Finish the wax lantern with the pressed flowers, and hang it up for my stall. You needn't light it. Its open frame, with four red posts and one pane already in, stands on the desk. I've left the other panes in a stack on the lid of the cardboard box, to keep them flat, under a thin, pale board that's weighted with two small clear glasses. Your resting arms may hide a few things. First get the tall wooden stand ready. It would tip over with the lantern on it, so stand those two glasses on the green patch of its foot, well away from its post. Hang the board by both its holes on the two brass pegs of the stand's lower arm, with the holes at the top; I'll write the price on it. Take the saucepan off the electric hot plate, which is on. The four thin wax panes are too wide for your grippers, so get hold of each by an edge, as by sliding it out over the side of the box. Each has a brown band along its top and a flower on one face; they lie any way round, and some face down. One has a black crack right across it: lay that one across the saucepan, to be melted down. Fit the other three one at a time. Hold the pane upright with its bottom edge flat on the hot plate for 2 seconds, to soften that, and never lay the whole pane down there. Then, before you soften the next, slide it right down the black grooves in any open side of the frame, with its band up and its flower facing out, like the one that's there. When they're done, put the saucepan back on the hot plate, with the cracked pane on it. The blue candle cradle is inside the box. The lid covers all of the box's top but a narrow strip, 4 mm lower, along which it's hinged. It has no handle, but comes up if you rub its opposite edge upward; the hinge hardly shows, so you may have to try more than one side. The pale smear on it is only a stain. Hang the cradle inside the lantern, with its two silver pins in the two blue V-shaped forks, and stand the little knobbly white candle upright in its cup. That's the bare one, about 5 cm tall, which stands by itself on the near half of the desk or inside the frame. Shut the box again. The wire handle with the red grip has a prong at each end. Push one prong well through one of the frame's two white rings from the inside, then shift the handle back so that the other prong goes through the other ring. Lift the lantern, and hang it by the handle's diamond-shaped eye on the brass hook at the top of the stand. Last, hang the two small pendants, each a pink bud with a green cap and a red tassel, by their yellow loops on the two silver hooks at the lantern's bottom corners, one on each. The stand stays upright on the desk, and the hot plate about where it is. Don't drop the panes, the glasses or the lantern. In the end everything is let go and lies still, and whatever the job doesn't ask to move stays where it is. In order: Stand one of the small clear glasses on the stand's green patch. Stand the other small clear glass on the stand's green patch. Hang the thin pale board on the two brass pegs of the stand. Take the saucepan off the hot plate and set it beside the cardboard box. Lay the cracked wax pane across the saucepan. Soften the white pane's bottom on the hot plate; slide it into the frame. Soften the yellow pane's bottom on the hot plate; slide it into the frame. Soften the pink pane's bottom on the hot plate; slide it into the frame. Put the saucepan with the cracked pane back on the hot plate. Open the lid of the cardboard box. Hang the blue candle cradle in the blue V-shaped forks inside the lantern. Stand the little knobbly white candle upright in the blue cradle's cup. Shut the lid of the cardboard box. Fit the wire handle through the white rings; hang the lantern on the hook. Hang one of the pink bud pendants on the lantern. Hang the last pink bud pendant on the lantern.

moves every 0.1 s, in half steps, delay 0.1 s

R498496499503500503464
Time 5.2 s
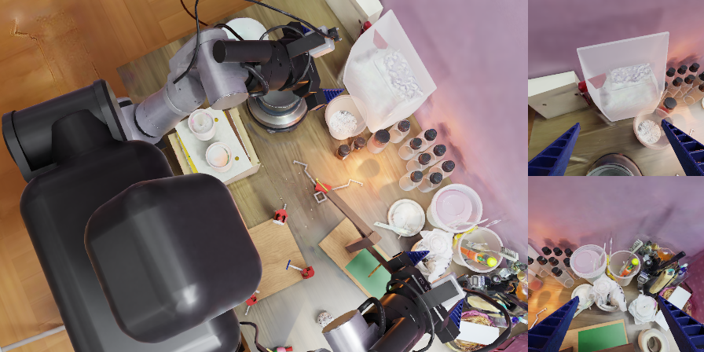C580 R586770250567559545555501417104e495764197 L536768352577559526530502405103e437764314

R494494500507500505464
R491484496513500510479e521492461
R484480496519500517500e530488450
R483476489520498519500
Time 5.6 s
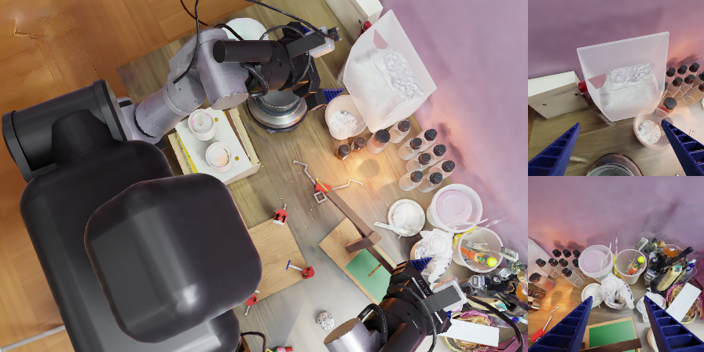C580 R584768251562560550555512417069e497763193 L536768352577559526530502405103e437764314

R479470493526498522500
R481468488527500522500e517488459
R481468490529500523500e516484448
R480474485527502524500
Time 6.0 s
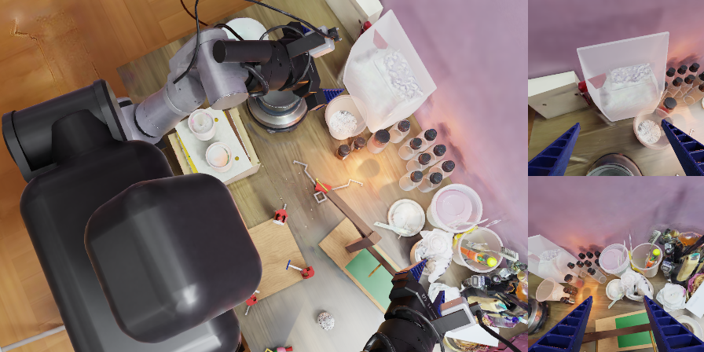C580 R578762250550558564553537424069e501761186 L536768352577559526530502405103e437764314

R479474489527500524500
R478474491527500524500e501488461
R477474492524500525500e500484454
R471486492516500529500
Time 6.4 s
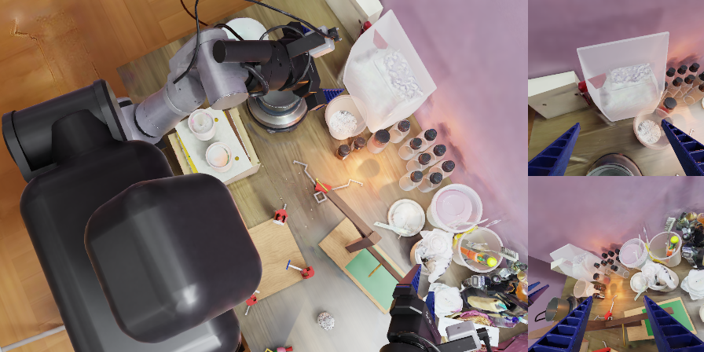C580 R574756249541553574545559433069e502759181 L536768352577559526530502405103e437764314

R467488497514502530500
R462490503508500532500e511484468
R458494506505500535500e518476458
R452500506500498537500
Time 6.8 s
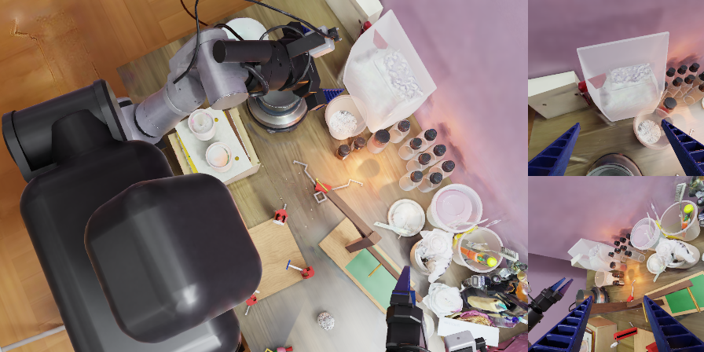C580 R565753249527553580527576441069e505756175 L536768352577559526530502405103e437764314

R449500509500498537500
R451498512500498535500e518476468
R452498510500498537500e515470459
R451504508497500538500
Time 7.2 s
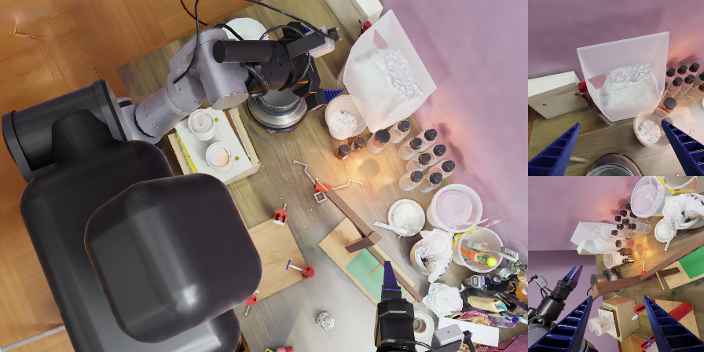C580 R554753251510558581505581441069e508752169 L536768352577559526530502405103e437764314

R449502513500500537500
R444504524496500535500e510482481
R440508533492502534500e515480480
R462510519494500519500
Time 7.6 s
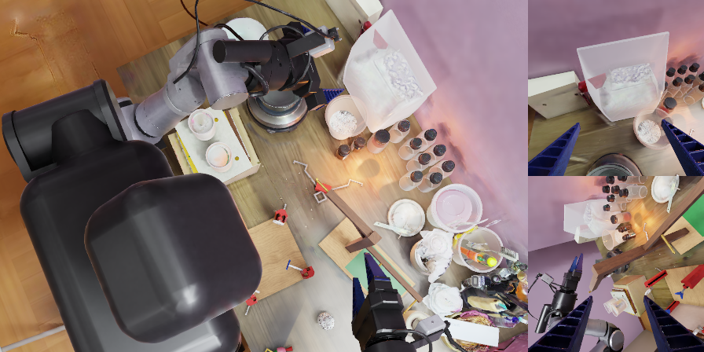C580 R543753255495560579481578440069e511749166 L536768352577559526530502405103e437764314

R464510524494500515500
R454512537491504522500
R451510538491502520500e518492503
R453512539491502520500e521492507
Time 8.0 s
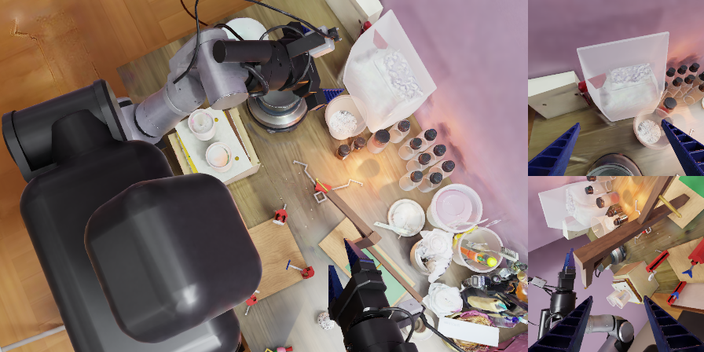C580 R534756261487564576468570436069e513748167 L536768352577559526530502405103e437764314

R448516541487504521500
R448512541490502519500
R447512543491502520500
R446514545489504521500
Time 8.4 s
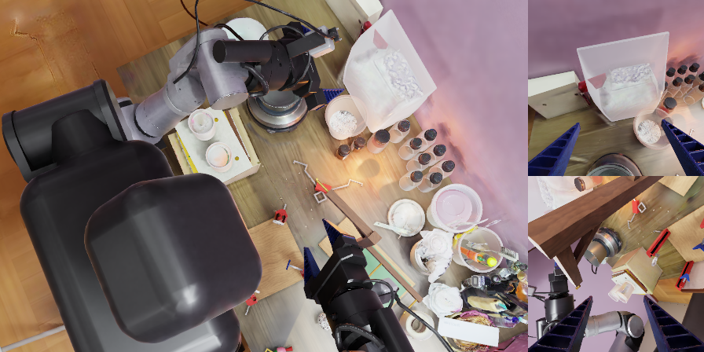C580 R524759269479567571455558432069e517748171 L536768352577559526530502405103e437764314

R448512541490502519500
R449512539490502519500
R447516543488502523500e516506539
R448514541489502521500e513506536
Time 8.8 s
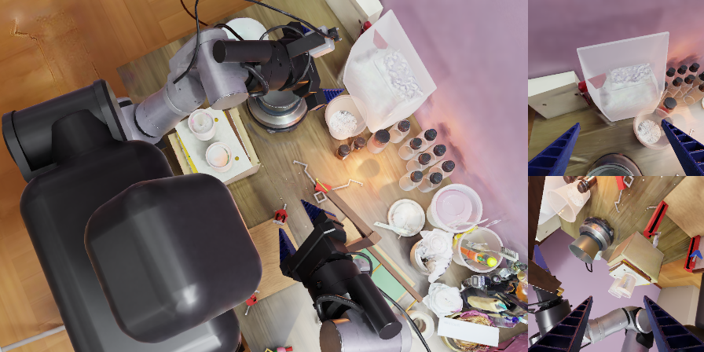C580 R515762277472569567446546430069e519751178 L536768352577559526530502405103e437764314

R451514540490504519500
R447514543489504521500
R451514540489504521500
R451514540489502521500
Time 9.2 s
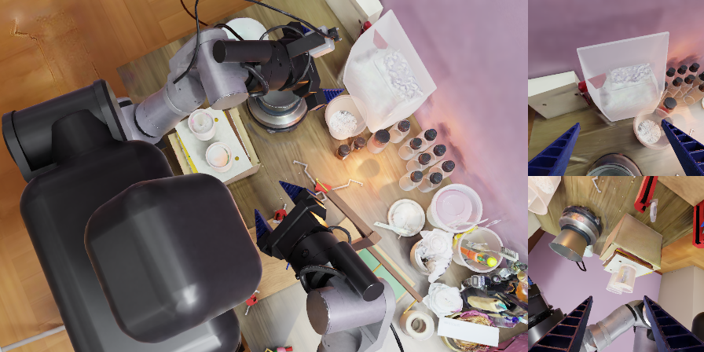C580 R502765287462569562436528429069e520753189 L536768352577559526530502405103e437764314

R448514541489504521500
R454512537490504519500
R471506522495500513500
R479506519496502509500
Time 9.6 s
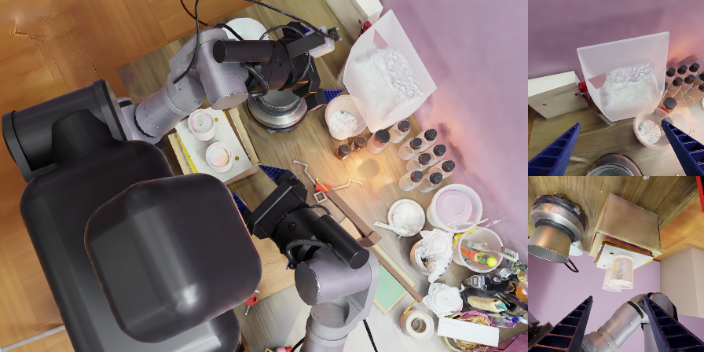C580 R493768294453567558431513429069e518756197 L536768352577559526530502405103e437764314

R476506520495502511500
R475506518495502511500e505498513
R482506516495502507500e510494507
R485506511496500505500
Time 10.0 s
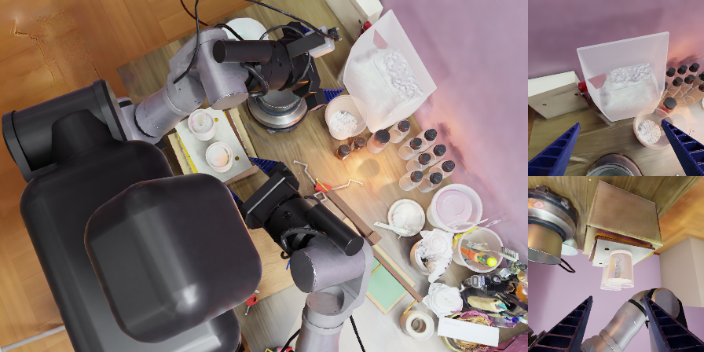C580 R489769298449565557429506430069e518756200 L536768352577559526530502405103e437764314

R490502509
R492502508498500504500
R492502509498502506500
R490502509e510494502
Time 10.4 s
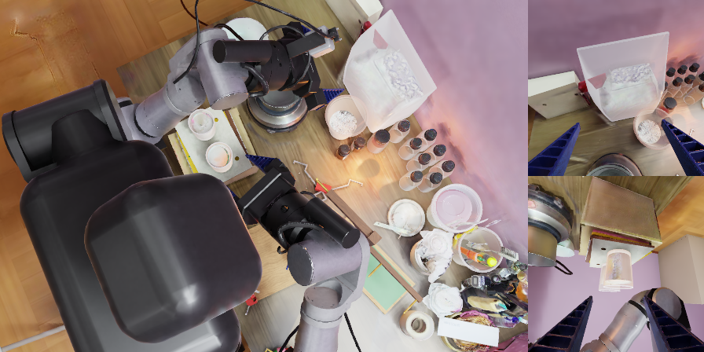C580 R486770300448565555429502430069e518756201 L536768352577559526530502405103e437764314

R490502509498500504500e513492499
R491504505
R497502503
hold
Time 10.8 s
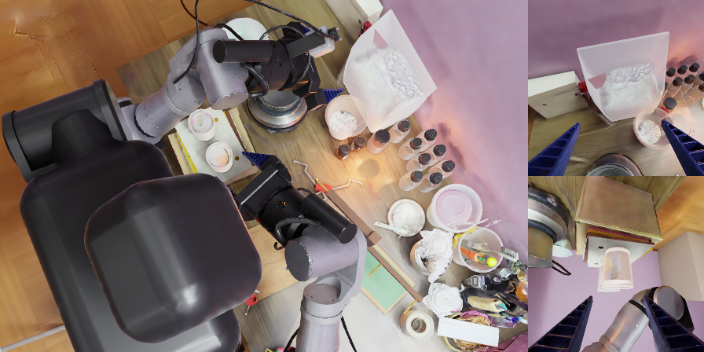C580 R485770301446564555428500430069e519755202 L536768352577559526530502405103e437764314

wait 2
R495502507
R491508511
R482518516
R479522519
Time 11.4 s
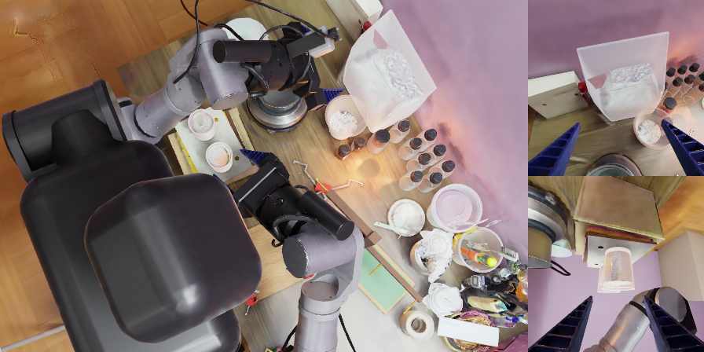C580 R484771303447564555428500430069e519756203 L536768352577559526530502405103e437764314

R481518514499500502500e505498504
R486514512e511494500
R489516511
R490514509
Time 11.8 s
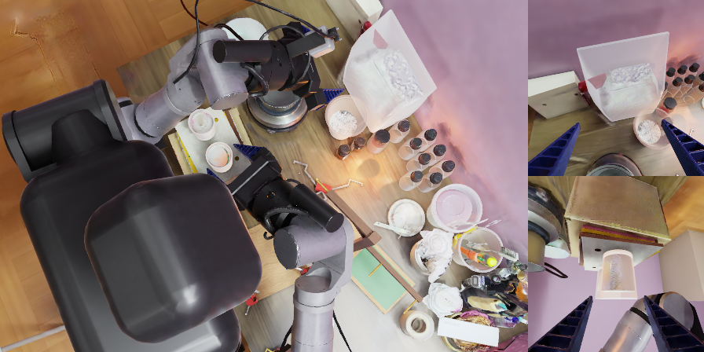C580 R480774306446564555428500431069e519756204 L536768352577559526530502405103e437764314

R491510507
R492510508
R493506506e515492500
R494506504e519490497
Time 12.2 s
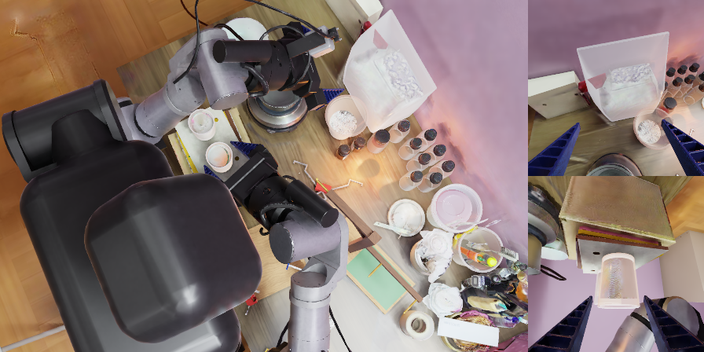C580 R479777308446564555428500431069e518756205 L536768352577559526530502405103e437764314

R497510503
R494510504
R497506503
hold
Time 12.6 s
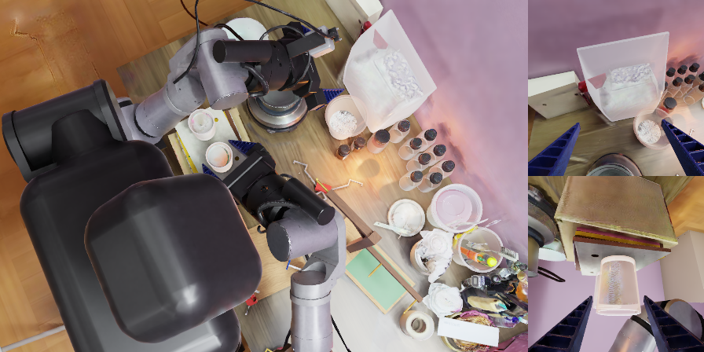C580 R478778309446564555428499431069e520755205 L536768352577559526530502405103e437764314

Re509494499
Re509494499
hold
hold
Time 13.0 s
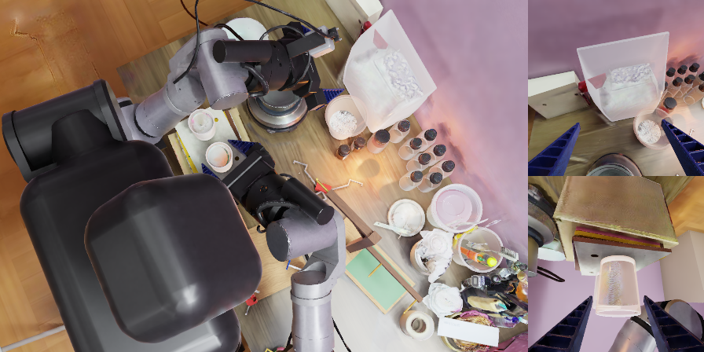C580 R477778309446564555428500430069e520755205 L536768352577559526530502405103e437764314

R500500500500500500475
R500500500500500500475
R500500500500500500487
R500500500500500500493
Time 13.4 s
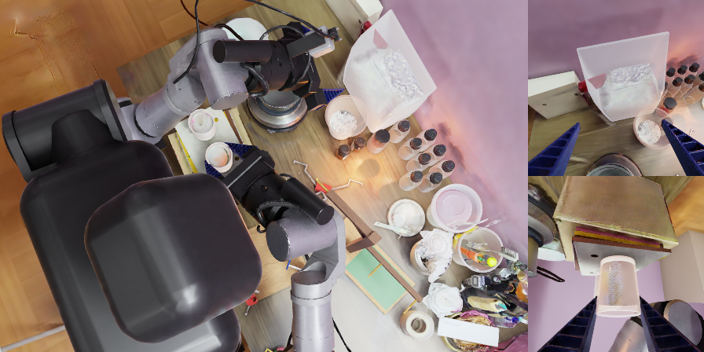C580 R477778309446564555428500430052e521754205 L536768352577559526530502405103e437764314

R500500500500500500493
R500500500500500500493
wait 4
R501492498
R502484494
R515476480500502500490
R527474466500504500490
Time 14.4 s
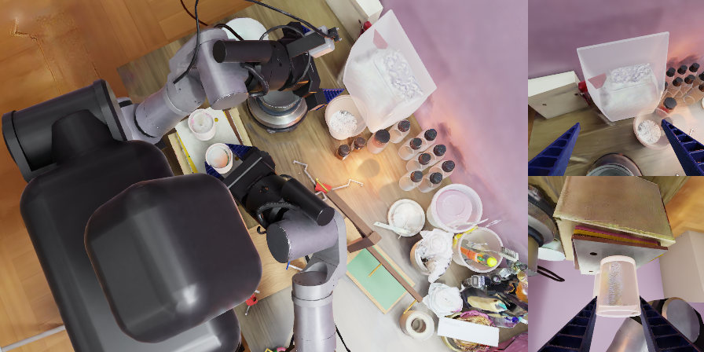C580 R478777307446564555428499431052e522754204 L536768352577559526530502405103e437764314

R537480453500506500490
R540486447
R539492449502504501490
R539494449503506499490
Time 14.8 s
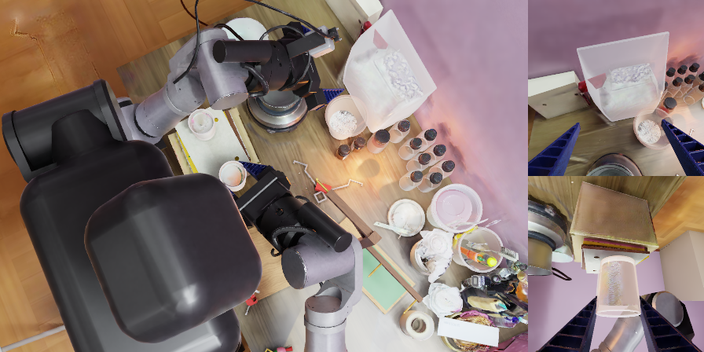C580 R486773297448564556426498433052e524752194 L536768352577559526530502405103e437764314

R540496445502506501490
R540496445502506501490
R528498464
R528498464500504500490
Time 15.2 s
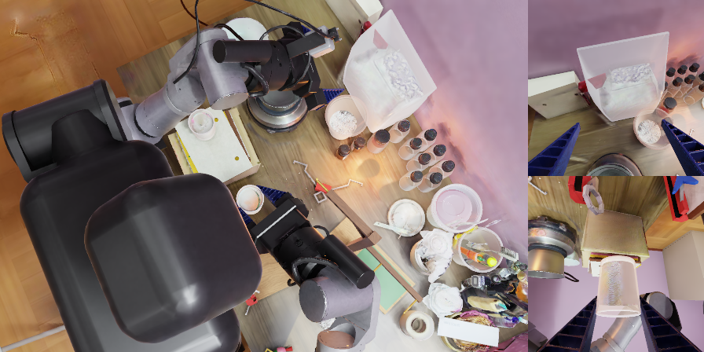C580 R494773286450564558423499436052e523749181 L536768352577559526530502405103e437764314

R536496452500504500490
R543500444501506498490e480486446
R528498464e479496467
R526500463500506500490
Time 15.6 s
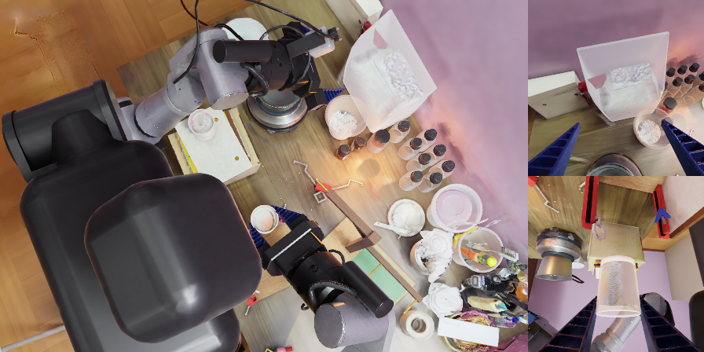C580 R501773277452564560422499438052e521745171 L536768352577559526530502405103e437764314

R534500449502506501490
R542504442500508500490
R527504466500506500490
R520508463500510500490
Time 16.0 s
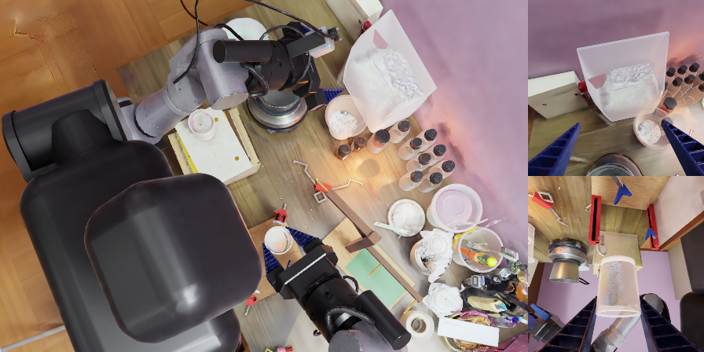C580 R507773267454564562419499441052e516742162 L536768352577559526530502405103e437764314

R524514447500514500490
R525518441500516500490
R517524444500520500490
R512532442500524500490
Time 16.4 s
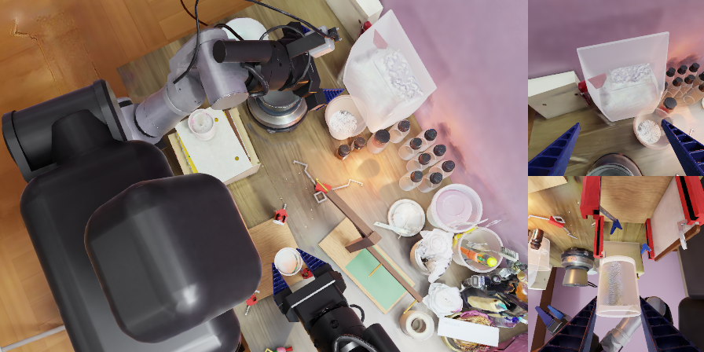C580 R512777257461564566414499449052e508738153 L536768352577559526530502405103e437764314

R507532442500524500490
R507534442499526502490
R507536442499528502490e403484478
R505536441499528502490e406486486
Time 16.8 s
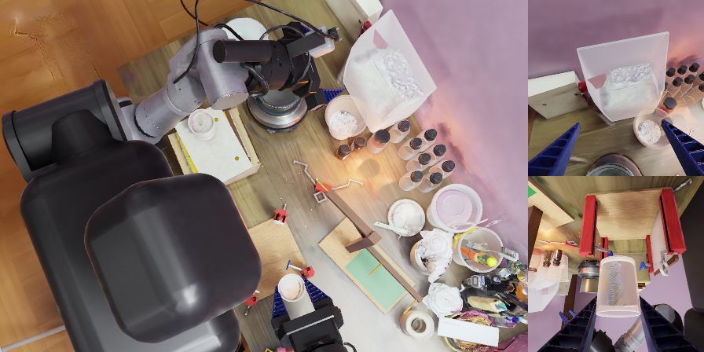C580 R514784245473564572406499466052e491733144 L536768352577559526530502405103e437764314

R516538446500530500490
R527542451500534500490
R520528469499524502490
R533524490499522502490
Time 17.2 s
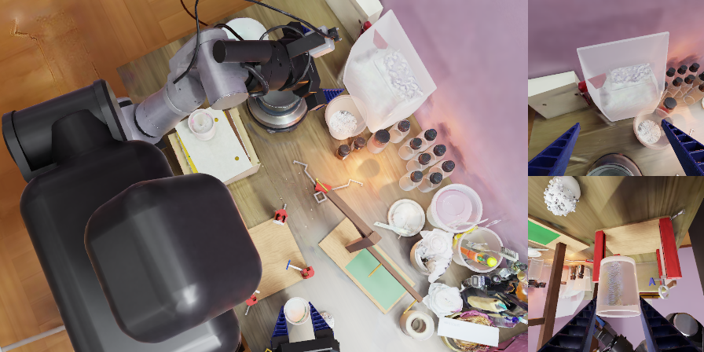C580 R518792235489564576401499486052e475731143 L536768352577559526530502405103e437764314

R557528504500528500490
R541522506500520500490
R541516517503516499490
R556518528503518499490
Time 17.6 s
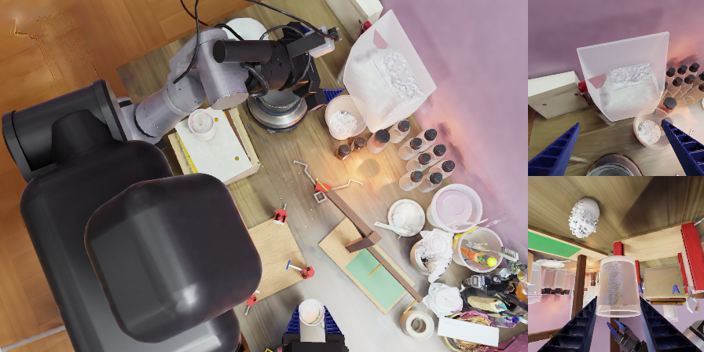C580 R527797235501564576400499502052e473734146 L536768352577559526530502405103e437764314

R561516535500520500490
R538510523500512500490
R537508525501512498490e507530525
R555516530501518498490e509538534
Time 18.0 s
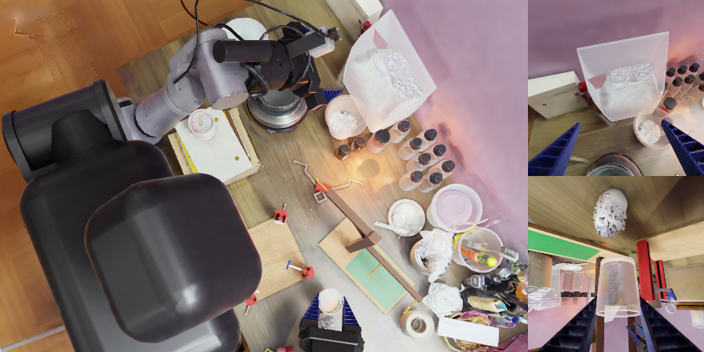C580 R537800240510565576401499514052e476740150 L536768352577559526530502405103e437764314

R562514537503520499490
R540510523502512501490
R537508525503512499490
R553516529500518500490
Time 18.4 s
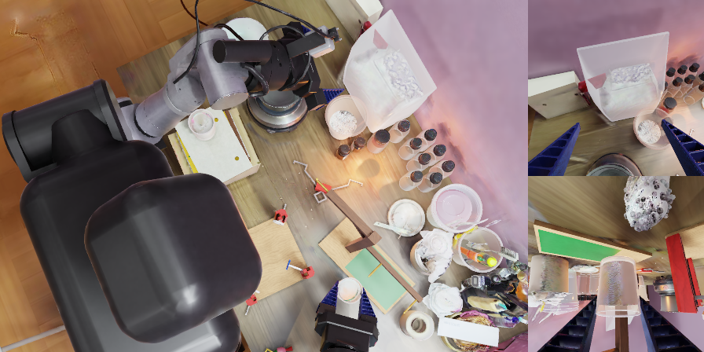C580 R547803246519564574403499526052e479747156 L536768352577559526530502405103e437764314

R558514533501518498490
R542508524501512498490
R531508520502510501490
R532508518500510500490
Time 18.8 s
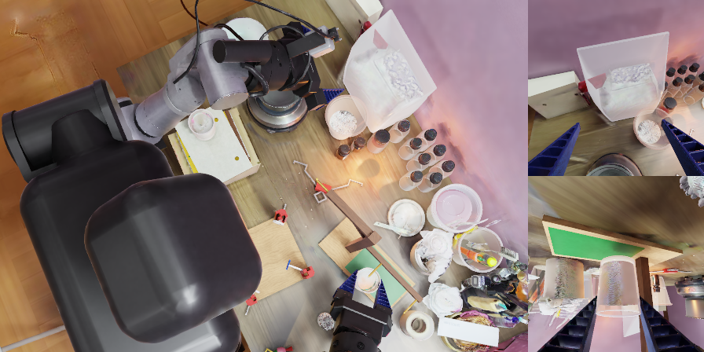C580 R556806250527564572407499536052e482752162 L536768352577559526530502405103e437764314

R529506519501510498490e503522534
R525504517503508499490e500518530
R521504511502506501490
R517502505500506500490
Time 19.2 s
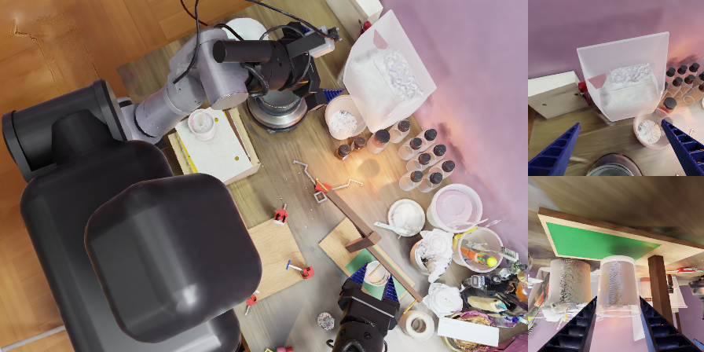C580 R563808254532564570409499542052e483756168 L536768352577559526530502405103e437764314

R513502505
R512500507501504498490
R512500507
R510500507500504500490
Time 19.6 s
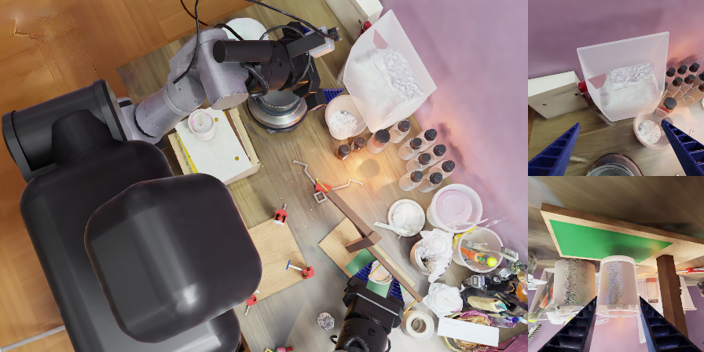C580 R565809255534564569411499545052e484757170 L536768352577559526530502405103e437764314

R510502507
R508500508
R505500504
hold
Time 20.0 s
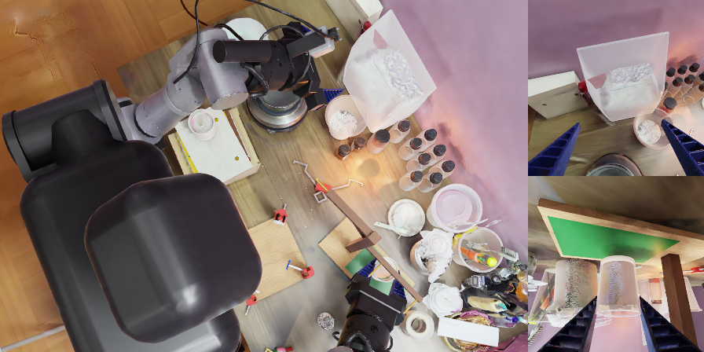C580 R567810256535564568412499547052e485758171 L536768352577559526530502405103e437764314

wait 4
R500500500
R500502500
R500508500
R499512502
R499508502
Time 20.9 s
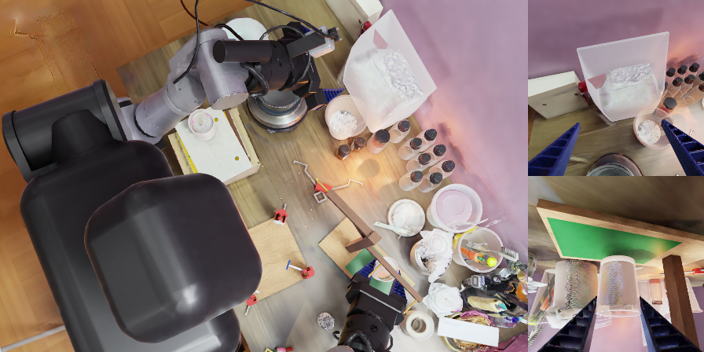C580 R567811256535564568412500547052e485758172 L536768352577559526530502405103e437764314

R499506502
R500508500
R500508500
R500508500
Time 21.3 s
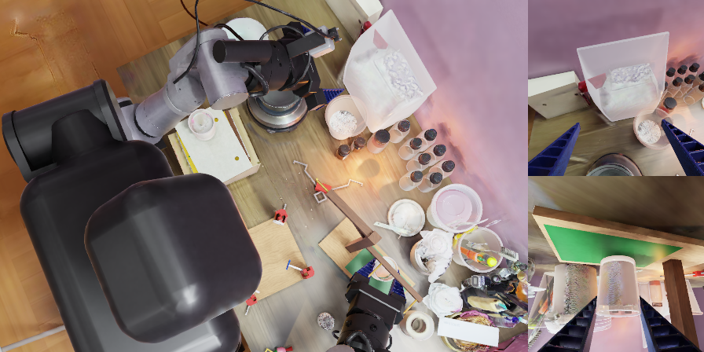C580 R567812256535564568412499547052e485758172 L536768352577559526530502405103e437764314

R499506502
R497504501
R498504499
R498504499
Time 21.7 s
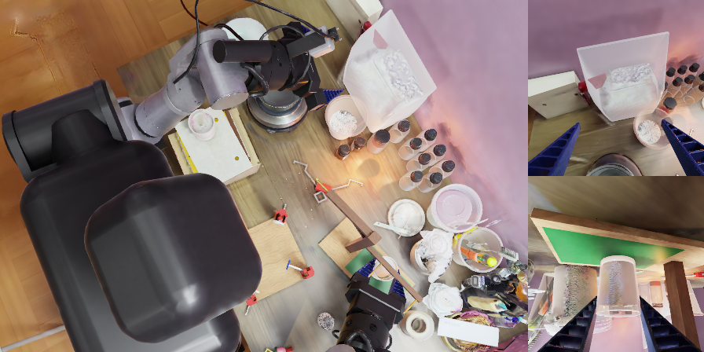C580 R567813256536564568412500547052e485758172 L536768352577559526530502405103e437764314

R500500500
hold
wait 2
R500500500500500500515
R500500500500500500515
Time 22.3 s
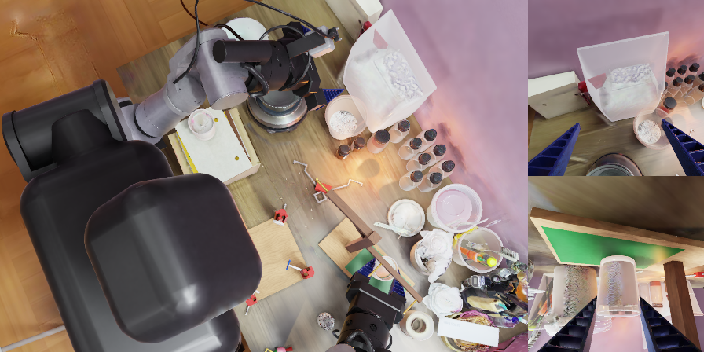C580 R567813256535564568412499547054e485758172 L536768352577559526530502405103e437764314

R500500500500500500510
hold
hold
hold
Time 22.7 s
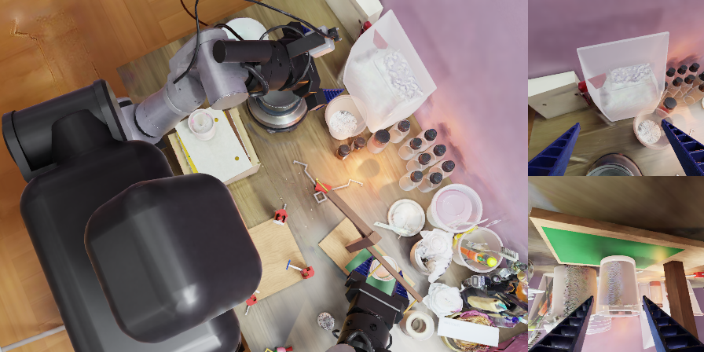C580 R567813256535564568412499547066e485758172 L536768352577559526530502405103e436764315

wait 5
R495492491 L498494510504502500500
R490484483 L496488520506506500500
R479472467502498501500 L492476540513510501500e472480571
R468460458 L487468555519512501500e465472583
R453462467503492503500 L489476545515508500500
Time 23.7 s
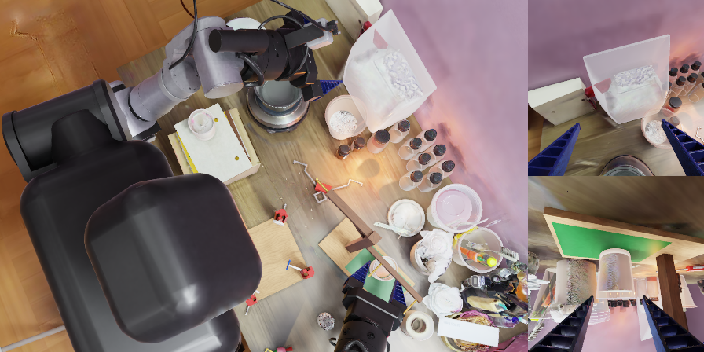C580 R564808252535563569411499546066e482756168 L536764357578557525524509403103e434762323

R441464486508484506500 L493486527509504499500
R446472490508484506500 L495492517506502500500
R445474492508486508500 L497496512
R439472496510484507500e477484484 L498498504
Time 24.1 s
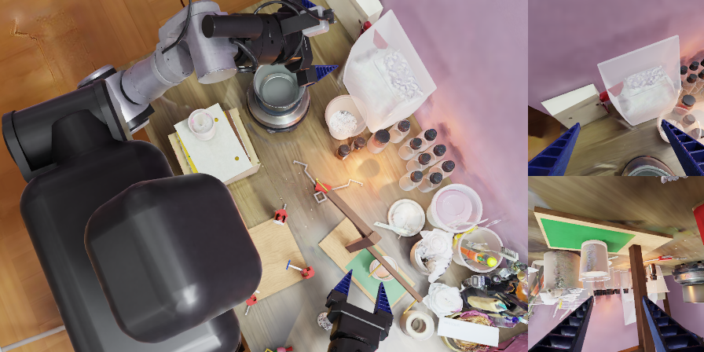C580 R554801250526561575408493538066e479751161 L534761362579556526521515403103e431760328

R434472496510482507500e478486486
R460484496507490505500
R461482501505488504500
R443474506506480507500
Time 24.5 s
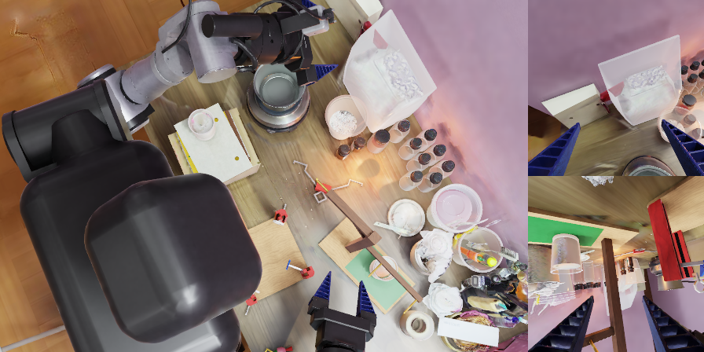C580 R541795250513555582404486525066e475748157 L534761362579556526521516403103e431760329

R440474507506480507500
R448476521501478503500
R448478536497474501500
R454476541498476499500
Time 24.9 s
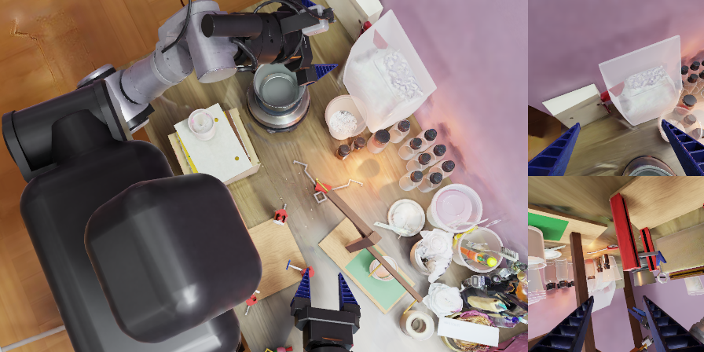C580 R530789253498554584402482509066e477746155 L534761362579555526521516403103e431760329

R457478545496476498500
R457478551494474500500
R459478550494474498500
R458478547494474498500e551522533
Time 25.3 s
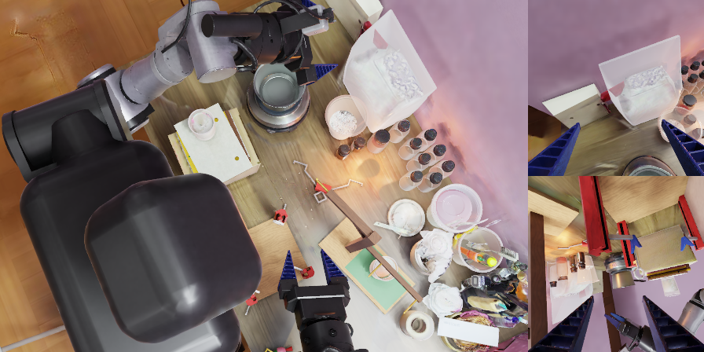C580 R521785263483557580402482492066e487748157 L534761362579555526521516403103e431760329

R456478549494474500500e555524540
R459476550496476498500
R459480550497476497500
R456480553494474498500
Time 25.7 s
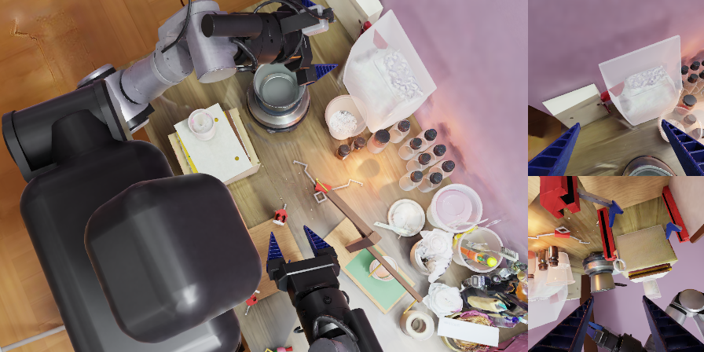C580 R512781273470561573405482476066e498752165 L534761362579555526521516403103e431760329

R457480551494476498500
R458482552498480495500
R456486553499482493500
R455486555498480490500
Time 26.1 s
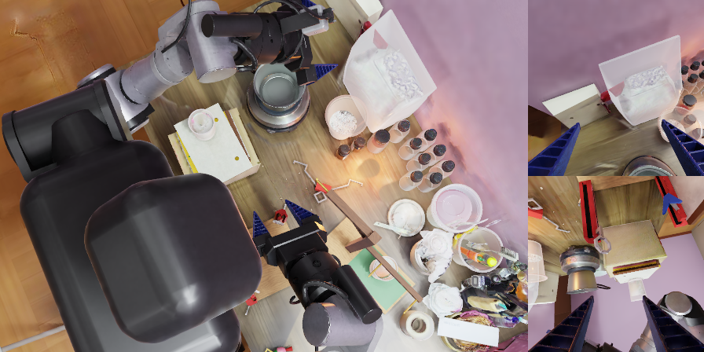C580 R503777284461564566409483462066e509755177 L534761362579555526521516403103e431760329

R472490531498488495500
R473490532500490496500e509508550
R463490545499486491500e512510568
R452484556499482491500
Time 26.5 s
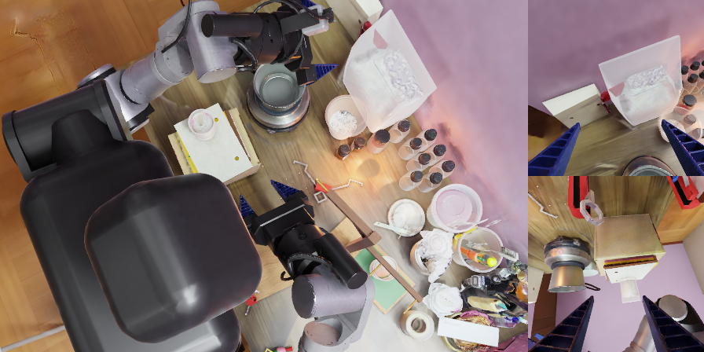C580 R496775292458567561412488453066e513757189 L534761362579555526521516403103e431760329

R471492533498488495500
R473492534499490493500
R463492547498486490500
R451486555499482491500
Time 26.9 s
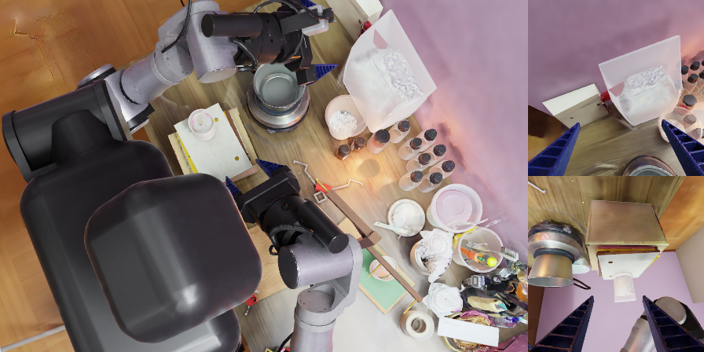C580 R489773301457570556417492445066e517756201 L534761362579555526521516403103e431760329

R473494532498490495500e528480542
R475494528498490495500e533474536
R474496535499490493500
R469492537500490494500
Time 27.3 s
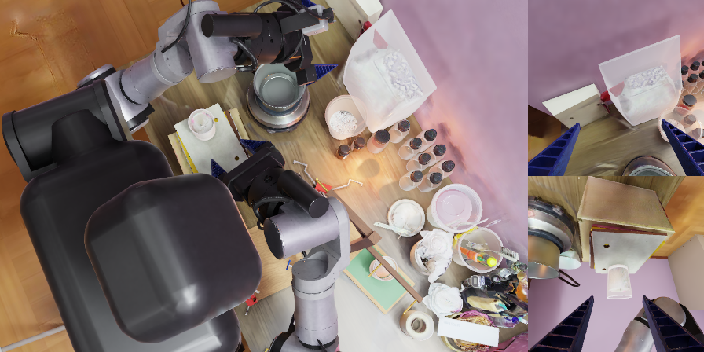C580 R482771309455573552422496438066e522752213 L534761362579555526521516403103e431760329

R478496527498492495500e523472538
R482496521498492495500e531468530
R492500514500494496500
R491500511
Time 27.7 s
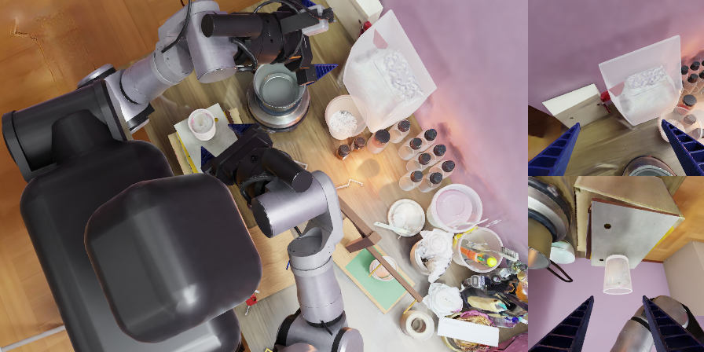C580 R478769315455575549425498434066e526747221 L534761362579555526521516403103e431760329

R489498511501496498500e521476513
R491496511e529470514
R496500509499498497500
R492500508498498499500
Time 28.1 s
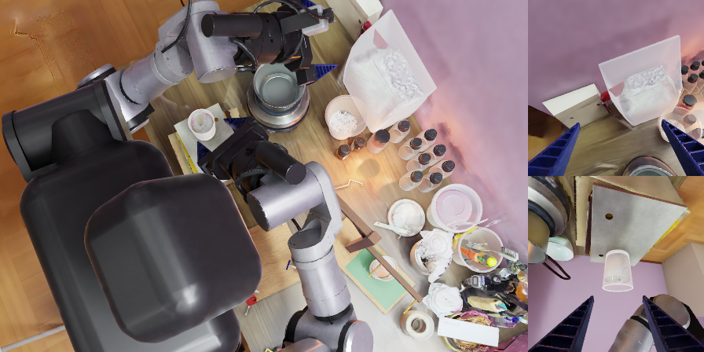C580 R476769317455575548426499432066e529744224 L534761362579555526521516403103e431760329

R492500509498496499500
R492500508e521472513
R496500505e526470506
R502504501
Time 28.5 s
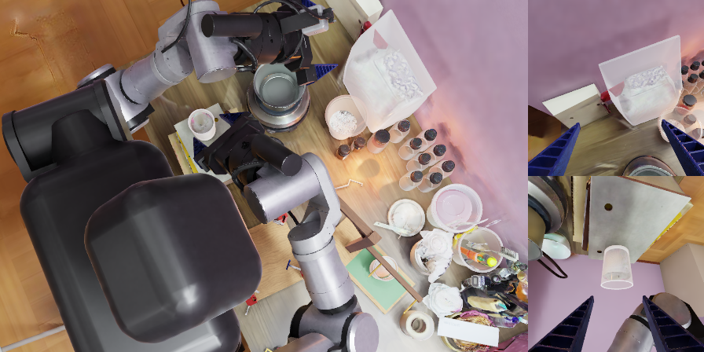C580 R474768319454576547428499431066e531741227 L534761362579555526521516403103e431760329

hold
hold
hold
R499506502
R496512505
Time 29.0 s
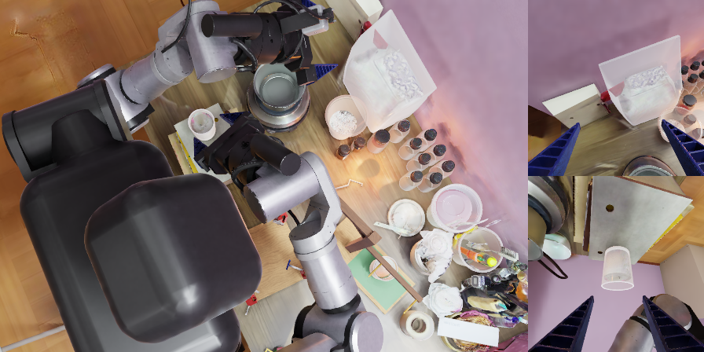C580 R474769319454576547428499431066e532739227 L534761362579555526521516403103e431760329

R488524512501500498500
R483528515e502492512
R485522509e509484510
R494518508
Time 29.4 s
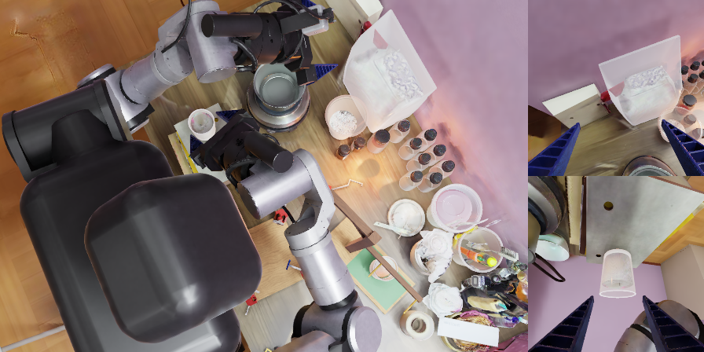C580 R472773322455576547428500431066e532739228 L534761362579555526521516403103e431760329

R492518508
R491514507
R491512505e507488509
R493510506e511482511
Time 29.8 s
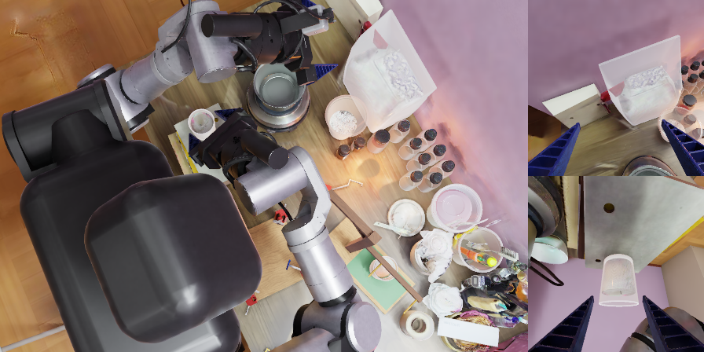C580 R471776323455576547428500431066e532738229 L534761362579555526521516403103e431760329

R498508504
R497508503
R493508506
R493508506e504486510
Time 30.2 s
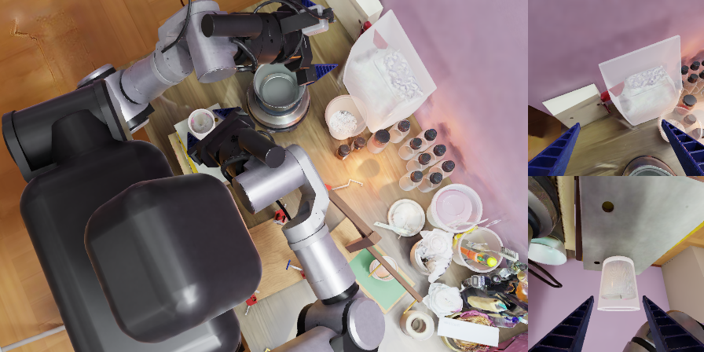C580 R470778324455576547428500431066e533736230 L534761362579555526521516403103e431760329

R497506503e508486508
R503504499
hold
hold
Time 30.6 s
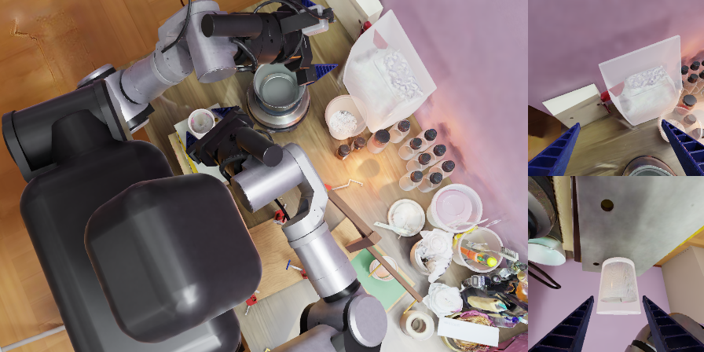C580 R469779325455576547428500431066e533735231 L534761362579555526521516403103e431760329

R500500500498500499478
R500500500498500499478
R497498501500498500489
R497498501500498500493
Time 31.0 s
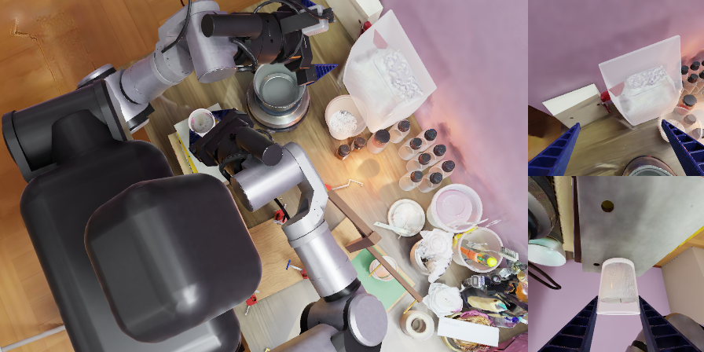C580 R469779324455577546428500431051e534735231 L534761362579555526521516403103e431760329

R499500502500500500493
R500500500500500500493
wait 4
R501492498
R503484497
R516476483
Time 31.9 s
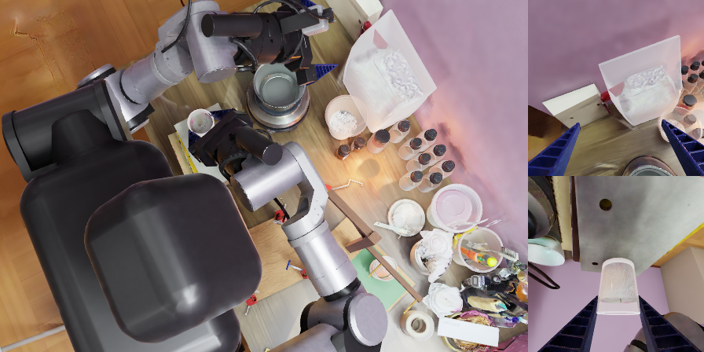C580 R469778324455577546428499430051e534734231 L534761362579555526521516403103e431760329

R527472468
R537478455
R540484447
R537490453500502500490
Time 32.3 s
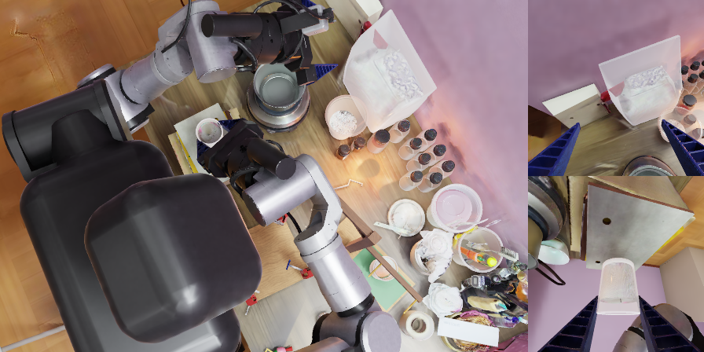C580 R475773317455577546428500431051e539732224 L534761362579555526521516403103e431760329

R535490454
R538494447
R543496444500502500504
R525496467500502500490
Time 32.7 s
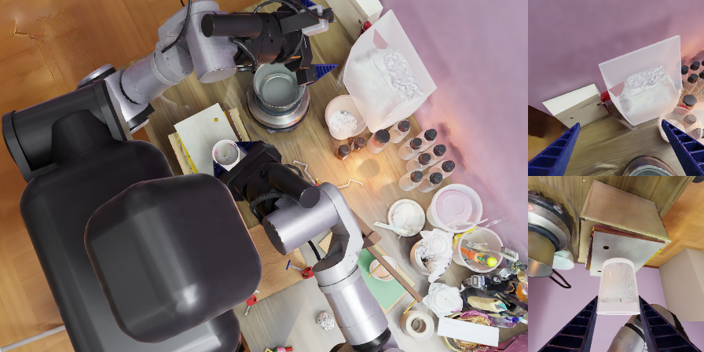C580 R484772306456577546427499431051e543731212 L534761362579555526521516403103e431760329

R525496467502502501493
R536494450502500501494
R546496443500502500493
R525496467
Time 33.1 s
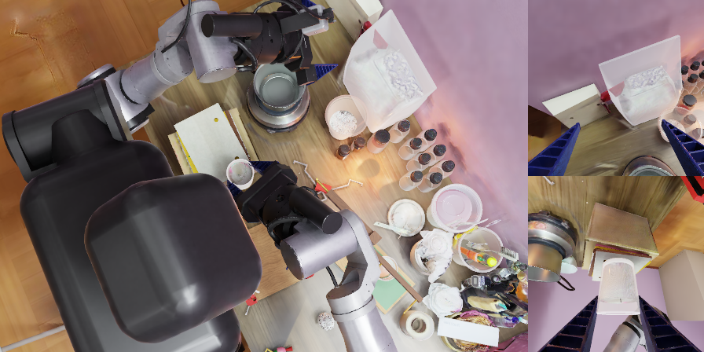C580 R489771298456577547427499432051e545729201 L534761362579555526521516403103e431760329

R525498467e494502458
R536494452e493498440
R546496443
R527498468
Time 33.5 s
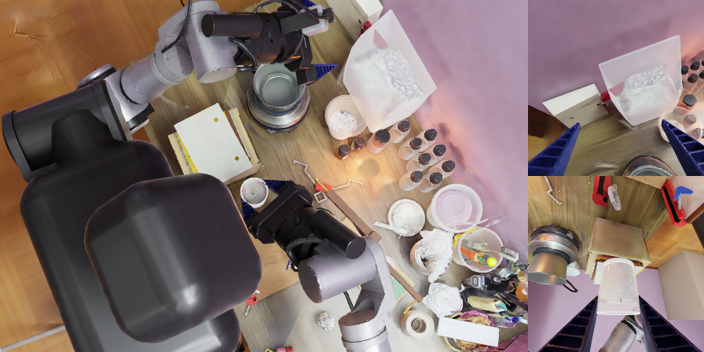C580 R497770287456576547427499432051e544727189 L534761362579555526521516403103e431760329

R527498468500504500490
R536496452
R546500443
R527500468
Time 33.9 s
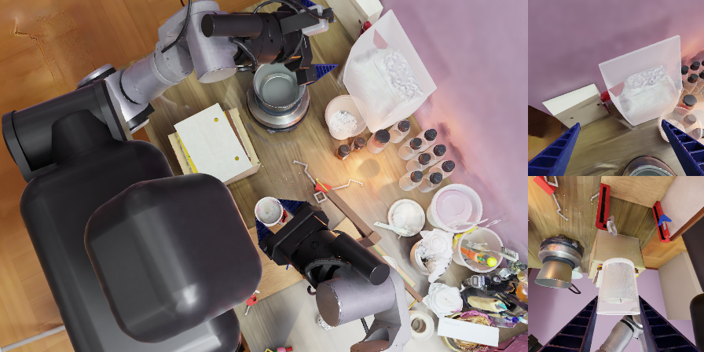C580 R504770278456576547426499432051e543724178 L534761362579555526521516403103e431760329

R528504469500506500490
R539508454500506500490
R547514446498508499504
R545518450500510500500e467490445
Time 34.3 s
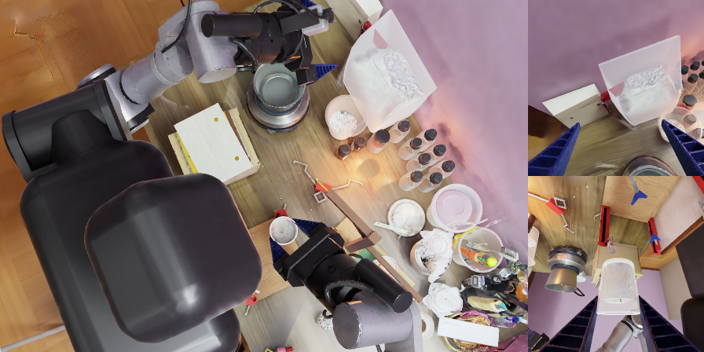C580 R511771269458576549424500434051e539720167 L534761362579555526521516403103e431760329

R545524450500512500490e464494448
R546528448499514502490
R528516469499508502490
R528518470498508499490
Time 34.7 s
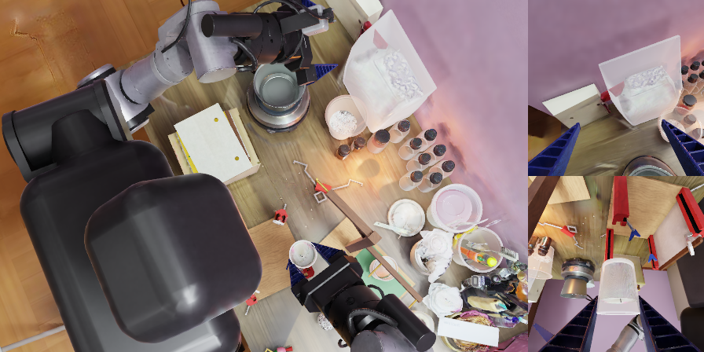C580 R520775260461576552420500440051e533717157 L534761362579555526521516403103e431760329

R537526459500510500504
R545534450497514501500
R528520469498510499490
R528520469500510500490
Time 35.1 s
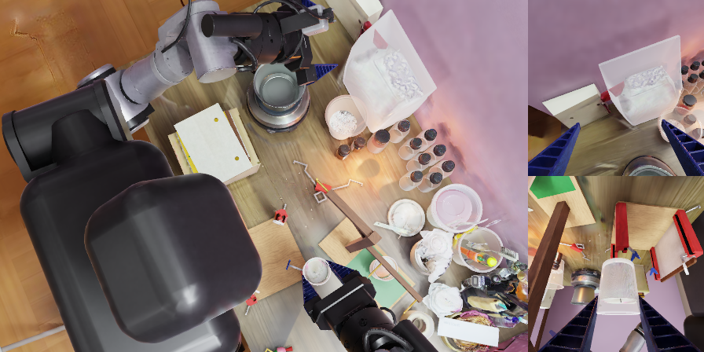C580 R527780252465576554416500446051e529715152 L534761362579555526521516403103e431760329

R537526459500512500490
R546534448497514501490
R528520469500508500504
R528520469498510499500
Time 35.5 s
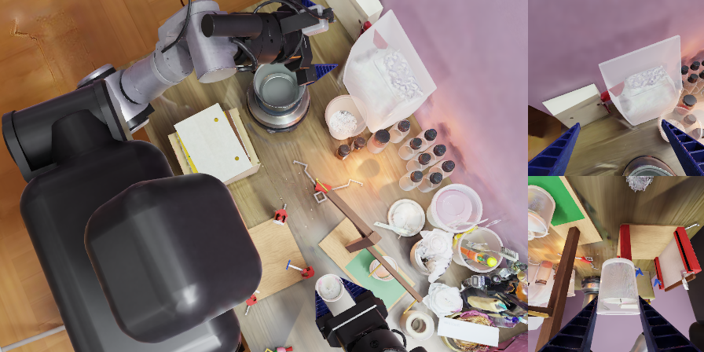C580 R533785244469576557412500452051e525713148 L534761362579555526521516403103e431760329

R537526459500512500490
R546534448499514502490e477512488
R529520467499510502490e485512494
R530520471500510500490
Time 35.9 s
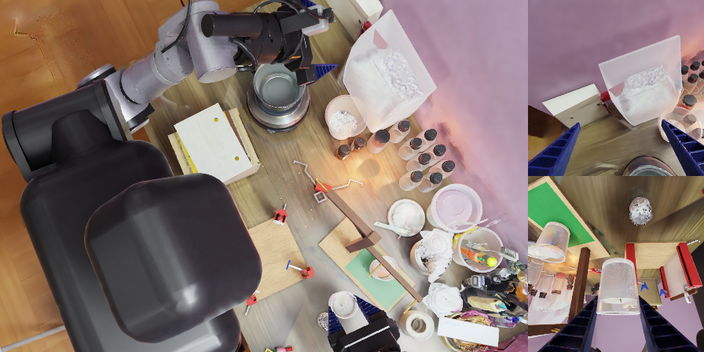C580 R541790236473576559409499459051e522714146 L534761362579555526521516403103e431760329

R540528463500510500504
R543534455497514501500
R550534474498516499490
R557538487500516500490
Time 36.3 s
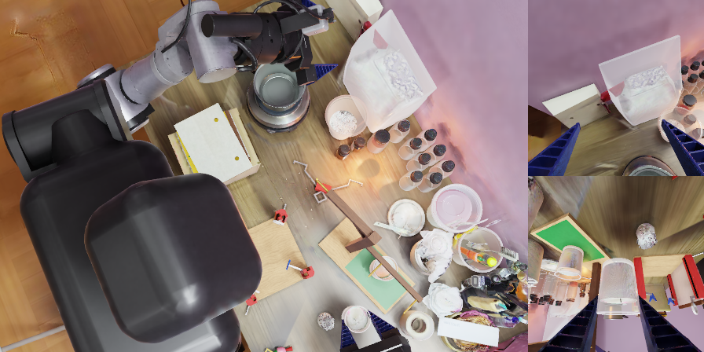C580 R549795229478576561406499466051e520716146 L534761362579555526521516403103e431760329

R543528496500512500504
R538526514500512500500
R542530533500512500490
R543528538500512500490
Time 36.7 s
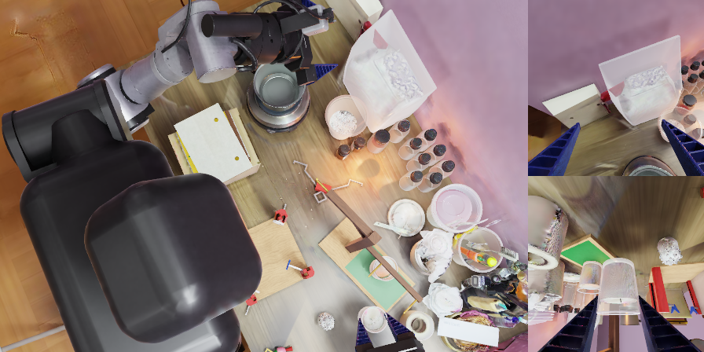C580 R558802231484576562403499476051e522722150 L534761362579555526521516403103e431760329

R526514520500506500490
R519512517500504500504
R519514521500506500500
R518512523500506500490
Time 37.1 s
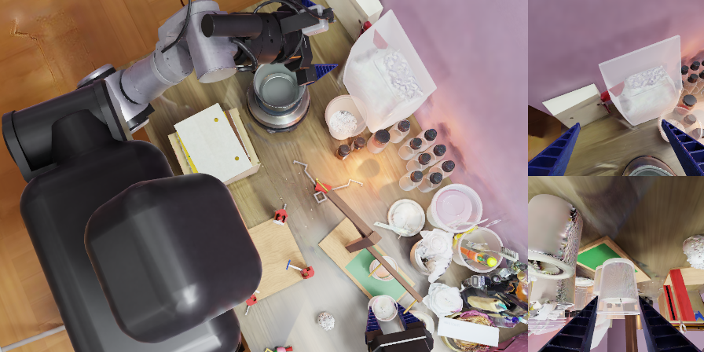C580 R564806236487576563402499481051e524727155 L534761362579555526521516403103e431760329

R517510516
R515508515500504500490
R511506511500504500504e500514511
R508506508
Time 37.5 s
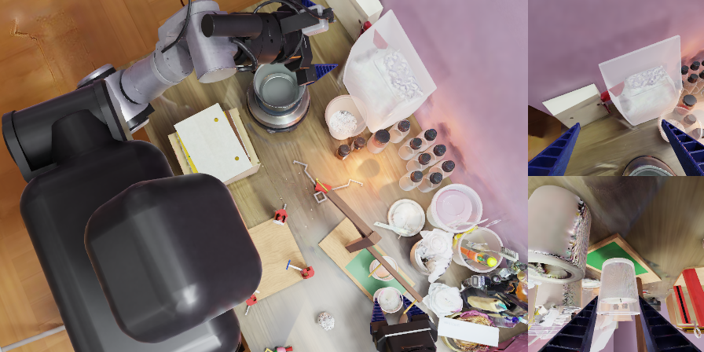C580 R567808239489576564401499484051e526729158 L534761362579555526521516403103e431760329

R508504508500502500490
R508504506
R508504508
R508506508500502500490
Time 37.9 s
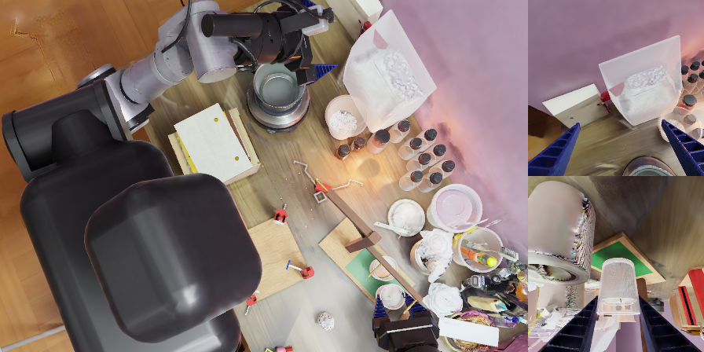C580 R568809241490576564401499485051e526731159 L534761362579555526521516403103e431760329

R506504507
R503502503500502500504
hold
R498500499500500500490
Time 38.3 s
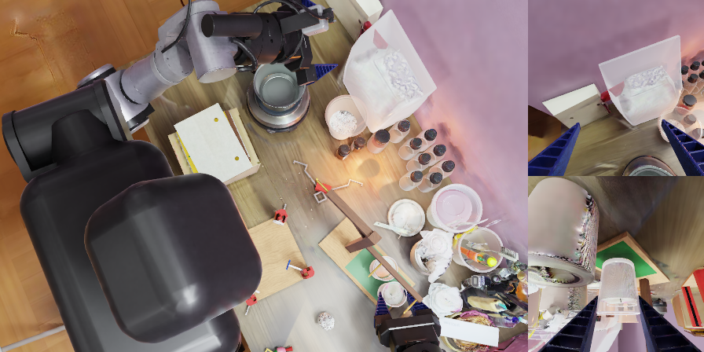C580 R569809242491576564401499486051e527732160 L534761362579555526521516403103e431760329

hold
hold
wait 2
R501502498500500500504
R500504500500500500490
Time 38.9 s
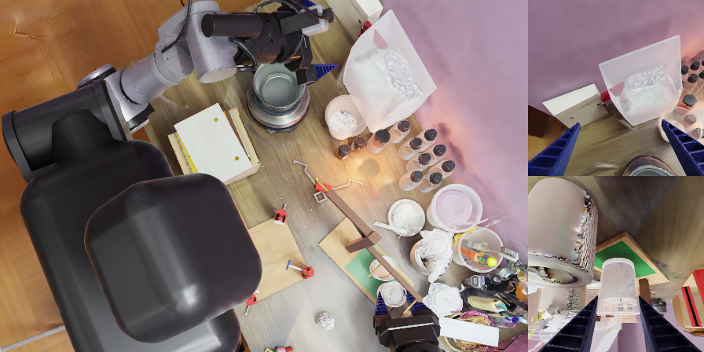C580 R569809242491576564401499486051e526732160 L534761362579555526521516403103e431760329

R500508500500500500493
R497510501500500500493
R497512501500500500493
R497512501
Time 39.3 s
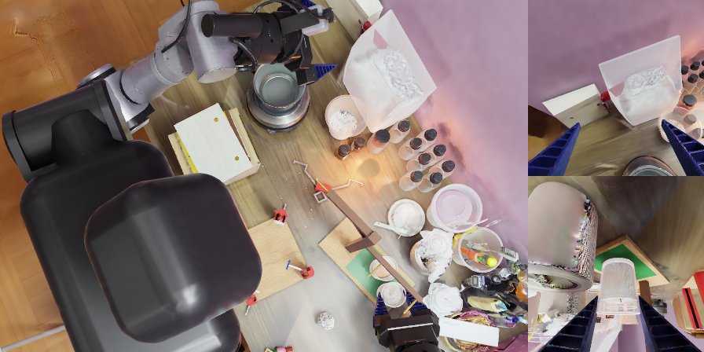C580 R569811242491576564401499486051e526732161 L534761362579555526521516403103e431760329

R498512499
R500510500
R500510500
R499508502
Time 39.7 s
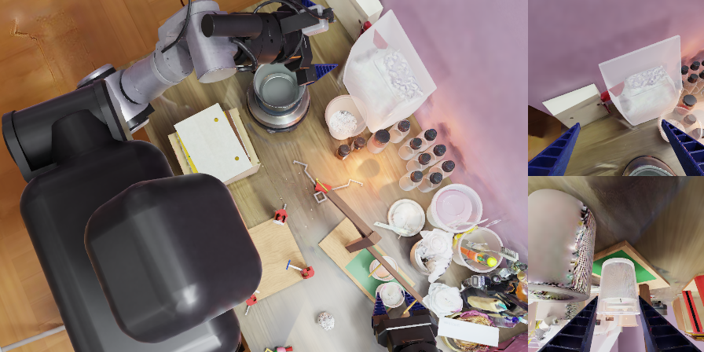C580 R569813242491576564401499486051e526733161 L534761362579555526521516403103e431760329

R500500500
hold
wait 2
R500500500500500500515
R500500500500500500515
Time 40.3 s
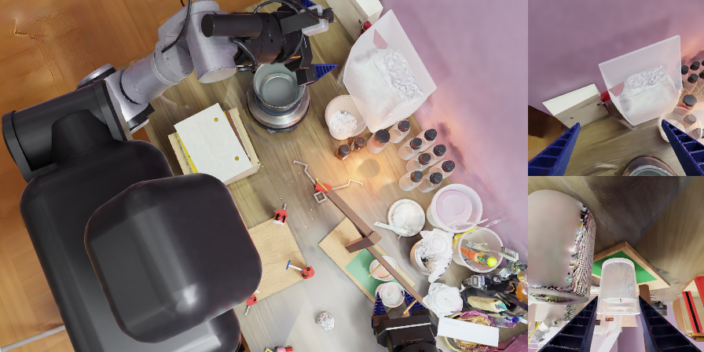C580 R569813242491576564401499486054e526733162 L534761362579555526521516403103e431760329

R500500500500500500510
hold
hold
hold
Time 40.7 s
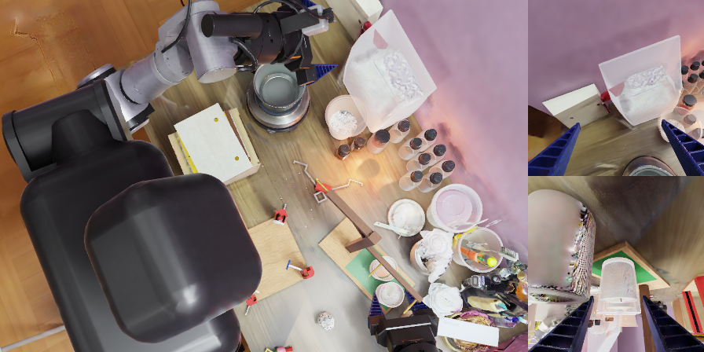C580 R569813242491576564401499486066e526733161 L534761362579555526521516403103e431760329

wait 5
R502494494 L490504498497502503460
R502488490 L479506498491504505460
R502474479 L455510498486508507460
R503464473497498501500 L436514497482510512460
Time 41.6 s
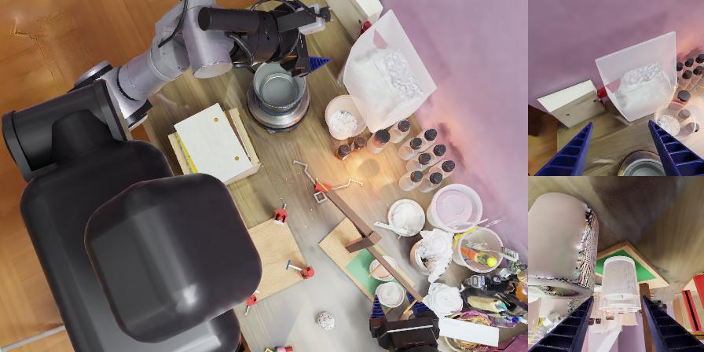C580 R569811240491576564401500486066e526732160 L531762361578559520517511402065e429759330

R509464473497496501500 L428516500481508514462
R508466482497496503500 L429514498479510513478
R509470484 L436516501482508512492
R508476491497496501500 L438516502482506512500
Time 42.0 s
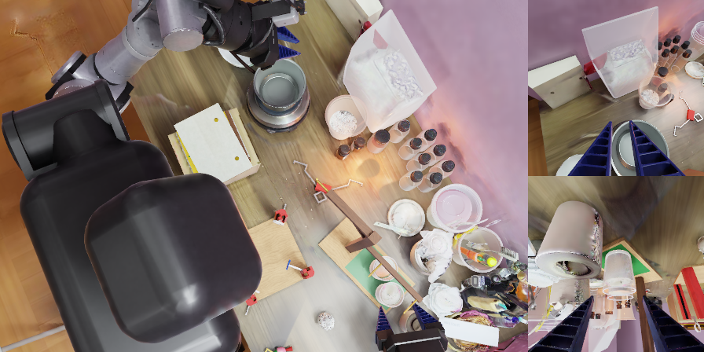C580 R571804235488578562401498484066e527727157 L517765359574567504508497400023e420755334

R505484493496496500500 L432518495477508512500
R508486497496498500500 L440514498482506512500e448466521
R500494500 L441518497479506513500e444460524
R500498500 L434522492473508512500
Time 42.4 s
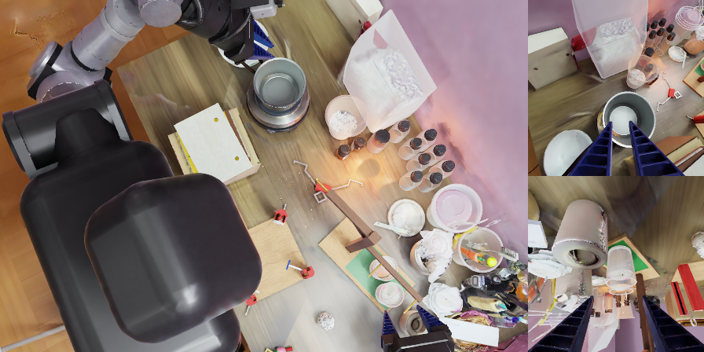C580 R572800233487579560402497483066e529725157 L505768357568573489502483402023e412750338

L449518498481504509500
L451518497478502510500e464468513
L439522485469504513500e456458516
L457520495480500511500
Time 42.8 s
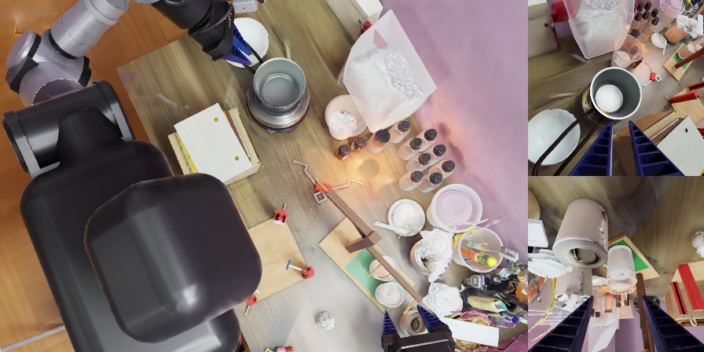C580 R572800233487579560402497483066e529724157 L493771355561574472499465406023e405744340

L460518492480502511500
L446522484469504513500
L443530485463502515500e471462516
L451528482463500515500e472456521
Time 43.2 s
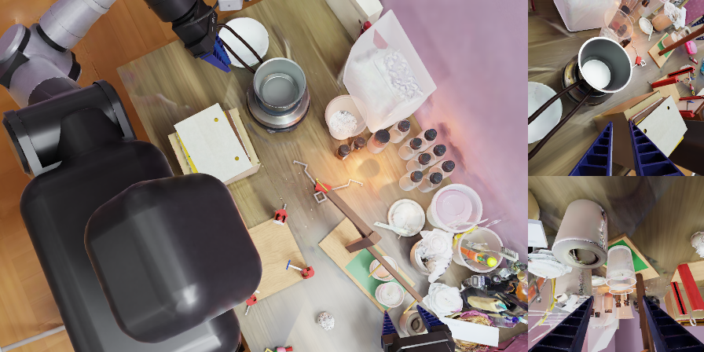C580 R572800233487579560402497482066e529724157 L484775352554571456500447415023e402740342

L457534478465498516500
L465534474464498513500
L472532473462498512500
L476532475462496512500e507484520
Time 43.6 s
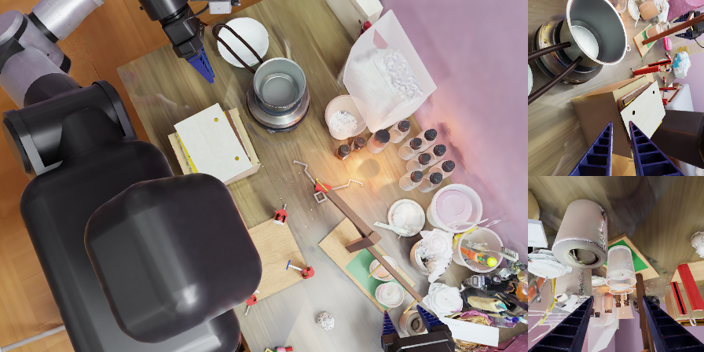C580 R572800233487579560402497482066e529724157 L476781348548564440506430429023e399736344

L487520484479498508500e495472522
L483524489483498510500
L485520483477498508500
L485520483477498508500e512494512
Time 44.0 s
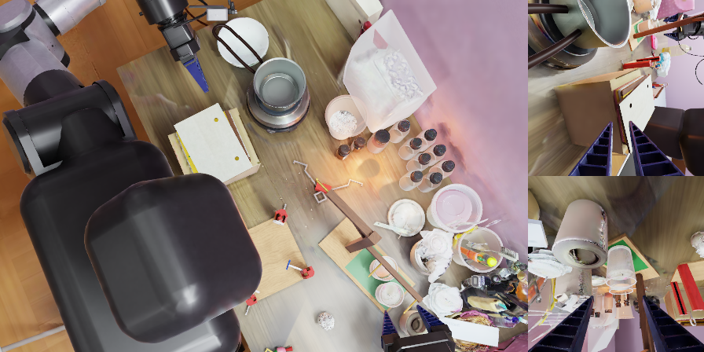C580 R572800233487579560402497482066e529724157 L472786343545553428513417446023e401734348

L493510491487498505500e502482516
L490514493491498507500
L491512492490498504500
L493510491488500503500
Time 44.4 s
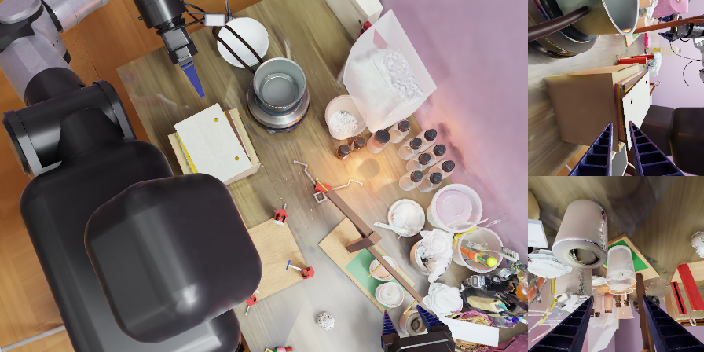C580 R572800233487579560402497482066e529724157 L470788341544547424517412455023e403732350

L495508491490500504500e510490513
L495508491490498502500e505486513
L490512493491500505500
L492510494491500505500
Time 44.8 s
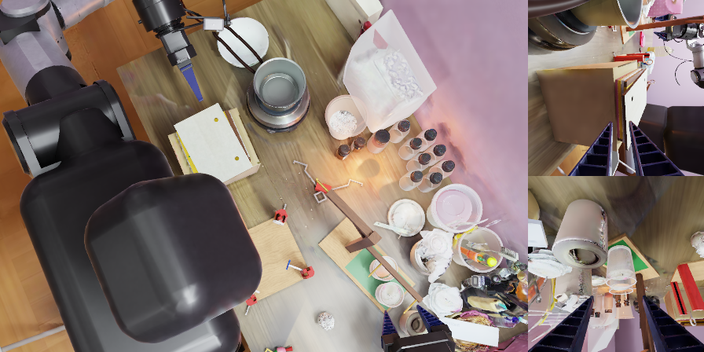C580 R572800233487579560402497482066e529724157 L469790340543542420519409462023e404732351

L497506497495500502500
L500504496
Le500490506
Le500490506
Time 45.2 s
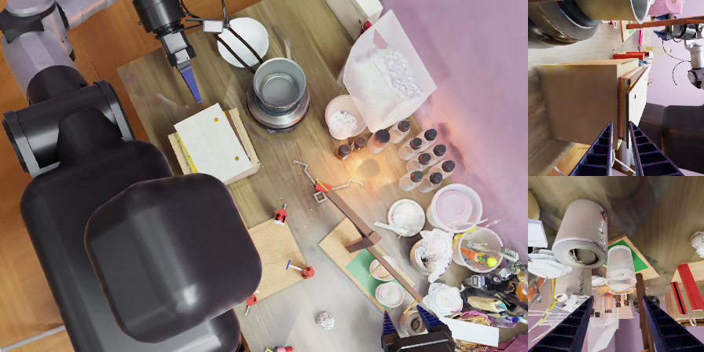C580 R572800233487579560402497482066e529724157 L468791339543541419520409465023e406733351

L496502498
hold
hold
hold
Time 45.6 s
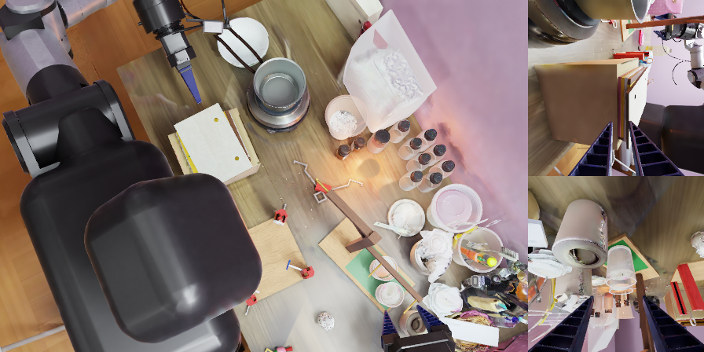C580 R572800233487579560402497482066e529724157 L468791339543540419520409465023e406732352

hold
hold
hold
L502500496
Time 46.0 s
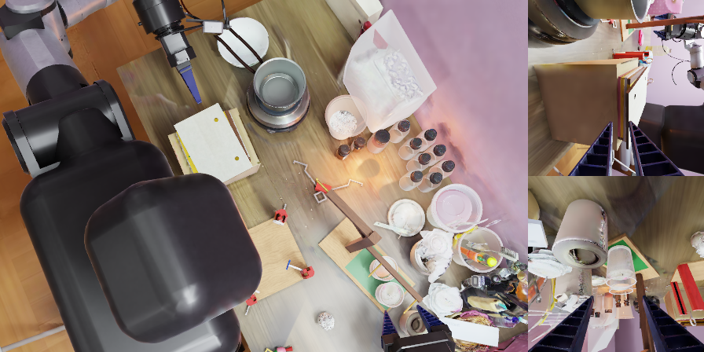C580 R572800233487579560402497482066e529724157 L468791339543540419520408465023e406731352

L506500492
L511500485
L513500479
L510500482498498499500
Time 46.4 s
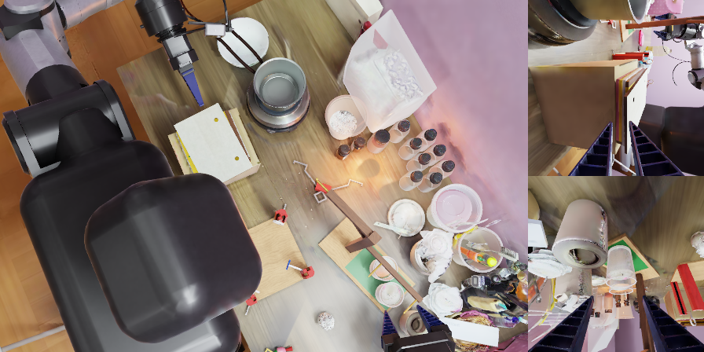C580 R572800233487579560402497482066e529724157 L470791337543541419520409465023e405731352

L506500485e494488504
L507500488e495486507
L504502486
L505500487
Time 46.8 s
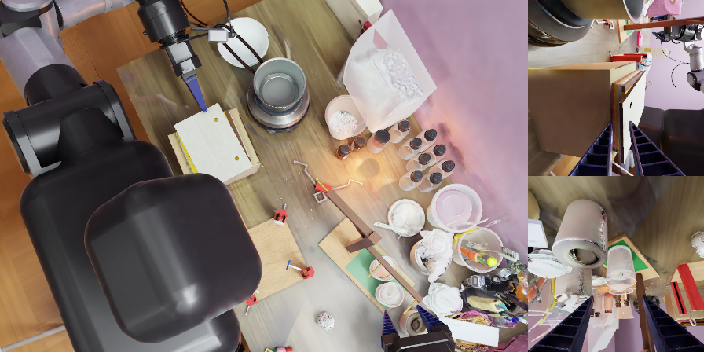C580 R572800233487579560402497482066e529724157 L471791334544540419520408466023e404730352

L504500491
L504500491
L505500489
L503502493
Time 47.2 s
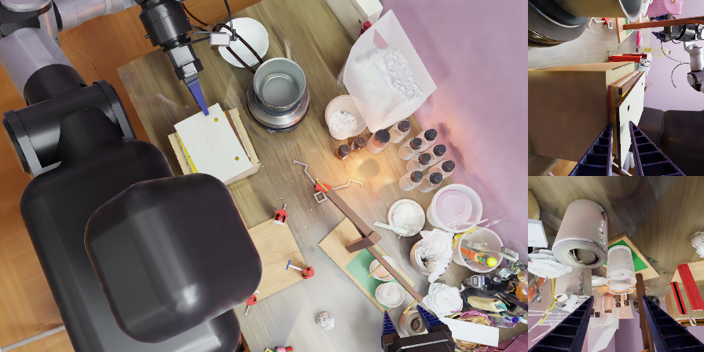C580 R572800233487579560402497482066e529724157 L472791332544540419520408465023e403730352

hold
hold
hold
L500500500500500500477
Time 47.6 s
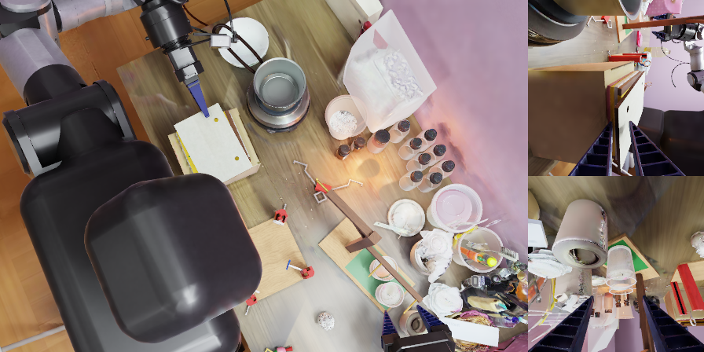C580 R572800233487579560402497482066e529724157 L473791331543540419520408466023e403730351

L500500500500500500477
L500500500500500500488
L500500500500500500488
L500500500500500500488
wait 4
R493494497501496503460 L500492500496500498490
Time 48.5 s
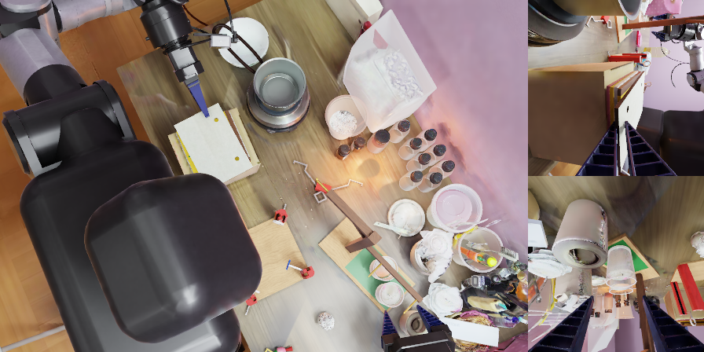C580 R572800233487579560402497482066e529724157 L473791331544540419520408466012e403730351

R486486492500494504460 L500482500493500497490
R475474483498490510473 L502462501488500493490
R462462477496484514492 L502448501483500489490
R462454477496482514500 L512452492487502486492
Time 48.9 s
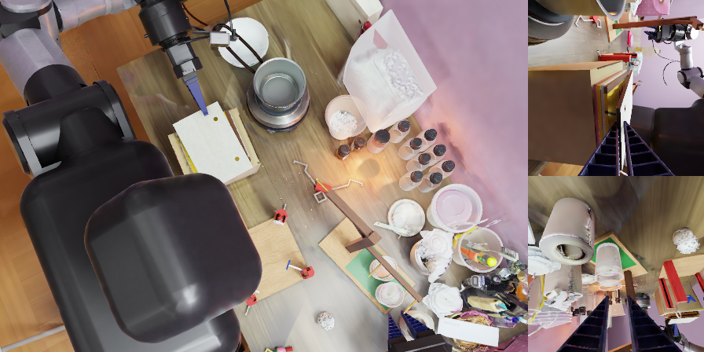C580 R567796230478579558403490476025e530722157 L473785331545532416516405473008e403731351

R458450480496482516500 L522462479491504485494
R465458485495484511500 L522468479495504487496
R471458496495486511500 L531474468499506487500e504494506
R470452505495484513500 L543476455503508484500e505498504
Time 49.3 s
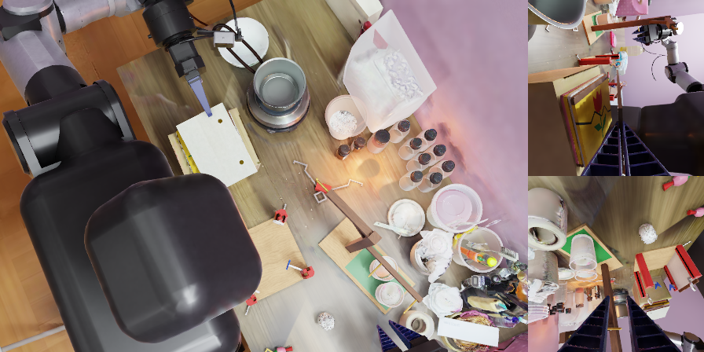C580 R559787227463577551409480465025e532717157 L477778327545523414507403477005e404732351

R473450508493484512500 L542476448503510482496
R474452520492484509500 L543478449503510482496
R474450530492484509500 L543482444506510481496
R473452534492484509500 L542482446506508481496
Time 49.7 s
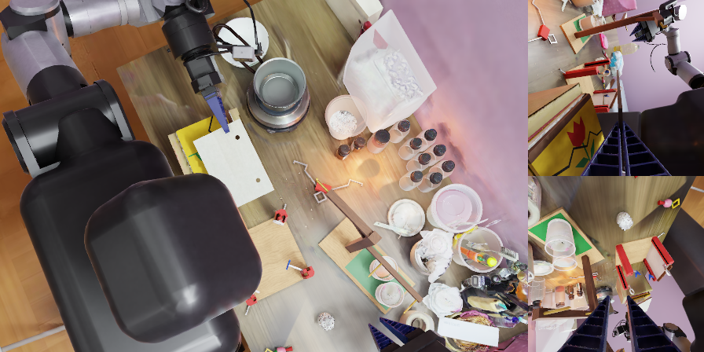C580 R553776229451576542415469456025e537714161 L486774317542521412493404474005e406734351

R471456538492484508500 L539488445506510481496
R466456544492484508500 L538496442509510478496
R469462541493486506500 L533498447509508480496
R472470536496488505500 L532500446509510480496
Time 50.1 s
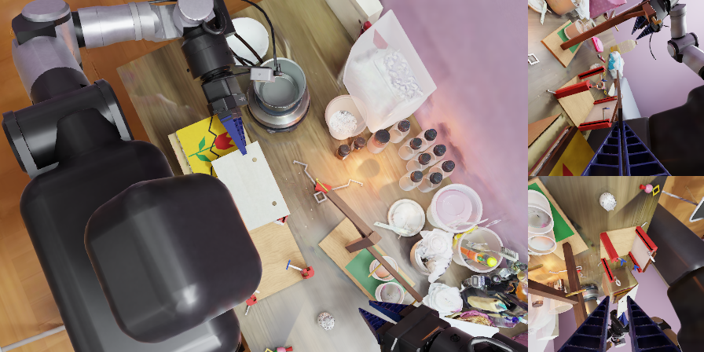C580 R546767237442575531423461450025e542713168 L494774306540521411478408468005e410738349

R472474536496488505500e522476531 L536504441512510477496
R477478529497490503500e520472526 L530502450509508480496e522532479
R486486518496494500500 L528496449509508478496e520532478
R485490515497494503500 L537494444514508473496
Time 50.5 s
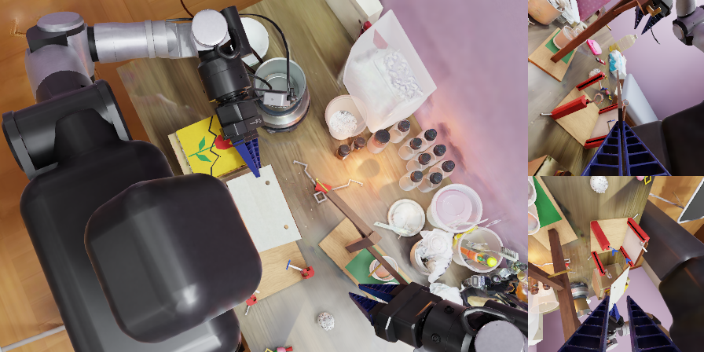C580 R542762243438574525428458445025e546709174 L501775295538523410463415462005e414744346

R488492512 L525492456509506480496
R496498505e506480502 L520482463509502480496
Re505476498 L526474459514498471496
L525466452514498467496
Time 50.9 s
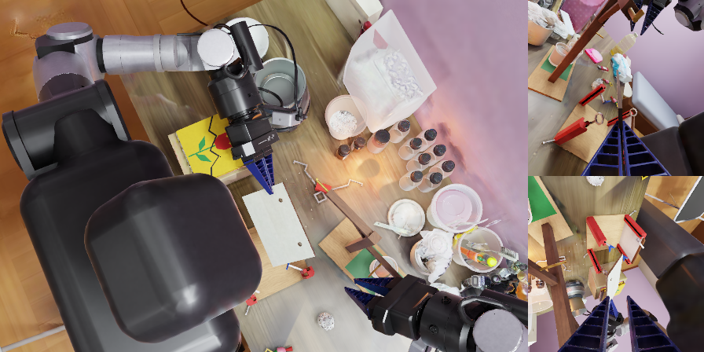C580 R540760245436573523430456444025e547708176 L507774288539525412450425457005e416747344

L520468458510500472496
L512476471506500481496
L512480477506498485496
Re503482499 L509482478506500485496
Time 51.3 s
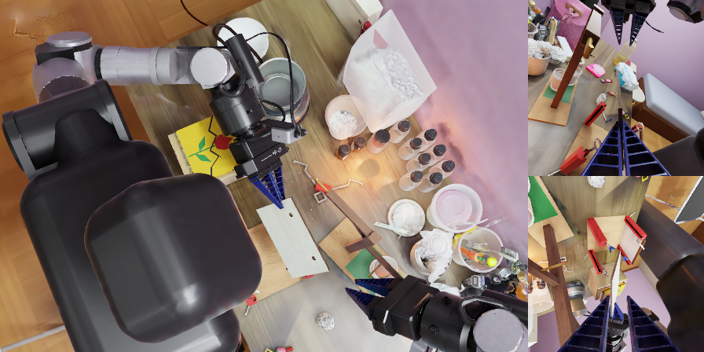C580 R540760245437574523429456444025e548706176 L512768280546524415437442449005e415750340

Re504478500 L507482479504500486496e501512483
L507486483503500488496e499512482
L505488487504500491496
L506490492502500494496
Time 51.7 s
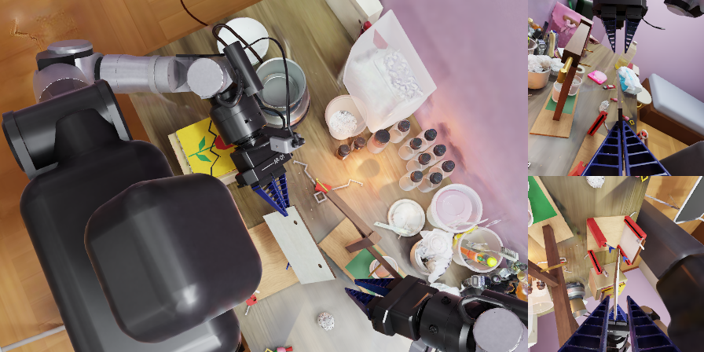C580 R540760245436574522429456444025e548704175 L514766277549523416433449447005e415751338

L504490491500500494496
L504492491501500492496
Re502482501 L503492488502500494496
Re502482501 L503490488502500494496
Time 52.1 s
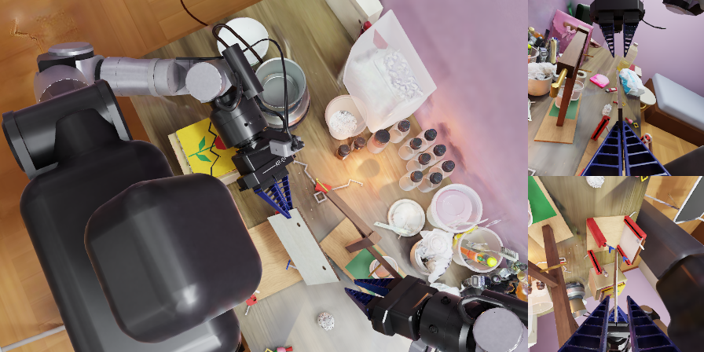C580 R540761245436574522430456444025e548704175 L515765276550523417430454445005e415752337

L501490492
L500496496
L499498497
L499498497
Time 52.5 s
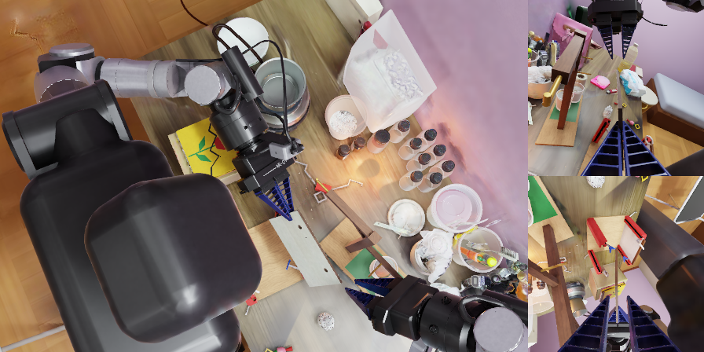C580 R540760245436574522429456444025e548702175 L516764275551523417430456444005e415752336

L499498497
L499498497
hold
hold
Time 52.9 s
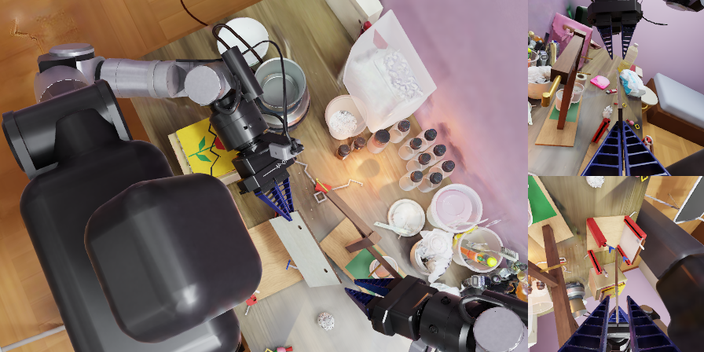C580 R540761245436574522430456444025e548702175 L516764274551523417429456445005e415752336

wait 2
R497504503
R493510506
R483518508498500499500
R478524510
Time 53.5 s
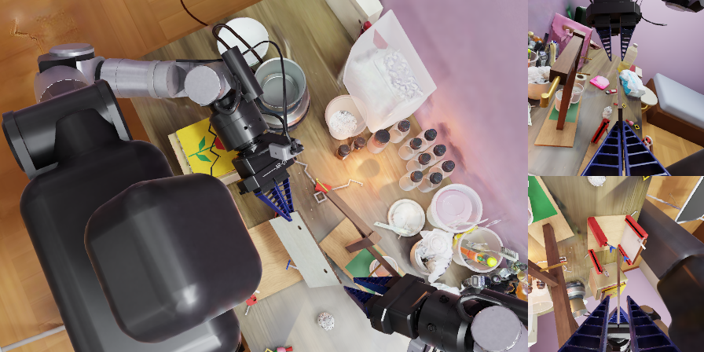C580 R539762246437574523429457444025e548702175 L516764274551523417429456445005e415752336

R482518507
R485516505
R485516505
R485514505
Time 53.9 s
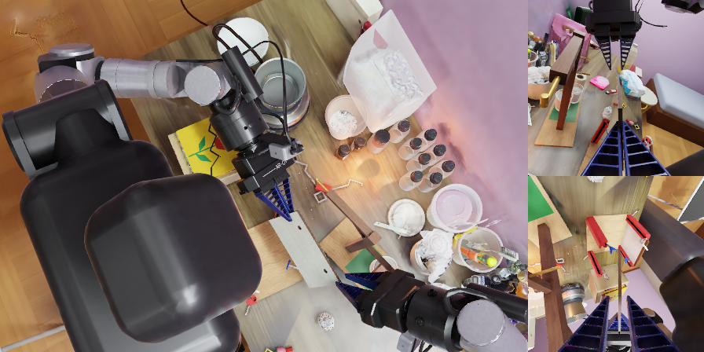C580 R536765247437574522429457444025e548704175 L516764274551523417429456445005e415752336

R488510503
R490510502
R493508501
R493508501
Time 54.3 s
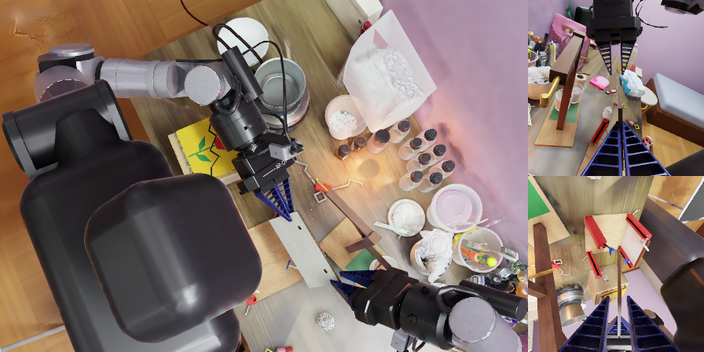C580 R534767248437574522429457444025e548704175 L516764274551523417429456445005e415752336

R492510503
R490510502
R493506501
R496504498
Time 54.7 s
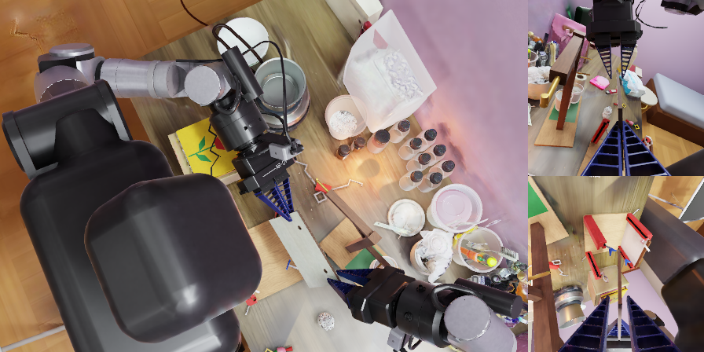C580 R533768249437574522429457444025e548705175 L516764274551523417429456445005e415752336

R498502499
hold
R498502499500500500475
R498502499500500500475
R500502500500500500489
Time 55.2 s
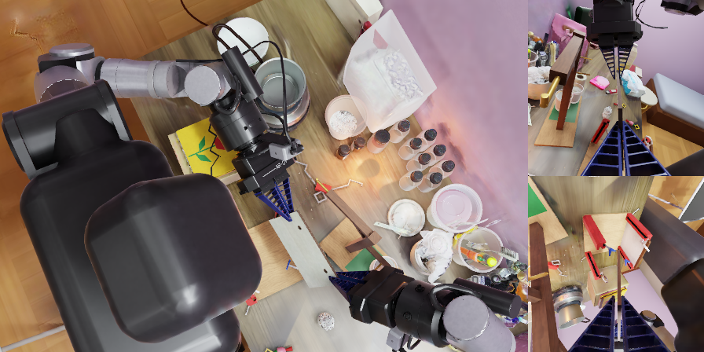C580 R532768249437574522429457444008e548705175 L516764274551523417429456445005e415752336

R502500501500500500495
R500500500500500500495
R500500500500500500495
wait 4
L500500500500500500520
L500500500500500500520
L500502500500500500514
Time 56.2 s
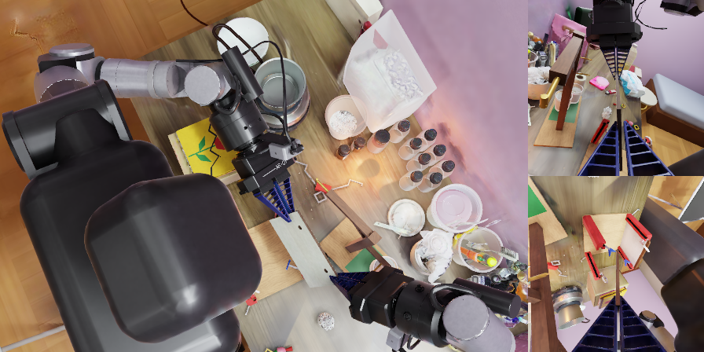C580 R532768249437574522429457444005e548705175 L516763274551522417429456445015e415752336

hold
hold
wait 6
L498498506
L493496512
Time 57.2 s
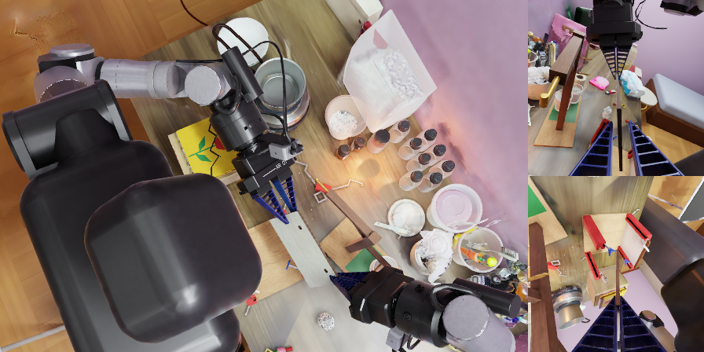C580 R532768249437574522429457444006e548705175 L515763274551522417429456445022e415752336

L489492526
L483490534
L485490535504500500500
L489492532506502500500
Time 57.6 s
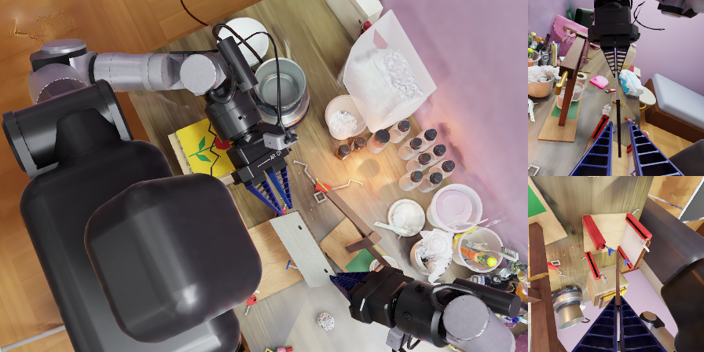C580 R532768249437574522429457444006e548705175 L513762279550522417429456445022e413750338

L489492530
L491494531505502498500
L494496526
L496496520504502500500
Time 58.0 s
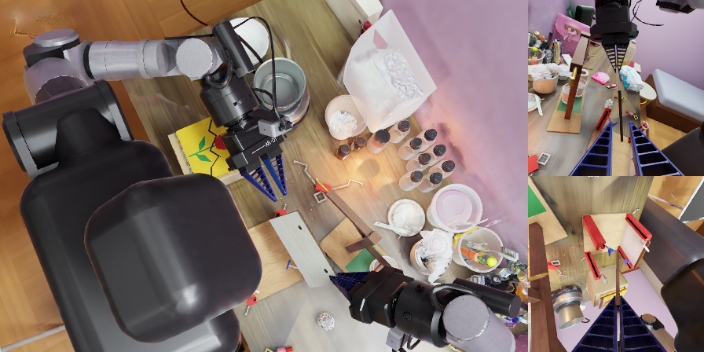C580 R532768249437574522429456444006e548705175 L510761285549525416428458445022e412747341

R509502493500498496495 L495498517
R518502484500498494495 L497496516503504499500
R538504473505496487495 L497498516
R551508463508494482495 L499498519504502500500
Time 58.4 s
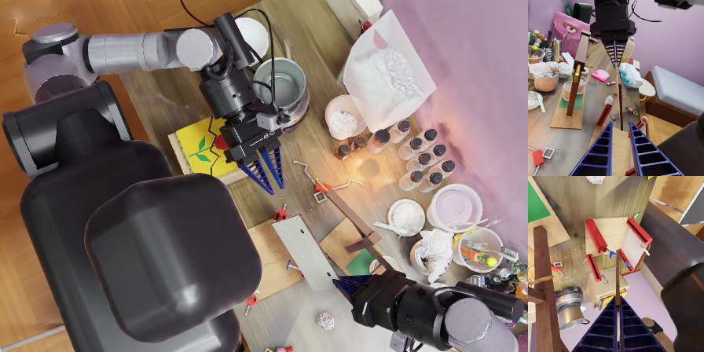C580 R535769246439576522429460442006e547704174 L509760288547526416427458446022e412746343

R554514460507494479495 L498498514
R556518461508492477495 L502496512504502500500e506502500
R546516469506494481495 L501498509e507506499
R549512471505496478495 L502496510
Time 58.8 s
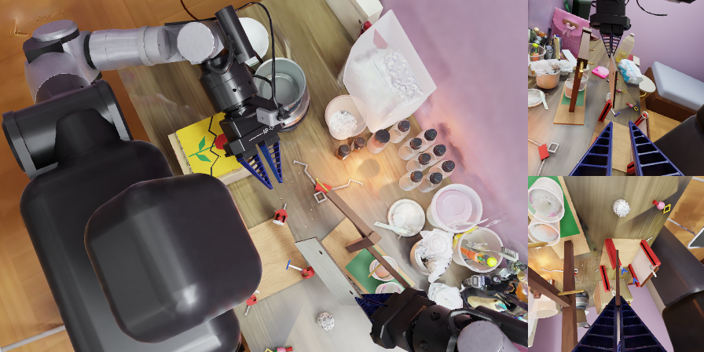C580 R546772239450583523427474436006e545702169 L508761290545529416426459446022e413745344

R559510468507494473495 L500498511503502499500
R543504475507494479495 L501498509
R541494476506496481495 L502496505
R553486472506496474495 L501498503
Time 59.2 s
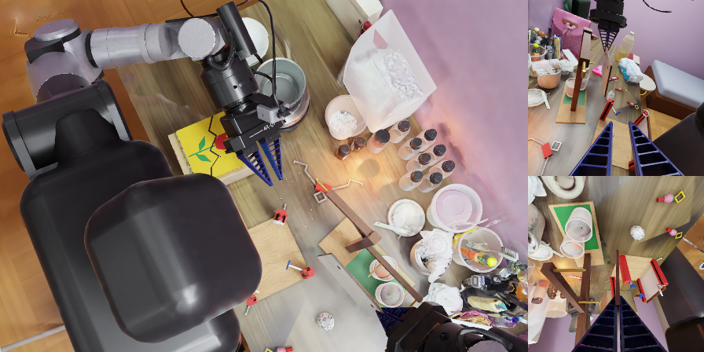C580 R556773233463589525427489433006e543699165 L508760291544530415425460447022e413745344

R544486477504498480495 L501498503
R536490483504498484495e488496482 L501498503
R537494483503498482495e486496481 L501498503
R525494487503500488495
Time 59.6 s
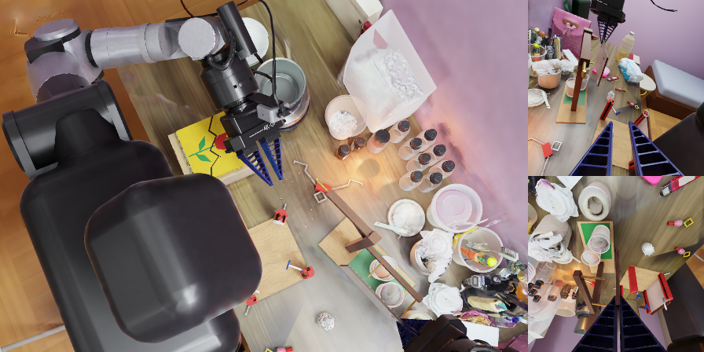C580 R565771228476593528427502431006e541696161 L508760291544530415425460447022e413745344

R513508495503500493495
R512520497
R508518497499498497495
R504516500 Le501508492
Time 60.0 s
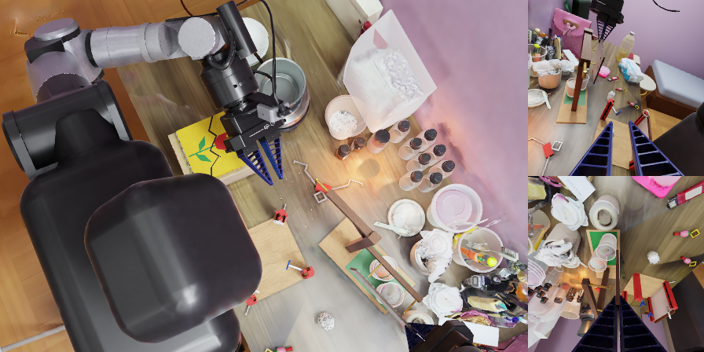C580 R568773227480594529428506431006e540696160 L508760291545530416425461447022e413745344

R502516501 Le501508492
R502516501
R503514499
R503510499
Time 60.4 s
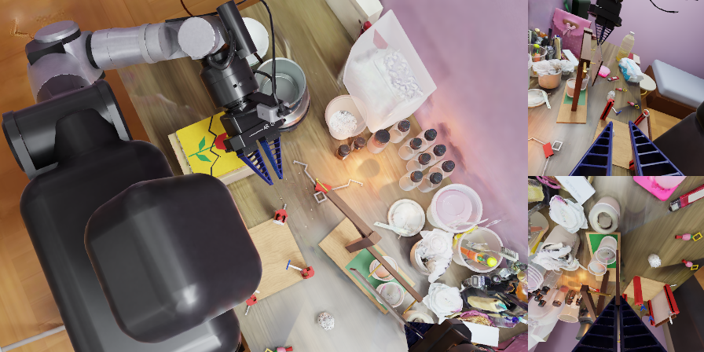C580 R569776227480594529428506431006e540697160 L508760291544530416425461447022e414746344

R500510500
R500512500
R500510500
R502504501
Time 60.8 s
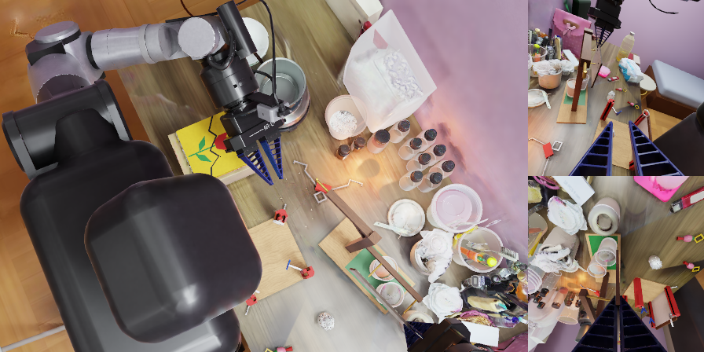C580 R569778227480594529428506431006e540698161 L508760291545530416425461447022e414746343

hold
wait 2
R501500503497500501495
R501498507495500502495
R504498510495500502495
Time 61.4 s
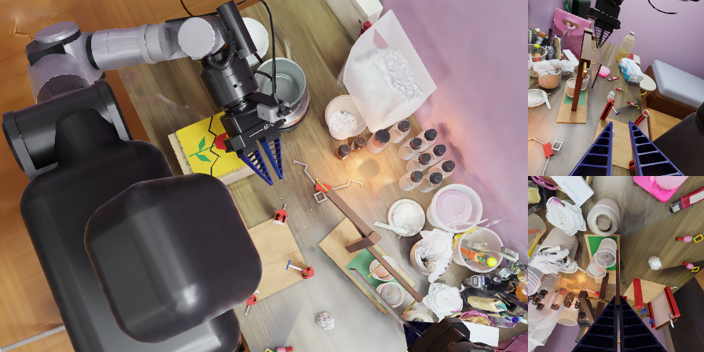C580 R569778227480594528428505431006e541699161 L508760291545530416425461447022e414746343

R506498511496500505495
R507500509
R509500508497502503495
R507502505
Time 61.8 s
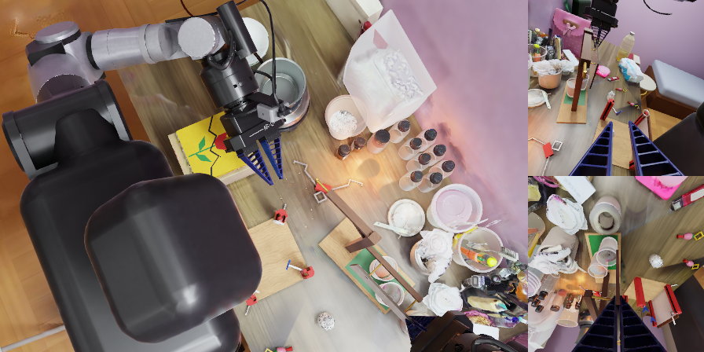C580 R570778230477594526428501431006e543700165 L508760291545530416425461447022e414746343

R508502508
R508502506
R508500508
R508502506
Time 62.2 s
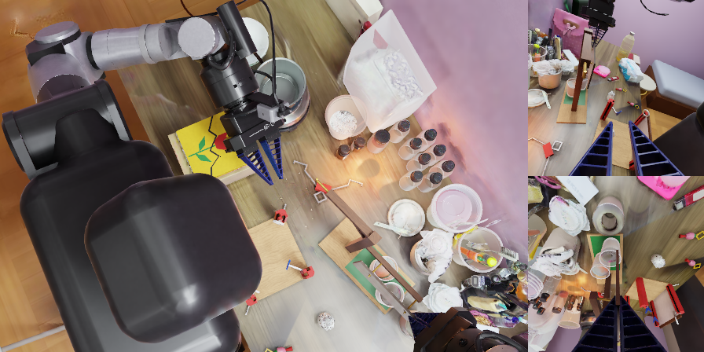C580 R571778231477594525427500431006e544701167 L508760291545530416425461447022e414746343

R508502508
R508502508
R507502505
R505504504
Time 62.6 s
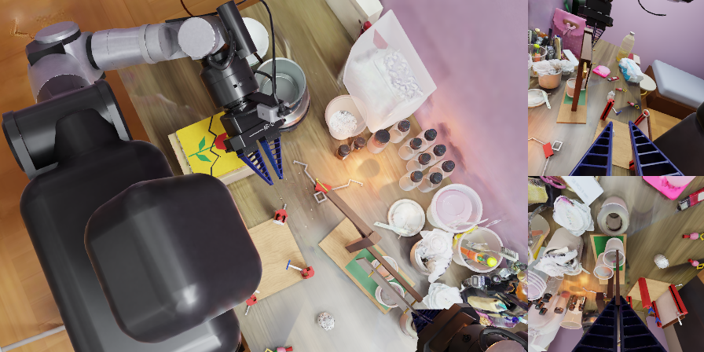C580 R573779233477594525427500431006e545702170 L508760291545530416425461447022e414746343

R504502502
hold
hold
hold
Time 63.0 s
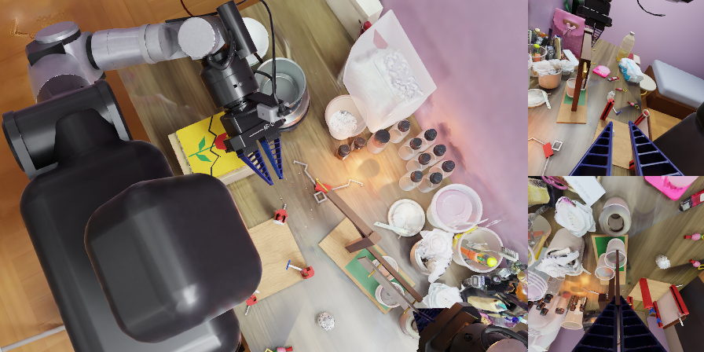C580 R574779233477594525427500431006e546703170 L508760291545530416425461447022e414746343

hold
R500500500497500501514
R500500500497500501511
R499500502500500500507
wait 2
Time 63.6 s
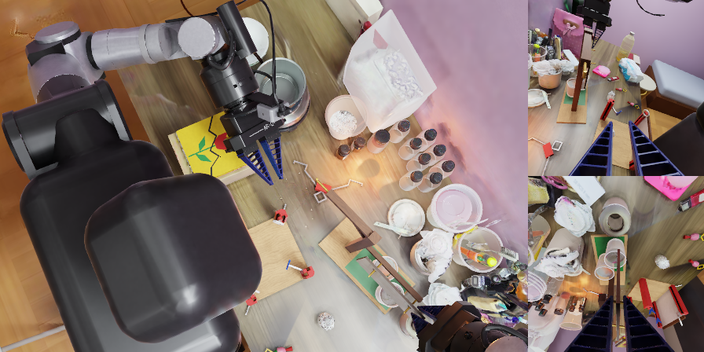C580 R574779233477594524428500431016e546703171 L508760291545530416425461447022e414746343

hold
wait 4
R502494496 L499500513504498502536
R504488495 L497502523506498502536
R508472492 L492506544513498505522
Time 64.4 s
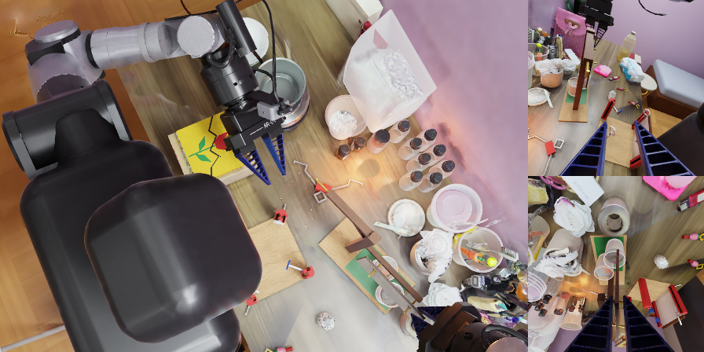C580 R574778233476594524427499431016e546702171 L508760293545531416426461446044e413745344

R510462491503500499500 L489510563518496508505
R512464492506500496500 L489508571521496507500
R509470493506500496500 L487508571518496508500
R507474494 L488508569518494508500
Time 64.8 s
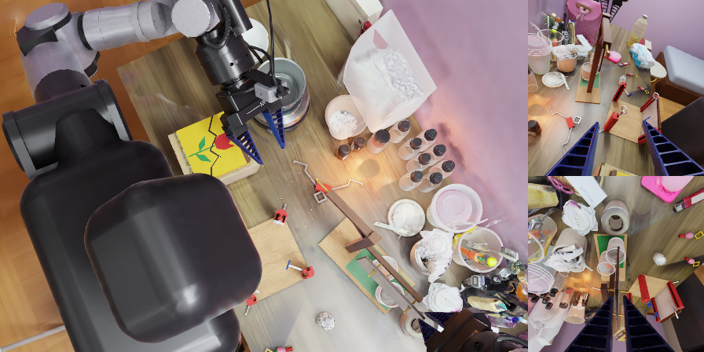C580 R576772231478594526427502432016e545699169 L506762306545544422429465439056e412739349

R504480495503500499500 L486508568520494509500
R505484498503500497500 L486510570520496509500e497476516
R503488497503498497500 L489508563518496508500e501480513
R501494498 L489508563521496507500
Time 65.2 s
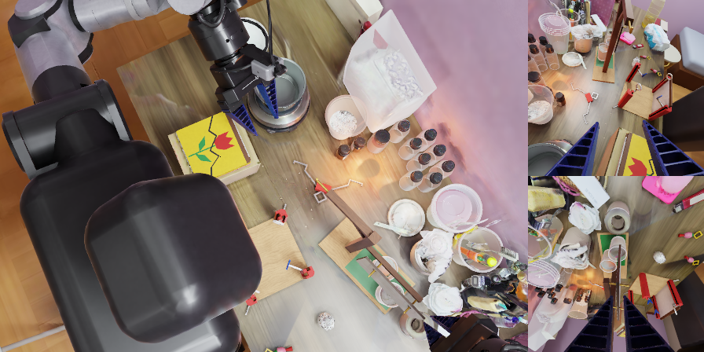C580 R577768230479594528427504432016e545698167 L504764318545556430433469433056e411734353

L485510567527498509500
L486508555521498507500
L486506555521498507500
L482512564528498512500
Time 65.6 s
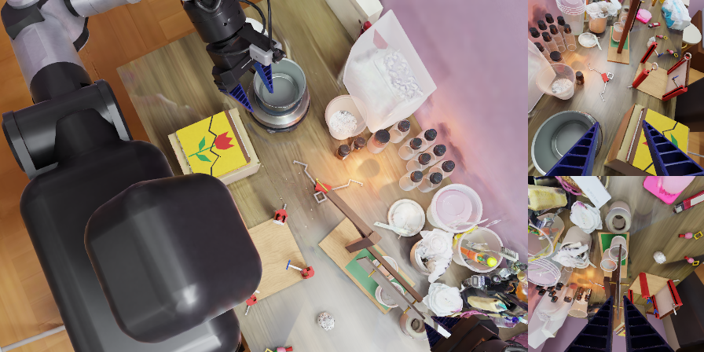C580 R577767229479594528427505431016e544697167 L501765333542570442436478426056e410727357

L487508547521498507500
L490516544519500506500
L487530557526502511500
L489522541519502510500
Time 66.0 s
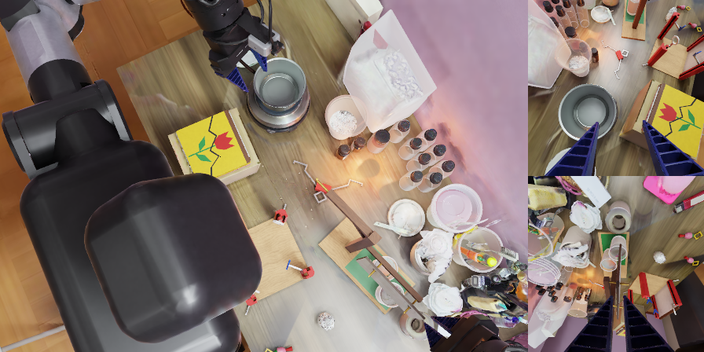C580 R577767229479594529428505431016e544697167 L498769344538581456438488422056e410722360

L494530534518502510500
L495544542519504510500e519502506
L497542538518504510500e519506506
L500536526512504507500
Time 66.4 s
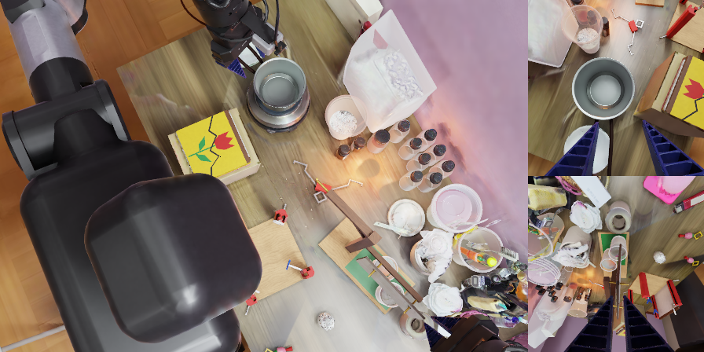C580 R577767229479594529428505431016e544697167 L497776354532590469437495422056e413720362

L500530520510504507500
L502526516508502506500
L502520512505502504500
L500516511505502504500
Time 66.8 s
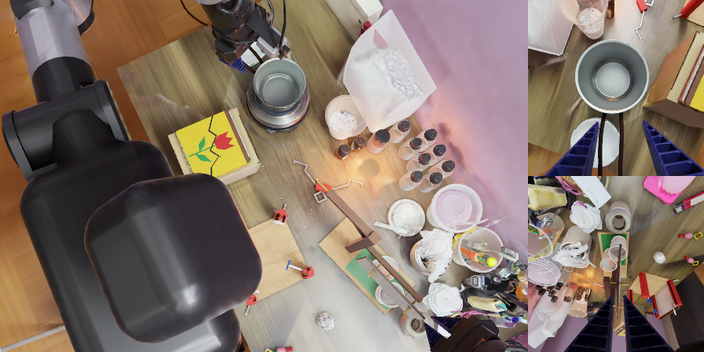C580 R577767229479594529428505431016e544697167 L497782358527593474436497423056e416721362

L500512506
L500510504504502502500
L500510506
L500510504502502501500
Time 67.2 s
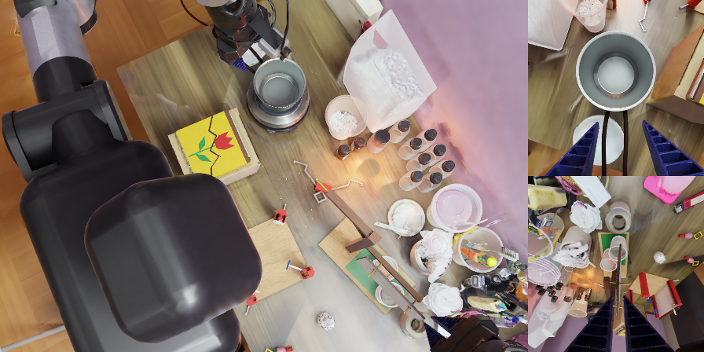C580 R577767229479594529428505431016e544697167 L497784359525594477435499424056e417721363

L500512504503502503500
L500512504
L499506502
hold
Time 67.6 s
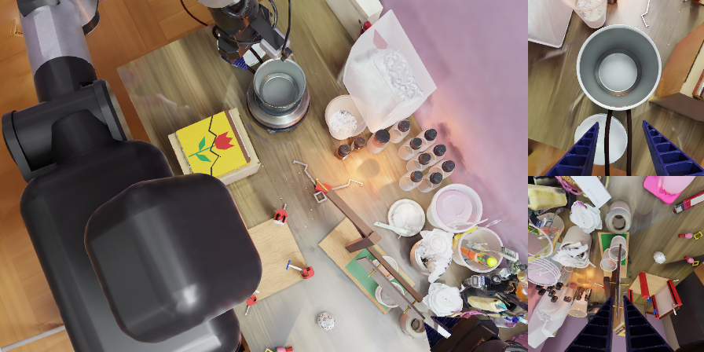C580 R577767229479594529428505431016e544697167 L497786361524595478435499424056e418721363

hold
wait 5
L503506499
L503512497500502500500
L509524493
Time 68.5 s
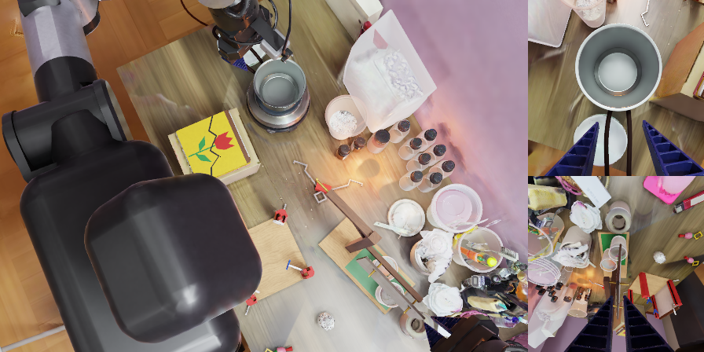C580 R577767229479594529428505431016e544697167 L498787361523595478434499425056e419722363

L513532490502504501500
L512536488
L511532489
L509526493
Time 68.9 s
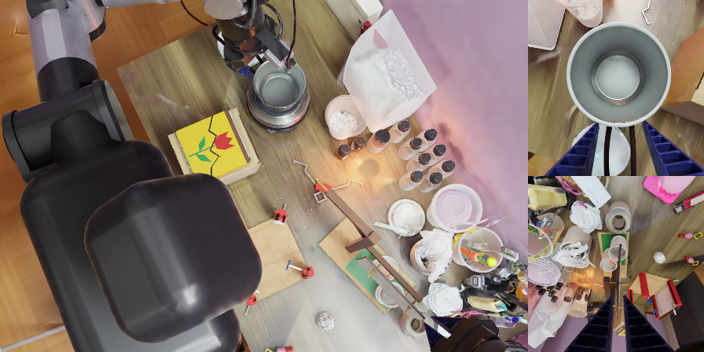C580 R577767229479594529428505431016e544697167 L500793359523595478433499426056e421725362

L509520495
L506516496
L504514495
L503512497
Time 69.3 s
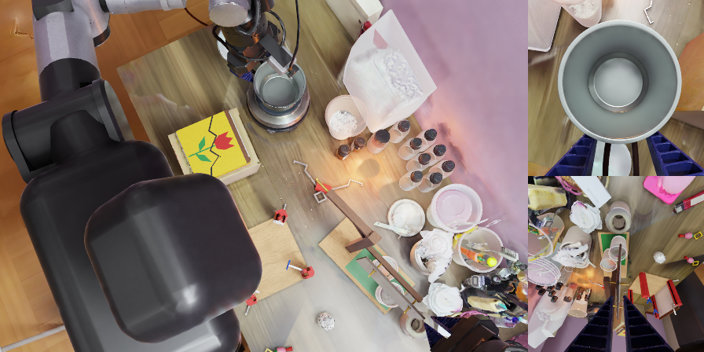C580 R577767229479594529428505431016e544697167 L501797358522595478433499426056e422728361

L503512497
L503508499
L503506497
L505508498e501496503
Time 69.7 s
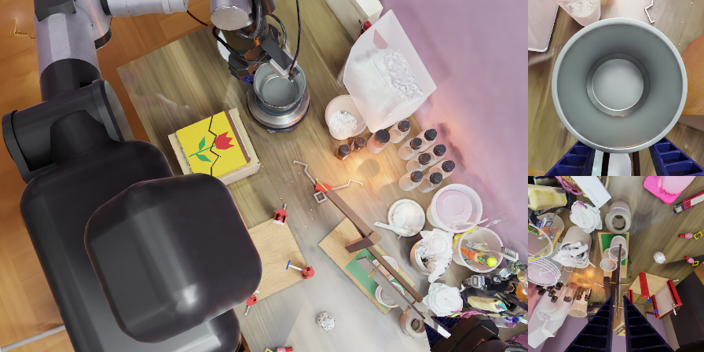C580 R577767229479594529428505431016e544697167 L502799357522595478433499426056e423729361

L503508497e498494504
L499504502
hold
hold
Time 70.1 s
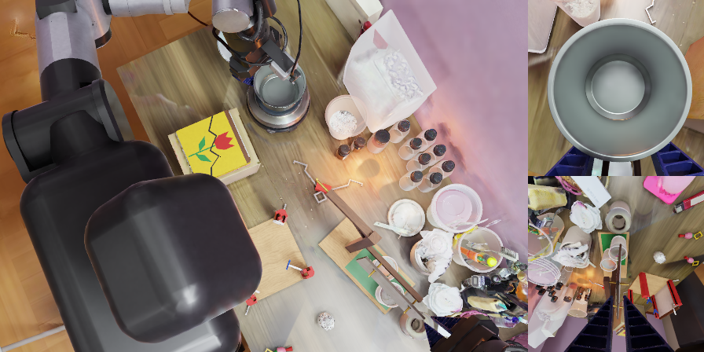C580 R577767229479594529428505431016e544697167 L502801357523595478433499426056e423728361

hold
L500500500501500498460
L500500500501500498460
L500500500500500500460
L501498503500500500466
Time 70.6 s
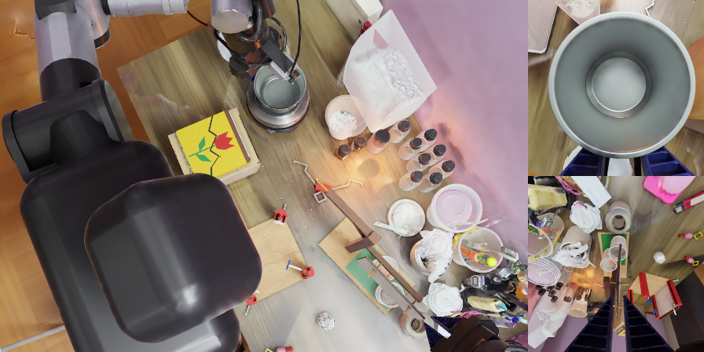C580 R577767229479594529428505431016e544697167 L502801356523595478433499426035e423728361

L502498501500500500466
L500498500500500500466
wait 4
L500492500
L497484501
L482476506498492499490
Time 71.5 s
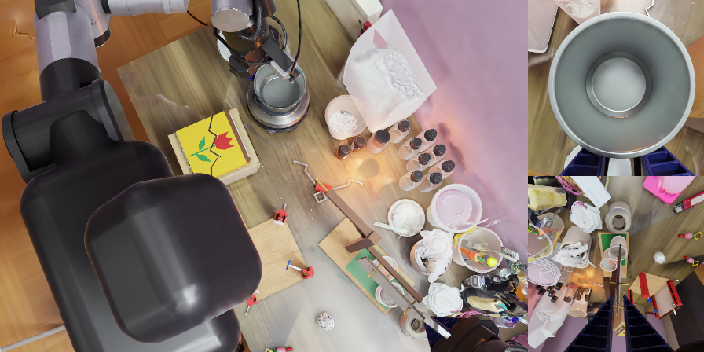C580 R577767229479594529428505431016e544697167 L502800357523595478433499426035e422727361

L466474509498486499490
L448482515501480498490
L437488515501476498490
L446494510500482500490
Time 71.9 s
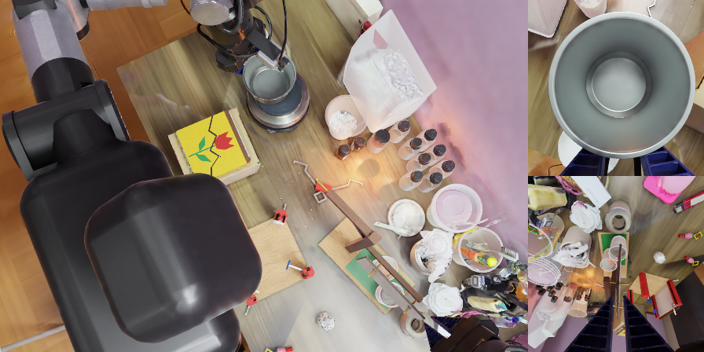C580 R577767229479594529428505431016e544697167 L494795359526595481442499418035e413723360

L449500509502480501490
L440506509500474500490
L438508508499478502490
L439514505500476500490
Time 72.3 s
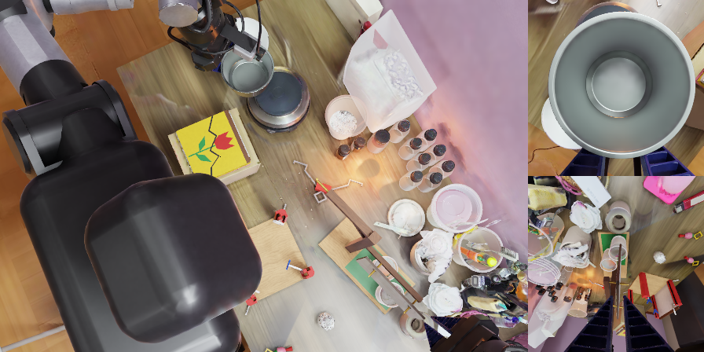C580 R577767229479594529428505431016e544697167 L481795361528595485456499410035e400719355

L436518501501472498490
L442518497500476500490
L447518497500474500490
L441524497500468500490
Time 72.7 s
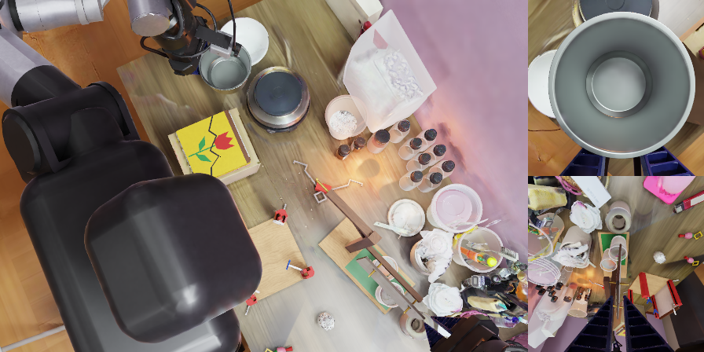C580 R577767229479594529428505431016e544697167 L469799362531595491474500403035e389719346

L452520495500478500490
L460522496500476500490
L458530497500466500490
L456540492498462499490
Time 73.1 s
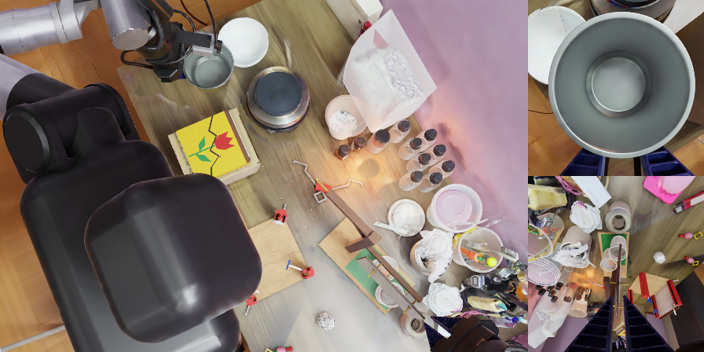C580 R577767229479594529428505431016e544697167 L459803362532595498495500400035e382721336

L466540492498464499490e483532438
L482524492498480499490
L485522494500482500490
L482526497500476500490
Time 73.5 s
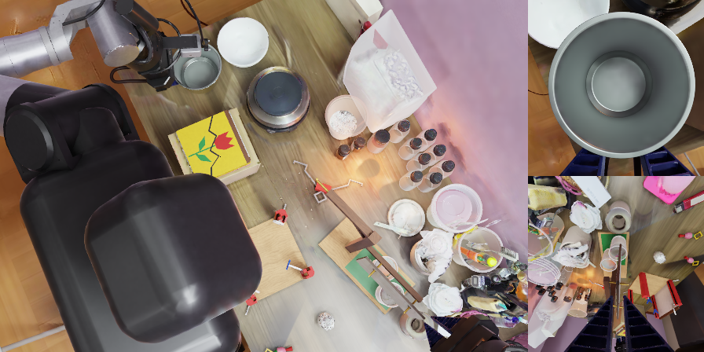C580 R577767229479594529428505431016e544697167 L453810361532595505517500401035e378725325

L483526489498478499490
L491514496500488500490
L492512494498490499490
L490514498500488500490
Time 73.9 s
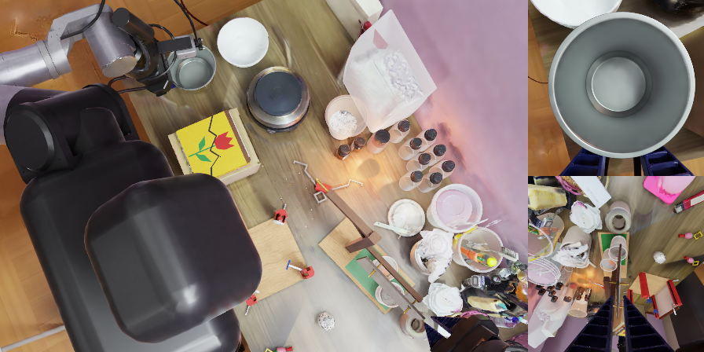C580 R577767229479594529428505431016e544697167 L450813360531595509529500404035e378728320

L490516498499488502490
L493514495498490499490
L493512495500492500490
L491512496500492500490
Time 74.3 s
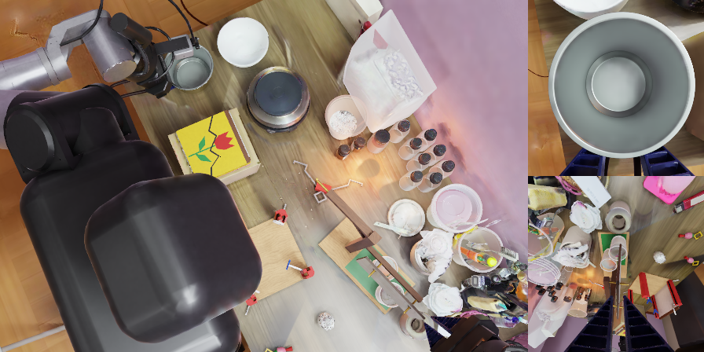C580 R577767229479594529428505431016e544697167 L448816360530595512537500407035e378730317

L493512495498492499490
L494510498500492500490
L497504497
L502502496
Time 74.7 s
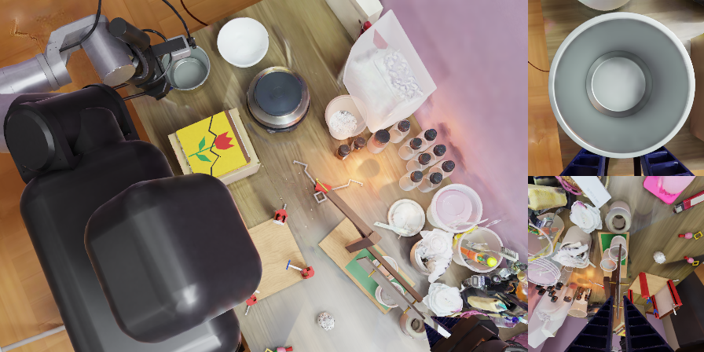C580 R577767229479594529428505431016e544697167 L447817360529595513542500409035e378731315

hold
hold
L501504498
L501504498
L501508498
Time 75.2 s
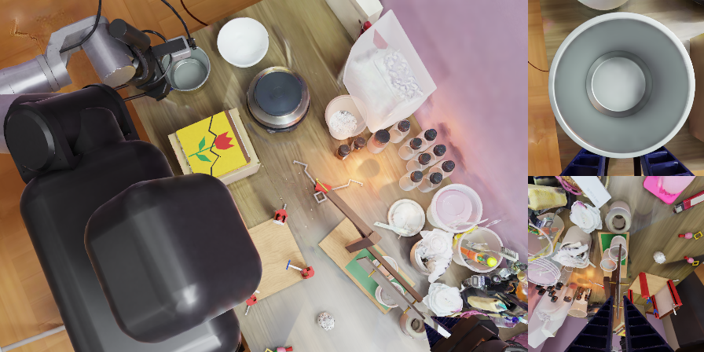C580 R577767229479594529428505431016e544697167 L447818360529595513542500409035e378731314

L501510498
L499512497
L500512500
L500510500
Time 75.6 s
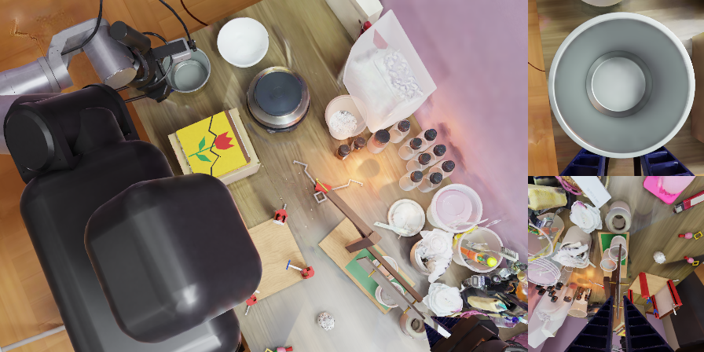C580 R577767229479594529428505431016e544697167 L447820359530595513542500409035e378732314

L500508500
L498508499
L500506500
L500506500
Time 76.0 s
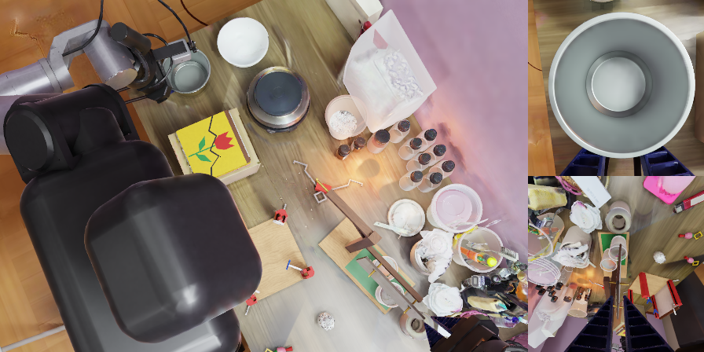C580 R577767229479594529428505431016e544697167 L447821359530595513542500409035e379733314

L501506498
L500500500
L500500500
hold
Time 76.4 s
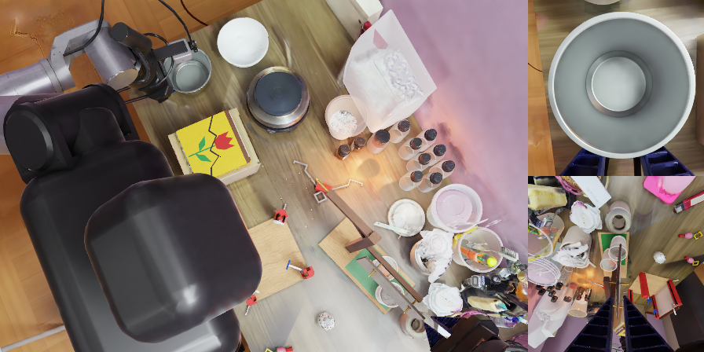C580 R577767229479594529428505431016e544697167 L448821360530594514542500409035e379733314

hold
L498500499500500500524
L498500499500500500524
L498500499500500500519
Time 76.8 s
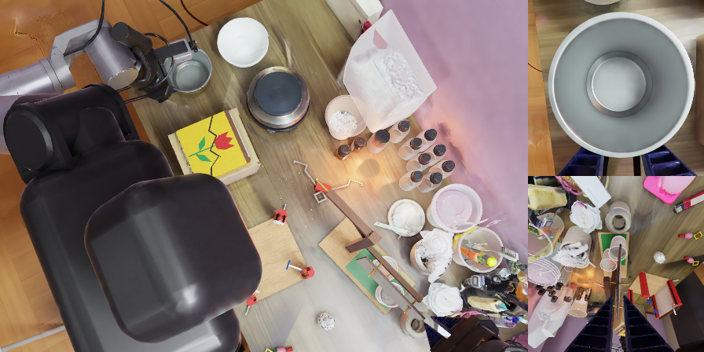C580 R577767229479594529428505431016e544697167 L448821360530594513542500409046e379733314

hold
hold
hold
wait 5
R492496509501496498484 L500492500
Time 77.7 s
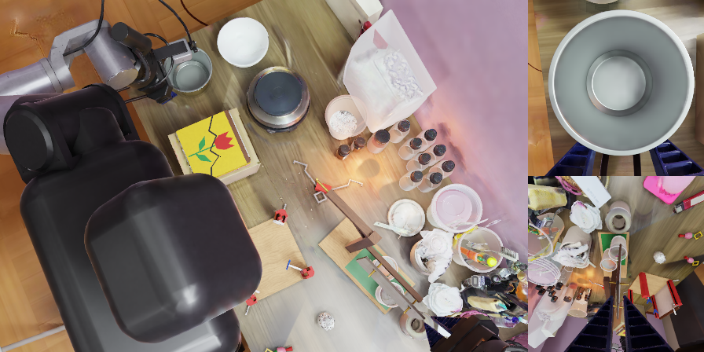C580 R577767229479594529428505431016e544697167 L447821360530594513542500409056e379733314

R482490516502492496484 L498484499
R467478532504484495500 L494472500
R456470542505480493500 L492462499
R465476535504484495500 L496470500
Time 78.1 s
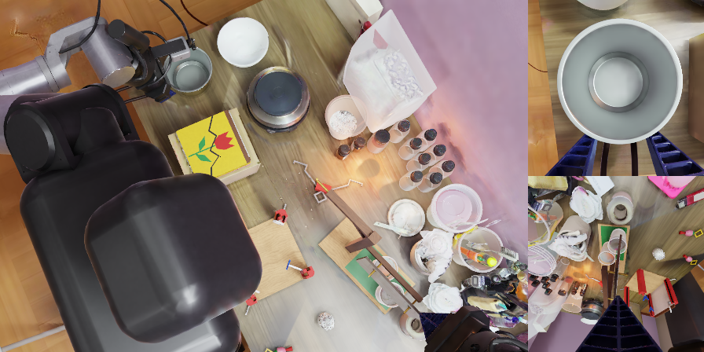C580 R571765234479594528433507426000e544696166 L447817359530594513542499409056e377731314

R466476534504482495500 L495474496
R459472541505478493500 L493468491496500498500
R452468547505476493500 L491462492
R467478532502484494500 L492476499498502499500
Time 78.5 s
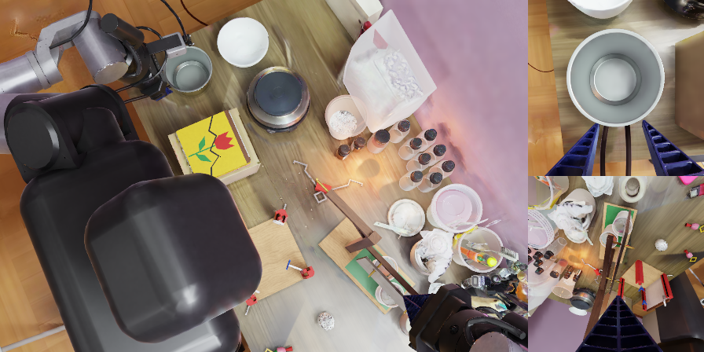C580 R563759241479594528445512418000e545695167 L446810358531594512542498409056e375727313

R467478532502484494500 L494482489493502497500
R457472540504480495500 L490478483489502495500
R452468547505476493500 L486474481489502495500
R468478530502484494500 L492484488494502498500
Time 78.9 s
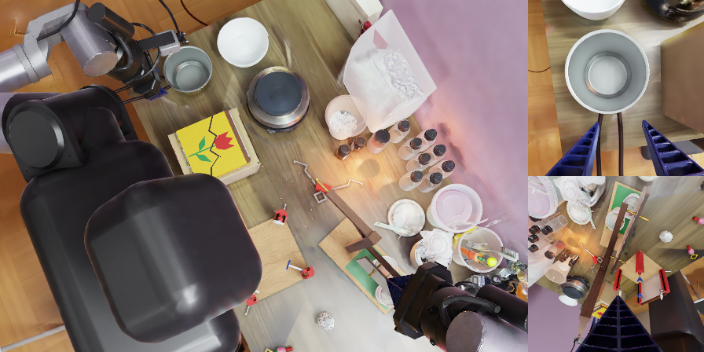C580 R556755247478594527455515412000e546694170 L445806355534594506540492409056e373722313

R467482532502486494500e510510522 L492488483491502496500
R456480542505482493500e514512530 L491486470482504490500
R448478552507478494500 L484486471482502490500
R469484532502486494500 L487492484489500495500
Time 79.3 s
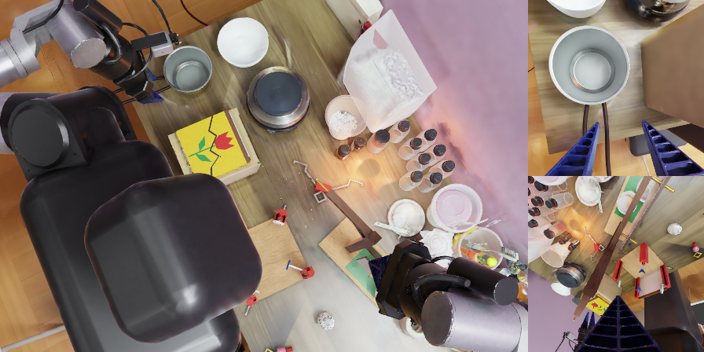C580 R548751255479594527467519408000e548695175 L444802350539592496537481409056e371718312

R469490532502490494500 L488494482487500495500
R458494543504488495500 L488492471482502492500
R448494552505484493500 L484492471482502492500
R466496534502490494500 L490494483487502495500
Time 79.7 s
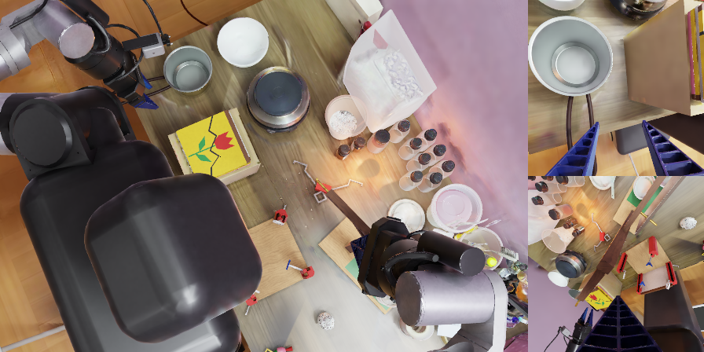C580 R540748263480594528476522406000e551695181 L442800345544588486534468412056e370715311

R466498534502492496500 L491498485486500496500
R457502545504492495500 L492498477481500494500
R447502554505490493500 L491498475479500493500
R466502534502492494500 L494500484486500496500
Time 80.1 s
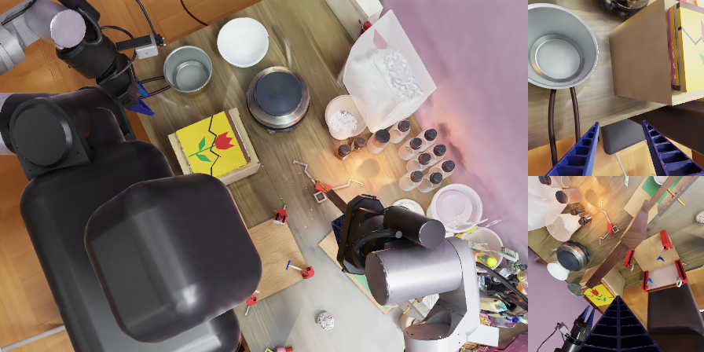C580 R531748273482594528484526405000e553696190 L441798339550583473531454417056e370715311

R465504535503490497500e504516541 L495502485486500496500
R458510547504490495500e504520552 L497502477479500493500e507522503
R448510552506488496500 L495506476477498492500e508524506
R467506532504492495500 L499506487487498495500
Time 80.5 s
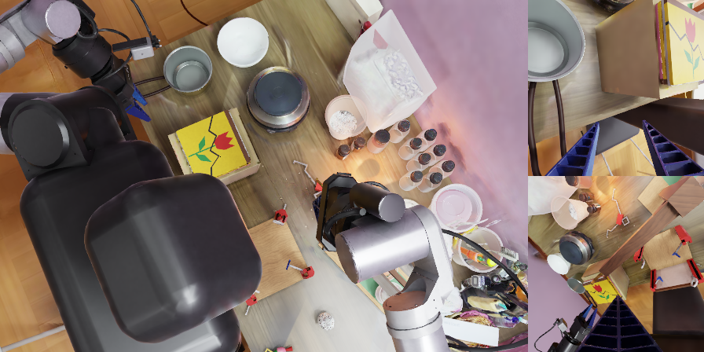C580 R523750282483594530491529405000e554699200 L440798335553576463529443423056e371718312

R472514531506492496500 L497506486484498496500
R464526543508488497500 L498502480479498493500
R454532548508486497500 L496506479476498494500
R473518528505492498500 L497504486486500498500
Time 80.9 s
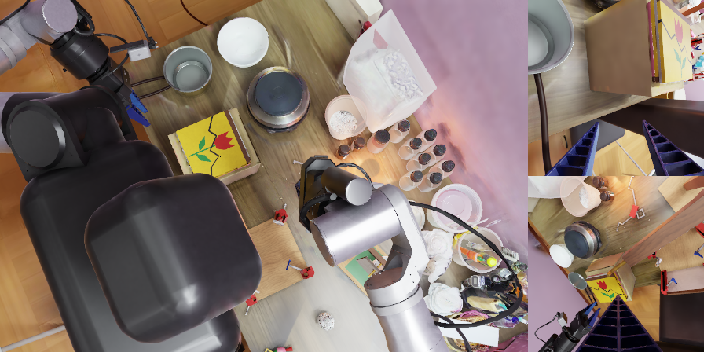C580 R516754290483593533499534406000e553702207 L440799332558568455527432432056e373721314

R476524527507490499500 L500502489486498498500
R470536540510486496500 L503498484481498494500
R461546542510484498500 L501500481478498495500
R475530528507490499500e488536523 L499500487484500497500
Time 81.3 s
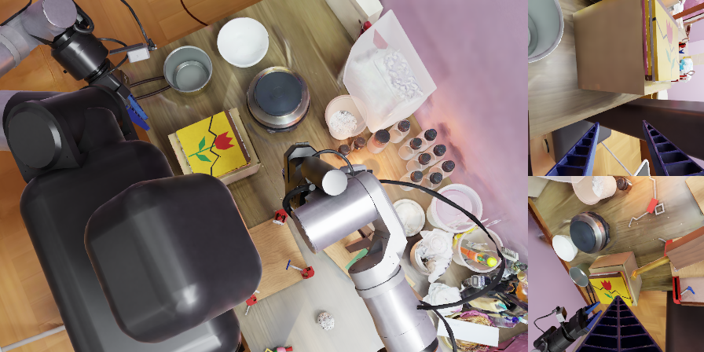C580 R511759297483591537506539408000e552706212 L440799329560561449525424440056e374723316

R476532527506490500500e486538522 L502496490484500497500
R469538541510486498500 L505492487480498496500
R464546543510486498500 L506492485477498497500
R476530527507490499500 L502496490484498497500
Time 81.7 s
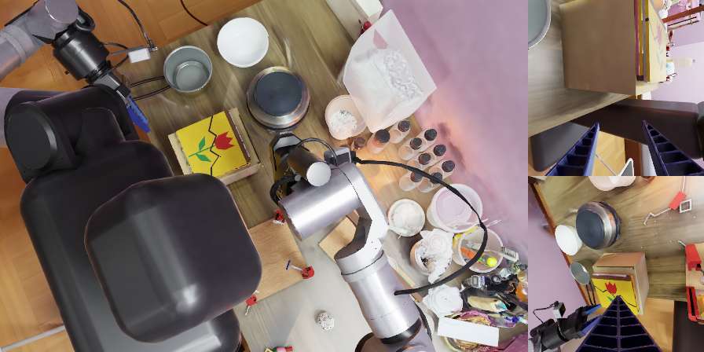C580 R505767306481588542517546413000e549714218 L441797326563551441523415452056e376727319

R476530527507490499500 L503494493484498497500
R469538541510486498500 L507488488479498498500
R463544541509486499500 L509488489479500498500
R478532527507492499500e480532517 L503492493486500498500
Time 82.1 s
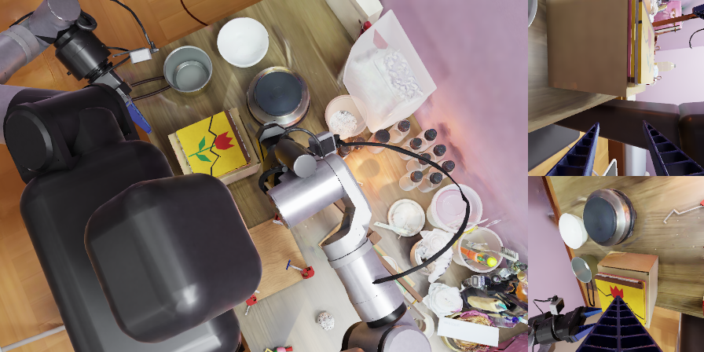C580 R499775313478586547525551418000e546719223 L442795324565541436522409464056e379729322

R480526522505492498500e483528515 L502494494487500499500e504494521
R479524524505492498500 L503494493487500499500e503490523
R482522523504494500500 L501496492489500500500
R487520516504494500500 L502496494491498501500
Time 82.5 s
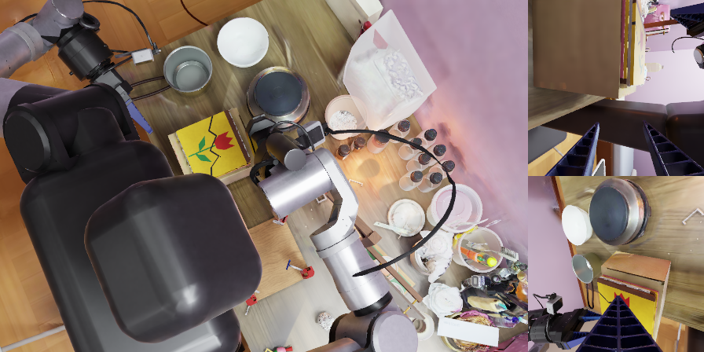C580 R495780319477584549531554422000e543724226 L443793323566534433520406473056e380729325

R487516514504494500500 L502496496492500499500
R489510511 L502498496494500500500
R492508508 L502500496e501488518
R492508508503498499500 L500498496496500500500e500486520
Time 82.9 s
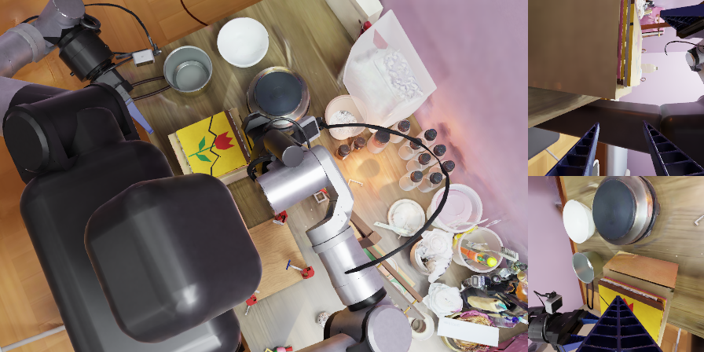C580 R493783321475583550533556424000e541726228 L444792323567530432520405477056e381730326

R492508508503496499500 L496500494494502500500
R492508508 L500500496
R492508508502498501500 L502498496496500500500
R493506506 L500498496
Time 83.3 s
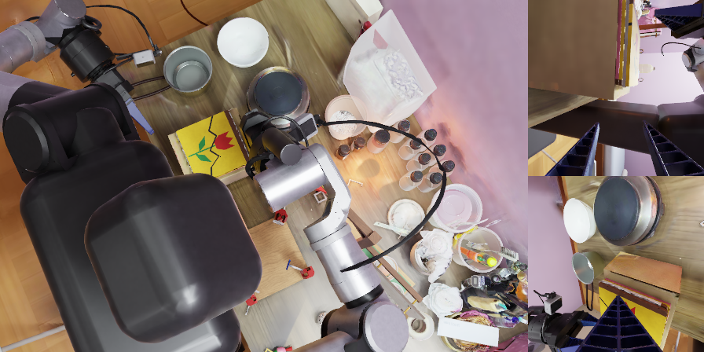C580 R492784323475582551535557425000e540727229 L444792322567528431519404480056e381728328

R495504502 Le501492509
R495500502 Le501492509
L496502498
hold
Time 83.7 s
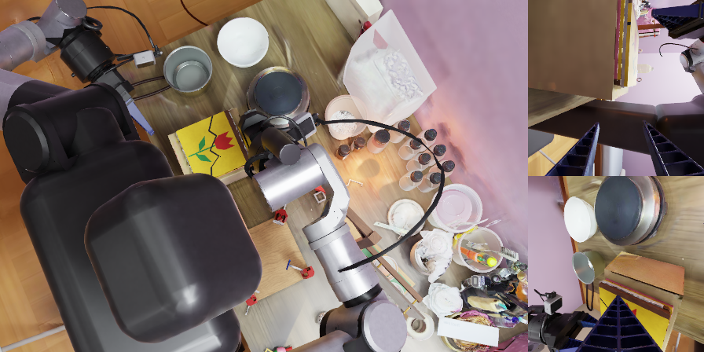C580 R492785323475582551535557426000e540727229 L444792322567527431519404481056e381728329

hold
hold
hold
hold
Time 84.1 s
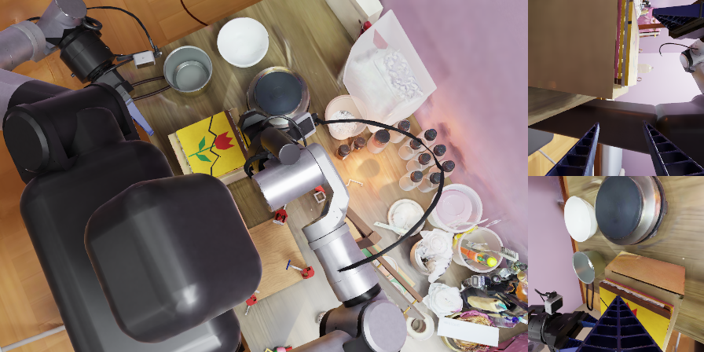C580 R491785323475582551535557426000e540727229 L444792322567527431520404481056e381728329

hold
R500506500
R501512498501498498500
R502524496
R501530498
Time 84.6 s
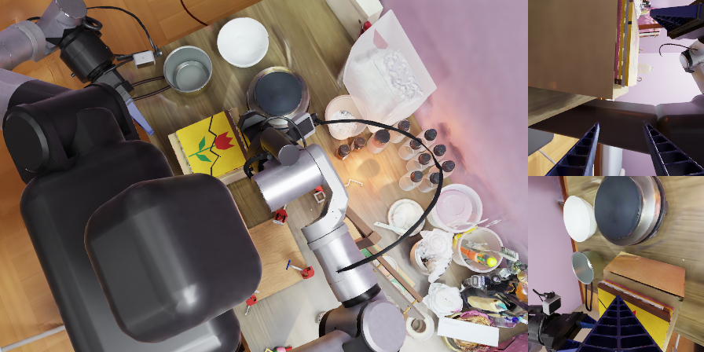C580 R491787323475582551536557426000e539728229 L444792322567527431520404481056e381728329

R497524497
R493516495
R488508493
R481504490
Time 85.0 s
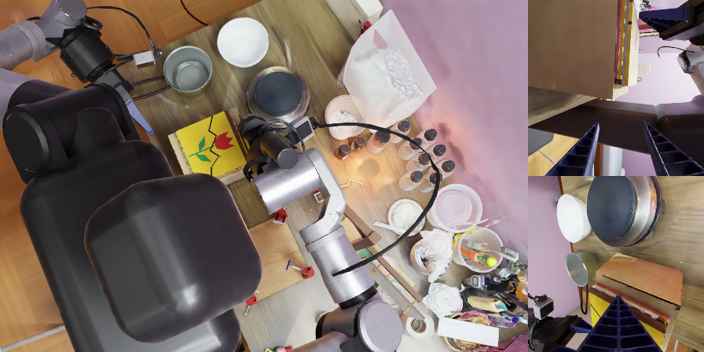C580 R491791323475582551536557426000e538730228 L444792322567527431520404481056e381728329

R472500488
R468500484
R462500482
R464500483
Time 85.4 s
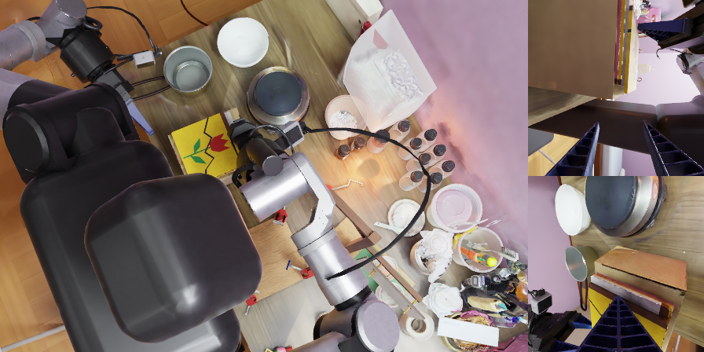C580 R486791320475582552536557426000e538731228 L444792322567527431520404481056e381728329

R476500490
R482498490
R481498490e503494503
R484498491e505490504
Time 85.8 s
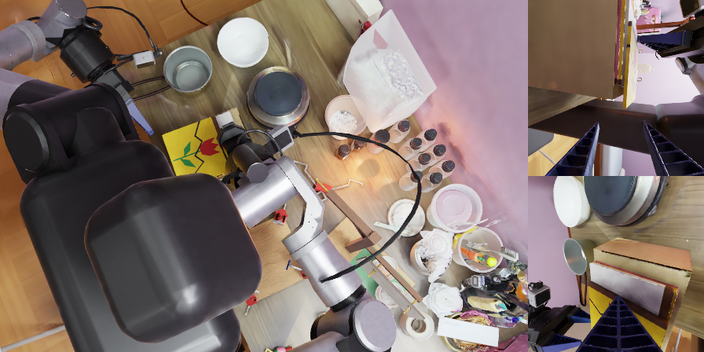C580 R481791318475582551535557426000e537732228 L444792322567527431520404481056e381728329

R498488495
R505482493
R508480497
R508482497
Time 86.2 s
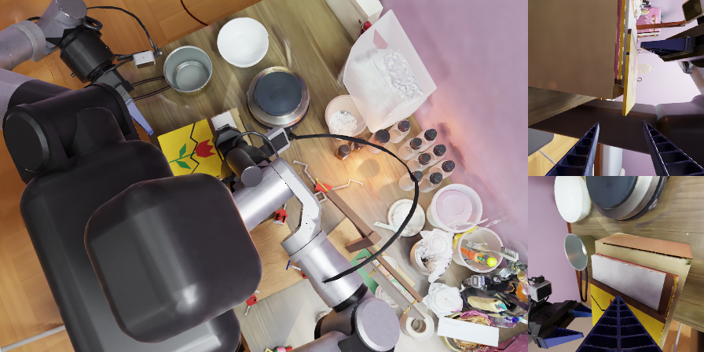C580 R480789317475582551536557426000e538731228 L444792322567527431520404481056e381728329

R507488499
R504496500
hold
hold
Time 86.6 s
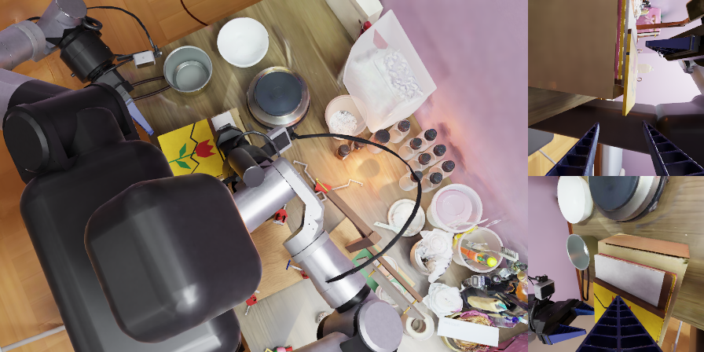C580 R480787317475582551536557426000e539730228 L444792322567527431520404481056e381728329

L500500500500500500465
L500500500500500500465
L500500500500500500478
L500500500500500500494
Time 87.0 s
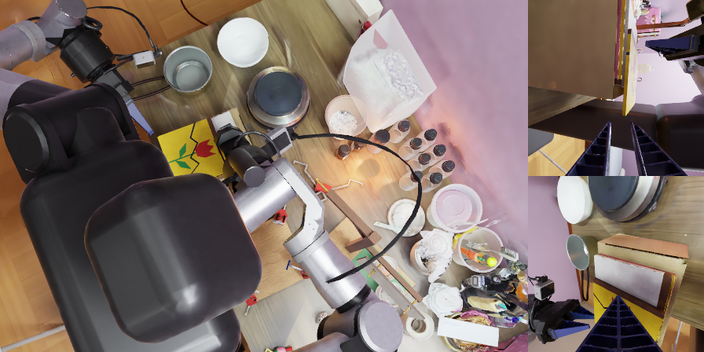C580 R481787316475582551536557426000e539730228 L444792322567527431520404481025e381728329

hold
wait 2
L504500500500502500500
L509500499500506500500
L518502493500508500500
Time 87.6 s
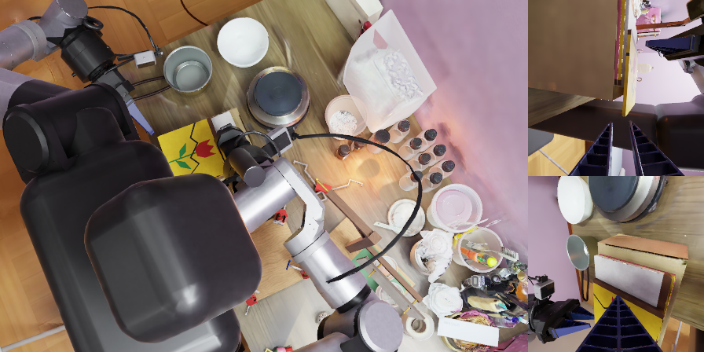C580 R481787316475582551536557426000e539730228 L445792322566527430519404481023e382728330

L523500488500508500500
L515500491
L508500491
L510500487e498492506
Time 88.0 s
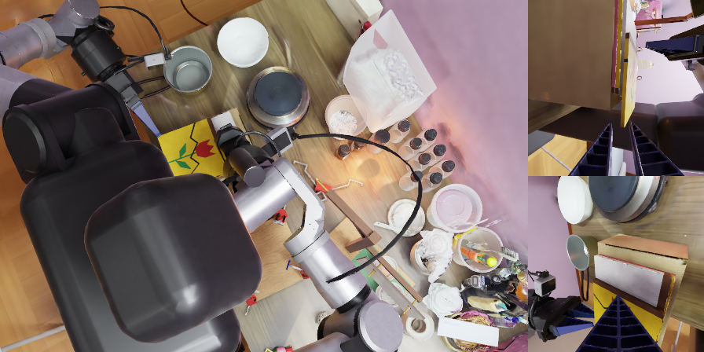C580 R481787316475582551536557426000e539730228 L448792321564527428519404480023e383729331

L508500486e498492506
L505500487
L507498490
L507498490
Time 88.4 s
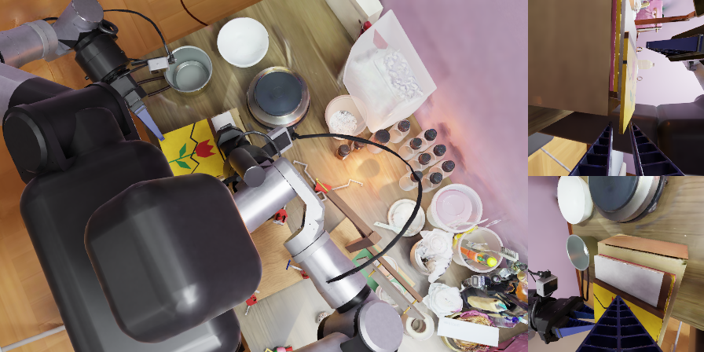C580 R481787316475582551536557426000e539730228 L450792319563528428519404480023e382728332

L507500490
L503500493
L500500496
hold
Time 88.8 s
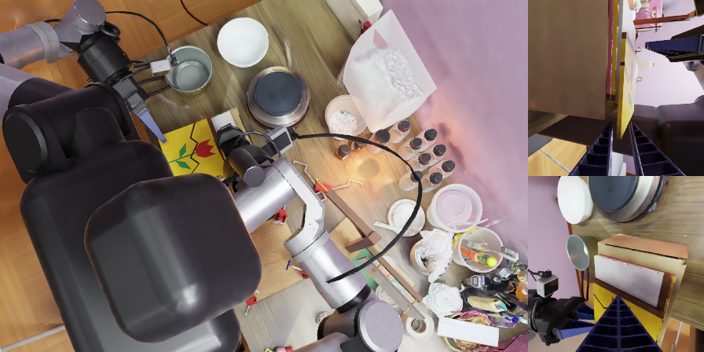C580 R481787316475582551536557426000e539730228 L451792317563527428519404480023e382728331

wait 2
L501500498498500499477
L500500500500500500477
L500500500500500500490
L499502502500500500490
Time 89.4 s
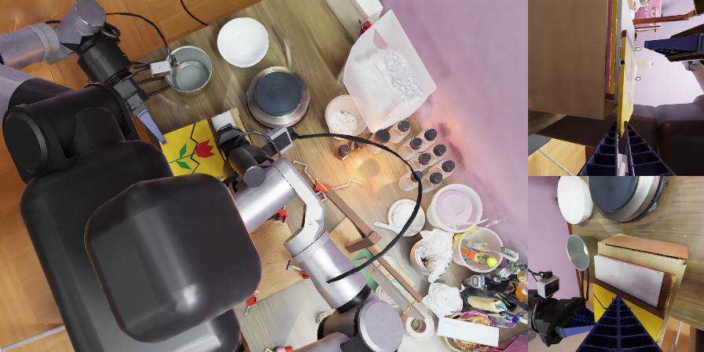C580 R481787316475582551536557426000e539730228 L451792317563527427518404481011e382728331

L499502502500500500490
hold
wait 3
R500490496 L500494500
R501480492 L500486500496500498490
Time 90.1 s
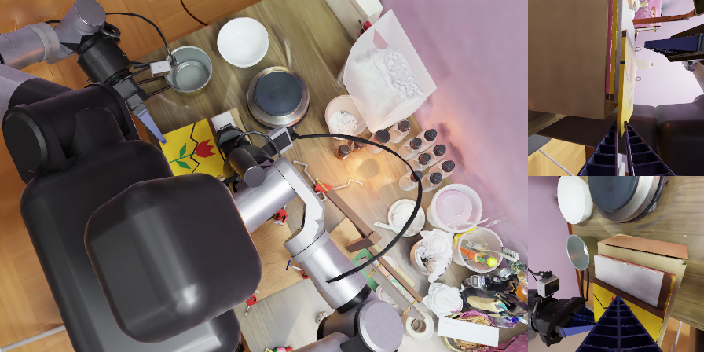C580 R481787316475582551536557426000e539729228 L451792317563527427518404481011e382728331

R503466482499498502500 L501470503492500494490
R504454471 L504458506488500493491
R506440461498496504500 L509454515482496497492
R501432451498494506500 L514452523478492500494
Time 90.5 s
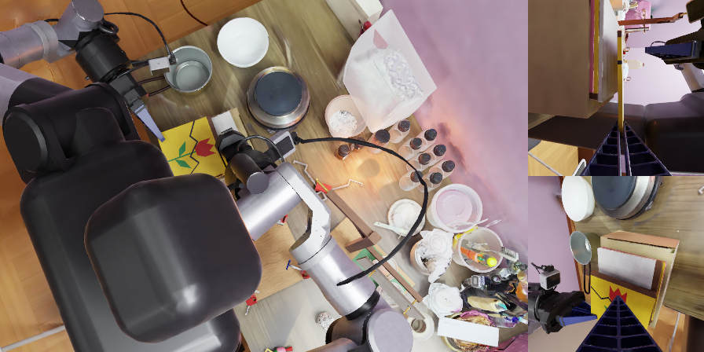C580 R481779311473582550536557426000e542725225 L451786317565519426516402488006e382727332

R505438457498496504500 L522456535477488508500
R502448460498496504500 L526458541474486511500
R503466473e508496482 L528462547473484512500
R501478483e503502488 L528464547471484516496e508484527
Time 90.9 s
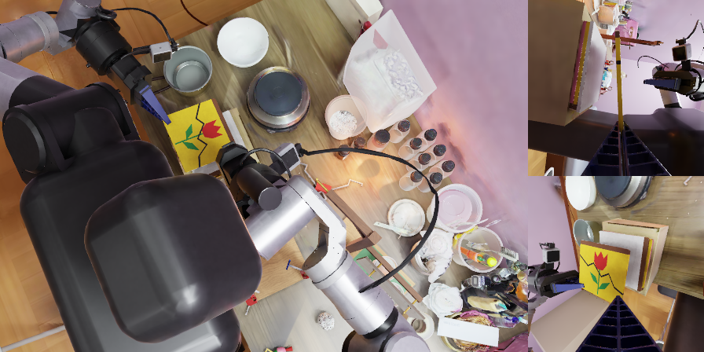C580 R482767302469583547537556426000e547720220 L456778325571510430523403509005e384726335

R498490490 L528464547471484516496e506480526
R499498497 L527466544471484516496
L529464545471484516496
L528464547471484516496
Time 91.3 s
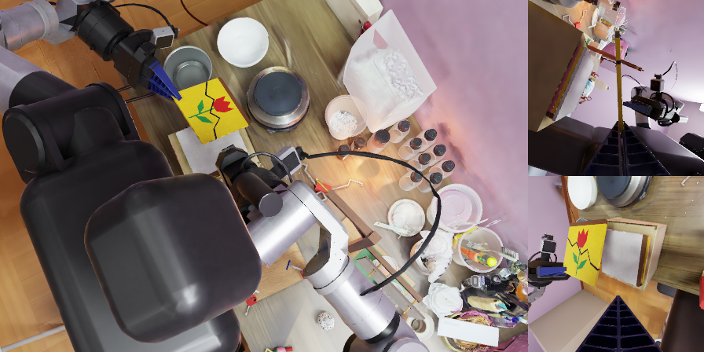C580 R482765300469582547537556426000e547720219 L462771335579506438533411533005e385723339

L524466545471486516496
L523468542471486516496
L515480537471486516496e499506493
L507486529470488515496e497516486
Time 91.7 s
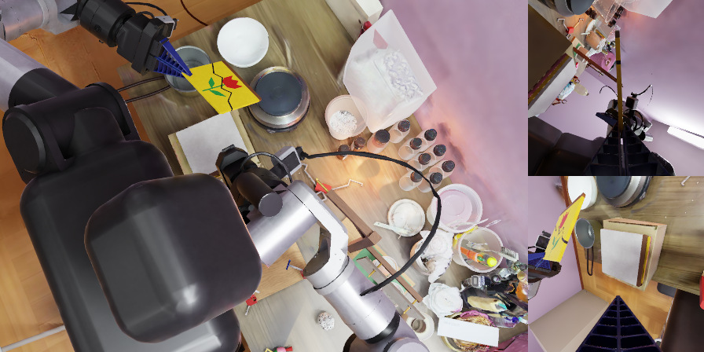C580 R482765300469582547537556426000e547720219 L467765344584505447539427555005e386721342

L499492528469490513496
L494500524469492513496
L490508518468492515496
L490506518468492515496e501520487
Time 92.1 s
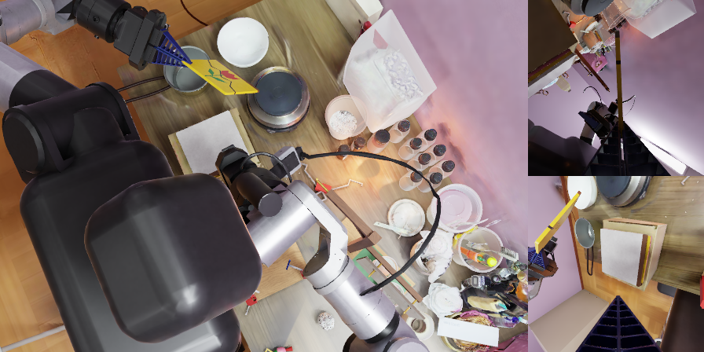C580 R482765300469582547537556426000e547720219 L466766350588504452542447574005e386723340

L490506519467492516496e500522485
L492502523469490513496
L491504520469492513496
L489506517468492515496
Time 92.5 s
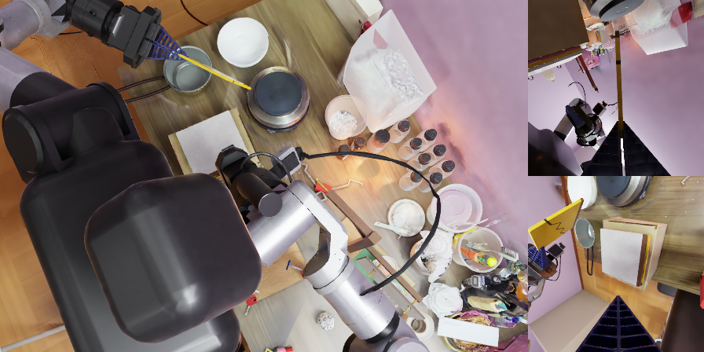C580 R482765300469582547537556426000e547720219 L464768354590504457542473587005e386726339

L490506519467492516496e500512489
L488508519467492516496e501518487
L491502522471490512496
L491506520469492513496
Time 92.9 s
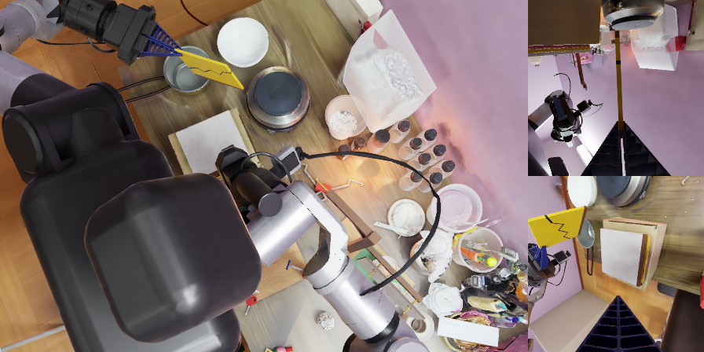C580 R482765300469582547537556426000e547720219 L461771358592506462538501593005e386727337

L490510518466492514496
L489510515467490512496e503516488
L487514514467488510496e501524481
L490512518469486506496
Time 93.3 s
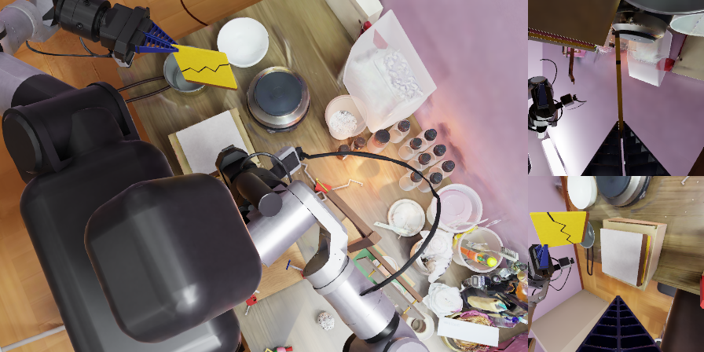C580 R482765300469582547537556426000e547720219 L458774361594508467529529591005e387729337

L489514515467486506496
L489516511467486506496
L489518511467486506496
L488518512466484508496e499522476
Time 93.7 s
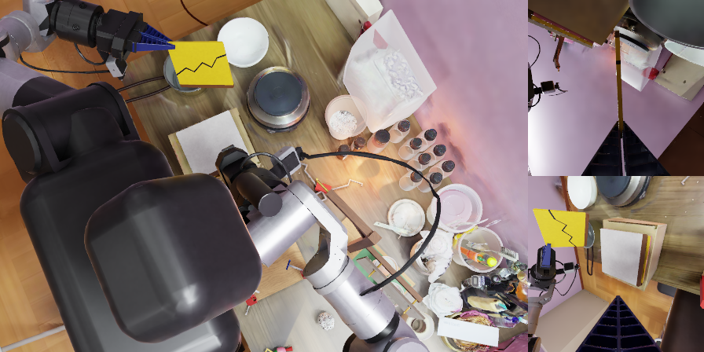C580 R482765300469582547537556426000e547720219 L456778364597507476517552584005e387732334

L488518512466484508496e499522471
L488512519470484505496
L489516515467486506496
L490518513466484508496
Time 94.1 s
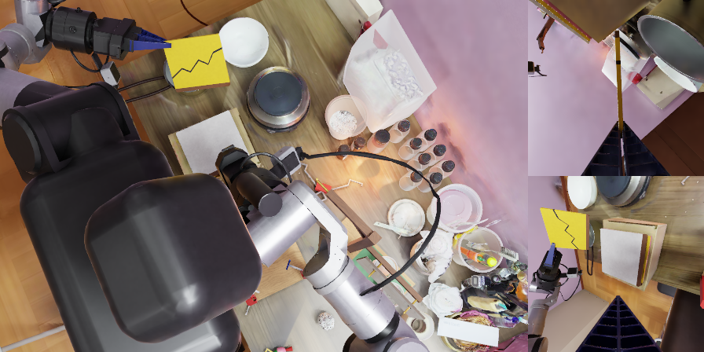C580 R482765300469582547537556426000e547720219 L453783367598509485504572569005e387735330

L486518512466484508496
L487518510467486506496e497512477
L489520511467486506496e499514476
L490512519469484506496
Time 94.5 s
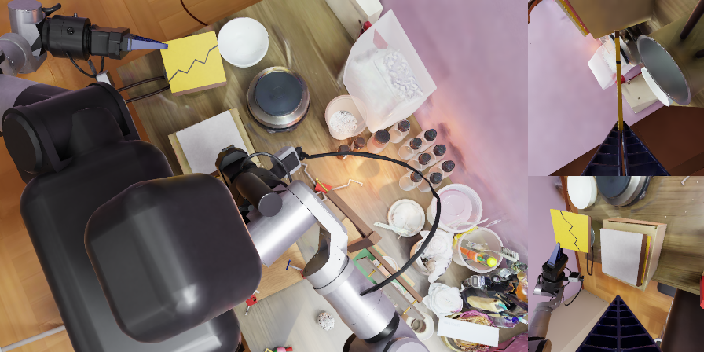C580 R482765300469582547537556426000e547720219 L450789369599513493492588548005e386736327

L487514516468486508496
L489516511467486506496
L496506505481492503496e499508487
L496506505486494503496e498508484
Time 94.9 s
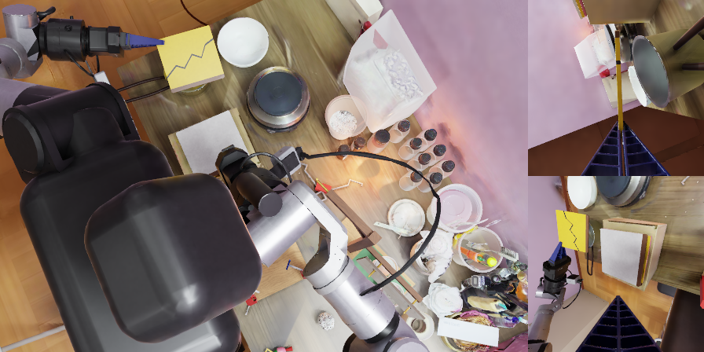C580 R482765300469582547537556426000e547720219 L448793372598519500482595525005e384735325

L494502515482490501496
L493506510481490503496
L498502504488494502496
L501500503491496501496
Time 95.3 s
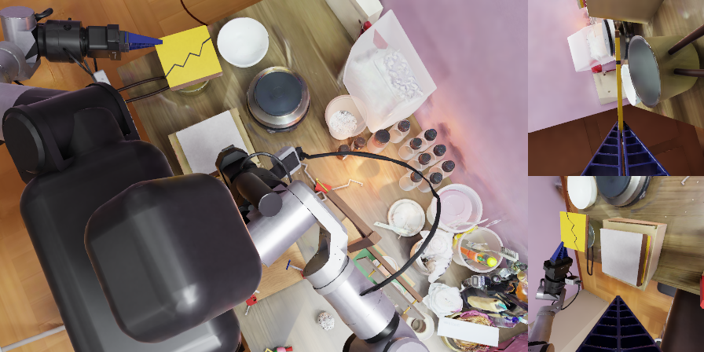C580 R482765300469582547537556426000e547720219 L446796374598522504478597512005e384736323

L498502504489496500496
L497502503487496501496
L498500506488496502496
L500500504491496501496e501504492
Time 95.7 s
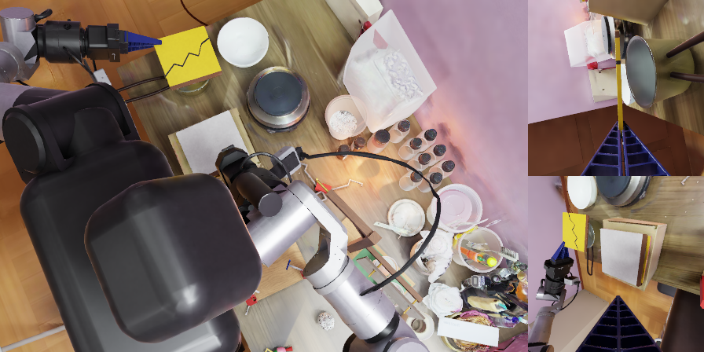C580 R482765300469582547537556426000e547720219 L445797374597524505476597503005e383735323

L500500504491496501496e501508492
L502494505
L503492503
L502492501
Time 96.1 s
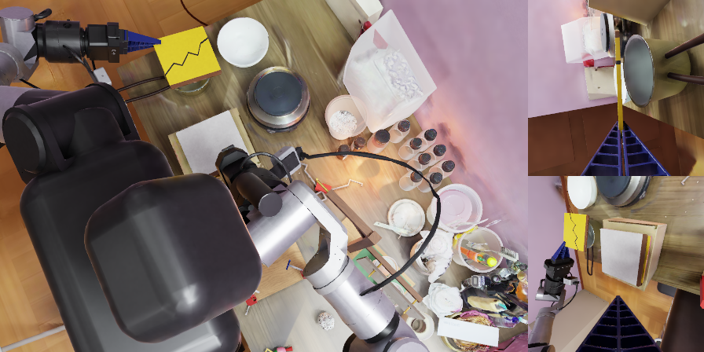C580 R482765300469582547537556426000e547720219 L445798375596526506474597497005e383736322

L504492502
L504492502
L504494502
L501496503
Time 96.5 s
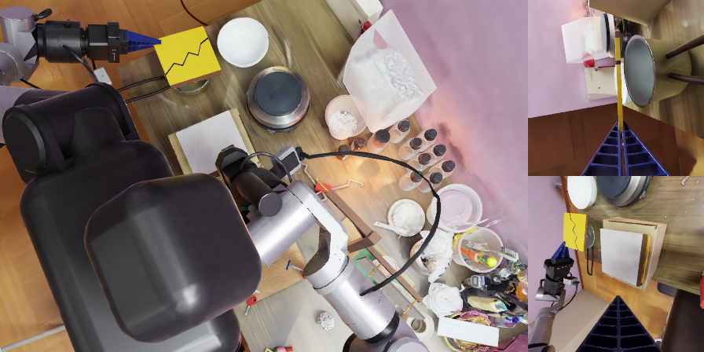C580 R482765300469582547537556426000e547720219 L445798375596526506474597497005e383736322

L502496501
hold
hold
hold
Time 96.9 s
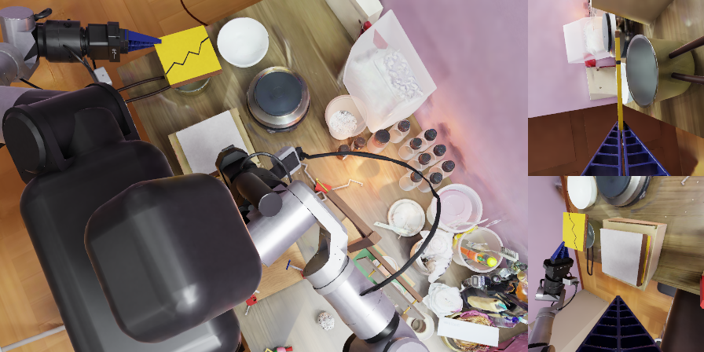C580 R482765300469582547537556426000e547720219 L445797375597525506475597497005e383736322

hold
L497502501
L497504501
L500508500501502498496
L501512498
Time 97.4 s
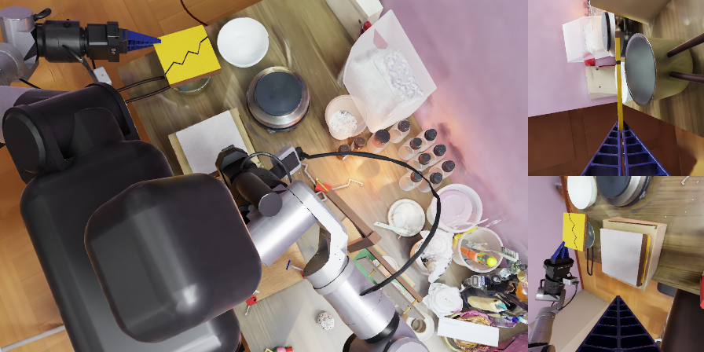C580 R482765300469582547537556426000e547720219 L445798375597525506475597498005e384736322

L499514497
L499512497500504500496
L501510498
L500510500
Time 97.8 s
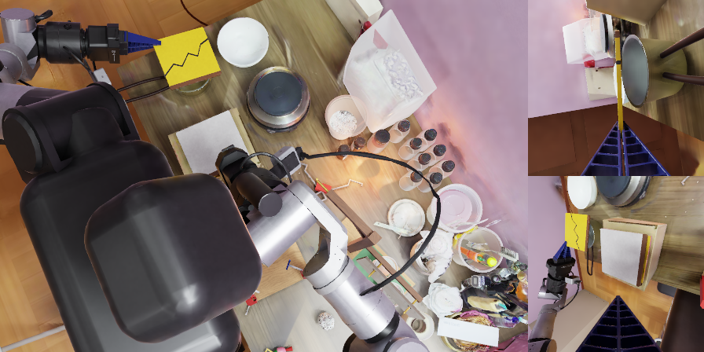C580 R482765300469582547537556426000e547720219 L445800375597524505476597498005e386738324

L499510497
L501508498
L501506498
L501506498
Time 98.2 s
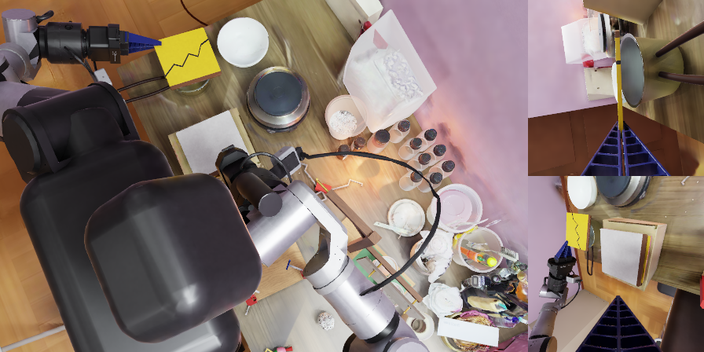C580 R482765300469582547537556426000e547720219 L445801375597524505476597498005e388740325

L501506498
L500500500500500500496
hold
hold
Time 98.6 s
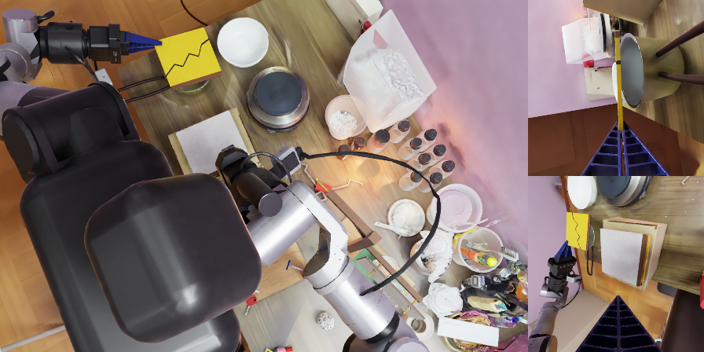C580 R482765300469582547537556426000e547720219 L445801375597524505477597498005e388740326

hold
L500500500500500500540
L500500500500500500540
L500502500500500500540
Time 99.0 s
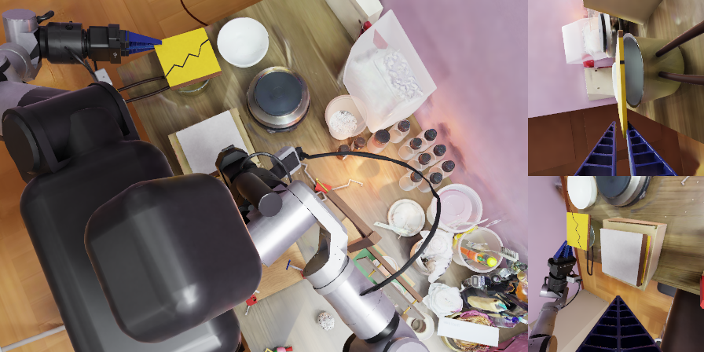C580 R482765300469582547537556426000e547720219 L445801375597524505477597498024e388740326

L500502500500500500540
L500500500500500500527
L501500498500500500512
hold
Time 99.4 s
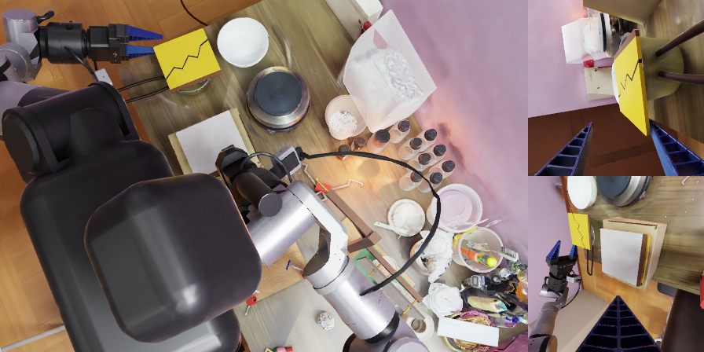C580 R482765300469582547537556426000e547720219 L445801375597524505477597498071e388740326

hold
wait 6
R502506510 L496500500
R507514520 L489500500
R509522530501502498500 L476498501501498503500
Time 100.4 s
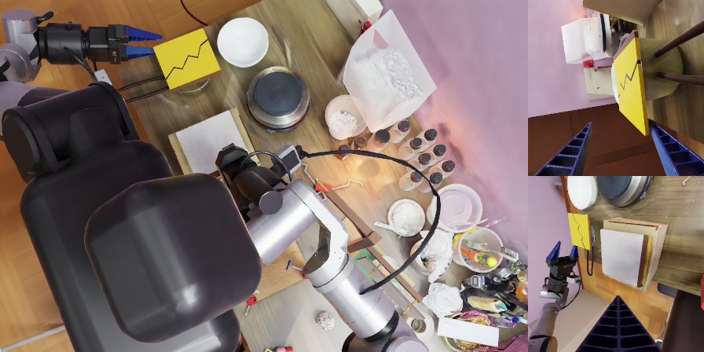C580 R482766301469582547537556426000e547720219 L444802375597524505476597498072e388740326

R510524533 L467498501
R508524532503502499500 L457492493
R510524533 L455488488501500503500
R507524529501502498500 L461478468501510503500
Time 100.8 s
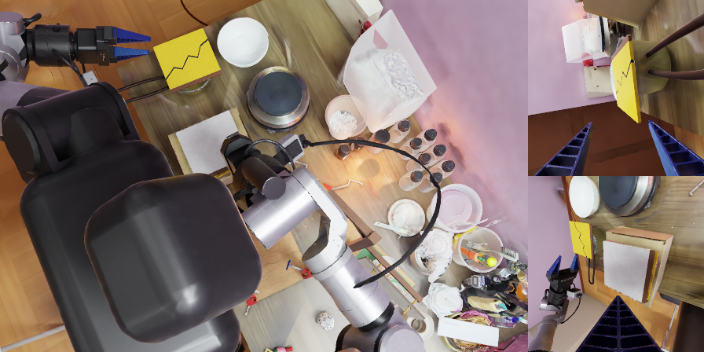C580 R484771308470582549537557427000e545722222 L437801374597525506475597498072e387739325

R509522530 L474468450502518501500
R506514518 L486478466500512500500
R507512514 L492476462500516500500
R506512518501502498500 L498466447501524498500
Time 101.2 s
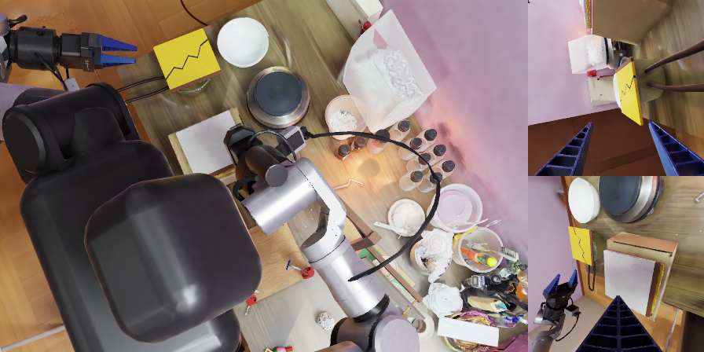C580 R485775313471582549537557426000e543724225 L432796366597525497475597501072e383734323

R507514520 L496462438500526500500
R503510512 L497478460500516500500
R505510513 L501480457500518500500
R505514519 L503472441500526500500
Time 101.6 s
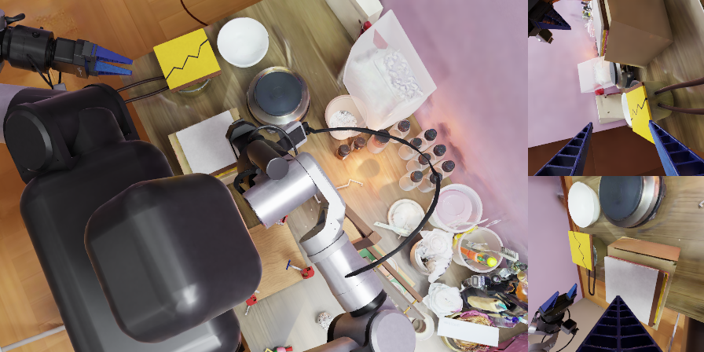C580 R486777316472582550536557426000e542725227 L432790356595525483475597505072e378729321

R507514520501502498500 L502472440501526498500
R507514518 L507480438501530498500
R507514520 L513486429500534500500
R505510515 L510490450498524499500
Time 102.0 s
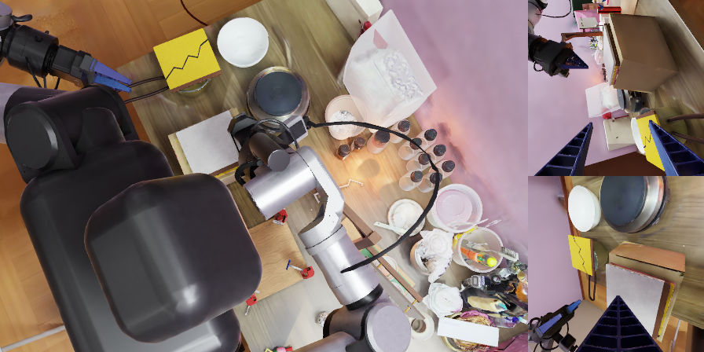C580 R487780320473582550536557426000e541726229 L433785343590525465478597510072e376724321

R505510515 L514498452498526499500e501484522
R507514520 L519502439497536501500e506484533
R508516523 L524506438496540500500
R506516522 L524508447496540498500
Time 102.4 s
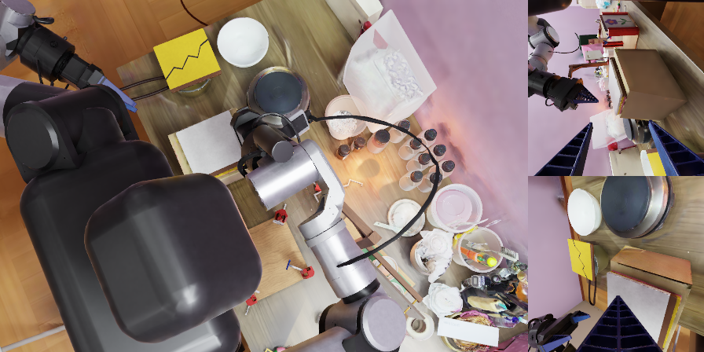C580 R488783324473582550536557426000e539726231 L436785331580524445480597514072e377722326

R505510515501502498500 L524508458497540497500
R505506509 L521510466495540496500
R503504508 L521512472494540498500
R503504508 L519514475494538498500e555520560
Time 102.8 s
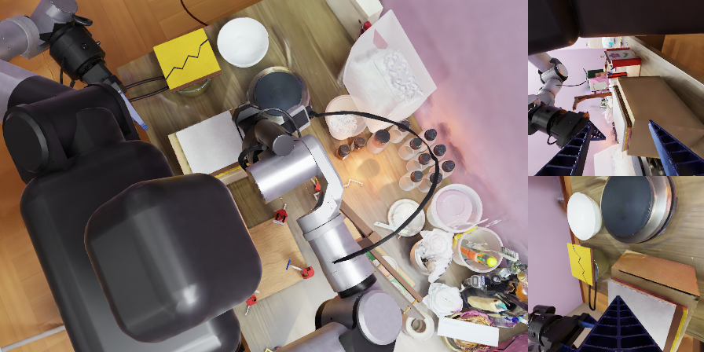C580 R489785326474582551536557426000e538727233 L441787323561521423486598516072e383726334

R502502505e507484505 L512508488496522498500e536504543
R500502504e507482505 L507510488497520501500
R507504503 L509512484498524499500
R505504504 L514508487497524497500
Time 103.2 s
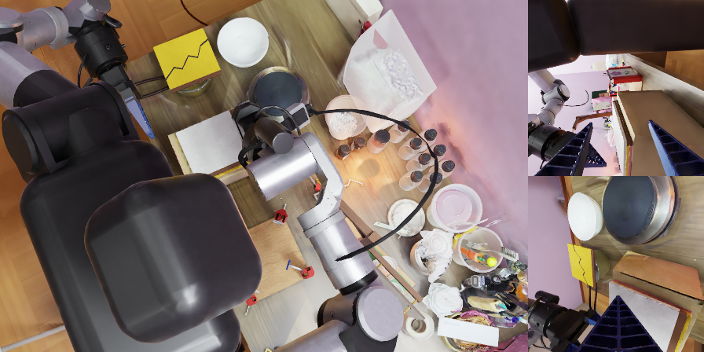C580 R489785327474582551536557426000e538725234 L444790319545518413490598515072e391729342

R503502503 L506504492498514499500
R501500503 L505504493498510499500e524496525
R503500503 L504504491497514501500e530496528
R502500505 L503506493499514502500
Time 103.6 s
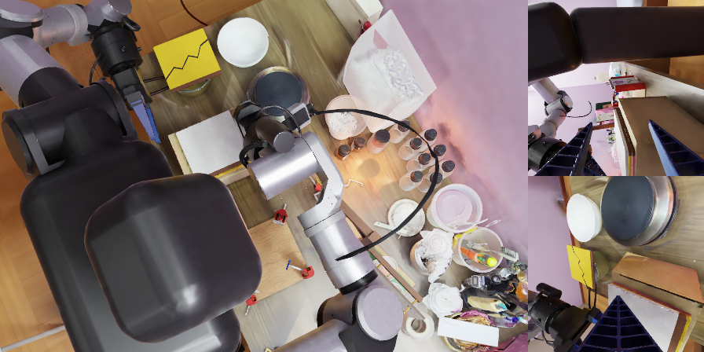C580 R489786328474582551536557426000e538725234 L446791317536516408494599515072e397731346

R502502505e505484504 L503506493498514499500
Re507482505 L502504496498510499500
R506500500 L504502495498508499500e521496518
L503504493498510499500e524496521
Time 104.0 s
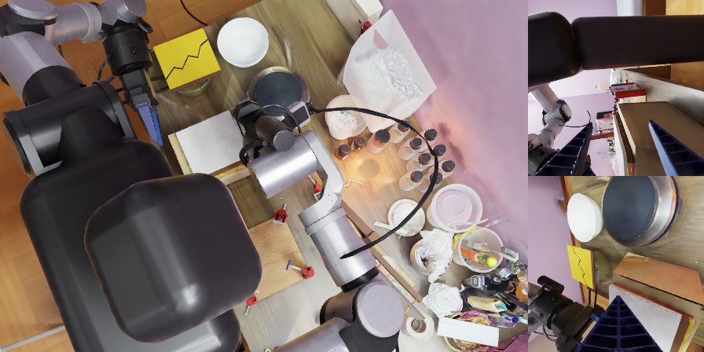C580 R489786328474582551536557426000e539723235 L447792315528515405496599514072e401733348

L501504498499508502500
hold
hold
hold
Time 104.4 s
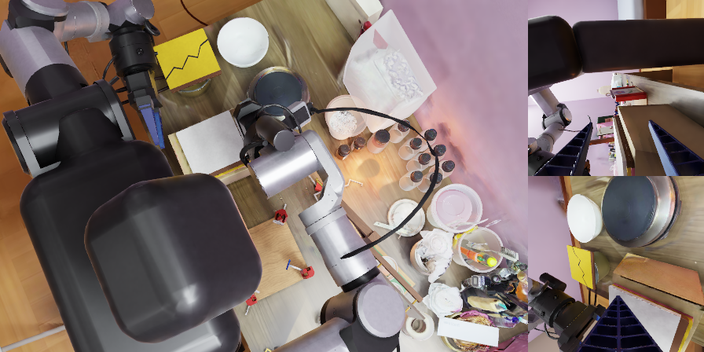C580 R489786328474582551536557426000e539723235 L447792315524514404496599513072e404733351

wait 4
R500506500
R500514500
R500524500
R498530499
R497526497
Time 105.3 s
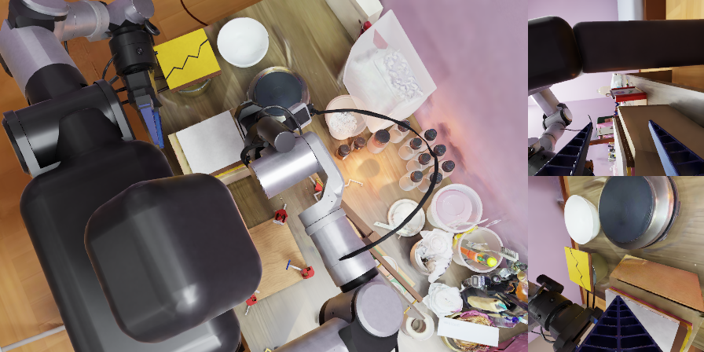C580 R490789329474582551536557426000e538724235 L447792315524514404496599513072e404732351

R494520498
R486510496
R481504494
R471500492
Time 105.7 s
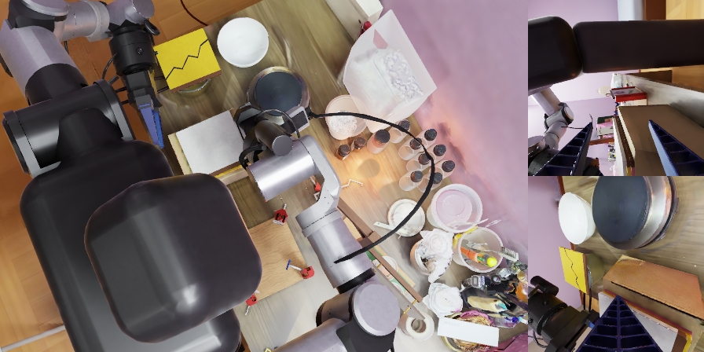C580 R489792328475582551536557426000e537726235 L447792315524514404496599513072e404732351

R466502492
R462502493e496498509
R461502490e496496509
R461498490
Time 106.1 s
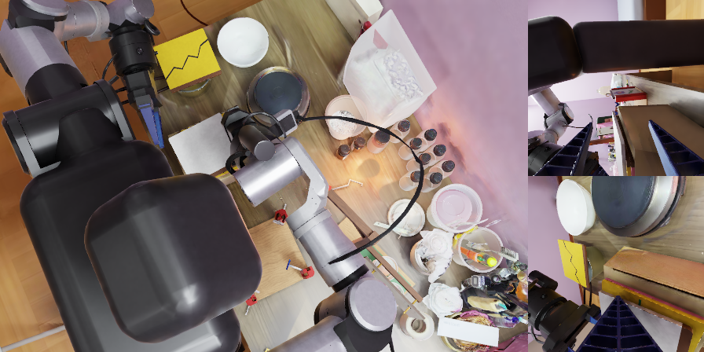C580 R483793327474582551535557426000e537726235 L447792315524514404496599513072e404732351

R461500490
R473500493
R480500491
R482498492
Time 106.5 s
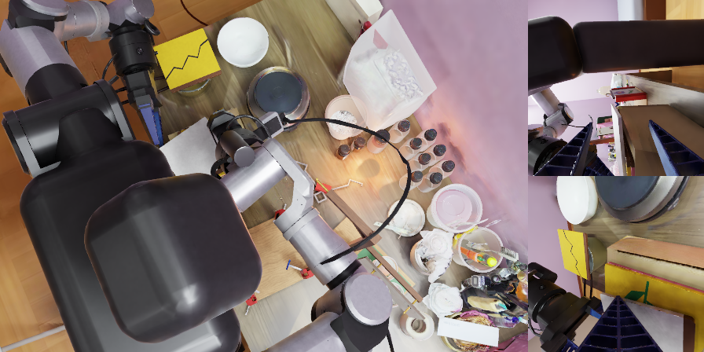C580 R477792325474582551536557426000e535727237 L447792315524514404496599513072e404732351

R483498493
R493490495
R500484494
R505480498e513478501
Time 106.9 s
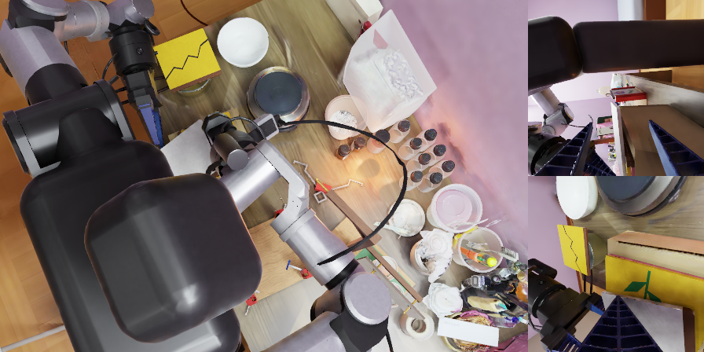C580 R474791324474582551536557426000e535727237 L447792315524514404496599513072e404732351

R505482498e513478501
R504490500
hold
hold
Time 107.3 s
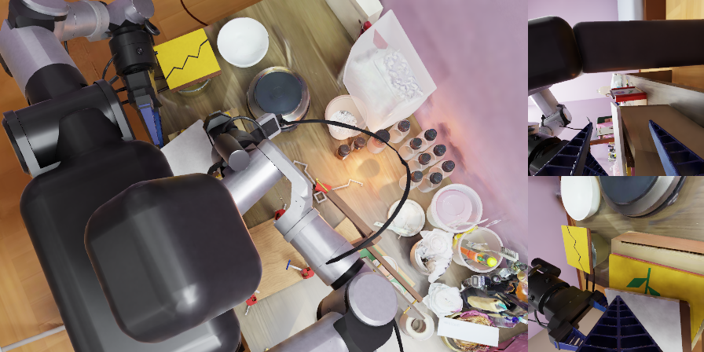C580 R475788323474582551536557426000e537724237 L447792315524514404496599513072e404732351

hold
L500500500500500500460
L498500499500500500460
L500500500500500500462
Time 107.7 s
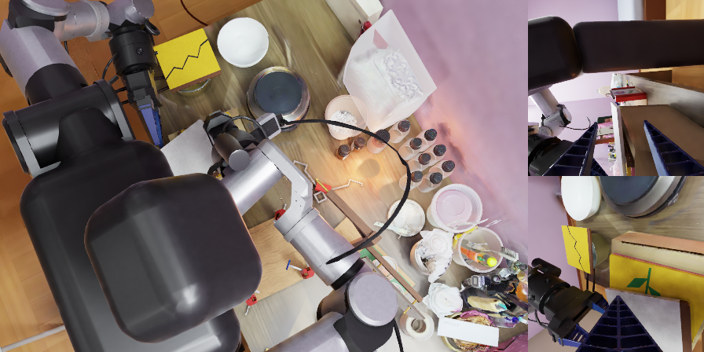C580 R475788323474582551536557426000e537724237 L447792315524514404496599513059e404732351

L500500500500500500481
L500500500500500500492
hold
hold
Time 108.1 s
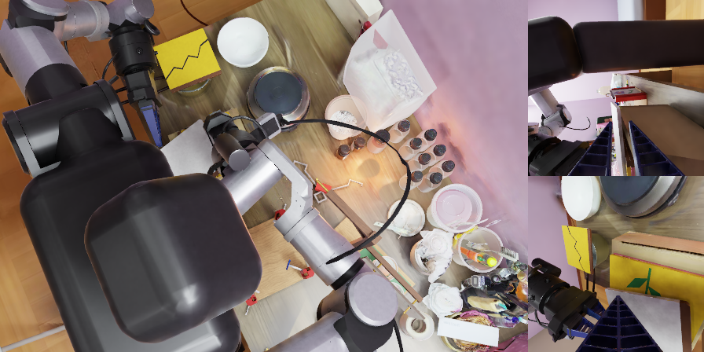C580 R475788323474582551536557426000e537724237 L447792315524514404496599513023e405732351

hold
L501502498500504500500
L503502499500506500500
L508500492501508498500
L507502483500510500500
L508500482500506500500e510490513
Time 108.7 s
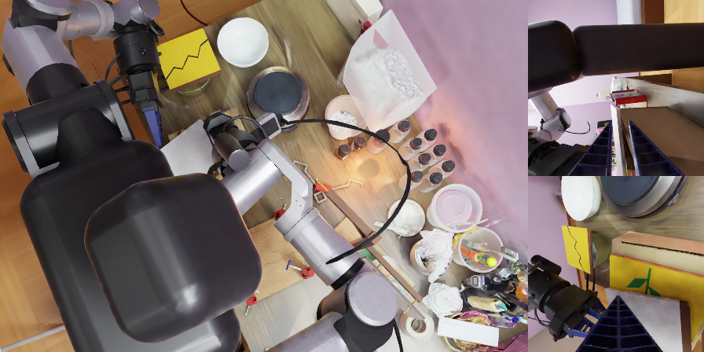C580 R475788323474582551536557426000e537724237 L447792314520514403496599514023e406733352

L505500483e505486513
L497502486
L502500486
L502500490
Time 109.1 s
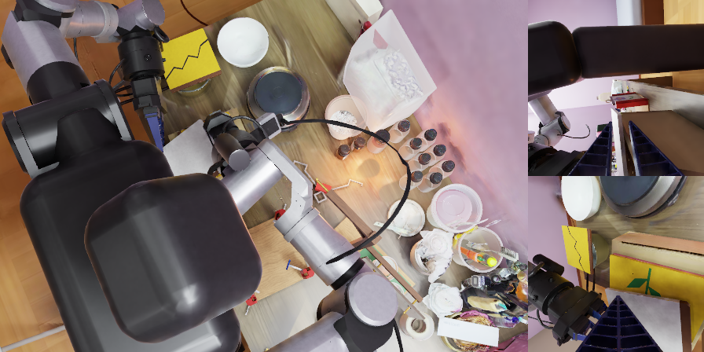C580 R475788323474582551536557426000e537724237 L448792311518514403496599514023e407731353

L502500490
L503500488
L501500492e505490509
Le507490509
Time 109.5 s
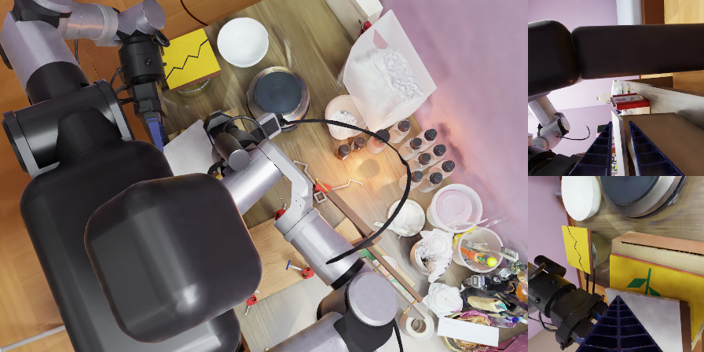C580 R475788323474582551536557426000e537724237 L449792309518514403497599514023e406731353

hold
hold
hold
L502500501501502498477
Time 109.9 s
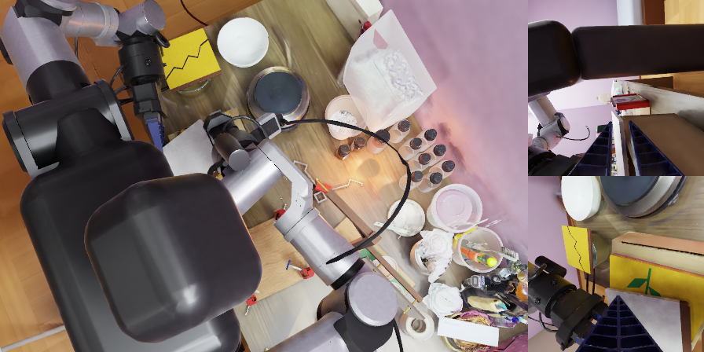C580 R475788323474582551536557426000e537724237 L449792309518514403496599514023e407730354

L500500500500502500477
L498500499500500500491
L498502499502500501495
L499502502502500501495
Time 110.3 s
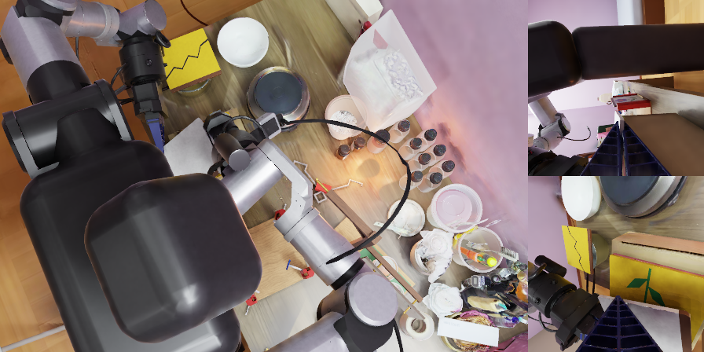C580 R475788323474582551536557426000e537724237 L449792308518514403497599514006e407730354

L499502502500500500495
hold
hold
hold
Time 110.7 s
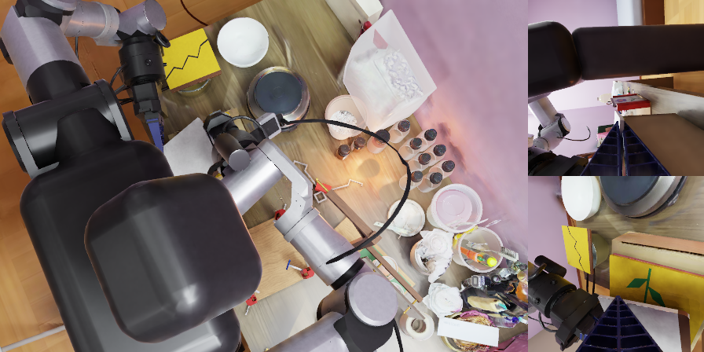C580 R475788323474582551536557426000e537724237 L449792309517514403497599514006e407730354

hold
R507490499500500500524
R516482498502500501524
R530462491505498504516
R535446484507496509500
R527460492506498507500
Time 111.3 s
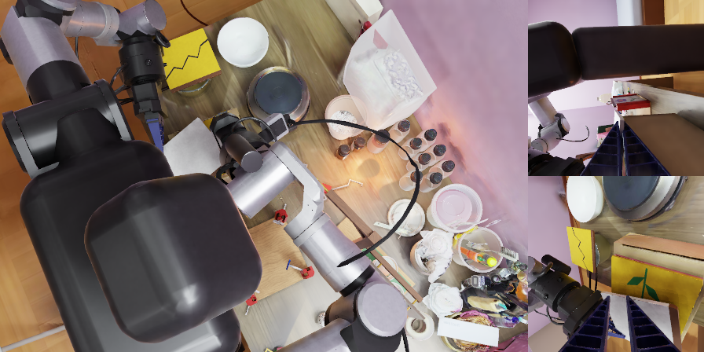C580 R478784322472581551536558427023e540722235 L449792309517514403497599514006e407730354

R521462485508496508500
R524448475510494513500 Le507492509
R532442475511494515500 Le507490509
R517464485507496509500
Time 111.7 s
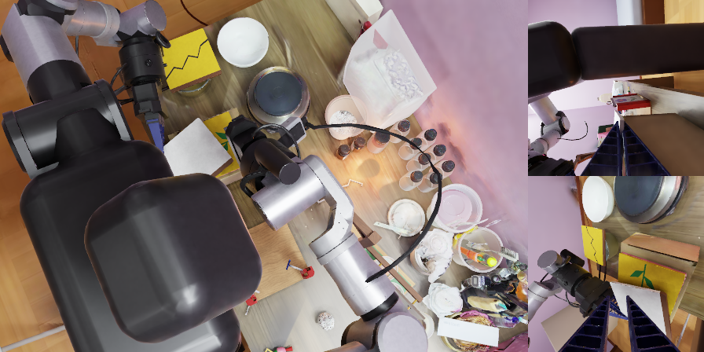C580 R485772318463575555534566433024e546718224 L449792308518514403497599514006e407729355

R519466482511498509500 L500494500
R518450468517494516500 L500490500
R525452467515496515500e507518427 L500488500496500498495
R521448466522496514500e498528419 L504470500493496497495
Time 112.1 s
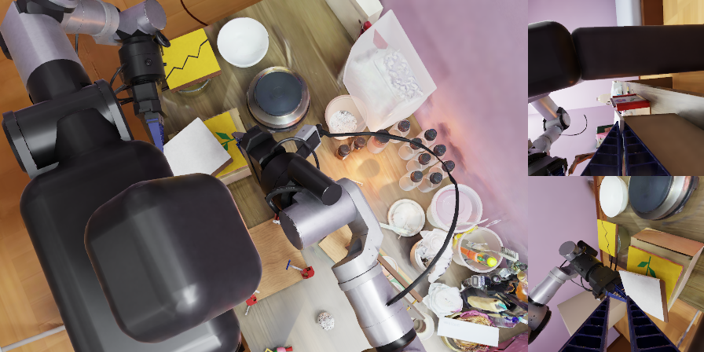C580 R489763313455566560530575441024e549718211 L448792309517515403496599514006e407728355

R522444459531496515500 L509454499491494496495
R520456463532500511500 L513438501492488494496
R513468469532506507500 L517426501491480492496
R504484480520504504500 L509450499492488494496
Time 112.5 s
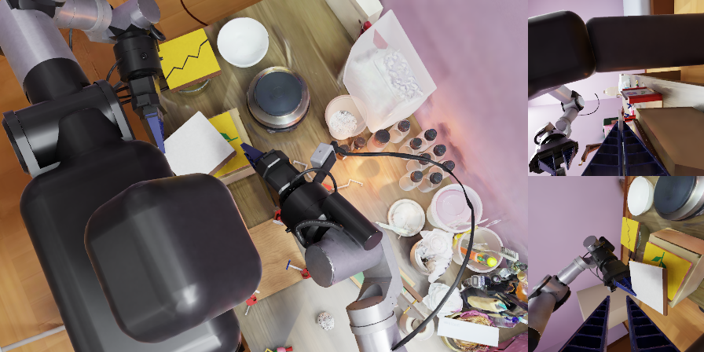C580 R493753306449547572525588460024e547724194 L451782309525510404498600510005e404723356

R500492485520506500500 L514452497492484492496
R503490488528512496500 L526434500492472488496
R498498488518508499500 L512454498495482491496
R495502491519510497500 L513464495492482488496
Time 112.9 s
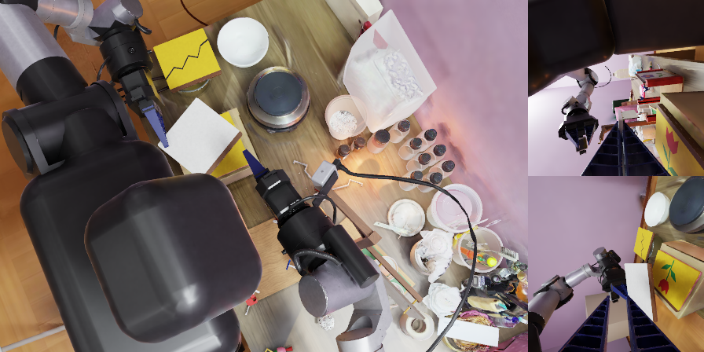C580 R494750303453534581524594475024e542728182 L454773310539505408503600506005e398715355

R498502495527516492500 L527458498490474483496
R493506491517508496500 L515472495491484490496
R494504493513506499500 L517476496490486487496e472522469
R499504497517510496500e463528474 L523472497489480480496e466536457
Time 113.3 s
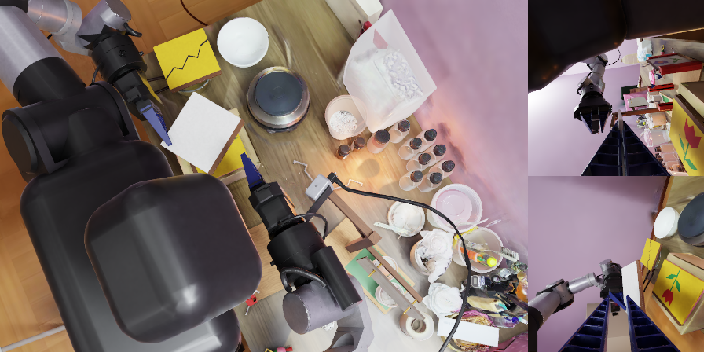C580 R494750303461523589528595488024e536733175 L457767310551497414511599503005e394714353

R494508493512508498500e468524478 L519476497490482483496
R495500496506504500500 L514478497492488488496
R497500497504502500500 L514478497492492488496
R499502497504502500500 L512480497491494490496e486526472
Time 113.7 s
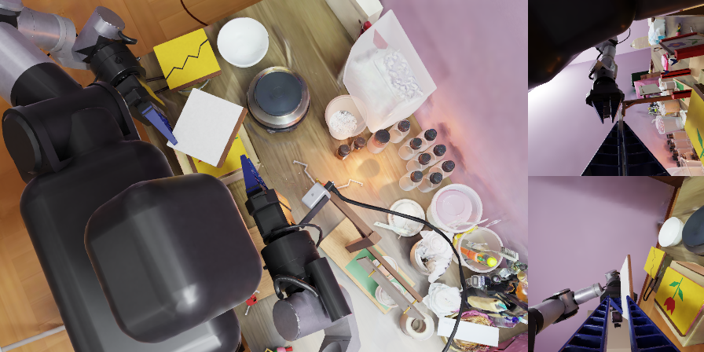C580 R493751302465517592529596493024e532736172 L460764309559489420520598500005e389719347

R499504497503502499500 L512482498493494491496e485526468
R501504498 L510484502495492491496
L509484499494496493496
L508482497494496493496
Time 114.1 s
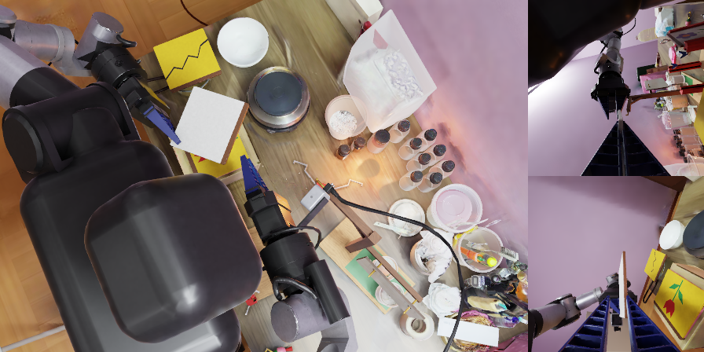C580 R493751302467515593530595495024e531737171 L462762309561483423525597498005e387723341

L510480498493496491496e493516480
L507486499494498493496e494516482
L504490500
L501492498
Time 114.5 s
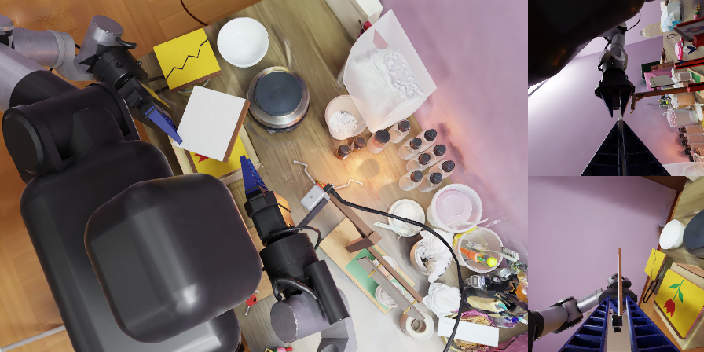C580 R493751302467515593530595495024e531737171 L463761309562480424528596497005e386725338

L502492496
L502492496
L503492499
L501494498
hold
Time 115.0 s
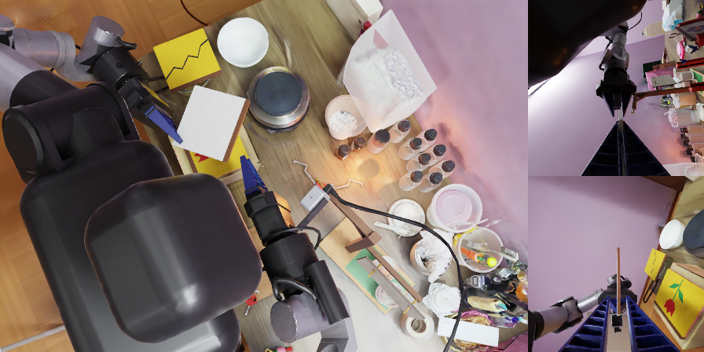C580 R493751302467515593530595495024e531737171 L463760309562478425529596496005e386726339

hold
hold
R496502505502502501500
R492504508
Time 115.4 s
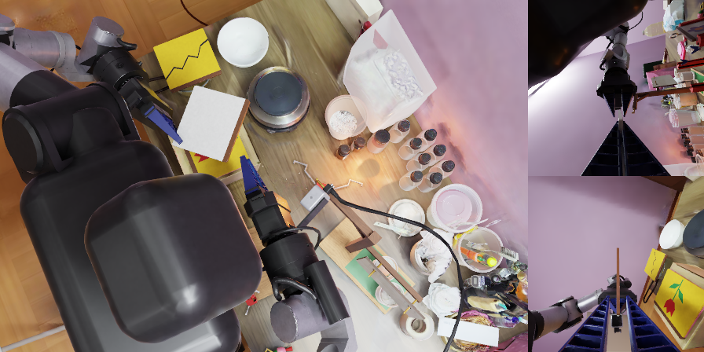C580 R493751302467515593530595495024e530737171 L463760309562478425529596496005e386725339

R486506518
R485508526499502502500
R484506528
R486506527
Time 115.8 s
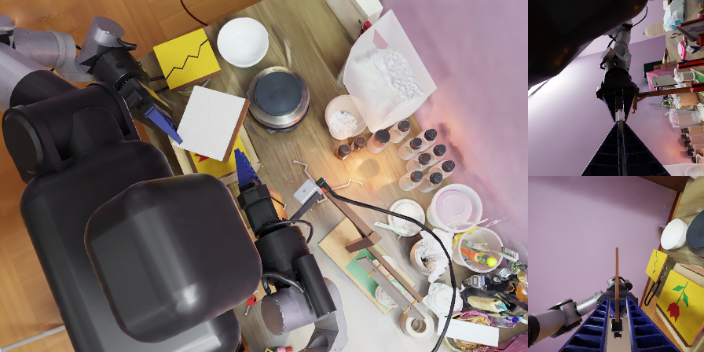C580 R490752306468514594529596495024e527743174 L463760309562478425529596496005e386725339

R491504522
R493504517
R494504515
R495502513
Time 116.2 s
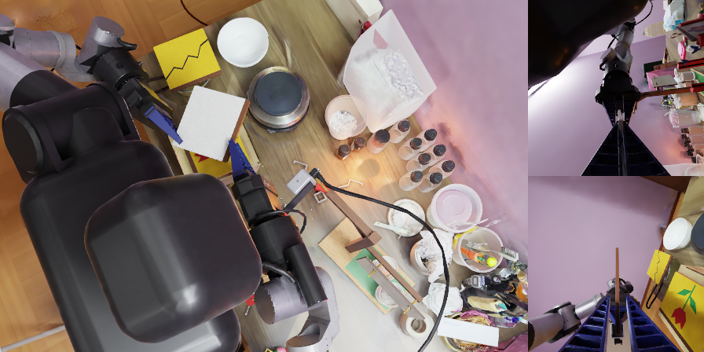C580 R488753310468514594529596496024e524748179 L463760309562478425529596496005e386725339

R493502510
R495502511
R495504511
R495504511
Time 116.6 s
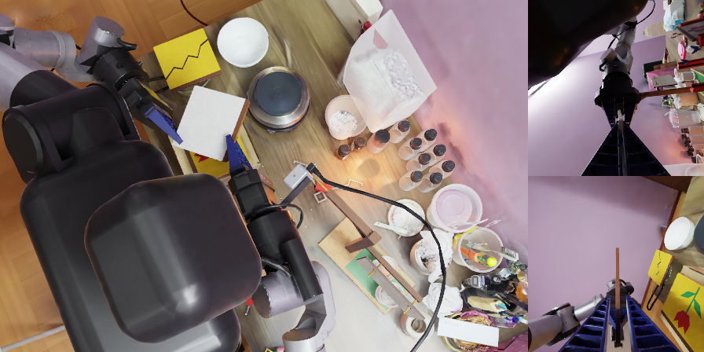C580 R487753312468514594529596495024e522750181 L463760309562478425529596496005e386725339

R497502507
hold
hold
hold
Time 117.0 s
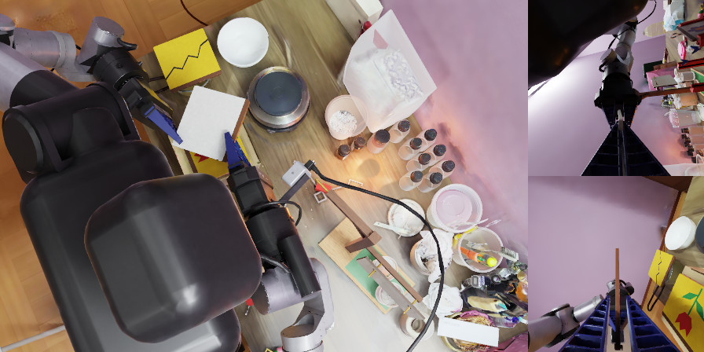C580 R486754313468514594529596495024e521751182 L463760309562478425529596496005e386725339

hold
R500500500500500500476
R500500500500500500476
R500500500500500500490
hold
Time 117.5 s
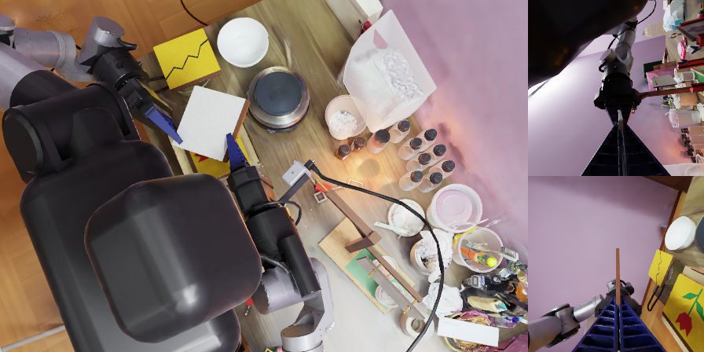C580 R486754313468514594529596495005e521751182 L463760309562478425529596496005e386725339

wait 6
L500498500500500500520
L500498500500500500520
L500502500502500501514
hold
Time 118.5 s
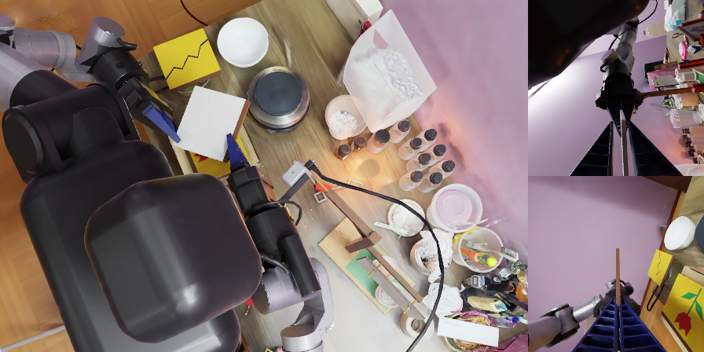C580 R486754313468514594529596495005e521751182 L463759309562477425529596495020e386725339

hold
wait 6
L491504505
L481506509
L476508511
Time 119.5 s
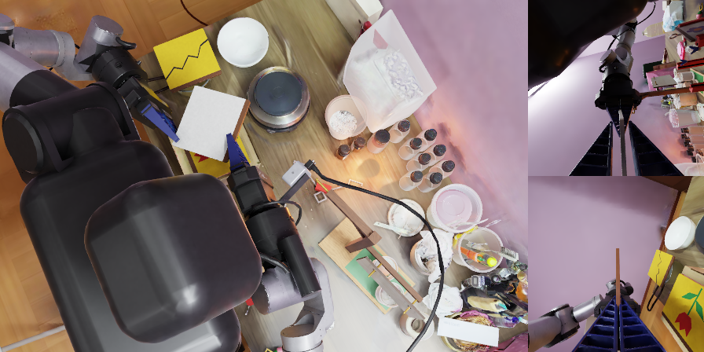C580 R486754313468514594529596495005e521751182 L462760309562478424529596496022e386725339

L472510510
L471512512e494510484
L472512510497498501500e494512482
L477508503
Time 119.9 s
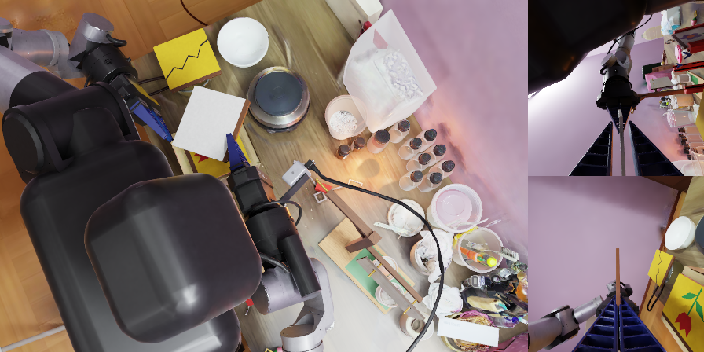C580 R486754313468514594529596495005e521751182 L457762311561478424529596496022e385726338

L479506493498498504500
R503500508500500496496 L479506489
R506502516499498491496 L477506488498498504500
R515500532496496483496 L477506488
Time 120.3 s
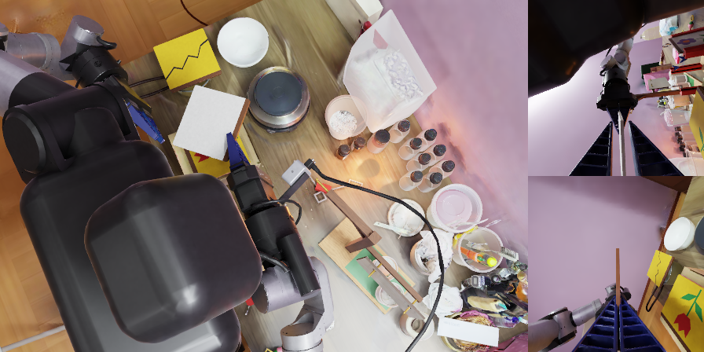C580 R486754314468515594531595495005e522751184 L452763311563479425527596496022e384725336

R521502544494494478496 L477506488498498504500
R529500556495494472496 L485504489
R533506562492492466496 L491502490
R533508560495490465496 L493502491
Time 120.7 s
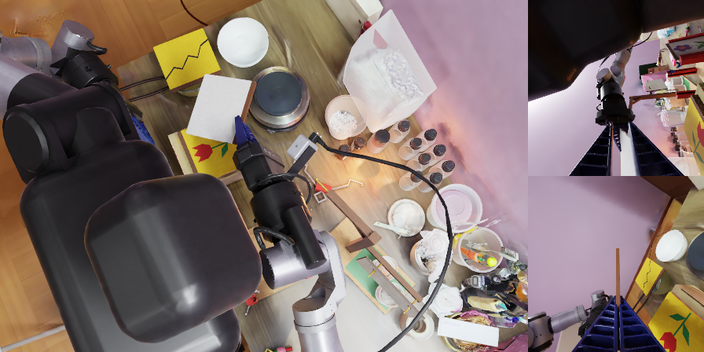C580 R490755323467525591547588493005e528749196 L448764309564480426525597496022e382724334

R535514556496490464496 L493502491
R535522550493490465496e525468563 L493500491499498502500
R535522545493490465496e521468559 L491500490
R537522542495490465496 L492502492
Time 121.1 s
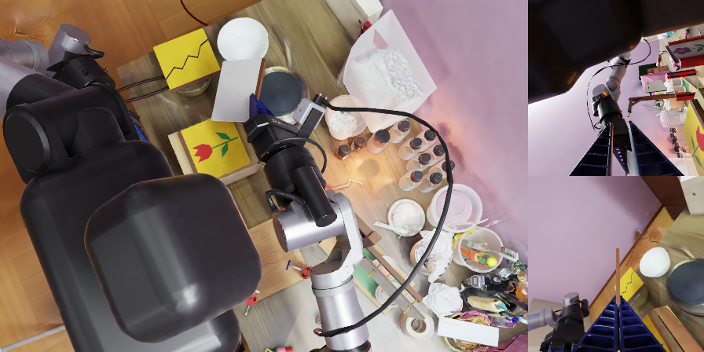C580 R497758334468537587569572495005e535741210 L447765307565481426525597497022e381723333

R532524537495488465496 L494502493499498502500
R528528531494488467496 L495500496
R524526525495488465496
R520528519495488465496
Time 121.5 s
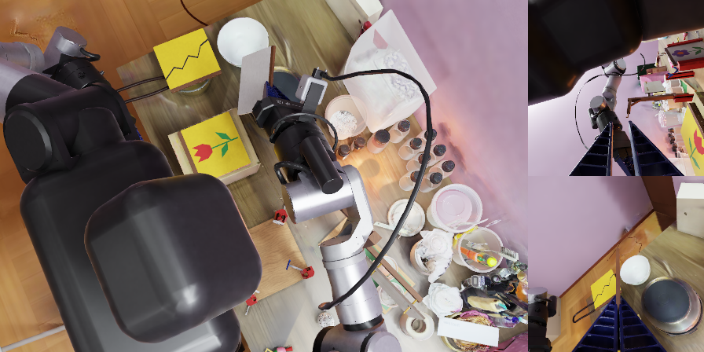C580 R503763342471547583585552500005e539734220 L446765306566482427524597497022e380723332

R515528517495488465496
R515530517495488465496
R513528516497486466496
R509516508497492481496
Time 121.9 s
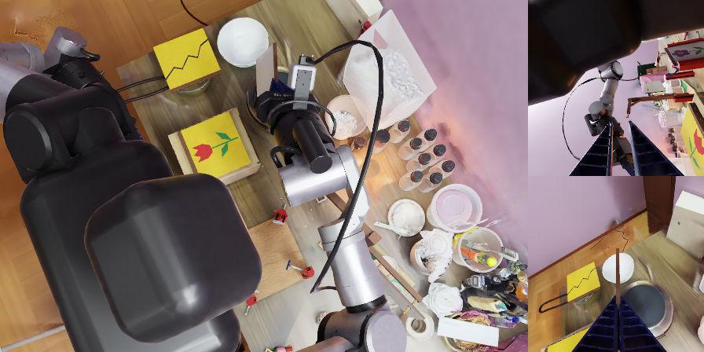C580 R506769345477556580595529507005e540729227 L446765306566481427524597497022e380723332

R508514506496494483496
R509516508497492477496
R507516509498492480496
R506510507498496488496
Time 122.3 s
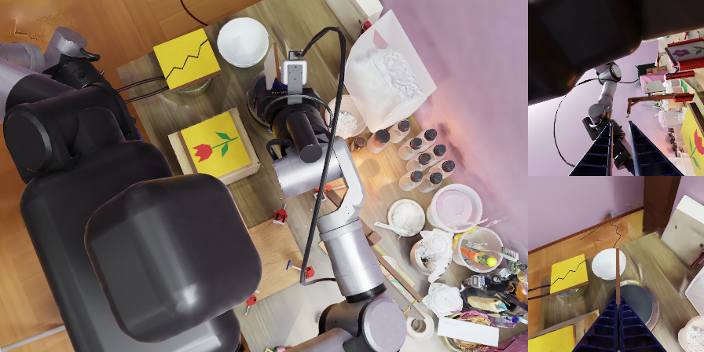C580 R508773347481561577598515513005e539727230 L446765306566481427524597497022e380723332

R507508505498496490496 Le504496510
R507508505498494488496 Le504496510
R507510505499496487496
R505510504498496488496
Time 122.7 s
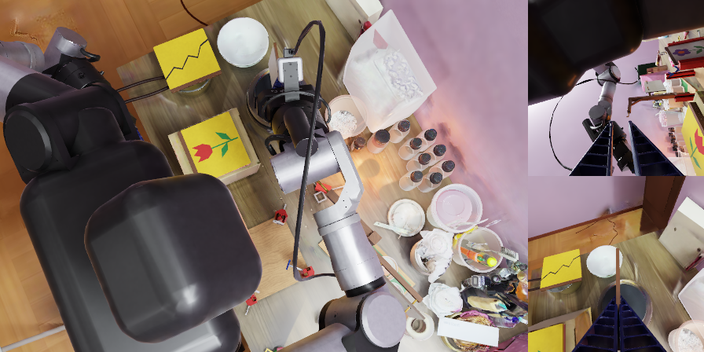C580 R509774348482563576598509516005e539725232 L446765306566481427524597497022e380722333

R502508505498496490496e503480512
R507508505498496488496e503478512
R506504502500498494496
R504500502
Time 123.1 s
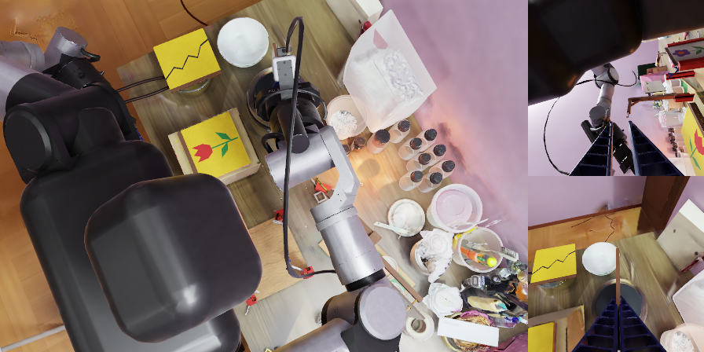C580 R509776349485564575598501519005e539723235 L446765306566481427524597497022e380722333

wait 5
R503502499
R502506501
R502510501
R498514499
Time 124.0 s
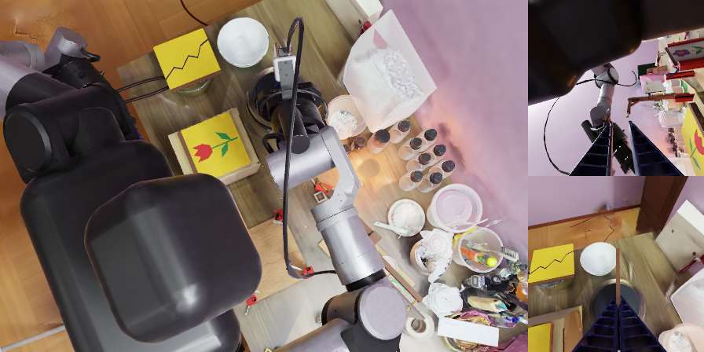C580 R510777349486564575598500519005e539723235 L446765306566481427524597497022e380722333

R496514498
R496512500
R497510501e500492504
R497510501e502490505
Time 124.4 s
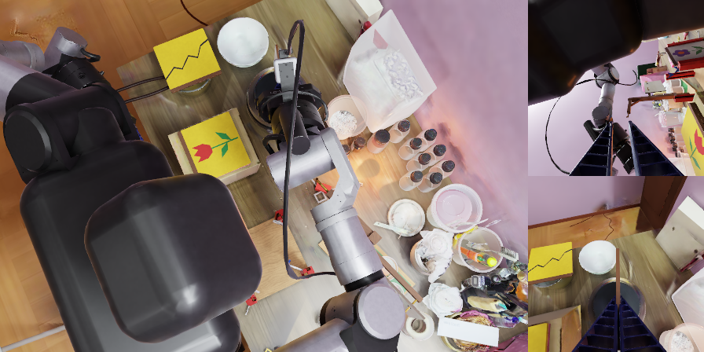C580 R510779349485564575598501519005e539723235 L446765306566481427524597497022e380722333

R501508498
R501508498
R498508499
R498510499
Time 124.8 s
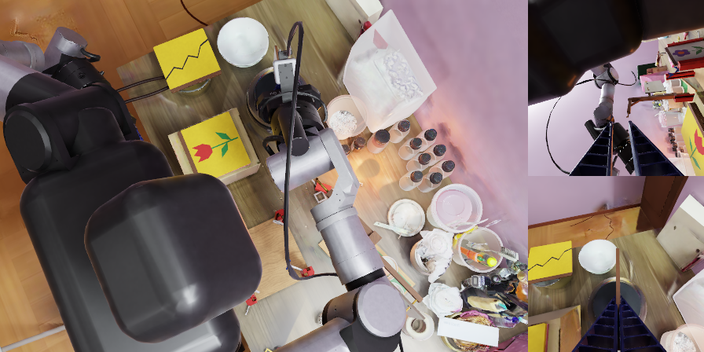C580 R510780349485564575598500519005e539722235 L446765306566481427524597497022e380722333

R500500500
R500500500
hold
hold
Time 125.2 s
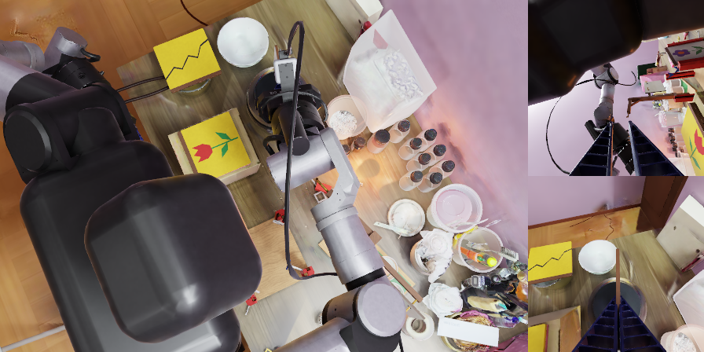C580 R510780349485564575598501519005e539722235 L446765306566481427524597497022e380722333

hold
R498504499
hold
hold
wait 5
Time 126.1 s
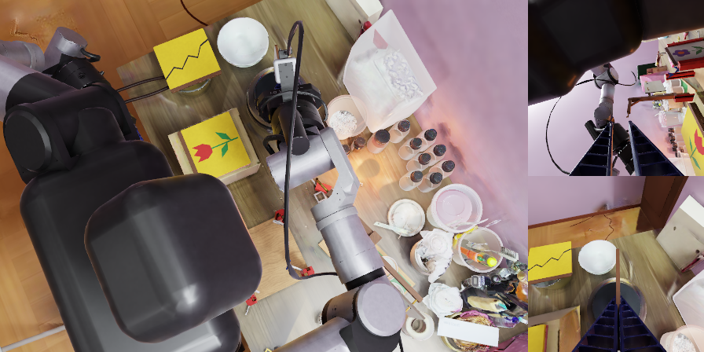C580 R510780349485564575598500519005e539722235 L446765306566481427524597497022e380722333

hold
hold
hold
hold
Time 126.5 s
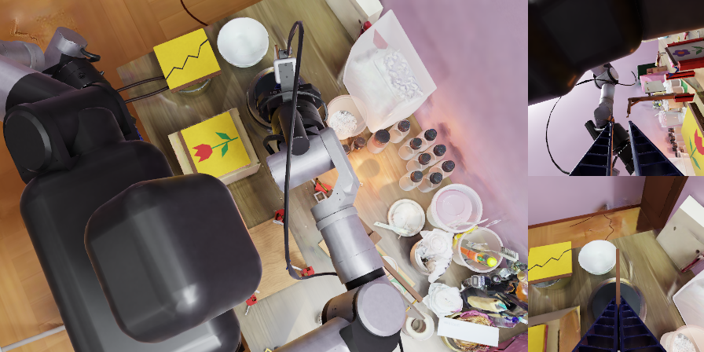C580 R510780349485564575598500519005e539722235 L446765306566481427524597497022e380722333

hold
hold
hold
hold
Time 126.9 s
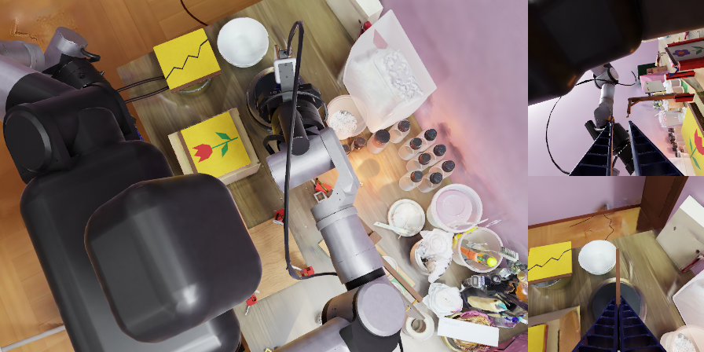C580 R510780349485564575598500519005e539722235 L446765306566481427524597497022e380722333

hold
hold
hold
hold
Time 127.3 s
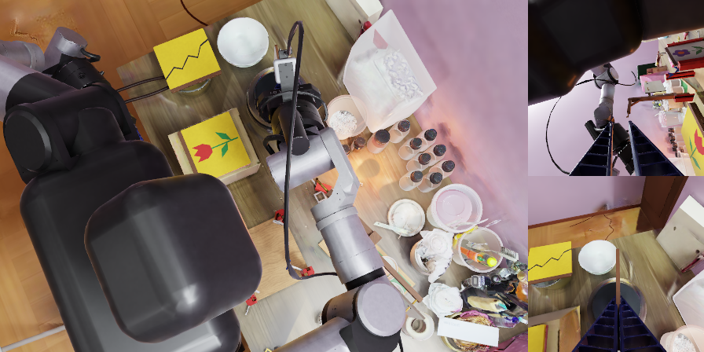C580 R510780349485564575598500519005e539722235 L446765306566481427524597497022e380722333

hold
hold
hold
hold
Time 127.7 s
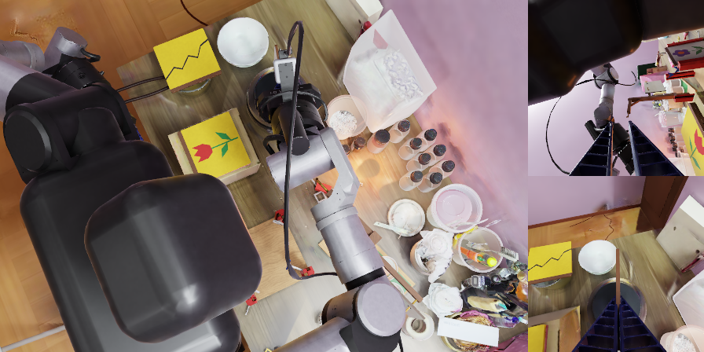C580 R510780349485564575598500519005e539722235 L446765306566481427524597497022e380722333

hold
R500494500
R500486500
R501466487
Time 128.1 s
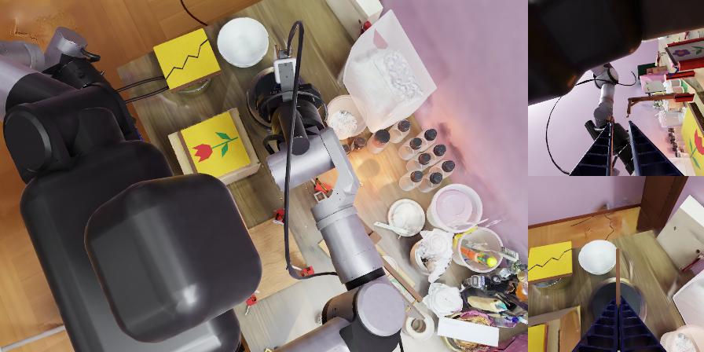C580 R510780349485564575598500519005e540722235 L446765306566481427524597497022e380722333

R502448479502498501496
R500436459504492502495
R498434438502490501496
R499442436502492501496
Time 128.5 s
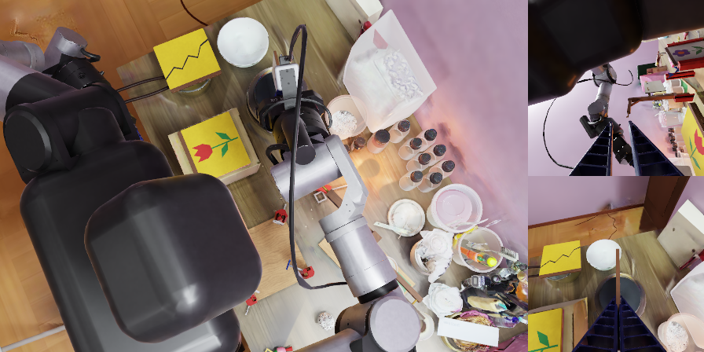C580 R510771341482565574598502522005e544718229 L446765306566481427524597497022e380722333

R494450441504490502496
R499458441502490501496
R500470463
R499470462502494501496
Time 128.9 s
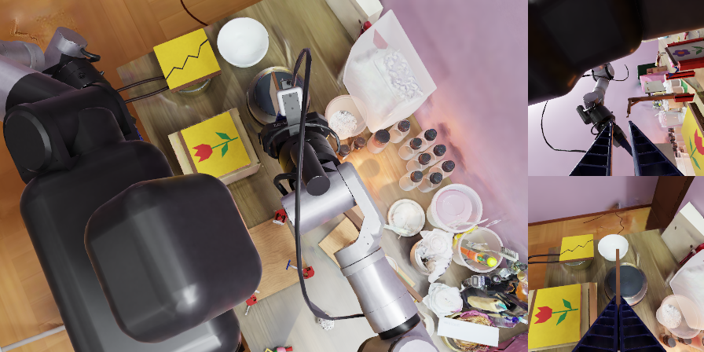C580 R510763328477565573596502528005e550712217 L446765306566481427524597497022e380722333

R497464446501492503496
R501458442501494503496
R499468462
R504474460503494499496e503496458
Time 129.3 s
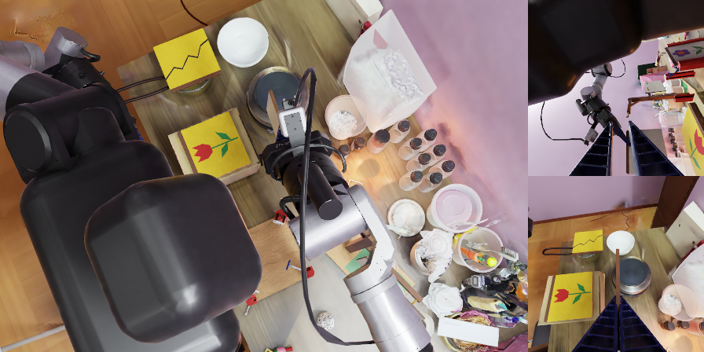C580 R510758318473565571595504532005e552708208 L446765306566481427524597497022e380722333

R504472443502490501496e503494441
R509468437501492503496
R507476464
R511484463504496500496
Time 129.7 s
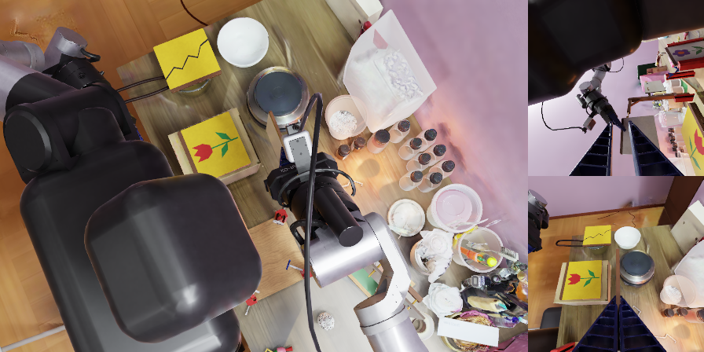C580 R511754307468565569593505537005e553706196 L446765306566481427524597497022e380722333

R514486445504494500496
R523486436504494502496
R511488463
R517500466
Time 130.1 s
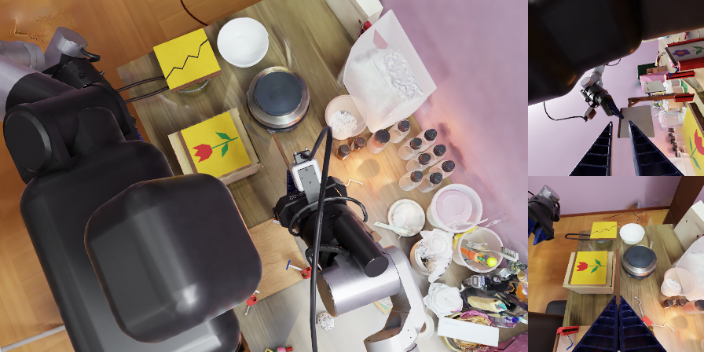C580 R513752296465563569591505542005e551703184 L446765306566481427524597497022e380722333

R520506448503496499496
R527512437e471504429
R515504465e481508457
R510514465503500499496
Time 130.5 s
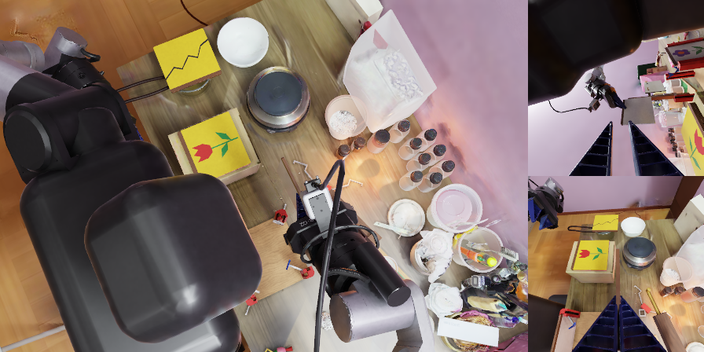C580 R517754286463563568590505543005e547703172 L446765306566481427524597497022e380722333

R514524452504500495496
R516534442
R508516466
R505518472499502497496
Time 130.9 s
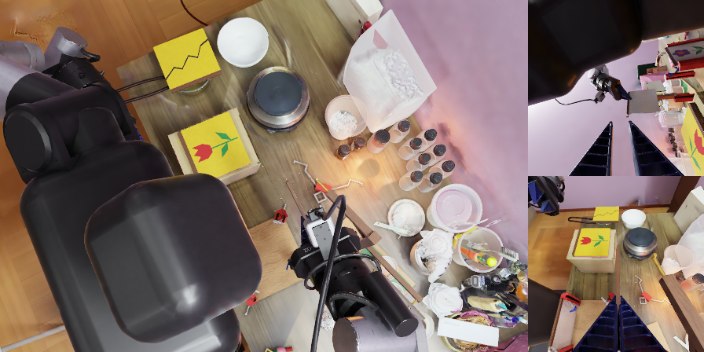C580 R519759277464563569590503544005e542703164 L446765306566481427524597497022e380722333

R504524469
R501528466499502497496
R502522475
R501510487
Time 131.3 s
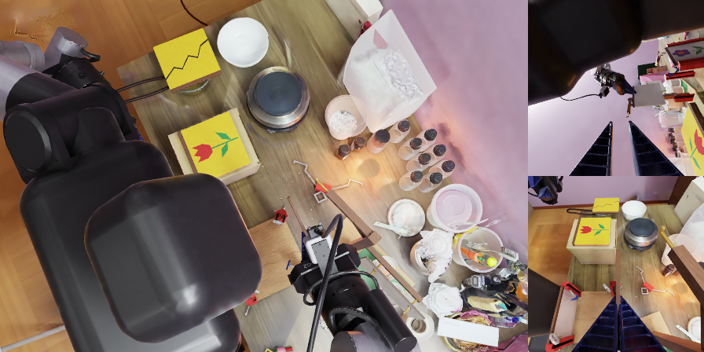C580 R520765269466564569590502543005e538701158 L446765306566481427524597497022e380722333

R499508491501500498496
R500510489
R498510488
R499508493
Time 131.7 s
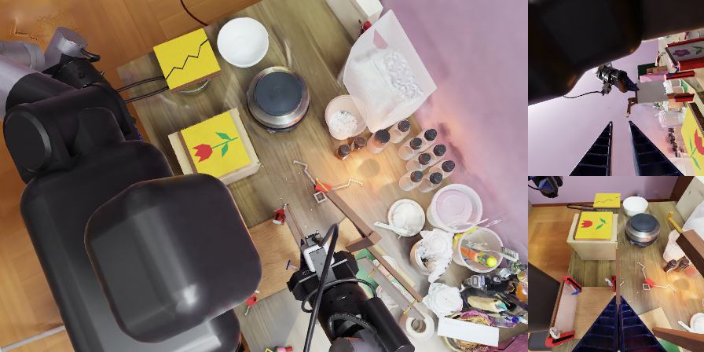C580 R520768267467564569590501543005e536701156 L446765306566481427524597497022e380722333

R498506495
R500506494501502498496
R500506496
R494506498
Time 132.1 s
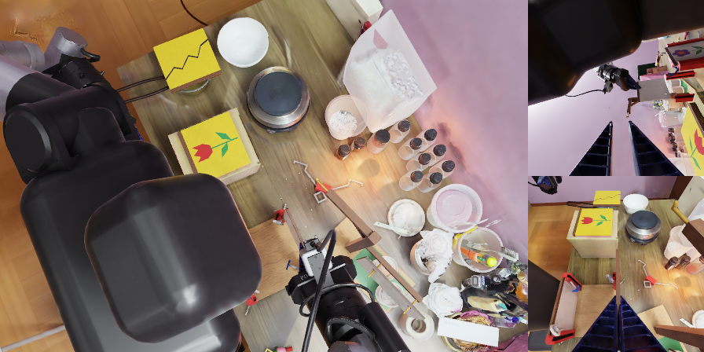C580 R519770265467564569591501542005e535701155 L446765306566481427524597497022e380722333

R496502500
hold
R501496503
R501496503
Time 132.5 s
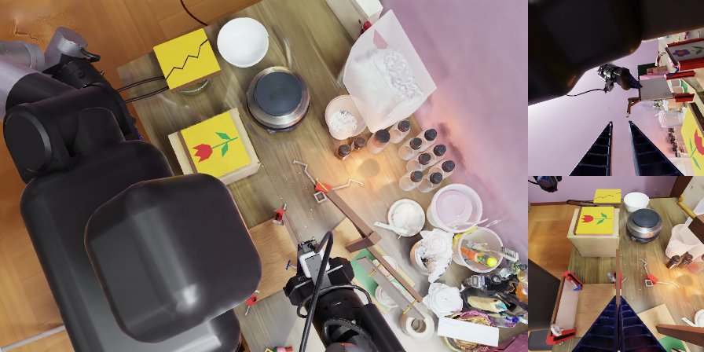C580 R519771265467564569591501542005e535701155 L446765306566481427524597497022e380722333

R501496503
R501496503
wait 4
R502502501
R502504501
R502508501501498498496
R500510500
R500512500
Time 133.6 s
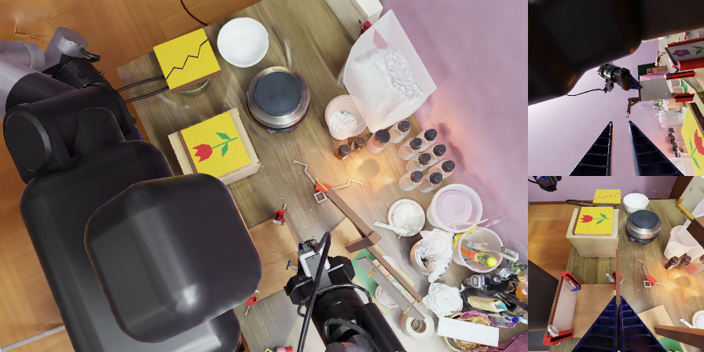C580 R519771265468564569590499543005e535701155 L446765306566481427524597497022e380722333

R498512499
R501512498
R501510498
R501506498
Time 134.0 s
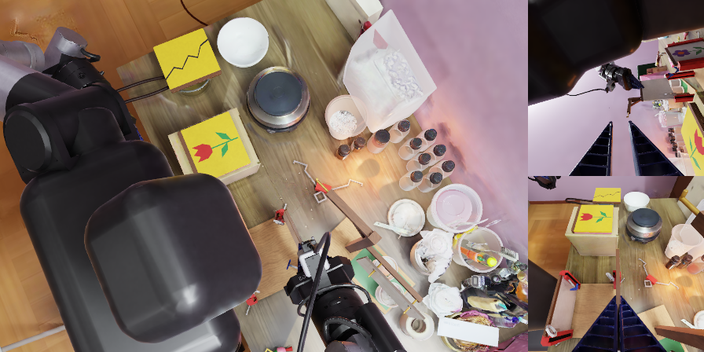C580 R519773265468564569590499543005e535703155 L446765306566481427524597497022e380722333

R499504497
hold
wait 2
R500512500
R500522500
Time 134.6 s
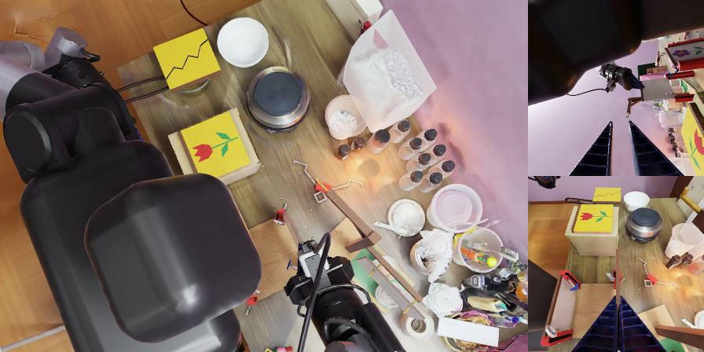C580 R519774265468564569590499543005e535703155 L446765306566481427524597497022e380722333

R498540499
R498554499
R498560499
R498556499
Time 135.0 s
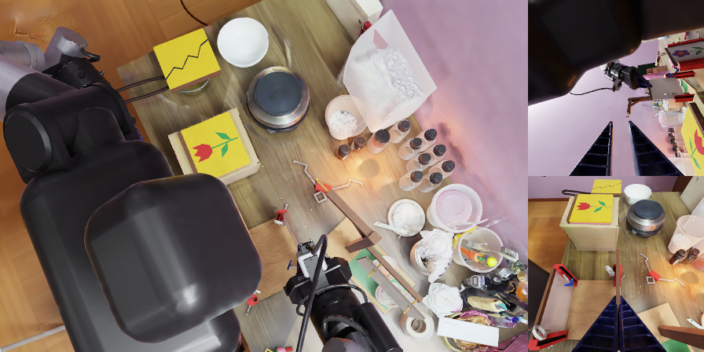C580 R519781265468564569590499543005e535708156 L446765306566481427524597497022e380722333

R498542499
R500534500
R499530502
R497526501e490528502
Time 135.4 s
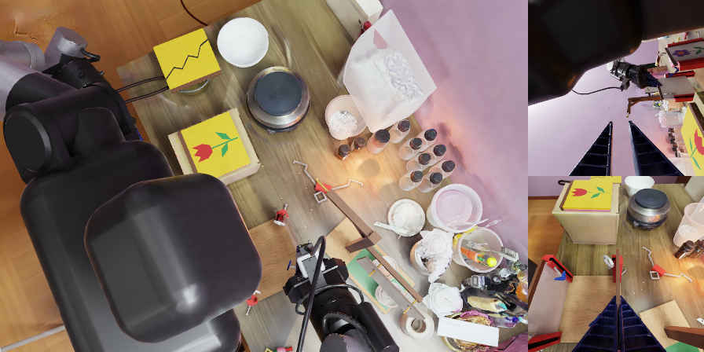C580 R519791265468564569590499543005e534714157 L446765306566481427524597497022e380722333

R498520499e489524500
R500516500
R499512502
R499510502
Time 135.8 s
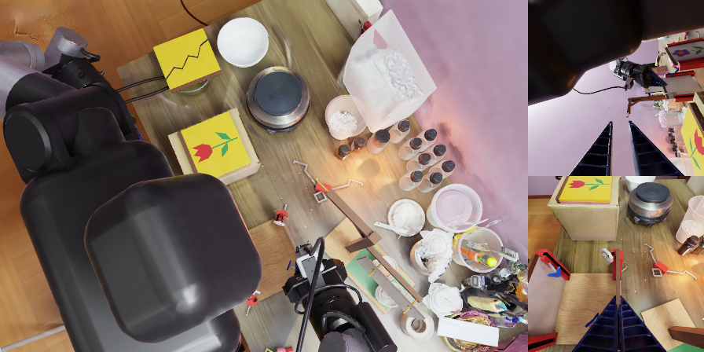C580 R519796265468564569590499543005e533718158 L446765306566481427524597497022e380722333

R500510500
R500512500
R497512501
R497508501
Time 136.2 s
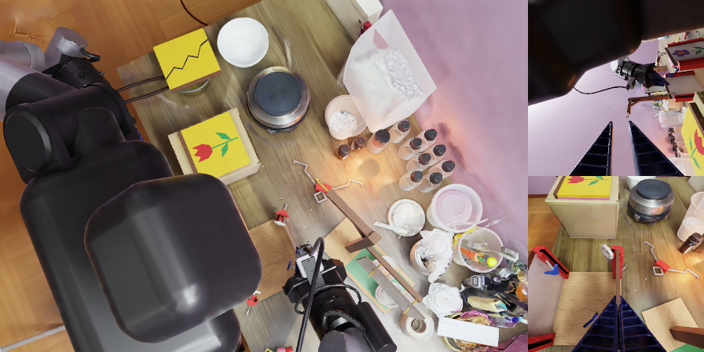C580 R519798265468565569590499543005e532720158 L446765306566481427524597497022e380722333

hold
hold
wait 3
R499500502499500502514
R500498500499500502512
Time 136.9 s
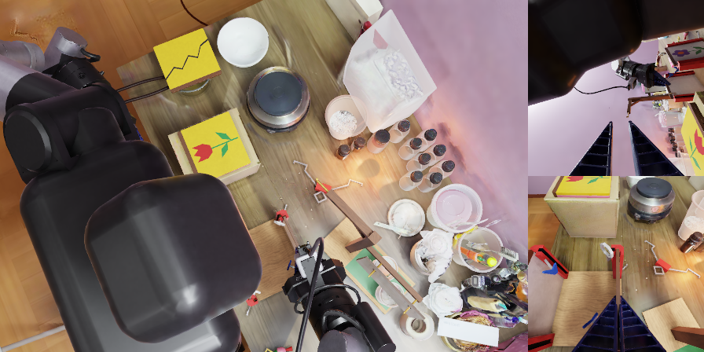C580 R519799265468564569590499543005e532720158 L446765306566481427524597497022e380722333

R500498500500500500508
hold
hold
hold
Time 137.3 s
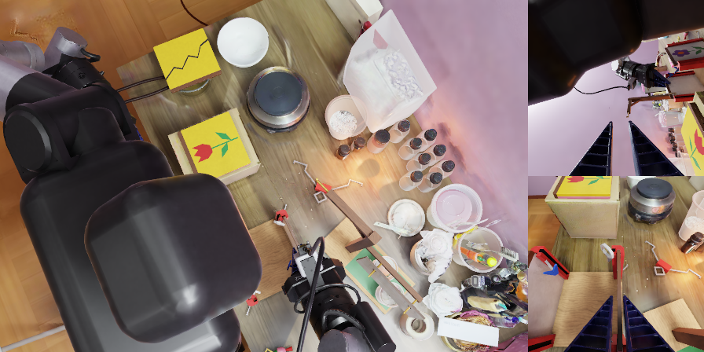C580 R519799265467564569590500543016e532720158 L446765306566481427524597497022e380722333

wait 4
R504496495 L500506504501498503500
R507490488497502501500 L499512508503494503500
R506480485495504502500 L499526517507488509500
R504470486494504504500 L499536523512484514500
R494456504493506512500 L498544532513478516500
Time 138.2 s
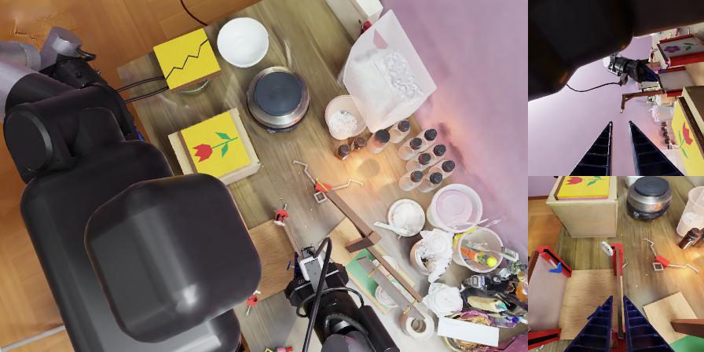C580 R520796263468565568591502541016e532718157 L446768308569485429520598500022e380722332

R482448521492510518500 L497548538515472517500
R475450539495508517500 L496542531512474514500
R470456546495506517500 L496532524509478510500e484506461
R466456551496506520500 L496530524509478508500e486508457
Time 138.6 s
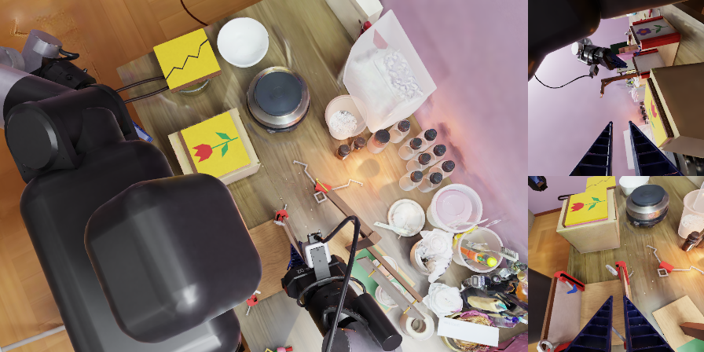C580 R516786267464565567593518533016e536715160 L445777315582501443507599513022e377720328

R481476529498502510500e508520521 L497516516505486504500
R480478531497502512500e509522525 L498516514503486503500
R469470543492508518500 L500522520507480505500
R467462551494508519500 L496526520507478505500
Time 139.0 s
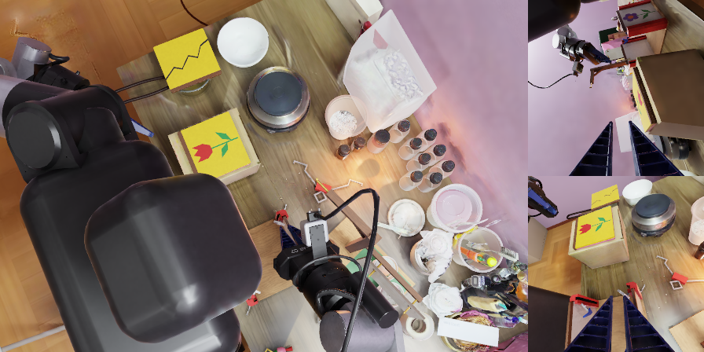C580 R511780275459563566591530528016e539718166 L445782318588507454502598518022e375721321

R463470552491510520500 L498524521504476506500e490512446
R463478556487514521500 L500526522501472509500e489510439
R471484542490508513500 L499516517501478507500
R471492542487510514500 L502514512496478509500
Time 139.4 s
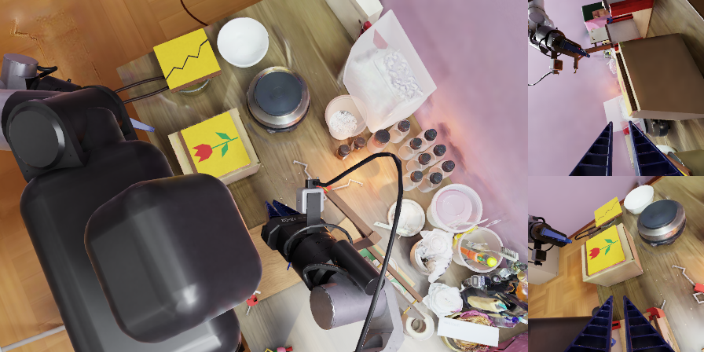C580 R504774285456562565588545517016e543721176 L445787322594512469494598519022e373723313

R465500552481518518500e507534570 L503518514491472511500
R474500535489510511500e500526546 L502510505494484508500
R480502533487512510500 L502506501495490507500e498500464
R477506544479520513500 L503506503493488506500e498502458
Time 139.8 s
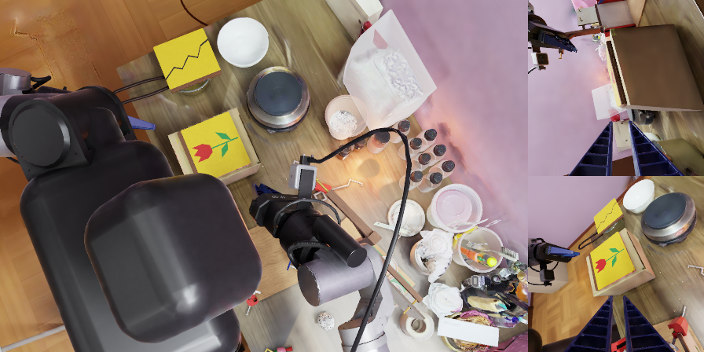C580 R498773294455564562583556502016e545726189 L445790324597518483484598513022e371720306

R474510546476520511500 L501508509495484507500
R485518539473520508500 L501508507494484508500
R495522537472520504500 L502506505493486506500
R501526533471522501500 L503504503494490504500
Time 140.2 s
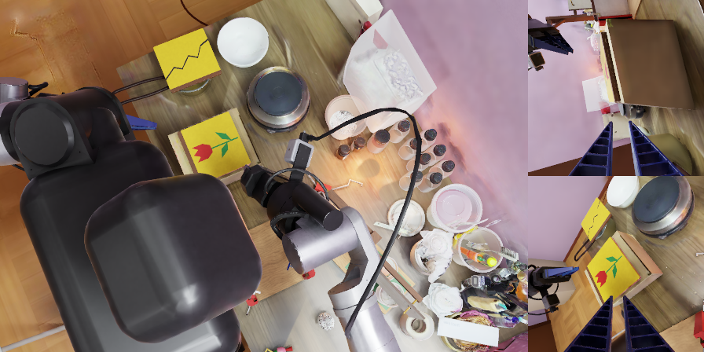C580 R494775302459571557577561481016e546728202 L446792325597523491478597508022e371720300

R503528529471522501500e488502569 L502506501495490507500
R503528529471522503500e484502569 L502506501495490507500e501496466
R503516519484512502500 L501502498497494503500e504504471
R504514517487510501500 L500500506499494502500
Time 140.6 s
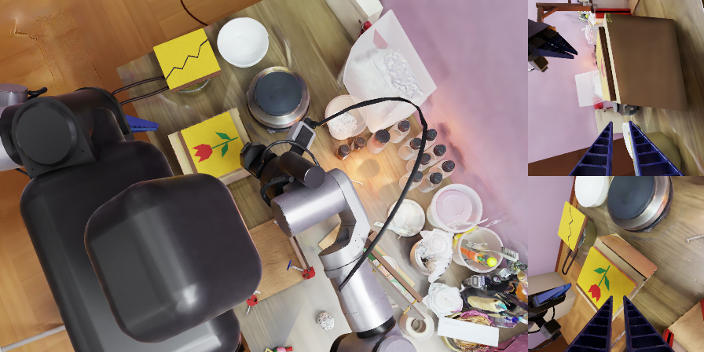C580 R494781309466582546570555454016e543728219 L446793326596526497474596502022e371718295

R502520516480514500500 L500502504497494503500
R499516517482512501500 L501502503497494501500
R501510509491506501500
R502508510491506501500
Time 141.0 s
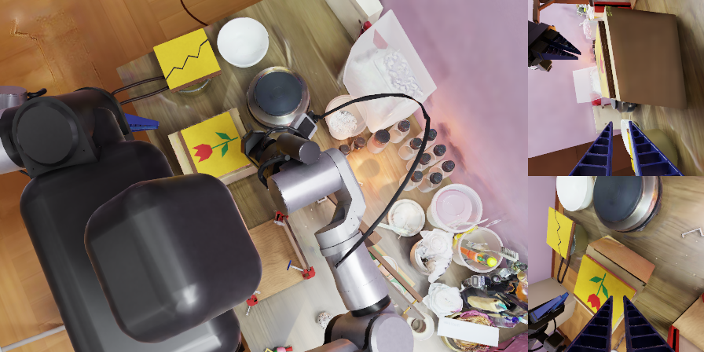C580 R495784311469587540565549443016e542726226 L446793327596528500472596499022e371718293

R501510509489508500500
R500510511491508501500
R501510509491506501500
R500508506494504500500
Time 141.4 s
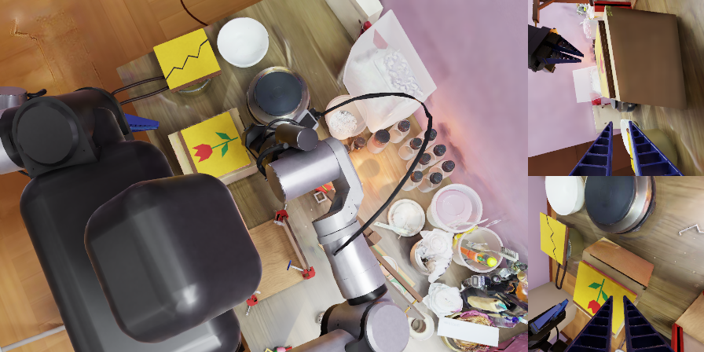C580 R495786313471589535562546436016e540726230 L446794327596527500473596499022e371718293

R500508506494504500500
R501510507491506501500
R500504504494504500500e499486513
Re505488504
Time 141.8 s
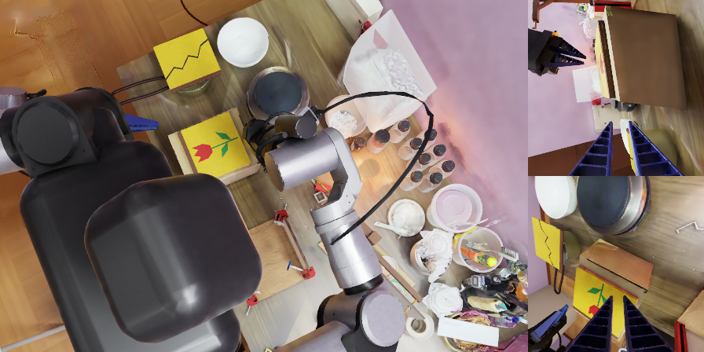C580 R495787315472591532559542431016e539725233 L446794326596527501473596499022e371718292

hold
hold
hold
R500508500502500501484
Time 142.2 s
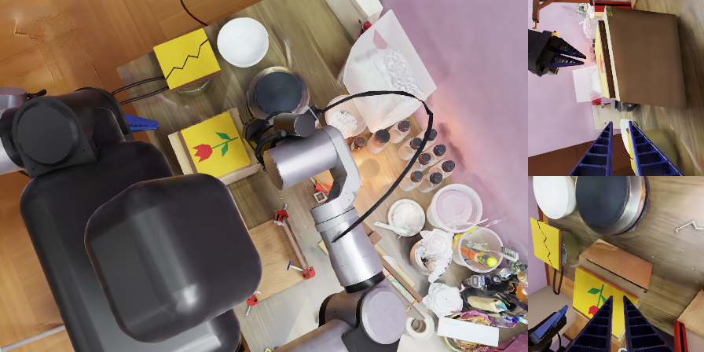C580 R495787315472591531559542431016e539724234 L446794326596527501473596499022e371718292

R498514499502500501484
R500526496
R497532497
R495526496
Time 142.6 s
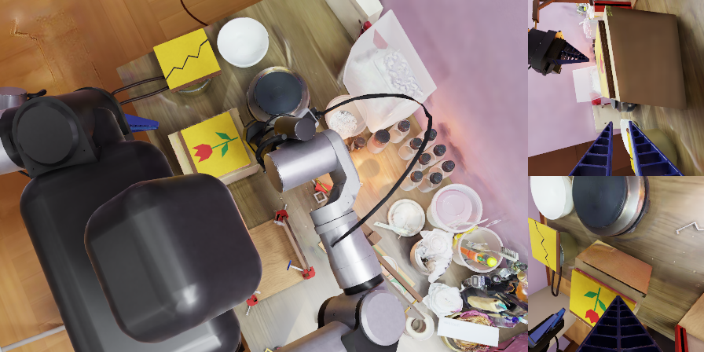C580 R495791315472591532559542431000e539725233 L446794326596527501473596499022e371718292

R492518494
R488510493
R482504490e504492500
R478500484e508490497
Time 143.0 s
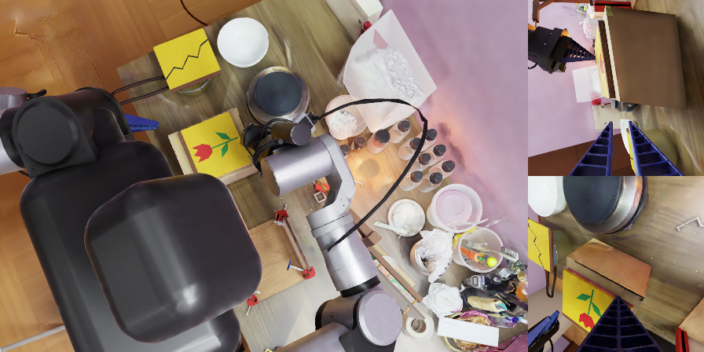C580 R494794314472591532559542431000e538727232 L446794326596527501473596499022e371718292

R478500480
R471500477
R468502473
R468502473
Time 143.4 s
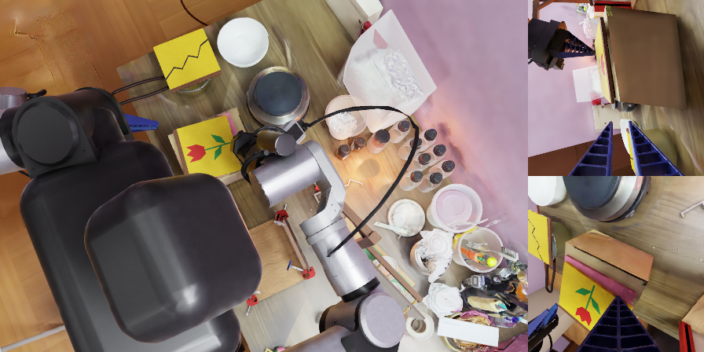C580 R490794310472591532559542431000e539726231 L446794326596527501473596499022e371718292

R467502475
R464500476
R466502479
R477502488
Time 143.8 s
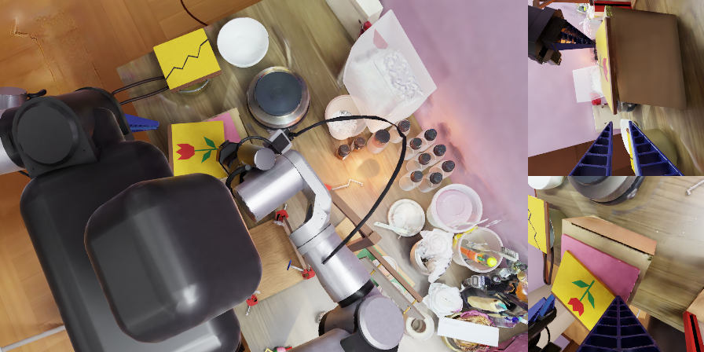C580 R482794305472591532559542431000e539728230 L446794326596527501473596499022e371718292

R478498491
R479496489
R482498490
R493492495
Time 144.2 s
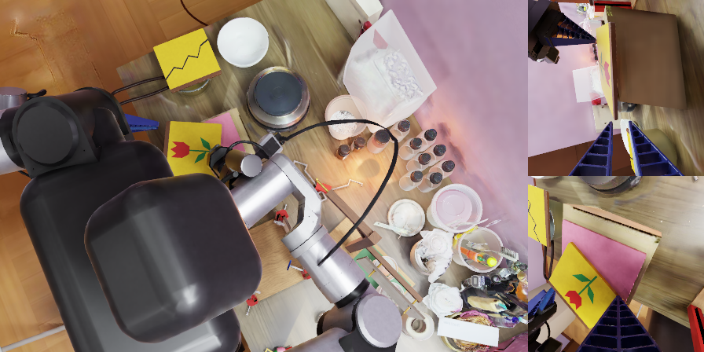C580 R478793303472591532559542431000e539728230 L446794326596527501473596499022e371718292

R500484496
R504480500e511478505
R509482499e512478503
R506490500
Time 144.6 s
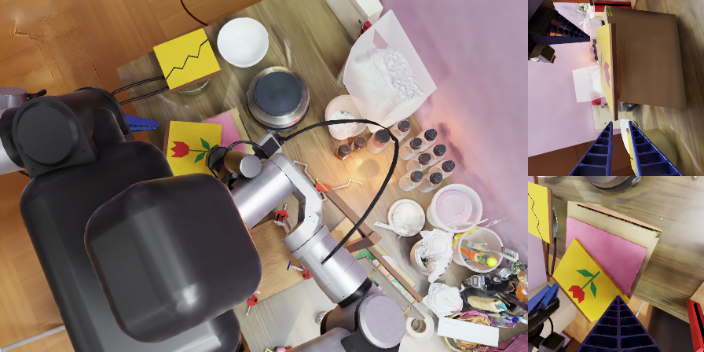C580 R478790302472591532559542431000e540726230 L446794326596527501473596499022e371718292

R502496501
hold
hold
R499492497 L497500512501498498500
R498484495499498502500 L496500524502494494500
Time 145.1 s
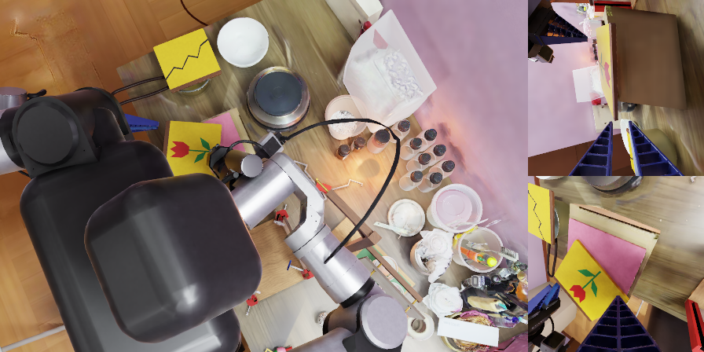C580 R479789302472591532559542431000e540725230 L446794327596527501473596499022e371719292

R487482490503492503500 L499498534504488486500
R477484488507486505500 L500498537503484482500
R459490483507482509500 L501502522501488487500
R456498481509482510500 L502502510499494491500
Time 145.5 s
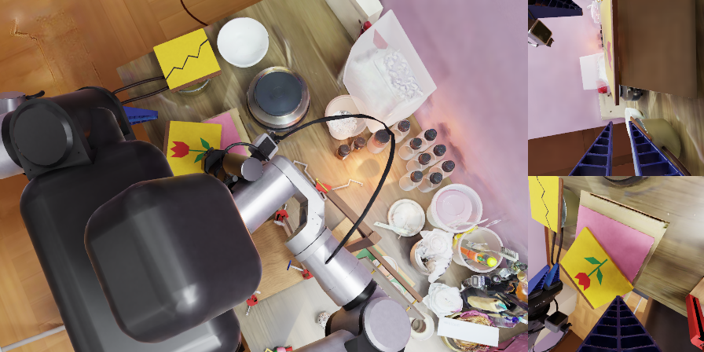C580 R475786300467589532563546437000e541725229 L446793333598518510482598498022e374725292

R462502482507484509500 L503500503499496493500e513522484
R471504486504488506500 Le510514482
R476506490504490506500 L500498504
R478506491504490506500
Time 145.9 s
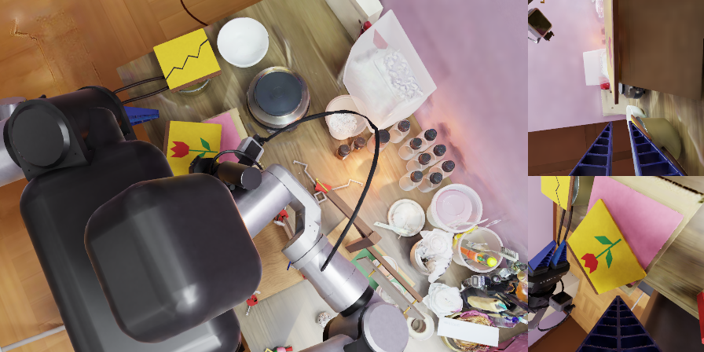C580 R468786297459585532566552446000e541727227 L446794333598515512486599497022e376728289

R482504490503494503500
R485504494501496503500
R489504495
R489504495501496503500
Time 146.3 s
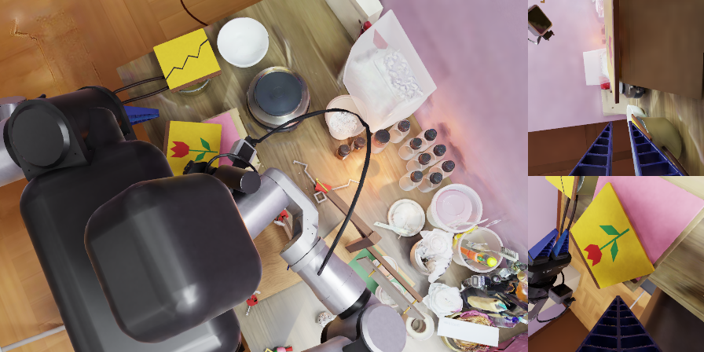C580 R465787296455584532567555450000e540729226 L446794333598515512486599497022e376728289

R487502495503494503500
R487502495503494503500
R491502496
R495502496
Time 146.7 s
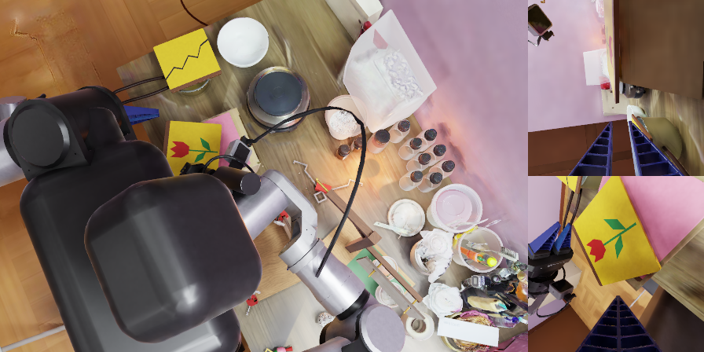C580 R463787296453582532568557454000e540730226 L446794333598515512486599497022e376728289

R496502498
hold
hold
R498508499
R498514499
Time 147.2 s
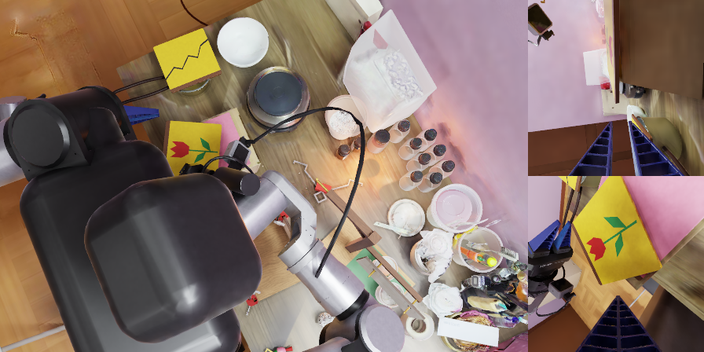C580 R463788295453582532568557454000e539730226 L446794333598515512486599497022e376728289

R496524498
R496530498
R496524500
R498518504
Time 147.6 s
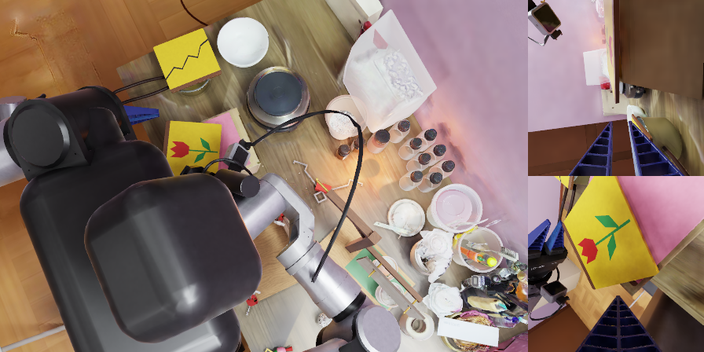C580 R462792295453582532568557454000e538732225 L446794333598515512486599497022e376728289

R500510511
R500504515
R500500522
R503498529
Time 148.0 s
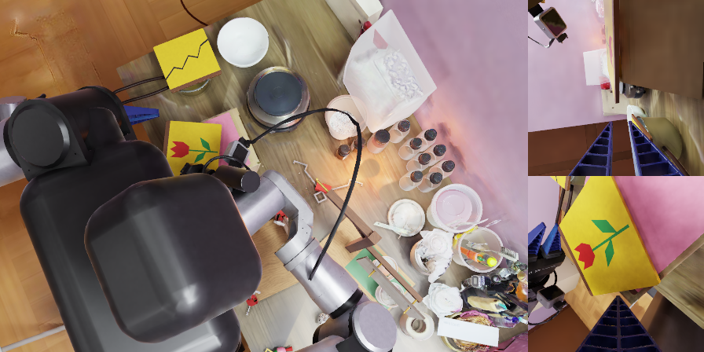C580 R462794297452582531568557454000e537733227 L446794333598515512486599497022e376728289

R502498536
R504498536
R503498523
R505496519
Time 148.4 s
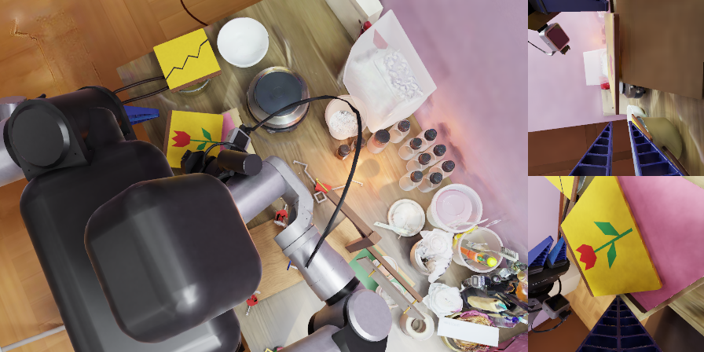C580 R462794303452582531568557454000e535732231 L446794333598515512486599497022e376728289

R502494520
R502496516
R503490503e508482508
R506482496e514476504
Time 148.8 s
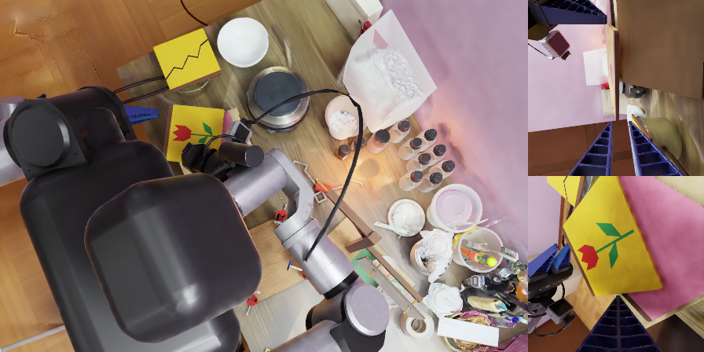C580 R462793306452582532568557454000e535731233 L446794333598515512486599497022e376728289

R509482495
R505484493
R504490495
R503496499
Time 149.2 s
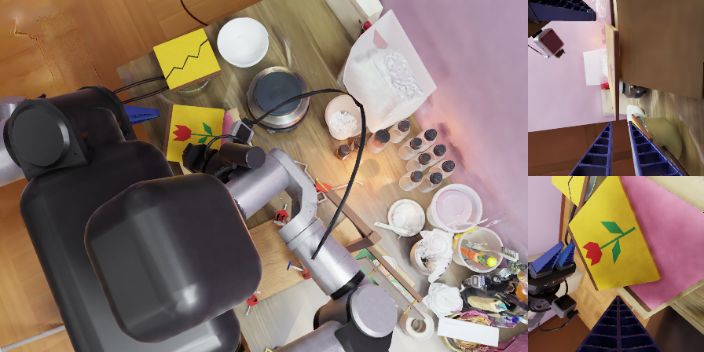C580 R463790305452582532568557454000e537728233 L446794333598515512486599497022e376728289

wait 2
L504500500
L509500499500504500500
L519500501
L525500502500504500500
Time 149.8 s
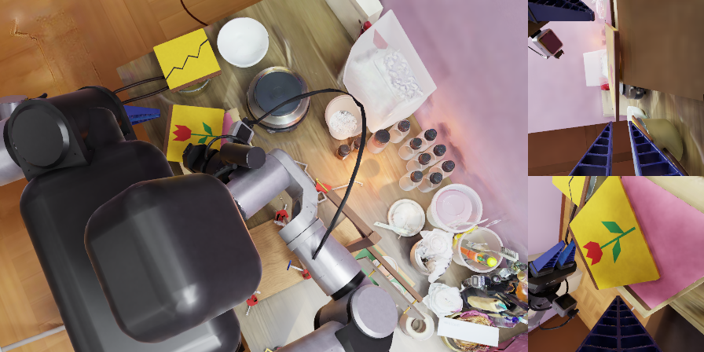C580 R464790305452582532568557454000e537728233 L447794334598515511486599497022e376729290

L522500499
L518500499
L516500498
L516498498
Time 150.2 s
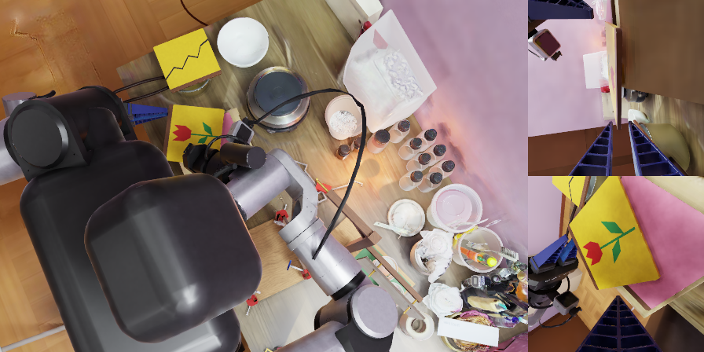C580 R464790305452582532568557454000e537728233 L451794334598515510486599498022e376729291

L513500499
L512500498
L512500498
L512500498
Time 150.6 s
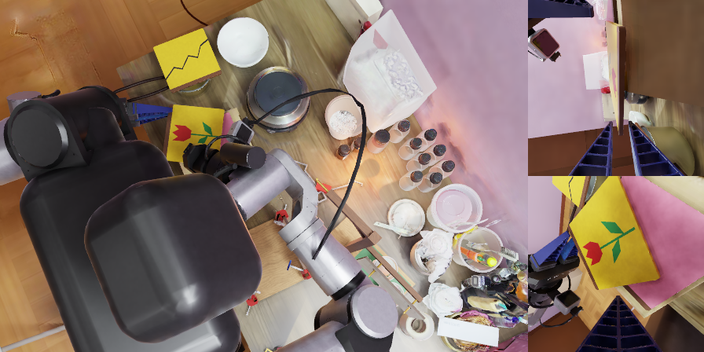C580 R464790305452582532568557454000e537728233 L453794334598515510486599498022e376729291

L509500499
L505500498
hold
hold
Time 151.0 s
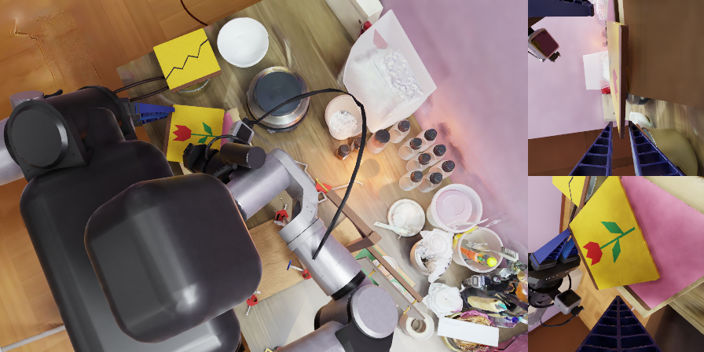C580 R464790305452582532568557454000e537728233 L455793334598514510486599498022e376730291

L501500498500500500478
L501500498500500500478
L501500498500500500490
L498502499500500500494
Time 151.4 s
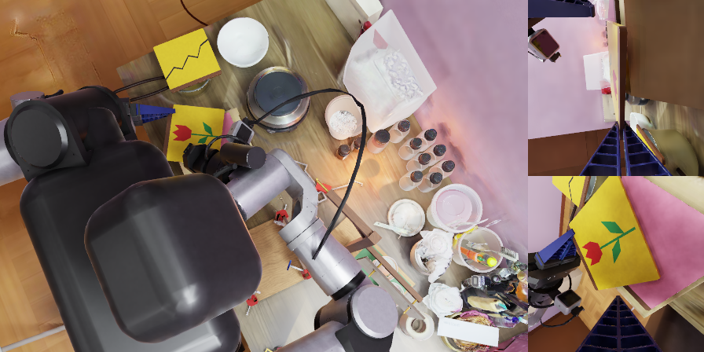C580 R464790305452582532568557454000e537728233 L455793334599514510486599498007e376730290

L498502499500500500494
L500502500499500502494
hold
hold
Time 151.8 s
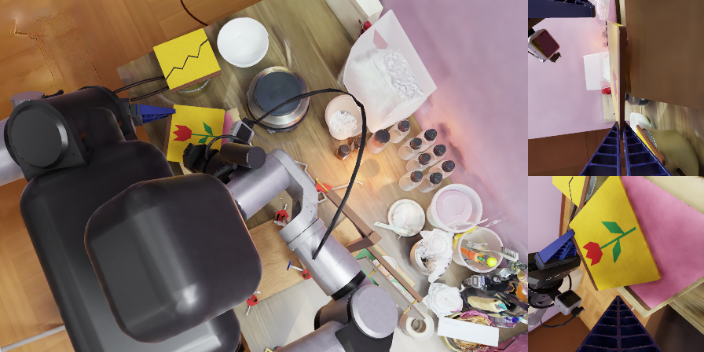C580 R464790305452582532568557454000e537728233 L455793334598514510486599498007e376730290

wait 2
R503490497
R509480493
R526464485497504501500 L498494499501500498494
R540454478497506501500 L498488499
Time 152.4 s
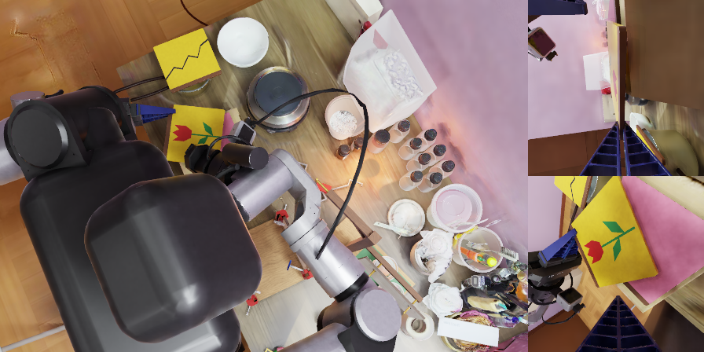C580 R466787304452582531568557453000e539727232 L455793334598514510486599498007e376729290

R527470488 L500488500
R527474483498504499500 L506482502502502494494
R541466474496506500500 L509474504505506493494
R552460474497508501500 L510468507505506493495
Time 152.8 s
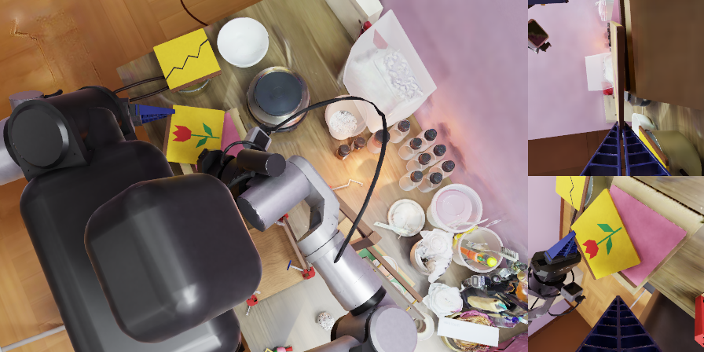C580 R473780299453583531566556449000e544722226 L455791334599513508487599498006e376729291

R551462472497508501500 L518466508507510494496
R551464472496508498500 L527464509509514495496
R551464472496508498500 L530462511510514496496
R530476485e507496473 L519472506506508496496
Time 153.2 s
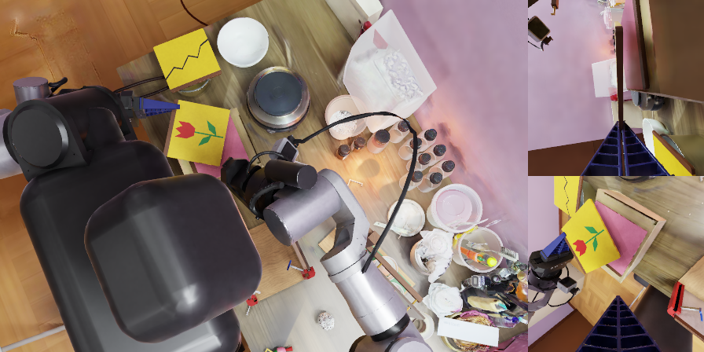C580 R484772293455584531562554444000e549717217 L459786335599511501489599504005e375728295

R531478483500504500500e505498472 L531470509510516498496
R540470473497506503500 L551464513516526498496
R536478483497506501500 L540466513514520497496
R521486492 L541466511514520497496
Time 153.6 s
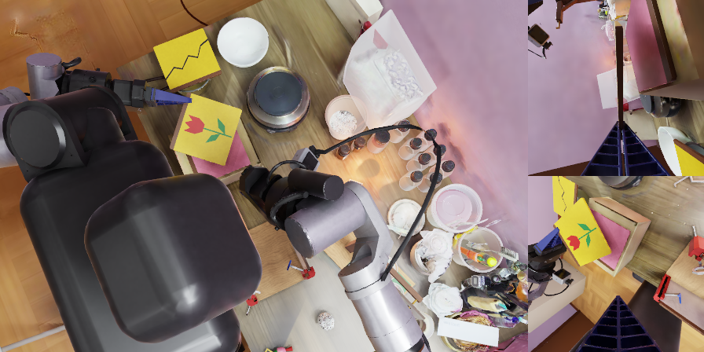C580 R491767289456584531560554441000e551714211 L465782336599512490489599512005e374727302

R518486488498502499500 L553462514518528499496e508502562
R514492493 L541466511512520497496
R503498499 L539468510512518498496
L552464511517528501496
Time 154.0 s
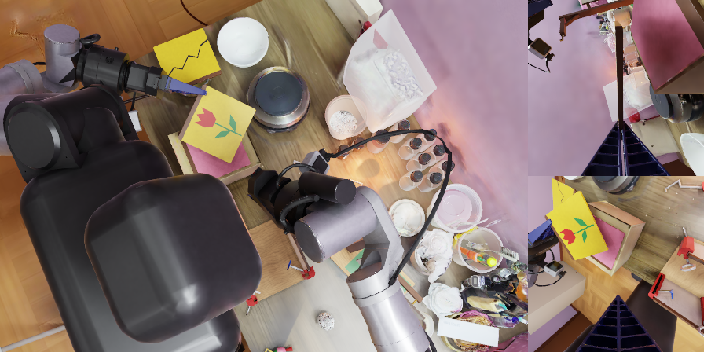C580 R495764287457585532559553439000e551712208 L473777339596514477491597523005e375727311

L540466508512520497496
L540468508512520497496
L552464511517528501496
L539468510512520498496
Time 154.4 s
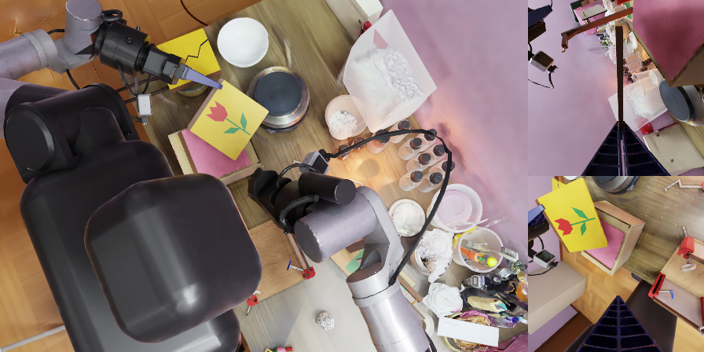C580 R495764287457585532559553439000e551712208 L481773340591519464494594533005e378726324

L538470507512520498496
L550466510515528500496
L538468507512520498496
L533474503512520498496
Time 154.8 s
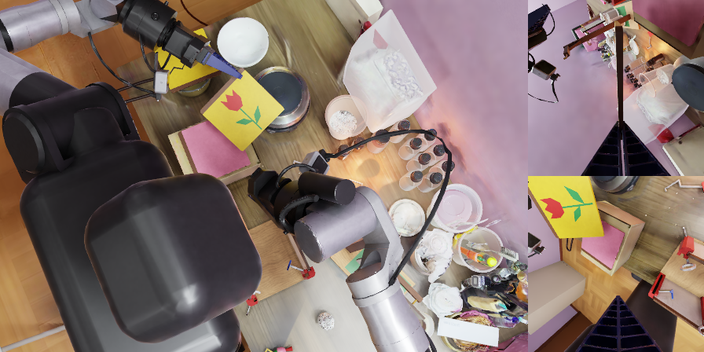C580 R495764287457585531559553439000e551712208 L491767344583525450500589545005e386723340

L545468506517528501496
L549462508521532502496
L540470502521532502496
L530476495520532504496
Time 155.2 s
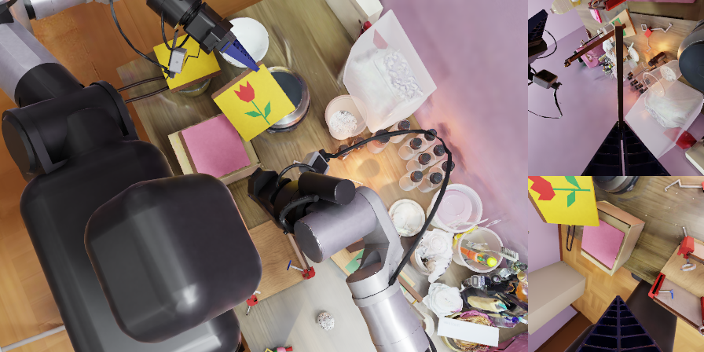C580 R495764287457585531559553439000e551712208 L500762346571535439508582556005e396719352

L523480492522530505496
L519482491524530506496
L517482490521530507496
L517482490521530507496
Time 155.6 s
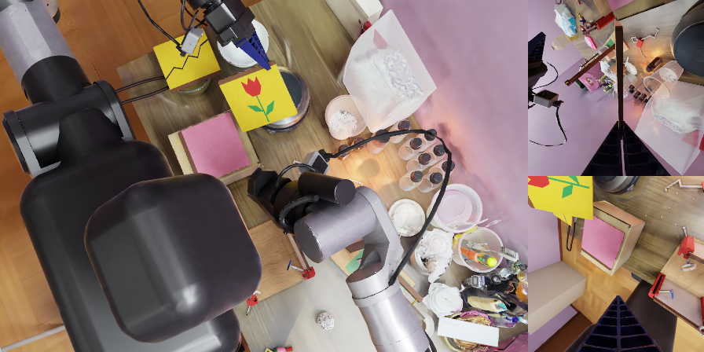C580 R495764287457585531559553439000e551713208 L504759345555549433517572567005e408713362

L515484489524530506496
L515482489524530506496
L515484489521530507496
L517484490521530507496
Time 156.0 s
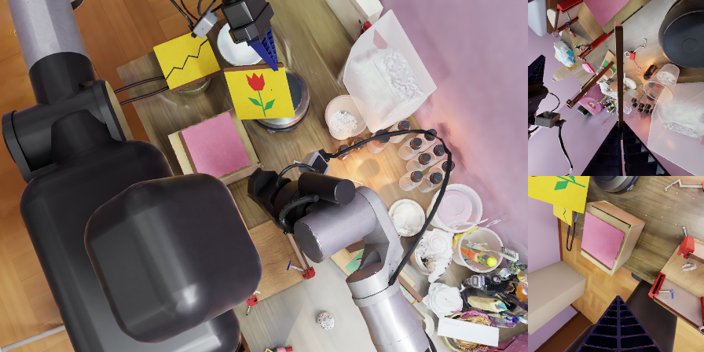C580 R495764287457585531559553439000e551713208 L507757344537564433528561574005e419707367

L518482488522530505496
L516486487523530503496
L514492488523530503496
L512504488522530500496
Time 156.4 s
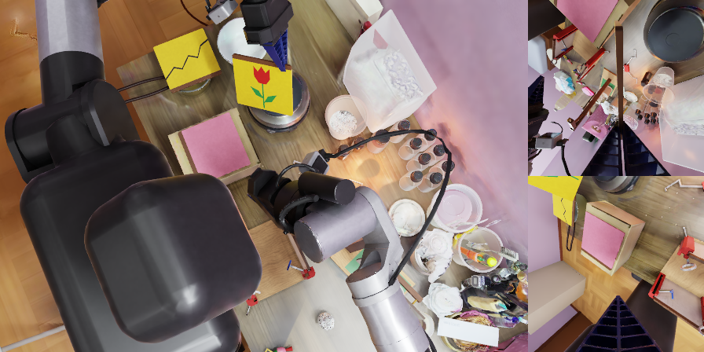C580 R495764287457585531559553439000e551713208 L511756343521577440542548577005e432706369

L509512489522530499496
L503522488521530496496
L504528486523530492496
L501532487523530492496
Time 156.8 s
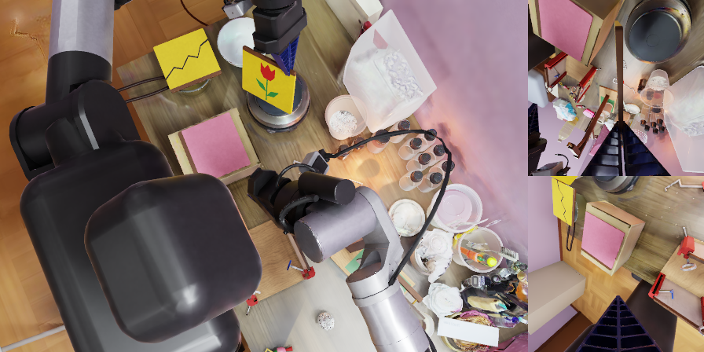C580 R495764287457585531559553439000e551713208 L513759343512586450556535575005e439706369

L502532486521532492496
L501532487522530494496
L499532487522530494496e512498498
L499516487510520496496e504494500
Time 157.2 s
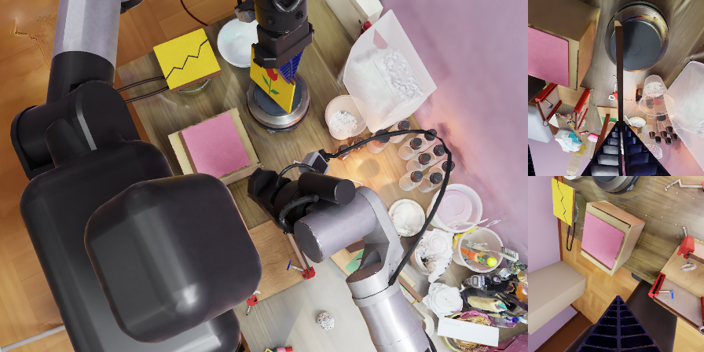C580 R495764287457585531559553439000e551713208 L513767342508593465572519567005e442708369

L497516492510516498496
L500520494515518495496
L500518489513518495496
L500508489505512498496
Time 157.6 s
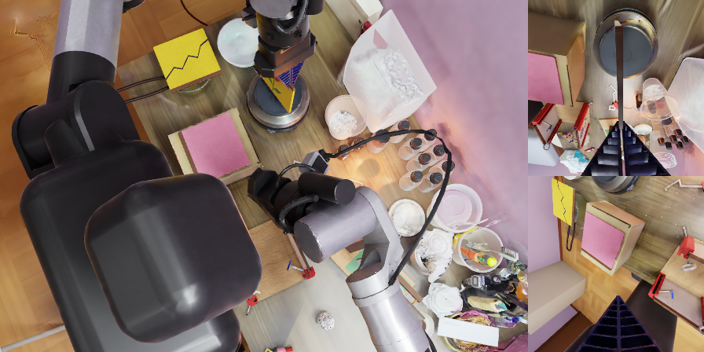C580 R495764287457585531559553439000e551713208 L514772341508597475582508557005e443708369

L498508490504510500496
L499510493507510499496
L498510490507512499496
L499508491505512498496
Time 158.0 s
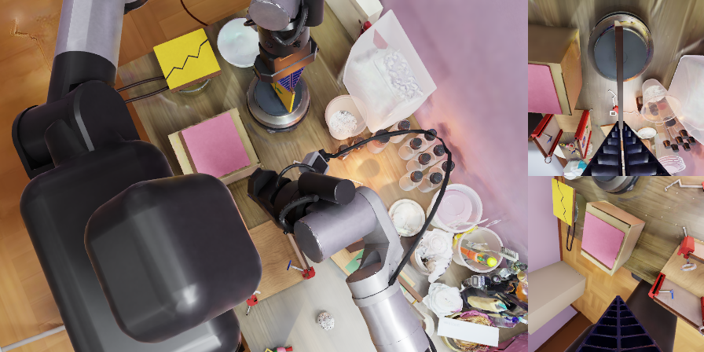C580 R495764287457585531559553439000e551713208 L514775341508598480586503551005e444709369

L499504493503508497496
L499506493504508500496
L496508494504508500496
L497504492503506499496
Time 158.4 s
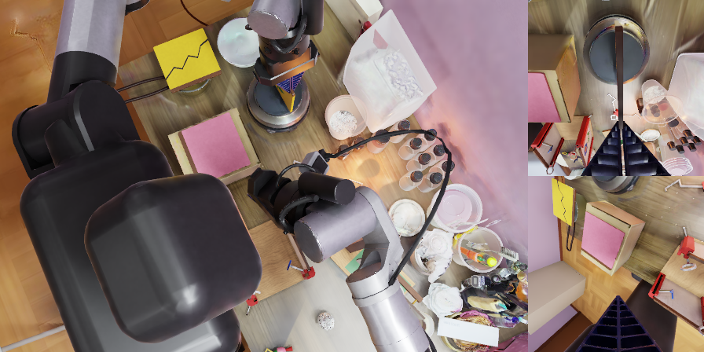C580 R495764287457585531559553439000e551713208 L514776341509598484588500547005e445709368

L496500494
L497498497
L497498497
L497498497
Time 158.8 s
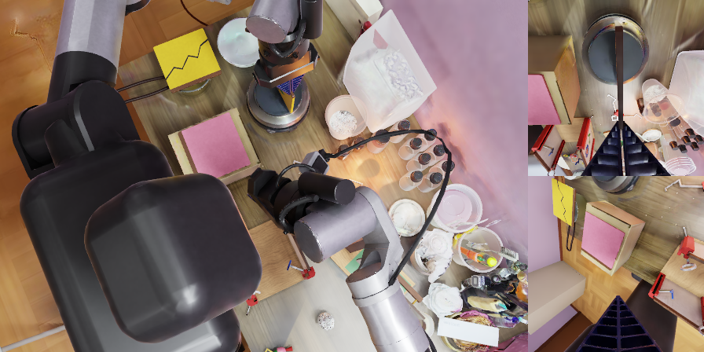C580 R495764287457585531559553439000e551713208 L514777340509598485589499545005e445709368

L497498497
L497498497
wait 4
L500502500
L500504500
L501510498
L502514496
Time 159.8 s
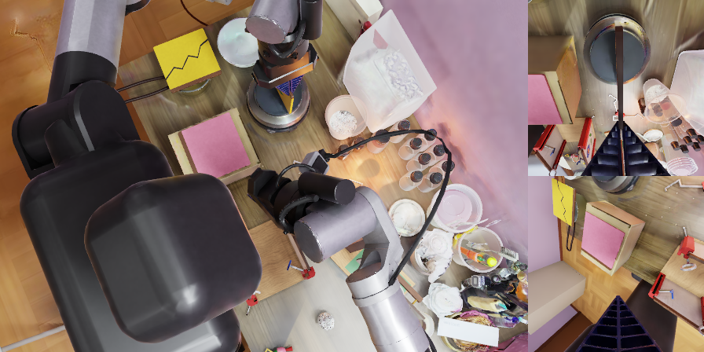C580 R495764287457585531559553439000e551713208 L514777340509598485589499545005e445709368

L500514496
L501512498
L500512500
L500512500
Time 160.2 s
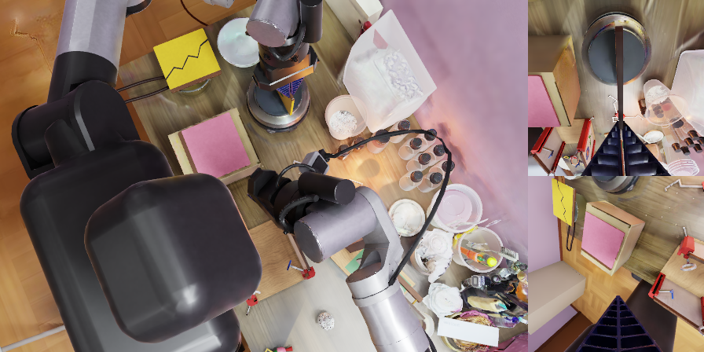C580 R495764287457585531559553439000e551713208 L514779339509598485589499545005e445711368

L500510500
L500510500
L500500500
hold
hold
hold
hold
L500502500
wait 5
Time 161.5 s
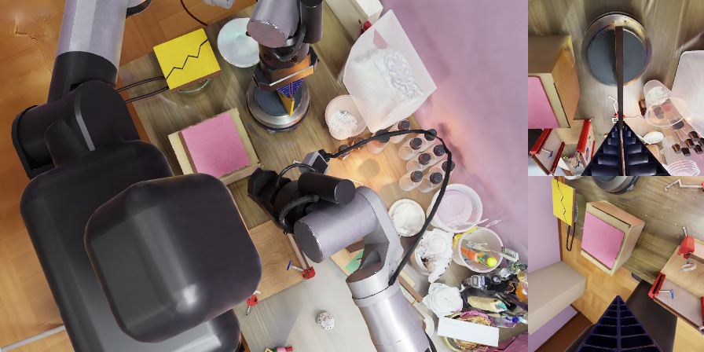C580 R495764287457585531559553439000e551713208 L514780339509598484589499545005e445711368

hold
hold
hold
hold
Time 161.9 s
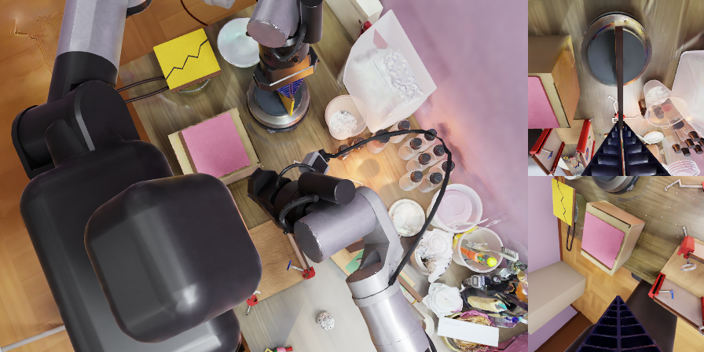C580 R495764287457585531559553439000e551713208 L514780339509598484589499545005e445711368

hold
hold
hold
hold
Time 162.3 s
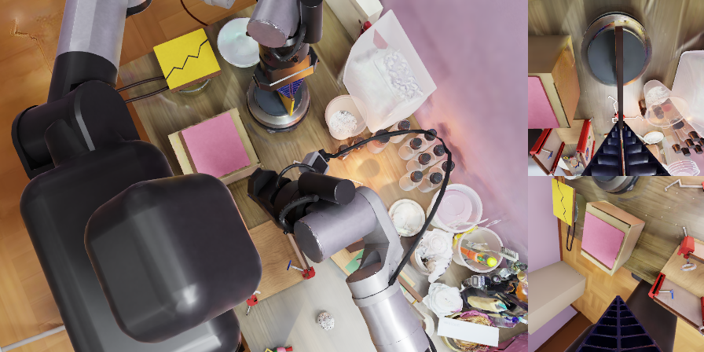C580 R495764287457585531559553439000e551713208 L514780339509598484589499545005e445711368

hold
hold
hold
hold
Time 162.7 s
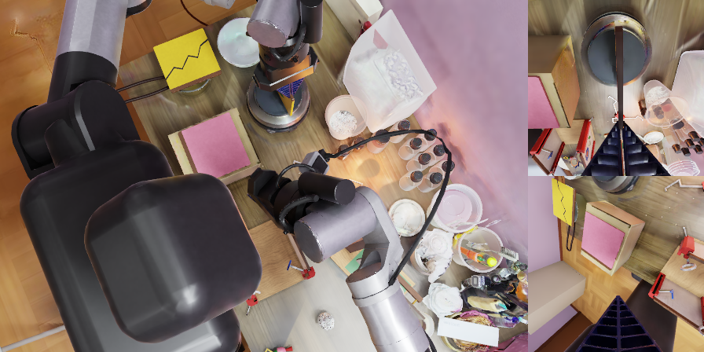C580 R495764287457585531559553439000e551713208 L514780339509598484589499545005e445711368

hold
hold
hold
hold
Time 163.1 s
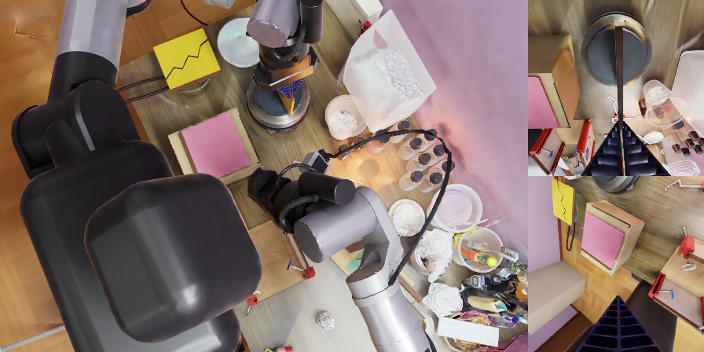C580 R495764287457585531559553439000e551713208 L514780339509598484589499545005e445711368

hold
hold
hold
R511494505502502501500 L500494500
R521486507 L500486500
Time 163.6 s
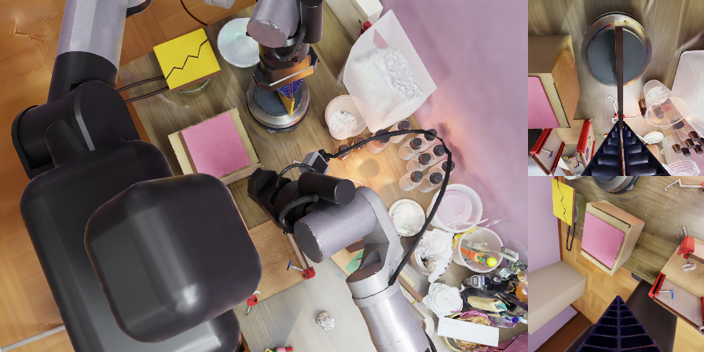C580 R495764287457584532559553439000e551712208 L514780339509598484589499545005e445711368

R542474513504502500500 L498472490500504500496
R557464520507502499500 L496462483501508498496
R541474515505504498500 L501472487501508498496
R539476515505502498500 L496478479501510498496
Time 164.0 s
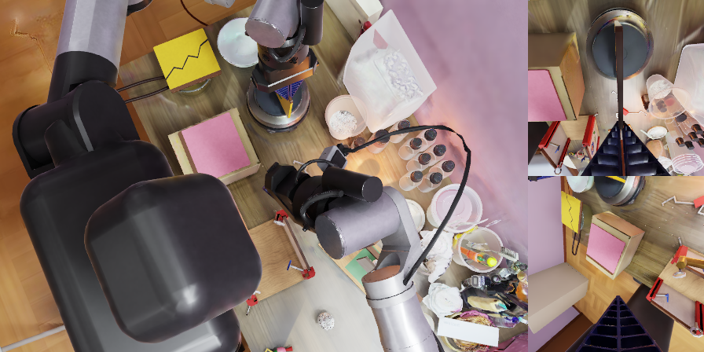C580 R503759290457583535558555441000e552710207 L513775337508598484591500542005e446709368

R551468517 L492476462498516499496
R564460523505504498500 L491472455498520499496
R538474514 L498480475499512497496
R527486507 L493484465499516497496
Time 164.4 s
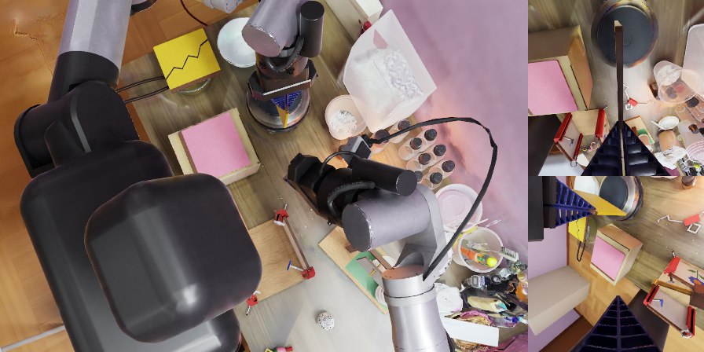C580 R512753293458582538558557442000e553707207 L512771330506598483595500532005e448709368

R527488507 L487484444500524500496
R530486511503500499500 L485484437498526499496
R530484511e499502508 L483484438498526499496e526490496
R532484511 L480484435500530500496e531488494
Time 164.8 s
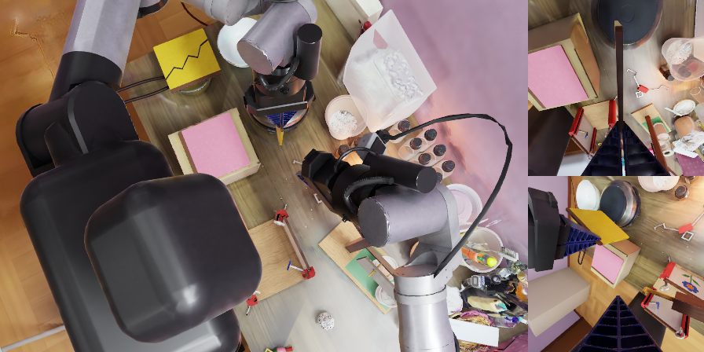C580 R518751295458582539559557443000e553706208 L509768319503598481599500517005e452709367

R528486510 L485486444501526498496
R530496506503502499500 L480486446498528499496
R533504505 L476486440498534499496
R525506502 L483490458500524500496
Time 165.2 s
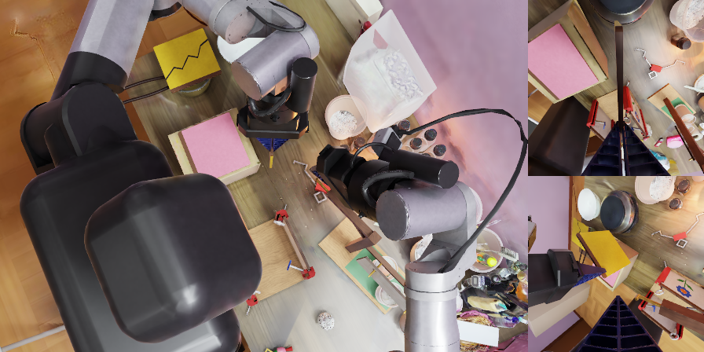C580 R523749296458582540559557443000e553706209 L505766309500598480600500499005e458708366

R527506503501504498500 L480492459500526500496e529480493
R533508503 L472490449500534500496e538476488
R532512502502504501500 L468490443500540500496
R522516499 L468490443500540500496
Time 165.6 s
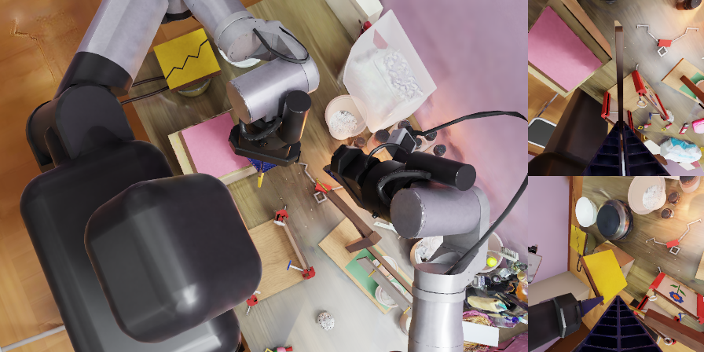C580 R529751297460582541558558443000e553707209 L500764297494598480597501474005e466706362

R519516497500504500500 L470494448501540498496
R519516497501506498500 L473496452501540498496e546482474
R519518497 L474500459501538498496e543476475
R517518496502504501500 L478504465501538498496
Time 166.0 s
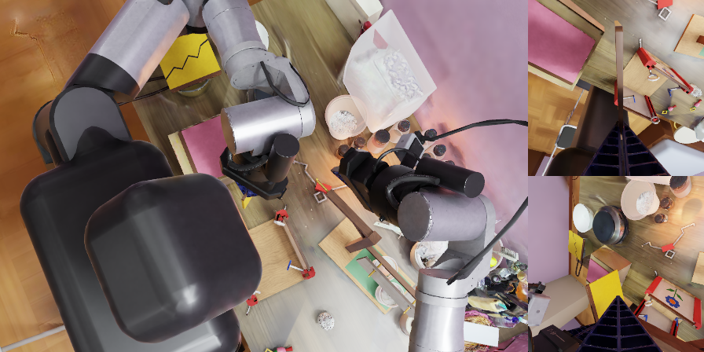C580 R533754297461582543557558441000e552708207 L493763286489598483585500447005e476706357

R513512499 L478508465501540498496
R512510498 L479508467501540498496
R509508499 L478508469501538498496e537482468
R507508499 L480508470501538498496e536476467
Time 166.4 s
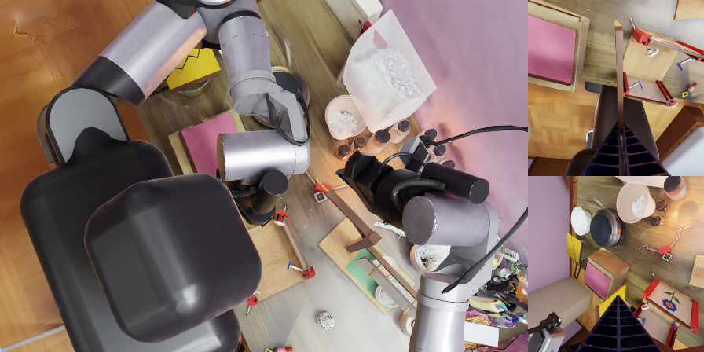C580 R535757297462581544556559441000e552710206 L489765278486598487566500425005e484706350

R504504500 L490504483501522498496
R504504500500502500500 L494506484500514500496
R504506500 L493510480500518500496
R505506498 L494510482501516498496e520488478
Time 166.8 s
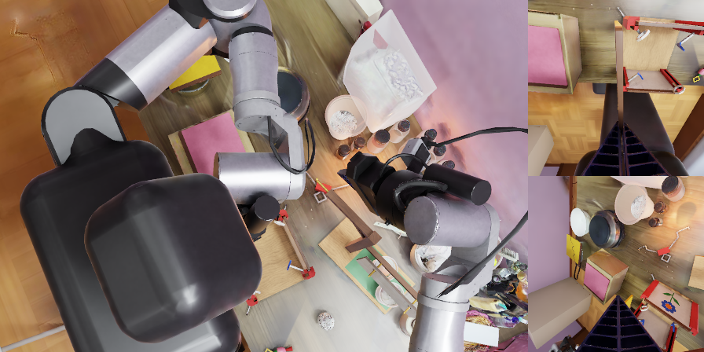C580 R536758297462581545555559441000e552710206 L486767274484598490552499414005e489703345

R505504498 L498510488501510498496e513482486
R504502500 L500508489500508500496
L502508490
L501508492501504498496
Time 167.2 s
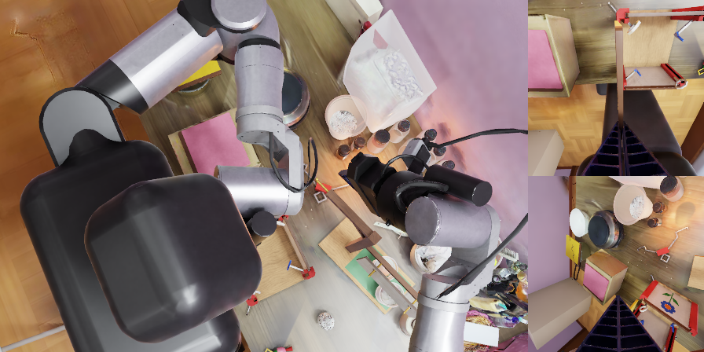C580 R537758296462581545555559440000e552710206 L486769271483598491545500411005e492702341

L500504494
L502504494
L504508495
L502506494
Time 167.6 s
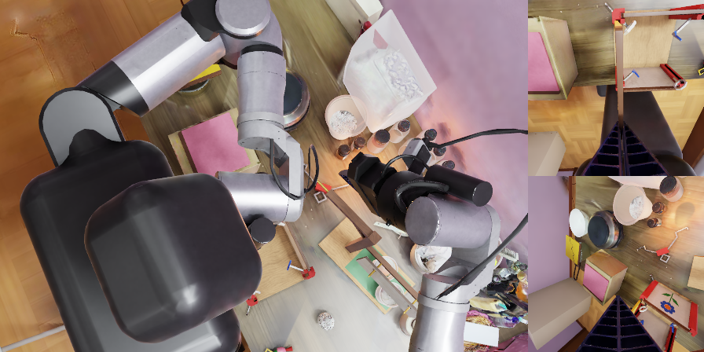C580 R537758296462581545555559440000e552710206 L486770270484598492544500410005e493703340

Le499492502
Le498490504
hold
hold
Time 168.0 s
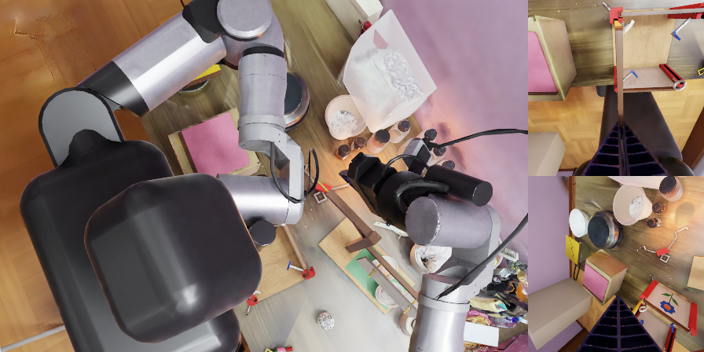C580 R537758296462581545555559440000e552710206 L486771269484598492544500410005e494702339

hold
L502500501
L503502499497498501496
L503506499
L502510501
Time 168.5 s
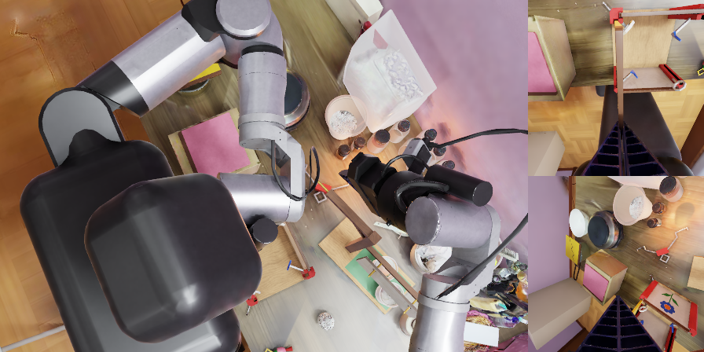C580 R537758296462581545555559440000e552710206 L486771269484598491544499410005e493703340

L500512500
L500512500
L498508499
L498506499
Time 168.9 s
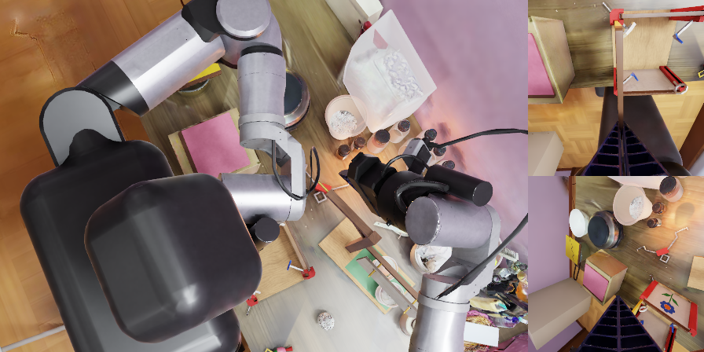C580 R537758296462581545555559440000e552710206 L487773269484598491545499411005e493704340

L498504499
hold
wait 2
L498512499
L498520499
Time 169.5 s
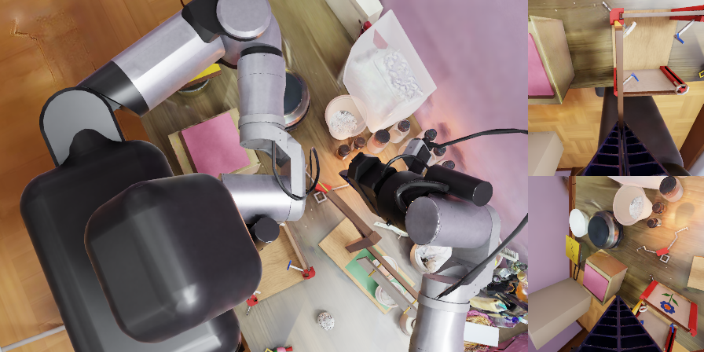C580 R537758296462581545555559440000e552710206 L487774269484598491545499411005e493704340

L498538499
L500554500
L497560501
L497554501
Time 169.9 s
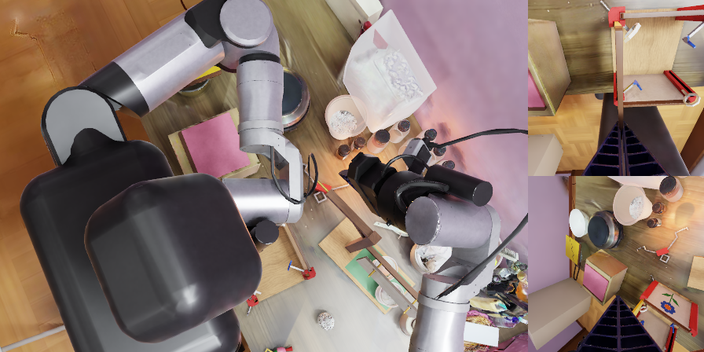C580 R537758296462581545555559440000e552710206 L487783269484598491544499410005e492709340

L497540501
L498532499
L498530499
L497526501e492526499
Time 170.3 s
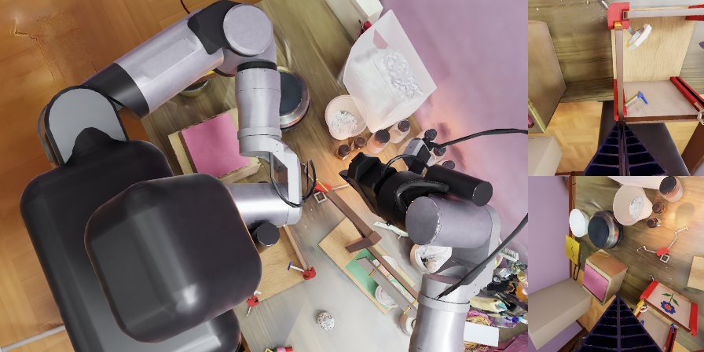C580 R537758296462581545555559440000e552710206 L487792269484598491544499410005e491714339

L499520502e492524499
L500516500
L500512500
L498510499
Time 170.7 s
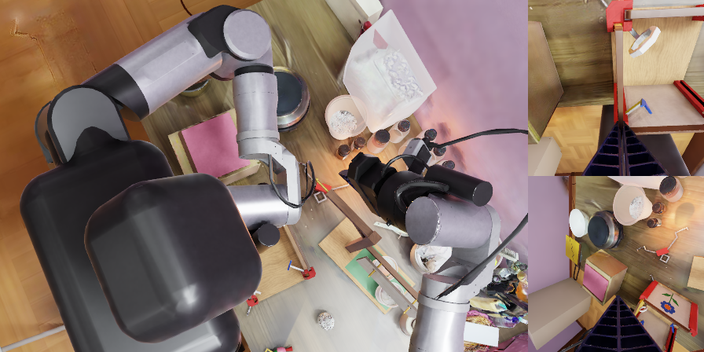C580 R537758296462581545555559440000e552710206 L487796269484598491544499410005e490718339

L500510500
L500512500
L500512500
L500508500
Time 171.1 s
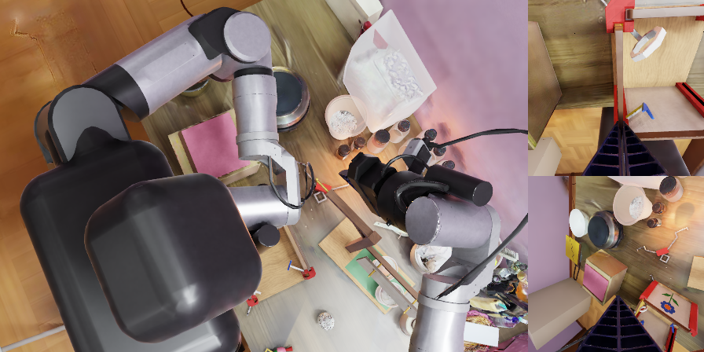C580 R537758296462581545555559440000e552710206 L486798269484598491544499410005e489719339

hold
hold
hold
L500500500501500498514
L500500500501500498512
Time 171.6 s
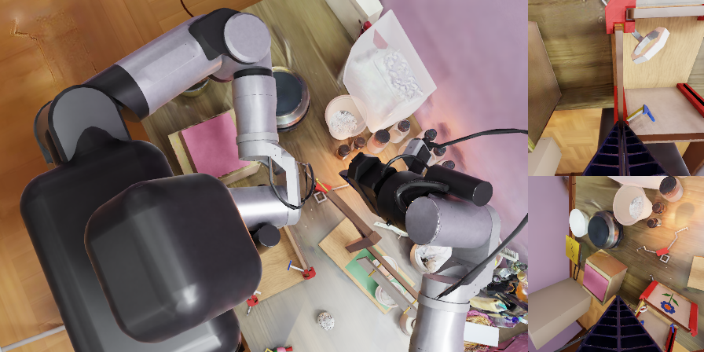C580 R537758296462581545555559440000e552710206 L487799269484598491545499410006e489720339

L497500501500502500508
hold
hold
hold
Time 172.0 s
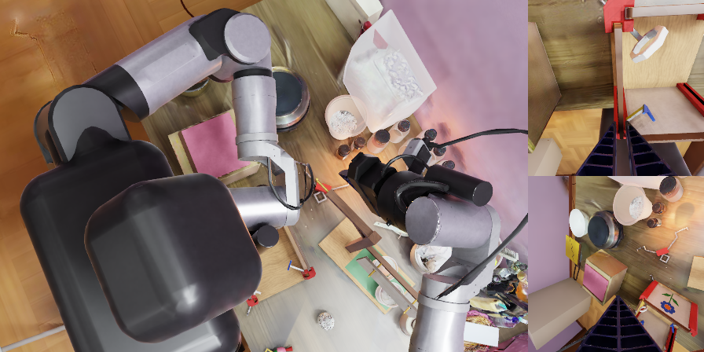C580 R537758296462581545555559440000e552710206 L486799269484598491544499410014e489719339

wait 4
L502492501500500500507
L504484502500500500507
L507470503496498500500
L508462506493498501500
L511460509485496500500
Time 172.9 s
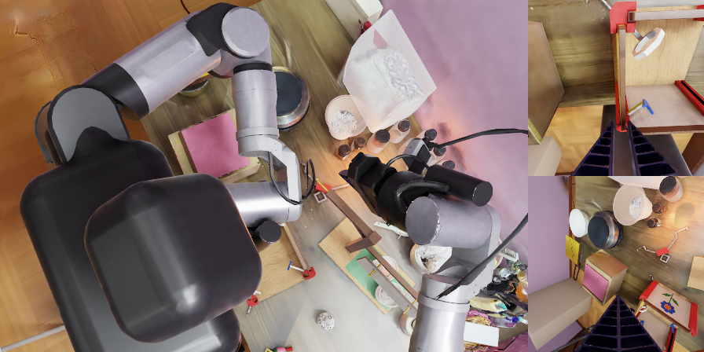C580 R537758296462581545555559440000e552710206 L487794270483598490544498410019e488717342

L512462514478494500500
L508474521471492503500
L508482523464492504500
L506486526464488504500
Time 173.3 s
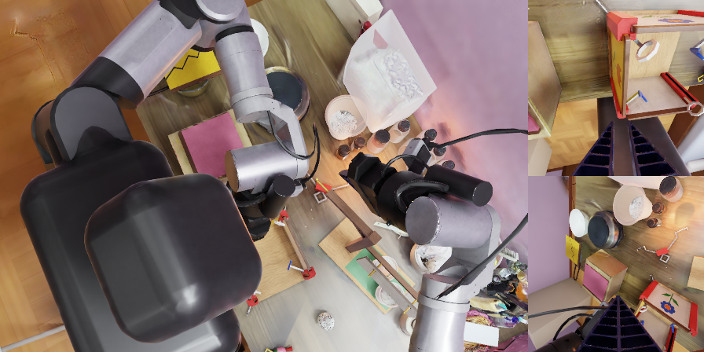C580 R537758296462581545555559440000e552710206 L488788274483594471547482414019e478714353

L509486525464488504500
R490496504 L511486526464488504500e413514537
R479492508 L514488530464486504500e419516527
R459484520 L509488530462486501500
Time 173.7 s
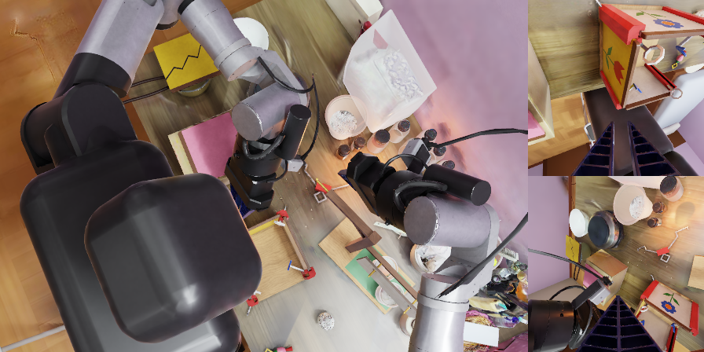C580 R536758297462581544555558440000e552710206 L489785279482582445553461425019e459715363

R443480526499502502500 L509488534464486502500
R433484526 L501490539472486499500
R430492521 L497492544478484495500
R438496517498498499500 L493492536481486494500
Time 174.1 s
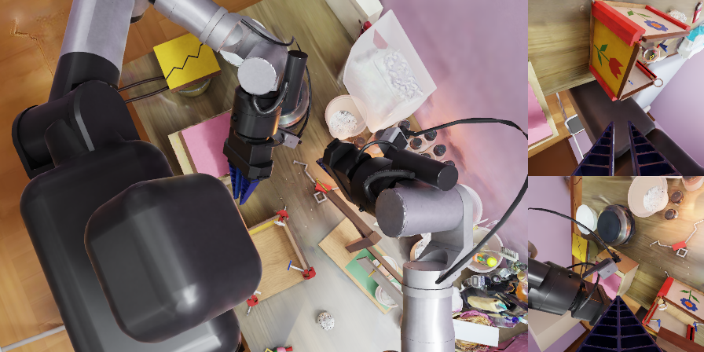C580 R524755302462581545553559439000e552709210 L489782286488566426558444441019e445716367

R450502509 L487494547484484491500
R456508505 L480490559482480486500
R469508502e495516507 L482494549487482490500
R467508501500500500500e494518508 L482496549489482491500
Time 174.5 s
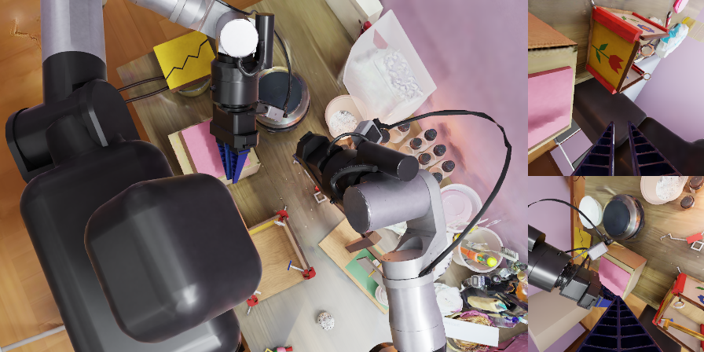C580 R515755304463582544554558439000e551710213 L486780296502556417559432456019e430712368

R462508503 L478490556484480487500
R464508502 L479498554489480491500
R468516499 L477496553489482491500
R466522499500500500500 L474490561484480487500
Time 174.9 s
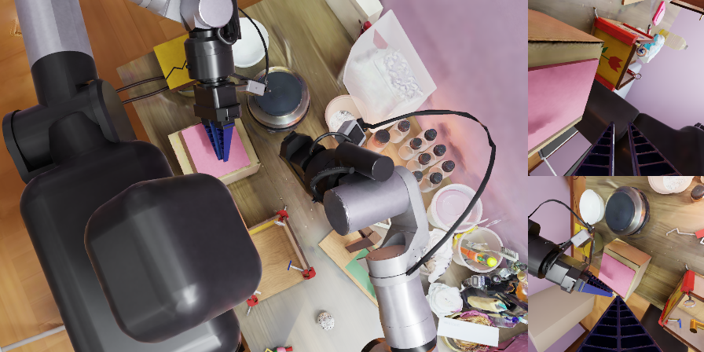C580 R509757304463582544554557438000e551712214 L481778306518546413556423471019e420707367

R468518498 L477498553489482491500e460502487
R467520497 L477502553491480490500e461506485
R460524496500500500500 L475496559488474482500
R469518496 L479502543491482490500
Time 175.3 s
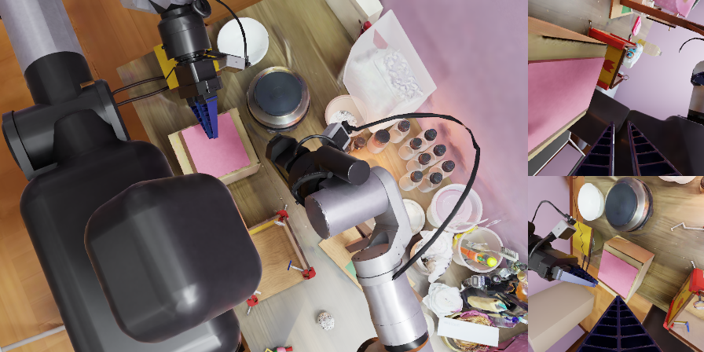C580 R504761304464582544554557438000e550714215 L477776316531536412552416484019e412707365

R472522495 L481512535498480490500
R469534496 L480514542499472482500
R461540490 L470530540504468484500
R461538490 L474532535509466484500e437524458
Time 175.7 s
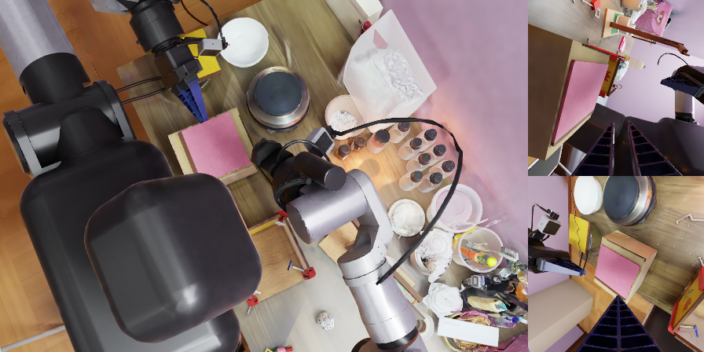C580 R497767303464582544555557438000e549718215 L472778326552528420542409496019e404708361

R466534492 L473534532508464486500e429534446
R473530493 L475532533509464484500
R477528492498500504500 L475532533510464482500
R477528492e486532498 L475534533510464482500e450552429
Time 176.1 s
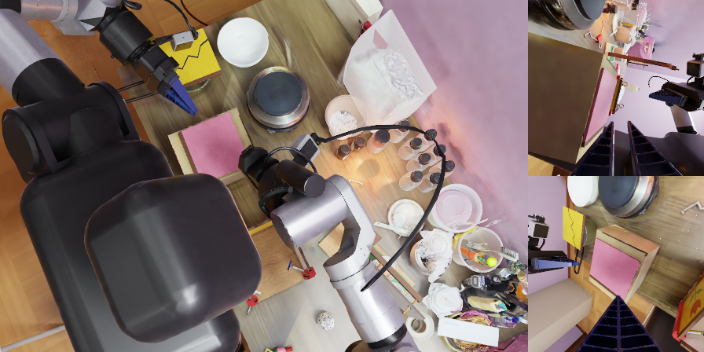C580 R491774302464582544555557438000e547723215 L467785332574524437531405499019e392714351

R479530493e486532498 L473534532509466484500e456560420
R477528492 L474532537510464482500
R479524493 L476528531508468486500
R481522494 L478526526507474490500
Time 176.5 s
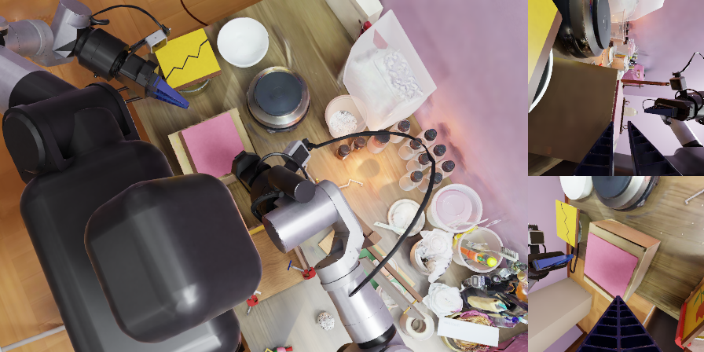C580 R488780301464582544554557438000e545728214 L462792338589517459518402498019e385725337

R483520495 L487516521506482492500e497544446
R483520495 L491512516503486493500e500540450
R483518495 L497502516504490495500
R484516496 L498502506
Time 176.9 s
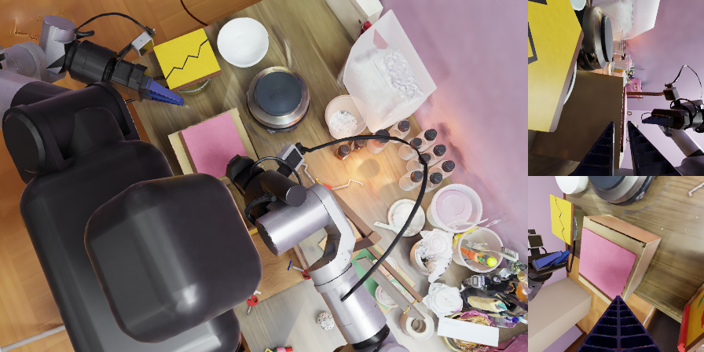C580 R486784300463582544554557438000e543730214 L459795340594513469513401498019e384733328

R486512496
R491508496498500504500 Le501514483
R491508496 Le501516481
R492508499 L501496507
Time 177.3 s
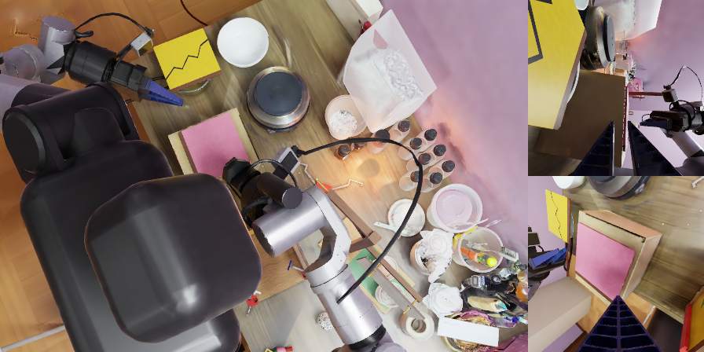C580 R484786299463582543554557438000e542732213 L458796340594514470514401497019e383734326

R492508499
R492508499
R492508499
R492504499
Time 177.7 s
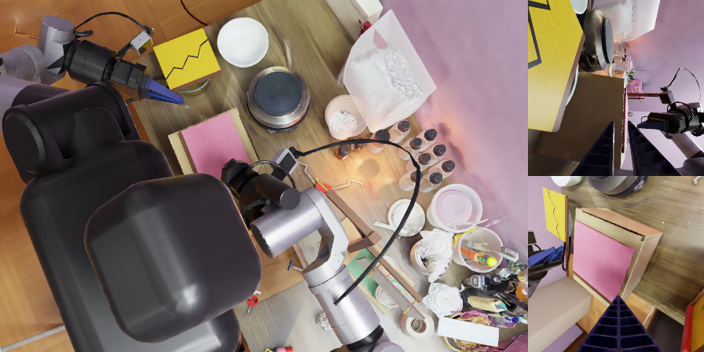C580 R483788299462582543554557438000e542733213 L459795341595513471513401497019e383734325

R496502500 Le502510490
Le502510490
hold
hold
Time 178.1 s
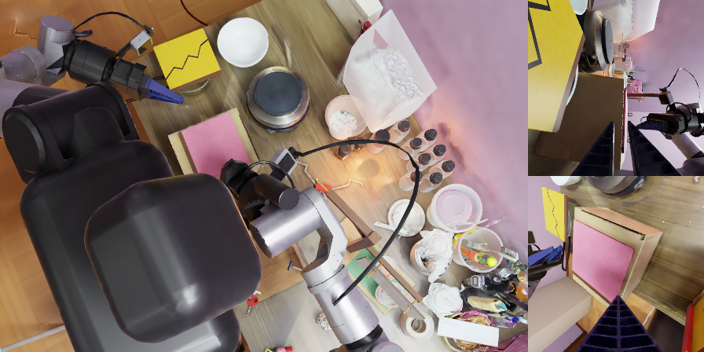C580 R482789299462582543554557438000e542733213 L459795341595513471513401497019e384735324

hold
hold
hold
hold
hold
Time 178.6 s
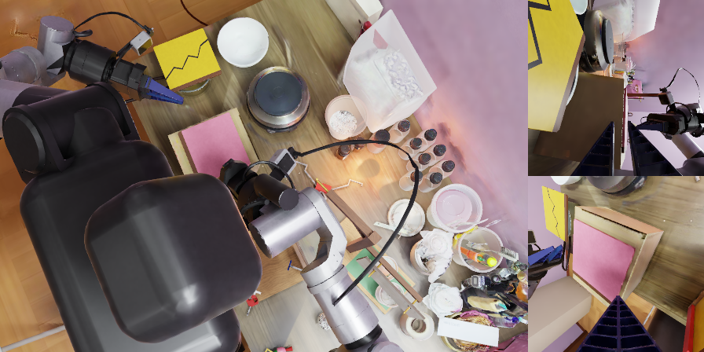C580 R482789299462582543553557438000e541733213 L459795341595513471513401497019e384735324

R499506497
R499514497
R501524498
R501530498
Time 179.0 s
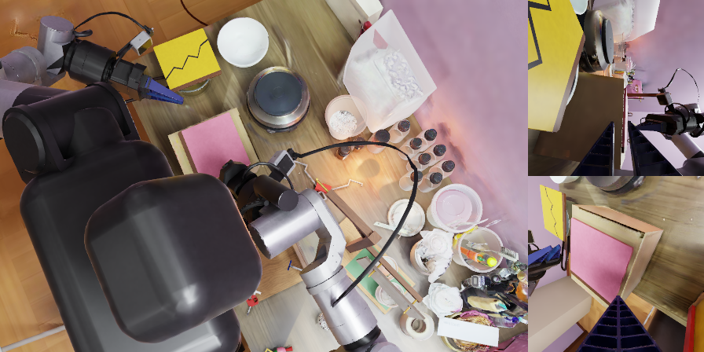C580 R482791299462582543553558438000e541734213 L459795341595513471513401497019e384735324

R497524501
R496516505
R495506511
R496502514
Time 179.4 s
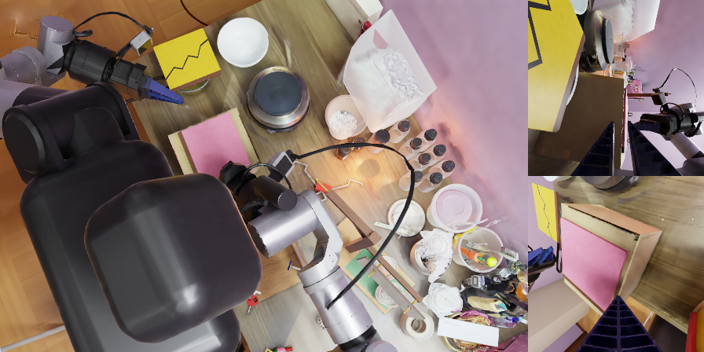C580 R481795299462582543553558438000e539736213 L459795341595513471513401497019e384735324

R494500519
R492500525
R489500530
R490500535
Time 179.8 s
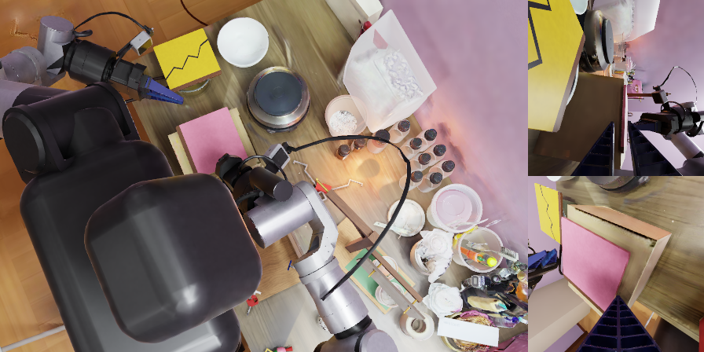C580 R479795304462582543553558438000e538737217 L459795341595513471513401497019e384735324

R489500537
R490500533
R496500520
R497500516
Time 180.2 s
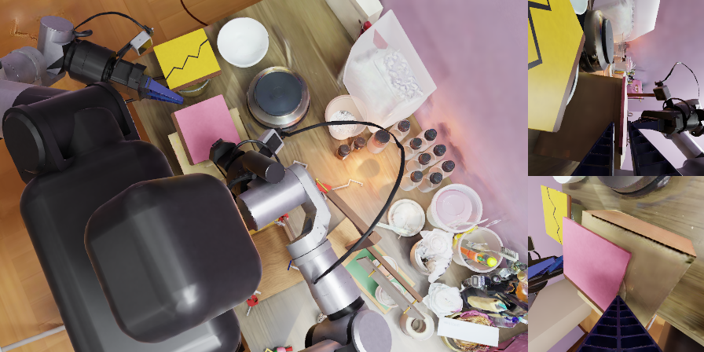C580 R476795310461582543553558438000e535737224 L459795341595513471513401497019e384735324

R497498518
R499498513
R506490502
R508482497
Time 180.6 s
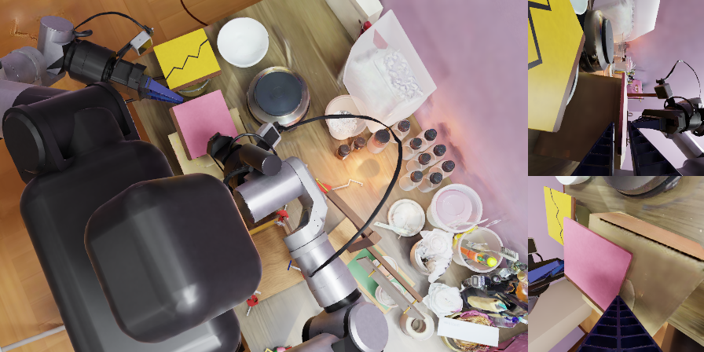C580 R475795313462582543553558438000e534736227 L459795341595513471513401497019e384735324

R509478495
R508480492
R506488496
R504496500e507488503
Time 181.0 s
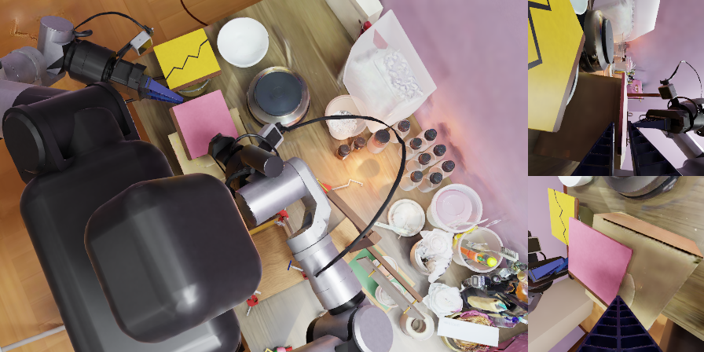C580 R476791312462582543553558438000e536735226 L459795341595513471513401497019e384735324

Re507490503
hold
hold
hold
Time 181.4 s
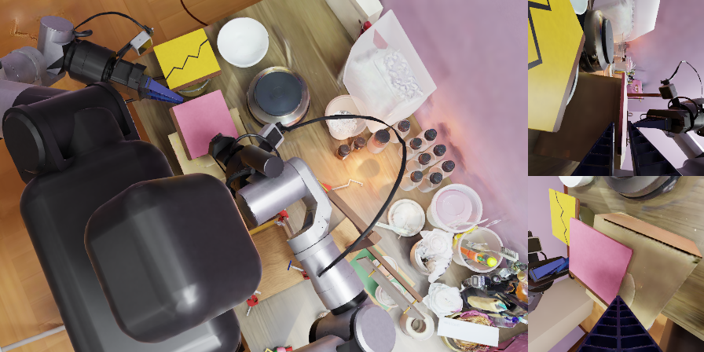C580 R476791312462582543553558438000e537734226 L459795341595513471513401497019e384735324

L506500500
L511500500500502500500
L519500497
L524502495500504500500
L518502494
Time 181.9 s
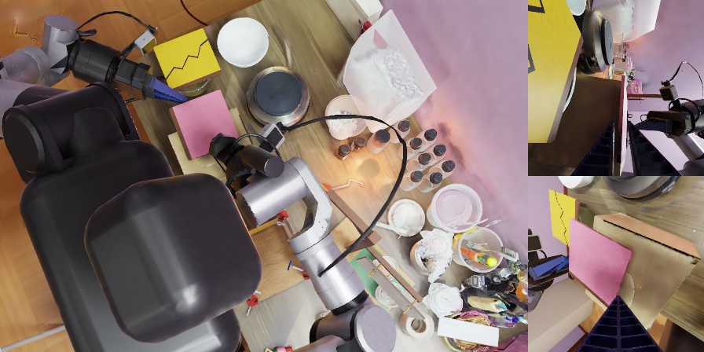C580 R477791312462582543553557438000e537734226 L461795341594513470513401497019e384736324

L515500495
L513500495e502508490
L511500494e503510488
L512498497
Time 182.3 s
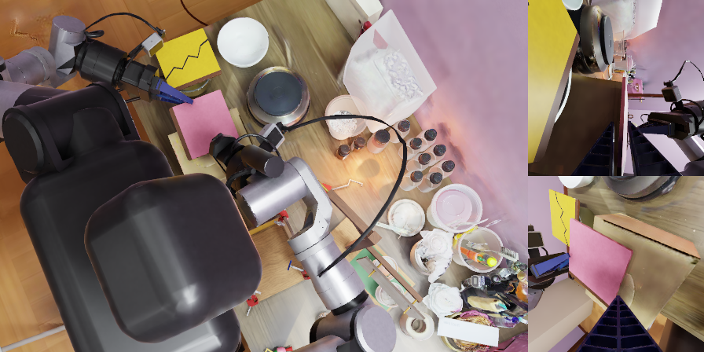C580 R476791312462582543553557438000e537734226 L464796340594514469513401497019e385737324

L510498498
L510500498
L512500497
L508500497
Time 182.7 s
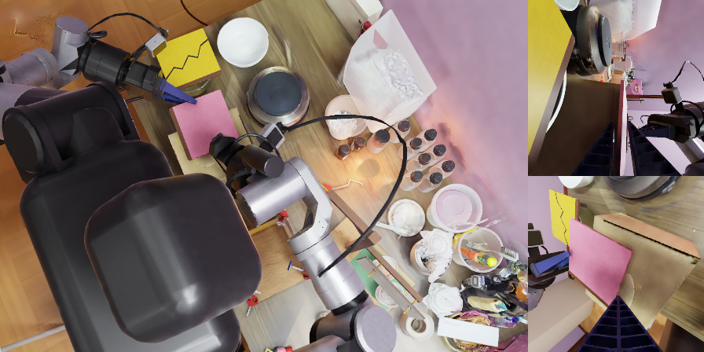C580 R476791312462582543553557438000e537734226 L466795340594513469513401496019e385738323

L502500496
hold
hold
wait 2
L501502498500500500480
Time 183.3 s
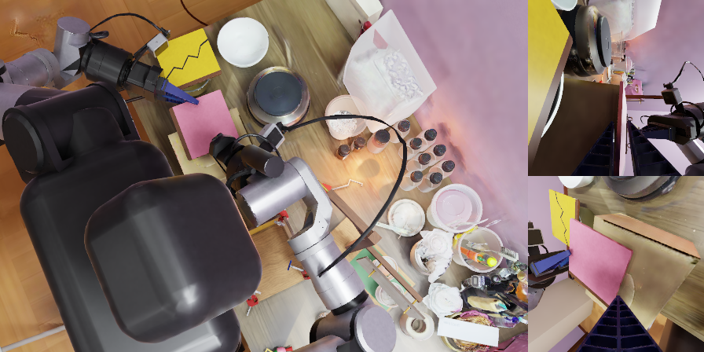C580 R476791312462582543553557438000e537734226 L467795340594513469513401497019e385738323

L501502498500500500480
L500500500500500500492
L500504500499500502494
L500504500499500502494
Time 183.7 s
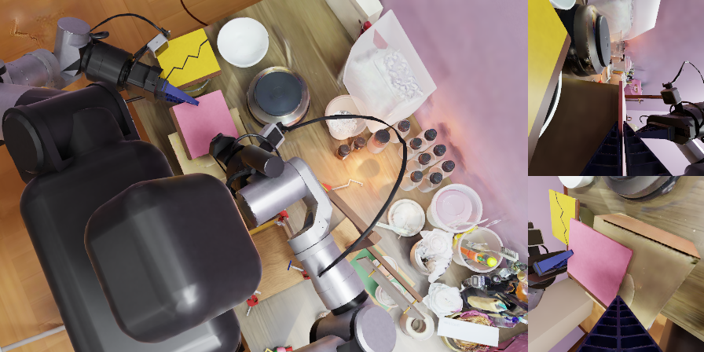C580 R476791312462582543553557438000e537734226 L467795339594513469512401497007e385738323

L500504500500500500494
hold
hold
hold
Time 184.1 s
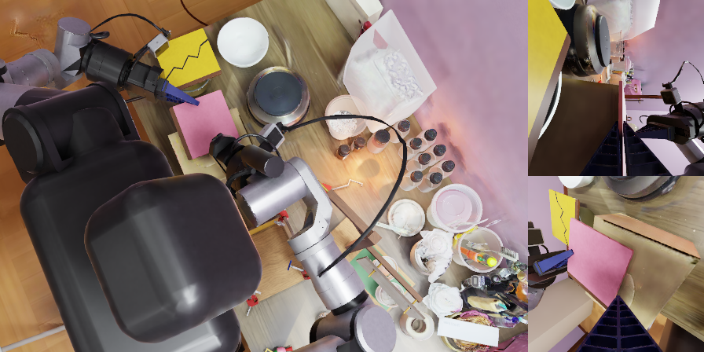C580 R476791312462582543553557438000e537734226 L467795339594512469512401497007e385738323

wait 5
R502490494
R507478490
R511480485496498498500 L498496499
R512486481 L498488499498500499494
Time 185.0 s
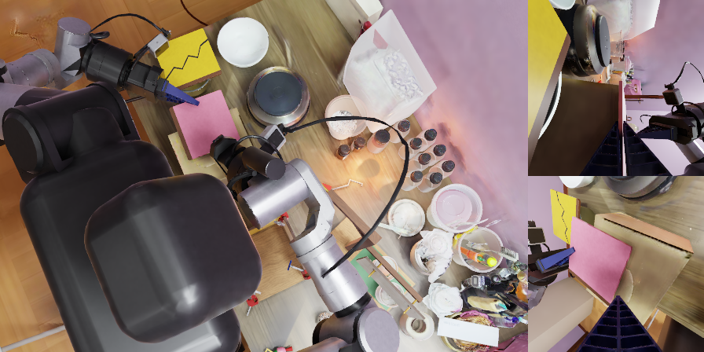C580 R477789310462582542554557437000e538733225 L467795339594512469512401497007e385738323

R515488480497498497500 L507474505496500498494
R514490478497496497500 L516462509496502500495
R510494482496496498500 L532454518493502506496
R508498486 L543448521491504511496
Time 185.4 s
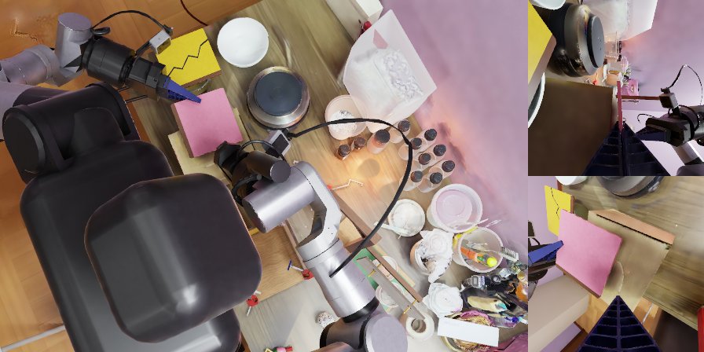C580 R480787305463584539556554437000e540730224 L470790340594513468514401501005e384735324

R506500492499498497500 L535456515494504508496
R506500492 L537462516495504511496
R506500492498498499500 L547462522492504518496
R507502490496498498500 L557454524492504518496e509466550
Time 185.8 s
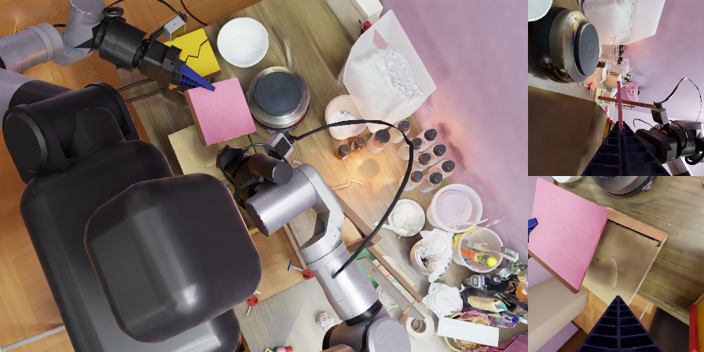C580 R481787303463585537557552437000e541729223 L478783344591521465525403507005e383728331

R508500491497496497500 L557460524489506521496e520466556
R507500488 L560464528490506524496
R506502492 L545472521495504517496
R503504493498498499500 L539484516491506520496
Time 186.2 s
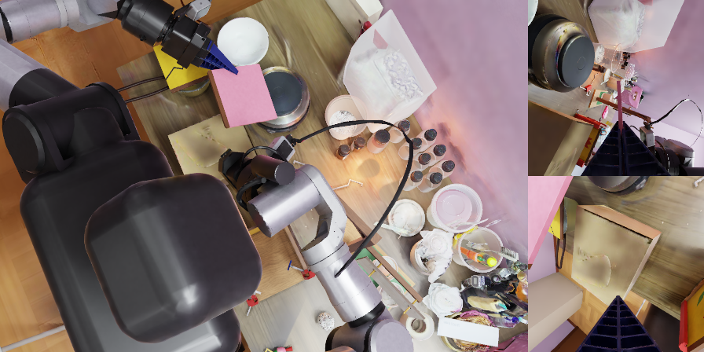C580 R483787301464586535559550437000e542728222 L489776350586533461541410513005e387720344

R503506493 L543494522485506531496
R504506495497498497500 L545498528487506531496
R502506494 L538506527489506532496
R502506496498496499500 L536510524488508534496
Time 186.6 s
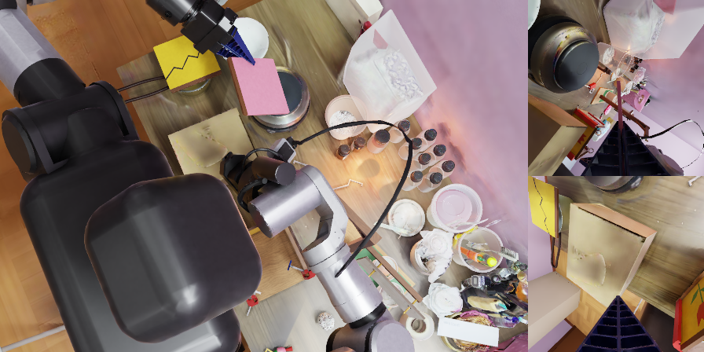C580 R483788299464587533560548437000e542728222 L497776355575547454561423520005e398712356

R502506494 L534510523488506534496
R503504497 L526512520490504533496
L522514516492506534496
L518514510492506534496
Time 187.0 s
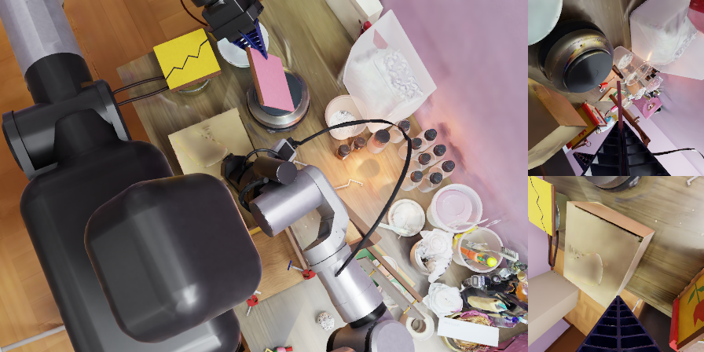C580 R484788298464588532561548437000e542728222 L502779358561559447577441523005e412710364

L517514505492504534496
L514518504494504534496
L514516504494504534496
L510506502497502518496
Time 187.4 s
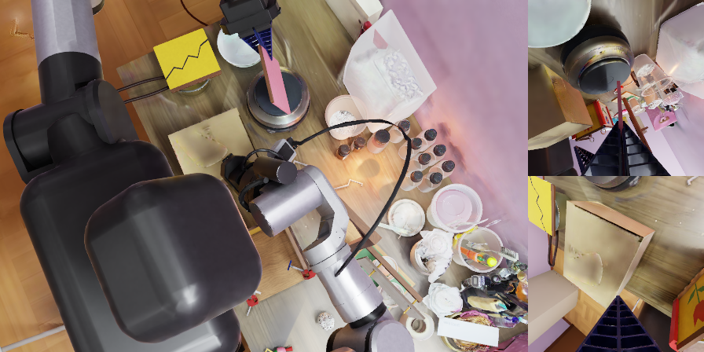C580 R484789298464588532562548437000e542728222 L505784360538571441592469522005e428713368

L509504504496500514496
L503510503495500522496
L511506500496502520496
L508502501497502512496
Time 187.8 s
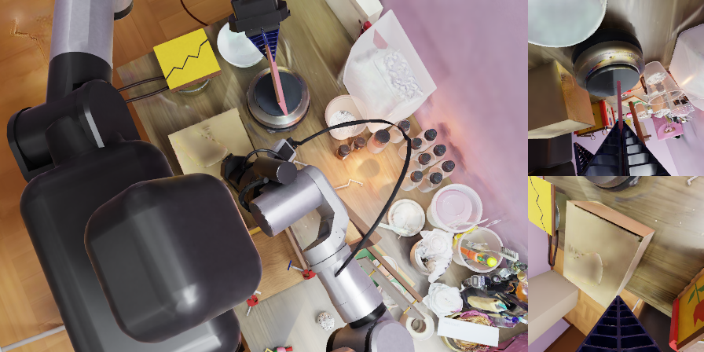C580 R484789298464588532562548437000e542728222 L506786360527575439596483522005e439715367

L506502500497500512496
L502506501496500516496
L506506500496502516496
L506504502497500512496
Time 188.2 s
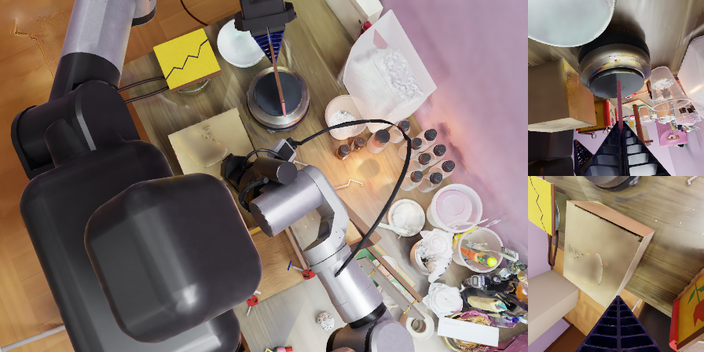C580 R484789298464588532562548437000e542728222 L506788360519576438598493521005e447716366

L506500500498500510496
L502500501498500506496
L504496500
hold
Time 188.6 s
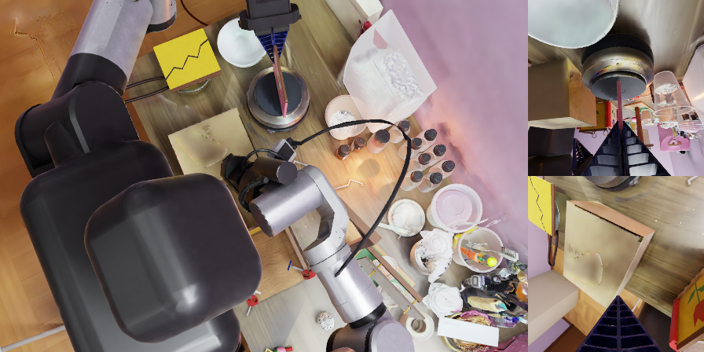C580 R484789298464588532562548437000e542728222 L507789361513576437598500520005e455717364

L502496496
L502496496
hold
hold
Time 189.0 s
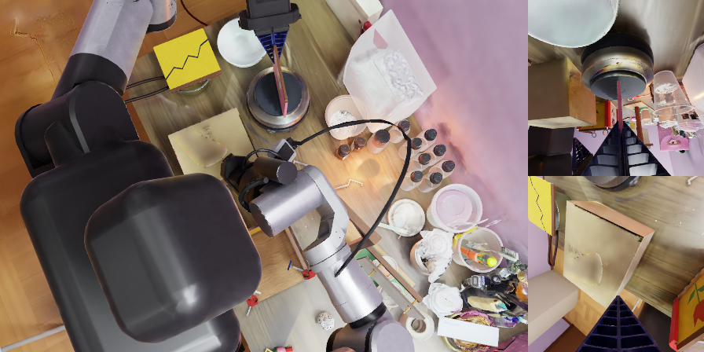C580 R484789298464588532562548437000e542728222 L507789360513576436598500520005e456717364

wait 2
L500502500
L500504500
L499508502
L502512501
L502512501
L500512500
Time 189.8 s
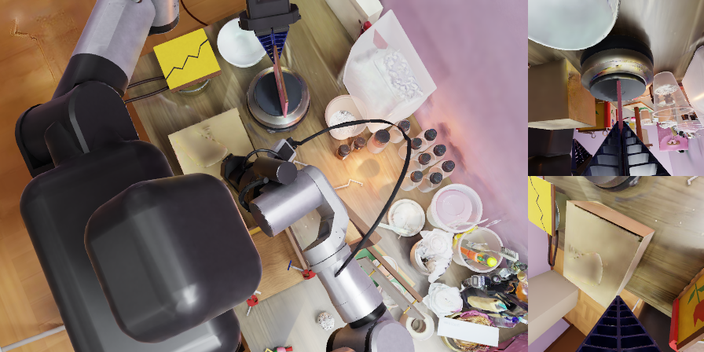C580 R484789298464588532562548437000e542728222 L507790361514576436598500521005e457718363

L497510501
L498510499
L498508499
L500508500
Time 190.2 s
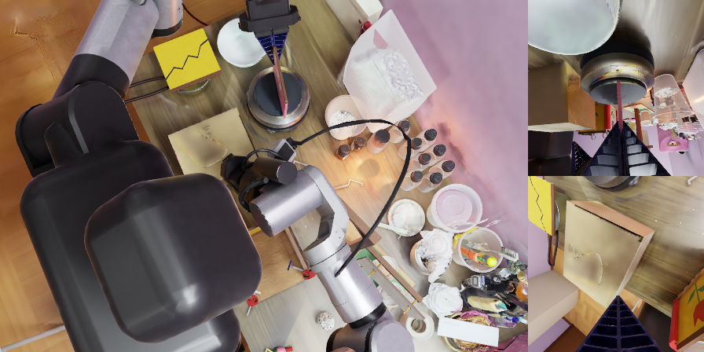C580 R484789298464588532562548437000e542728222 L507792361514576436598500521005e458719362

L500510500
L500500500
hold
hold
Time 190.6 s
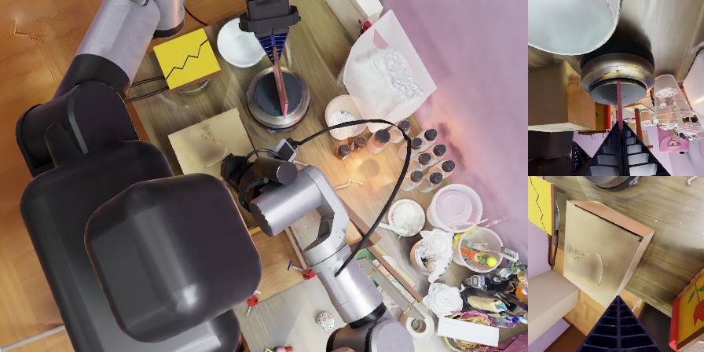C580 R484789298464588532562548437000e542728222 L507792361513576436598500521005e459719362

hold
hold
L500502500
hold
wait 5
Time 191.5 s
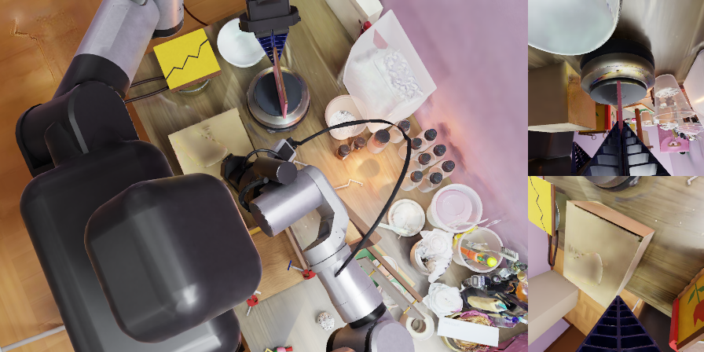C580 R484789298464588532562548437000e542728222 L507792361513576436598500520005e458719362

hold
hold
hold
hold
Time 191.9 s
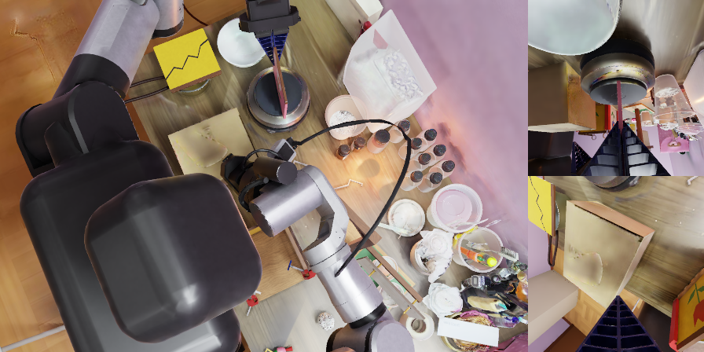C580 R484789298464588532562548437000e542728222 L507792361513576436598500520005e458719362

hold
hold
hold
hold
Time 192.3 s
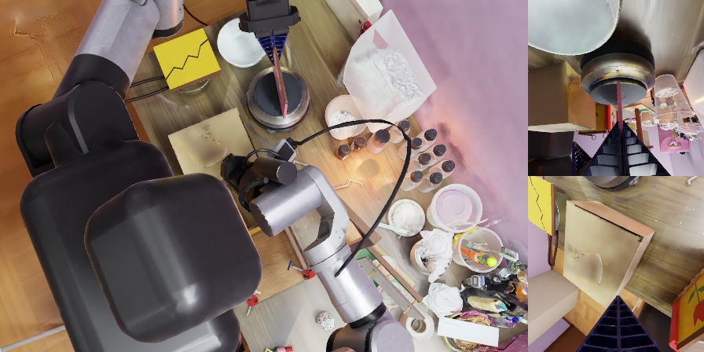C580 R484789298464588532562548437000e542728222 L507792361513576436598500520005e458719362

hold
hold
hold
hold
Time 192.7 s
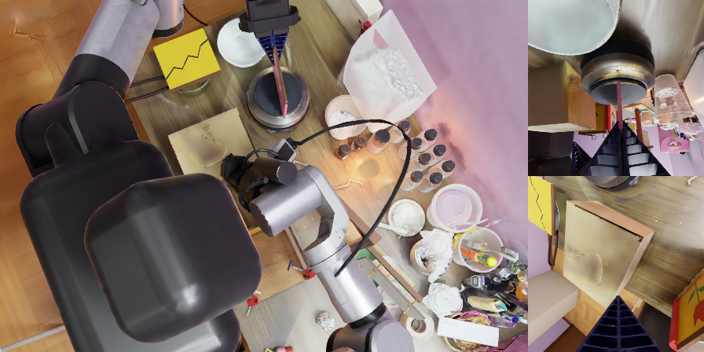C580 R484789298464588532562548437000e542728222 L507792361513576436598500520005e458719362

hold
hold
hold
hold
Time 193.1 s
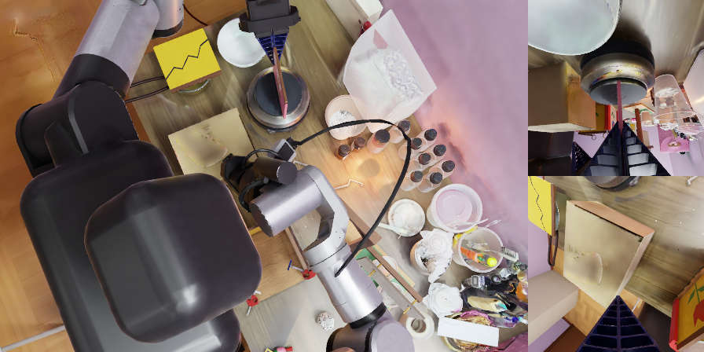C580 R484789298464588532562548437000e542728222 L507792361513576436598500520005e458719362

hold
hold
R504488500497504501524
R508478501495506502524
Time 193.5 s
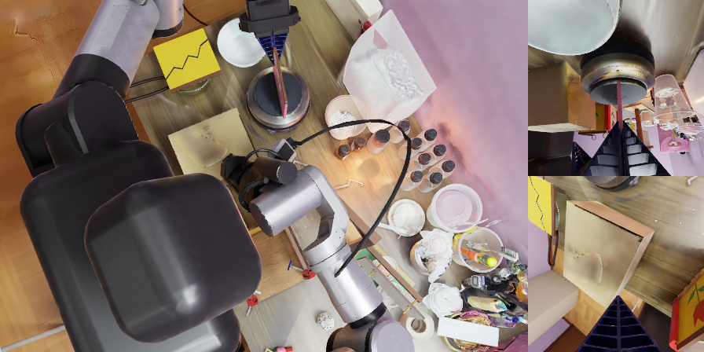C580 R484788298464588531561548437004e543727222 L507792361513576436598500520005e458719362

R517454505491512505516
R524436506489518511500
R518456508495512507500
R518458508493512506500
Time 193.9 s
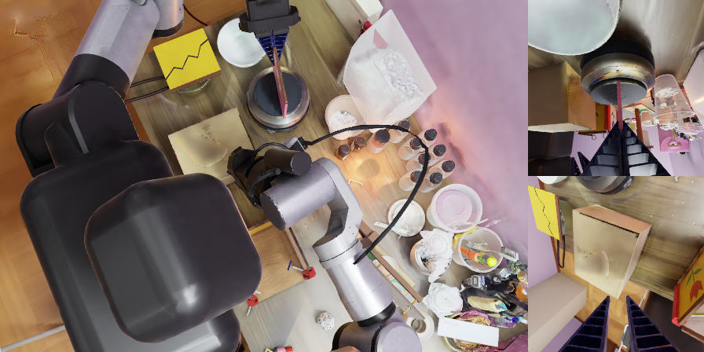C580 R486780298462588529553546429024e544724222 L507792361513576436598500520005e458719362

R521442502487516510500
R527432509490520509500
R527434507487520510500e505480509 L500496500
R528432505487518510500e504480510 L500492500
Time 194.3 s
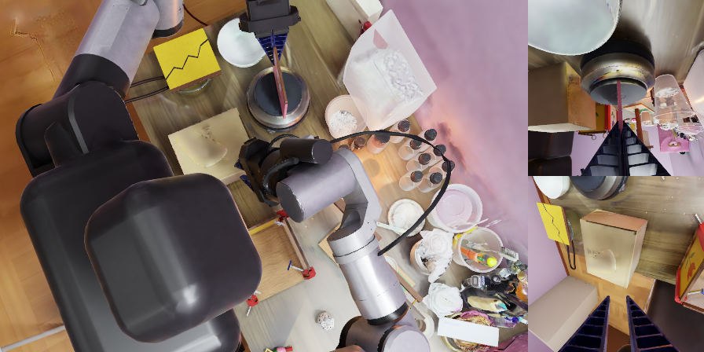C580 R491768299459587526540543419024e546718224 L507792361513576436598500521005e458719363

R523434508489518511500 L500488500
R527436503488520512500 L502476494497498501496
R536436498486522512500 L503464488
R531446498490518509500 L503468488499500502496e479470515
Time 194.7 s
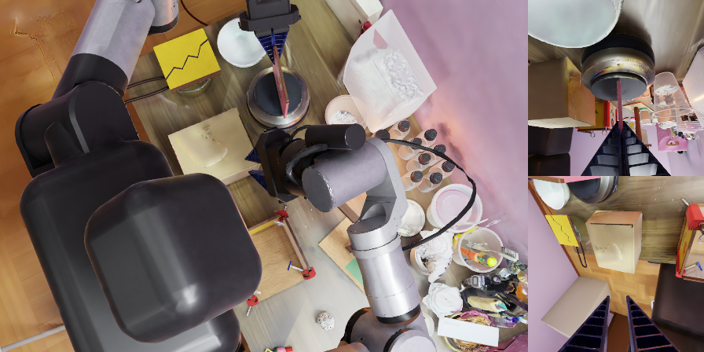C580 R496755299455586523524537410024e547713225 L507789360513576436598501522005e456717364

R538444492488522512500 L505454472500498511496e473460517
R548436484482528516500 L500442459500494520496
R555434484482528516500 L509428437500492520496
R551440482484528517500 L512428425501490524496
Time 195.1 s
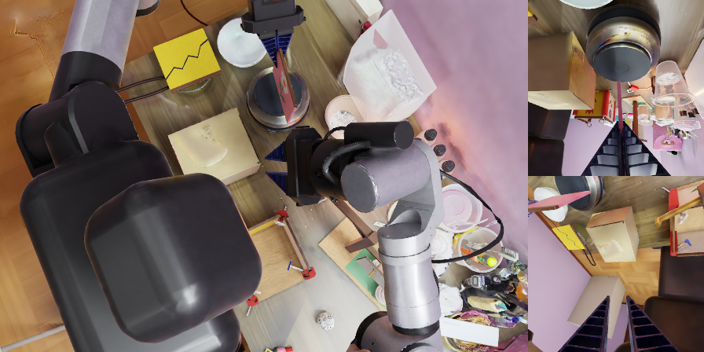C580 R504742296450584522505528404024e550707222 L508778353509577436595512528005e450710367

R540454487486526513500 L508434430500494520496
R528466490486520512500e509464480 L501448442502496516496
R523472492488518512500e509462480 L498454447502494516496
R525480493487520510500 L497454446505494515496
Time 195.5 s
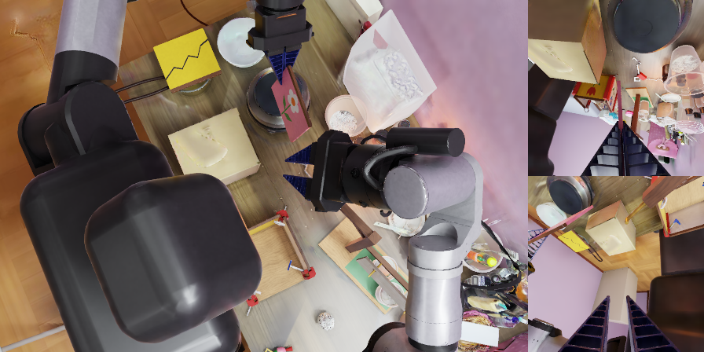C580 R512733293444580522486517402024e552701218 L510766340502578437590526535005e447703369

R518482494487520510500 L492454447507494514496
R516482494489518511500 L488454447508496512496
R518480494488518512500 L483456447511496511496
R518480494486520512500e504476484 L483456447512494512496
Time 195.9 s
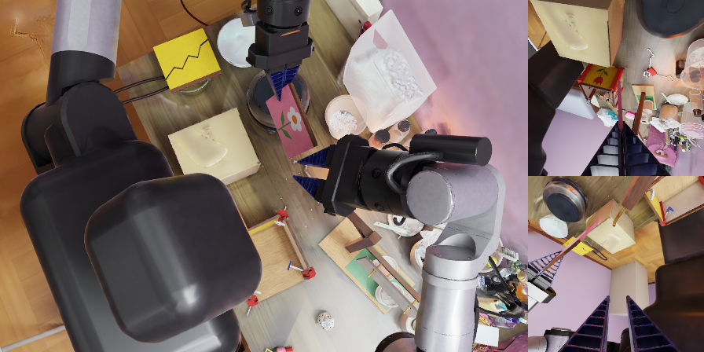C580 R515730291442578523473508404024e552699215 L509758330497580440585533542005e446697369

R516480494487520510500e503474482 L483456447512494512496
R520482493486520512500 L483458447513492510496
R520480493486522513500 L485458448516490509496
R516484494489518511500 L489466460513494505496
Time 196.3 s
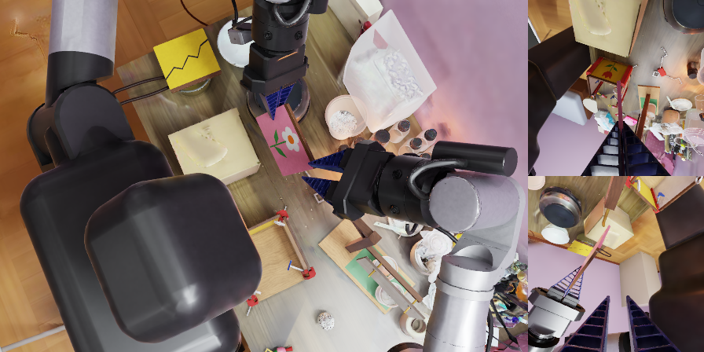C580 R519726290438574524457493410024e553695212 L505748317493586449576538553005e446690369

R513484495490516509500 L492466462516490503496
R513484495489518511500e501480487 L493464460523482503496
R510488496493510506500e500478489 L495474472515492500496
R507494499495506502500 L498480475513492499496
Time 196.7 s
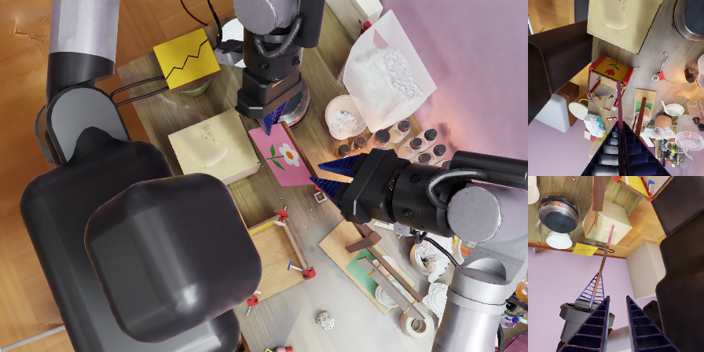C580 R522723289435571527447483417024e553693209 L503741309495591459569533565005e448685368

R504494500497504503500 L500480474515486500496
R505494498497504503500 L498478473516490498496
R503496499 L497488486509494499496
L498490490507496499496
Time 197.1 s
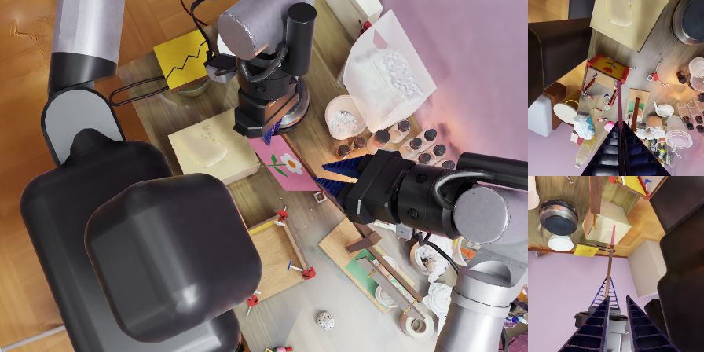C580 R523722288435571527445480419024e553691209 L503738304498594467562527574005e451681367

L498490488508492501496
Re500484494 L498490488509496499496
Re499482493 L499492491509496499496
L499492493506496500496
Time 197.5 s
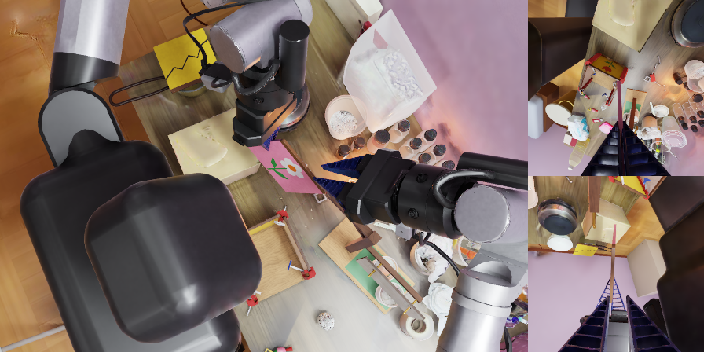C580 R523722288435571526445480419024e553690209 L503736302499596472558523578005e454679366

L497496497
L497496497504498500496
L499494493506496500496
L500494494506498500496
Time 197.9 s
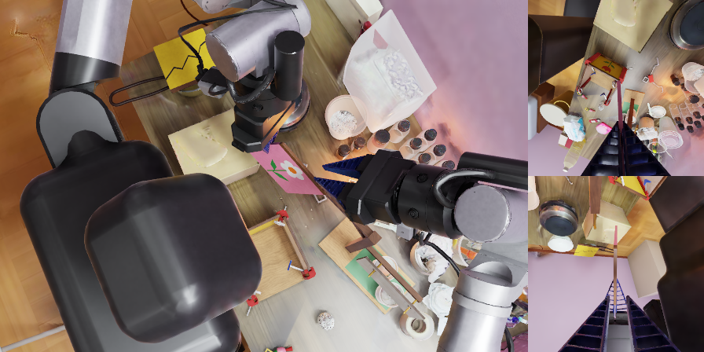C580 R523722288435571526445479419024e553690208 L503735300500597475556521580005e455678365

hold
hold
hold
hold
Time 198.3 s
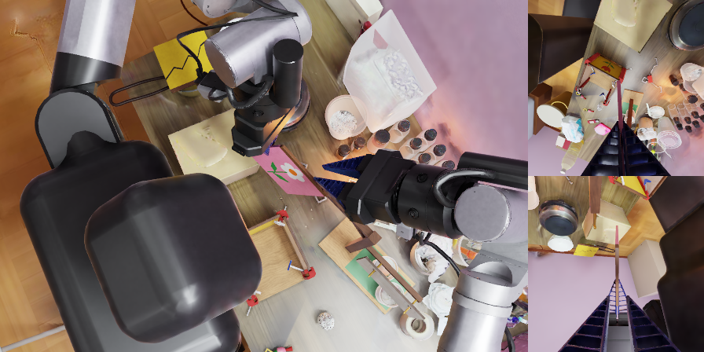C580 R523722288435571527445480419024e553689208 L503734299500597476555520581005e457678364

hold
hold
R497504501
R495508502
R488516503
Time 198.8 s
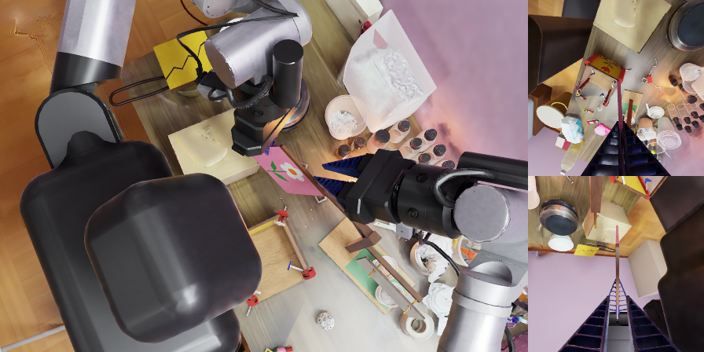C580 R523722289435571527445480419024e553689208 L503734300500597477555519581005e457677364

R484524506
R481526505
R481524505
R483520504
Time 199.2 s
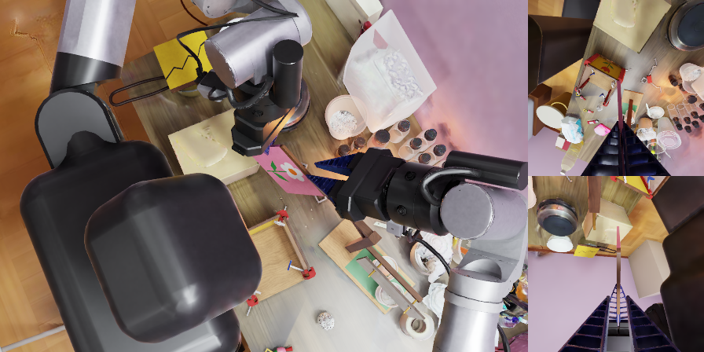C580 R520726290435571527445480419024e553691208 L503734300500597477555519581005e457677364

R486516503
R488514502
R490514502
R490512502
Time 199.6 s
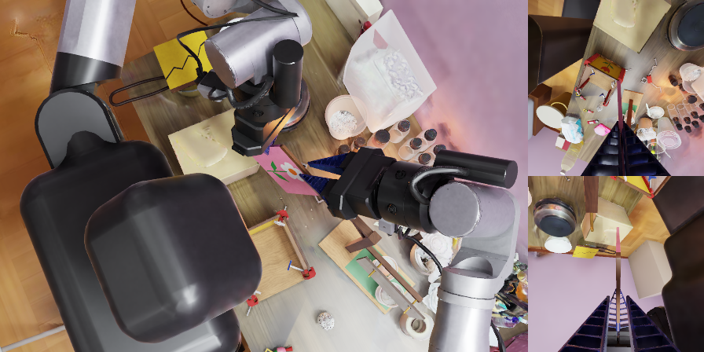C580 R518729291435571527445480419024e554693208 L503734300500597477555519581005e457677364

R491510501
R491510501
R490510502
R493508501
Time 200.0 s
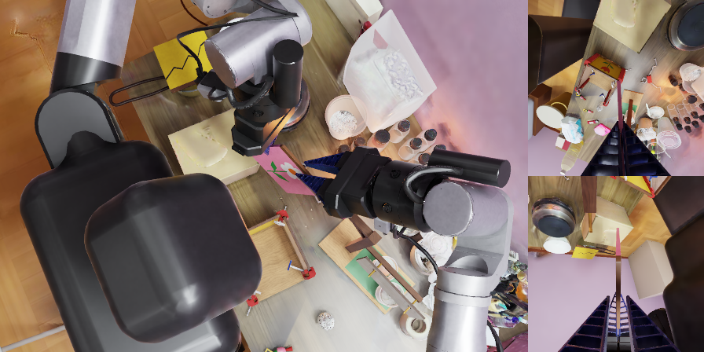C580 R516730291435571527445480419024e554693208 L503734300500597477555519581005e457677364

R496504498
hold
hold
hold
R500502500498500499476
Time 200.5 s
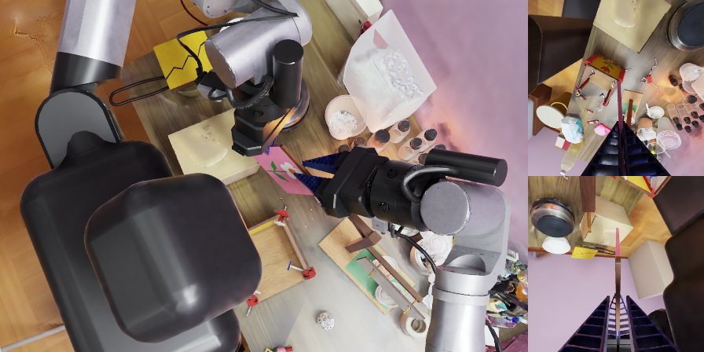C580 R516731291435571527445480419024e554694208 L503734300500597477555519581005e457677364

R500502500498500499476
R500500500500500500490
hold
hold
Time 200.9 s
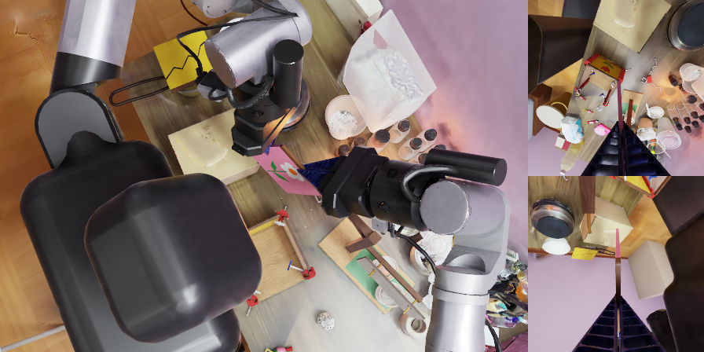C580 R516731291435571527445480419005e554694208 L503734300500597477555519581005e457677364

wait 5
L500500500500500500520
L500500500500500500520
L500500500500500500514
hold
hold
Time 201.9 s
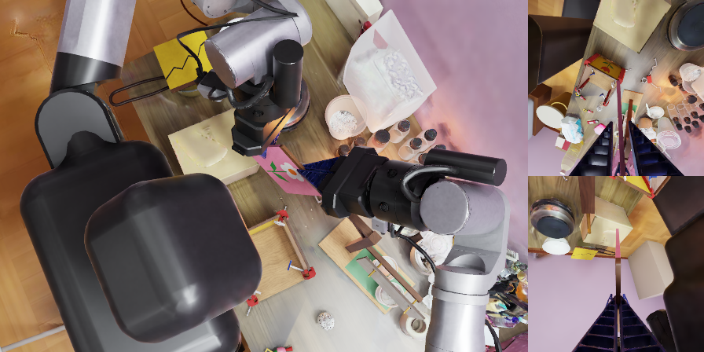C580 R516731291435571527445480419005e554694208 L503734300500597477555519581022e457677364

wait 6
L496488505
L494478508
L490460518
L485446526
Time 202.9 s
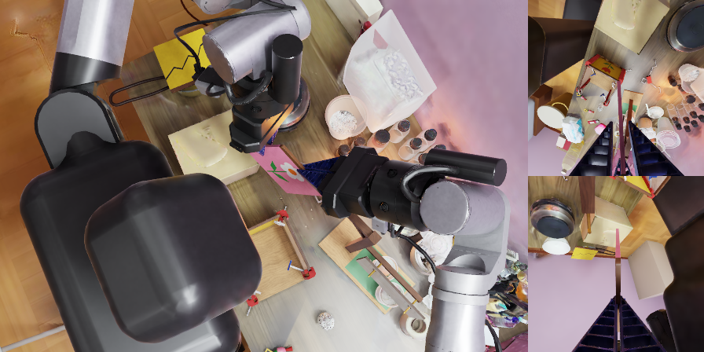C580 R516731291435571527445480419005e554694208 L502732300500597477555519581022e456677364

L474472535498510499500
L464504539497518501500
R499504493499498497496 L457532536498520506500
R500508485499496497496 L458544532498522506500
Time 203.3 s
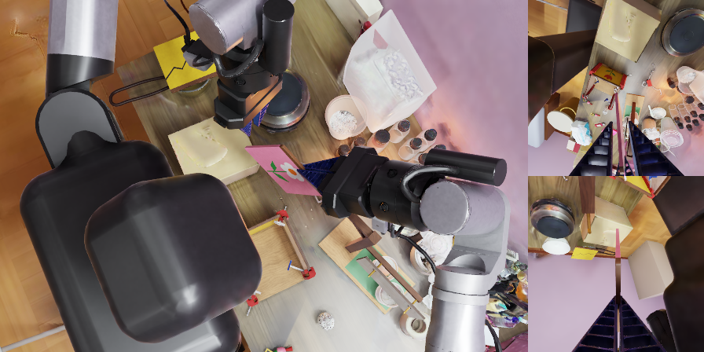C580 R516731291435571526445480419005e554694208 L495728308497597476563521575022e447675366

R500510480500494496496 L456548531498522506500
R500508489 L473528519498512504500
R500512478498492495496 L475532518498512504500
R501520461498488490496 L468544525497522503500
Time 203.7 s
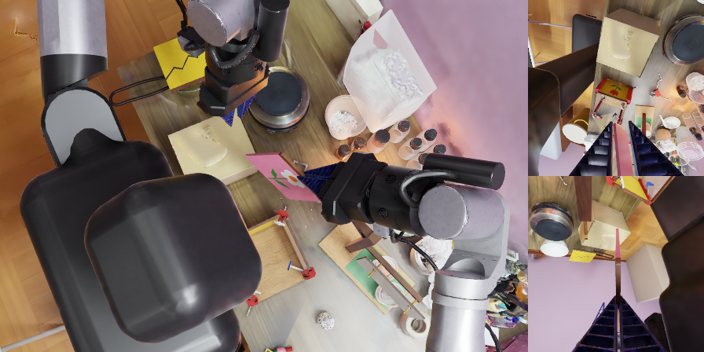C580 R516732288436573524447481417005e554693206 L488735314491597476572523565022e440677367

R502524453498486488496 L459552530497522507500
R500528444497482486496 L464554528498522506500
R501532437497480486496 L469556526497524503500
R500532439497480486496 L470552524497522503500
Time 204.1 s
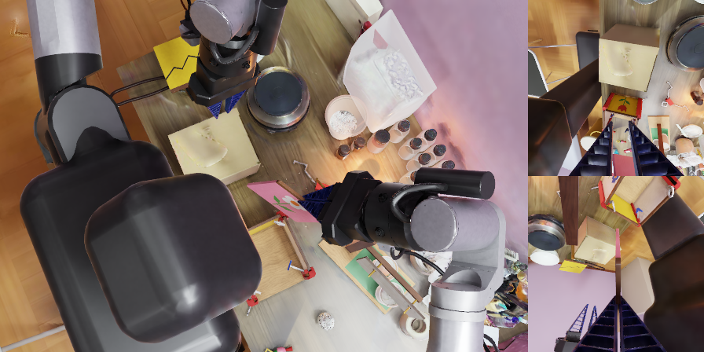C580 R517737278441579516455485412005e554693202 L482746320484596476583526550022e435679368

R502534440498478484496 L472554525496522505500
R500534439500476485496 L474560526496526505500
R498530447498480488496 L478552521497522503500
R500530450500478489496 L477552518495520502500
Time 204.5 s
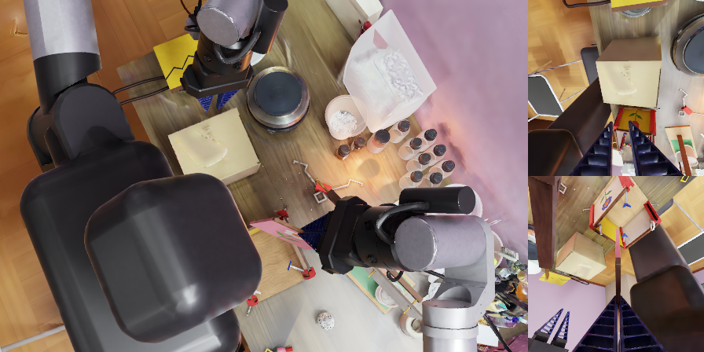C580 R517744265448585507468489406005e554693196 L476758326478595478590529533022e433683369

R500532450501476487496 L476558525495524502500
R499530456500478489496 L476552520496522505500
R499530456502476490496 L478552521497522503500
R500534450503474488496 L476558525495526502500
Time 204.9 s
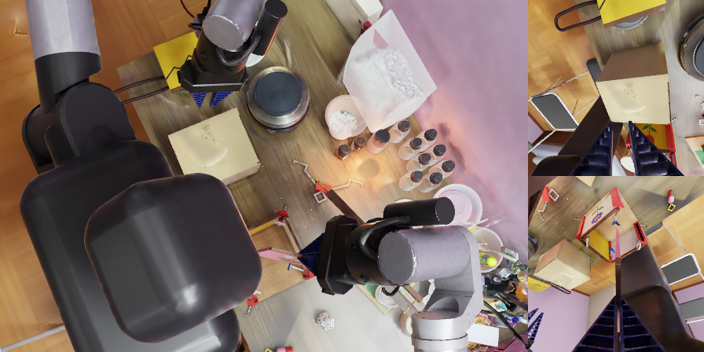C580 R517750256455589500484492402005e553693192 L472769331473594479594530515022e433686369

R499528456499478491496 L477548518497520503500
R498530454500476489496e496488479 L477544518495522502500
R499538445504470486496e493486471 L478548521492530499500
R499526461502480490496 L484532513496518500500
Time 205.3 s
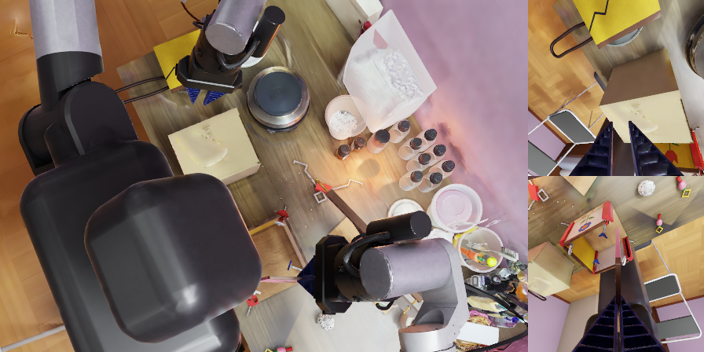C580 R518756246463593494502495400005e552693187 L468779336469593482595531495022e433691370

R494526469501480492496 L482528512494520500500
R493534465504470486496 L479536519490532498500
R483534473506466485496 L474542521490532498500
R476528490508466486496 L476542520490534498500
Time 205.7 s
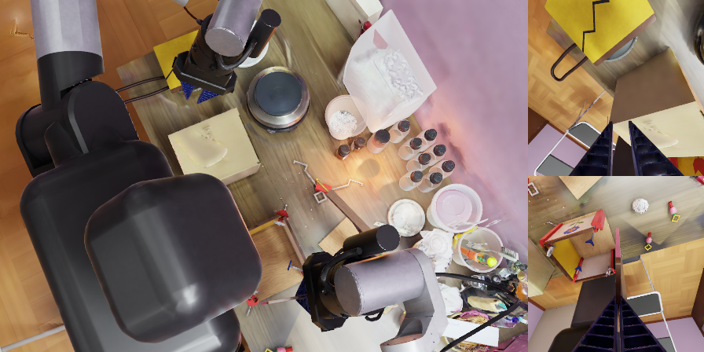C580 R517763239473596491520496402005e552692185 L464786340467593483592528473022e433694370

R472526505507470490496 L474540520490532498500
R475524513505476493496 L478536517492528499500
R484516513504486495496 L484524513496518500500
R490512509503492497496 L488520508494516500500
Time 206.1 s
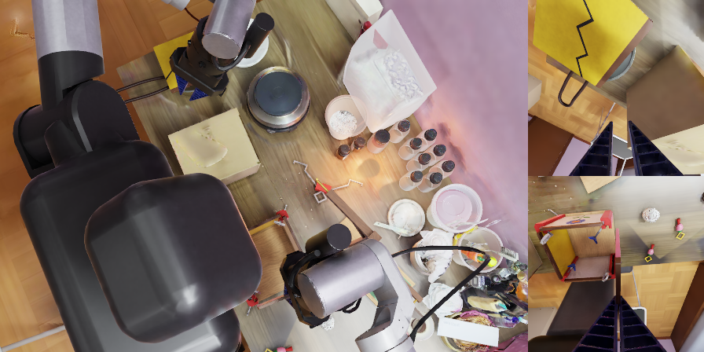C580 R513768240482598491538499408005e553695189 L460794344465592486584524451022e433697370

R492510508501494498496 L490520509494516498500
R492510508501496498496 L488518508496512498500
R495508507 L491514505496510498500
R496506505501496498496 L492512503498508499500
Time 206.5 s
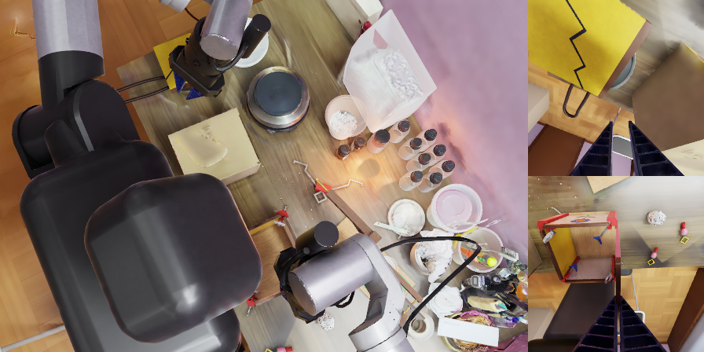C580 R511770242483598492541499409005e553696192 L458798346465593486578521441022e432698370

R497504503 L495508502497506501500
R497504503 L495508502497506501500
R498506504 L494510504498506499500
R498506504 L492510503498508499500
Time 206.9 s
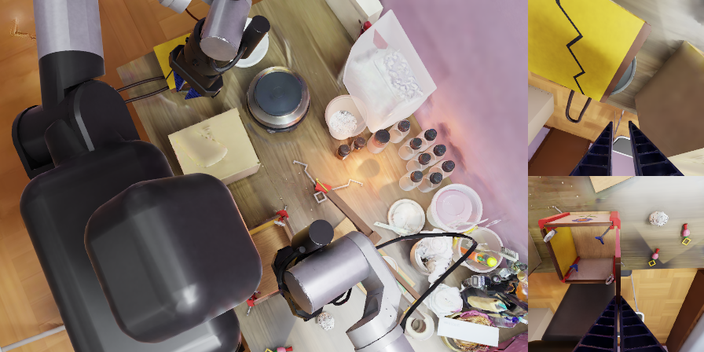C580 R511771243484598492543499410005e553697193 L457799347464592487575520437022e432699370

R498506504 L494508504498506499500
R499504502 L497504501
hold
hold
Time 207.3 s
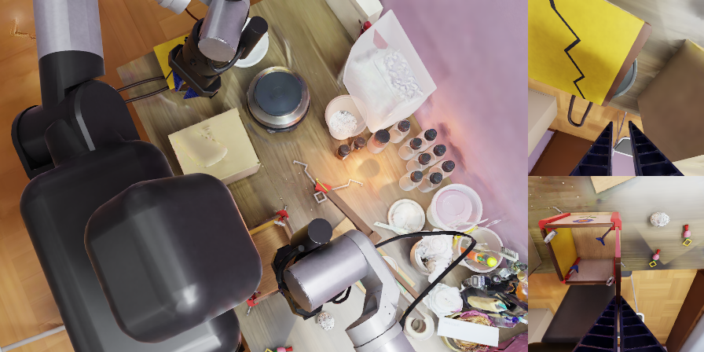C580 R511771243484598492543499410005e553697193 L456801347464593487573519434022e432699370

hold
R497504501
R497506501
R498506499
R498508499
R497510501
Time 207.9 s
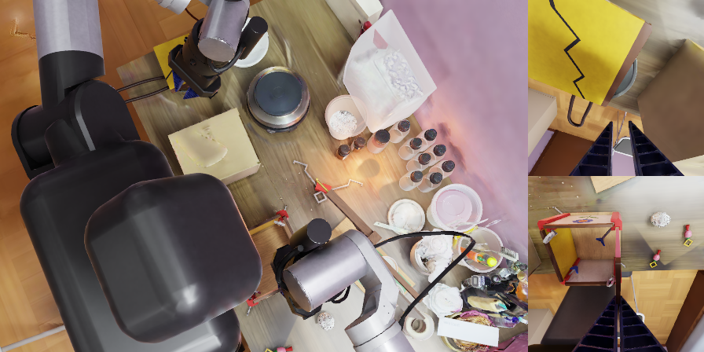C580 R511773243484598492543499410005e553698194 L456801347464593487573519434022e432699370

R498510499
R498510499
R498510499
R498506499
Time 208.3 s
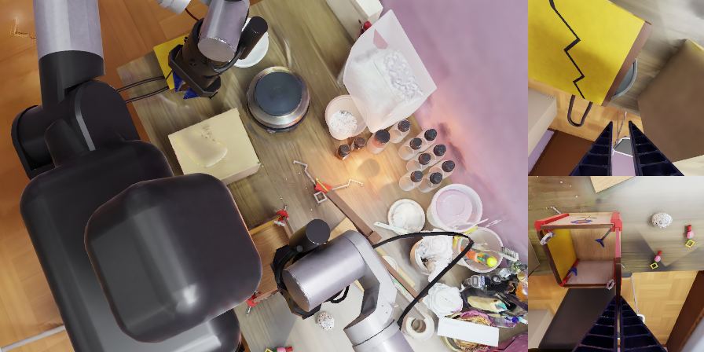C580 R510775243484598492543499410005e553699194 L456801347464593487573519434022e432699370

R500504500
hold
hold
hold
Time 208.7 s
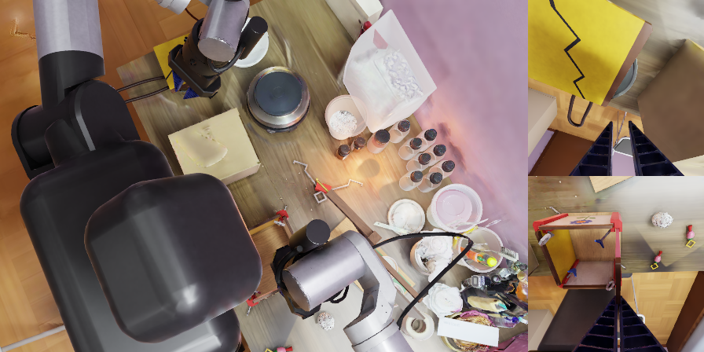C580 R510775243484598492542499409005e553700194 L456801347464593487573519434022e432699370

hold
R499510502
R499520502
R498538499
R498554499
R497560497
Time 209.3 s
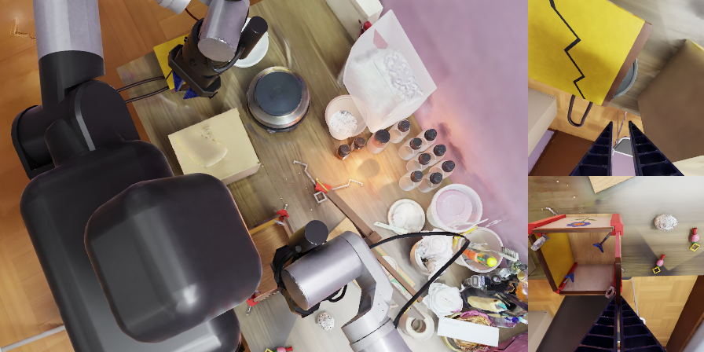C580 R510781244485599492543500410005e553703194 L456801347464593487573519434022e432699370

R497554497
R497538497
R498532499
R500530500
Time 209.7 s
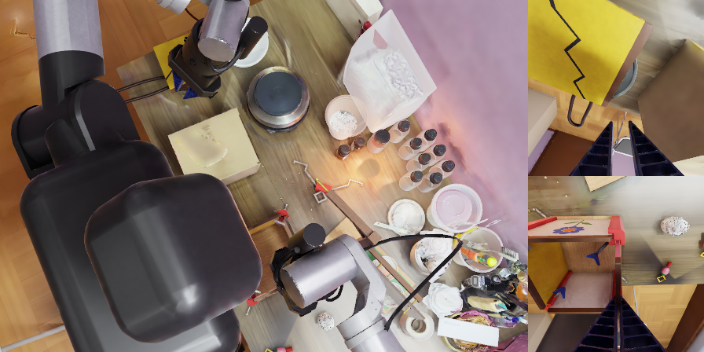C580 R510791243485599492543500410005e552709194 L456801347464593487573519434022e432699370

R499524497
R499520497e494522498
R498516499e494520498
R498510499
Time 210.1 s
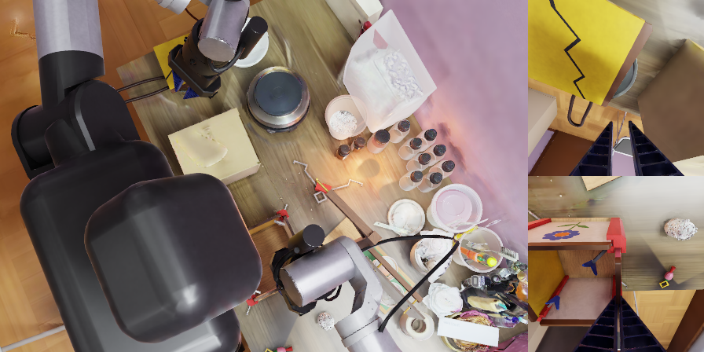C580 R510796243485598492543499410005e551713194 L456801347464593487573519434022e432699370

R500510500
R500512500
R500512500
R500510500
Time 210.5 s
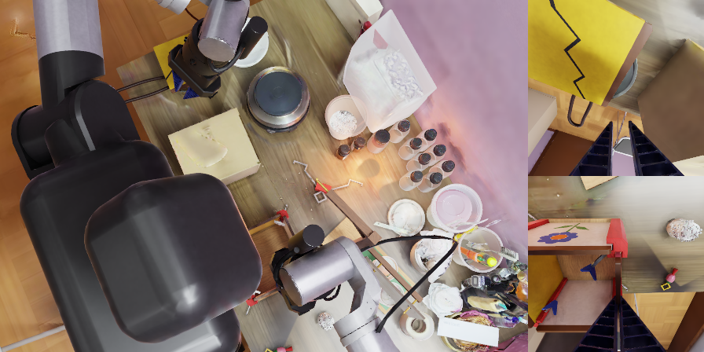C580 R510799243484598492543499410005e551714194 L456801347464593487573519434022e432699370

R500506500
hold
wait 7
R498502499500498500514
R498502499500498500512
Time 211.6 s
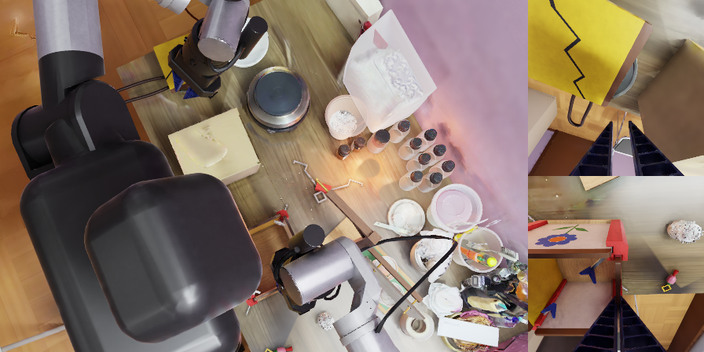C580 R510800243485598492543499410007e551715194 L456801347464593487573519434022e432699370

R498502499499500502507
hold
hold
hold
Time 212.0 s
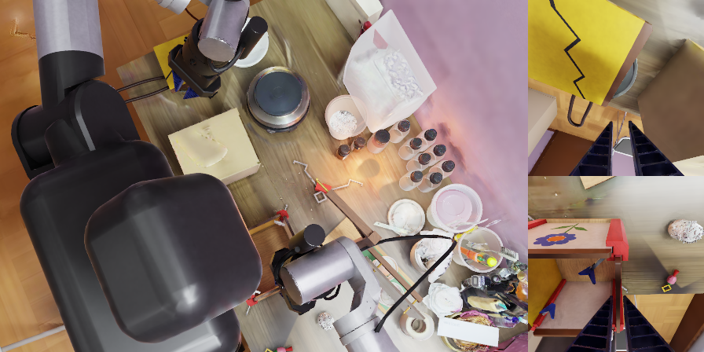C580 R510800243484598492543499410016e551715194 L456801347464593487573519434022e432699370

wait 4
R502492501 L502500505503502497536
R504484502 L504500510507502494536
R507468499 L508498521513502490522
R507458494498496499500 L512498529518502484505
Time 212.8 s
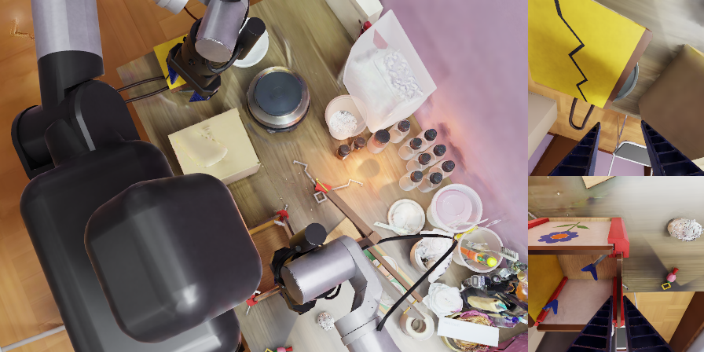C580 R510797243483598492543500410016e551714194 L457801349467594491573519435054e431698370

R506454492496492498500 L517496536522504479500
R503456488496492500500 L518496540525506476500
R501468487496492500500 L520496541528506475500
R501480487496492500500 L516496539527506477500
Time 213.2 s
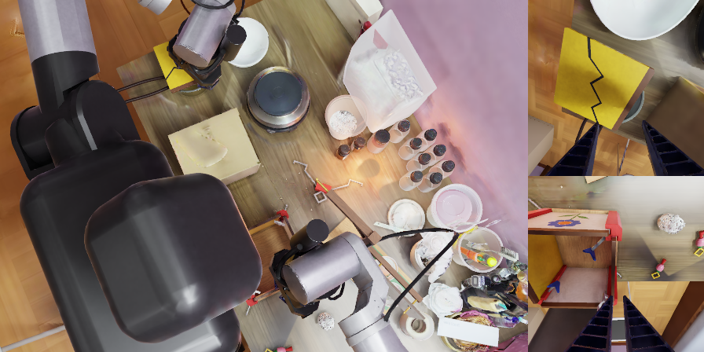C580 R510789241483598488547497412016e552709195 L461800358483598510575519436056e426692369

R501492492 L516496539525506476500
L516496539525504476500
L514496539525504476500
L515496537525506476500
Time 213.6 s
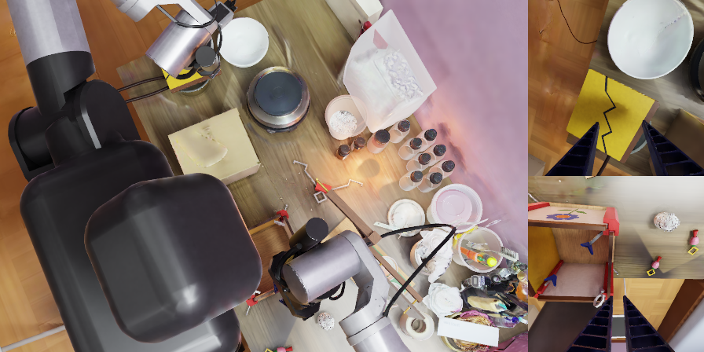C580 R510787240483597486550496413016e552708195 L466799369503595531576518438056e422688368

L512496538525506478500
L514498539525504478500
L513498540527504477500
L514498539527504477500
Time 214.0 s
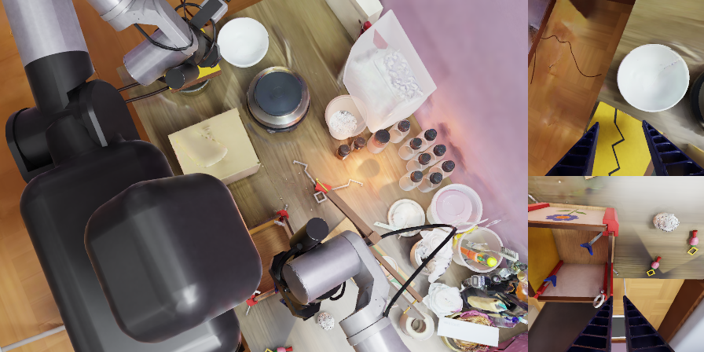C580 R510787240483598486550496413016e552708195 L470797378522584550577516438056e419689367

L504494528524504475500
L493488521522504474500
L473480502517506475500
L463470489516508472500
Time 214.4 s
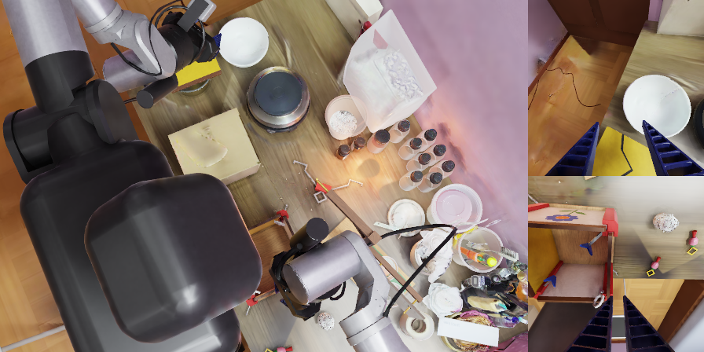C580 R510787240483598486550496413016e552708195 L472794384540567562578511438056e416693367

L448466478514506473500
L443464471511506474500
L457476478507506483500
L457478478507506483500
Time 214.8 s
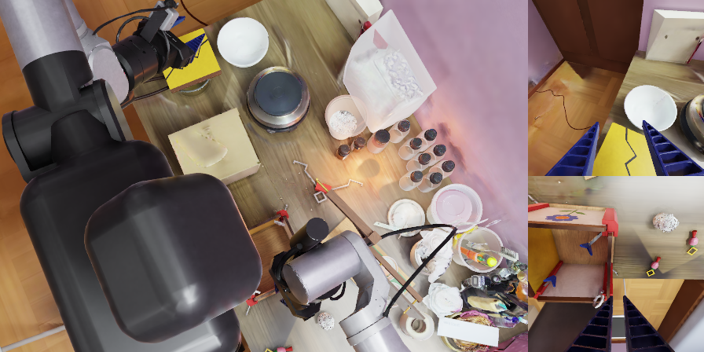C580 R510787240483598486550496413016e552708195 L463786380556550565575502434056e410694365

L455464472509508473500
L457482479504504484500
L460504477503510493500
L460510466505516489500
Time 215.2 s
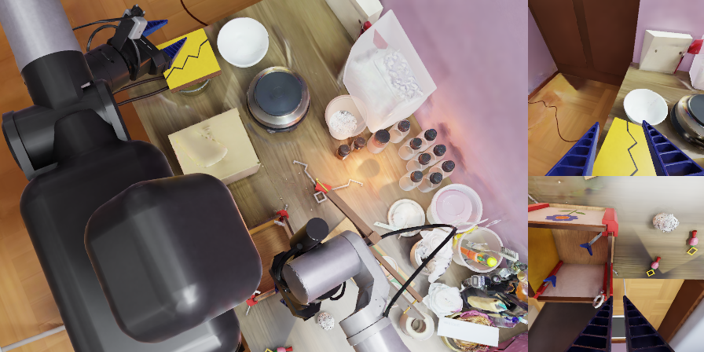C580 R510787240483598486550496413016e552708195 L455781375566538564571494430056e406696363

L455536463503518499500e467534482
L465552465500520506500e471528481
L472546475500518506500
L476550475499518508500
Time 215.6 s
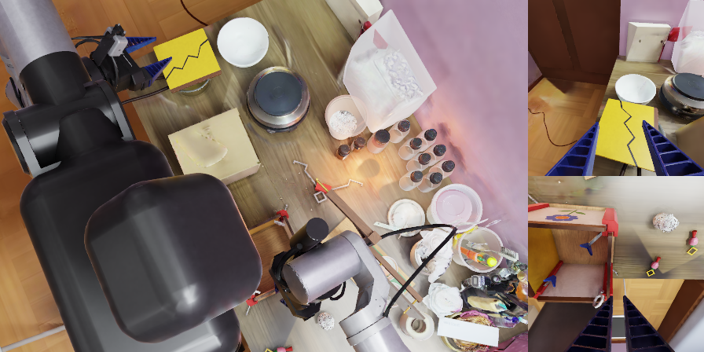C580 R510787240483598486550496413016e552708195 L448788368575538554560495420056e401703360

L476558470497518512500
L478558471497518512500
L486538481497512507500
L491530485498510506500
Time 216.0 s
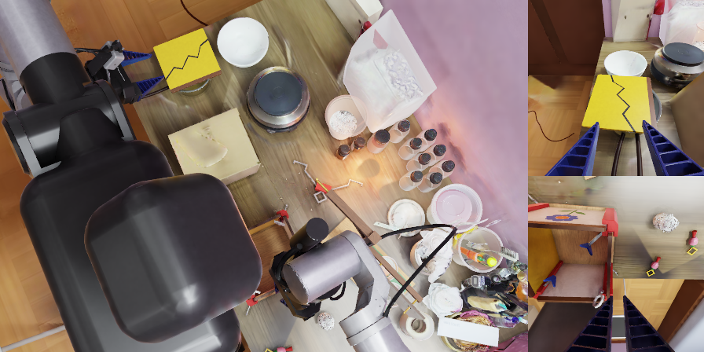C580 R510787240483598486550496413016e552708195 L443799362578545544550497414056e399708358

L492532483498512504500
L489530485498510504500
L492524488500508504500
L496518490498506504500
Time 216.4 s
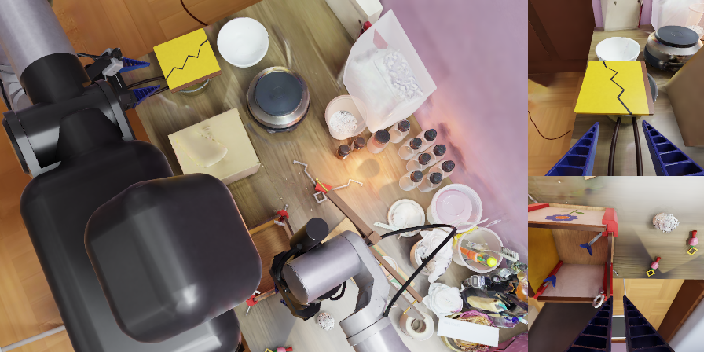C580 R510787240483598486550496413016e552708195 L441805359579548538544498410056e399711357

L499512493
L499510493500504500500
L499512493499504502500
L498512495
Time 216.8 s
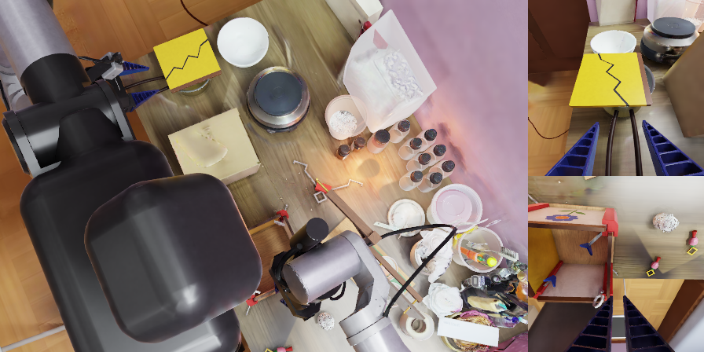C580 R510787240483598486550496413016e552708195 L440808358579550535541499409056e399712357

L498510495499504502500
L499510493
L500506496
L502504496
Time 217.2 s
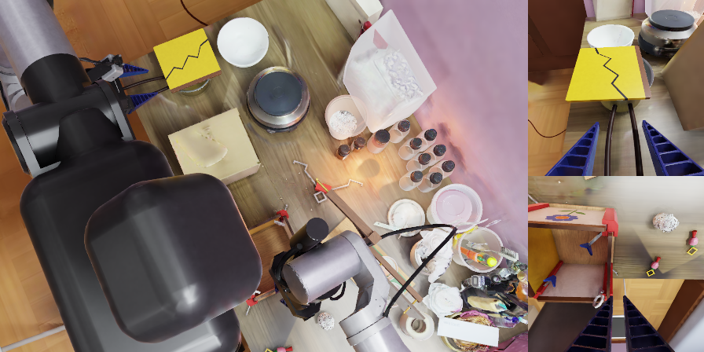C580 R510787240483598486550496413016e552708195 L439810357579551534539499408056e399713357

hold
hold
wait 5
L506504502
L512506503500502500500
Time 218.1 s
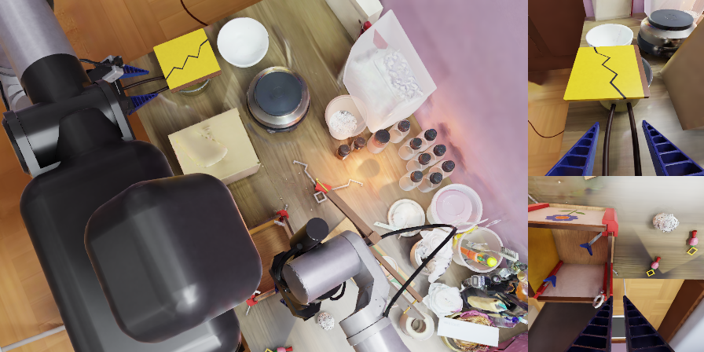C580 R510787240483598486550496413016e552708195 L439810357579551533539499408056e399713357

L522514509
L527518514
L524512510
L517510507
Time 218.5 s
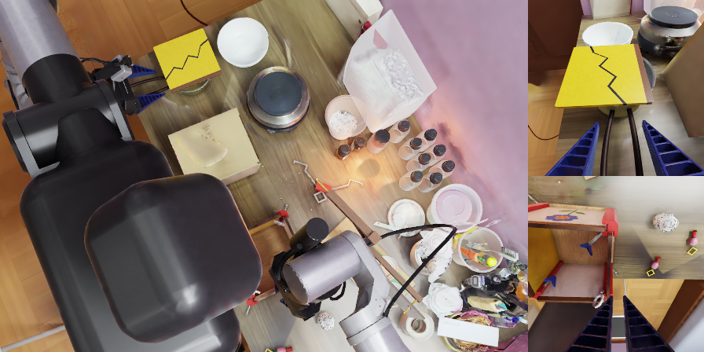C580 R510787240483598486550496413016e552708195 L443813358580551532538499408056e400715357

L517510507
L516510509
L512508507
L510506507
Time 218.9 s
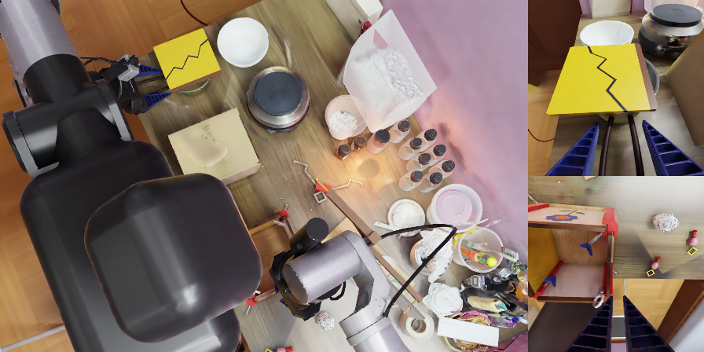C580 R510787240483598486550496413016e552708195 L446815359580551532538499408056e401716357

L509504504
L509504504
L508506506
L508506506
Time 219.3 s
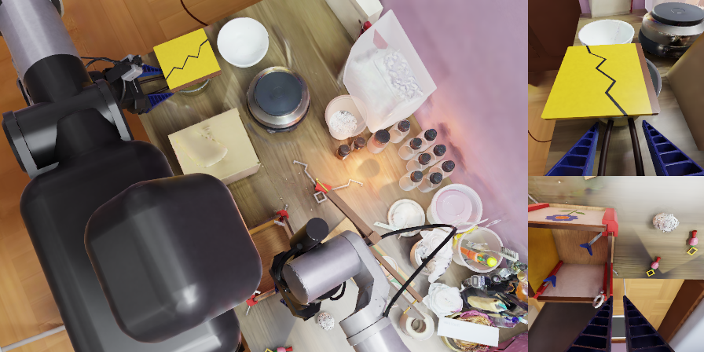C580 R510787240483598486550496413016e552708195 L447816359580551532538499408056e402717357

L507504505
L503500503
hold
hold
L501500503500502500460
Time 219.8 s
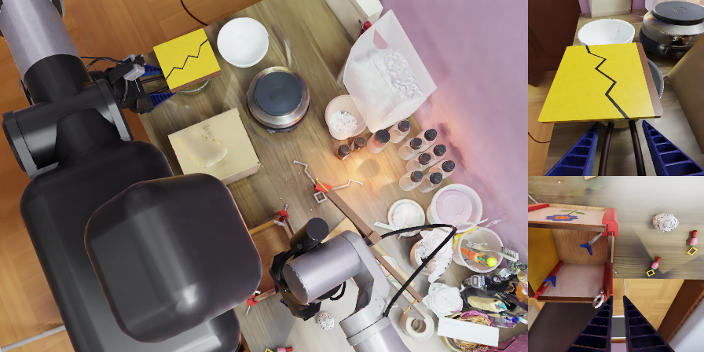C580 R510787240483598486550496413016e552708195 L448817360580551532538499408056e402718357

L502500501500502500460
L502498501500500500460
L502498501500500500461
L502500501501500498461
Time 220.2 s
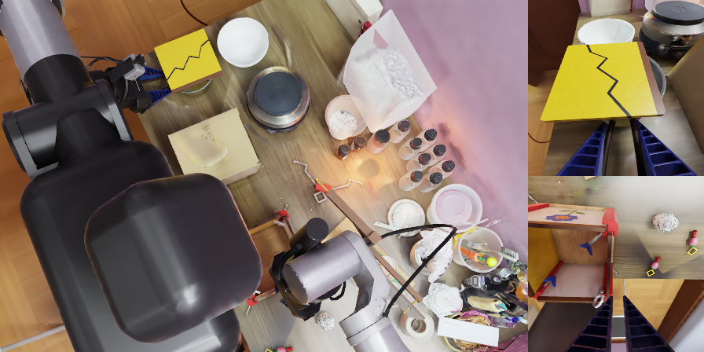C580 R510787240483598486550496413016e552708195 L448817360580551532538499408039e402718357

L502500501501500498461
hold
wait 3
L500490500
L499482502500502500490
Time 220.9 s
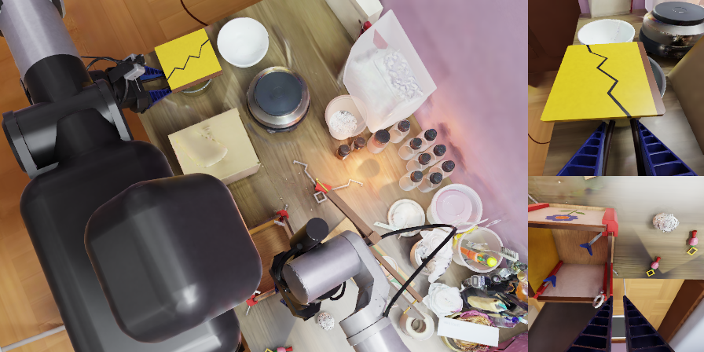C580 R510787240483598486550496413016e552708195 L448817360580551532538499408039e402717357

L504468506500508500490
L505462509500514500490
L510460513500522500490
L513460516502528501490
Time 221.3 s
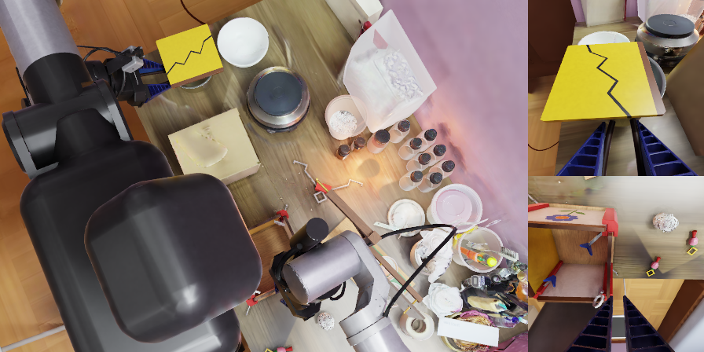C580 R510787240483598486550496413016e552708195 L450810361583550525530498405039e403710360

L517462522502532501490
L516466524501536503490
L524470525504538502490
L531470524504536502490
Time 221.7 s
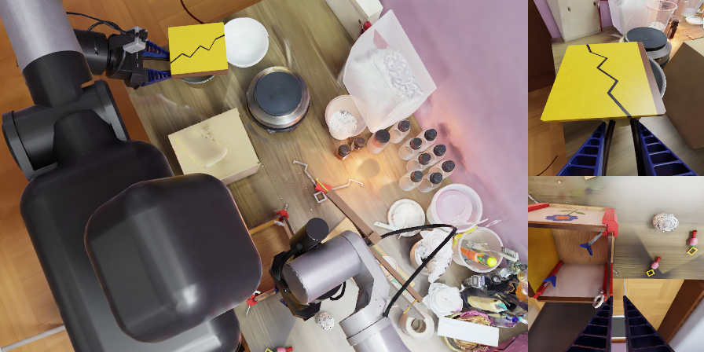C580 R510787240483598486550496413016e552708195 L453803364586551506509497400039e406701363

L544470519502536501490
L556472517503536499490
L565472515503536497490
L566472513503536497490
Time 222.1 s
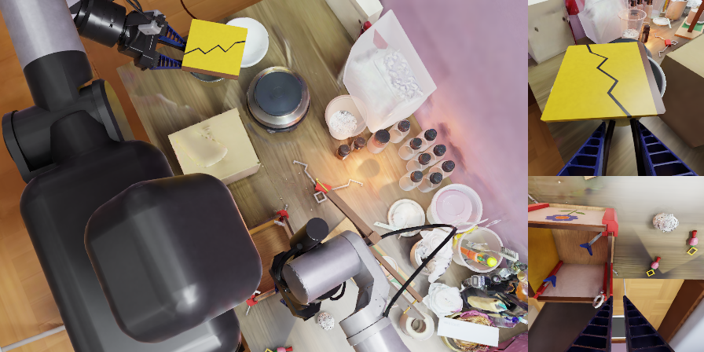C580 R510787240483598486550496413016e552708195 L463797366583551479477497403040e411695365

L568470514503536497490
L569470516503536499490
L573478507503532499490
L576482500503530497490
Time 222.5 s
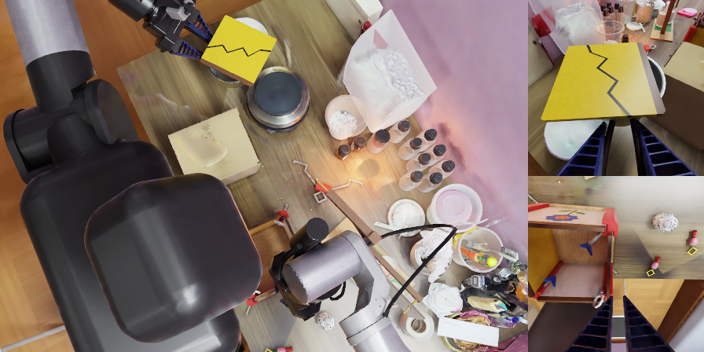C580 R510787240483598486550496413016e552708195 L476792367575551457452497412040e417695367

L548488499502518496490
L549494492502510496490
L552504479500512500490
L558500475499512497490
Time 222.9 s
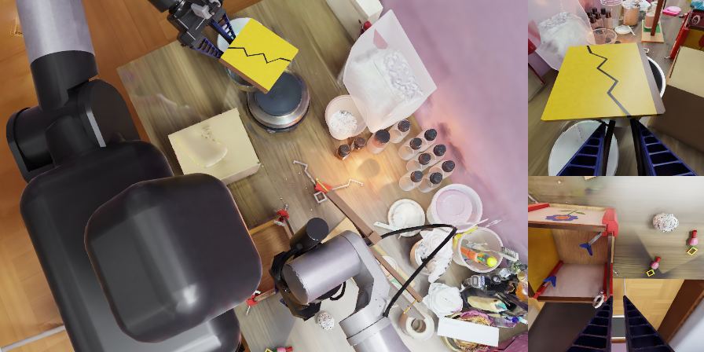C580 R510787240483598486550496413016e552708195 L485791366569552449441498419040e421698368

L546502483502508496490
L537506485
L530504485500502500490
L526502485
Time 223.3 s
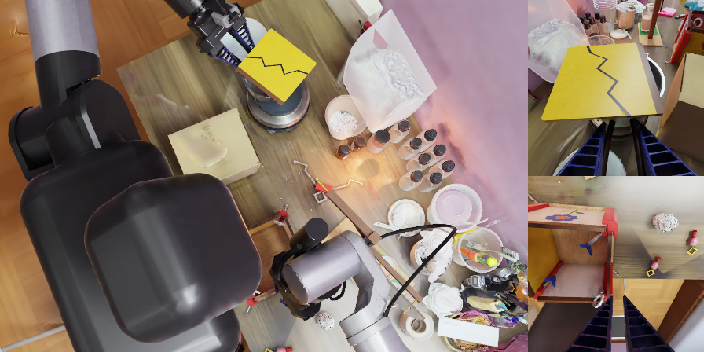C580 R510787240483598486550496413016e552708195 L496792361566551444436499423040e426701369

L522502490501502498490
L515502491
L514500493
L514500493498502499490e519498501
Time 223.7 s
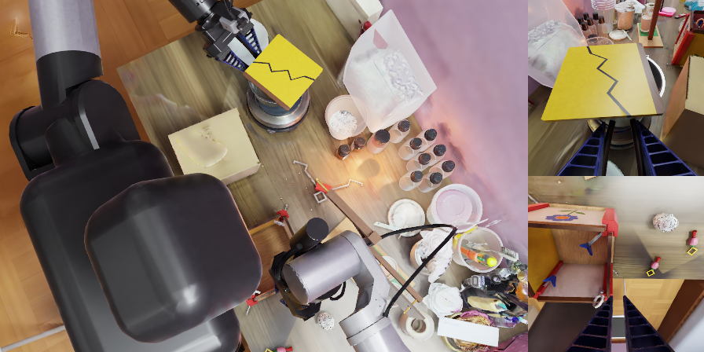C580 R510787240483598486550496413016e552708195 L499793359565551444435499424039e428701369

L514500493e521498502
L510502496
L510502496500502500490
L508500497
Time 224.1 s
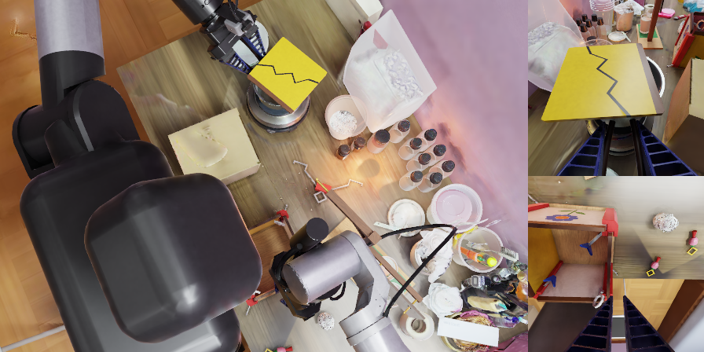C580 R510787240483598486550496413016e552708195 L501793357564551442434498425039e430701370

L504498500
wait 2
L500502500
L500504500
L501506498
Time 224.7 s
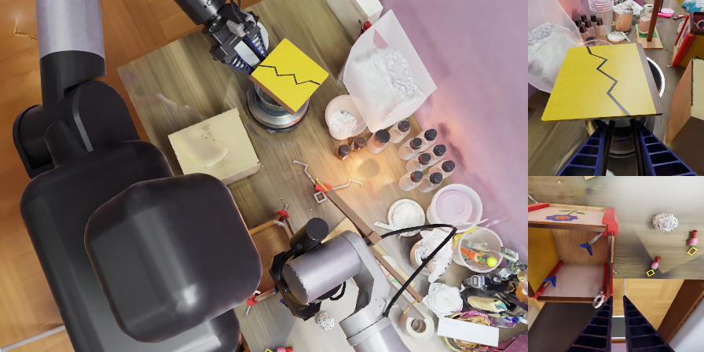C580 R510787240483598486550496413016e552708195 L502793357564551442433499425039e431702370

L500508500
L500510500
L500510500500498500490
L500510500
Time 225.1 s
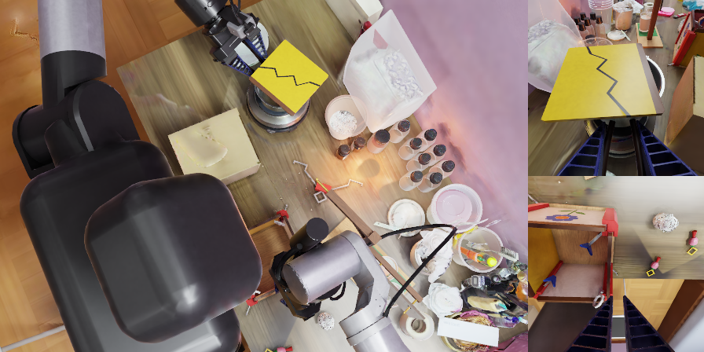C580 R510787240483598486550496413016e552708195 L502795357564551442433499425039e431703370

L502508501
L502506501
L502508501
L500508500
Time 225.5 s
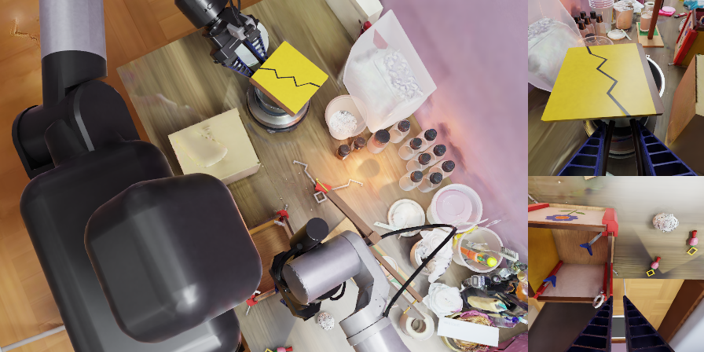C580 R510787240483598486550496413016e552708195 L502796357564550442434499425039e432704369

L497508501
L497506501
L500500500
hold
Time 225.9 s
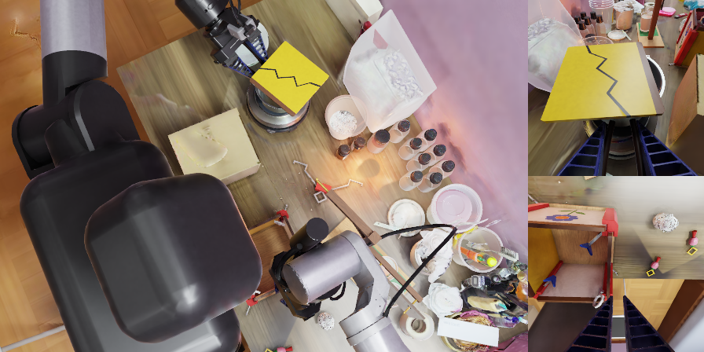C580 R510787240483598486550496413016e552708195 L502797357564550442434499425039e432705369

hold
hold
L499502502500500500519
L499502502500500500519
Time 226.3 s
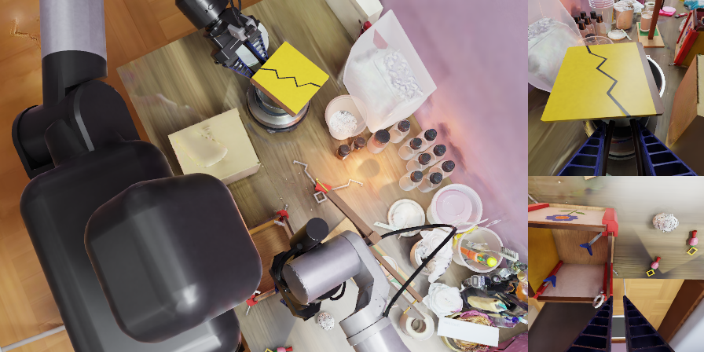C580 R510787240483598486550496413016e552708195 L502797357564550442434499425039e432704369

L500502500500500500516
hold
hold
hold
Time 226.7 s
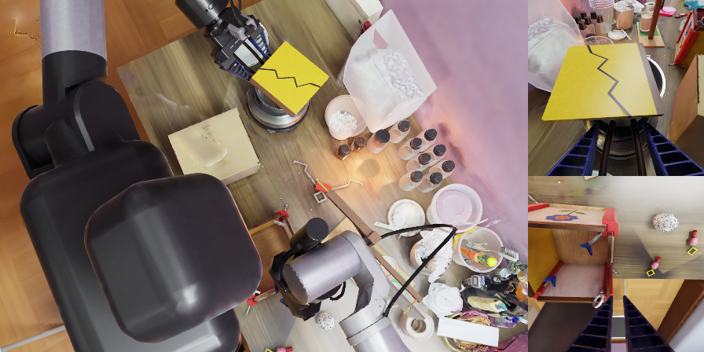C580 R510787240483598486550496413016e552708195 L502797357564550442434499425056e432704369

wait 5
R493500510502504501484 L496490505
R490500519506506502484 L492480508
R477502540512510507500 L486462513
R468504554515516511500 L480448516
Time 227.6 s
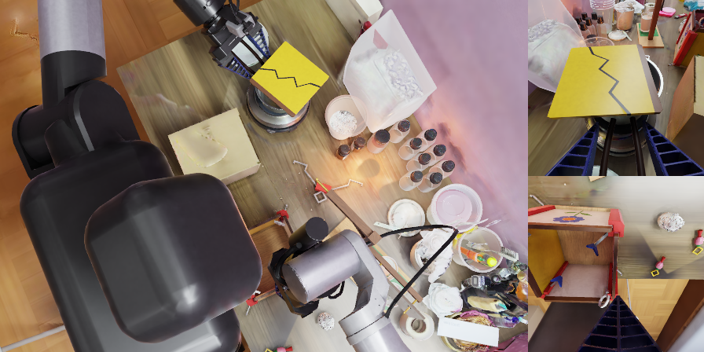C580 R509787243481598489547499412000e552709195 L501794358564550442434499425056e431702370

R465504561516518509500 L486448522499498497500
R465504563518518510500 L494454524497496497500
R468504554516514509500 L498462521497496497500
R471504553516516509500e490536502 L504470521500496496500
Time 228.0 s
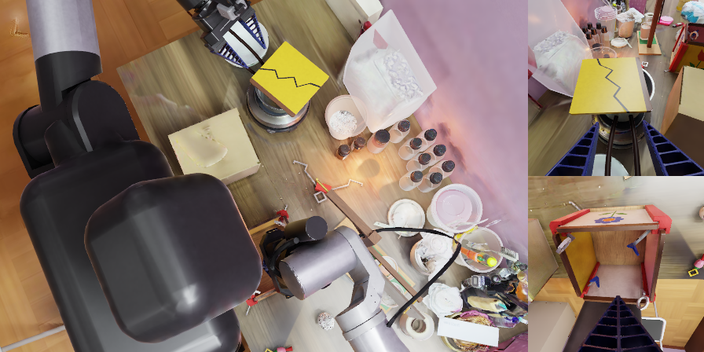C580 R502788255475597504535513407000e551713197 L498785362566549443435498424056e427697370

R467502562518518510500e487542501 L508476521498494495500
R469502552515514511500 L507482518497496497500
R471504553516512509500 L502492510
R472508562518516510500 L502496501
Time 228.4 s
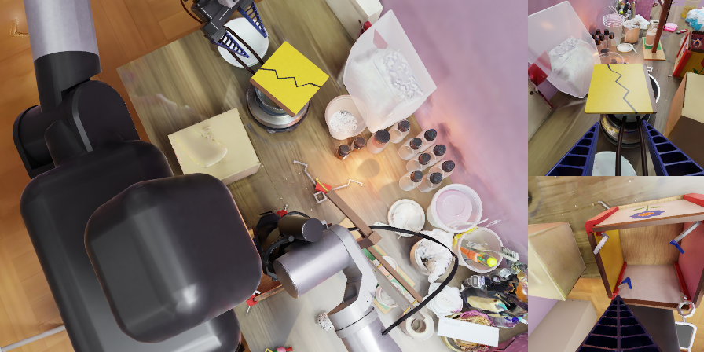C580 R496789267470594519524526406000e549720197 L499781366569547444438498422056e427696369

R471506553515514511500 L503496499
R474512552514512508500 L503496499
R471516557514512508500 L503496499
R470516550511512509500 L503496499
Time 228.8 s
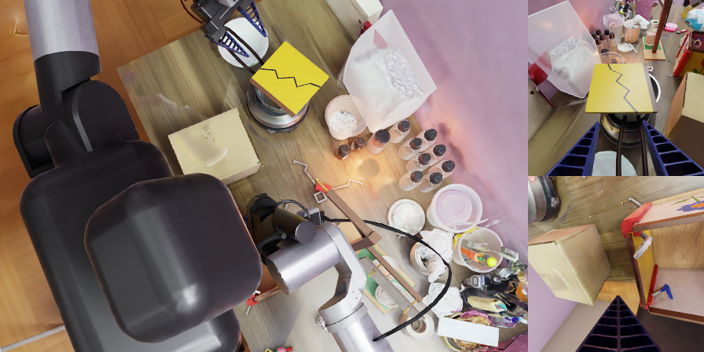C580 R491790280468589533513539409000e547726199 L499781366569547444438498422056e427696369

R483510530507506505500
R485508524505504504500e484528506
R486510529507506503500e482532507
R485510526505506504500
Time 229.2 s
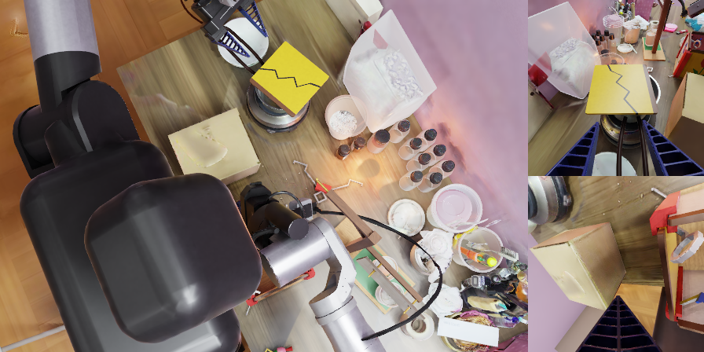C580 R488793287467585540507544411000e543732201 L499780366569546444437498422056e427696369

R489508521503504503500
R490506518503502503500
R491506511503502503500
R493506510
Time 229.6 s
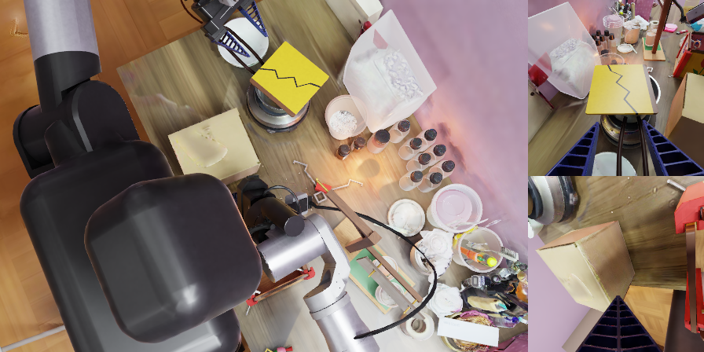C580 R486794291466584543504547412000e541735202 L499780366569546444437498422056e427696369

R493504510502502501500
R493504510
R492504509503502503500
R492504509
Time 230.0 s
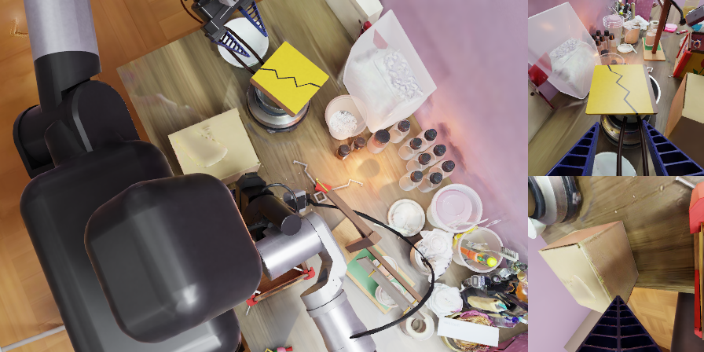C580 R485795293466583545502549413000e541736203 L499780366569546444437498422056e427696369

R496504505
R497502503
hold
R496500500
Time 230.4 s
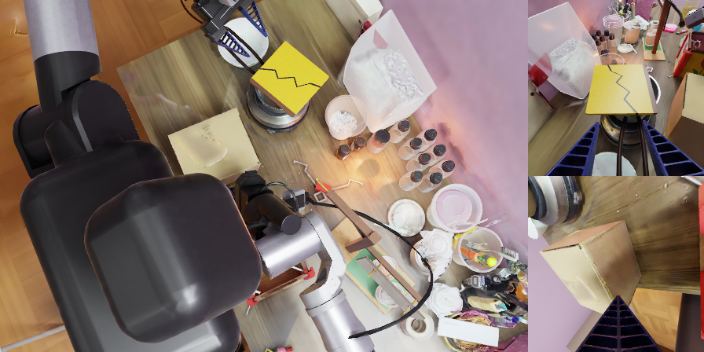C580 R484795294466582546501549413000e540737204 L499780366569546444437498422056e427696369

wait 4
R498502504
R497504507
R495510513
R492512518
R493508517
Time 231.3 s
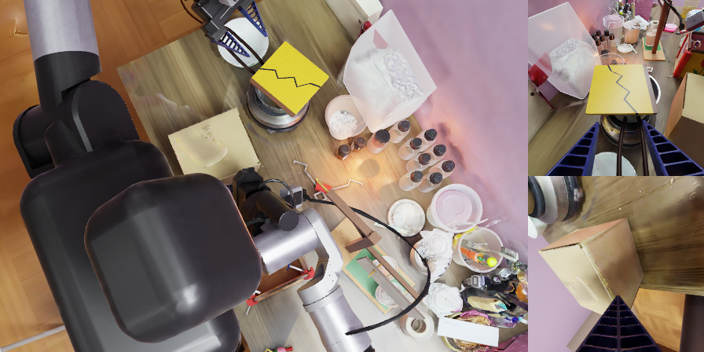C580 R483796296466582546501549413000e539738205 L499780366569546444437498422056e427696369

R496504516
R499500513
R499498508
R500494506
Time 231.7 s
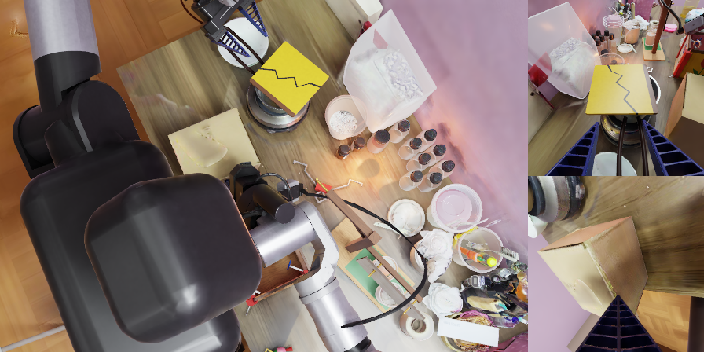C580 R482797299465582546501549413000e538739208 L499780366569546444437498422056e427696369

R500488504
R500484504
R500482506
R500482506
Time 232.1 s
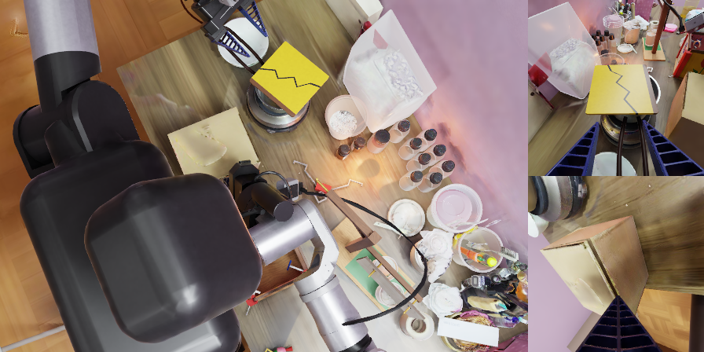C580 R481796299466582545501549413000e538738209 L499780366569546444437498422056e427696369

R500480506
R500480506
R500480506
R500484504e497504501
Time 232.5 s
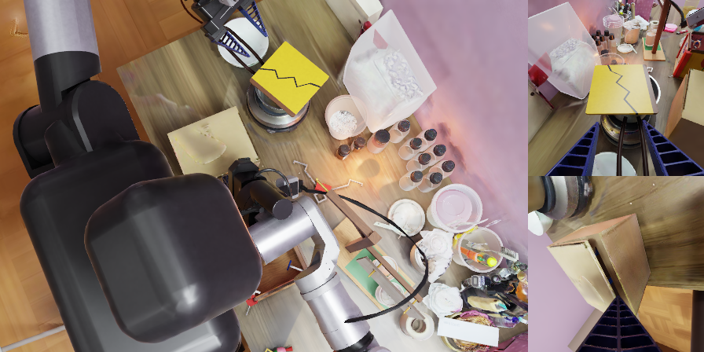C580 R481792300466582545501549413000e539737210 L499780366569546444437498422056e427696369

R500488504e496506500
R500494504
R501496503
hold
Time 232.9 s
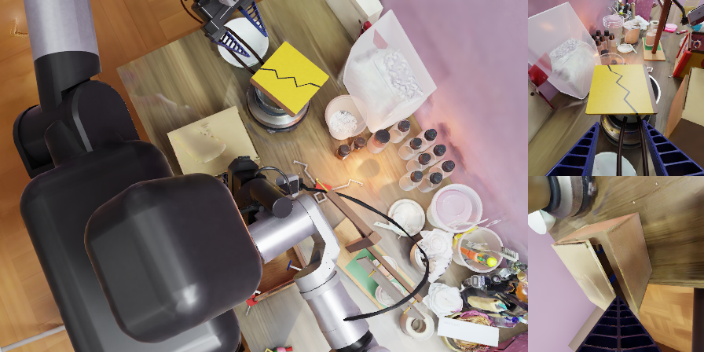C580 R481791300466582545501549413000e538738211 L499780366569546444437498422056e427696369

hold
R501498498
R502500496
R502508496
R499514497
R497518501
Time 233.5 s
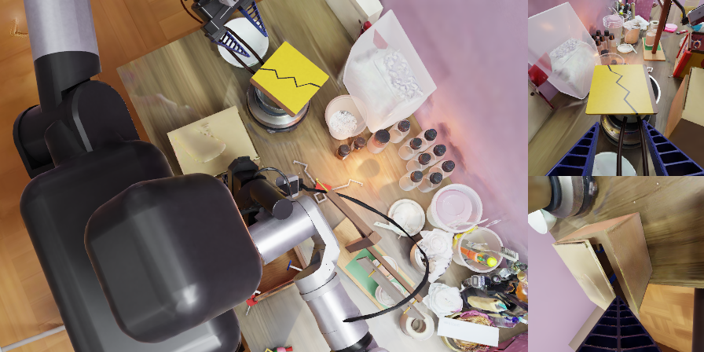C580 R481791300466582546501550413000e538738210 L499780366569546444437498422056e427696369

R494518504
R494500508498504504500
R493482510500506506500
R493464517501508509500
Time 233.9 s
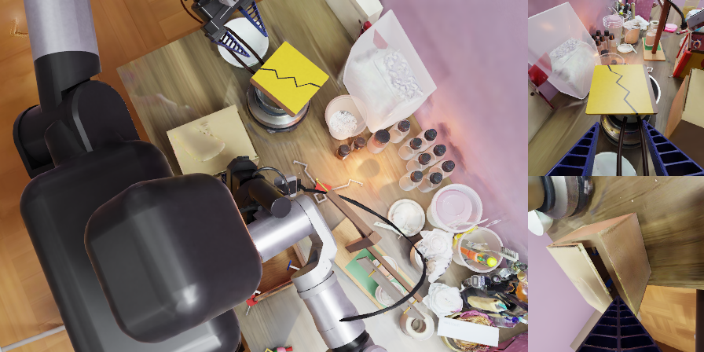C580 R480793301465582546499549413000e537739211 L499780366569546444437498422056e427696369

R491452520502510512500
R488444529503512514500
R486444533500514515500e489508521
R482444542500514515500e484510532
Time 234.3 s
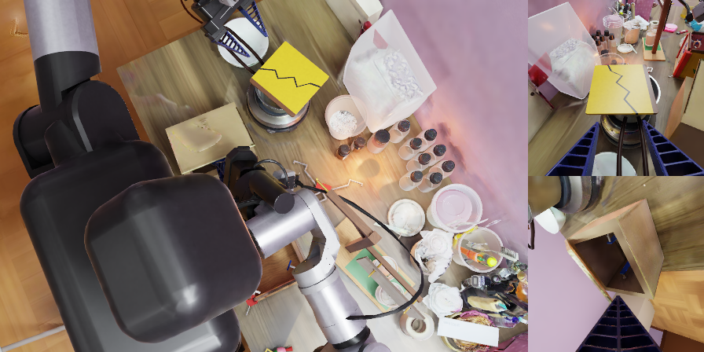C580 R478783306462578549487548413000e537739214 L499780366569546444437498422056e427696369

R477446549501516518500
R477452555501516518500
R477460560499516517500
R476470562500516515500
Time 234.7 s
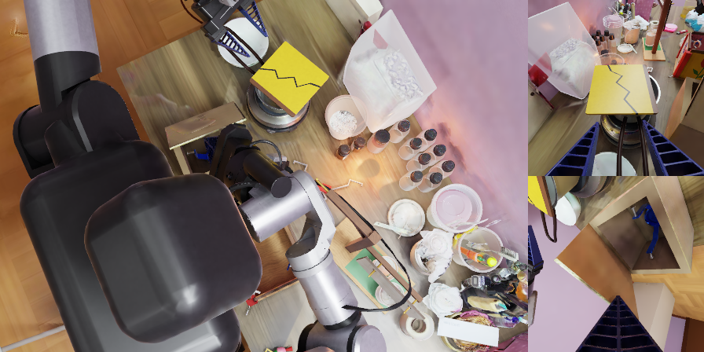C580 R472772317457573554471546416000e533741221 L499780366569546444437498422056e427696369

R478480556501514513500
R485488539500510511500
R490494533501508509500e504484521
R491498531501508509500e509480519
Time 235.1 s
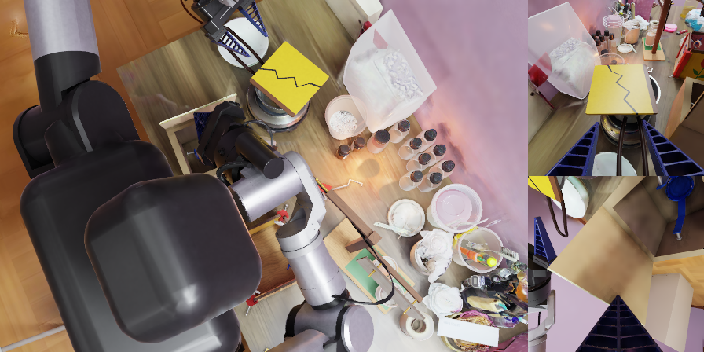C580 R468768327456568558459542419000e529741228 L499780366569546444437498422056e427696369

R494504526498508506500
R493502521498506506500
R495500517500504504500
R499502508e515480506
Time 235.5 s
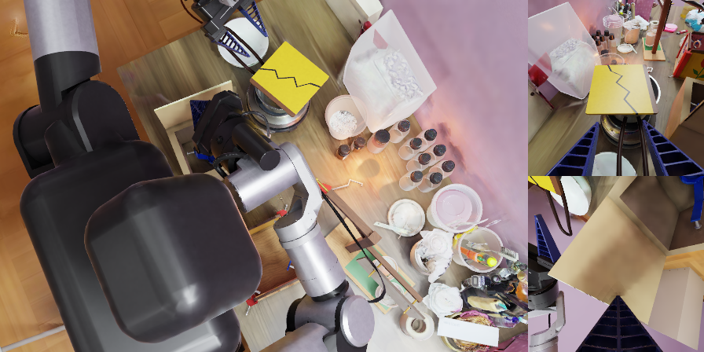C580 R467767332455566560453540421000e529740231 L499780366569546444437498422056e427696369

R498502506498502504500e519474506
R501504509499502502500
R500502511
R496502509499504502500
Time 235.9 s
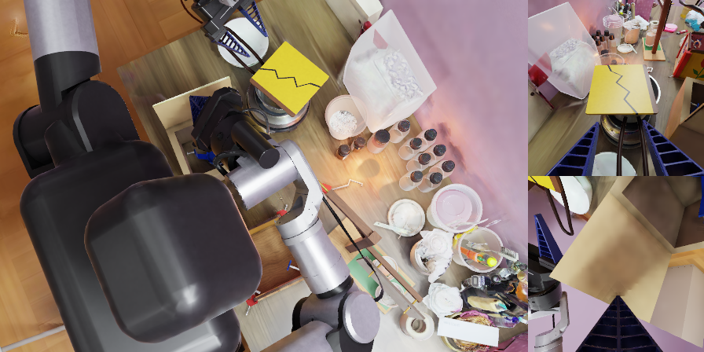C580 R466767334455565561451539422000e531737232 L499780366569546444437498422056e427696369

R497502512498504504500e509482508
R497502507e517476507
R506504502
R503504499
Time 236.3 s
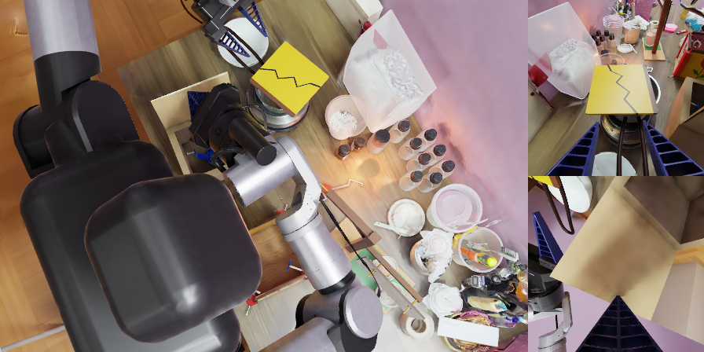C580 R465767336454564562448538423000e532734234 L499780366569546444437498422056e427696369

hold
hold
R504500491 L509494499499496497474
R507496483 L516486498500492496474
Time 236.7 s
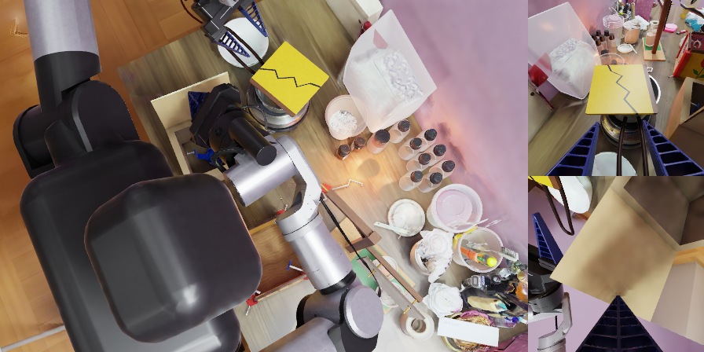C580 R466767336455564562448538423000e532734234 L499780366569546444438499422051e426695369

R517496466496500498500 L531474494498484490484
R526498450494502498500 L545462491495480487500
R530502443493502497500e533484458 L547460487493480486500
R530508439490500498500e531484457 L548460490493478486500
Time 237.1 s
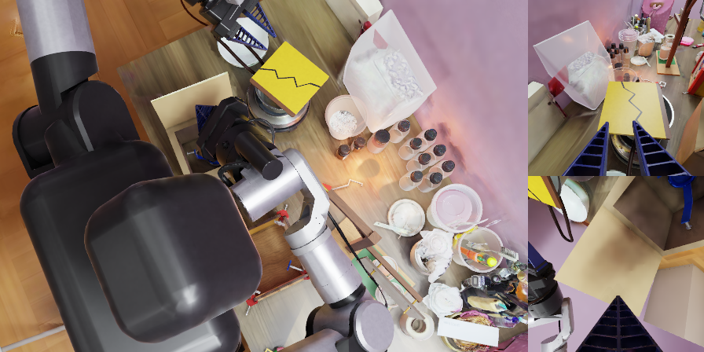C580 R469767329456566561448536423000e536733229 L506775365577540451446501416031e424692369

R529510443491500496500 L541466489494480489500
R529512443489500495500 L541466489494482489500
R530514439488500497500 L541464489494480489500
R534514440489502495500 L541464489494480489500
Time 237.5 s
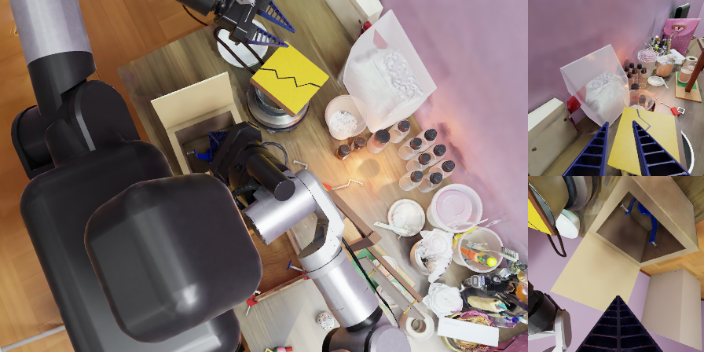C580 R476770317458572555449531420000e541730220 L516766364588530463460502408031e422689368

R521510461493500497500 L526478489496490494500
R518510462492500499500e503504473 L525478491497490492500
R529514447489502495500e504504460 L538468497496482490500
R534516440487502495500 L542466487494480489500
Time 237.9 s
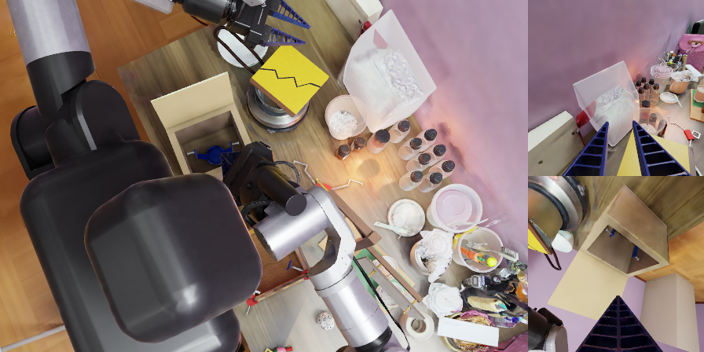C580 R482773305461578549449526418000e544729212 L524759363594521475474502404031e421688368

R520508463492500499500 L526478489497488492500
R523510462494500498500 L524480489494490493500
R531514448491502496500 L537472494493482491500
R535516439489502495500 L543464486492482488500
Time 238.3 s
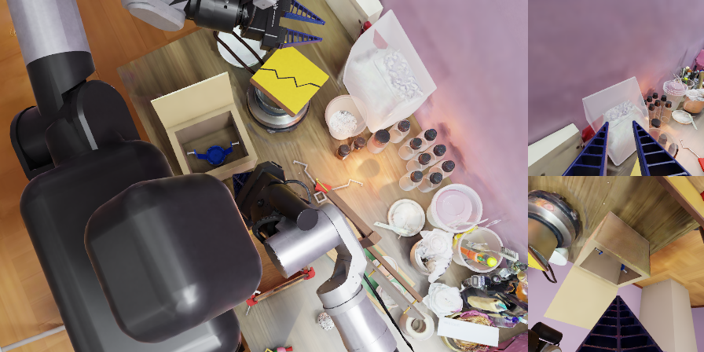C580 R488776295463582544449521417000e546727204 L531753363598514486486501401031e422689368

R521508461493500497500 L528478486495490491500
R523510462493500497500e498502469 L529478488497490492500
R532512450493500497500e497498455 L538470492496482490500
R538516442491502496500 L546460485493482486500
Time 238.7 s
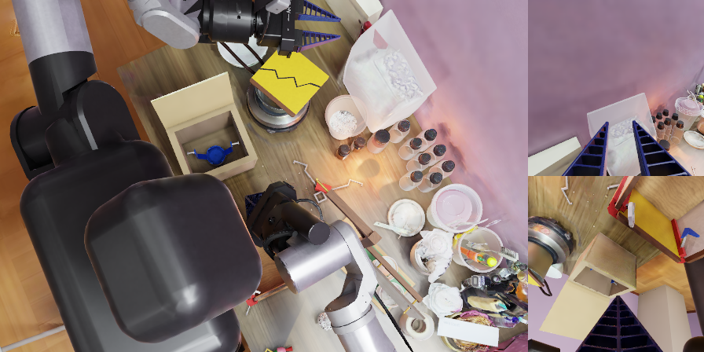C580 R494778285466586538449517416000e547725197 L538747362600507498498499400031e424691369

R523510462494502498500 L530474486495490491500
R523508462494502498500 L524480489496490494500
R533512449493500497500 L530480491495484496500
R539516443492500494500 L534474482493486495500
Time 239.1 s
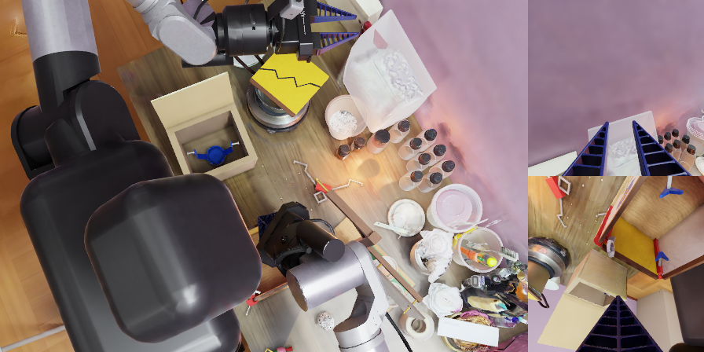C580 R501781275468588534448514416000e547722188 L545742360600501509509496401031e428695370

R525510463493502497500 L523482488495492496500
R518508467494502498500e492500473 L518498484496490505500
R526510459494500498500e489496465 L518508479496484514500
R530512454493500497500 L511518463495486522500
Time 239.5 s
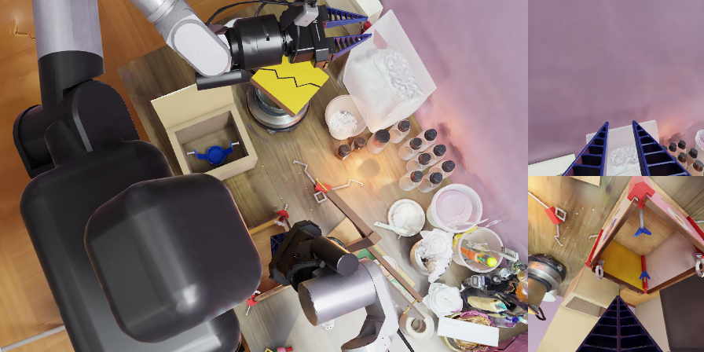C580 R507783266471591530448511415000e546720180 L549740358598504520520494402031e433698370

R532512455493502495500 L500534465496488531500
R530512454493502495500 L496540464495492533500
R528514455493502497500 L496542464494492534500
R528514455493502497500 L495542465496490535500e548516494
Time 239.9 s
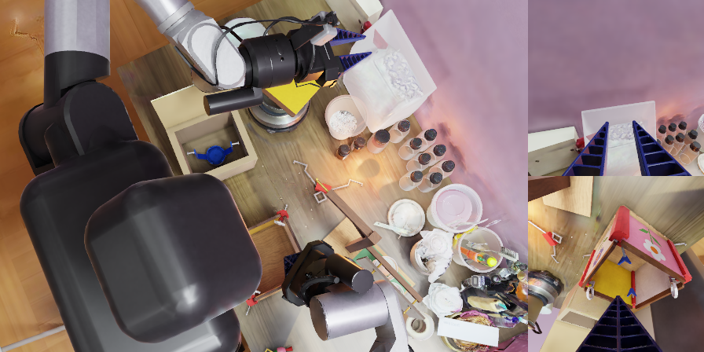C580 R514786256474593525448508415000e544716173 L549748352592527529531497405031e440699370

R530514454493502497500 L496540464497490533500e555522493
R529518456492502494500 L497540466495490533500
R529522458492502492500 L498538469497490533500
R527524457492500494500e485500479 L495536472497490533500
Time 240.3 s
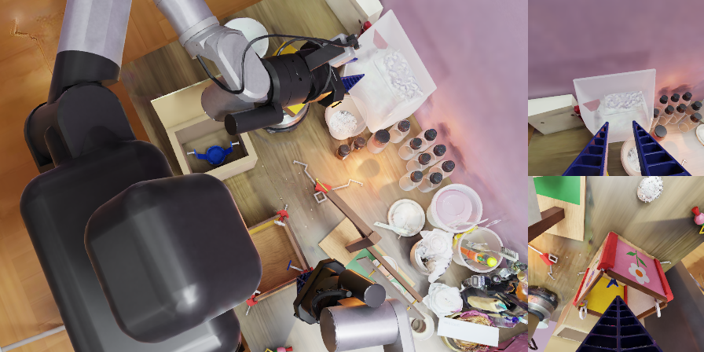C580 R519789248477595521447506416000e542713167 L547757346580549534538502407031e450701368

R527524457492502494500e487502479 L493538471495490533500
R524522464492504492500 L476536470495492533500
R519520471493502495500 L460536470492496534500
R513518475495500496500 L448530474490498528500
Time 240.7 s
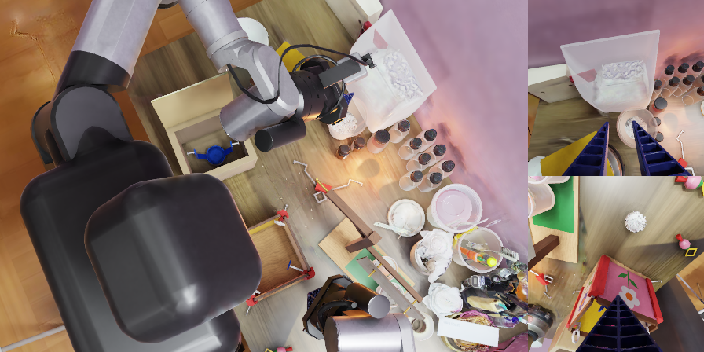C580 R525794239483597515446504416000e540712163 L542767340559572537543511410031e463702364

R514518478495502496500 L444522478490500524500
R510514482495502496500 L443520480491502522500
R510514482 L442518482490502519500e480504507
R509514480494500498500 L436522482490502519500e476504510
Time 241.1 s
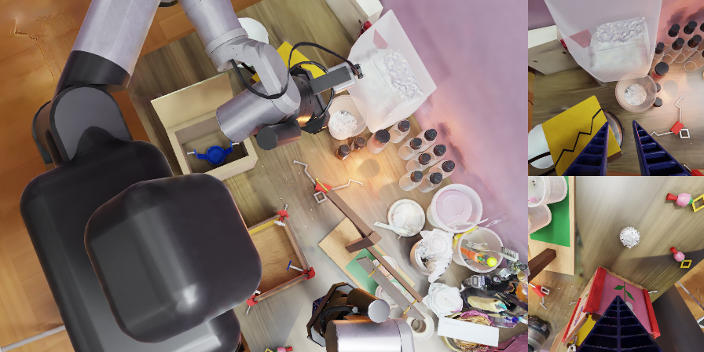C580 R528797235486598512445503416000e539711162 L530772335545584531541511409031e463701365

R510514481495500496500 L432524480489502521500
R507508490 L460514487492502514500
R505508489496500498500 L462512488493502512500
R507510490 L442520482490502519500
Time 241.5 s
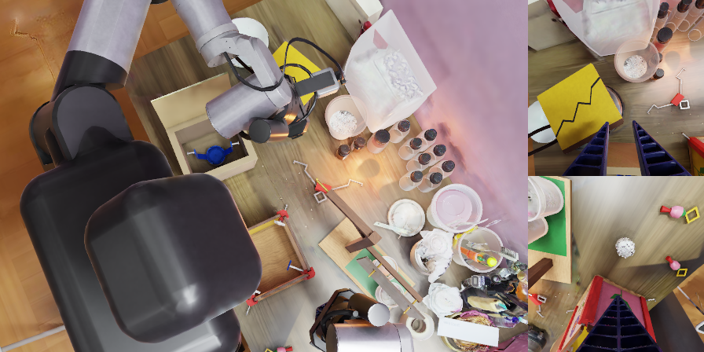C580 R530799232489599510445502416000e538711161 L518776332534591524538510408031e459701366

R507510490497502497500 L433522478489504521500
R505508493 L460512487493502512500
R502508490 L460514487492502514500
R505510487498500499500 L443520480490502519500
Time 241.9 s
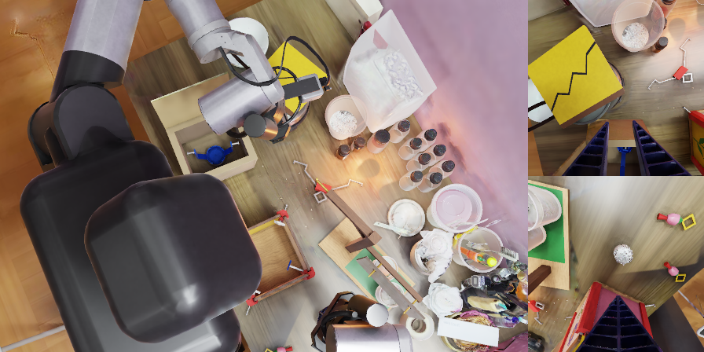C580 R532801230490599508444501417000e538711161 L507780329523596518535509407031e456700367

R506510485497500497500 L435522479489502521500
R504506491 L458516487492502514500
R504506491496500498500 L455516488492502514500
R507510490 L438520482490502519500
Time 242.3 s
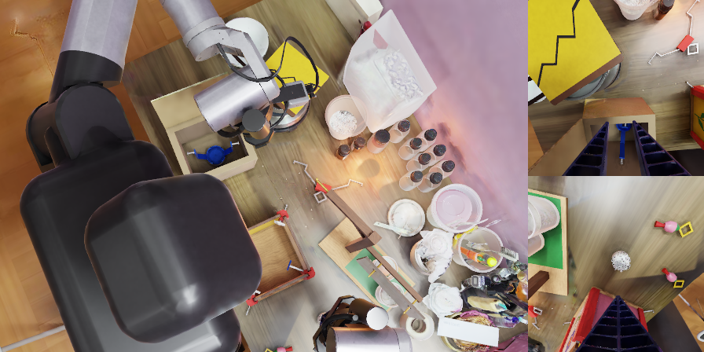C580 R533802228492599507445501417000e537711160 L497783325511599511533507406031e453701368

R507510488497502497500 L431524479489502521500
R504508491 L456516486492502514500e487516501
R498504495 L455516488492502514500e487518501
R501504498 L442520482490502519500
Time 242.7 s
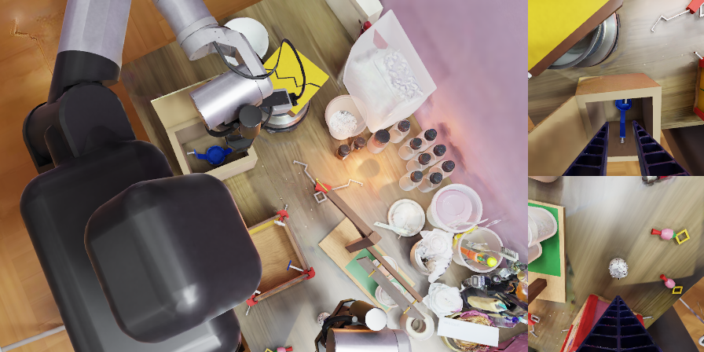C580 R534804226494600505444501417000e537711160 L485787322498600504531505405031e450702368

R502504496 L435520479489502521500
R500504496 L455514488494500515500
R500502496 L463512491495500513500
R502502496 L462514488493502512500
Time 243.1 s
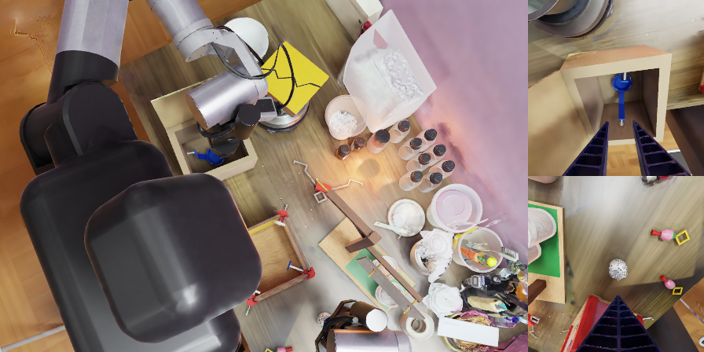C580 R535804226494600505444501417000e537711159 L476790319488599499529503404031e448704369

R502504496498500499500 L465514490493500512500
R502504496 L471510492495500511500
L477508492497500507500
L485504494
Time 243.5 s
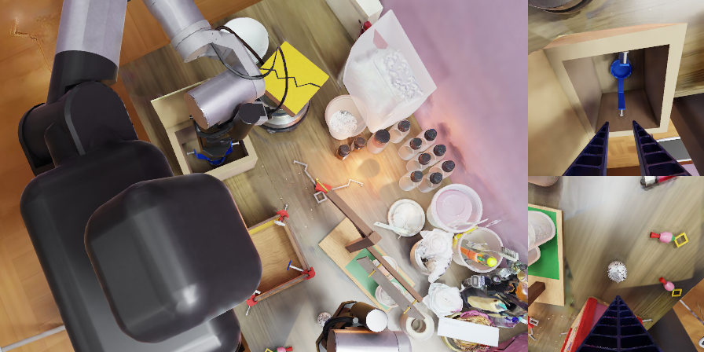C580 R535805225494600504444500417000e537711159 L469792318479598495528501404031e447705369

R499502497 L487504495498500506500
L485506494
R502502496 L484506496498502506500
R502502496 L485504494496502505500
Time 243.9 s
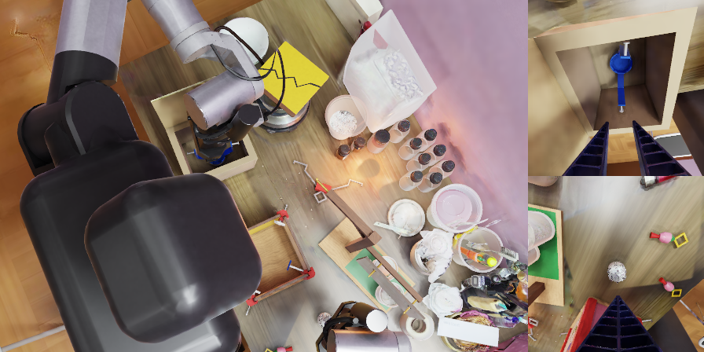C580 R535805225494600504444500417000e537711159 L467793317477597494528501404031e446706369

R502504496498500499500 L487504495
R502504494 L491504496
R502504494498500499500 L494502498
R502502496
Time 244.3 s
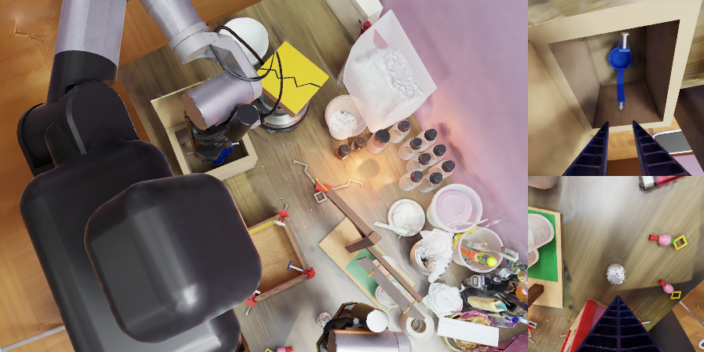C580 R536805224495600503444500417000e537711159 L465793316475597493528500404031e446706369

hold
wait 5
L500508500501502498500
L501514498502504494500
L498526495501506492500
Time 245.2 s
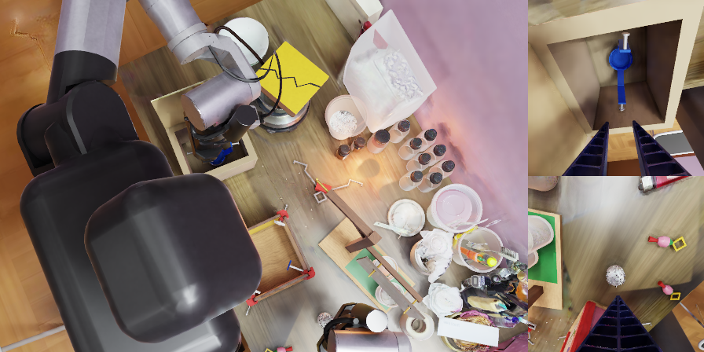C580 R536806224495600503444500417000e537711159 L465794316477597494527500404031e445707369

L497532492499506491500
L494524493500504496500
L496518494
L499518497
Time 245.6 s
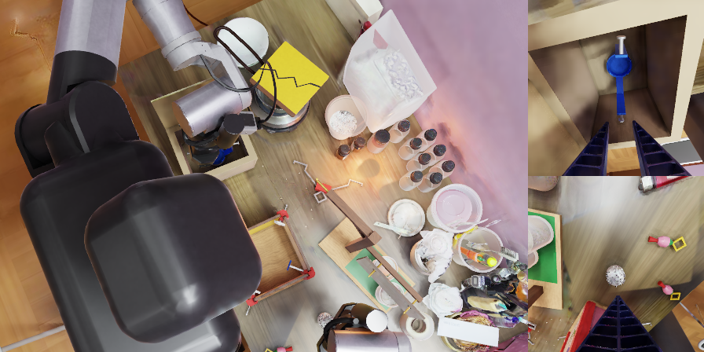C580 R536806224495600503444500417000e537711159 L465800316481598495524500403031e444710368

L498518499501500498500
L499516497
L498512495
L501508498
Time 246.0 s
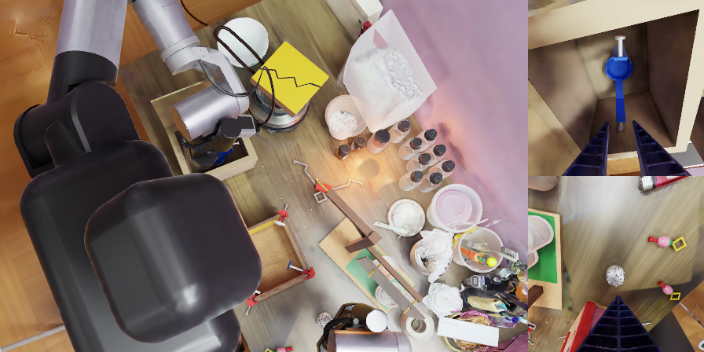C580 R536806224495600503444500417000e537712159 L464803315482598496523500403031e444712368

L500510500
L500512500
L501512498
L501506498
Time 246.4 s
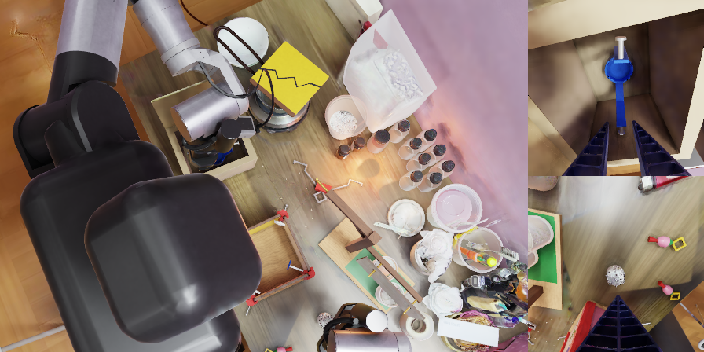C580 R536806224495600503444500417000e537712159 L464805315482598495524500403031e444713368

hold
hold
hold
L502500501500502500469
L502500501500502500469
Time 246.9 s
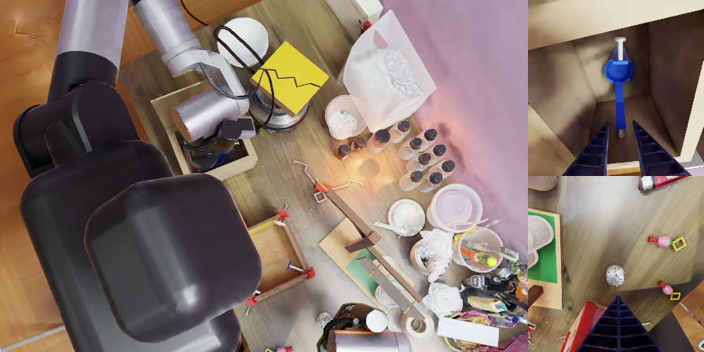C580 R536806224495600503444500417000e537712159 L464805315482598495523500403024e444713367

L500500500500500500483
L500500500500500500489
L500500500500500500489
L500500500500500500489
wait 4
L500490500
L500480500499500502490
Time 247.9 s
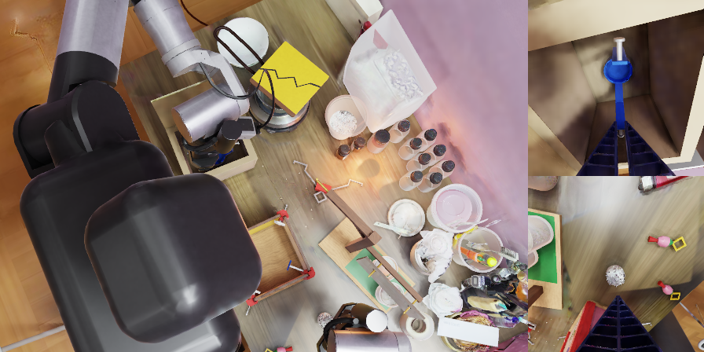C580 R536806224495600503444500417000e537712159 L464805315482598495523500403011e444713368

L504460502498500504490
L507444503500500506490
L511428505498500510490
L513416505497502512490
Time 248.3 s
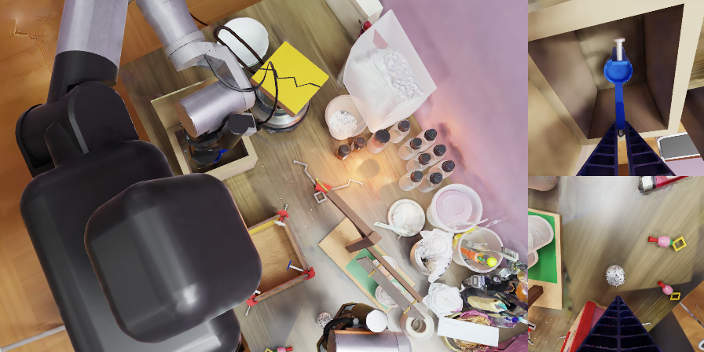C580 R536806224495600503444500417000e537712159 L463796315476597494523499403011e446708368

L521416507498502510490
L524418504498502510490
L534426491497504507490
L543434475497508503490
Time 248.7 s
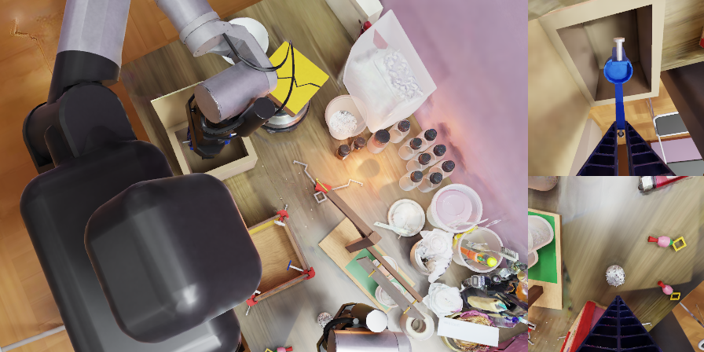C580 R536806224495600503444500417000e537712159 L466778315466594491522499402012e452701368

L545452460494510498490
L546466452494512493490
L538474455496512494490
L534480449496514494490
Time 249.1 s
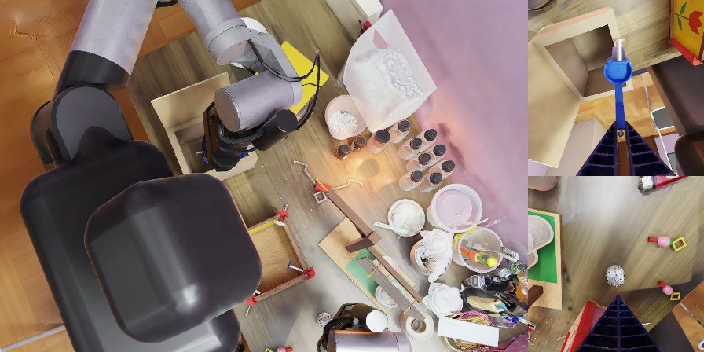C580 R536806224495600503444500417000e537712159 L474769306466594491514495401012e464700364

L532484440494518493490e564482466
L531486437493518491490e561476463
L528494440495518491490
L525502437494520493490
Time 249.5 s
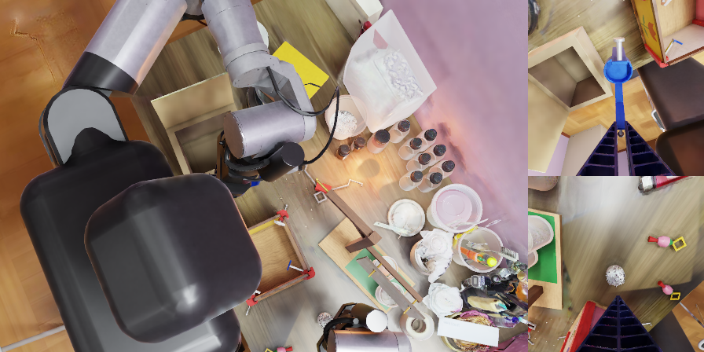C580 R536806224495600503444500417000e537712159 L481766294470595491502491400012e476699357

L524504434494520493490
L515502461498512495490
L518504462498510495490e531488468
L525510446496516494490e542490453
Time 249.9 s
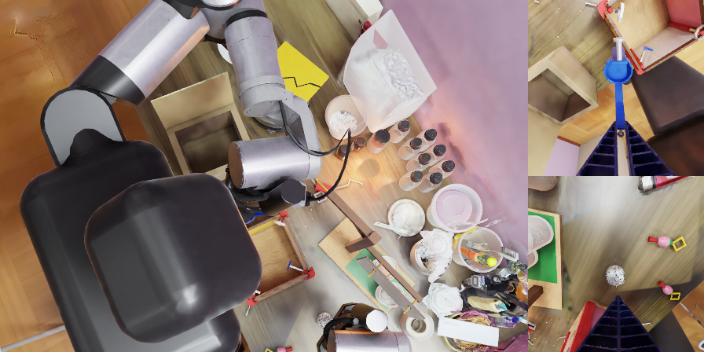C580 R536806224495600503444500417000e537712159 L485767282473596491489488401012e486700348

L529512436494520493490
L517508464497512497490
L518516467497510497490
L527526451497514497490
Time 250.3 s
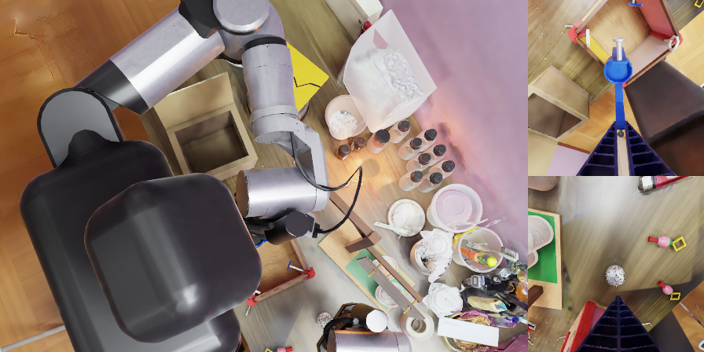C580 R536806224495600503444500417000e537712159 L489769272475597491478485404012e494700339

L523524451497512497490
L519536465497510497490
L518552468497510497490
L508560482
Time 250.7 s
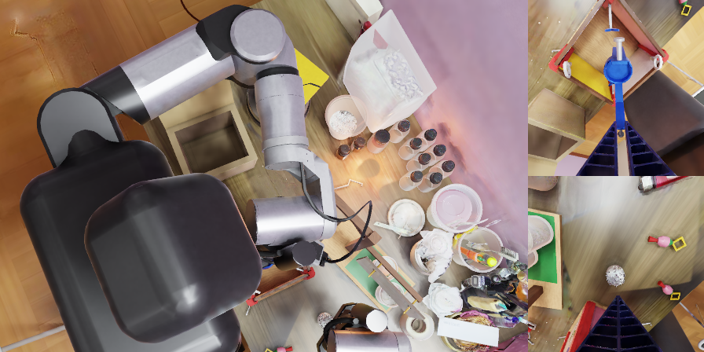C580 R536806224495600503444500417000e537712159 L494776263478597491468484406012e498704331

L500556494
L498548499
L498526499
L498520499
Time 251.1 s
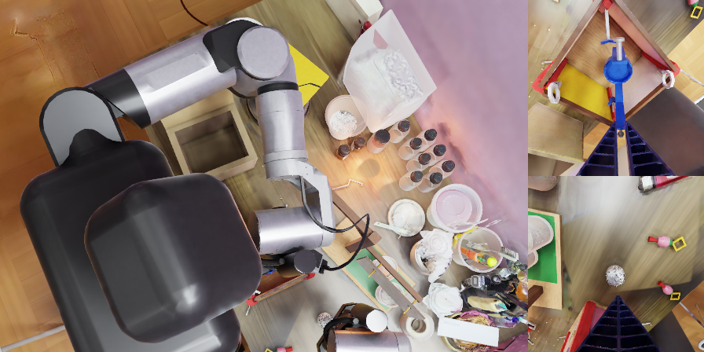C580 R536806224495600503444500417000e537712159 L495787262478597491467484407012e498710329

L501524498
L498524499
L501518498
L501514498
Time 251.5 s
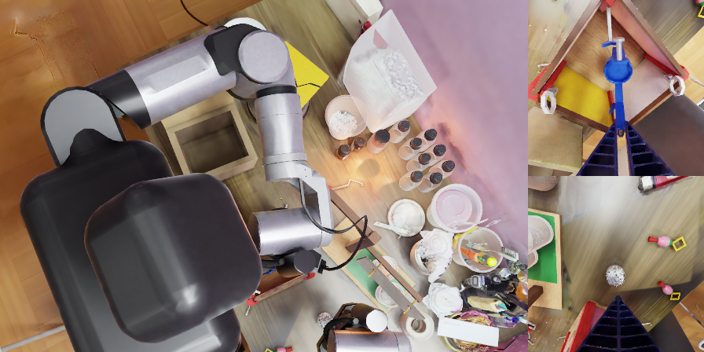C580 R536806224495600503444500417000e537712159 L495791262478597491467484407012e498712328

L500512500
L498510499
L499510497
L501512498
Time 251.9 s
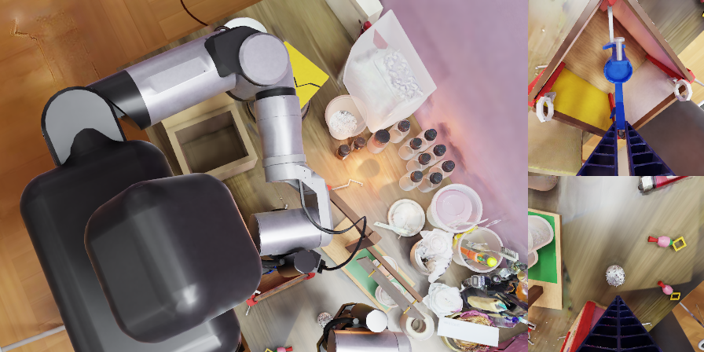C580 R536806224495600503444500417000e537712159 L495793262478597491467484407012e498713328

L500512500
L498506499
hold
hold
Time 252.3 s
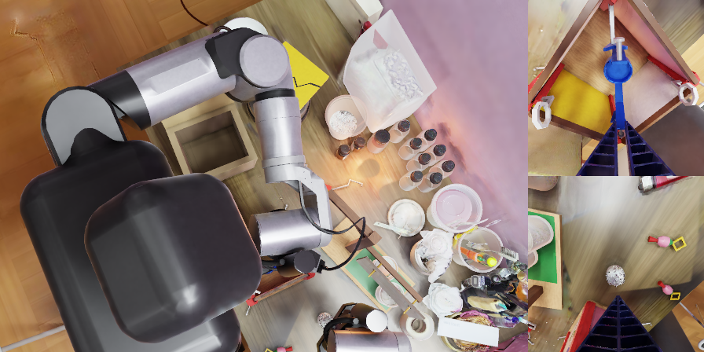C580 R536806224495600503444500417000e537712159 L495795262478597491467484407012e497715328

hold
L501502498
L501504498
L498508499
L497512501499500497490
L497508501
L497506503
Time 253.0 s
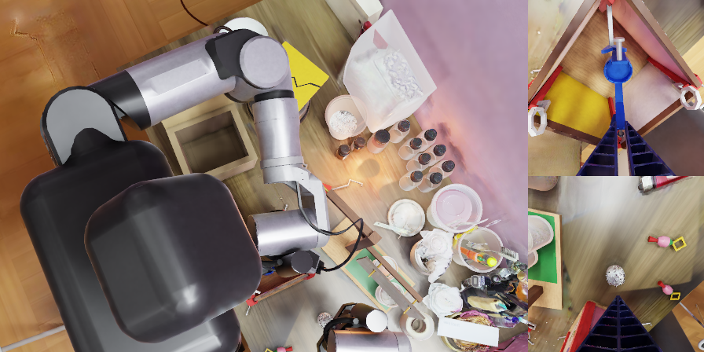C580 R536806224495600503444500417000e537712159 L495797262479597491467484407012e497715328

L501510503
L501508503
L501508503
L500510500
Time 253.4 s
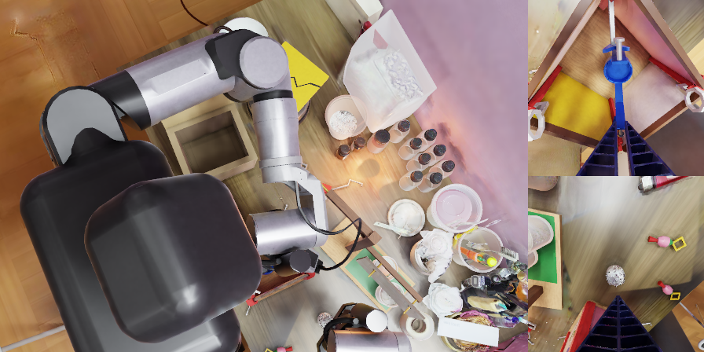C580 R536806224495600503444500417000e537712159 L494798262479597491467484407012e497716328

L500508500
L500506500
L502508501
L500510500
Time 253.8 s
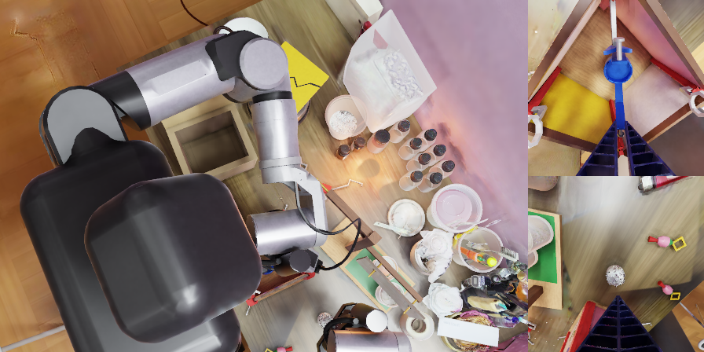C580 R536806224495600503444500417000e537712159 L494800262479597491467484407012e497717328

L500508500
L500500500
hold
L500498500
L500496500
L501496503
L501496503
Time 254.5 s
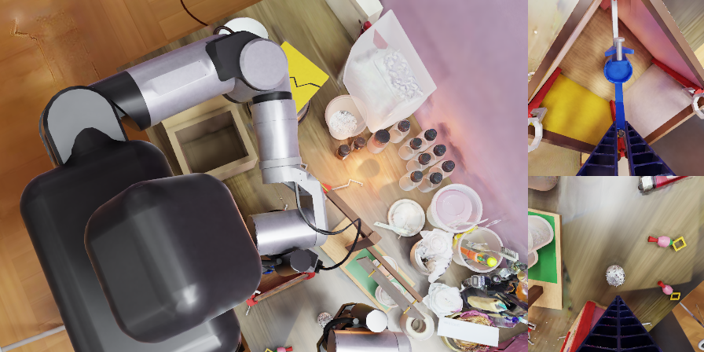C580 R536806224495600503444500417000e537712159 L494800262479597491467484407012e496717328

L504496502500500500514
L502498501500500500513
L504498502501500498510
hold
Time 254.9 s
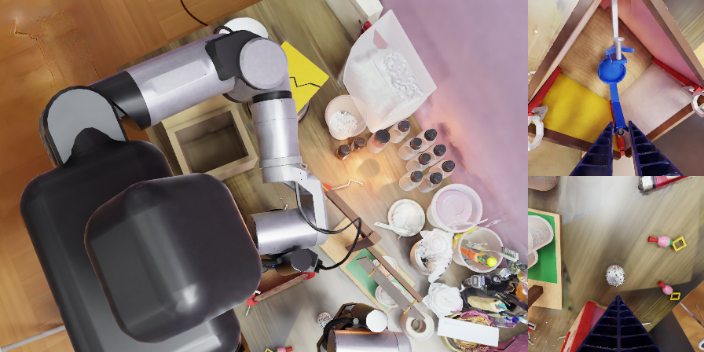C580 R536806224495600503444500417000e537712159 L494800262478597491467484407021e496717328

hold
hold
hold
hold
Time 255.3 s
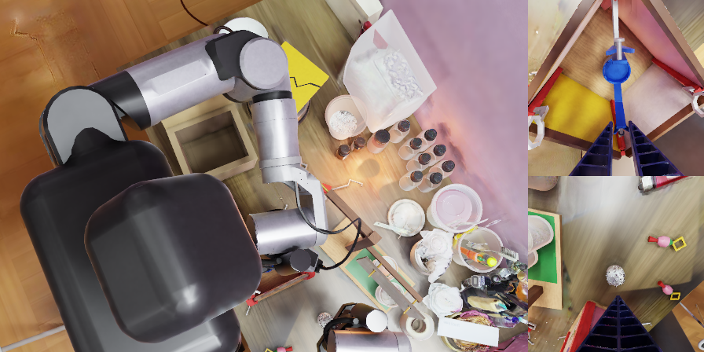C580 R536806224495600503444500417000e537712159 L495800262479597491467484407022e497717328

hold
hold
hold
hold
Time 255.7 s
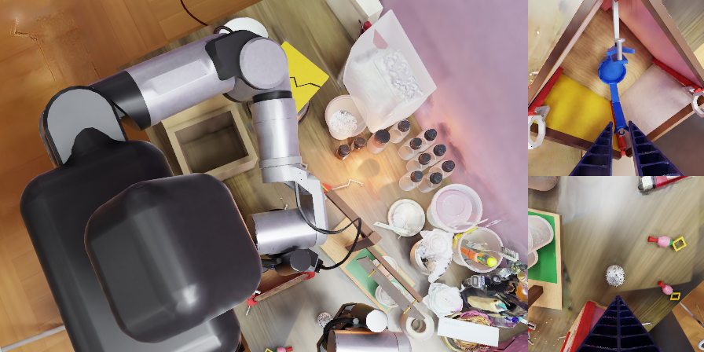C580 R536806224495600503444500417000e537712159 L495800262479597491467484407022e497717328

hold
hold
hold
hold
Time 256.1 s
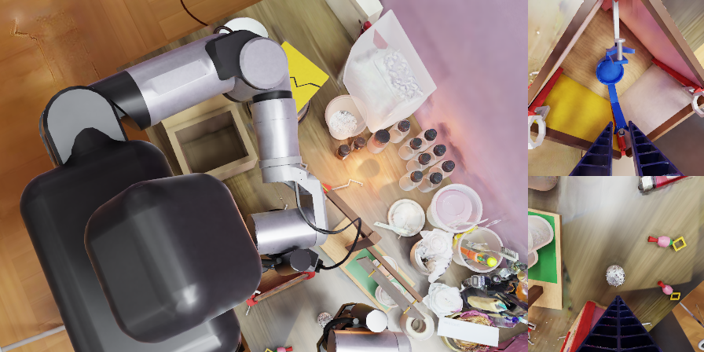C580 R536806224495600503444500417000e537712159 L495800262479597491467484407022e497717328

hold
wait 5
R500500500500500500540
R500500500500500500540
R500500500500500500540
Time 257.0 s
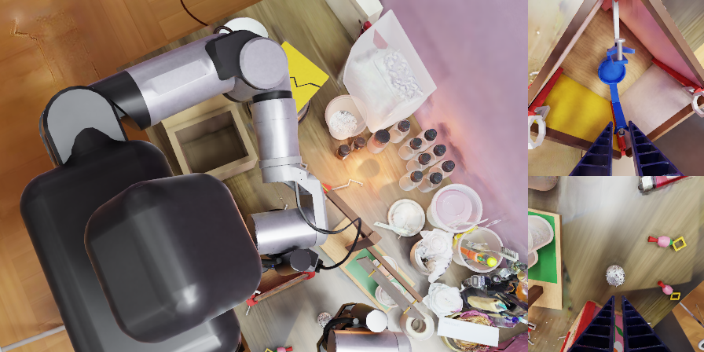C580 R536806224495600503444500417021e537712159 L495800262479597491467484407022e497717328

R500500500500500500523
R500500500500500500509
hold
hold
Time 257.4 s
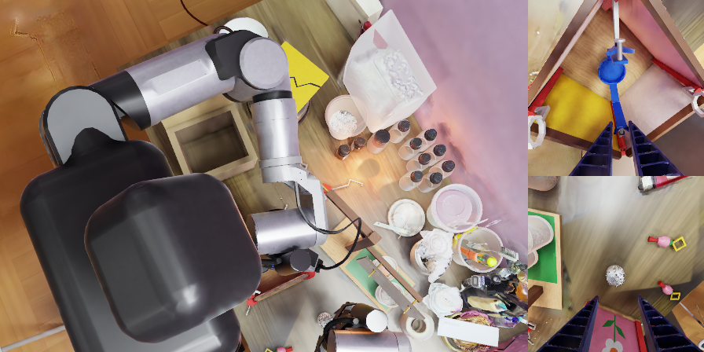C580 R536806224495600503444500417053e537712159 L495800262479597491467484407022e497717328

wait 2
R502510501
R504518502
R504530502
R504538502
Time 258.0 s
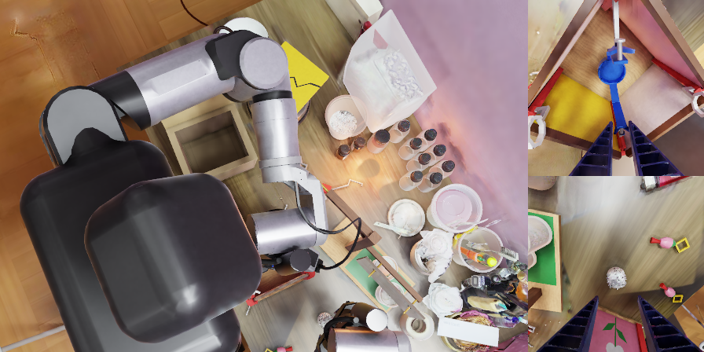C580 R536808224495600503444500417053e537713160 L495800262479597491467484407022e497717328

R502530501
R500524500
R500522500
R499520497
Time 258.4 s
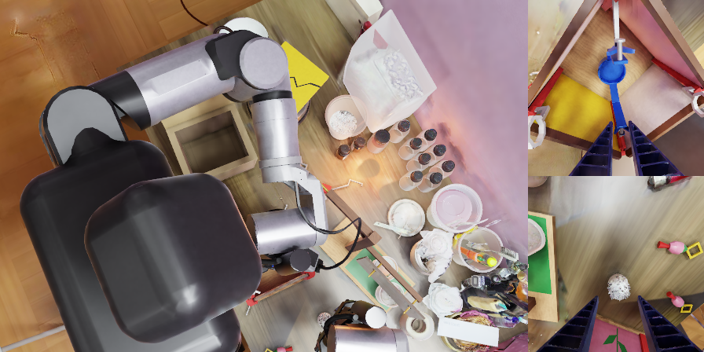C580 R537814225495600503444500417053e536717161 L495800262479597491467484407022e497717328

R501516498
R500514500
R500510500
R500510500
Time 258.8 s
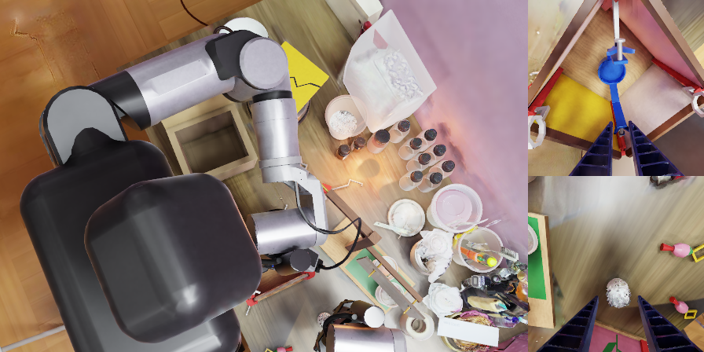C580 R537817225495600503444500417053e536719162 L495800262479597491467484407022e497717328

R500512500
R498512499
R501508498
R501504498
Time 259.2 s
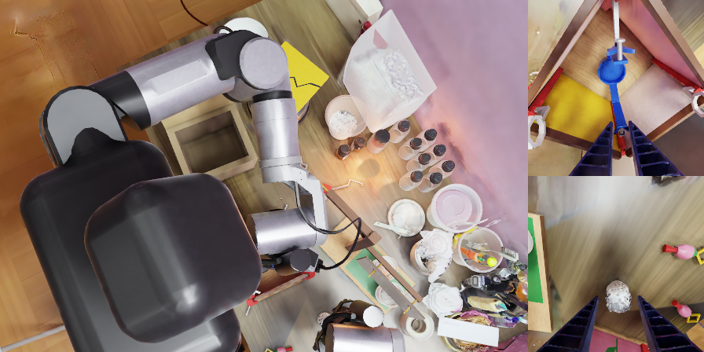C580 R536819225495600503444500417053e536720162 L495800262479597491467484407022e497717328

hold
hold
hold
R500502500500500500469
R500500500500500500469
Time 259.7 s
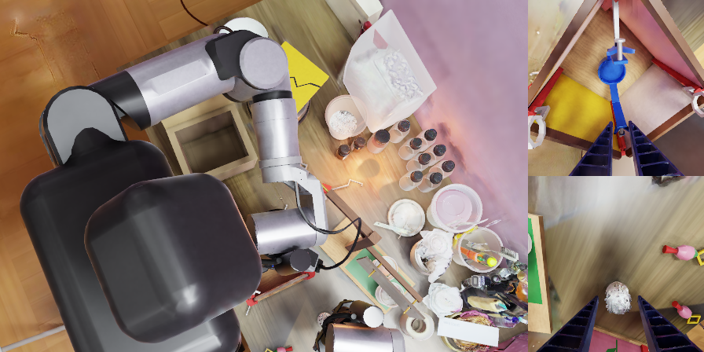C580 R536819225495600503444500417047e536720162 L495800262479597491467484407022e497717328

R500500500500500500483
R500500500500500500494
R500500500500500500494
R500500500500500500494
R500500500500500500504
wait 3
R500490500 L500494500
R500480500 L502486501
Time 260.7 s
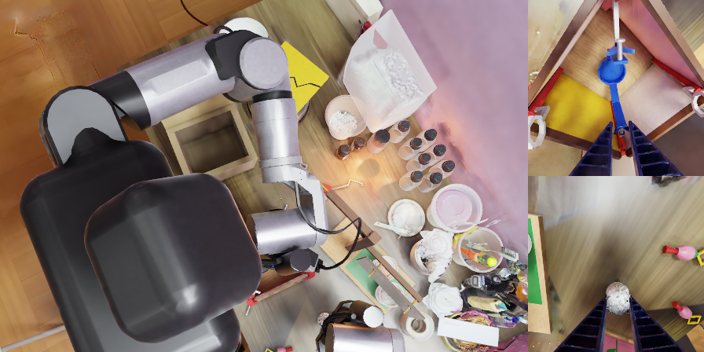C580 R536820225495600503444500417030e536720162 L495800262479597491467484407022e497717328

R501460507 L505470504
R500444515501498498500 L506456507499498502500
R495428533501492498500 L503444519
R488418543501490498500 L499436532499496502500
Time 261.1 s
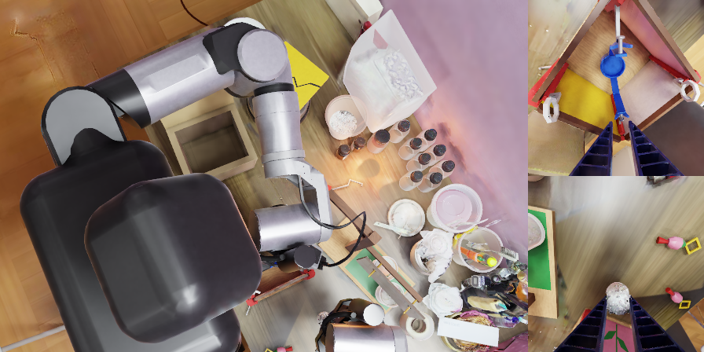C580 R535811226494600502445499417030e538716163 L495792264478597491468484407022e496713331

R486414559503488497500 L490430548497494503500
R481416566501486498500 L483428560496494505500e463472567
R474420572501484498500e532512568 L477428569498494506500e453472569
R471422574503482497500e531510576 L475428570496492505500
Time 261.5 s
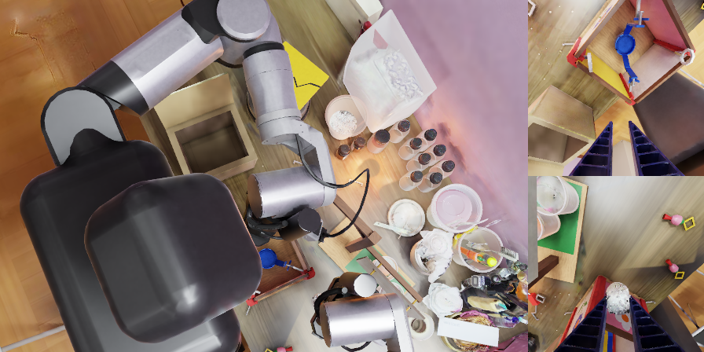C580 R531794237494600501452498412030e543714171 L493778276476596488473482406022e491705342

R473448554503486499500 L479438560497494503500
R482472532501492498500 L483450549498494504500
R482482521500496500500 L484454548498494504500
R490488513 L492472529
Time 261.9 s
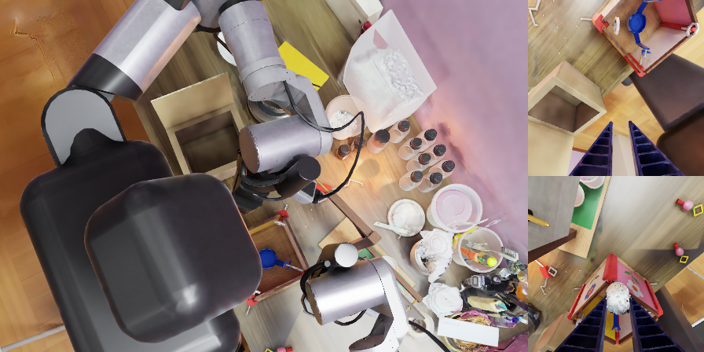C580 R525784247495600502460499408030e548716182 L488765288473595485478479405022e480698354

R490490513501496498500e512478518 L491472527497498501500
R484486517501494498500e514476528 L485460541496496505500
R483482519500494500500 L485454550498494504500e448454530
R488488512 L493474527e470460515
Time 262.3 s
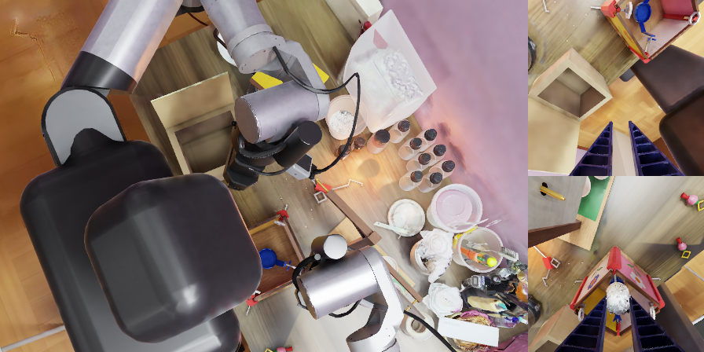C580 R522782250495600502463500407030e550713186 L486757296471594483481477405022e472693360

R486494512 L493474527499496502500
R477496512501498498500 L484462543498494506500
R472498514e509486530 L487456551497492503500
R471498516498496499500e509482534 L484464552492490503500
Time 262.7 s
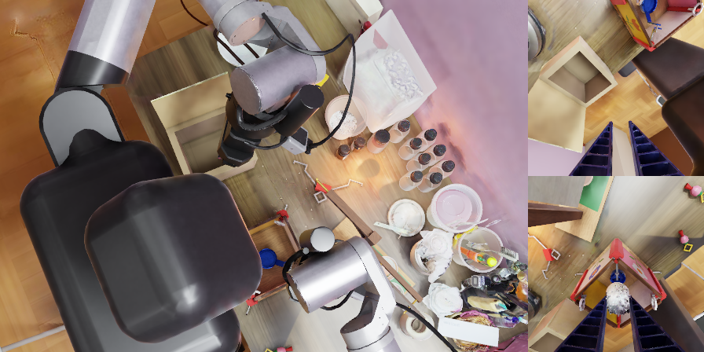C580 R518781253495600502464500407030e550714191 L483750305470593481485476404022e463686364

R469496517498494499500 L482472558490486502500
R475496513 L484480548492486503500e436474512
R479506508 L483492549490484504500e431478508
R477514508 L481502559484482502500
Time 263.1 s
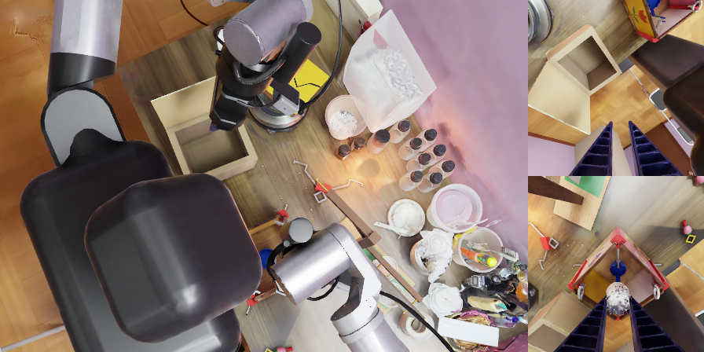C580 R512781256495600502466500406030e552712198 L479744316470591473493469405022e449682367

R478512506e501494518 L484504548486482503500
R479512504e503492519 L484508548485480505500
R480512507 L480514557481478503500
R480512507 L483514551483480504500
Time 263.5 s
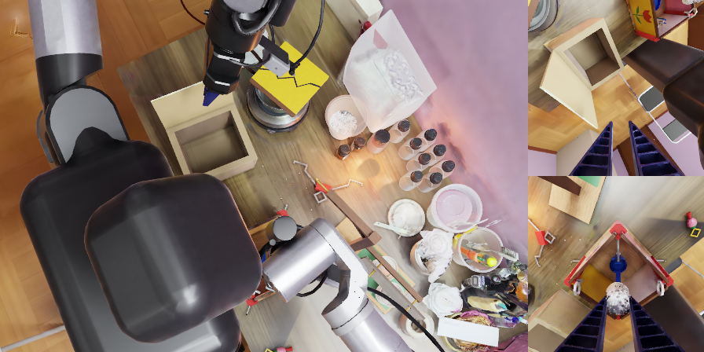C580 R508783257495600501466500406030e551713202 L476745327473587459505458409022e435680368

R487516505 L483512549483480504500
R490522502 L480514559481478503500
R491522501 L482514553485480505500
R489524500 L480522548482478506500
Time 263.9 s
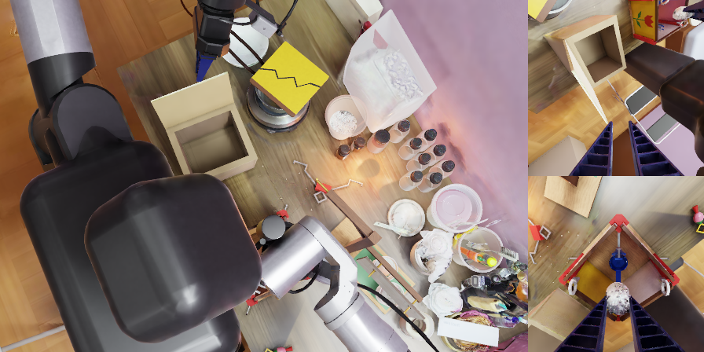C580 R505787258495600502467500406030e551716204 L472748338479581445517447417022e428679367

R488528502 L476530551479474504500
R491520501 L483524536487480505500
R497522501 L484536517489482506500
R500532500 L480556507484478506500
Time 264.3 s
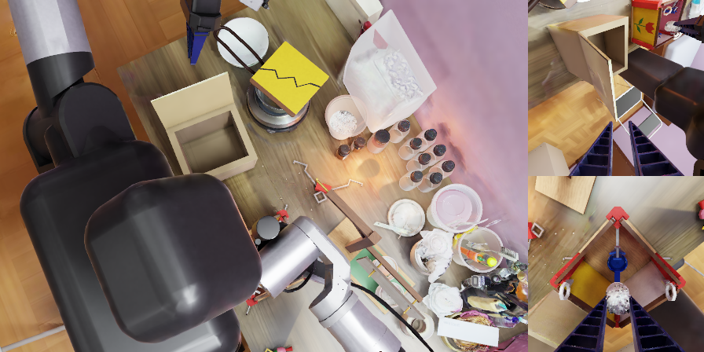C580 R503792259495600502467500406030e550719205 L469753346486573433530439427022e426681368

R499522497 L480544507488482508500
R498522499 L484540496492486508500
R499526502 L488548486491486505500
R499524497 L486544487492488508500
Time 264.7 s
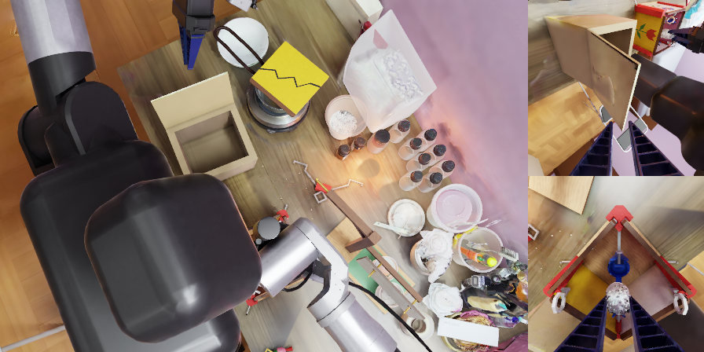C580 R503797259495600502467500406030e549722204 L465762346492567426541435436022e426685368

R500518500 L489534491495492507500
R500518500 L493530491495492502500
R498512499 L494518493497494503500
R498510499 L496506498
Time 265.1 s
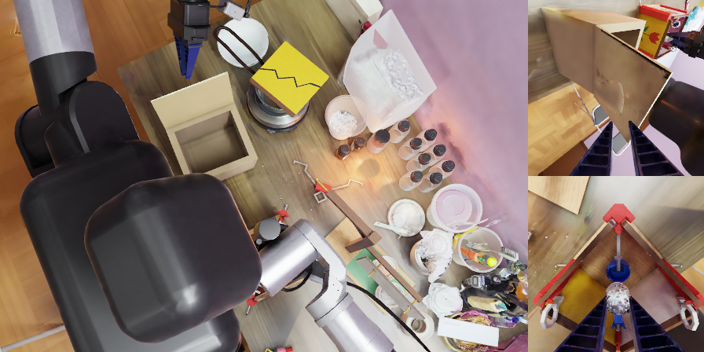C580 R503801259495600502466500406030e548723204 L464768344494564423546433441022e426688369

R500514500
R500518500
R500516500
R500512500
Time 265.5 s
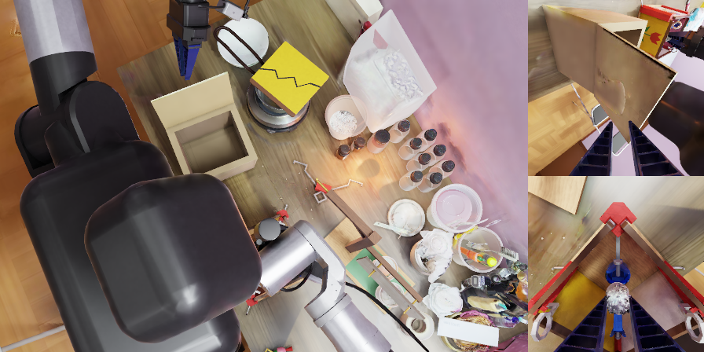C580 R503804259495600501466500406030e547725204 L463769344495564423547434442022e426688369

R500508500
R500506500
R500508500
R500508500
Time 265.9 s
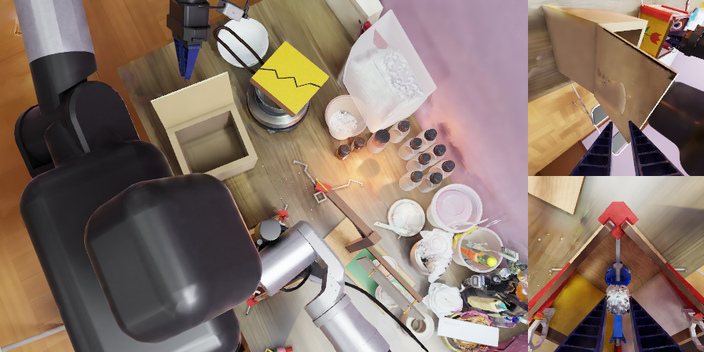C580 R503806259495600501466500406030e547726203 L463769344494564423547434442022e426688369

R497508501
R499506502
hold
hold
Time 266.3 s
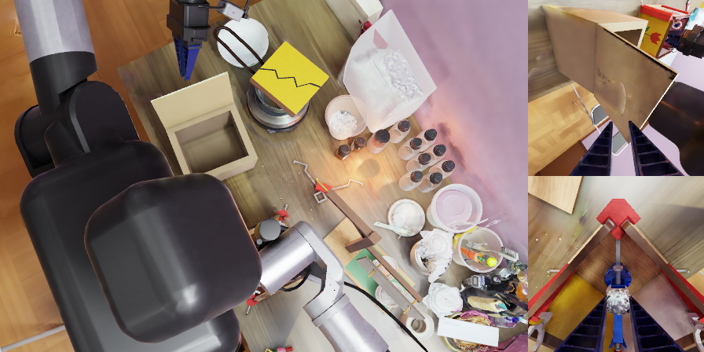C580 R503807259495600501466500406030e546726203 L463769344494564423548434442022e426688369

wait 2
R501502498
R503504499
R506504496
R509506495500498500500
R506508496
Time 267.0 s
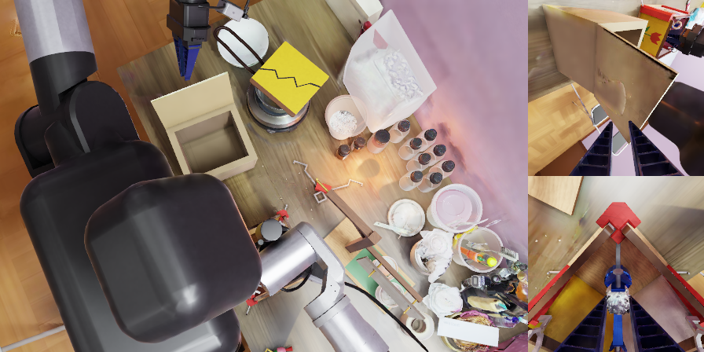C580 R504808258495600502467500406030e546726203 L463769344494564423548434442022e426688369

R506508496
R503510497
R503512499
R500510500
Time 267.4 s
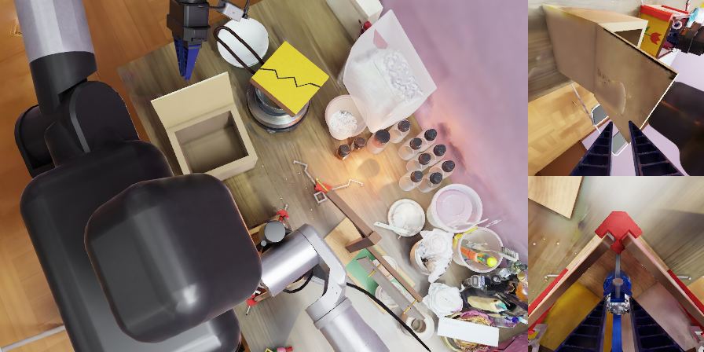C580 R505809258495600502467500405030e546727202 L463769344494564423548434442022e426688369

R500510500
R500510500
R498508499
R498506499
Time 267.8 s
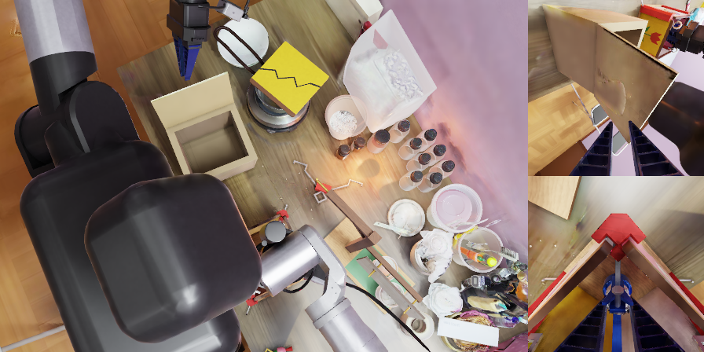C580 R505812258495600501467500405030e546728202 L463769344494564423548434442022e426688369

R500506500
R499506502
R499504502
R500500500
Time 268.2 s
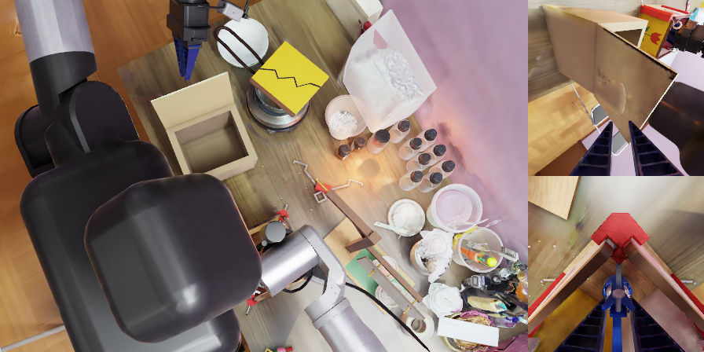C580 R505812258495600502467500405030e546728202 L463769344494564423548434442022e426688369

hold
R500498500
R501496498
R502496501
R502498501500500500514
R504498502501500498513
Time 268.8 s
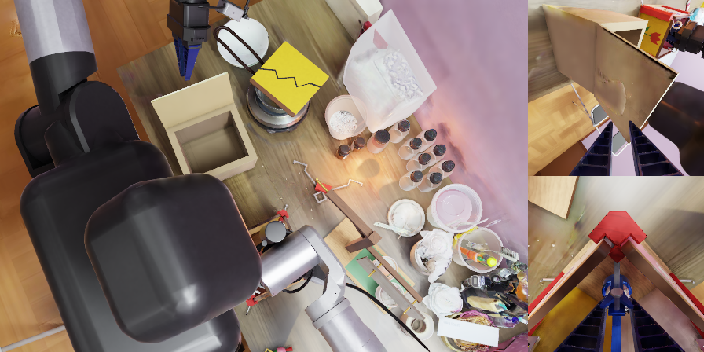C580 R505812258494600501468499405032e546728202 L463769344494564423548434442022e426688369

R504498502501500498508
hold
hold
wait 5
L502500496500500500478
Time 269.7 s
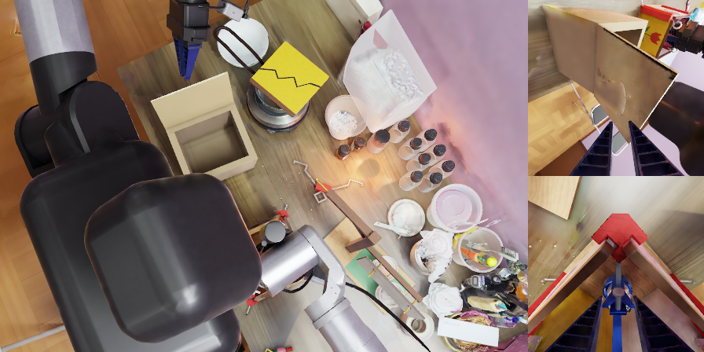C580 R505812258495600502468500405042e546728202 L463769344494564423548434442022e426688369

L503498493500502500478
L508496482501502498490
L511496474
L517494459503506497500
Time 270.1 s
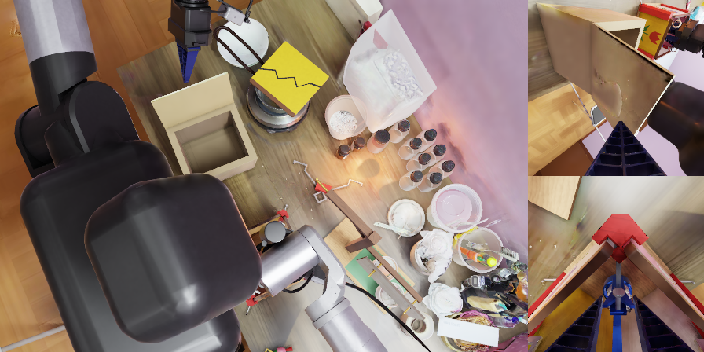C580 R505812258495600502468500405042e546728202 L464769341494564423547434442000e426688369

L523492447508510497500
L526496439509514495500
L527502436509516495500
L519502454506512496500
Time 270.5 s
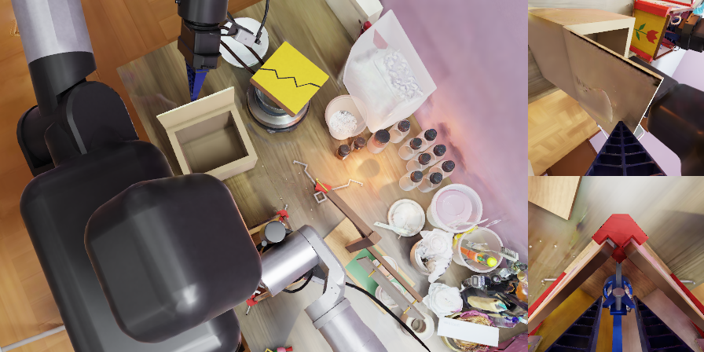C580 R505812258495600502468500405042e546728202 L468769331490568427542437435000e426686369

L519510456506512496500
L524522447510512498500
L518514458504510495500
L516520463504512495500
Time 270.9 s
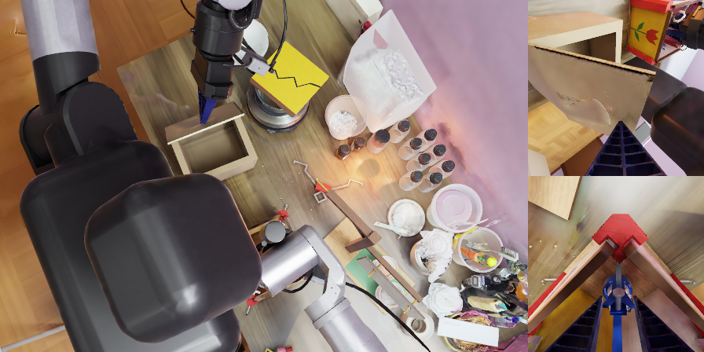C580 R505812258495600502468500405042e546728202 L473772321485572432536440428000e431688369

L519538456510514498500
L514526462505510498500
L511530470506510496500
L512544471508512497500
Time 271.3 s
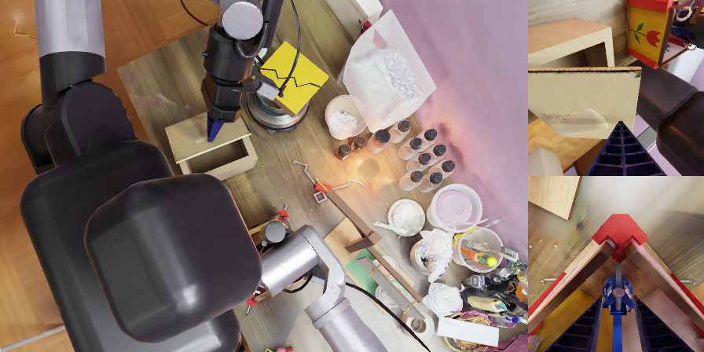C580 R505812258495600502468500405042e546728202 L476778314481576438529444423000e437693370

L508536471505510498500
L507532483505506498500e518532499
L505528487503508499500e516532498
L504524486503506499500
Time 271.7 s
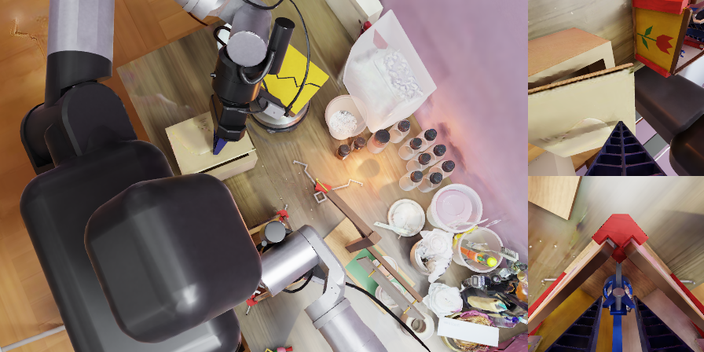C580 R505812258495600502468500405042e546728202 L478786309478579443523447418000e442699370

L506522492503504497500
L501516492503504499500
L500512494
L502510496
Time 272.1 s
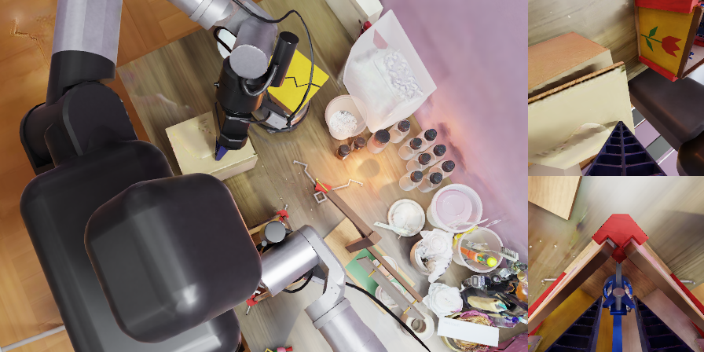C580 R505812258495600502468500405042e546728202 L478790308477580445520449416000e445702369

L503512499501502498500
L501514498
L502512496502502501500
L502510496
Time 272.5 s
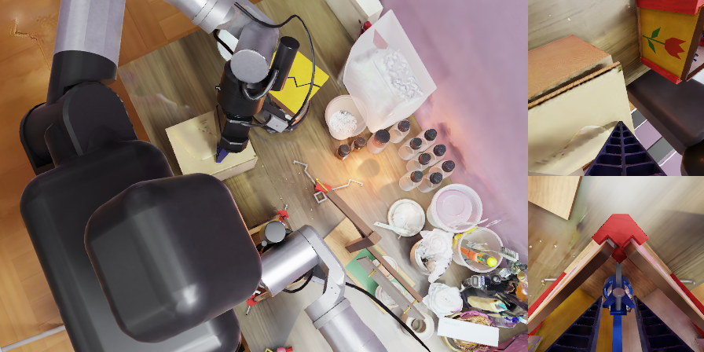C580 R505812258495600502468500405042e546728202 L478792307477581446519449416000e446704369

L501504498
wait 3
L500504500
L500506500501502498500
L500506500
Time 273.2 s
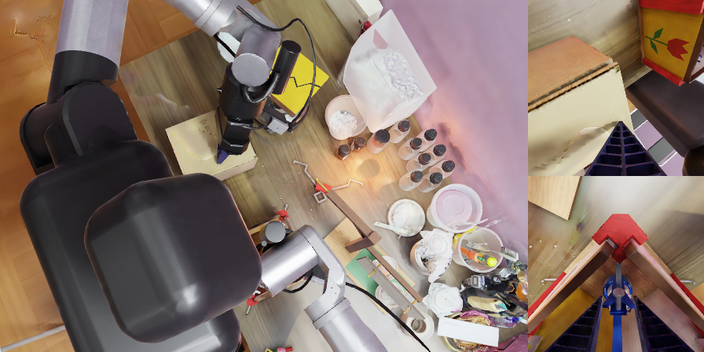C580 R505812258495600502468500405042e546728202 L479793307476581447518450415000e447705369

L501506498
L501508498
L500508500
L500506500
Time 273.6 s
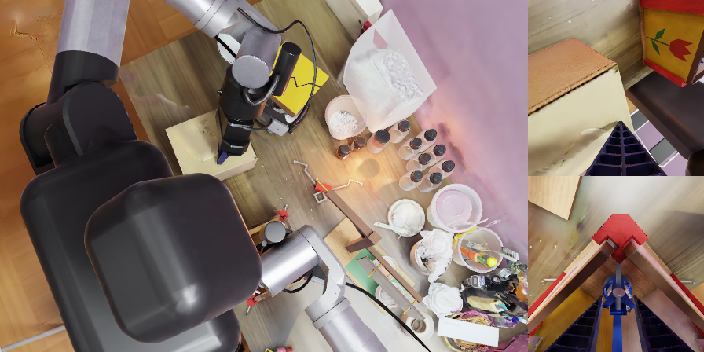C580 R505812258495600502468500405042e546728202 L479795307476582447517450415000e448705369

L500500500
hold
L500498500
L499496502
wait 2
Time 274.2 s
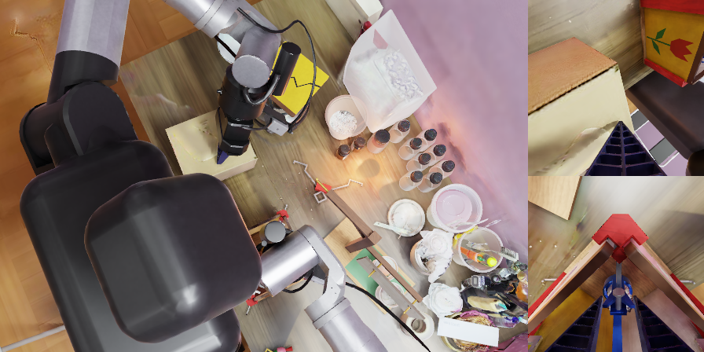C580 R505812258495600502468500405042e546728202 L479795307476581447517450415000e447705369

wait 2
R498490499500500500506 L502488501
R498482499500500500506 L502478501
R499462502 L499468508501498498500
R500446500 L493462517501496498500
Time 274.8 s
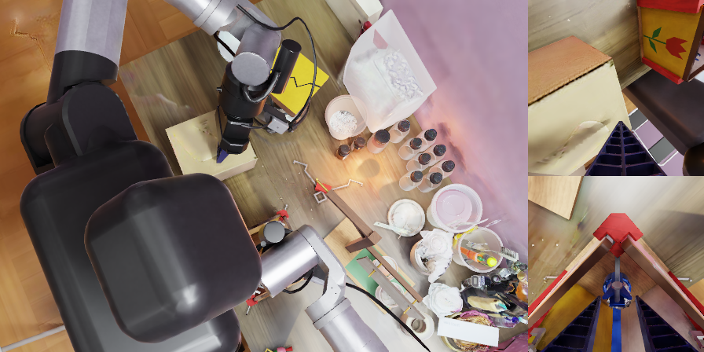C580 R505809258495600501467500405047e546726202 L478791307476581447517450415000e446703369

R499430508502498501500 L488458529499492497500
R497420512502496501500 L483454541498490495500
R495426526506490500500e508478523 L484472532499492497500
R491436535507484499500e505482530 L491490516
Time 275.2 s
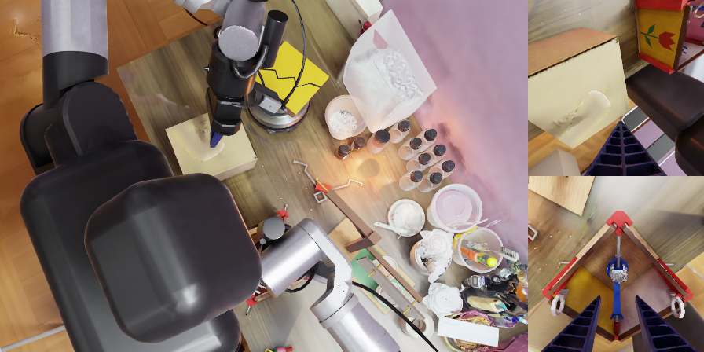C580 R504795259495600502470500405047e549720204 L476783314481582445521449417000e438695370

R489454530506488500500 L495496507
R491458537509484499500 L496496509498498499500
R485456546509478499500 L495496511
R485456550509478499500 L497498512501496498500
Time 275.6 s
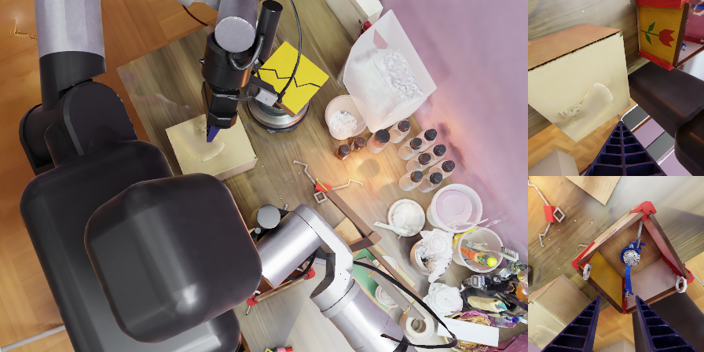C580 R503786265494600505479504402047e550717209 L475781315482581444521448417000e435693370

R487458551509480499500 L497496512
R486456553510478498500 L496496509498496499500
R486458553510478498500 L496496509
R486458553509476499500 L496496514
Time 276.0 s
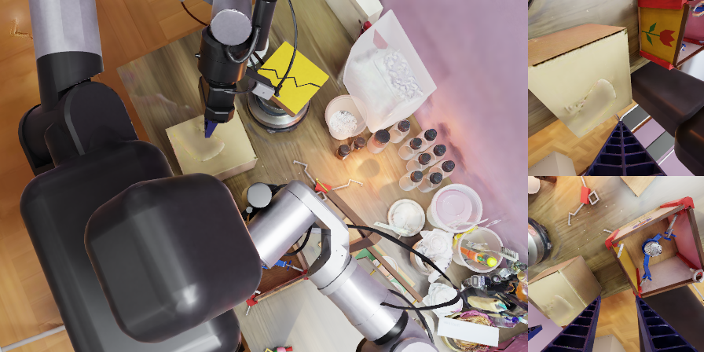C580 R500776275494599511495511401047e550712219 L474781318484581444523447418000e433691370

R486456555509476499500e494464541 L494492515498496499500
R486460553509480499500e493464536 L495492513
R490470554510476496500 L499498508
R493478558512470492500
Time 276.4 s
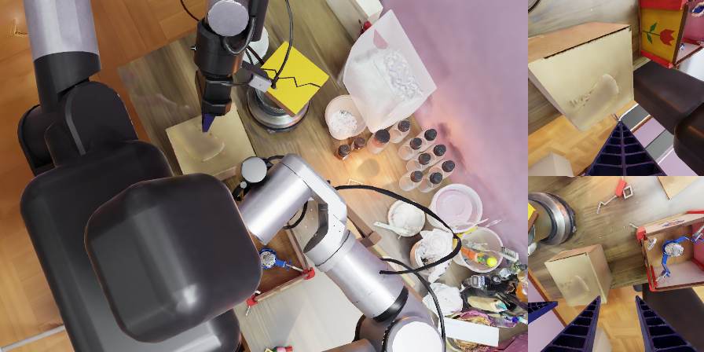C580 R497767288493598517515518403047e548706228 L473779320485580442524446419000e431690370

R502504553512470488500
R512526544511472483500
R518548529509474480500
R521558526509474480500
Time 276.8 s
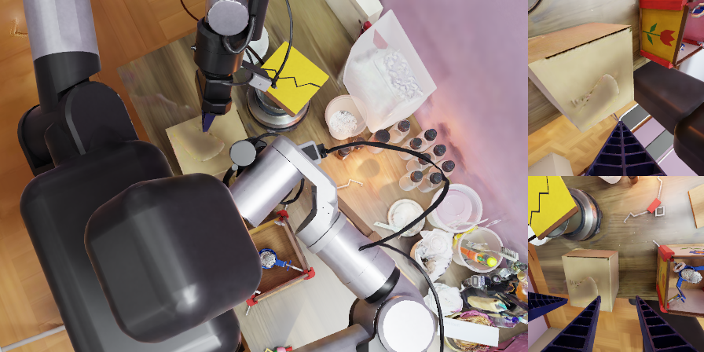C580 R498768297497597524536523410047e546704234 L473779320485580442524446419000e431689370

R511540511503484488500
R511542511503486488500
R520554524508478482500
R511542509503484488500
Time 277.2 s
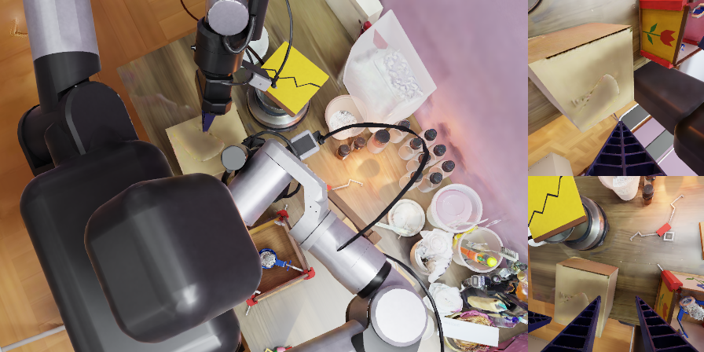C580 R503778303507595531554522419047e544707235 L473779320485580442524447419000e431689370

R514542508504484486500
R523554516508476482500
R514542504503484488500e496528494
R521538496502486490500e503526484
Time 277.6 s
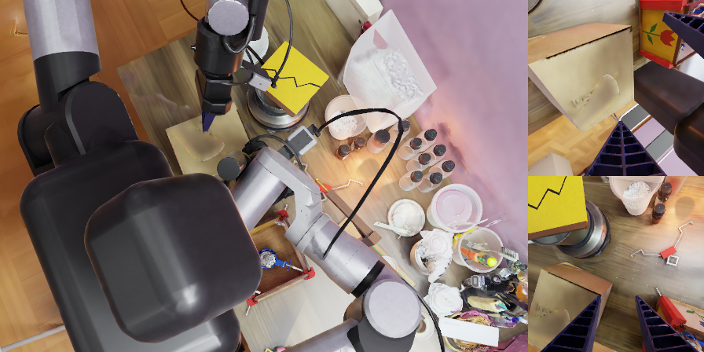C580 R507787306514592537567518428047e543711235 L473779320485580442524447419000e431689370

R534548497506478485500
R530544491503484488500
R529540482501484492500
R543542481505480489500
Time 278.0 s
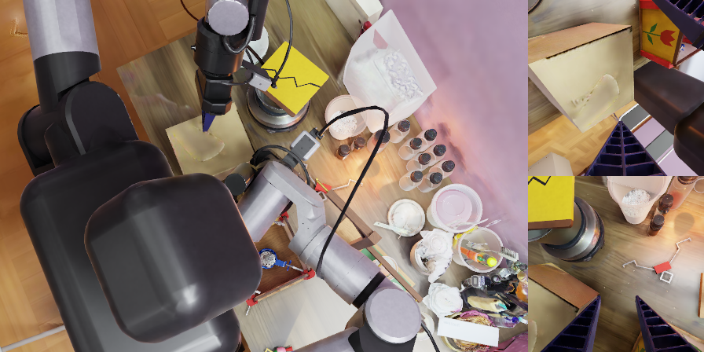C580 R514795306517589542578514438047e545714230 L473779320485580442524447419000e431689370

R543546475503482488500
R537544474503480488500
R541544474503480488500
R539542475502482490500e506520455
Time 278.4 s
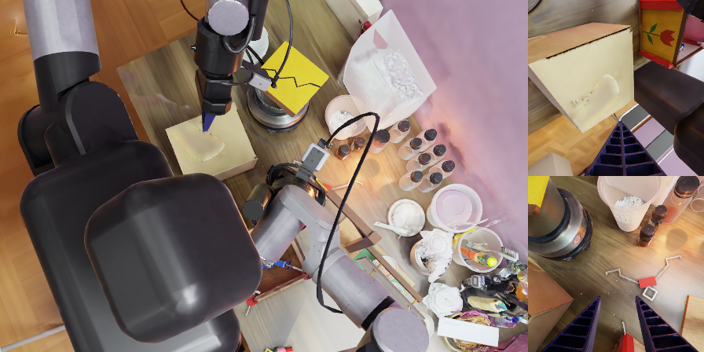C580 R522802303519586548586509450047e547716223 L473779320485580442524447419000e431689370

R524528484500490496500e502518470
R519524486499494497500
R520520489502490494500
R521522485500492494500
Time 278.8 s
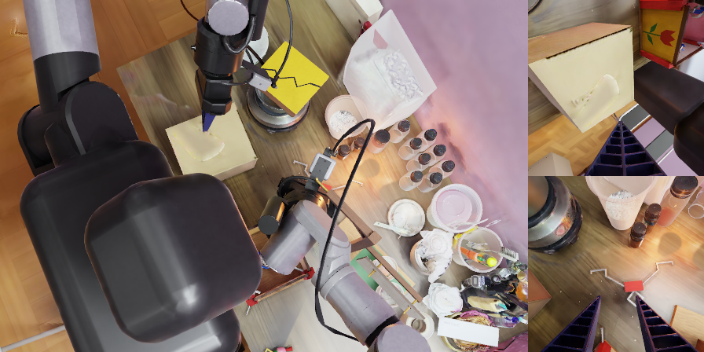C580 R529809299519584551591504460047e548718216 L473779320485580442524447419000e431689370

R514520488500494496500
R512516492501494498500
R508512491
R509510493501496498500
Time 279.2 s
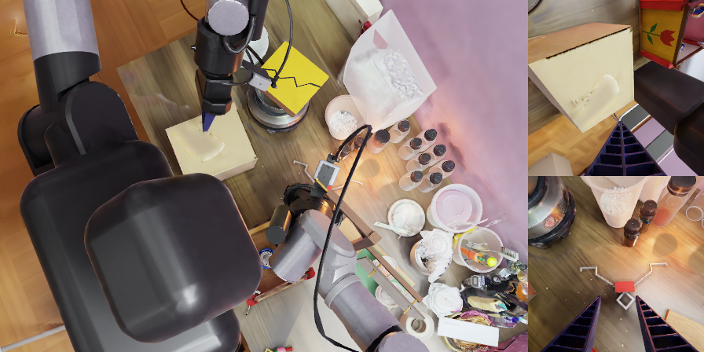C580 R532812297519583553593502464047e549719213 L473779320485580442524447419000e431689370

R506510496
R508512492499496497500
R507510494
R505510493501498498500e497512486
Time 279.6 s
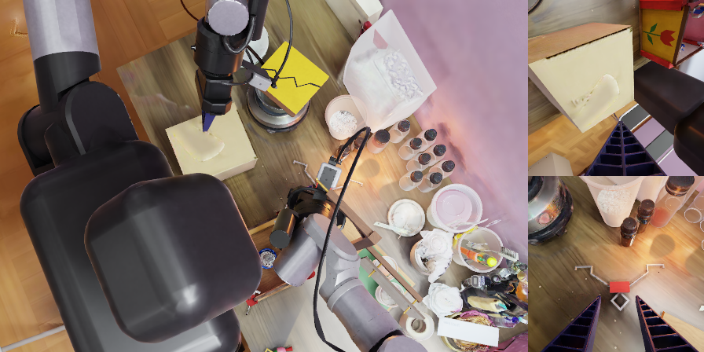C580 R534813297519582554594501467047e549719212 L473779320485580442524447419000e431689370

R504506495e497512488
R500504496
hold
hold
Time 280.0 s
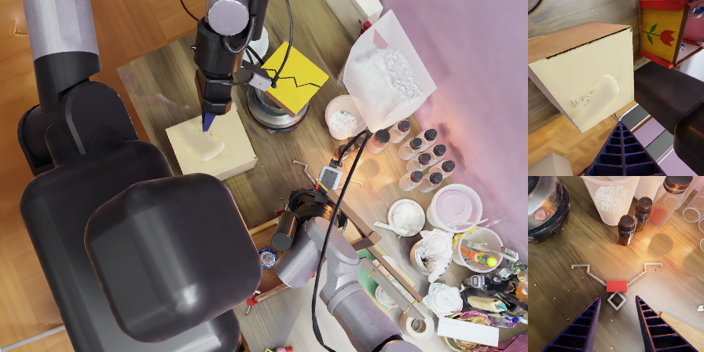C580 R535814296519582554594500467047e549720210 L473779320485580442524447419000e431689370

hold
R497508501
R499512502
R498520504497498501500
R498528504
R500528506
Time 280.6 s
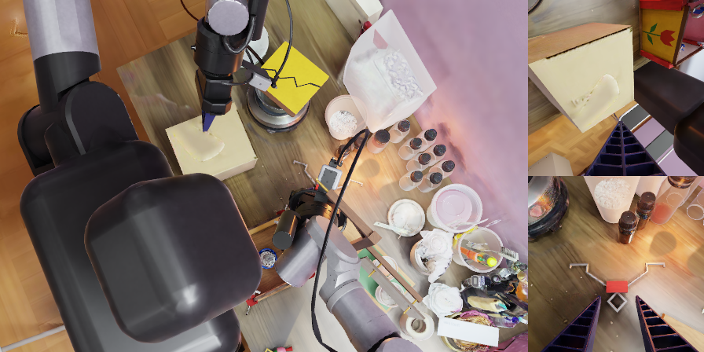C580 R535817297518582554595500468047e548722211 L473779320485580442524447419000e431689370

R500526504e490526498
R498520504e491524496
R498516504
R500512506
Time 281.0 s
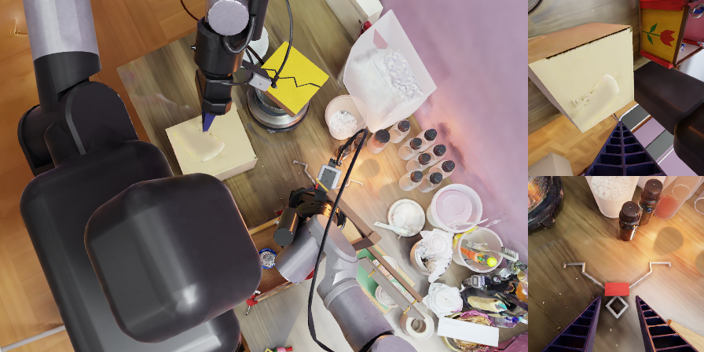C580 R535821297518583553595500468047e546726211 L473779320485580442524447419000e431689370

R500512504
R498512504
R499512502
R499512502
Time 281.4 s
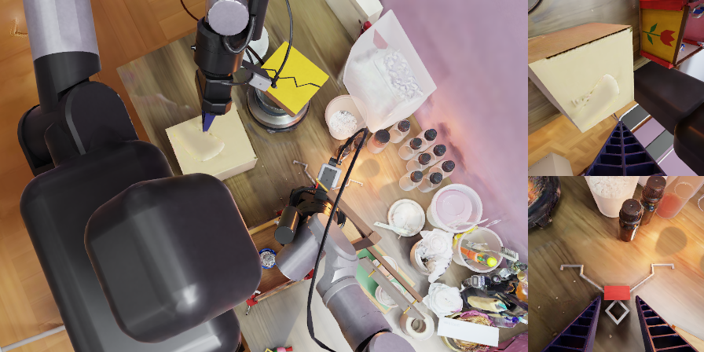C580 R536823298518582553595500468047e545727212 L473779320485580442524447419000e431689370

R497508501
R496504500
hold
hold
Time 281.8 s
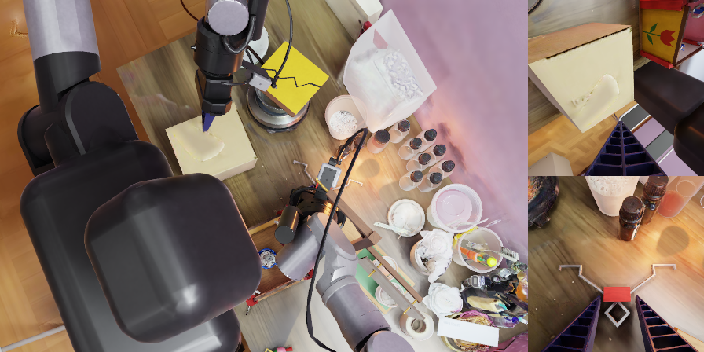C580 R536824299518582553595500468047e545728213 L473779320485580442524447419000e431689370

hold
R498502499500500500460
R500502500500500500460
R500500500500500500467
R500500500500500500467
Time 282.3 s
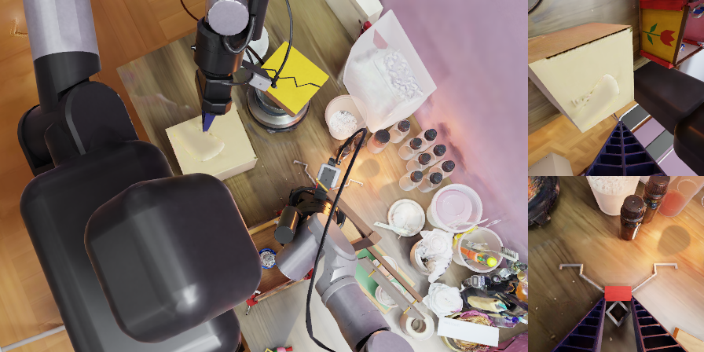C580 R535824299518582554595500468034e545728213 L473779320485580442524447419000e431689370

R500500500500500500467
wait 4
R500492500
R500484500
R497466501
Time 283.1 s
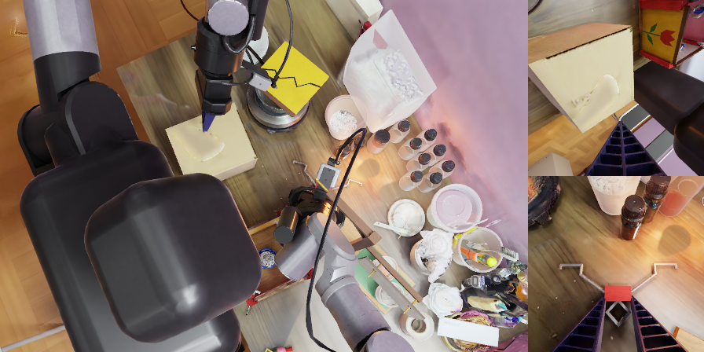C580 R535824298518583553595500468034e545727213 L473779320485580442524447419000e431689370

R494452504501502503490
R475438509499510508490
R461428510496514509490
R438422519495518513490
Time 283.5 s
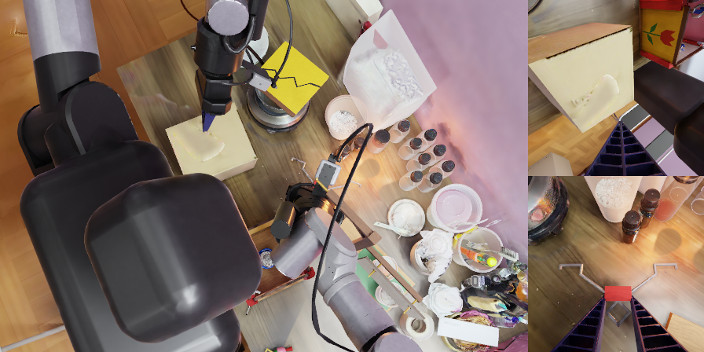C580 R532814298518584550593503463034e547723214 L473779320485580442524447419000e431689370

R424424520492524518490e491500542
R414424522494526519490e483508549
R416426519493528521490
R419426518491526520490
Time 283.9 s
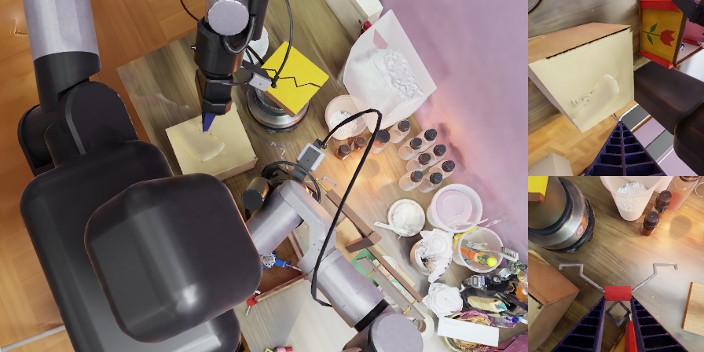C580 R515800301515590541583511445034e545721223 L473779320485580442524447419000e431689370

R426426516491528520490
R438434504491528520490
R455440494492528518490
R470448479490528518490
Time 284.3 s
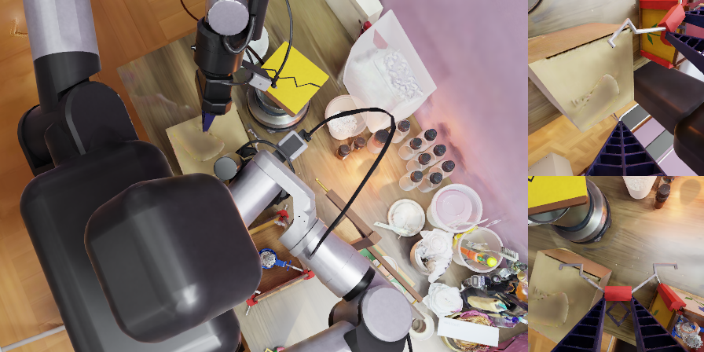C580 R501786301508595531566518427034e541720234 L473779320485580442524447419000e431689370

R478454469490528518490
R487458464492530518490
R488460462491530520490e522468483
R489460460490530519490e525458482
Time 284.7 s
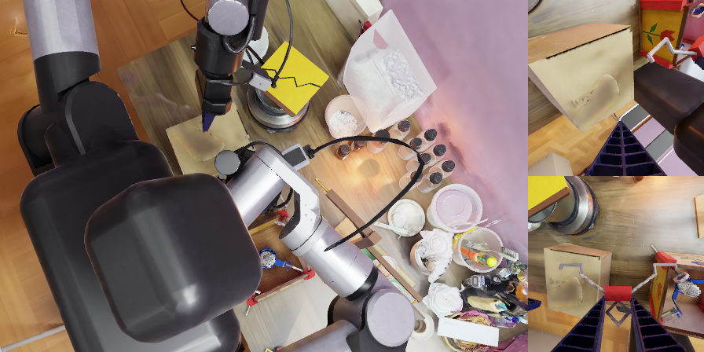C580 R495777294500598522545520413034e542718234 L473779320485580442524447419000e431689370

R494458463491530516490
R495468461490530518490
R496476459490528519490
R503488458490528519490e522484453
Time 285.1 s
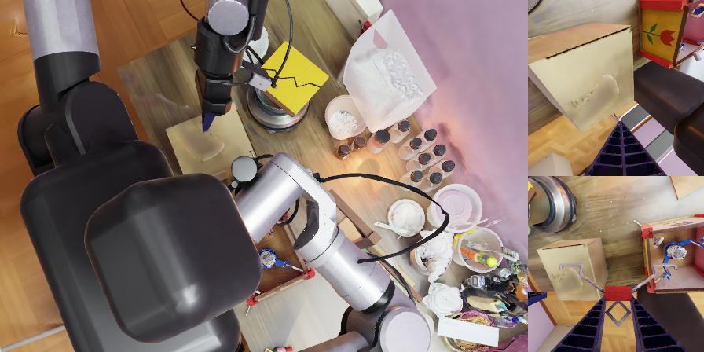C580 R493770285490598515522517404034e546713228 L473779320485580442524447419000e431689370

R507496457489530521490e523484445
R512502455488528519490
R508506456487528521490
R508508456487530521490
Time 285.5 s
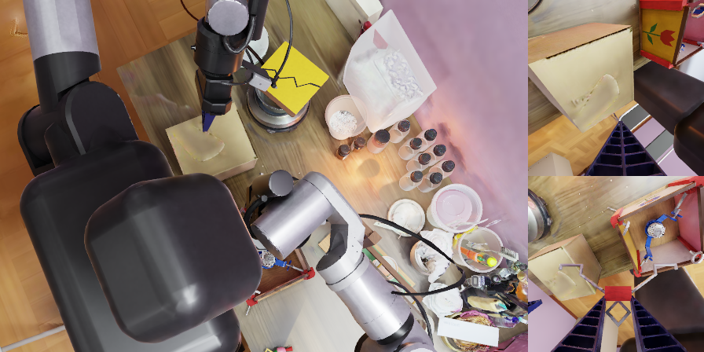C580 R494769275478597509499509400034e550713217 L473779320485580442524447419000e431689370

R511508455487530521490
R511508455487528521490
R511508459487528521490
R506504476493518512490
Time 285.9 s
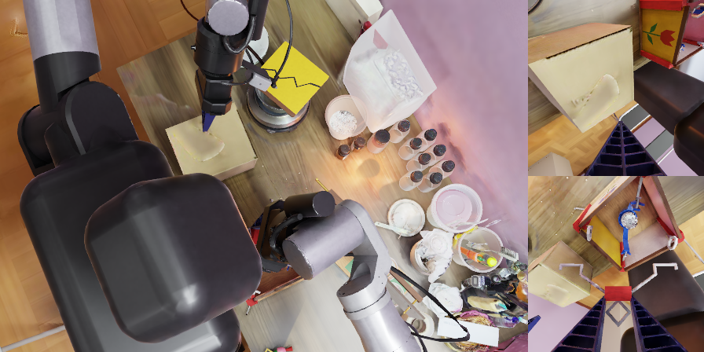C580 R496771266465593505477497403034e550716204 L473779320485580442524447419000e431689370

R506508481496514509490
R505510478495514511490
R506510476493514510490
R503504488496508505490
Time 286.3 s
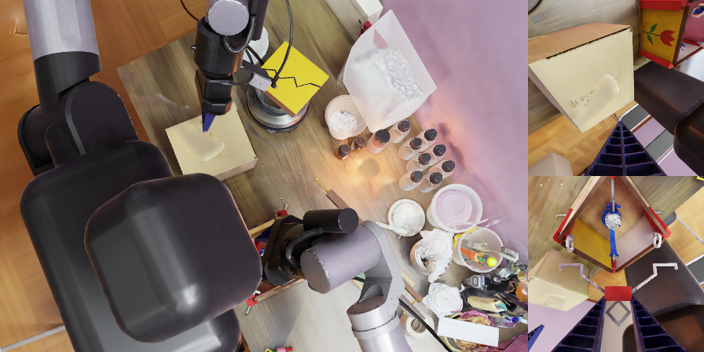C580 R497773261458590505467490406034e550718195 L473779320485580442524447419000e431689370

R503506493498506504490
R503510493498506506490
R504510491497506503490
R503508493497506503490
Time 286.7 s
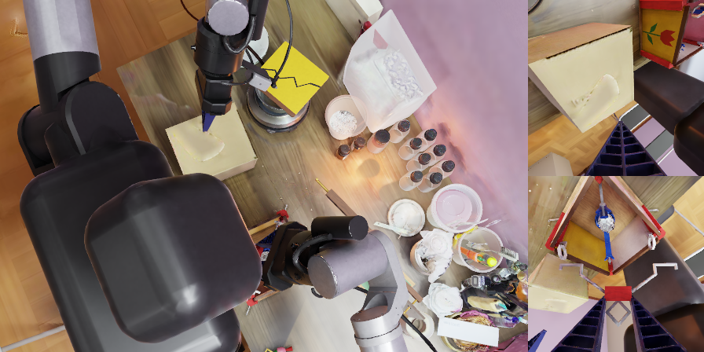C580 R498775259455589506463487408034e549719192 L473779320485580442524447419000e431689370

R502506494
R502508496
R501510498
R501510498
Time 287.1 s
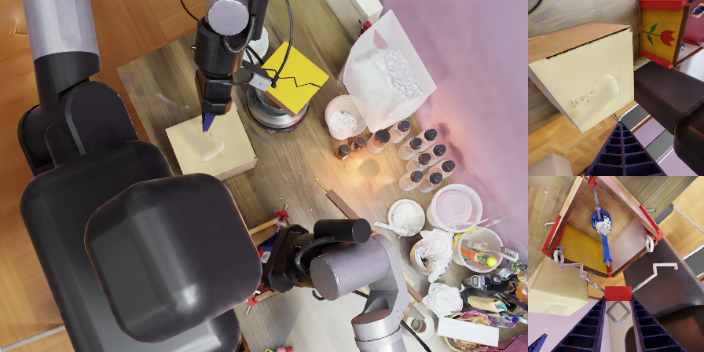C580 R498776258454589505461485409034e548720190 L473779320485580442524447419000e431689370

R500504500
hold
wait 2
R502504501
R501510503
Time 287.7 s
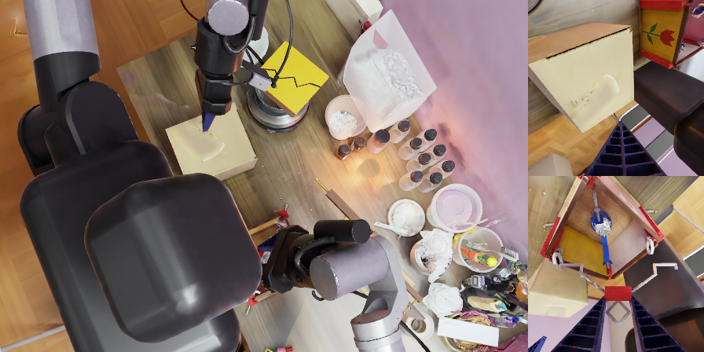C580 R498777258454589505461485409034e548721190 L473779320485580442524447419000e431689370

R500516504
R501518507
R504512510
R507508518
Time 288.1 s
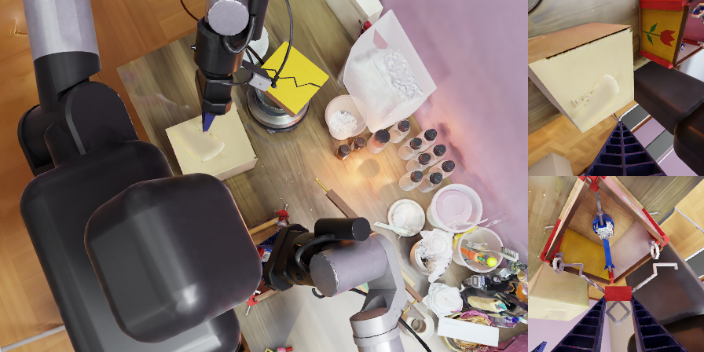C580 R498780259454589505461485409034e548722191 L473779320485580442524447419000e431689370

R510504522
R511502520
R509504519501500498490
R508504517
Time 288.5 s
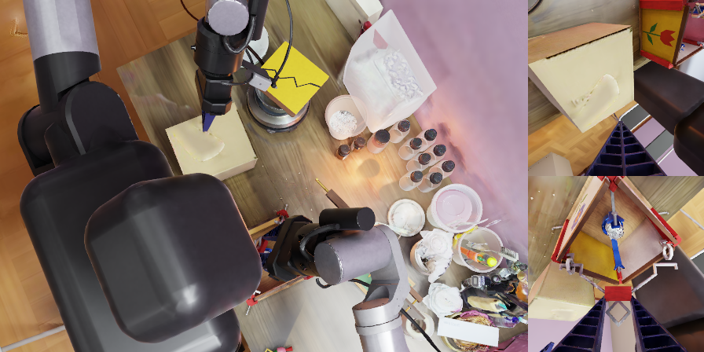C580 R500781263454589506461486409034e548723194 L473779320485580442524447419000e431689370

R508506508509496495490
R505508498517494492490
R499508491518494494490
R498506488516494494490
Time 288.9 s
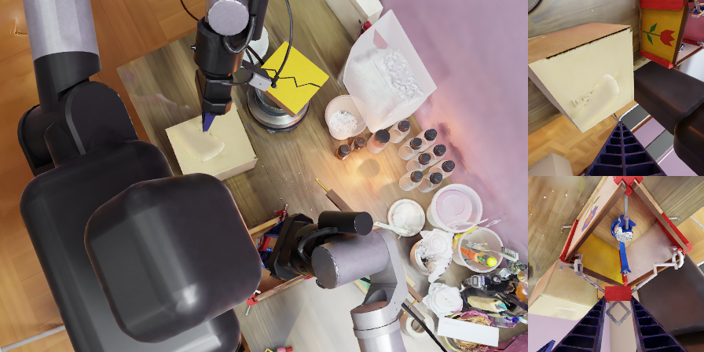C580 R501783265457590511463494407034e547723192 L473779320485580442524447419000e431689370

R497504486508496497490
R495500487
R497498492
R498498490
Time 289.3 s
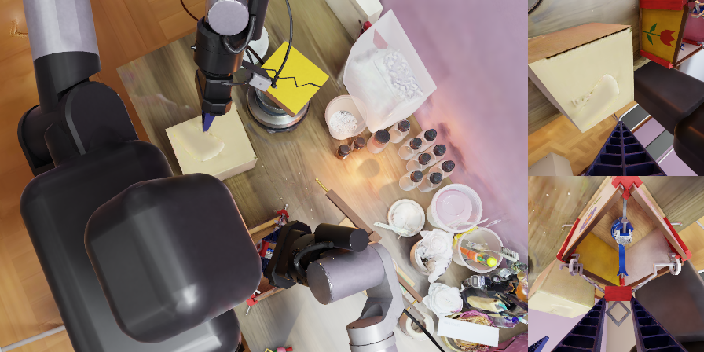C580 R500784262458590515466499406034e546723187 L473779320485580442524447419000e431689370

R498498490
R498498490
R498496495
R500494496
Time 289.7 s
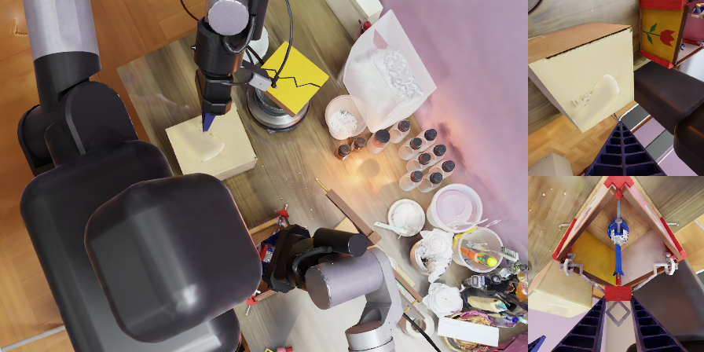C580 R500784260458590515466500406034e546723186 L473779320485580442524447419000e431689370

R501494498
Re495506496
Re495508496
hold
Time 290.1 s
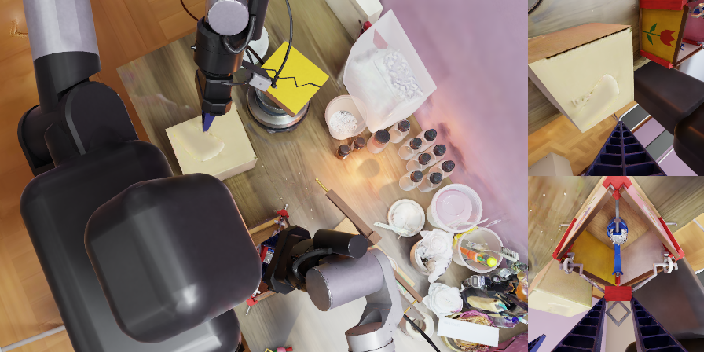C580 R500783260458590515466500406034e546723185 L473779320485580442524447419000e431689370

hold
hold
R503500499501500498508
R505500498
R513498495500500496500
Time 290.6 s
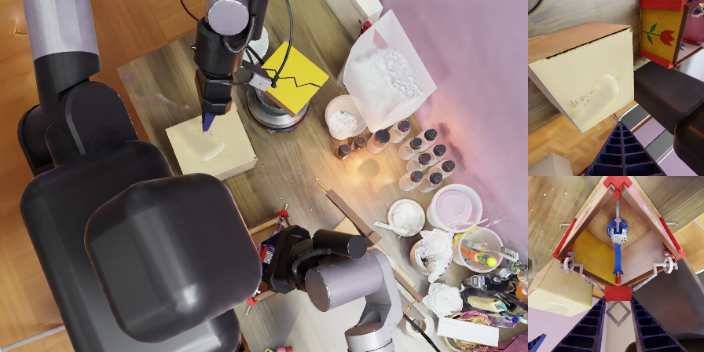C580 R500783260459590515466500406034e546724185 L473779320485580442524447419000e431689370

R516498494498500495500
R514498497
R514498497500500496500
R515498495500500494500
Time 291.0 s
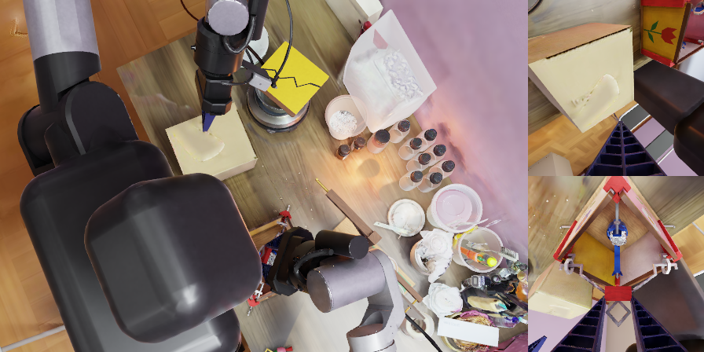C580 R502783259461591514466500406034e546723185 L473779320485580442524447419000e431689370

R515498495499500493500
R512498498500500496508
R511498500
R512498498500500496500
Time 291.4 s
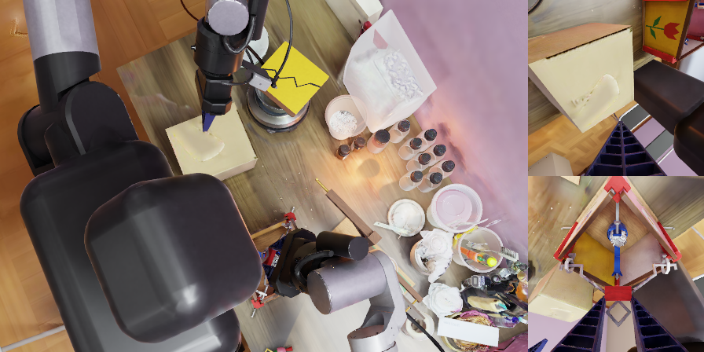C580 R504782258463592514466500406034e546721184 L473779320485580442524447419000e431689370

R509498499
R504498500
hold
hold
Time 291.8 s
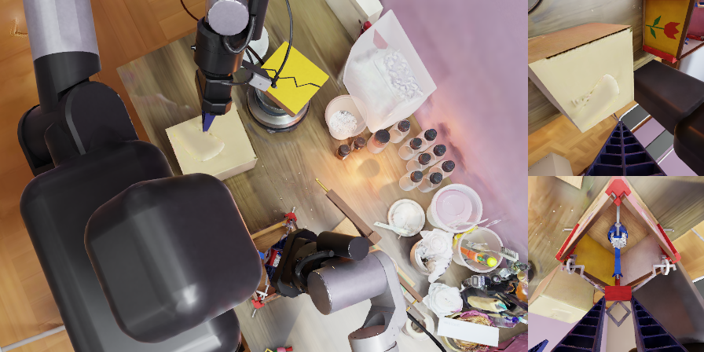C580 R505782258465593514466501406034e546721184 L473779320485580442524447419000e431689370

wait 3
R502500501500500500490
R499498502
R494496504
R490496504
R490496502
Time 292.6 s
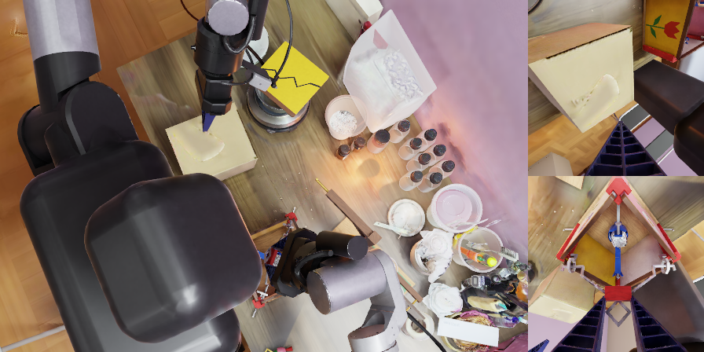C580 R505782259465593514465500406034e547721185 L473779320485580442524447419000e431689370

R492496503
R495498502
R495498502
R495498502
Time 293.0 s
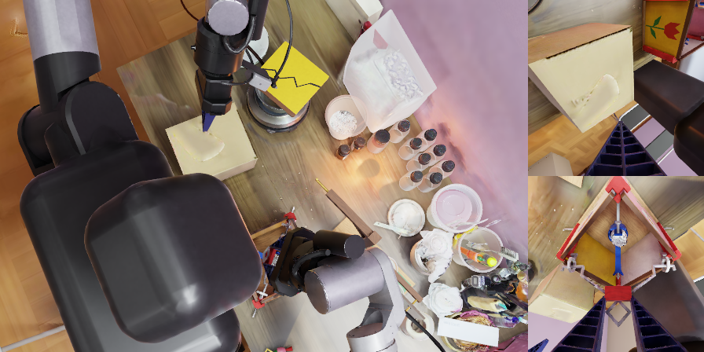C580 R504781259465593513465500406034e547721185 L473779320485580442524447419000e431689370

R495498502
R495498502
hold
hold
hold
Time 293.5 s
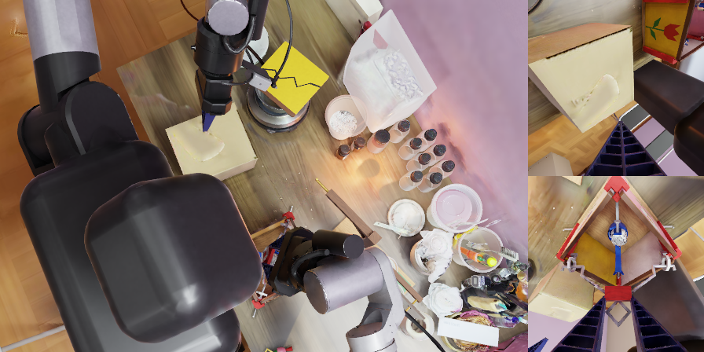C580 R504781259465593513466500406034e547721186 L473779320485580442524447419000e431689370

hold
R500500500500500500509
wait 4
R500500500497500497500
R500500500497500492500
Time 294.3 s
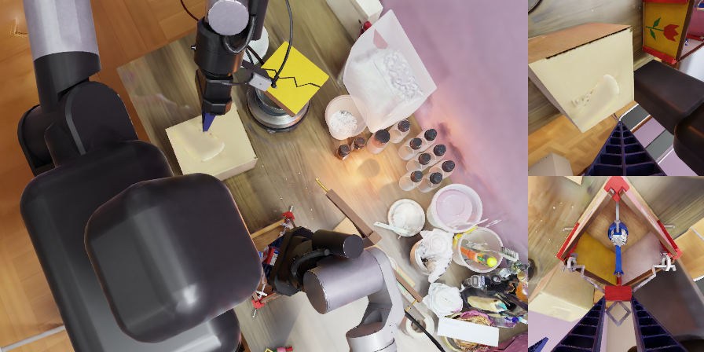C580 R504781259465593513465500406034e547721186 L473779320485580442524447419000e431689370

R500500500495500485500
R501502498492500479500
R499500497490498476500
R501500498491498475500
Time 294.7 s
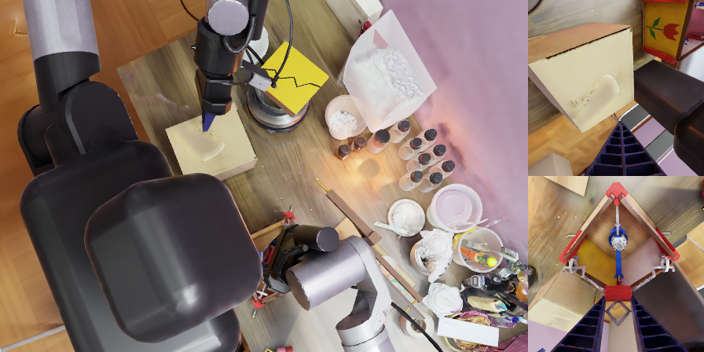C580 R504781259476597509465500406034e548720192 L473779320485580442524447419000e431689370

R501500498491498475500
R501500498490498476500
R501500498494498482500
R503502499497500488500e509466530
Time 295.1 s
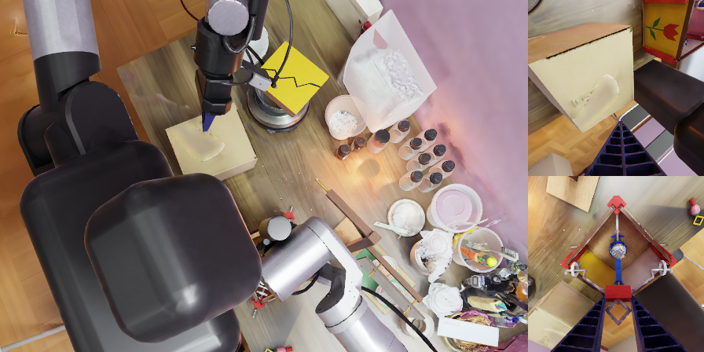C580 R504781259493600503465500406034e550718203 L473779320485580442524447419000e431689370

R503502499498500495500e510468517
R506502496
R505502498
R503502499
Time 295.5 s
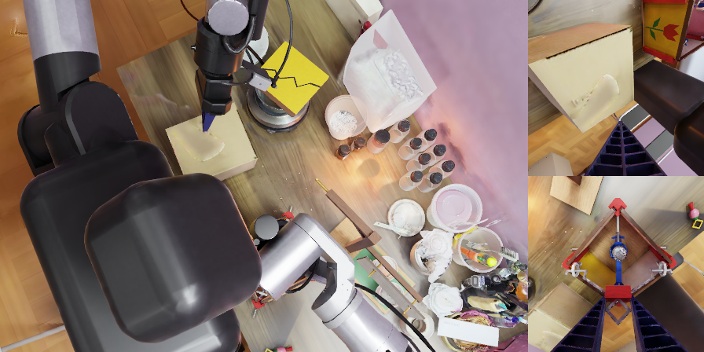C580 R503781259496600502466501406034e551714206 L473779320485580442524447419000e431689370

R503502499
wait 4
R503498499501500503490
R503498499503500508490
R505498498506500516467
R506498496508500523467
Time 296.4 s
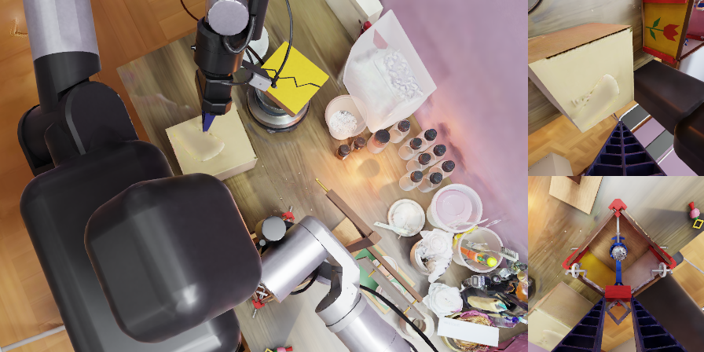C580 R504781259492600504467501406033e551714202 L473779320485580442524447419000e431689370

R508498497509502525467
R510498498508502527490
R510496498508502523490
R509492499506504518490
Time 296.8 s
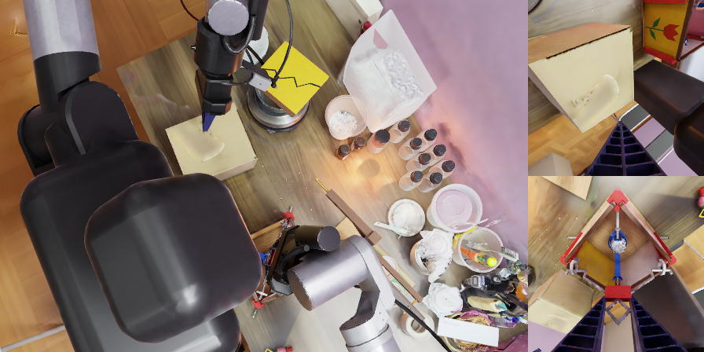C580 R505781258475597509468500405033e550715191 L473779320485580442524447419000e431689370

R504488500504502510490
R503486503
R500486504
R499488502
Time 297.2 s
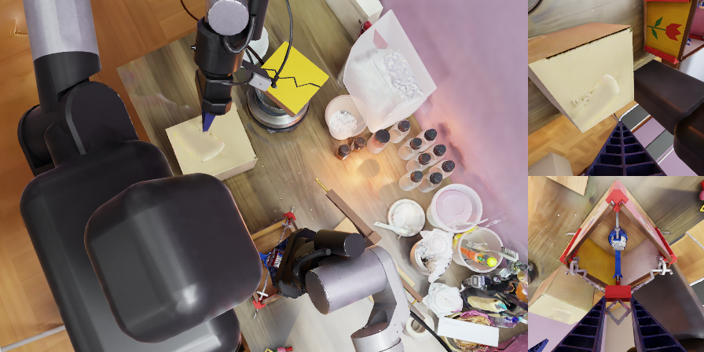C580 R506779258468594512466500406033e549714186 L473779320485580442524447419000e431689370

R499492502
R499496502
R499496502
R499496502
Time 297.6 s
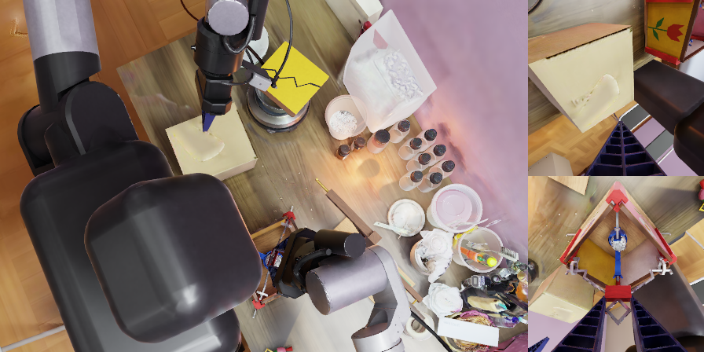C580 R506778258468594512466500406033e549714186 L473779320485580442524447419000e431689370

R499496502
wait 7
R500496500
R500490500
R501482503
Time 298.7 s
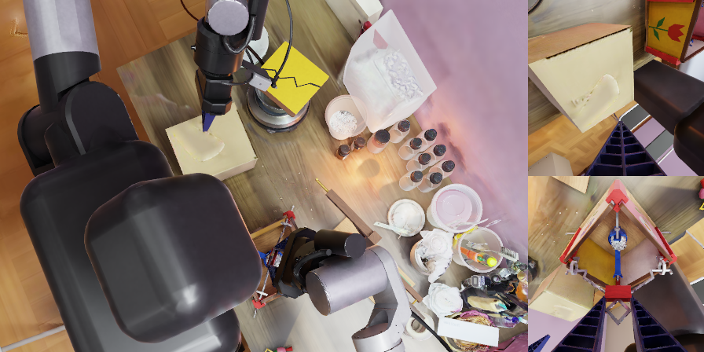C580 R506777258468594512467501406033e549713186 L473779320485580442524447419000e431689370

R502476505500502500490
R506468516500508500490
R508464523500510500490
R509458534500514500490
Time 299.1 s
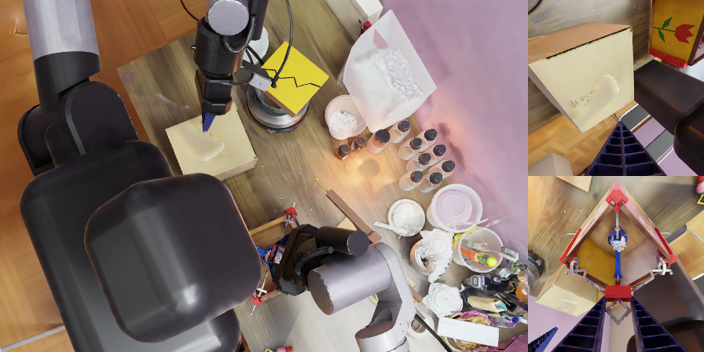C580 R507771260468594513463500407033e551711188 L473779320485580442524447419000e431689370

R511454540500518500490
R514452549503522499490
R515454556503524499490
R514454560502524501490
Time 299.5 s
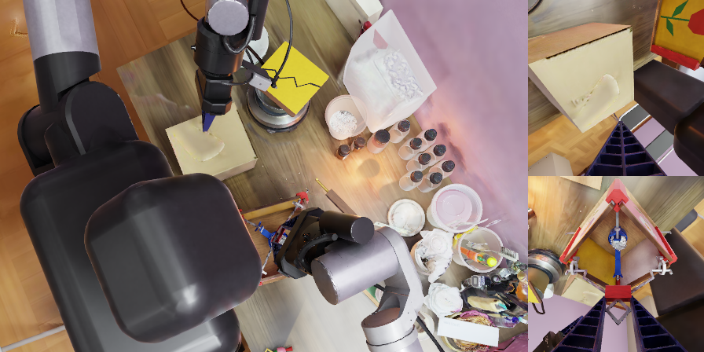C580 R509762269470594518450501414033e552707193 L473779320485580442524447419000e431689370

R516456559500526500490
R519460558501524498490
R522462557501520498490e501490544
R525470554500518500490e500496541
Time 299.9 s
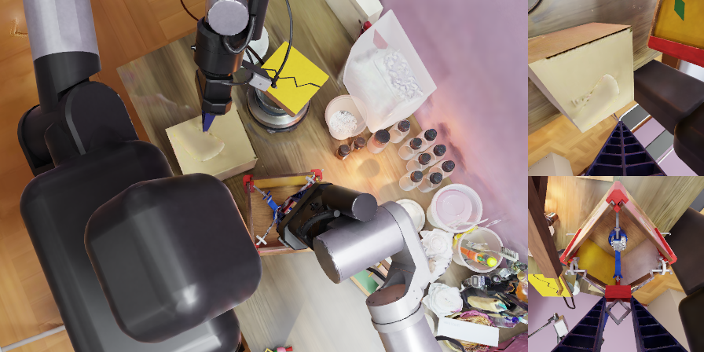C580 R512753281474594523435501424033e553702202 L473779320485580442524447419000e431689370

R528476551502516501490
R531486544501510498490
R530494537500508500490
R526508526
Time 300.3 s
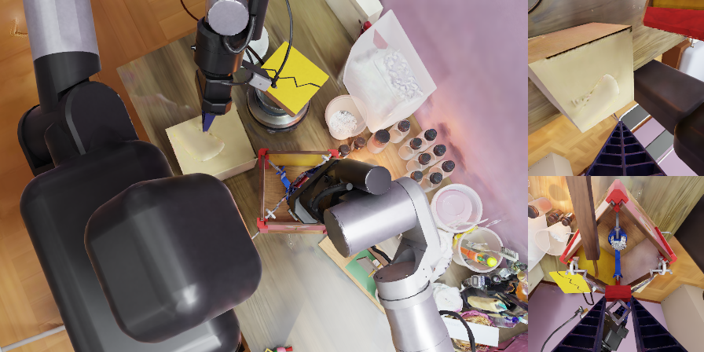C580 R517749290476593526428501430033e553701209 L473779320485580442524447419000e431689370

R525518519
R516524513
R512528507
R506518502
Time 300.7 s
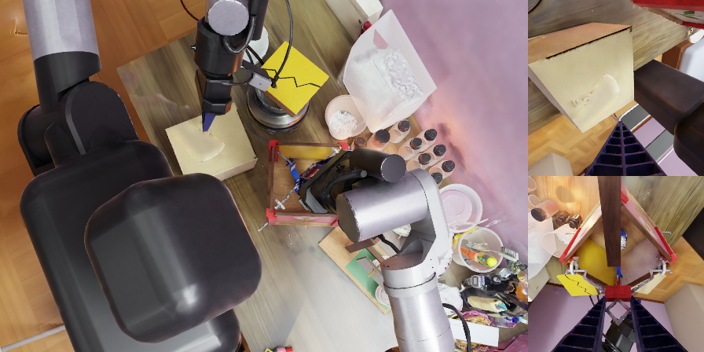C580 R522752294476593527427501432033e553702211 L473779320485580442524447419000e431689370

R502516501
R502518501
R501518498
R500512500
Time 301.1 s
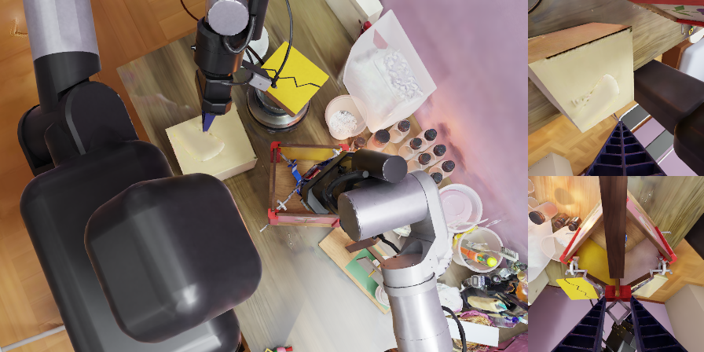C580 R522755294476593527427501432033e553704211 L473779320485580442524446419000e431689370

R500512500
R501514498
R501514498
R501512498
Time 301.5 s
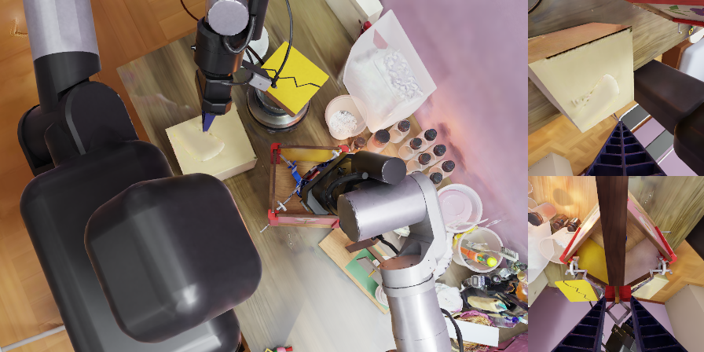C580 R522757294476593527427501432033e553705210 L473779320485580442524446419000e431689370

R502510501
R502506501
hold
hold
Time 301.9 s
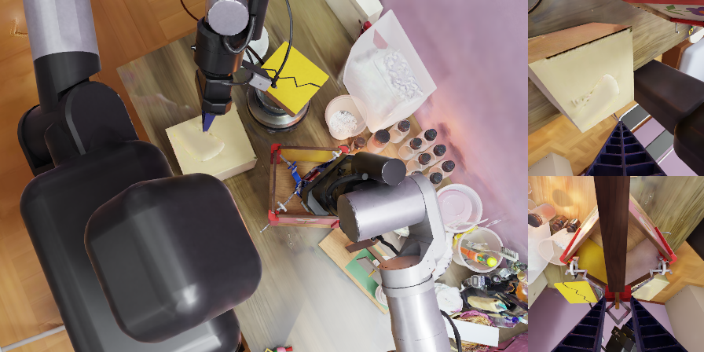C580 R523758294476593527427501432033e553706210 L473779320485580442524446419000e431689370

hold
hold
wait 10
R502500496
R504500495499500497490
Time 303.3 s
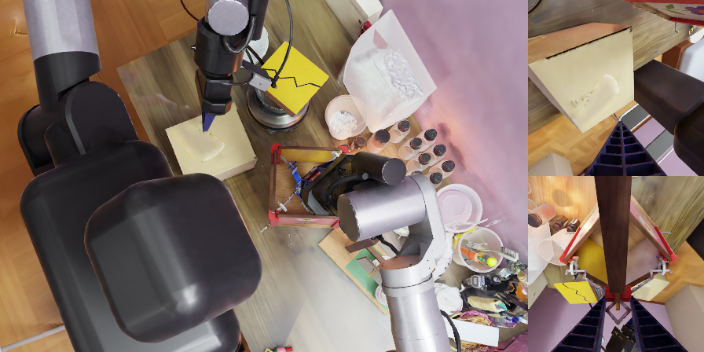C580 R523759294476593527427501432033e553706210 L473779320485580442524446419000e431689370

R507500494
R508500491497500497490
R510498491
R509498493
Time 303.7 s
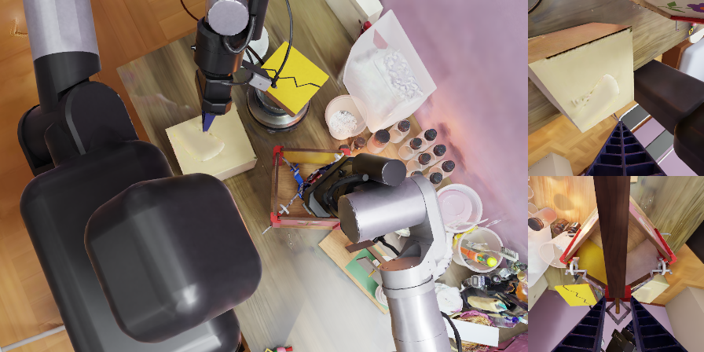C580 R524759293478594525427501432033e553706209 L473779320485580442524446419000e431689370

R510498491
R509498489
R505498493
R505498493
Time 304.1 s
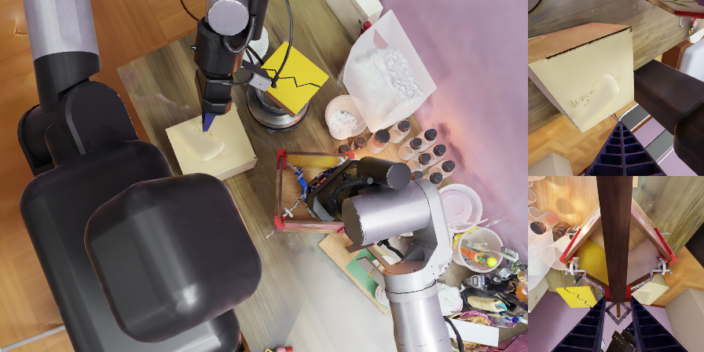C580 R525759291478594525427501432033e553705208 L473779320485580442524446419000e431689370

R508498492
R511498489
R506498492
R505500493
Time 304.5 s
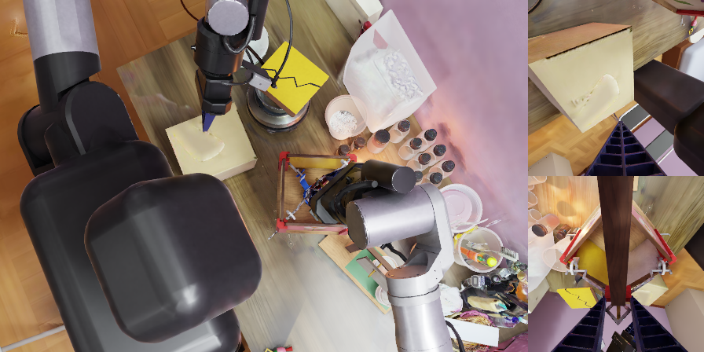C580 R527759290478594525427501431033e553705207 L473779320485580442524446419000e431689370

R506500492
R508498491
R507498494
R505500493
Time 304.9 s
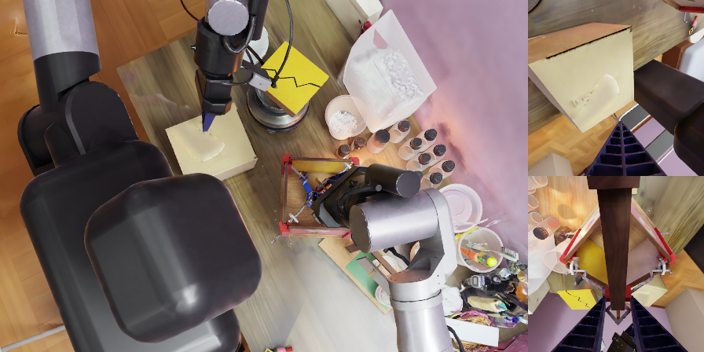C580 R528759289478594525427501432033e553705205 L473779320485580442524446419000e431689370

R504500495
hold
hold
hold
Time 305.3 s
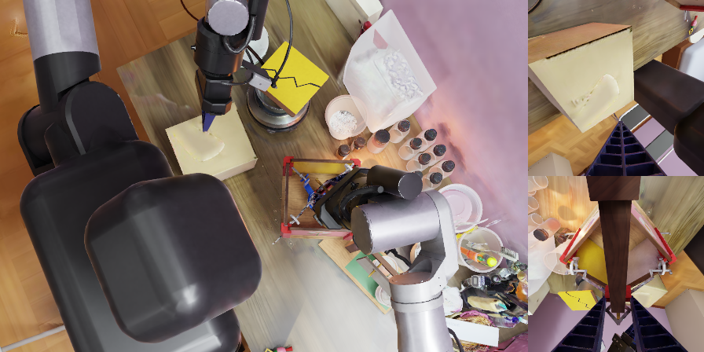C580 R528759288478594525427501432033e553706205 L473779320485580442524446419000e431689370

hold
hold
hold
hold
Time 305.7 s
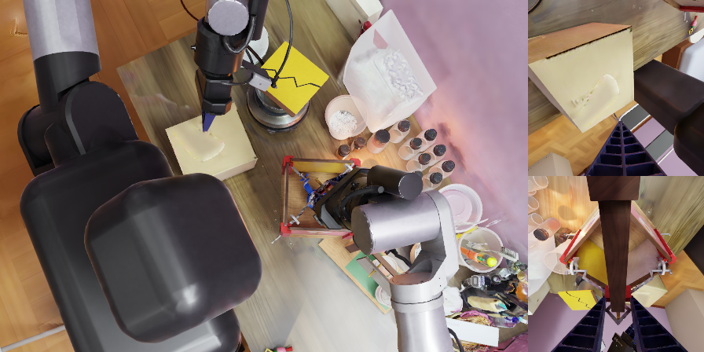C580 R528759288478594525427501432033e553706205 L473779320485580442524446419000e431689370

hold
hold
hold
hold
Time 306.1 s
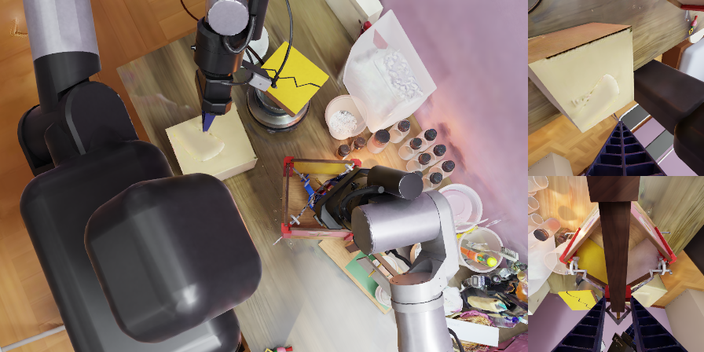C580 R529759288478594525427501432033e553705204 L473779320485580442524446419000e431689370

hold
hold
hold
hold
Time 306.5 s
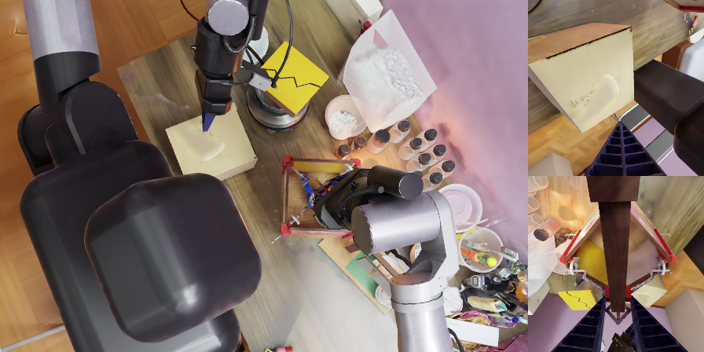C580 R529759288478594525427501432033e553705204 L473779320485580442524446419000e431689370

hold
hold
hold
hold
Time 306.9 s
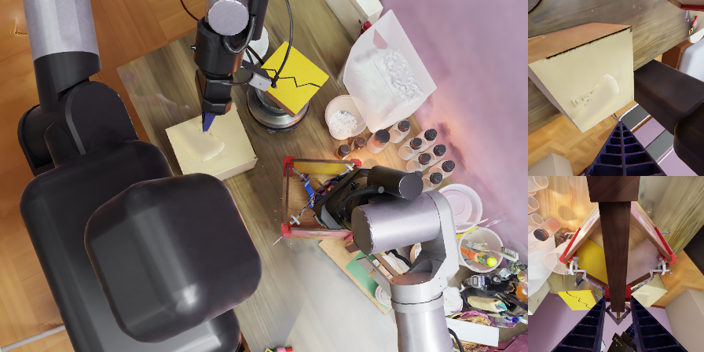C580 R529759288478594525427501432033e553705204 L473779320485580442524446419000e431689370

hold
hold
hold
hold
hold
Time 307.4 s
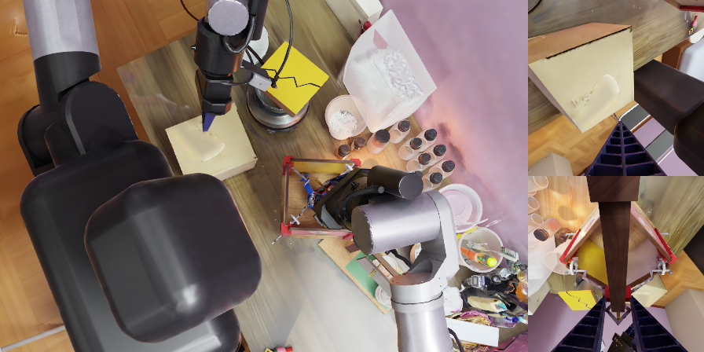C580 R529759288478594525427501432033e553705204 L473779320485580442524446419000e431689370

hold
hold
hold
hold
hold
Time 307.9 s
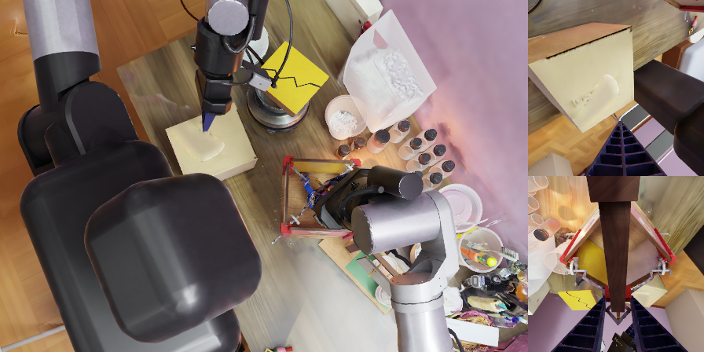C580 R529759288478594525427501432033e553705204 L473779320485580442524446419000e431689370

hold
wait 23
R500502500
R500506500501502503490
R499510502
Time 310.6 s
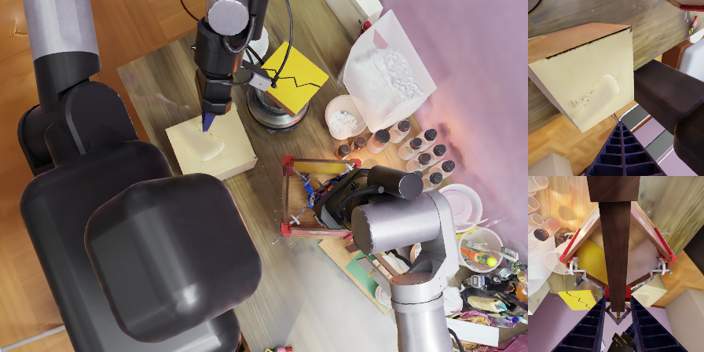C580 R528759288478594525427501432033e553706204 L473779320485580442524446419000e431689370

R498510499501500503490
R498510499
R500510500
R500510500
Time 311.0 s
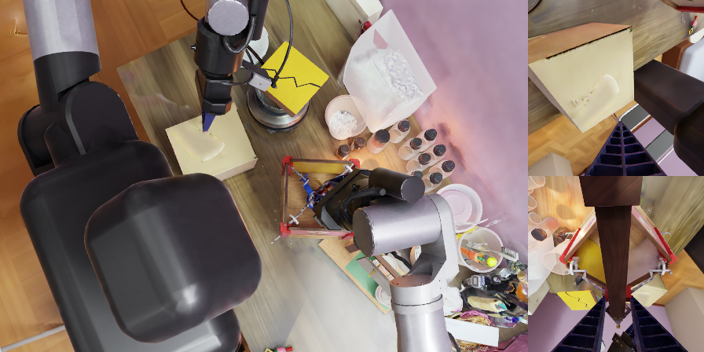C580 R528761288477594526427501432033e553707204 L473779320485580442524446419000e431689370

R500510500
R498512499
R499512497
R500500500500500500490
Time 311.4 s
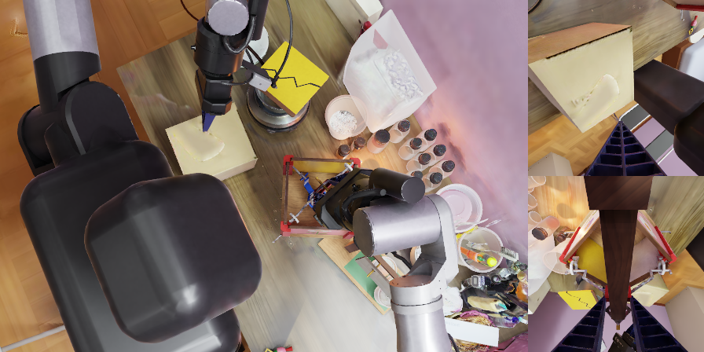C580 R528761289477593527427502432033e553707204 L473779320485580442524446419000e431689370

hold
hold
hold
hold
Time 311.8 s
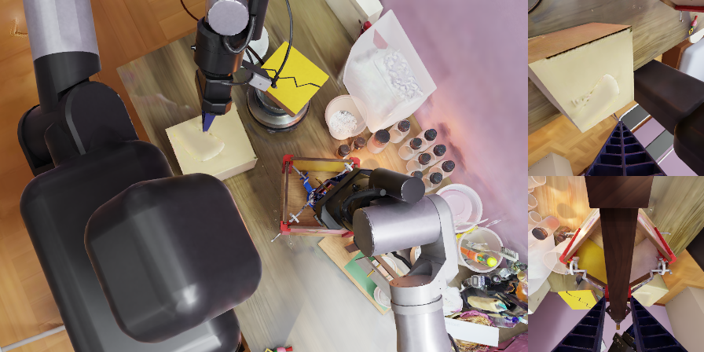C580 R528761289477593527427502432033e553707204 L473779320485580442524446419000e431689370

hold
hold
hold
hold
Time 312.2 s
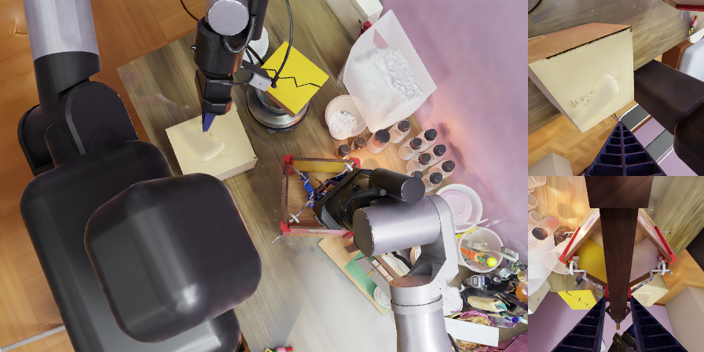C580 R528761289477593527427502432033e553707204 L473779320485580442524446419000e431689370

hold
hold
hold
hold
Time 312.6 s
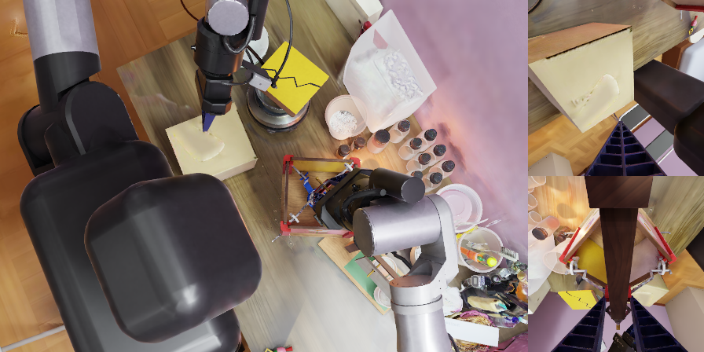C580 R528761289477593527427502432033e553707204 L473779320485580442524446419000e431689370

hold
hold
hold
hold
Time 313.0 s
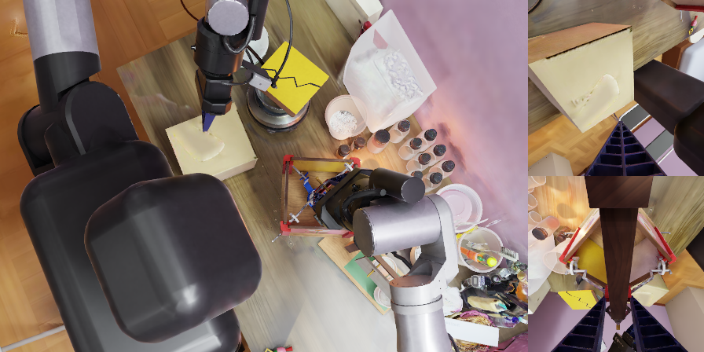C580 R528761289477593527427502432033e553707204 L473779320485580442524446419000e431689370

hold
hold
hold
hold
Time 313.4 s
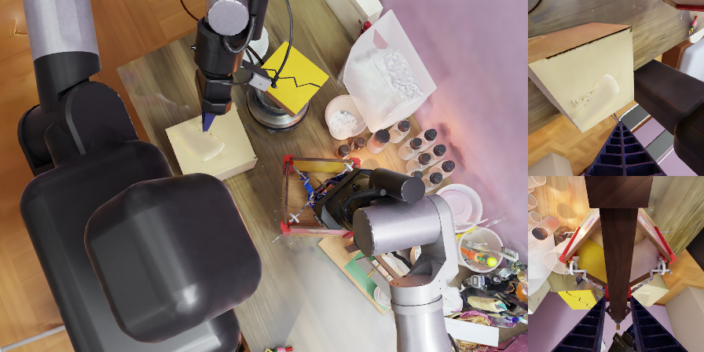C580 R528761289477593527427502432033e553707204 L473779320485580442524446419000e431689370

hold
hold
hold
hold
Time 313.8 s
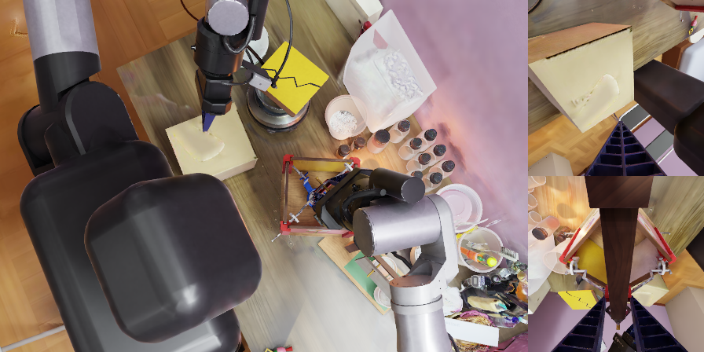C580 R528761289477593527427502432033e553707204 L473779320485580442524446419000e431689370

hold
hold
hold
hold
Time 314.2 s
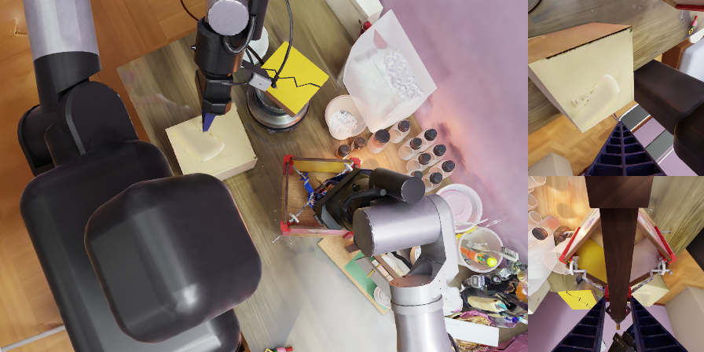C580 R528761289477593527427502432033e553707204 L473779320485580442524446419000e431689370

hold
hold
hold
R500500500500500500517
R500500500500500500517
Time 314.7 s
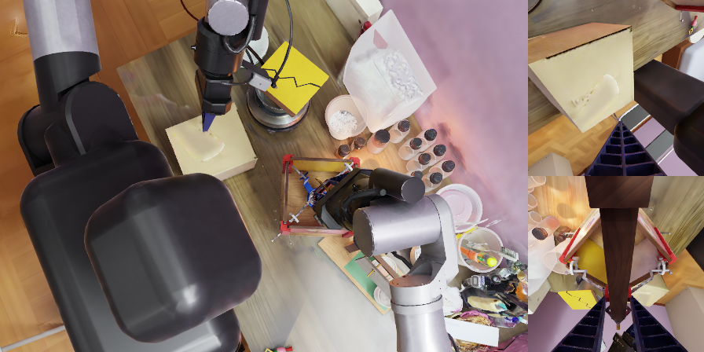C580 R528761289477593527427502432034e553707204 L473779320485580442524446419000e431689370

R500500500500500500514
hold
hold
hold
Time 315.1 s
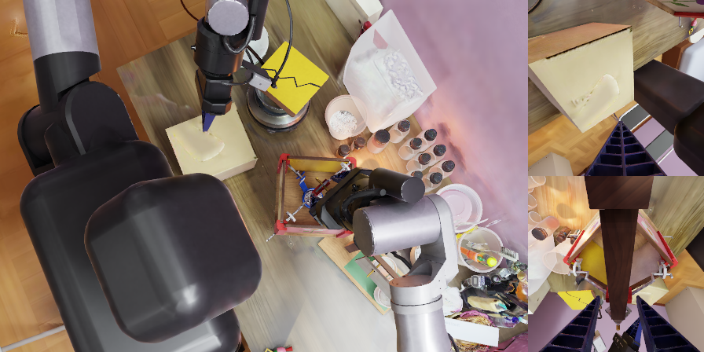C580 R528761289477593527427501432049e553707204 L473779320485580442524446419000e431689370

hold
hold
hold
hold
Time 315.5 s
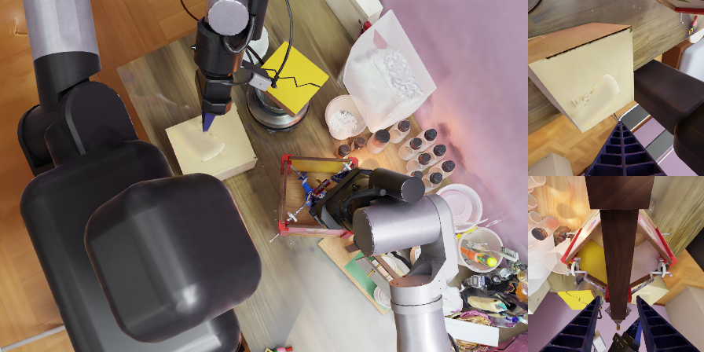C580 R528761289477593527427501432049e553707204 L473779320485580442524446419000e431689370

hold
hold
hold
hold
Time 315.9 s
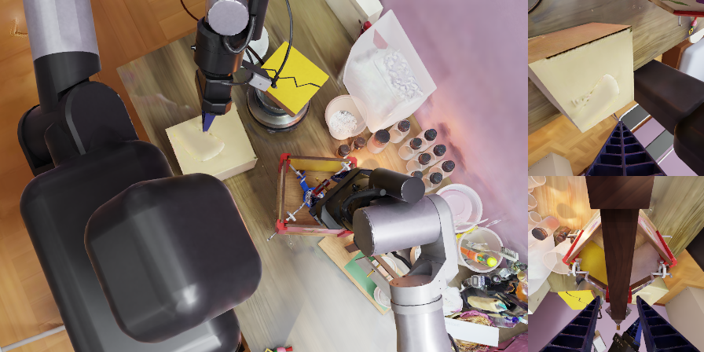C580 R528761289477593527427502432049e553707204 L473779320485580442524446419000e431689370

hold
hold
hold
hold
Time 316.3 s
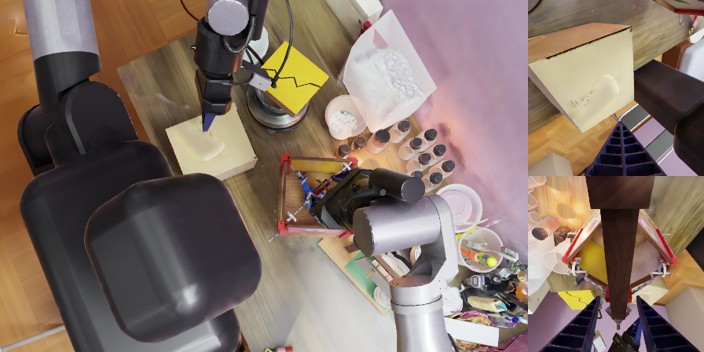C580 R528761289477593527427502432049e553707204 L473779320485580442524446419000e431689370

hold
hold
hold
hold
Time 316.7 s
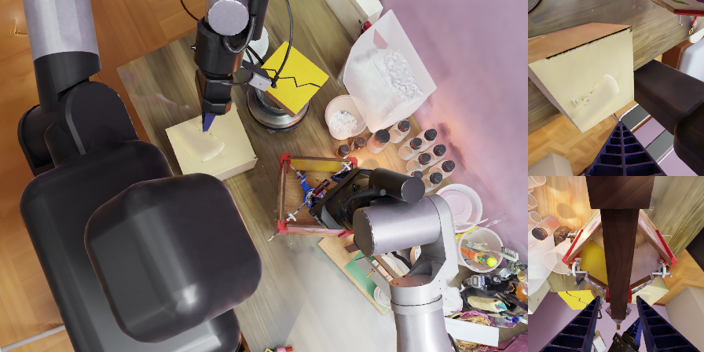C580 R528761289477593527427502432049e553707204 L473779320485580442524446419000e431689370

hold
R501494498
R503486497
R508470491
R513458486
R518448473498506499500
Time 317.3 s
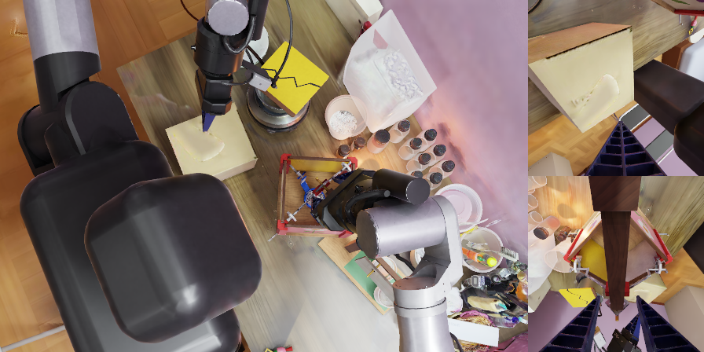C580 R529757287476593527427501432049e553705202 L473779320485580442524446419000e431689370

R519444460498512499500
R518452451496518498500
R515462443494520500500
R512470451496516500500
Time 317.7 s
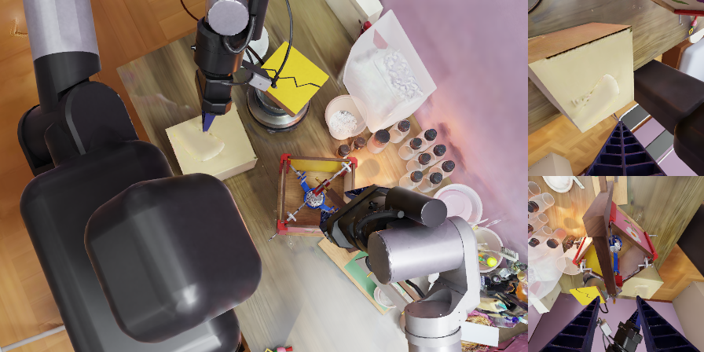C580 R533747279479594527420499440049e553699195 L473779320485580442524446419000e431689370

R514480447493520501500
R514488436490526502500
R512492446491520501500
R511510448489520500500
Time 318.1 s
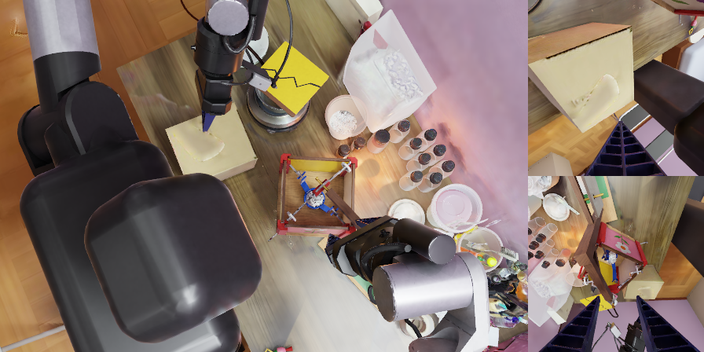C580 R536743267482595525411495454049e552695184 L473779320485580442524446419000e431689370

R512526440486524498500
R510526452487518499500
R507536462487514501500
R509550458485518500500
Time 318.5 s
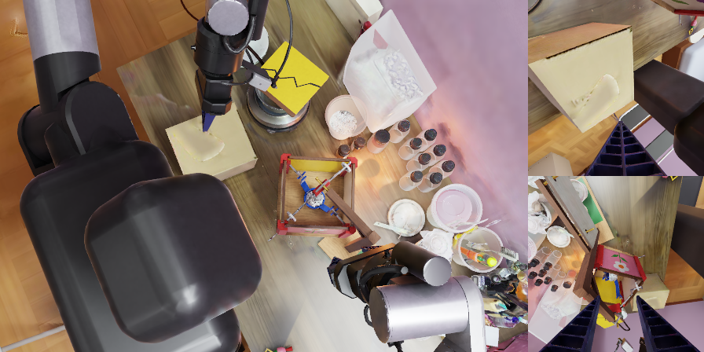C580 R538747257486597519406492468049e549693177 L473779320485580442524446419000e431689370

R509558454483518499500
R507558453485518500500
R504558454484520502500
R503554456484520502500
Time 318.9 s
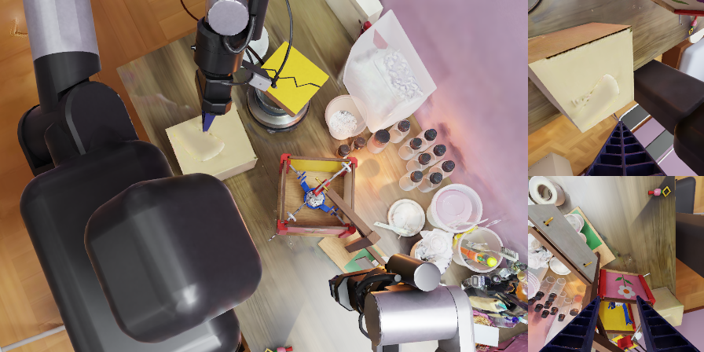C580 R540759248488599509402490483049e548695173 L473779320485580442524446419000e431689370

R499554456485522500500
R498556454485524500500
R496546459488518502500
R496546459488520502500
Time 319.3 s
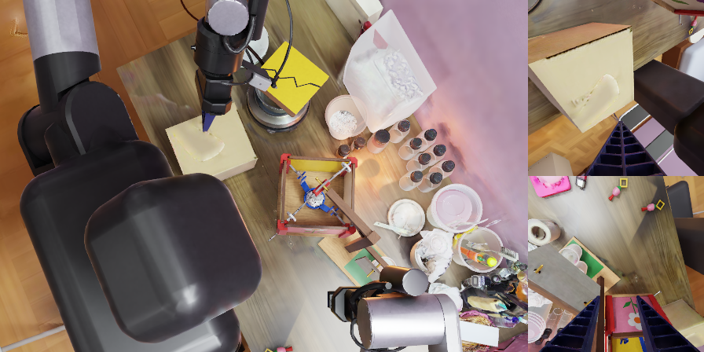C580 R541770239489599501401489500049e546697170 L473779320485580442524446419000e431689370

R495552455486526503500
R494542463490520504500
R495540461490520502500
R497550455487528501500
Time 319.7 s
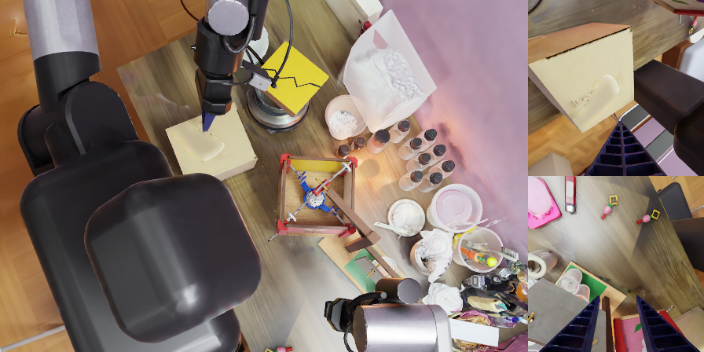C580 R540779232487599495402488517049e544700167 L473779320485580442524446419000e431689370

R492542462488522502500
R494542463488520502500
R497550455487524501500
R495542461490520502500
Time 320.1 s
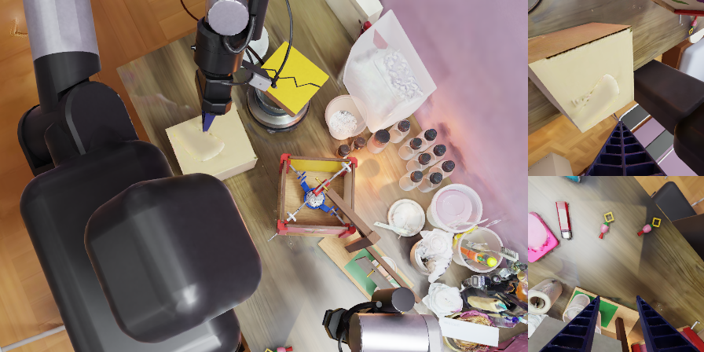C580 R540789223485598489407490535049e542702165 L473779320485580442524446419000e431689370

R494542463490522502500
R495550455487526501500
R492542462488520502500e489526491
R493540465490520502500e489526491
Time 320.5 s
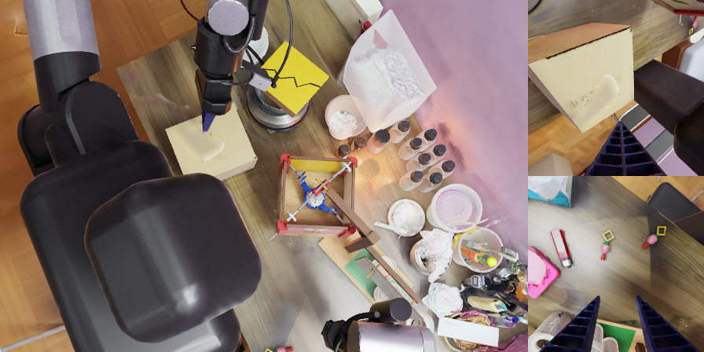C580 R539798215482597484414493551049e541706163 L473779320485580442524446419000e431689370

R496542464490524502500
R496540464488522502500
R496522479493512501500
R496518483496508500500
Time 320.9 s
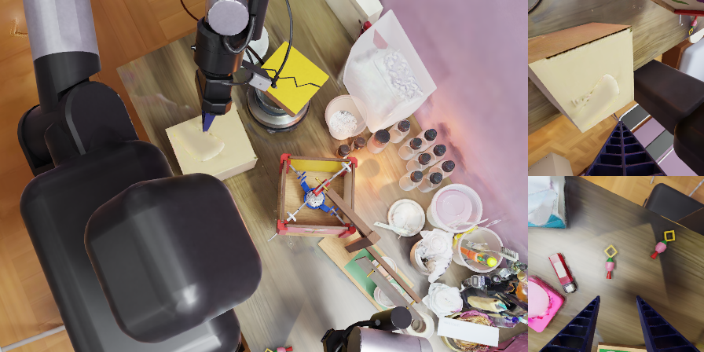C580 R538806208479596480423496563049e539710161 L473779320485580442524446419000e431689370

R499520482496510500500
R496520483495510502500
R497516486496508500500
R497514488497506501500
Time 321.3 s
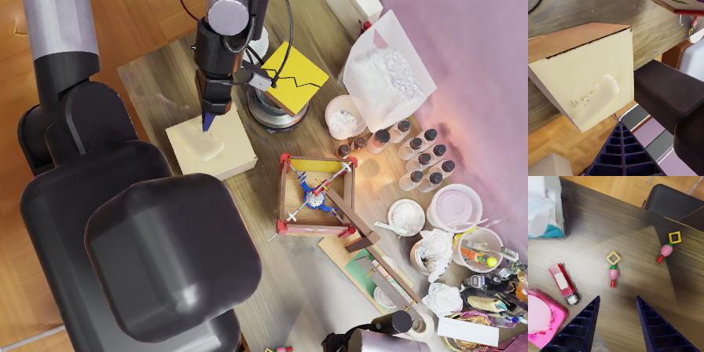C580 R538809205477595478427498568049e538711161 L473779320485580442524446419000e431689370

R498510490497506501500
R499508493
R497508492497504501500
R498510490497506501500
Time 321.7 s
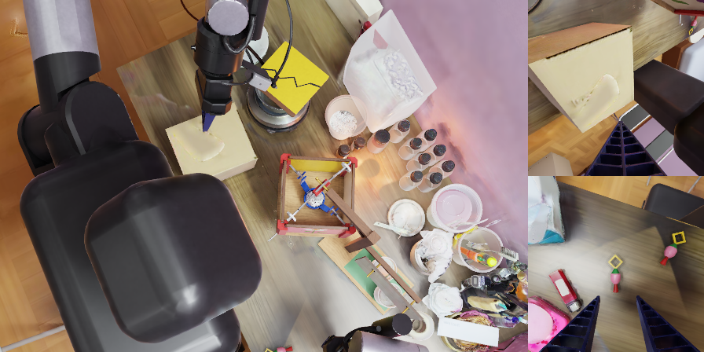C580 R538811204476594478429499571049e538712161 L473779320485580442524446419000e431689370

R498510490
R498506495
hold
hold
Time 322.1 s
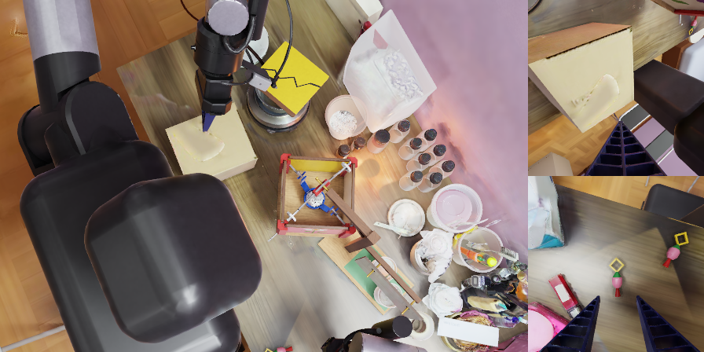C580 R538813202475594477431499572049e537713161 L473779320485580442524446419000e431689370

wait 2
R499506497498500499482
R499512497498500499482
R495520496500498500491
R495528496500496500500
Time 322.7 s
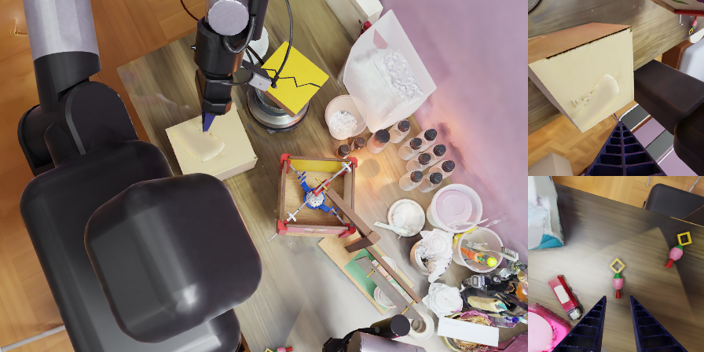C580 R538815202476594477431500572033e537714161 L473779320485580442524446419000e431689370

R492530494
R493526495
R494520493
R495516496
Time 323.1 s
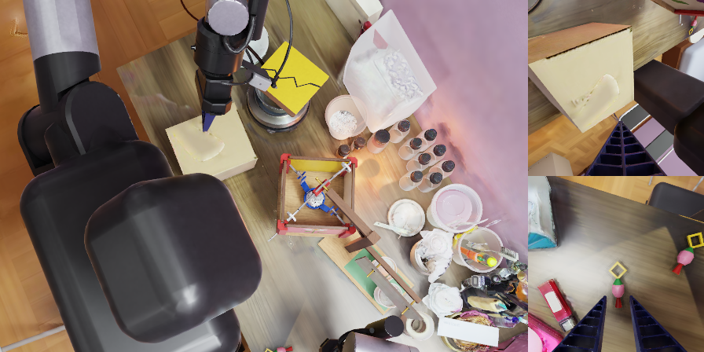C580 R537820201476594476430500571032e537717162 L473779320485580442524446419000e431689370

R497514497
R497512497
R497510497
R496508498
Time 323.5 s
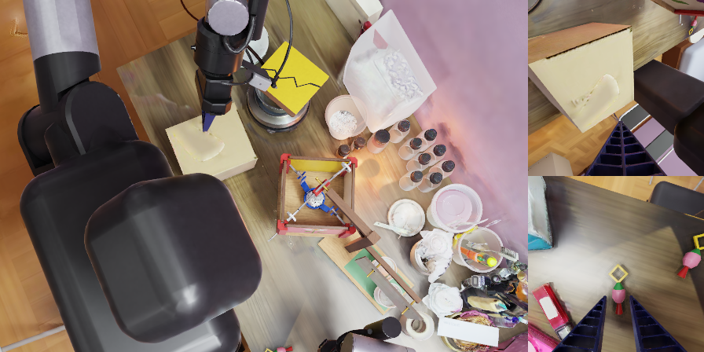C580 R536823200476594476430500571032e536718162 L473779320485580442524446419000e431689370

R496508498
R496510498
R497506497
R498502499
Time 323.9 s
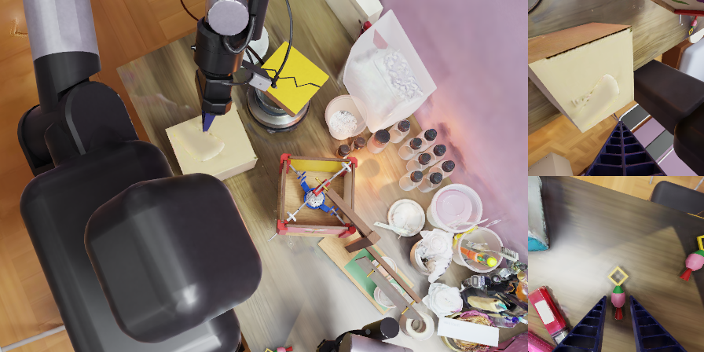C580 R536825200476594476430500571032e536719162 L473779320485580442524446419000e431689370

hold
hold
R500500500500500500477
R500500500500500500477
R500500500500500500488
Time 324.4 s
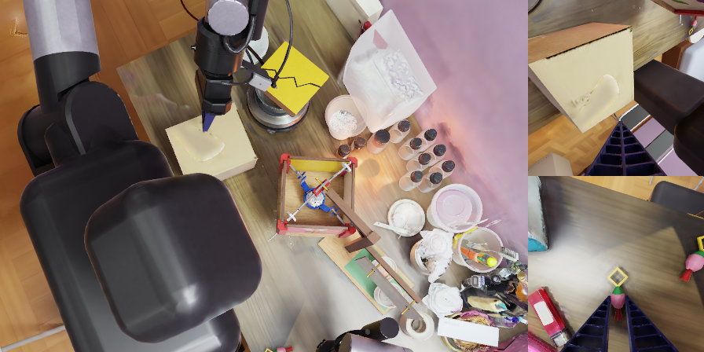C580 R536825200476594476430500571021e536719162 L473779320485580442524446419000e431689370

R500500500500500500493
R500500500500500500493
R500500500500500500493
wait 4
R500492500
R502484501
R505468504
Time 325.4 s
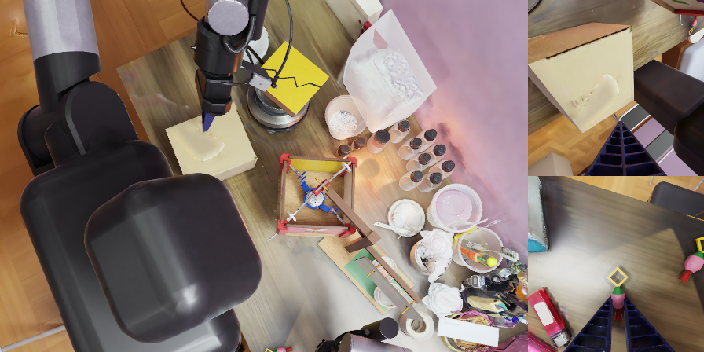C580 R535824200476594476430500571016e536718162 L473779320485580442524446419000e431689370

R507456509501500503490
R500456520504506506490
R497460527506512507490
R488472534509520510490
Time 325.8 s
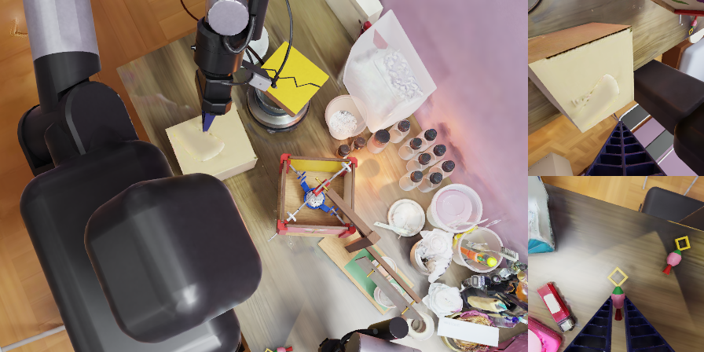C580 R535816203472593478432496573016e537715161 L473779320485580442524446419000e431689370

R481482540512526514490
R476492542513530516490
R475494544513532516490
R474496546515532517490
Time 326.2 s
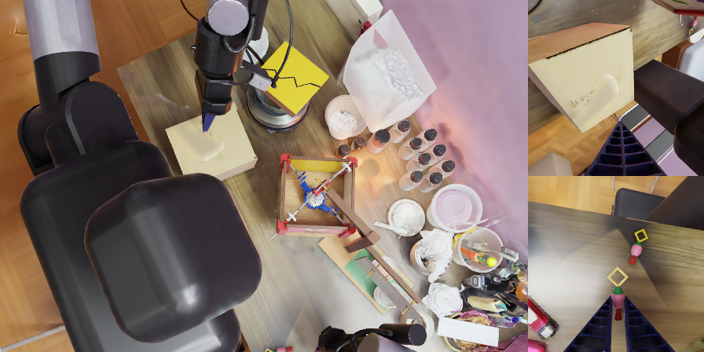C580 R531813210460591491446485583016e537714160 L473779320485580442524446419000e431689370

R472496545515530517490
R473496543513530516490e481522488
R472494545514532519490e478524486
R472494545514532519490
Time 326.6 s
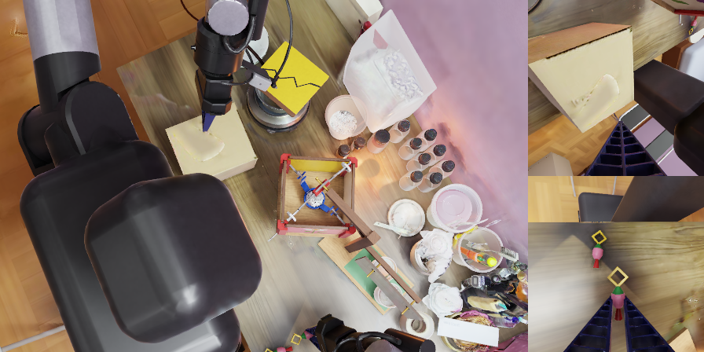C580 R525812220449585510469470590016e534717158 L473779320485580442524446419000e431689370

R475496544515532517490
R475494544514532519490
R477494540514530519490
R479494543515530517490
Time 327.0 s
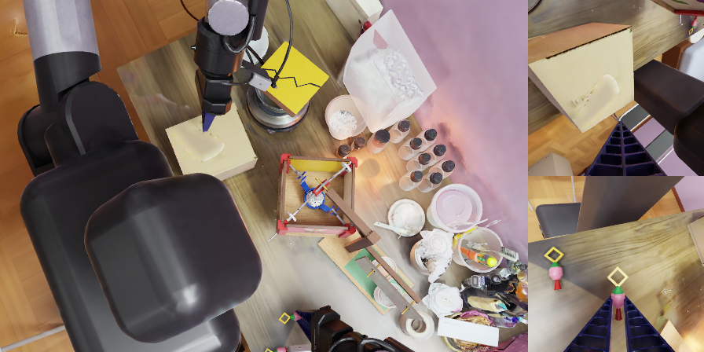C580 R518810231442574535499457590016e529721155 L473779320485580442524446419000e431689370

R478494541514530519490
R478492541514530519490
R478494541515532517490
R478494541515532517490
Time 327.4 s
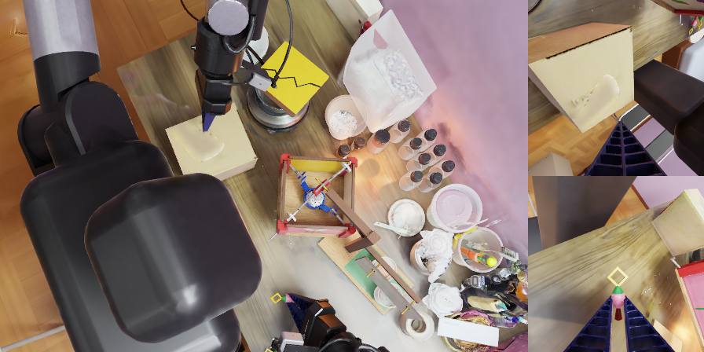C580 R514809240444561555525449582016e523725153 L473779320485580442524446419000e431689370

R477492540514530519490
R480492537514530519490
R482494533514530519490
R485498524514530519490
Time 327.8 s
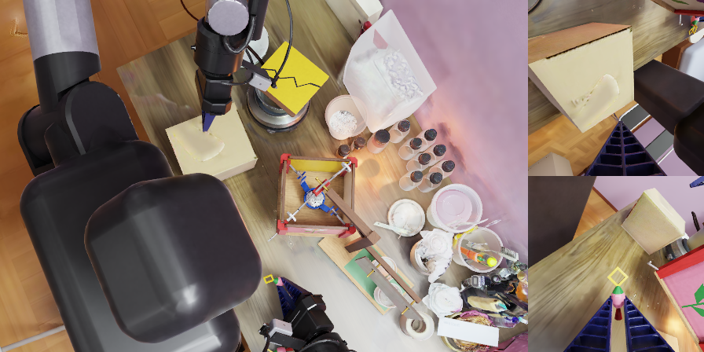C580 R509807249451547573550446568016e515730150 L473779320485580442524446419000e431689370

R490498519514532519490
R492500514512532518490
R493500512514532519490
R495502511514532519490
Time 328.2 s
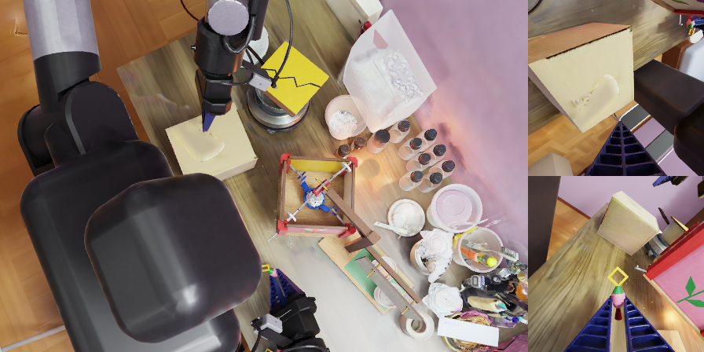C580 R507806253464532588571448548016e503736149 L473779320485580442524446419000e431689370

R493502510514530519490
R493500510514530519490
R495500511512532518490
R495500511512532518490
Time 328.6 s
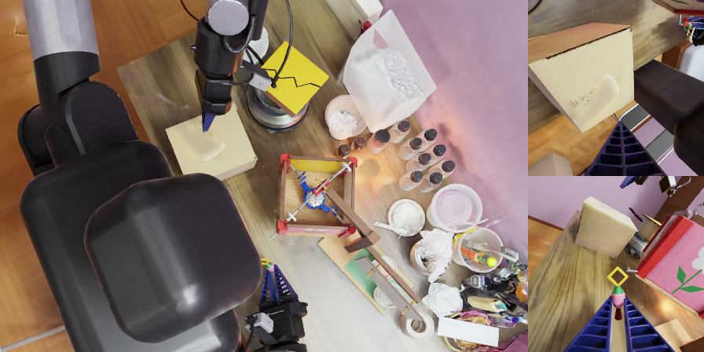C580 R505806256482519596586455525016e489742151 L473779320485580442524446419000e431689370

R494500508514532519490
R494502508514530519490
R494502508514530519490
R495500511514532519490
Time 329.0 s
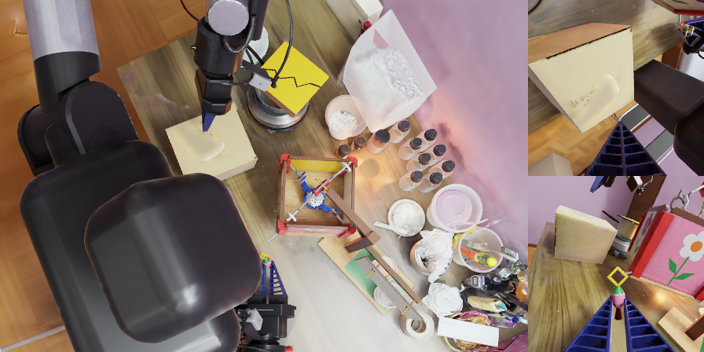C580 R504806259502508600594466500016e474746155 L473779320485580442524446419000e431689370

R493502510514532519490
R498504510511526515490
R501506509508520512490
R501502507506512507490
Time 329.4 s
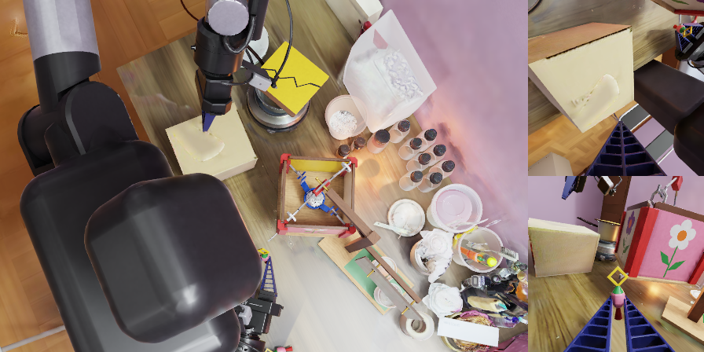C580 R503806261522500597595479478016e463748163 L473779320485580442524446419000e431689370

R502504505502506505490
R506504507501506503490
R505504509503506503490e487506516
R504504506
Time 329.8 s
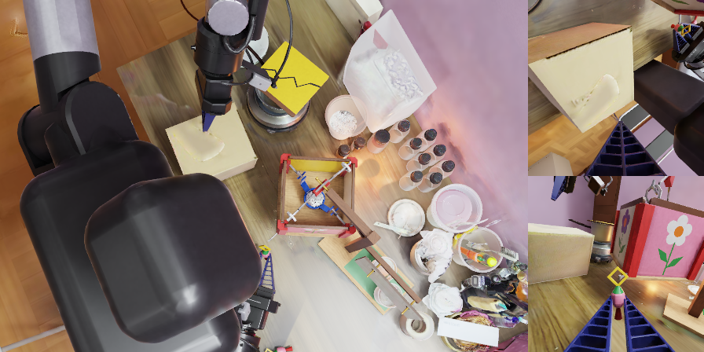C580 R503807263527499596595482473016e460749166 L473779320485580442524446419000e431689370

R505504504
R504500502
R504498502
hold
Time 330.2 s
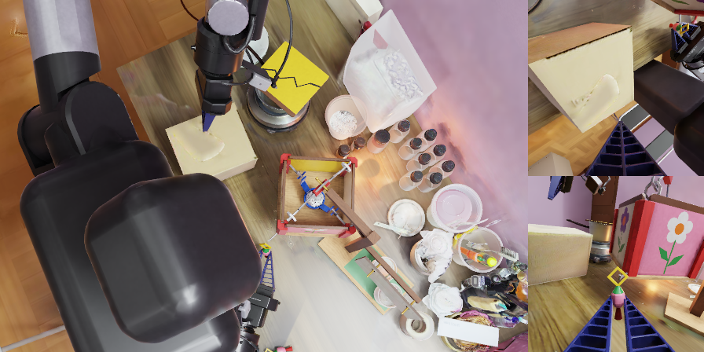C580 R504808264528498596594484472016e459750168 L473779320485580442524446419000e431689370

hold
R504500502498500499490
R506502502
R505504504497502501490
R506506507
R505504509
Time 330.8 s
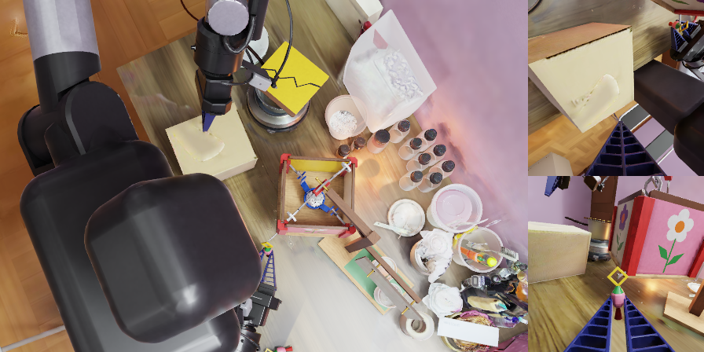C580 R504808264529500596594483471016e459750168 L473779320485580442524446419000e431689370

R505504509
R502504510
R502504510
R505504509
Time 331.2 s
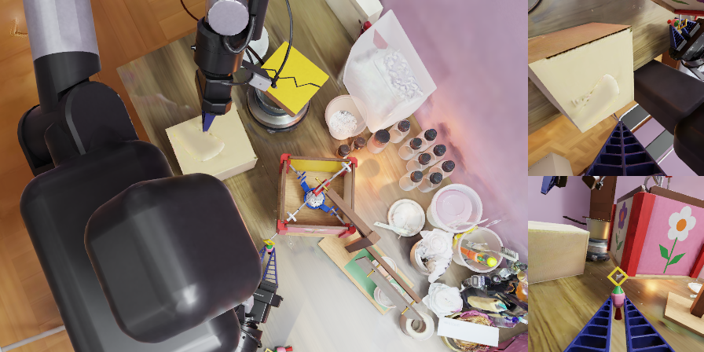C580 R505809266529500596594483471016e460751169 L473779320485580442524446419000e431689370

R505504509
R505502509
R506502507
R507504505
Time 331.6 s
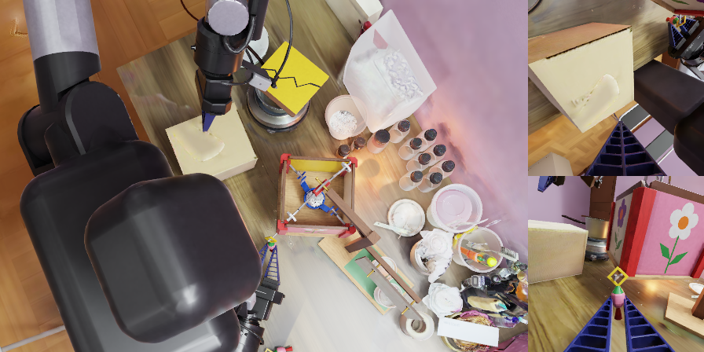C580 R507810267529500596594483471016e460752170 L473779320485580442524446419000e431689370

R507506505
R504504502e511502494
R502504501e509500493
R497506501
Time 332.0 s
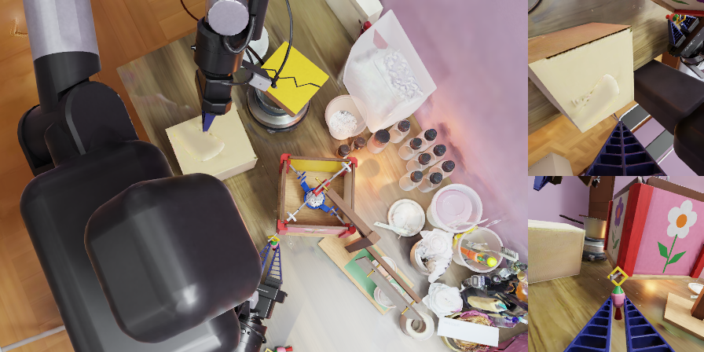C580 R508810268530500595594484471016e462753170 L473779320485580442524446419000e431689370

hold
hold
hold
R499498502498500499514
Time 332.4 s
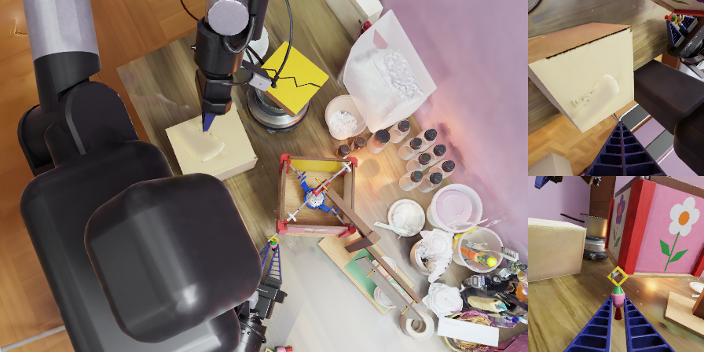C580 R507811268529500596594483471016e463753170 L473779320485580442524446419000e431689370

R500500500498500499514
R498500499500500500510
hold
hold
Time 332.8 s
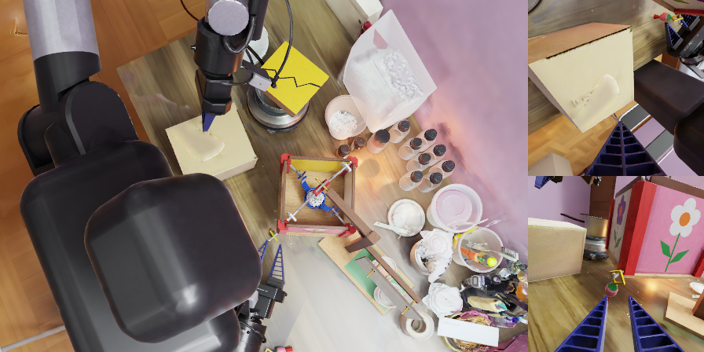C580 R507811268529500596594483471029e462753170 L473779320485580442524446419000e431689370

hold
hold
hold
hold
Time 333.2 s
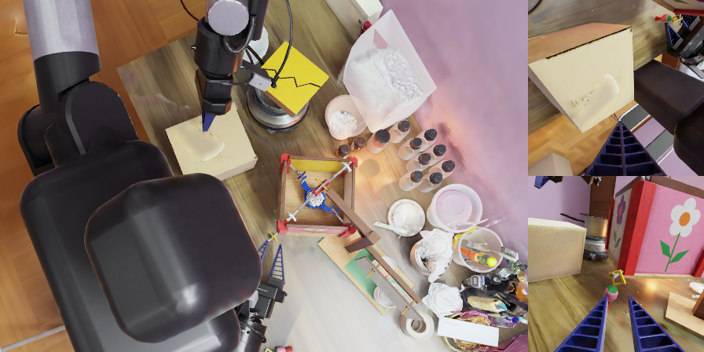C580 R507811268529500596594483471029e462753170 L473779320485580442524446419000e431689370

hold
hold
R499500493
R497500488
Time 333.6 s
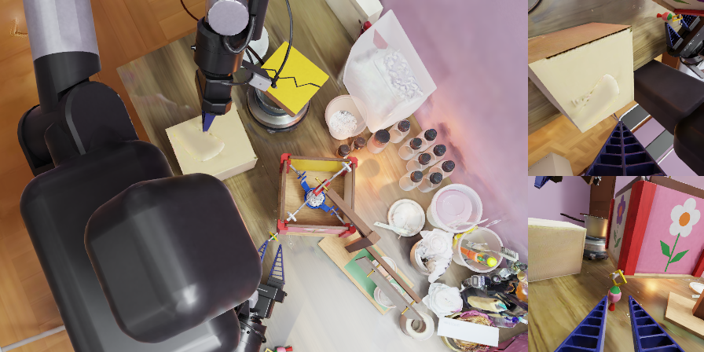C580 R507811268529500596594483471029e462752169 L473779320485580442524446419000e431689370

R495500472
R490502461
R499502445496502505500
R509496437492504508500
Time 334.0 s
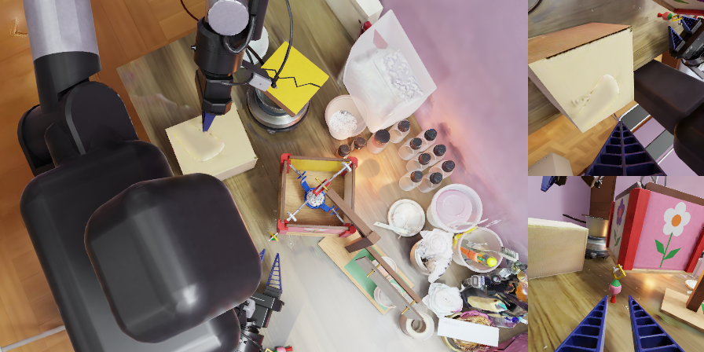C580 R506810263529500596594483471029e462751167 L473779320485580442524446419000e431689370

R514494432489506511500
R514494432488508512500
R510494446490506509500
R501496446491504507500
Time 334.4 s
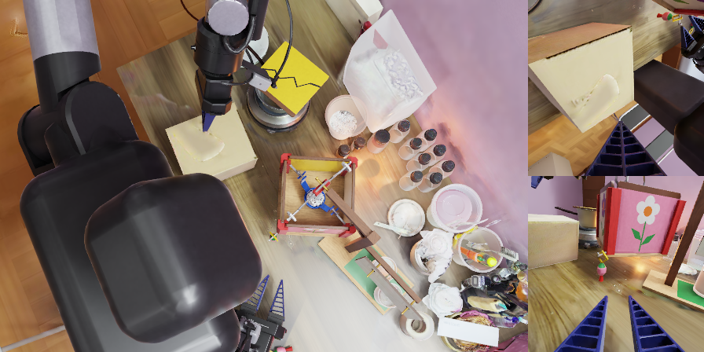C580 R508810249533509594594488468029e460743158 L473779320485580442524446419000e431689370

R494500437488506508500
R493504430487506510500
R488504432490506509500
R486508431489508506500e471466492
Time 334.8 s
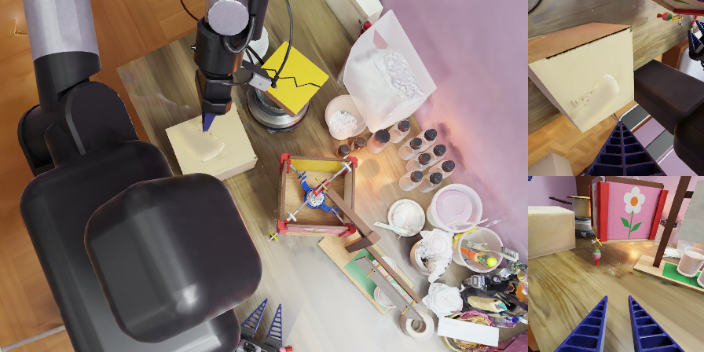C580 R507810235536520591593491465029e457734151 L473779320485580442524446419000e431689370

R481510431489508506500e467468497
R491506455494506504500
R490512452495508507500
R489514439493512510500
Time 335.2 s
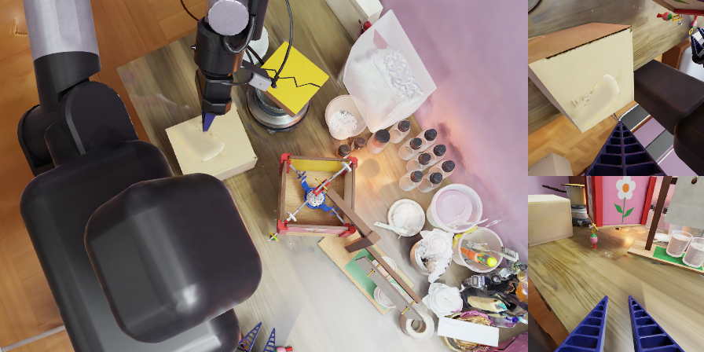C580 R505812225539527588592492461029e452728150 L473779320485580442524446419000e431689370

R486518431493514510500
R490512452495510507500
R493512460495508507500
R494510463498510506500e482498512
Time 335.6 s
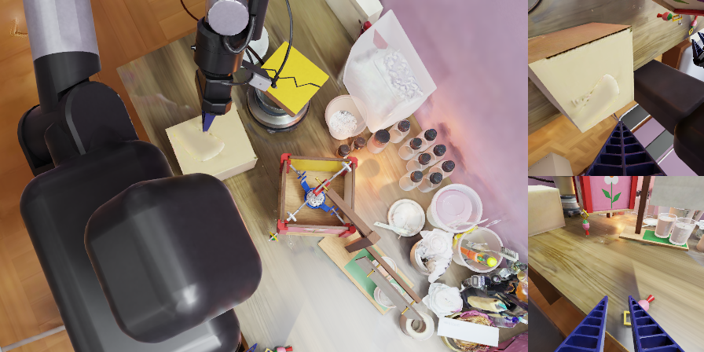C580 R502815212545533583588496453029e449725150 L473779320485580442524446419000e431689370

R493510465498508506500e479500515
R495508470498508504500
R500506474498506504500
R497506481
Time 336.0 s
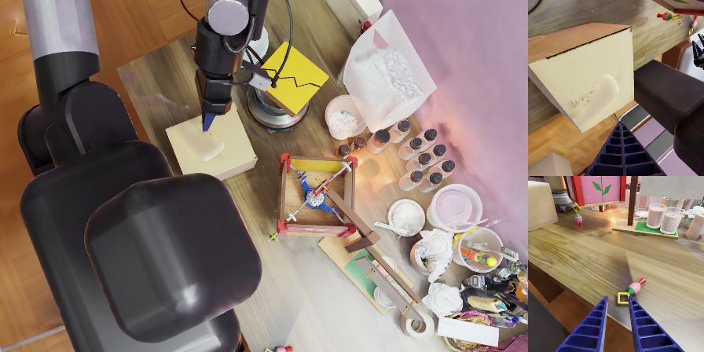C580 R501816206549536580586498449029e446724152 L473779320485580442524446419000e431689370

R497504486499504502500
R499502487
R498502488499504502500
R499504487
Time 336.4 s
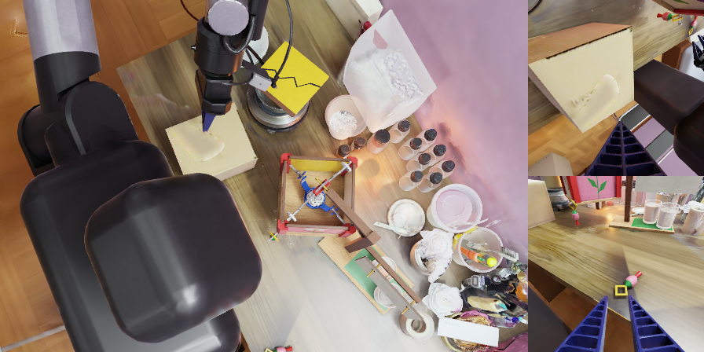C580 R501817203550537578585499447029e446724152 L473779320485580442524446419000e431689370

R499504487499504502500
R500502489
R500500496
Re492502508
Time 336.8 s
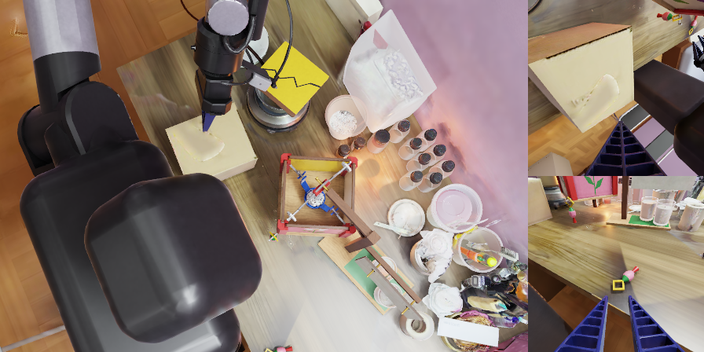C580 R500818201551538577584499445029e446724152 L473779320485580442524446419000e431689370

Re492502508
hold
hold
hold
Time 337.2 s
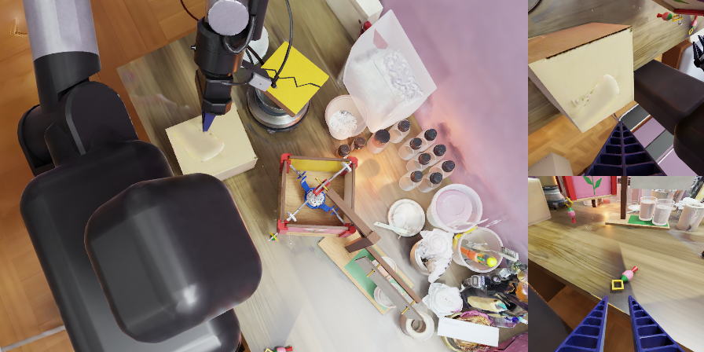C580 R500818201551538577583500445029e445724153 L473779320485580442524446419000e431689370

hold
hold
hold
hold
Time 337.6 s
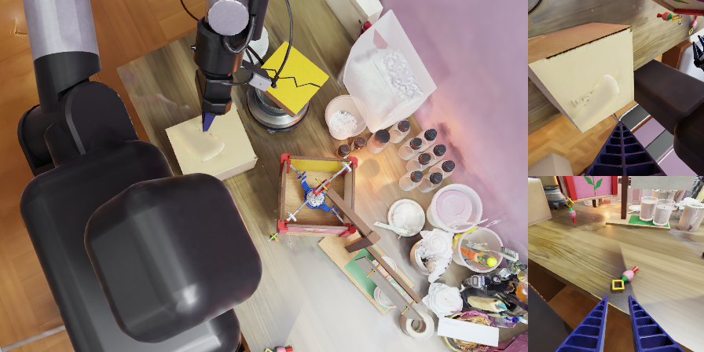C580 R500818201551538577583500445029e445724153 L473779320485580442524446419000e431689370

R503504503499498502500
R506506507
R512508514500496500500
R513512521500494500500
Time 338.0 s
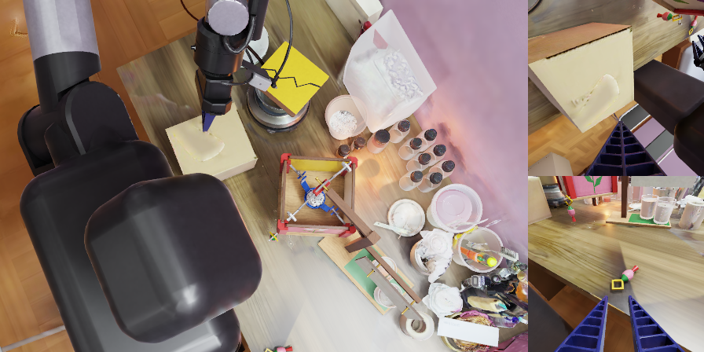C580 R501818201550539577584500445029e445724152 L473779320485580442524446419000e431689370

R515516521
R514514519
R511512515
R507510514
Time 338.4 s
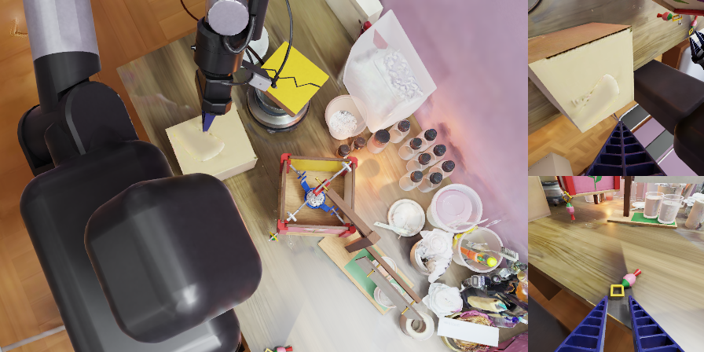C580 R503821205548539578585500447029e448727153 L473779320485580442524446419000e431689370

R505508513
R506506511
R507506509
R503504508
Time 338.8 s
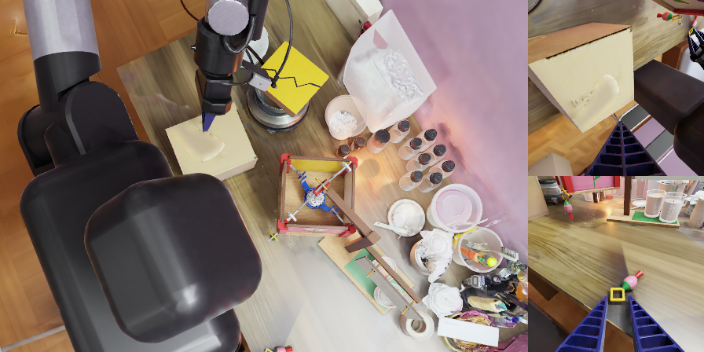C580 R505823207548539578585500447029e448729153 L473779320485580442524446419000e431689370

R503506508
R503506508
R504504506
hold
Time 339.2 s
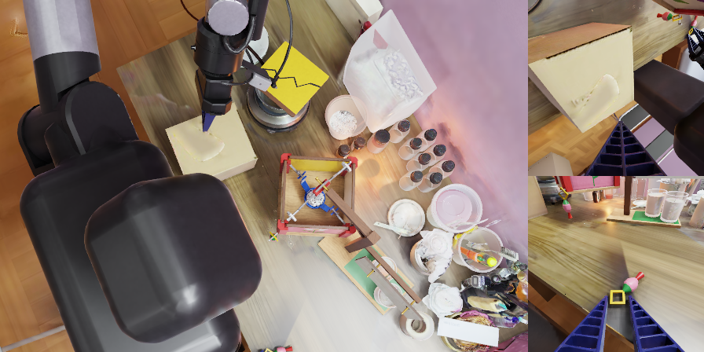C580 R506824208548539578585500447029e449730154 L473779320485580442524446419000e431689370

hold
hold
R499500502502498501480
R499500502502498501480
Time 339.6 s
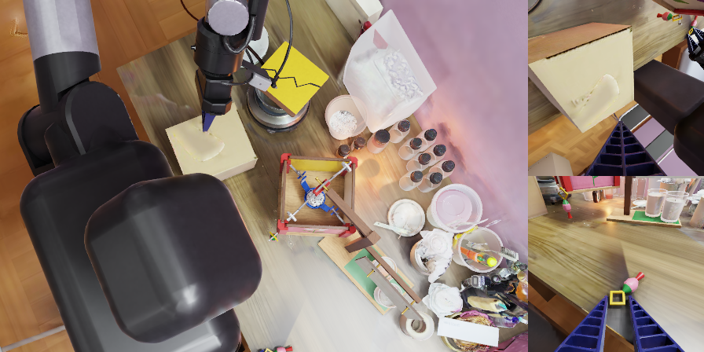C580 R506824208548539578585500447029e449730154 L473779320485580442524446419000e431689370

R500500500500498500489
R500500500500500500491
R500500500500500500491
R500500500500500500491
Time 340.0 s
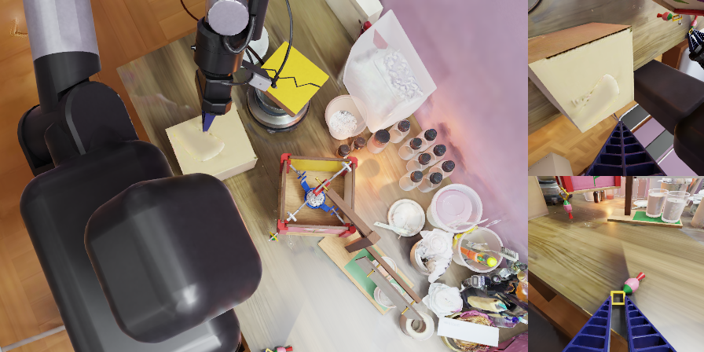C580 R506824209548538579585500448018e449730153 L473779320485580442524446419000e431689370

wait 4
R497492497
R496486494
R497472488499498497490
R497460486500498496490
R502450494499494487490
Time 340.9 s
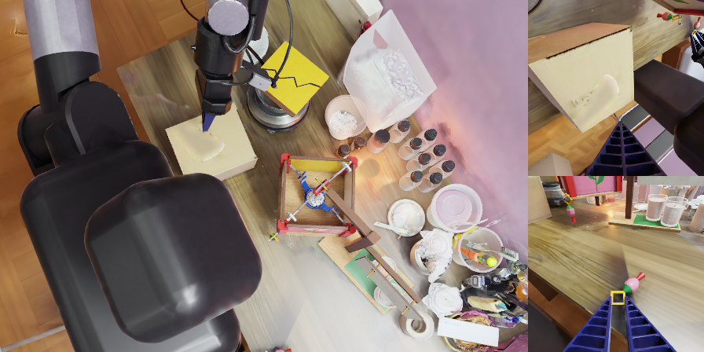C580 R505820207548538579586499449018e448727152 L473779320485580442524446419000e431689370

R507446503498490480490
R518446514496486474490
R526446522494482469490
R530446528495482465490
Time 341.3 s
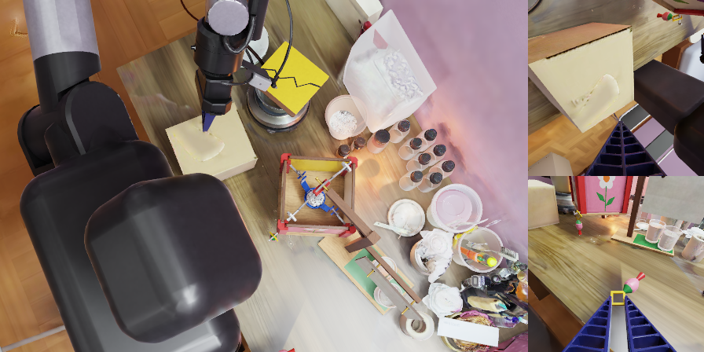C580 R507809209546532583589484457018e446722151 L473779320485580442524446419000e431689370

R530448528495482465490
R531450530494482467490
R531448530495482465490
R531448528495482465490
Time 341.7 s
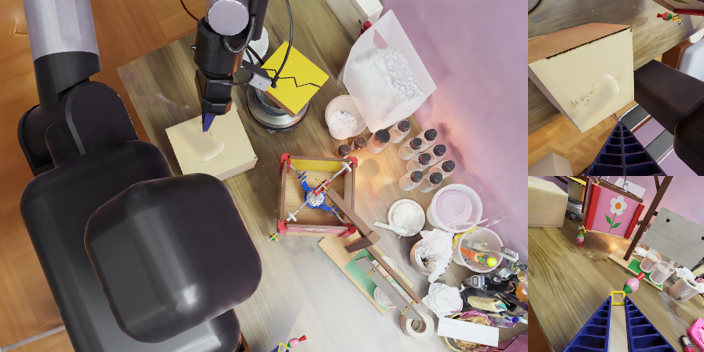C580 R513798215542525587587460470018e447722150 L473779320485580442524446419000e431689370

R531448528495482465490
R531448530493480465490
R531446530495480465490
R533446529495482465490
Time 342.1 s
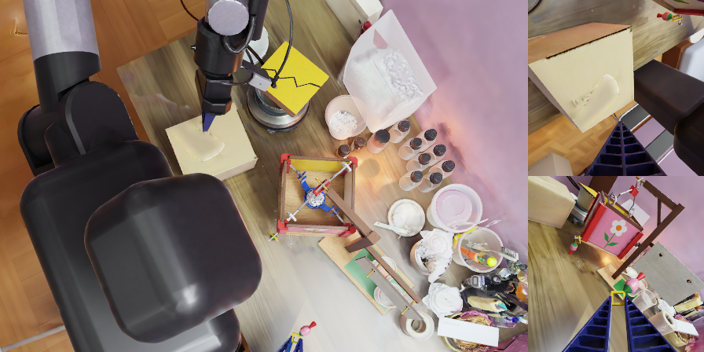C580 R519788222535519592577438484018e449722148 L473779320485580442524446419000e431689370

R531448530495482465490
R531448530493480465490
R531448530493480465490
R531448530495482465490
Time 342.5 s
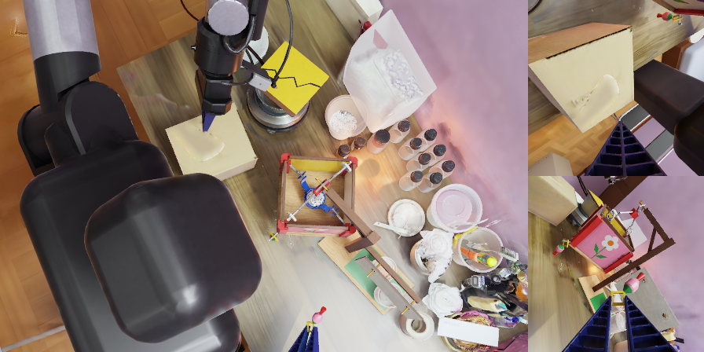C580 R525779227527516595563422495018e453723146 L473779320485580442524446419000e431689370

R531448530495482465490
R531448530494480463490
R531448530494480463490
R531448530495482465490
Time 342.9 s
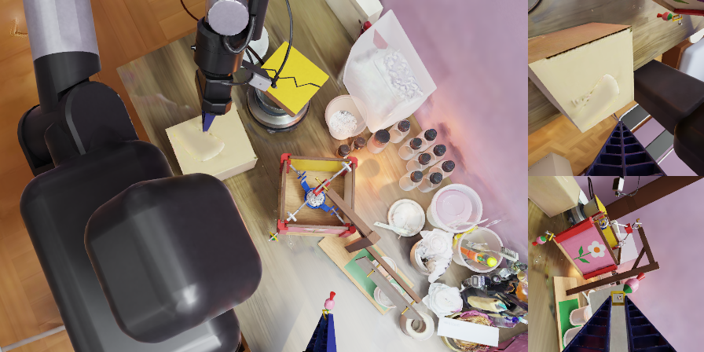C580 R531767234517514598538408507018e462725143 L473779320485580442524446419000e431689370

R531450530495482465490
R529450530493480465490
R529448530493480465490
R531448530495482465490
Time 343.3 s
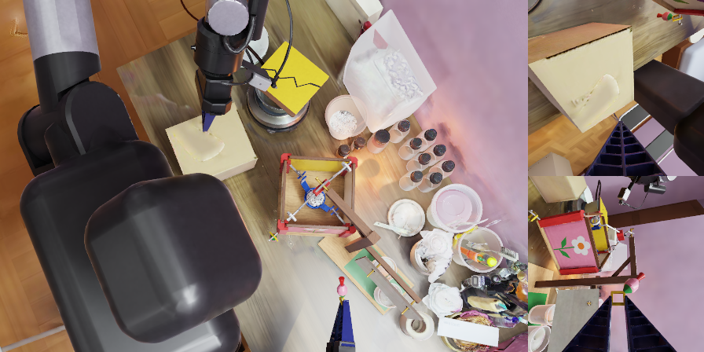C580 R537757240507516599512402515018e473727141 L473779320485580442524446419000e431689370

R531448530496482464490
R529450530496480464490
R529452530495480465490
R530462532495482465490
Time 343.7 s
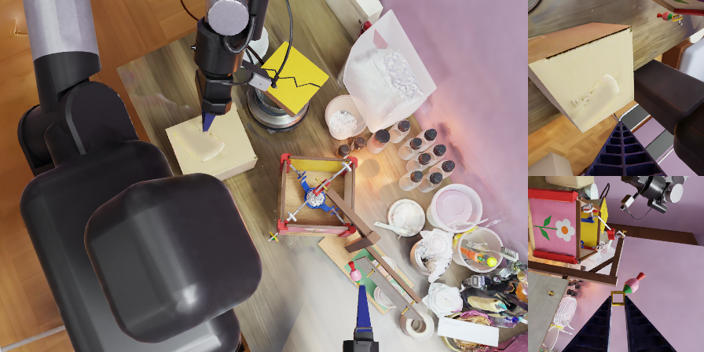C580 R543747247497518598485403518019e487727141 L473779320485580442524446419000e431689370

R527470533496482464490
R526480537498482464490
R525484539500482465490
R525488539500480465490
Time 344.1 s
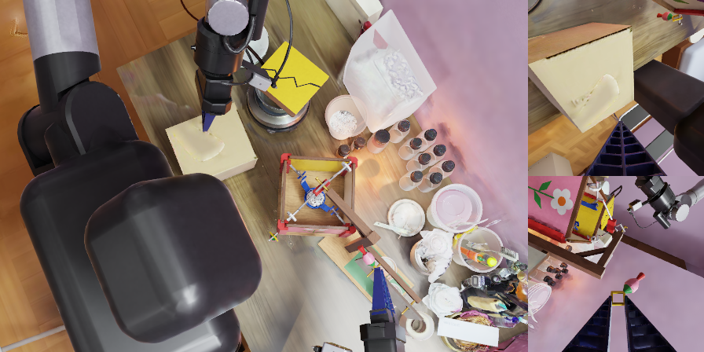C580 R549741254490523597458411516019e501729144 L473779320485580442524446419000e431689370

R525490539500480465490
R527490540499482467490
R526490541499482467490
R524490541500482465490
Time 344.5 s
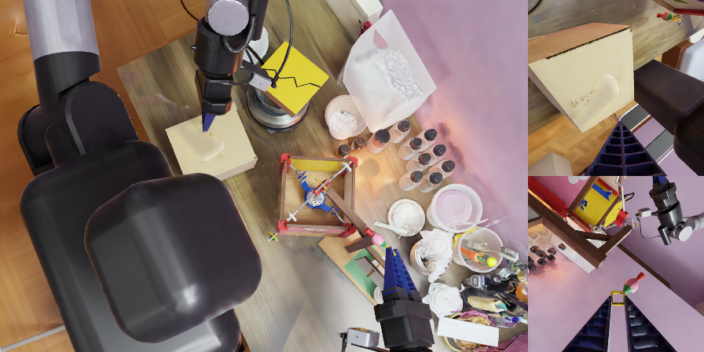C580 R554739262483527595435425509019e515731151 L473779320485580442524446419000e431689370

R525490539501482466490
R525490539501482468490
R526490541499482467490
R526490541500482465490
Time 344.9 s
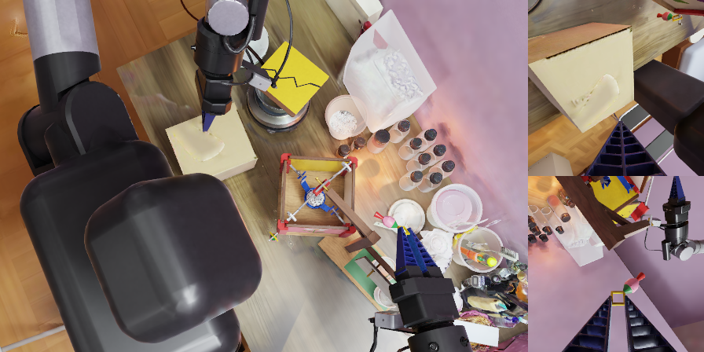C580 R559738271478532592417444499019e526731160 L473779320485580442524446419000e431689370

R526488541501482466490
R525490539501482468490
R525490539499482467490
R526490541499482467490
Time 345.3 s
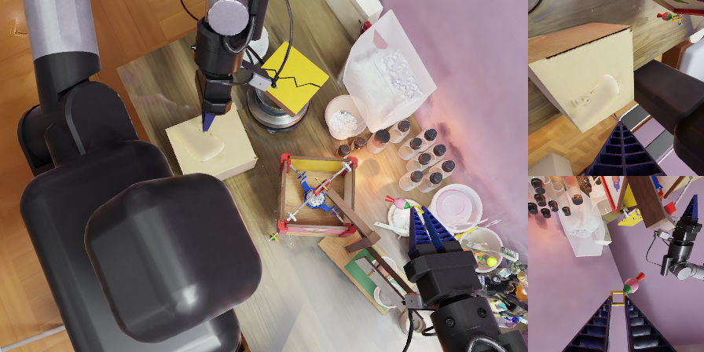C580 R564736278475538589407465489019e535729169 L473779320485580442524446419000e431689370

R526488541501482466490
R525490539501482466490
R523492538499482467490
R516502535501480468490
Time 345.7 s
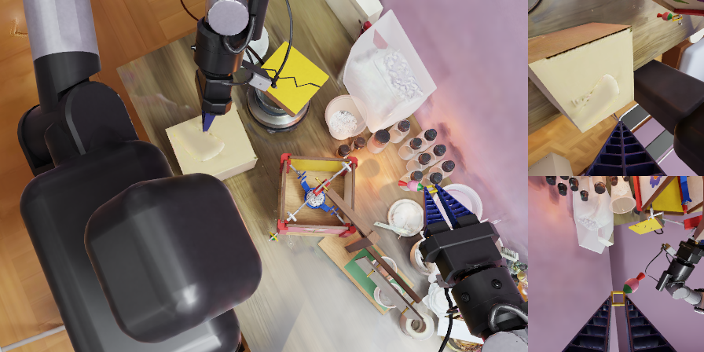C580 R570734287474545585404493474019e544725182 L473779320485580442524446419000e431689370

R511512531502478468490
R501532522504478471490
R495540517505478472490
R487550514505478474490
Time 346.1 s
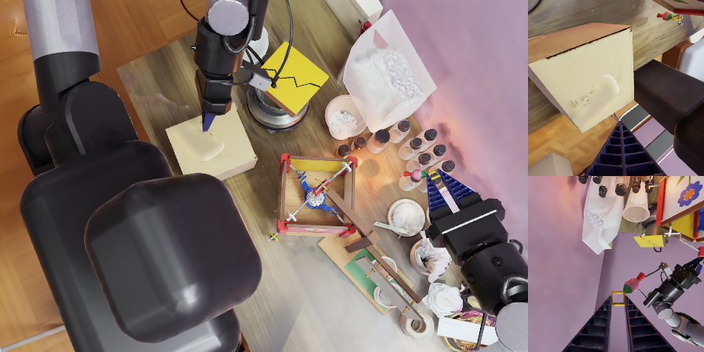C580 R572739293472550582411517459018e547723191 L473779320485580442524446419000e431689370

R486552513507476473490
R486554512507476473490
R486554512505476474490
R486552513505476474490e494516534
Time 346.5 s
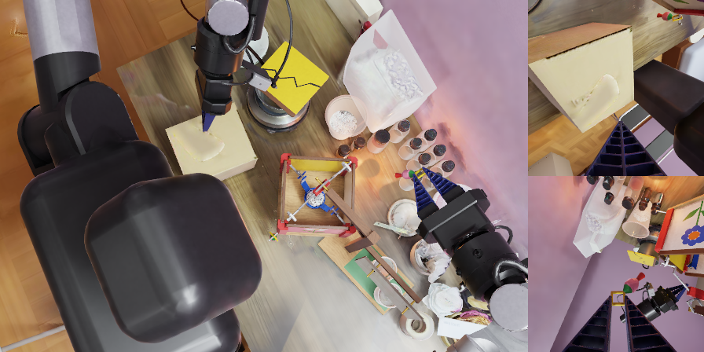C580 R569750295468552579425538445018e546726197 L473779320485580442524446419000e431689370

R486552513507476473490e492518534
R486550512509476473490
R487554510505476474490
R485554511505476474490
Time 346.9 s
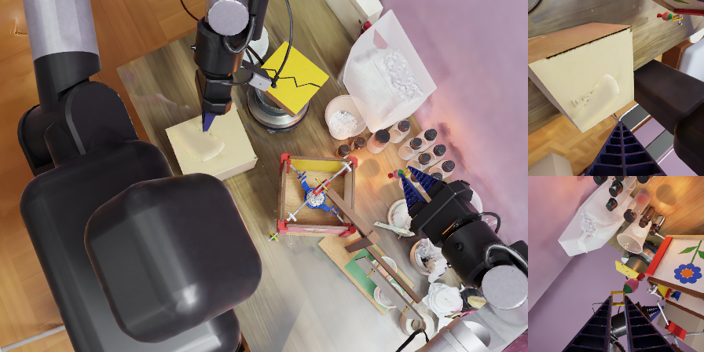C580 R566761298466556576447555436018e545729203 L473779320485580442524446419000e431689370

R486552513507476473490
R486554512507476473490
R486552513505476472490
R486554513505476472490
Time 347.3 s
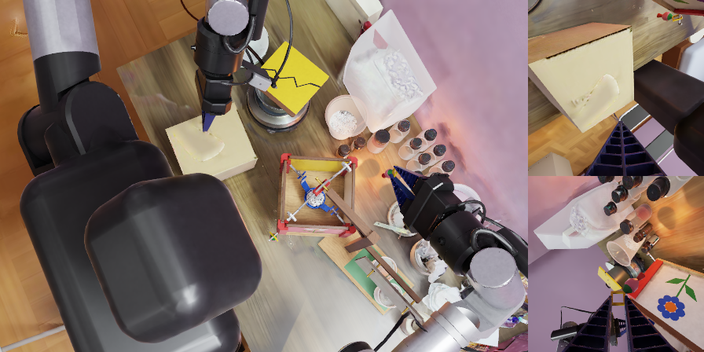C580 R563773300464560572473567431018e544731208 L473779320485580442524446419000e431689370

R486552513507476473490
R486554512506478474490
R486554512505476474490
R486554513505476472490
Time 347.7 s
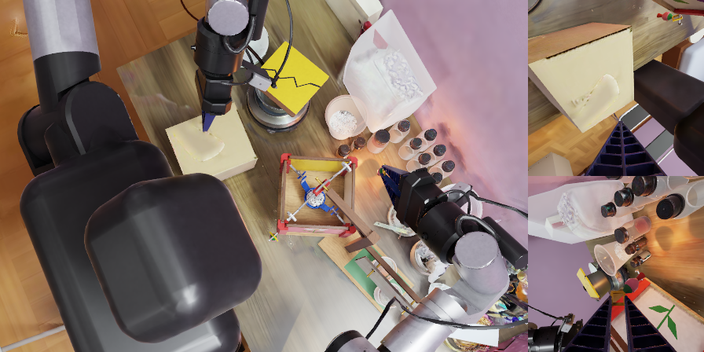C580 R561784303465564569501574432018e542733212 L473779320485580442524446419000e431689370

R485552515507478473490
R481550518504482480490
R483546519502488490490
R487534521501492492490
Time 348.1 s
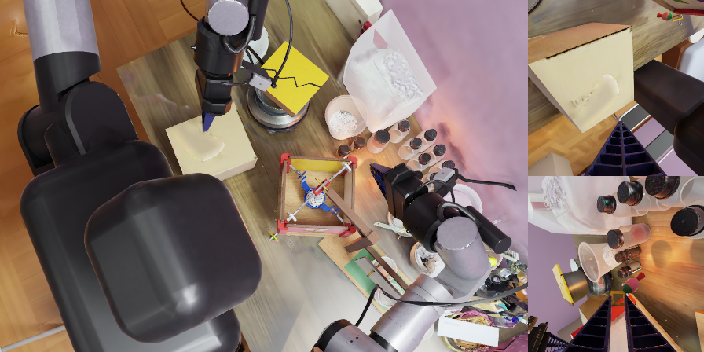C580 R558795307466567566524574438018e540734217 L473779320485580442524446419000e431689370

R491526516500496494490
R491518516
R493516512
R493512510
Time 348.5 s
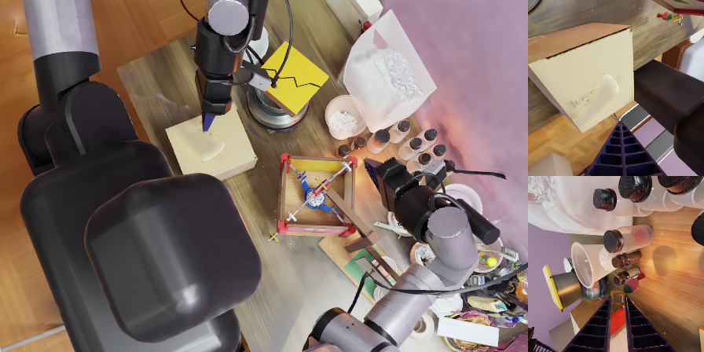C580 R556800310467567566528574439018e538735221 L473779320485580442524446419000e431689370

R496510509
R497508507
R495508507
R494508508
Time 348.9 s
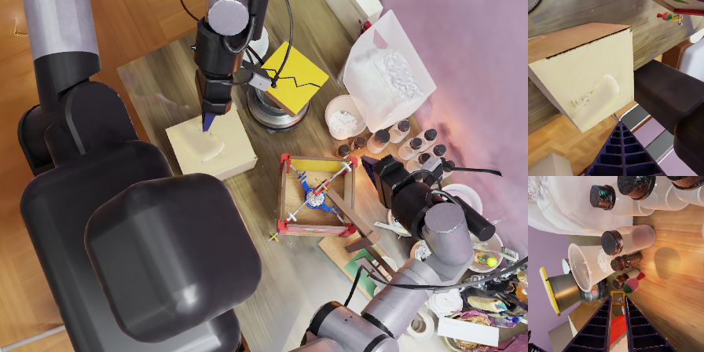C580 R555802312467568566528574439018e537734224 L473779320485580442524446419000e431689370

R496506509
R498504506
hold
hold
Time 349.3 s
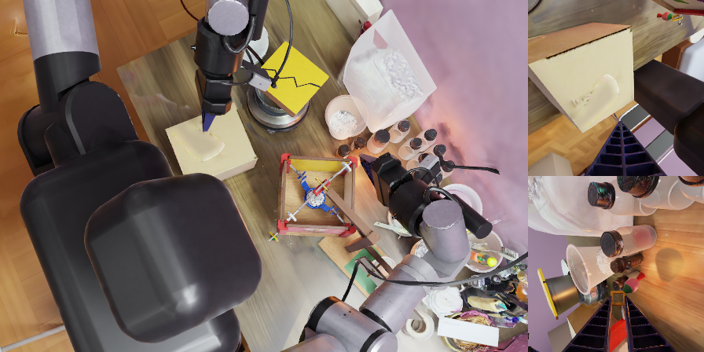C580 R554804313467568566528574439018e537734226 L473779320485580442524446419000e431689370

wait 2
R498500499501498498490
R495500496
R494502493500500496490
R492504492
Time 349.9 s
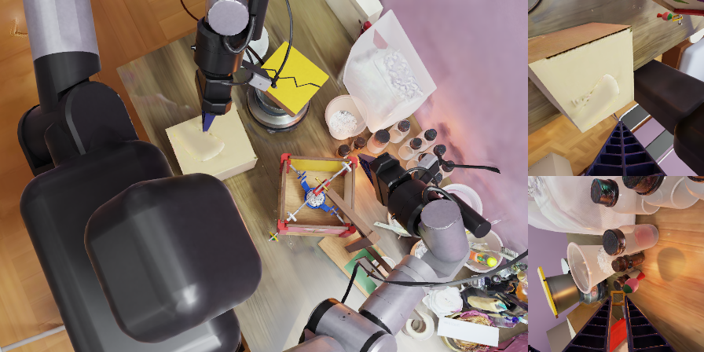C580 R553804313467568566530573439018e537735225 L473779320485580442524446419000e431689370

R486504496
R489504495
R492504494
R492504494
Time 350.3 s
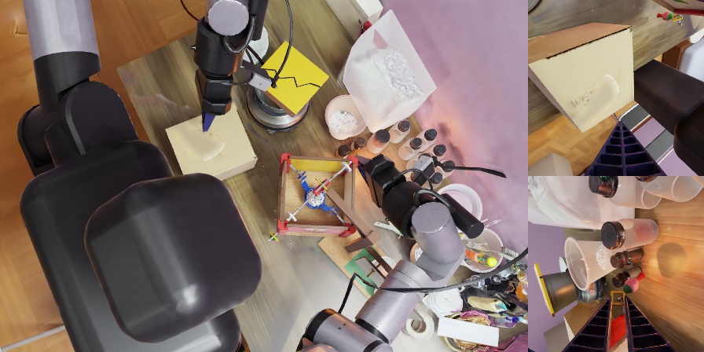C580 R551804312468568566531573439018e536738221 L473779320485580442524446419000e431689370

R492504492
R493504491
R496504490
R495504491
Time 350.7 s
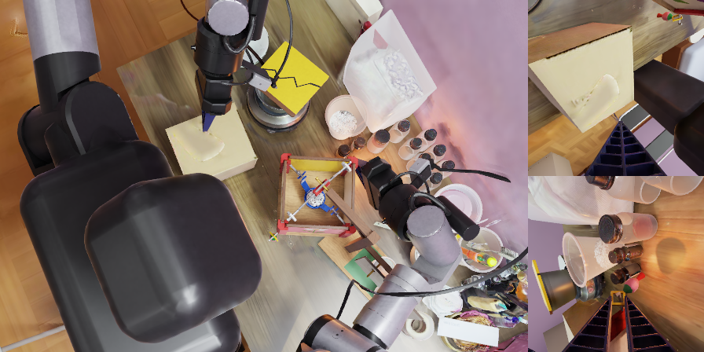C580 R550805311468568566531573439018e535739218 L473779320485580442524446419000e431689370

R498506495
R499506497e507496494
R499504497e507494494
R502502496
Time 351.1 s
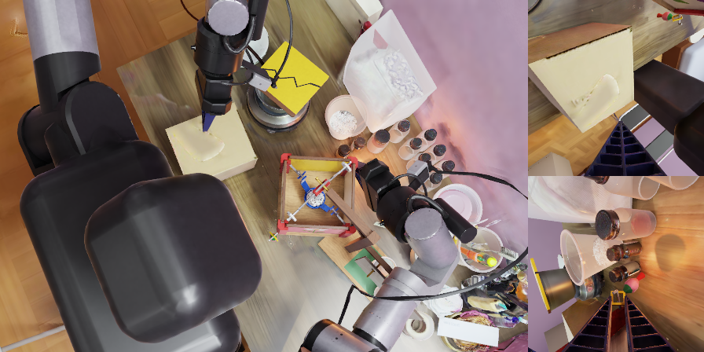C580 R549806310468568566530573439018e536740217 L473779320485580442524446419000e431689370

hold
hold
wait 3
R500500500500500500514
R500500500500500500508
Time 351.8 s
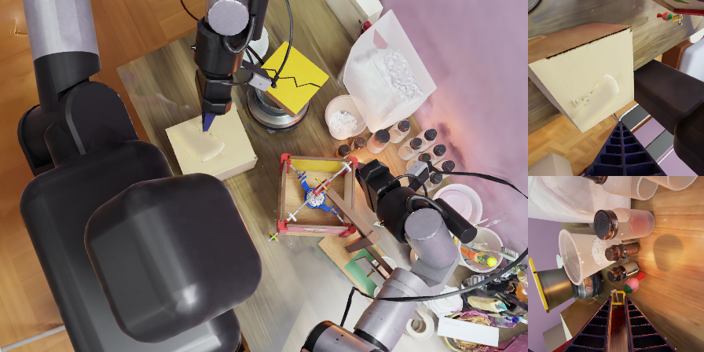C580 R549806310468568566531573439020e536739217 L473779320485580442524446419000e431689370

hold
hold
hold
hold
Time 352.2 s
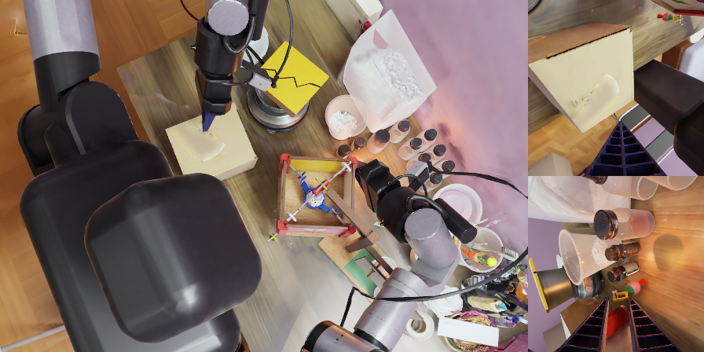C580 R549806310468568566531573439026e536739216 L473779320485580442524446419000e431689370

hold
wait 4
R502494494
R505490489
R509482480
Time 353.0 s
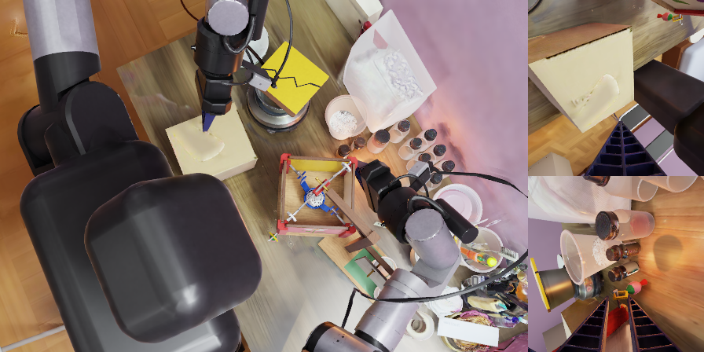C580 R550805309468568566531573439026e536739215 L473779320485580442524446419000e431689370

R512474472
R515464469
R515458469
R518446473
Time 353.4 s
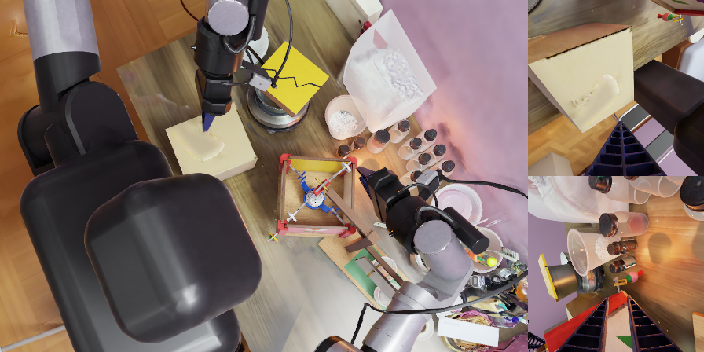C580 R553798304468568566531573439026e539738210 L473779320485580442524446419000e431689370

R521438476
R522434479
R522434483
R516452487
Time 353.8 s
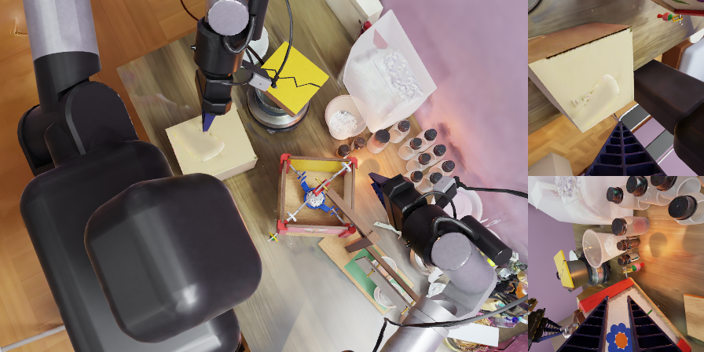C580 R556787299468568565530573439026e542734205 L473779320485580442524446419000e431689370

R509466493
R504486495
R503494499
hold
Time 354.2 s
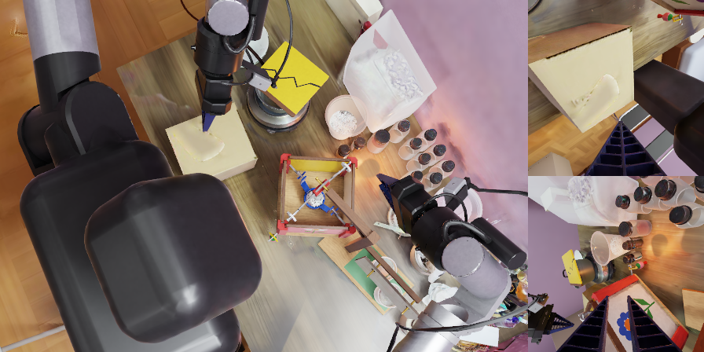C580 R559780297468568566531573439026e544731203 L473779320485580442524446419000e431689370

hold
hold
hold
hold
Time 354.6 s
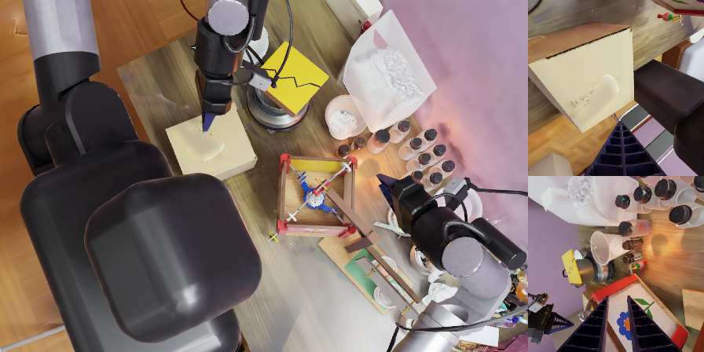C580 R559780297468568566531573439026e544731203 L473779320485580442524446419000e431689370

hold
hold
hold
hold
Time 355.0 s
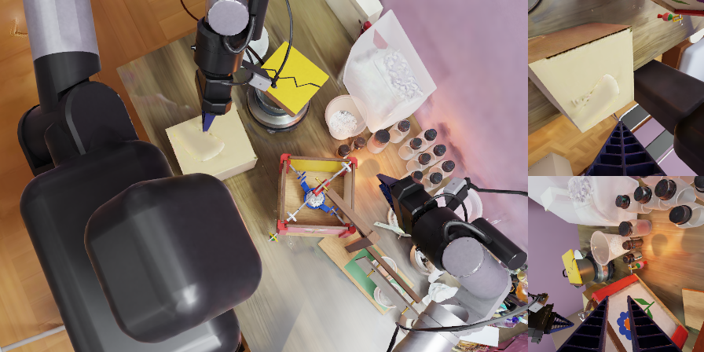C580 R559780297468568566531573439026e544731203 L473779320485580442524446419000e431689370

hold
hold
hold
hold
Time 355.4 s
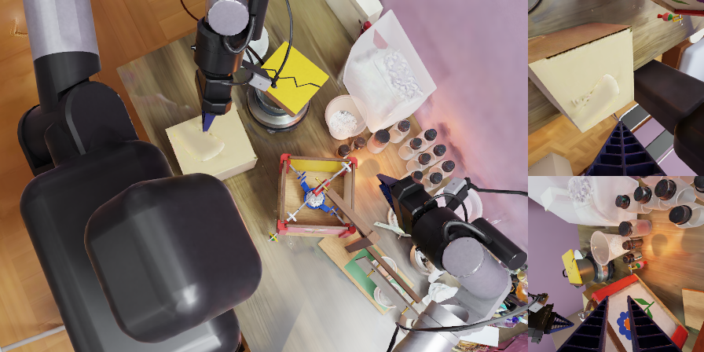C580 R559780297468568566531573439026e544731203 L473779320485580442524446419000e431689370

done
